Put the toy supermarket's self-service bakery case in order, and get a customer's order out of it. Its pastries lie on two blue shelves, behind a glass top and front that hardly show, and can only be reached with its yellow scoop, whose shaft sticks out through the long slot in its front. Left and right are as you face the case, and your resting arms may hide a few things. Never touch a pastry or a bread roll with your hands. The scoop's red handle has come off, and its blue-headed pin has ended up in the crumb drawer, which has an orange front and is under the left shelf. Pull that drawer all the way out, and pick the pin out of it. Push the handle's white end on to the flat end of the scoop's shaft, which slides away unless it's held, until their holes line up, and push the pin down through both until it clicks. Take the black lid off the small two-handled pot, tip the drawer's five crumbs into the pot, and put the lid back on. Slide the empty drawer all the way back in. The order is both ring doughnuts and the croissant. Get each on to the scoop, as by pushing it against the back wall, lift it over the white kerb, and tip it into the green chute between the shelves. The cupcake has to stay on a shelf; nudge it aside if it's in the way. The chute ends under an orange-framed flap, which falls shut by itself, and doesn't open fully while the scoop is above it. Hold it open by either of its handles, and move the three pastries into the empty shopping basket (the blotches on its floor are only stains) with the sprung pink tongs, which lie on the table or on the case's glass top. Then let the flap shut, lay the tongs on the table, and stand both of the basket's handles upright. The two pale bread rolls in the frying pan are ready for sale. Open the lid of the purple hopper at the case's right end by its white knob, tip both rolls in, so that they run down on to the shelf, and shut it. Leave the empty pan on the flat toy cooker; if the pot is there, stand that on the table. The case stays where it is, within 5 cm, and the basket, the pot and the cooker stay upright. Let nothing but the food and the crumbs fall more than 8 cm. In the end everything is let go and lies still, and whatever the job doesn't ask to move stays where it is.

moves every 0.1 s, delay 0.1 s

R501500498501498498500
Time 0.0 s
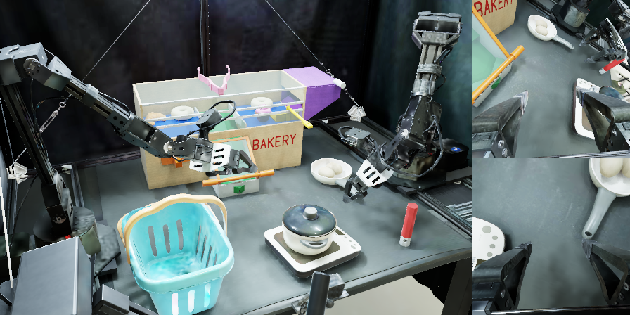C528 R574653481461585536568500573067 L509632482574550544566457438068

R501499495501496496500
R503497490502493493500
R503495484502490490500
R502495485501492491500
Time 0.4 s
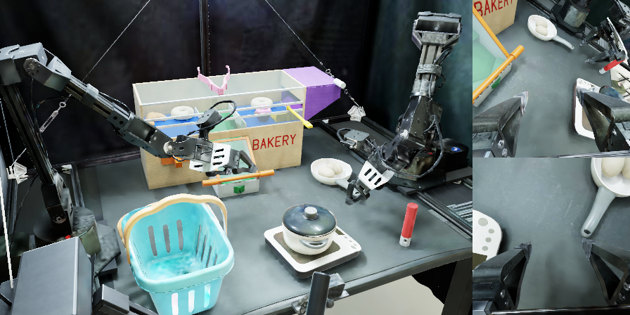C528 R576654480465586537563493577067 L509632482574550544566457438068

R502495485501492491500
R502494484501490490500
R502493484501491491500
R502493484501491491500
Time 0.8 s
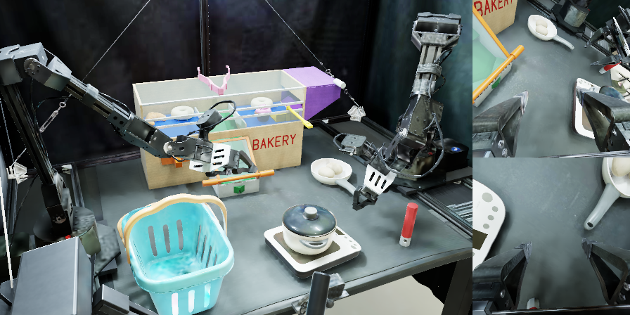C528 R579653475471589535551483584067 L509632482574551544566457438068

R502492483501490490500
R502493484501491491500
R502493485501491490500
R503492484501489489500
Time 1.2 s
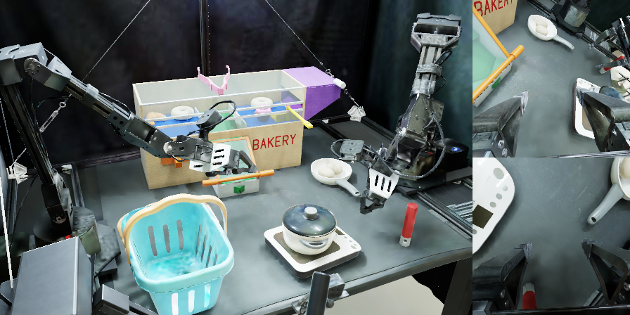C528 R582651471479591535537474589067 L509632482574551544566457438068

R502493485500491491500
R502493485501491490500
R503492484501490489500
R501492486500492491500
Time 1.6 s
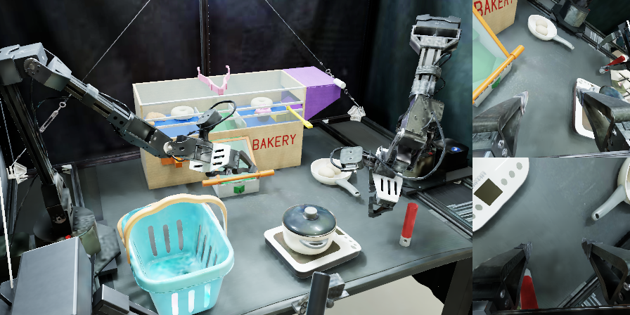C528 R585650468486592536520467592067 L509632482574551544566457438068

R501492485500491490500
R502492484501489488500
R500493486500492491500
R501492485500492491500
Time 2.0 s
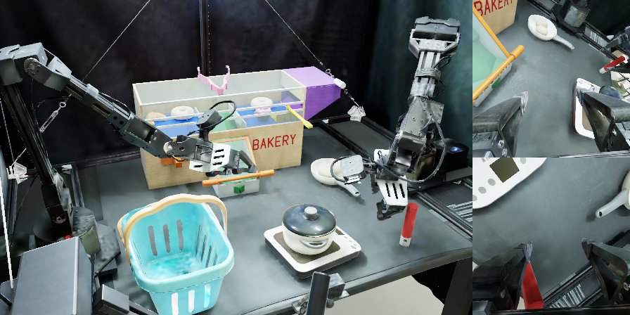C528 R588648464494592538502462593067 L509632482574551544566457438068

R501491483500490489500
R501492486500492491500
R501492486500491490500
R503492484500489489500
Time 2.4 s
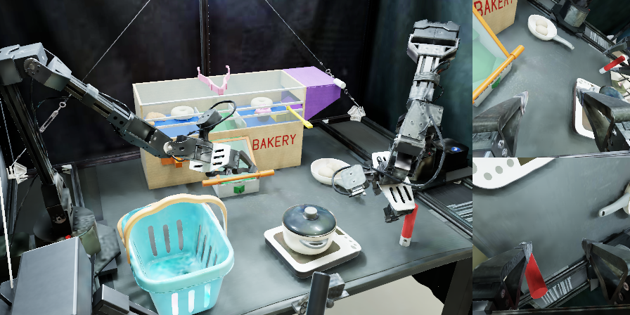C528 R590646461502591541486460591067 L509632482574551544566457438068

R502492486499491491500
R503492485499491491500
R505491484499489489500
R505491486499490491500
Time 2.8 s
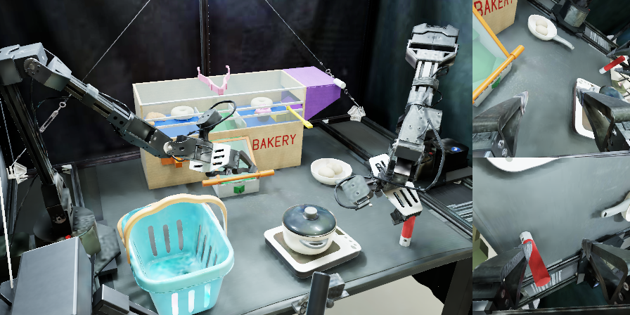C528 R592644458509590543469461587067 L509632482574551544566457438068

R506491486499490491500
R507492486499490491500
R507491486499490491500
R508491487499490491500
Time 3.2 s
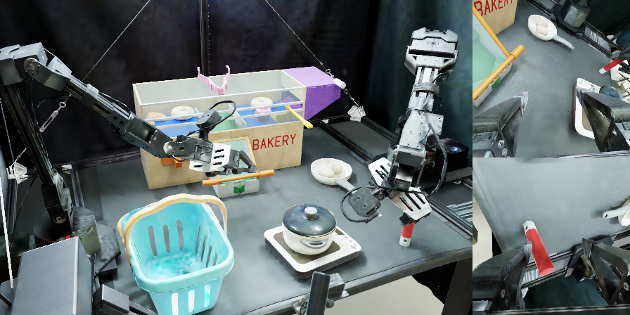C528 R594643455514587547454464581067 L509632482574551544566457438068

R507491488499490492500
R506491488499491492500
R505491489499492493500
R504492490498493493500
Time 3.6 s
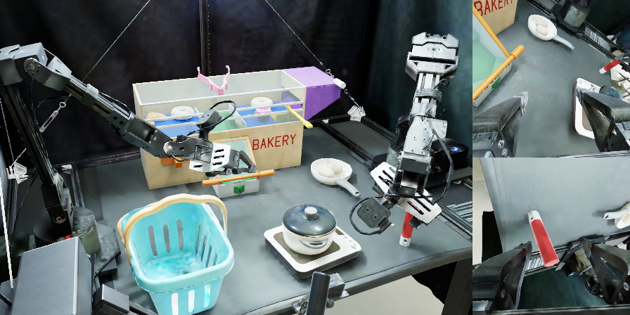C528 R597641454518584551441468574067 L509632482574551544566457438068

R504492491498493494500
R504492491499493494500
R504492491499493494500
R504492492498494494500
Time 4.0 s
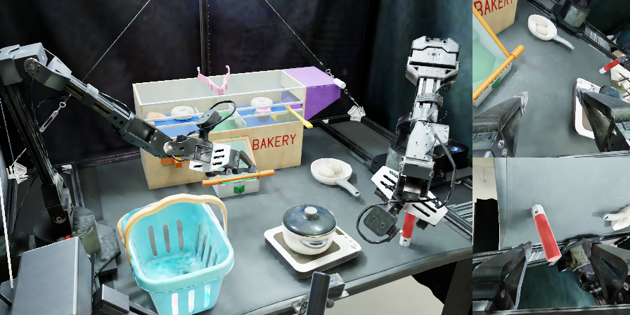C528 R598640453521581554433471568067 L509632482574551544566457438068

R503492492498494494500
R503492492499493493500
R503492491499492492500
R503491491499492492500
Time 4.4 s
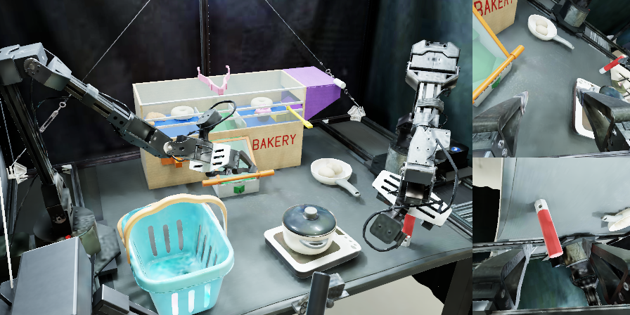C528 R599639452523579557425476562067 L509632482574551544566457438068

R501492492499491490500
R501491491499490488500
R500492492500491489500
R499492492500492488500
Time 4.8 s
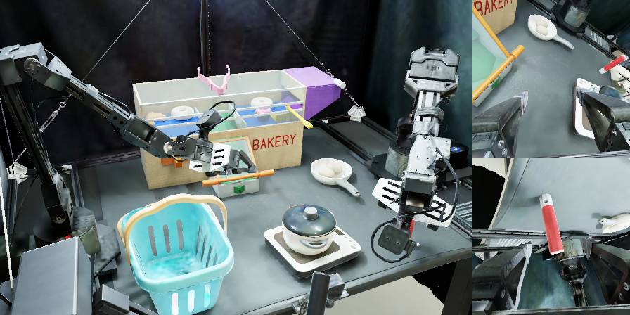C528 R600638451526574562416485553067 L509632482574551544566457438068

R498492492499491487500
R497492493498493490500
R497493495498496493500
R498493495498498497500
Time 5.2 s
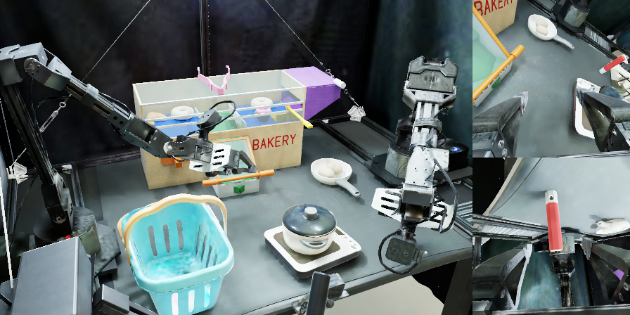C528 R599637450530568567410495544067 L509632482574551544566457438068

R498493496497500498500
R498493496497500499500
R498493497497500499500
R498493497496500500500
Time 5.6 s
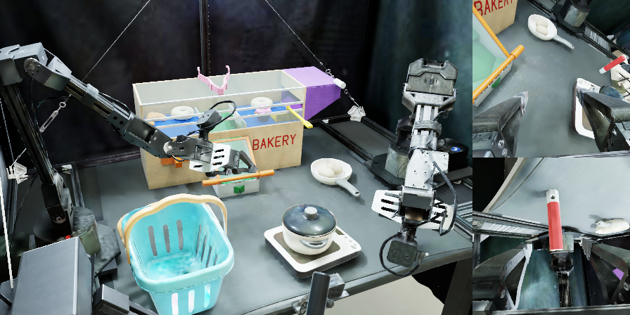C528 R599636449530567568410497543067 L509632482574551544566457438068

R498494498
R498495498
R498494499
R499495499
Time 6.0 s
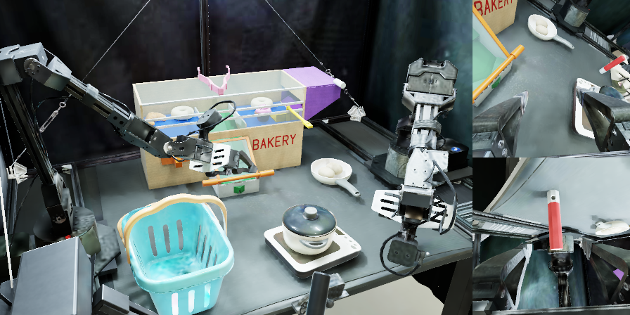C528 R599636449530568567410498543067 L509632482574551544566457438068

R499497499
hold
hold
hold
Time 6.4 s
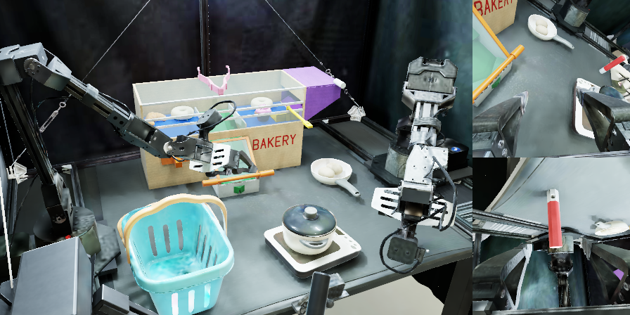C528 R599635449530569566410498543067 L509632482574551544566457438068

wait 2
R502504503500500499495
R503507506500500499495
R503507506
R504508507502500499489
R504509508502499499489
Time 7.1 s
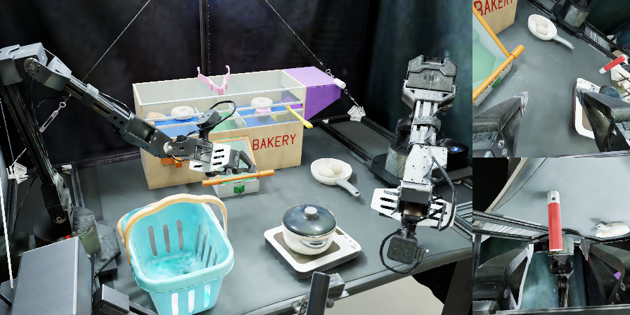C528 R599637449531569565410499543061 L509632482574551544566457438068

R504510508502499499494
R504510508
R504509508
R505508507
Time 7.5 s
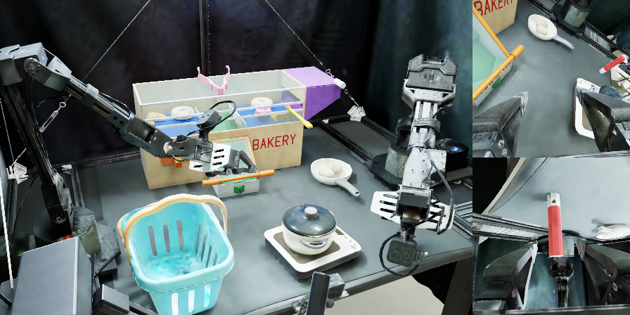C528 R600639451531569566410500543052 L509632482574551544566457438068

R504507506
R503506505
R503506505501499499493
R504505506501499499493
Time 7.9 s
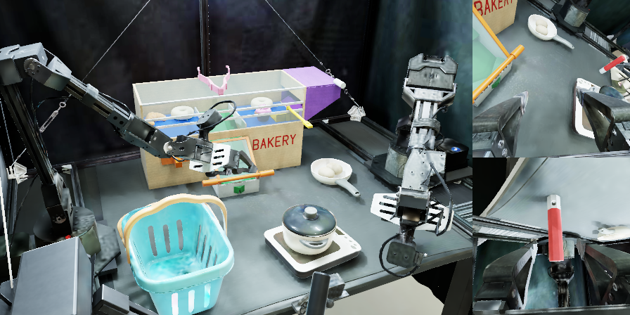C528 R600641452531569566410500543051 L509632482574551544566457438068

R504506506
R504506505
R504506506
R504506506
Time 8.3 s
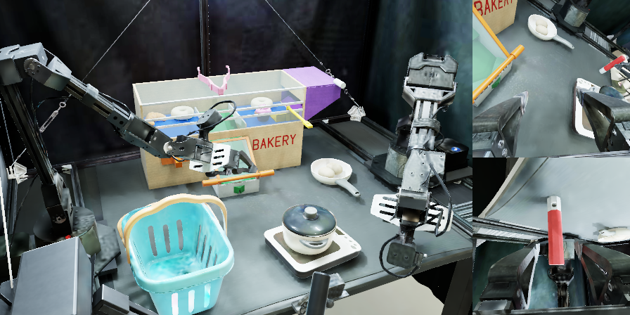C528 R601642453531569565410500543046 L509632482574551544566457438068

R504506506
R504506506
R504506505
R504506505
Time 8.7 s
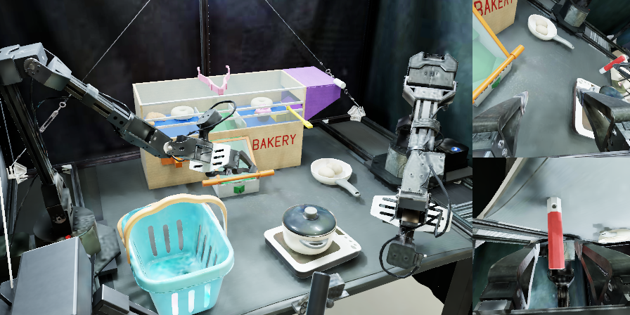C528 R601643454531569565410500543046 L509632482574551544566457438068

R504506506
R504506506
R504505505
R503503504
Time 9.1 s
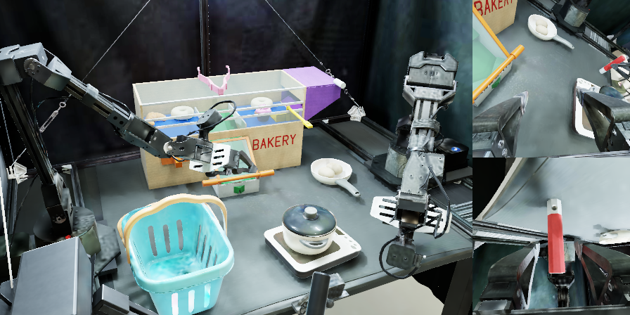C528 R601645455531569565410500543046 L509632482574551544566457438068

R503503503
R503503503
R504503503
R504502503
R502502503
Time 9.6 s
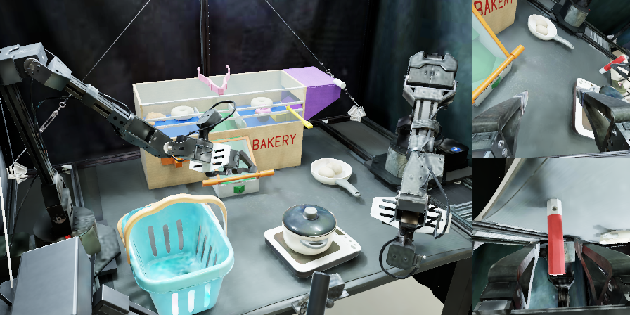C528 R602645456531569566410500543046 L509632482574551544566457438068

R502502502
R502501501
hold
hold
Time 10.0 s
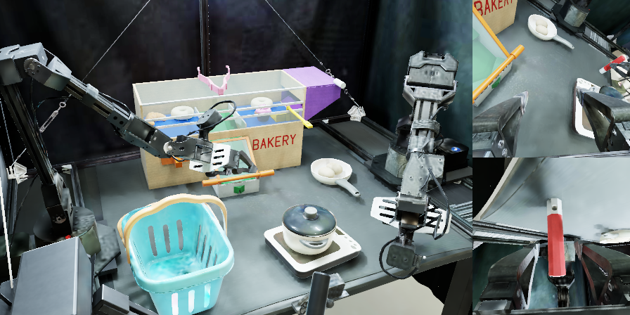C528 R602645456531568566409500543046 L509632482574551544566457438068

hold
hold
hold
R500501500501500500460
R500501500501500500460
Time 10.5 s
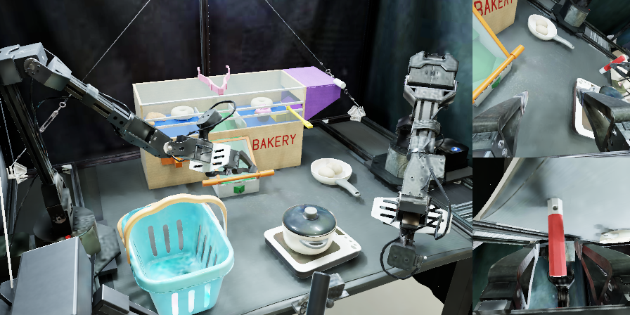C528 R602645456531568566409500542039 L509632482574551544566457438068

R500500500500500499470
R500501500500500499480
R500501500500500500480
R499501500500500500480
R500495500
R499489500
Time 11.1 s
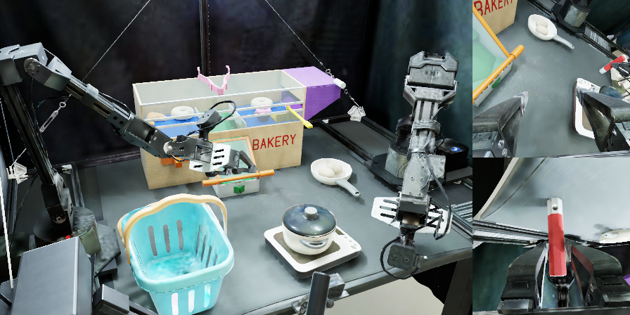C528 R602645456531568567409500542021 L509632482574551544566457438068

R500484500
R499484498
R499481497
R499479496
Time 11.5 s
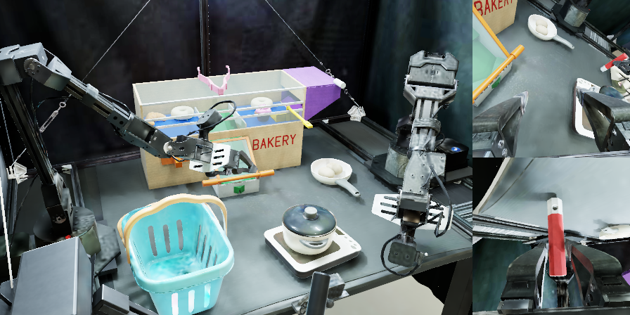C528 R602642457531566568409500542021 L509632482574551544566457438068

R499476496
R499480497
R499486497
R499491497
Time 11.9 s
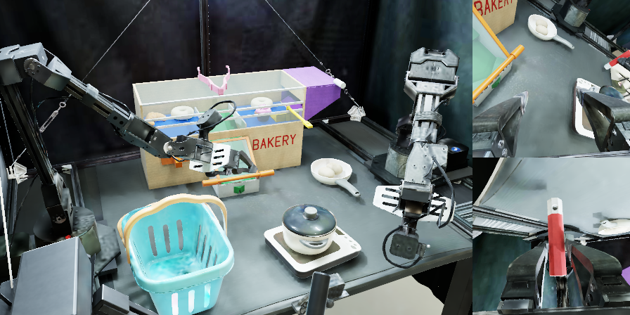C528 R602637457531566568409500542021 L509632482574551544566457438068

R499493497
R499494498
R500494497
R500494497
R499495498
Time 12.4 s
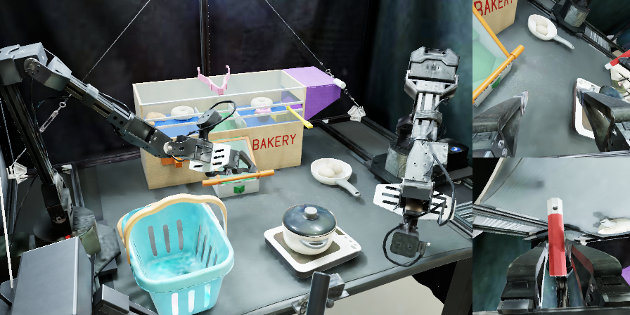C528 R602636457531567568409500542021 L509632482574551544566457438068

R499497499
hold
hold
hold
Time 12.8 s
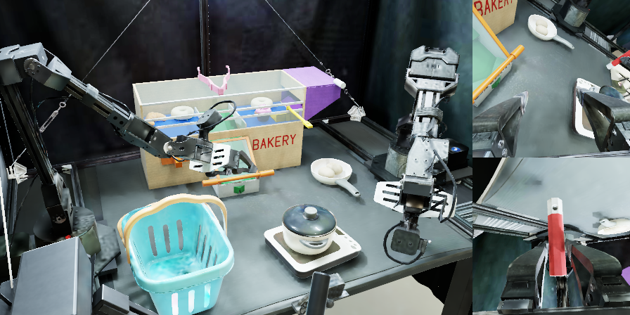C528 R602636456531568567409500542021 L509632482574551544566457438068

hold
L501499502502501501500
L502499504505502501500
L506498509511503503500
L509495514516504504500
L511492518519505504495
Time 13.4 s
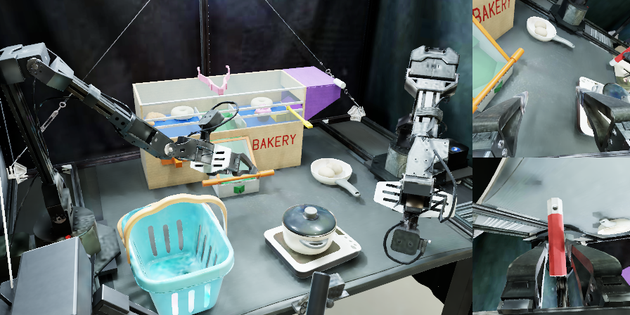C528 R602636456531568567409500542021 L510633483574549546565466432068

L513489520520505504495
L513488522521505504495
L514488521521505504500
L513487521521505503500
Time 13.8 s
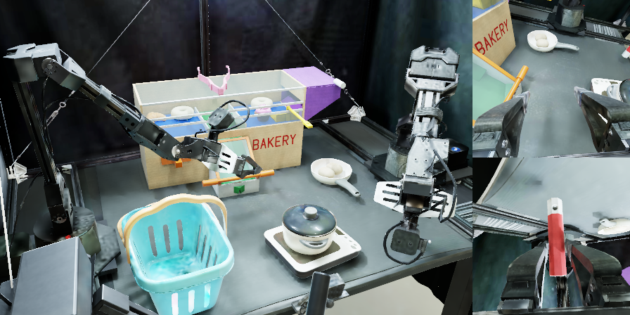C528 R602636456531568567409500542021 L514632489575543551560489421062

L513488521521505503500
L513488521521506503495
L513488521521506504495
L513488522521505504495
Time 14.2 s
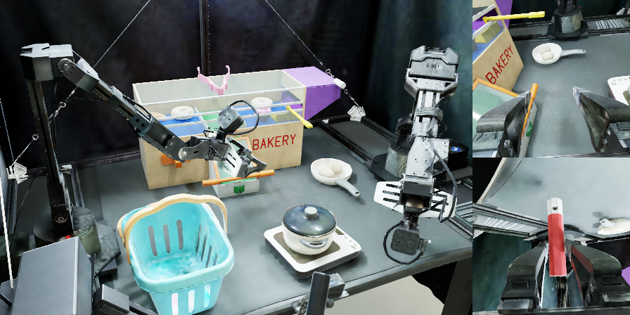C528 R602636456531568567409500542021 L517630495577534554553514416059

L513487521521505503500
L513486521521505503500
L512486522522505503500
L512486522522505503495
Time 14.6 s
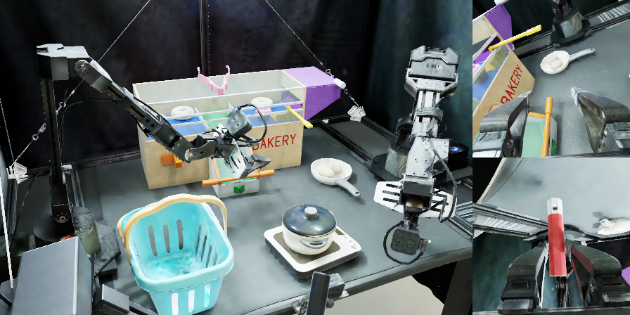C528 R602636456531568567409500542021 L522628501579525555544540419055

L512487522521505503495
L512487521521505503495
L512486521521506503500
L512486521521506503500
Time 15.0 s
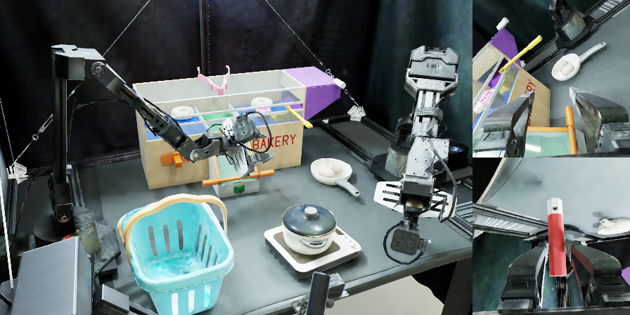C528 R602636456531568567409500542021 L526626507583516554533563430049

L511485523521505503500
L511486522521505503495
L511485521521505503500
L510486522520505503495
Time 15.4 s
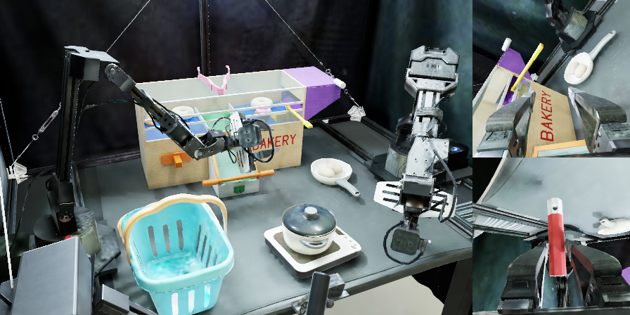C528 R602636456531568567409500542021 L530624512587509549522582447046

L511486522520505503500
L510486523521505503500
L510486522521505503500
L506486516513503500500
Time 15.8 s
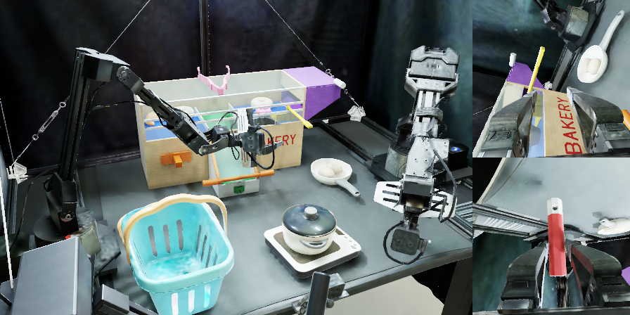C528 R602636456531568567409500542021 L534623518590503543512594468042

L506486515511503500500
L506487515512503501500
L505486517513502501500
L503487513508501499500
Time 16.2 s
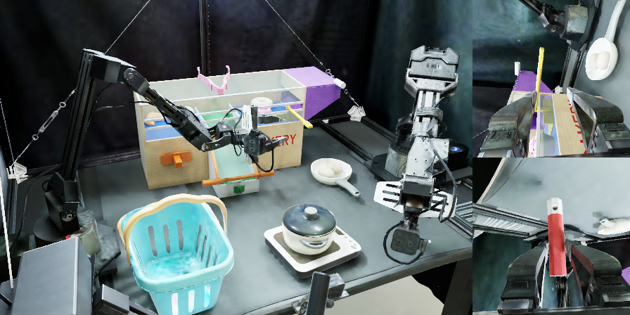C528 R602636456531568567409500542021 L536621522593500538507598483042

L503486512507501499494
L503487512507501499494
L503487513509501500500
L501487513507500499500
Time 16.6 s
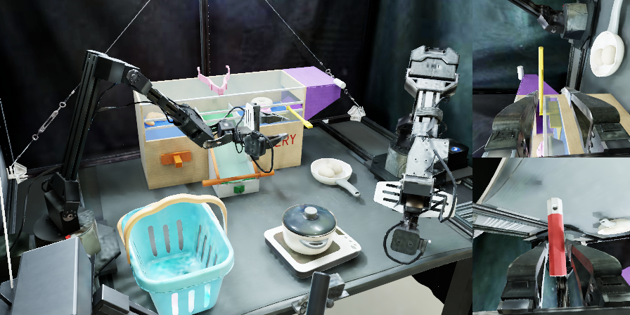C528 R602636456531568567409500542021 L538621524594499534504600493037

L502487512506500499500
L502487510505500499500
L500487509503500498500
L498488509502499498500
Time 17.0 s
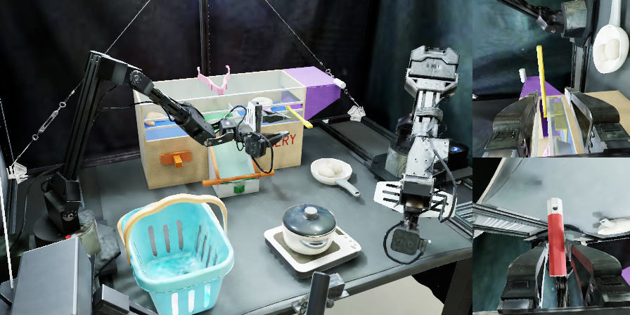C528 R602636456531568567409500542021 L539620525595498532502600500037

L498488508501498497500
L498488508500498497500
L499487507500498497500
L499489506
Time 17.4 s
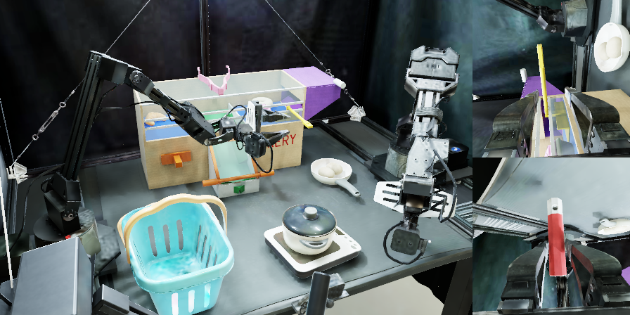C528 R602635456531568567409500542021 L539620526595497532502600501037

L498492505
L499494502
L499495501
L500496500
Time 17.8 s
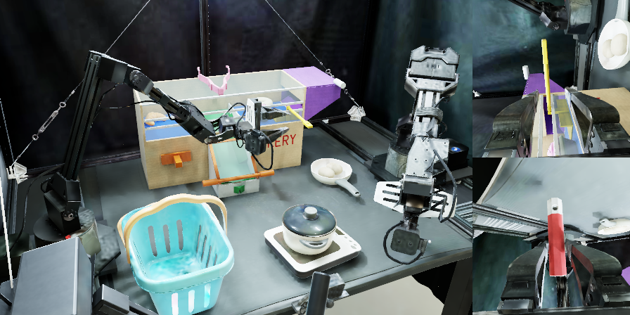C528 R602635456531568567409500542021 L539618527594496533504600501037

hold
hold
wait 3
R499499501501501501490
R496498502501504505490
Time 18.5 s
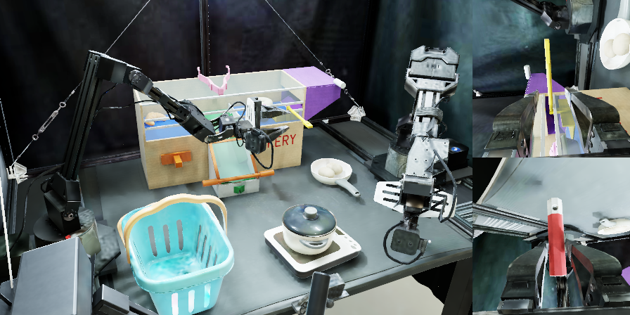C528 R602635456531568567409500542021 L539617528594496533504600501037

R492496505502508510490
R487494509502513516490
R482493513503517520490
R478491516503520523490
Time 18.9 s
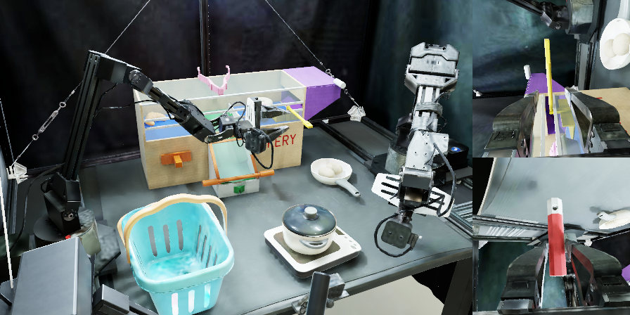C528 R600634457528571565415486551021 L539617528594496533504600501037

R476490518503523526490
R475490519502524528490
R474490521502525528490
R474490522502526528490
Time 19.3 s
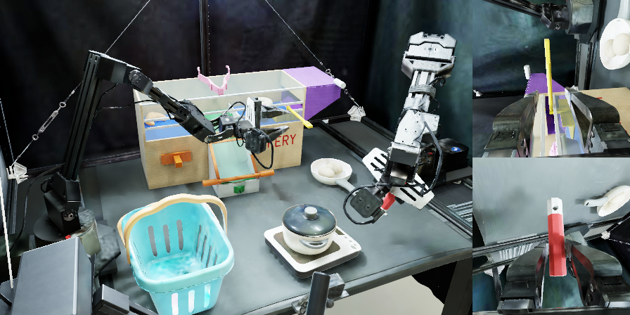C528 R593632461520578559442460571021 L539617528594496533504600501037

R475491522502525527490
R478492521501523524490
R480493520501521522490
R483495518501518518490
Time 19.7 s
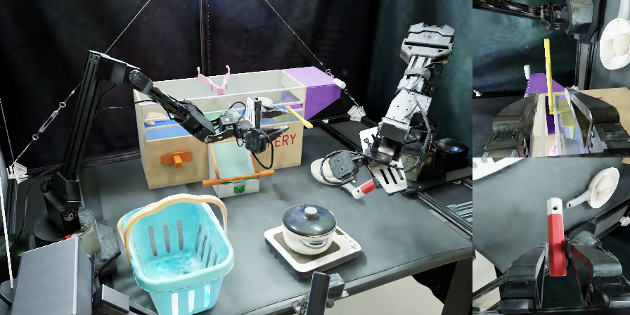C528 R585630466512583555482447583021 L539617528594496533504600501037

R486496515501514514490
R490498511501509509490
R494501507501505504490
R497502504501502502490
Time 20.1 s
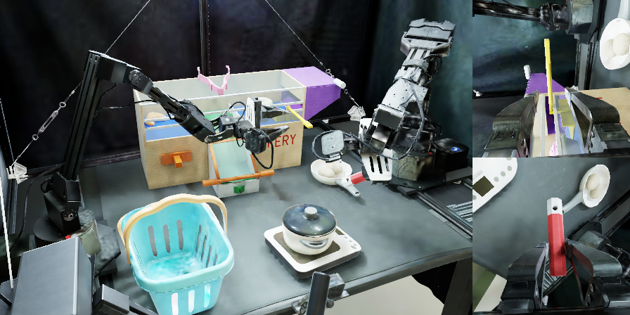C528 R580628469507585553502447585021 L539617528594496533504600501037

R498503504
R498503503
R499503503
R499502502
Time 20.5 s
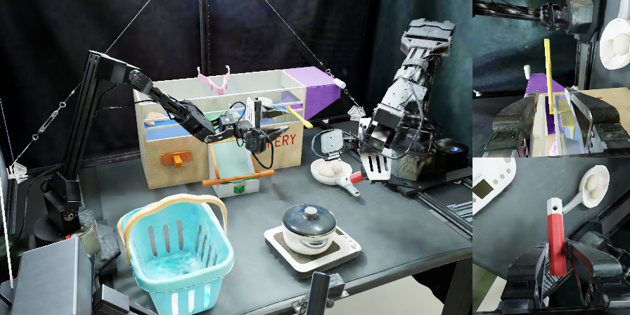C528 R580628469506585553504447585021 L539617528594496533504600501037

R499502502
hold
hold
hold
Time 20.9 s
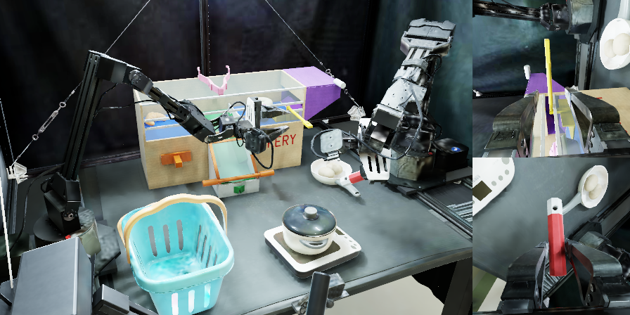C528 R580629469506584553504446584021 L539617528594496533504600501037

hold
R499501501501502501490
R496500503501505504490
R491499507502510509490
R486496510503514514490
R483494512504517518490
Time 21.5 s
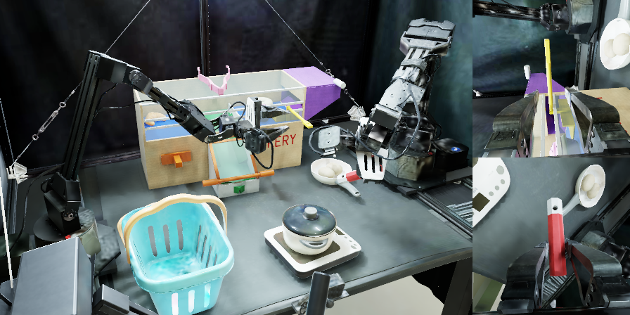C528 R577629470504584555516445582021 L539617528594496533504600501037

R480491515504520522490
R478488517504523525490
R476485518503524528490
R475484519502524529490
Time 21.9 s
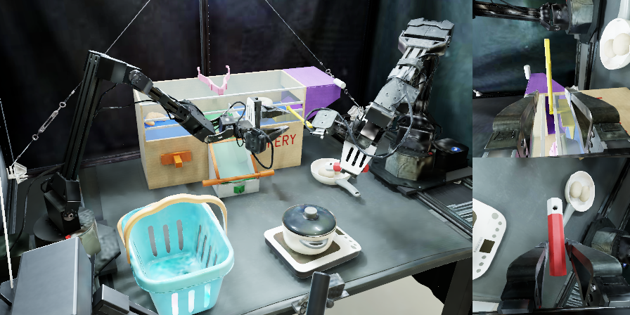C528 R569628475496581559552451570021 L539617528594496533504600501037

R476483520502524529490
R477483520502523528490
R479484519501521527490
R482484517500518524490
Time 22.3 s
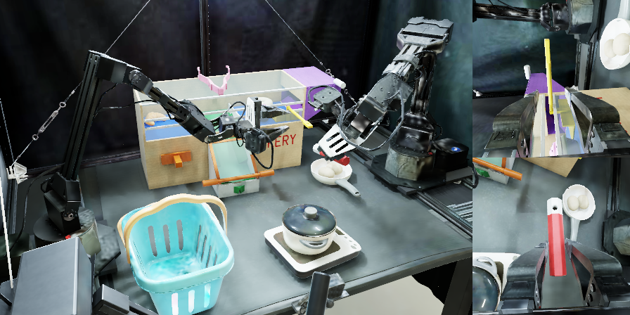C528 R558625481487576564584474547021 L539617528594496533504600501037

R485486514500514520490
R488488511501511516490
R493491507500507510490
R497493504500503505490
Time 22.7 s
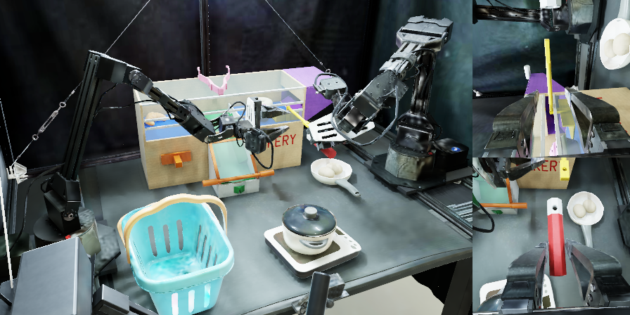C528 R551621485481572567595495531021 L539617528594496533504600501037

R499495502
R500495501
R501495501
R501495501
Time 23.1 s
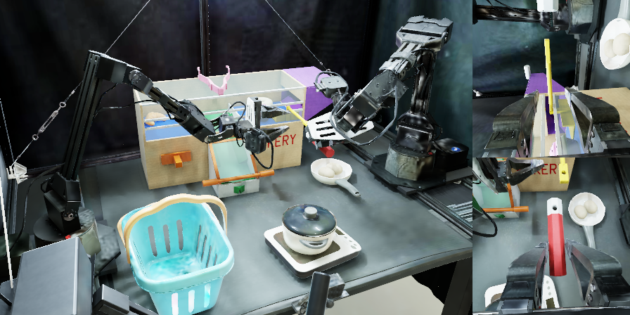C528 R551621486481571567595497530021 L539617528594496533504600501037

R500497501
R500498501
hold
hold
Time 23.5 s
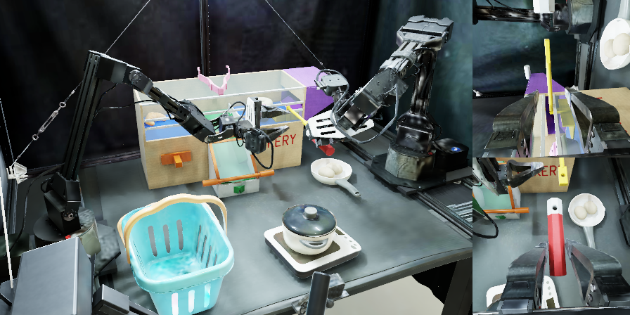C528 R551620486480571567596498530021 L539617528594496533504600501037

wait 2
L505499501
L509498501
L513499502499499500494
L515501501499499500494
L515501500
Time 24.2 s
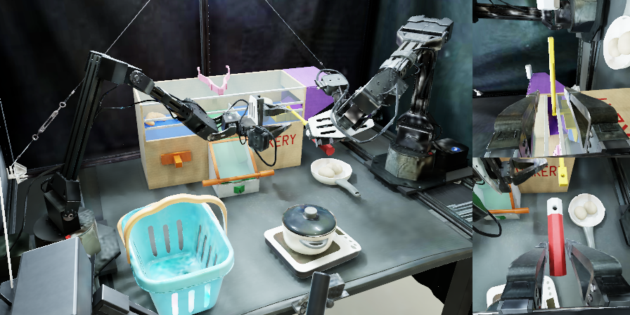C528 R551620486480571567596498530021 L541616529594495534505600501033

L513500500
L511502501
L507502501
L508502500
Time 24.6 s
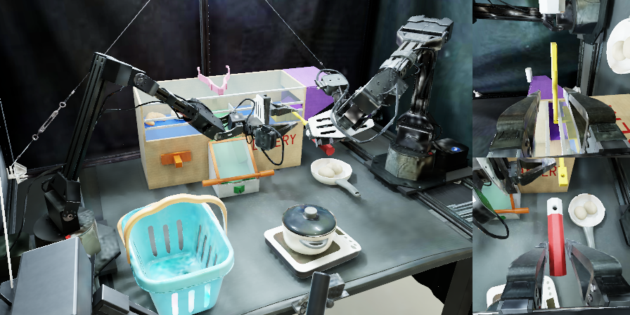C528 R551620486480571567596498530021 L545615529594495535505600501031

L509502500
L509501500
L506502499
L504501499
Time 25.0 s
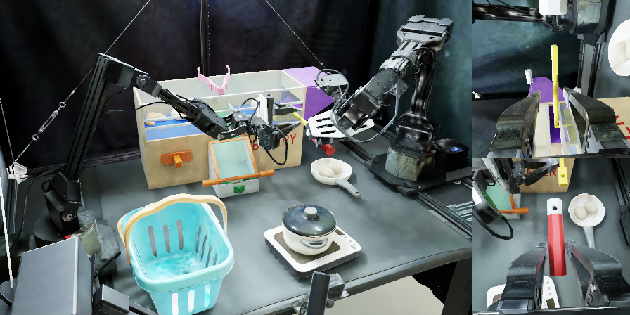C528 R551620486480571567596498530021 L547615529594495535505600501031

L503502499
L502502500
L502502500
L502502498
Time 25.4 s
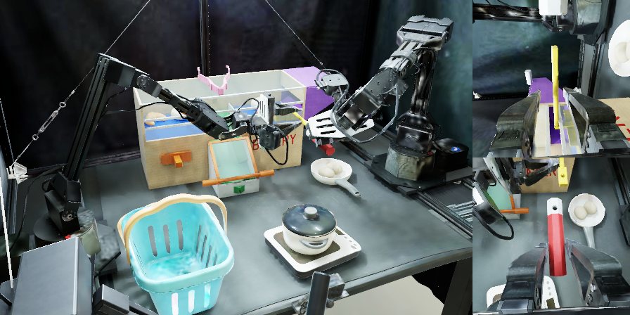C528 R551620486480571567596498530021 L547615529594495535505600501031

L501501499
L501501499
hold
hold
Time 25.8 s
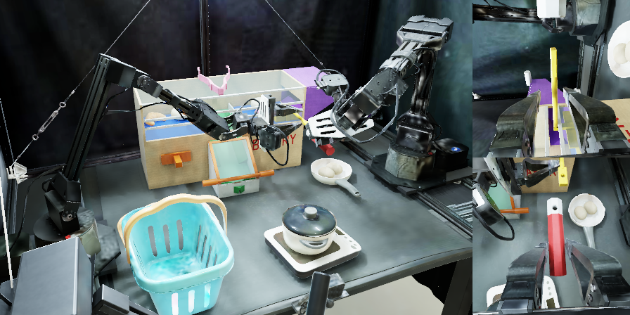C528 R551620486480571567596498530021 L548616529594496534504600501031

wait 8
L500500501500500500469
L500501500500500500469
L500500500500500500482
L500500500500500500493
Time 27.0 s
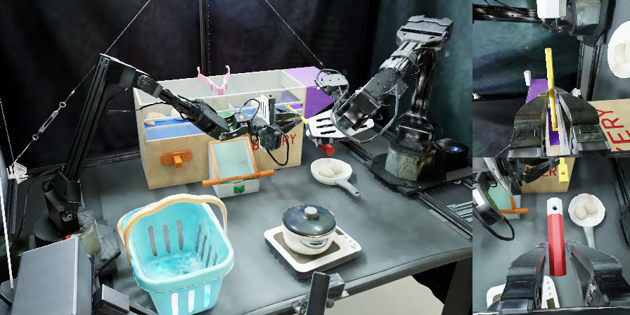C528 R551620486480571567596498530021 L548616529594496534505600501008

L500501500500500500493
L500500500500500500493
L496500501503500501493
L492500502505500502493
L488500500504500502493
L484500499
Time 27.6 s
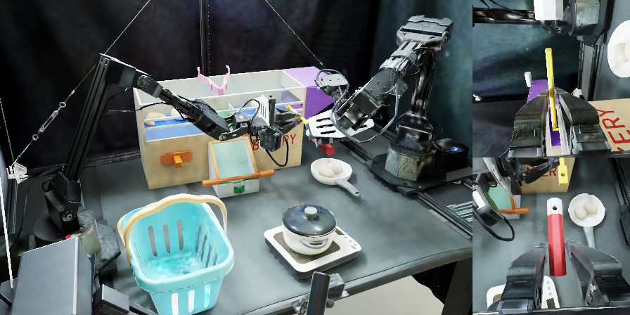C528 R551620486480571567596498530021 L547616529594496534503600503008

L480496499
L480497499
L485496500
L487496499
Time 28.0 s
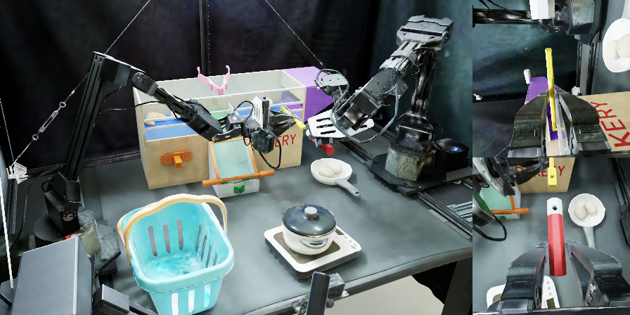C528 R551620486480571567596498530021 L543617528594496534503600503008

L487496498
L486496499
L488496500
L488496501
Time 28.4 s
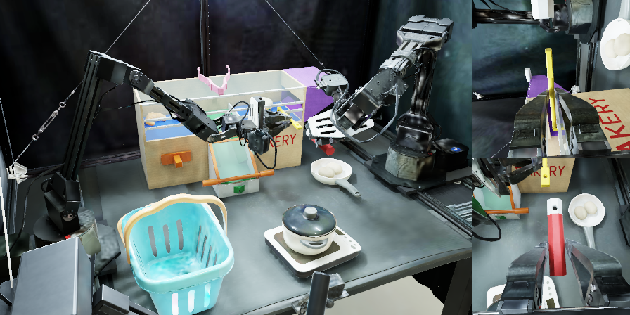C528 R551620486480571567596498530021 L540617527594496534503600503008

L488497499500499499493
L489497500
L491496501499499499493
L492496501498499499493
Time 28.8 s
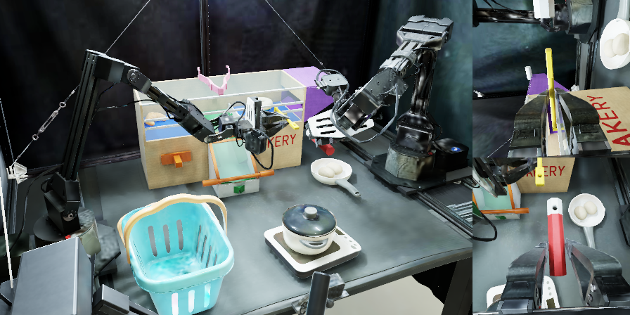C528 R551620486480571567596498530021 L538617526594496534503600503008

L492497501
L494498501
L494498502
L494499502
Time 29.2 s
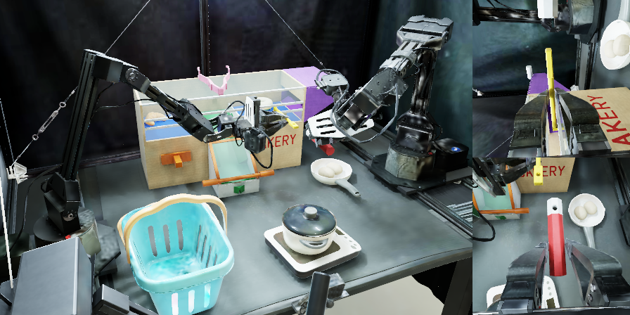C528 R551620486480571567596498530021 L538616526594496534504600501008

L494498502
L495498502
L497499501
hold
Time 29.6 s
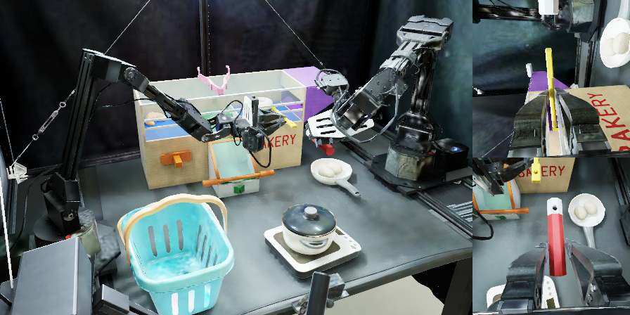C528 R551620486480571567596498530021 L537616527594496535504600501008

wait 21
R496499501
R493500503
R491499505500499500490
R490499505
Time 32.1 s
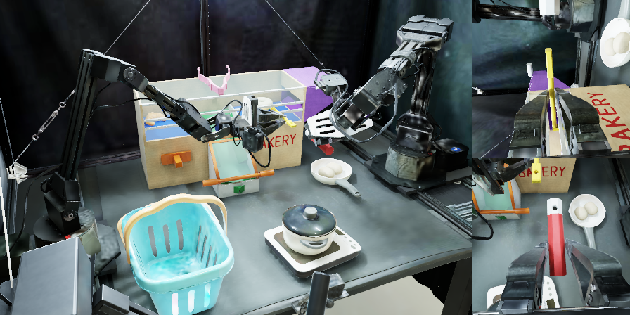C528 R550620487480571567595498530021 L536616527594496535504600501008

R491499505
R491499505
R491499504
R491498503
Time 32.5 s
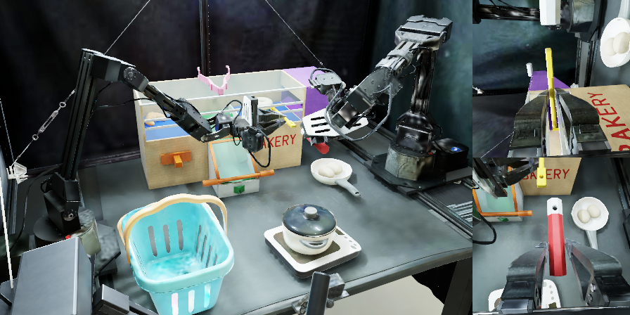C528 R548620488480571567595498531021 L536616527594496535504600501008

R492499503
R492499502
R493500501
R493500501
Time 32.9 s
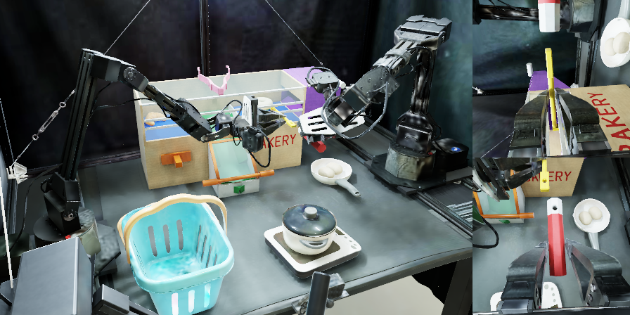C528 R546619489480571567595498531021 L536616527594496535504600501008

R493500502
R492500502
R492500501
R492500502
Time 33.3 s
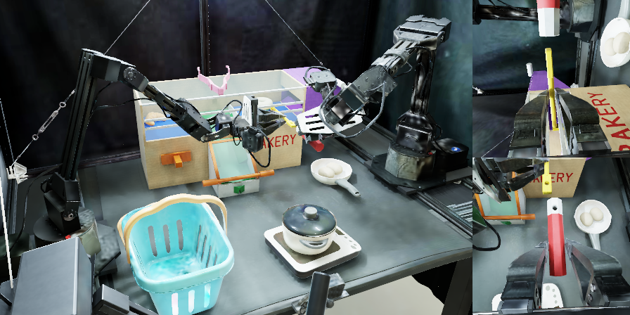C528 R545619490480572567595498531021 L536616527594496535504600501008

R492501502
R493500501
R493500501
R492500501500500501490
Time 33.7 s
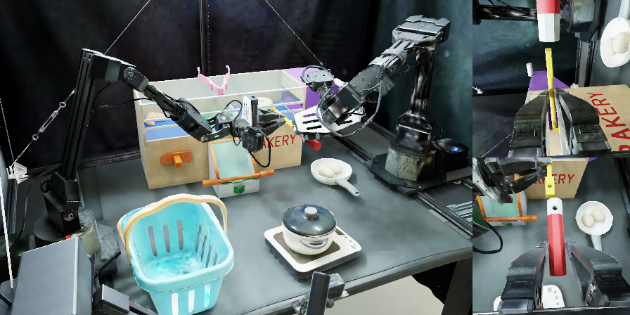C528 R543619491480572567595498531021 L536616527594496535504600501008

R493501501
R495500500
R496500500
R496500500
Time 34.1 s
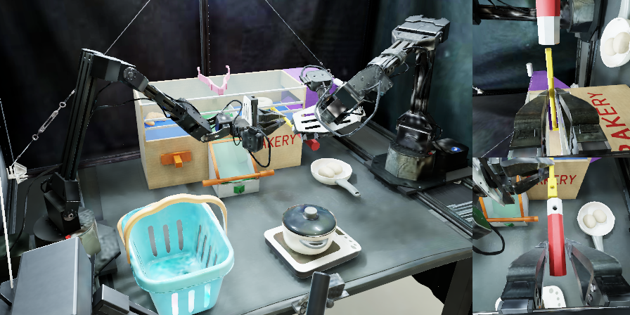C528 R543619491479571567595499531021 L536616527594496535504600501008

R496501499
R496501500
R497500500
hold
hold
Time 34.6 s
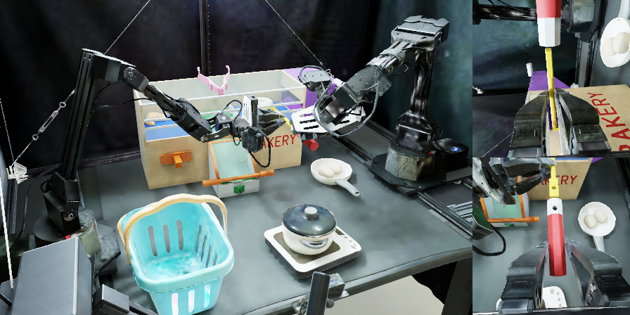C528 R542619491479571567595499531021 L536616527594496535504600501008

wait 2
R499498501
R499497502499501499490
R499497502
R501499502
hold
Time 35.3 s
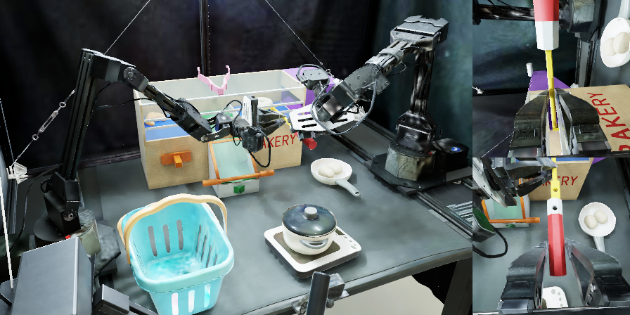C528 R541618491480572567595499531021 L536616527594496535504600501008

R502499499
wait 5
R500499502
R499499503
R499499505
R499499506
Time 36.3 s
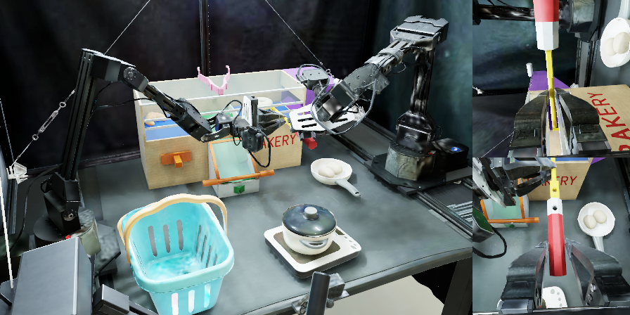C528 R541618491480572566595498530021 L536616527594496535504600501008

R499499507
R500499507
R500499507
R500499507
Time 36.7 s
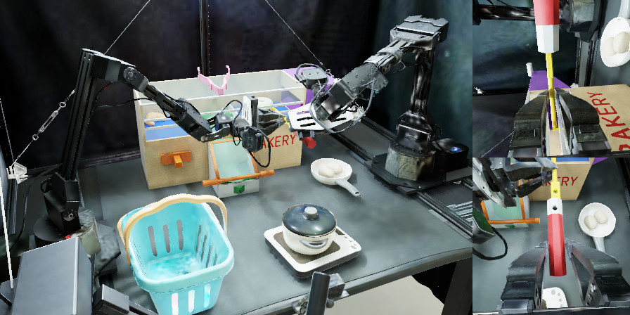C528 R541618492480572566595498531021 L536616527594496535504600501008

R500499506
R500500506
R501499505
R500499506
R500499505
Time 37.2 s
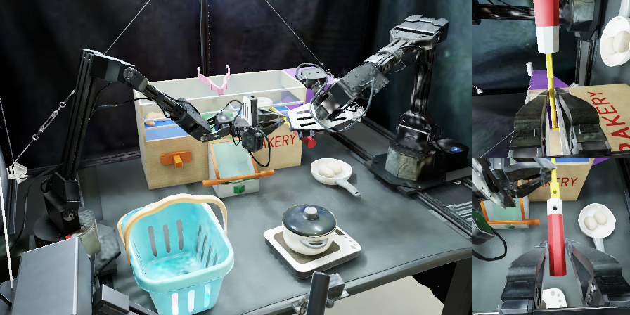C528 R541618493480572566595498531021 L536616527594496535504600501008

R500500503
hold
hold
hold
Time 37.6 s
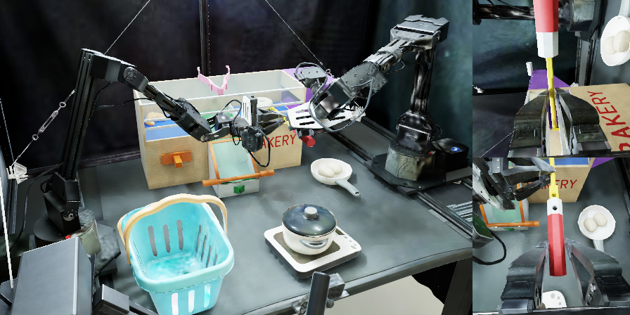C528 R540618494480572566595498530021 L536616527593496535504600501008

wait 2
R500501500
R498502502
R499501502
R498502502
R498502503
R499502503
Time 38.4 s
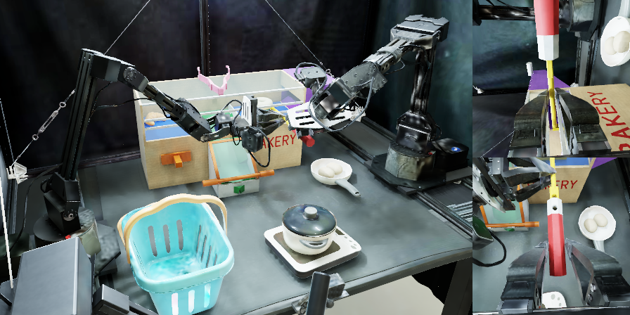C528 R540618495480572566595498530021 L536616527594496535504600501008

hold
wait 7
R499501503
R498500504
R498500507
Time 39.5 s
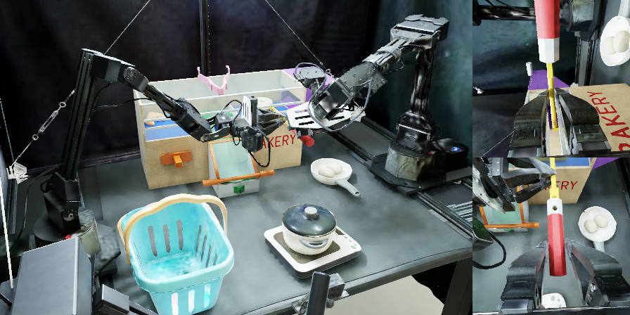C528 R540619495480572566595498530021 L536616527593496535504600501008

R498500506
R498500506 L501500498
R498500506 L501500498
R498500506
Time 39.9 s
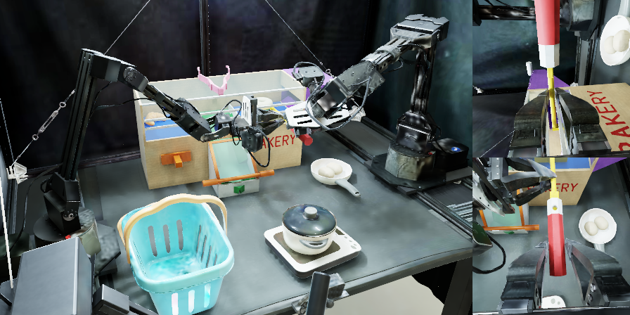C528 R539619497480572566595498531021 L536616527593496535504600501008

R498500506
R498500505
R499500505
R499500506
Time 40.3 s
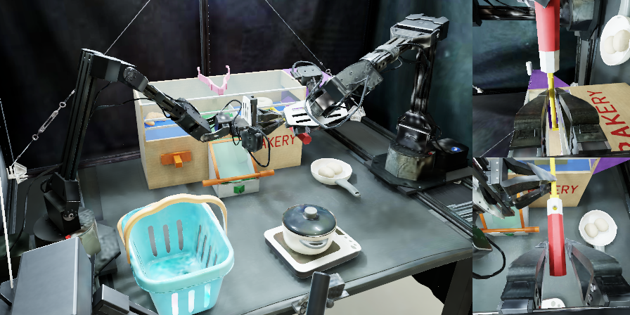C528 R539619499480572566595498530021 L536616527593496535504600501008

R498500506 L501500498
R499500506
R499500505
R499501505 L502500499
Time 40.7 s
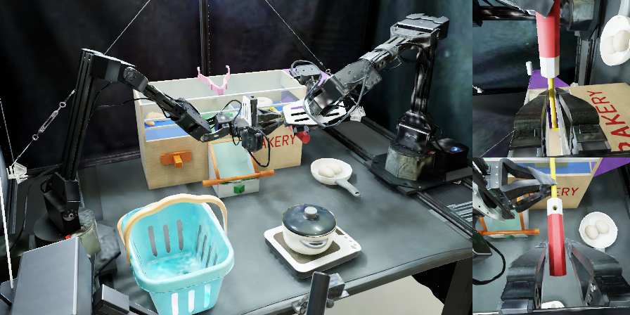C528 R538619500480572566595498531021 L536616527593496535504600501008

R499500504 L501500499
R499500506 L502500499
R499500506 L501500499
R499500505
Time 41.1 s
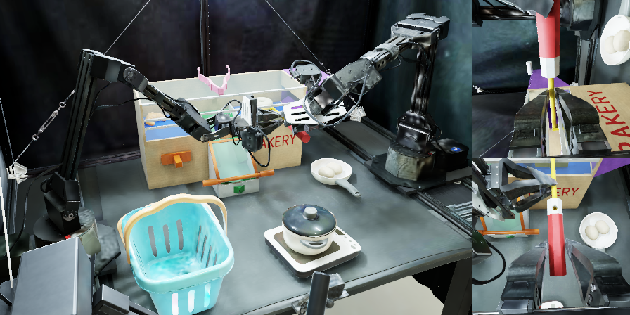C528 R538619500480572566595498531021 L536616527593496536504600501008

R498500505
R499500505
R498500505
R499500504 L502500498
R500500503 L502499497
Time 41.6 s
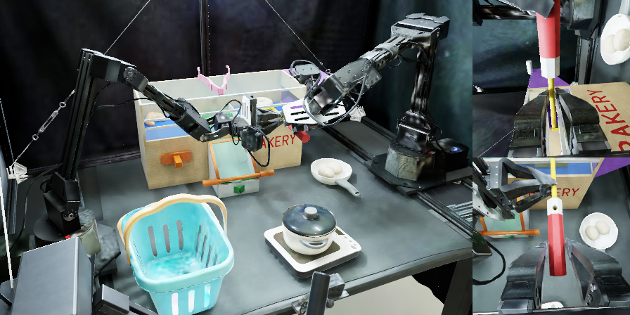C528 R538619501480573566595498531021 L535616528593496536504600501008

L502499497
L502501497
L502500497
L502499497
R499499502 L502500497
L502500498
R500500501500500501536 L502500498
R500501502500500500536 L502500498
R500500499499500500528
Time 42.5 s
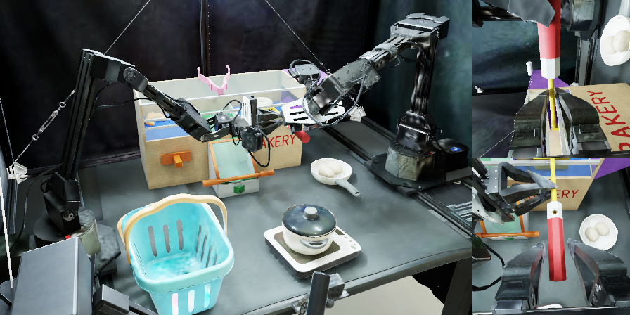C528 R538619503481572567595498530038 L537616526594496534504600501008

R501500491498498500508 L494500510
R502500489498497501500 L494501510
R501499490499497501500 L494500510
R501499492 L494501509
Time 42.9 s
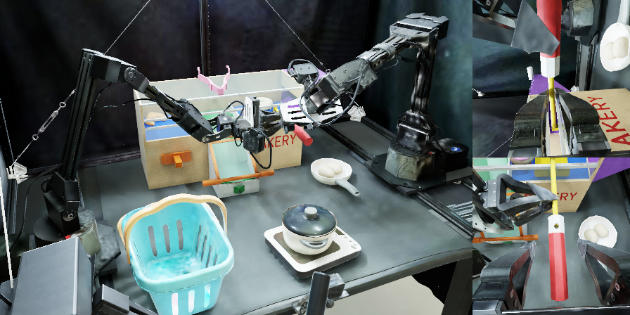C528 R538619503481572567596498529056 L538616525594496533504600501008

R501493497 L495500507
R500487499 L495500508
R500486500 L496501507
R499484499 L497501505
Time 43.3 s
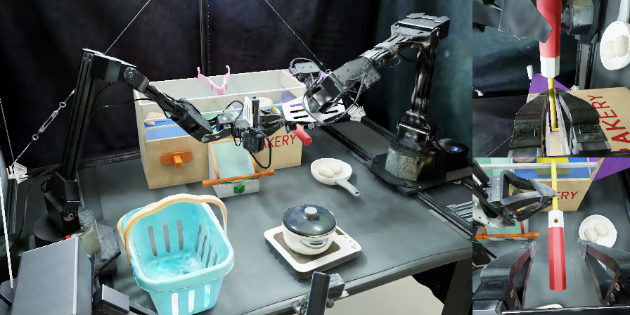C528 R538617502480572566595498530056 L537616526594496534504600501008

R499482499 L499500502
R499480499
R500480500499499500500
R500479500
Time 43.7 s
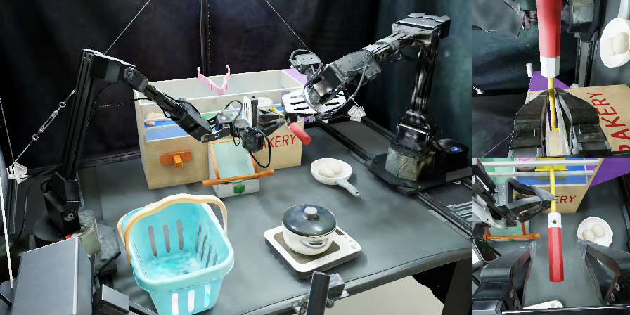C528 R538612502480572566595498530056 L536616526594496535504600501008

R500484500
R504488499499493499500
R509490499499487498500
R510492498499486498500
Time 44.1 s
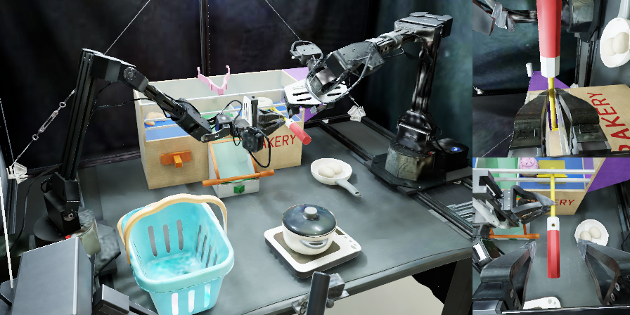C528 R539607502478573564594497535056 L536616527594496535504600501008

R512495498499485498500
R513496498499483497500
R511497499499486497500
R512498499499486497500
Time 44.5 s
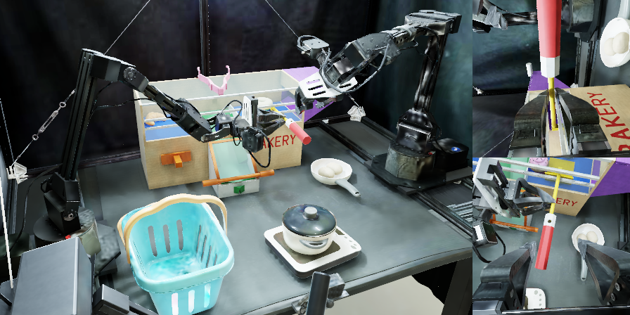C528 R544604501469575558585496552056 L536616527594496535504600501008

R513499499499484496500
R511499498499486497500
R512500498499486496500
R513499498499484496500
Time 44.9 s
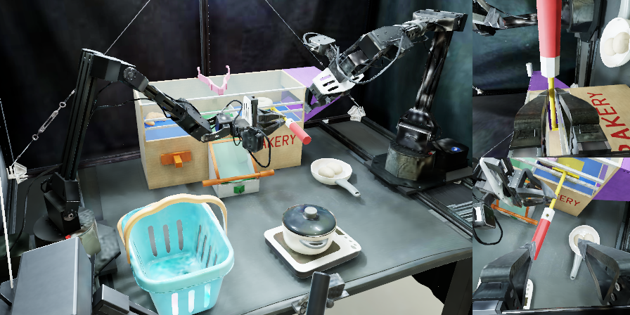C528 R549602501462578550575494566056 L536616527594496535504600501008

R511499498500486497500
R511500497500485497500
R513500497499483496500
R511500497499487496500
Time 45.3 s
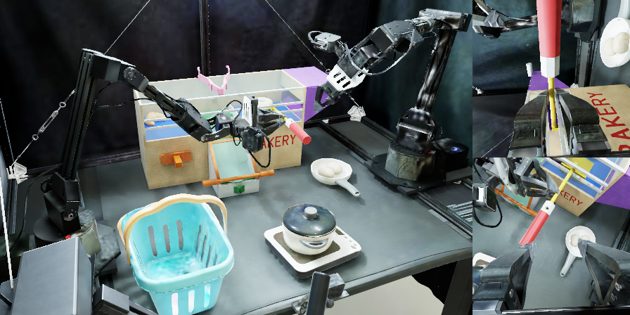C528 R554601501456580541561492579056 L536616527594496535504600501008

R511500497499486496500
R512501496499484496500
R510501497499486497500
R511501496499486496500
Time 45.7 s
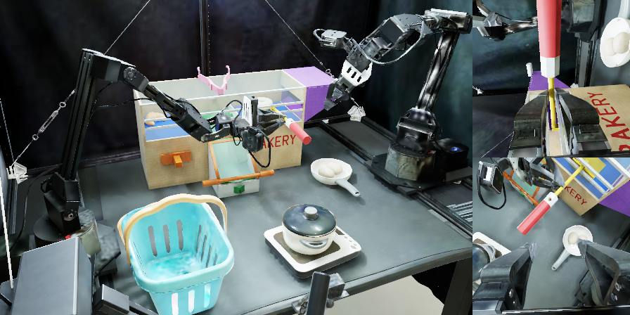C528 R560599500453582531545492589056 L536616527594496535504600501008

R513501496500484495500
R510501496500486496500
R510501495499486497500
R512501495499484496500
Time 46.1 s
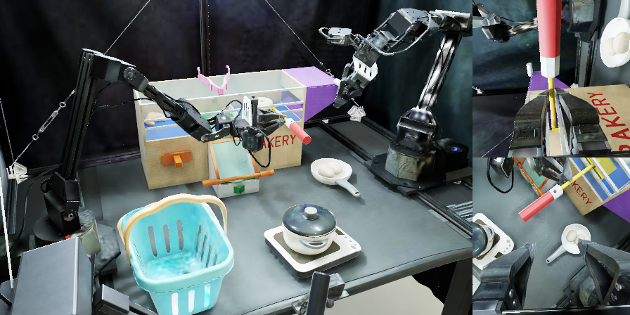C528 R565597500451585522529492595056 L536616527594496535504600501008

R510501496499486496500
R510501496499486496500
R510502496500486496500
R509502498500488496500
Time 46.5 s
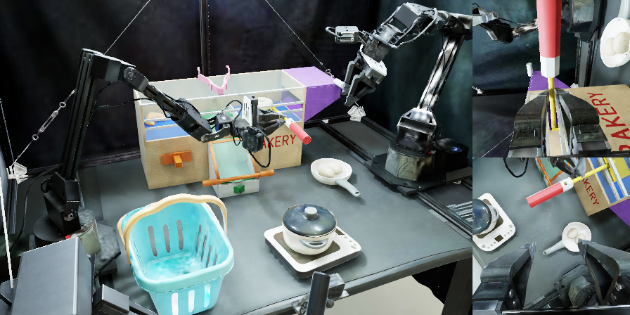C528 R570596500451587511509493599056 L536616527594496535504600501008

R508502498499489496500
R507503498499489496500
R507503497499489496500
R506503497500491496500
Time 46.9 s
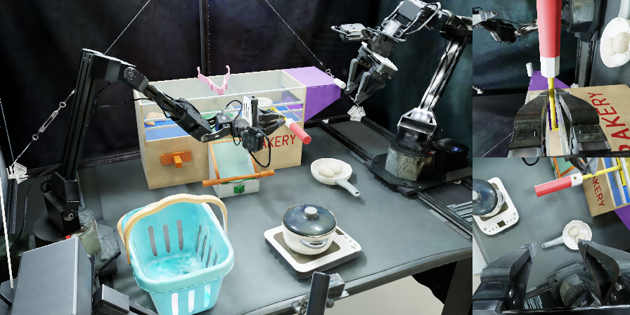C528 R574594500453588502494494600056 L536616527594496535504600501008

R505503497500492496500
R504503497500492497500
R503503497500493497500
R503503497500494497500
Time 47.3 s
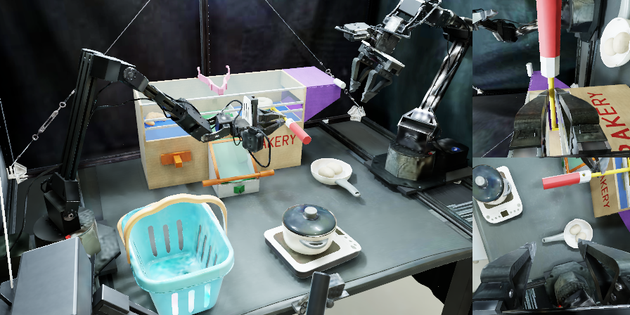C528 R577594500455589496482496598056 L536616527594496535504600501008

R502503496500494497500
R502503497500495497500
R501503498500496497500
R501503497500496497500
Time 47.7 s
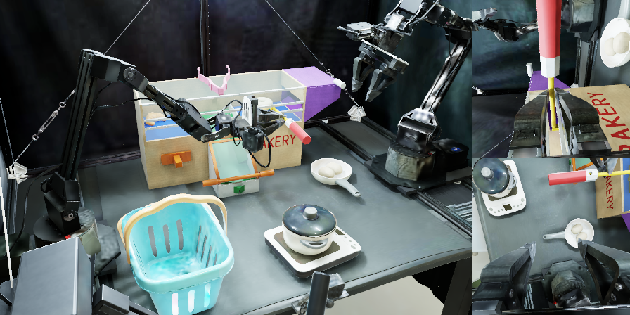C528 R579593500457590492475496597056 L536616527594496535504600501008

R501503497500496497500
R501502497500495497500
R501501497500495498500
R501501497499495498500
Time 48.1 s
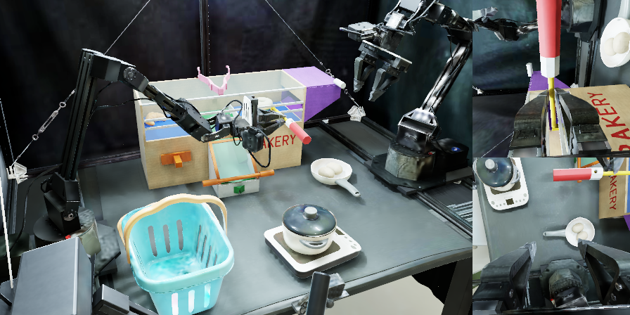C528 R581593501459591490469497595056 L536616527594496535504600501008

R501501497499495498500
R501501497500496497500
R500502497500496497500
R499501496500497498500
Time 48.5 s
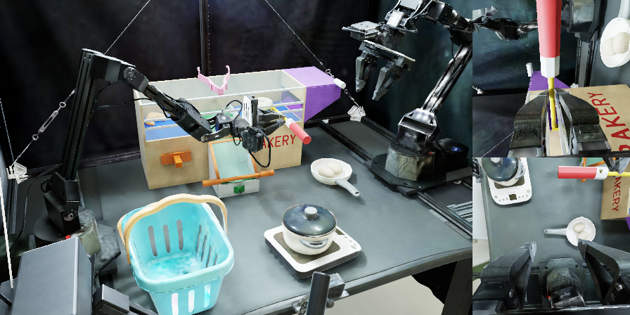C528 R583593501461591487463498593056 L536616527594496535504600501008

R497500496
R496500496
R496501496
R496500496
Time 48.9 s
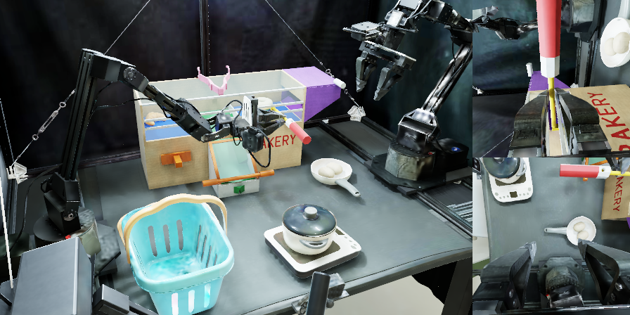C528 R583593501462591486462498592056 L536616527594496535504600501008

R496501497
R497501498
R498501499
hold
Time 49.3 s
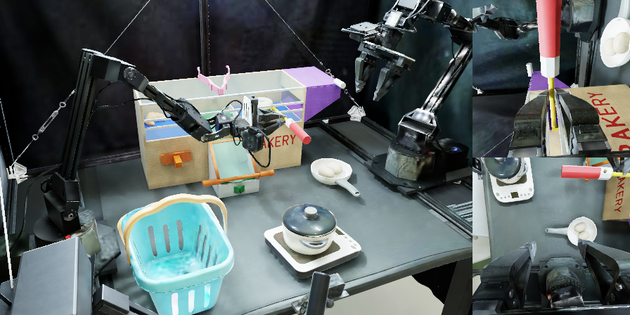C528 R583593500463592486462499592056 L536616527594496535504600501008

hold
hold
L500500500500500500525
L500500501500500500525
L500500501499500500519
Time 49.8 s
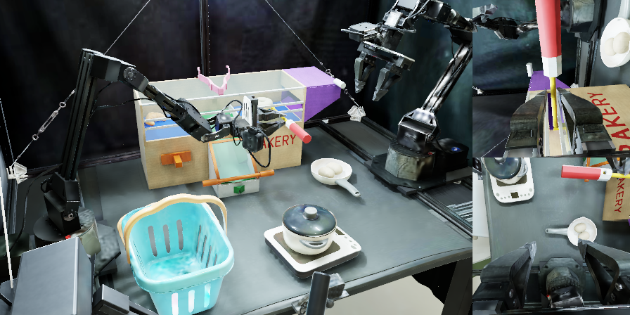C528 R582593500463592486462499592056 L536616527594496535504600501021

L500501500
hold
hold
hold
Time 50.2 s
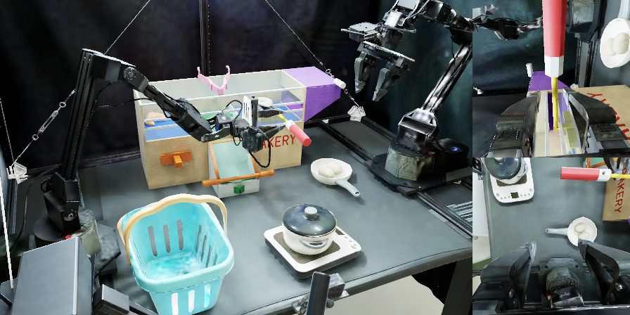C528 R582593500463592486462499592056 L536616526594496535504600501032

L492500498
L485500496
L472502491499499501500
L463506487497499502500
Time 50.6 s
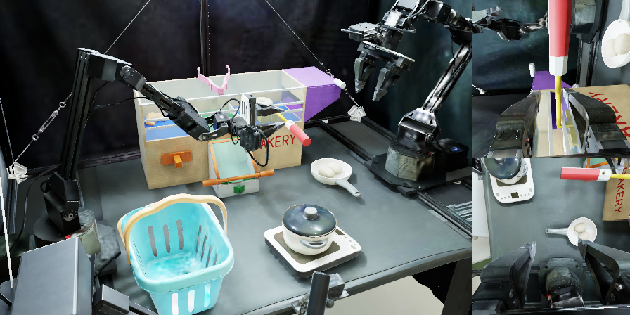C528 R582593500463592486462499592056 L534614525594495534505600501032

L472507489497499502500
L487508486491497505500
L499511480483495509500
L505512472479494511500
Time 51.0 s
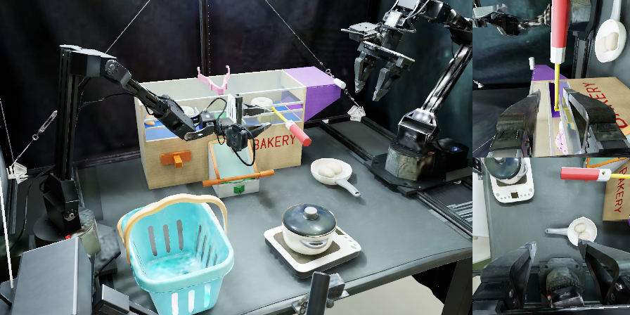C528 R582593500463592486462499592056 L526614522593500538502600494032

L507513467479495511500
L506515467479494511505
L504516469479493512505
L504515468479493512500
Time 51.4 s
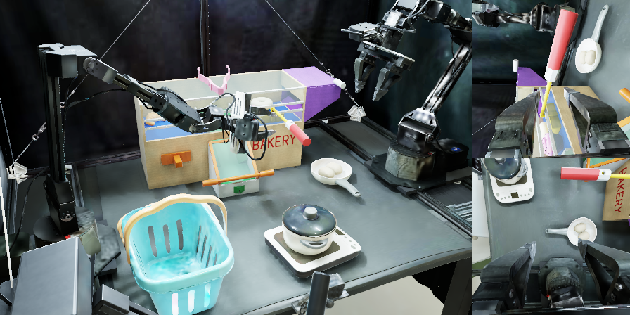C528 R582593500463592486462499592056 L528615512588520542493595469035

L505511468479493511500
L507508468480492510500
L508507468481492510500
L509509467481491510500
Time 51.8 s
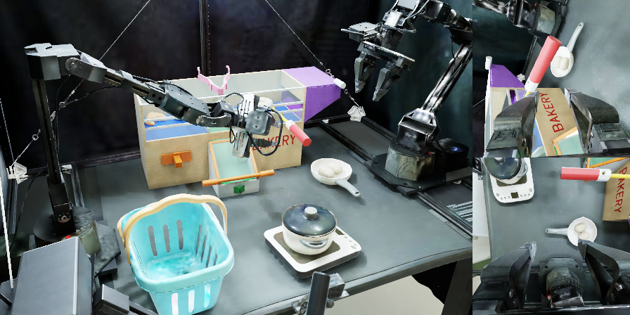C528 R582593500463592486462499592056 L529619501580542543486582445036

L510508467482490510500
L510508467484490511506
L511510465484490511506
L511512465484489511505
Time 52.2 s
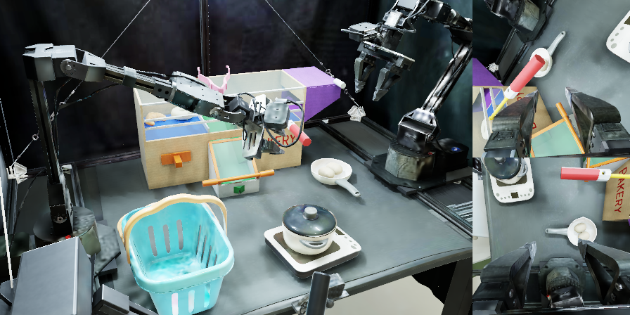C528 R582593500463592486462499592056 L532620490569559541488565425040

L511513463484489512500
L510514463484489512500
L511514462484489512500
L509513462484488512500
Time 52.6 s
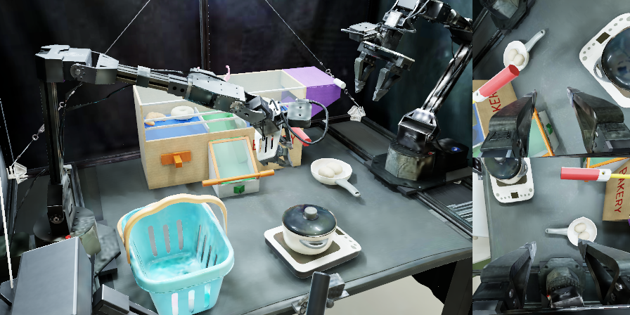C528 R582593500463592486462499592056 L534623477555575537494547412043

L510511461485488511500
L509511460485488511500
L509509461485489511500
L507510464486490510506
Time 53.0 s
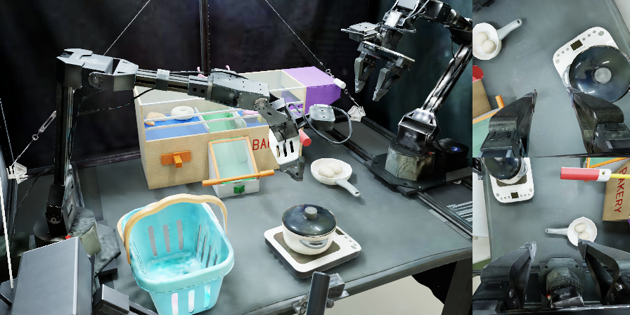C528 R582593500463592486462499592056 L537625463539588528506528404043

L506508469488491509506
L505508473490493507500
L503507483494497505500
L503505486496498504500
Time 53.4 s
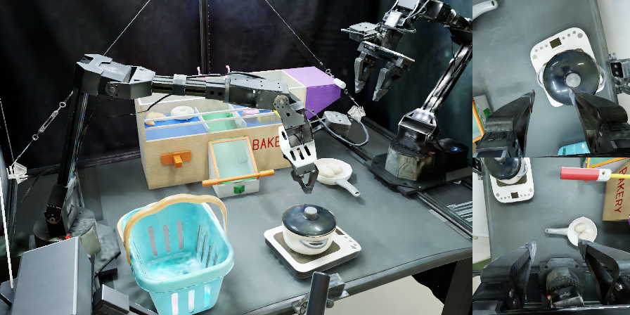C528 R582593500463592486462499592056 L539627453528594518516514402048

L503505488496497504500
L502505486496497504500
L502505487497498504500
L502506488497499503500
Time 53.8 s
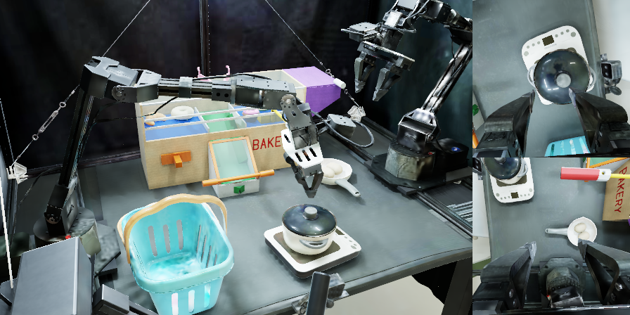C528 R582593500463592486462499592056 L539627449524596514521509403048

L502505491498500503500
L502505491498500503500
L502504491498499503500
L501505491
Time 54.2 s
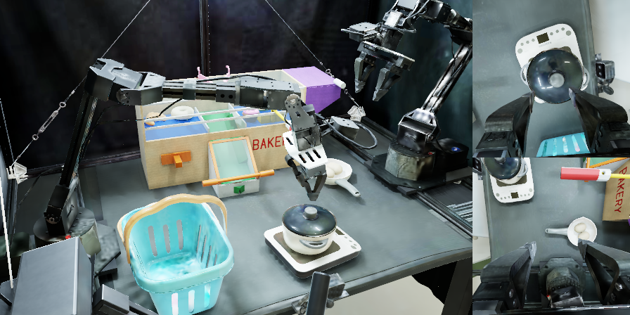C528 R582593500463592486462499592056 L539628446521597511524505403048

L501504494
L501504496
L501503497
L501504498
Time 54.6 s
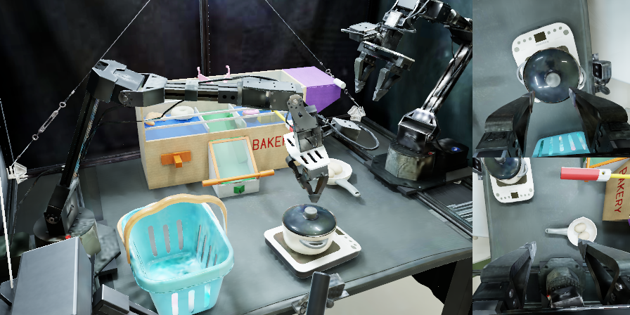C528 R582593500463592486462499592056 L540628445520598510525505403048

L500504498
L500503498
L500502499
hold
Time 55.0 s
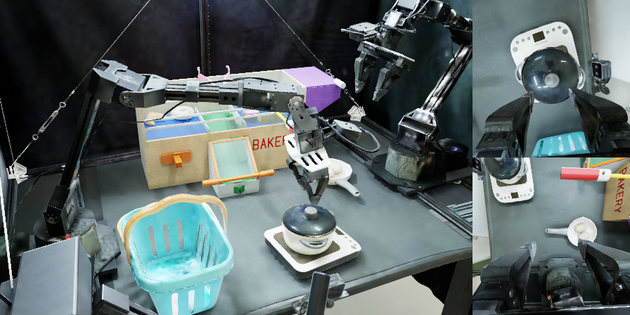C528 R582593500463592486462499592056 L540629444519598510524505403048

hold
hold
hold
L501505500
L502511501
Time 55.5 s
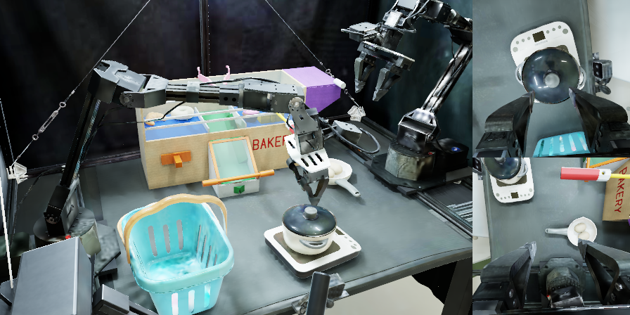C528 R582593500463592486462499592056 L540629445519598510524505403048

L502516501
L500519501
L499518502
L498517503
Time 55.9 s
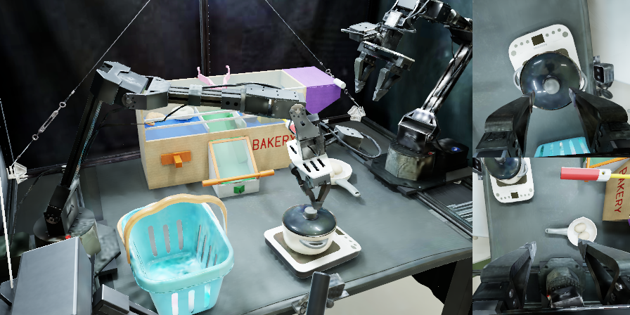C528 R582593500463592486462499592056 L541632445521597510524505403048

L498514502
L497513502
L497513502
L497514503
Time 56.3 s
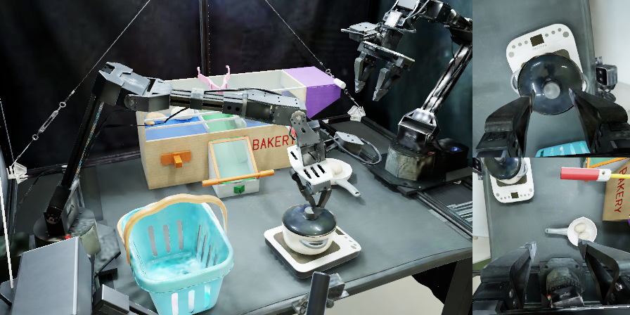C528 R582593500463592486462499592056 L542635444521597510524505403048

L498512502
L497510503
L496507502
L496507502
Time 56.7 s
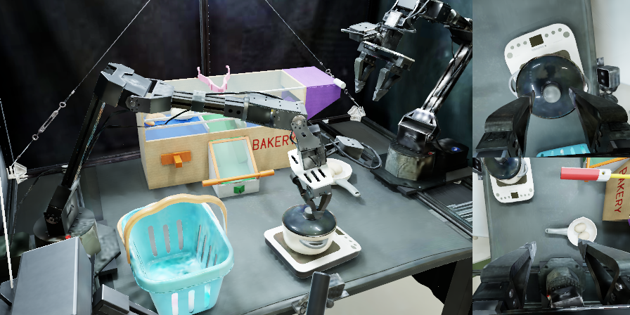C528 R582593500463592486462499592056 L542637444521597510523505403048

L496506502
L496505502
L497504502
L498502502
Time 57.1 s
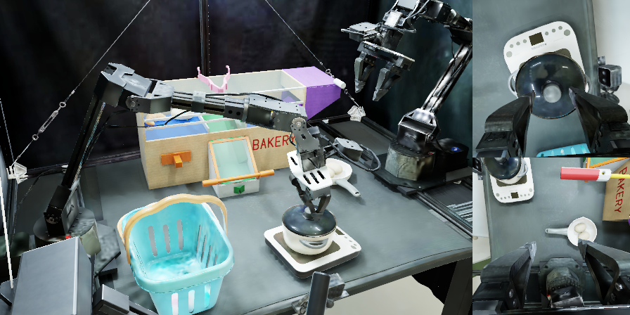C528 R582593500463592486462499592056 L542639444520598510523505403048

L499501502
L500501502
L500500502
hold
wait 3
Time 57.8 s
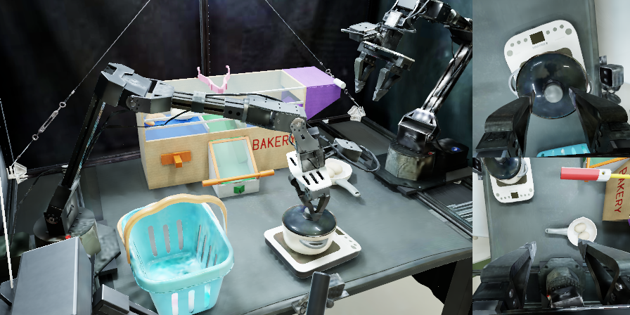C528 R582593500463592486462499592056 L541639445519598510524505403048

hold
hold
L500501500500500500460
L500500500500500500460
L500500500500500500465
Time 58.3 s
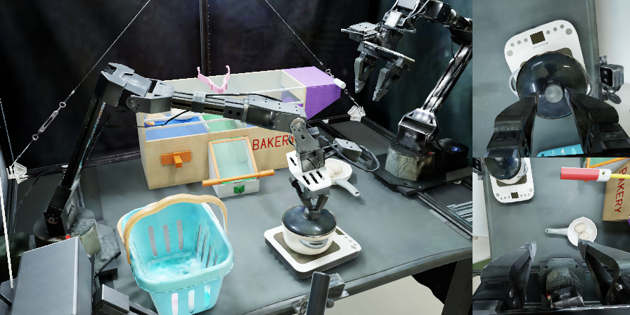C528 R582593500463592486462499592056 L541639445519598510524505403031

L500500500500500500475
L500499500500500500475
L499500500500500500475
L499493500
L499485500
L488475509498501501490
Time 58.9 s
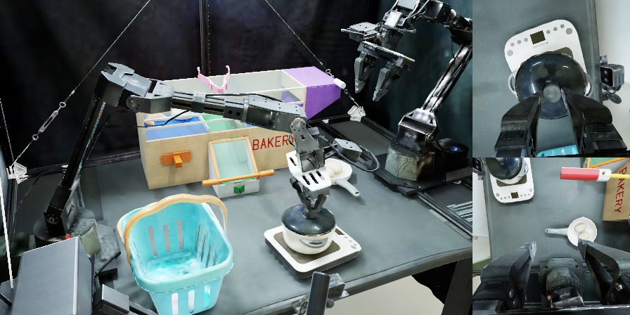C528 R582593500463592486462499592056 L541639445518598510524506403026

L479465517497501500490
L471470523497501499490
L466483525497500500490
L464493522496500500490
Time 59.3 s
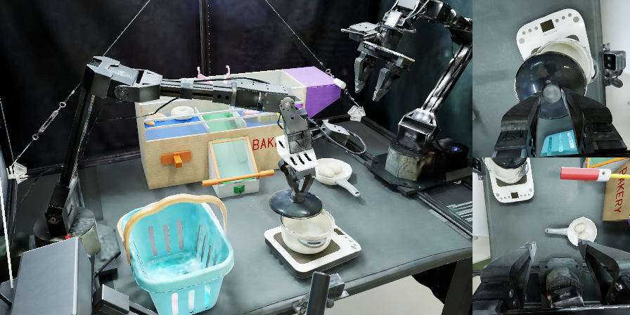C528 R582593500463592486462499592056 L533632451516598507522504402026

L476495514
L476497514
L472499515498501500490
L467499519
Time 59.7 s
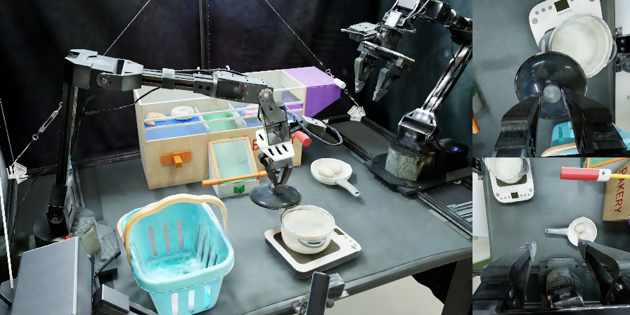C528 R582593500463592486462499592056 L522631457516599504521501402026

L477498515
L476501513
L472504513
L467505518
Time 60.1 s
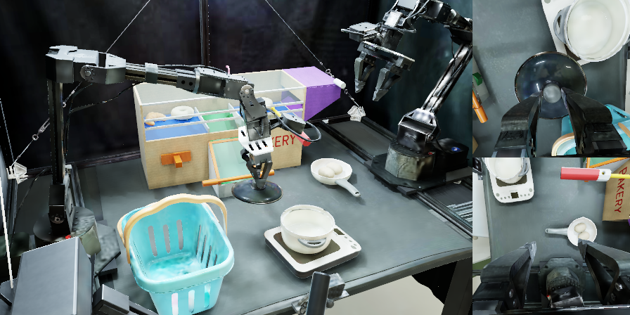C528 R582593500463592486462499592056 L512632463515599503521500402026

L477504514
L476505512
L472508511
L466509516
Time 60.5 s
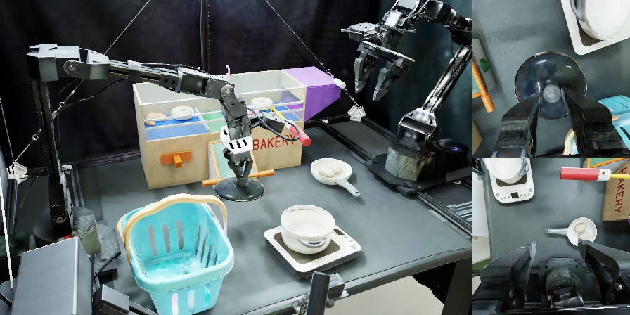C528 R582593500463592486462499592056 L503634468516599503521500402026

L476507513
L475507510
L470508509
L464510511
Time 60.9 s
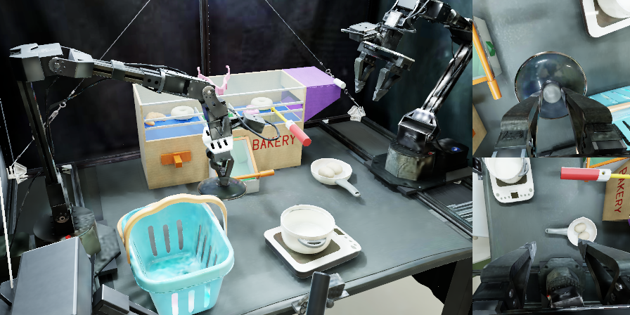C528 R582593500463592486462499592056 L492637473516599503521500402026

L475508508
L474510507
L470511506
L464513509
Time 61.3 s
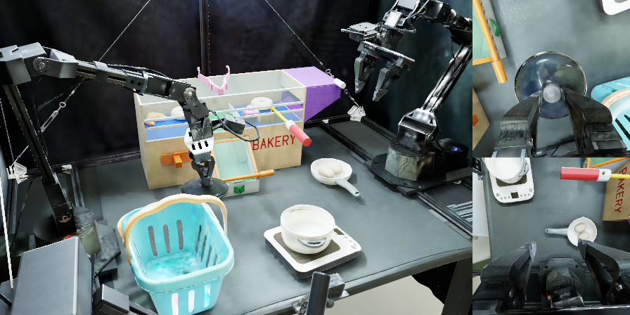C528 R582593500463592486462499592056 L482639476516599503521500402026

L475510507
L476513508499499499490
L473517509500500498490
L467521512501498498490
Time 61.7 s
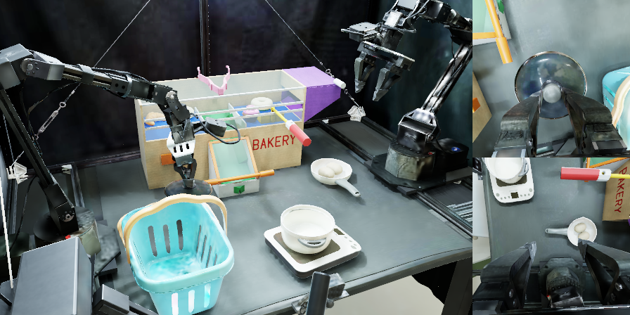C528 R582593500463592486462499592056 L471642479518598504520500402026

L477515509
L480517510501498500490
L480521510501499500490
L479522512502498499490
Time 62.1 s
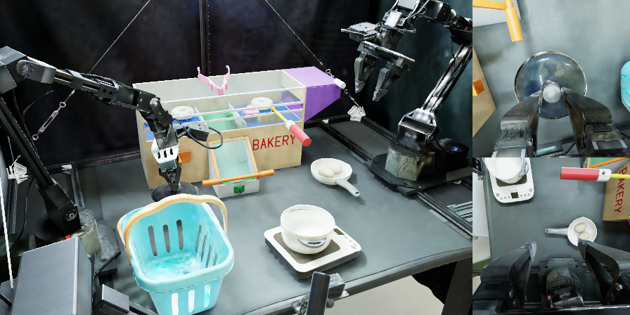C528 R582593500463592486462499592056 L463648484520598507522503402026

L484518510
L492518504
L497518500
L499519498
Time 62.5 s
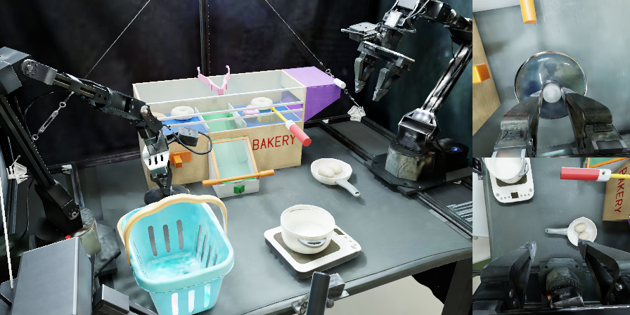C528 R582593500463592486462499592056 L458653487521597510523505403026

L498516498
L499513499
L499513498
L499514498
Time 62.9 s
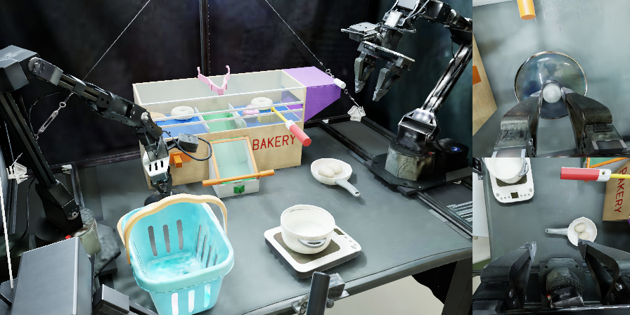C528 R582593500463592486462499592056 L457657488521597510523505403026

L499513497
L500511498
L500510497
L500508497
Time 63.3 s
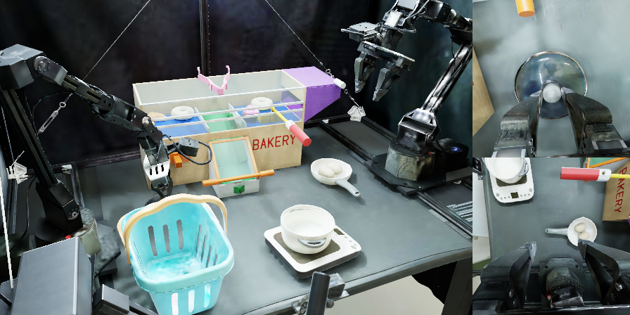C528 R582593500463592486462499592056 L457659488521597510523505403026

L499506497
L499506497
L499505497
L500505497
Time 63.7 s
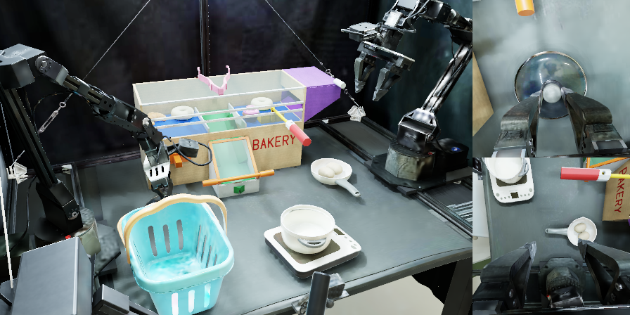C528 R582593500463592486462499592056 L457660488521597510523505403026

L499505498
L499504498
L500502499
hold
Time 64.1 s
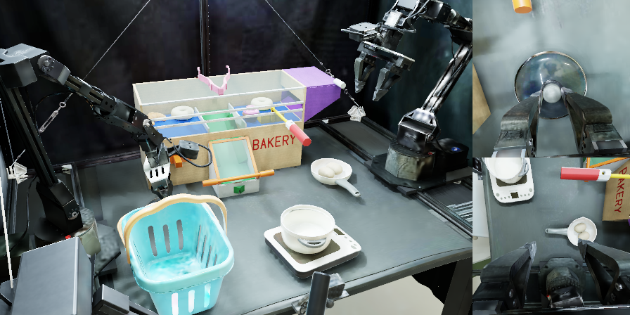C528 R582593500463592486462499592056 L457661487521597509523504403026

hold
hold
L500500499501500500523
L500500499501500500523
L500500500501500500519
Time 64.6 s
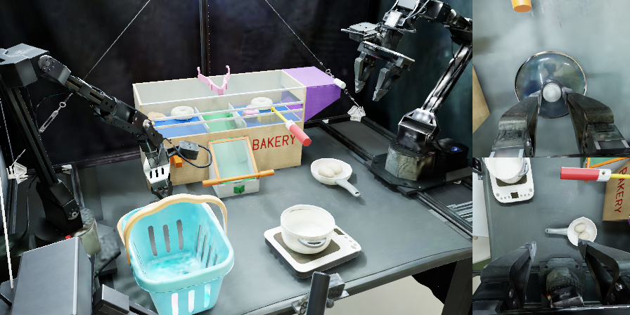C528 R582593500463592486462499592056 L457661487520597509523504403037

hold
hold
hold
hold
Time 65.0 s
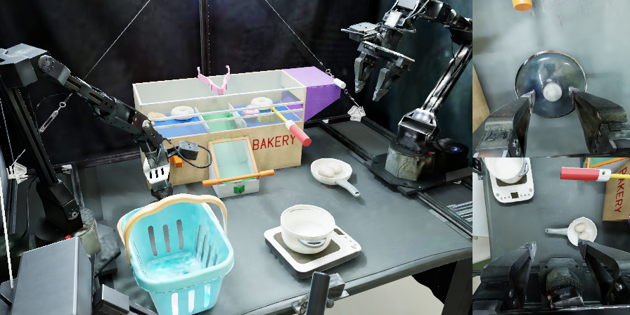C528 R582593500463592486462499592056 L457661487520597509524504403048

L500492500
L501485499
L509471496499504499500
L518461496499508498500
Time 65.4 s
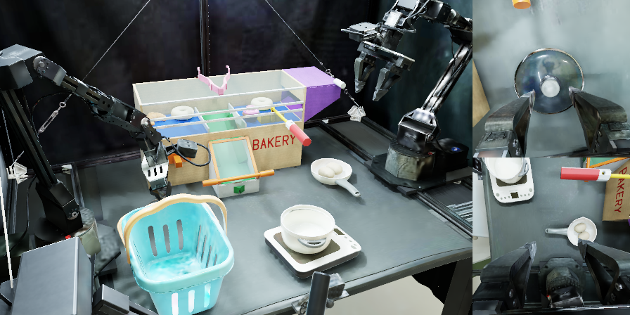C528 R582593500463592486462499592056 L456659486520598509524504403048

L529467490499513498500
L536477486499516497500
L536484486500515497500
L536487485499515497496
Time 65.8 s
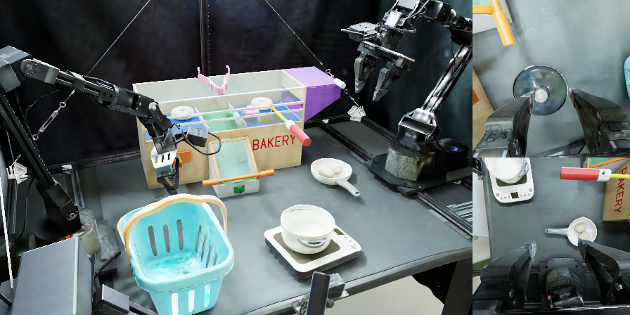C528 R582593500463592486462499592056 L465649482523597504509502400048

L537487484499516497500
L536487484499515496500
L537488484500516496500
L539487483500516496500
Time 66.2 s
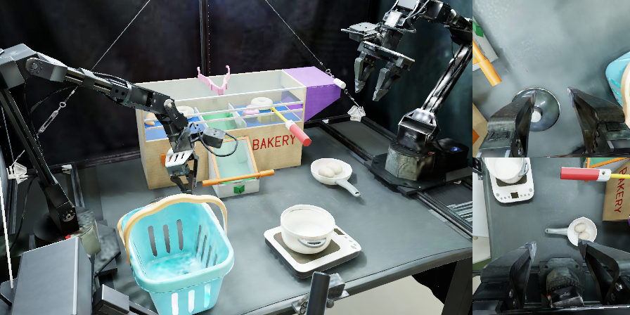C528 R582593500463592486462499592056 L476646475526597498491500400044

L537487484500515496500
L537488481500516496495
L538488480500517496495
L537488481500516496500
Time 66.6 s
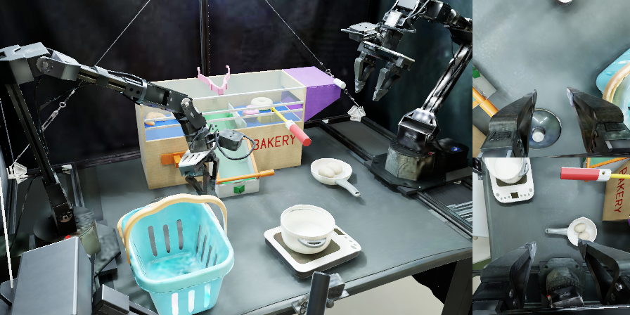C528 R582593500463592486462499592056 L487644469527596492472500404041

L536488480500515496500
L537487478500516496500
L536486478500515496500
L536486477500516495500
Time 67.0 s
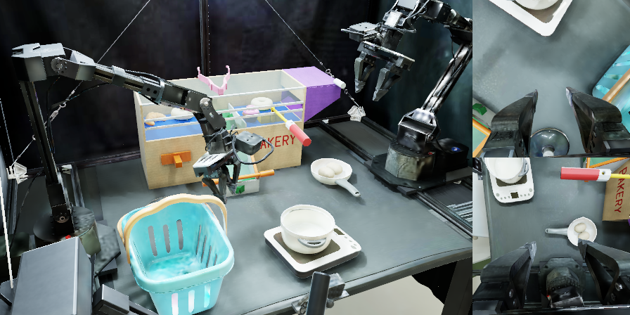C528 R582593500463592486462499592056 L498642461528595487455501411040

L536486476500516495500
L535486477500515495500
L535487476500515495494
L535488476500516494494
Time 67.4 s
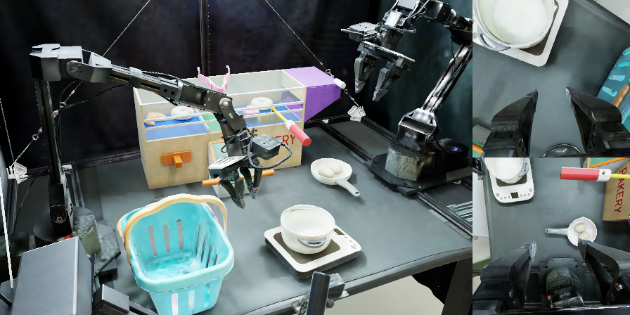C528 R582593500463592486462499592056 L509639453528594481439502421039

L532489477500515495500
L523490484500510496500
L520491487500508496500
L519492488500507496500
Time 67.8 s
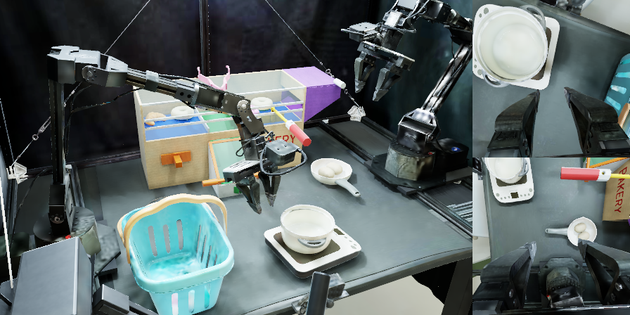C528 R582593500463592486462499592056 L517639447528593477428504431034

L518492488500507496500
L517492489500507496500
L514492491499506496500
L512492493499504496500
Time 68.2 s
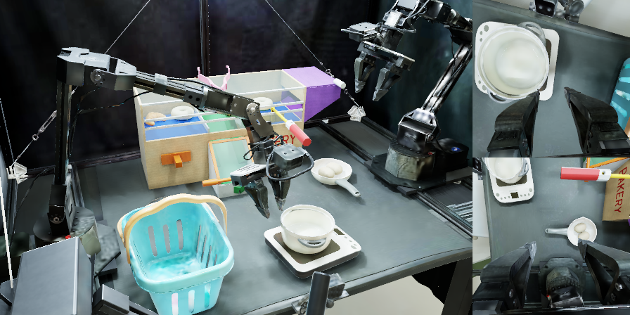C528 R582593500463592486462499592056 L521639443528593475423506437034

L512492493500504496500
L512492492500504497500
L513491492500504496500
L510492494500504497500
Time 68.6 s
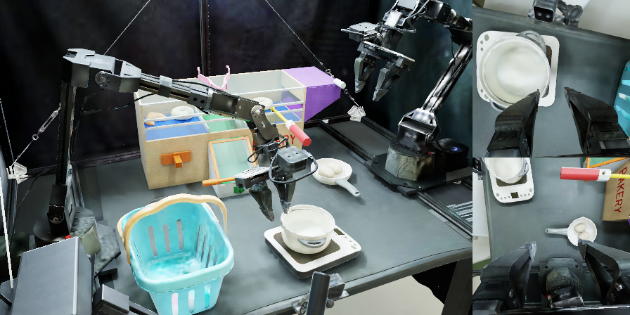C528 R582593500463592486462499592056 L524640441527592473421506440034

L508491496500503497500
L506490498500502497500
L506490498500501497500
L506490498500501497500
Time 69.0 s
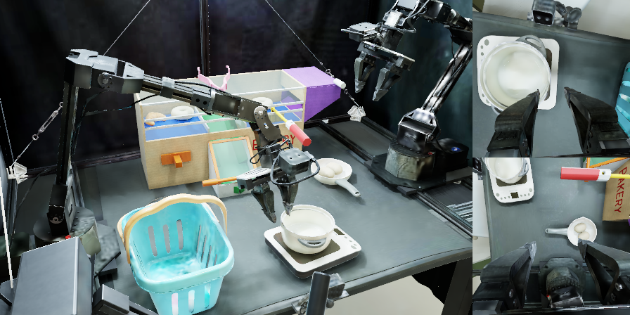C528 R582593500463592486462499592056 L525640440527592473419507441034

L506490498500501497500
L504492498
L502495499
L501496500
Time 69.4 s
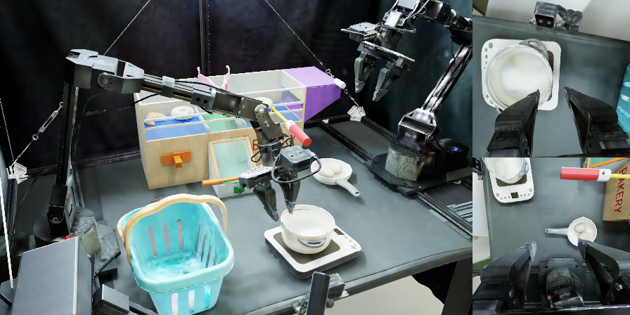C528 R582593500463592486462499592056 L526638440528592473419508442034

L501497500
L500497500
L500498500
hold
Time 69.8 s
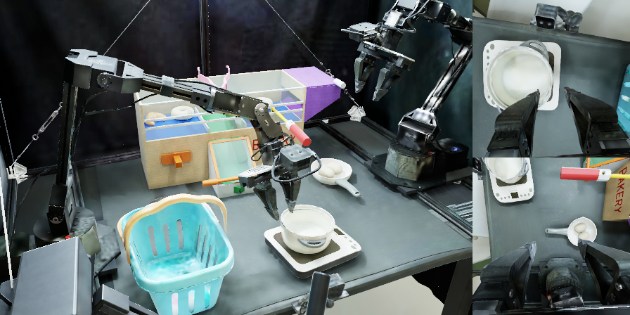C528 R582593500463592486462499592056 L526638440529592473419509442034

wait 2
L502507498500500500495
L504512496500500500495
L504518495500500500493
L502522494499500502495
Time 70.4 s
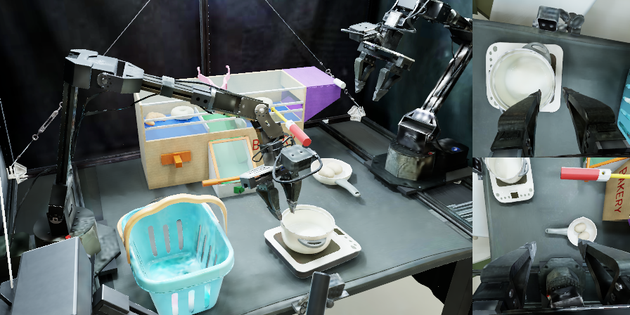C528 R582593500463592486462499592056 L528638439531591473419510442029

L500523495
L498521496
L497519497
L497517497
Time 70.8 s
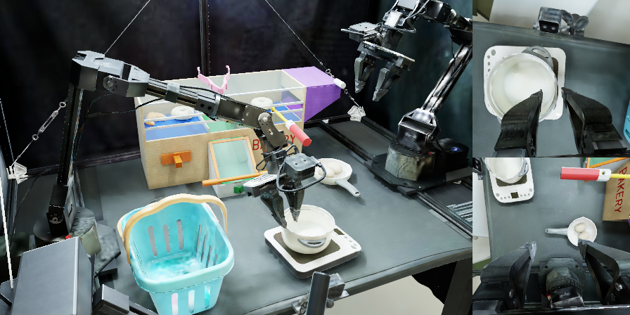C528 R582593500463592486462499592056 L529642438531591473419510442026

L497517498
L497518497
L497517498
L496514498
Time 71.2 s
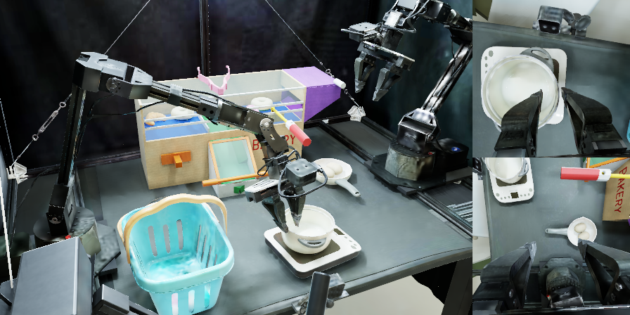C528 R582593500463592486462499592056 L530644437531591473419510442026

L495512498
L495511499
L495511499
L496508499
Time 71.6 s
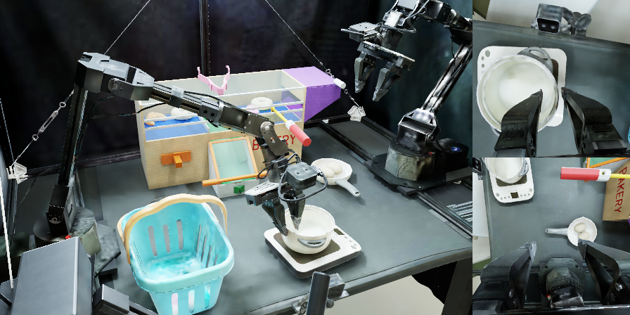C528 R582593500463592486462499592056 L530646437530591472419509442026

L498504500
L498502499
hold
hold
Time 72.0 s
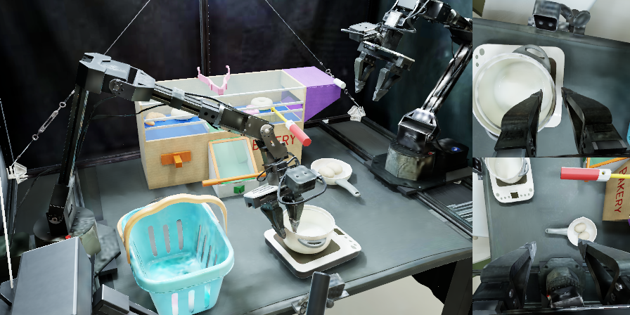C528 R582593500463592486462499592056 L529648437529592472419508442026

hold
hold
L500500501500500500474
L500500500500500500474
L500500501500500500487
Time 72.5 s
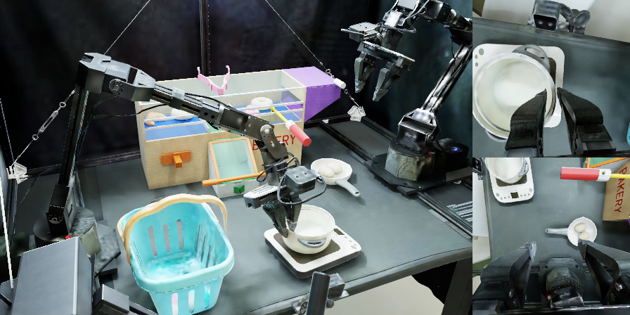C528 R582593500463592486462499592056 L529648437529592472419508442008

hold
hold
hold
L500493501
L499486501
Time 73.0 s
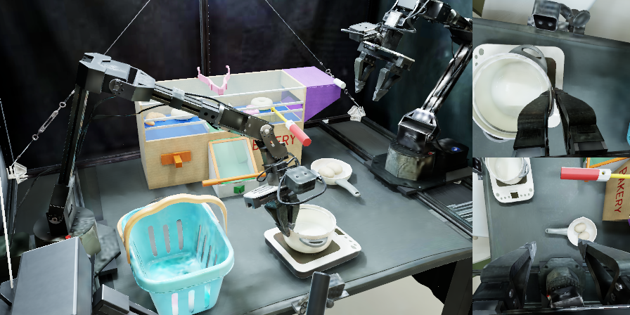C528 R582593500463592486462499592056 L529648437529592472419508442003

L490480510
L484474521
L483476525501498497497
L478486529501498498497
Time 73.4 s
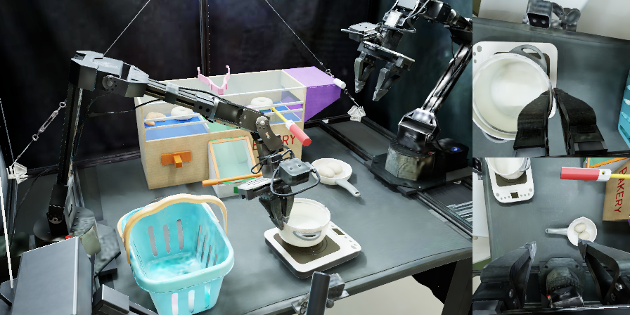C528 R582593500463592486462499592056 L525643439527592471418507443003

L473492529
L470495530
L480495523
L479497522
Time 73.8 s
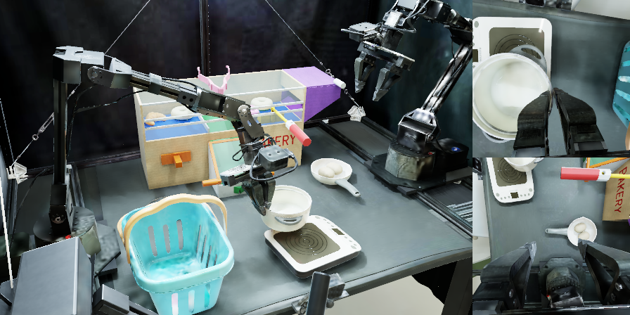C528 R582593500463592486462499592056 L516642448528592472418508443003

L473498523
L468498528
L478497522
L478504520
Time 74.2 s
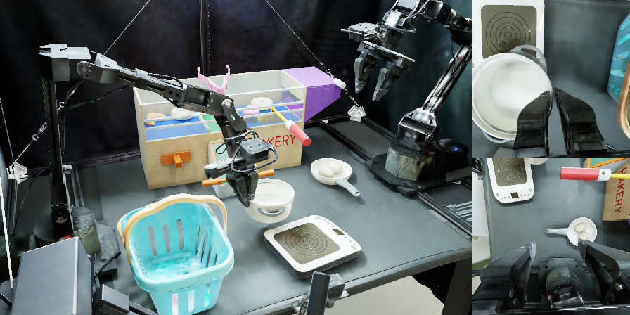C528 R582593500463592486462499592056 L507641456529592472418509443003

L475510519
L472513522
L480509518
L486511512
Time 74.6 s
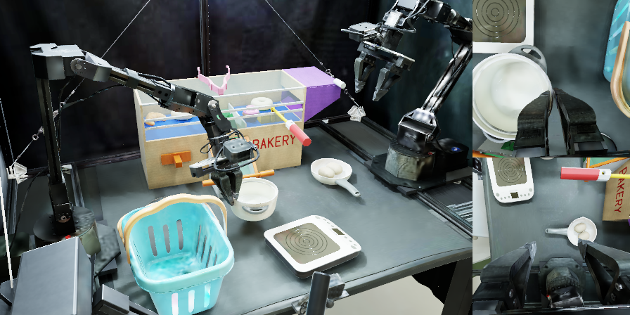C528 R582593500463592486462499592056 L498645462529591472418509443003

L489515508
L491516508
L492515508
L494510505
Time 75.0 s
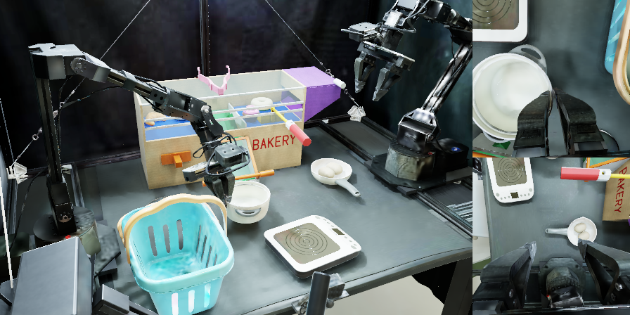C528 R582593500463592486462499592056 L495649464530591472418510443003

L497509504
L497510503
L498511502
L498511502
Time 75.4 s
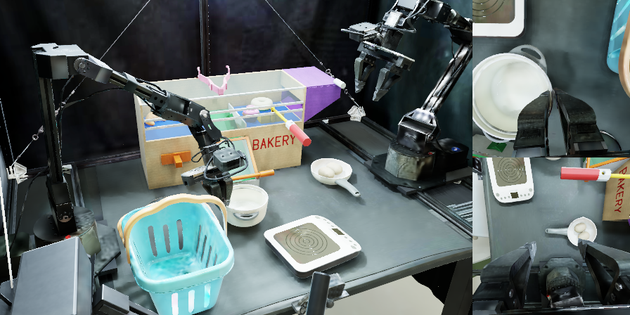C528 R582593500463592486462499592056 L494652465530591472418510443003

L498508502
L498508502
L499507502
L498506502
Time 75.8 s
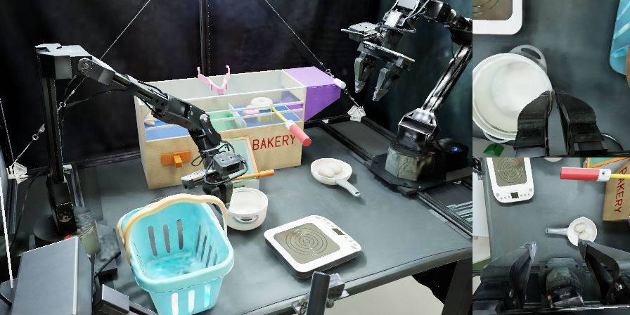C528 R582593500463592486462499592056 L494655465530591472418510443003

L498504502
L498502502
L499502502
L498502502
L498502502
L499501502
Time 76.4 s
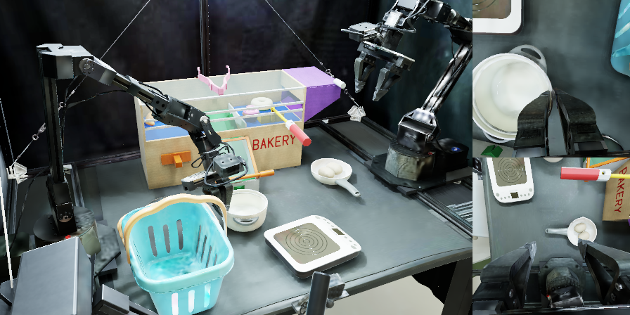C528 R582593500463592486462499592056 L494656465530591472419509443003

hold
L499502500
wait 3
L500500500500500500523
L500500501500500500523
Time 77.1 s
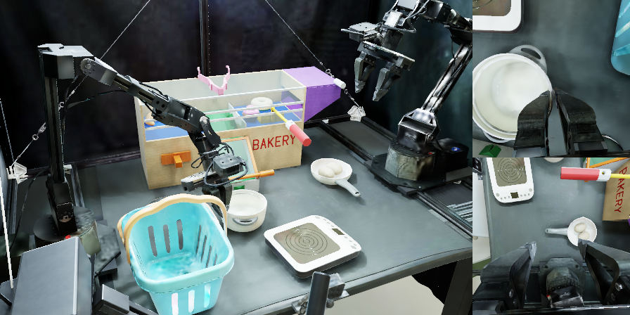C528 R582593500463592486462499592056 L494656465530591472419509442006

L500500500500500500517
hold
hold
hold
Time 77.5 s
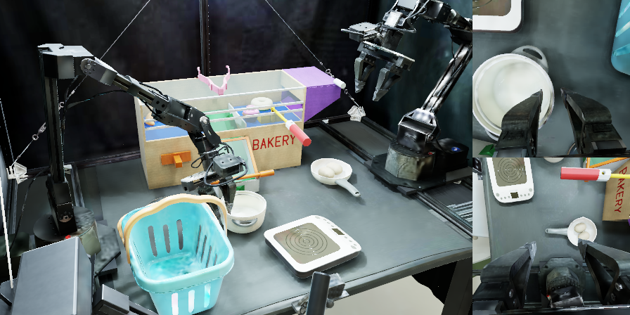C528 R582593500463592486462498592056 L494656465530591472419509442025

hold
L498493503
L496485505
L493474511501495499500
L492467517501490497500
L493474518502484496500
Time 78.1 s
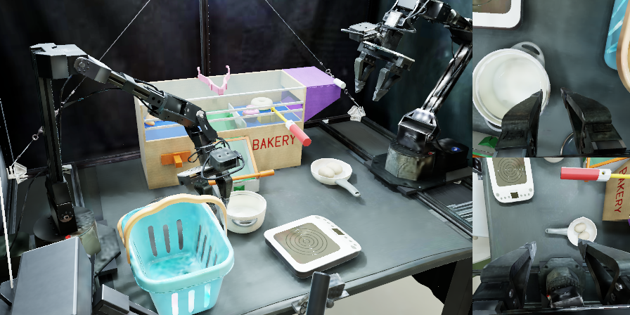C528 R582593500463592486462498592056 L491652467530591473421508439025

L493485515502480495500
L493494512502478495500
L493496511502477496500
L494497511502477496500
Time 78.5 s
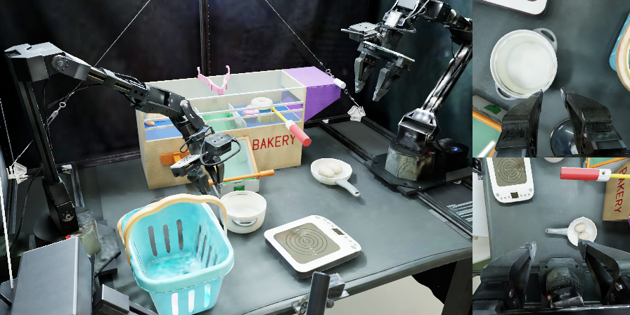C528 R582593500463592486462498592056 L489646472540590483439513422025

L493497511501477496500
L494497511501477495500
L493497512502477495500
L493497512502477496505
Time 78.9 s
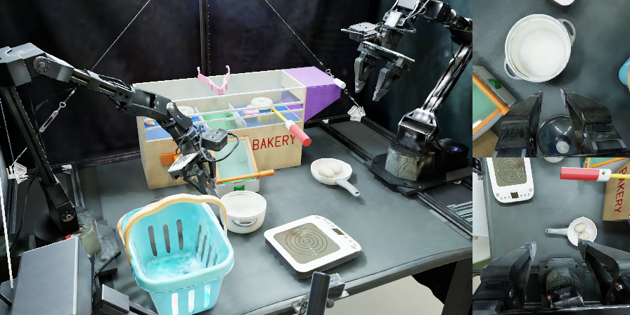C528 R582593500463592486462498592056 L487645476547588497464516408025

L493497512502477496505
L493497511502478496500
L493498511503479496500
L494498509503480496500
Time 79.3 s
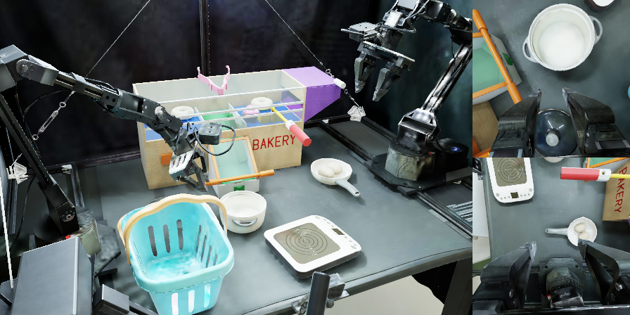C528 R582593500463592486462498592056 L483645481549586514495518402030

L495498509503480496500
L495498509503480496500
L495498509503481497500
L496497509504482497500
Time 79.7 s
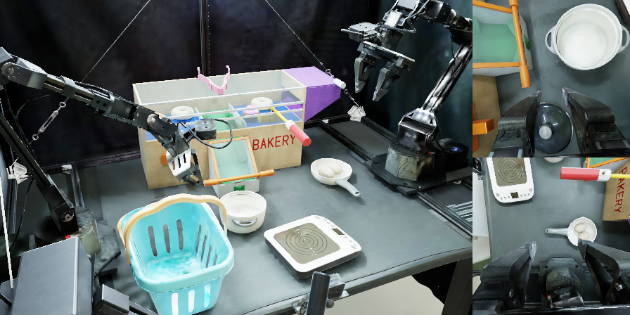C528 R582593500463592486462498592056 L480644486546584529526519405030

L496498509504483498500
L496498508504485498500
L496497508504485498500
L496497509505484498500
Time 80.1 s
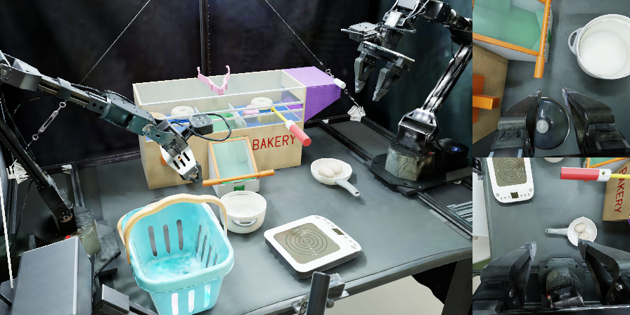C528 R582593500463592486462498592056 L478643490540581543552518417030

L494498509504483498500
L495498509504483499505
L494498510504482499505
L495498510504482499500
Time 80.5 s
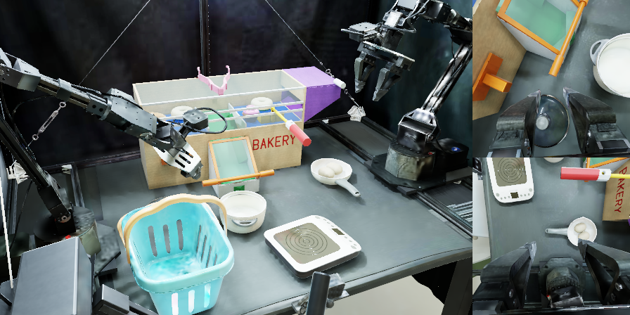C528 R582593500463592486462498592056 L474642494530579554574517435033

L497495511504482498500
L498495512504481498500
L499494512504480497500
L499493512504480497500
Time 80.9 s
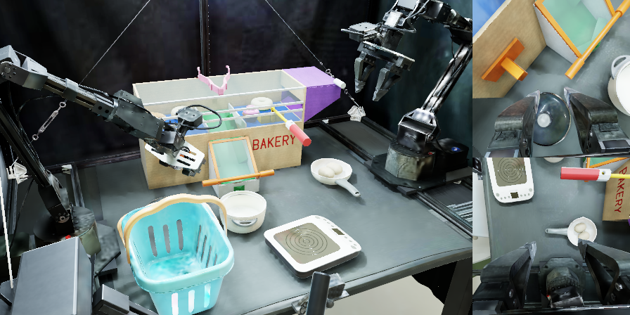C528 R582593500463592486462498592056 L470642498515577562589516458034

L499493512504480497500
L499492512503480497500
L499493512503480497500
L499493512503480497500
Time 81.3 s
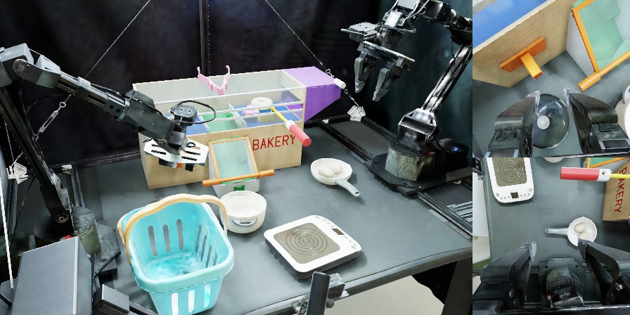C528 R582593500463592486462498592056 L467641502500575566598513485034

L498494512503479497500
L501494508503487498500
L501494507503489498505
L501494508503488497505
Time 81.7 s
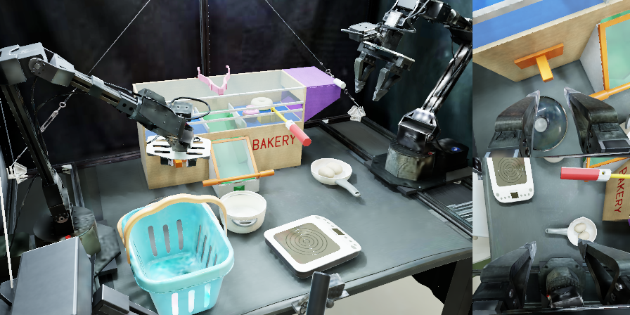C528 R582593500463592486462498592056 L464641505487574566599510508035

L501493509503487497500
L499494509502487498500
L498494510502486497500
L500494509503489498500
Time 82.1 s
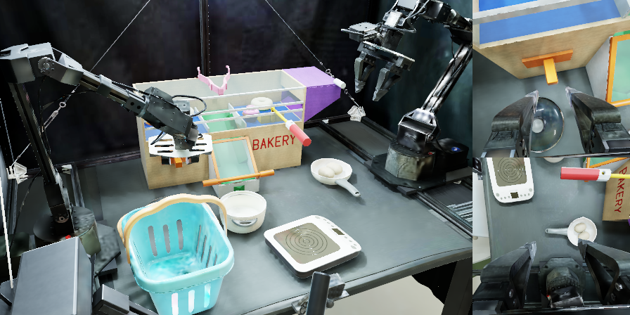C528 R582593500463592486462498592056 L463640506478574564597507524039

L501494507503492498500
L502494507502494499500
L503494506502497499500
L503494505
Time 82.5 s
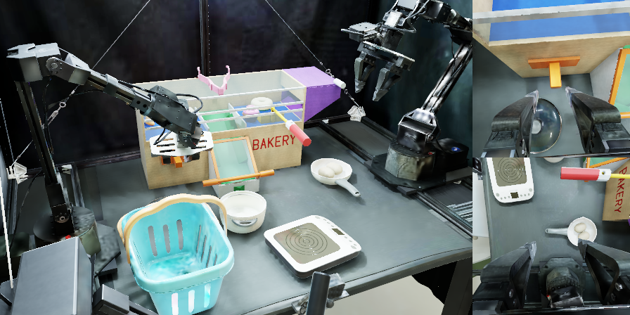C528 R582593500463592486462498592056 L461640508473574562594506534039

L503495504
L504495504
L504495504
L503496504
L502498502
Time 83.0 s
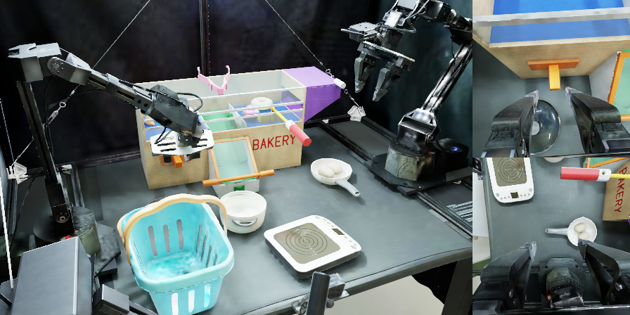C528 R582593500463592486462498592056 L462639508473574562594505535039

L501499502
hold
hold
hold
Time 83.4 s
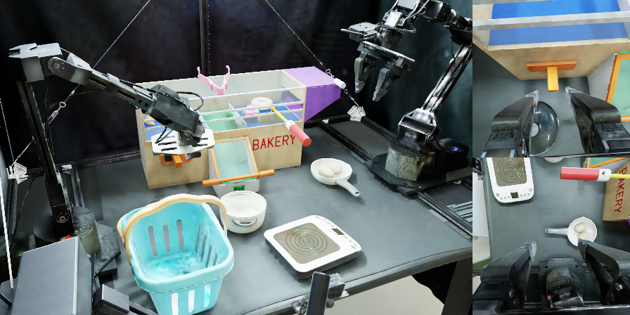C528 R582593500463592486462498592056 L462639509473573563594505534039

hold
L499503503
L497508507
L496512510
L495513509
L495513507
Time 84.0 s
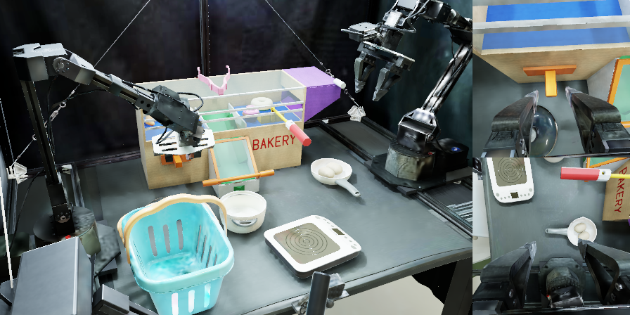C528 R582593500463592486462498592056 L462641512474573563594504535039

L494511505
L493511504
L493509502
L494509502
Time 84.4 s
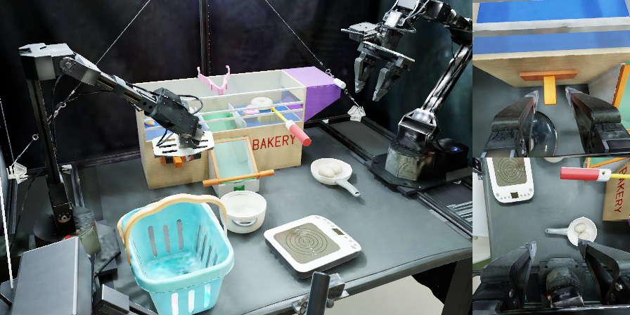C528 R582593500463592486462498592056 L462643515474573563594503535039

L494509502
L494510502
L494508500
L495505498
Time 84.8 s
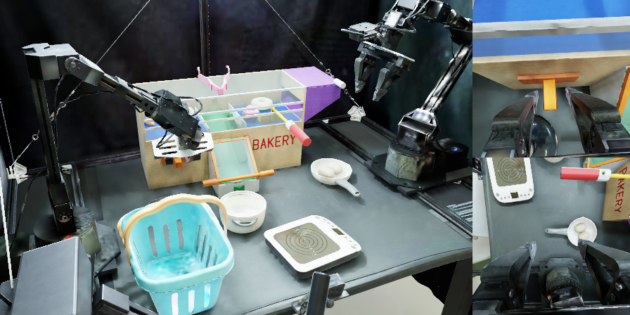C528 R582593500463592486462498592056 L461645516474573563594503535039

L495504497
L495504497
L495504497
L495504497
L497503497
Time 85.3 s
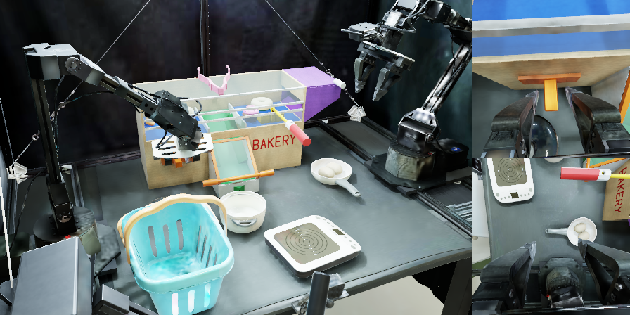C528 R582593500463592486462498592056 L461646516473573563594504535039

L498502498
L499501499
hold
hold
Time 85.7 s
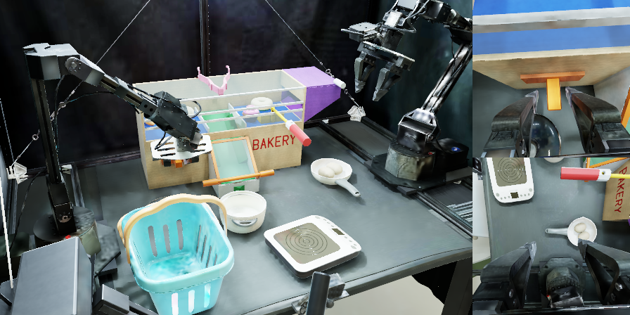C528 R582593500463592486462498592056 L460646516473573563594505535039

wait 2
L501500500500500499461
L500499500500500499461
L500500500500500499475
L499499501500499500483
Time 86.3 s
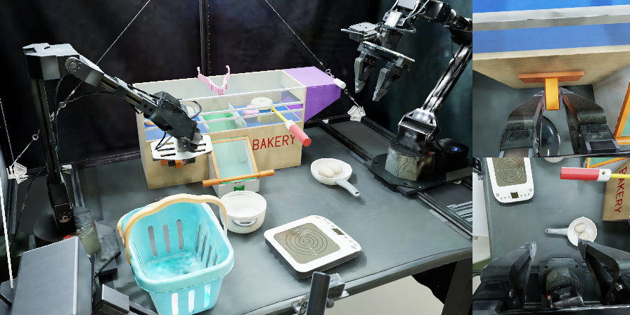C528 R582593500463592486462498592056 L460646515474573563594504534018

L499500500500499500483
L499500500500499500483
L501500493
L504499486
L508500472
L510500463
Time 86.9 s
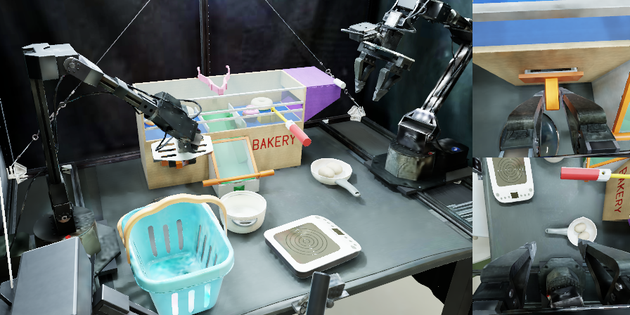C528 R582593500463592486462498592056 L461646513474573563593503535018

L508500470
L508500470
L509500467
L508500472
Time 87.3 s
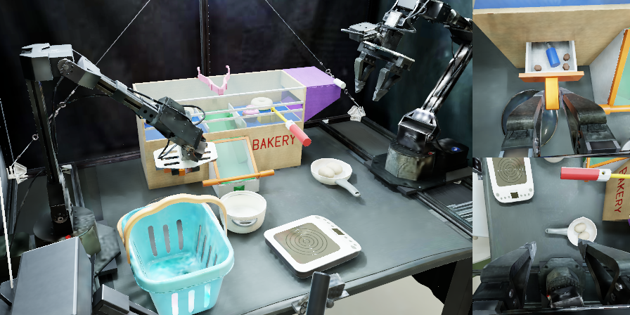C528 R582593500463592486462498592056 L464646502473573563593504536018

L507500473
L507500476
L508499475
L507499480
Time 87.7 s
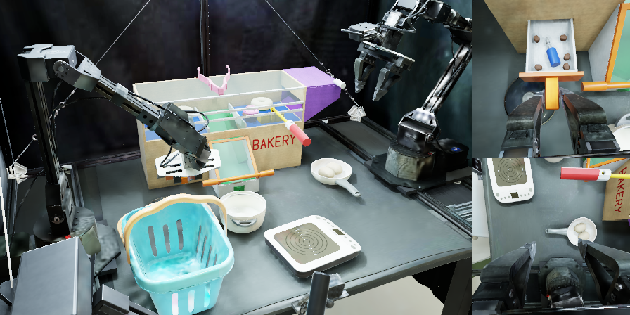C528 R582593500463592486462498592056 L467646493473573563593504536018

L506490488
L505481493
L507480496
L508484497501503499490
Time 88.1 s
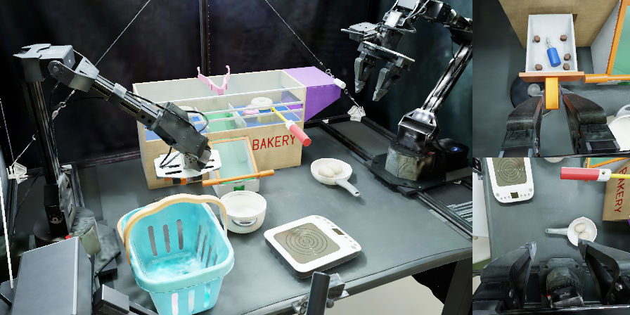C528 R582593500463592486462498592056 L466643490471573562592505538018

L508490498500503499490
L508494498500503499490
L508496498
L508496498
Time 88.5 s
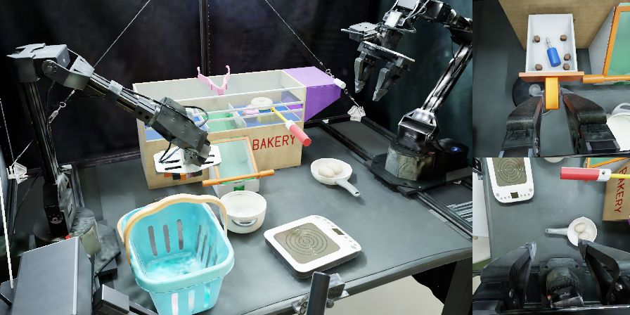C528 R582593500463592486462498592056 L466641489471573562593505537018

L507496498
L508496498
L507496499
L504498499
L502499500
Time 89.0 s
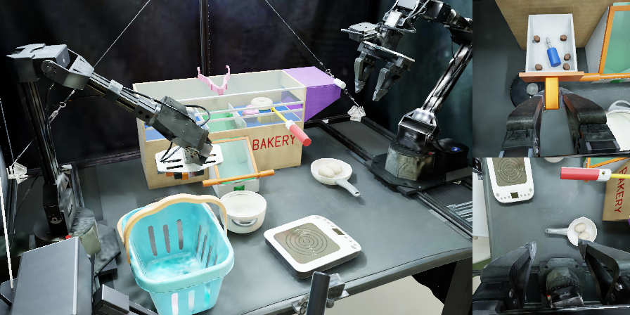C528 R582593500463592486462498592056 L468640489473574562593504536018

hold
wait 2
R497501499499502499500 L505498499501499500490
R493501498499504498500 L511497496500498500490
R492501498499504498500 L511498496
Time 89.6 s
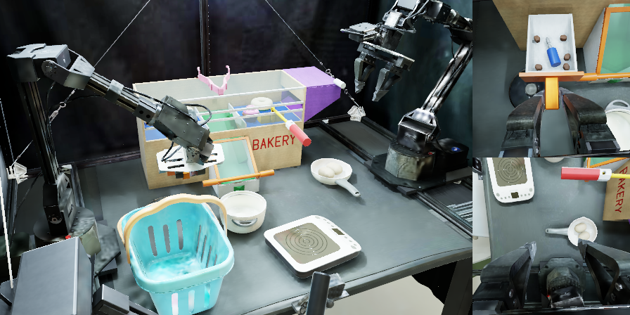C528 R582593500463592486462499592056 L469639489473573563593504535018

R491499498499505498500 L511499495500498501490
R489499497499506498500 L512500495500497501490
R488500497499507498500 L514499493500497501490
R488499497499507498500 L515499493500497500490
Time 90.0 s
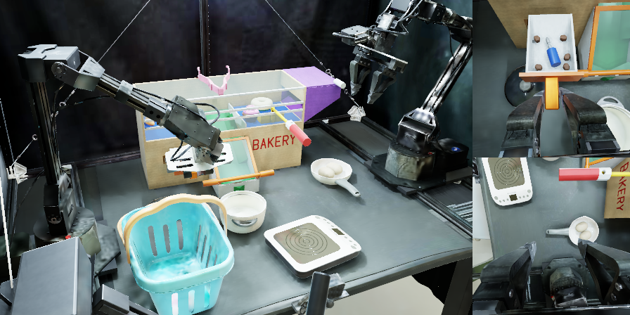C528 R579594499466593488467500594056 L474638487471572563593505537018

R487499498499507498500 L515499493500496500490
R487499498498507498500 L514499493500496500490
R487499498498507497500 L514498494500497500490
R487499497498507498500 L515499493500497500490
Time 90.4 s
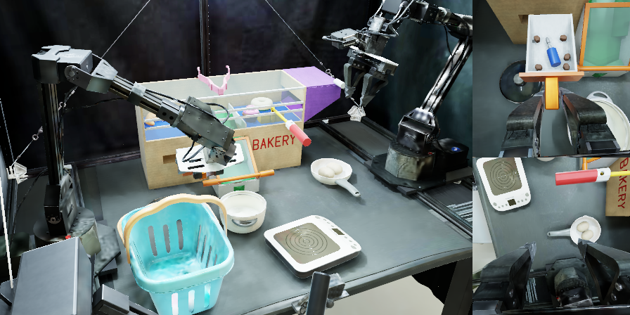C528 R575595497469595490474502597056 L479637485469572562591505540018

R487499498499507498500 L515499493
R487500498499507498500 L515499493500497500490
R487500498499508497500 L514498493500497500490
R487500498498508497500 L514498493
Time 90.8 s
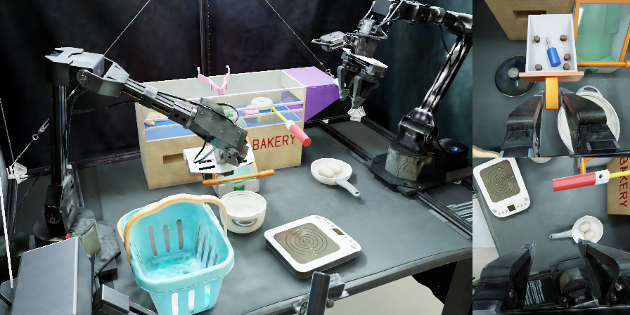C528 R571596496472596492482503598056 L485637483467572562591505542018

R491499499498506498500 L510499495
R490499499499505499500 L511499495500498500490
R489499498499506498500 L512499495
R487500498499507498500 L515499493500498500490
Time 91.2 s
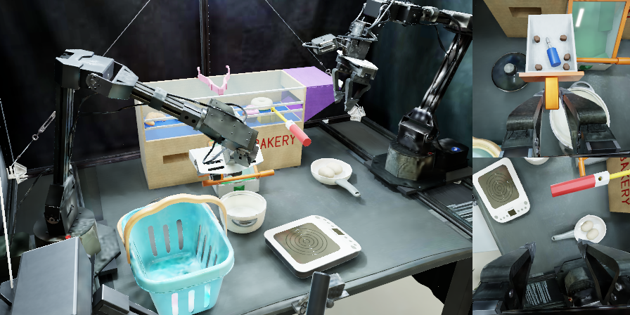C528 R567597494475597493488504599056 L489636481466571561590506544018

R487500499498508498500 L515498493
R487499499498508498500 L515497494500498500490
R488499498499507497500 L515498494
R491498499499505498500 L511499495
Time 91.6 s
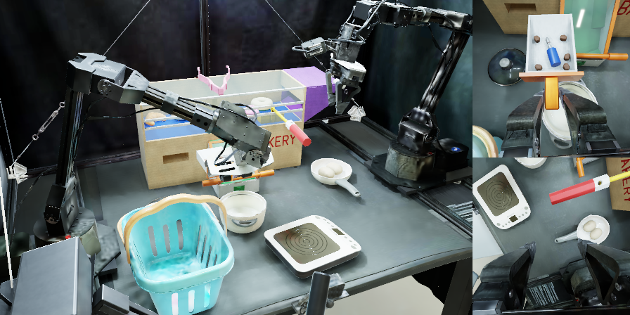C528 R562598493478597494497505600056 L495635479465571561589506545018

R491498499499506499500 L510499495
R490499499498507498500 L512499495
R488499499498507498500 L515498494500499499490
R488499499499507498500 L515498493
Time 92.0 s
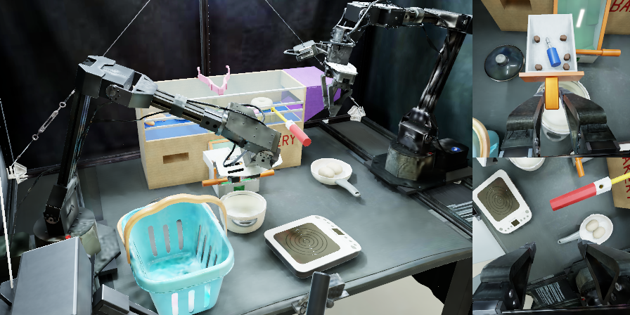C528 R559599492481598495503506600056 L499635478464571561589506546018

R488499498499507498500 L515497493
R488499498499507498500 L515497493
R491498499499506499500 L510498495
R492497500498506499500 L510498495
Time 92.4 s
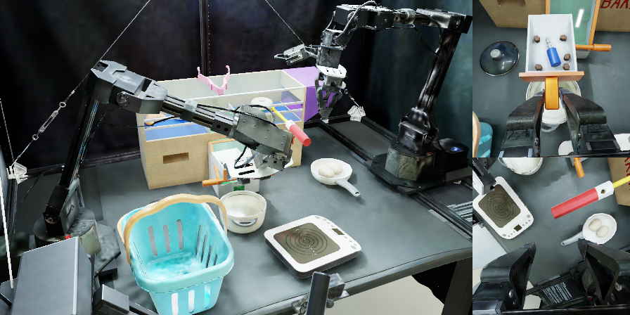C528 R555601490485599496511506599056 L504635475464571561589505546018

R490498500498506499500 L512498494
R488498499498507498500 L514498493
R488499499499508498500 L515498492
R488499499499508498500 L516497492
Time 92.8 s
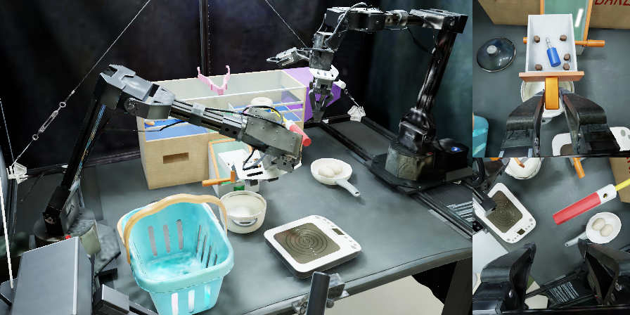C528 R551602489488599496518506598056 L509634474464571561589505546018

R488498499499507498500 L515496493
R491497501499505499500 L510497494
R491497501498506499500 L510497495
R488499500498508499500 L511497494
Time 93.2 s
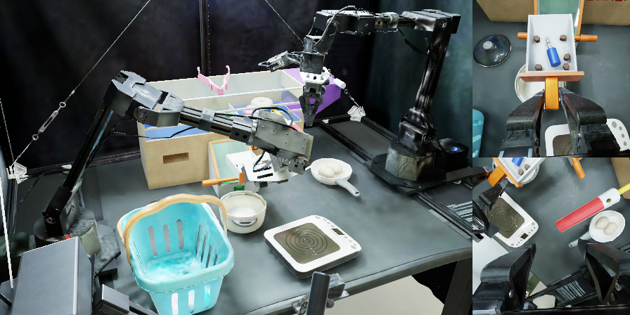C528 R547603488491600496525506597056 L514634471464571561589506546018

R485499499498509498500 L512498493
R485500499498509497500 L513497492
R487499500498509497500 L513496493
R486499500498509498500 L509496495
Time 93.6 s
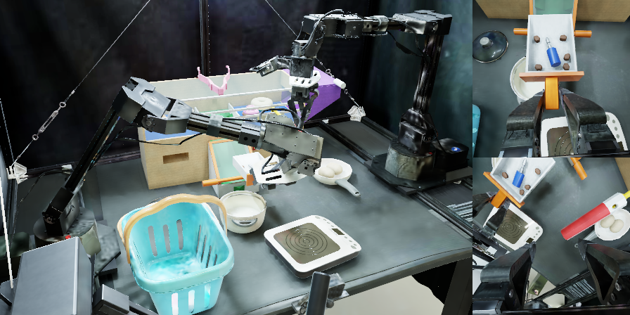C528 R542606486495600496534506594056 L518634469464570561589506546018

R486500500499509498500 L506497496
R486500499499509498500 L505497497
R486500499498509498500 L504497497
R486499499498509498500 L504496498
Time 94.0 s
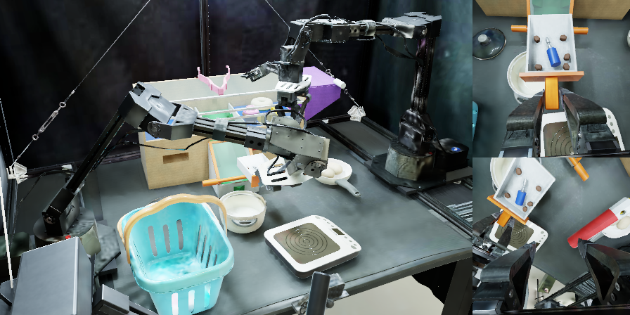C528 R536608485499600495544505590056 L520634468464571561589506546018

R487499499498509498500 L503496499
R486499499499509498500 L501496500
R487500499499509498500 L500496500
R487500499498509498500 L500496500
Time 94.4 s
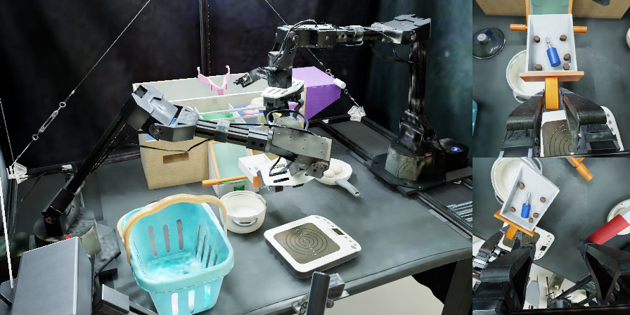C528 R531611483503600494553503585056 L521634467464571561589506546018

R487498499498509499500 L500497500
R488499498499509499500 L500496500
R488499498499508499500 L500497500
R489498497499507499500 L500497500
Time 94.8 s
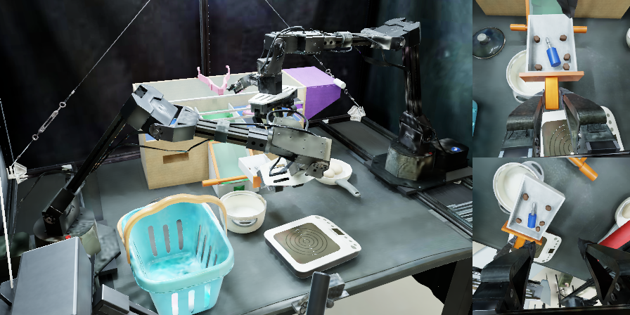C528 R526614481506600493561502579056 L521634467464571561589506546018

R490497498498507499500 L500497500
R491496499498507499500 L500497500
R492495499499507500500
R493495501499506500500
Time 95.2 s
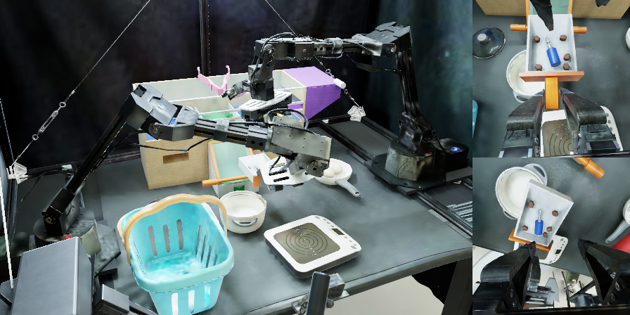C528 R522617479509599492567500574056 L521634467464571561589506546018

R494494500499505501500
R495494500499504501500
R495493501499504501500
R496493500499504500500
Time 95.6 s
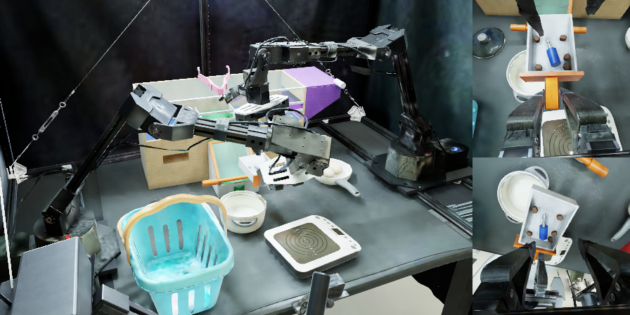C528 R520619478511599491571499571056 L521633467464571561589505546018

R496493500499504500500
R496492501499504501500
R497491502499504501500
R497491501500503501500
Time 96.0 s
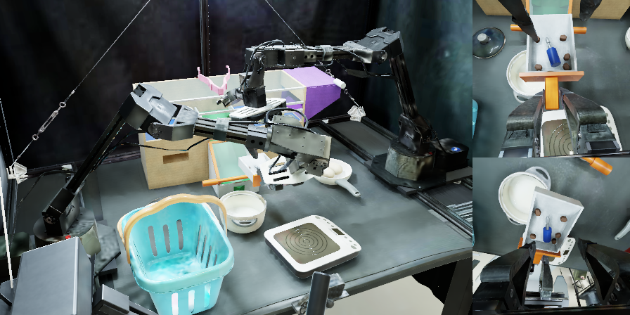C528 R518620477512599491573498568056 L521633467464571561589505546018

R496491501499503502500
R496492501499503501500
R497491501499504501500
R497491501499504501500
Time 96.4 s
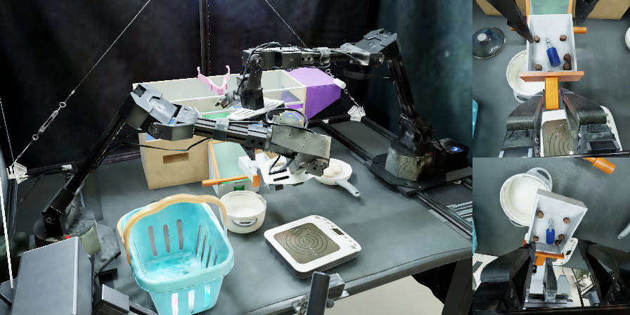C528 R517621477513599490575497566056 L521633467464571561589505546018

R497491502499504502500
R496492502500503502500
R496491501499503502500
R497490501499503501500
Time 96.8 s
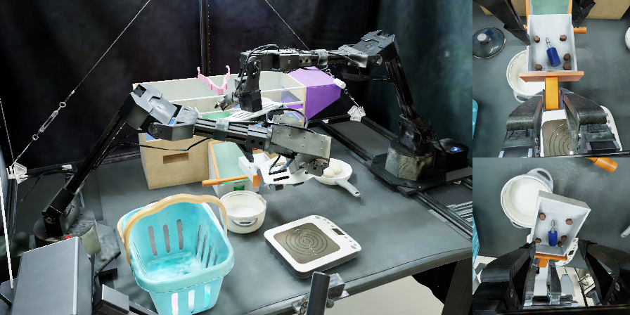C528 R516622476513599490577496564056 L521633467464571561589505546018

R499490502
R500488503
R499488504
R499488503
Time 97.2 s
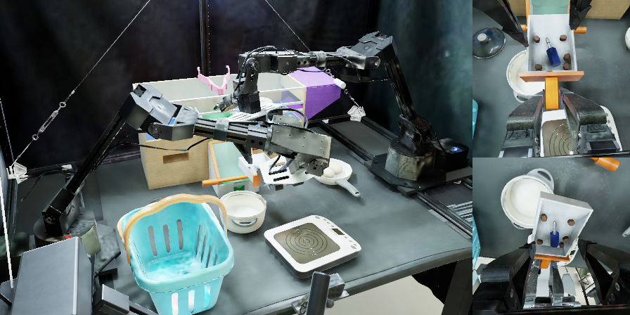C528 R516623476514598490577495563056 L521633467464571561589505546018

R500488503
R500490502
R500490501
R500491500
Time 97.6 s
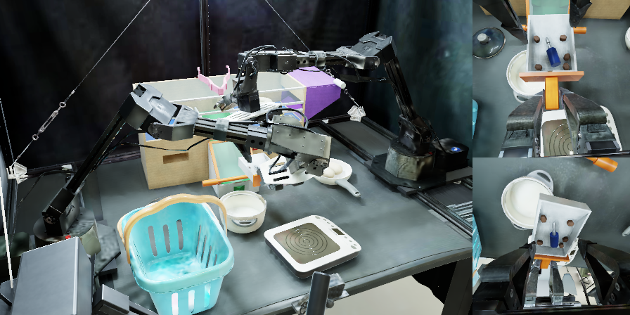C528 R515622477514598490578496563056 L521633467464571561589505546018

R500492500
R501496501
R500498501
hold
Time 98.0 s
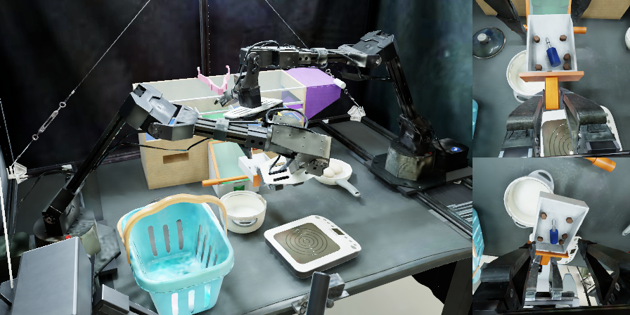C528 R515620477512599489578497562056 L521633467464571561589505546018

hold
hold
hold
R502505497500500501482
R503508494500499501482
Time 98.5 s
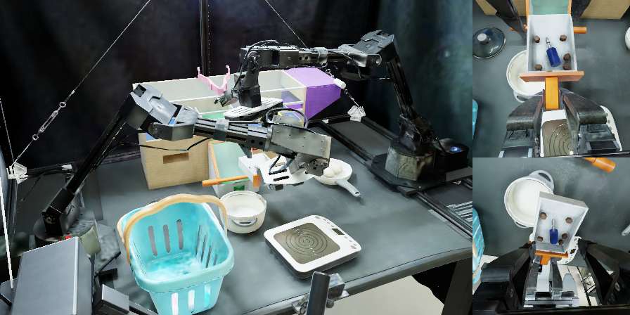C528 R515620477512599489578498562052 L521633467464571561589505546018

R505510492500499501490
R505509492
R506509492500499501483
R506509492500498501483
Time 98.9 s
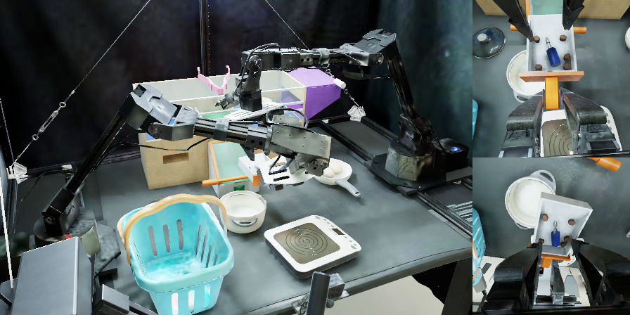C528 R515622476510599488579499562034 L521633467464571561589505546018

R506510493500499500491
R506510493
R506509493500498500500
R506508492
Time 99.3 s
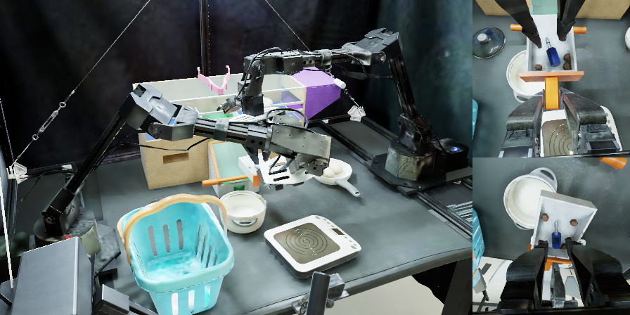C528 R516624475509599488578500562022 L521633467464571561589505546018

R506507492
R506507493
R505505494
R504506495
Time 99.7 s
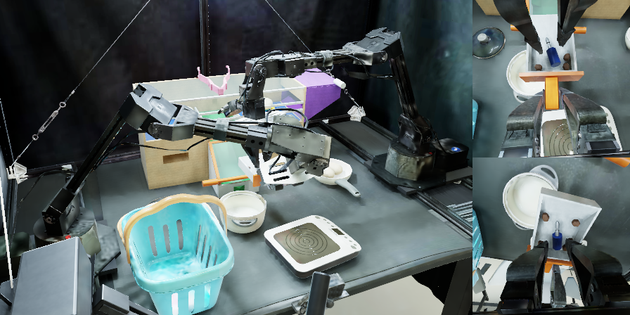C528 R516626474509599488578501562022 L521633467464571561589505546018

R505507495
R505507496
R505508495
R505508495
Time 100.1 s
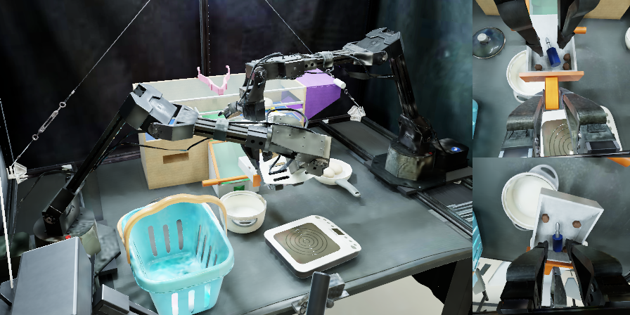C528 R517627474509599488578501562022 L521633467464571561589505546018

R505507495
R505507495
R504507495
R505508495
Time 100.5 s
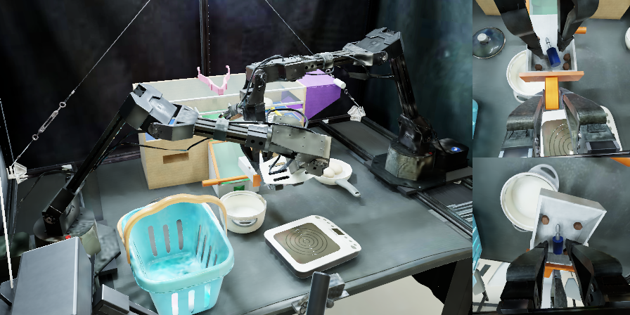C528 R517629474508599488578501562022 L521633467464571561589505546018

R505507495
R505506495
R504504496
R504504496
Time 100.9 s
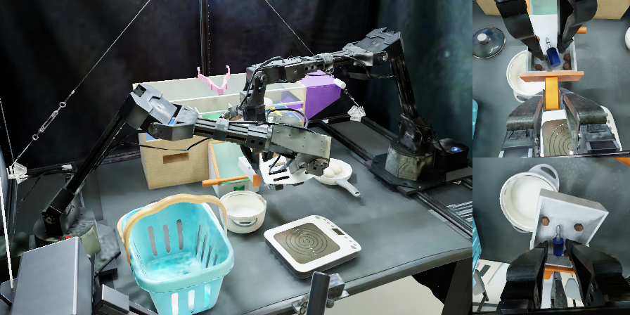C528 R517630473508599488578501562022 L521633467464571561589505546018

R505504495
R505504496
R504503496
R501502498
R501501499
hold
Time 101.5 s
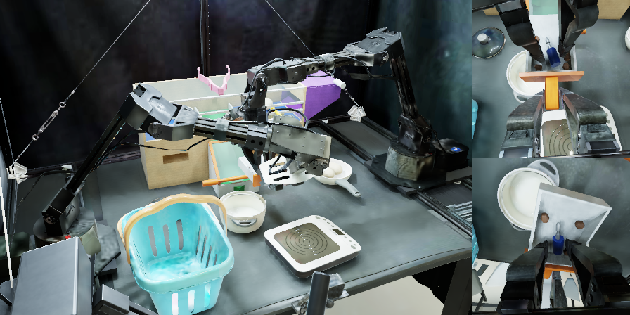C528 R518630472509599488578500563022 L521633467464571561589505546018

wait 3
R500501500500500500479
R500501500500500500479
R500501500500500500487
R500500500500500500487
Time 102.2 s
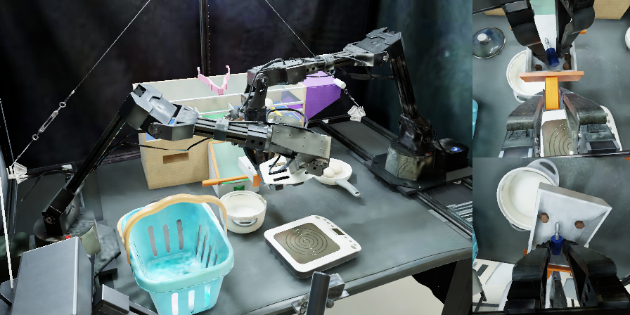C528 R518630472509599488578500563014 L521633467464571561589505546018

R500500500500500500487
R500494500
R500488500
R499488500
R498484501
R497482504
R496478506
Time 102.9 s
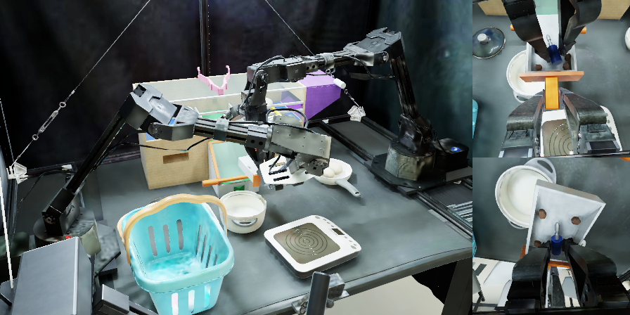C528 R519628473511599489577499564014 L521633467464571561589505546018

R495477508
R495477509
R494480510
R493481511
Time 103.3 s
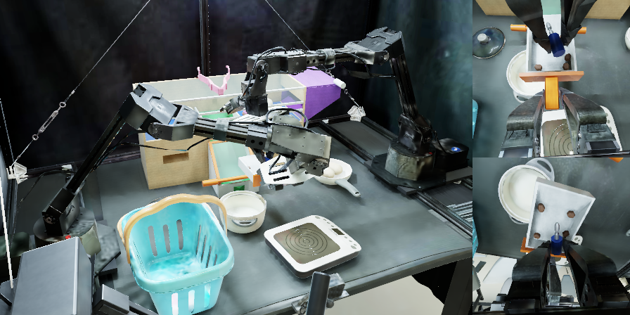C528 R519623474511599489577499564014 L521633467464571561589505546018

R494480512
R494483511
R495487508499502502490
R496491505
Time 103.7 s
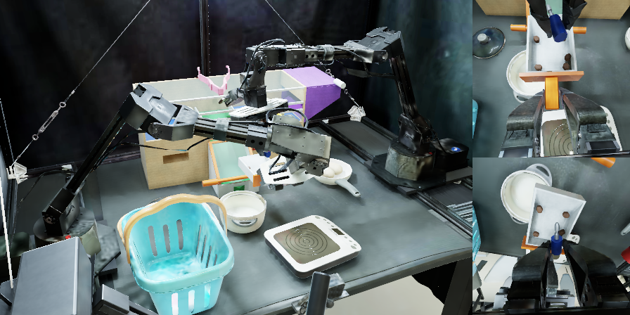C528 R518619476511599489577499564014 L521633467464571561589505546018

R496492504
R496492504
R496492504
R496493504
R497494503
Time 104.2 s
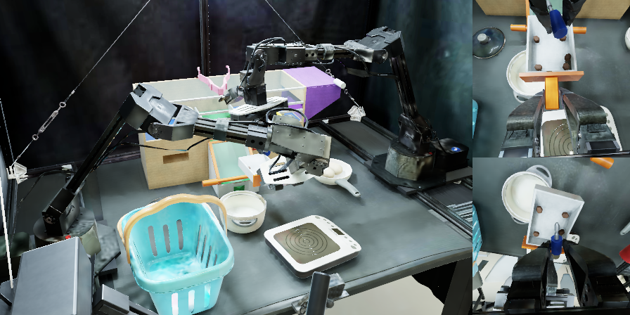C528 R518618477510599489577499564014 L521633467464571561589505546018

R497496502
hold
hold
hold
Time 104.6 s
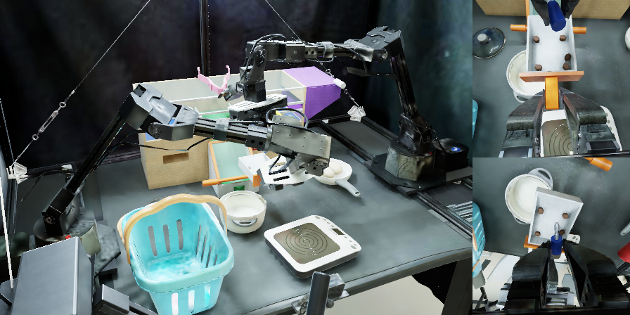C528 R517617477509599488577500563014 L521633467464571561589505546018

hold
R501500501498501501490
R502499502496503501490
R504497503492508502490
R506495505489511503490
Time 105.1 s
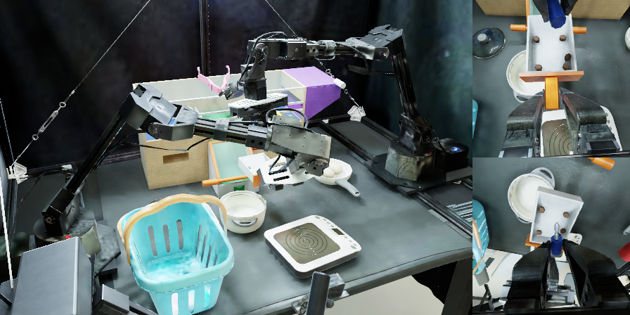C528 R517615477507598484579504561014 L521633467464571561589505546018

R507494505486514503490
R508493506484515503490
R509493505484516503490
R509493504483516504490
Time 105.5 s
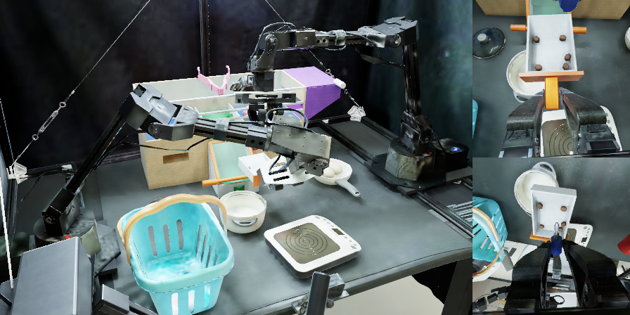C528 R518611480498594467587518546014 L521633467464571561589505546018

R510494503483515503490
R510494504483515503490
R510494504484515503490
R509495504484515504490
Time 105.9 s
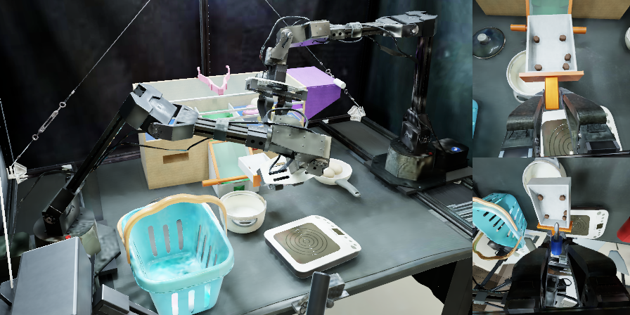C528 R520605482485585450592531524014 L521633467464571561589505546018

R509497504483515504490
R509498504483515503490
R509499505483515504490
R508501506484515503490
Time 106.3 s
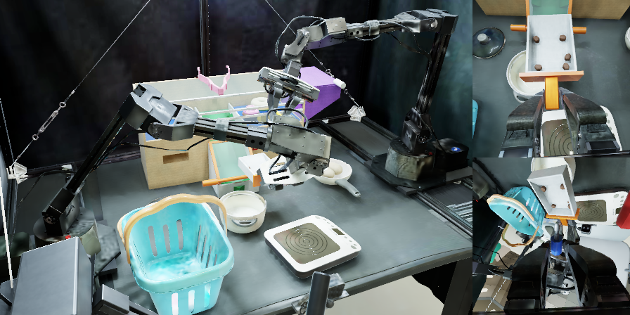C528 R523600485468572438592539499014 L521633467464571561589505546018

R507501507483515503490
R507503508483515503490
R507504509484516503490
R507503509484516503490
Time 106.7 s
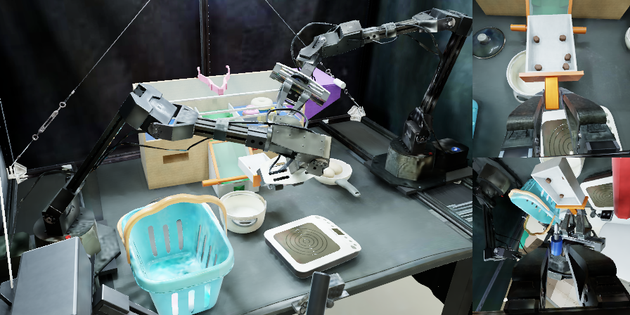C528 R526596489452556433586543474014 L521633467464571561589505546018

R506505510483516503490
R506505512483515503490
R506505513483515502490
R506506515484515502490
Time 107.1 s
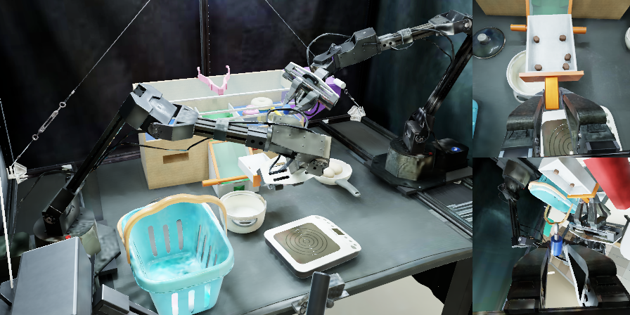C528 R528593493436538434576542450014 L521633467464571561589505546018

R504509510489511500490
R504510511489510500490
R505511512487510500490
R504511511489509499490
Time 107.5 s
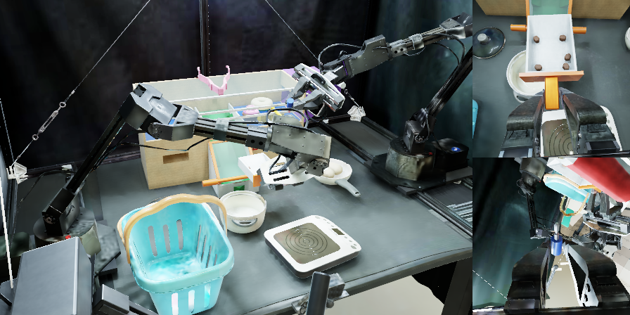C528 R531590498425525439566538435014 L521633467464571561589505546018

R503512513488510499490
R504512513487510500490
R503513513487509499490
R502513512487508499490
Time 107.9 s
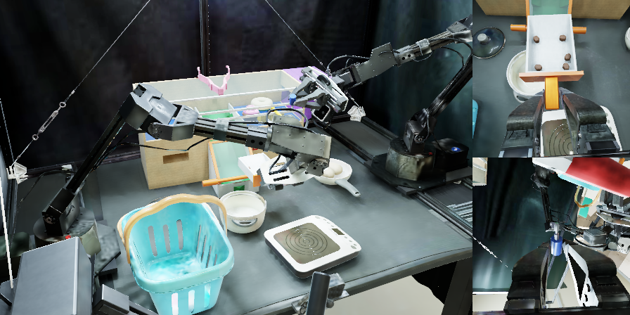C528 R533589504417513446556530423014 L521633467464571561589505546018

R501513513487507499490
R501513512487507499490
R500513509491505498490
R499514508492504498490
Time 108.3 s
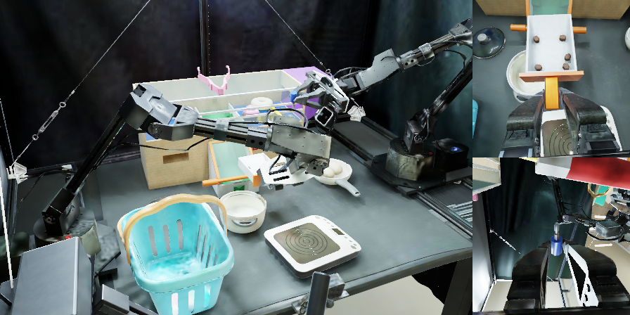C528 R534589509412503452548521414014 L521633467464571561589505546018

R499513508492504498490
R499514509492504498490
R498515509492504498490
R498515508493503498490
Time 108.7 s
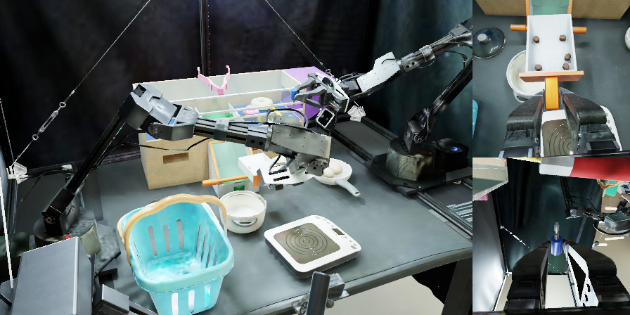C528 R534588512410497456543515411014 L521633467464571561589505546018

R497516507494503497490
R497516506495503497490
R498516505495502497490
R498516504495501497490
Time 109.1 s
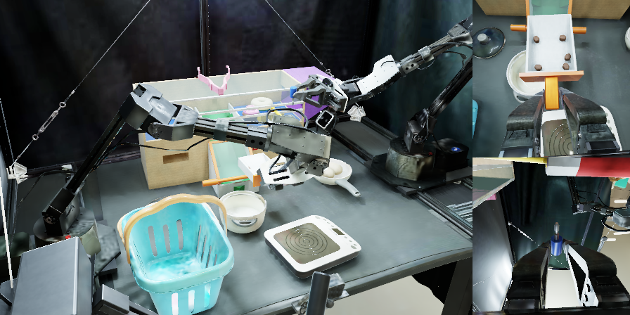C528 R534588515409492460539510408014 L521633467464571561589505546018

R498517505496502497490
R498516506496502497490
R498517505496502496490
R497516506496502496490
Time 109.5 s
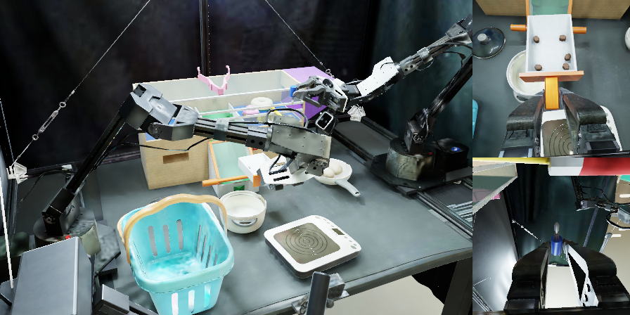C528 R534588516408489462537507407014 L521633467464571561589505546018

R497516506496502497490
R497517504497501497490
R498516504497502497490
R498516504496502496490
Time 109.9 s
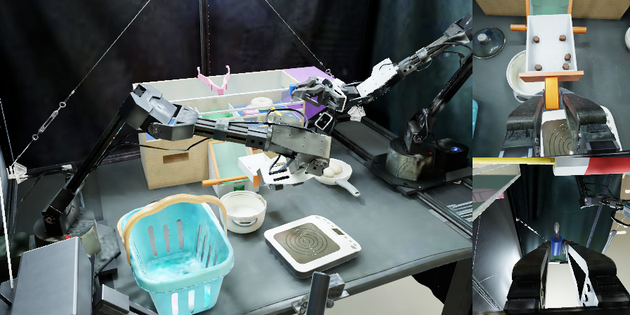C528 R534588518407486465535504406014 L521633467464571561589505546018

R498516504496502496490
R498517502497501496490
R498517500498500496490
R498517499499499496490
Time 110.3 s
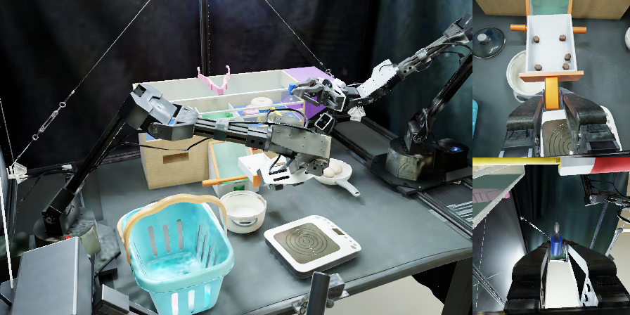C528 R534588520407485468532502405014 L521633467464571561589505546018

R499517499499499496490
R498516499499500496490
R498517500499500495490
R499512499500499496490
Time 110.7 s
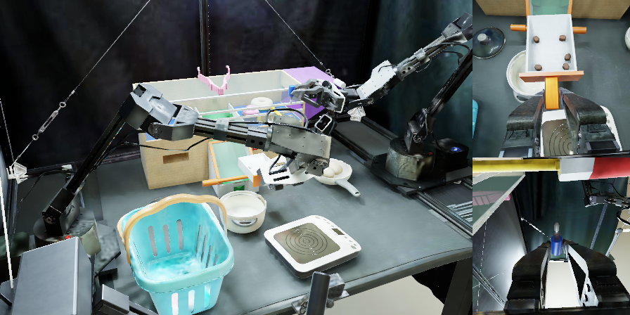C528 R534590520406486468532501405014 L521633467464571561589505546018

R499507499
R500505499
R500503501
hold
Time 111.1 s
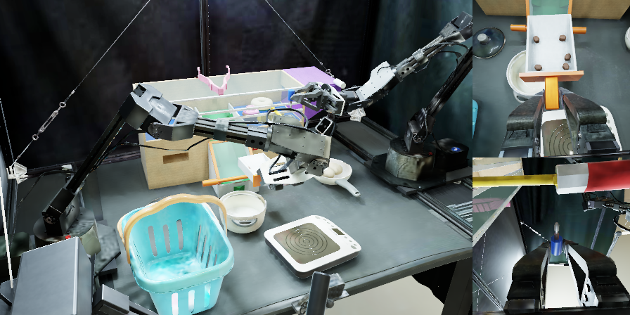C528 R534592520406488467533501406014 L521633467464571561589505546018

hold
hold
L499501493498499499490
L498503485496499498490
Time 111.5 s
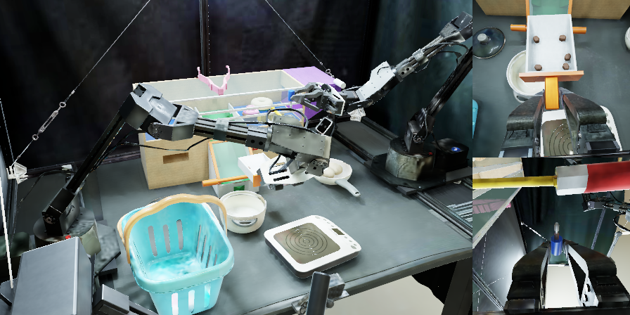C528 R534592520406488467533500406014 L521633467464571560589505546018

L497503471492500497490
L496503464490501496490
L495504464490501497490
L495503477493501498490
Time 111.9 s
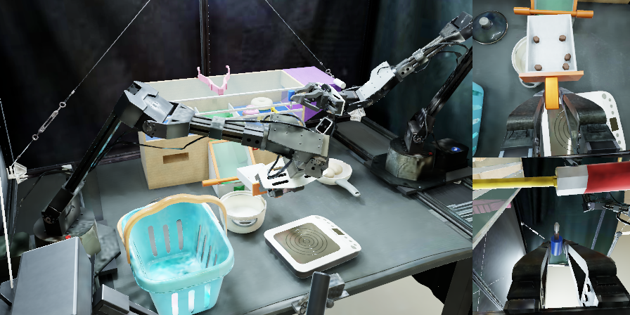C528 R534592520406488467533500406014 L521635458467578554589506546018

L496503482494501499490
L495503484495500499490
L496503483495500499490
L496503483495500499490
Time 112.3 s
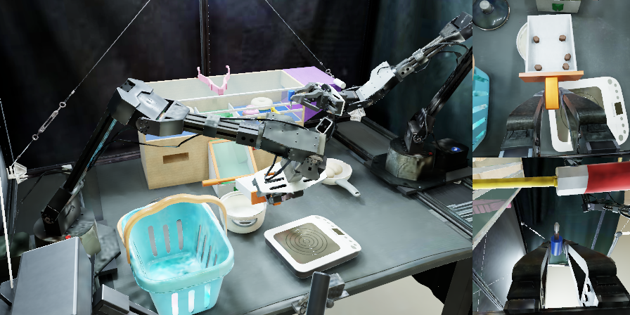C528 R534592520406489467533500406014 L520635452469582548589507545018

L497502486496501499490
L496502489497500499490
L497502490497500499490
L497502490
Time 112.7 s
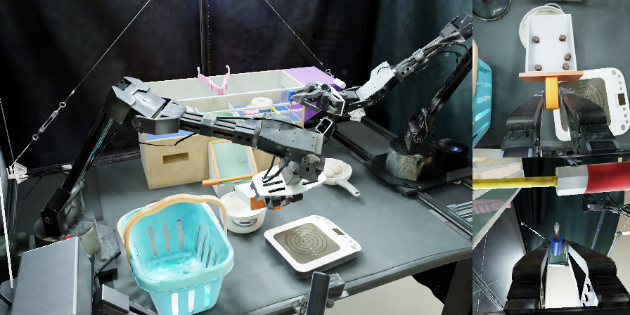C528 R534592520406489467533500406014 L519636448471585544589507545018

L497502490497500500490
L497502492
L497501494
L497501497
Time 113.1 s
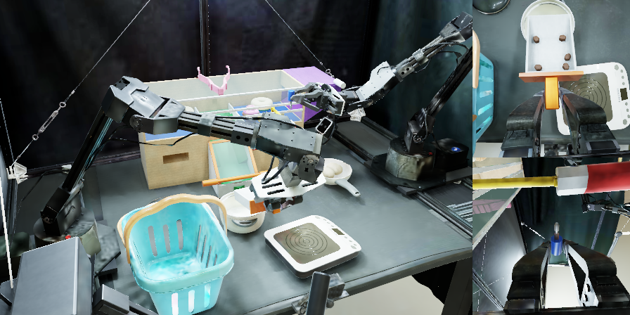C528 R534592520406489467533500406014 L519636445472586542589507545018

L498501497
L498501498
L498501498
L498501498
L499501499
hold
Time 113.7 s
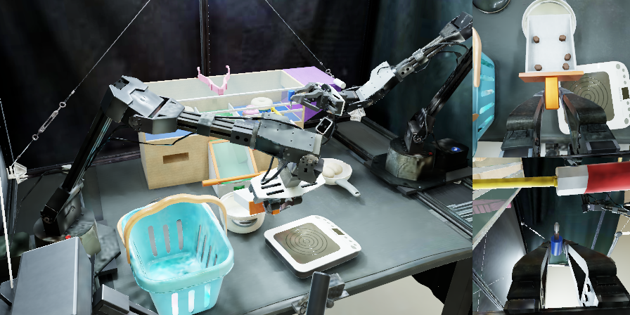C528 R534592520406489467533500406014 L519636444471586542589508545018

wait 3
L499499501498500499490
L499498501496501498490
L499495504492500496490
L498493507488500495490
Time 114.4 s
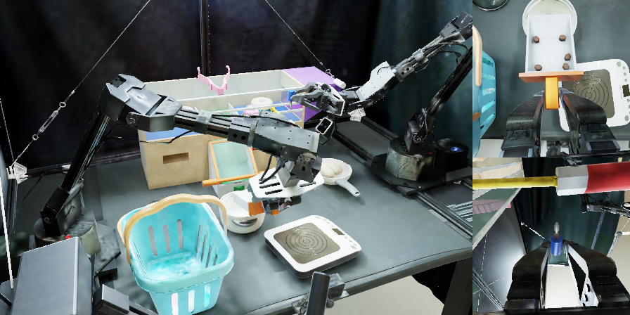C528 R534592520406489467533500406014 L518636443473588539590508544018

L498491512485499494490
L497491512484498494490
L498491511484498494490
L498492509483499494490
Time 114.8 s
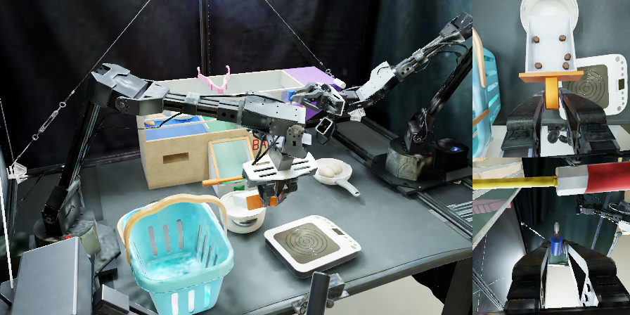C528 R534592520406489467533500406014 L518632445480595523590509542018

L498493509483500493490
L498492510483499493490
L498492510484499494490
L498494510485499495490
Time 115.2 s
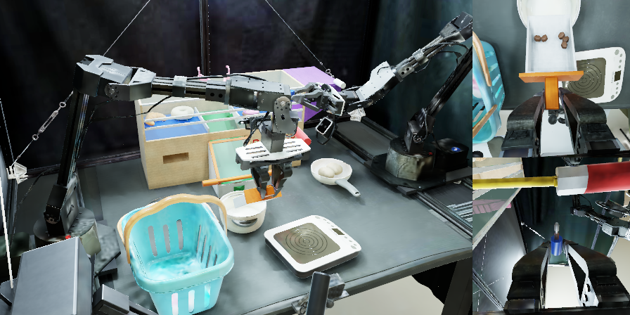C528 R534592520406489467533500406014 L517629446488599503591509540018

L498494510486499495490
L497494511486498495490
L497494513486498495490
L497494513486499495490
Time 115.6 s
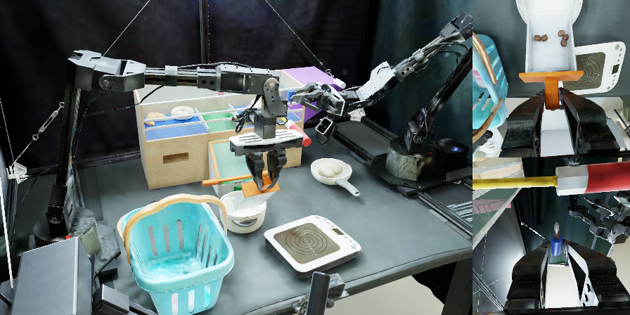C528 R534592520406488467533500406014 L516626448495599486592510539018

L498495511487499495490
L498495511489498495490
L500497508492498497490
L500499506494499498490
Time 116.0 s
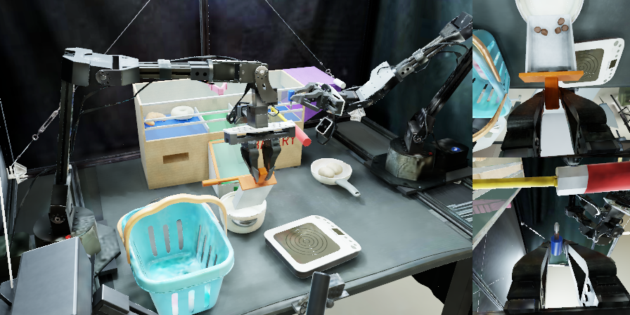C528 R534592520406488467533500406014 L515623451500596473592510538018

L501500504496499499490
L501501503
L501502503
L502502503
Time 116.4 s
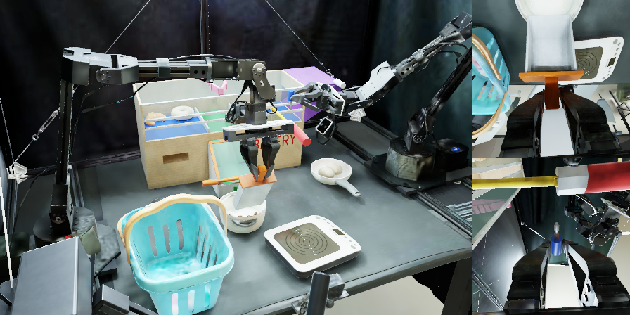C528 R534592520406488467533500406014 L515622452502595470592510538018

L501503503
L501503503
L501502502
L502503501
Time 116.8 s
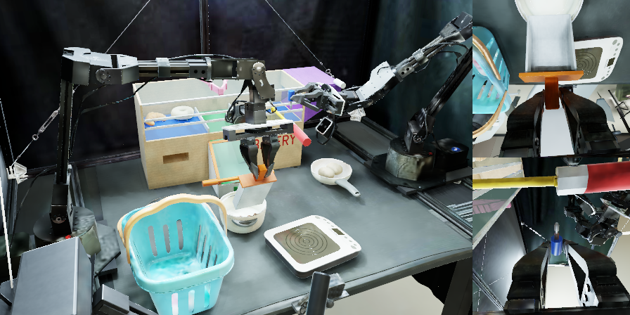C528 R534592520406488467533500406014 L515622452502595469592510538018

L501502500
hold
hold
hold
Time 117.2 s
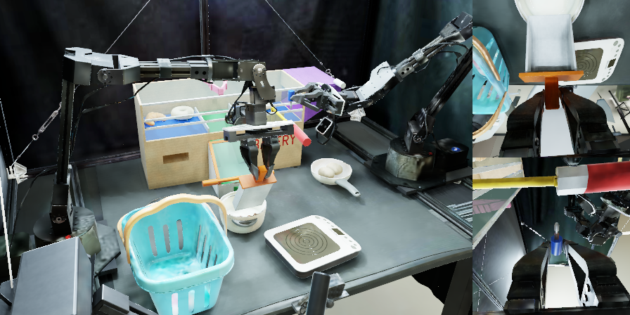C528 R534592520406488467533500406014 L515623453502595469592511538018

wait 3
L501499498502501500490
L502500497505501501490
L503501492510501503490
L505502486515501506490
L506502482518502507490
L506502482520502508490
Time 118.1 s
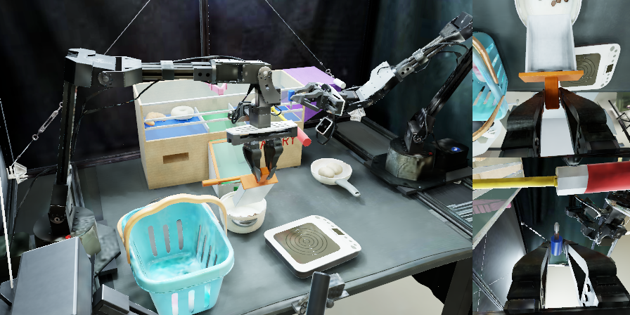C528 R534592520406488467533500406014 L516623452497598481591510540018

L495503492520503508490
L485505503520504508490
L475506514517504506490
L466507522513504505490
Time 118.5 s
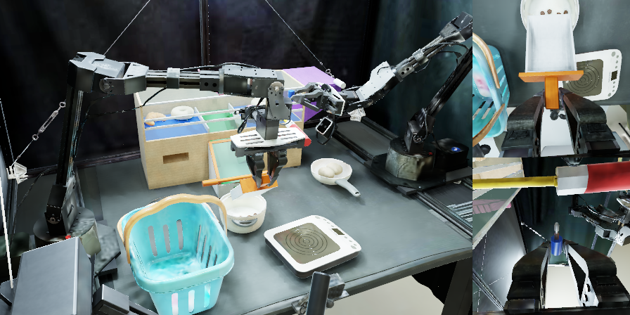C528 R534592520406488467533500406014 L514625450488599504592510538018

L464505525511504503490
L463507526510505503490
L462508528509504503490
L463508528509504503490
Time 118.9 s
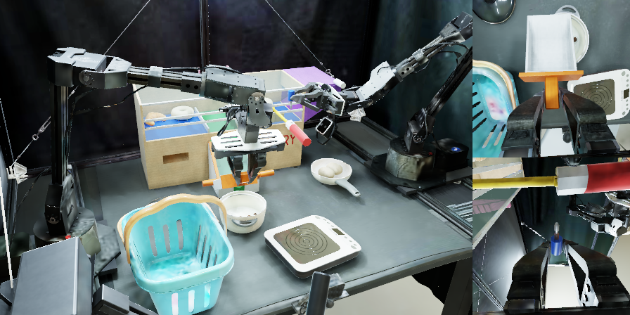C528 R534592520406488467533500406014 L503628457485597516593509535018

L462509528509504503490
L462510527510505503490
L462510527510505503490
L462510526510505503490
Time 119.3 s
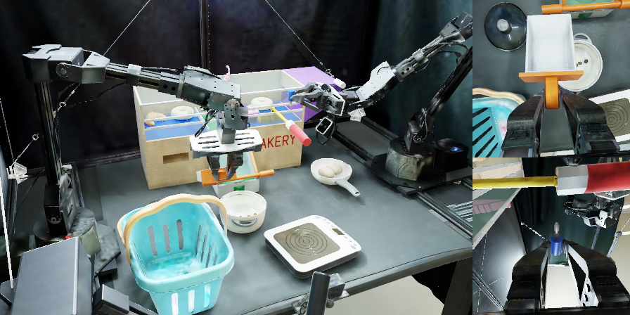C528 R534592520406488467533500406014 L491630466484595527595507531018

L461511526509505503490
L461512526509505503490
L463513525508504504490
L469512521507504504490
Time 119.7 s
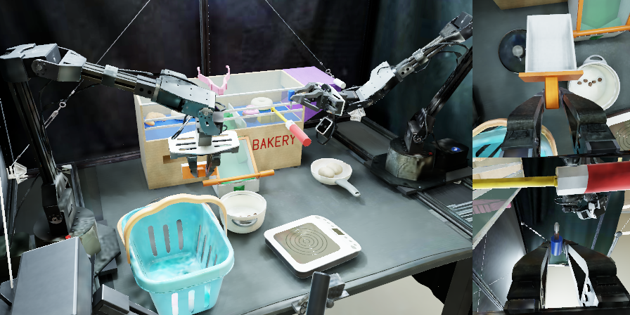C528 R534592520406488467533500406014 L479633475484592536596506526018

L474511518506503503490
L478510515505503503490
L482509512505503503490
L485508511503502503490
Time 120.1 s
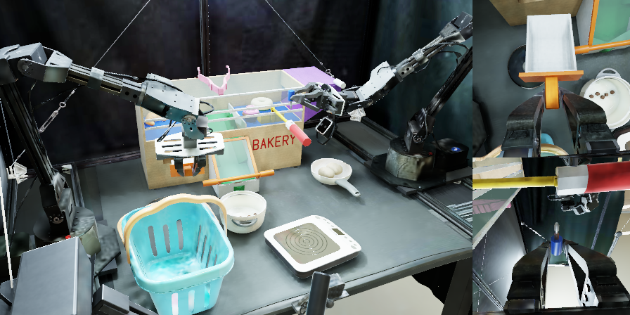C528 R534592520406488467533500406014 L472635480485589542597505524018

L489507511502501503490
L490506511502501503490
L491506510502501502490
L491507509
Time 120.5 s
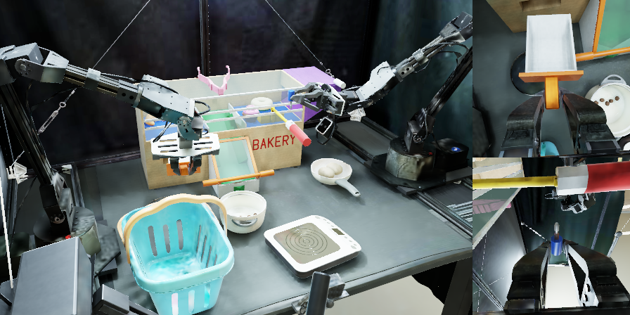C528 R534592520406488467533500406014 L469636484485589544597505523018

L492507508
L492506508501501503490
L493506505501501503490
L493505504501501503490
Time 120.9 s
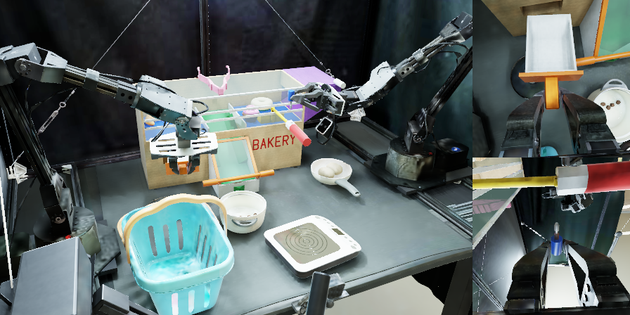C528 R534592520406488467533500406014 L468637486485588544597505523018

L494505502500501503490
L494505502501501503490
L495504501
L495505501
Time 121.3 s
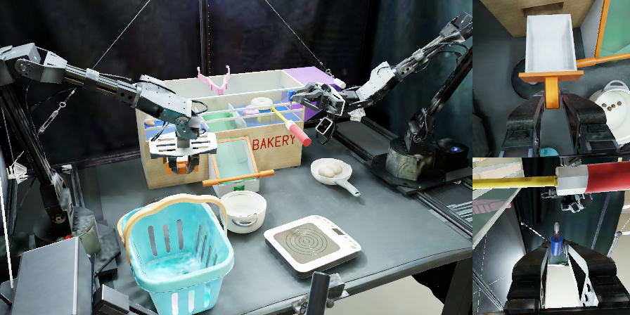C528 R534592520406488467533500406014 L468637486485588544597505522018

L497503500
L498503500
L499502500
hold
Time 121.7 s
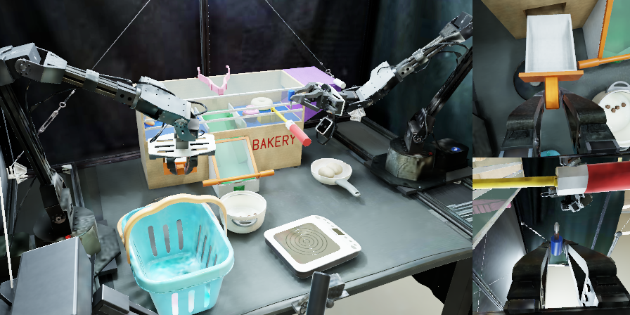C528 R534592520406488467533500406014 L467638487484588545597507522018

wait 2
L499501504
L497503508
L495503510502500500490
L493501511504499501490
L494502507506497502490
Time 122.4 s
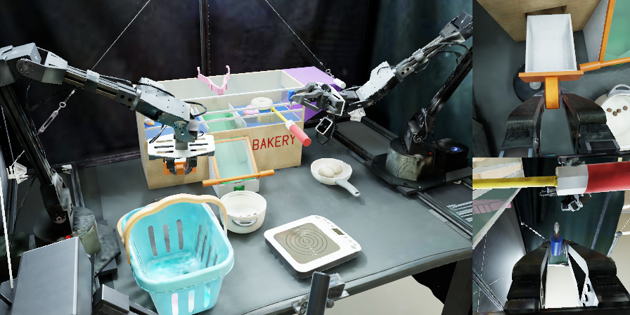C528 R534592520406488467533500406014 L466639489484587547597507522018

L495502505509495502490
L498506504511495503490
L500509504511495504490
L502510505511494504490
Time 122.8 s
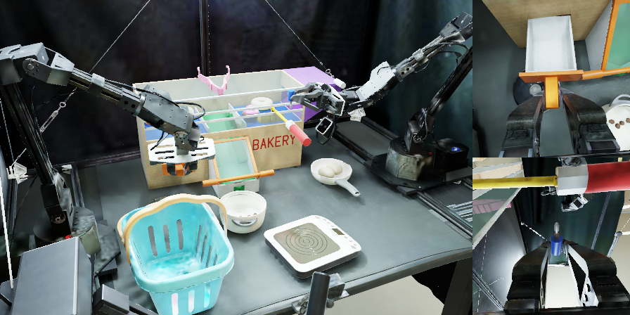C528 R534592520406488467533500406014 L466641491480581555596505527018

L501510505511494504490
L499505504507496503490
L499504505505497503490
L500504505505497502490
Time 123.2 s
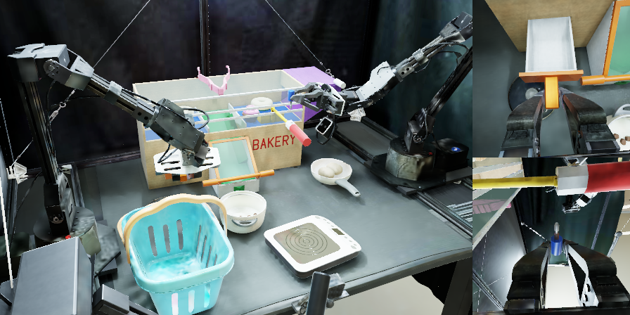C528 R534592520406488467533500406014 L467644492474574562594505533018

L500504505506496502490
L500502506504497501490
L500501508502497500490
L499500507
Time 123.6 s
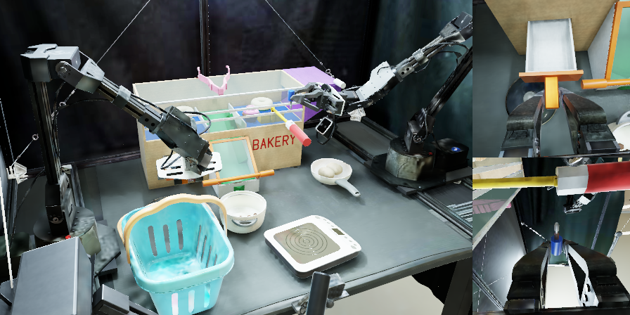C528 R534592520406488467533500406014 L467646494472570565594506535018

L500499507
L500499506
L500498505
L501498504
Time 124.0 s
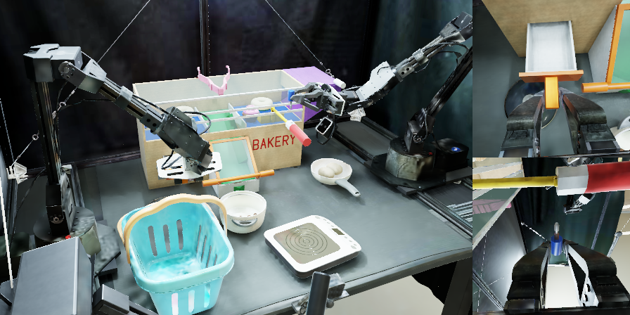C528 R534592520406488467533500406014 L466646495471570566593506535018

L500498503
L501498502
L501498502
L501498502
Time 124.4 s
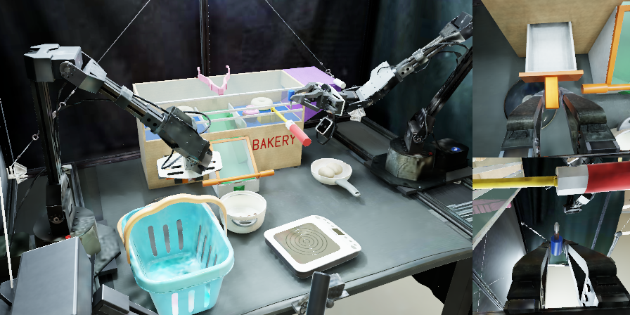C528 R534592520406488467533500406014 L466646495471570565593505536018

hold
hold
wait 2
L498500504500500501509
L498499508
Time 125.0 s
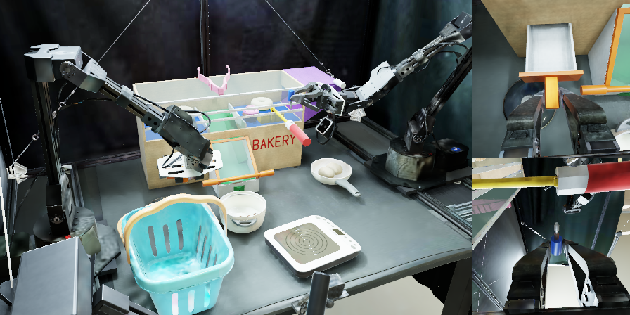C528 R534592520406488467533500406014 L467646496471570565593505537018

L495500514
L494500518
L492500524
L491500529
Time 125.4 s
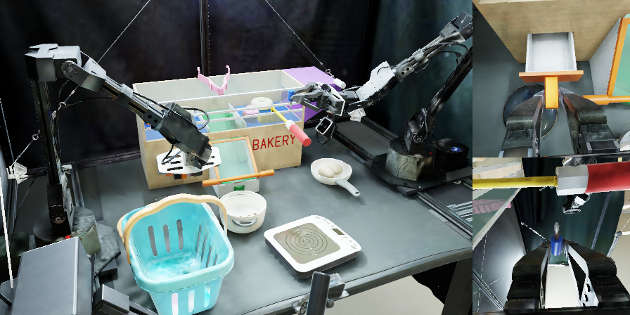C528 R534592520406488467533500406014 L465646501470570565593506537018

L494500520
L494500518
L495501518
L494500520
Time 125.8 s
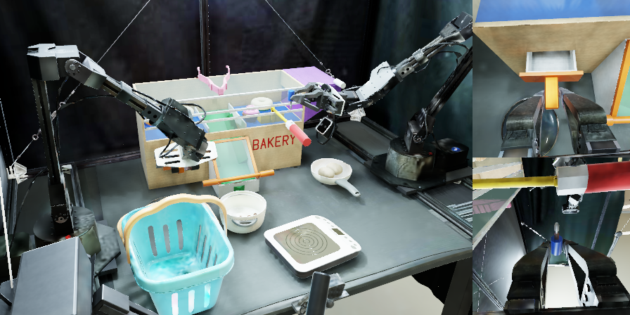C528 R534592520406488467533500406014 L463646508470570565593506537018

L496500513
L497501511
L497501511
L497500511
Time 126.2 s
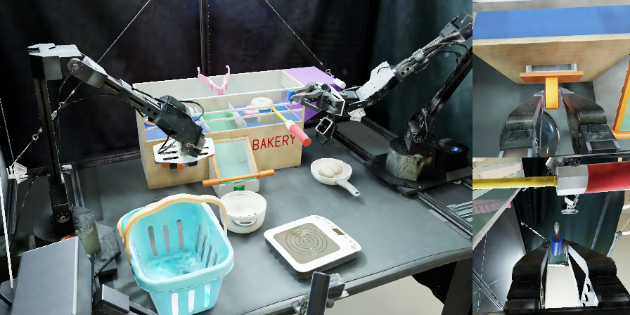C528 R534592520406488467533500406014 L461646513470570565593505537018

L497500510
L498500509
L498500506
L498501506
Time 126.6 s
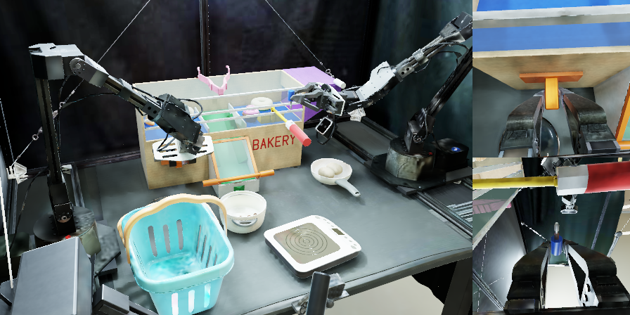C528 R534592520406488467533500406014 L460646516470570565593506537018

L497500509
L497500509
L498500507
L498500504
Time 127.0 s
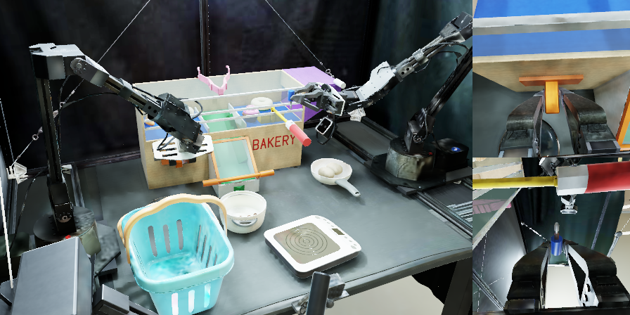C528 R534592520406488467533500406014 L460646517470570565593506537018

L498500504
L498500504
L498500504
L498499504
L498500504
L498500504
L498500502
hold
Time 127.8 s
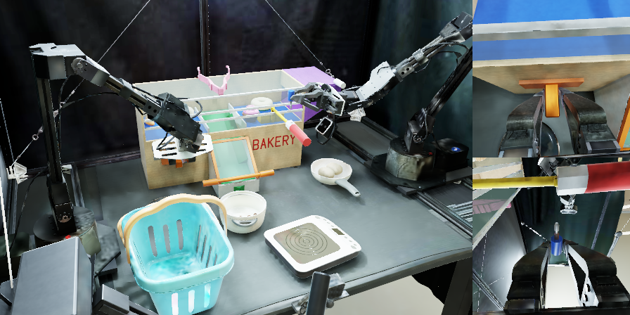C528 R534592520406488467533500406014 L460646518470570565593505537018

hold
L499500500500500500522
L499500500500500499522
L500499500500500499514
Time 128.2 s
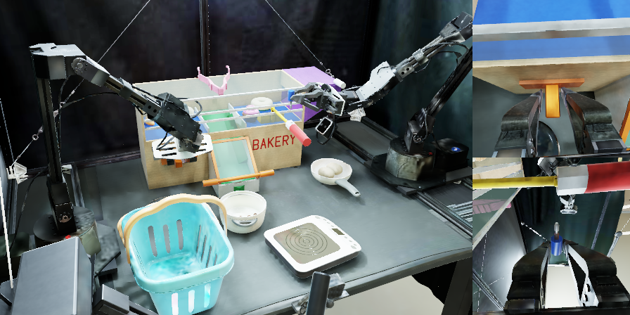C528 R534592520406488467533500406014 L460646518470570565593505537031

hold
hold
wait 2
L500495495
L502490491
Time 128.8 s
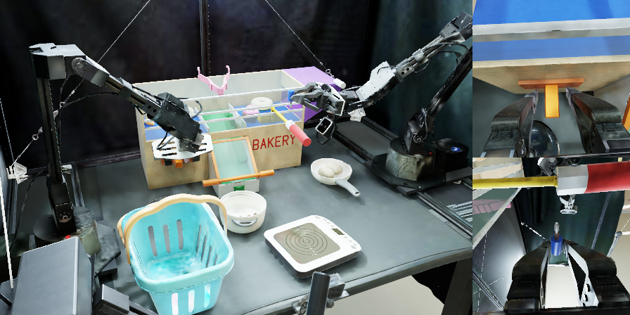C528 R534592520406488467533500406014 L460646518471570565593505537039

L506482479498499499500
L512476468496499499500
L518486462492497495500
L518498463488493492500
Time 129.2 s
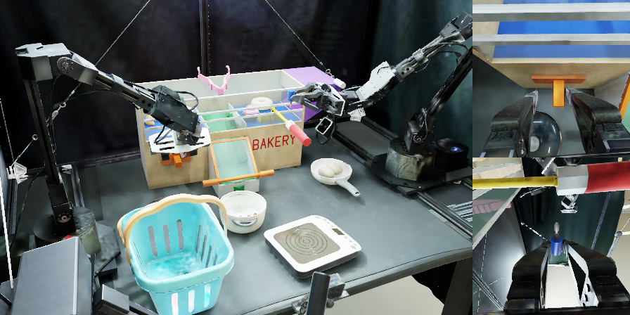C528 R534592520406488467533500406014 L459640513468572562591505541040

L511508467485491490505
L506511469484490490505
L501513472484490490505
L497513475484489490500
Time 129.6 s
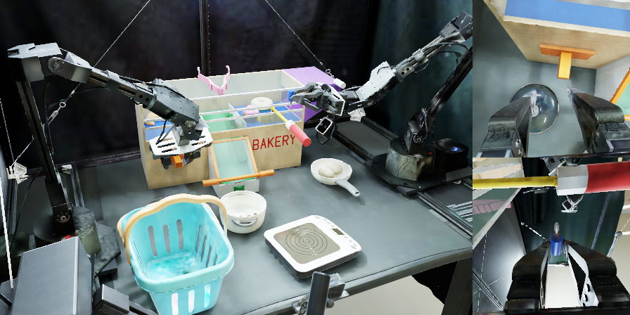C528 R534592520406488467533500406014 L460642502470584545585503552044

L499510482489493493500
L497511482490494495500
L498513480489495495500
L497513481489495496500
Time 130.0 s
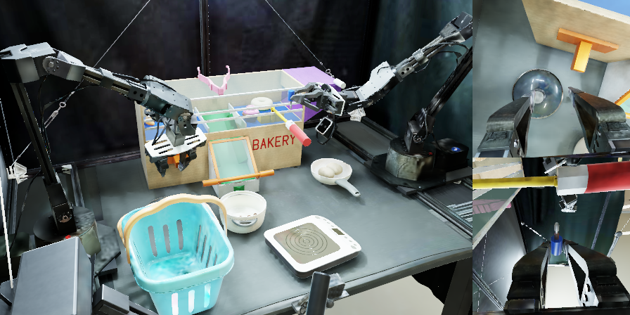C528 R534592520406488467533500406014 L458644497474592530579502562046

L499509485492497497500
L500508486494498497500
L500509486494499497500
L500509486493498498500
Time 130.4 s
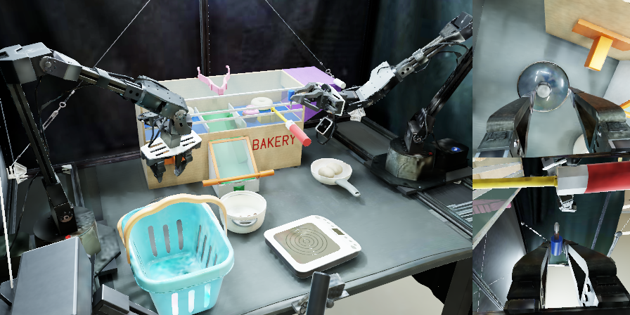C528 R534592520406488467533500406014 L457647494476595521575504566046

L500509486493498498500
L501507488495499498500
L500507489495500499500
L501507489495499498500
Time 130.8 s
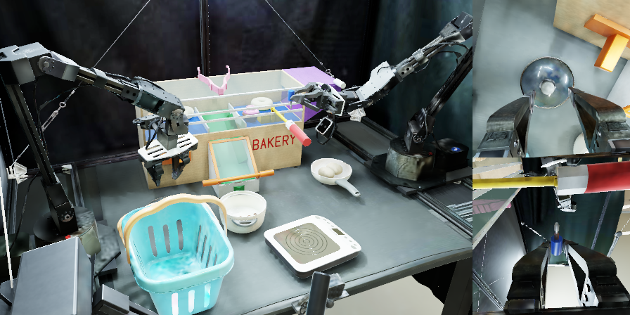C528 R534592520406488467533500406014 L456648492478596516572505569046

L502506490496500499500
L502505491497501500500
L503505492498502500500
L503505492498502500500
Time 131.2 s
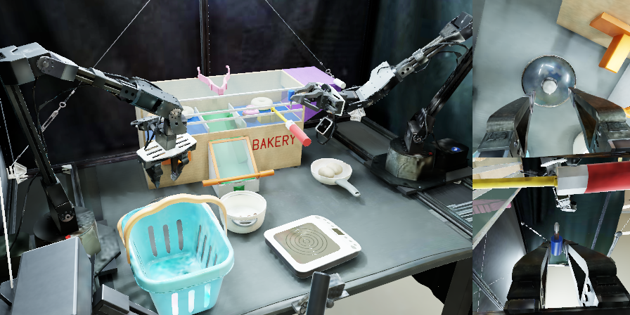C528 R534592520406488467533500406014 L455648491480597513571505571046

L503504492498502500500
L504504493498502500500
L503504494498502501500
L502503495
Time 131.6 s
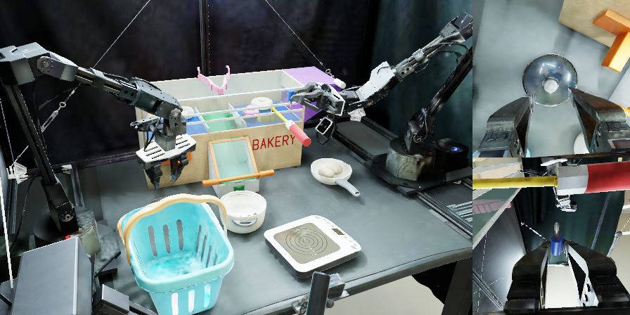C528 R534592520406488467533500406014 L455649490480597512571506571046

L503502496
L502501498
hold
hold
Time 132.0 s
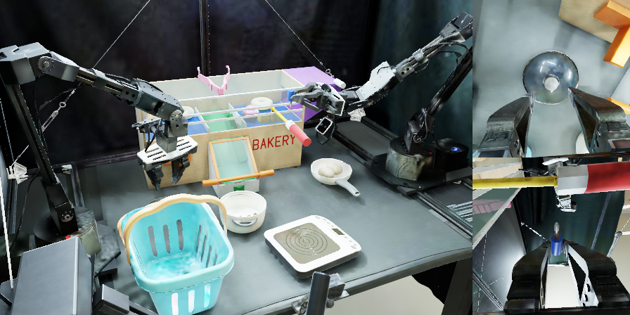C528 R534592520406488467533500406014 L456649489480597512572507570046

hold
L500507500
L500515499
L499519499
L499518500
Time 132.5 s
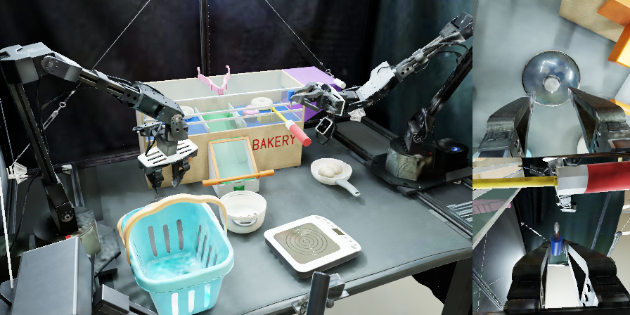C528 R534592520406488467533500406014 L456653489480597511572507569046

L499515500
L499513500
L499510500
L499508500
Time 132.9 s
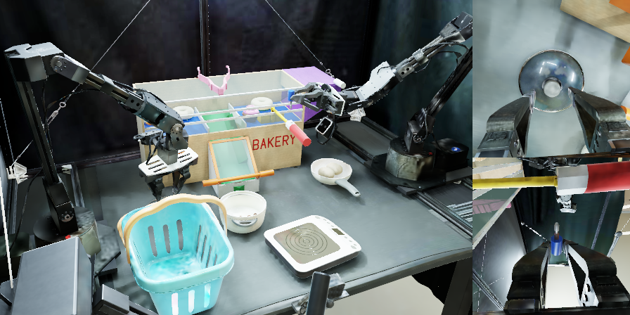C528 R534592520406488467533500406014 L456658489480597512572507569046

L498508500
L498508500
L499508500
L499505500
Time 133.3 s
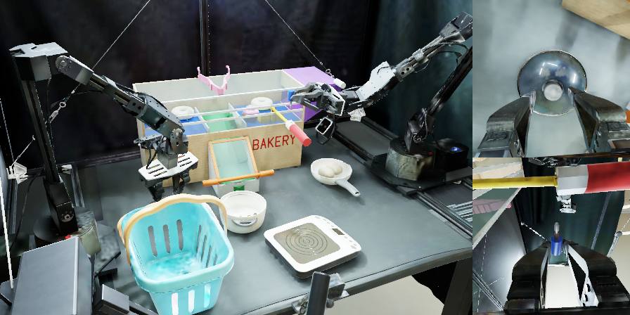C528 R534592520406488467533500406014 L456661488480597512572507569046

L499503500
hold
hold
hold
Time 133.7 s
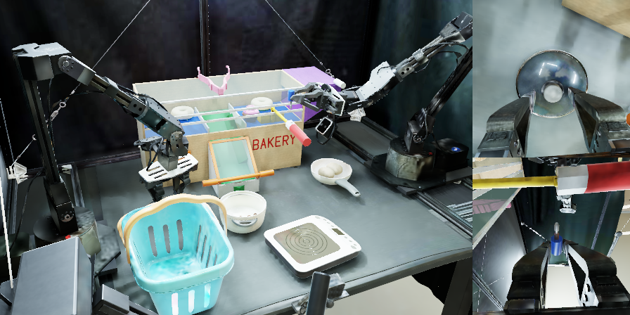C528 R534592520406488467533500406014 L456662488480597512572507569046

hold
L499500500500500500460
L499500500500500500460
L500500500500500500467
L500500501500500500475
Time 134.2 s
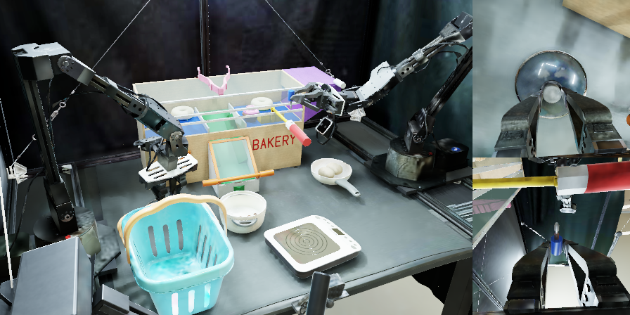C528 R534592520406488467533500406014 L456662488480597512572507569026

L499500500500500500475
L500499500500500500475
L500492500
L500485499
L509467496
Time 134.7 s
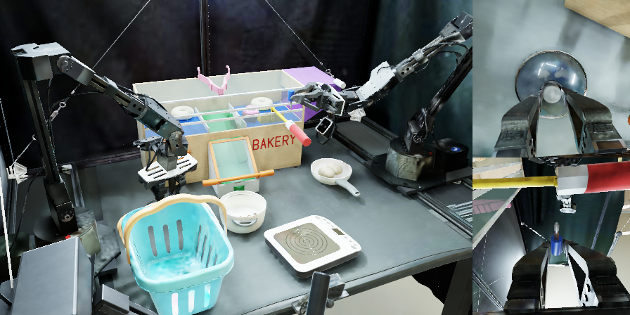C528 R534592520406488467533500406014 L455661488478597511571508569026

L520452493
L536449488
L547452485
L550466486
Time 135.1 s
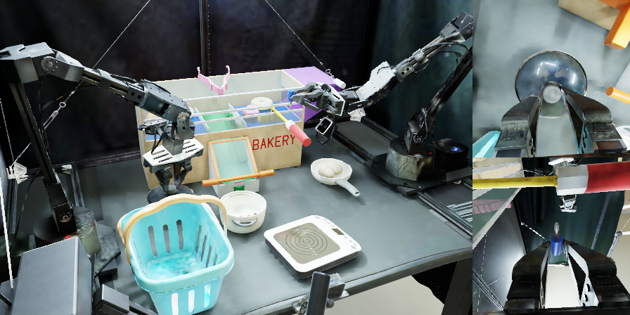C528 R534592520406488467533500406014 L461647485478597511572508569026

L548478489
L545485492
L532488496
L533492495
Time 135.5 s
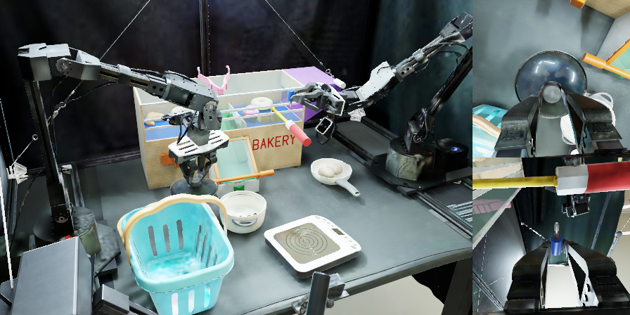C528 R534592520406488467533500406014 L476641481477597511572509569026

L538494494
L544495490
L534494493
L534495492
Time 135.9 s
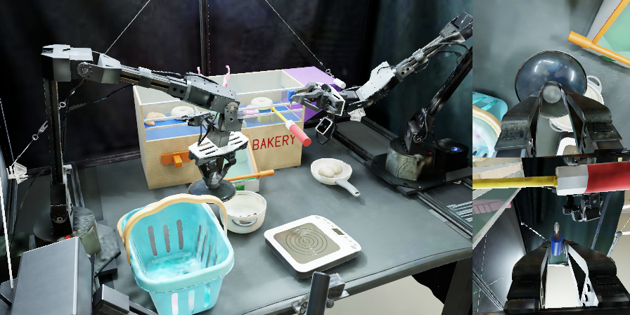C528 R534592520406488467533500406014 L487641478477597511572509569026

L536495493
L537495492
L532494492
L523494495
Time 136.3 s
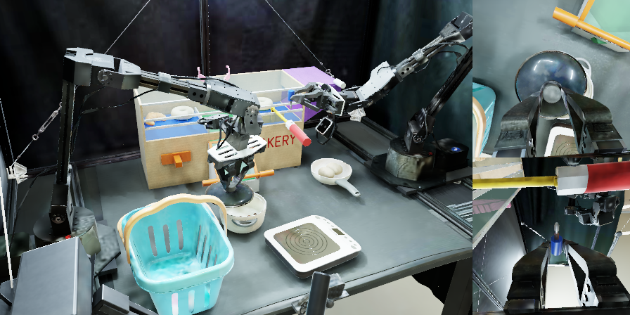C528 R534592520406488467533500406014 L498641476477597511572509569026

L518497496
L515499497501499497490
L514500497
L514499498501500497490
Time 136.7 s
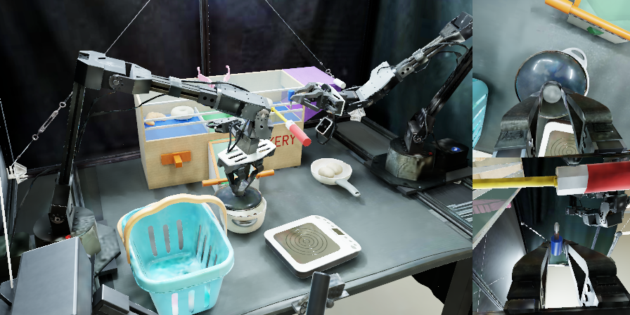C528 R534592520406488467533500406014 L502643474476596511572509569026

L513499498501501497490
L512497499500500497490
L510498499500500497490
L507499500500500497490
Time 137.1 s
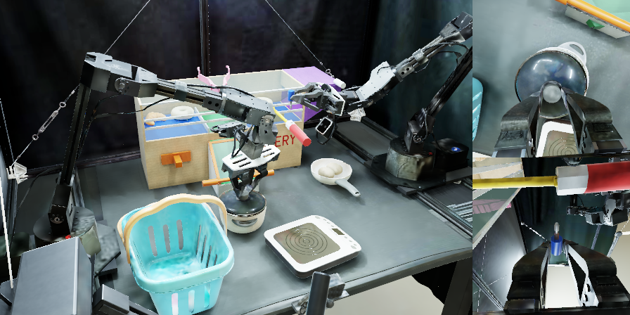C528 R534592520406488467533500406014 L504646474476596511572509569026

L506497500501500497490
L505496500
L504496500
L503495500
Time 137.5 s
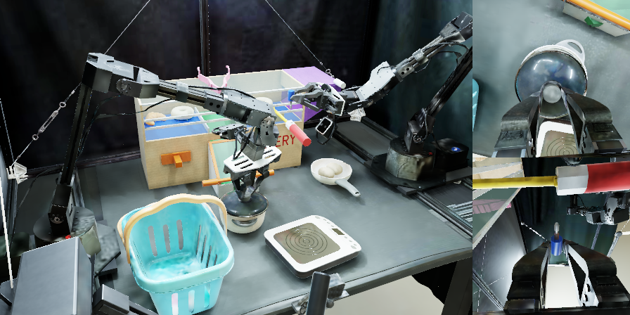C528 R534592520406488467533500406014 L506647474477597512572508569026

L503495500
L503495500
L503495500
L503495500
L503495500
L501497501
L501497501
hold
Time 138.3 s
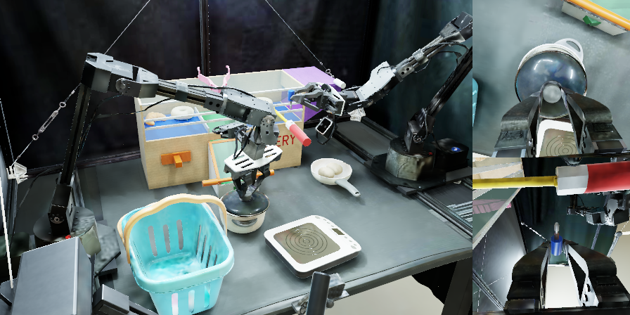C528 R534592520406488467533500406014 L506646474479597512572507569026

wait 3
L497501503
L495502505
L494503506
L492505507
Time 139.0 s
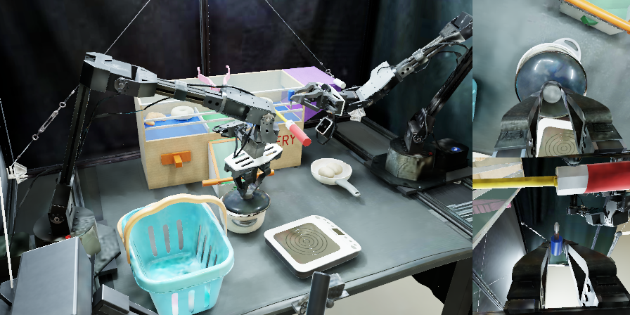C528 R534592520406488467533500406014 L507645474480597513572506569026

L491508507
L492510506
L493508504
L494508503
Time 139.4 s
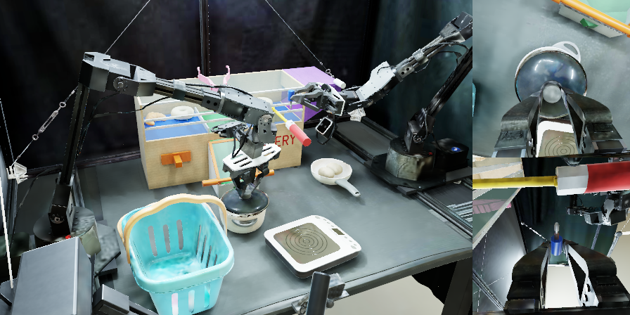C528 R534592520406488467533500406014 L506646475481597513572505569026

L494506502
L494505503
L493506503
L493506503
L496504502
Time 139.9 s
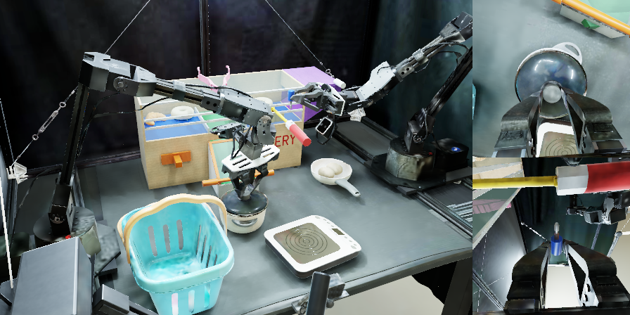C528 R534592520406488467533500406014 L505647475480597513572506569026

L498502501
L498502500
hold
hold
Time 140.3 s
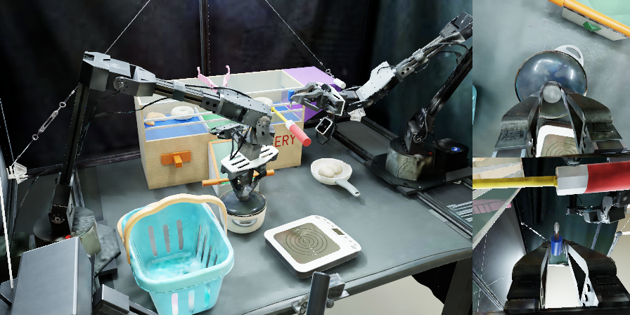C528 R534592520406488467533500406014 L504647476479597512572507569026

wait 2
L501503500
L501505500
L500505500500500500523
L499503500500500500523
L500502500499500500519
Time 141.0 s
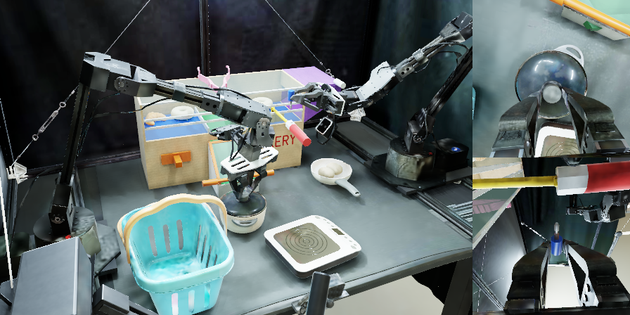C528 R534592520406488467533500406014 L504648476480597512572506569037

hold
hold
hold
hold
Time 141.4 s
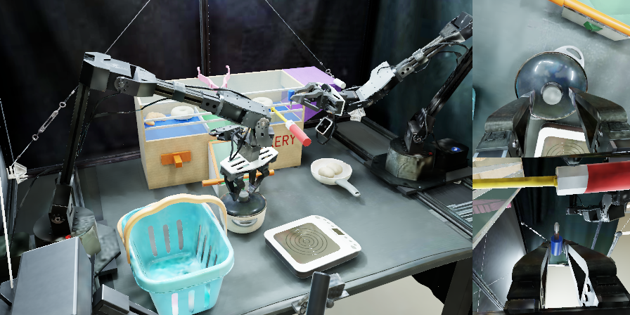C528 R534592520406488467533500406014 L504648476479597512572507569048

L500493499
L501486499
L505470503502501498500
L510455507504502494500
L517455514509505489500
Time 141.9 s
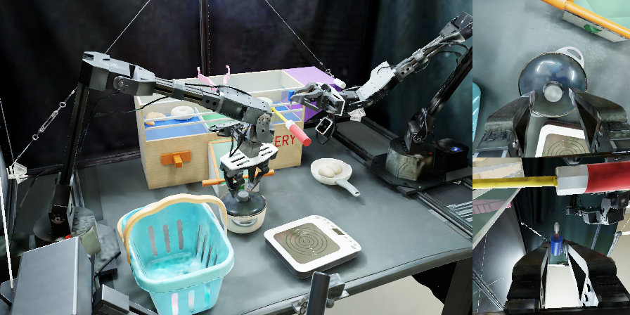C528 R534592520406488467533500406014 L504644476479597512572507569048

L523462521512507485500
L528467524514509483500
L530468524515510482500
L530468524515509482500
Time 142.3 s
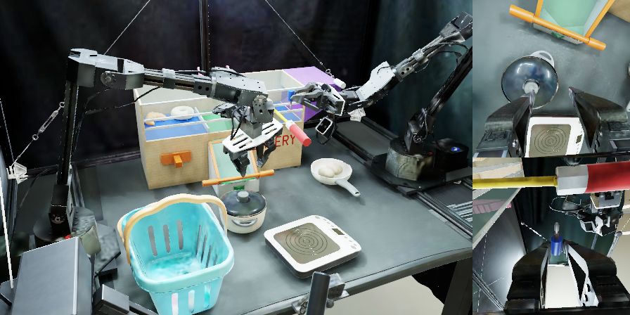C528 R534592520406488467533500406014 L511633484495596526577487562048

L529469524515509483500
L527470524515509484500
L525470524515510484500
L525470525515509484500
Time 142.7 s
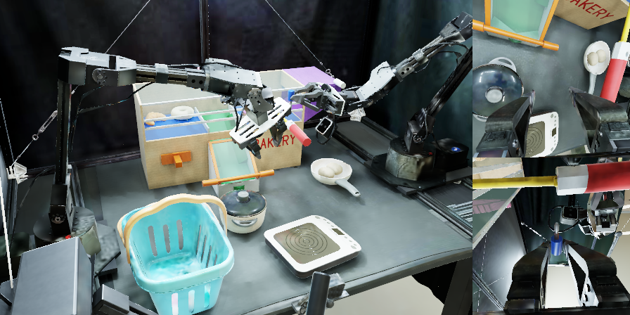C528 R534592520406488467533500406014 L522624492517589542578462550048

L526470526515509484500
L521477521512507487500
L515484515508505491500
L511488510506503494500
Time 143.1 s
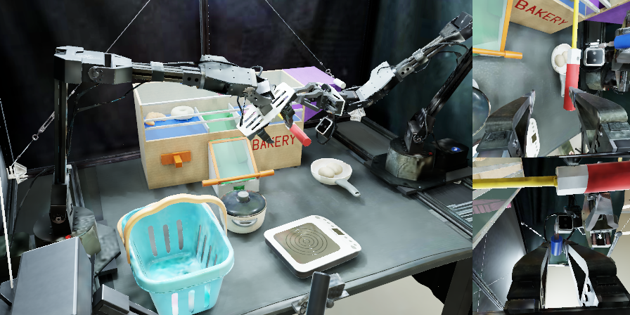C528 R534592520406488467533500406014 L531616500535578552574443535048

L508491507505502495500
L508493506504502496500
L506495506503502497500
L506496506503502497500
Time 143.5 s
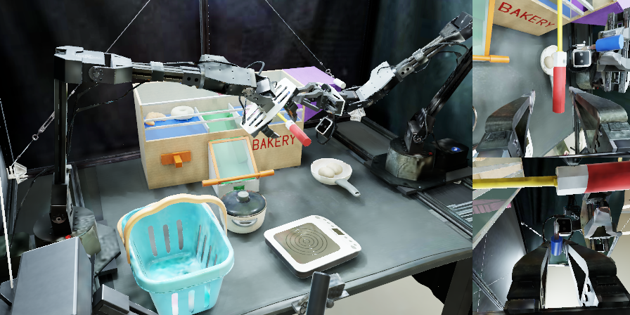C528 R534592520406488467533500406014 L534613502541573554572437531048

L507496506503502497500
L506496505503502498500
L504498503
L503498503
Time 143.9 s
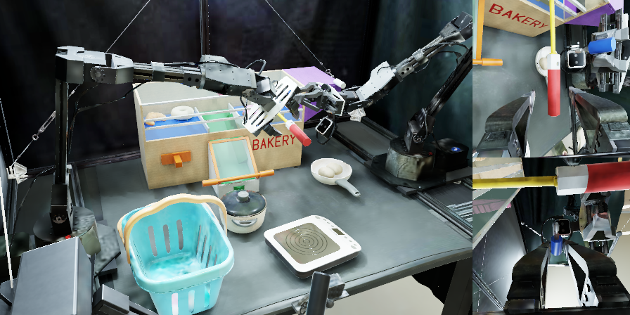C528 R534592520406488467533500406014 L535612504544571555570435528048

L502498502
L501497501
L501497501
L501497501
L502497500
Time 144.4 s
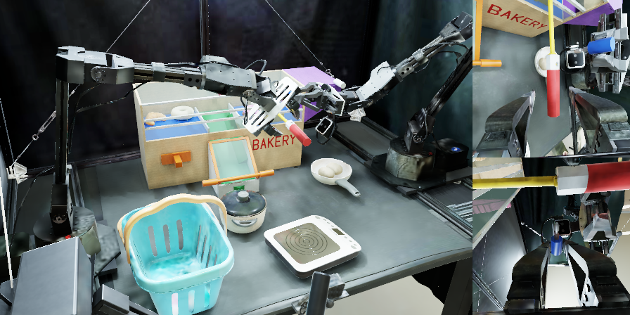C528 R534592520406488467533500406014 L536612504544570556571435527048

hold
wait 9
L503504499
L507507499500501500500
L510511499
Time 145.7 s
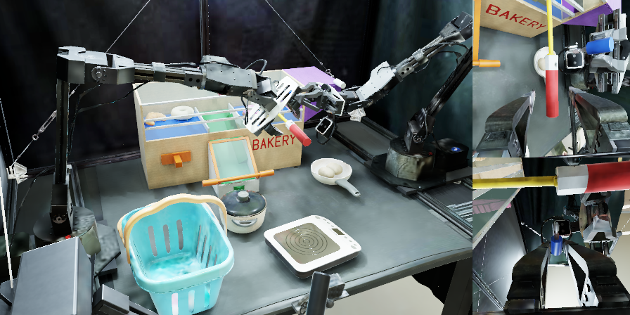C528 R534592520406488467533500406014 L536613505544570556570434527048

L512512498501502500500
L512511497
L509507497
L508505495501502500500
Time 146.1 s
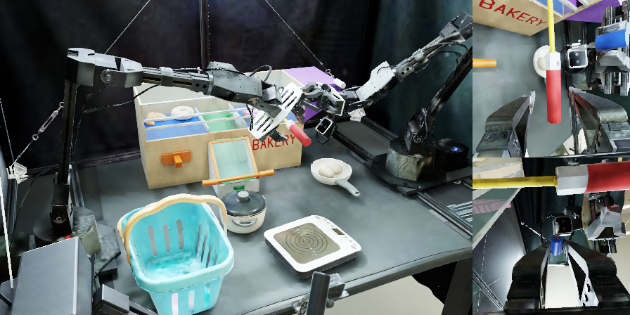C528 R534592520406488467533500406014 L539616505544570556570434526048

L507505495
L508505494
L509505493501502501500
L508504493
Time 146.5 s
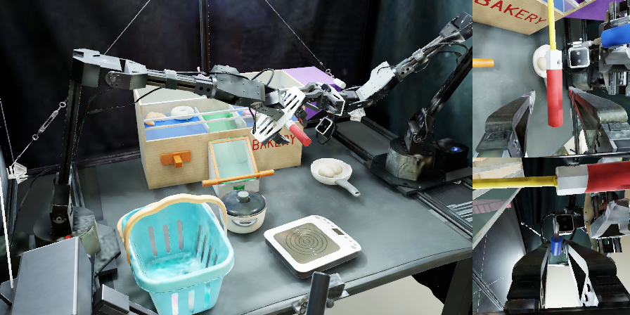C528 R534592520406488467533500406014 L541619506545569557571434526048

L507503494
L505502495
L503501495
L502500495
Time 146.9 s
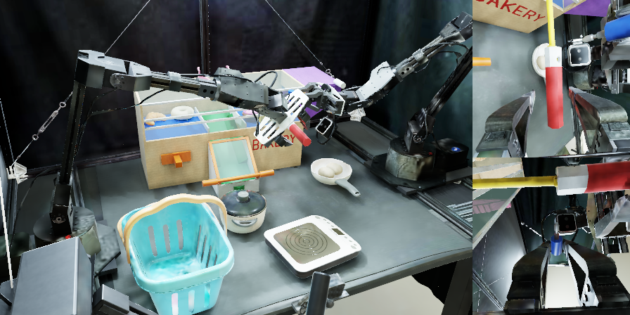C528 R534592520406488467533500406014 L543620506544569557571434525048

L502500495
L502499494
L502500495
L501501497
hold
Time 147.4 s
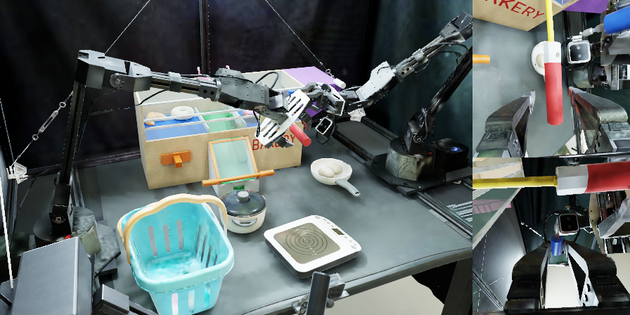C528 R534592520406488467533500406014 L543620504545569556571434524048

hold
hold
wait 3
L500500500501500500460
L500499500501500500460
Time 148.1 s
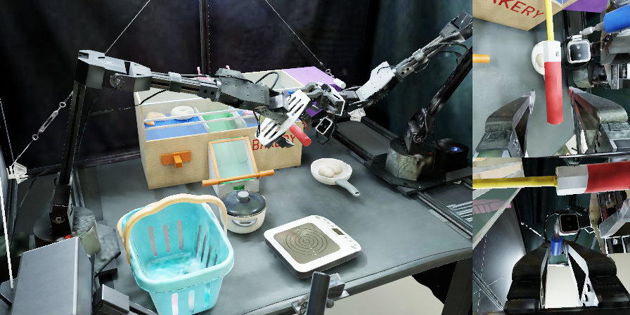C528 R534592520406488467533500406014 L543620504545569556571434524041

L500499499500500500465
L500501499500500500479
L500500499500500500479
L500500499500500500480
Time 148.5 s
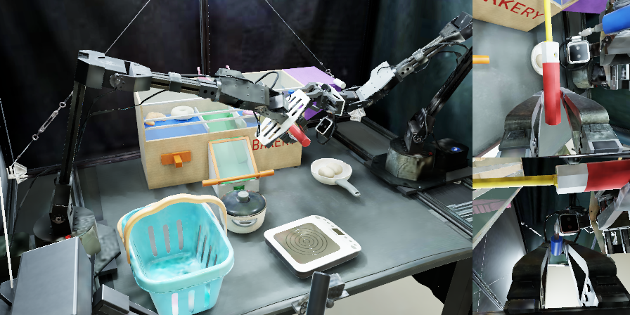C528 R534592520406488467533500406014 L543620504545569557571434524021

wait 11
R500503498500501501490
R501506496
R501507495
R502508495500499500490
R501508495
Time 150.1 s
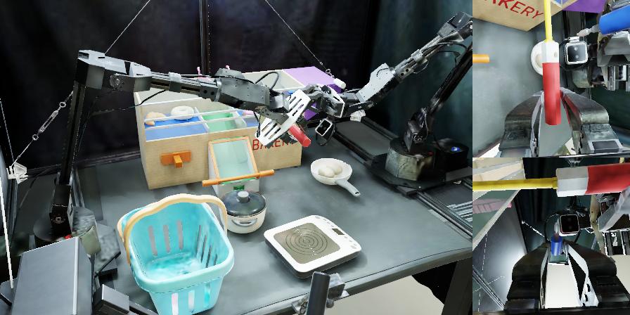C528 R534593519406487468532501405014 L543620504545569557571434524021

R501508495501499501490
R502508494
R502508495
R502508495
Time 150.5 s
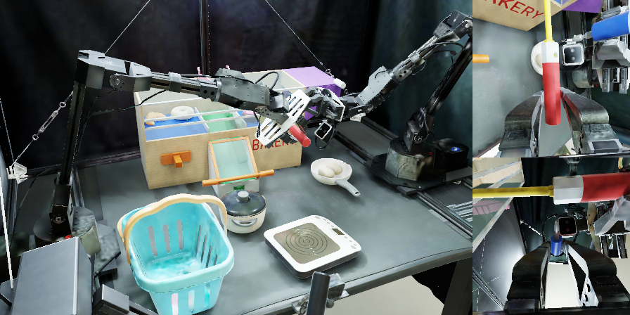C528 R534594518407486467533502406014 L543620504545569557571434524021

R502508496501500500490
R502508495
R502507496
R502507496
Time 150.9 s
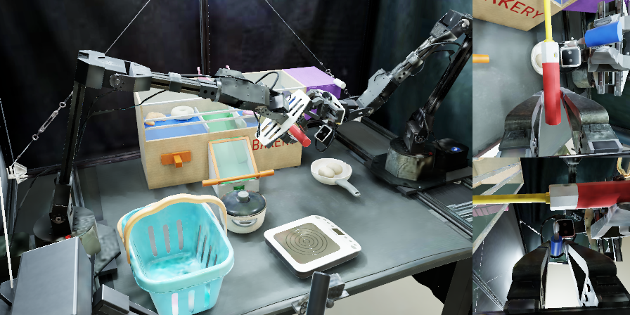C528 R534596517407485467533502405014 L543620504545569557571434524021

R502506496
R502507495501499500490
R502507495
R502507495
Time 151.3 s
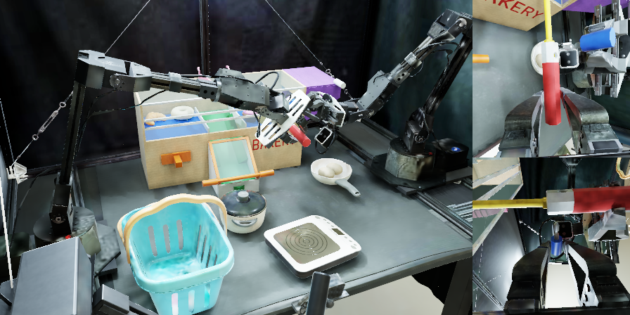C528 R535597516407485467533503406014 L543620504545569557571434524021

R502507496
R502506496501500500490
R501505497
R502504497
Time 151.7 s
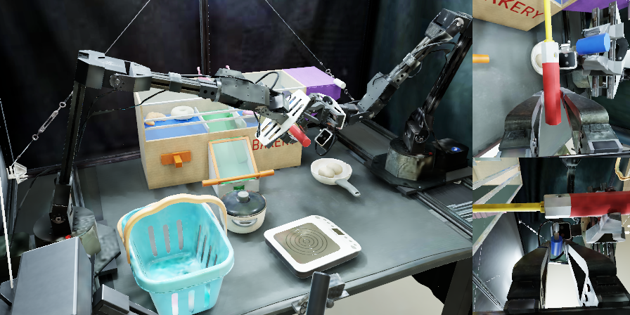C528 R535598516407485467533504406014 L543620504545569557571434524021

R501504498
R502504498
R502504498
R502502499
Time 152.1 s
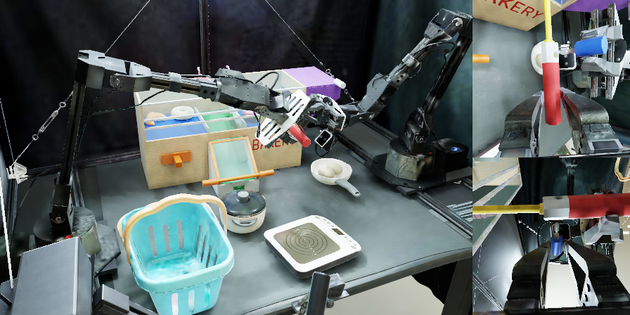C528 R535599515407485467533504406014 L543620504545569557571434524021

hold
hold
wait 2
R499501501 L500499501
R498501502 L499499503
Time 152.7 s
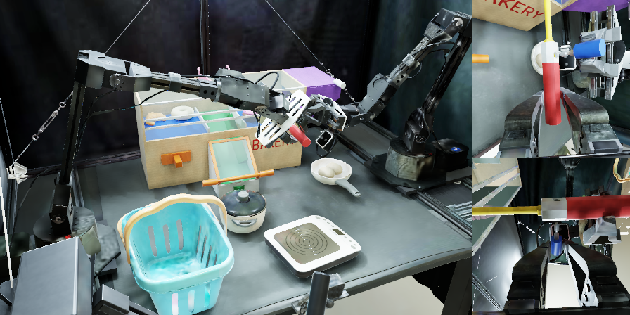C528 R535599515407485467533504406014 L543620504545569557571434524021

R498501503 L499499503
R498500503 L499500503
R498500504 L499499502
R498499504 L499499502
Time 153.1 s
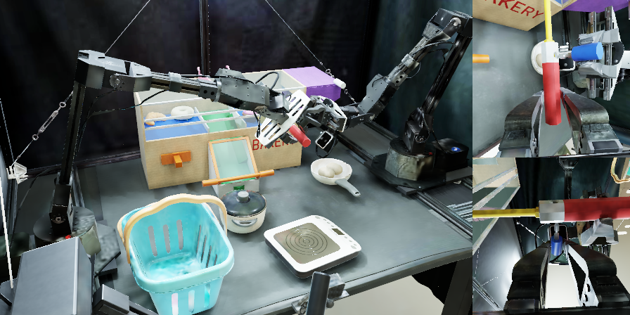C528 R535600515407485466534504406014 L543620504545569557571434524021

R499500503 L499500503
R499499503 L499499503
R499499502 L499499502
L499500502
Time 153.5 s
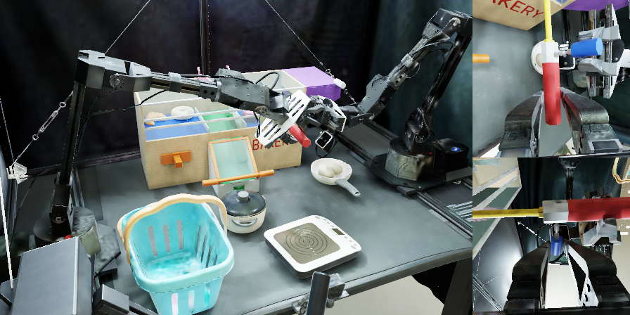C528 R535600515407485467533504406014 L543620504545569556571434524021

L499498502
hold
hold
hold
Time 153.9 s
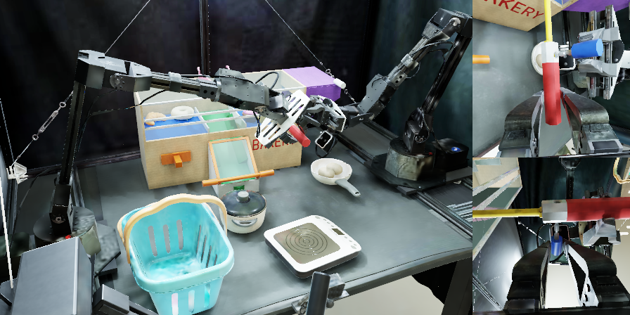C528 R535600516407485467533504406014 L543620504545569556571434524021

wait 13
R500503499
R500506500
R500507500
R501509500
R501508500
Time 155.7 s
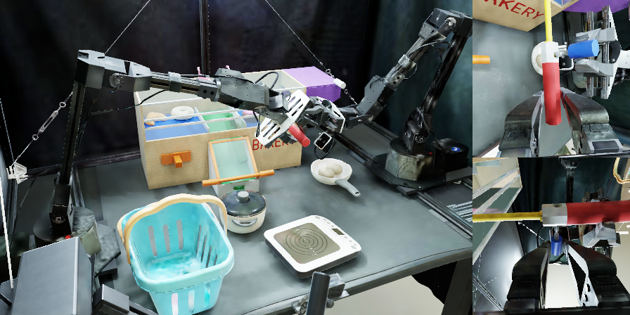C528 R534601516407485467533504406014 L543620504545569557571434524021

R502508500
R502509499
R503510500
R503511500
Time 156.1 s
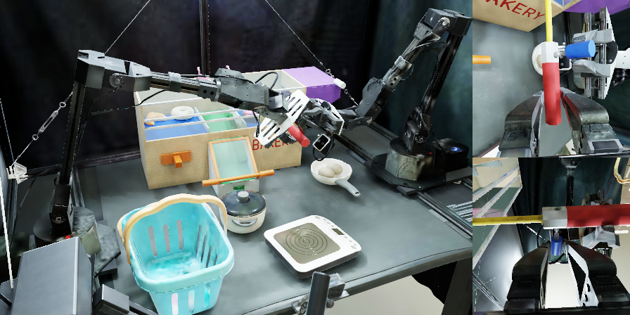C528 R534602516407483467533504406014 L543620505545569557571434524021

R503512499
R503513500
R503512499 L502498500
R503509499 L502498500
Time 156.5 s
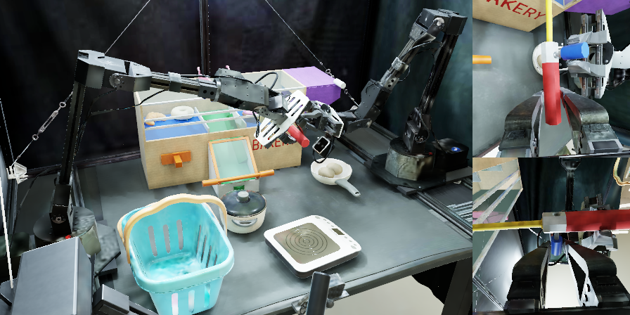C528 R534604516407484467533504406014 L543620504544569557571434524021

R503510500
R503511500 L502498500
R503511499 L502499499
R503512499 L502499499
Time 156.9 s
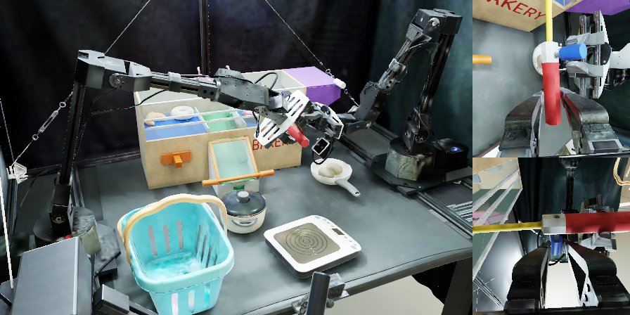C528 R534604516407482467533504406014 L543620505544570556571434525021

R503512499 L502499499
R503510499
R503509499
R503509499
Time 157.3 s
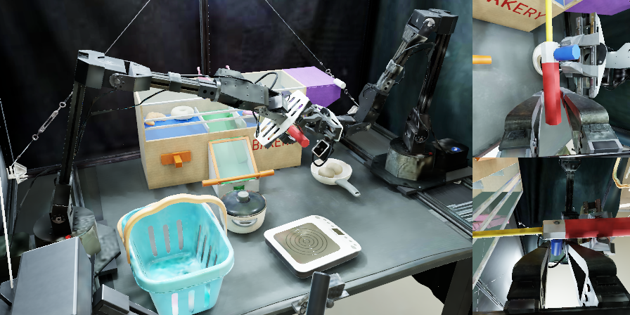C528 R534606516407483467533504406014 L543620505544570556571434525021

R504508499
R503506499
R503506499
R503507498
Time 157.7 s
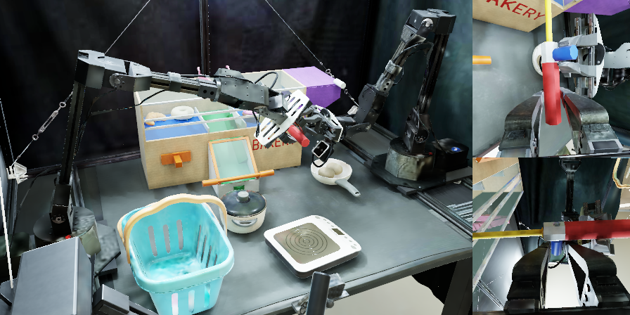C528 R534606516407483467533504406014 L543620505545569557571434524021

R504507498
R503506499
R502504499
R501503499
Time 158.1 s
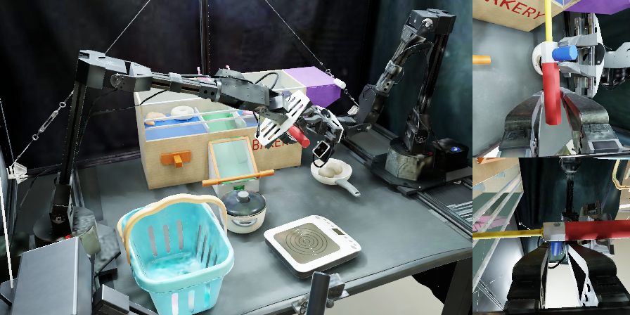C528 R534607516407483467533504406014 L543620505545569556571434524021

R501502499 L499498501
R501502499 L499497501
R500502500 L499498501
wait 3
R500501499500500500521
R500502500500500499521
R500501500500500500516
hold
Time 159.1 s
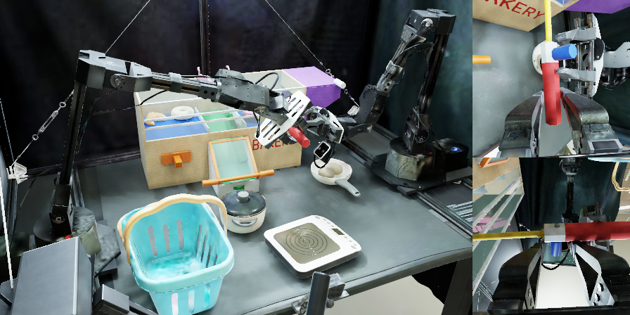C528 R535608516407485467532504405032 L543620504545570556572435524021

L499498501
hold
R500498499
R505495501
R509492502
R509492503
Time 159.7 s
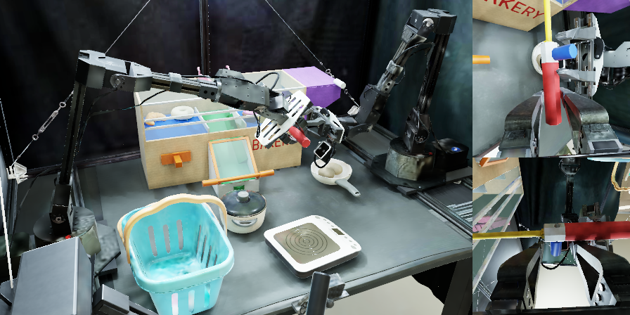C528 R535607516407485467533504406034 L543620504545569557572434523021

R510490505501500501500 L499502501
R512488505502500502500 L499504500
R512484506503500503500 L499505500
R512484506503500503500 L499507499
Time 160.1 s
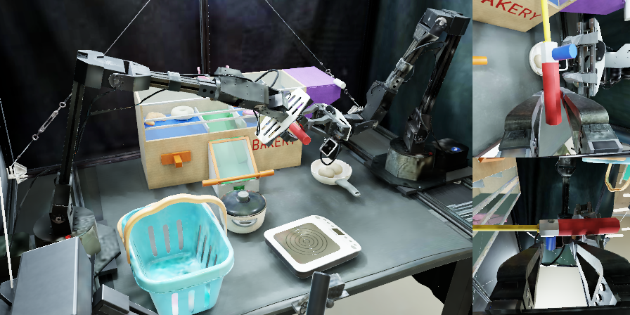C528 R540606515408487464535507407034 L544618504546568557571433523021

R511484505502500503500 L499506499
R510485501507499505500 L499506499
R510485497512497506500 L499505500
R508486496513497506500 L499505500
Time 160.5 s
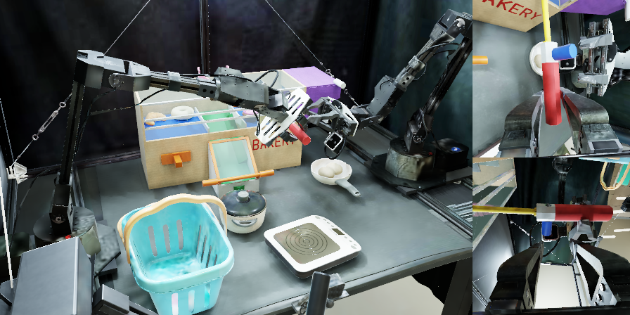C528 R544602515409487461538514408034 L543619504546568557571433523021

R508487495515496507500 L500503500
R508487493517495508500 L500505500
R505488496514497507500 L500504500
R503487495515497507500 L500503500
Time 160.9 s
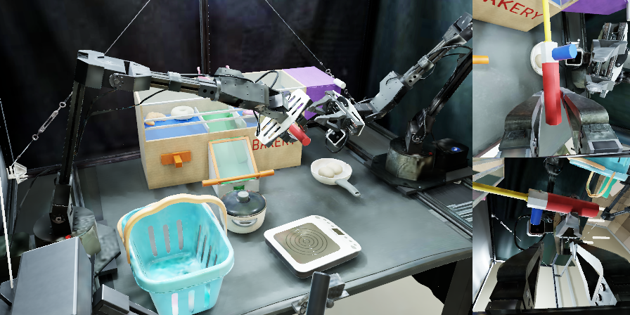C528 R548601511413491452543531415034 L543619504545569557571434524021

R503486492518495508500
R500487496513497507500
R500486495514497507500
R500486492518495507500
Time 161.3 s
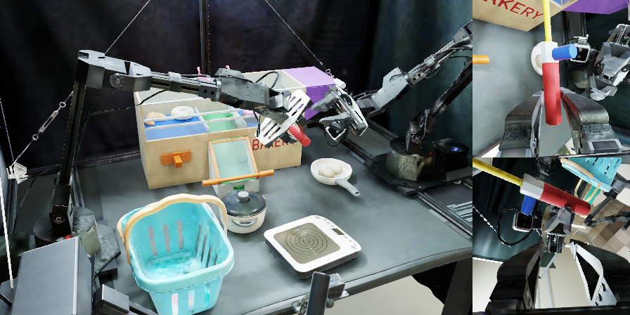C528 R550600506416495446546547425034 L543620504545569557571434524021

R501485489521493508500
R500485488522492509500
R500485488522492509500
R499484488522492509500
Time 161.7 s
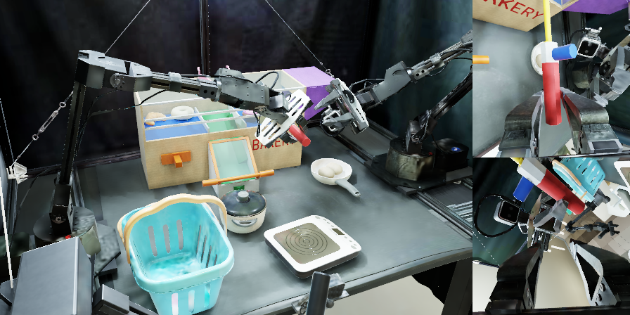C528 R552599501422505438549566443034 L543620504545569557571434524021

R499484489522491509500
R499484491522491509500
R499484494522492509500
R499484495521493509500
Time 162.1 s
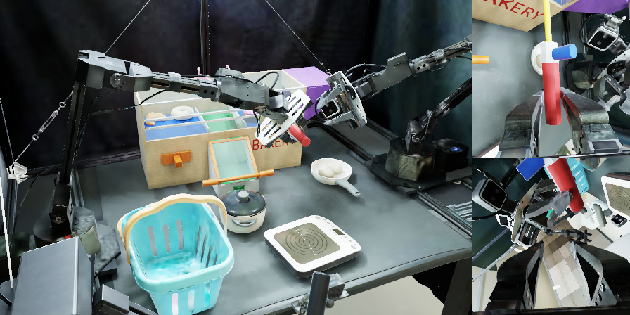C528 R553598496428517433549582469034 L543620504545569557571434524021

R498485498522494509500
R498484501522494509500
R498485505522495509500
R498484507522495509500
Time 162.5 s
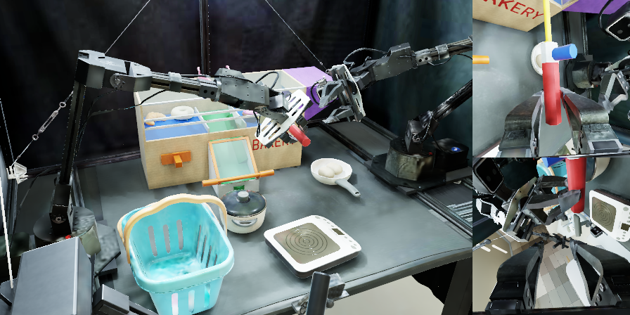C528 R554598494433531433544590497034 L543620504545569557571434524021

R498483510522496508500
R498483512523497508500
R498483513523496508500
R497483515523496508500
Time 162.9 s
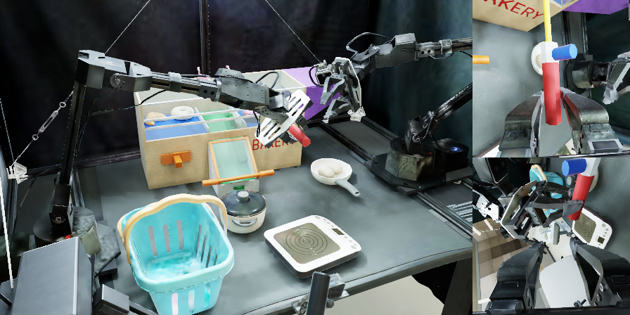C528 R555598497434544439537589525034 L543620504545569557571434524021

R499483515523496507500
R499481515523496507500
R499480514523496507500
R499480513522495507500
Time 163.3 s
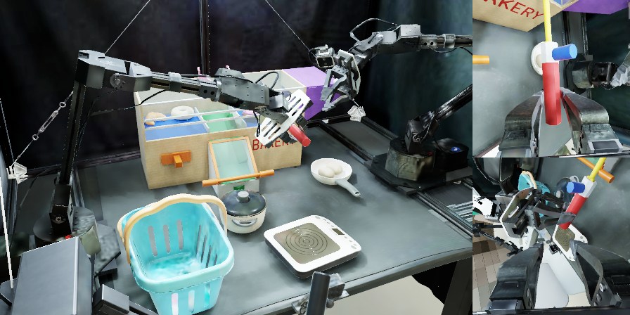C528 R556597502435557450531580551034 L543620504545569557571434524021

R500480513522495507500
R500480513522495507500
R500480512523494507500
R500480512522494506500
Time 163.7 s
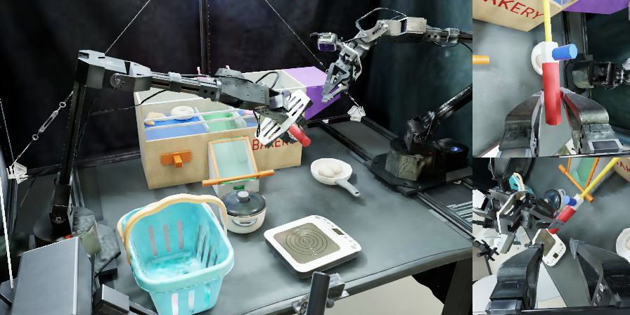C528 R557596507435566463523564574034 L543620504545569557571434524021

R499480512521494506500
R499481511520495507500
R498482508515496506500
R498483507513496506500
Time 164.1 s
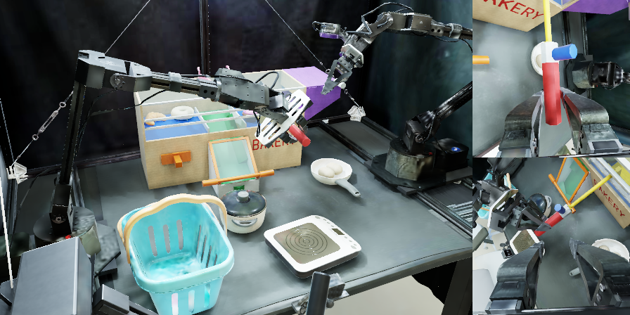C528 R558595512435572476515543589034 L543620505545569557571434524021

R498484508512496506500
R498484507512496506500
R498484505509497505500
R498484503508498505500
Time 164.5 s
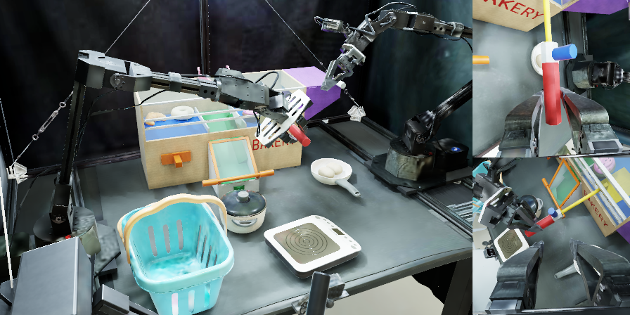C528 R558595515434573484509530595034 L543620505545569557571434524021

R498485504508498505500
R497485504508498506500
R497484504507498505500
R497485503506498505500
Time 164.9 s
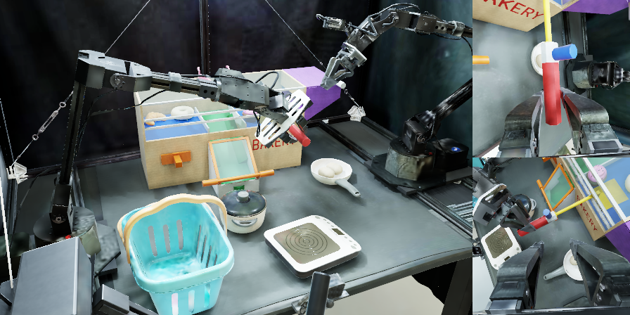C528 R559594518433574490506519598034 L543620505545569557571434524021

R498484503505498505500
R498485503505499505500
R497485503506498505500
R497484502506498506500
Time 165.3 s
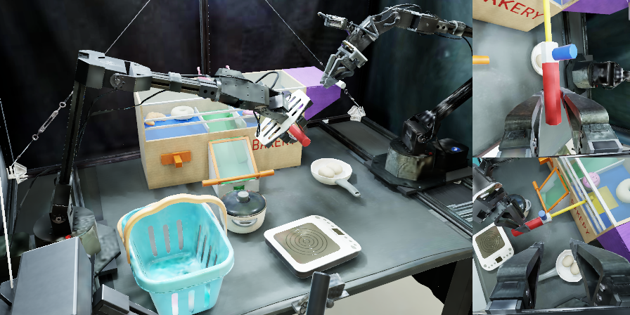C528 R559594519432573494503511599034 L543620505545569557571434524021

R498485503506498505500
R498485503505498505500
R497486502503499505500
R497485502503499505500
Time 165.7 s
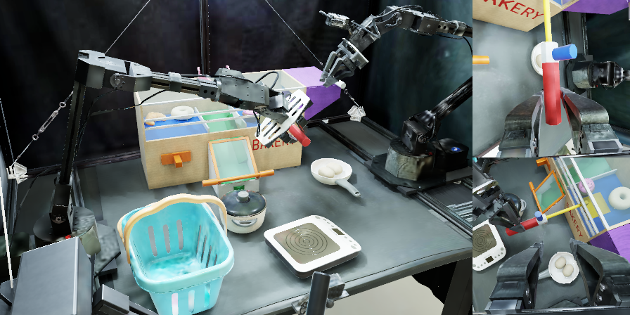C528 R559593521431572498501503600034 L543620505545569557571434524021

R497485501504499505500
R497486500502499504500
R497486499500500504500
R498486499499500504500
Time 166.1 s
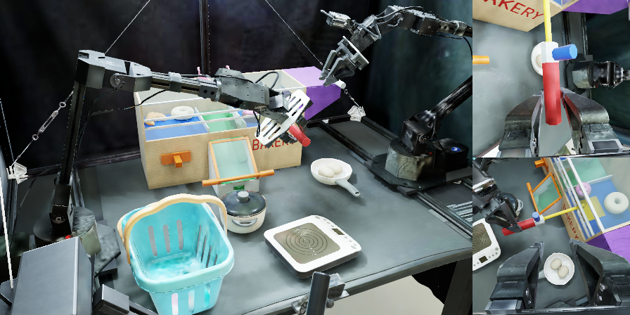C528 R559593522430572500499498600034 L543620505545569557571434524021

R497487499499500504500
R497487499498501504500
R498491499499501503500
R499494499
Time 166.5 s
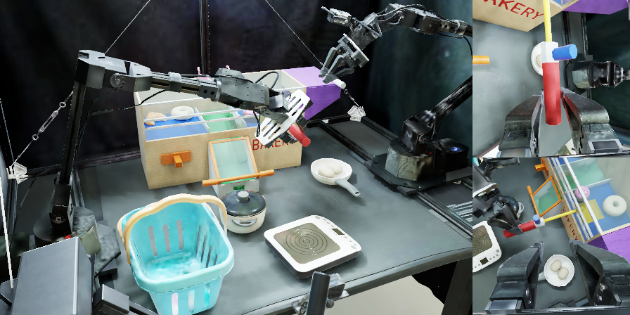C528 R558591522429570500499499600034 L543620505545569557571434524021

R500496499
hold
hold
hold
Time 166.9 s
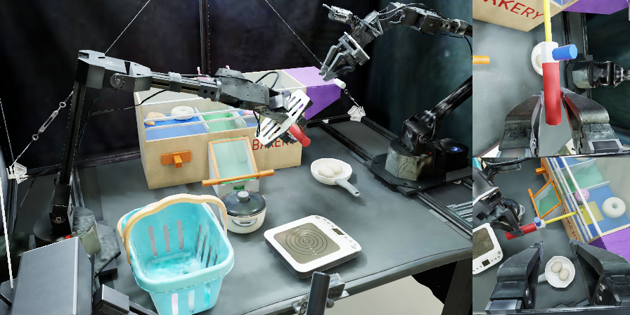C528 R558590522428569500500499600034 L543620505545569557571434524021

hold
L503496501498500499490
L505494501497500498490
L509490504496500498490
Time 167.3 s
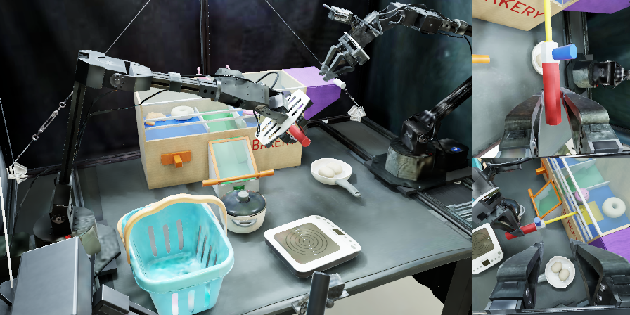C528 R558590522428569500500499600034 L543620504545570556571434525021

L510489507495499498490
L504492514497499498490
L499495521
L496498526
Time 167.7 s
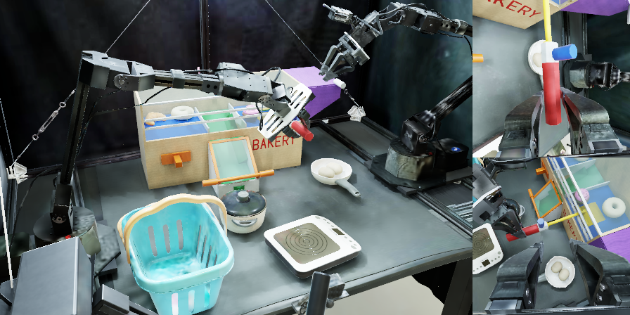C528 R558590522428569500500499600034 L545617507546572553570434528021

L496497527
L496497526
L495497525501500499490
L496497523
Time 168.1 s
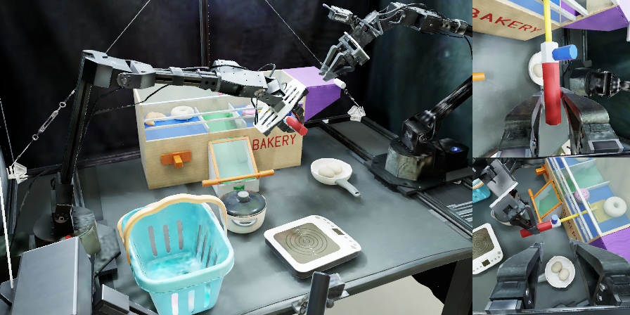C528 R558590522428569500500499600034 L542618516546571553570434528021

L497498521
L499497515
L501497510
L502497506
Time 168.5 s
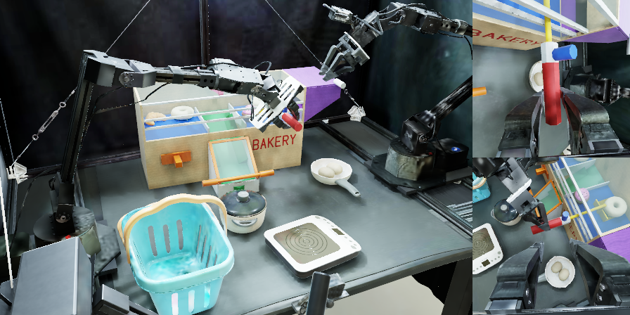C528 R558590522428569500500499600034 L540618522546571553570434528021

L502497504
L502497503
L502497502
L503500501505500501490
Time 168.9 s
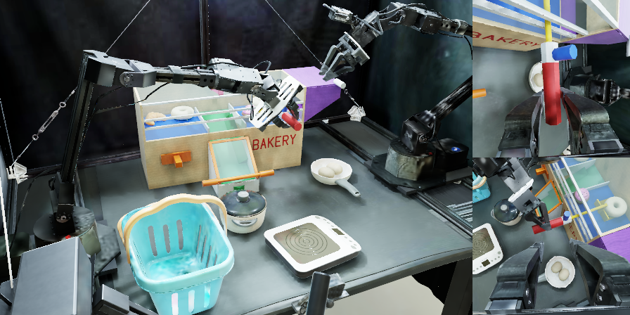C528 R558590522428569500500499600034 L540618523546571553570434528021

L503505501509500502490
L503512498515501504490
L500520497519502508490
L500521497522502509490
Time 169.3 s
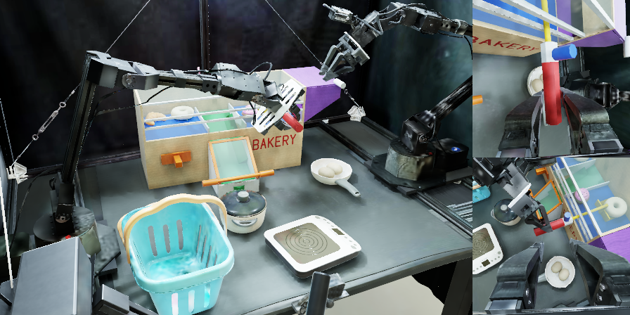C528 R558590522428569500500499600034 L541619523544565561570432522021

L498523498523502510490
L498522498521502510490
L498520498518502509490
L497516497513501507490
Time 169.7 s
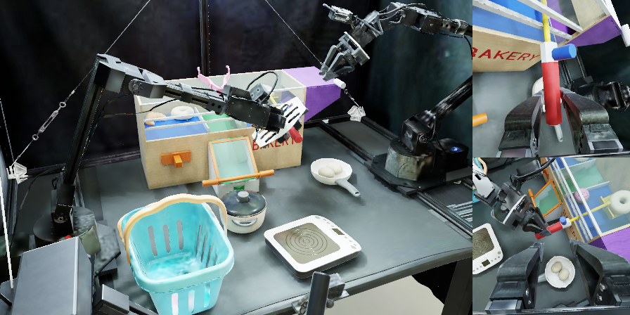C528 R558590522428569500500499600034 L542625524541551576575434505021

L498513495509501506490
L499510494505501504490
L499507495502501503490
L491506493
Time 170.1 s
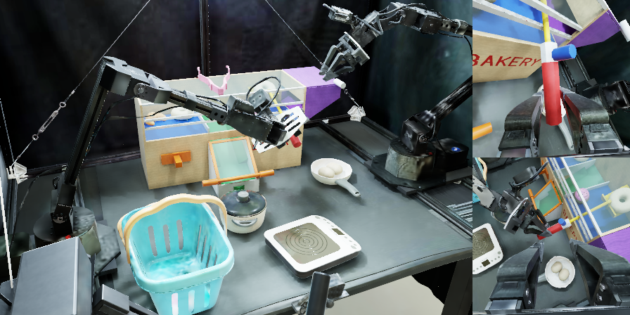C528 R558590522428569500500499600034 L541627525539545580577436498021

L485507490
L474505486
L465503485
L459503486
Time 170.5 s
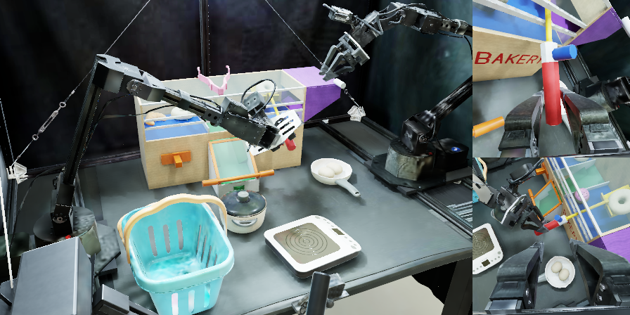C528 R558590522428569500500499600034 L536628522539545580578438497021

L458502487
L457503487
L456503487
L456502487498499501490
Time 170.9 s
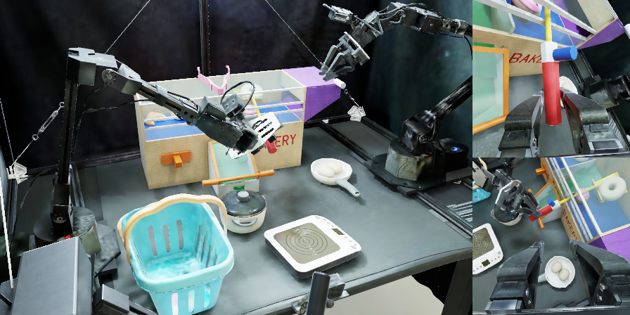C528 R558590522428569500500499600034 L523628517540545580578437497021

L456499487496499500490
L468499492497499500490
L471499493496499500490
L470499492495499500490
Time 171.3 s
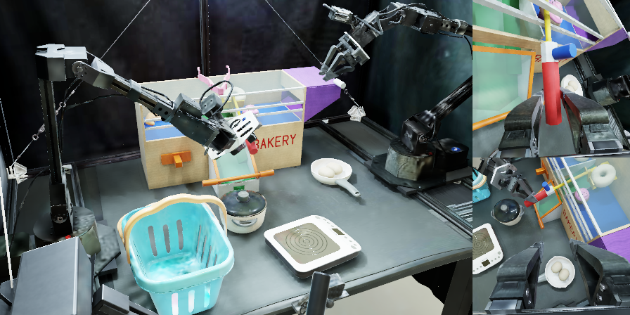C528 R558590522428569500500499600034 L511626513540548578577436500021

L473500493495499500490
L480500494497500500490
L488502496
L493504497
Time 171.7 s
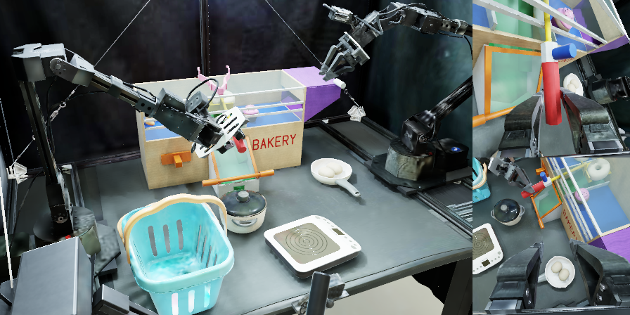C528 R558590522428569500500499600034 L504625511541551575575434504021

L495504498498500505490
L496503498495499508490
L498498499490497510490
L500495499486495512490
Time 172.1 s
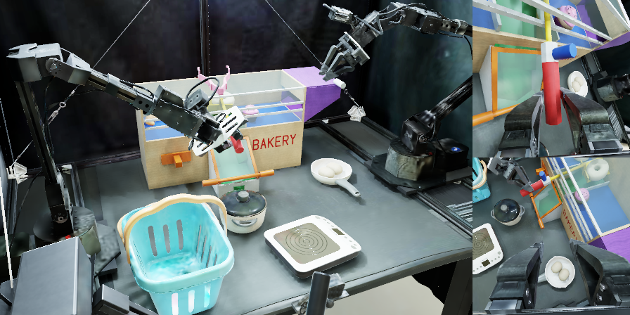C528 R558590522428569500500499600034 L503625510538557573580440506021

L499494499483494513490
L500494498482494514490
L500497497484494516490
L498499497487494518490
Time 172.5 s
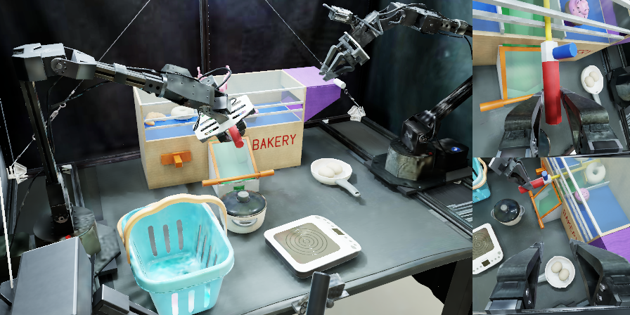C528 R558590522428569500500499600034 L502623510522575562588457520021

L497502497489495520490
L496502497490496521490
L496502496491496522490
L495503496491496523490
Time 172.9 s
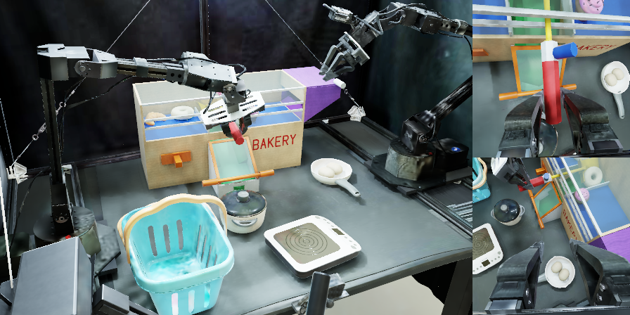C528 R558590522428569500500499600034 L501622509500585553594482528021

L492507495497497516490
L490509495503498509490
L491509495506500505490
L492509495505500504490
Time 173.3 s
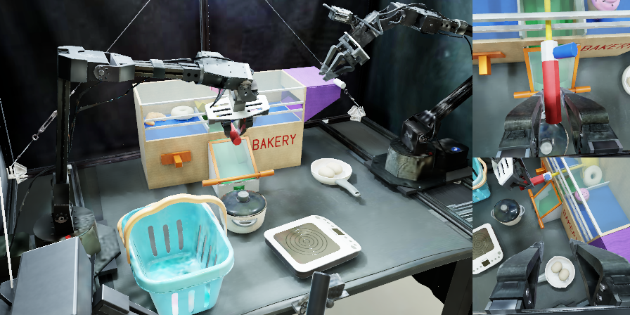C528 R558590522428569500500499600034 L499623509485585551595498531021

L492508496504500504490
L491508496505500504490
L489509496505500504490
L490508496504499503490
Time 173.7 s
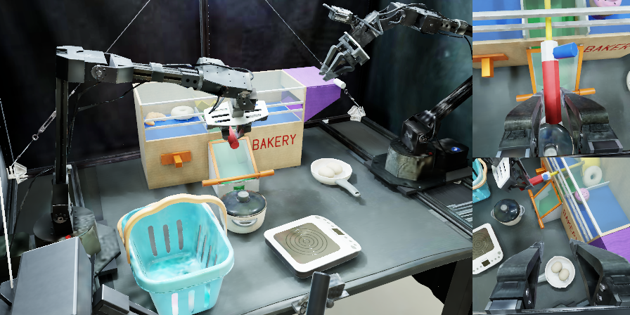C528 R558590522428569500500499600034 L497624509483581556595499530021

L491508497503499503490
L492507497503499503490
L493506498502499502490
L494505498
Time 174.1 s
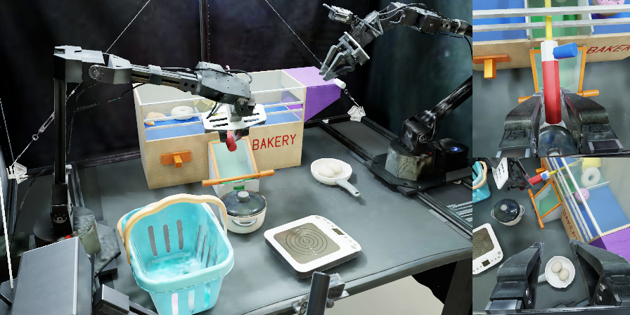C528 R558590522428569500500499600034 L496625509482579559595499530021

L494504498
L494505498
L494504498
L495504499
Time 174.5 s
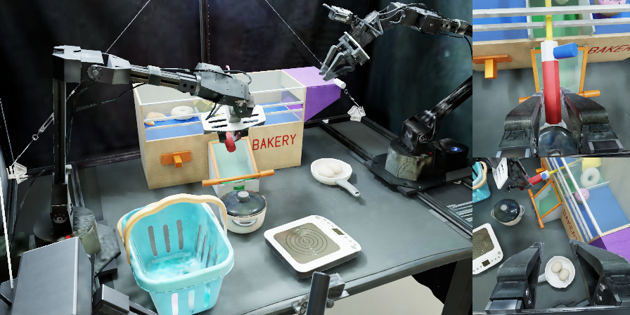C528 R558590522428569500500499600034 L495626508482578560595499530021

L497504499
L497503499
L498502499
L499502500
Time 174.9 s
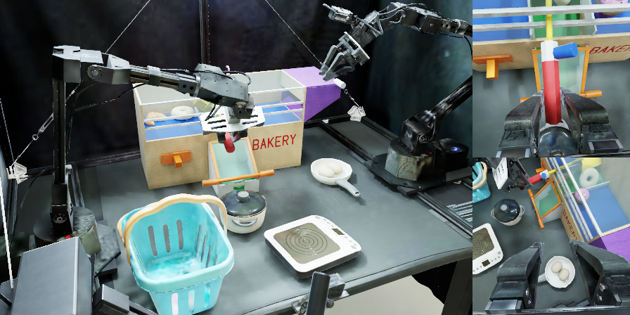C528 R558590522428569500500499600034 L495626508481578560595499530021

hold
hold
hold
hold
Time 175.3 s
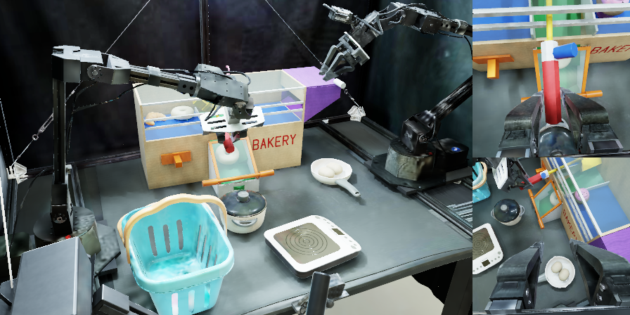C528 R558590522428569500500499600034 L494626508481578560595500531021

hold
hold
hold
L499501500501501498490
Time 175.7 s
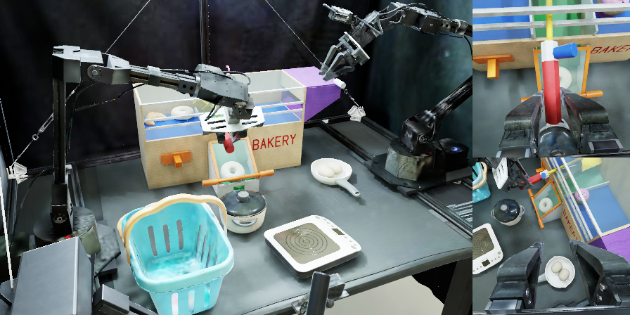C528 R558590522428569500500499600034 L494626508481578560595500531021

L499503498503502496490
L499505496507504491490
L497505495510505487490
L498505492512508484490
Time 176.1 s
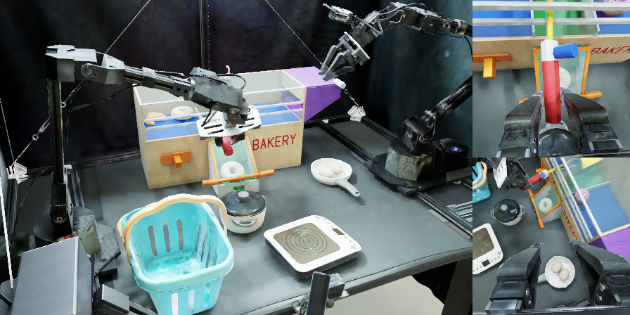C528 R558590522428569500500499600034 L493628508487576564595491530021

L499504492513509483490
L495504488513510482490
L491505486512511482490
L485505482512512482490
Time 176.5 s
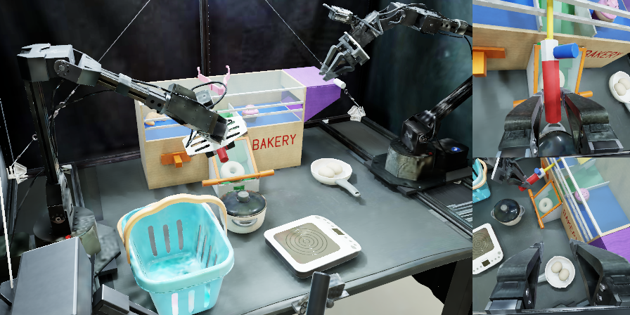C528 R558590522428569500500499600034 L491630506507566575592466521021

L479505478511513483490
L480501473507512484490
L483498469503511485490
L493492464495509487490
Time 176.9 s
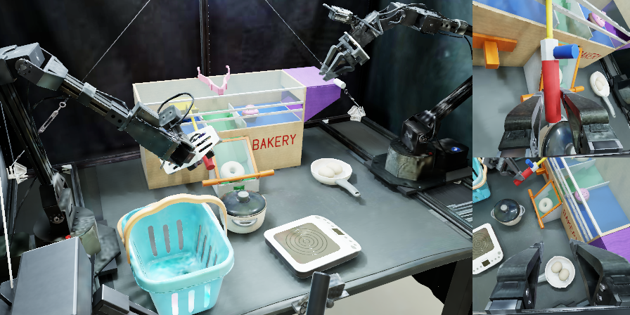C528 R558590522428569500500499600034 L483631499529553580582443509021

L501487462489507491490
L505488469489505494490
L507483478487504494490
L508474484483503493490
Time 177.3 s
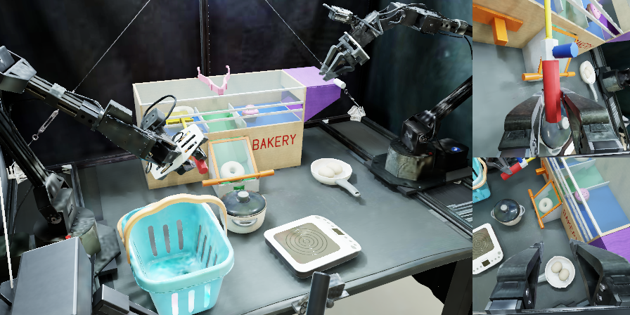C528 R558590522428569500500499600034 L481628489538559571575435513021

L509469490482503492490
L508468496483501492490
L508475498488501493490
L508480499492501494490
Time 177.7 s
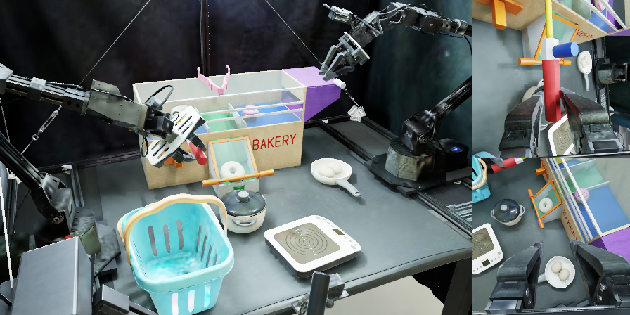C528 R558590522428569500500499600034 L481621485543570557571435526021

L507486499496501496490
L508489499499502497490
L508491499
L508492499
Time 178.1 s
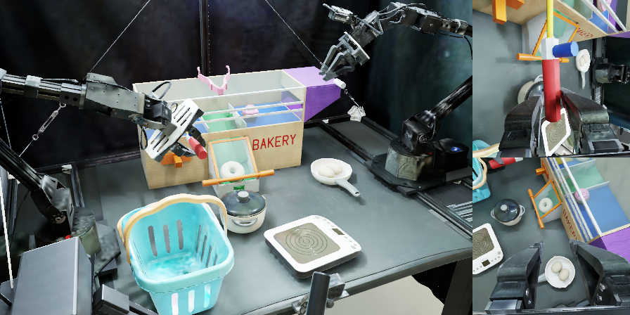C528 R558590522428569500500499600034 L481619485545572553569435531021

L508492499
L508492499502502499490
L506495499
L505496499
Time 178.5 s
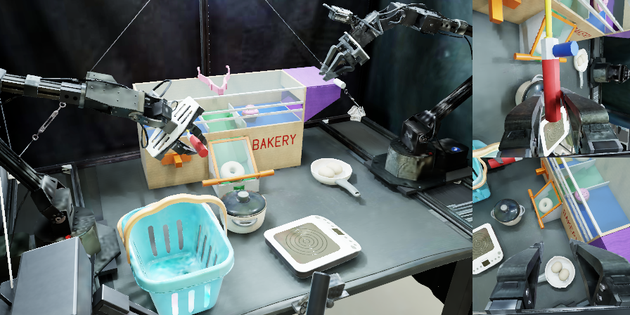C528 R558590522428569500500499600034 L482618485546571553569434530021

L503499499
L502499499
hold
hold
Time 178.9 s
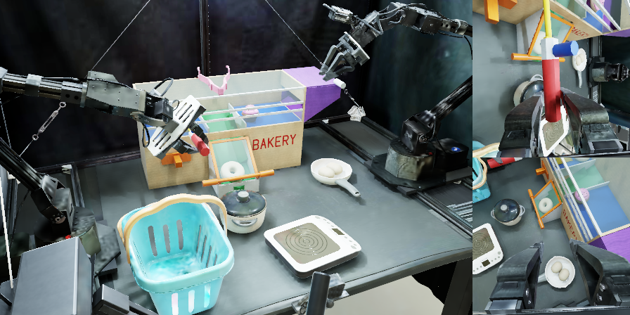C528 R558590522428569500500499600034 L483617485546571553569433529021

hold
hold
hold
L504500500498502500490
L508500500497503499490
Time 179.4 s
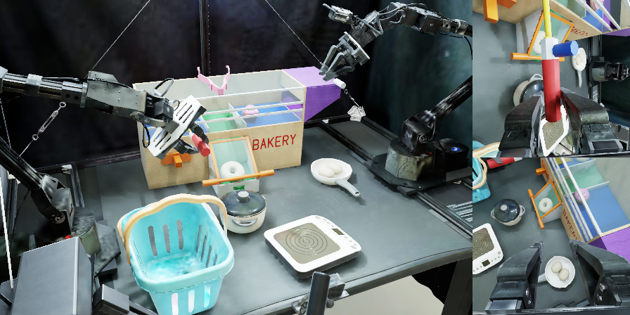C528 R558590522428569500500499600034 L484617484547571553569434529021

L509500505497503499490
L507499512497502499490
L501500519
L496499524
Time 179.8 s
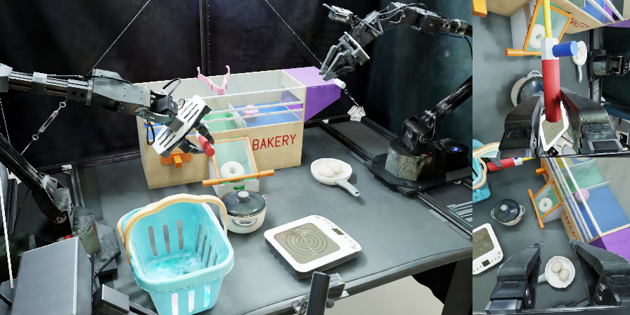C528 R558590522428569500500499600034 L487618485549573548571435527021

L492499527
L492500526
L491500527500498498490
L492500526
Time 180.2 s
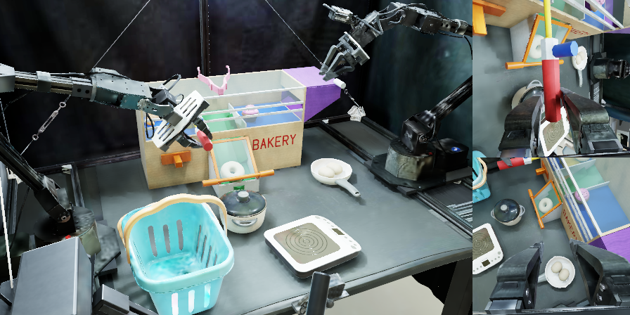C528 R558590522428569500500499600034 L485618493550573547571435526021

L492499524
L493498521
L495498516
L496498512
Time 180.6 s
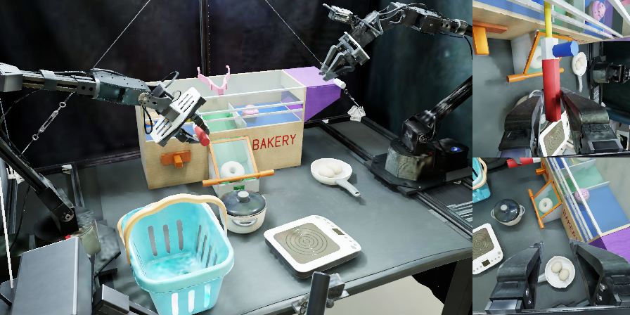C528 R558590522428569500500499600034 L483618500550573547571434526021

L497499507
L498498505
L497498505
L497499504
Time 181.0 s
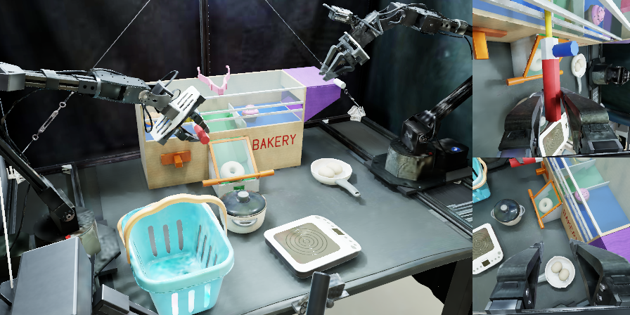C528 R558590522428569500500499600034 L483618501550572547571434526021

L497502504503498500490
L498504503505498501490
L498509500509500503490
L500514496512502505490
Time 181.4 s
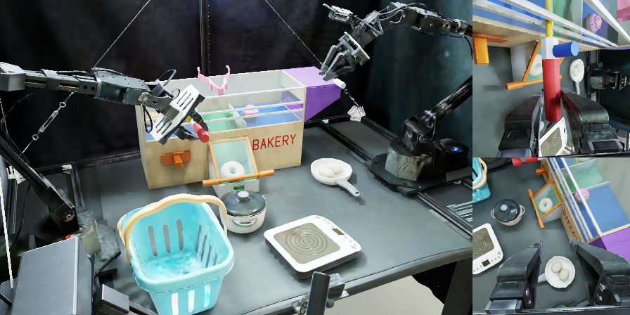C528 R558590522428569500500499600034 L482618504549570552569433527021

L500515495513502506490
L499514496514503506490
L498515497514503507490
L498517496515504508490
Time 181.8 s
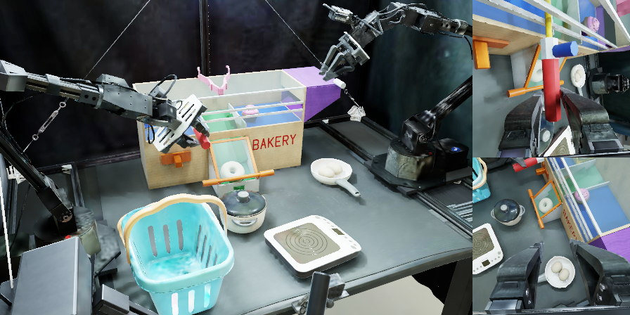C528 R558590522428569500500499600034 L483621503546564562570431519021

L498517496514503508490
L498516496513503508490
L497513497511502507490
L497510497508502505490
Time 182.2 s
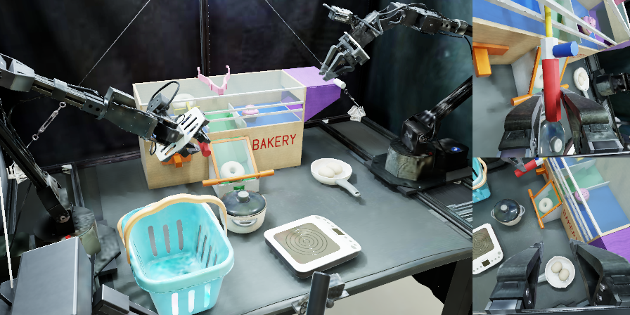C528 R558590522428569500500499600034 L483625503544556570574433508021

L496507497505501504490
L495506498502501503490
L501503500
L507501502
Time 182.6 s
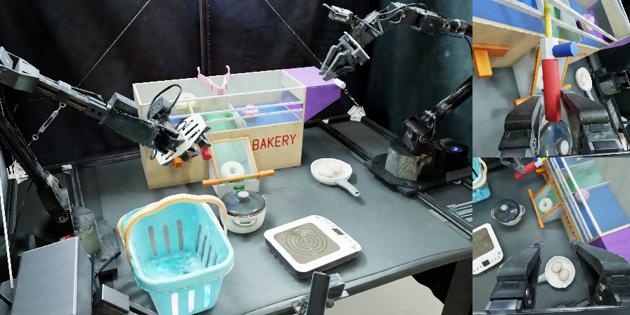C528 R558590522428569500500499600034 L483627503543554572576435504021

L516500505
L524497507
L528498507
L529498508
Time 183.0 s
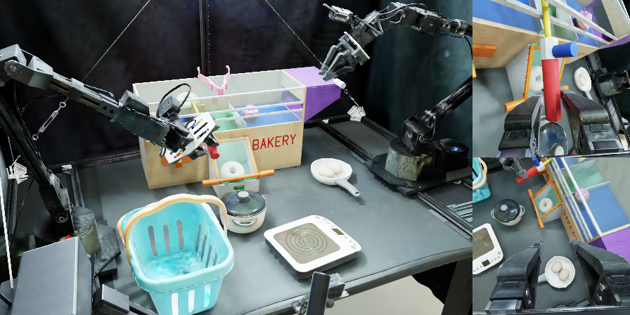C528 R558590522428569500500499600034 L489627505542555572576436504021

L529498508
L529498508500500500490
L524498507
L521497506
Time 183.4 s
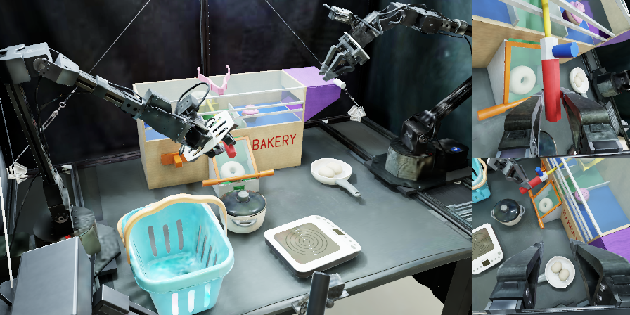C528 R558590522428569500500499600034 L500627508542555572577436504021

L514498504
L509497502
L504496501
L501497500
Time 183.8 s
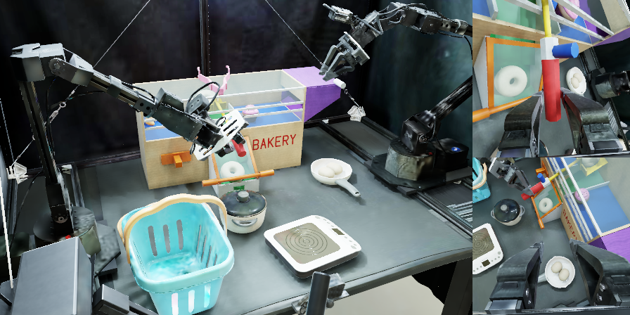C528 R558590522428569500500499600034 L505628510542556572577436505021

L499495499498500502490
L498494498496499505490
L497491499491497508490
L496490497487496510490
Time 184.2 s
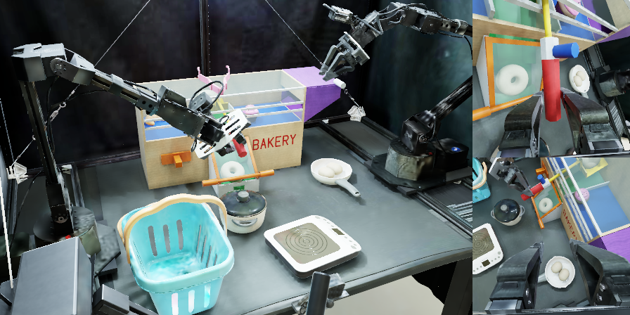C528 R558590522428569500500499600034 L505628509539561569580441507021

L496488497484494511490
L495486499483493512490
L494488500485493515490
L492490500487493517490
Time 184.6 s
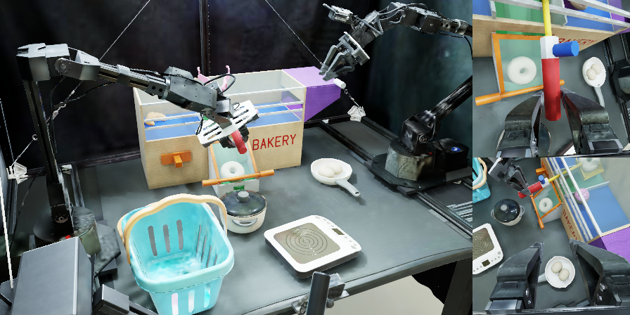C528 R558590522428569500500499600034 L505626507524578558589458519021

L492493500489494519490
L491494500490495520490
L490495500491495520490
L491495499492495520490
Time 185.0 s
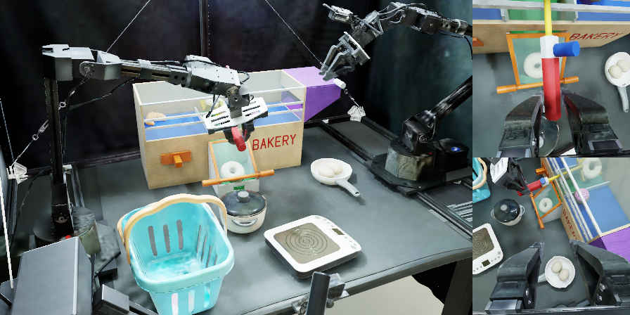C528 R558590522428569500500499600034 L503626506501588548595485527021

L488497500498496514490
L486501499504497508490
L486501499507498504490
L489501498505499502490
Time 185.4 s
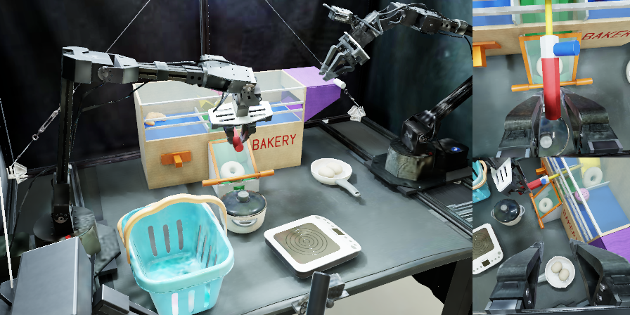C528 R558590522428569500500499600034 L500627506485587546595501530021

L488500499504500501490
L487500498504499501490
L487500498505499501490
L488499499505499501490
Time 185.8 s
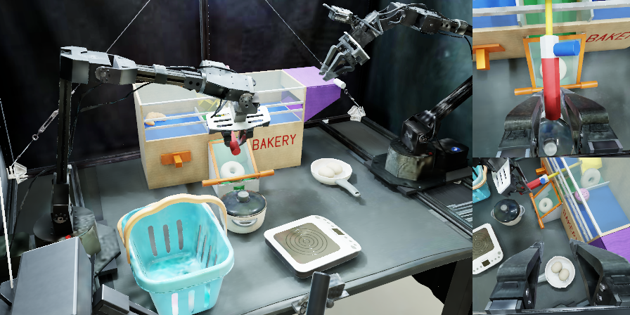C528 R558590522428569500500499600034 L498628506483584551595501530021

L488499499504499501490
L489498499504499500490
L491497499
L492496500
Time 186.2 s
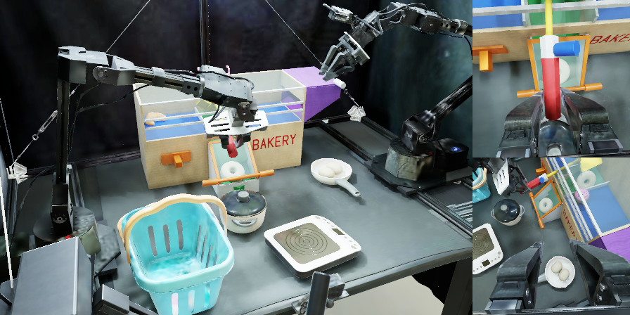C528 R558590522428569500500499600034 L497629506482582555595501530021

L493496499
L493495499
L493496500
L493495499
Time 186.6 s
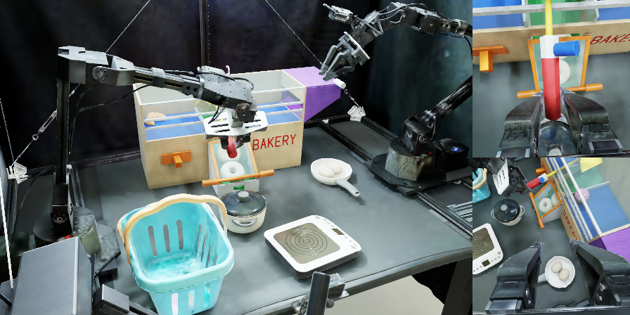C528 R558590522428569500500499600034 L496629506482581555595501530021

L495495500
L496495501
L498497501
L499498501
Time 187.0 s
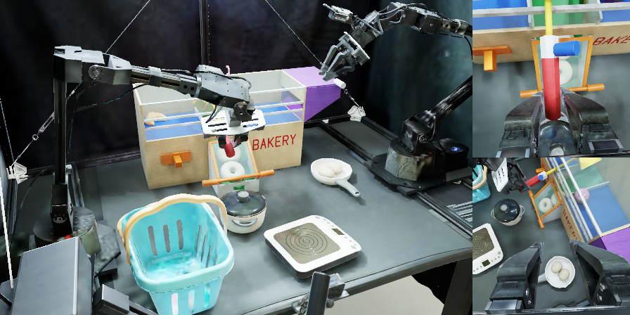C528 R558590522428569500500499600034 L495629506482581555595500531021

hold
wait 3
L500500500501501498490
L499501500502502496490
L499503498505504490490
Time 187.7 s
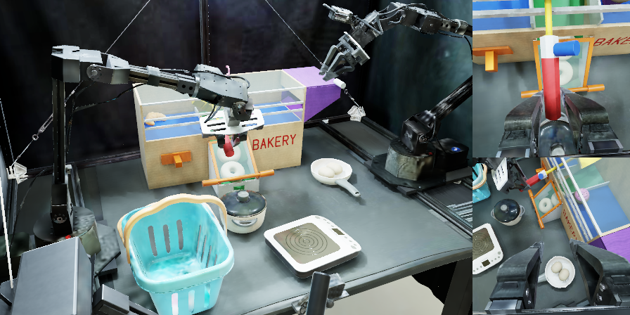C528 R558590522428569500500499600034 L494628506483581556595499530021

L498505496508506486490
L498504495509508483490
L499506493510509483490
L496507489510511482490
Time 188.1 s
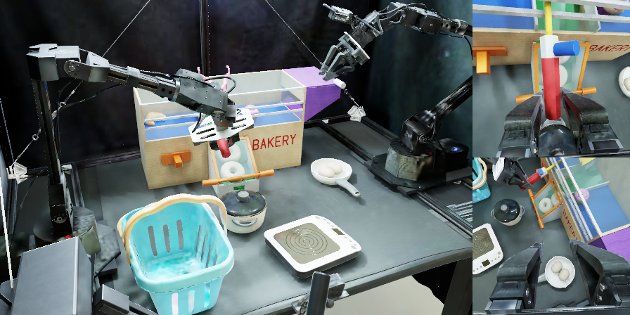C528 R558590522428569500500499600034 L493629506500577564594478526021

L493508486510512483490
L487509482509512484490
L482509479509513484490
L479510475509513485490
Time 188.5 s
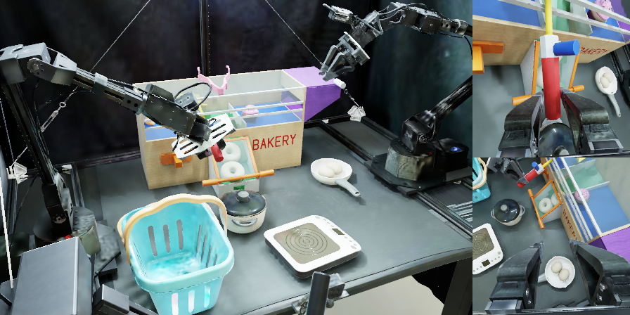C528 R558590522428569500500499600034 L489629503524565572587452514021

L478510474508513486490
L479505469501510491490
L480500464493507496490
L487500472492504499490
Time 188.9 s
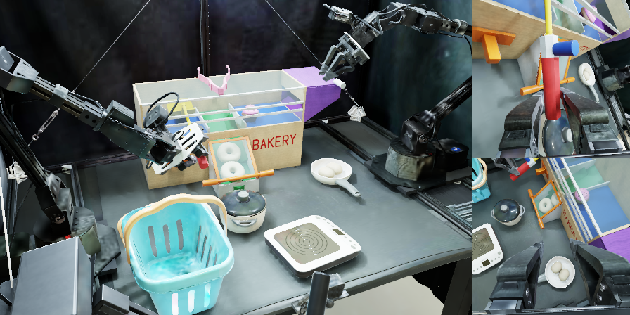C528 R558590522428569500500499600034 L481629495543554572576435503021

L488500471490502499490
L486499470488501500490
L488500473489501500490
L492493481485501499490
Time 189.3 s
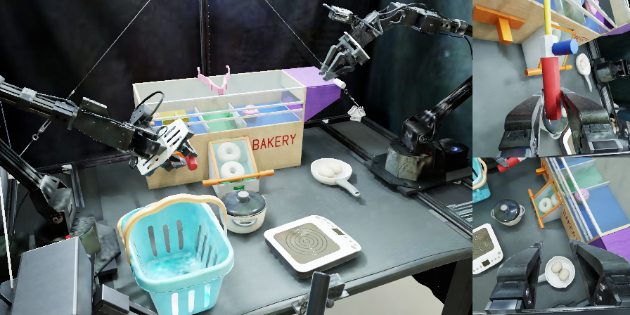C528 R558590522428569500500499600034 L475625486547560565573432509021

L496486487481502498490
L501479493481501495490
L504477497482499494490
L506484497486499495490
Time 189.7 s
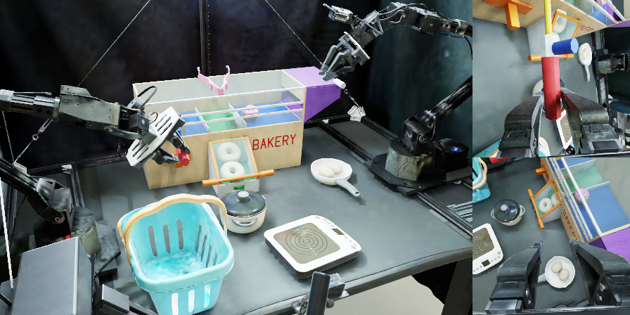C528 R558590522428569500500499600034 L472621481550570552572434520021

L507489498490499497490
L507495498494501499490
L506498499497501500490
L506499499
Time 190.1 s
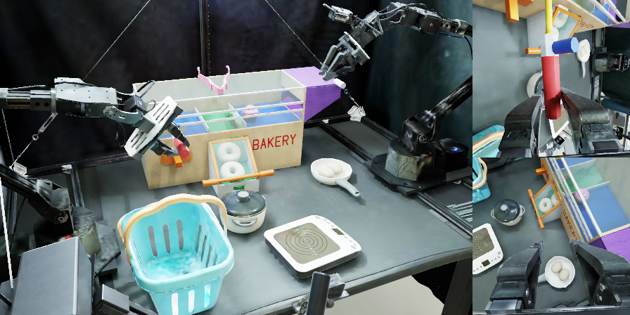C528 R558590522428569500500499600034 L473617480552573545569433527021

L507499499
L507500499
L507500499
L506502499
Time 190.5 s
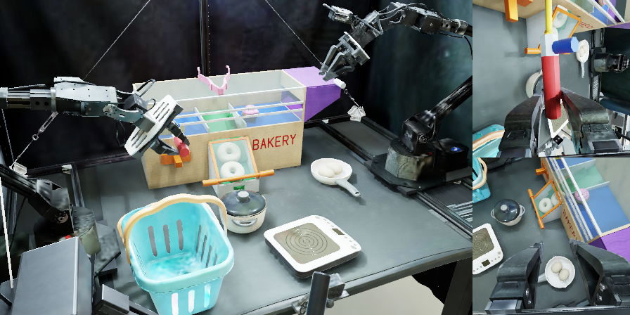C528 R558590522428569500500499600034 L473616480552573545569433528021

L504502499
L503500500
L502500499
hold
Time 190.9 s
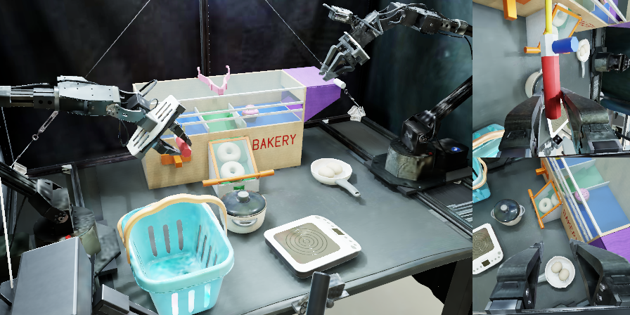C528 R558590522428569500500499600034 L474617480552573544569434528021

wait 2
L496500498
L492501496
L487501494501500500490
L484504492
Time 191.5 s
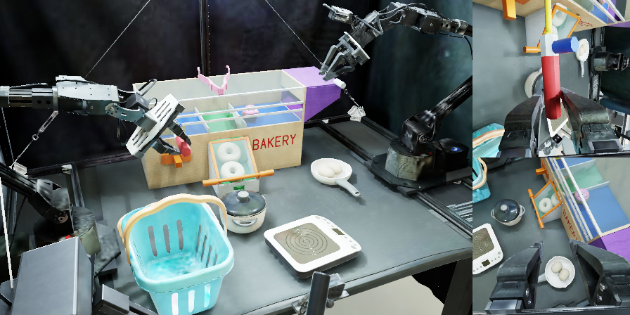C528 R558590522428569500500499600034 L473616480553573544569433528021

L483506495501499502490
L483506499
L484506510
L485507519
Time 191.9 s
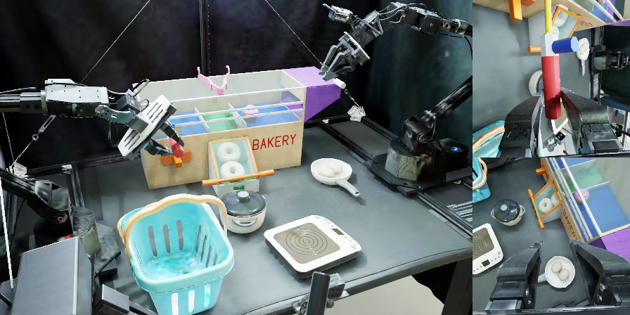C528 R558590522428569500500499600034 L470616478553572545570433525021

L486506526500497500490
L487506527500496500490
L489508525499497500490
L490507524
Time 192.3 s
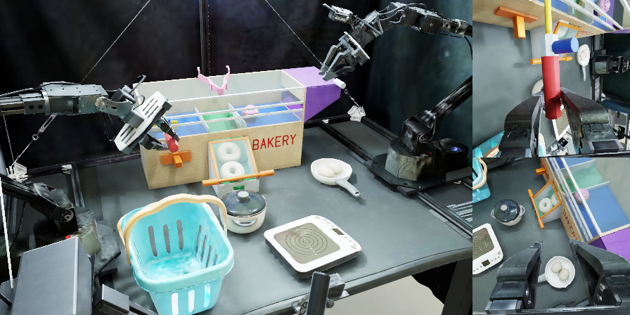C528 R558590522428569500500499600034 L466616486552572546570433524021

L491505522
L492504520498497499490
L495501515
L496499511
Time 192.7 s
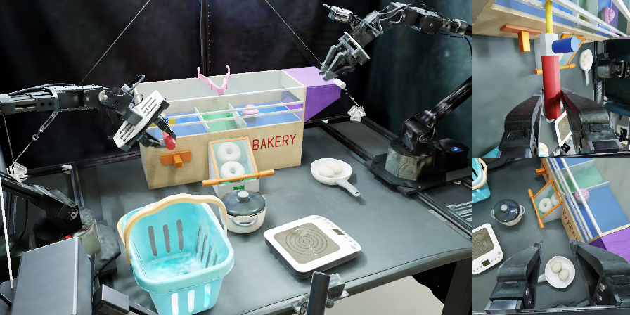C528 R558590522428569500500499600034 L463618493552573545571434525021

L498499506
L498499504
L498499503
L498499503
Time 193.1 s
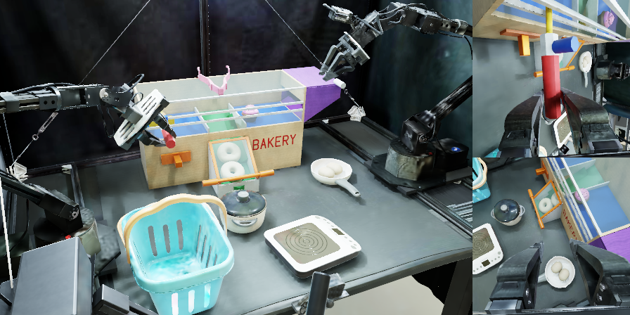C528 R558590522428569500500499600034 L463618494552572545570434525021

L498503503504499501490
L498507502508498502490
L499514499512499503490
L499517496515501505490
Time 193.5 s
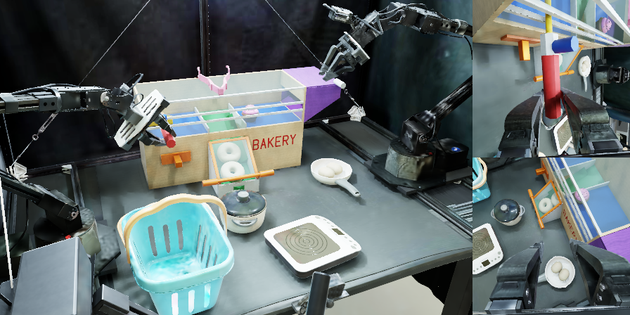C528 R558590522428569500500499600034 L463619496550570551570433525021

L499515496515503506490
L497516497514503507490
L497516497513503507490
L496516497513503507490
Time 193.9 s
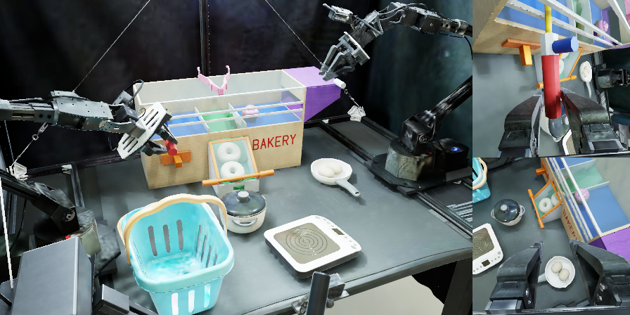C528 R558590522428569500500499600034 L463623496547563561571432515021

L496515498512502507490
L497515498512502508490
L497513498509502507490
L496511498507502506490
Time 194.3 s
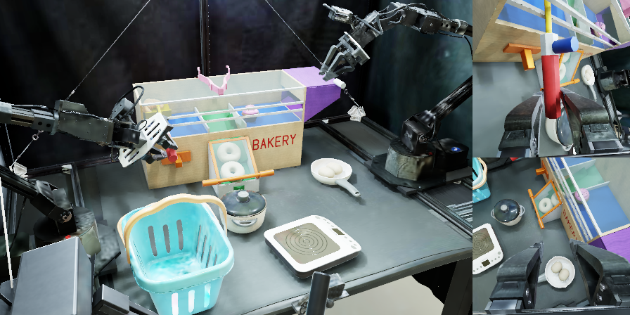C528 R558590522428569500500499600034 L463626496545557569574433507021

L495508499504501505490
L495507500502501504490
L503504501
L509503503
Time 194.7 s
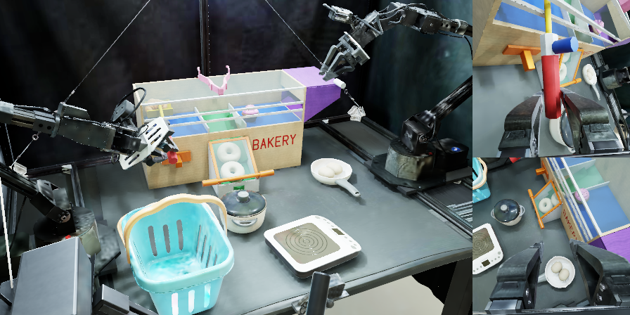C528 R558590522428569500500499600034 L464627496545555570576435503021

L518501506
L525498509
L530498509
L531498510
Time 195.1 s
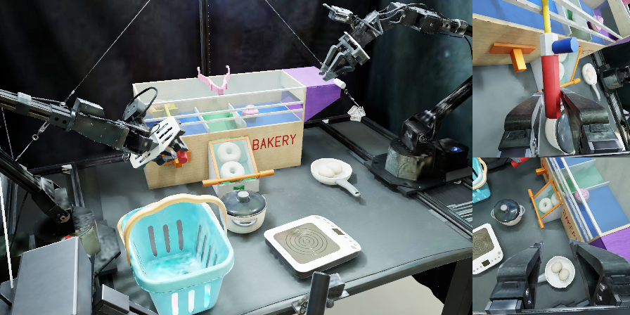C528 R558590522428569500500499600034 L471627498544556570577436503021

L532498510
L532498510
L531497510
L531497510
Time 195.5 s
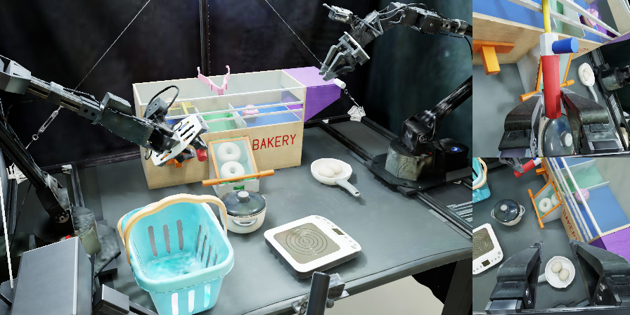C528 R558590522428569500500499600034 L482627501544557570577436503021

L531496510501499499490
L531496510
L531496509
L531496509
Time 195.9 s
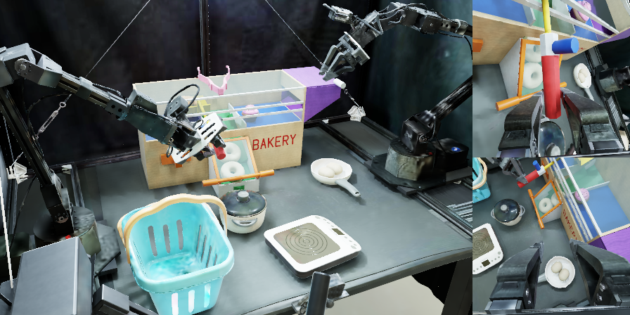C528 R558590522428569500500499600034 L494628505543557570577437504021

L527495508
L523495508
L516493505
L510493504
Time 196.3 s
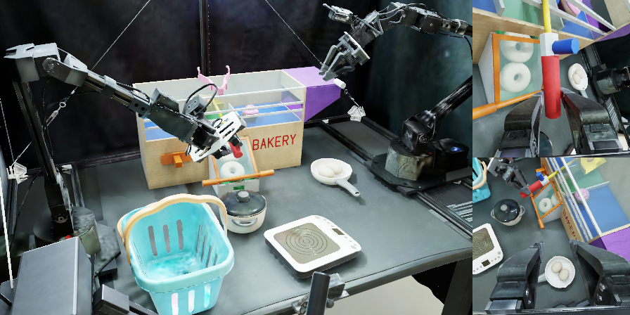C528 R558590522428569500500499600034 L504628508543557570577437504021

L504494501
L500494501
L498493500498499501490
L497491499496499504490
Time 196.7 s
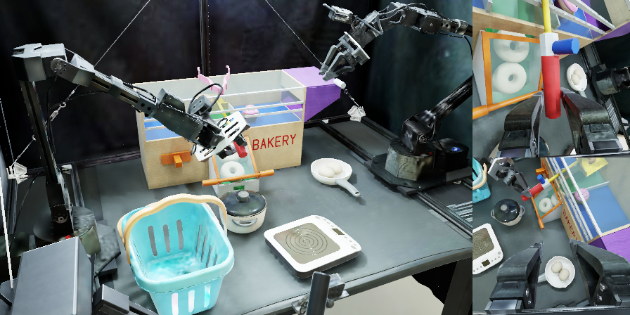C528 R558590522428569500500499600034 L506629508543558570578437504021

L496489499491497507490
L496486498487495509490
L494483499485493510490
L493484499483492512490
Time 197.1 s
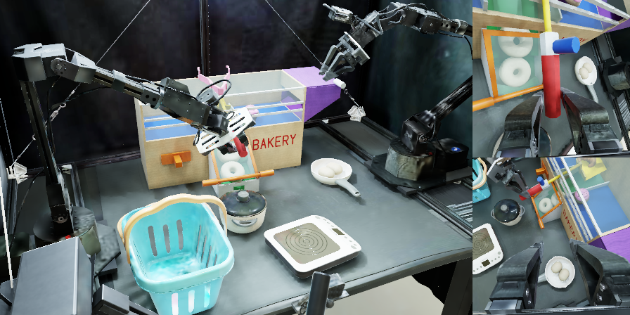C528 R558590522428569500500499600034 L506628506534570562585449510021

L492486500485492514490
L492489499487493516490
L490491500490493518490
L489491500491494520490
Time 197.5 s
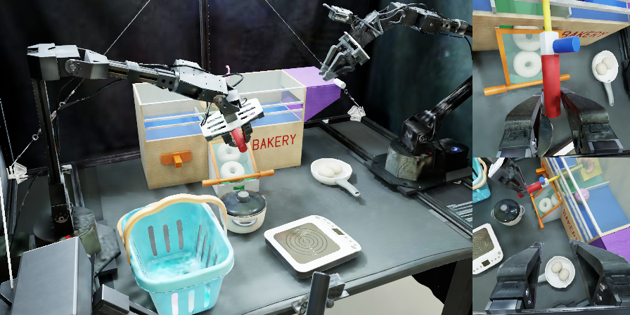C528 R558590522428569500500499600034 L505626505515585551593471523021

L490492500492495521490
L490492499492495521490
L487496499498495514490
L485499499504496507490
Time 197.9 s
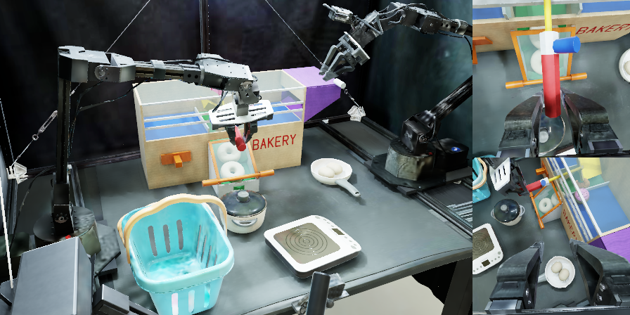C528 R558590522428569500500499600034 L502626505490590542596498527021

L484499499507498503490
L486498499505499501490
L486497499505498501490
L486498499505498501490
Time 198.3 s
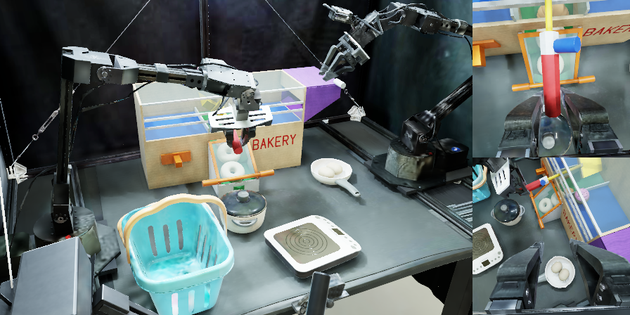C528 R558590522428569500500499600034 L500628505485587547596501528021

L485499499506498501490
L486497499505498500490
L486496499505498500490
L486496500504498500490
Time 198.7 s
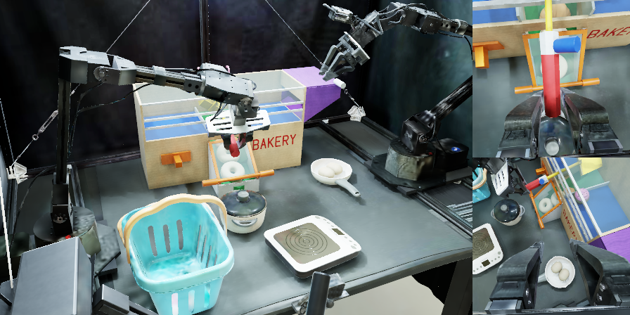C528 R558590522428569500500499600034 L498630505484584552596501528021

L489495500503498500490
L491493500502498499490
L491494500
L491493500
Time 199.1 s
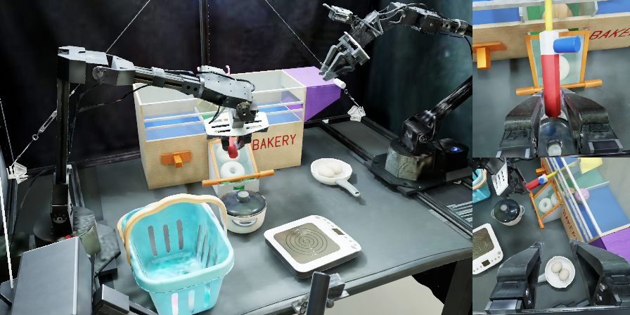C528 R558590522428569500500499600034 L497630505483583553596501528021

L492493499
L494494500
L496495500
L498496501
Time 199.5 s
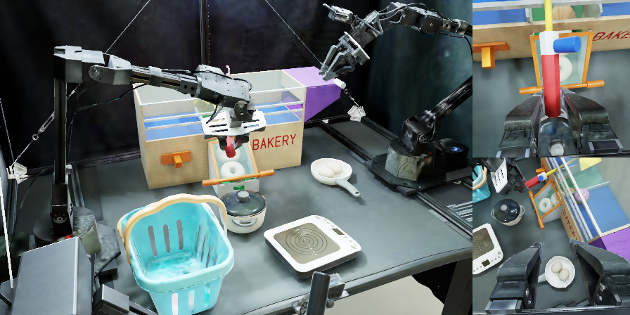C528 R558590522428569500500499600034 L496629504483583553596501530021

L499498501
L500498501
L500499501
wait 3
L499501500501501498490
L499501500502502496490
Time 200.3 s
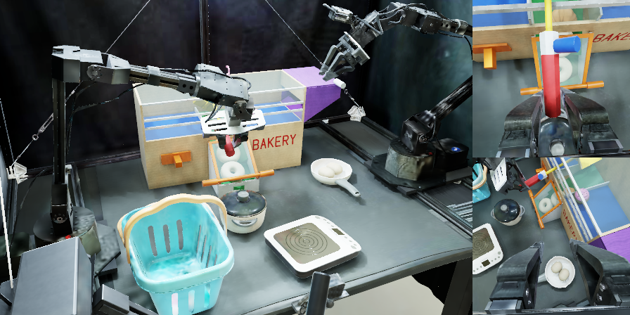C528 R558590522428569500500499600034 L495629505483582554595500530021

L498503499505503490490
L497505497507505486490
L497506496508507484490
L498507494509509483490
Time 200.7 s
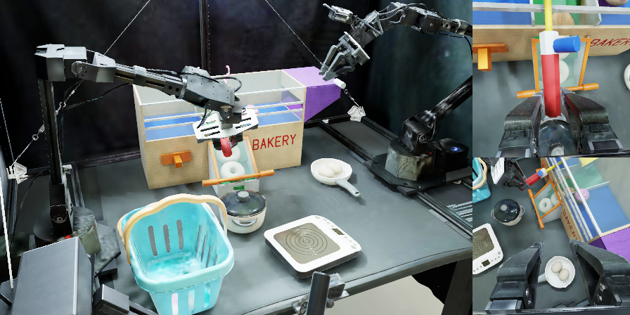C528 R558590522428569500500499600034 L494629505495580560595485527021

L496508490509510483490
L493508488509511483490
L486509483509513484490
L480510480508514485490
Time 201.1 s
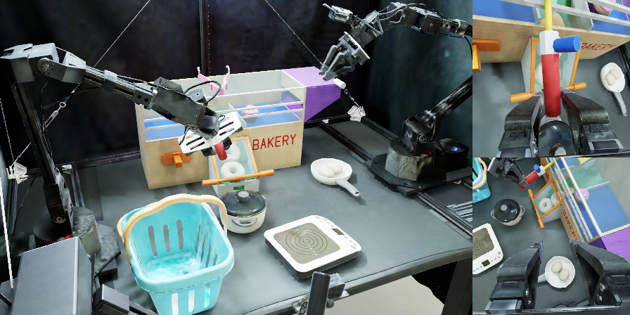C528 R558590522428569500500499600034 L491630504519570569590460517021

L477511478508515485490
L476512477508515486490
L474509474503512491490
L472505472499509497490
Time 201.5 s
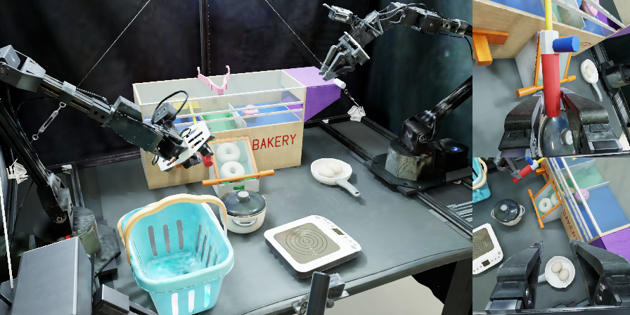C528 R558590522428569500500499600034 L483630497543556570579438501021

L480505480498505500490
L481503478495504500490
L477502474492504501490
L482504479493503501490
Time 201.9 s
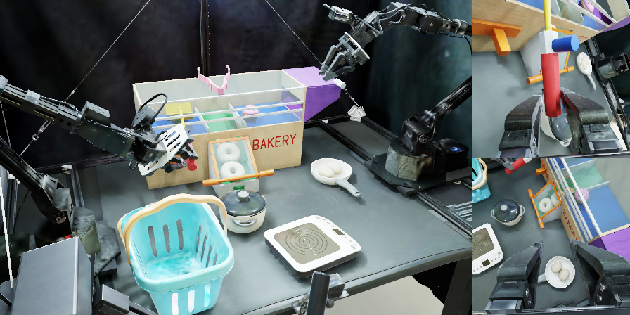C528 R558590522428569500500499600034 L475628490550556566576435498021

L482503477491502501490
L477503473490502501490
L482503478492502501490
L485501481489502501490
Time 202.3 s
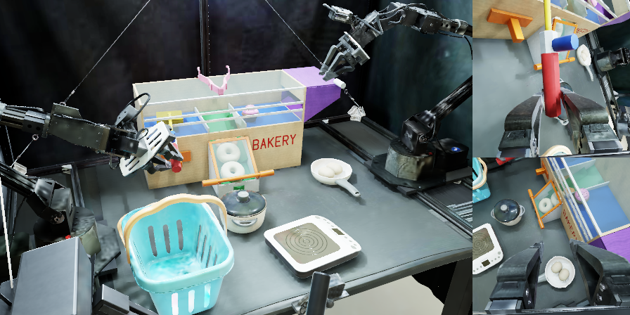C528 R558590522428569500500499600034 L467626482553560560574433502021

L486495481487503501490
L491487488484501499490
L498481494482499497490
L502480499483498496490
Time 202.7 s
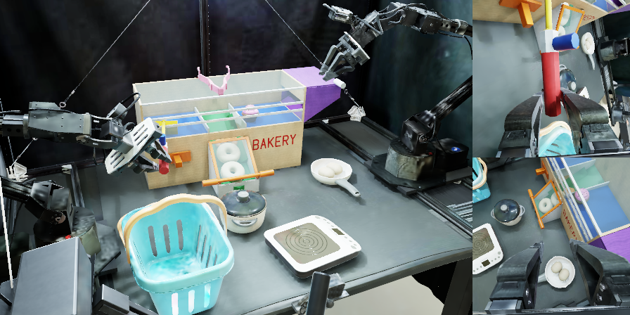C528 R558590522428569500500499600034 L462624476555568549575434508021

L504481499484498496490
L506486499487499496490
L506491499490500498490
L507495499493500499490
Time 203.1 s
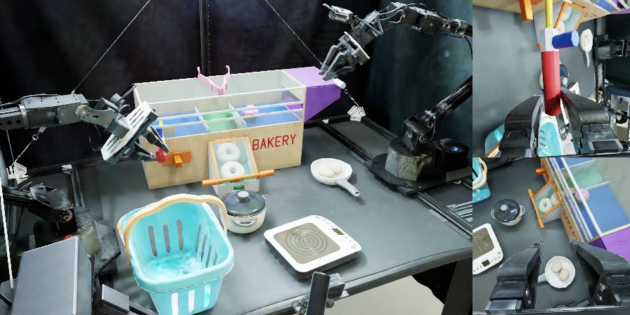C528 R558590522428569500500499600034 L461618475557572540572433518021

L507499500495500500490
L507501500
L506501502
L506501502
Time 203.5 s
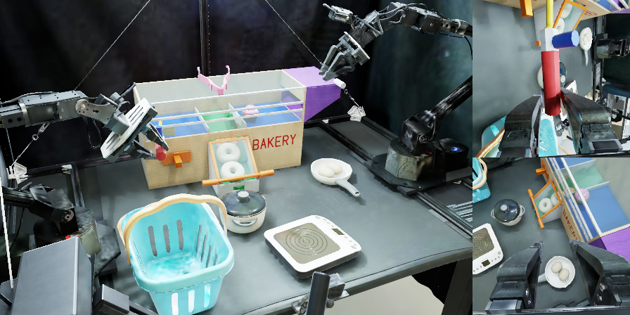C528 R558590522428569500500499600034 L462617475558572537571432521021

L506501502
L505501501
L503501500
L501501500
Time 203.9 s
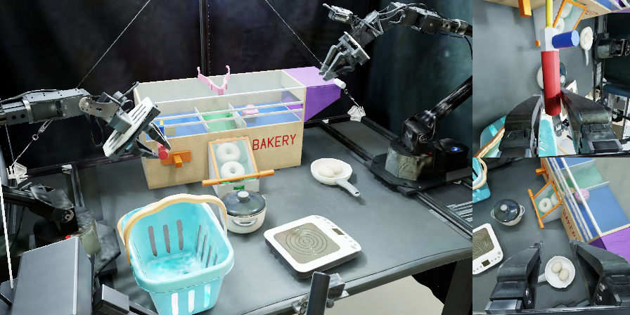C528 R558590522428569500500499600034 L463617475558573536571433521021

hold
hold
hold
hold
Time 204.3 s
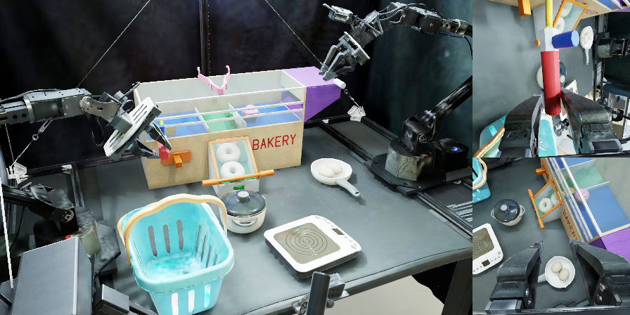C528 R558590522428569500500499600034 L463617475558573536571433521021

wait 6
L500501500500500500531
L500501500500500500531
L500501499500500500525
L500501500501500500507
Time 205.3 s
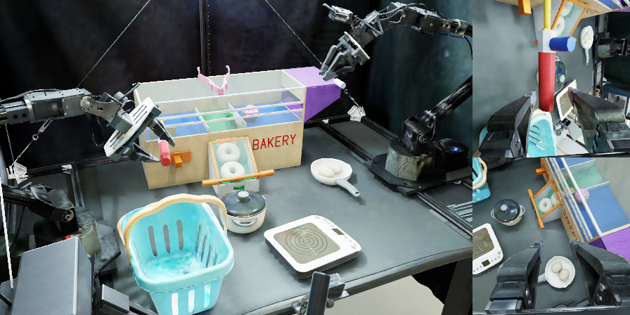C528 R558590522428569500500499600034 L463617475558573536571433522047

hold
hold
hold
L495496498
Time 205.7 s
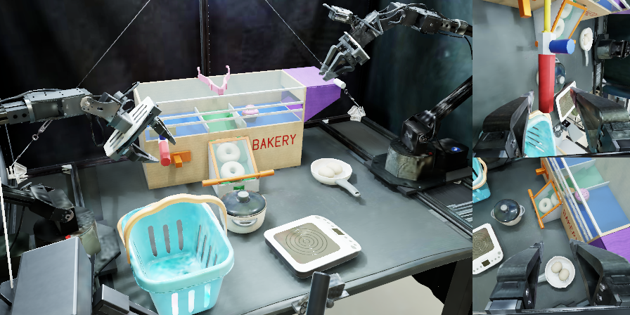C528 R558590522428569500500499600034 L463617476558573537571433522051

L490491497
L480479499
L473467503501499501500
L481462522505496506500
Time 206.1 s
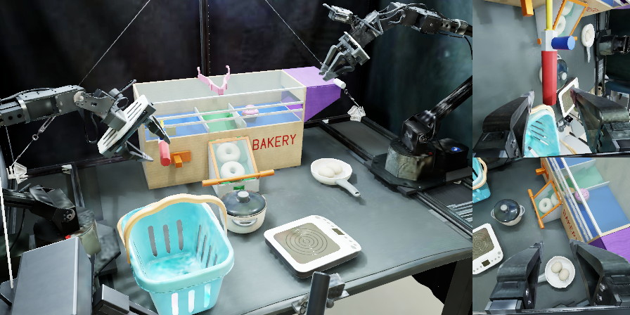C528 R558590522428569500500499600034 L459614474557574535573435520051

L494462537508496512500
L506470541509498515505
L510476540509498515505
L511479535509499513500
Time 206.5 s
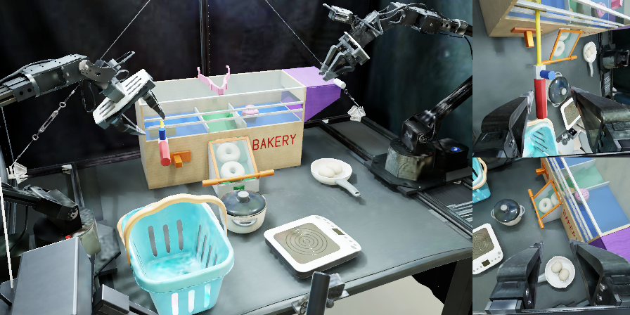C528 R558590522428569500500499600034 L456604486544578544581444519054

L514481535509499512500
L516483536509498513500
L517484534509498512500
L519484533509498512500
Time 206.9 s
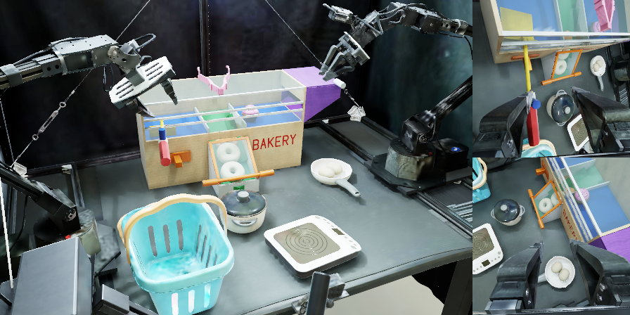C528 R558590522428569500500499600034 L460599499530580552589456516056

L520484534510497512500
L520485532510497511500
L521485532511497511505
L521484533511496511505
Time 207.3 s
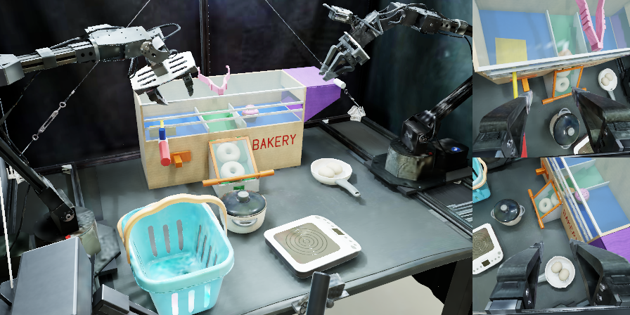C528 R558590522428569500500499600034 L467597511516578560594470515056

L519484530511497510500
L519483529511497510500
L521481531512496511500
L518482527511496509500
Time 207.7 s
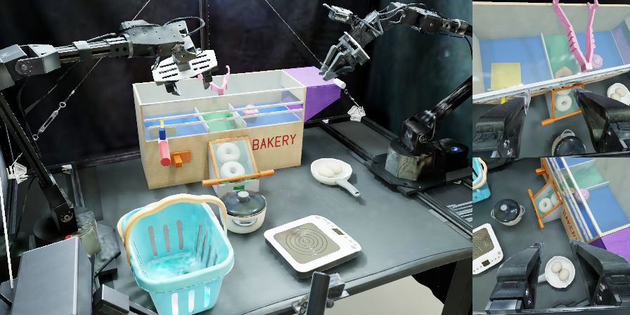C528 R558590522428569500500499600034 L475596522501573569597483516060

L518481527512496509500
L517480526512496508500
L515480524511497507500
L509481516509498504500
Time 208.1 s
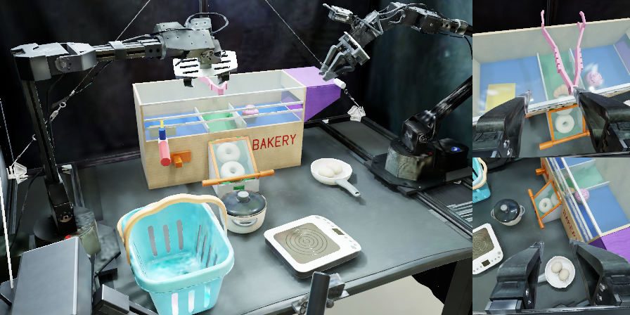C528 R558590522428569500500499600034 L482594532489564576598495518060

L506482513508497503505
L506482511508498502505
L506483510507498502500
L504483509506498501500
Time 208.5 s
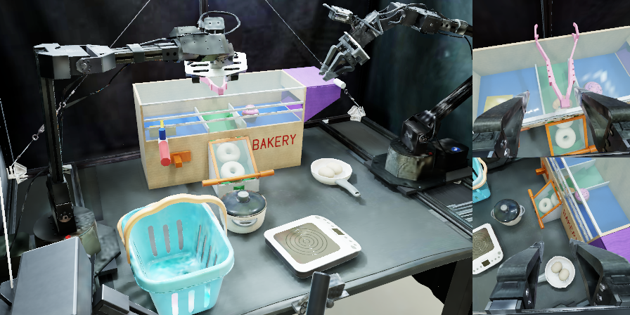C528 R558590522428569500500499600034 L485594538483558580598501520064

L503483507506498500500
L502482506505499500500
L502482505505499499500
L501482504505499500500
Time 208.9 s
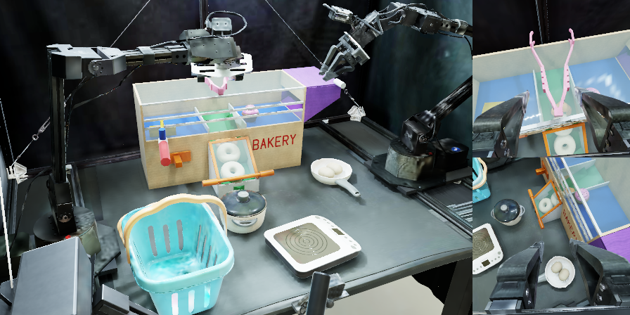C528 R558590522428569500500499600034 L487594541480555581598504521064

L501482505505498500500
L500482503505499499500
L498481500504499498500
L497481499503500497500
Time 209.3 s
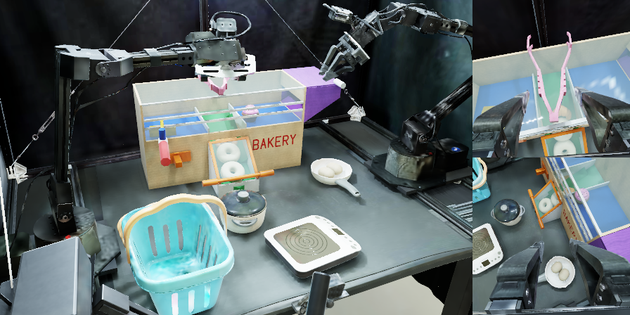C528 R558590522428569500500499600034 L489594543478552582597506522064

L497481498503500497500
L496482498503499497500
L496482498503499497500
L496483498503500497500
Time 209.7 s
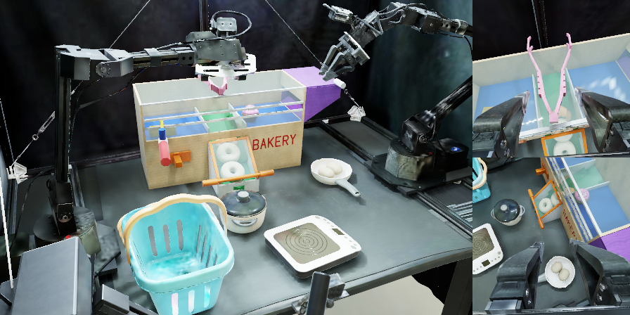C528 R558590522428569500500499600034 L489593543478552583597506522065

L497488499502500498500
L499494499
L500498499
hold
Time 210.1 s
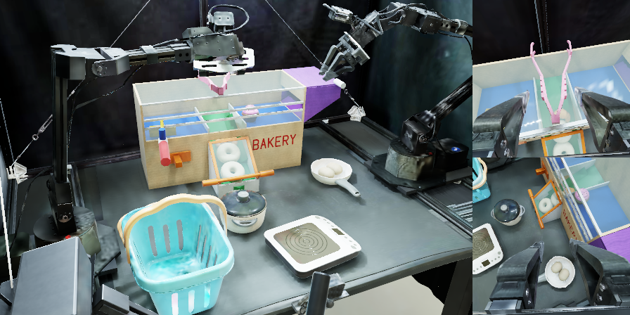C528 R558590522428569500500499600034 L488589542479550584597504522065

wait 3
L499508503
L499516506
L498522508
L497524508
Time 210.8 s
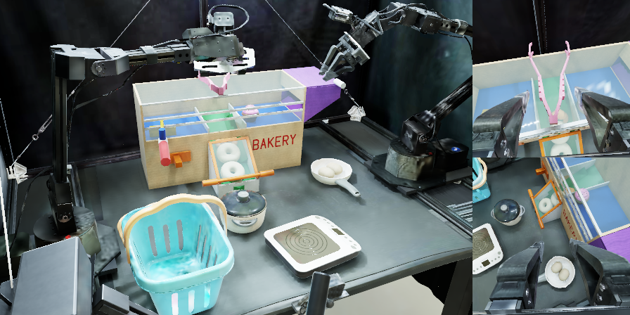C528 R558590522428569500500499600034 L489590543481550585598501522065

L495524509
L494523508498498502500
L495521508498498502500
L495519507499499502500
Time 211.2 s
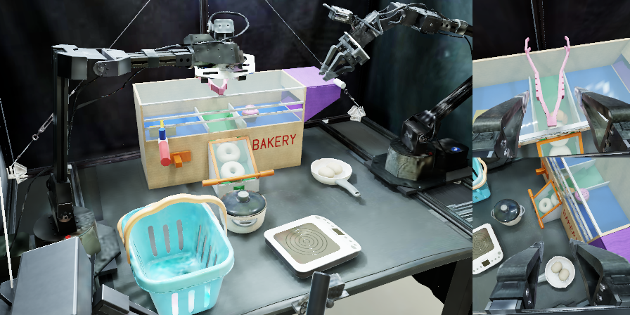C528 R558590522428569500500499600034 L489594544481550585598501521065

L494519507499499503500
L494518506499499503500
L494519506498499503500
L494516505498499502500
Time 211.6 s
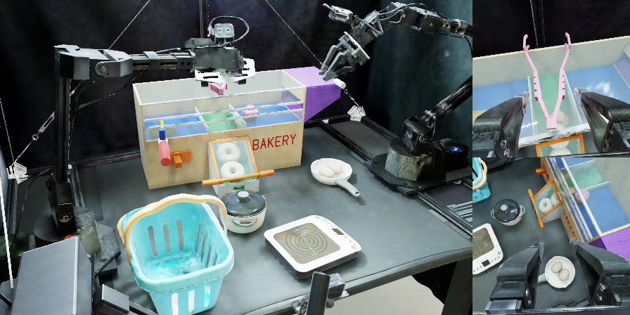C528 R558590522428569500500499600034 L489597545481549585598501521065

L494514505498498502500
L494512504498498502500
L495511504499499502500
L494509503
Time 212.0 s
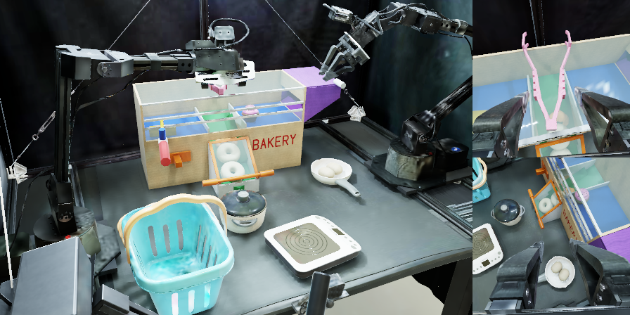C528 R558590522428569500500499600034 L489598546481550585598501521065

L494510503499498502500
L495507503
L497505501
L498503500
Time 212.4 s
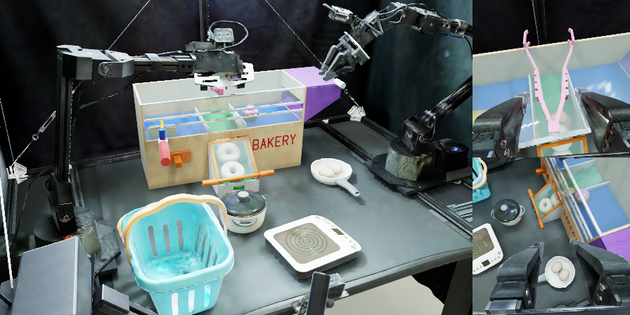C528 R558590522428569500500499600034 L488600546480550584597502522065

hold
hold
hold
hold
L501501500499500500476
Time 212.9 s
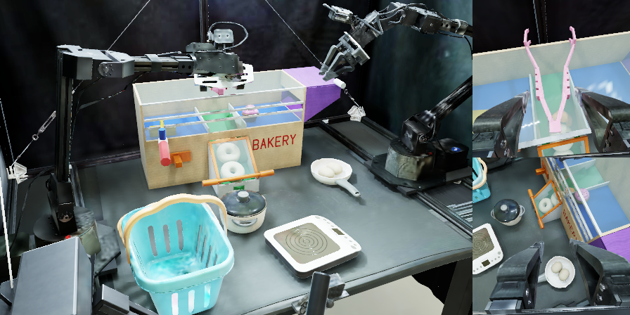C528 R558590522428569500500499600034 L488601546479550584597503523065

L500500500499500500476
L500500500500500500486
hold
hold
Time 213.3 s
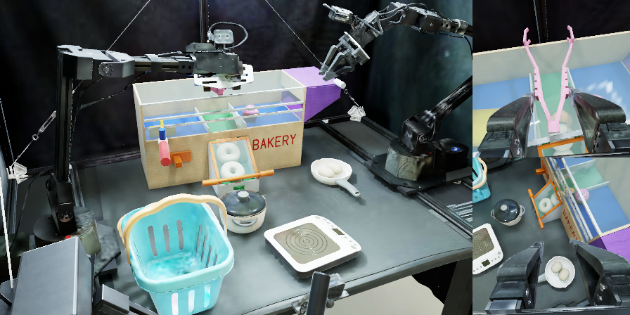C528 R558590522428569500500499600034 L488601546479550584597503523046

hold
L499492501500500500506
L500485500
L505472488498500499500
L510460476497499498500
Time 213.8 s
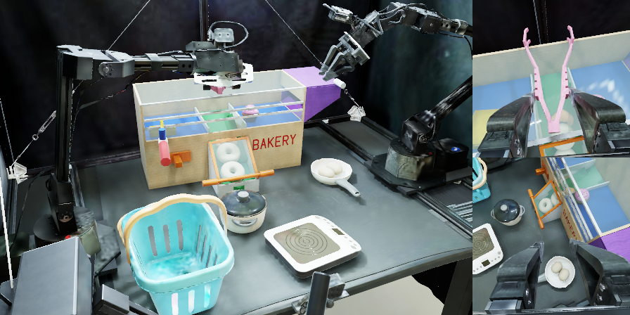C528 R558590522428569500500499600034 L487599546478551583597505523046

L514465464495499497500
L519476456495500496500
L519485454494501496500
L514489468496501497500
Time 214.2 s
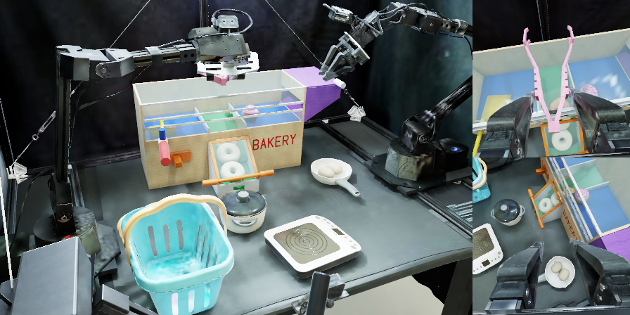C528 R558590522428569500500499600034 L490592535476557579597506525046

L512488469497500497500
L513488464497500497500
L517488457496500496500
L515490467497501497500
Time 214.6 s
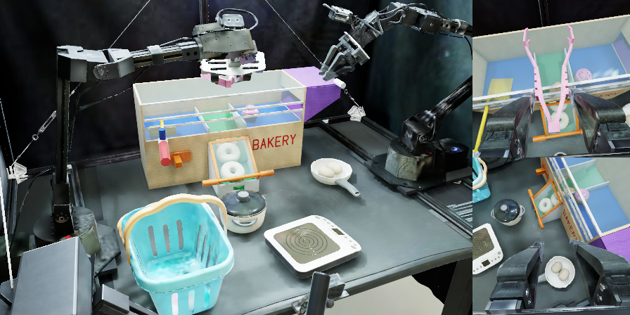C528 R558590522428569500500499600034 L494590524475561575596506526046

L514491468497501497500
L513493465496500497500
L515494459495499497500
L515496467496501498500
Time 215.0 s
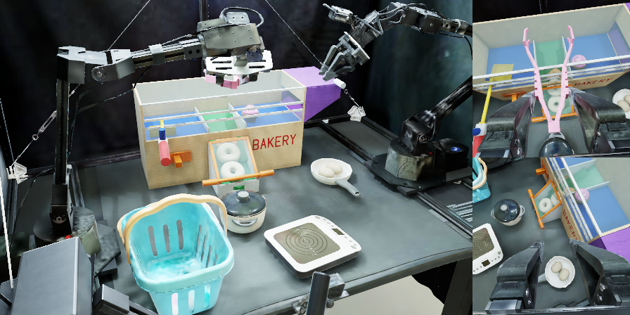C528 R558590522428569500500499600034 L497588513476565572596506527046

L514501468495500497500
L515506465493499497500
L516508460492499497500
L515505468495501497500
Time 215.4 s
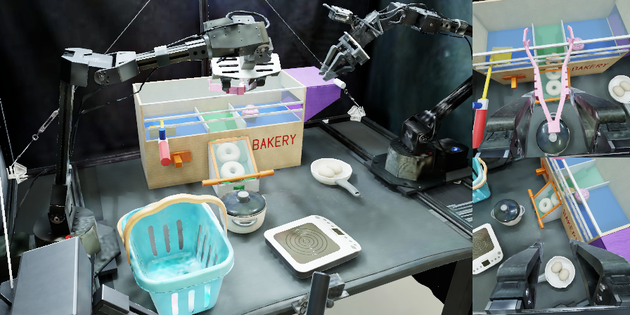C528 R558590522428569500500499600034 L501590502476571566596506529046

L514509469494500497500
L514514468492499496500
L516520464490499496500
L514513471492500497500
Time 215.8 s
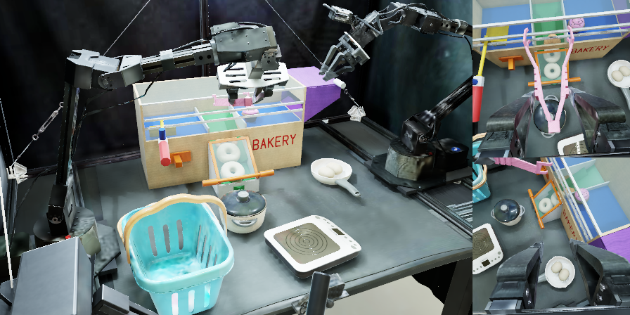C528 R558590522428569500500499600034 L504595492476577560595506530046

L514514472492500497500
L514517469491499496500
L515520466491499496500
L513515472493500497500
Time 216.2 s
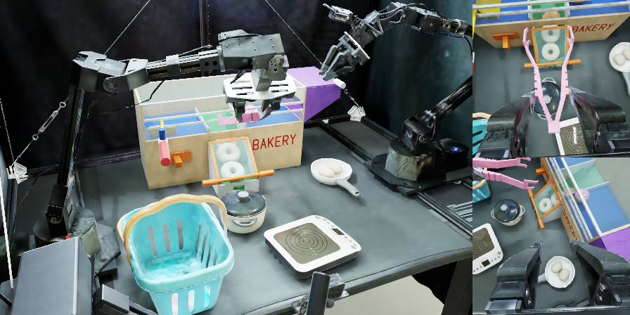C528 R558590522428569500500499600034 L508601483477583551595506532046

L512512475494501498500
L510510478494500498500
L509508478495500497500
L509506480496501497500
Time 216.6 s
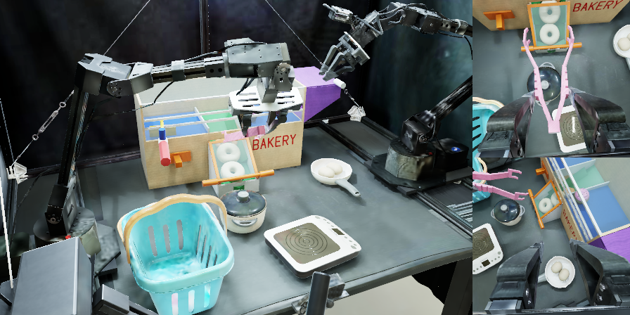C528 R558590522428569500500499600034 L511606476478587544594507533046

L508505483497501498500
L506505485497501499500
L505502489
L505501489498501498500
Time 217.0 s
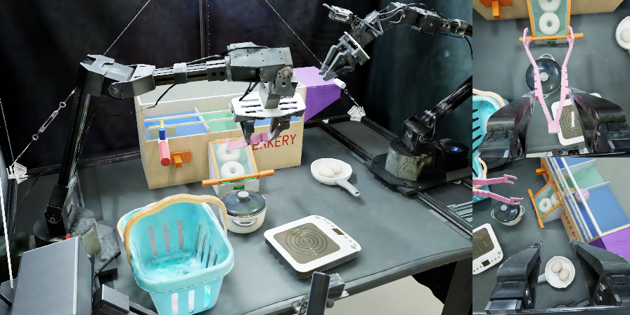C528 R558590522428569500500499600034 L512609472479589541594508533046

L506501489498500498500
L506502487498500498500
L506502486498501498500
L505499490
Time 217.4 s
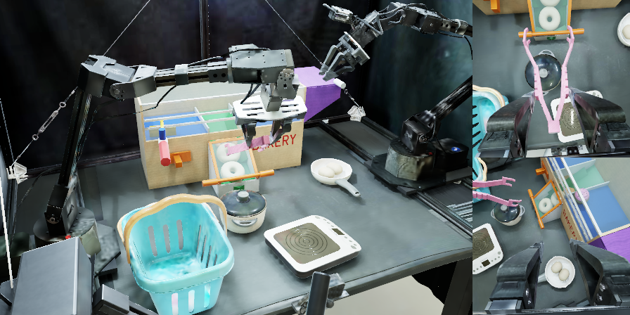C528 R558590522428569500500499600034 L513610470479590539594508534046

L504499491
L504499493
L504499493
L503499494
L503498493
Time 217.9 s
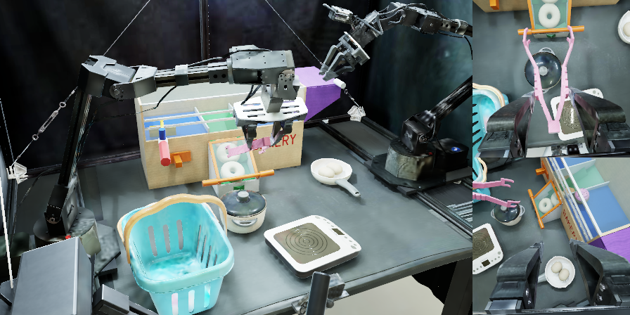C528 R558590522428569500500499600034 L513610469479590538594508533046

L503498494
L502498496
hold
hold
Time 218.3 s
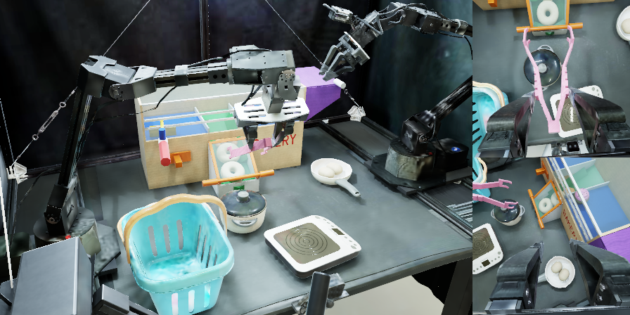C528 R558590522428569500500499600034 L514610468480590538594507532046

hold
R496504500500500499500
R486513499500501497500
R472527497501501494500
R461543494502502492500
R456558490503502490500
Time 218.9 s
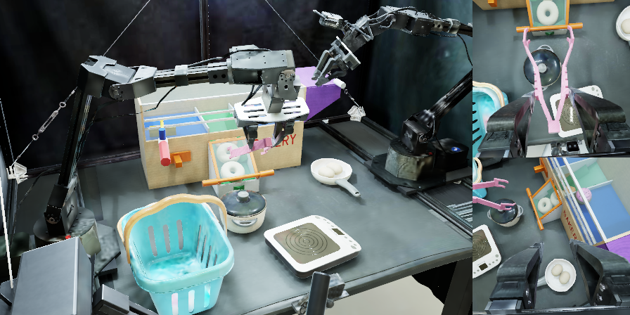C528 R552595521430572502501499600034 L514610468480590538594507533046

R456570484504500489500
R460577481504499489500
R467580480504497489500
R476578479504496490500
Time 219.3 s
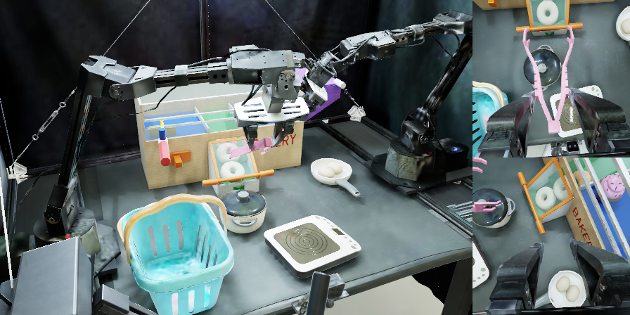C528 R537619516441580506502494600034 L514610468480590538594507533046

R485570481503496492500
R493557483502496493500
R498537488501497495500
R501517494
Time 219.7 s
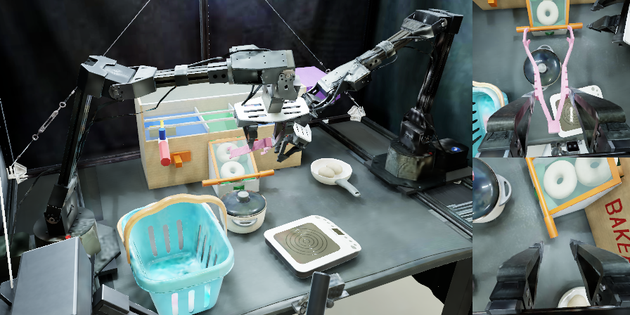C528 R531643511450586507498491600034 L514610468480590538594507533046

R502505497
R503500499
R503499498
R503499499
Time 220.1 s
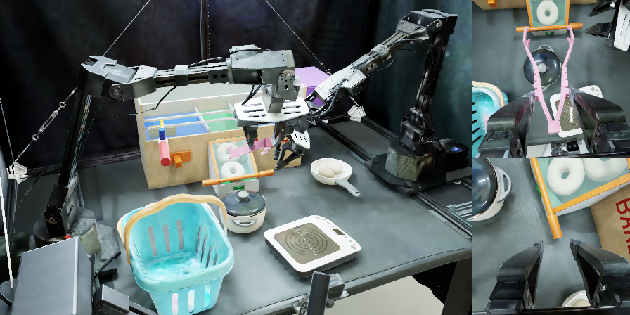C528 R531646510451587507497490599034 L514610468480590538594507533046

R501497499
R501497499
R501497499
R501498500
hold
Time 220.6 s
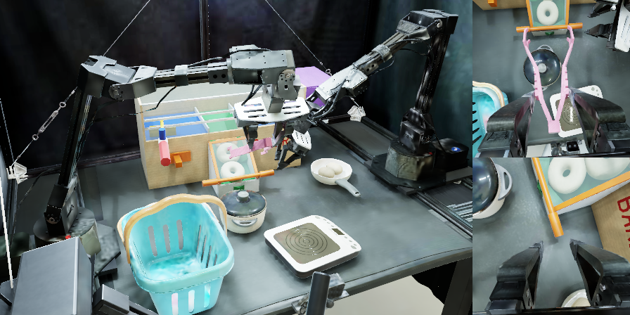C528 R532646510451587507496490599034 L514610468480590538594507533046

hold
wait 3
R497504501
R494507501
R492510502500499501500
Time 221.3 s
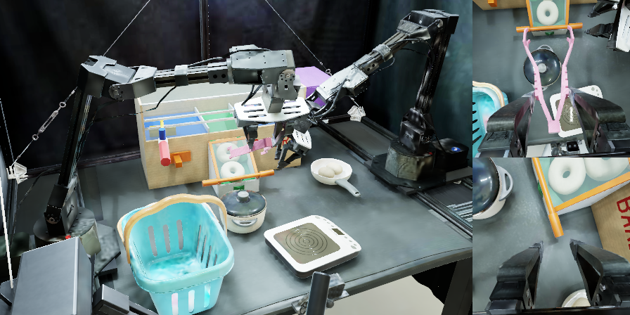C528 R532645509450587506496491600034 L514610468480590538594507533046

R492509502
R493509503
R494509504
R493509505
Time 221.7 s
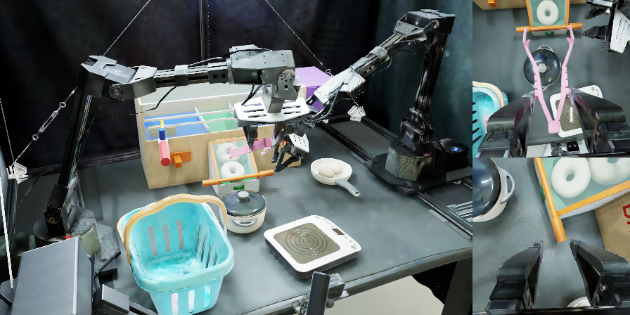C528 R530648509449586505495491599034 L514610468480590538594507533046

R492509505
R492506503
R491505504
R491504503
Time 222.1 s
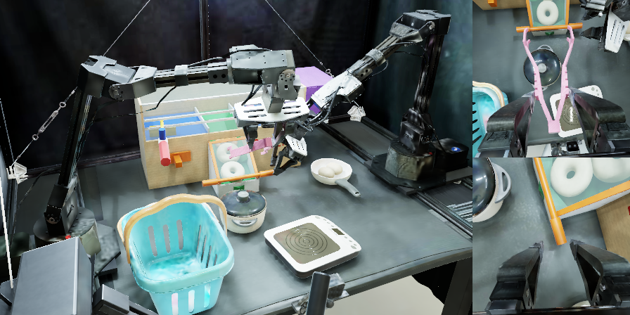C528 R529650509450586505495491599034 L514610468480590538594507533046

R491503503
R492504503
R491503504
R491503504
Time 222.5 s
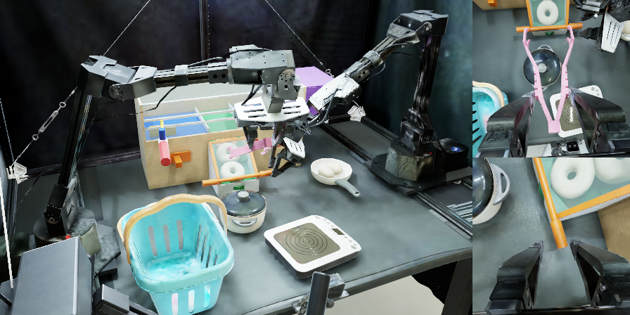C528 R528652509450586505495491599034 L514610468480590538594507533046

R493503503
R493502503
R492503503
R492503503
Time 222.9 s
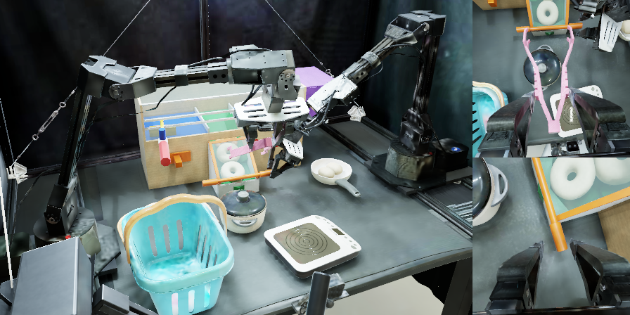C528 R527653510450586505495491599034 L514610468480590538594507533046

R491503503500500501500
R492504503
R493502503
R494501503
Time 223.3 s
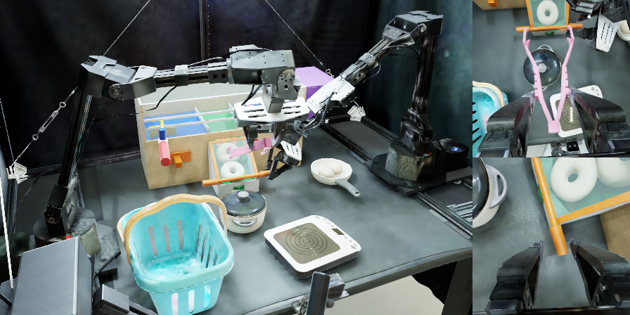C528 R526654510450586505494491599034 L514610468480590538594507533046

R494500503
R495500503
R496500502
R498499502
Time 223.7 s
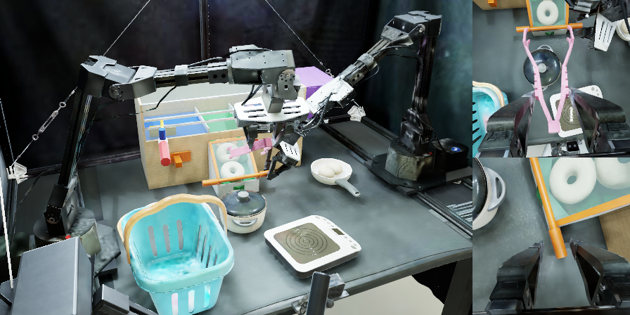C528 R525654510449586505495491599034 L514610468480590538594507533046

hold
hold
hold
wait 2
R500501500500500500466
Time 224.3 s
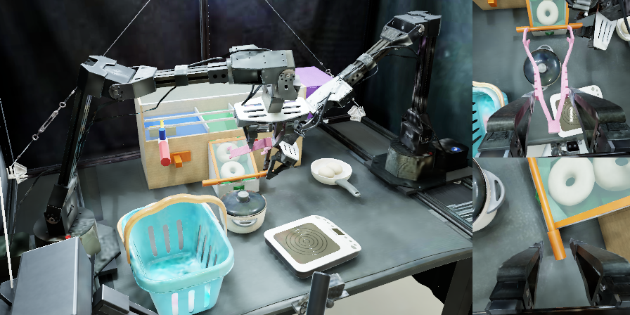C528 R524654510449586505495491599034 L514610468480590538594507533046

R501501500500500500466
R500501500500500500481
R500500500500501500481
R500500499500500500481
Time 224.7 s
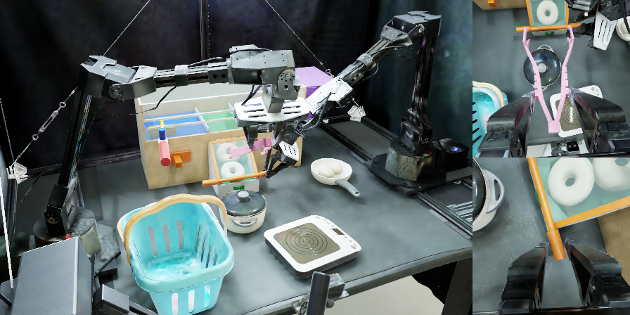C528 R524654511449586506495490599021 L514610468480590538594507533046

R501495496
R502490494498501500490
R502490494
R502486493497500500490
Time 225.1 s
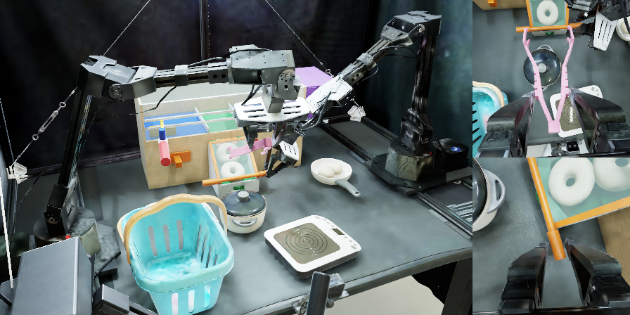C528 R524653510450586505495491599021 L514610468480590538594507533046

R502482492497500500490
R503480491497500500490
R503479491497500500490
R503478493497500500490
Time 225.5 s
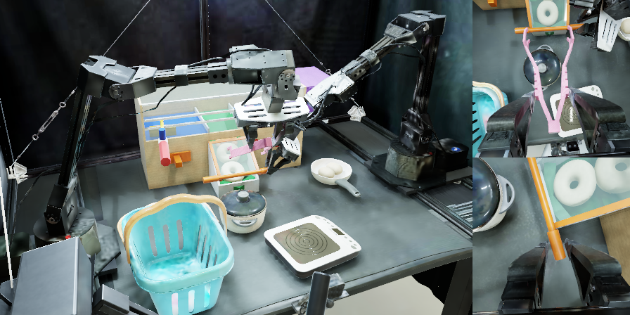C528 R525649508451587503494493600021 L514610468480590538594507533046

R503478492
R502478494497500501490
R501478497497500500490
R502478498497501500490
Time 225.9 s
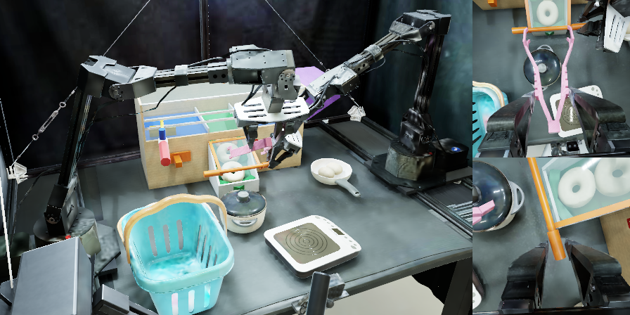C528 R526644506451587501494496600021 L514610468480590538594507533046

R501477499497501500490
R501478500497501500490
R501478500497501500490
R501478500497501500490
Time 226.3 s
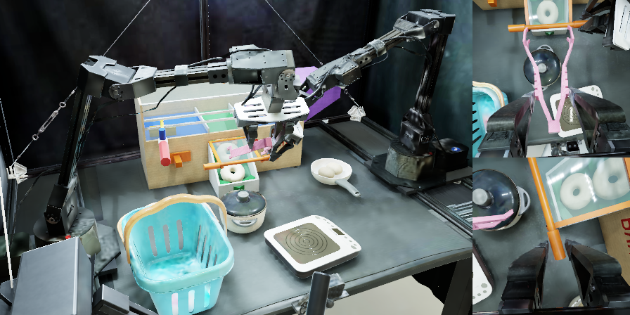C528 R526638505453588498494499600021 L514610468480590538594507533046

R500483501
R500483502497501501490
R500482504497501500490
R500479505497501500490
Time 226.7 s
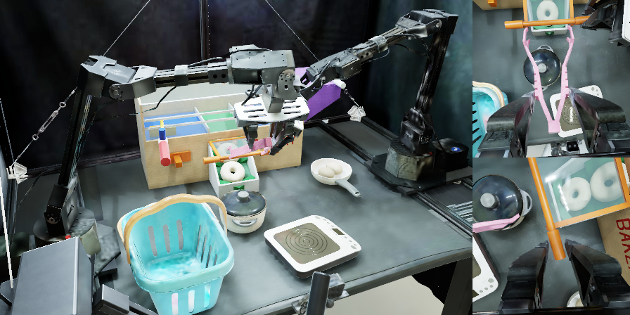C528 R526633505453588496494501600021 L514610468480590538594507533046

R499477506497501500490
R499477507497501501490
R498478508497501501490
R499478508497501501490
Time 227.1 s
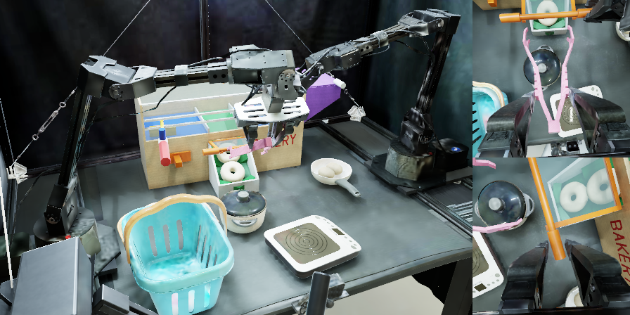C528 R526627506454589493494504600021 L514610468480590538594507533046

R499482507
R498483509
R498482511498501500490
R497480513497501500490
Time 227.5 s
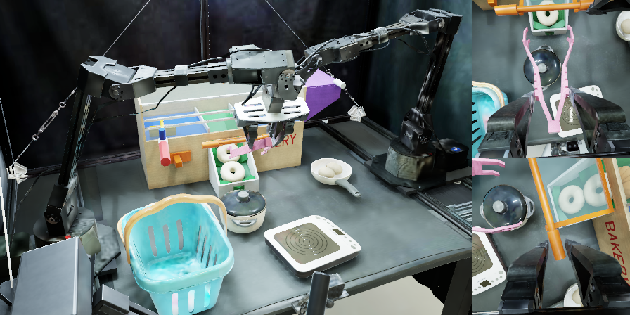C528 R525623507455589491494507600021 L514610468480590538594507533046

R497479514497501501490
R496480515497501501490
R496480515
R496480516498502501490
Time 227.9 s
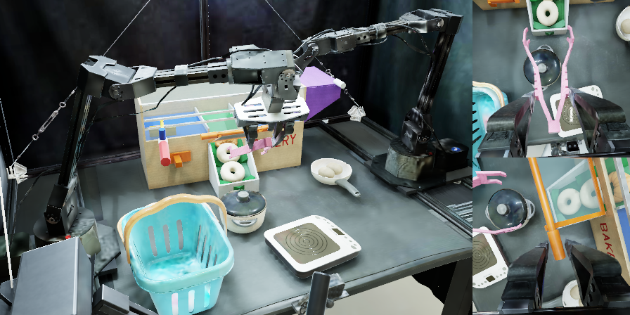C528 R525618509456589488494511599021 L514610468480590538594507533046

R495482517
R495483518498501501490
R495485519497502500490
R495486518497502500490
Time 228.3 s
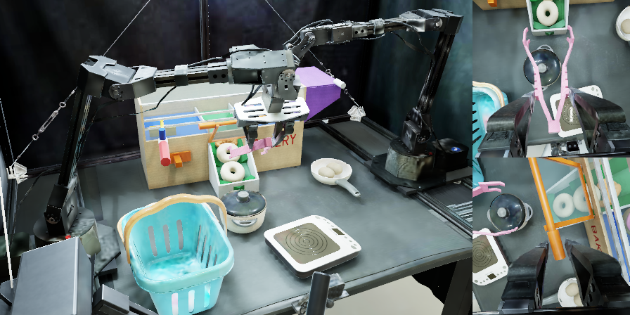C528 R523613514456589486494512599020 L514610468480590538594507533046

R496490514497502500490
R496491514
R496491514498501500490
R497493512
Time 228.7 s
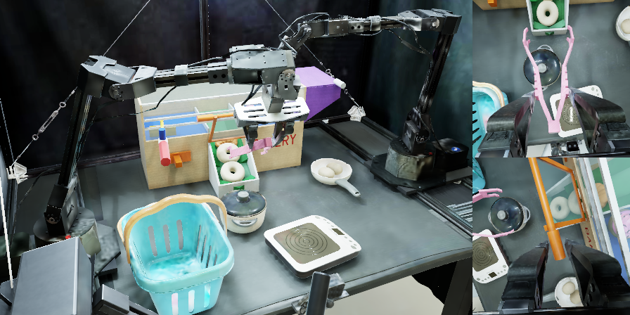C528 R522610518456589484494515599020 L514610468480590538594507533046

R498495508
R499498504
R499498503
R499498503
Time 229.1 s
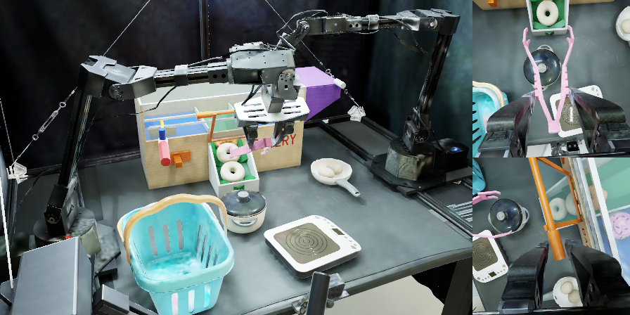C528 R522609519456589484494515599020 L514610468480590538594507533046

R499498503
R500498502
R500499502
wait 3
L499504505
L497507511499500500500
L493514521497500499500
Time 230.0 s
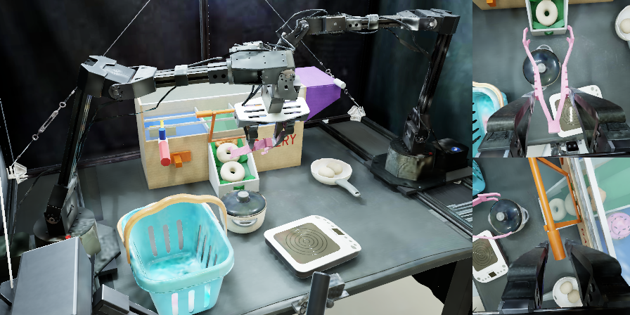C528 R521609520456588484494515599020 L515610468481590539595506532046

L490522530496499500500
L490520529496499500500
L489522530496499500500
L490522528496500499500
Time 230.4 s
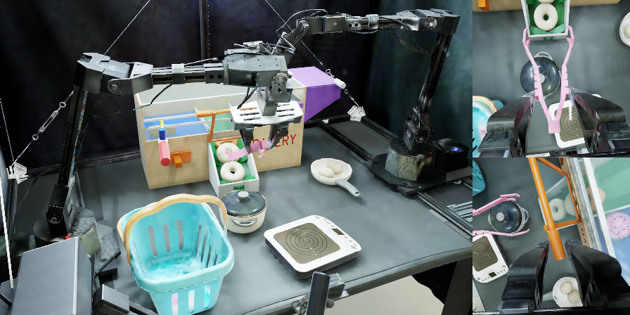C528 R521609520456588484494515599021 L513616476482592535595506532046

L490521528497500499500
L491516521
L493512517498500500500
L494512514497500500500
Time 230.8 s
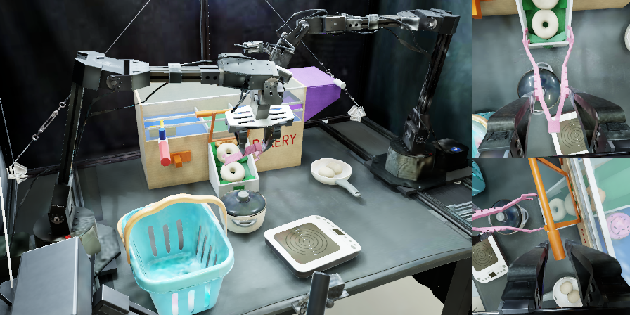C528 R521609520456588484494515599021 L510622485484593533595505532046

L493511514
L493511513
L494510510
L496508508498500501500
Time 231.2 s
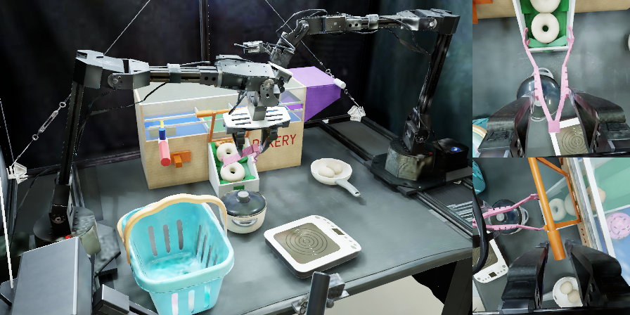C528 R521609520456588484494515599021 L509625489484594531595505532046

L495507508
L495509508
L495510508498499501500
L496508506
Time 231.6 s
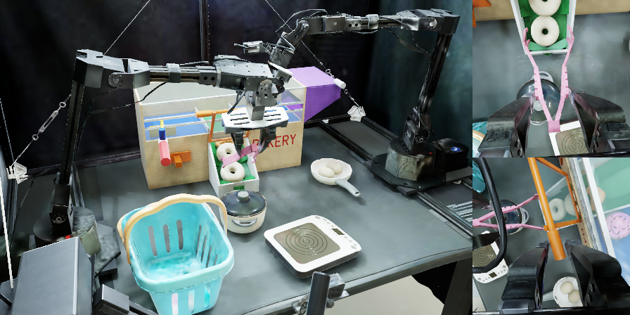C528 R521609520456588484495516599021 L509626491485594530595505531046

L496507504
L496506503
L497506501
L497506501
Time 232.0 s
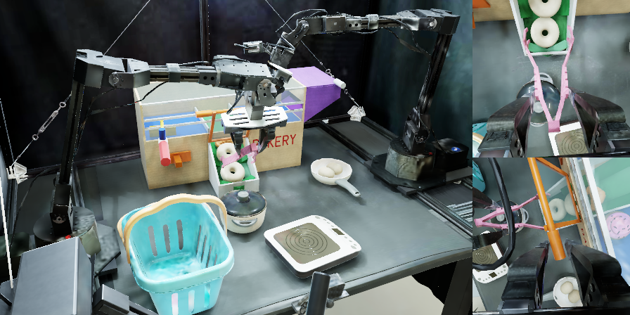C528 R521609520456588484495516599021 L508627492485594530595505532046

L497506501
L497505502
L498505501
L499503500
hold
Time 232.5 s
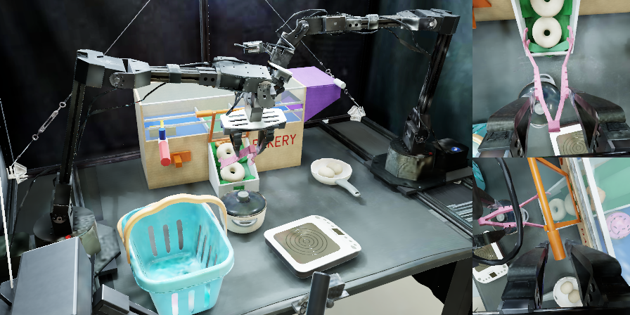C528 R521609520456588484495516599021 L507628492484594529595506532046

hold
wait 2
L499505503
L499510505
L498515509
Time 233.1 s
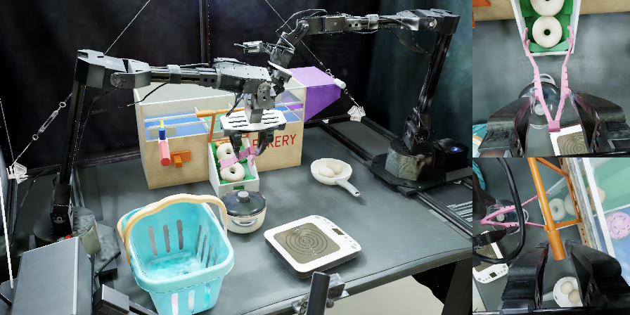C528 R521609520456588484495516599021 L507629492484594529595507532046

L498515510
L498513508501500499500
L498508506
L499507504
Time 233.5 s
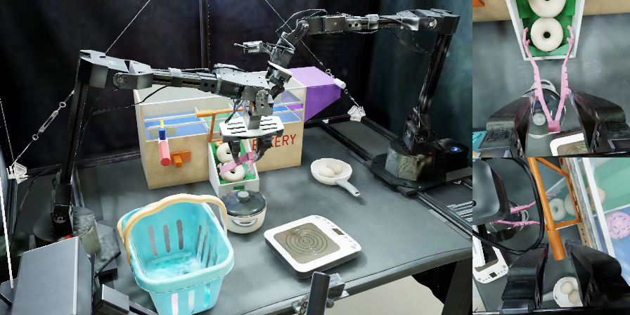C528 R521609520456588484495516599021 L507635495484594529595506532046

L499505505
L499506506
L499507506
L499506504
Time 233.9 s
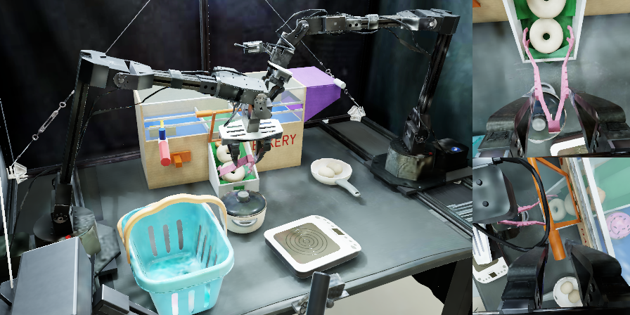C528 R521609520456588484495516599021 L506637496484594529595506532046

L499504503501500500500
L499504504
L500503503
L499501503
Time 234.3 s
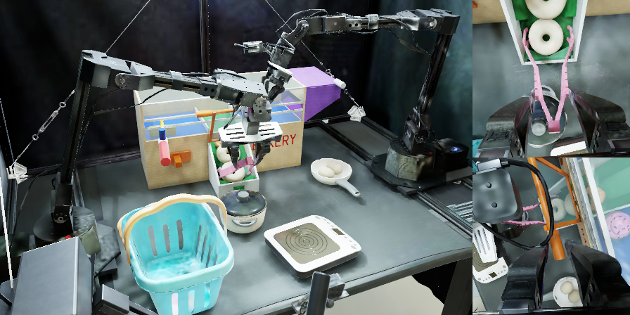C528 R521609520456588484495516599021 L506639497484594530595506531046

hold
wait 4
L500499501501499500490
hold
L500500499500500500476
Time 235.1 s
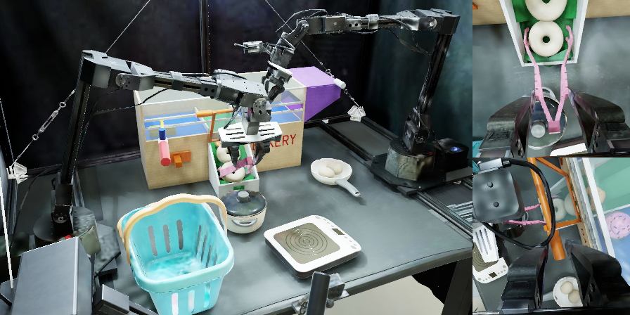C528 R521609520456588484495516599021 L506639498484594530595506532043

L500500499500500500478
L500500499500500500480
L500500499500500500480
L500500499500500500480
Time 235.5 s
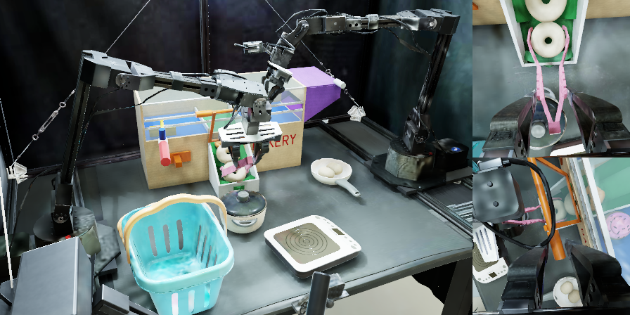C528 R521609520456588484495516599021 L506639498484594530595506532041

L502493495
L502486492
L506471482
L512457472
L509455467500509498490
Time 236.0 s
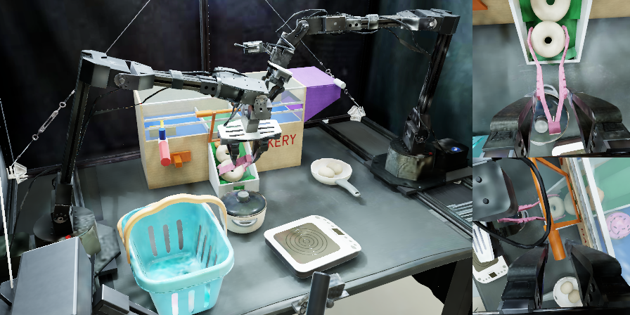C528 R521609520456588484495516599021 L505635495481594530594508533040

L502459467499517499490
L494467474498521500490
L486476480498522501490
L483483481498523501490
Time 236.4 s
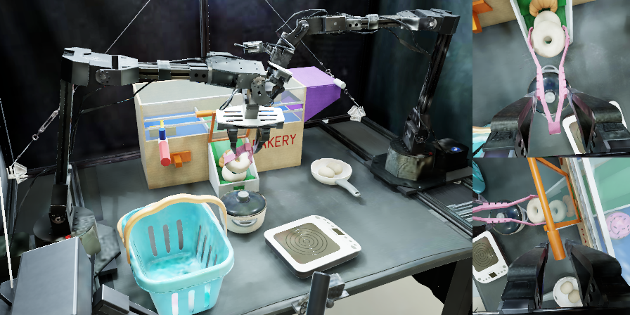C528 R521609520456588484495516599021 L505623485486594531599509514040

L484485481498524501490
L484486480498524501490
L484487480498524501490
L484487479498524501490
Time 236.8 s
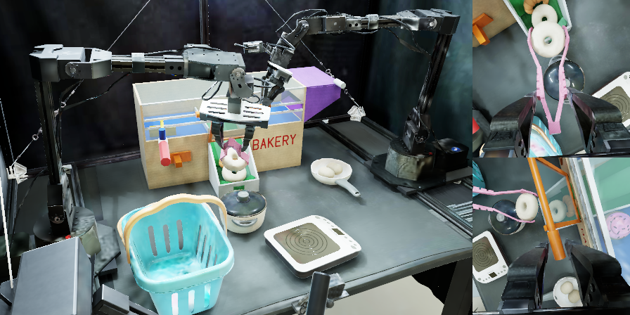C528 R521609520456588484495516599021 L498618480493595531598512485040

L484487479498524501490
L484488479498524501490
L483488479498524501490
L483490479498524501490
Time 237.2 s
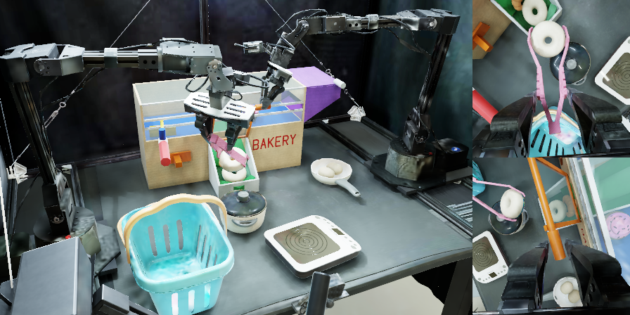C528 R521609520456588484495516599021 L491613473500595530589513457040

L483489479498524501490
L483490479498523501490
L483491479498523501490
L483491479498524501490
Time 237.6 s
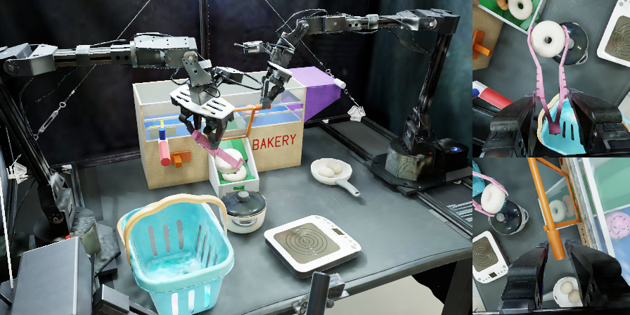C528 R521609520456588484495516599021 L484609467507596527573513433040

L482491479498524501490
L482492479498524502490
L482492478498524502490
L482494478498524502490
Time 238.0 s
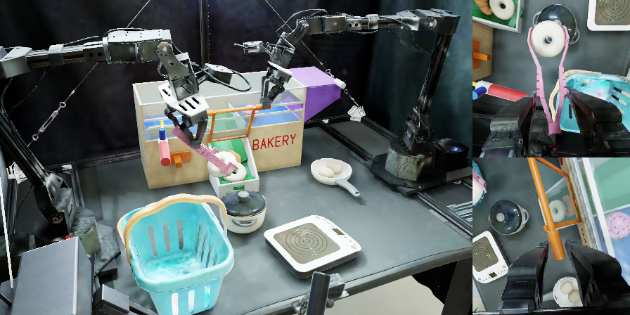C528 R521609520456588484495516599021 L476605460514597522550512414040

L481494478498524502490
L481495479498524502490
L481495478498524502490
L481497478497524502490
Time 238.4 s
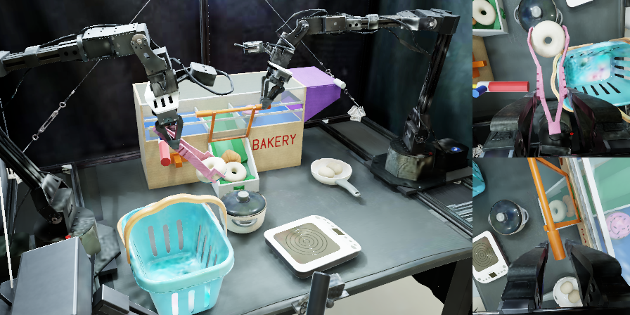C528 R521609520456588484495516599021 L468602454518597516523512403040

L480498478497524503490
L480498478497524503490
L481499478497524503490
L489501484497516502490
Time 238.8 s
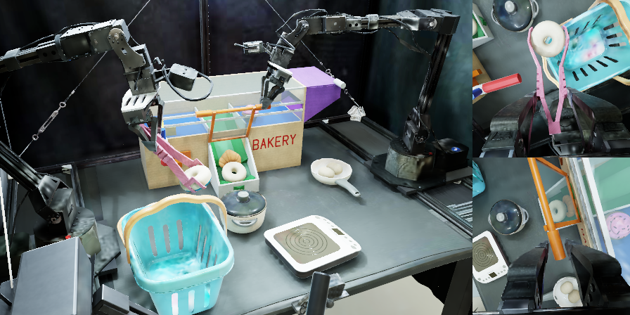C528 R521609520456588484495516599021 L460600447520598509494510401040

L490502486498514502490
L490502486498515503490
L489502486498516503490
L494502489498511503490
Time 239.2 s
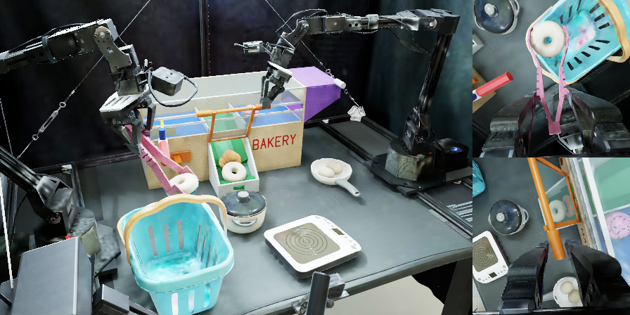C528 R521609520456588484495516599021 L454600443520598504476509403040

L496503491498508502490
L496502490498509502490
L496502490498509502490
L496503491498509502490
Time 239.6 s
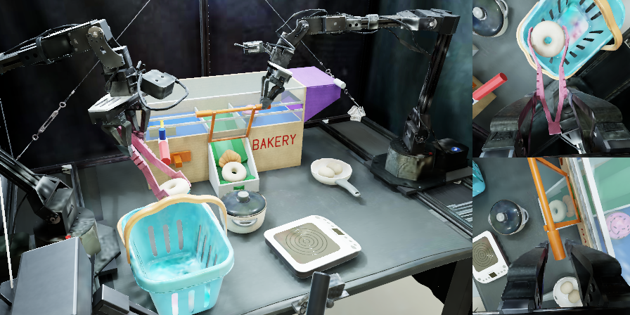C528 R521609520456588484495516599021 L451600441519598501467508406040

L497503492498508502490
L498502492498507502490
L498502492498508502490
L500502493498506502490
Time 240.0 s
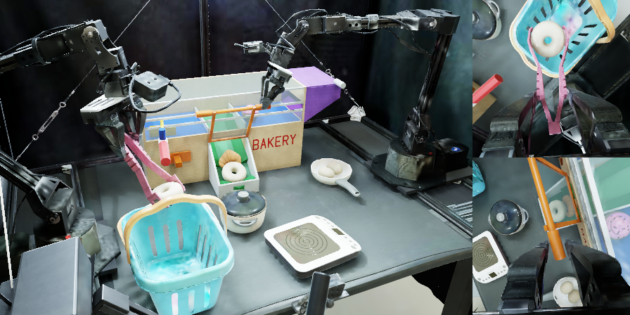C528 R521609520456588484495516599021 L449600440518598499460507409040

L501502494498503502490
L503502495498502502490
L503502495498502502490
L503502496
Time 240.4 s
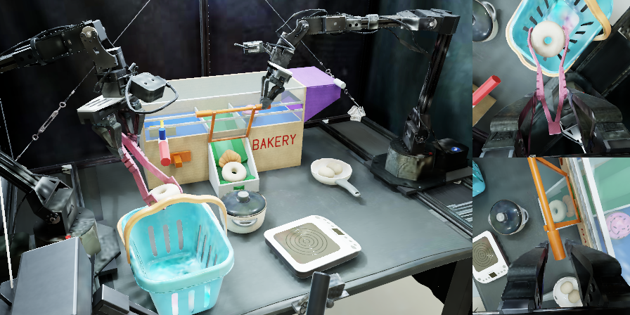C528 R521609520456588484495516599021 L448600439518598498458506410040

L503502496
L504501497
L503501498
L502500499
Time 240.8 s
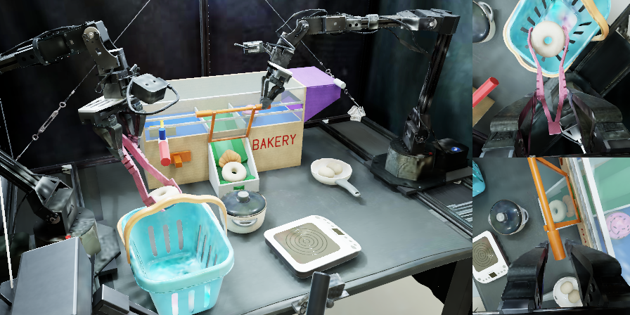C528 R521609520456588484495516599021 L449601438516599497457504410040

hold
hold
hold
L502507500
L503514499500501499490
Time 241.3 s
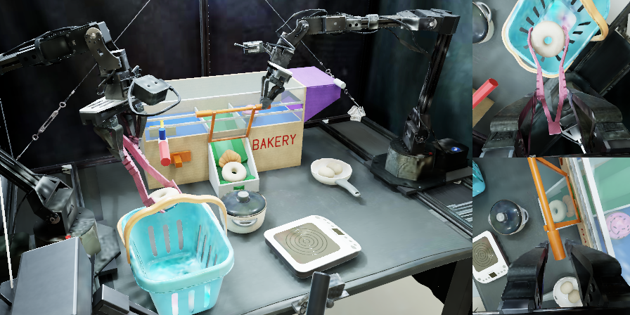C528 R521608520456588484495516599021 L449601438516599496456504410040

L503528498
L503537498500501498490
L502535498
L502536498
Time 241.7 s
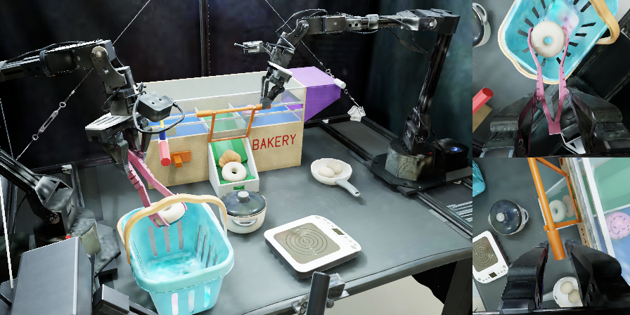C528 R521608520456588484495516599021 L451610437517598496455504411040

L502537498
L502532498500501499490
L501529499
L501526499
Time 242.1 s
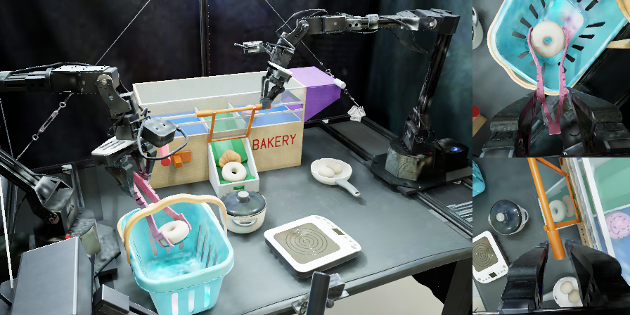C528 R521608520456588484495516599021 L452621437518598496455505411040

L500523499500500499490
L499516499
L499513500
L499513500
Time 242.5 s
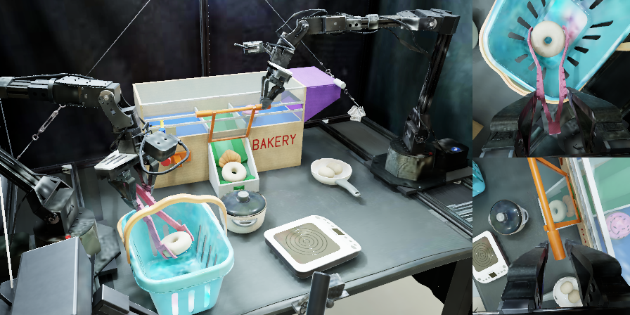C528 R521608520456588484495516599021 L453627436519598496454505411040

L499513500
L499512499
L499512499
L499511499
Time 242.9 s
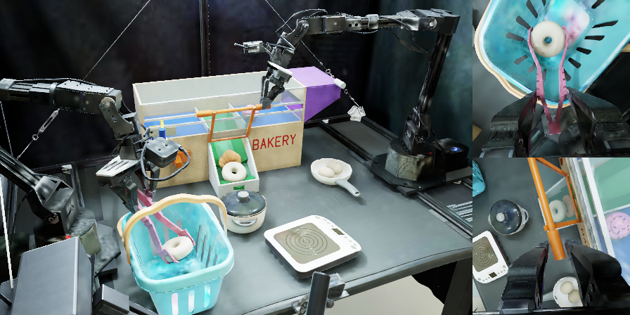C528 R521608520456588484495516599021 L454631436520598496454505411040

L499511500
L498508500
L498506500
L498504500
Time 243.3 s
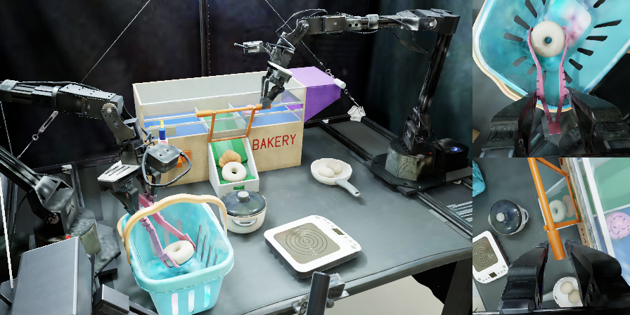C528 R521608520456588484495516599021 L454633436520598496454505411040

L498504500
L497503500
L497504500
L498502500
hold
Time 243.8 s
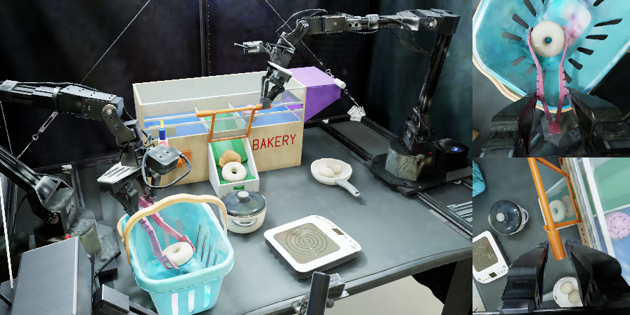C528 R521608520456588484495516599021 L453634436519598496454505411040

hold
hold
L500500500500500499509
hold
hold
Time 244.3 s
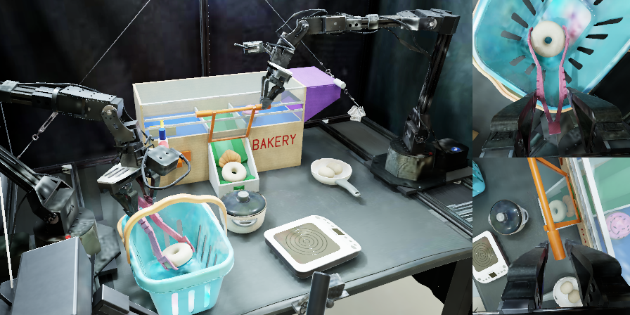C528 R521608520456588484495516599021 L453634436519598496454505411041

L500500500500500500509
hold
hold
L500500500500500500509
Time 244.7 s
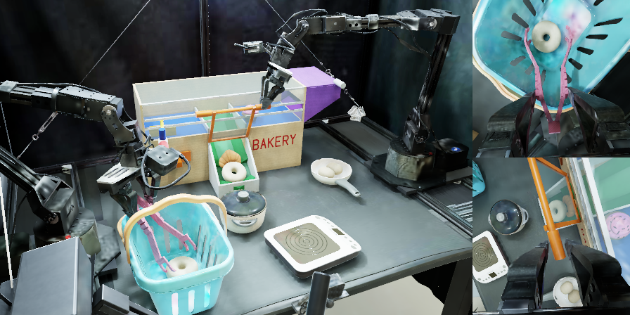C528 R521608520456588484495516599021 L453634436519598496454505411044

hold
hold
L500500501500500500509
hold
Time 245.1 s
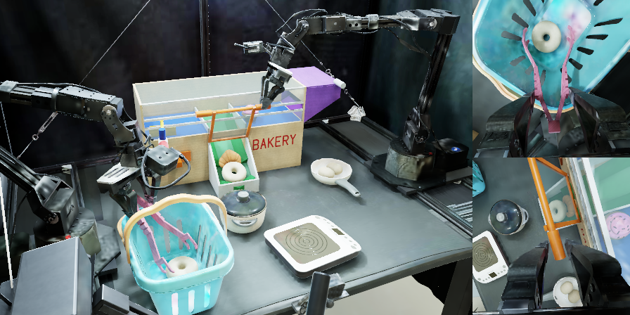C528 R521608520456588484495516599021 L453634436519598496454505411046

hold
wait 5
L500500500500500500505
hold
hold
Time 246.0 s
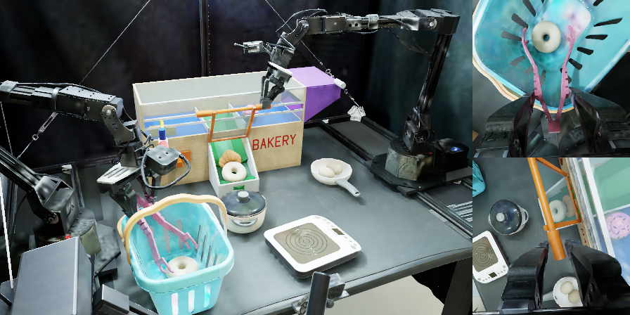C528 R521608520456588484495516599021 L453634436519598496454505411047

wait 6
L499492501
L498485502
L499467503499500498500
L500453505498499497500
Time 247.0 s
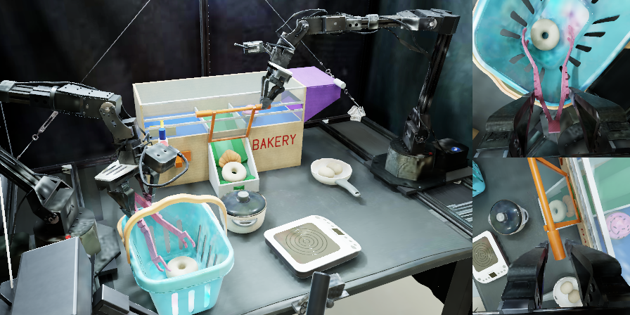C528 R521608520456588484495516599021 L452631436519598495453505412047

L499445506498499496500
L499442506499499497500
L502446509500496497500
L506449511500492497500
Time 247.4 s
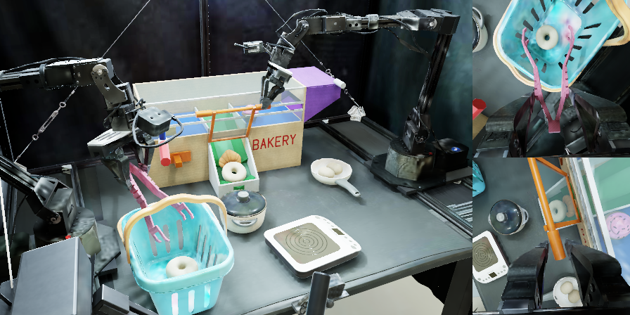C528 R521608520456588484495516599021 L452614438522597494454505411047

L514467514500485497500
L520483516500480498500
L523493518501478498500
L525495519502477498500
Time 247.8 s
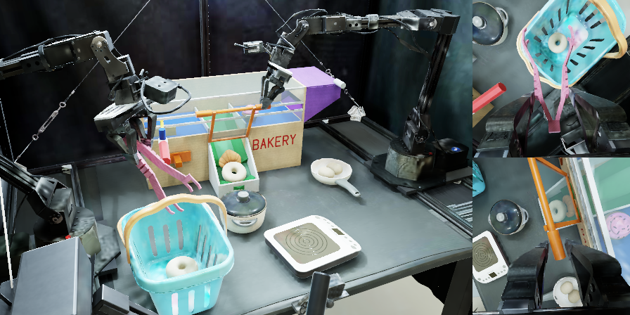C528 R521608520456588484495516599021 L456604442525597498471506404047

L525497519502477498500
L526499520502477498500
L525501520502478498500
L525501520502478498500
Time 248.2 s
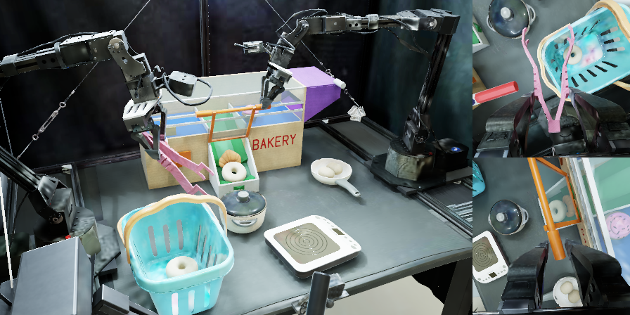C528 R521608520456588484495516599021 L464605449525597507500507400047

L524502521502477498500
L524503522502477498500
L524503522502477498500
L524503522503477498500
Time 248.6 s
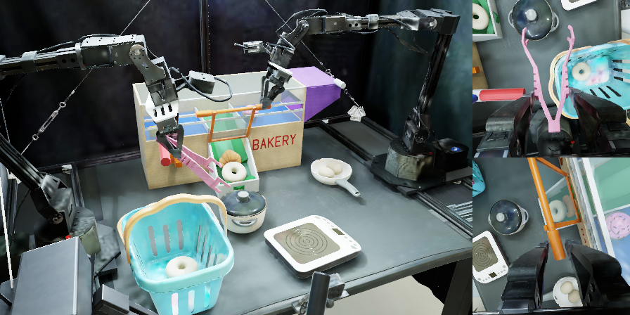C528 R521608520456588484495516599021 L471607455522596515528508404047

L523504522503477498500
L523504522503478498500
L523504522503478498500
L523504523503477498500
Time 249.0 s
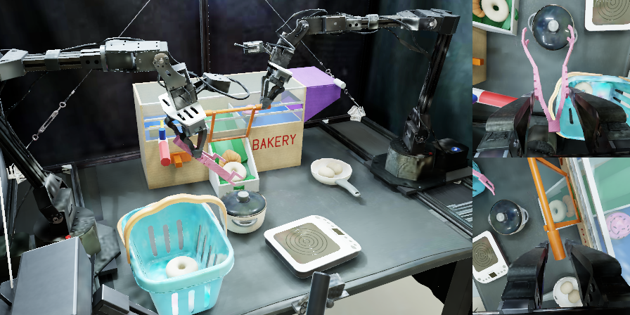C528 R521608520456588484495516599021 L479611462516596522554510417047

L522504523503477497500
L521503523504477497500
L522502523504478497500
L521502523504478497500
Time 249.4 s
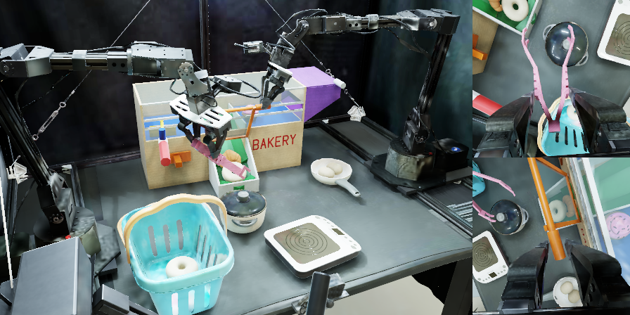C528 R521608520456588484495516599021 L486615468509595528576512436047

L521503523504478496500
L520502523504477496500
L520502523504477496500
L519502523504477497500
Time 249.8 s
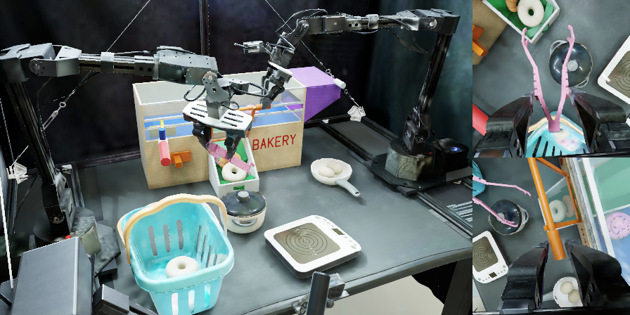C528 R521608520456588484495516599021 L493619475502595532591512460047

L518502523504478497500
L518502522504478497500
L518501522504477496500
L517501522504477496500
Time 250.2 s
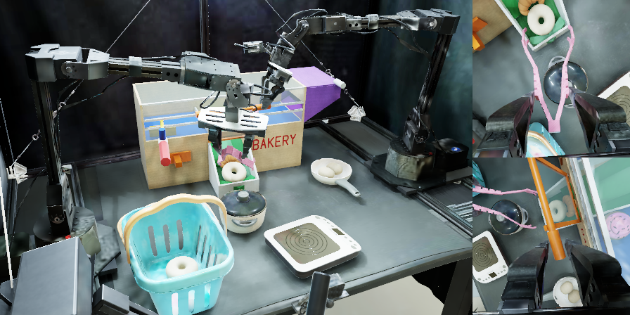C528 R521608520456588484495516599021 L499624482494594534599511487047

L512497516504486497500
L510496515504487497500
L510495514504486497500
L510496514504486497500
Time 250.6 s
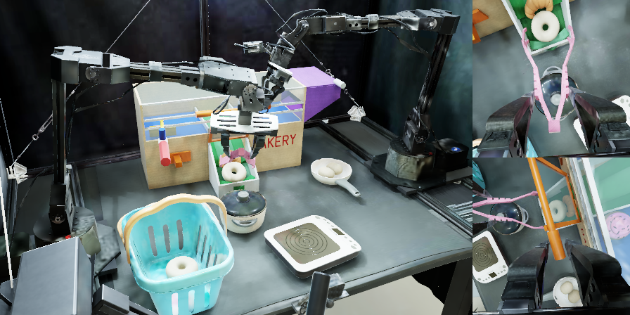C528 R521608520456588484495516599021 L504627486488593535599510507047

L507493512503491497500
L505492511503492497500
L505491511504492497500
L505493510503492497500
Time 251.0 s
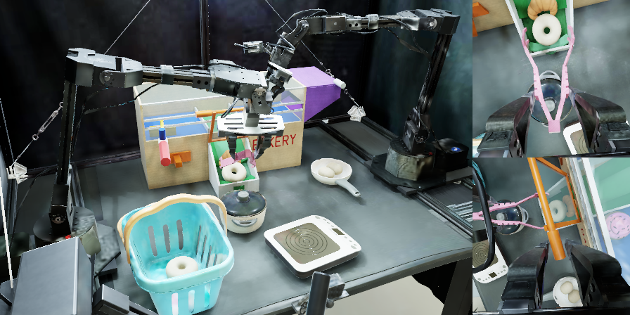C528 R521608520456588484495516599021 L506629489485593534598509519047

L505492510503492497500
L503492509503493497500
L503491509503494497500
L503490509503494497500
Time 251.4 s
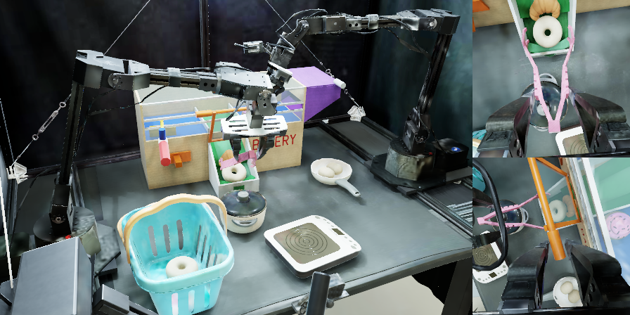C528 R521608520456588484495516599021 L507630490483592534596508527047

L502490508503496498500
L500490507503497498500
L500488506503498498500
L500488505503499498500
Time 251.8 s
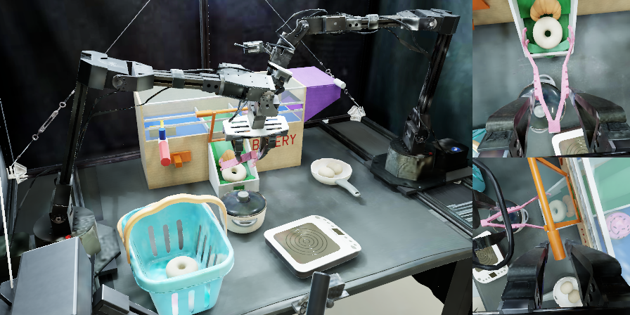C528 R521608520456588484495516599021 L508631491481592534595508530047

L500487505503499498500
L500488504502499498500
L500489503502499498500
L501491502
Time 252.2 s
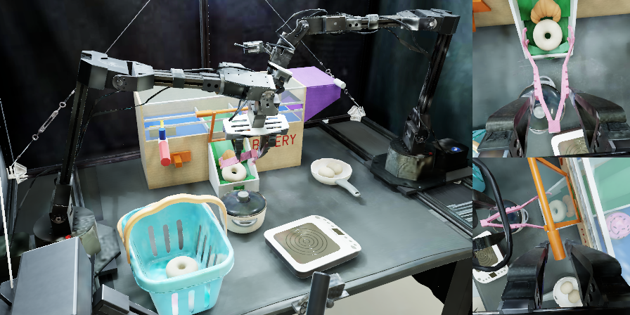C528 R521608520456588484495516599021 L508630492481592535595508531047

L500494502
L500496501
hold
hold
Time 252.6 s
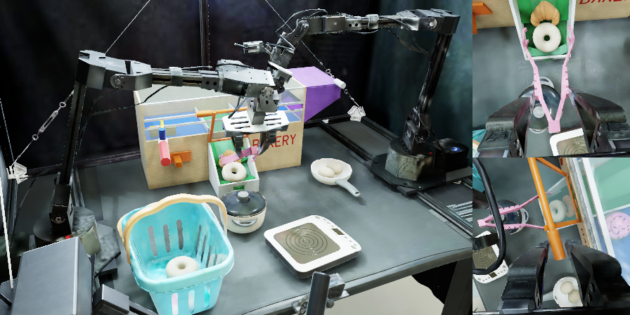C528 R521608520456588484495516599021 L508628492482592536595506531047

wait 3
L499506503499500499500
L498512506
L496517507497500499500
L494521506496500500500
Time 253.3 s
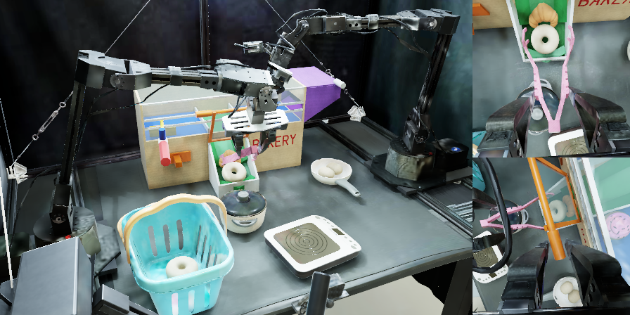C528 R521608520456588484495516599021 L509629494484592536595504531047

L493521505497500501500
L495516503
L495516501497501502500
L496515500497501502500
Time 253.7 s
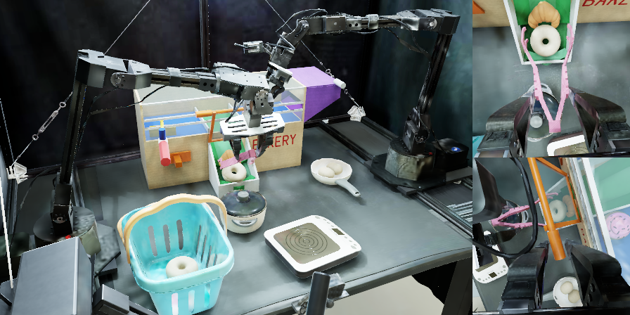C528 R521608520456588484495516599021 L508632496486593534595503532046

L496516501497500502500
L495518501498501502500
L496517500498501502500
L495516499498501503500
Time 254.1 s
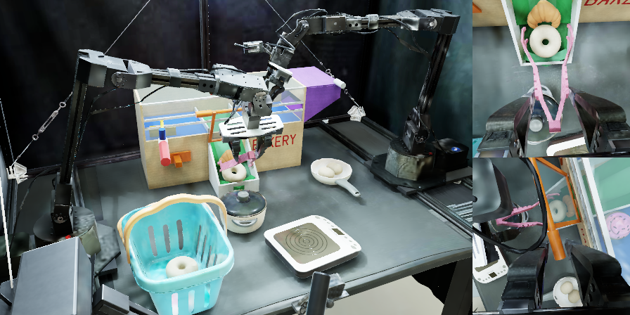C528 R521608520456588484495516599021 L507634498486594533594502533046

L495515499497501503500
L496515499497501503500
L496512499498501503500
L496511497498501503500
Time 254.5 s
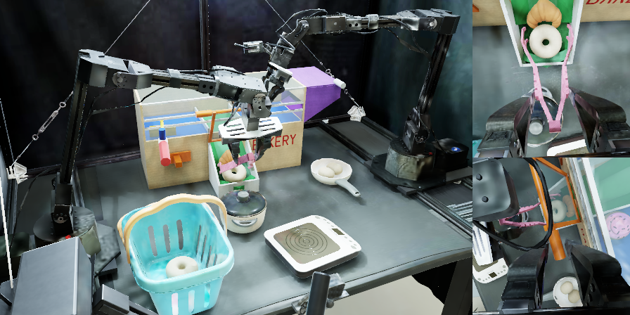C528 R521608520456588484495516599021 L507636498487594532594503533046

L497511497499501503500
L497512497498501503500
L496512497499501503500
L498508497
L499504499
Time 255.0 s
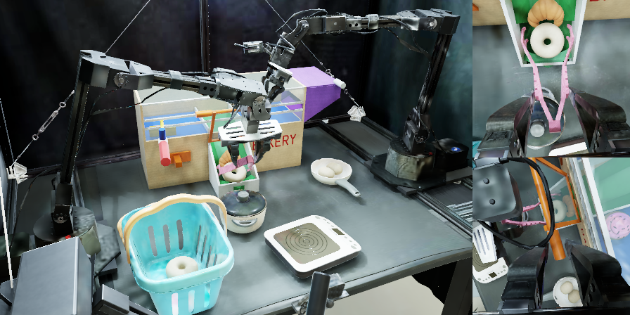C528 R521608520456588484495516599021 L506638498485594531595504532046

L500502498
hold
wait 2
L500501500500500500490
hold
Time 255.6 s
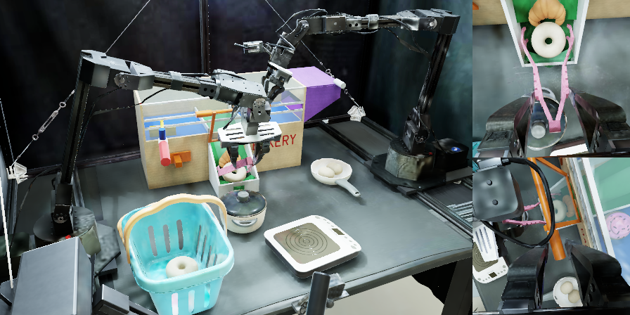C528 R521608520456588484495516599021 L506639498484594531595505532046

L500499499500500500475
L500500500500500500478
L501499499500500500480
L500499500500500500480
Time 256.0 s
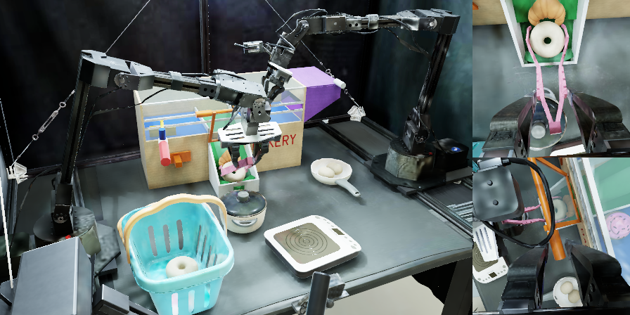C528 R521608520456588484495516599021 L506639498484594531595505532041

L500500499500500500480
L501493496
L503486492
L507471482
L512458473
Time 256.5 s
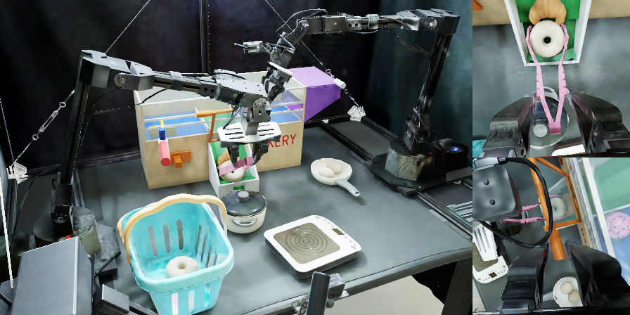C528 R521608520456588484495516599021 L505637497482594530594507532040

L507454468499508498490
L499458468498515499490
L490467475498520499490
L484475479498522500490
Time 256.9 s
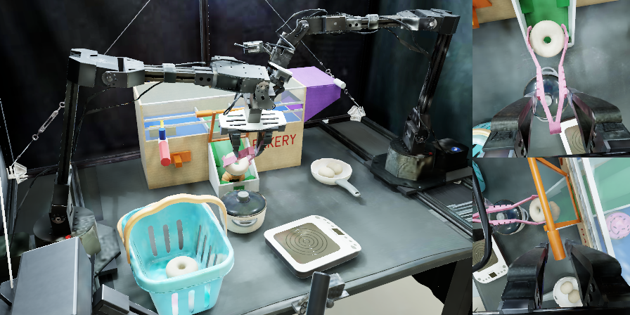C528 R521608520456588484495516599021 L506625486485594531598509520040

L482482480498522501490
L482484480498522501490
L481485479498523501490
L480486478498523501490
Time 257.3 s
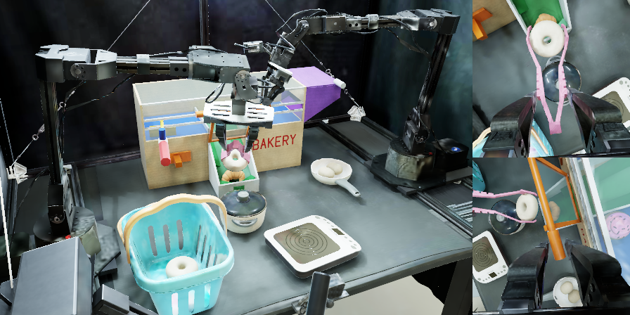C528 R521608520456588484495516599021 L500618479492595531599511492040

L480486479498523501490
L480488479498523501490
L481487479498523501490
L480488478498523501490
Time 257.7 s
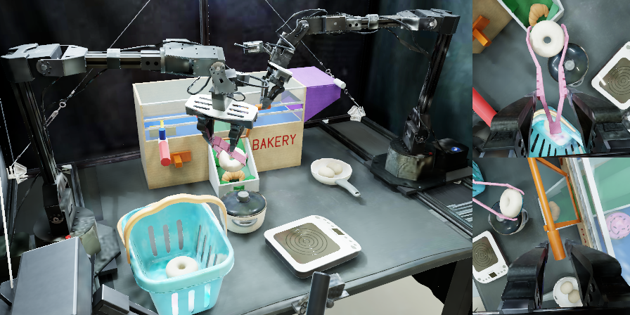C528 R521608520456588484495516599021 L492613472499595530592512464040

L480488478498523501490
L480489479498523502490
L480490479498523502490
L480490479497523501490
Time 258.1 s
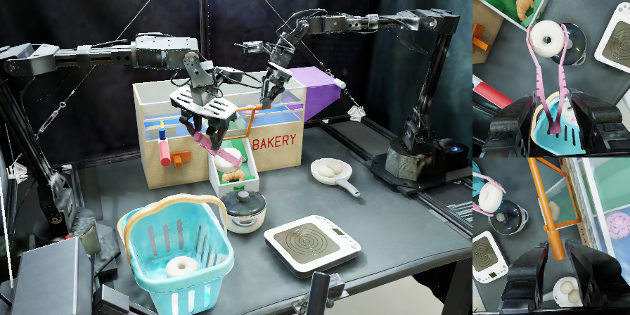C528 R521608520456588484495516599021 L485609465507596528577513438040

L480491479497523501490
L480491479497523502490
L479492478498523502490
L479493478498523502490
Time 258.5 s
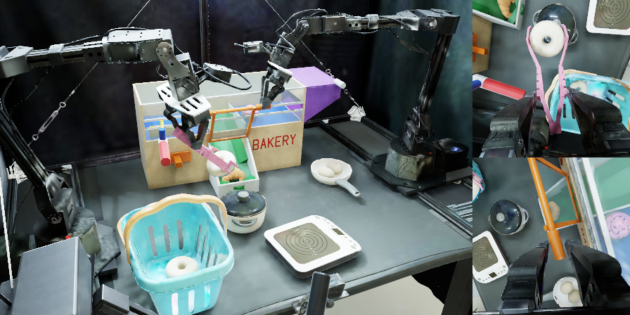C528 R521608520456588484495516599021 L477604458513597522556512418040

L479495478497523502490
L478497479497523502490
L478497478497523502490
L478498478497523503490
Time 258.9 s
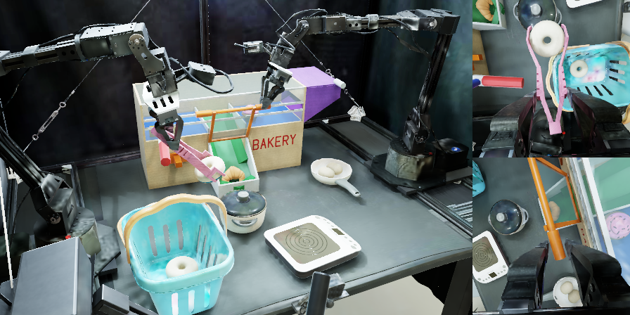C528 R521608520456588484495516599021 L468601451518597516530510405040

L478500477497523503490
L478501478497523503490
L487501485498515502490
L489502486497513503490
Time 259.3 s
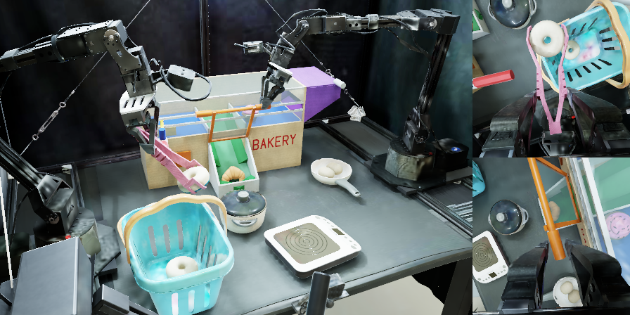C528 R521608520456588484495516599021 L459600444519598509503509400040

L488502486497514503490
L488502485497514503490
L493503489498509502490
L495503491498508502490
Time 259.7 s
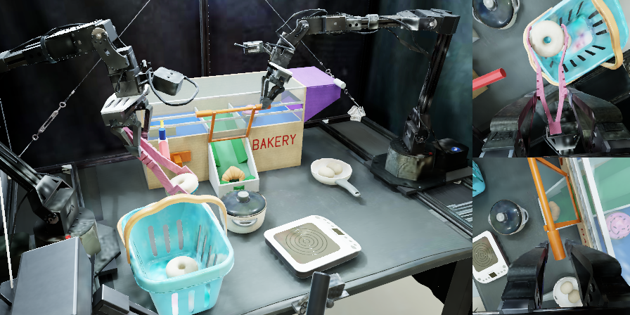C528 R521608520456588484495516599021 L454600440519598505488507401040

L495503491498508502490
L495502491498508502490
L495503491498508503490
L496503492499507503490
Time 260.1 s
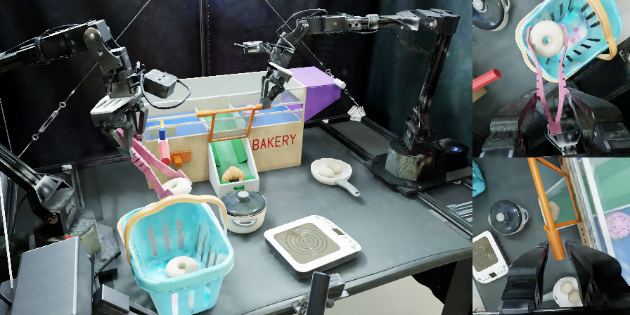C528 R521608520456588484495516599021 L452600438519598502479506402040

L497503492498507502490
L496503492498507502490
L498503494498505502490
L501503495499503502490
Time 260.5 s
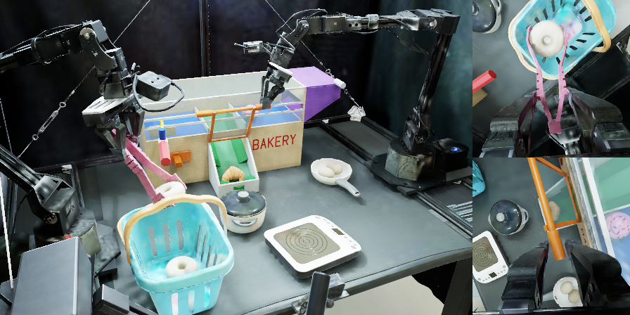C528 R521608520456588484495516599021 L449600437518598500472505404040

L502503496
L503502496
L502503497
L503502497
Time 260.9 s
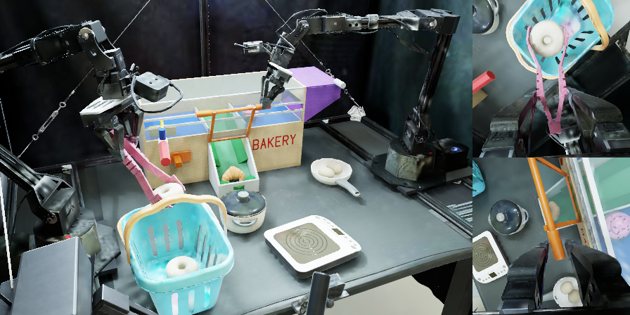C528 R521608520456588484495516599021 L449600436518598500470505405040

L503502498
L503502498
L502501499
hold
hold
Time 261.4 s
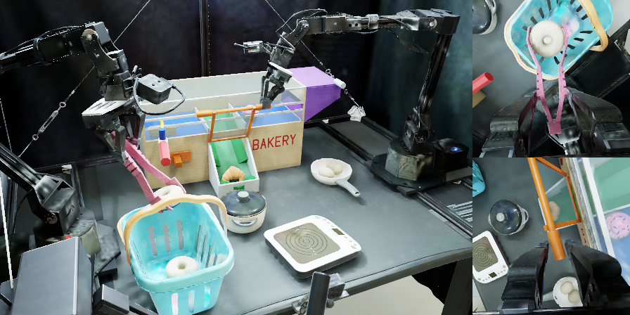C528 R521608520456588484495516599021 L450600436516599499470504405040

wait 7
L501506498
L502513496
L503526493500499501490
L504535490
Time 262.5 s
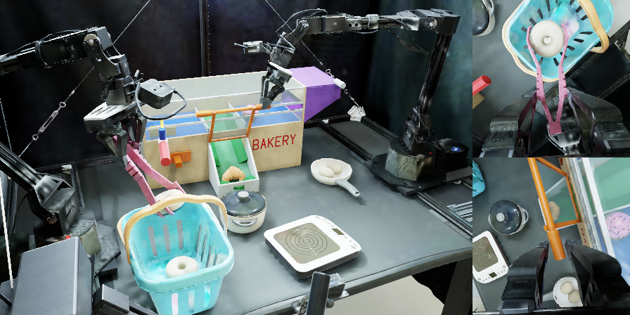C528 R521608520456588484495516599021 L450603435516599499470504405040

L504531491501500501490
L504532491501500502490
L504533492
L503529493
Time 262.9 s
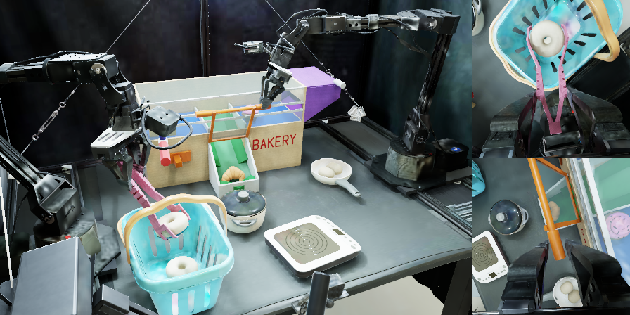C528 R521608520456588484495516599021 L452615431514599499470503405040

L503525494501499501490
L502522494
L502520495
L500513497
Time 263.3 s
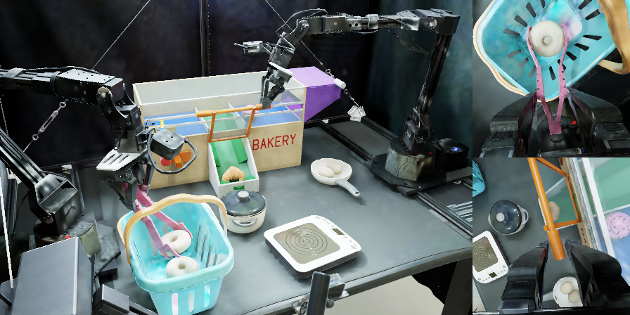C528 R521608520456588484495516599021 L453624429513599500471504405040

L500510499501500501490
L500510498
L500510498
L500510498
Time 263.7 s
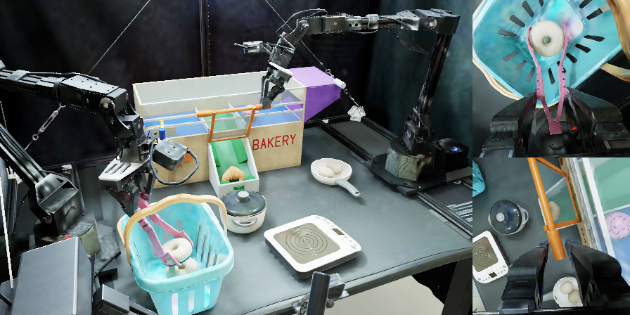C528 R521608520456588484495516599021 L454627428512599500470504405040

L501508498
L500508499
L500507499
L500505499
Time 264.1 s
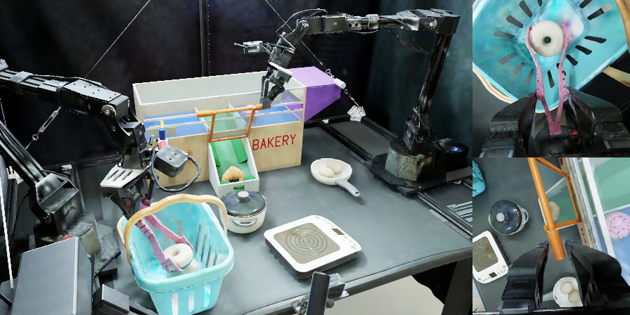C528 R521608520456588484495516599021 L454630427512599500470504405040

L499503499
hold
hold
hold
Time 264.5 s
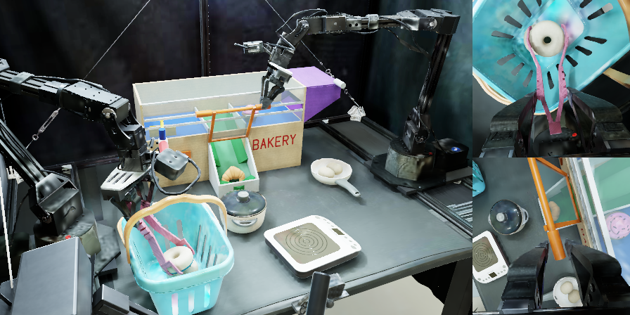C528 R521608520456588484495516599021 L454631427512599500470504405040

hold
hold
hold
hold
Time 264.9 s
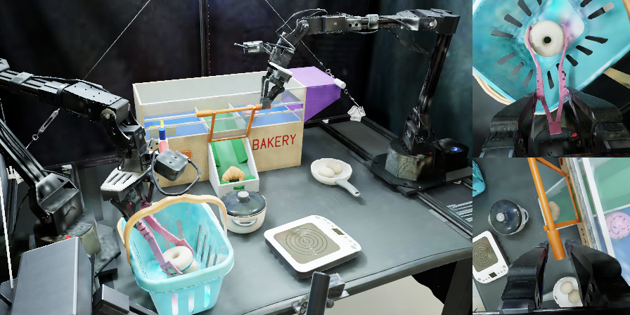C528 R521608520456588484495516599021 L454631427512599501470504405040

hold
L500500500500500501509
hold
hold
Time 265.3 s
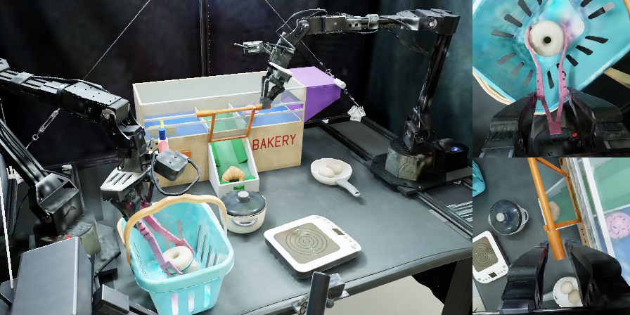C528 R521608520456588484495516599021 L454631427512599501470504405041

L500499500500500500509
L500499500
L500499500
L501499500500500500509
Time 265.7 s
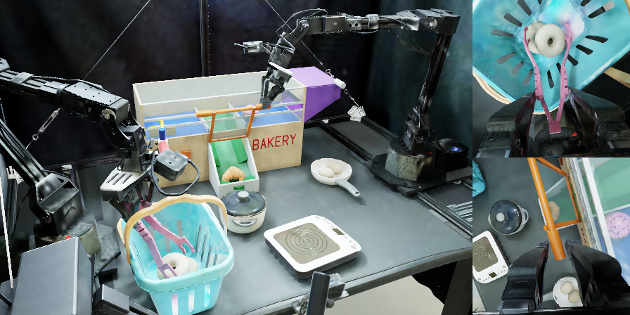C528 R521608520456588484495516599021 L454631427511599501470504405044

hold
hold
L501500500500500500509
hold
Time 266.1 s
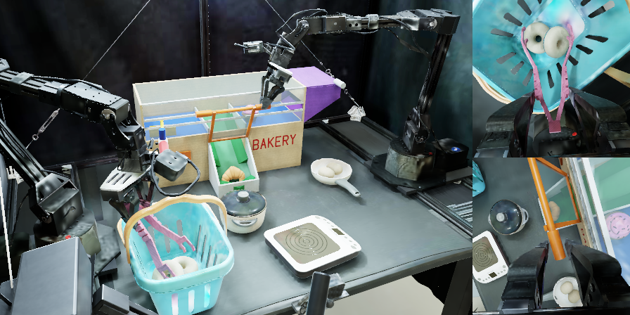C528 R521608520456588484495516599021 L453631427511599501470504405047

hold
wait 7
L500500500500500500505
hold
hold
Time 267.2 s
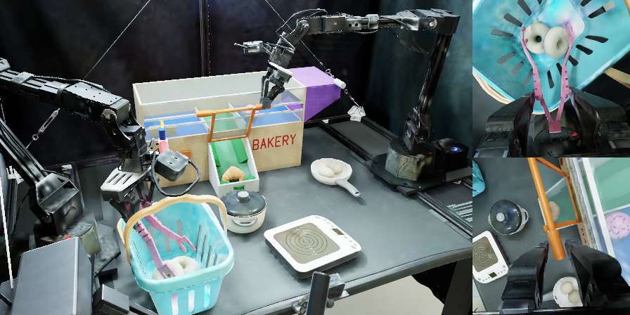C528 R521608520456588484495516599021 L454631427511599501470504405047

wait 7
L499492503
L498484505499500499500
L495468511499499498500
L493457515499499497500
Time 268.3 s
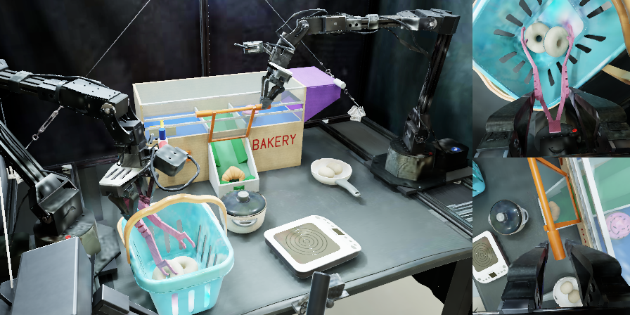C528 R521608520456588484495516599021 L453628428512599500470504405047

L490450518499499497500
L490448518
L499456520500492497500
L506464522501486497500
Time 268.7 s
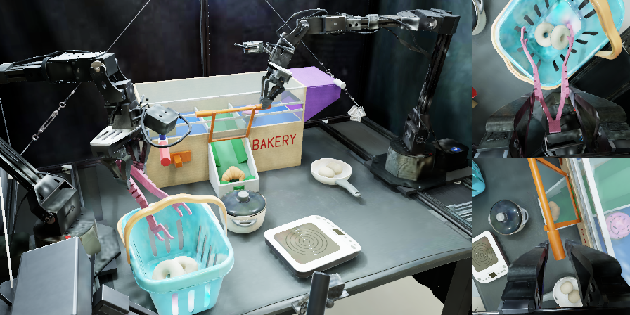C528 R521608520456588484495516599021 L451611434515599500471504404047

L515480522501481497500
L521493522501478499500
L524500522502476499500
L525502522502476499500
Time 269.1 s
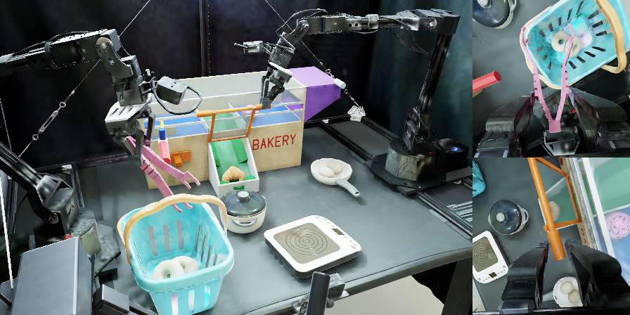C528 R521608520456588484495516599021 L457604441518598504493506400047

L525504522502476498500
L524505524502476499500
L524506524502476499500
L524507524502476499500
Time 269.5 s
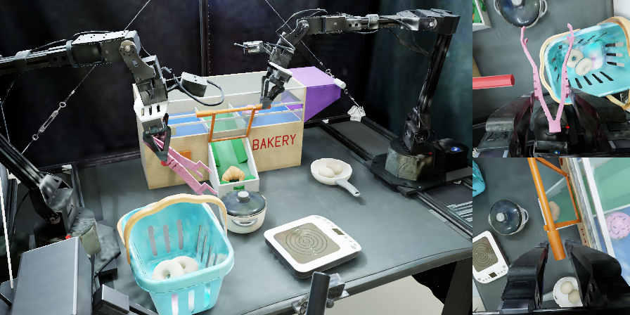C528 R521608520456588484495516599021 L466605448517598511523507403047

L523508524503477499500
L523509524503477499500
L522510524502476499500
L522509525502476498500
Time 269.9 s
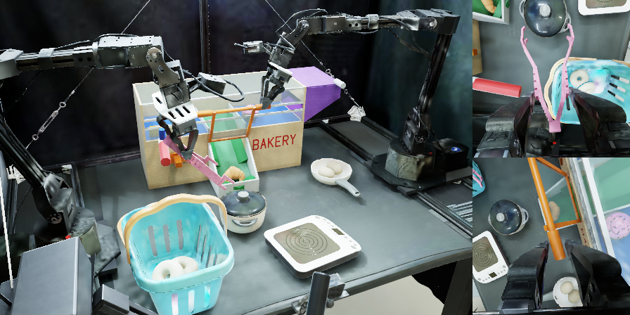C528 R521608520456588484495516599021 L474609456512598518550510414047

L521509525503476498500
L521510525503477498500
L521510525503477498500
L520509526503476498500
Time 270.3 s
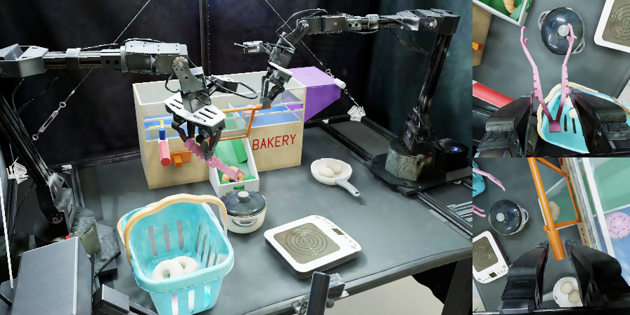C528 R521608520456588484495516599021 L483613463507597523573510433047

L519509526503476498500
L519508526503477498500
L518508526503477498500
L518508526503477498500
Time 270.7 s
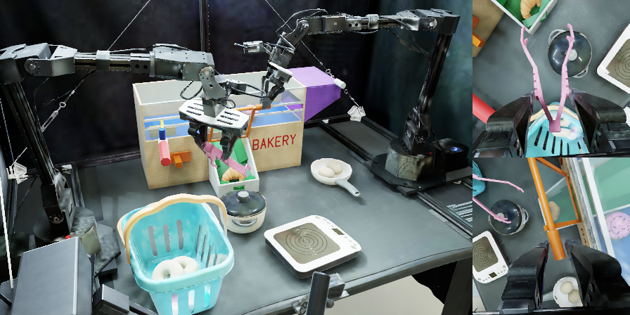C528 R521608520456588484495516599021 L491618471501596527590511457047

L518506526503476497500
L518507525503477497500
L516506526503477498500
L515506526503476498500
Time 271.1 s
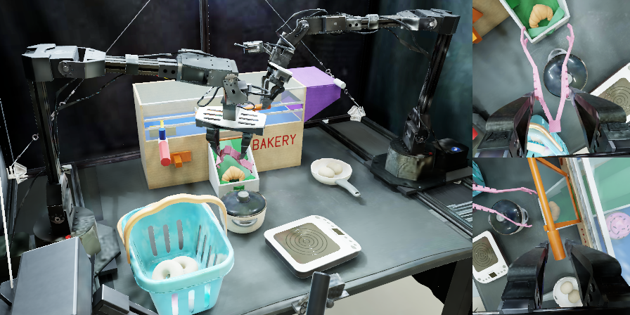C528 R521608520456588484495516599021 L498623479495596528598510485047

L508501518503484498500
L507499517503486498500
L508500516503486498500
L507500517503485498500
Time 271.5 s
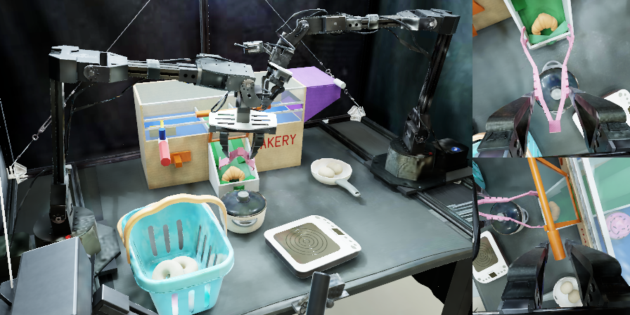C528 R521608520456588484495516599021 L503626485490595528599509506047

L503497513502490498500
L501496512502492498500
L501495511502492498500
L501496511503492498500
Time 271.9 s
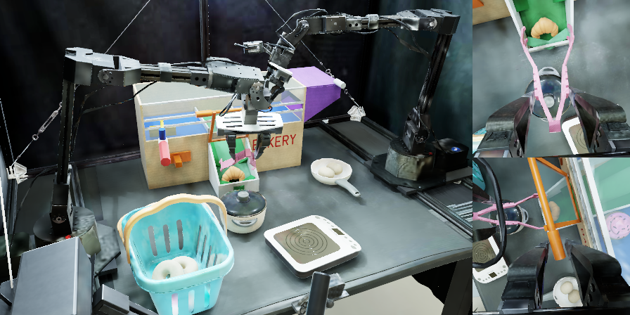C528 R521608520456588484495516599021 L506629488487595528598508518047

L500495511503492498500
L500495510502493499500
L500495510502493499500
L500494510502493498500
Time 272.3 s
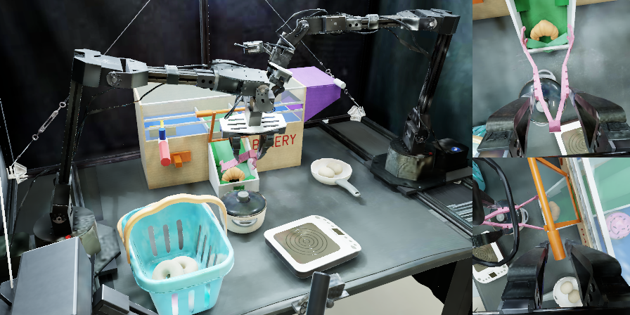C528 R521608520456588484495516599021 L508630490486595528596507526047

L498493508502495498500
L497492507502497499500
L496491506
L495491504
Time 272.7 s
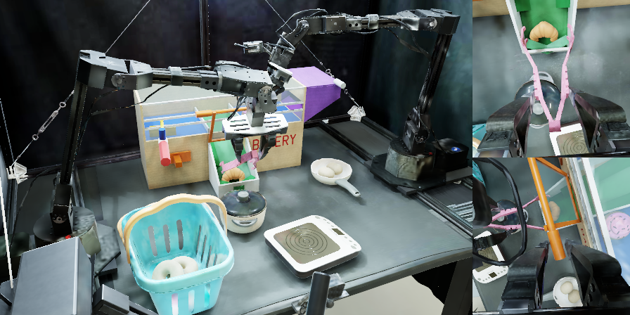C528 R521608520456588484495516599021 L509631491485595528595506530047

L495491505
L495491504
L496491504
L497493503
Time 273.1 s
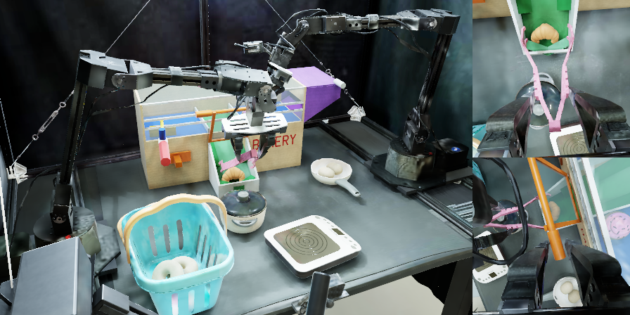C528 R521608520456588484495516599021 L508630492484595528595506531047

L499495500
L499498500
hold
hold
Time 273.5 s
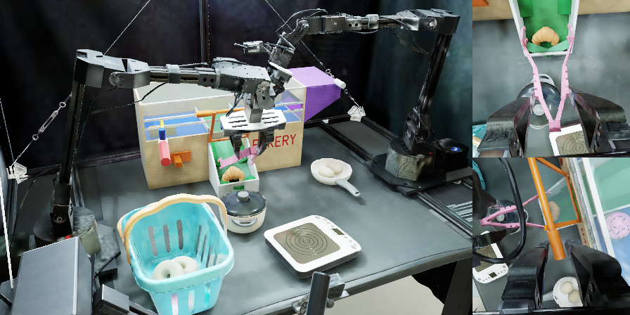C528 R521608520456588484495516599021 L508629492485595529595505532047

hold
L499506502
L498511503
L497517504
L496520503
L496519503
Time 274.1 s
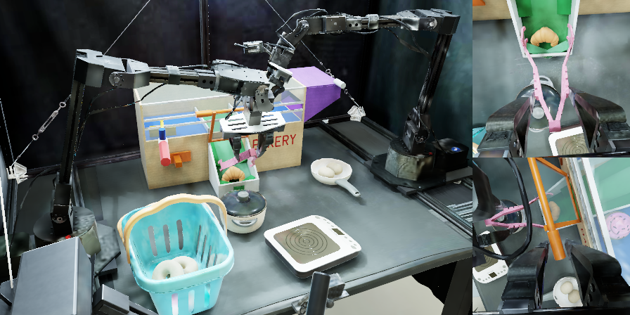C528 R521608520456588484495516599021 L508631493486595529595504532047

L497516502
L497515502499501501500
L497515502
L497516501
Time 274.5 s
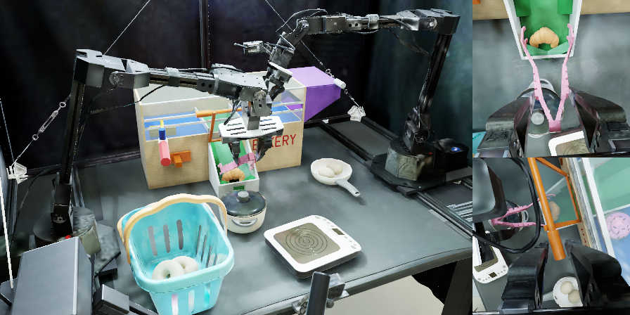C528 R521608520456588484495516599021 L507634494487595530595503531047

L496516501
L496516500
L497515501
L497513500
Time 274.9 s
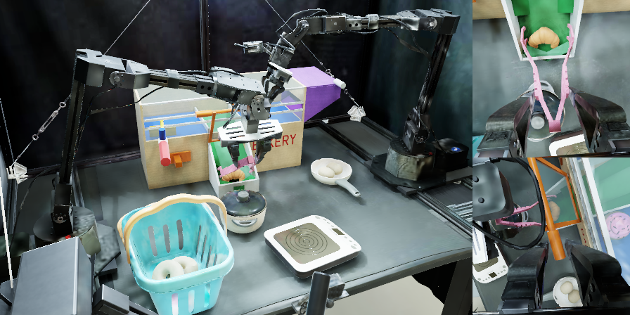C528 R521608520456588484495516599021 L507637495488595530595502531046

L497511500
L497509499
L497509499
L497508499
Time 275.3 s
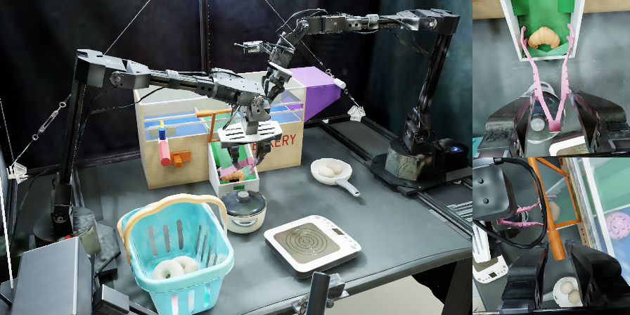C528 R521608520456588484495516599021 L507638495488595529595503531046

L498506499
L499504500
L499504499
hold
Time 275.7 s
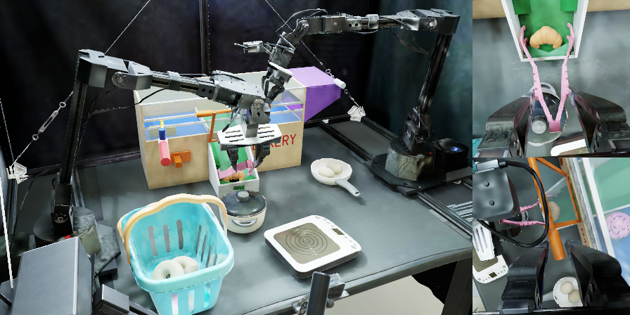C528 R521608520456588484495516599021 L506639495486595529595504531046

hold
hold
L500500499500500500490
hold
L501500499500500500475
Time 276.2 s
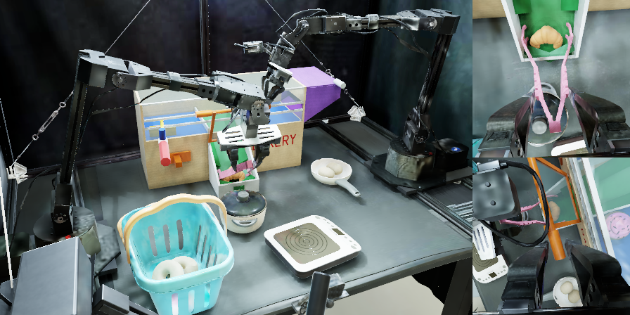C528 R521608520456588484495516599021 L506640495486595529595505531044

L501499500500500500477
L501499500500500500480
L501499500500500500480
L501499500500500500480
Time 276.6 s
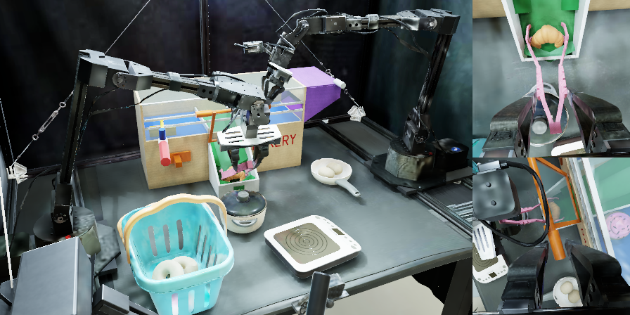C528 R521608520456588484495516599021 L506640495486595529595505531041

L502492497
L503485493
L507471483
L511459473
L506456463499509499490
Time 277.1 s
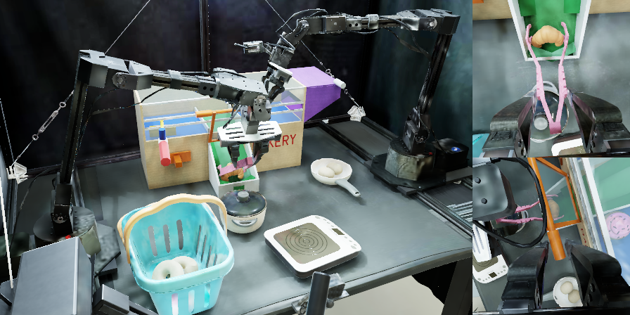C528 R521608520456588484495516599021 L506636493483594528594507533040

L499458462498516499490
L489466470498520500490
L482475475498522501490
L479481477498523502490
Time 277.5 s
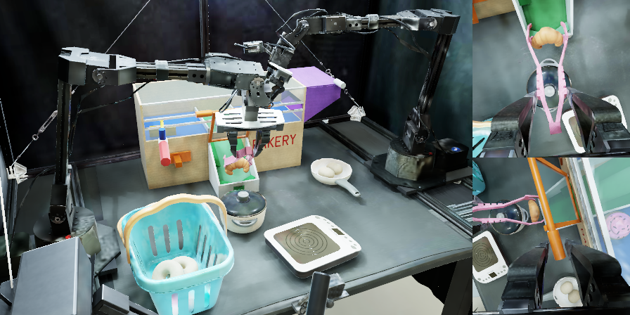C528 R521608520456588484495516599021 L505623482488595528599508514040

L479483477498523502490
L479485476497523502490
L478485476497523502490
L478486476498523502490
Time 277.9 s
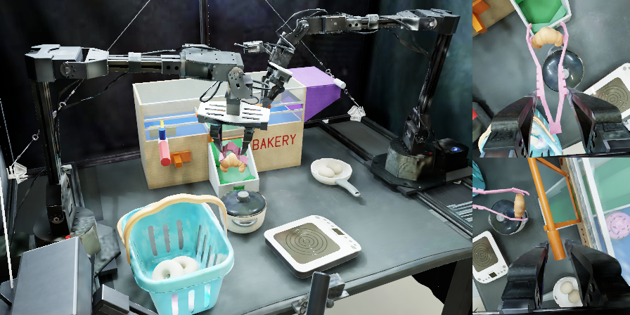C528 R521608520456588484495516599021 L497617474493596528598511486040

L478486476498523502490
L478487475498524502490
L477487475497524502490
L477487476497523502490
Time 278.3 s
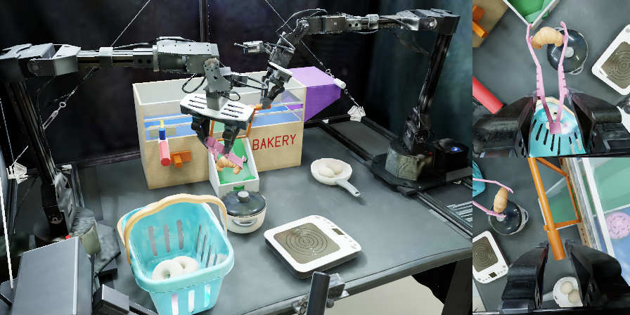C528 R521608520456588484495516599021 L490612466499597526590512458040

L477488476497523503490
L477489476498523503490
L477489476498524502490
L476491476497524503490
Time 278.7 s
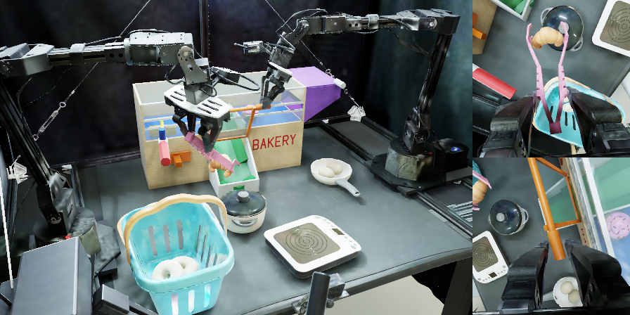C528 R521608520456588484495516599021 L481606458504597523574512434040

L476491476497523503490
L476492477497523503490
L476493477497524503490
L476495476497524503490
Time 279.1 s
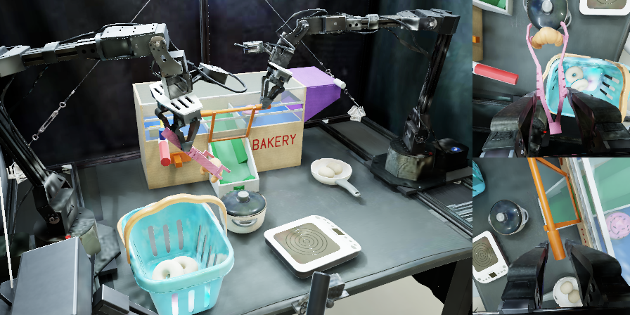C528 R521608520456588484495516599021 L472602450508598518552511415040

L475496476497523503490
L476498476497523503490
L476500477497523504490
L485502484497516503490
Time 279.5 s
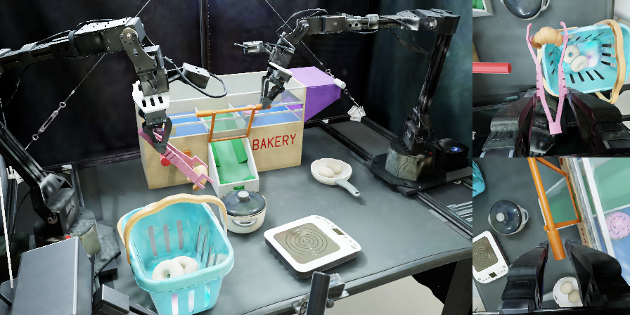C528 R521608520456588484495516599021 L463599442510599512525509404040

L486503485497514503490
L487503486498514503490
L486503485498515504490
L491504489498510503490
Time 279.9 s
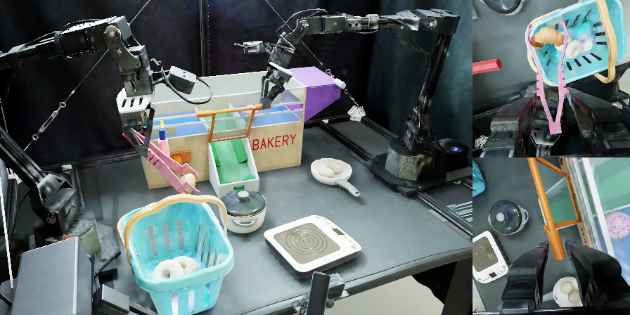C528 R521608520456588484495516599021 L457598438510599507508507401040

L493504491498508503490
L493504492499508503490
L493504491499509503490
L494504491498509502490
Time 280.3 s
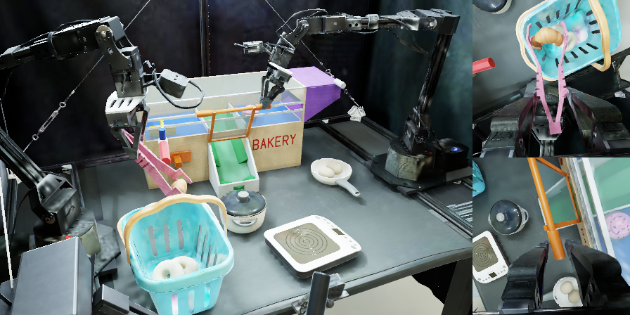C528 R521608520456588484495516599021 L453598435509599505498505400040

L495504492498508502490
L495504492499507502490
L494504492499507503490
L497504494499505502490
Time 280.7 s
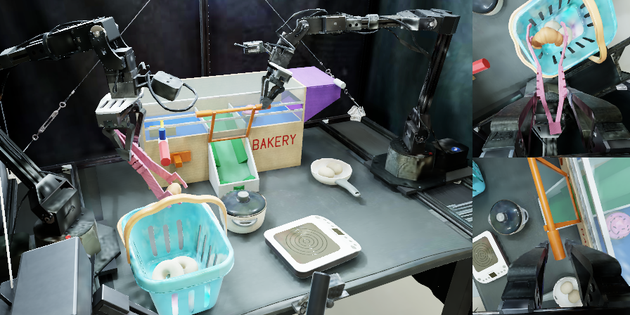C528 R521608520456588484495516599021 L451598434509600503491504400040

L499504496499503502490
L501504497
L502504497
L502504498
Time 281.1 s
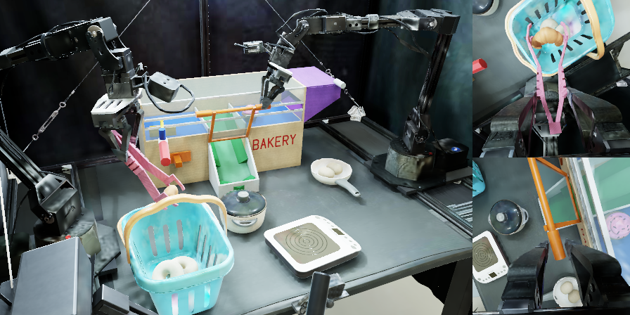C528 R521608520456588484495516599021 L450598433509600502488503401040

L502504498
L502503498
L502503498
L501502499
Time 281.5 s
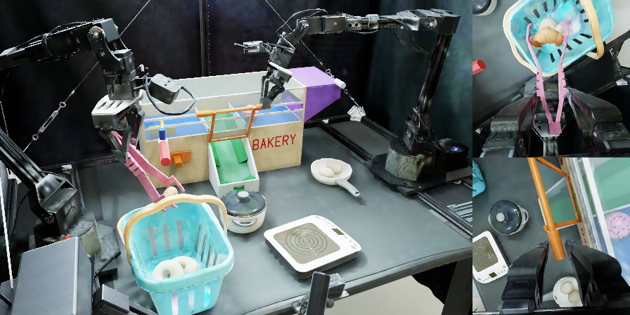C528 R521608520456588484495516599021 L450599433508600502487503401040

hold
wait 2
L500507500
L500513499
L500525498500501501490
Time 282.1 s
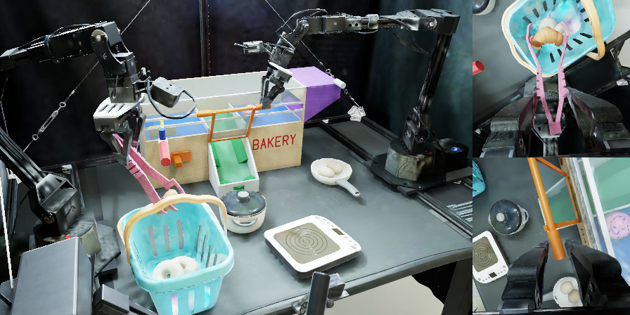C528 R521608520456588484495516599021 L450601432507600502487503401040

L499534498
L499528499500502500490
L499529499
L499530498500501500490
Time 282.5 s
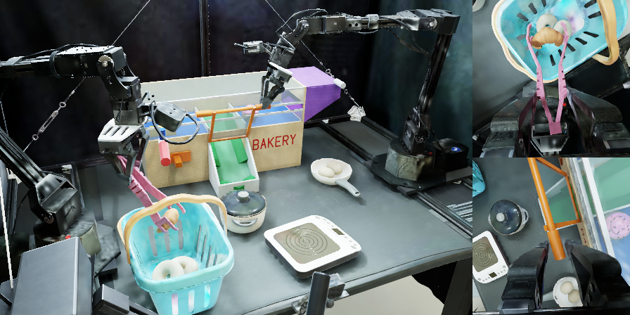C528 R521608520456588484495516599021 L450611432505600502486503401040

L500526498
L499522499500501500490
L500519500
L499517500
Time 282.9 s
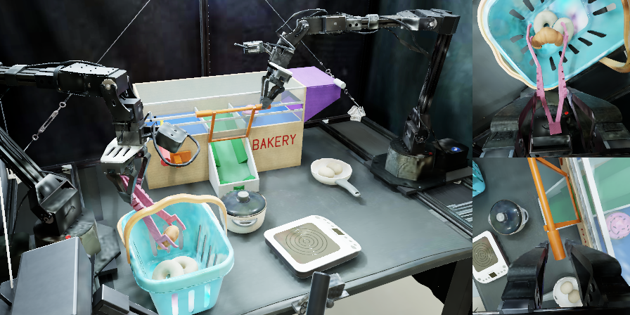C528 R521608520456588484495516599021 L450621431504600502484503401040

L500512500500501500490
L500510499
L500509499
L499509499
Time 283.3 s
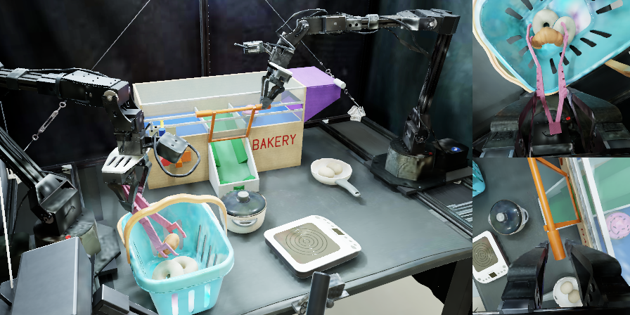C528 R521608520456588484495516599021 L450625431504600502483503401040

L500508500500500501490
L500506500
L500506500
L500506500
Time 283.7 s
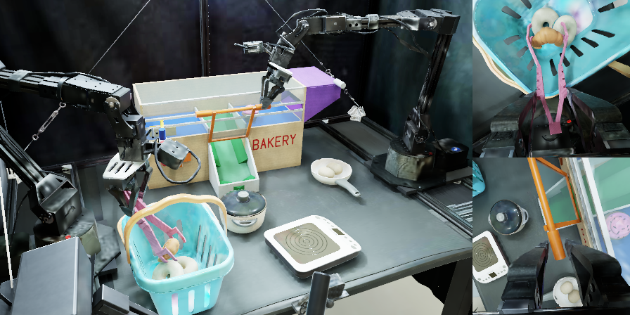C528 R521608520456588484495516599021 L450628431503600502483503401040

L500504500
L500503500
L499502501
L499502501
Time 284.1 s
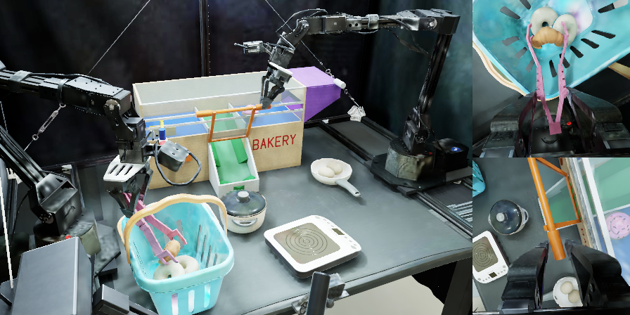C528 R521608520456588484495516599021 L450629431504600502483502401040

hold
hold
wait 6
L500500500501500500509
hold
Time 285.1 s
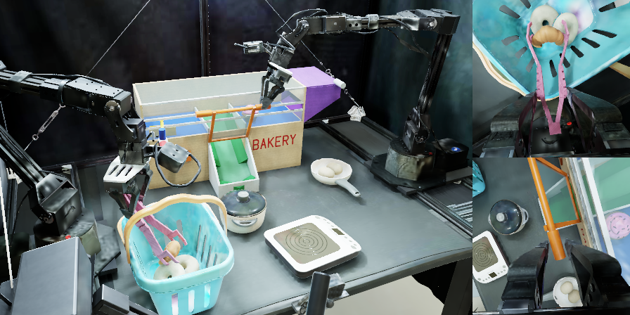C528 R521608520456588484495516599021 L450629431503600502483502401040

hold
L500499499499500500509
hold
hold
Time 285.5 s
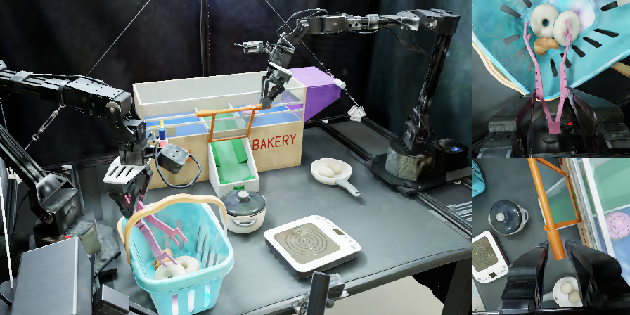C528 R521608520456588484495516599021 L450630431503600503483503402043

L500499500500500500509
hold
hold
L501499500500500499509
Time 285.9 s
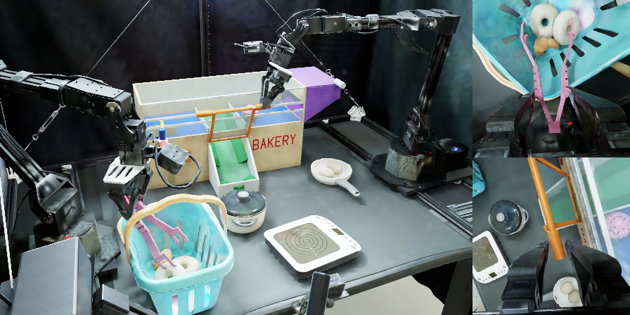C528 R521608520456588484495516599021 L450630431502600503483503402046

hold
hold
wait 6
L500499500500500500505
hold
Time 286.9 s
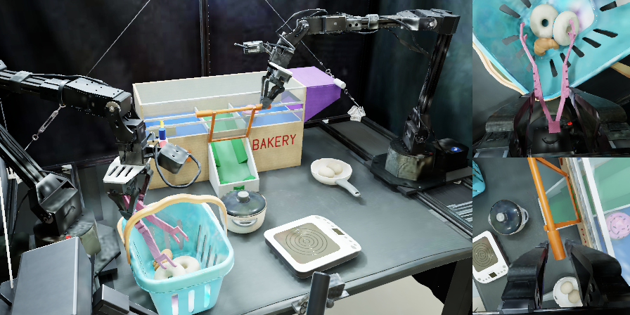C528 R521608520456588484495516599021 L450629431503600502483503402047

hold
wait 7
R501503496
R503507490501500500490
R504508487
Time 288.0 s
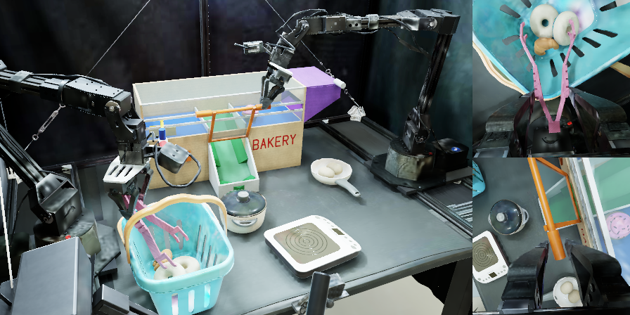C528 R521609520456588484495516599021 L450629431503600503483503402047

R504511488502501500490
R504512488503500501490
R504513487503500501490
R504514488
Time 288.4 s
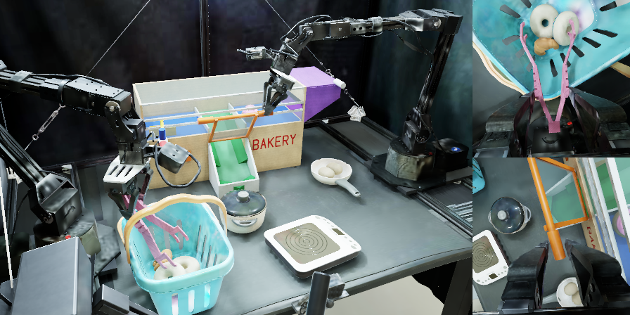C528 R523612515455588486495513599021 L450629431503600503483503402047

R503514489503500501490
R504514490503500501490
R504514489503500501490
R503511492
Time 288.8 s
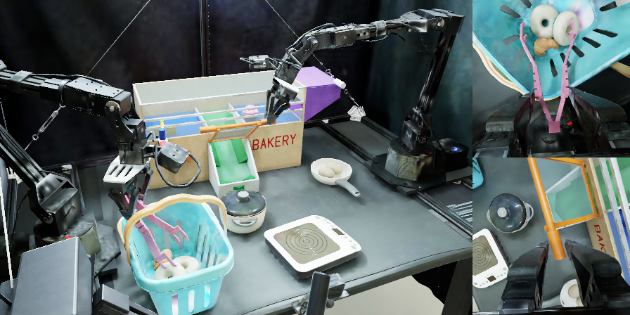C528 R524616511455588488494511599021 L450629431503600503483503402047

R502512494503500501490
R502514494503500501490
R503516494503500501490
R502517494503500501490
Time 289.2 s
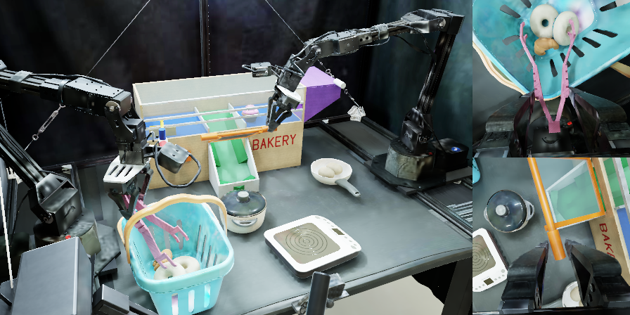C528 R525620508454588490494508600021 L450629431503600503483503402047

R502518494503500500490
R502519494503501500490
R502521494503501500490
R503522493503500500490
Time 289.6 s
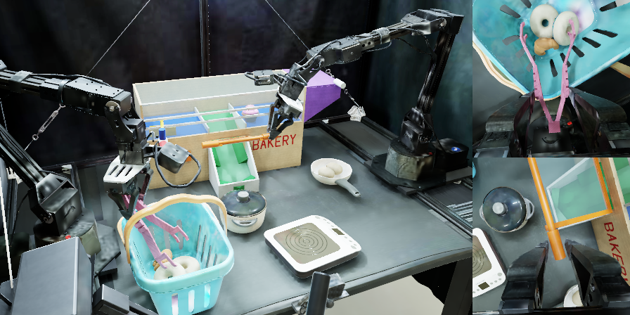C528 R526624506452588493494505600021 L450629431503600503483503402047

R502516495
R501517497
R501520498502500499490
R501523499
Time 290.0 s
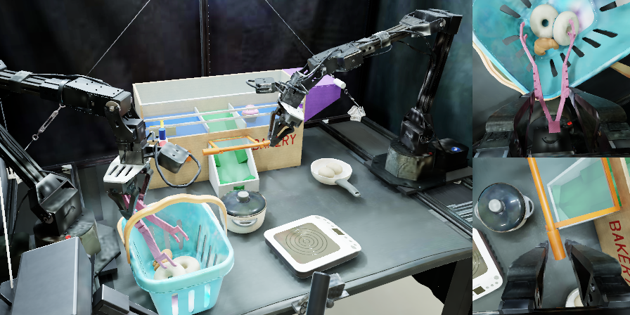C528 R526629505451587495494503600021 L450629431503600503483503402047

R500524500503500500490
R500524501503501500490
R500524501504500500490
R500523502503500500490
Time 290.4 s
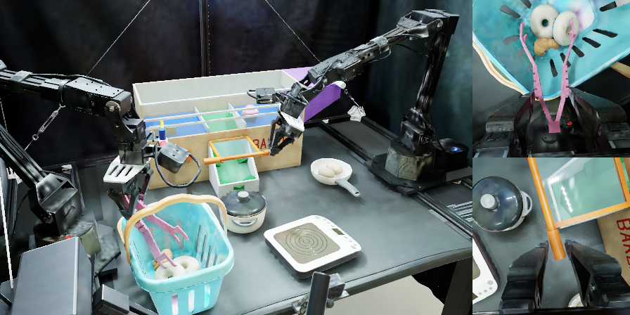C528 R526635505451587497494500600021 L450629431503600503483503402047

R500523503503501500490
R500517502
R499515504
R499515504502500500490
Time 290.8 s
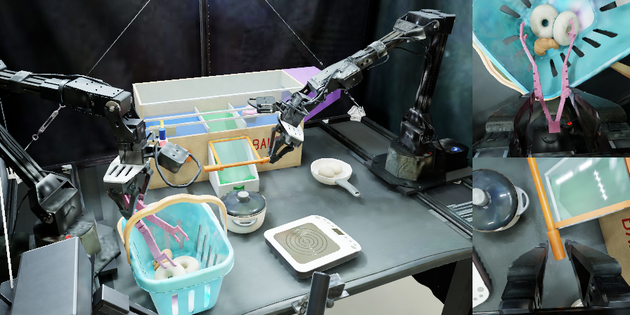C528 R526640505450587500494497600021 L450629431503600503483503402047

R499516505
R499515505
R498514506502500500490
R498513505
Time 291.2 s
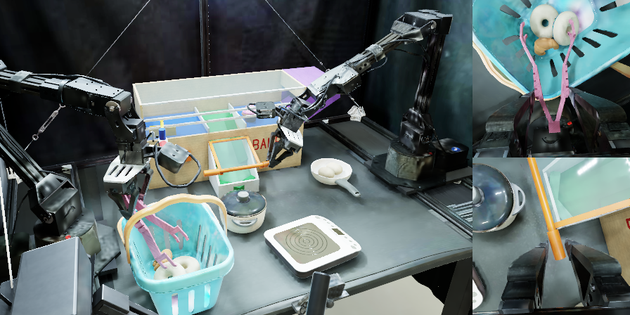C528 R526644506450587500494496600021 L450629431503600503483503402047

R499513505
R499511505502500500490
R499510505
R499510505
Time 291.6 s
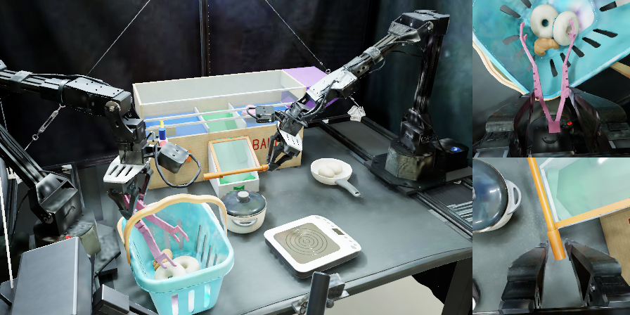C528 R525647507450586502494495600021 L450629431503600503483503402047

R499509505
R499509504502501500490
R499508504
R499508504
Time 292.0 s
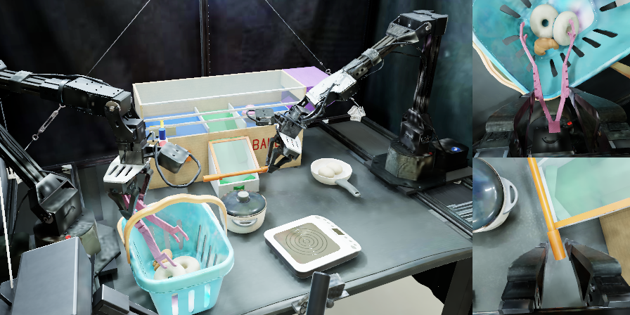C528 R525649507450586503494493600021 L450629431503600503483503402047

R499508504
R499508504
R499508504
R499509504501500500490
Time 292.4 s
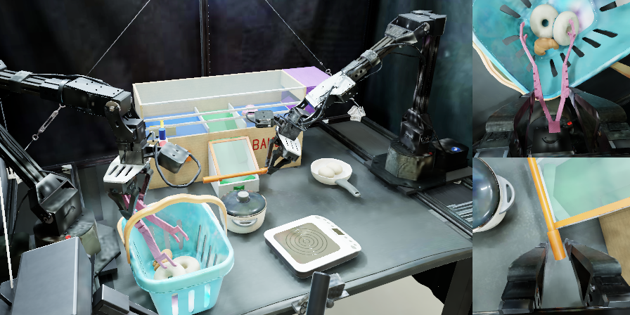C528 R525650508450586504495492600021 L450629431503600503483503402047

R499508504
R499509504
R499506503
R500506502
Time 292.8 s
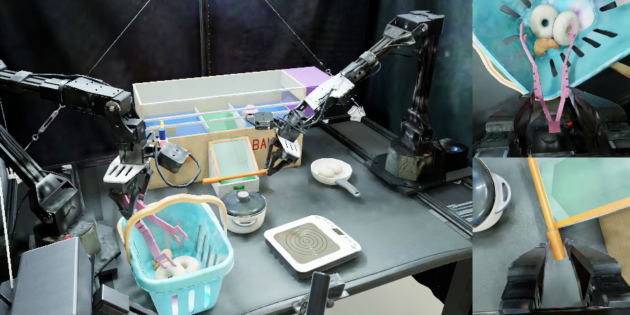C528 R525652509449586505495492599021 L450629431503600503483503402047

R499504501
R499504502
R499503502
R500504501
R500503501
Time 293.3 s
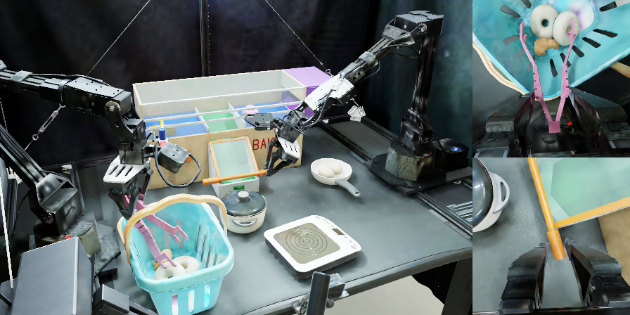C528 R525652509449586505495491599021 L450629431503600503483503402047

hold
hold
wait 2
L500493501
L499486501
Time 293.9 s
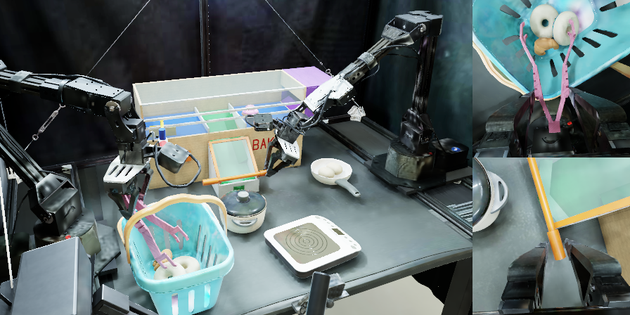C528 R525653510449586505495491599021 L450629431503600503483503402047

L498469503499500498500
L497456505499500497500
L496448507499500496500
L494447508499500497500
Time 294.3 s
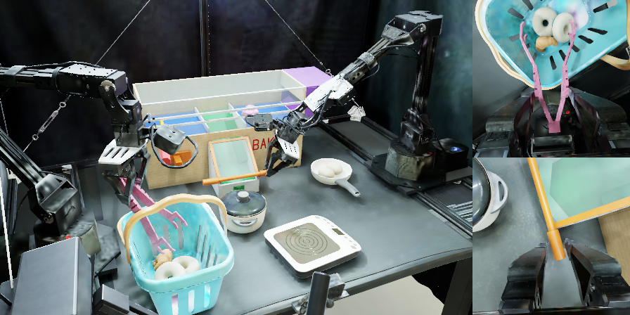C528 R525653510449586505495491599021 L449618432505600502482503402047

L485460517499499499500
L478473524498499502500
L479484523498498503500
L477490524498498503500
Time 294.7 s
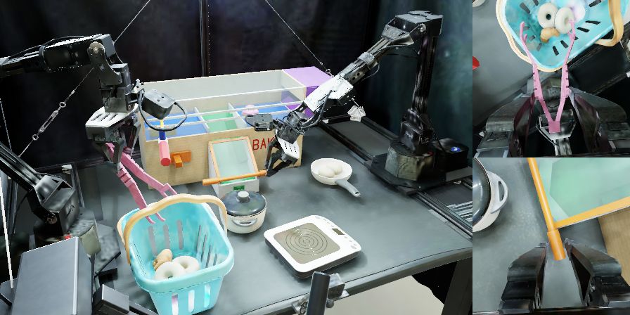C528 R525653510449586505495491599021 L444605438504600500482501402047

L473494526498499504500
L479496520499497503500
L481497522500496503500
L481497526500499503500
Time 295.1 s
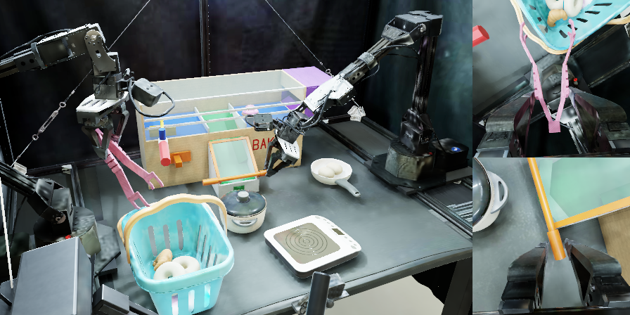C528 R525653510449586505495491599021 L436603446500600499483499402047

L481499535501497502500
L484502539501496501500
L490503525
L497508525499498499500
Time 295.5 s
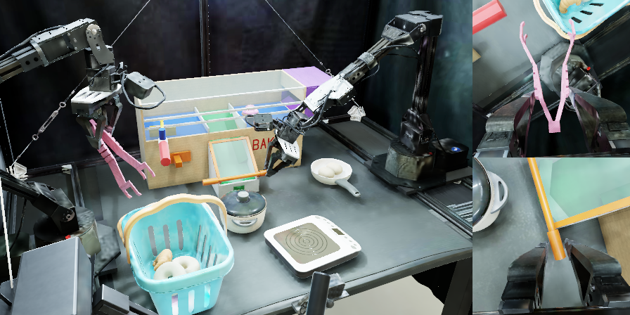C528 R525653510449586505495491599021 L430603457499600500484500401047

L502514529498501496500
L501517530498499496500
L502524527496498494500
L506530525495501491500
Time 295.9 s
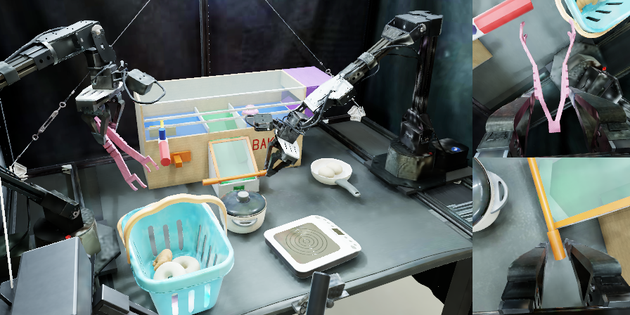C528 R525653510449586505495491599021 L431607467504600500483501401047

L508533526495500489500
L506524517495499492500
L506526515495499491500
L507532515494500488500
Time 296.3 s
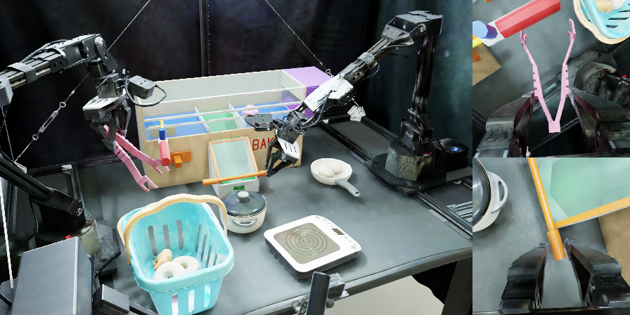C528 R525653510449586505495491599021 L433615475516599497482500402047

L507533517495499486500
L506535516494498484500
L506537516494498482500
L504530511494497485500
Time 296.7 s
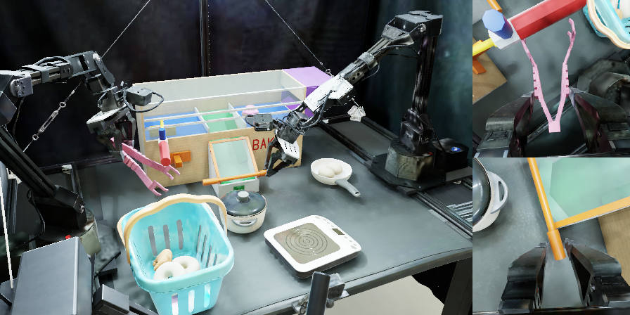C528 R525653510449586505495491599021 L436626482532594492480499402047

L502531510494497484500
L502534510495498481500
L501527507495498486500
L500528506496496484500
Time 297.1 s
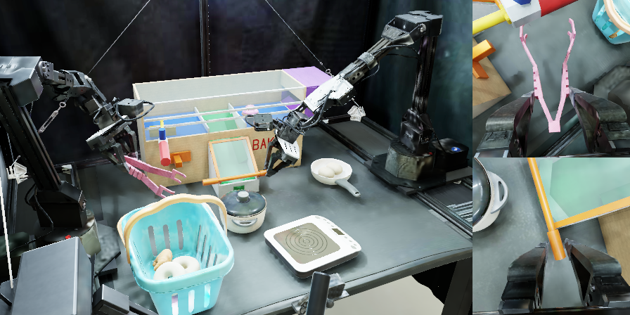C528 R525653510449586505495491599021 L437636488550586489481498402047

L501532506496497480500
L497538508497494478500
L497536506498493479500
L500524501498494485500
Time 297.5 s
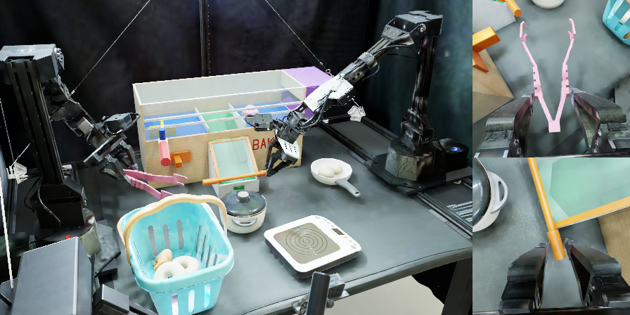C528 R525653510449586505495491599021 L437648492568573489483501402047

L501519499498495489500
L502518497499496491500
L501518497499496492500
L501514497499496493500
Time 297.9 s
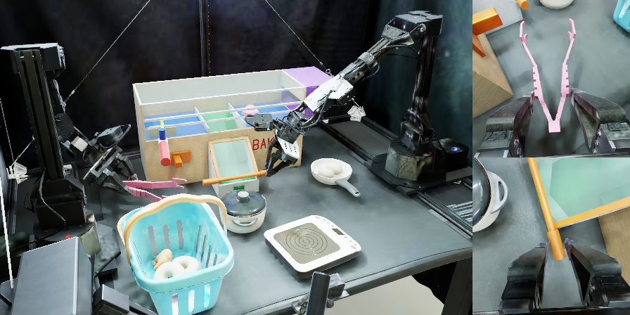C528 R525653510449586505495491599021 L436655494577563492487503401047

L502508496499497495500
L502506495499498497500
L502505494498499498500
L503506494
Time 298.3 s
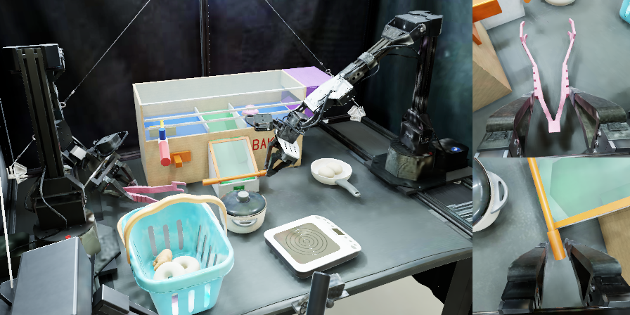C528 R525653510449586505495491599021 L436660495579560493489503401047

L502506495
L502504495
L502503494
L502503494
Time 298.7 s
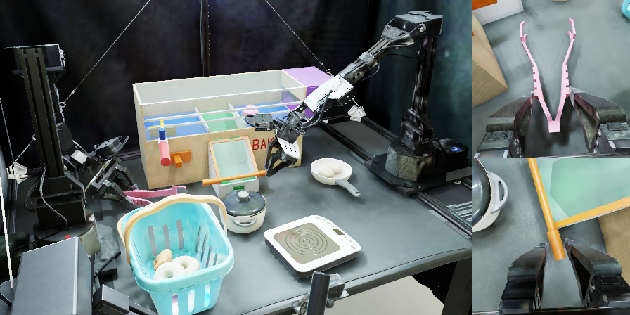C528 R525653510449586505495491599021 L436662494579560493489502401047

L503501495
L502499495
L502497495
L502497494
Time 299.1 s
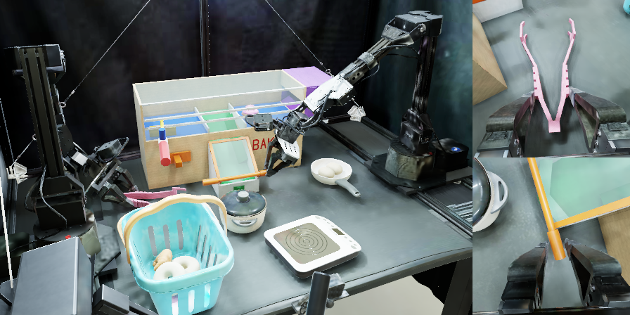C528 R525653510449586505495491599021 L436664494579560493489502401047

L502497494
L503497494
L502497496
L502497496
L501498498
hold
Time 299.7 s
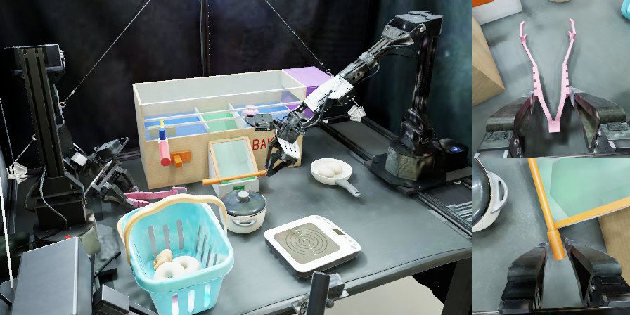C528 R525653510449586505495491599021 L437663493580559493490502401047

hold
hold
hold
L500500500500500500518
L500500500501500500518
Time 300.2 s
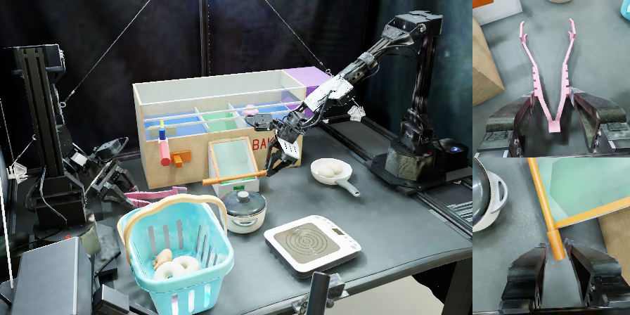C528 R525653510449586505495491599021 L437663493580559493490502401049

L499500501501500500512
hold
hold
hold
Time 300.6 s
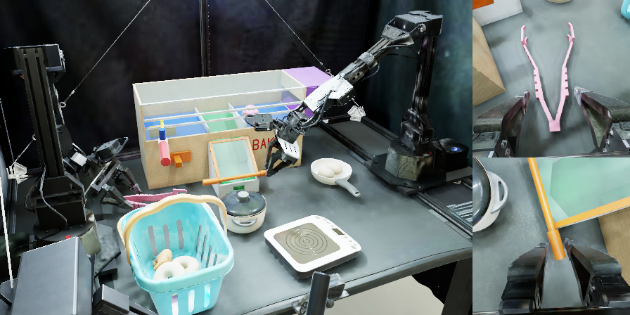C528 R525653510449586505495491599021 L437663493580559494490503401064

hold
L498493501
L496485501
L494471499497497501500
L492460499494495502500
L495469498490491503500
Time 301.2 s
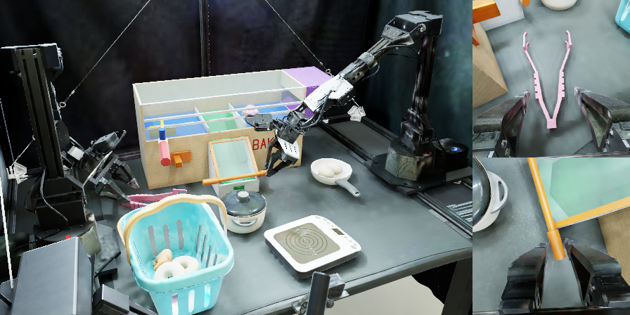C528 R525653510449586505495491599021 L436656492580559494492500400064

L499483498487489505500
L502492497485487506500
L505495495485486505500
L506497493484486505500
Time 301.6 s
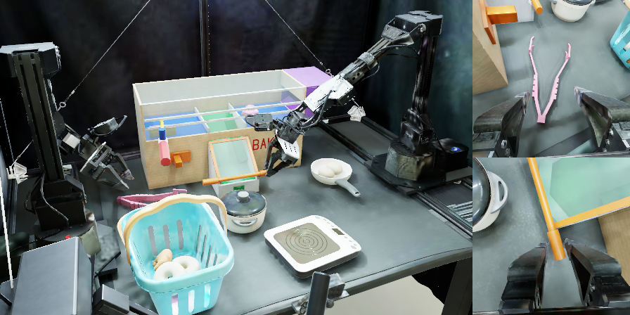C528 R525653510449586505495491599021 L435649492577563496509483402064

L507497492484487505500
L507496492484487505500
L507496492485487505500
L506496492485487505500
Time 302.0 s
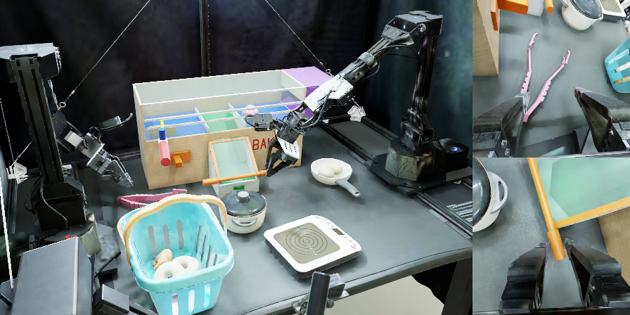C528 R525653510449586505495491599021 L436647489574567497529464411064

L506497492484487505500
L506497492484486505500
L506497492484487505500
L506497492484487505500
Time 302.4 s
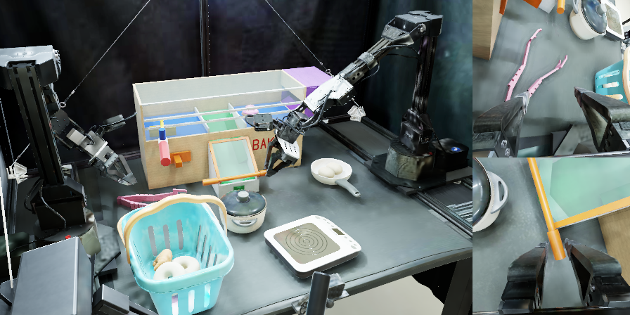C528 R525653510449586505495491599021 L438646486571571496547449428064

L506496492485487505500
L506497492485486505500
L506497492484486505500
L505497492484487505500
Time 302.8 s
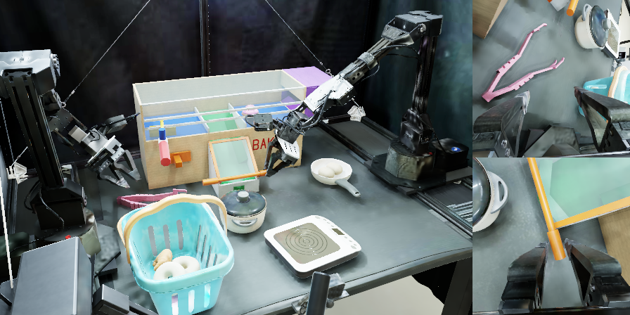C528 R525653510449586505495491599021 L439644484567574495562440450064

L505497492485487505500
L506497493485487505500
L506497493485487505500
L506497493485487505500
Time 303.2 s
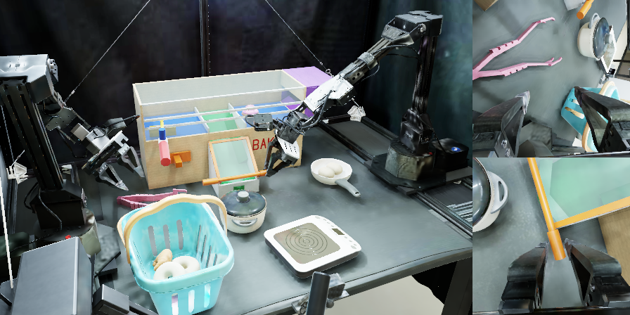C528 R525653510449586505495491599021 L441642481564576491573436476064

L506497492485487505500
L506498492485487505500
L506498492485486505500
L506497492485486505500
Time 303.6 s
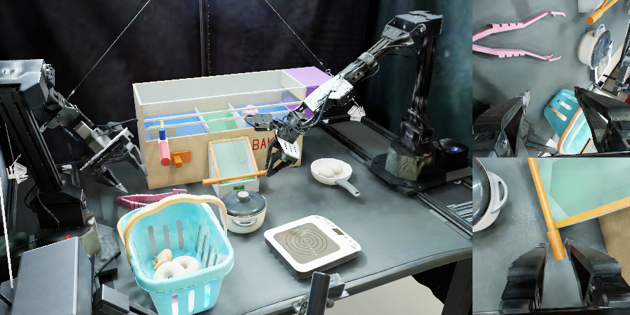C528 R525653510449586505495491599021 L443641478561578488579439504064

L506497492485487506500
L506497492484487506500
L507496492485487505500
L506496494486487505500
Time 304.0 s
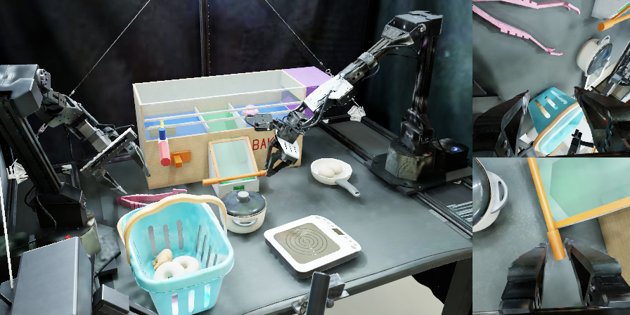C528 R525653510449586505495491599021 L444640475559579483579448532064

L506495494486487505500
L505495494485487506500
L506494494485487506500
L506494495486487506500
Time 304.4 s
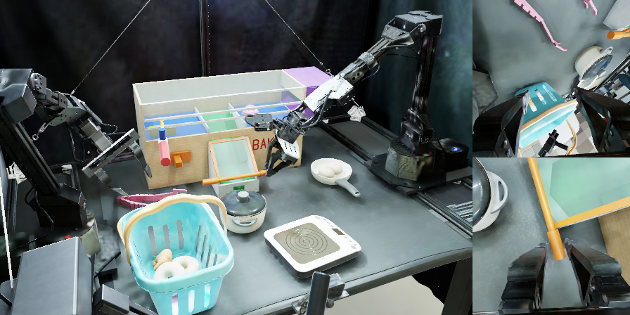C528 R525653510449586505495491599021 L446639472557579478574462556064

L505493496486487506500
L505492497486487506500
L505492496486487506500
L505492496486486506500
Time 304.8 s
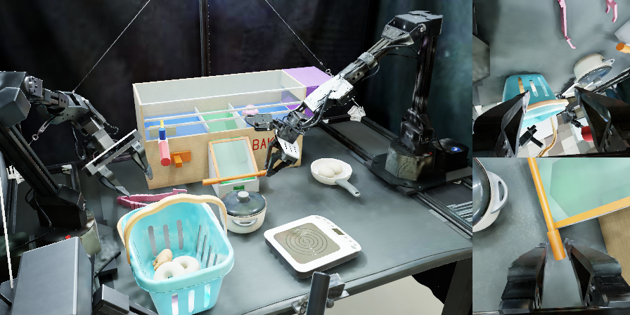C528 R525653510449586505495491599021 L447637469556578473563481575064

L505492497486486506500
L506492497486487506500
L506492497486487506500
L506492497486487507500
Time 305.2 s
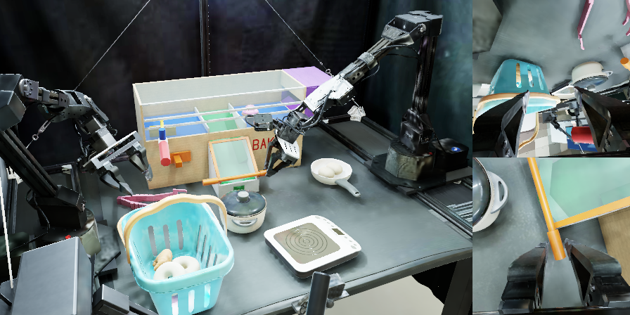C528 R525653510449586505495491599021 L449635466556577468548501588064

L506492496486486507500
L507492496486487507500
L508493496486487507500
L510493497486487506500
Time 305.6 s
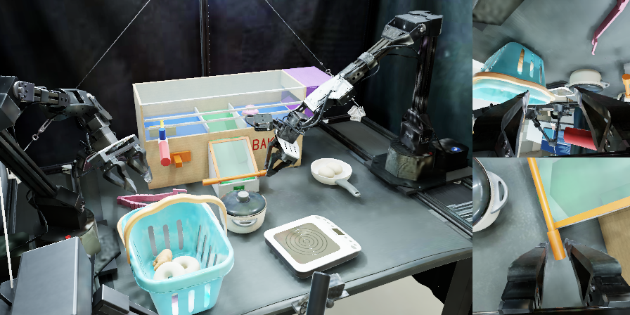C528 R525653510449586505495491599021 L450634463556575463530523593064

L510492497486486506500
L511493497486486506500
L511494496486486507500
L513494495486487507500
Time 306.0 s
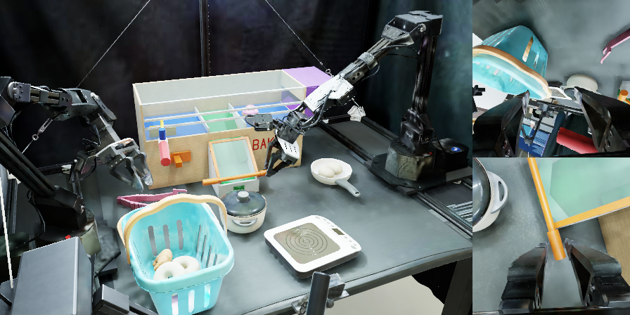C528 R525653510449586505495491599021 L453632460557572460510542590064

L513494494485487507500
L513494496486488506500
L512495497488489505500
L511497497490491505500
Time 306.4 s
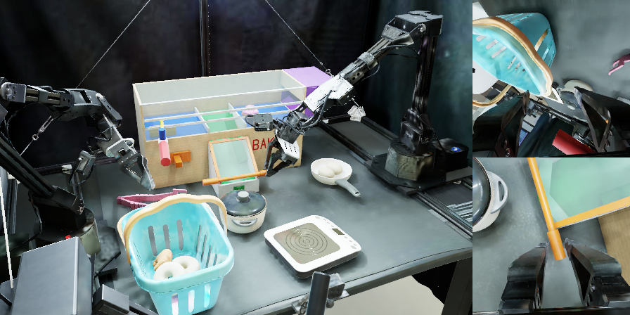C528 R525653510449586505495491599021 L456631457558569457491558581064

L510498498491492505500
L510498497491493504500
L509498498492494504500
L508499498493495503500
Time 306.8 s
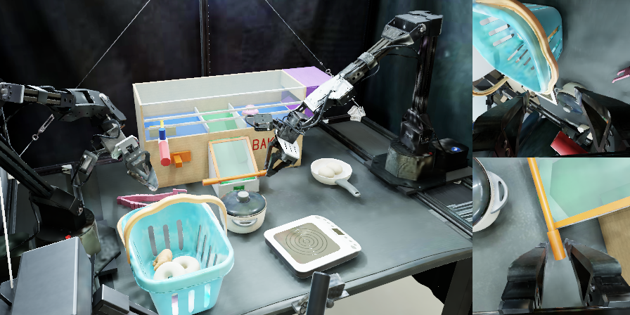C528 R525653510449586505495491599021 L459631456559568456479566573064

L507499499494496502500
L505500500496498502500
L503500501497499501500
L503500500
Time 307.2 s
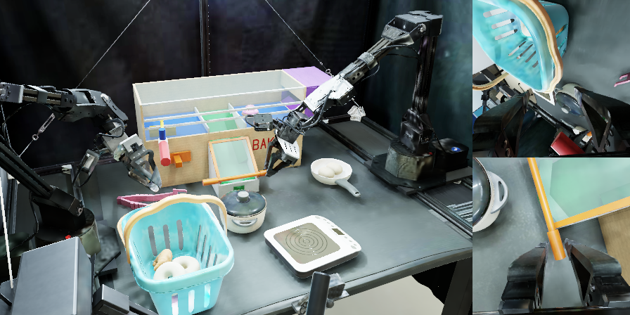C528 R525653510449586505495491599021 L460630455560567455475568569064

L502501501
L502501501
L502500501
L502499501
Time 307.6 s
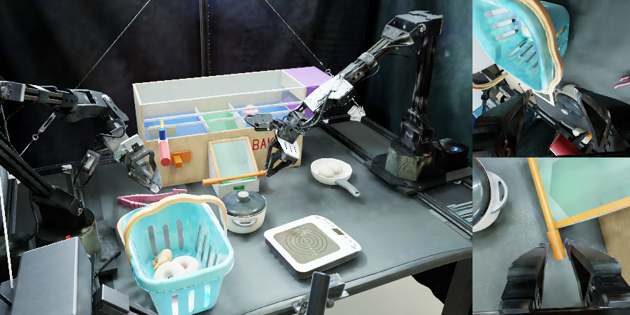C528 R525653510449586505495491599021 L460631455559566454474569567064

L502499502
hold
hold
hold
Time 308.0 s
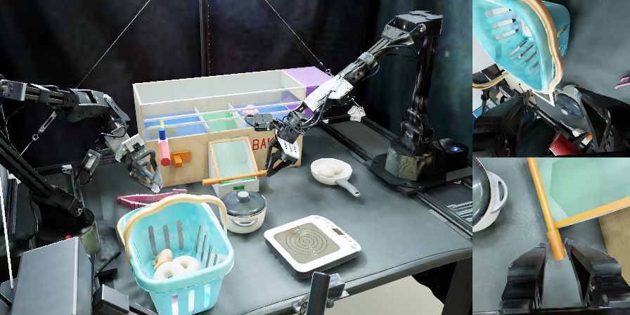C528 R525653510449586505495491599021 L460630455559566454474570567064

hold
L502504496
L503509493
L505516486500501501500
L505523481
L505523480
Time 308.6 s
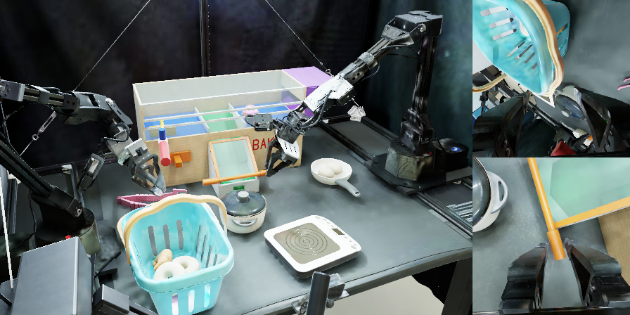C528 R525653510449586505495491599021 L462633453559567455475569568064

L504520483499501500500
L501516487
L500512490
L498507493
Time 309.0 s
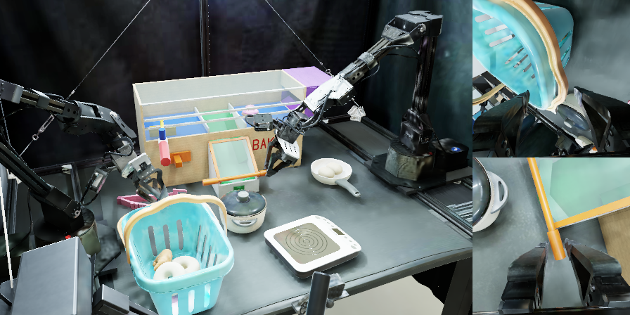C528 R525653510449586505495491599021 L465639449559567454475569569064

L497505494
L498497493
L499490490500501501500
L500476489503501502490
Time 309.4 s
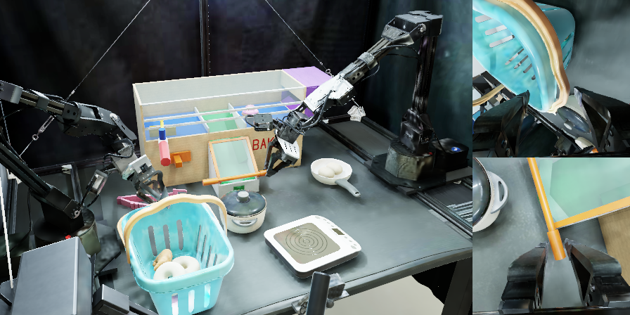C528 R525653510449586505495491599021 L465639448559567454475569568064

L501465491506501502490
L502459490507503504481
L502458488507505506486
L504462484508510507485
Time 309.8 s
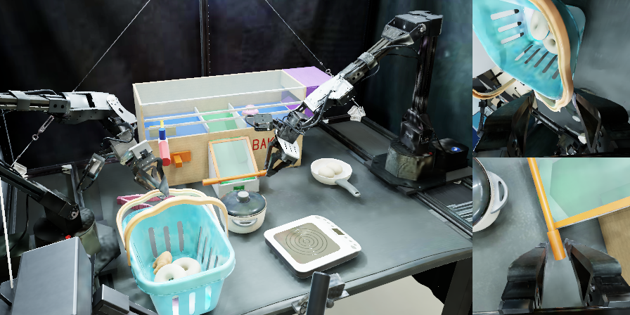C528 R525653510449586505495491599021 L465627444555572457471565571046

L505466481509514508491
L506472477509518507493
L507478475508520507500
L507485476506519507500
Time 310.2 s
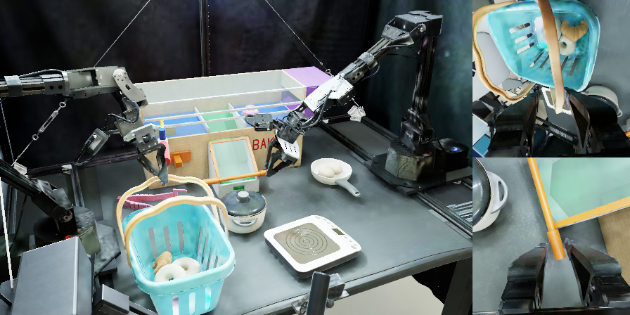C528 R525653510449586505495491599021 L467616437540580456478555581033

L507491478505516506500
L506494482504513505500
L504496488503509503500
L503497491502507502500
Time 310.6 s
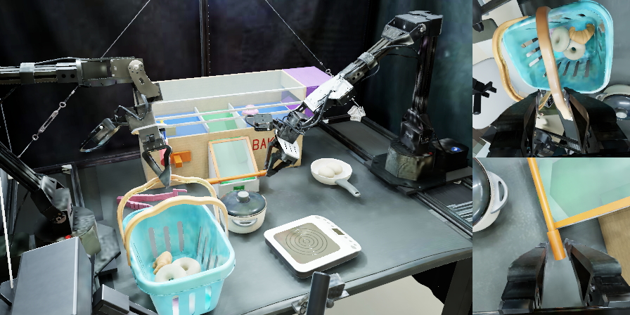C528 R525653510449586505495491599021 L469613429525585454490550586032

L503498492502506502500
L502499493502506502500
L502499493502505502500
L502499493501505502500
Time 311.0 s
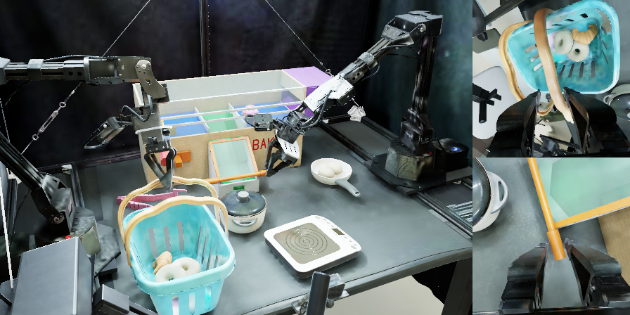C528 R525653510449586505495491599021 L470613426519587454495548588032

L503498493501505501500
L502499493501505501500
L501499496
hold
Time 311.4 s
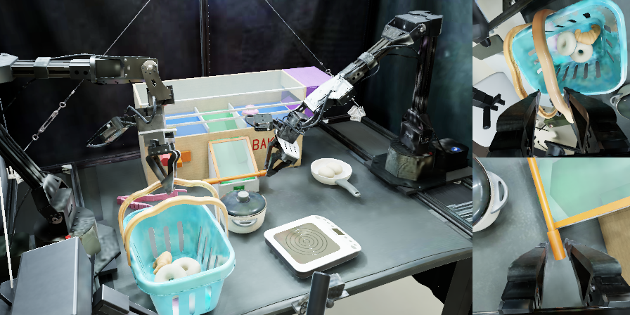C528 R525653510449586505495491599021 L471613423514587453499547588032

hold
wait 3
L498493504
L497487506
L494474513
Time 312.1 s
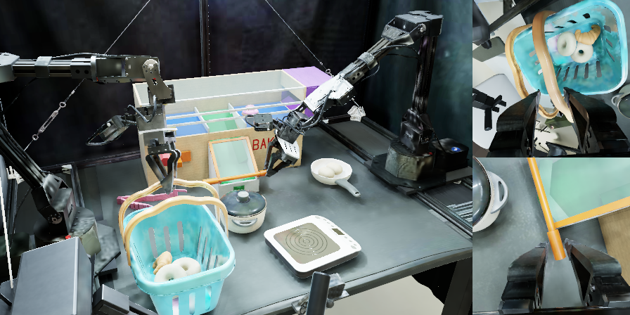C528 R525653510449586505495491599021 L470611423513587453500547588032

L491463519500498499500
L489458521500497499500
L488457517
L490468511
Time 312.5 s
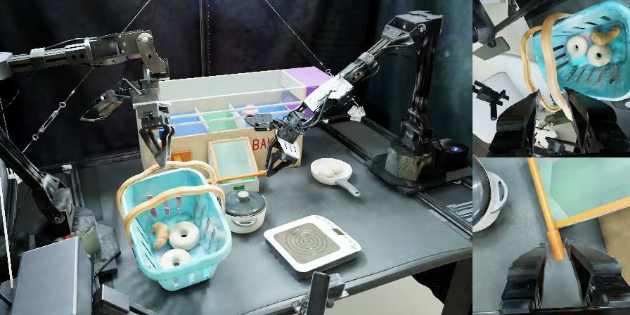C528 R525653510449586505495491599021 L467600429513588454499547588032

L492479507
L496489505
L498494503
L499498502
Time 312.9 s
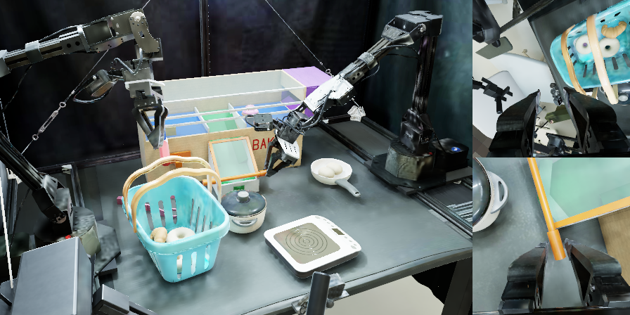C528 R525653510449586505495491599021 L465593431514588454499547588032

L500498502
L500498502
hold
hold
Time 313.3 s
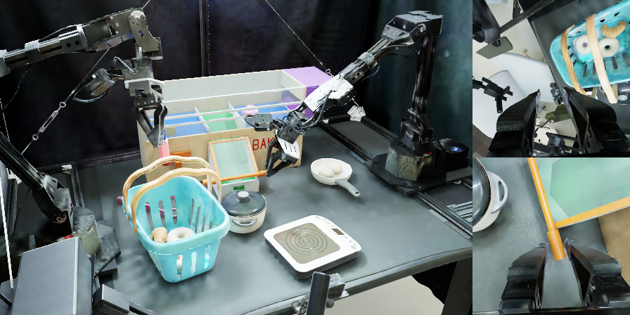C528 R525653510449586505495491599021 L465593431514587454499547588032

hold
hold
hold
R501501500500500500515
R500500500500500500515
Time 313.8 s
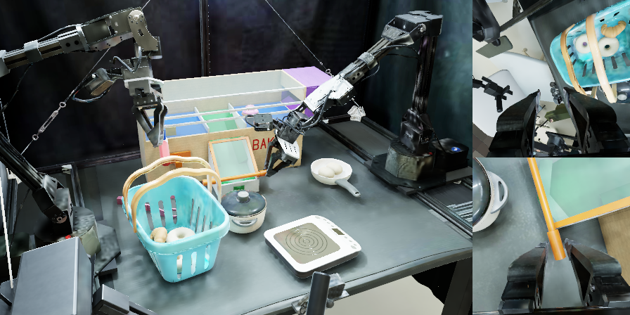C528 R524653510449586505495492600021 L465592431515587454499547588032

R500500500501500500512
hold
hold
hold
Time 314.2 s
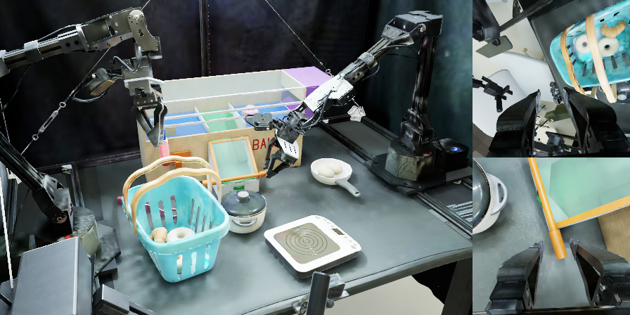C528 R524653510449586505496492600034 L465592431515587454499547588032

hold
R503495499
R507490499
R509485499
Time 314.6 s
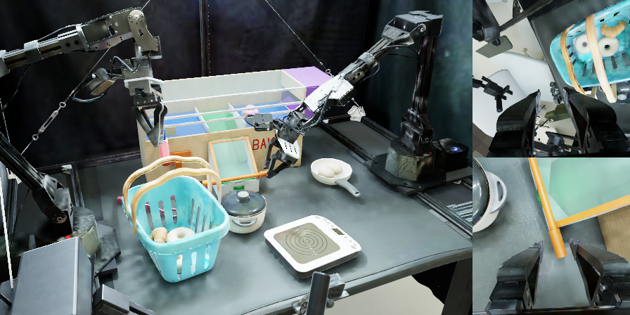C528 R525652510450586505496491600034 L465592431515587454499547588032

R508487500
R510489499
R511489500
R512487499
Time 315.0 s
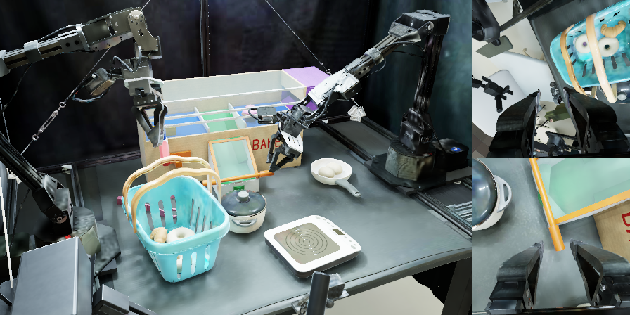C528 R527647509449586505496491600034 L465592431515587454499547588032

R511490501
R507495501
R505500500
R504502501
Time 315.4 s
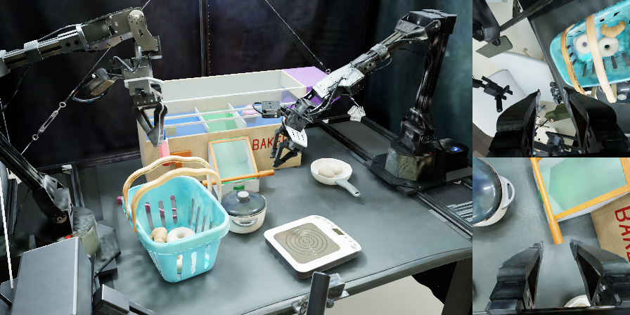C528 R529644509449586505496491600034 L465592431515587454499547588032

R504502500
R504501500
R504501500
R502501501
R502501500
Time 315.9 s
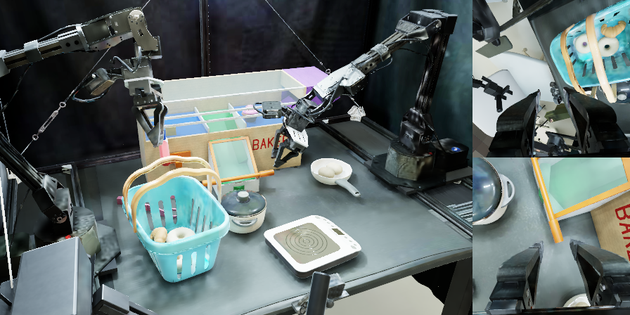C528 R529644509449586505496491600034 L465592431515587454499547588032

hold
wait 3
R500497502499501500500
R504490505499505500500
R508478510497511500500
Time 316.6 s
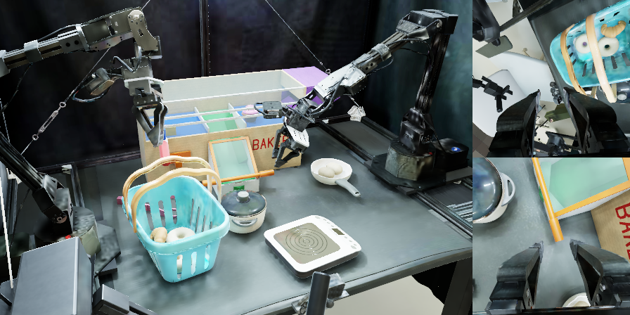C528 R530644509449586505496492600034 L465592431515587454499547588032

R514466515496517500500
R519455518494522501500
R525446522493526501500
R533442523492529501500
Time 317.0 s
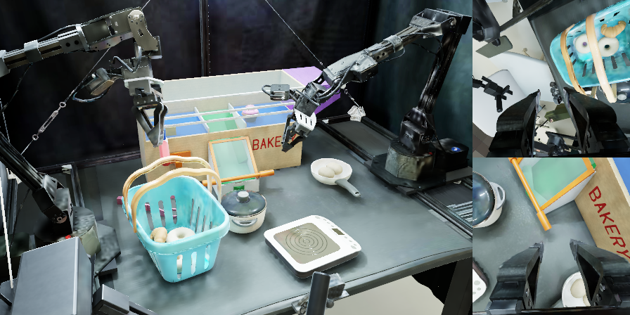C528 R536632513452587511517496599034 L465592431515587454499547588032

R540440525490531502500
R548442526490532502500
R553445525490532502500
R556452524490531501500
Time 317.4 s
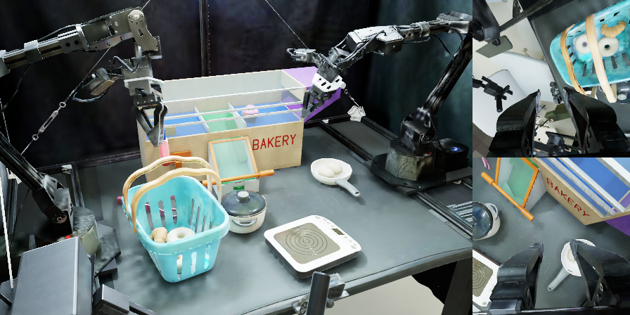C528 R551612520456588518552508585034 L465592431515587454499547588032

R556459521490529500500
R554466519491526500500
R547473515492522500500
R535480512494517500500
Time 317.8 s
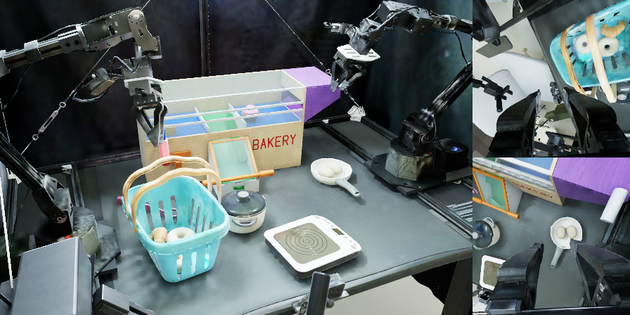C528 R569597526461590521576518562034 L465592431515587454499547588032

R522488508496512499500
R508494505498507499500
R500497503500504499500
R496498502
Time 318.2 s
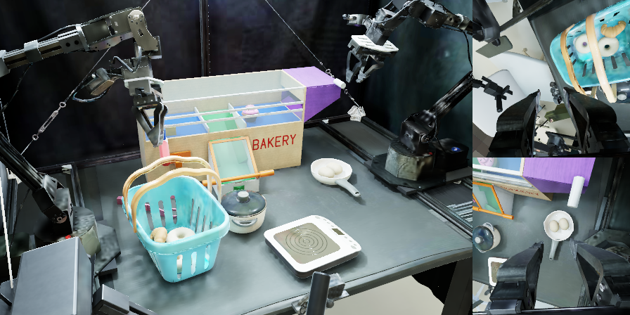C528 R577593528463591521583521552034 L465592431515587454499547588032

R496499502
R496499501
R495499501
R496499501
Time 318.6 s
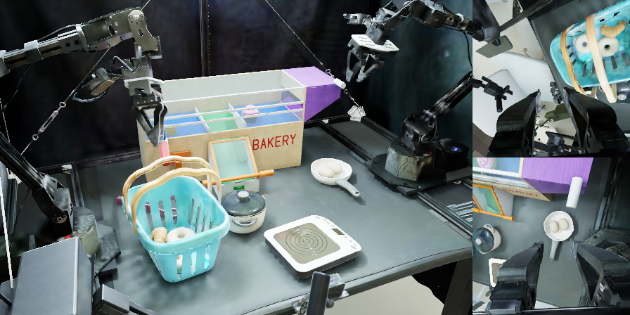C528 R577593528464591522583521551034 L465592431515587454499547588032

R497500501
hold
hold
hold
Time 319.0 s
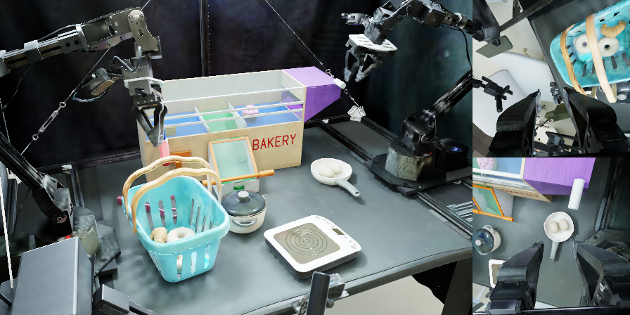C528 R576593528464591522584520551034 L465592431515587454499547588032

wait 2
R500500508500505501500
R500500525500514503500
R502501540501522504500
R504502538501521504500
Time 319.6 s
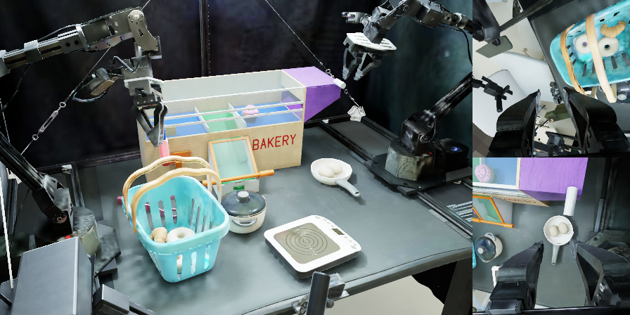C528 R575593534465590526588522542034 L465592431515587454499547588032

R504504521501512501500
R503504507501504500500
R501504500
R501504500
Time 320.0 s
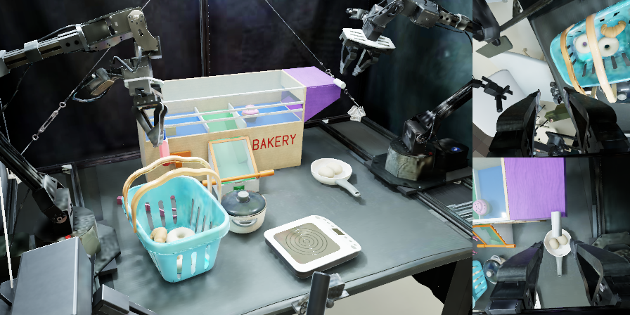C528 R575592542467589532593524528034 L465592431515587454499547588032

R501504499
R501504498
R501502499
R500502498
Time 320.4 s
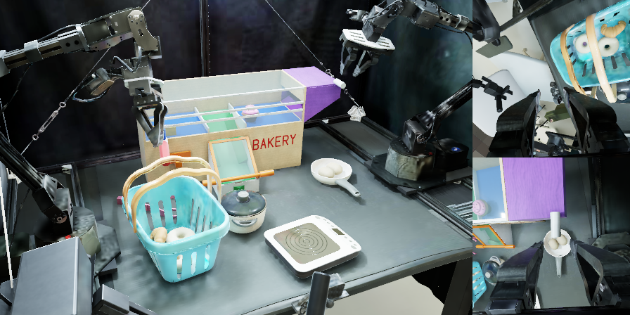C528 R576593542468589532593524528034 L465592431515587454499547588032

hold
hold
hold
hold
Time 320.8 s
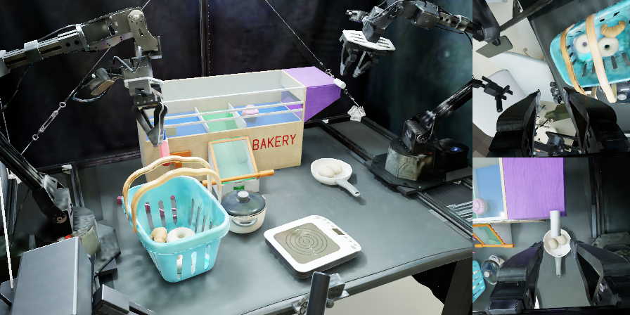C528 R576593541467589532593524528034 L465592431515587454499547588032

R498503502
R497507504
R497508505
R498506505
R498507504
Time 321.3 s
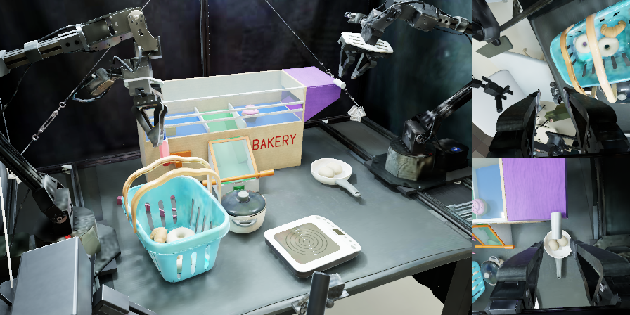C528 R575595542467589532593524529034 L465592431515587454499547588032

R498507504
R497507504
R498507504
R498507504500499499500
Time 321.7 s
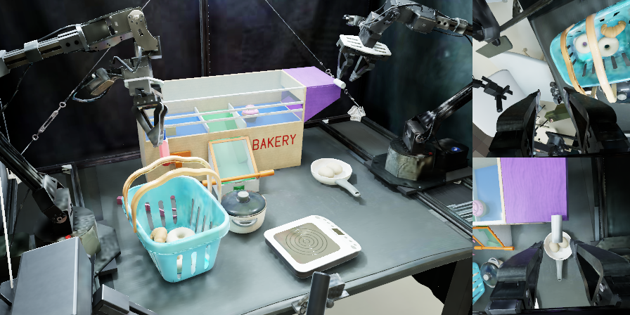C528 R574597543466588532593525529034 L465592431515587454499547588032

R498506504
R498506503
R498506503
R499506503
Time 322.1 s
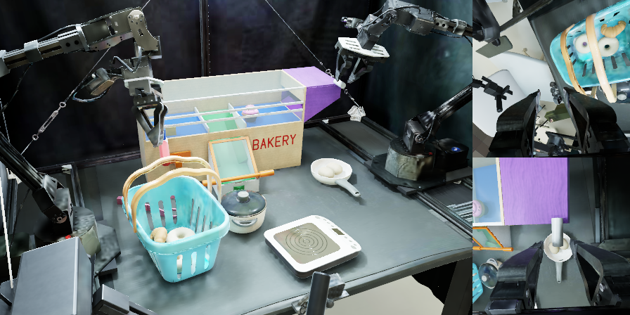C528 R573599544466588532592524530034 L465592431515587454499547588032

R498506503
R498505504
R498505504
R499506504
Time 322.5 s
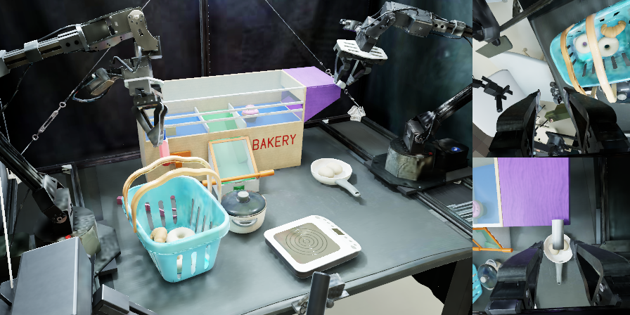C528 R573600545466588532592524530034 L465592431515587454499547588032

R499506503
R498506503
R498504503
R499503502
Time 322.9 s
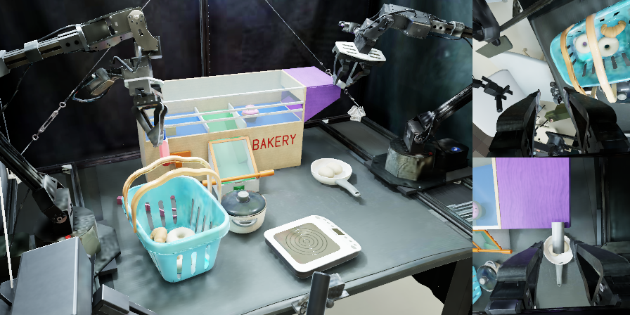C528 R572602545466589532592524530034 L465592431515587454499547588032

R500502502
R500502502
R500502502
R500502502
hold
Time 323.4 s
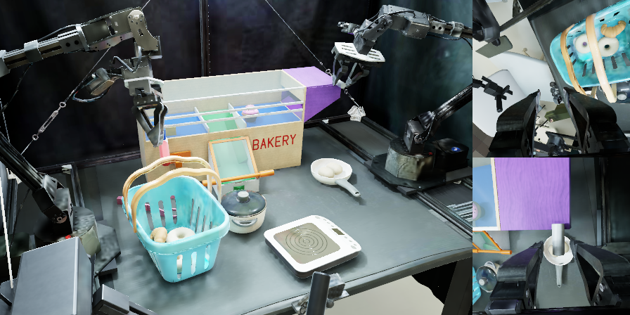C528 R572602546467589532592524530034 L465592431515587454499547588032

hold
hold
hold
R500500500500500500477
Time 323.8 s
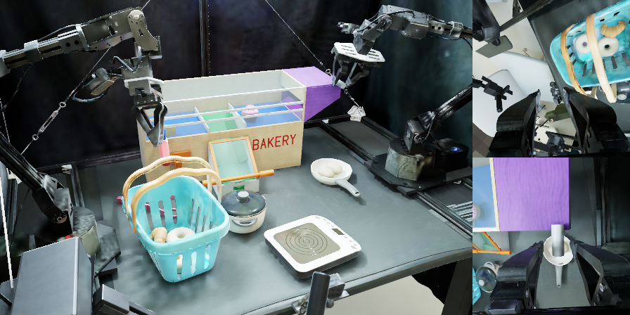C528 R572602546467589532593524529034 L465592431515587454499547588032

R500500500500500500477
R500500500500500500488
R499498499500499501495
R499499499499499501495
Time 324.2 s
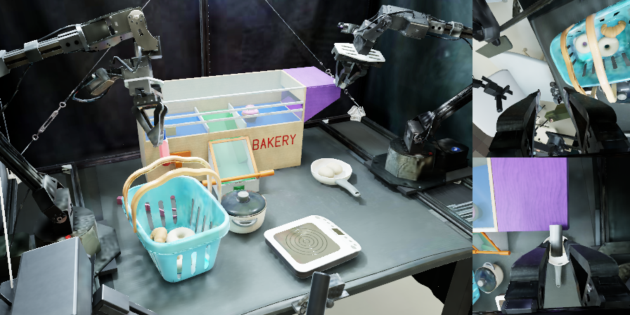C528 R572602546468589532593523529017 L465592431515587454499547588032

R499499499500499501495
R498493499501500499505
R497488499501500497500
R497487499501500497500
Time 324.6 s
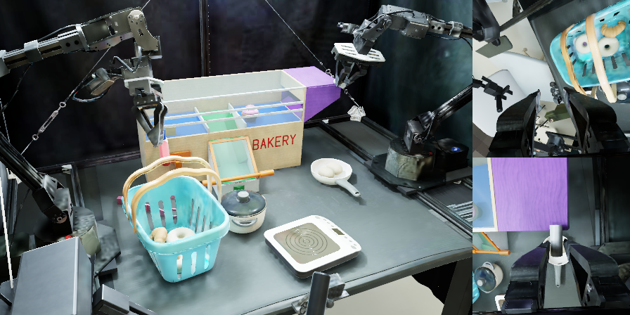C528 R572602546469589532593522530017 L465592431515587454499547588032

R496483498501500497500
R494479498502500497500
R492476497502500497500
R491476497502500498500
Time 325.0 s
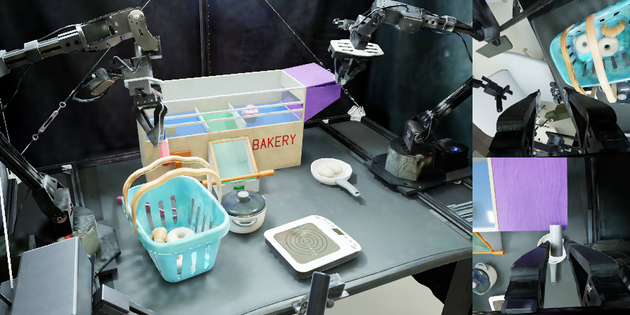C528 R572599546476591533595514530017 L465592431515587454499547588032

R490475497502500498500
R491482497
R490484496502499499500
R488483496502499498500
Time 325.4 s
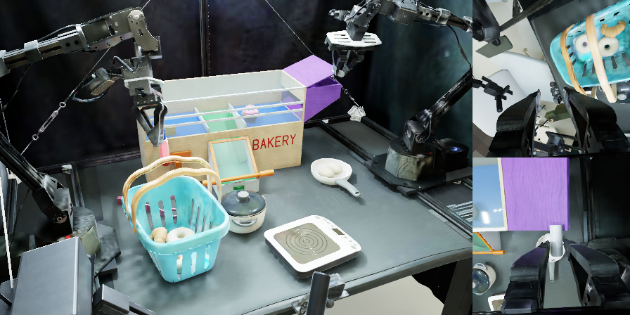C528 R571594546481592535595508530017 L465592431515587454499547588032

R486482495502500497500
R484482495502500497500
R484483494502499497500
R487488495
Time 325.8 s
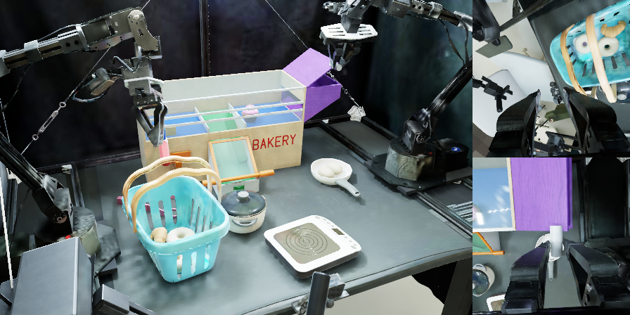C528 R568589545486591538595502530017 L465592431515587454499547588032

R487491494501499497500
R485491493501500496500
R483490492501499495500
R482491492501499495500
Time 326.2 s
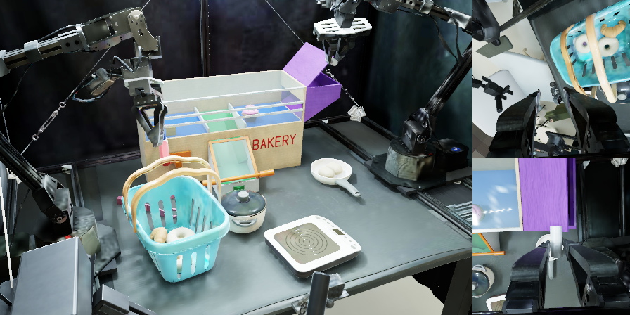C528 R564585544491591540595496530016 L465592431515587454499547588032

R482491492501499495500
R487494494501499497500
R487495493501499497500
R486496493501500497500
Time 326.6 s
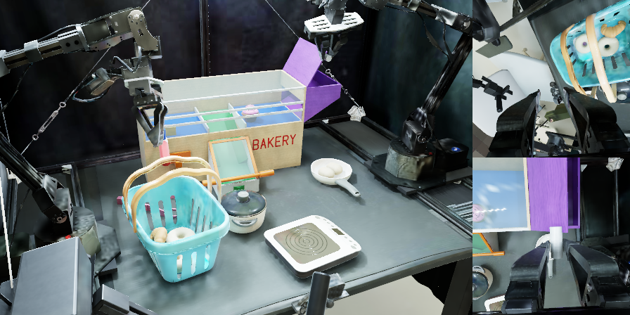C528 R560583543497591542595490530017 L465592431515587454499547588032

R485496492501500496500
R486497492501499496500
R487497493501500496500
R489497494500500497500
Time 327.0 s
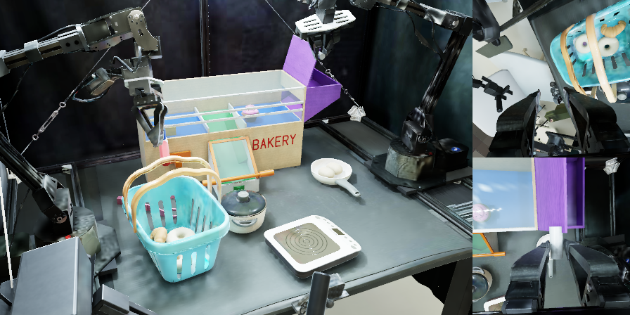C528 R555582541501590544594484530017 L465592431515587454499547588032

R492497495500500498500
R494497496500500498500
R495497496501500498500
R496497496501501498500
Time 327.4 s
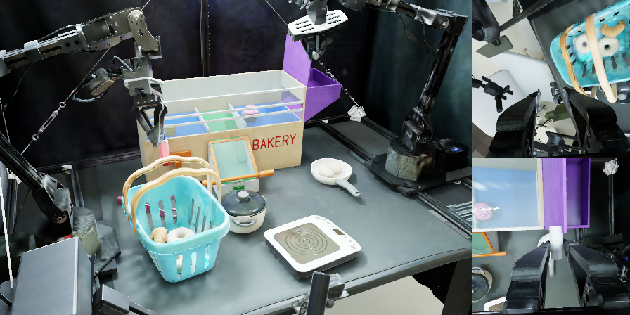C528 R552582540504590544593481530016 L465592431515587454499547588032

R496497496500501498500
R498496497
R498496497500500499500
R498496497500500499500
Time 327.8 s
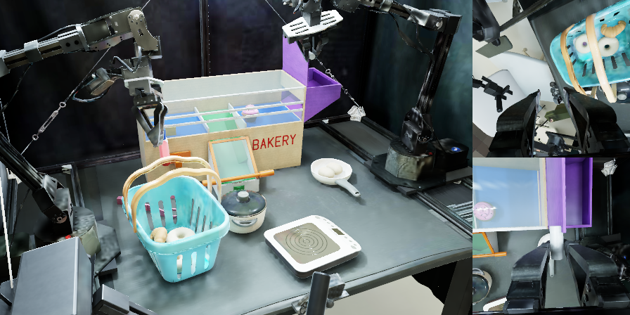C528 R549583539507589545593478530015 L465592431515587454499547588032

R498496497
R499496497501500499500
R499495497
R500495498501500499500
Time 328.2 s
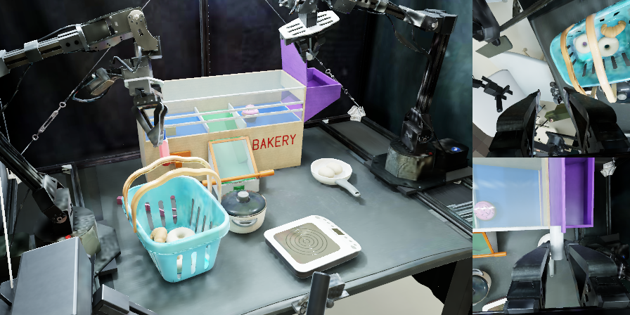C528 R548583539509588546592475530015 L465592431515587454499547588032

R499495497
R499495497500501499500
R499495497
R499495497500500500500
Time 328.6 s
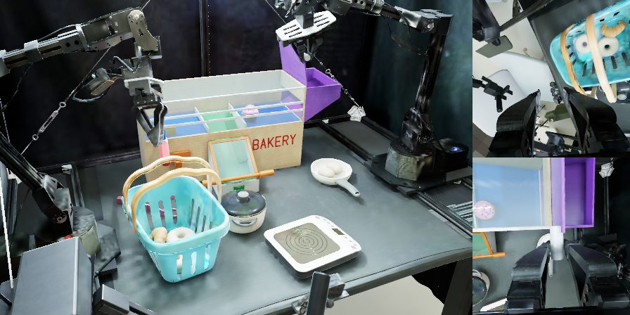C528 R546584538511588546592473530015 L465592431515587454499547588032

R500495497
R501494498
R503494498
R503494499
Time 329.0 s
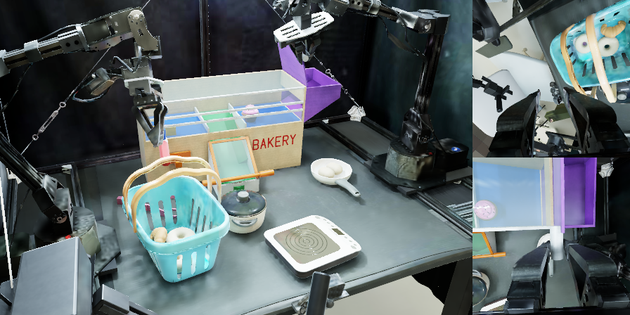C528 R546584538512588546591472530015 L465592431515587454499547588032

R503493498
R504493498
R503494499
R503494499
R502494499
R501495499
R501495499
R500495499
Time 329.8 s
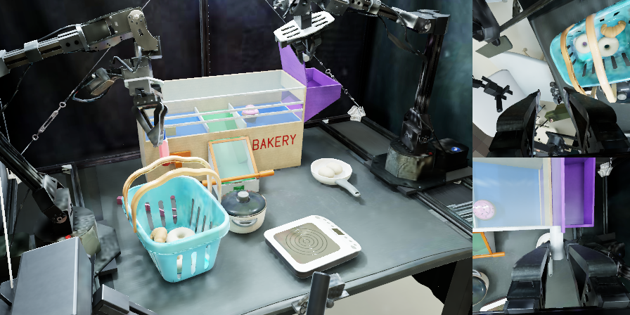C528 R546584538513588546591471529015 L465592431515587454499547588032

R501496500
R501496500
R500497501
R501497501
R501497501
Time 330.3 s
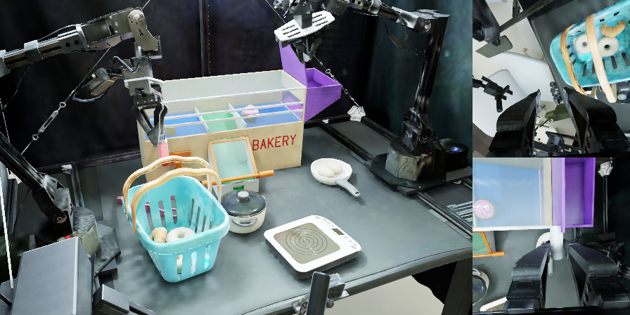C528 R546583537513588546591471530015 L465592431515587454499547588032

R500497502
R500498503
R500498503
R500498504
R500499503
R501499503 L500501499501503499500
R500499502 L502502498501505499500
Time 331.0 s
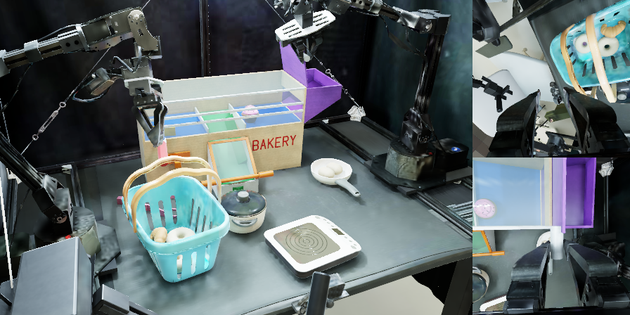C528 R546583537512588546591472531015 L465592431515587454499547588032

R500500502 L503503496502512499500
R500500502 L505505494503517499500
R500500502 L506506493504521499500
R500500502 L506505492504522498500
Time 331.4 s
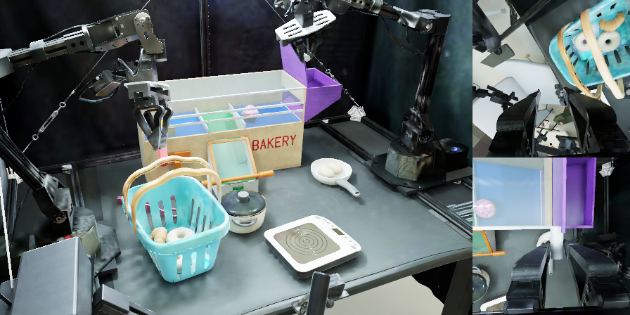C528 R546583537511588546591472531015 L466594430509588454513545588032

L507505492504522498500
L506505492504523498500
L506506492504523498500
L506506493505523498500
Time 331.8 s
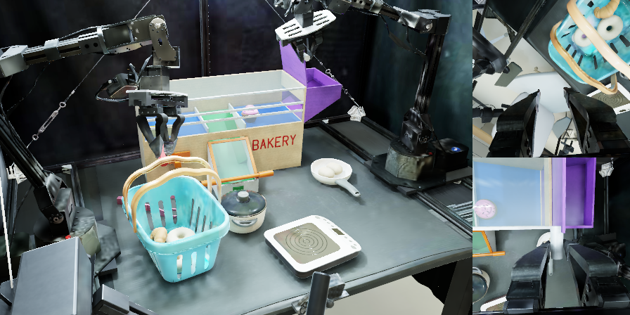C528 R546583537511588546591472530015 L468596428499590457538541583032

L506506494505523498500
L505506493504523498500
L505506494504522498500
L505507495505522498500
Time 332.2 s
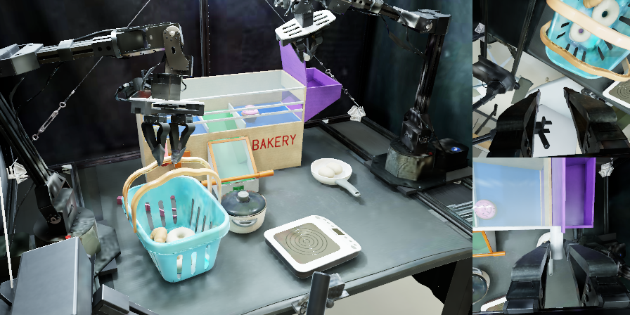C528 R546583537511588546591472530015 L470599425489592462561536570032

L505508495505523498505
L506507495505523497505
L506508496505523497500
L505508497505522497500
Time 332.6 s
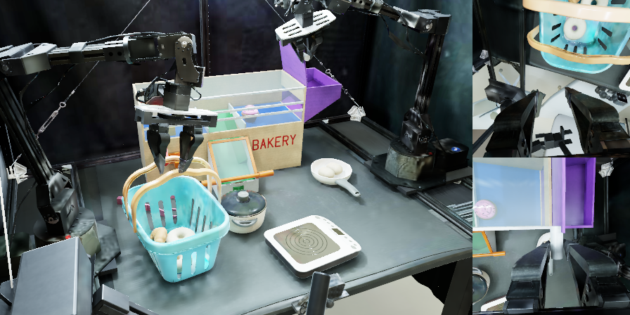C528 R546583537511588546591472530015 L471603424481594471579532552036

L505509497505522497500
L506508496505522497500
L506508496504523497500
L506508497504523497500
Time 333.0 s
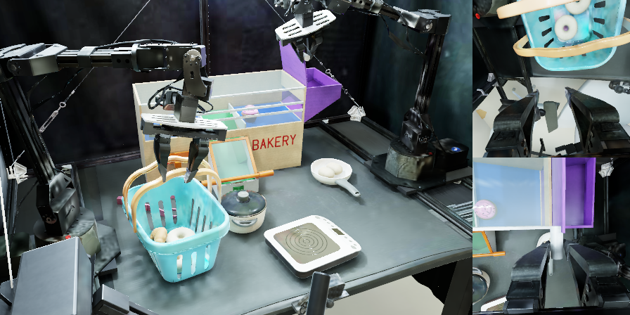C528 R546583537511588546591472530015 L473607423476595481591529529037

L505509497505523497500
L505508497505522497500
L506508496505523496500
L506508497505523496500
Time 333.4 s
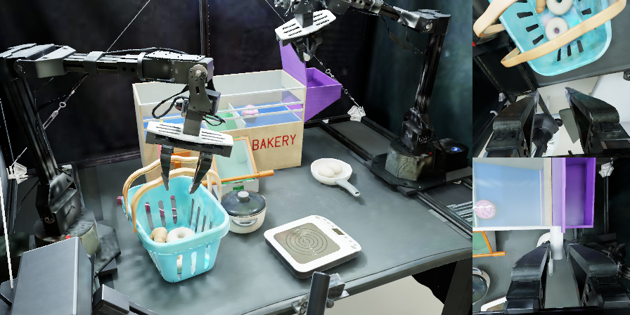C528 R546583537511588546591472530015 L474611421474596492596527504037

L505509497505523497500
L504509497505523497500
L504510498505523498505
L504510499505523498505
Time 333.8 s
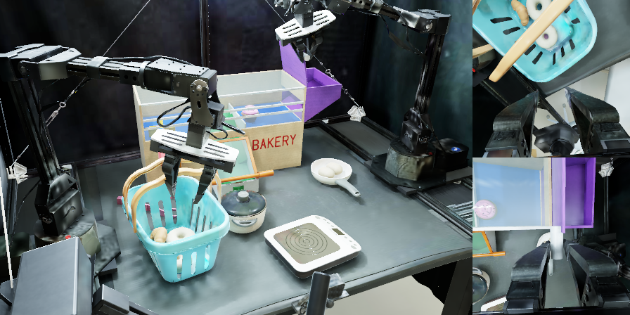C528 R546583537511588546591473530015 L477615420476597504594524478037

L504510498505522498500
L504510498505522497500
L504510498505523497500
L504510498505523497500
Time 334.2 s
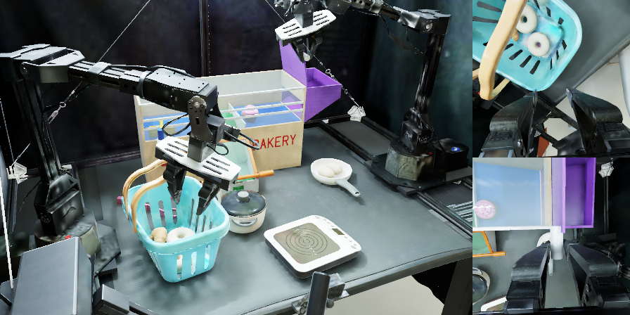C528 R546583537511588546591473530015 L478619419480597514585524454041

L504510498506523498500
L504511498506523498500
L502506500504515498500
L502505500503514498500
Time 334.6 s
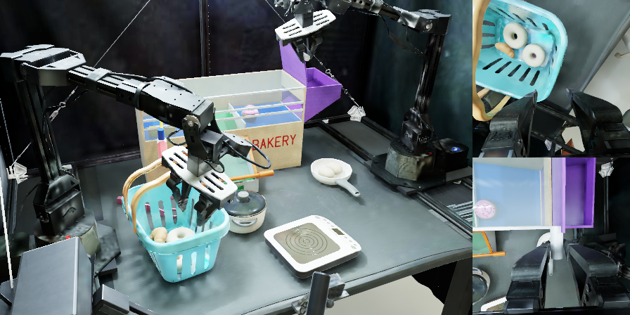C528 R546583537511588546591473530015 L480623418486596523570526434041

L503505500503514498500
L503505499503515497500
L502505498503515497500
L502505499504516498500
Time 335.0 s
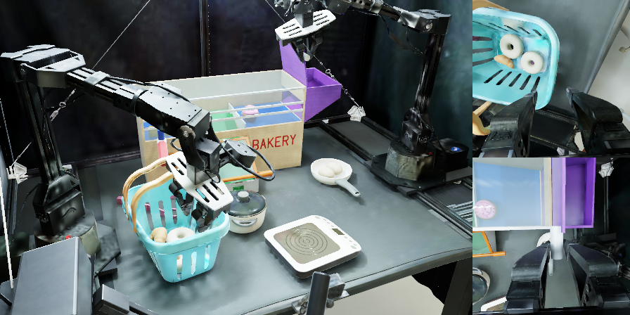C528 R546583537511588546591473530015 L481626418491596527559527424041

L502503500503512498500
L502501500502508498500
L501500500502507498500
L500499500502505498500
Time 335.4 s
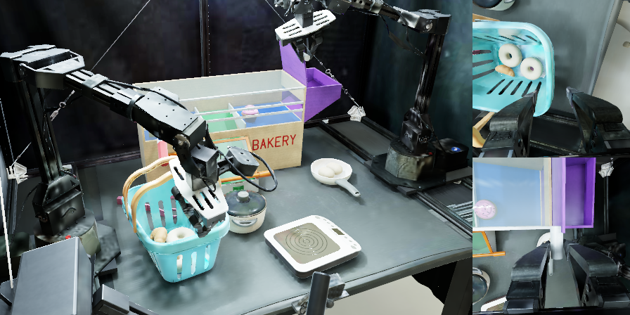C528 R546583537511588546591473530015 L482627417495595530550528418041

L499499500501503499500
L499498501
L500498501
L500498501
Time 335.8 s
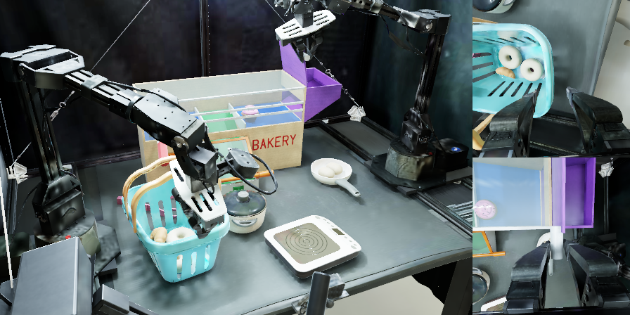C528 R546583537511588546591473530015 L482628417496595531547529417041

L500498501
L499497501
L500498500
hold
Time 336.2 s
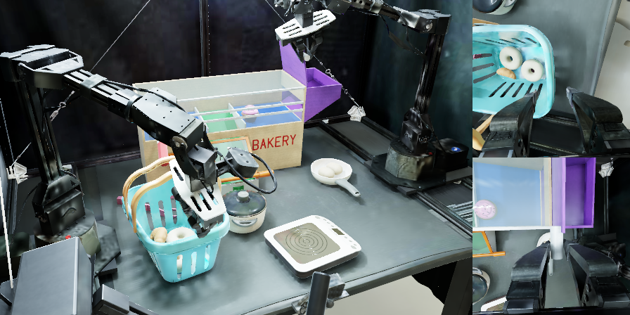C528 R546583537511588546591473530015 L482627417497595531547529417041

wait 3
L499505501
L499510503
L498516505
L498518506499499499500
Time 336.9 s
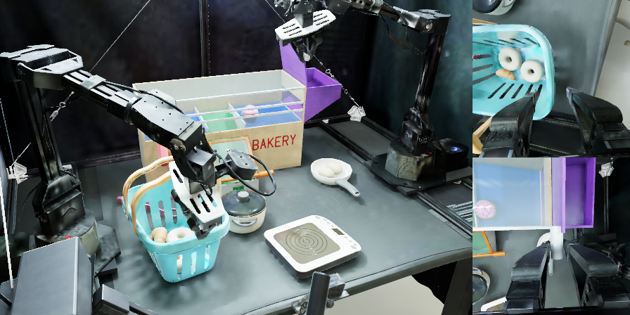C528 R546583537511588546591473530015 L482629418498595531546529416041

L498516506
L500511506
L500510507
L500510506
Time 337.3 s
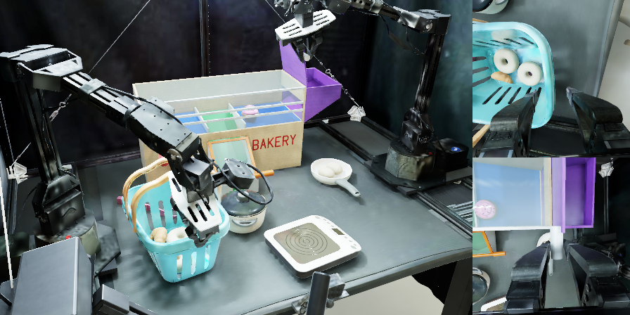C528 R546583537511588546591473530015 L481634418499595530545527415041

L500510507
L500509507500497500500
L500508506
L499508505
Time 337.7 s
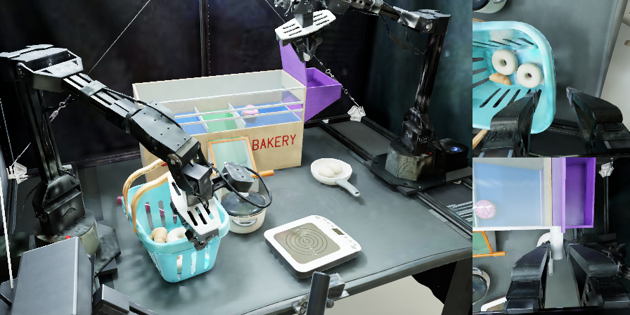C528 R546583537511588546591473530015 L481636419499595530546527415041

L500507505
L500506505
L500505505
L500504505
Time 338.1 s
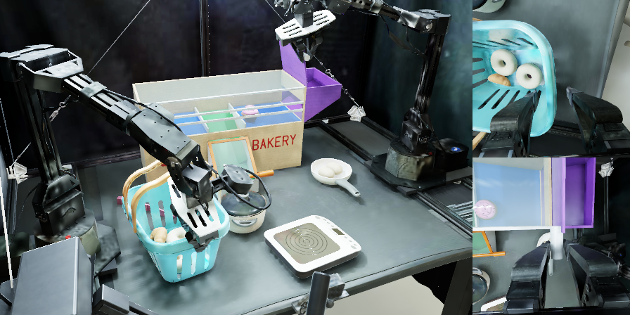C528 R546583537511588546591473530015 L481638419500595530546527415041

L500503505
L500503504
L500503504
L501503503
L500501502
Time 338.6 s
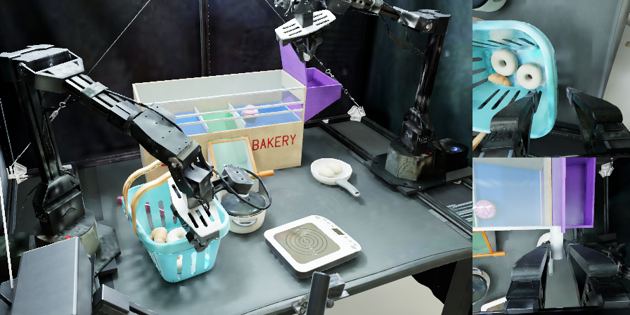C528 R546583537511588546591473530015 L481638420499595530547527416041

hold
hold
hold
hold
L500500500500500500466
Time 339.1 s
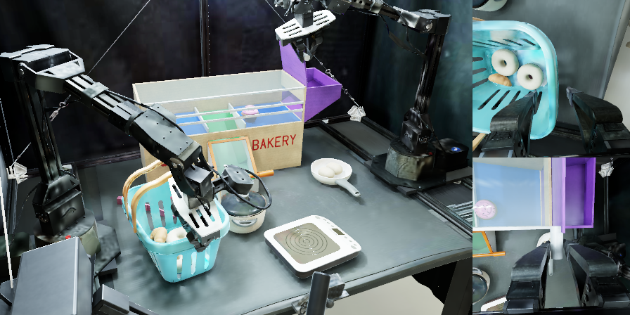C528 R546583537511588546591473530015 L481639421498595530547527416041

L500500500500500500466
L500500500500500500479
L499500500500500500494
L500499499500500500494
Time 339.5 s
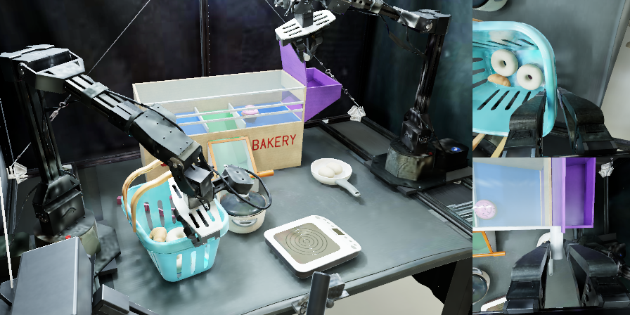C528 R546583537511588546591473530015 L481639421498595530548527416015

L500500499500500500494
L500499495
L500498490499501500490
L500498482
L501498475500503500490
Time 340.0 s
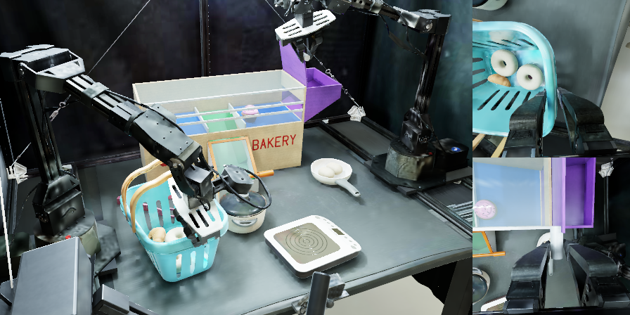C528 R546583537511588546591473530015 L481639420498595530548527417015

L502498470500504500490
L503497468499504499490
L502497470499504499490
L502497470499504499490
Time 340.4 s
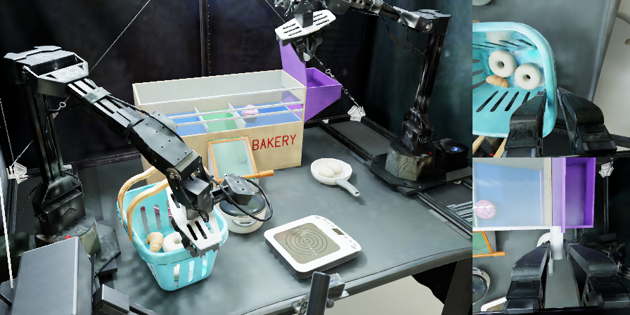C528 R546583537511588546591473530015 L480639413498595531546528416014

L503497470499504499490
L503497472499503499490
L501496479499503499490
L501496481499503499490
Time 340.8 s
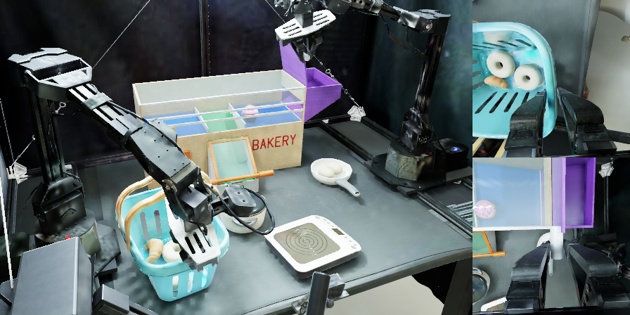C528 R546583537511588546591473530015 L481639405499595531544528415014

L502496482
L502496482
L501496483
L501496487
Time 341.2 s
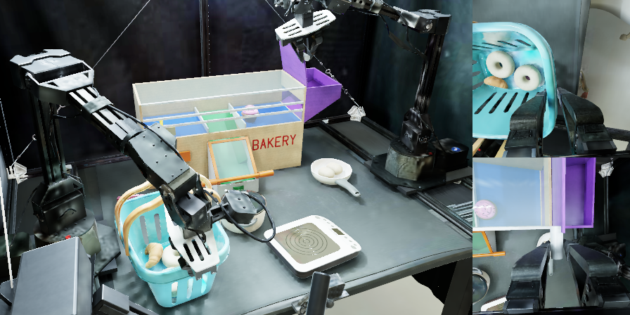C528 R546583537511588546591473530015 L481639401499595531543528414014

L501496488
L502497488499502499490
L502497486499503499490
L501497487499503499490
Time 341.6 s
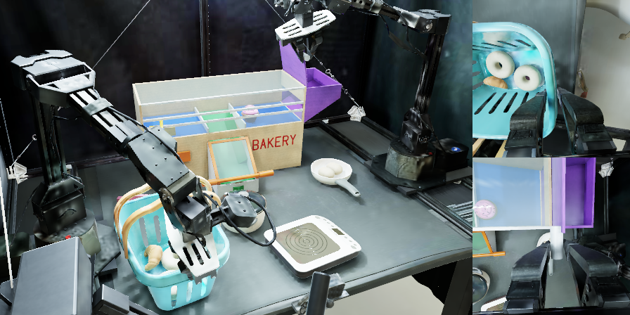C528 R546583537511588546591473530015 L481639399499595531542529414014

L500498488
L500498490
L501497491
L500497491
L500497491
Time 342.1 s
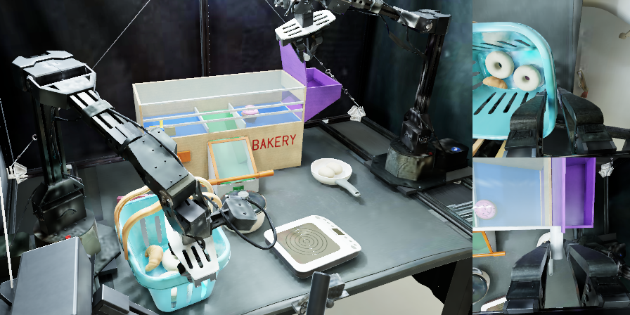C528 R546583537511588546591473530015 L481639398500595531541529414014

L500498493
L502497497
L502498500
L501498500
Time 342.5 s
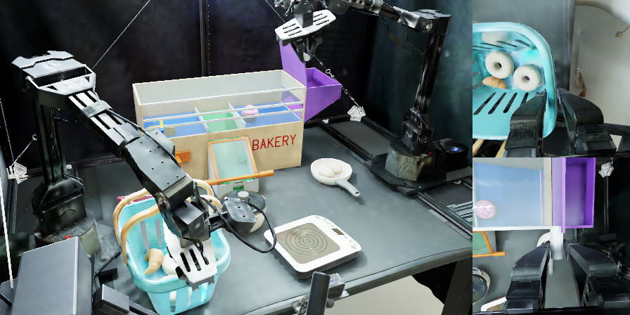C528 R546583537511588546591473530015 L481639395501595530541527413014

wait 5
L501500501499500500490
L501500501497501499490
L501500500496501498490
L499500501496501498490
L498502504496501499490
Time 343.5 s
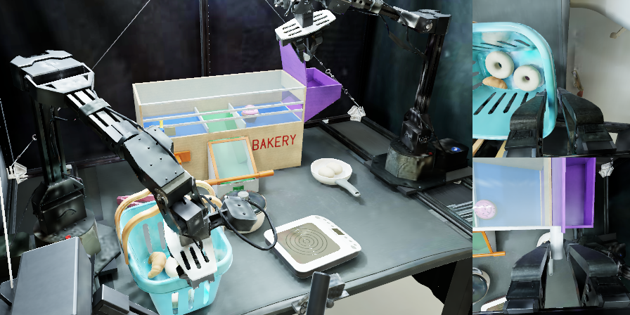C528 R546583537511588546591473530015 L482638394503596527540524411014

L498502504496501500490
L498502505497500500490
L498503505
L497503504
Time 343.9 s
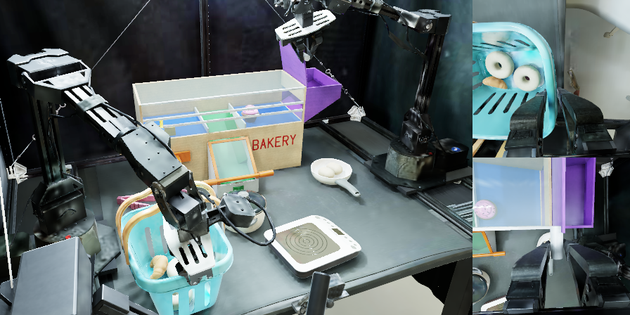C528 R546583537511588546591473530015 L482638394505597523539519410014

L498504503499500501537
L498504504499500501537
L498503503500500500528
L499502501500500500509
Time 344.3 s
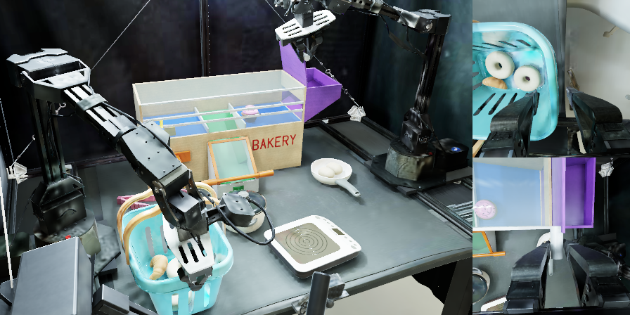C528 R546583537511588546591473530015 L482638395505597522539519410045

hold
hold
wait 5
L499495499502499501500
L499490498503499501500
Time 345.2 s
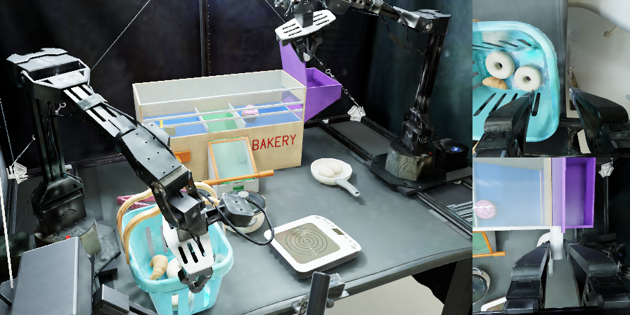C528 R546583537511588546591473530015 L481639395505597523539519410049

L499481496505498502500
L500475493506498502500
L494460491504499501500
L489447490
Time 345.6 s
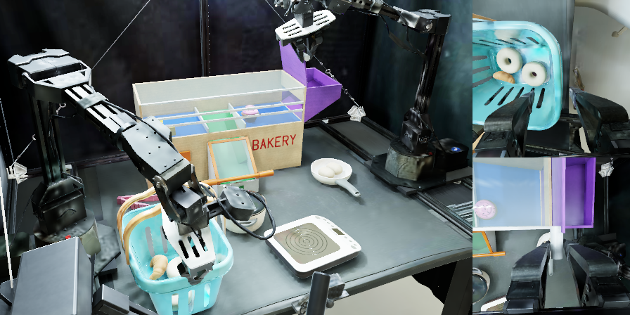C528 R546583537511588546591473530015 L480633396501596529541526412049

L486439491
L484436491
L485443491
L486450492
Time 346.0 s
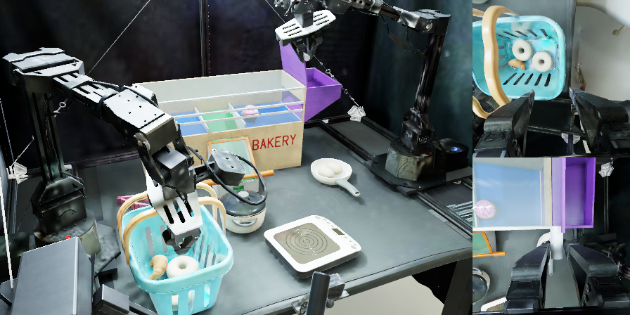C528 R546583537511588546591473530015 L476614394500595531541528413049

L490464494
L493474495
L496484496
L498490496
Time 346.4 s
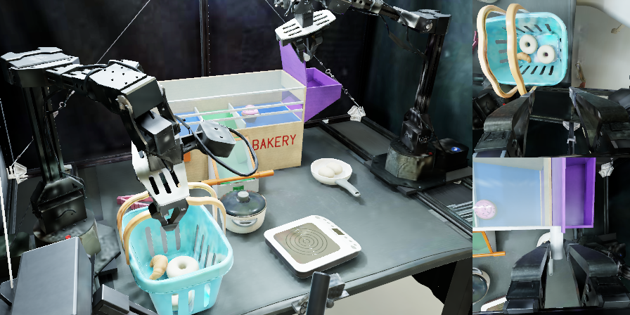C528 R546583537511588546591473530015 L473603393500595531541528413049

L499494496
L500494497
L500494497
L500495497
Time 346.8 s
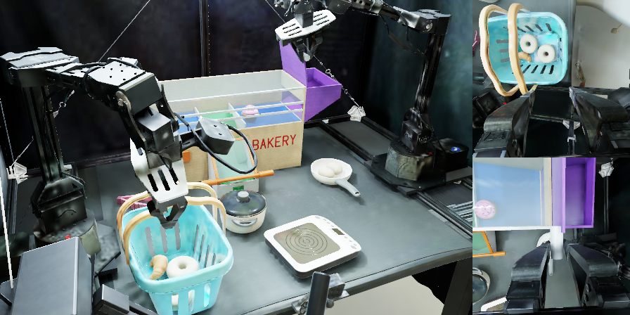C528 R546583537511588546591473530015 L472602392500595530541528413049

L499497497
L499498498
hold
hold
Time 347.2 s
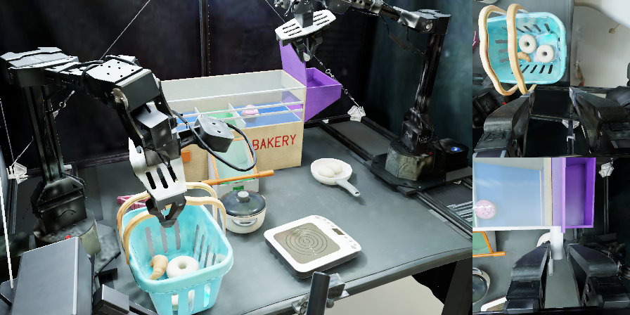C528 R546583537511588546591473530015 L472601392501595530540527412049

hold
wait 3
R500499500500500500521
R500500500500500500521
R500503497499500498513
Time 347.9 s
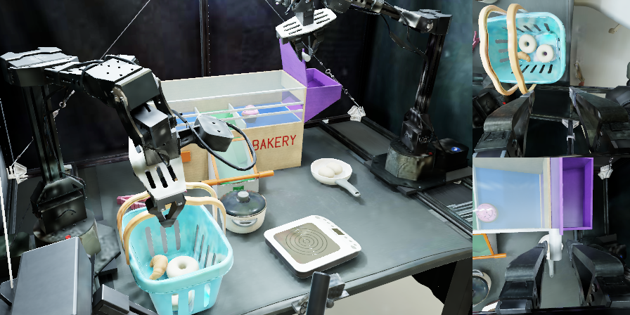C528 R546581538510587548592474529029 L472601392501596529540527412049

R499507496498500497500
R499507496498499497500
R498506497
R498505498
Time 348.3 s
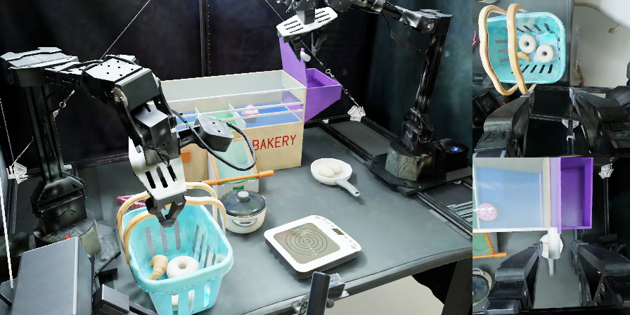C528 R546581538510588547592474530036 L472601392501596529540527412049

R499498496500500499506
R499492494500500499506
R498486492
R498490493
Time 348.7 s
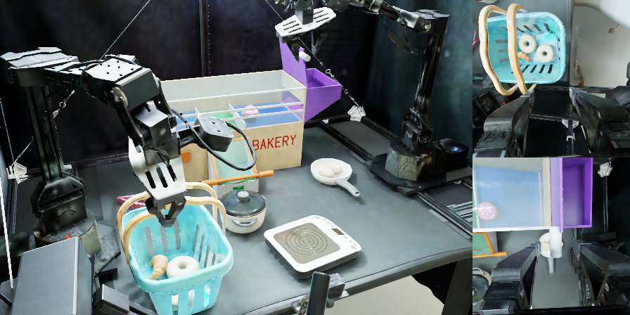C528 R546580537511588546592473528042 L472601392501596529540526412049

R499489491500499500506
R499488490500499500506
R498486490
R498491493
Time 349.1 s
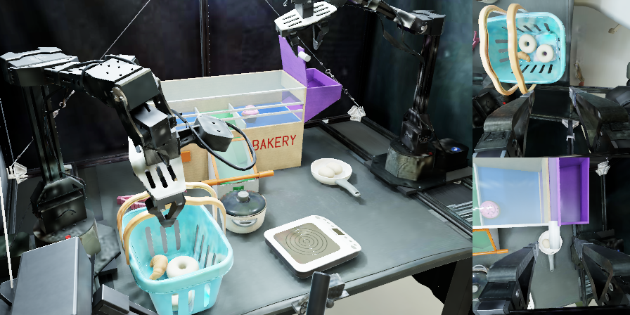C528 R546576535512588546592473528047 L472601392501596529540526412049

R499495496
R500498497
R500498497
R500499497
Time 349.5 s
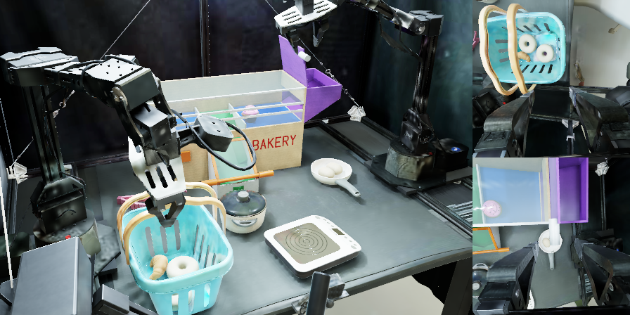C528 R545575534512588546592473528047 L472601392501596529540526412049

R500499497
R500499498
hold
hold
hold
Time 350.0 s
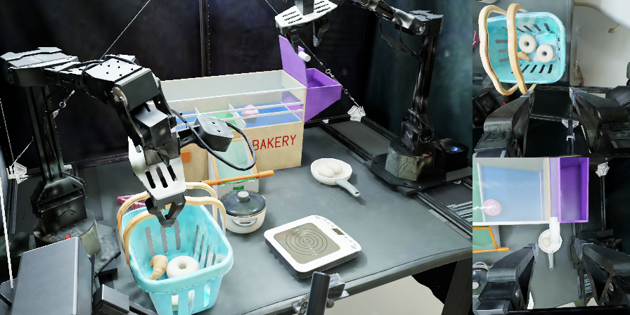C528 R545575533511588546592473529047 L472601392501596529540526412049

R501502495501500500500
R504510485503501500500
R509519474506501502500
R513525468508501503500
R516524470508501504500
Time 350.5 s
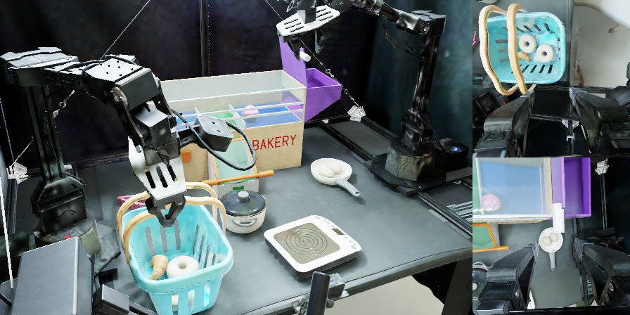C528 R546579527511586550593473526047 L472601392501596529540526412049

R514518480506501503500
R509509493503500502500
R506503501
R503501503
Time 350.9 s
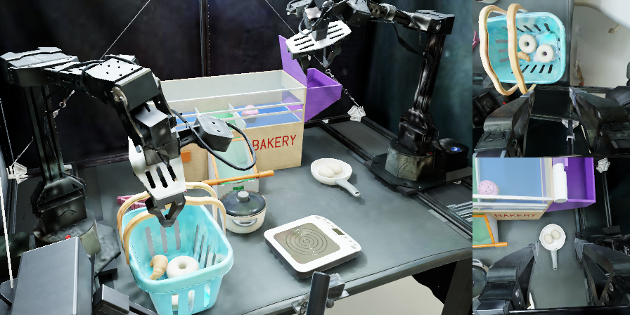C528 R550585520508583556593474526047 L472601392501596529540526412049

R503500503
R503500503
R502500503
R502500503
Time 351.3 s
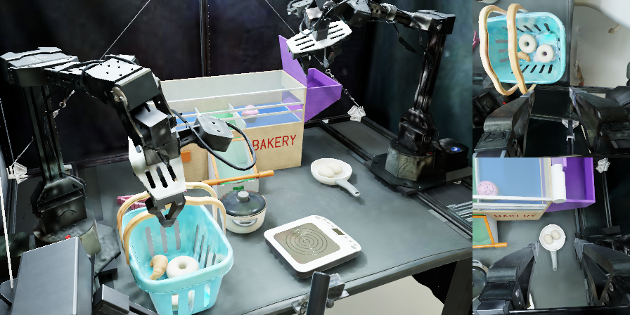C528 R550585520507583556593474526047 L472601392501596529540526412049

hold
hold
hold
hold
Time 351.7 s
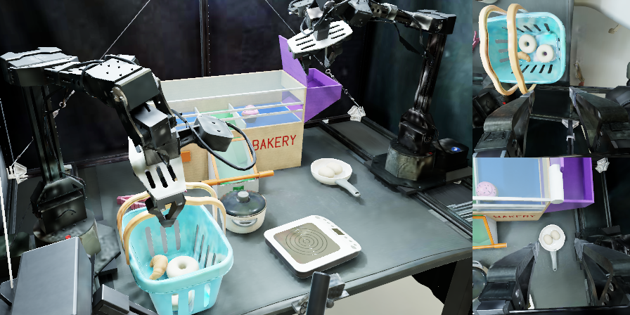C528 R551585520507583556593475525047 L472601392501596529540526412049

R500503498501501500500
R498510494502501500500
R496520487504501500500
R495531477506500500500
R496543470508499500500
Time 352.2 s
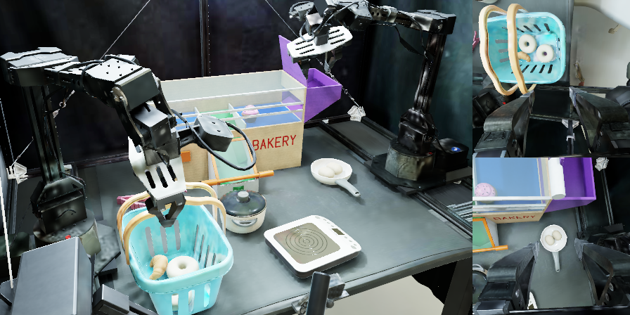C528 R550589519508581558595476521047 L472601392501596529540526412049

R499552465510498501500
R504559463511497502500
R510563463512497502500
R517565466513496504500
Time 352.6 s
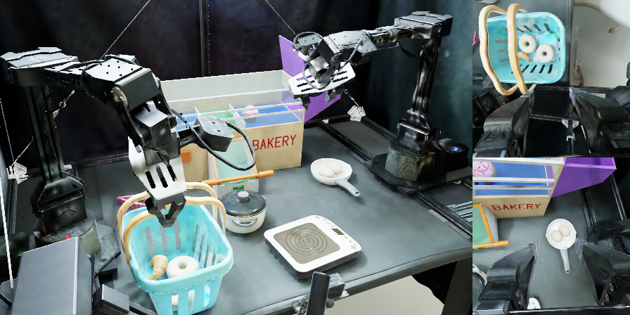C528 R550607508504574567596478518047 L472601392501596529540526412049

R523566470514495505500
R529564476514495506500
R533561482513494507500
R535556489512493508500
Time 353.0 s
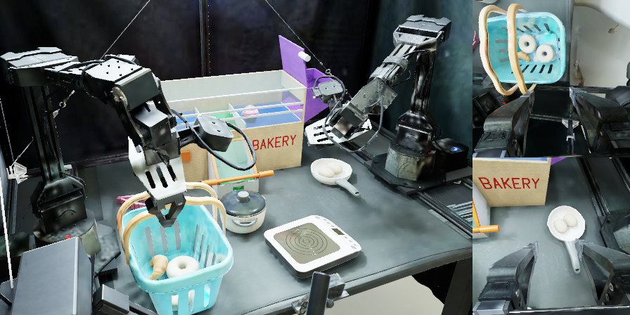C528 R558629499495563577597485518047 L472601392501596529540526412049

R536550496511493508500
R534542502510493508500
R530535506509494507500
R525527508508495505500
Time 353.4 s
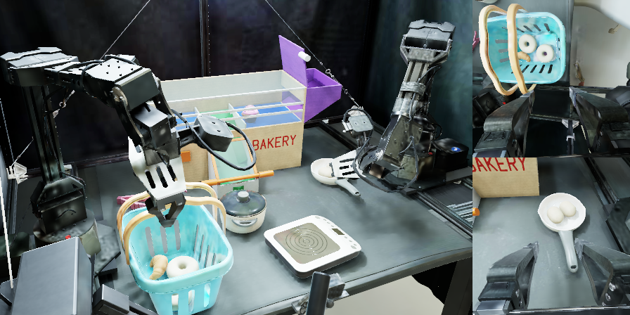C528 R569645498482553583597496524047 L472601392501596529540526412049

R519520508506495504500
R513512506505497502500
R508507505504498500500
R505503503503499499500
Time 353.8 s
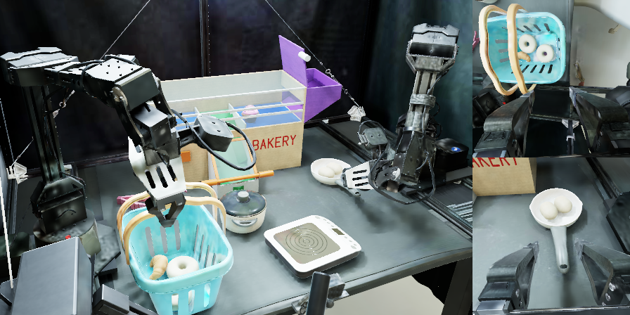C528 R574651500475548584596501528047 L472601392501596529540526412049

R504502503
R504502502
R503501501
R504501502
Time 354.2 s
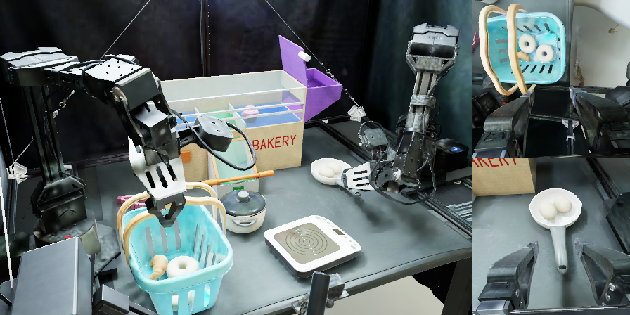C528 R575652500475548584596501528047 L472601392501596529540526412049

R503501502
R502500501
hold
hold
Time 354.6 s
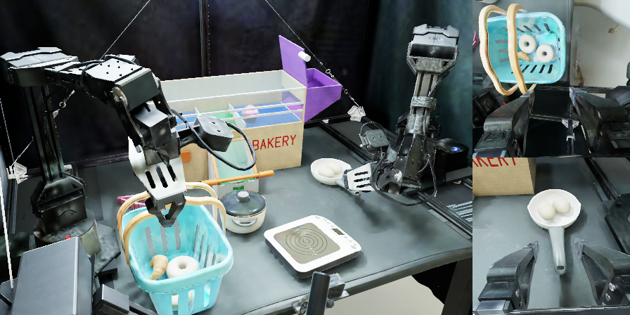C528 R575652501475547585596500529047 L472601392501596529540526412049

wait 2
R500504502
R500508504
R499510505
R498507503
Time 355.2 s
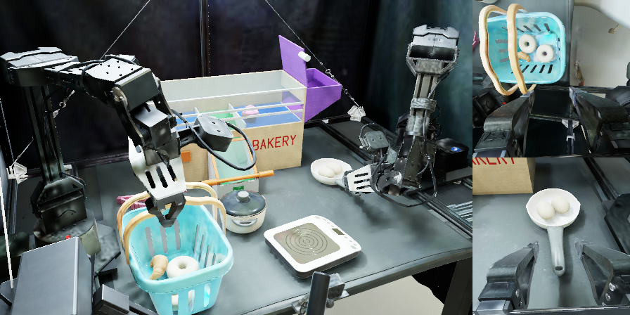C528 R576653501475546585596499529047 L472601392501596529540526412049

R498506504
R498507504
R498508505500500501500
R498507505
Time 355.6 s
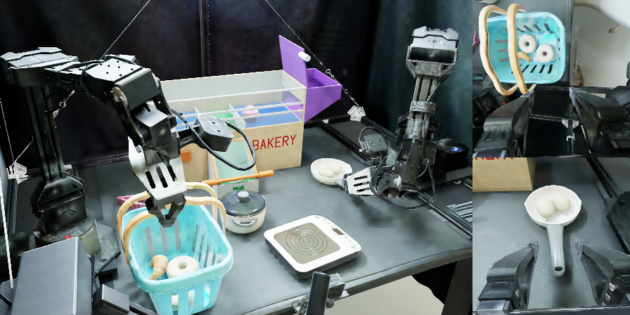C528 R576656502474546585595499530047 L472601392501596529540526412049

R497506505
R498505505
R498505505
R497505505
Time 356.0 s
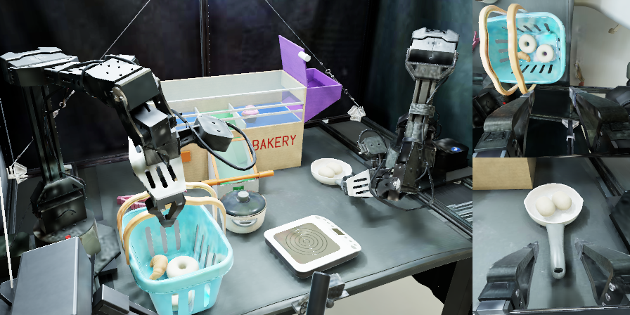C528 R576658503473546585595499531047 L472601392501596529540526412049

R498505505499500500500
R498505505
R498505504
R498505505
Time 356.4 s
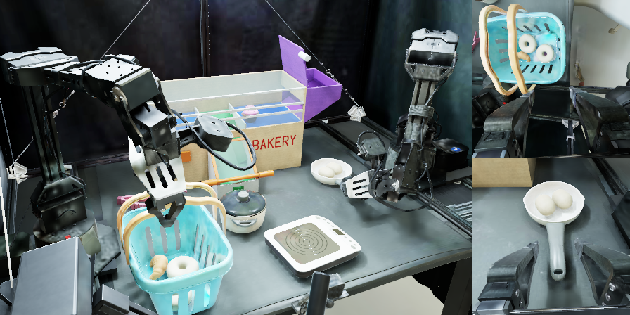C528 R575659504473547584595498531047 L472601392501596529540526412049

R498505505
R498504505
R498504505
R498504505
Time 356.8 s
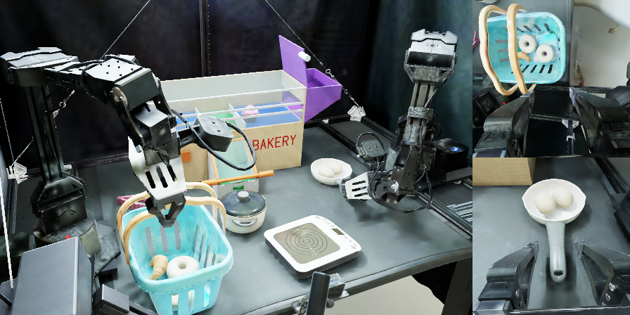C528 R575661504473547584595498532047 L472601392501596529540526412049

R498503505
R499502504
R499501503
R499501502
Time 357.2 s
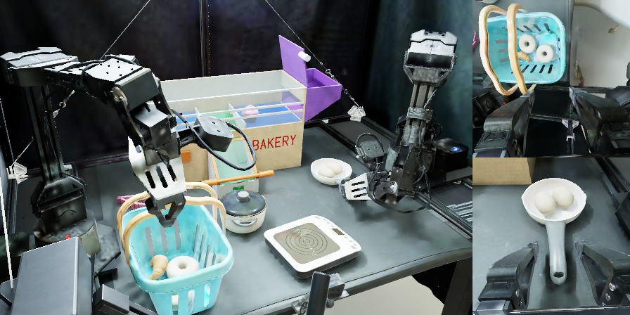C528 R575661505473547584595498532047 L472601392501596529540526412049

R498501503
R499500503
R499500502
hold
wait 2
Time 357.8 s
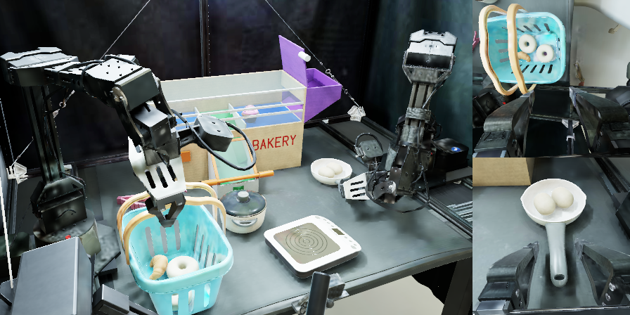C528 R575662506473547584595499531047 L472601392501596529540526412049

hold
R500500500500500501460
R500500500500500500460
R500500500500500500467
R501500500500500500478
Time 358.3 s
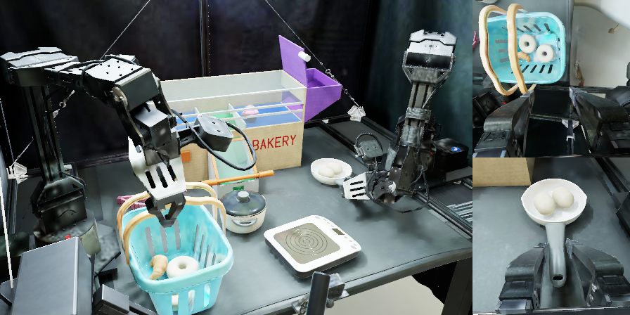C528 R575662506473547584595499530023 L472601392501596529540526412049

R500500500500500500478
R500500500500500500478
R500494500
R500488500
R501487500
R500485500
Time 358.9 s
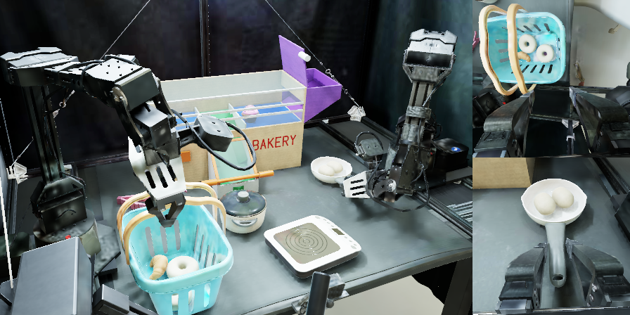C528 R575660506473546585595500530023 L472601392501596529540526412049

R500483500
R499481500501499500490
R499480501
R499480500
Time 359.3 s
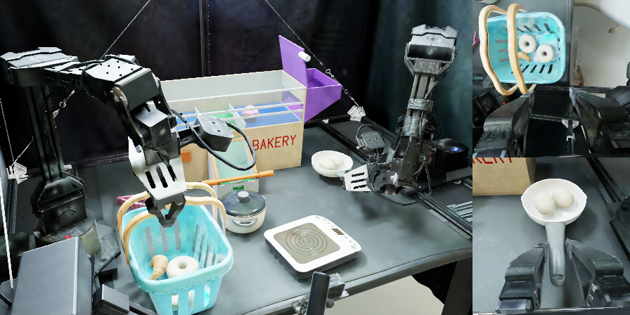C528 R575655506473546585595499530023 L472601392501596529540526412049

R499480500
R499483500501499501490
R499483500
R499482500502499501490
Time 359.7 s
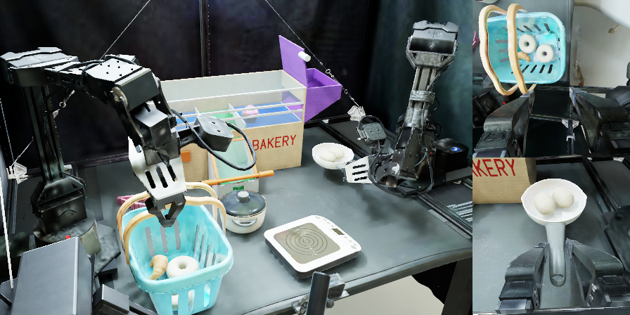C528 R575649507473545585595499530023 L472601392501596529540526412049

R499481500
R498480499502498501490
R498480498502498502490
R498480498502498502490
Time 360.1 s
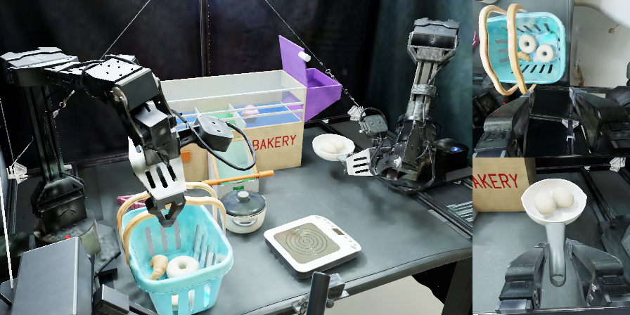C528 R575644508473542587595498531023 L472601392501596529540526412049

R498480497501498502490
R497482495
R497482495501498501490
R497482494502497502490
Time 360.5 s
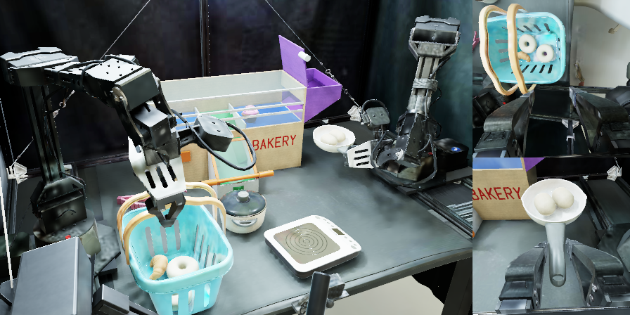C528 R575638509472539588595499531023 L472601392501596529540526412049

R498480494502497502490
R498480494502497502490
R498479494502497502490
R499480494502497502490
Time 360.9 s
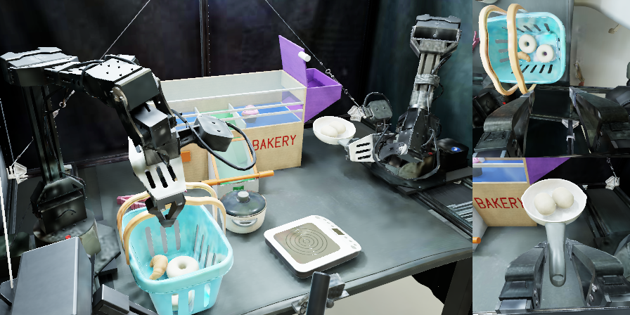C528 R574632509470535589595498532023 L472601392501596529540526412049

R499480494501497502490
R498483494501497502490
R498482495501497502490
R499481495501497502490
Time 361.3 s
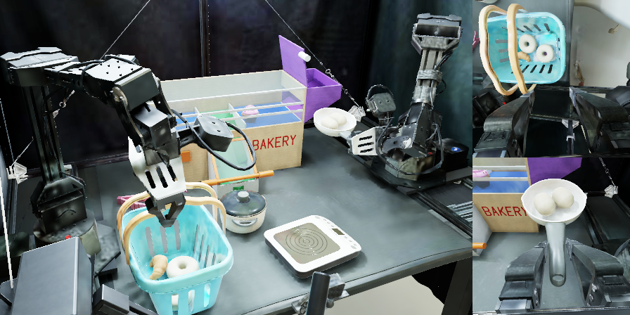C528 R574627509468532589594498534023 L472601392501596529540526412049

R499479495501497502490
R499479495501498502490
R499479495501498503490
R499479495502497503490
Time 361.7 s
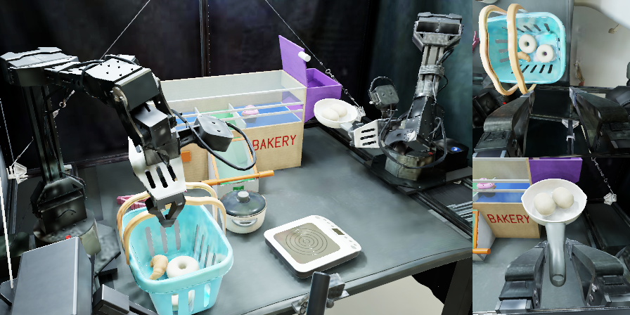C528 R574621509467529590594499535023 L472601392501596529540526412049

R499479495502497502490
R499482495501497502490
R499482497
R499482499500499502490
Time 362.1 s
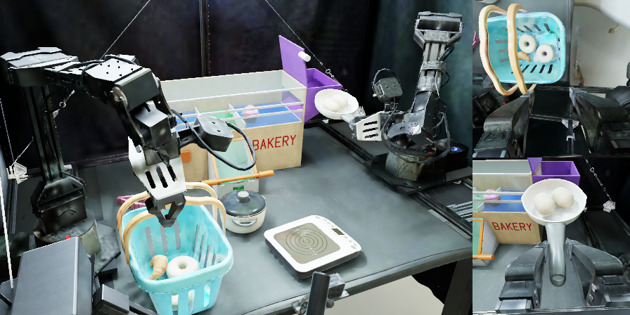C528 R575616510465525590593499536023 L472601392501596529540526412049

R499481500
R499481502
R498481502500499502490
R499480503
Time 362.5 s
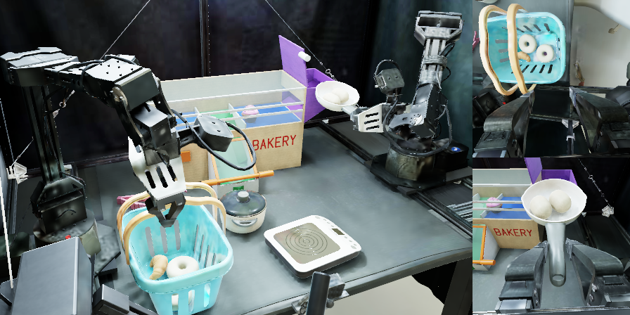C528 R575610511464524590593499537023 L472601392501596529540526412049

R498480503500500502490
R498483502
R498486505
R498487508498501501490
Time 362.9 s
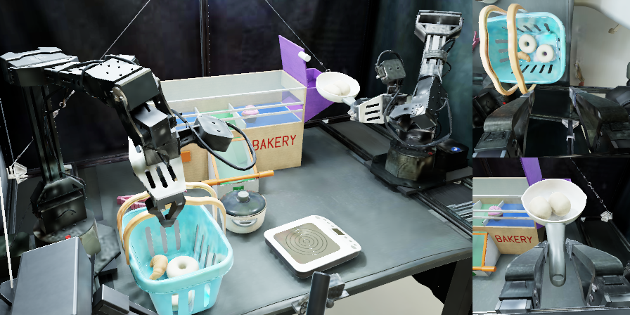C528 R575605513464522591593499537023 L472601392501596529540526412049

R498487511
R498488512498502500490
R498488513
R498488514499502500490
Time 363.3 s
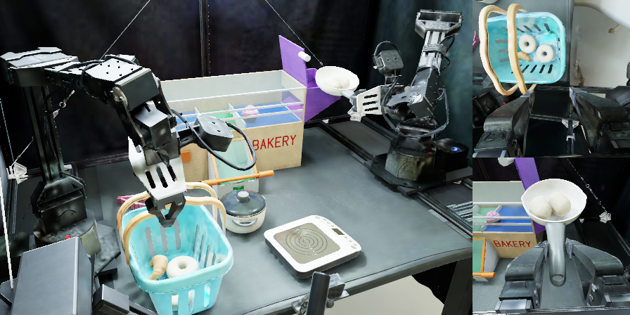C528 R574602517466524591594500535023 L472601392501596529540526412049

R498489514
R498490511500502500490
R499492511499501500490
R499493513498501500490
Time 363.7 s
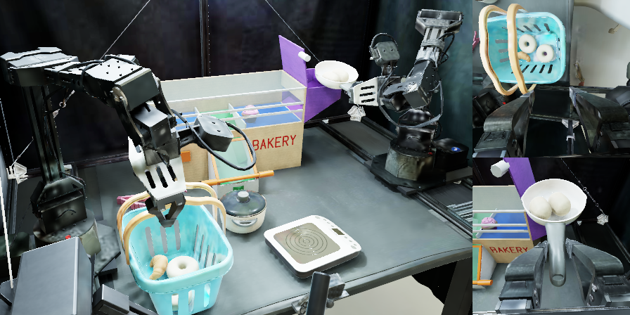C528 R574599522468526591594499533023 L472601392501596529540526412049

R499494515498501499490
R498494515498501499490
R498494515498501499490
R497493515498501500490
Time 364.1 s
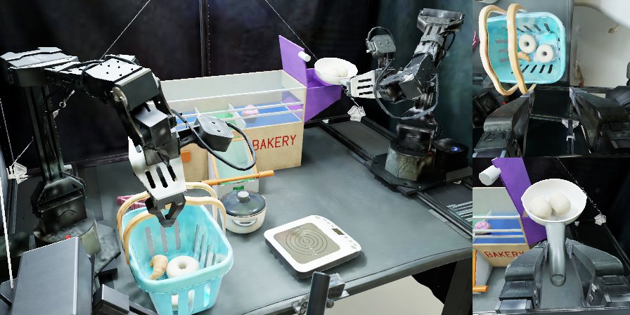C528 R575597527470529591595499531023 L472601392501596529540526412049

R498494515498501500490
R498494513
R498495513499501500490
R498496513498500499490
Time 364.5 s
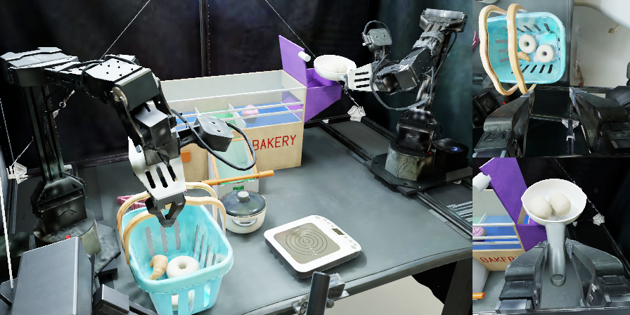C528 R575596532472532591596499530023 L472601392501596529540526412049

R499496515
R499495515498500500490
R499495515498501500490
R498495515498501500490
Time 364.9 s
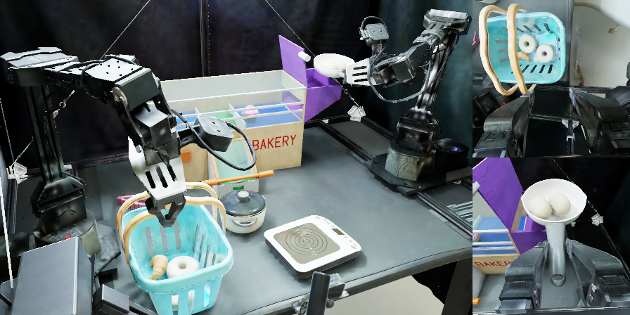C528 R575595538474535590596498529023 L472601392501596529540526412049

R498495516498500500490
R498496512
R499496512499500500490
R500497513499500499490
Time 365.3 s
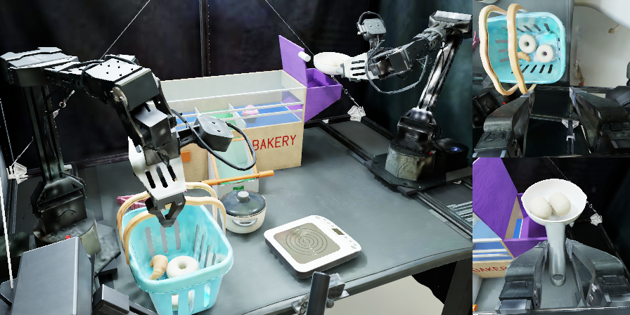C528 R576594543475539589596499528023 L472601392501596529540526412049

R501497515499500499490
R501497515499499500490
R500497515499499500490
R500497515499499500490
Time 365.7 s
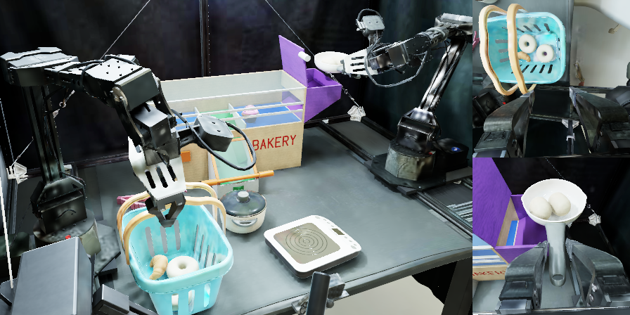C528 R577594549476542588596498527023 L472601392501596529540526412049

R499497514
R499497512499499500490
R499497510
R500498510
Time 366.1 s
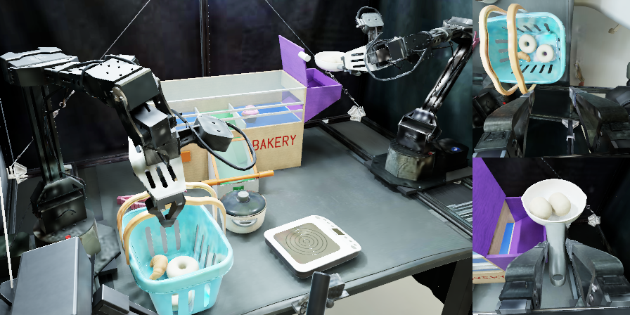C528 R579594554476544586596499527023 L472601392501596529540526412049

R500498508500499500490
R500499508
R499498507
R498498506
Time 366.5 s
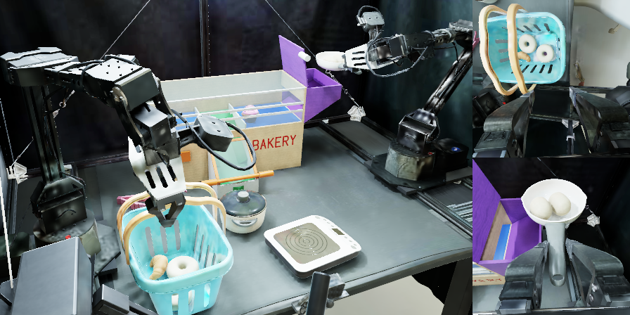C528 R580594557476546586596499527023 L472601392501596529540526412049

R498498505501499499490
R498498505
R498498504
R498497504500499500490
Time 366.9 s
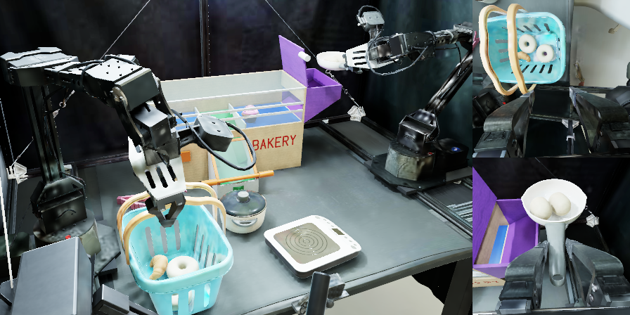C528 R581594559476546585596499527023 L472601392501596529540526412049

R497497503
R498498504
R497498503
R497498503
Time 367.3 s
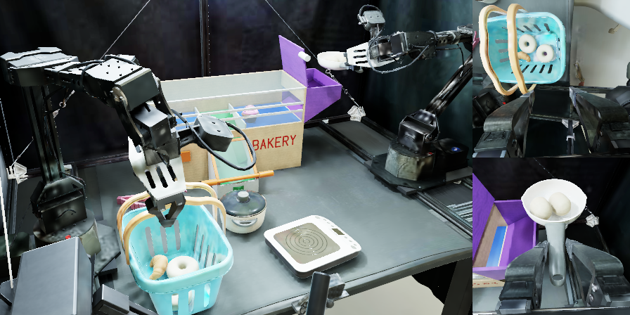C528 R582594561476547585596500528023 L472601392501596529540526412049

R497498502
R498498503
R498498503
R498498504
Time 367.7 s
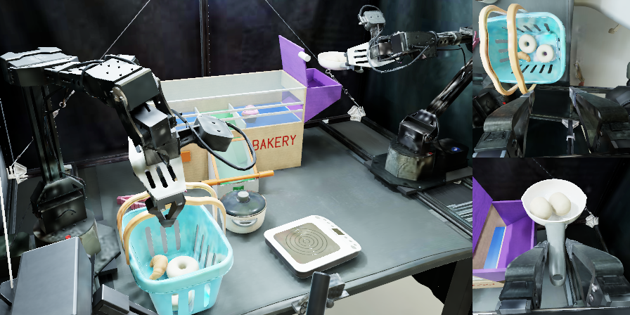C528 R583595562476547585596500528023 L472601392501596529540526412049

R498498503501498500490
R497498502
R496497501
R495497500
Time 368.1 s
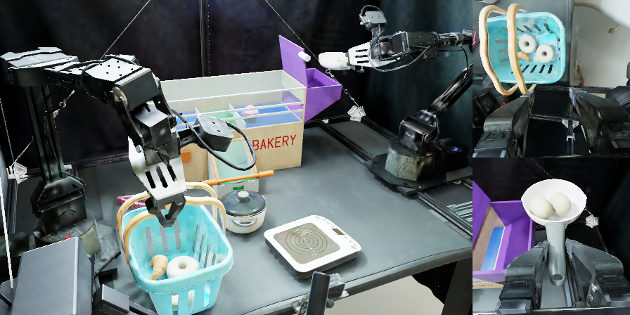C528 R583595563475547584596500528023 L472601392501596529540526412049

R495497500
R496497500
R495497499
R496497499
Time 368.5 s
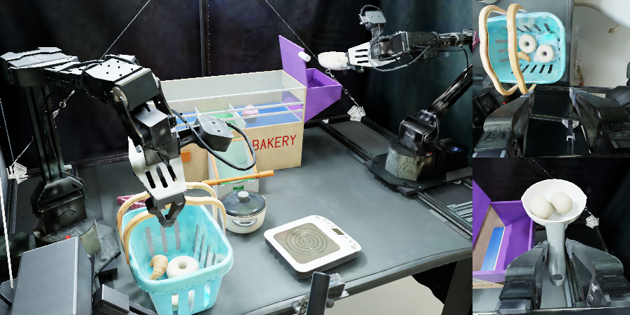C528 R583595563475547584596500529023 L472601392501596529540526412049

R497497499
R497498499
R498498499
R499498499
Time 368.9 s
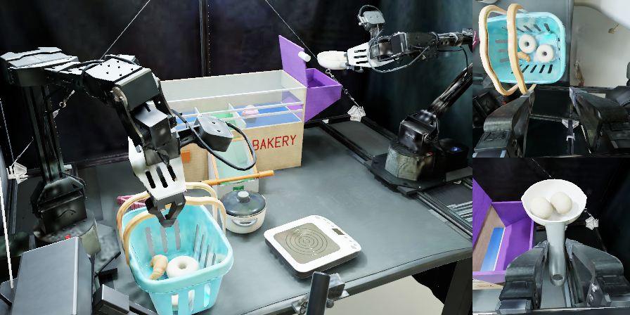C528 R583595563475546585596499529023 L472601392501596529540526412049

hold
hold
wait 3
R499499500501500497490
R499500500502500495490
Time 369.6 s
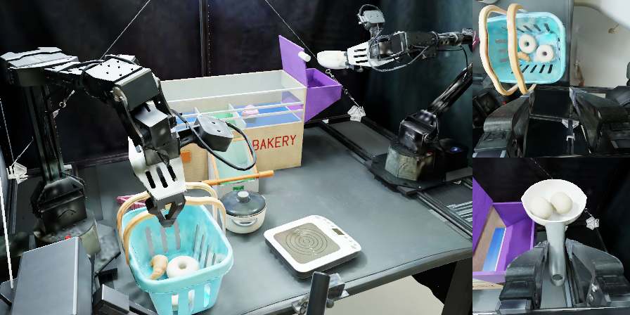C528 R582594563475546585596499529023 L472601392501596529540526412049

R500499499506500489490
R500499499509500485490
R499499498511499482490
R499499498511499481490
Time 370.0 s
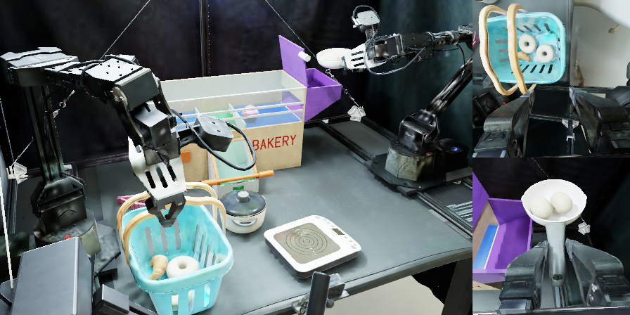C528 R583594563480543588594483529023 L472601392501596529540526412049

R499499498511499481490
R500499499512500481490
R499500499512500480490
R499500499513500480490
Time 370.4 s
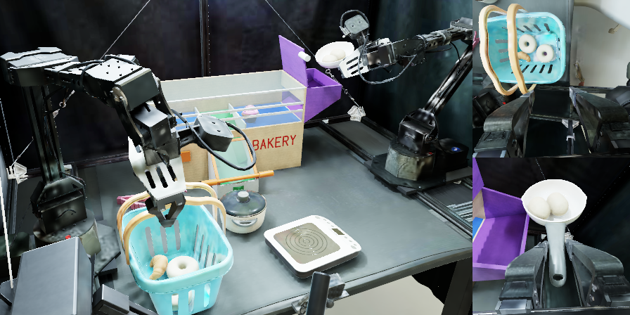C528 R583594563488534593587458526023 L472601392501596529540526412049

R500501499513500480490
R501501499513501480490
R500501500513501480490
R500501500513500480490
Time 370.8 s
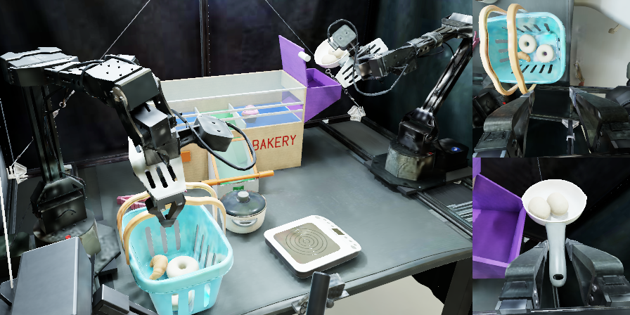C528 R583593563495521598573434518023 L472601392501596529540526412049

R500501499513500480490
R500501499513500481490
R499502499513501481490
R499501499513501481490
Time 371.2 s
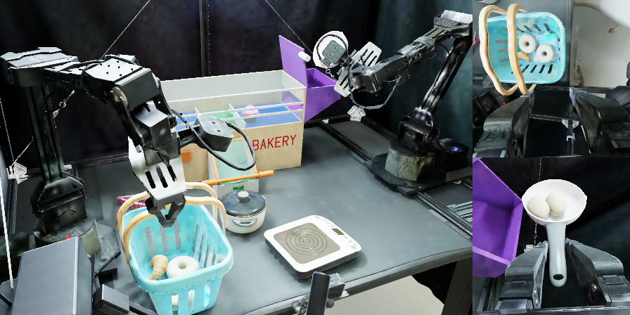C528 R582592562497506600554416507023 L472601392501596529540526412049

R501501500509501487490
R502501500508501488490
R501501499509500486490
R502502500507500489490
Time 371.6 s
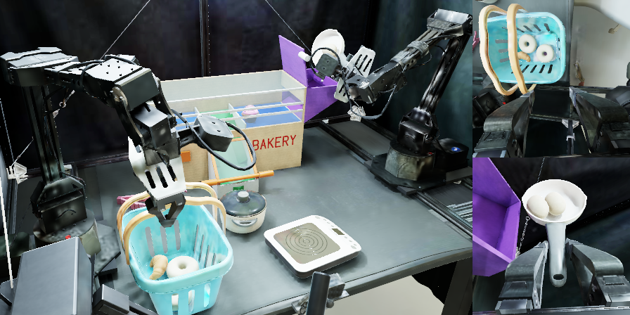C528 R582592562498495600538408496023 L472601392501596529540526412049

R502502500507500491490
R502502500507501490490
R502501500508501488490
R501501500508501489490
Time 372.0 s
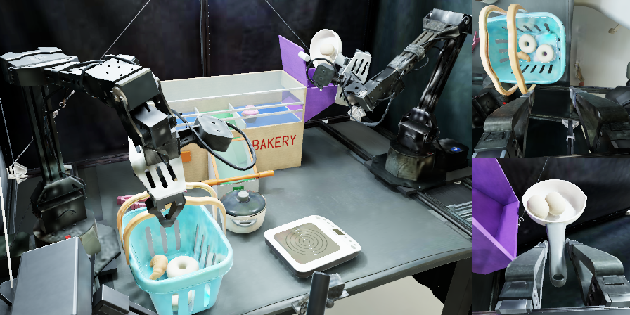C528 R581591562496487599526404488023 L472601392501596529540526412049

R501501499508500489490
R502501500508500488490
R502501500508500488490
R501501499508501489490
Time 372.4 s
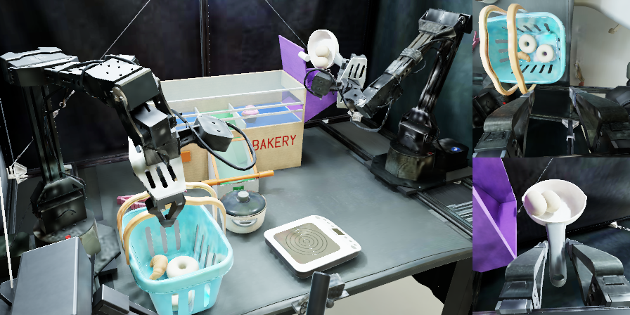C528 R580591561493479597512403479023 L472601392501596529540526412049

R502501499507501490490
R502501500506501491490
R504501501505501493490
R504501501504500495490
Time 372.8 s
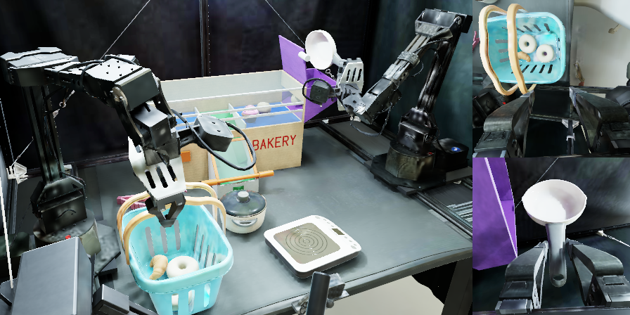C528 R579590561490472595501404472023 L472601392501596529540526412049

R505501502502500497490
R506501502
R505501502
R506501503
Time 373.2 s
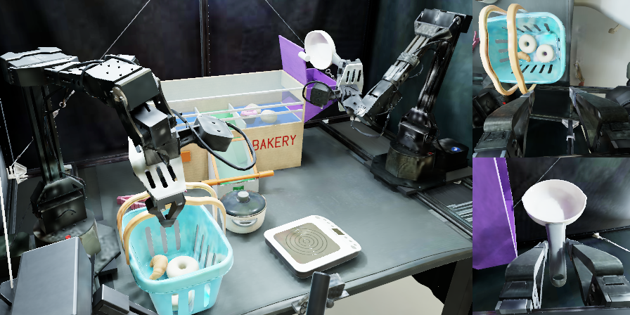C528 R579590560489470595498405470023 L472601392501596529540526412049

R506501503
R505500502
R504500501
R503500501
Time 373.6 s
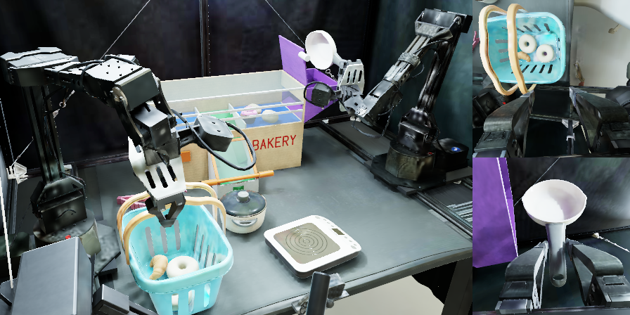C528 R580590561489470595497405469023 L472601392501596529540526412049

hold
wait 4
R500499500499500502490
R501498501498500504490
R502495502495500509490
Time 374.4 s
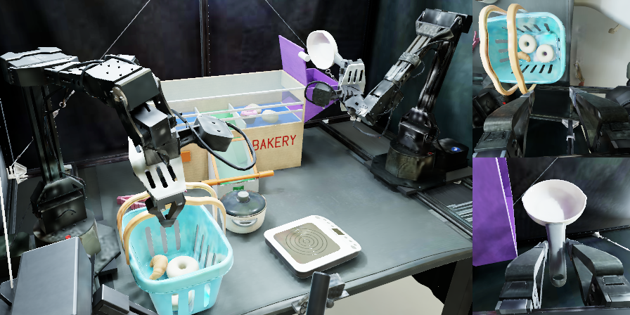C528 R581590561489470595498405470023 L472601392501596529540526412049

R503492502492500513490
R503490502489500517490
R503489503488500519490
R502489503488500519490
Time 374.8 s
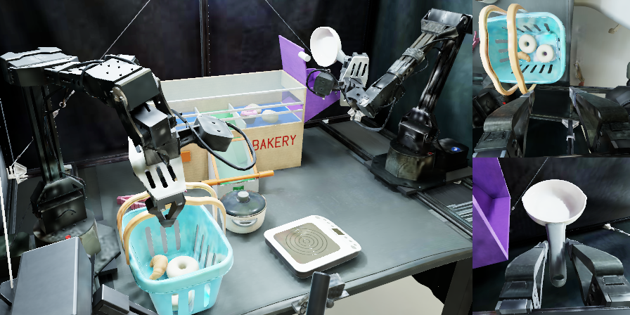C528 R582589562494478597512403479023 L472601392501596529540526412049

R503488503489500519490
R502490502490500517490
R501490502491500515490
R500493501493500511490
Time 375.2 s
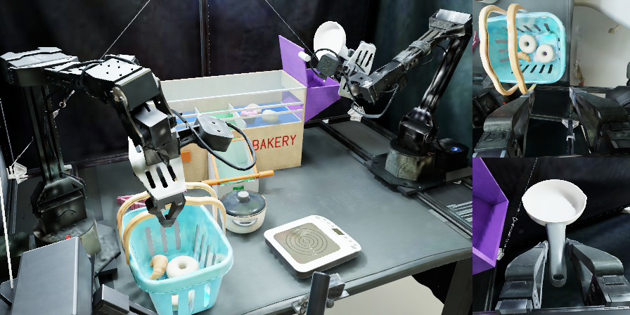C528 R583586562497489599531405491023 L472601392501596529540526412049

R499495501495500508490
R498496500497500505490
R497497500498500503490
R497498500
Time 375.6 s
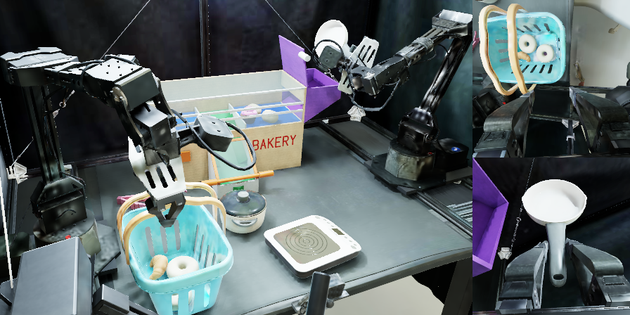C528 R584585563498494600538408495023 L472601392501596529540526412049

R497498500
R497498500
R497498500
hold
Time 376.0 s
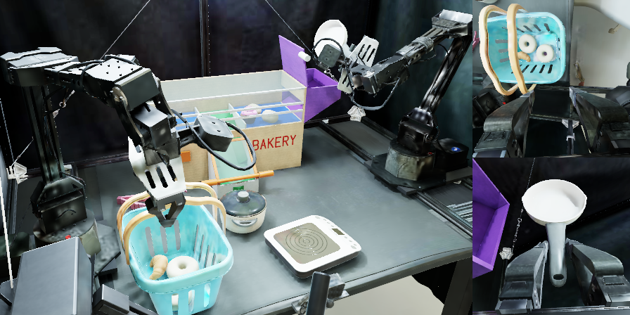C528 R583585562498495600539408497023 L472601392501596529540526412049

hold
hold
hold
hold
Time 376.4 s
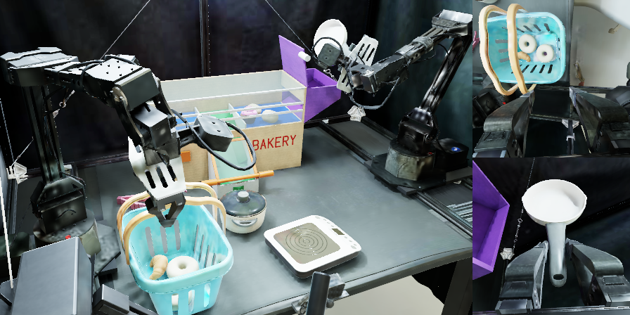C528 R583585563498495600539408497023 L472601392501596529540526412049

R498496499
R494482497500499500490
R491465496500498499490
R491448497
R496436499
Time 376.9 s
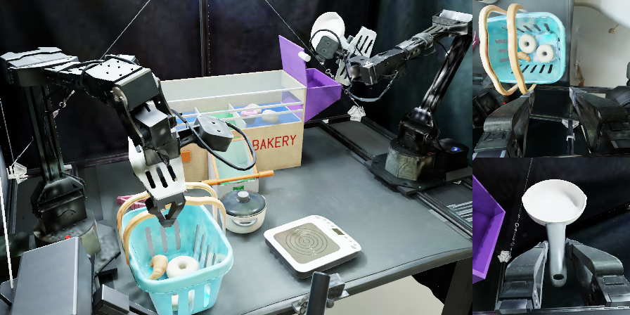C528 R580577561496495600538408497023 L472601392501596529540526412049

R503431501
R510434504
R513444505500502502490
R511462504
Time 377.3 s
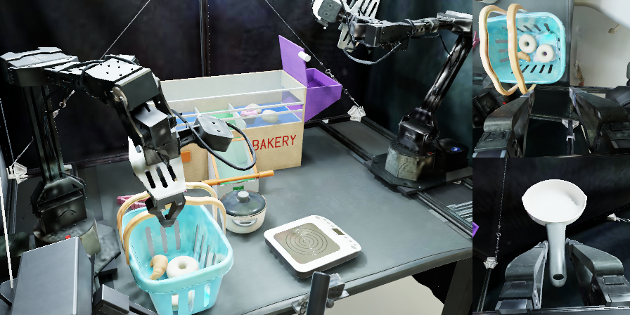C528 R580554561496495600538408497023 L472601392501596529540526412049

R508481503
R504493502
R502498501
R501499501
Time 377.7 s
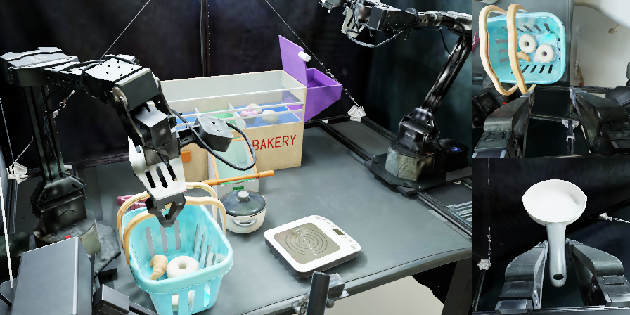C528 R582548562498495600540408496023 L472601392501596529540526412049

R501499501
R502499501
hold
hold
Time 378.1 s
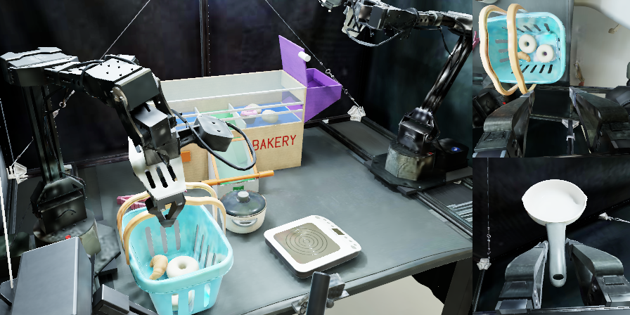C528 R583547562498495600539408496023 L472601392501596529540526412049

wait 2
R498500499500499501490
R493502496500497501490
R485504492500494503490
R475508486500491505490
R466512478500487506490
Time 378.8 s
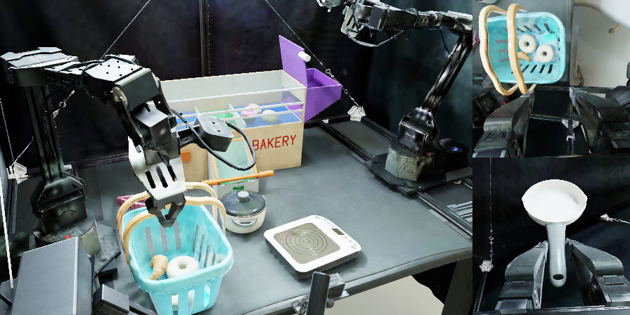C528 R580548561495495600542409497023 L472601392501596529540526412049

R460515472499484507490
R456519466498482508490
R453524460497481509490
R452528453496479509490
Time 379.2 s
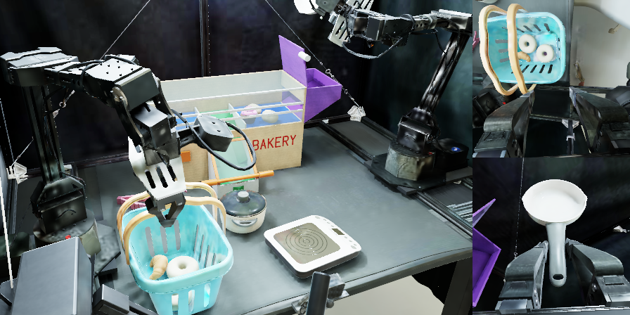C528 R566553552477495597551414507023 L472601392501596529540526412049

R452533447494477509490
R454538440492476509490
R458543434490476509490
R463548429488476508490
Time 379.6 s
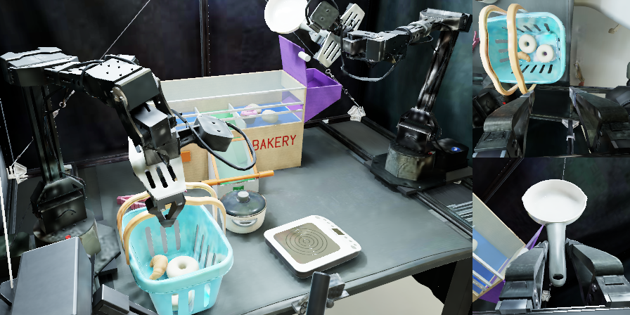C528 R549564534452498588557423529023 L472601392501596529540526412049

R470552425486476507490
R477555423485476505490
R485559421484477504490
R493562421482478502490
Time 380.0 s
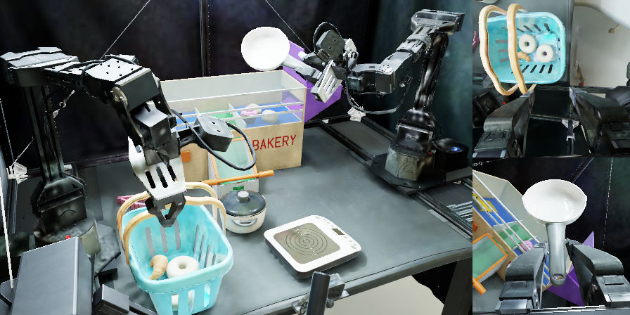C528 R537582507429507570552438559023 L472601392501596529540526412049

R501563423481480501490
R510564425481482499490
R517564429481484498490
R523564435481486497490
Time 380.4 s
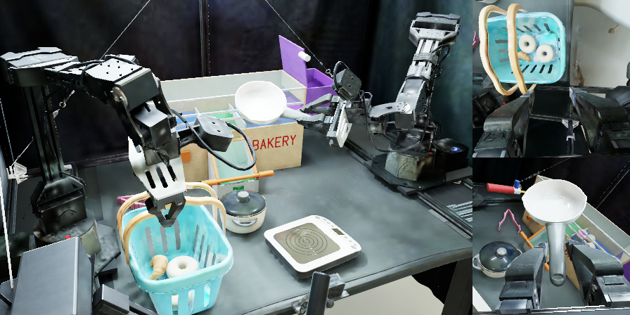C528 R537603479414520547536457583023 L472601392501596529540526412049

R528562441482487495490
R532559448483489494490
R534555455484491494490
R536552462486493494490
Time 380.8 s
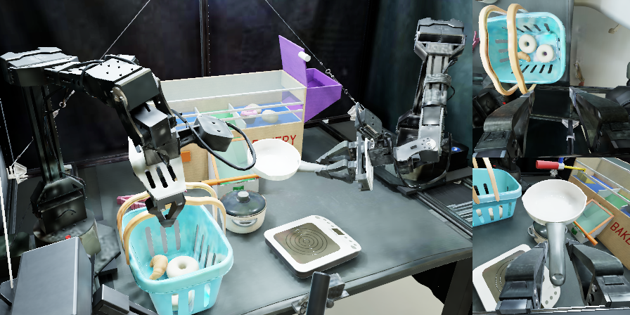C528 R546624456410533528521477595023 L472601392501596529540526412049

R534547469488495494490
R532541476489496494490
R529535481491497494490
R526528486493497495490
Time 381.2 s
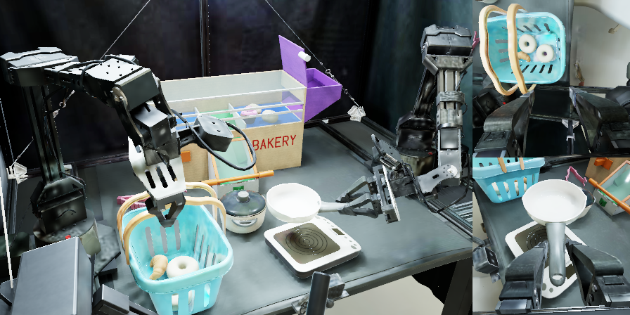C528 R557639444411542515514492599023 L472601392501596529540526412049

R520521492495499496490
R514514497498499497490
R508507502
R505503503
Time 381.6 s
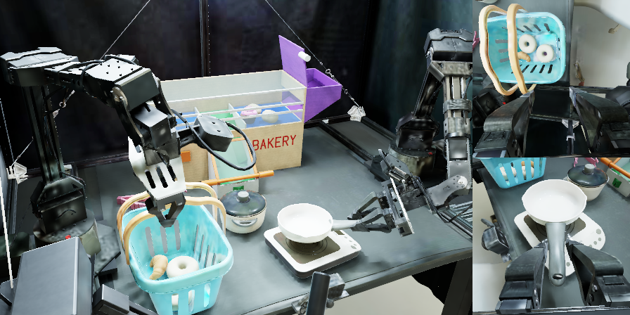C528 R562645439412547511511498599023 L472601392501596529540526412049

R505502504
R505502504
R505501504
R505501505
R503500503
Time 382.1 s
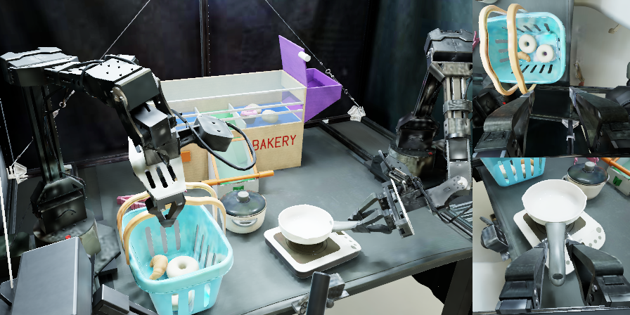C528 R563646440413547511511498599023 L472601392501596529540526412049

R502499502
R501498501
R500497500
R500498500
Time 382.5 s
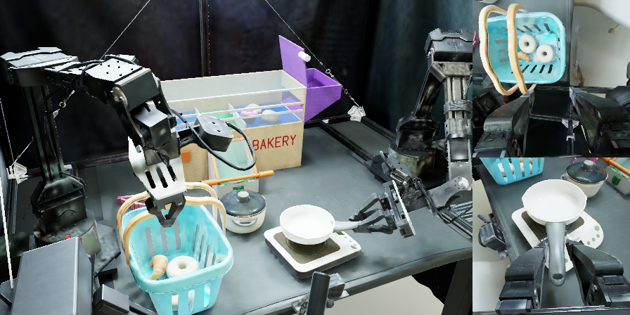C528 R564646440413547511511497599023 L472601392501596529540526412049

R500498500
R500498500
R500498499
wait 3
R500503499
R500506499
R500508499
R500511499
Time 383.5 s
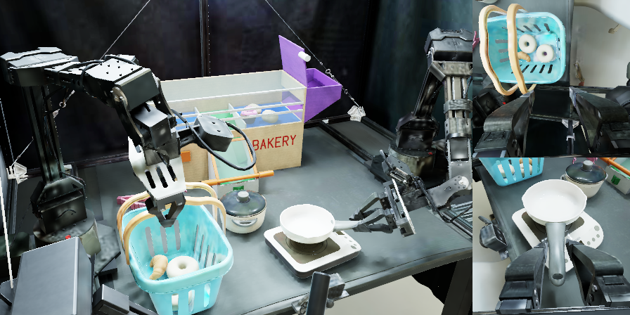C528 R564646440413547511512498599023 L472601392501596529540526412049

R500511499
R500511499
R500512499
R500512500
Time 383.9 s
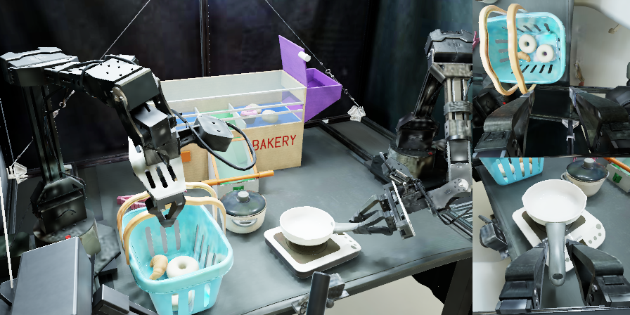C528 R564647440413547511512499599023 L472601392501596529540526412049

R500512499502500500490
R500511500
R500511499
R500511499
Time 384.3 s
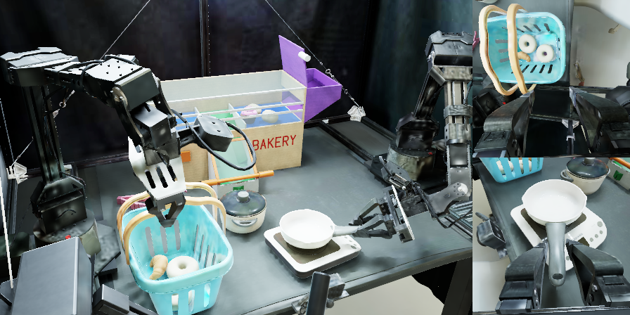C528 R564649440413547511512498599023 L472601392501596529540526412049

R500510498
R500510498
R499510499
R499510498
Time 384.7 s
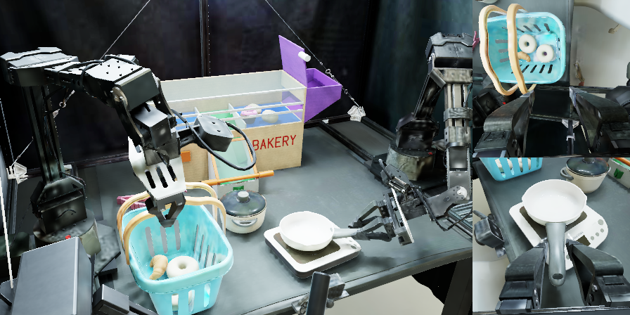C528 R564651440413547512512498599023 L472601392501596529540526412049

R500511498
R500509498
R500507498
R499506499
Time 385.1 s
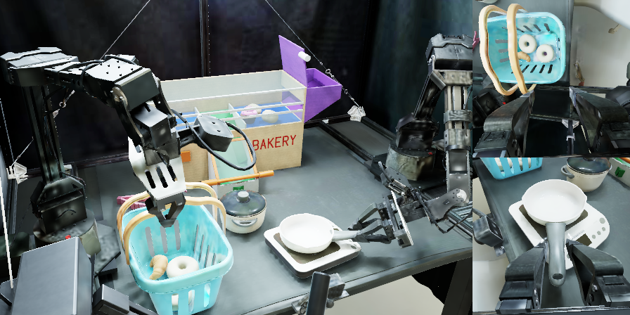C528 R564652440412547512512498599023 L472601392501596529540526412049

R500506499
R500506498
R500506499
R500504499
R500503500
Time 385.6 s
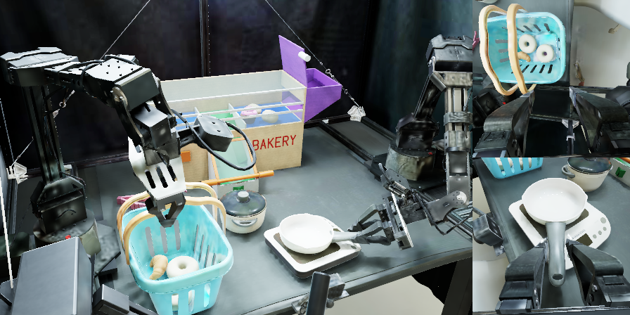C528 R564653440412546512512497599023 L472601392501596529540526412049

R500502500
hold
hold
R500501500500501500520
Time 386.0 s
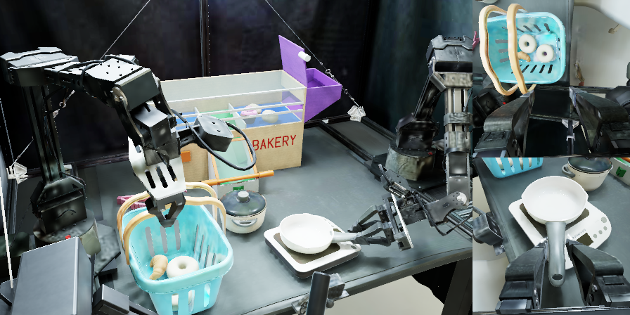C528 R564653440412546512512497599023 L472601392501596529540526412049

R500501500500501500520
R499499500500500501516
R499496500
R499497500
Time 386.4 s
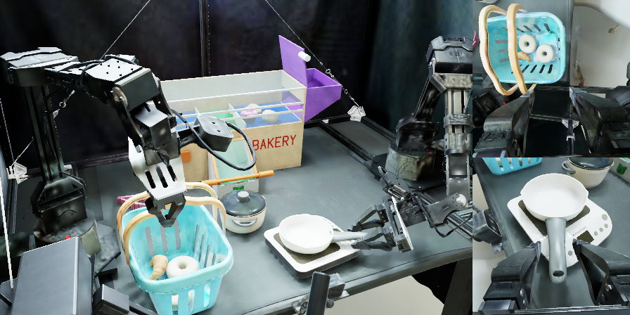C528 R564655440413547512512497599042 L472601392501596529540526412049

R499497500
R500497500
R501494500
R502490500
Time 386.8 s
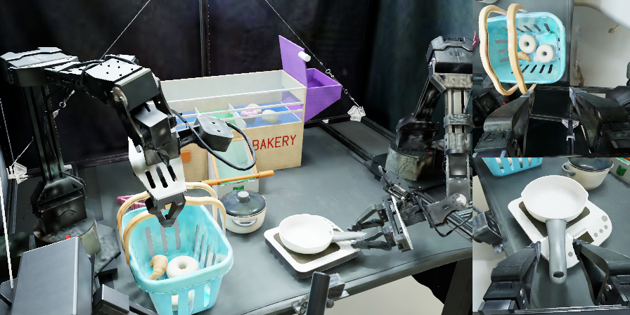C528 R564654440412546512512497599042 L472601392501596529540526412049

R504485499
R506481498
R506480497
R505482497
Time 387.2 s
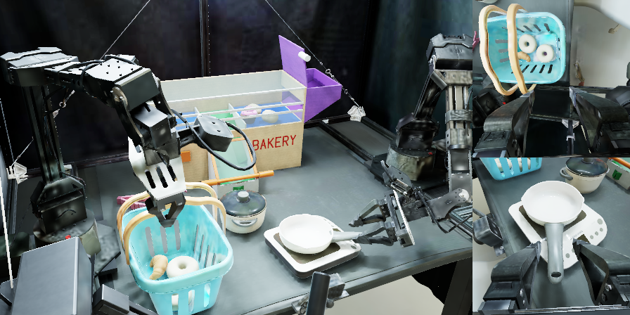C528 R564651440412546513513496599042 L472601392501596529540526412049

R505483497
R505483497
R504488497
R503492498
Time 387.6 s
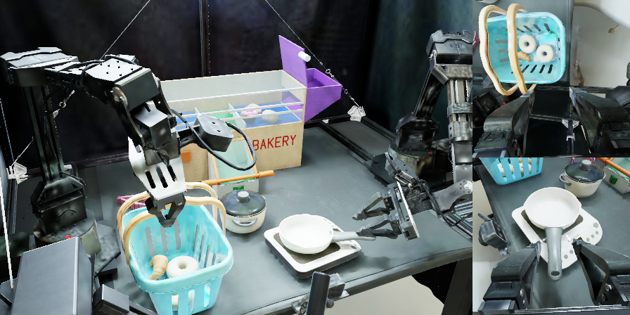C528 R566646440412546513513497599042 L472601392501596529540526412049

R502495498
R501495497
R501496498
R501496498
R501497499
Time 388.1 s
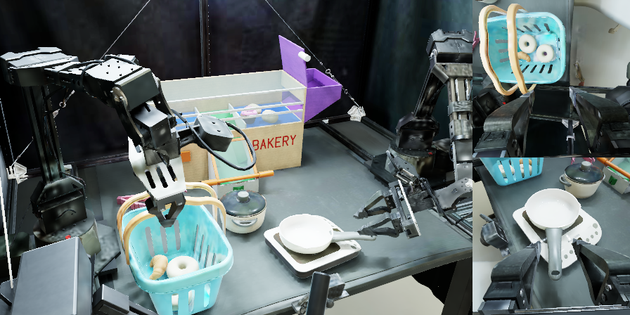C528 R566645440412546513513497599042 L472601392501596529540526412049

R501497498
R501499498
hold
hold
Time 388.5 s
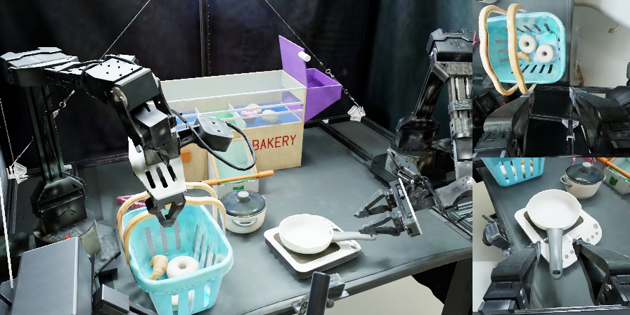C528 R566645439412546512512497599042 L472601392501596529540526412049

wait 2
R496498504500502499500
R486489513500508498500
R471476527498517497500
R456463545497526495500
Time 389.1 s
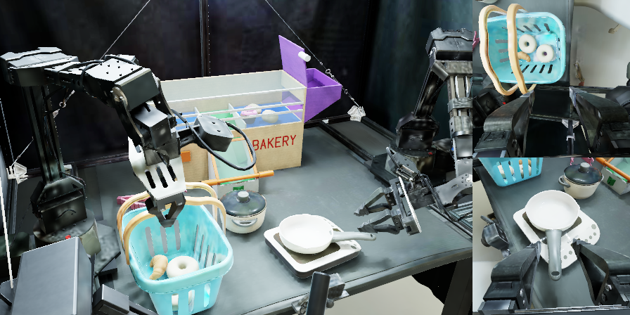C528 R565643441414548516516497599042 L472601392501596529540526412049

R449454562496532492500
R451448576494536488500
R458443585491537485500
R469441589488536483500
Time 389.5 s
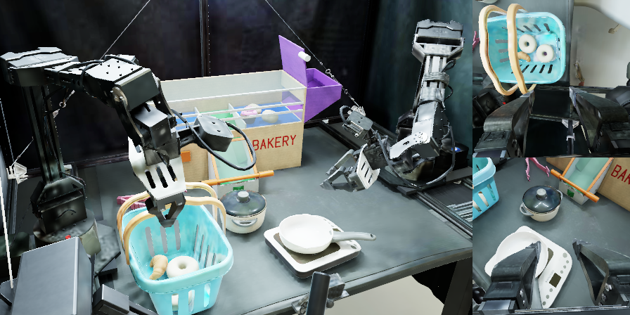C528 R548626461431558543550496586042 L472601392501596529540526412049

R482439589484533482500
R494440584481528483500
R504441577479523485500
R512444567479518488500
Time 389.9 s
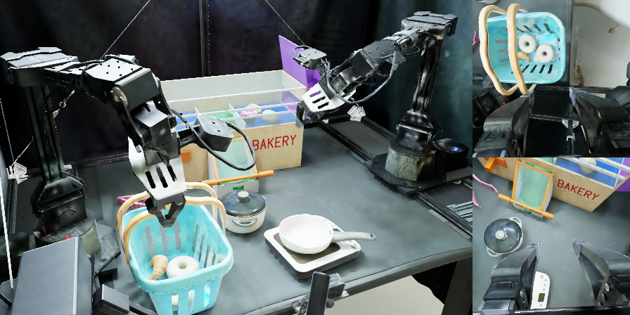C528 R541604490465579551578494563042 L472601392501596529540526412049

R517450555480513492500
R518457543483508495500
R516468531487505497500
R510481518491503498500
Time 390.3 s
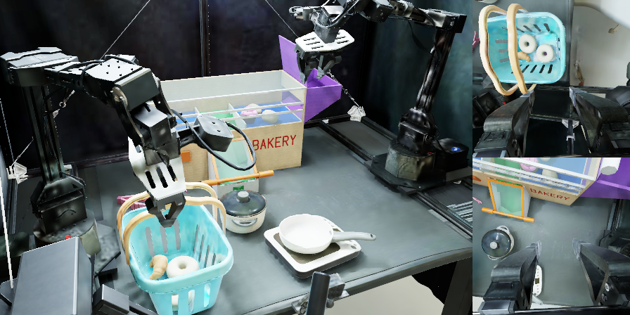C528 R547585509480591536586498552042 L472601392501596529540526412049

R503492508495502499500
R499499503
R497501501
R496502501
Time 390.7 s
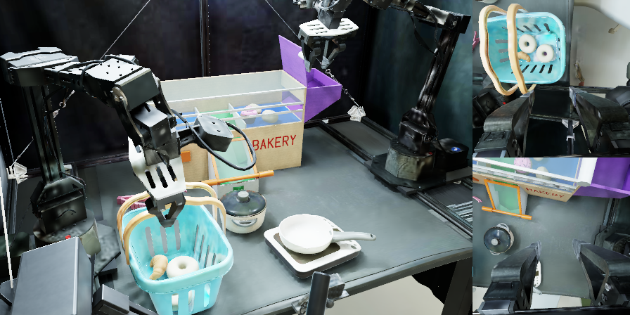C528 R549581512482594530586500551042 L472601392501596529540526412049

R496502502
R496502502
R496503501
R497502501
R497502500
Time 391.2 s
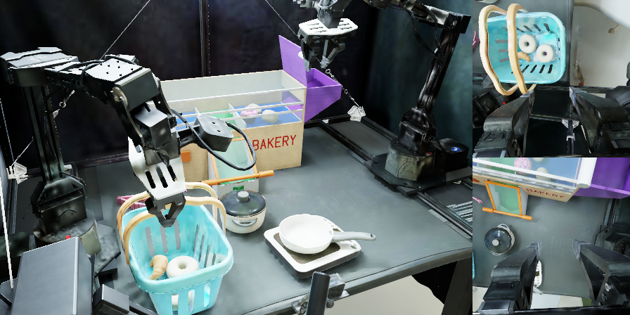C528 R549581512482594530587501550042 L472601392501596529540526412049

R498502499
R499502500
hold
hold
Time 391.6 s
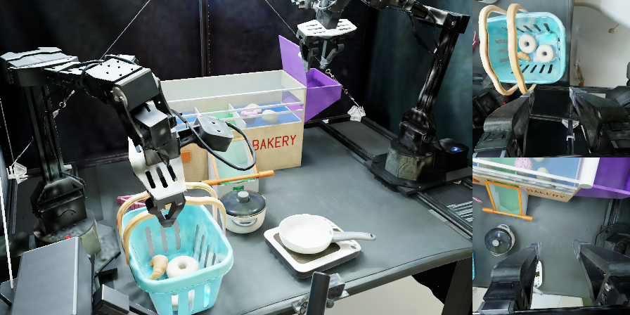C528 R548581512482594530587501550042 L472601392501596529540526412049

hold
R499497506500502499500
R496490521498507498500
R494482539495513496500
R496477553493517495500
R500477552493516496500
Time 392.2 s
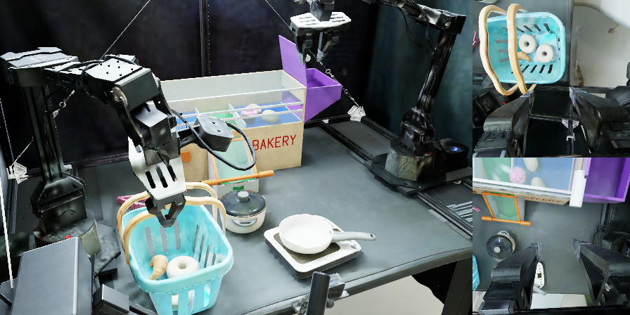C528 R546577521488595528591499541042 L472601392501596529540526412049

R502483538495511497500
R502490517497505499500
R501497503
R501499498
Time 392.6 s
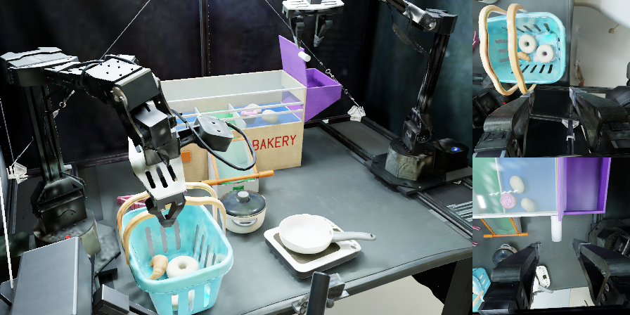C528 R545572533495597524596498529042 L472601392501596529540526412049

hold
R501499498
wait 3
R500504500
R501508502
R500512502
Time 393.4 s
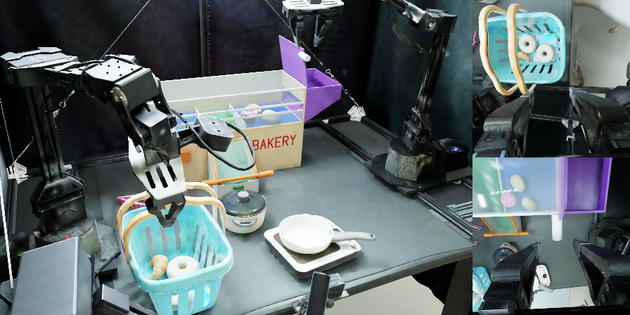C528 R545572533495597524595498530042 L472601392501596529540526412049

R502509502
R502508503
R503508503
R503509504
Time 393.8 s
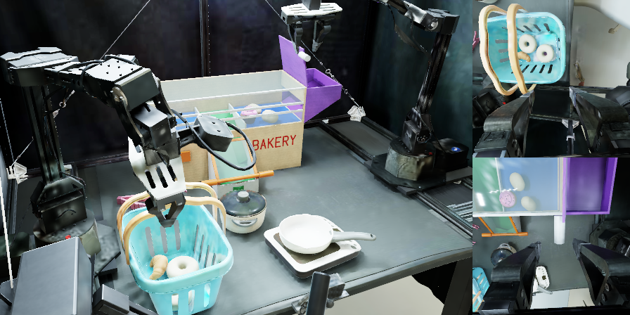C528 R544575533495597524595498531042 L472601392501596529540526412049

R503508504
R503507504
R503506503
R502506503
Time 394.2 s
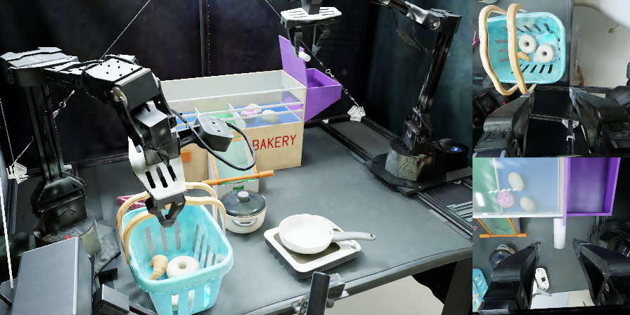C528 R545578534495597524595498531042 L472601392501596529540526412049

R503505503
R503505504
R503506503
R502506503
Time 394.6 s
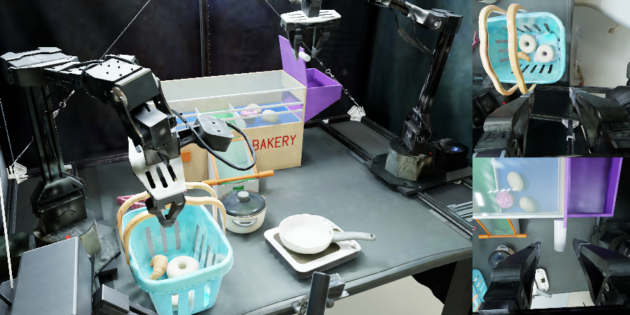C528 R544580534495597523595498531042 L472601392501596529540526412049

R503504503
R503504503
R503504503
R503505503
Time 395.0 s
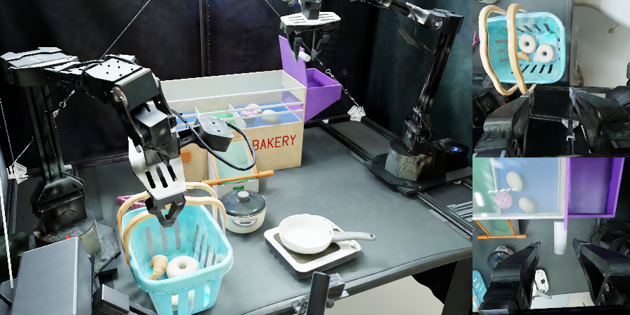C528 R544581534495597523595497532042 L472601392501596529540526412049

R503505503
R503505503
R503504503
R503502502
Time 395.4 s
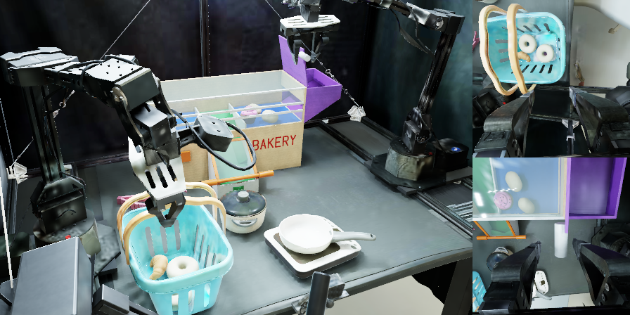C528 R544583535495597523595497532042 L472601392501596529540526412049

R503501502
R503501502
R503501502
R503500501
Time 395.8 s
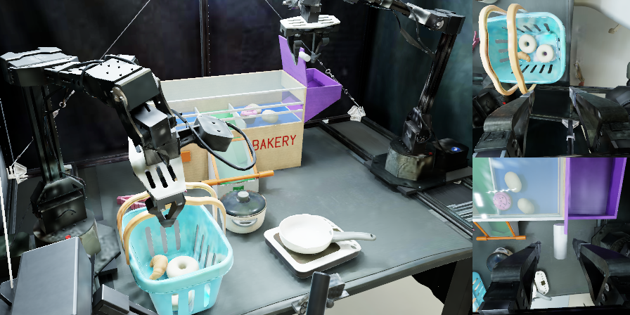C528 R545583535495597523595498531042 L472601392501596529540526412049

hold
hold
hold
hold
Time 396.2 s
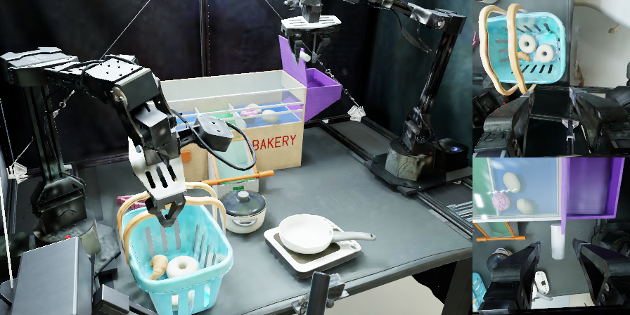C528 R545583535495597523595498530042 L472601392501596529540526412049

R500500501499500500470
R500500500499500500470
R500499501499500500482
hold
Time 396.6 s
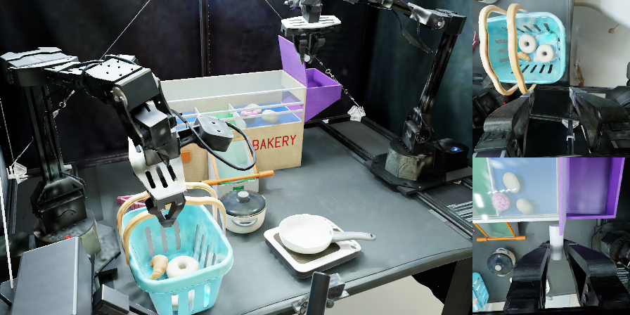C528 R545583535495597523595498530015 L472601392501596529540526412049

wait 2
R505499501499500502507
R511497503499500504500
R511498503499500504500
R513499504499500504500
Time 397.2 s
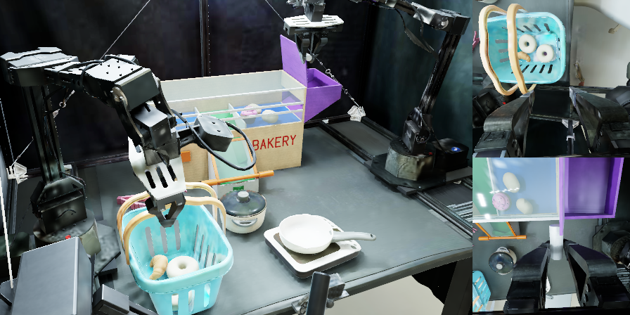C528 R547583536492597521596501529015 L472601392501596529540526412049

R514500504499499505500
R515501505499499506500
R516501505499500506500
R516502505498500505500
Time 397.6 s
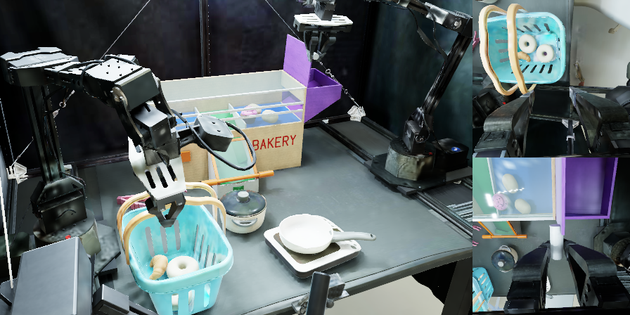C528 R551582537485597520595508530014 L472601392501596529540526412049

R511501504499500503500
R511503504499500503500
R512505505499500504500
R515507505499500505500
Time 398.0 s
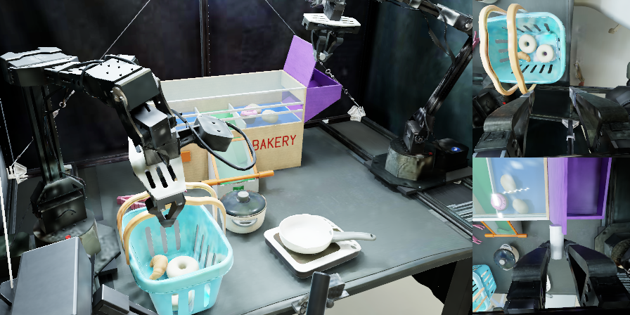C528 R556582539480596518595514529015 L472601392501596529540526412049

R516508505499500505500
R515508505498500505500
R510506504499500503500
R510508504499500503500
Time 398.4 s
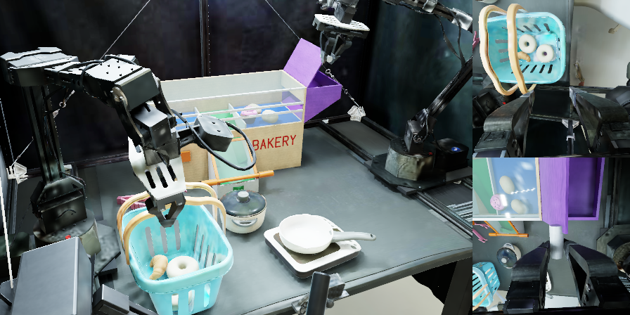C528 R560584540473595516593522529015 L472601392501596529540526412049

R511511504499500504500
R512513504499500505500
R512514505498500504500
R512514505498500504500
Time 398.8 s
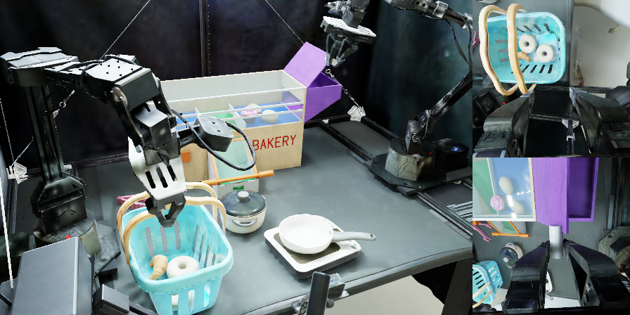C528 R564586541466593514592529528016 L472601392501596529540526412049

R508511503
R506512503499500502500
R507515502498500502500
R506516502498500503500
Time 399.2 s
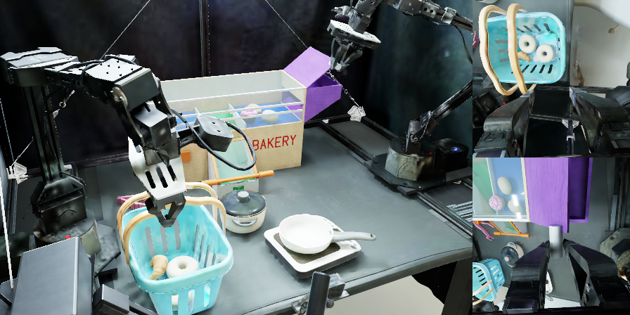C528 R567589542461591513590534528016 L472601392501596529540526412049

R505515502498500503500
R505515502498500502500
R504515502498500502500
R504514502
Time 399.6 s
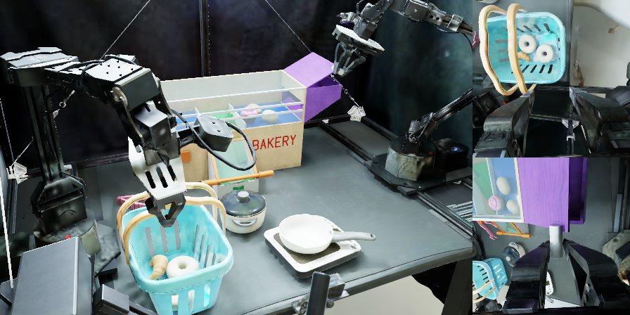C528 R569593543456589511588540527016 L472601392501596529540526412049

R503510502
R502510501499500500500
R502511501499500501500
R502512501
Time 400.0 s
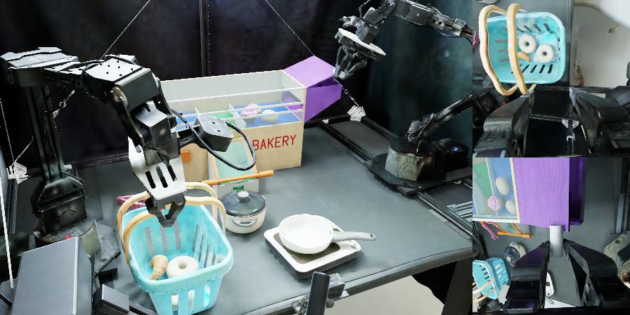C528 R570595543453588511586543526015 L472601392501596529540526412049

R502511501498499500500
R501511501
R501511501498500499500
R501511501499500499500
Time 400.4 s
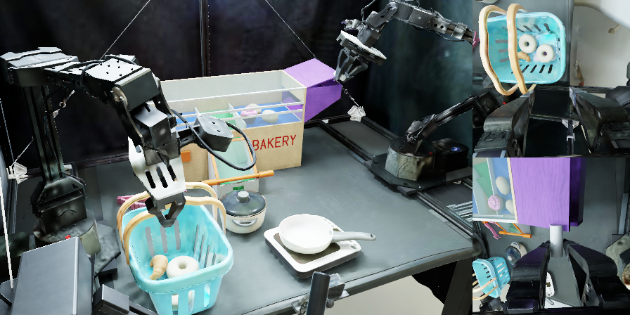C528 R571596543451587510585545526015 L472601392501596529540526412049

R501511501498500500500
R501512501
R501512501
R501510501499499499500
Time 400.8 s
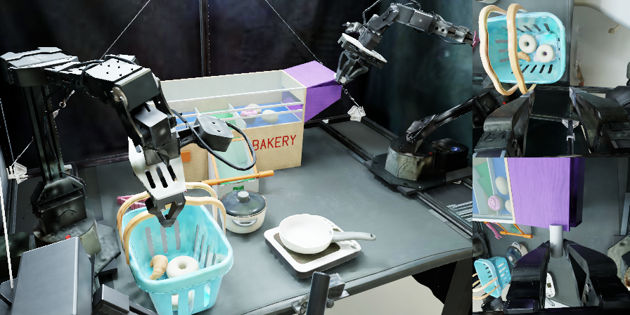C528 R571598543449586509584547526015 L472601392501596529540526412049

R501511501
R501510501498500499500
R501511501498500499500
R501512501
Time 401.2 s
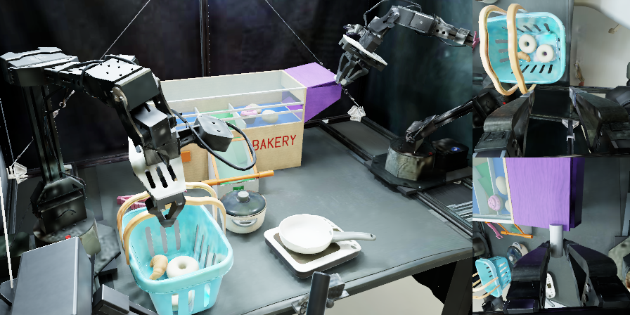C528 R571599543447585509583549526015 L472601392501596529540526412049

R501511501
R501510501
R501509501
R500508501
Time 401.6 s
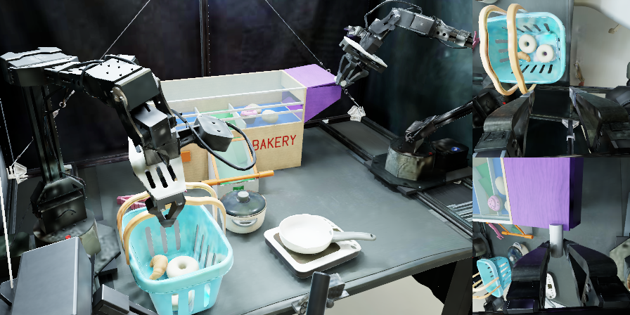C528 R571600543447584509583550525015 L472601392501596529540526412049

R500508501
R500508501
R500506501
R500505501
R500503501
hold
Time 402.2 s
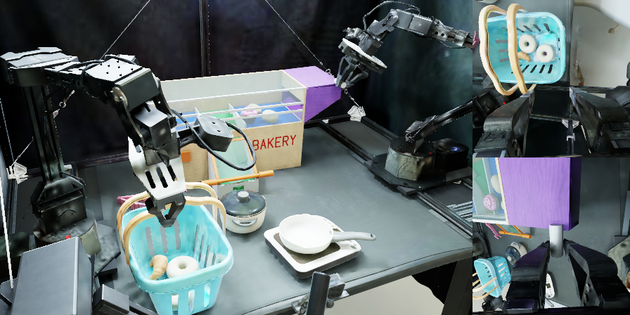C528 R572602543448585508584548525016 L472601392501596529540526412049

hold
hold
hold
hold
R500499500500500501521
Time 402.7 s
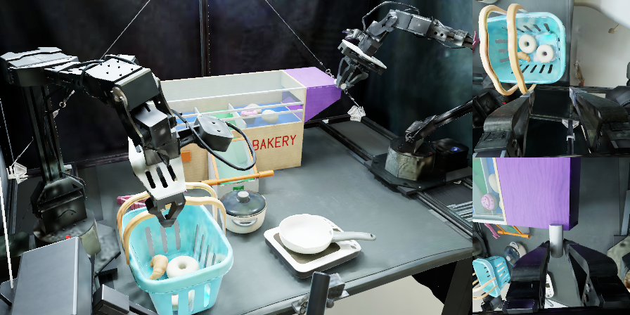C528 R572602543449586507584548525016 L472601392501596529540526412049

R500499500500500501521
R499498499500500502513
R498497498
R498498498
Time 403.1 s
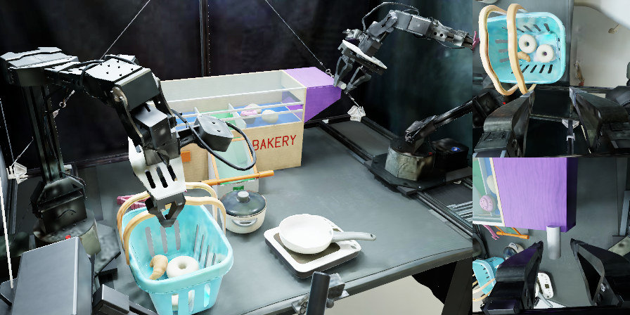C528 R572603544449586508584548525036 L472601392501596529540526412049

R499498499
hold
R503494499
R506490499
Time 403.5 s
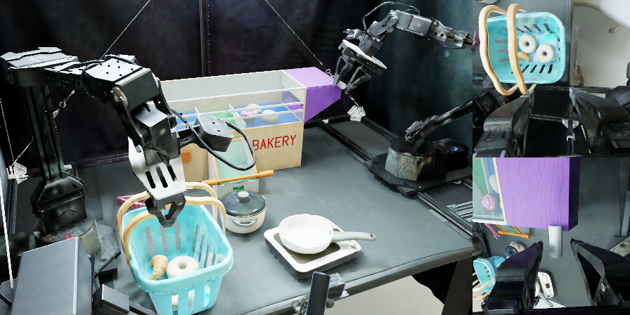C528 R572602543448585507584548525036 L472601392501596529540526412049

R505489499
R506486501
R508484501
R510482502
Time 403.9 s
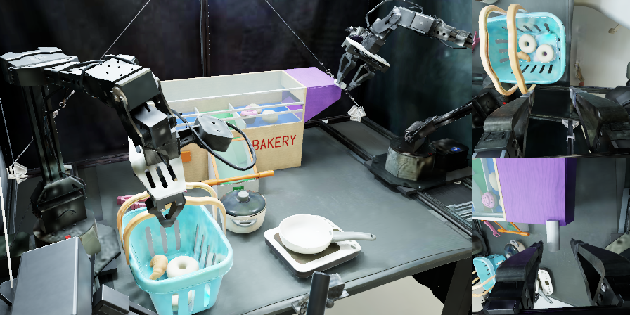C528 R574600543449586507584548525036 L472601392501596529540526412049

R510481502
R509481501
R507485501
R508485502
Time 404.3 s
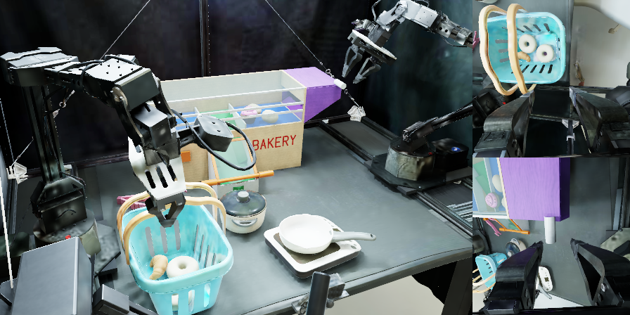C528 R578595544449586507584548525036 L472601392501596529540526412049

R509485504
R511484505
R511485504
R511485504
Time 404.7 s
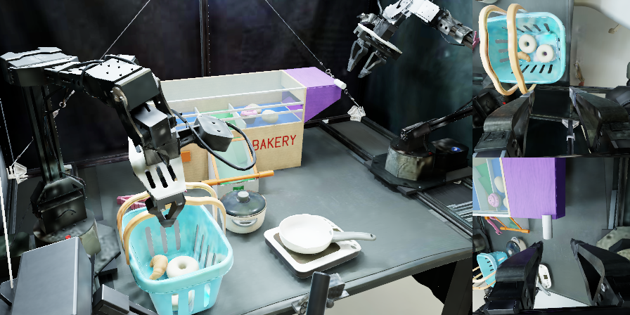C528 R582591545449585507584548525036 L472601392501596529540526412049

R510484505
R510485505
R509486505
R510487505
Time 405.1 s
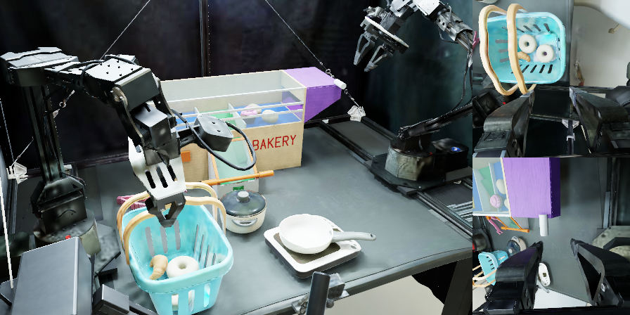C528 R586587546448585507584549525036 L472601392501596529540526412049

R510486505
R509488505
R506489504
R504491503
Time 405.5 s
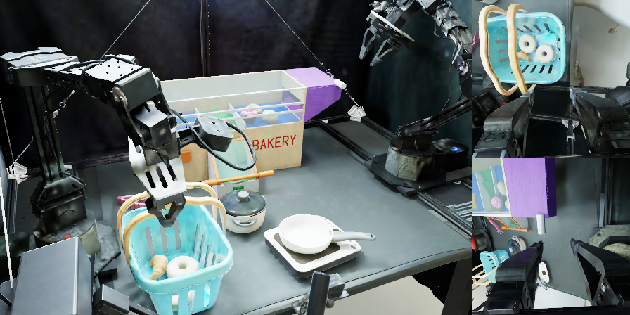C528 R589584548448585507584549525036 L472601392501596529540526412049

R502493502
R500495501
R499496500
R499497501
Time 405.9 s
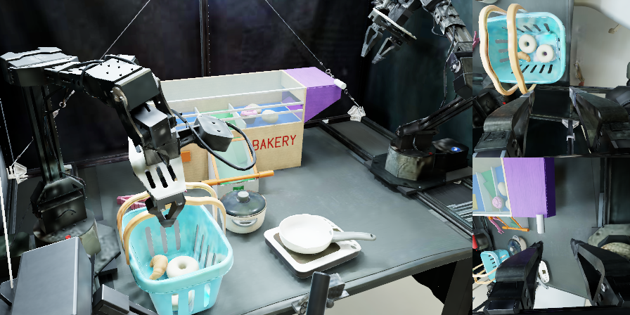C528 R590583548448585507584549525036 L472601392501596529540526412049

R499497501
R499497500
R500498500
R500498501
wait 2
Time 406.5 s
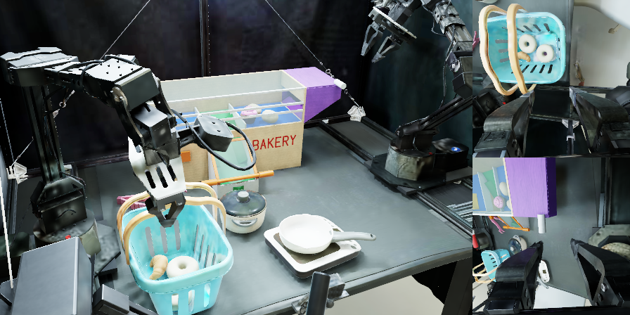C528 R590582549448585507583549525036 L472601392501596529540526412049

hold
hold
hold
hold
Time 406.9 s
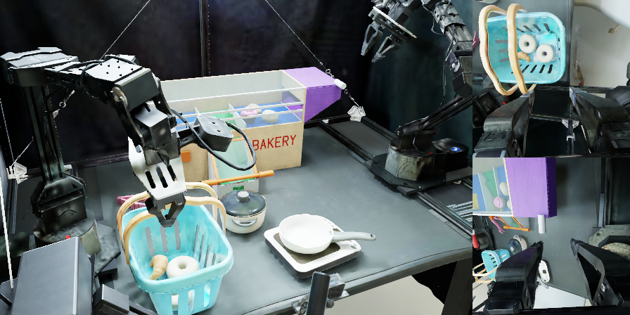C528 R590582549448585507583549525036 L472601392501596529540526412049

hold
hold
hold
hold
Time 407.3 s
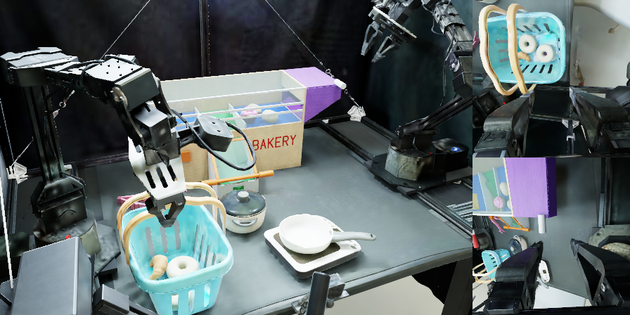C528 R590582549448585507583549525036 L472601392501596529540526412049

hold
hold
hold
hold
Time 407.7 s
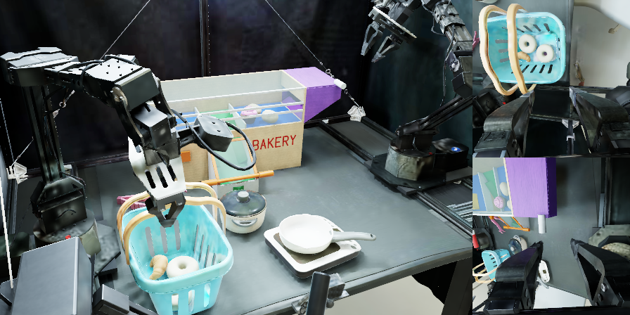C528 R590582549447585507583549525036 L472601392501596529540526412049

done
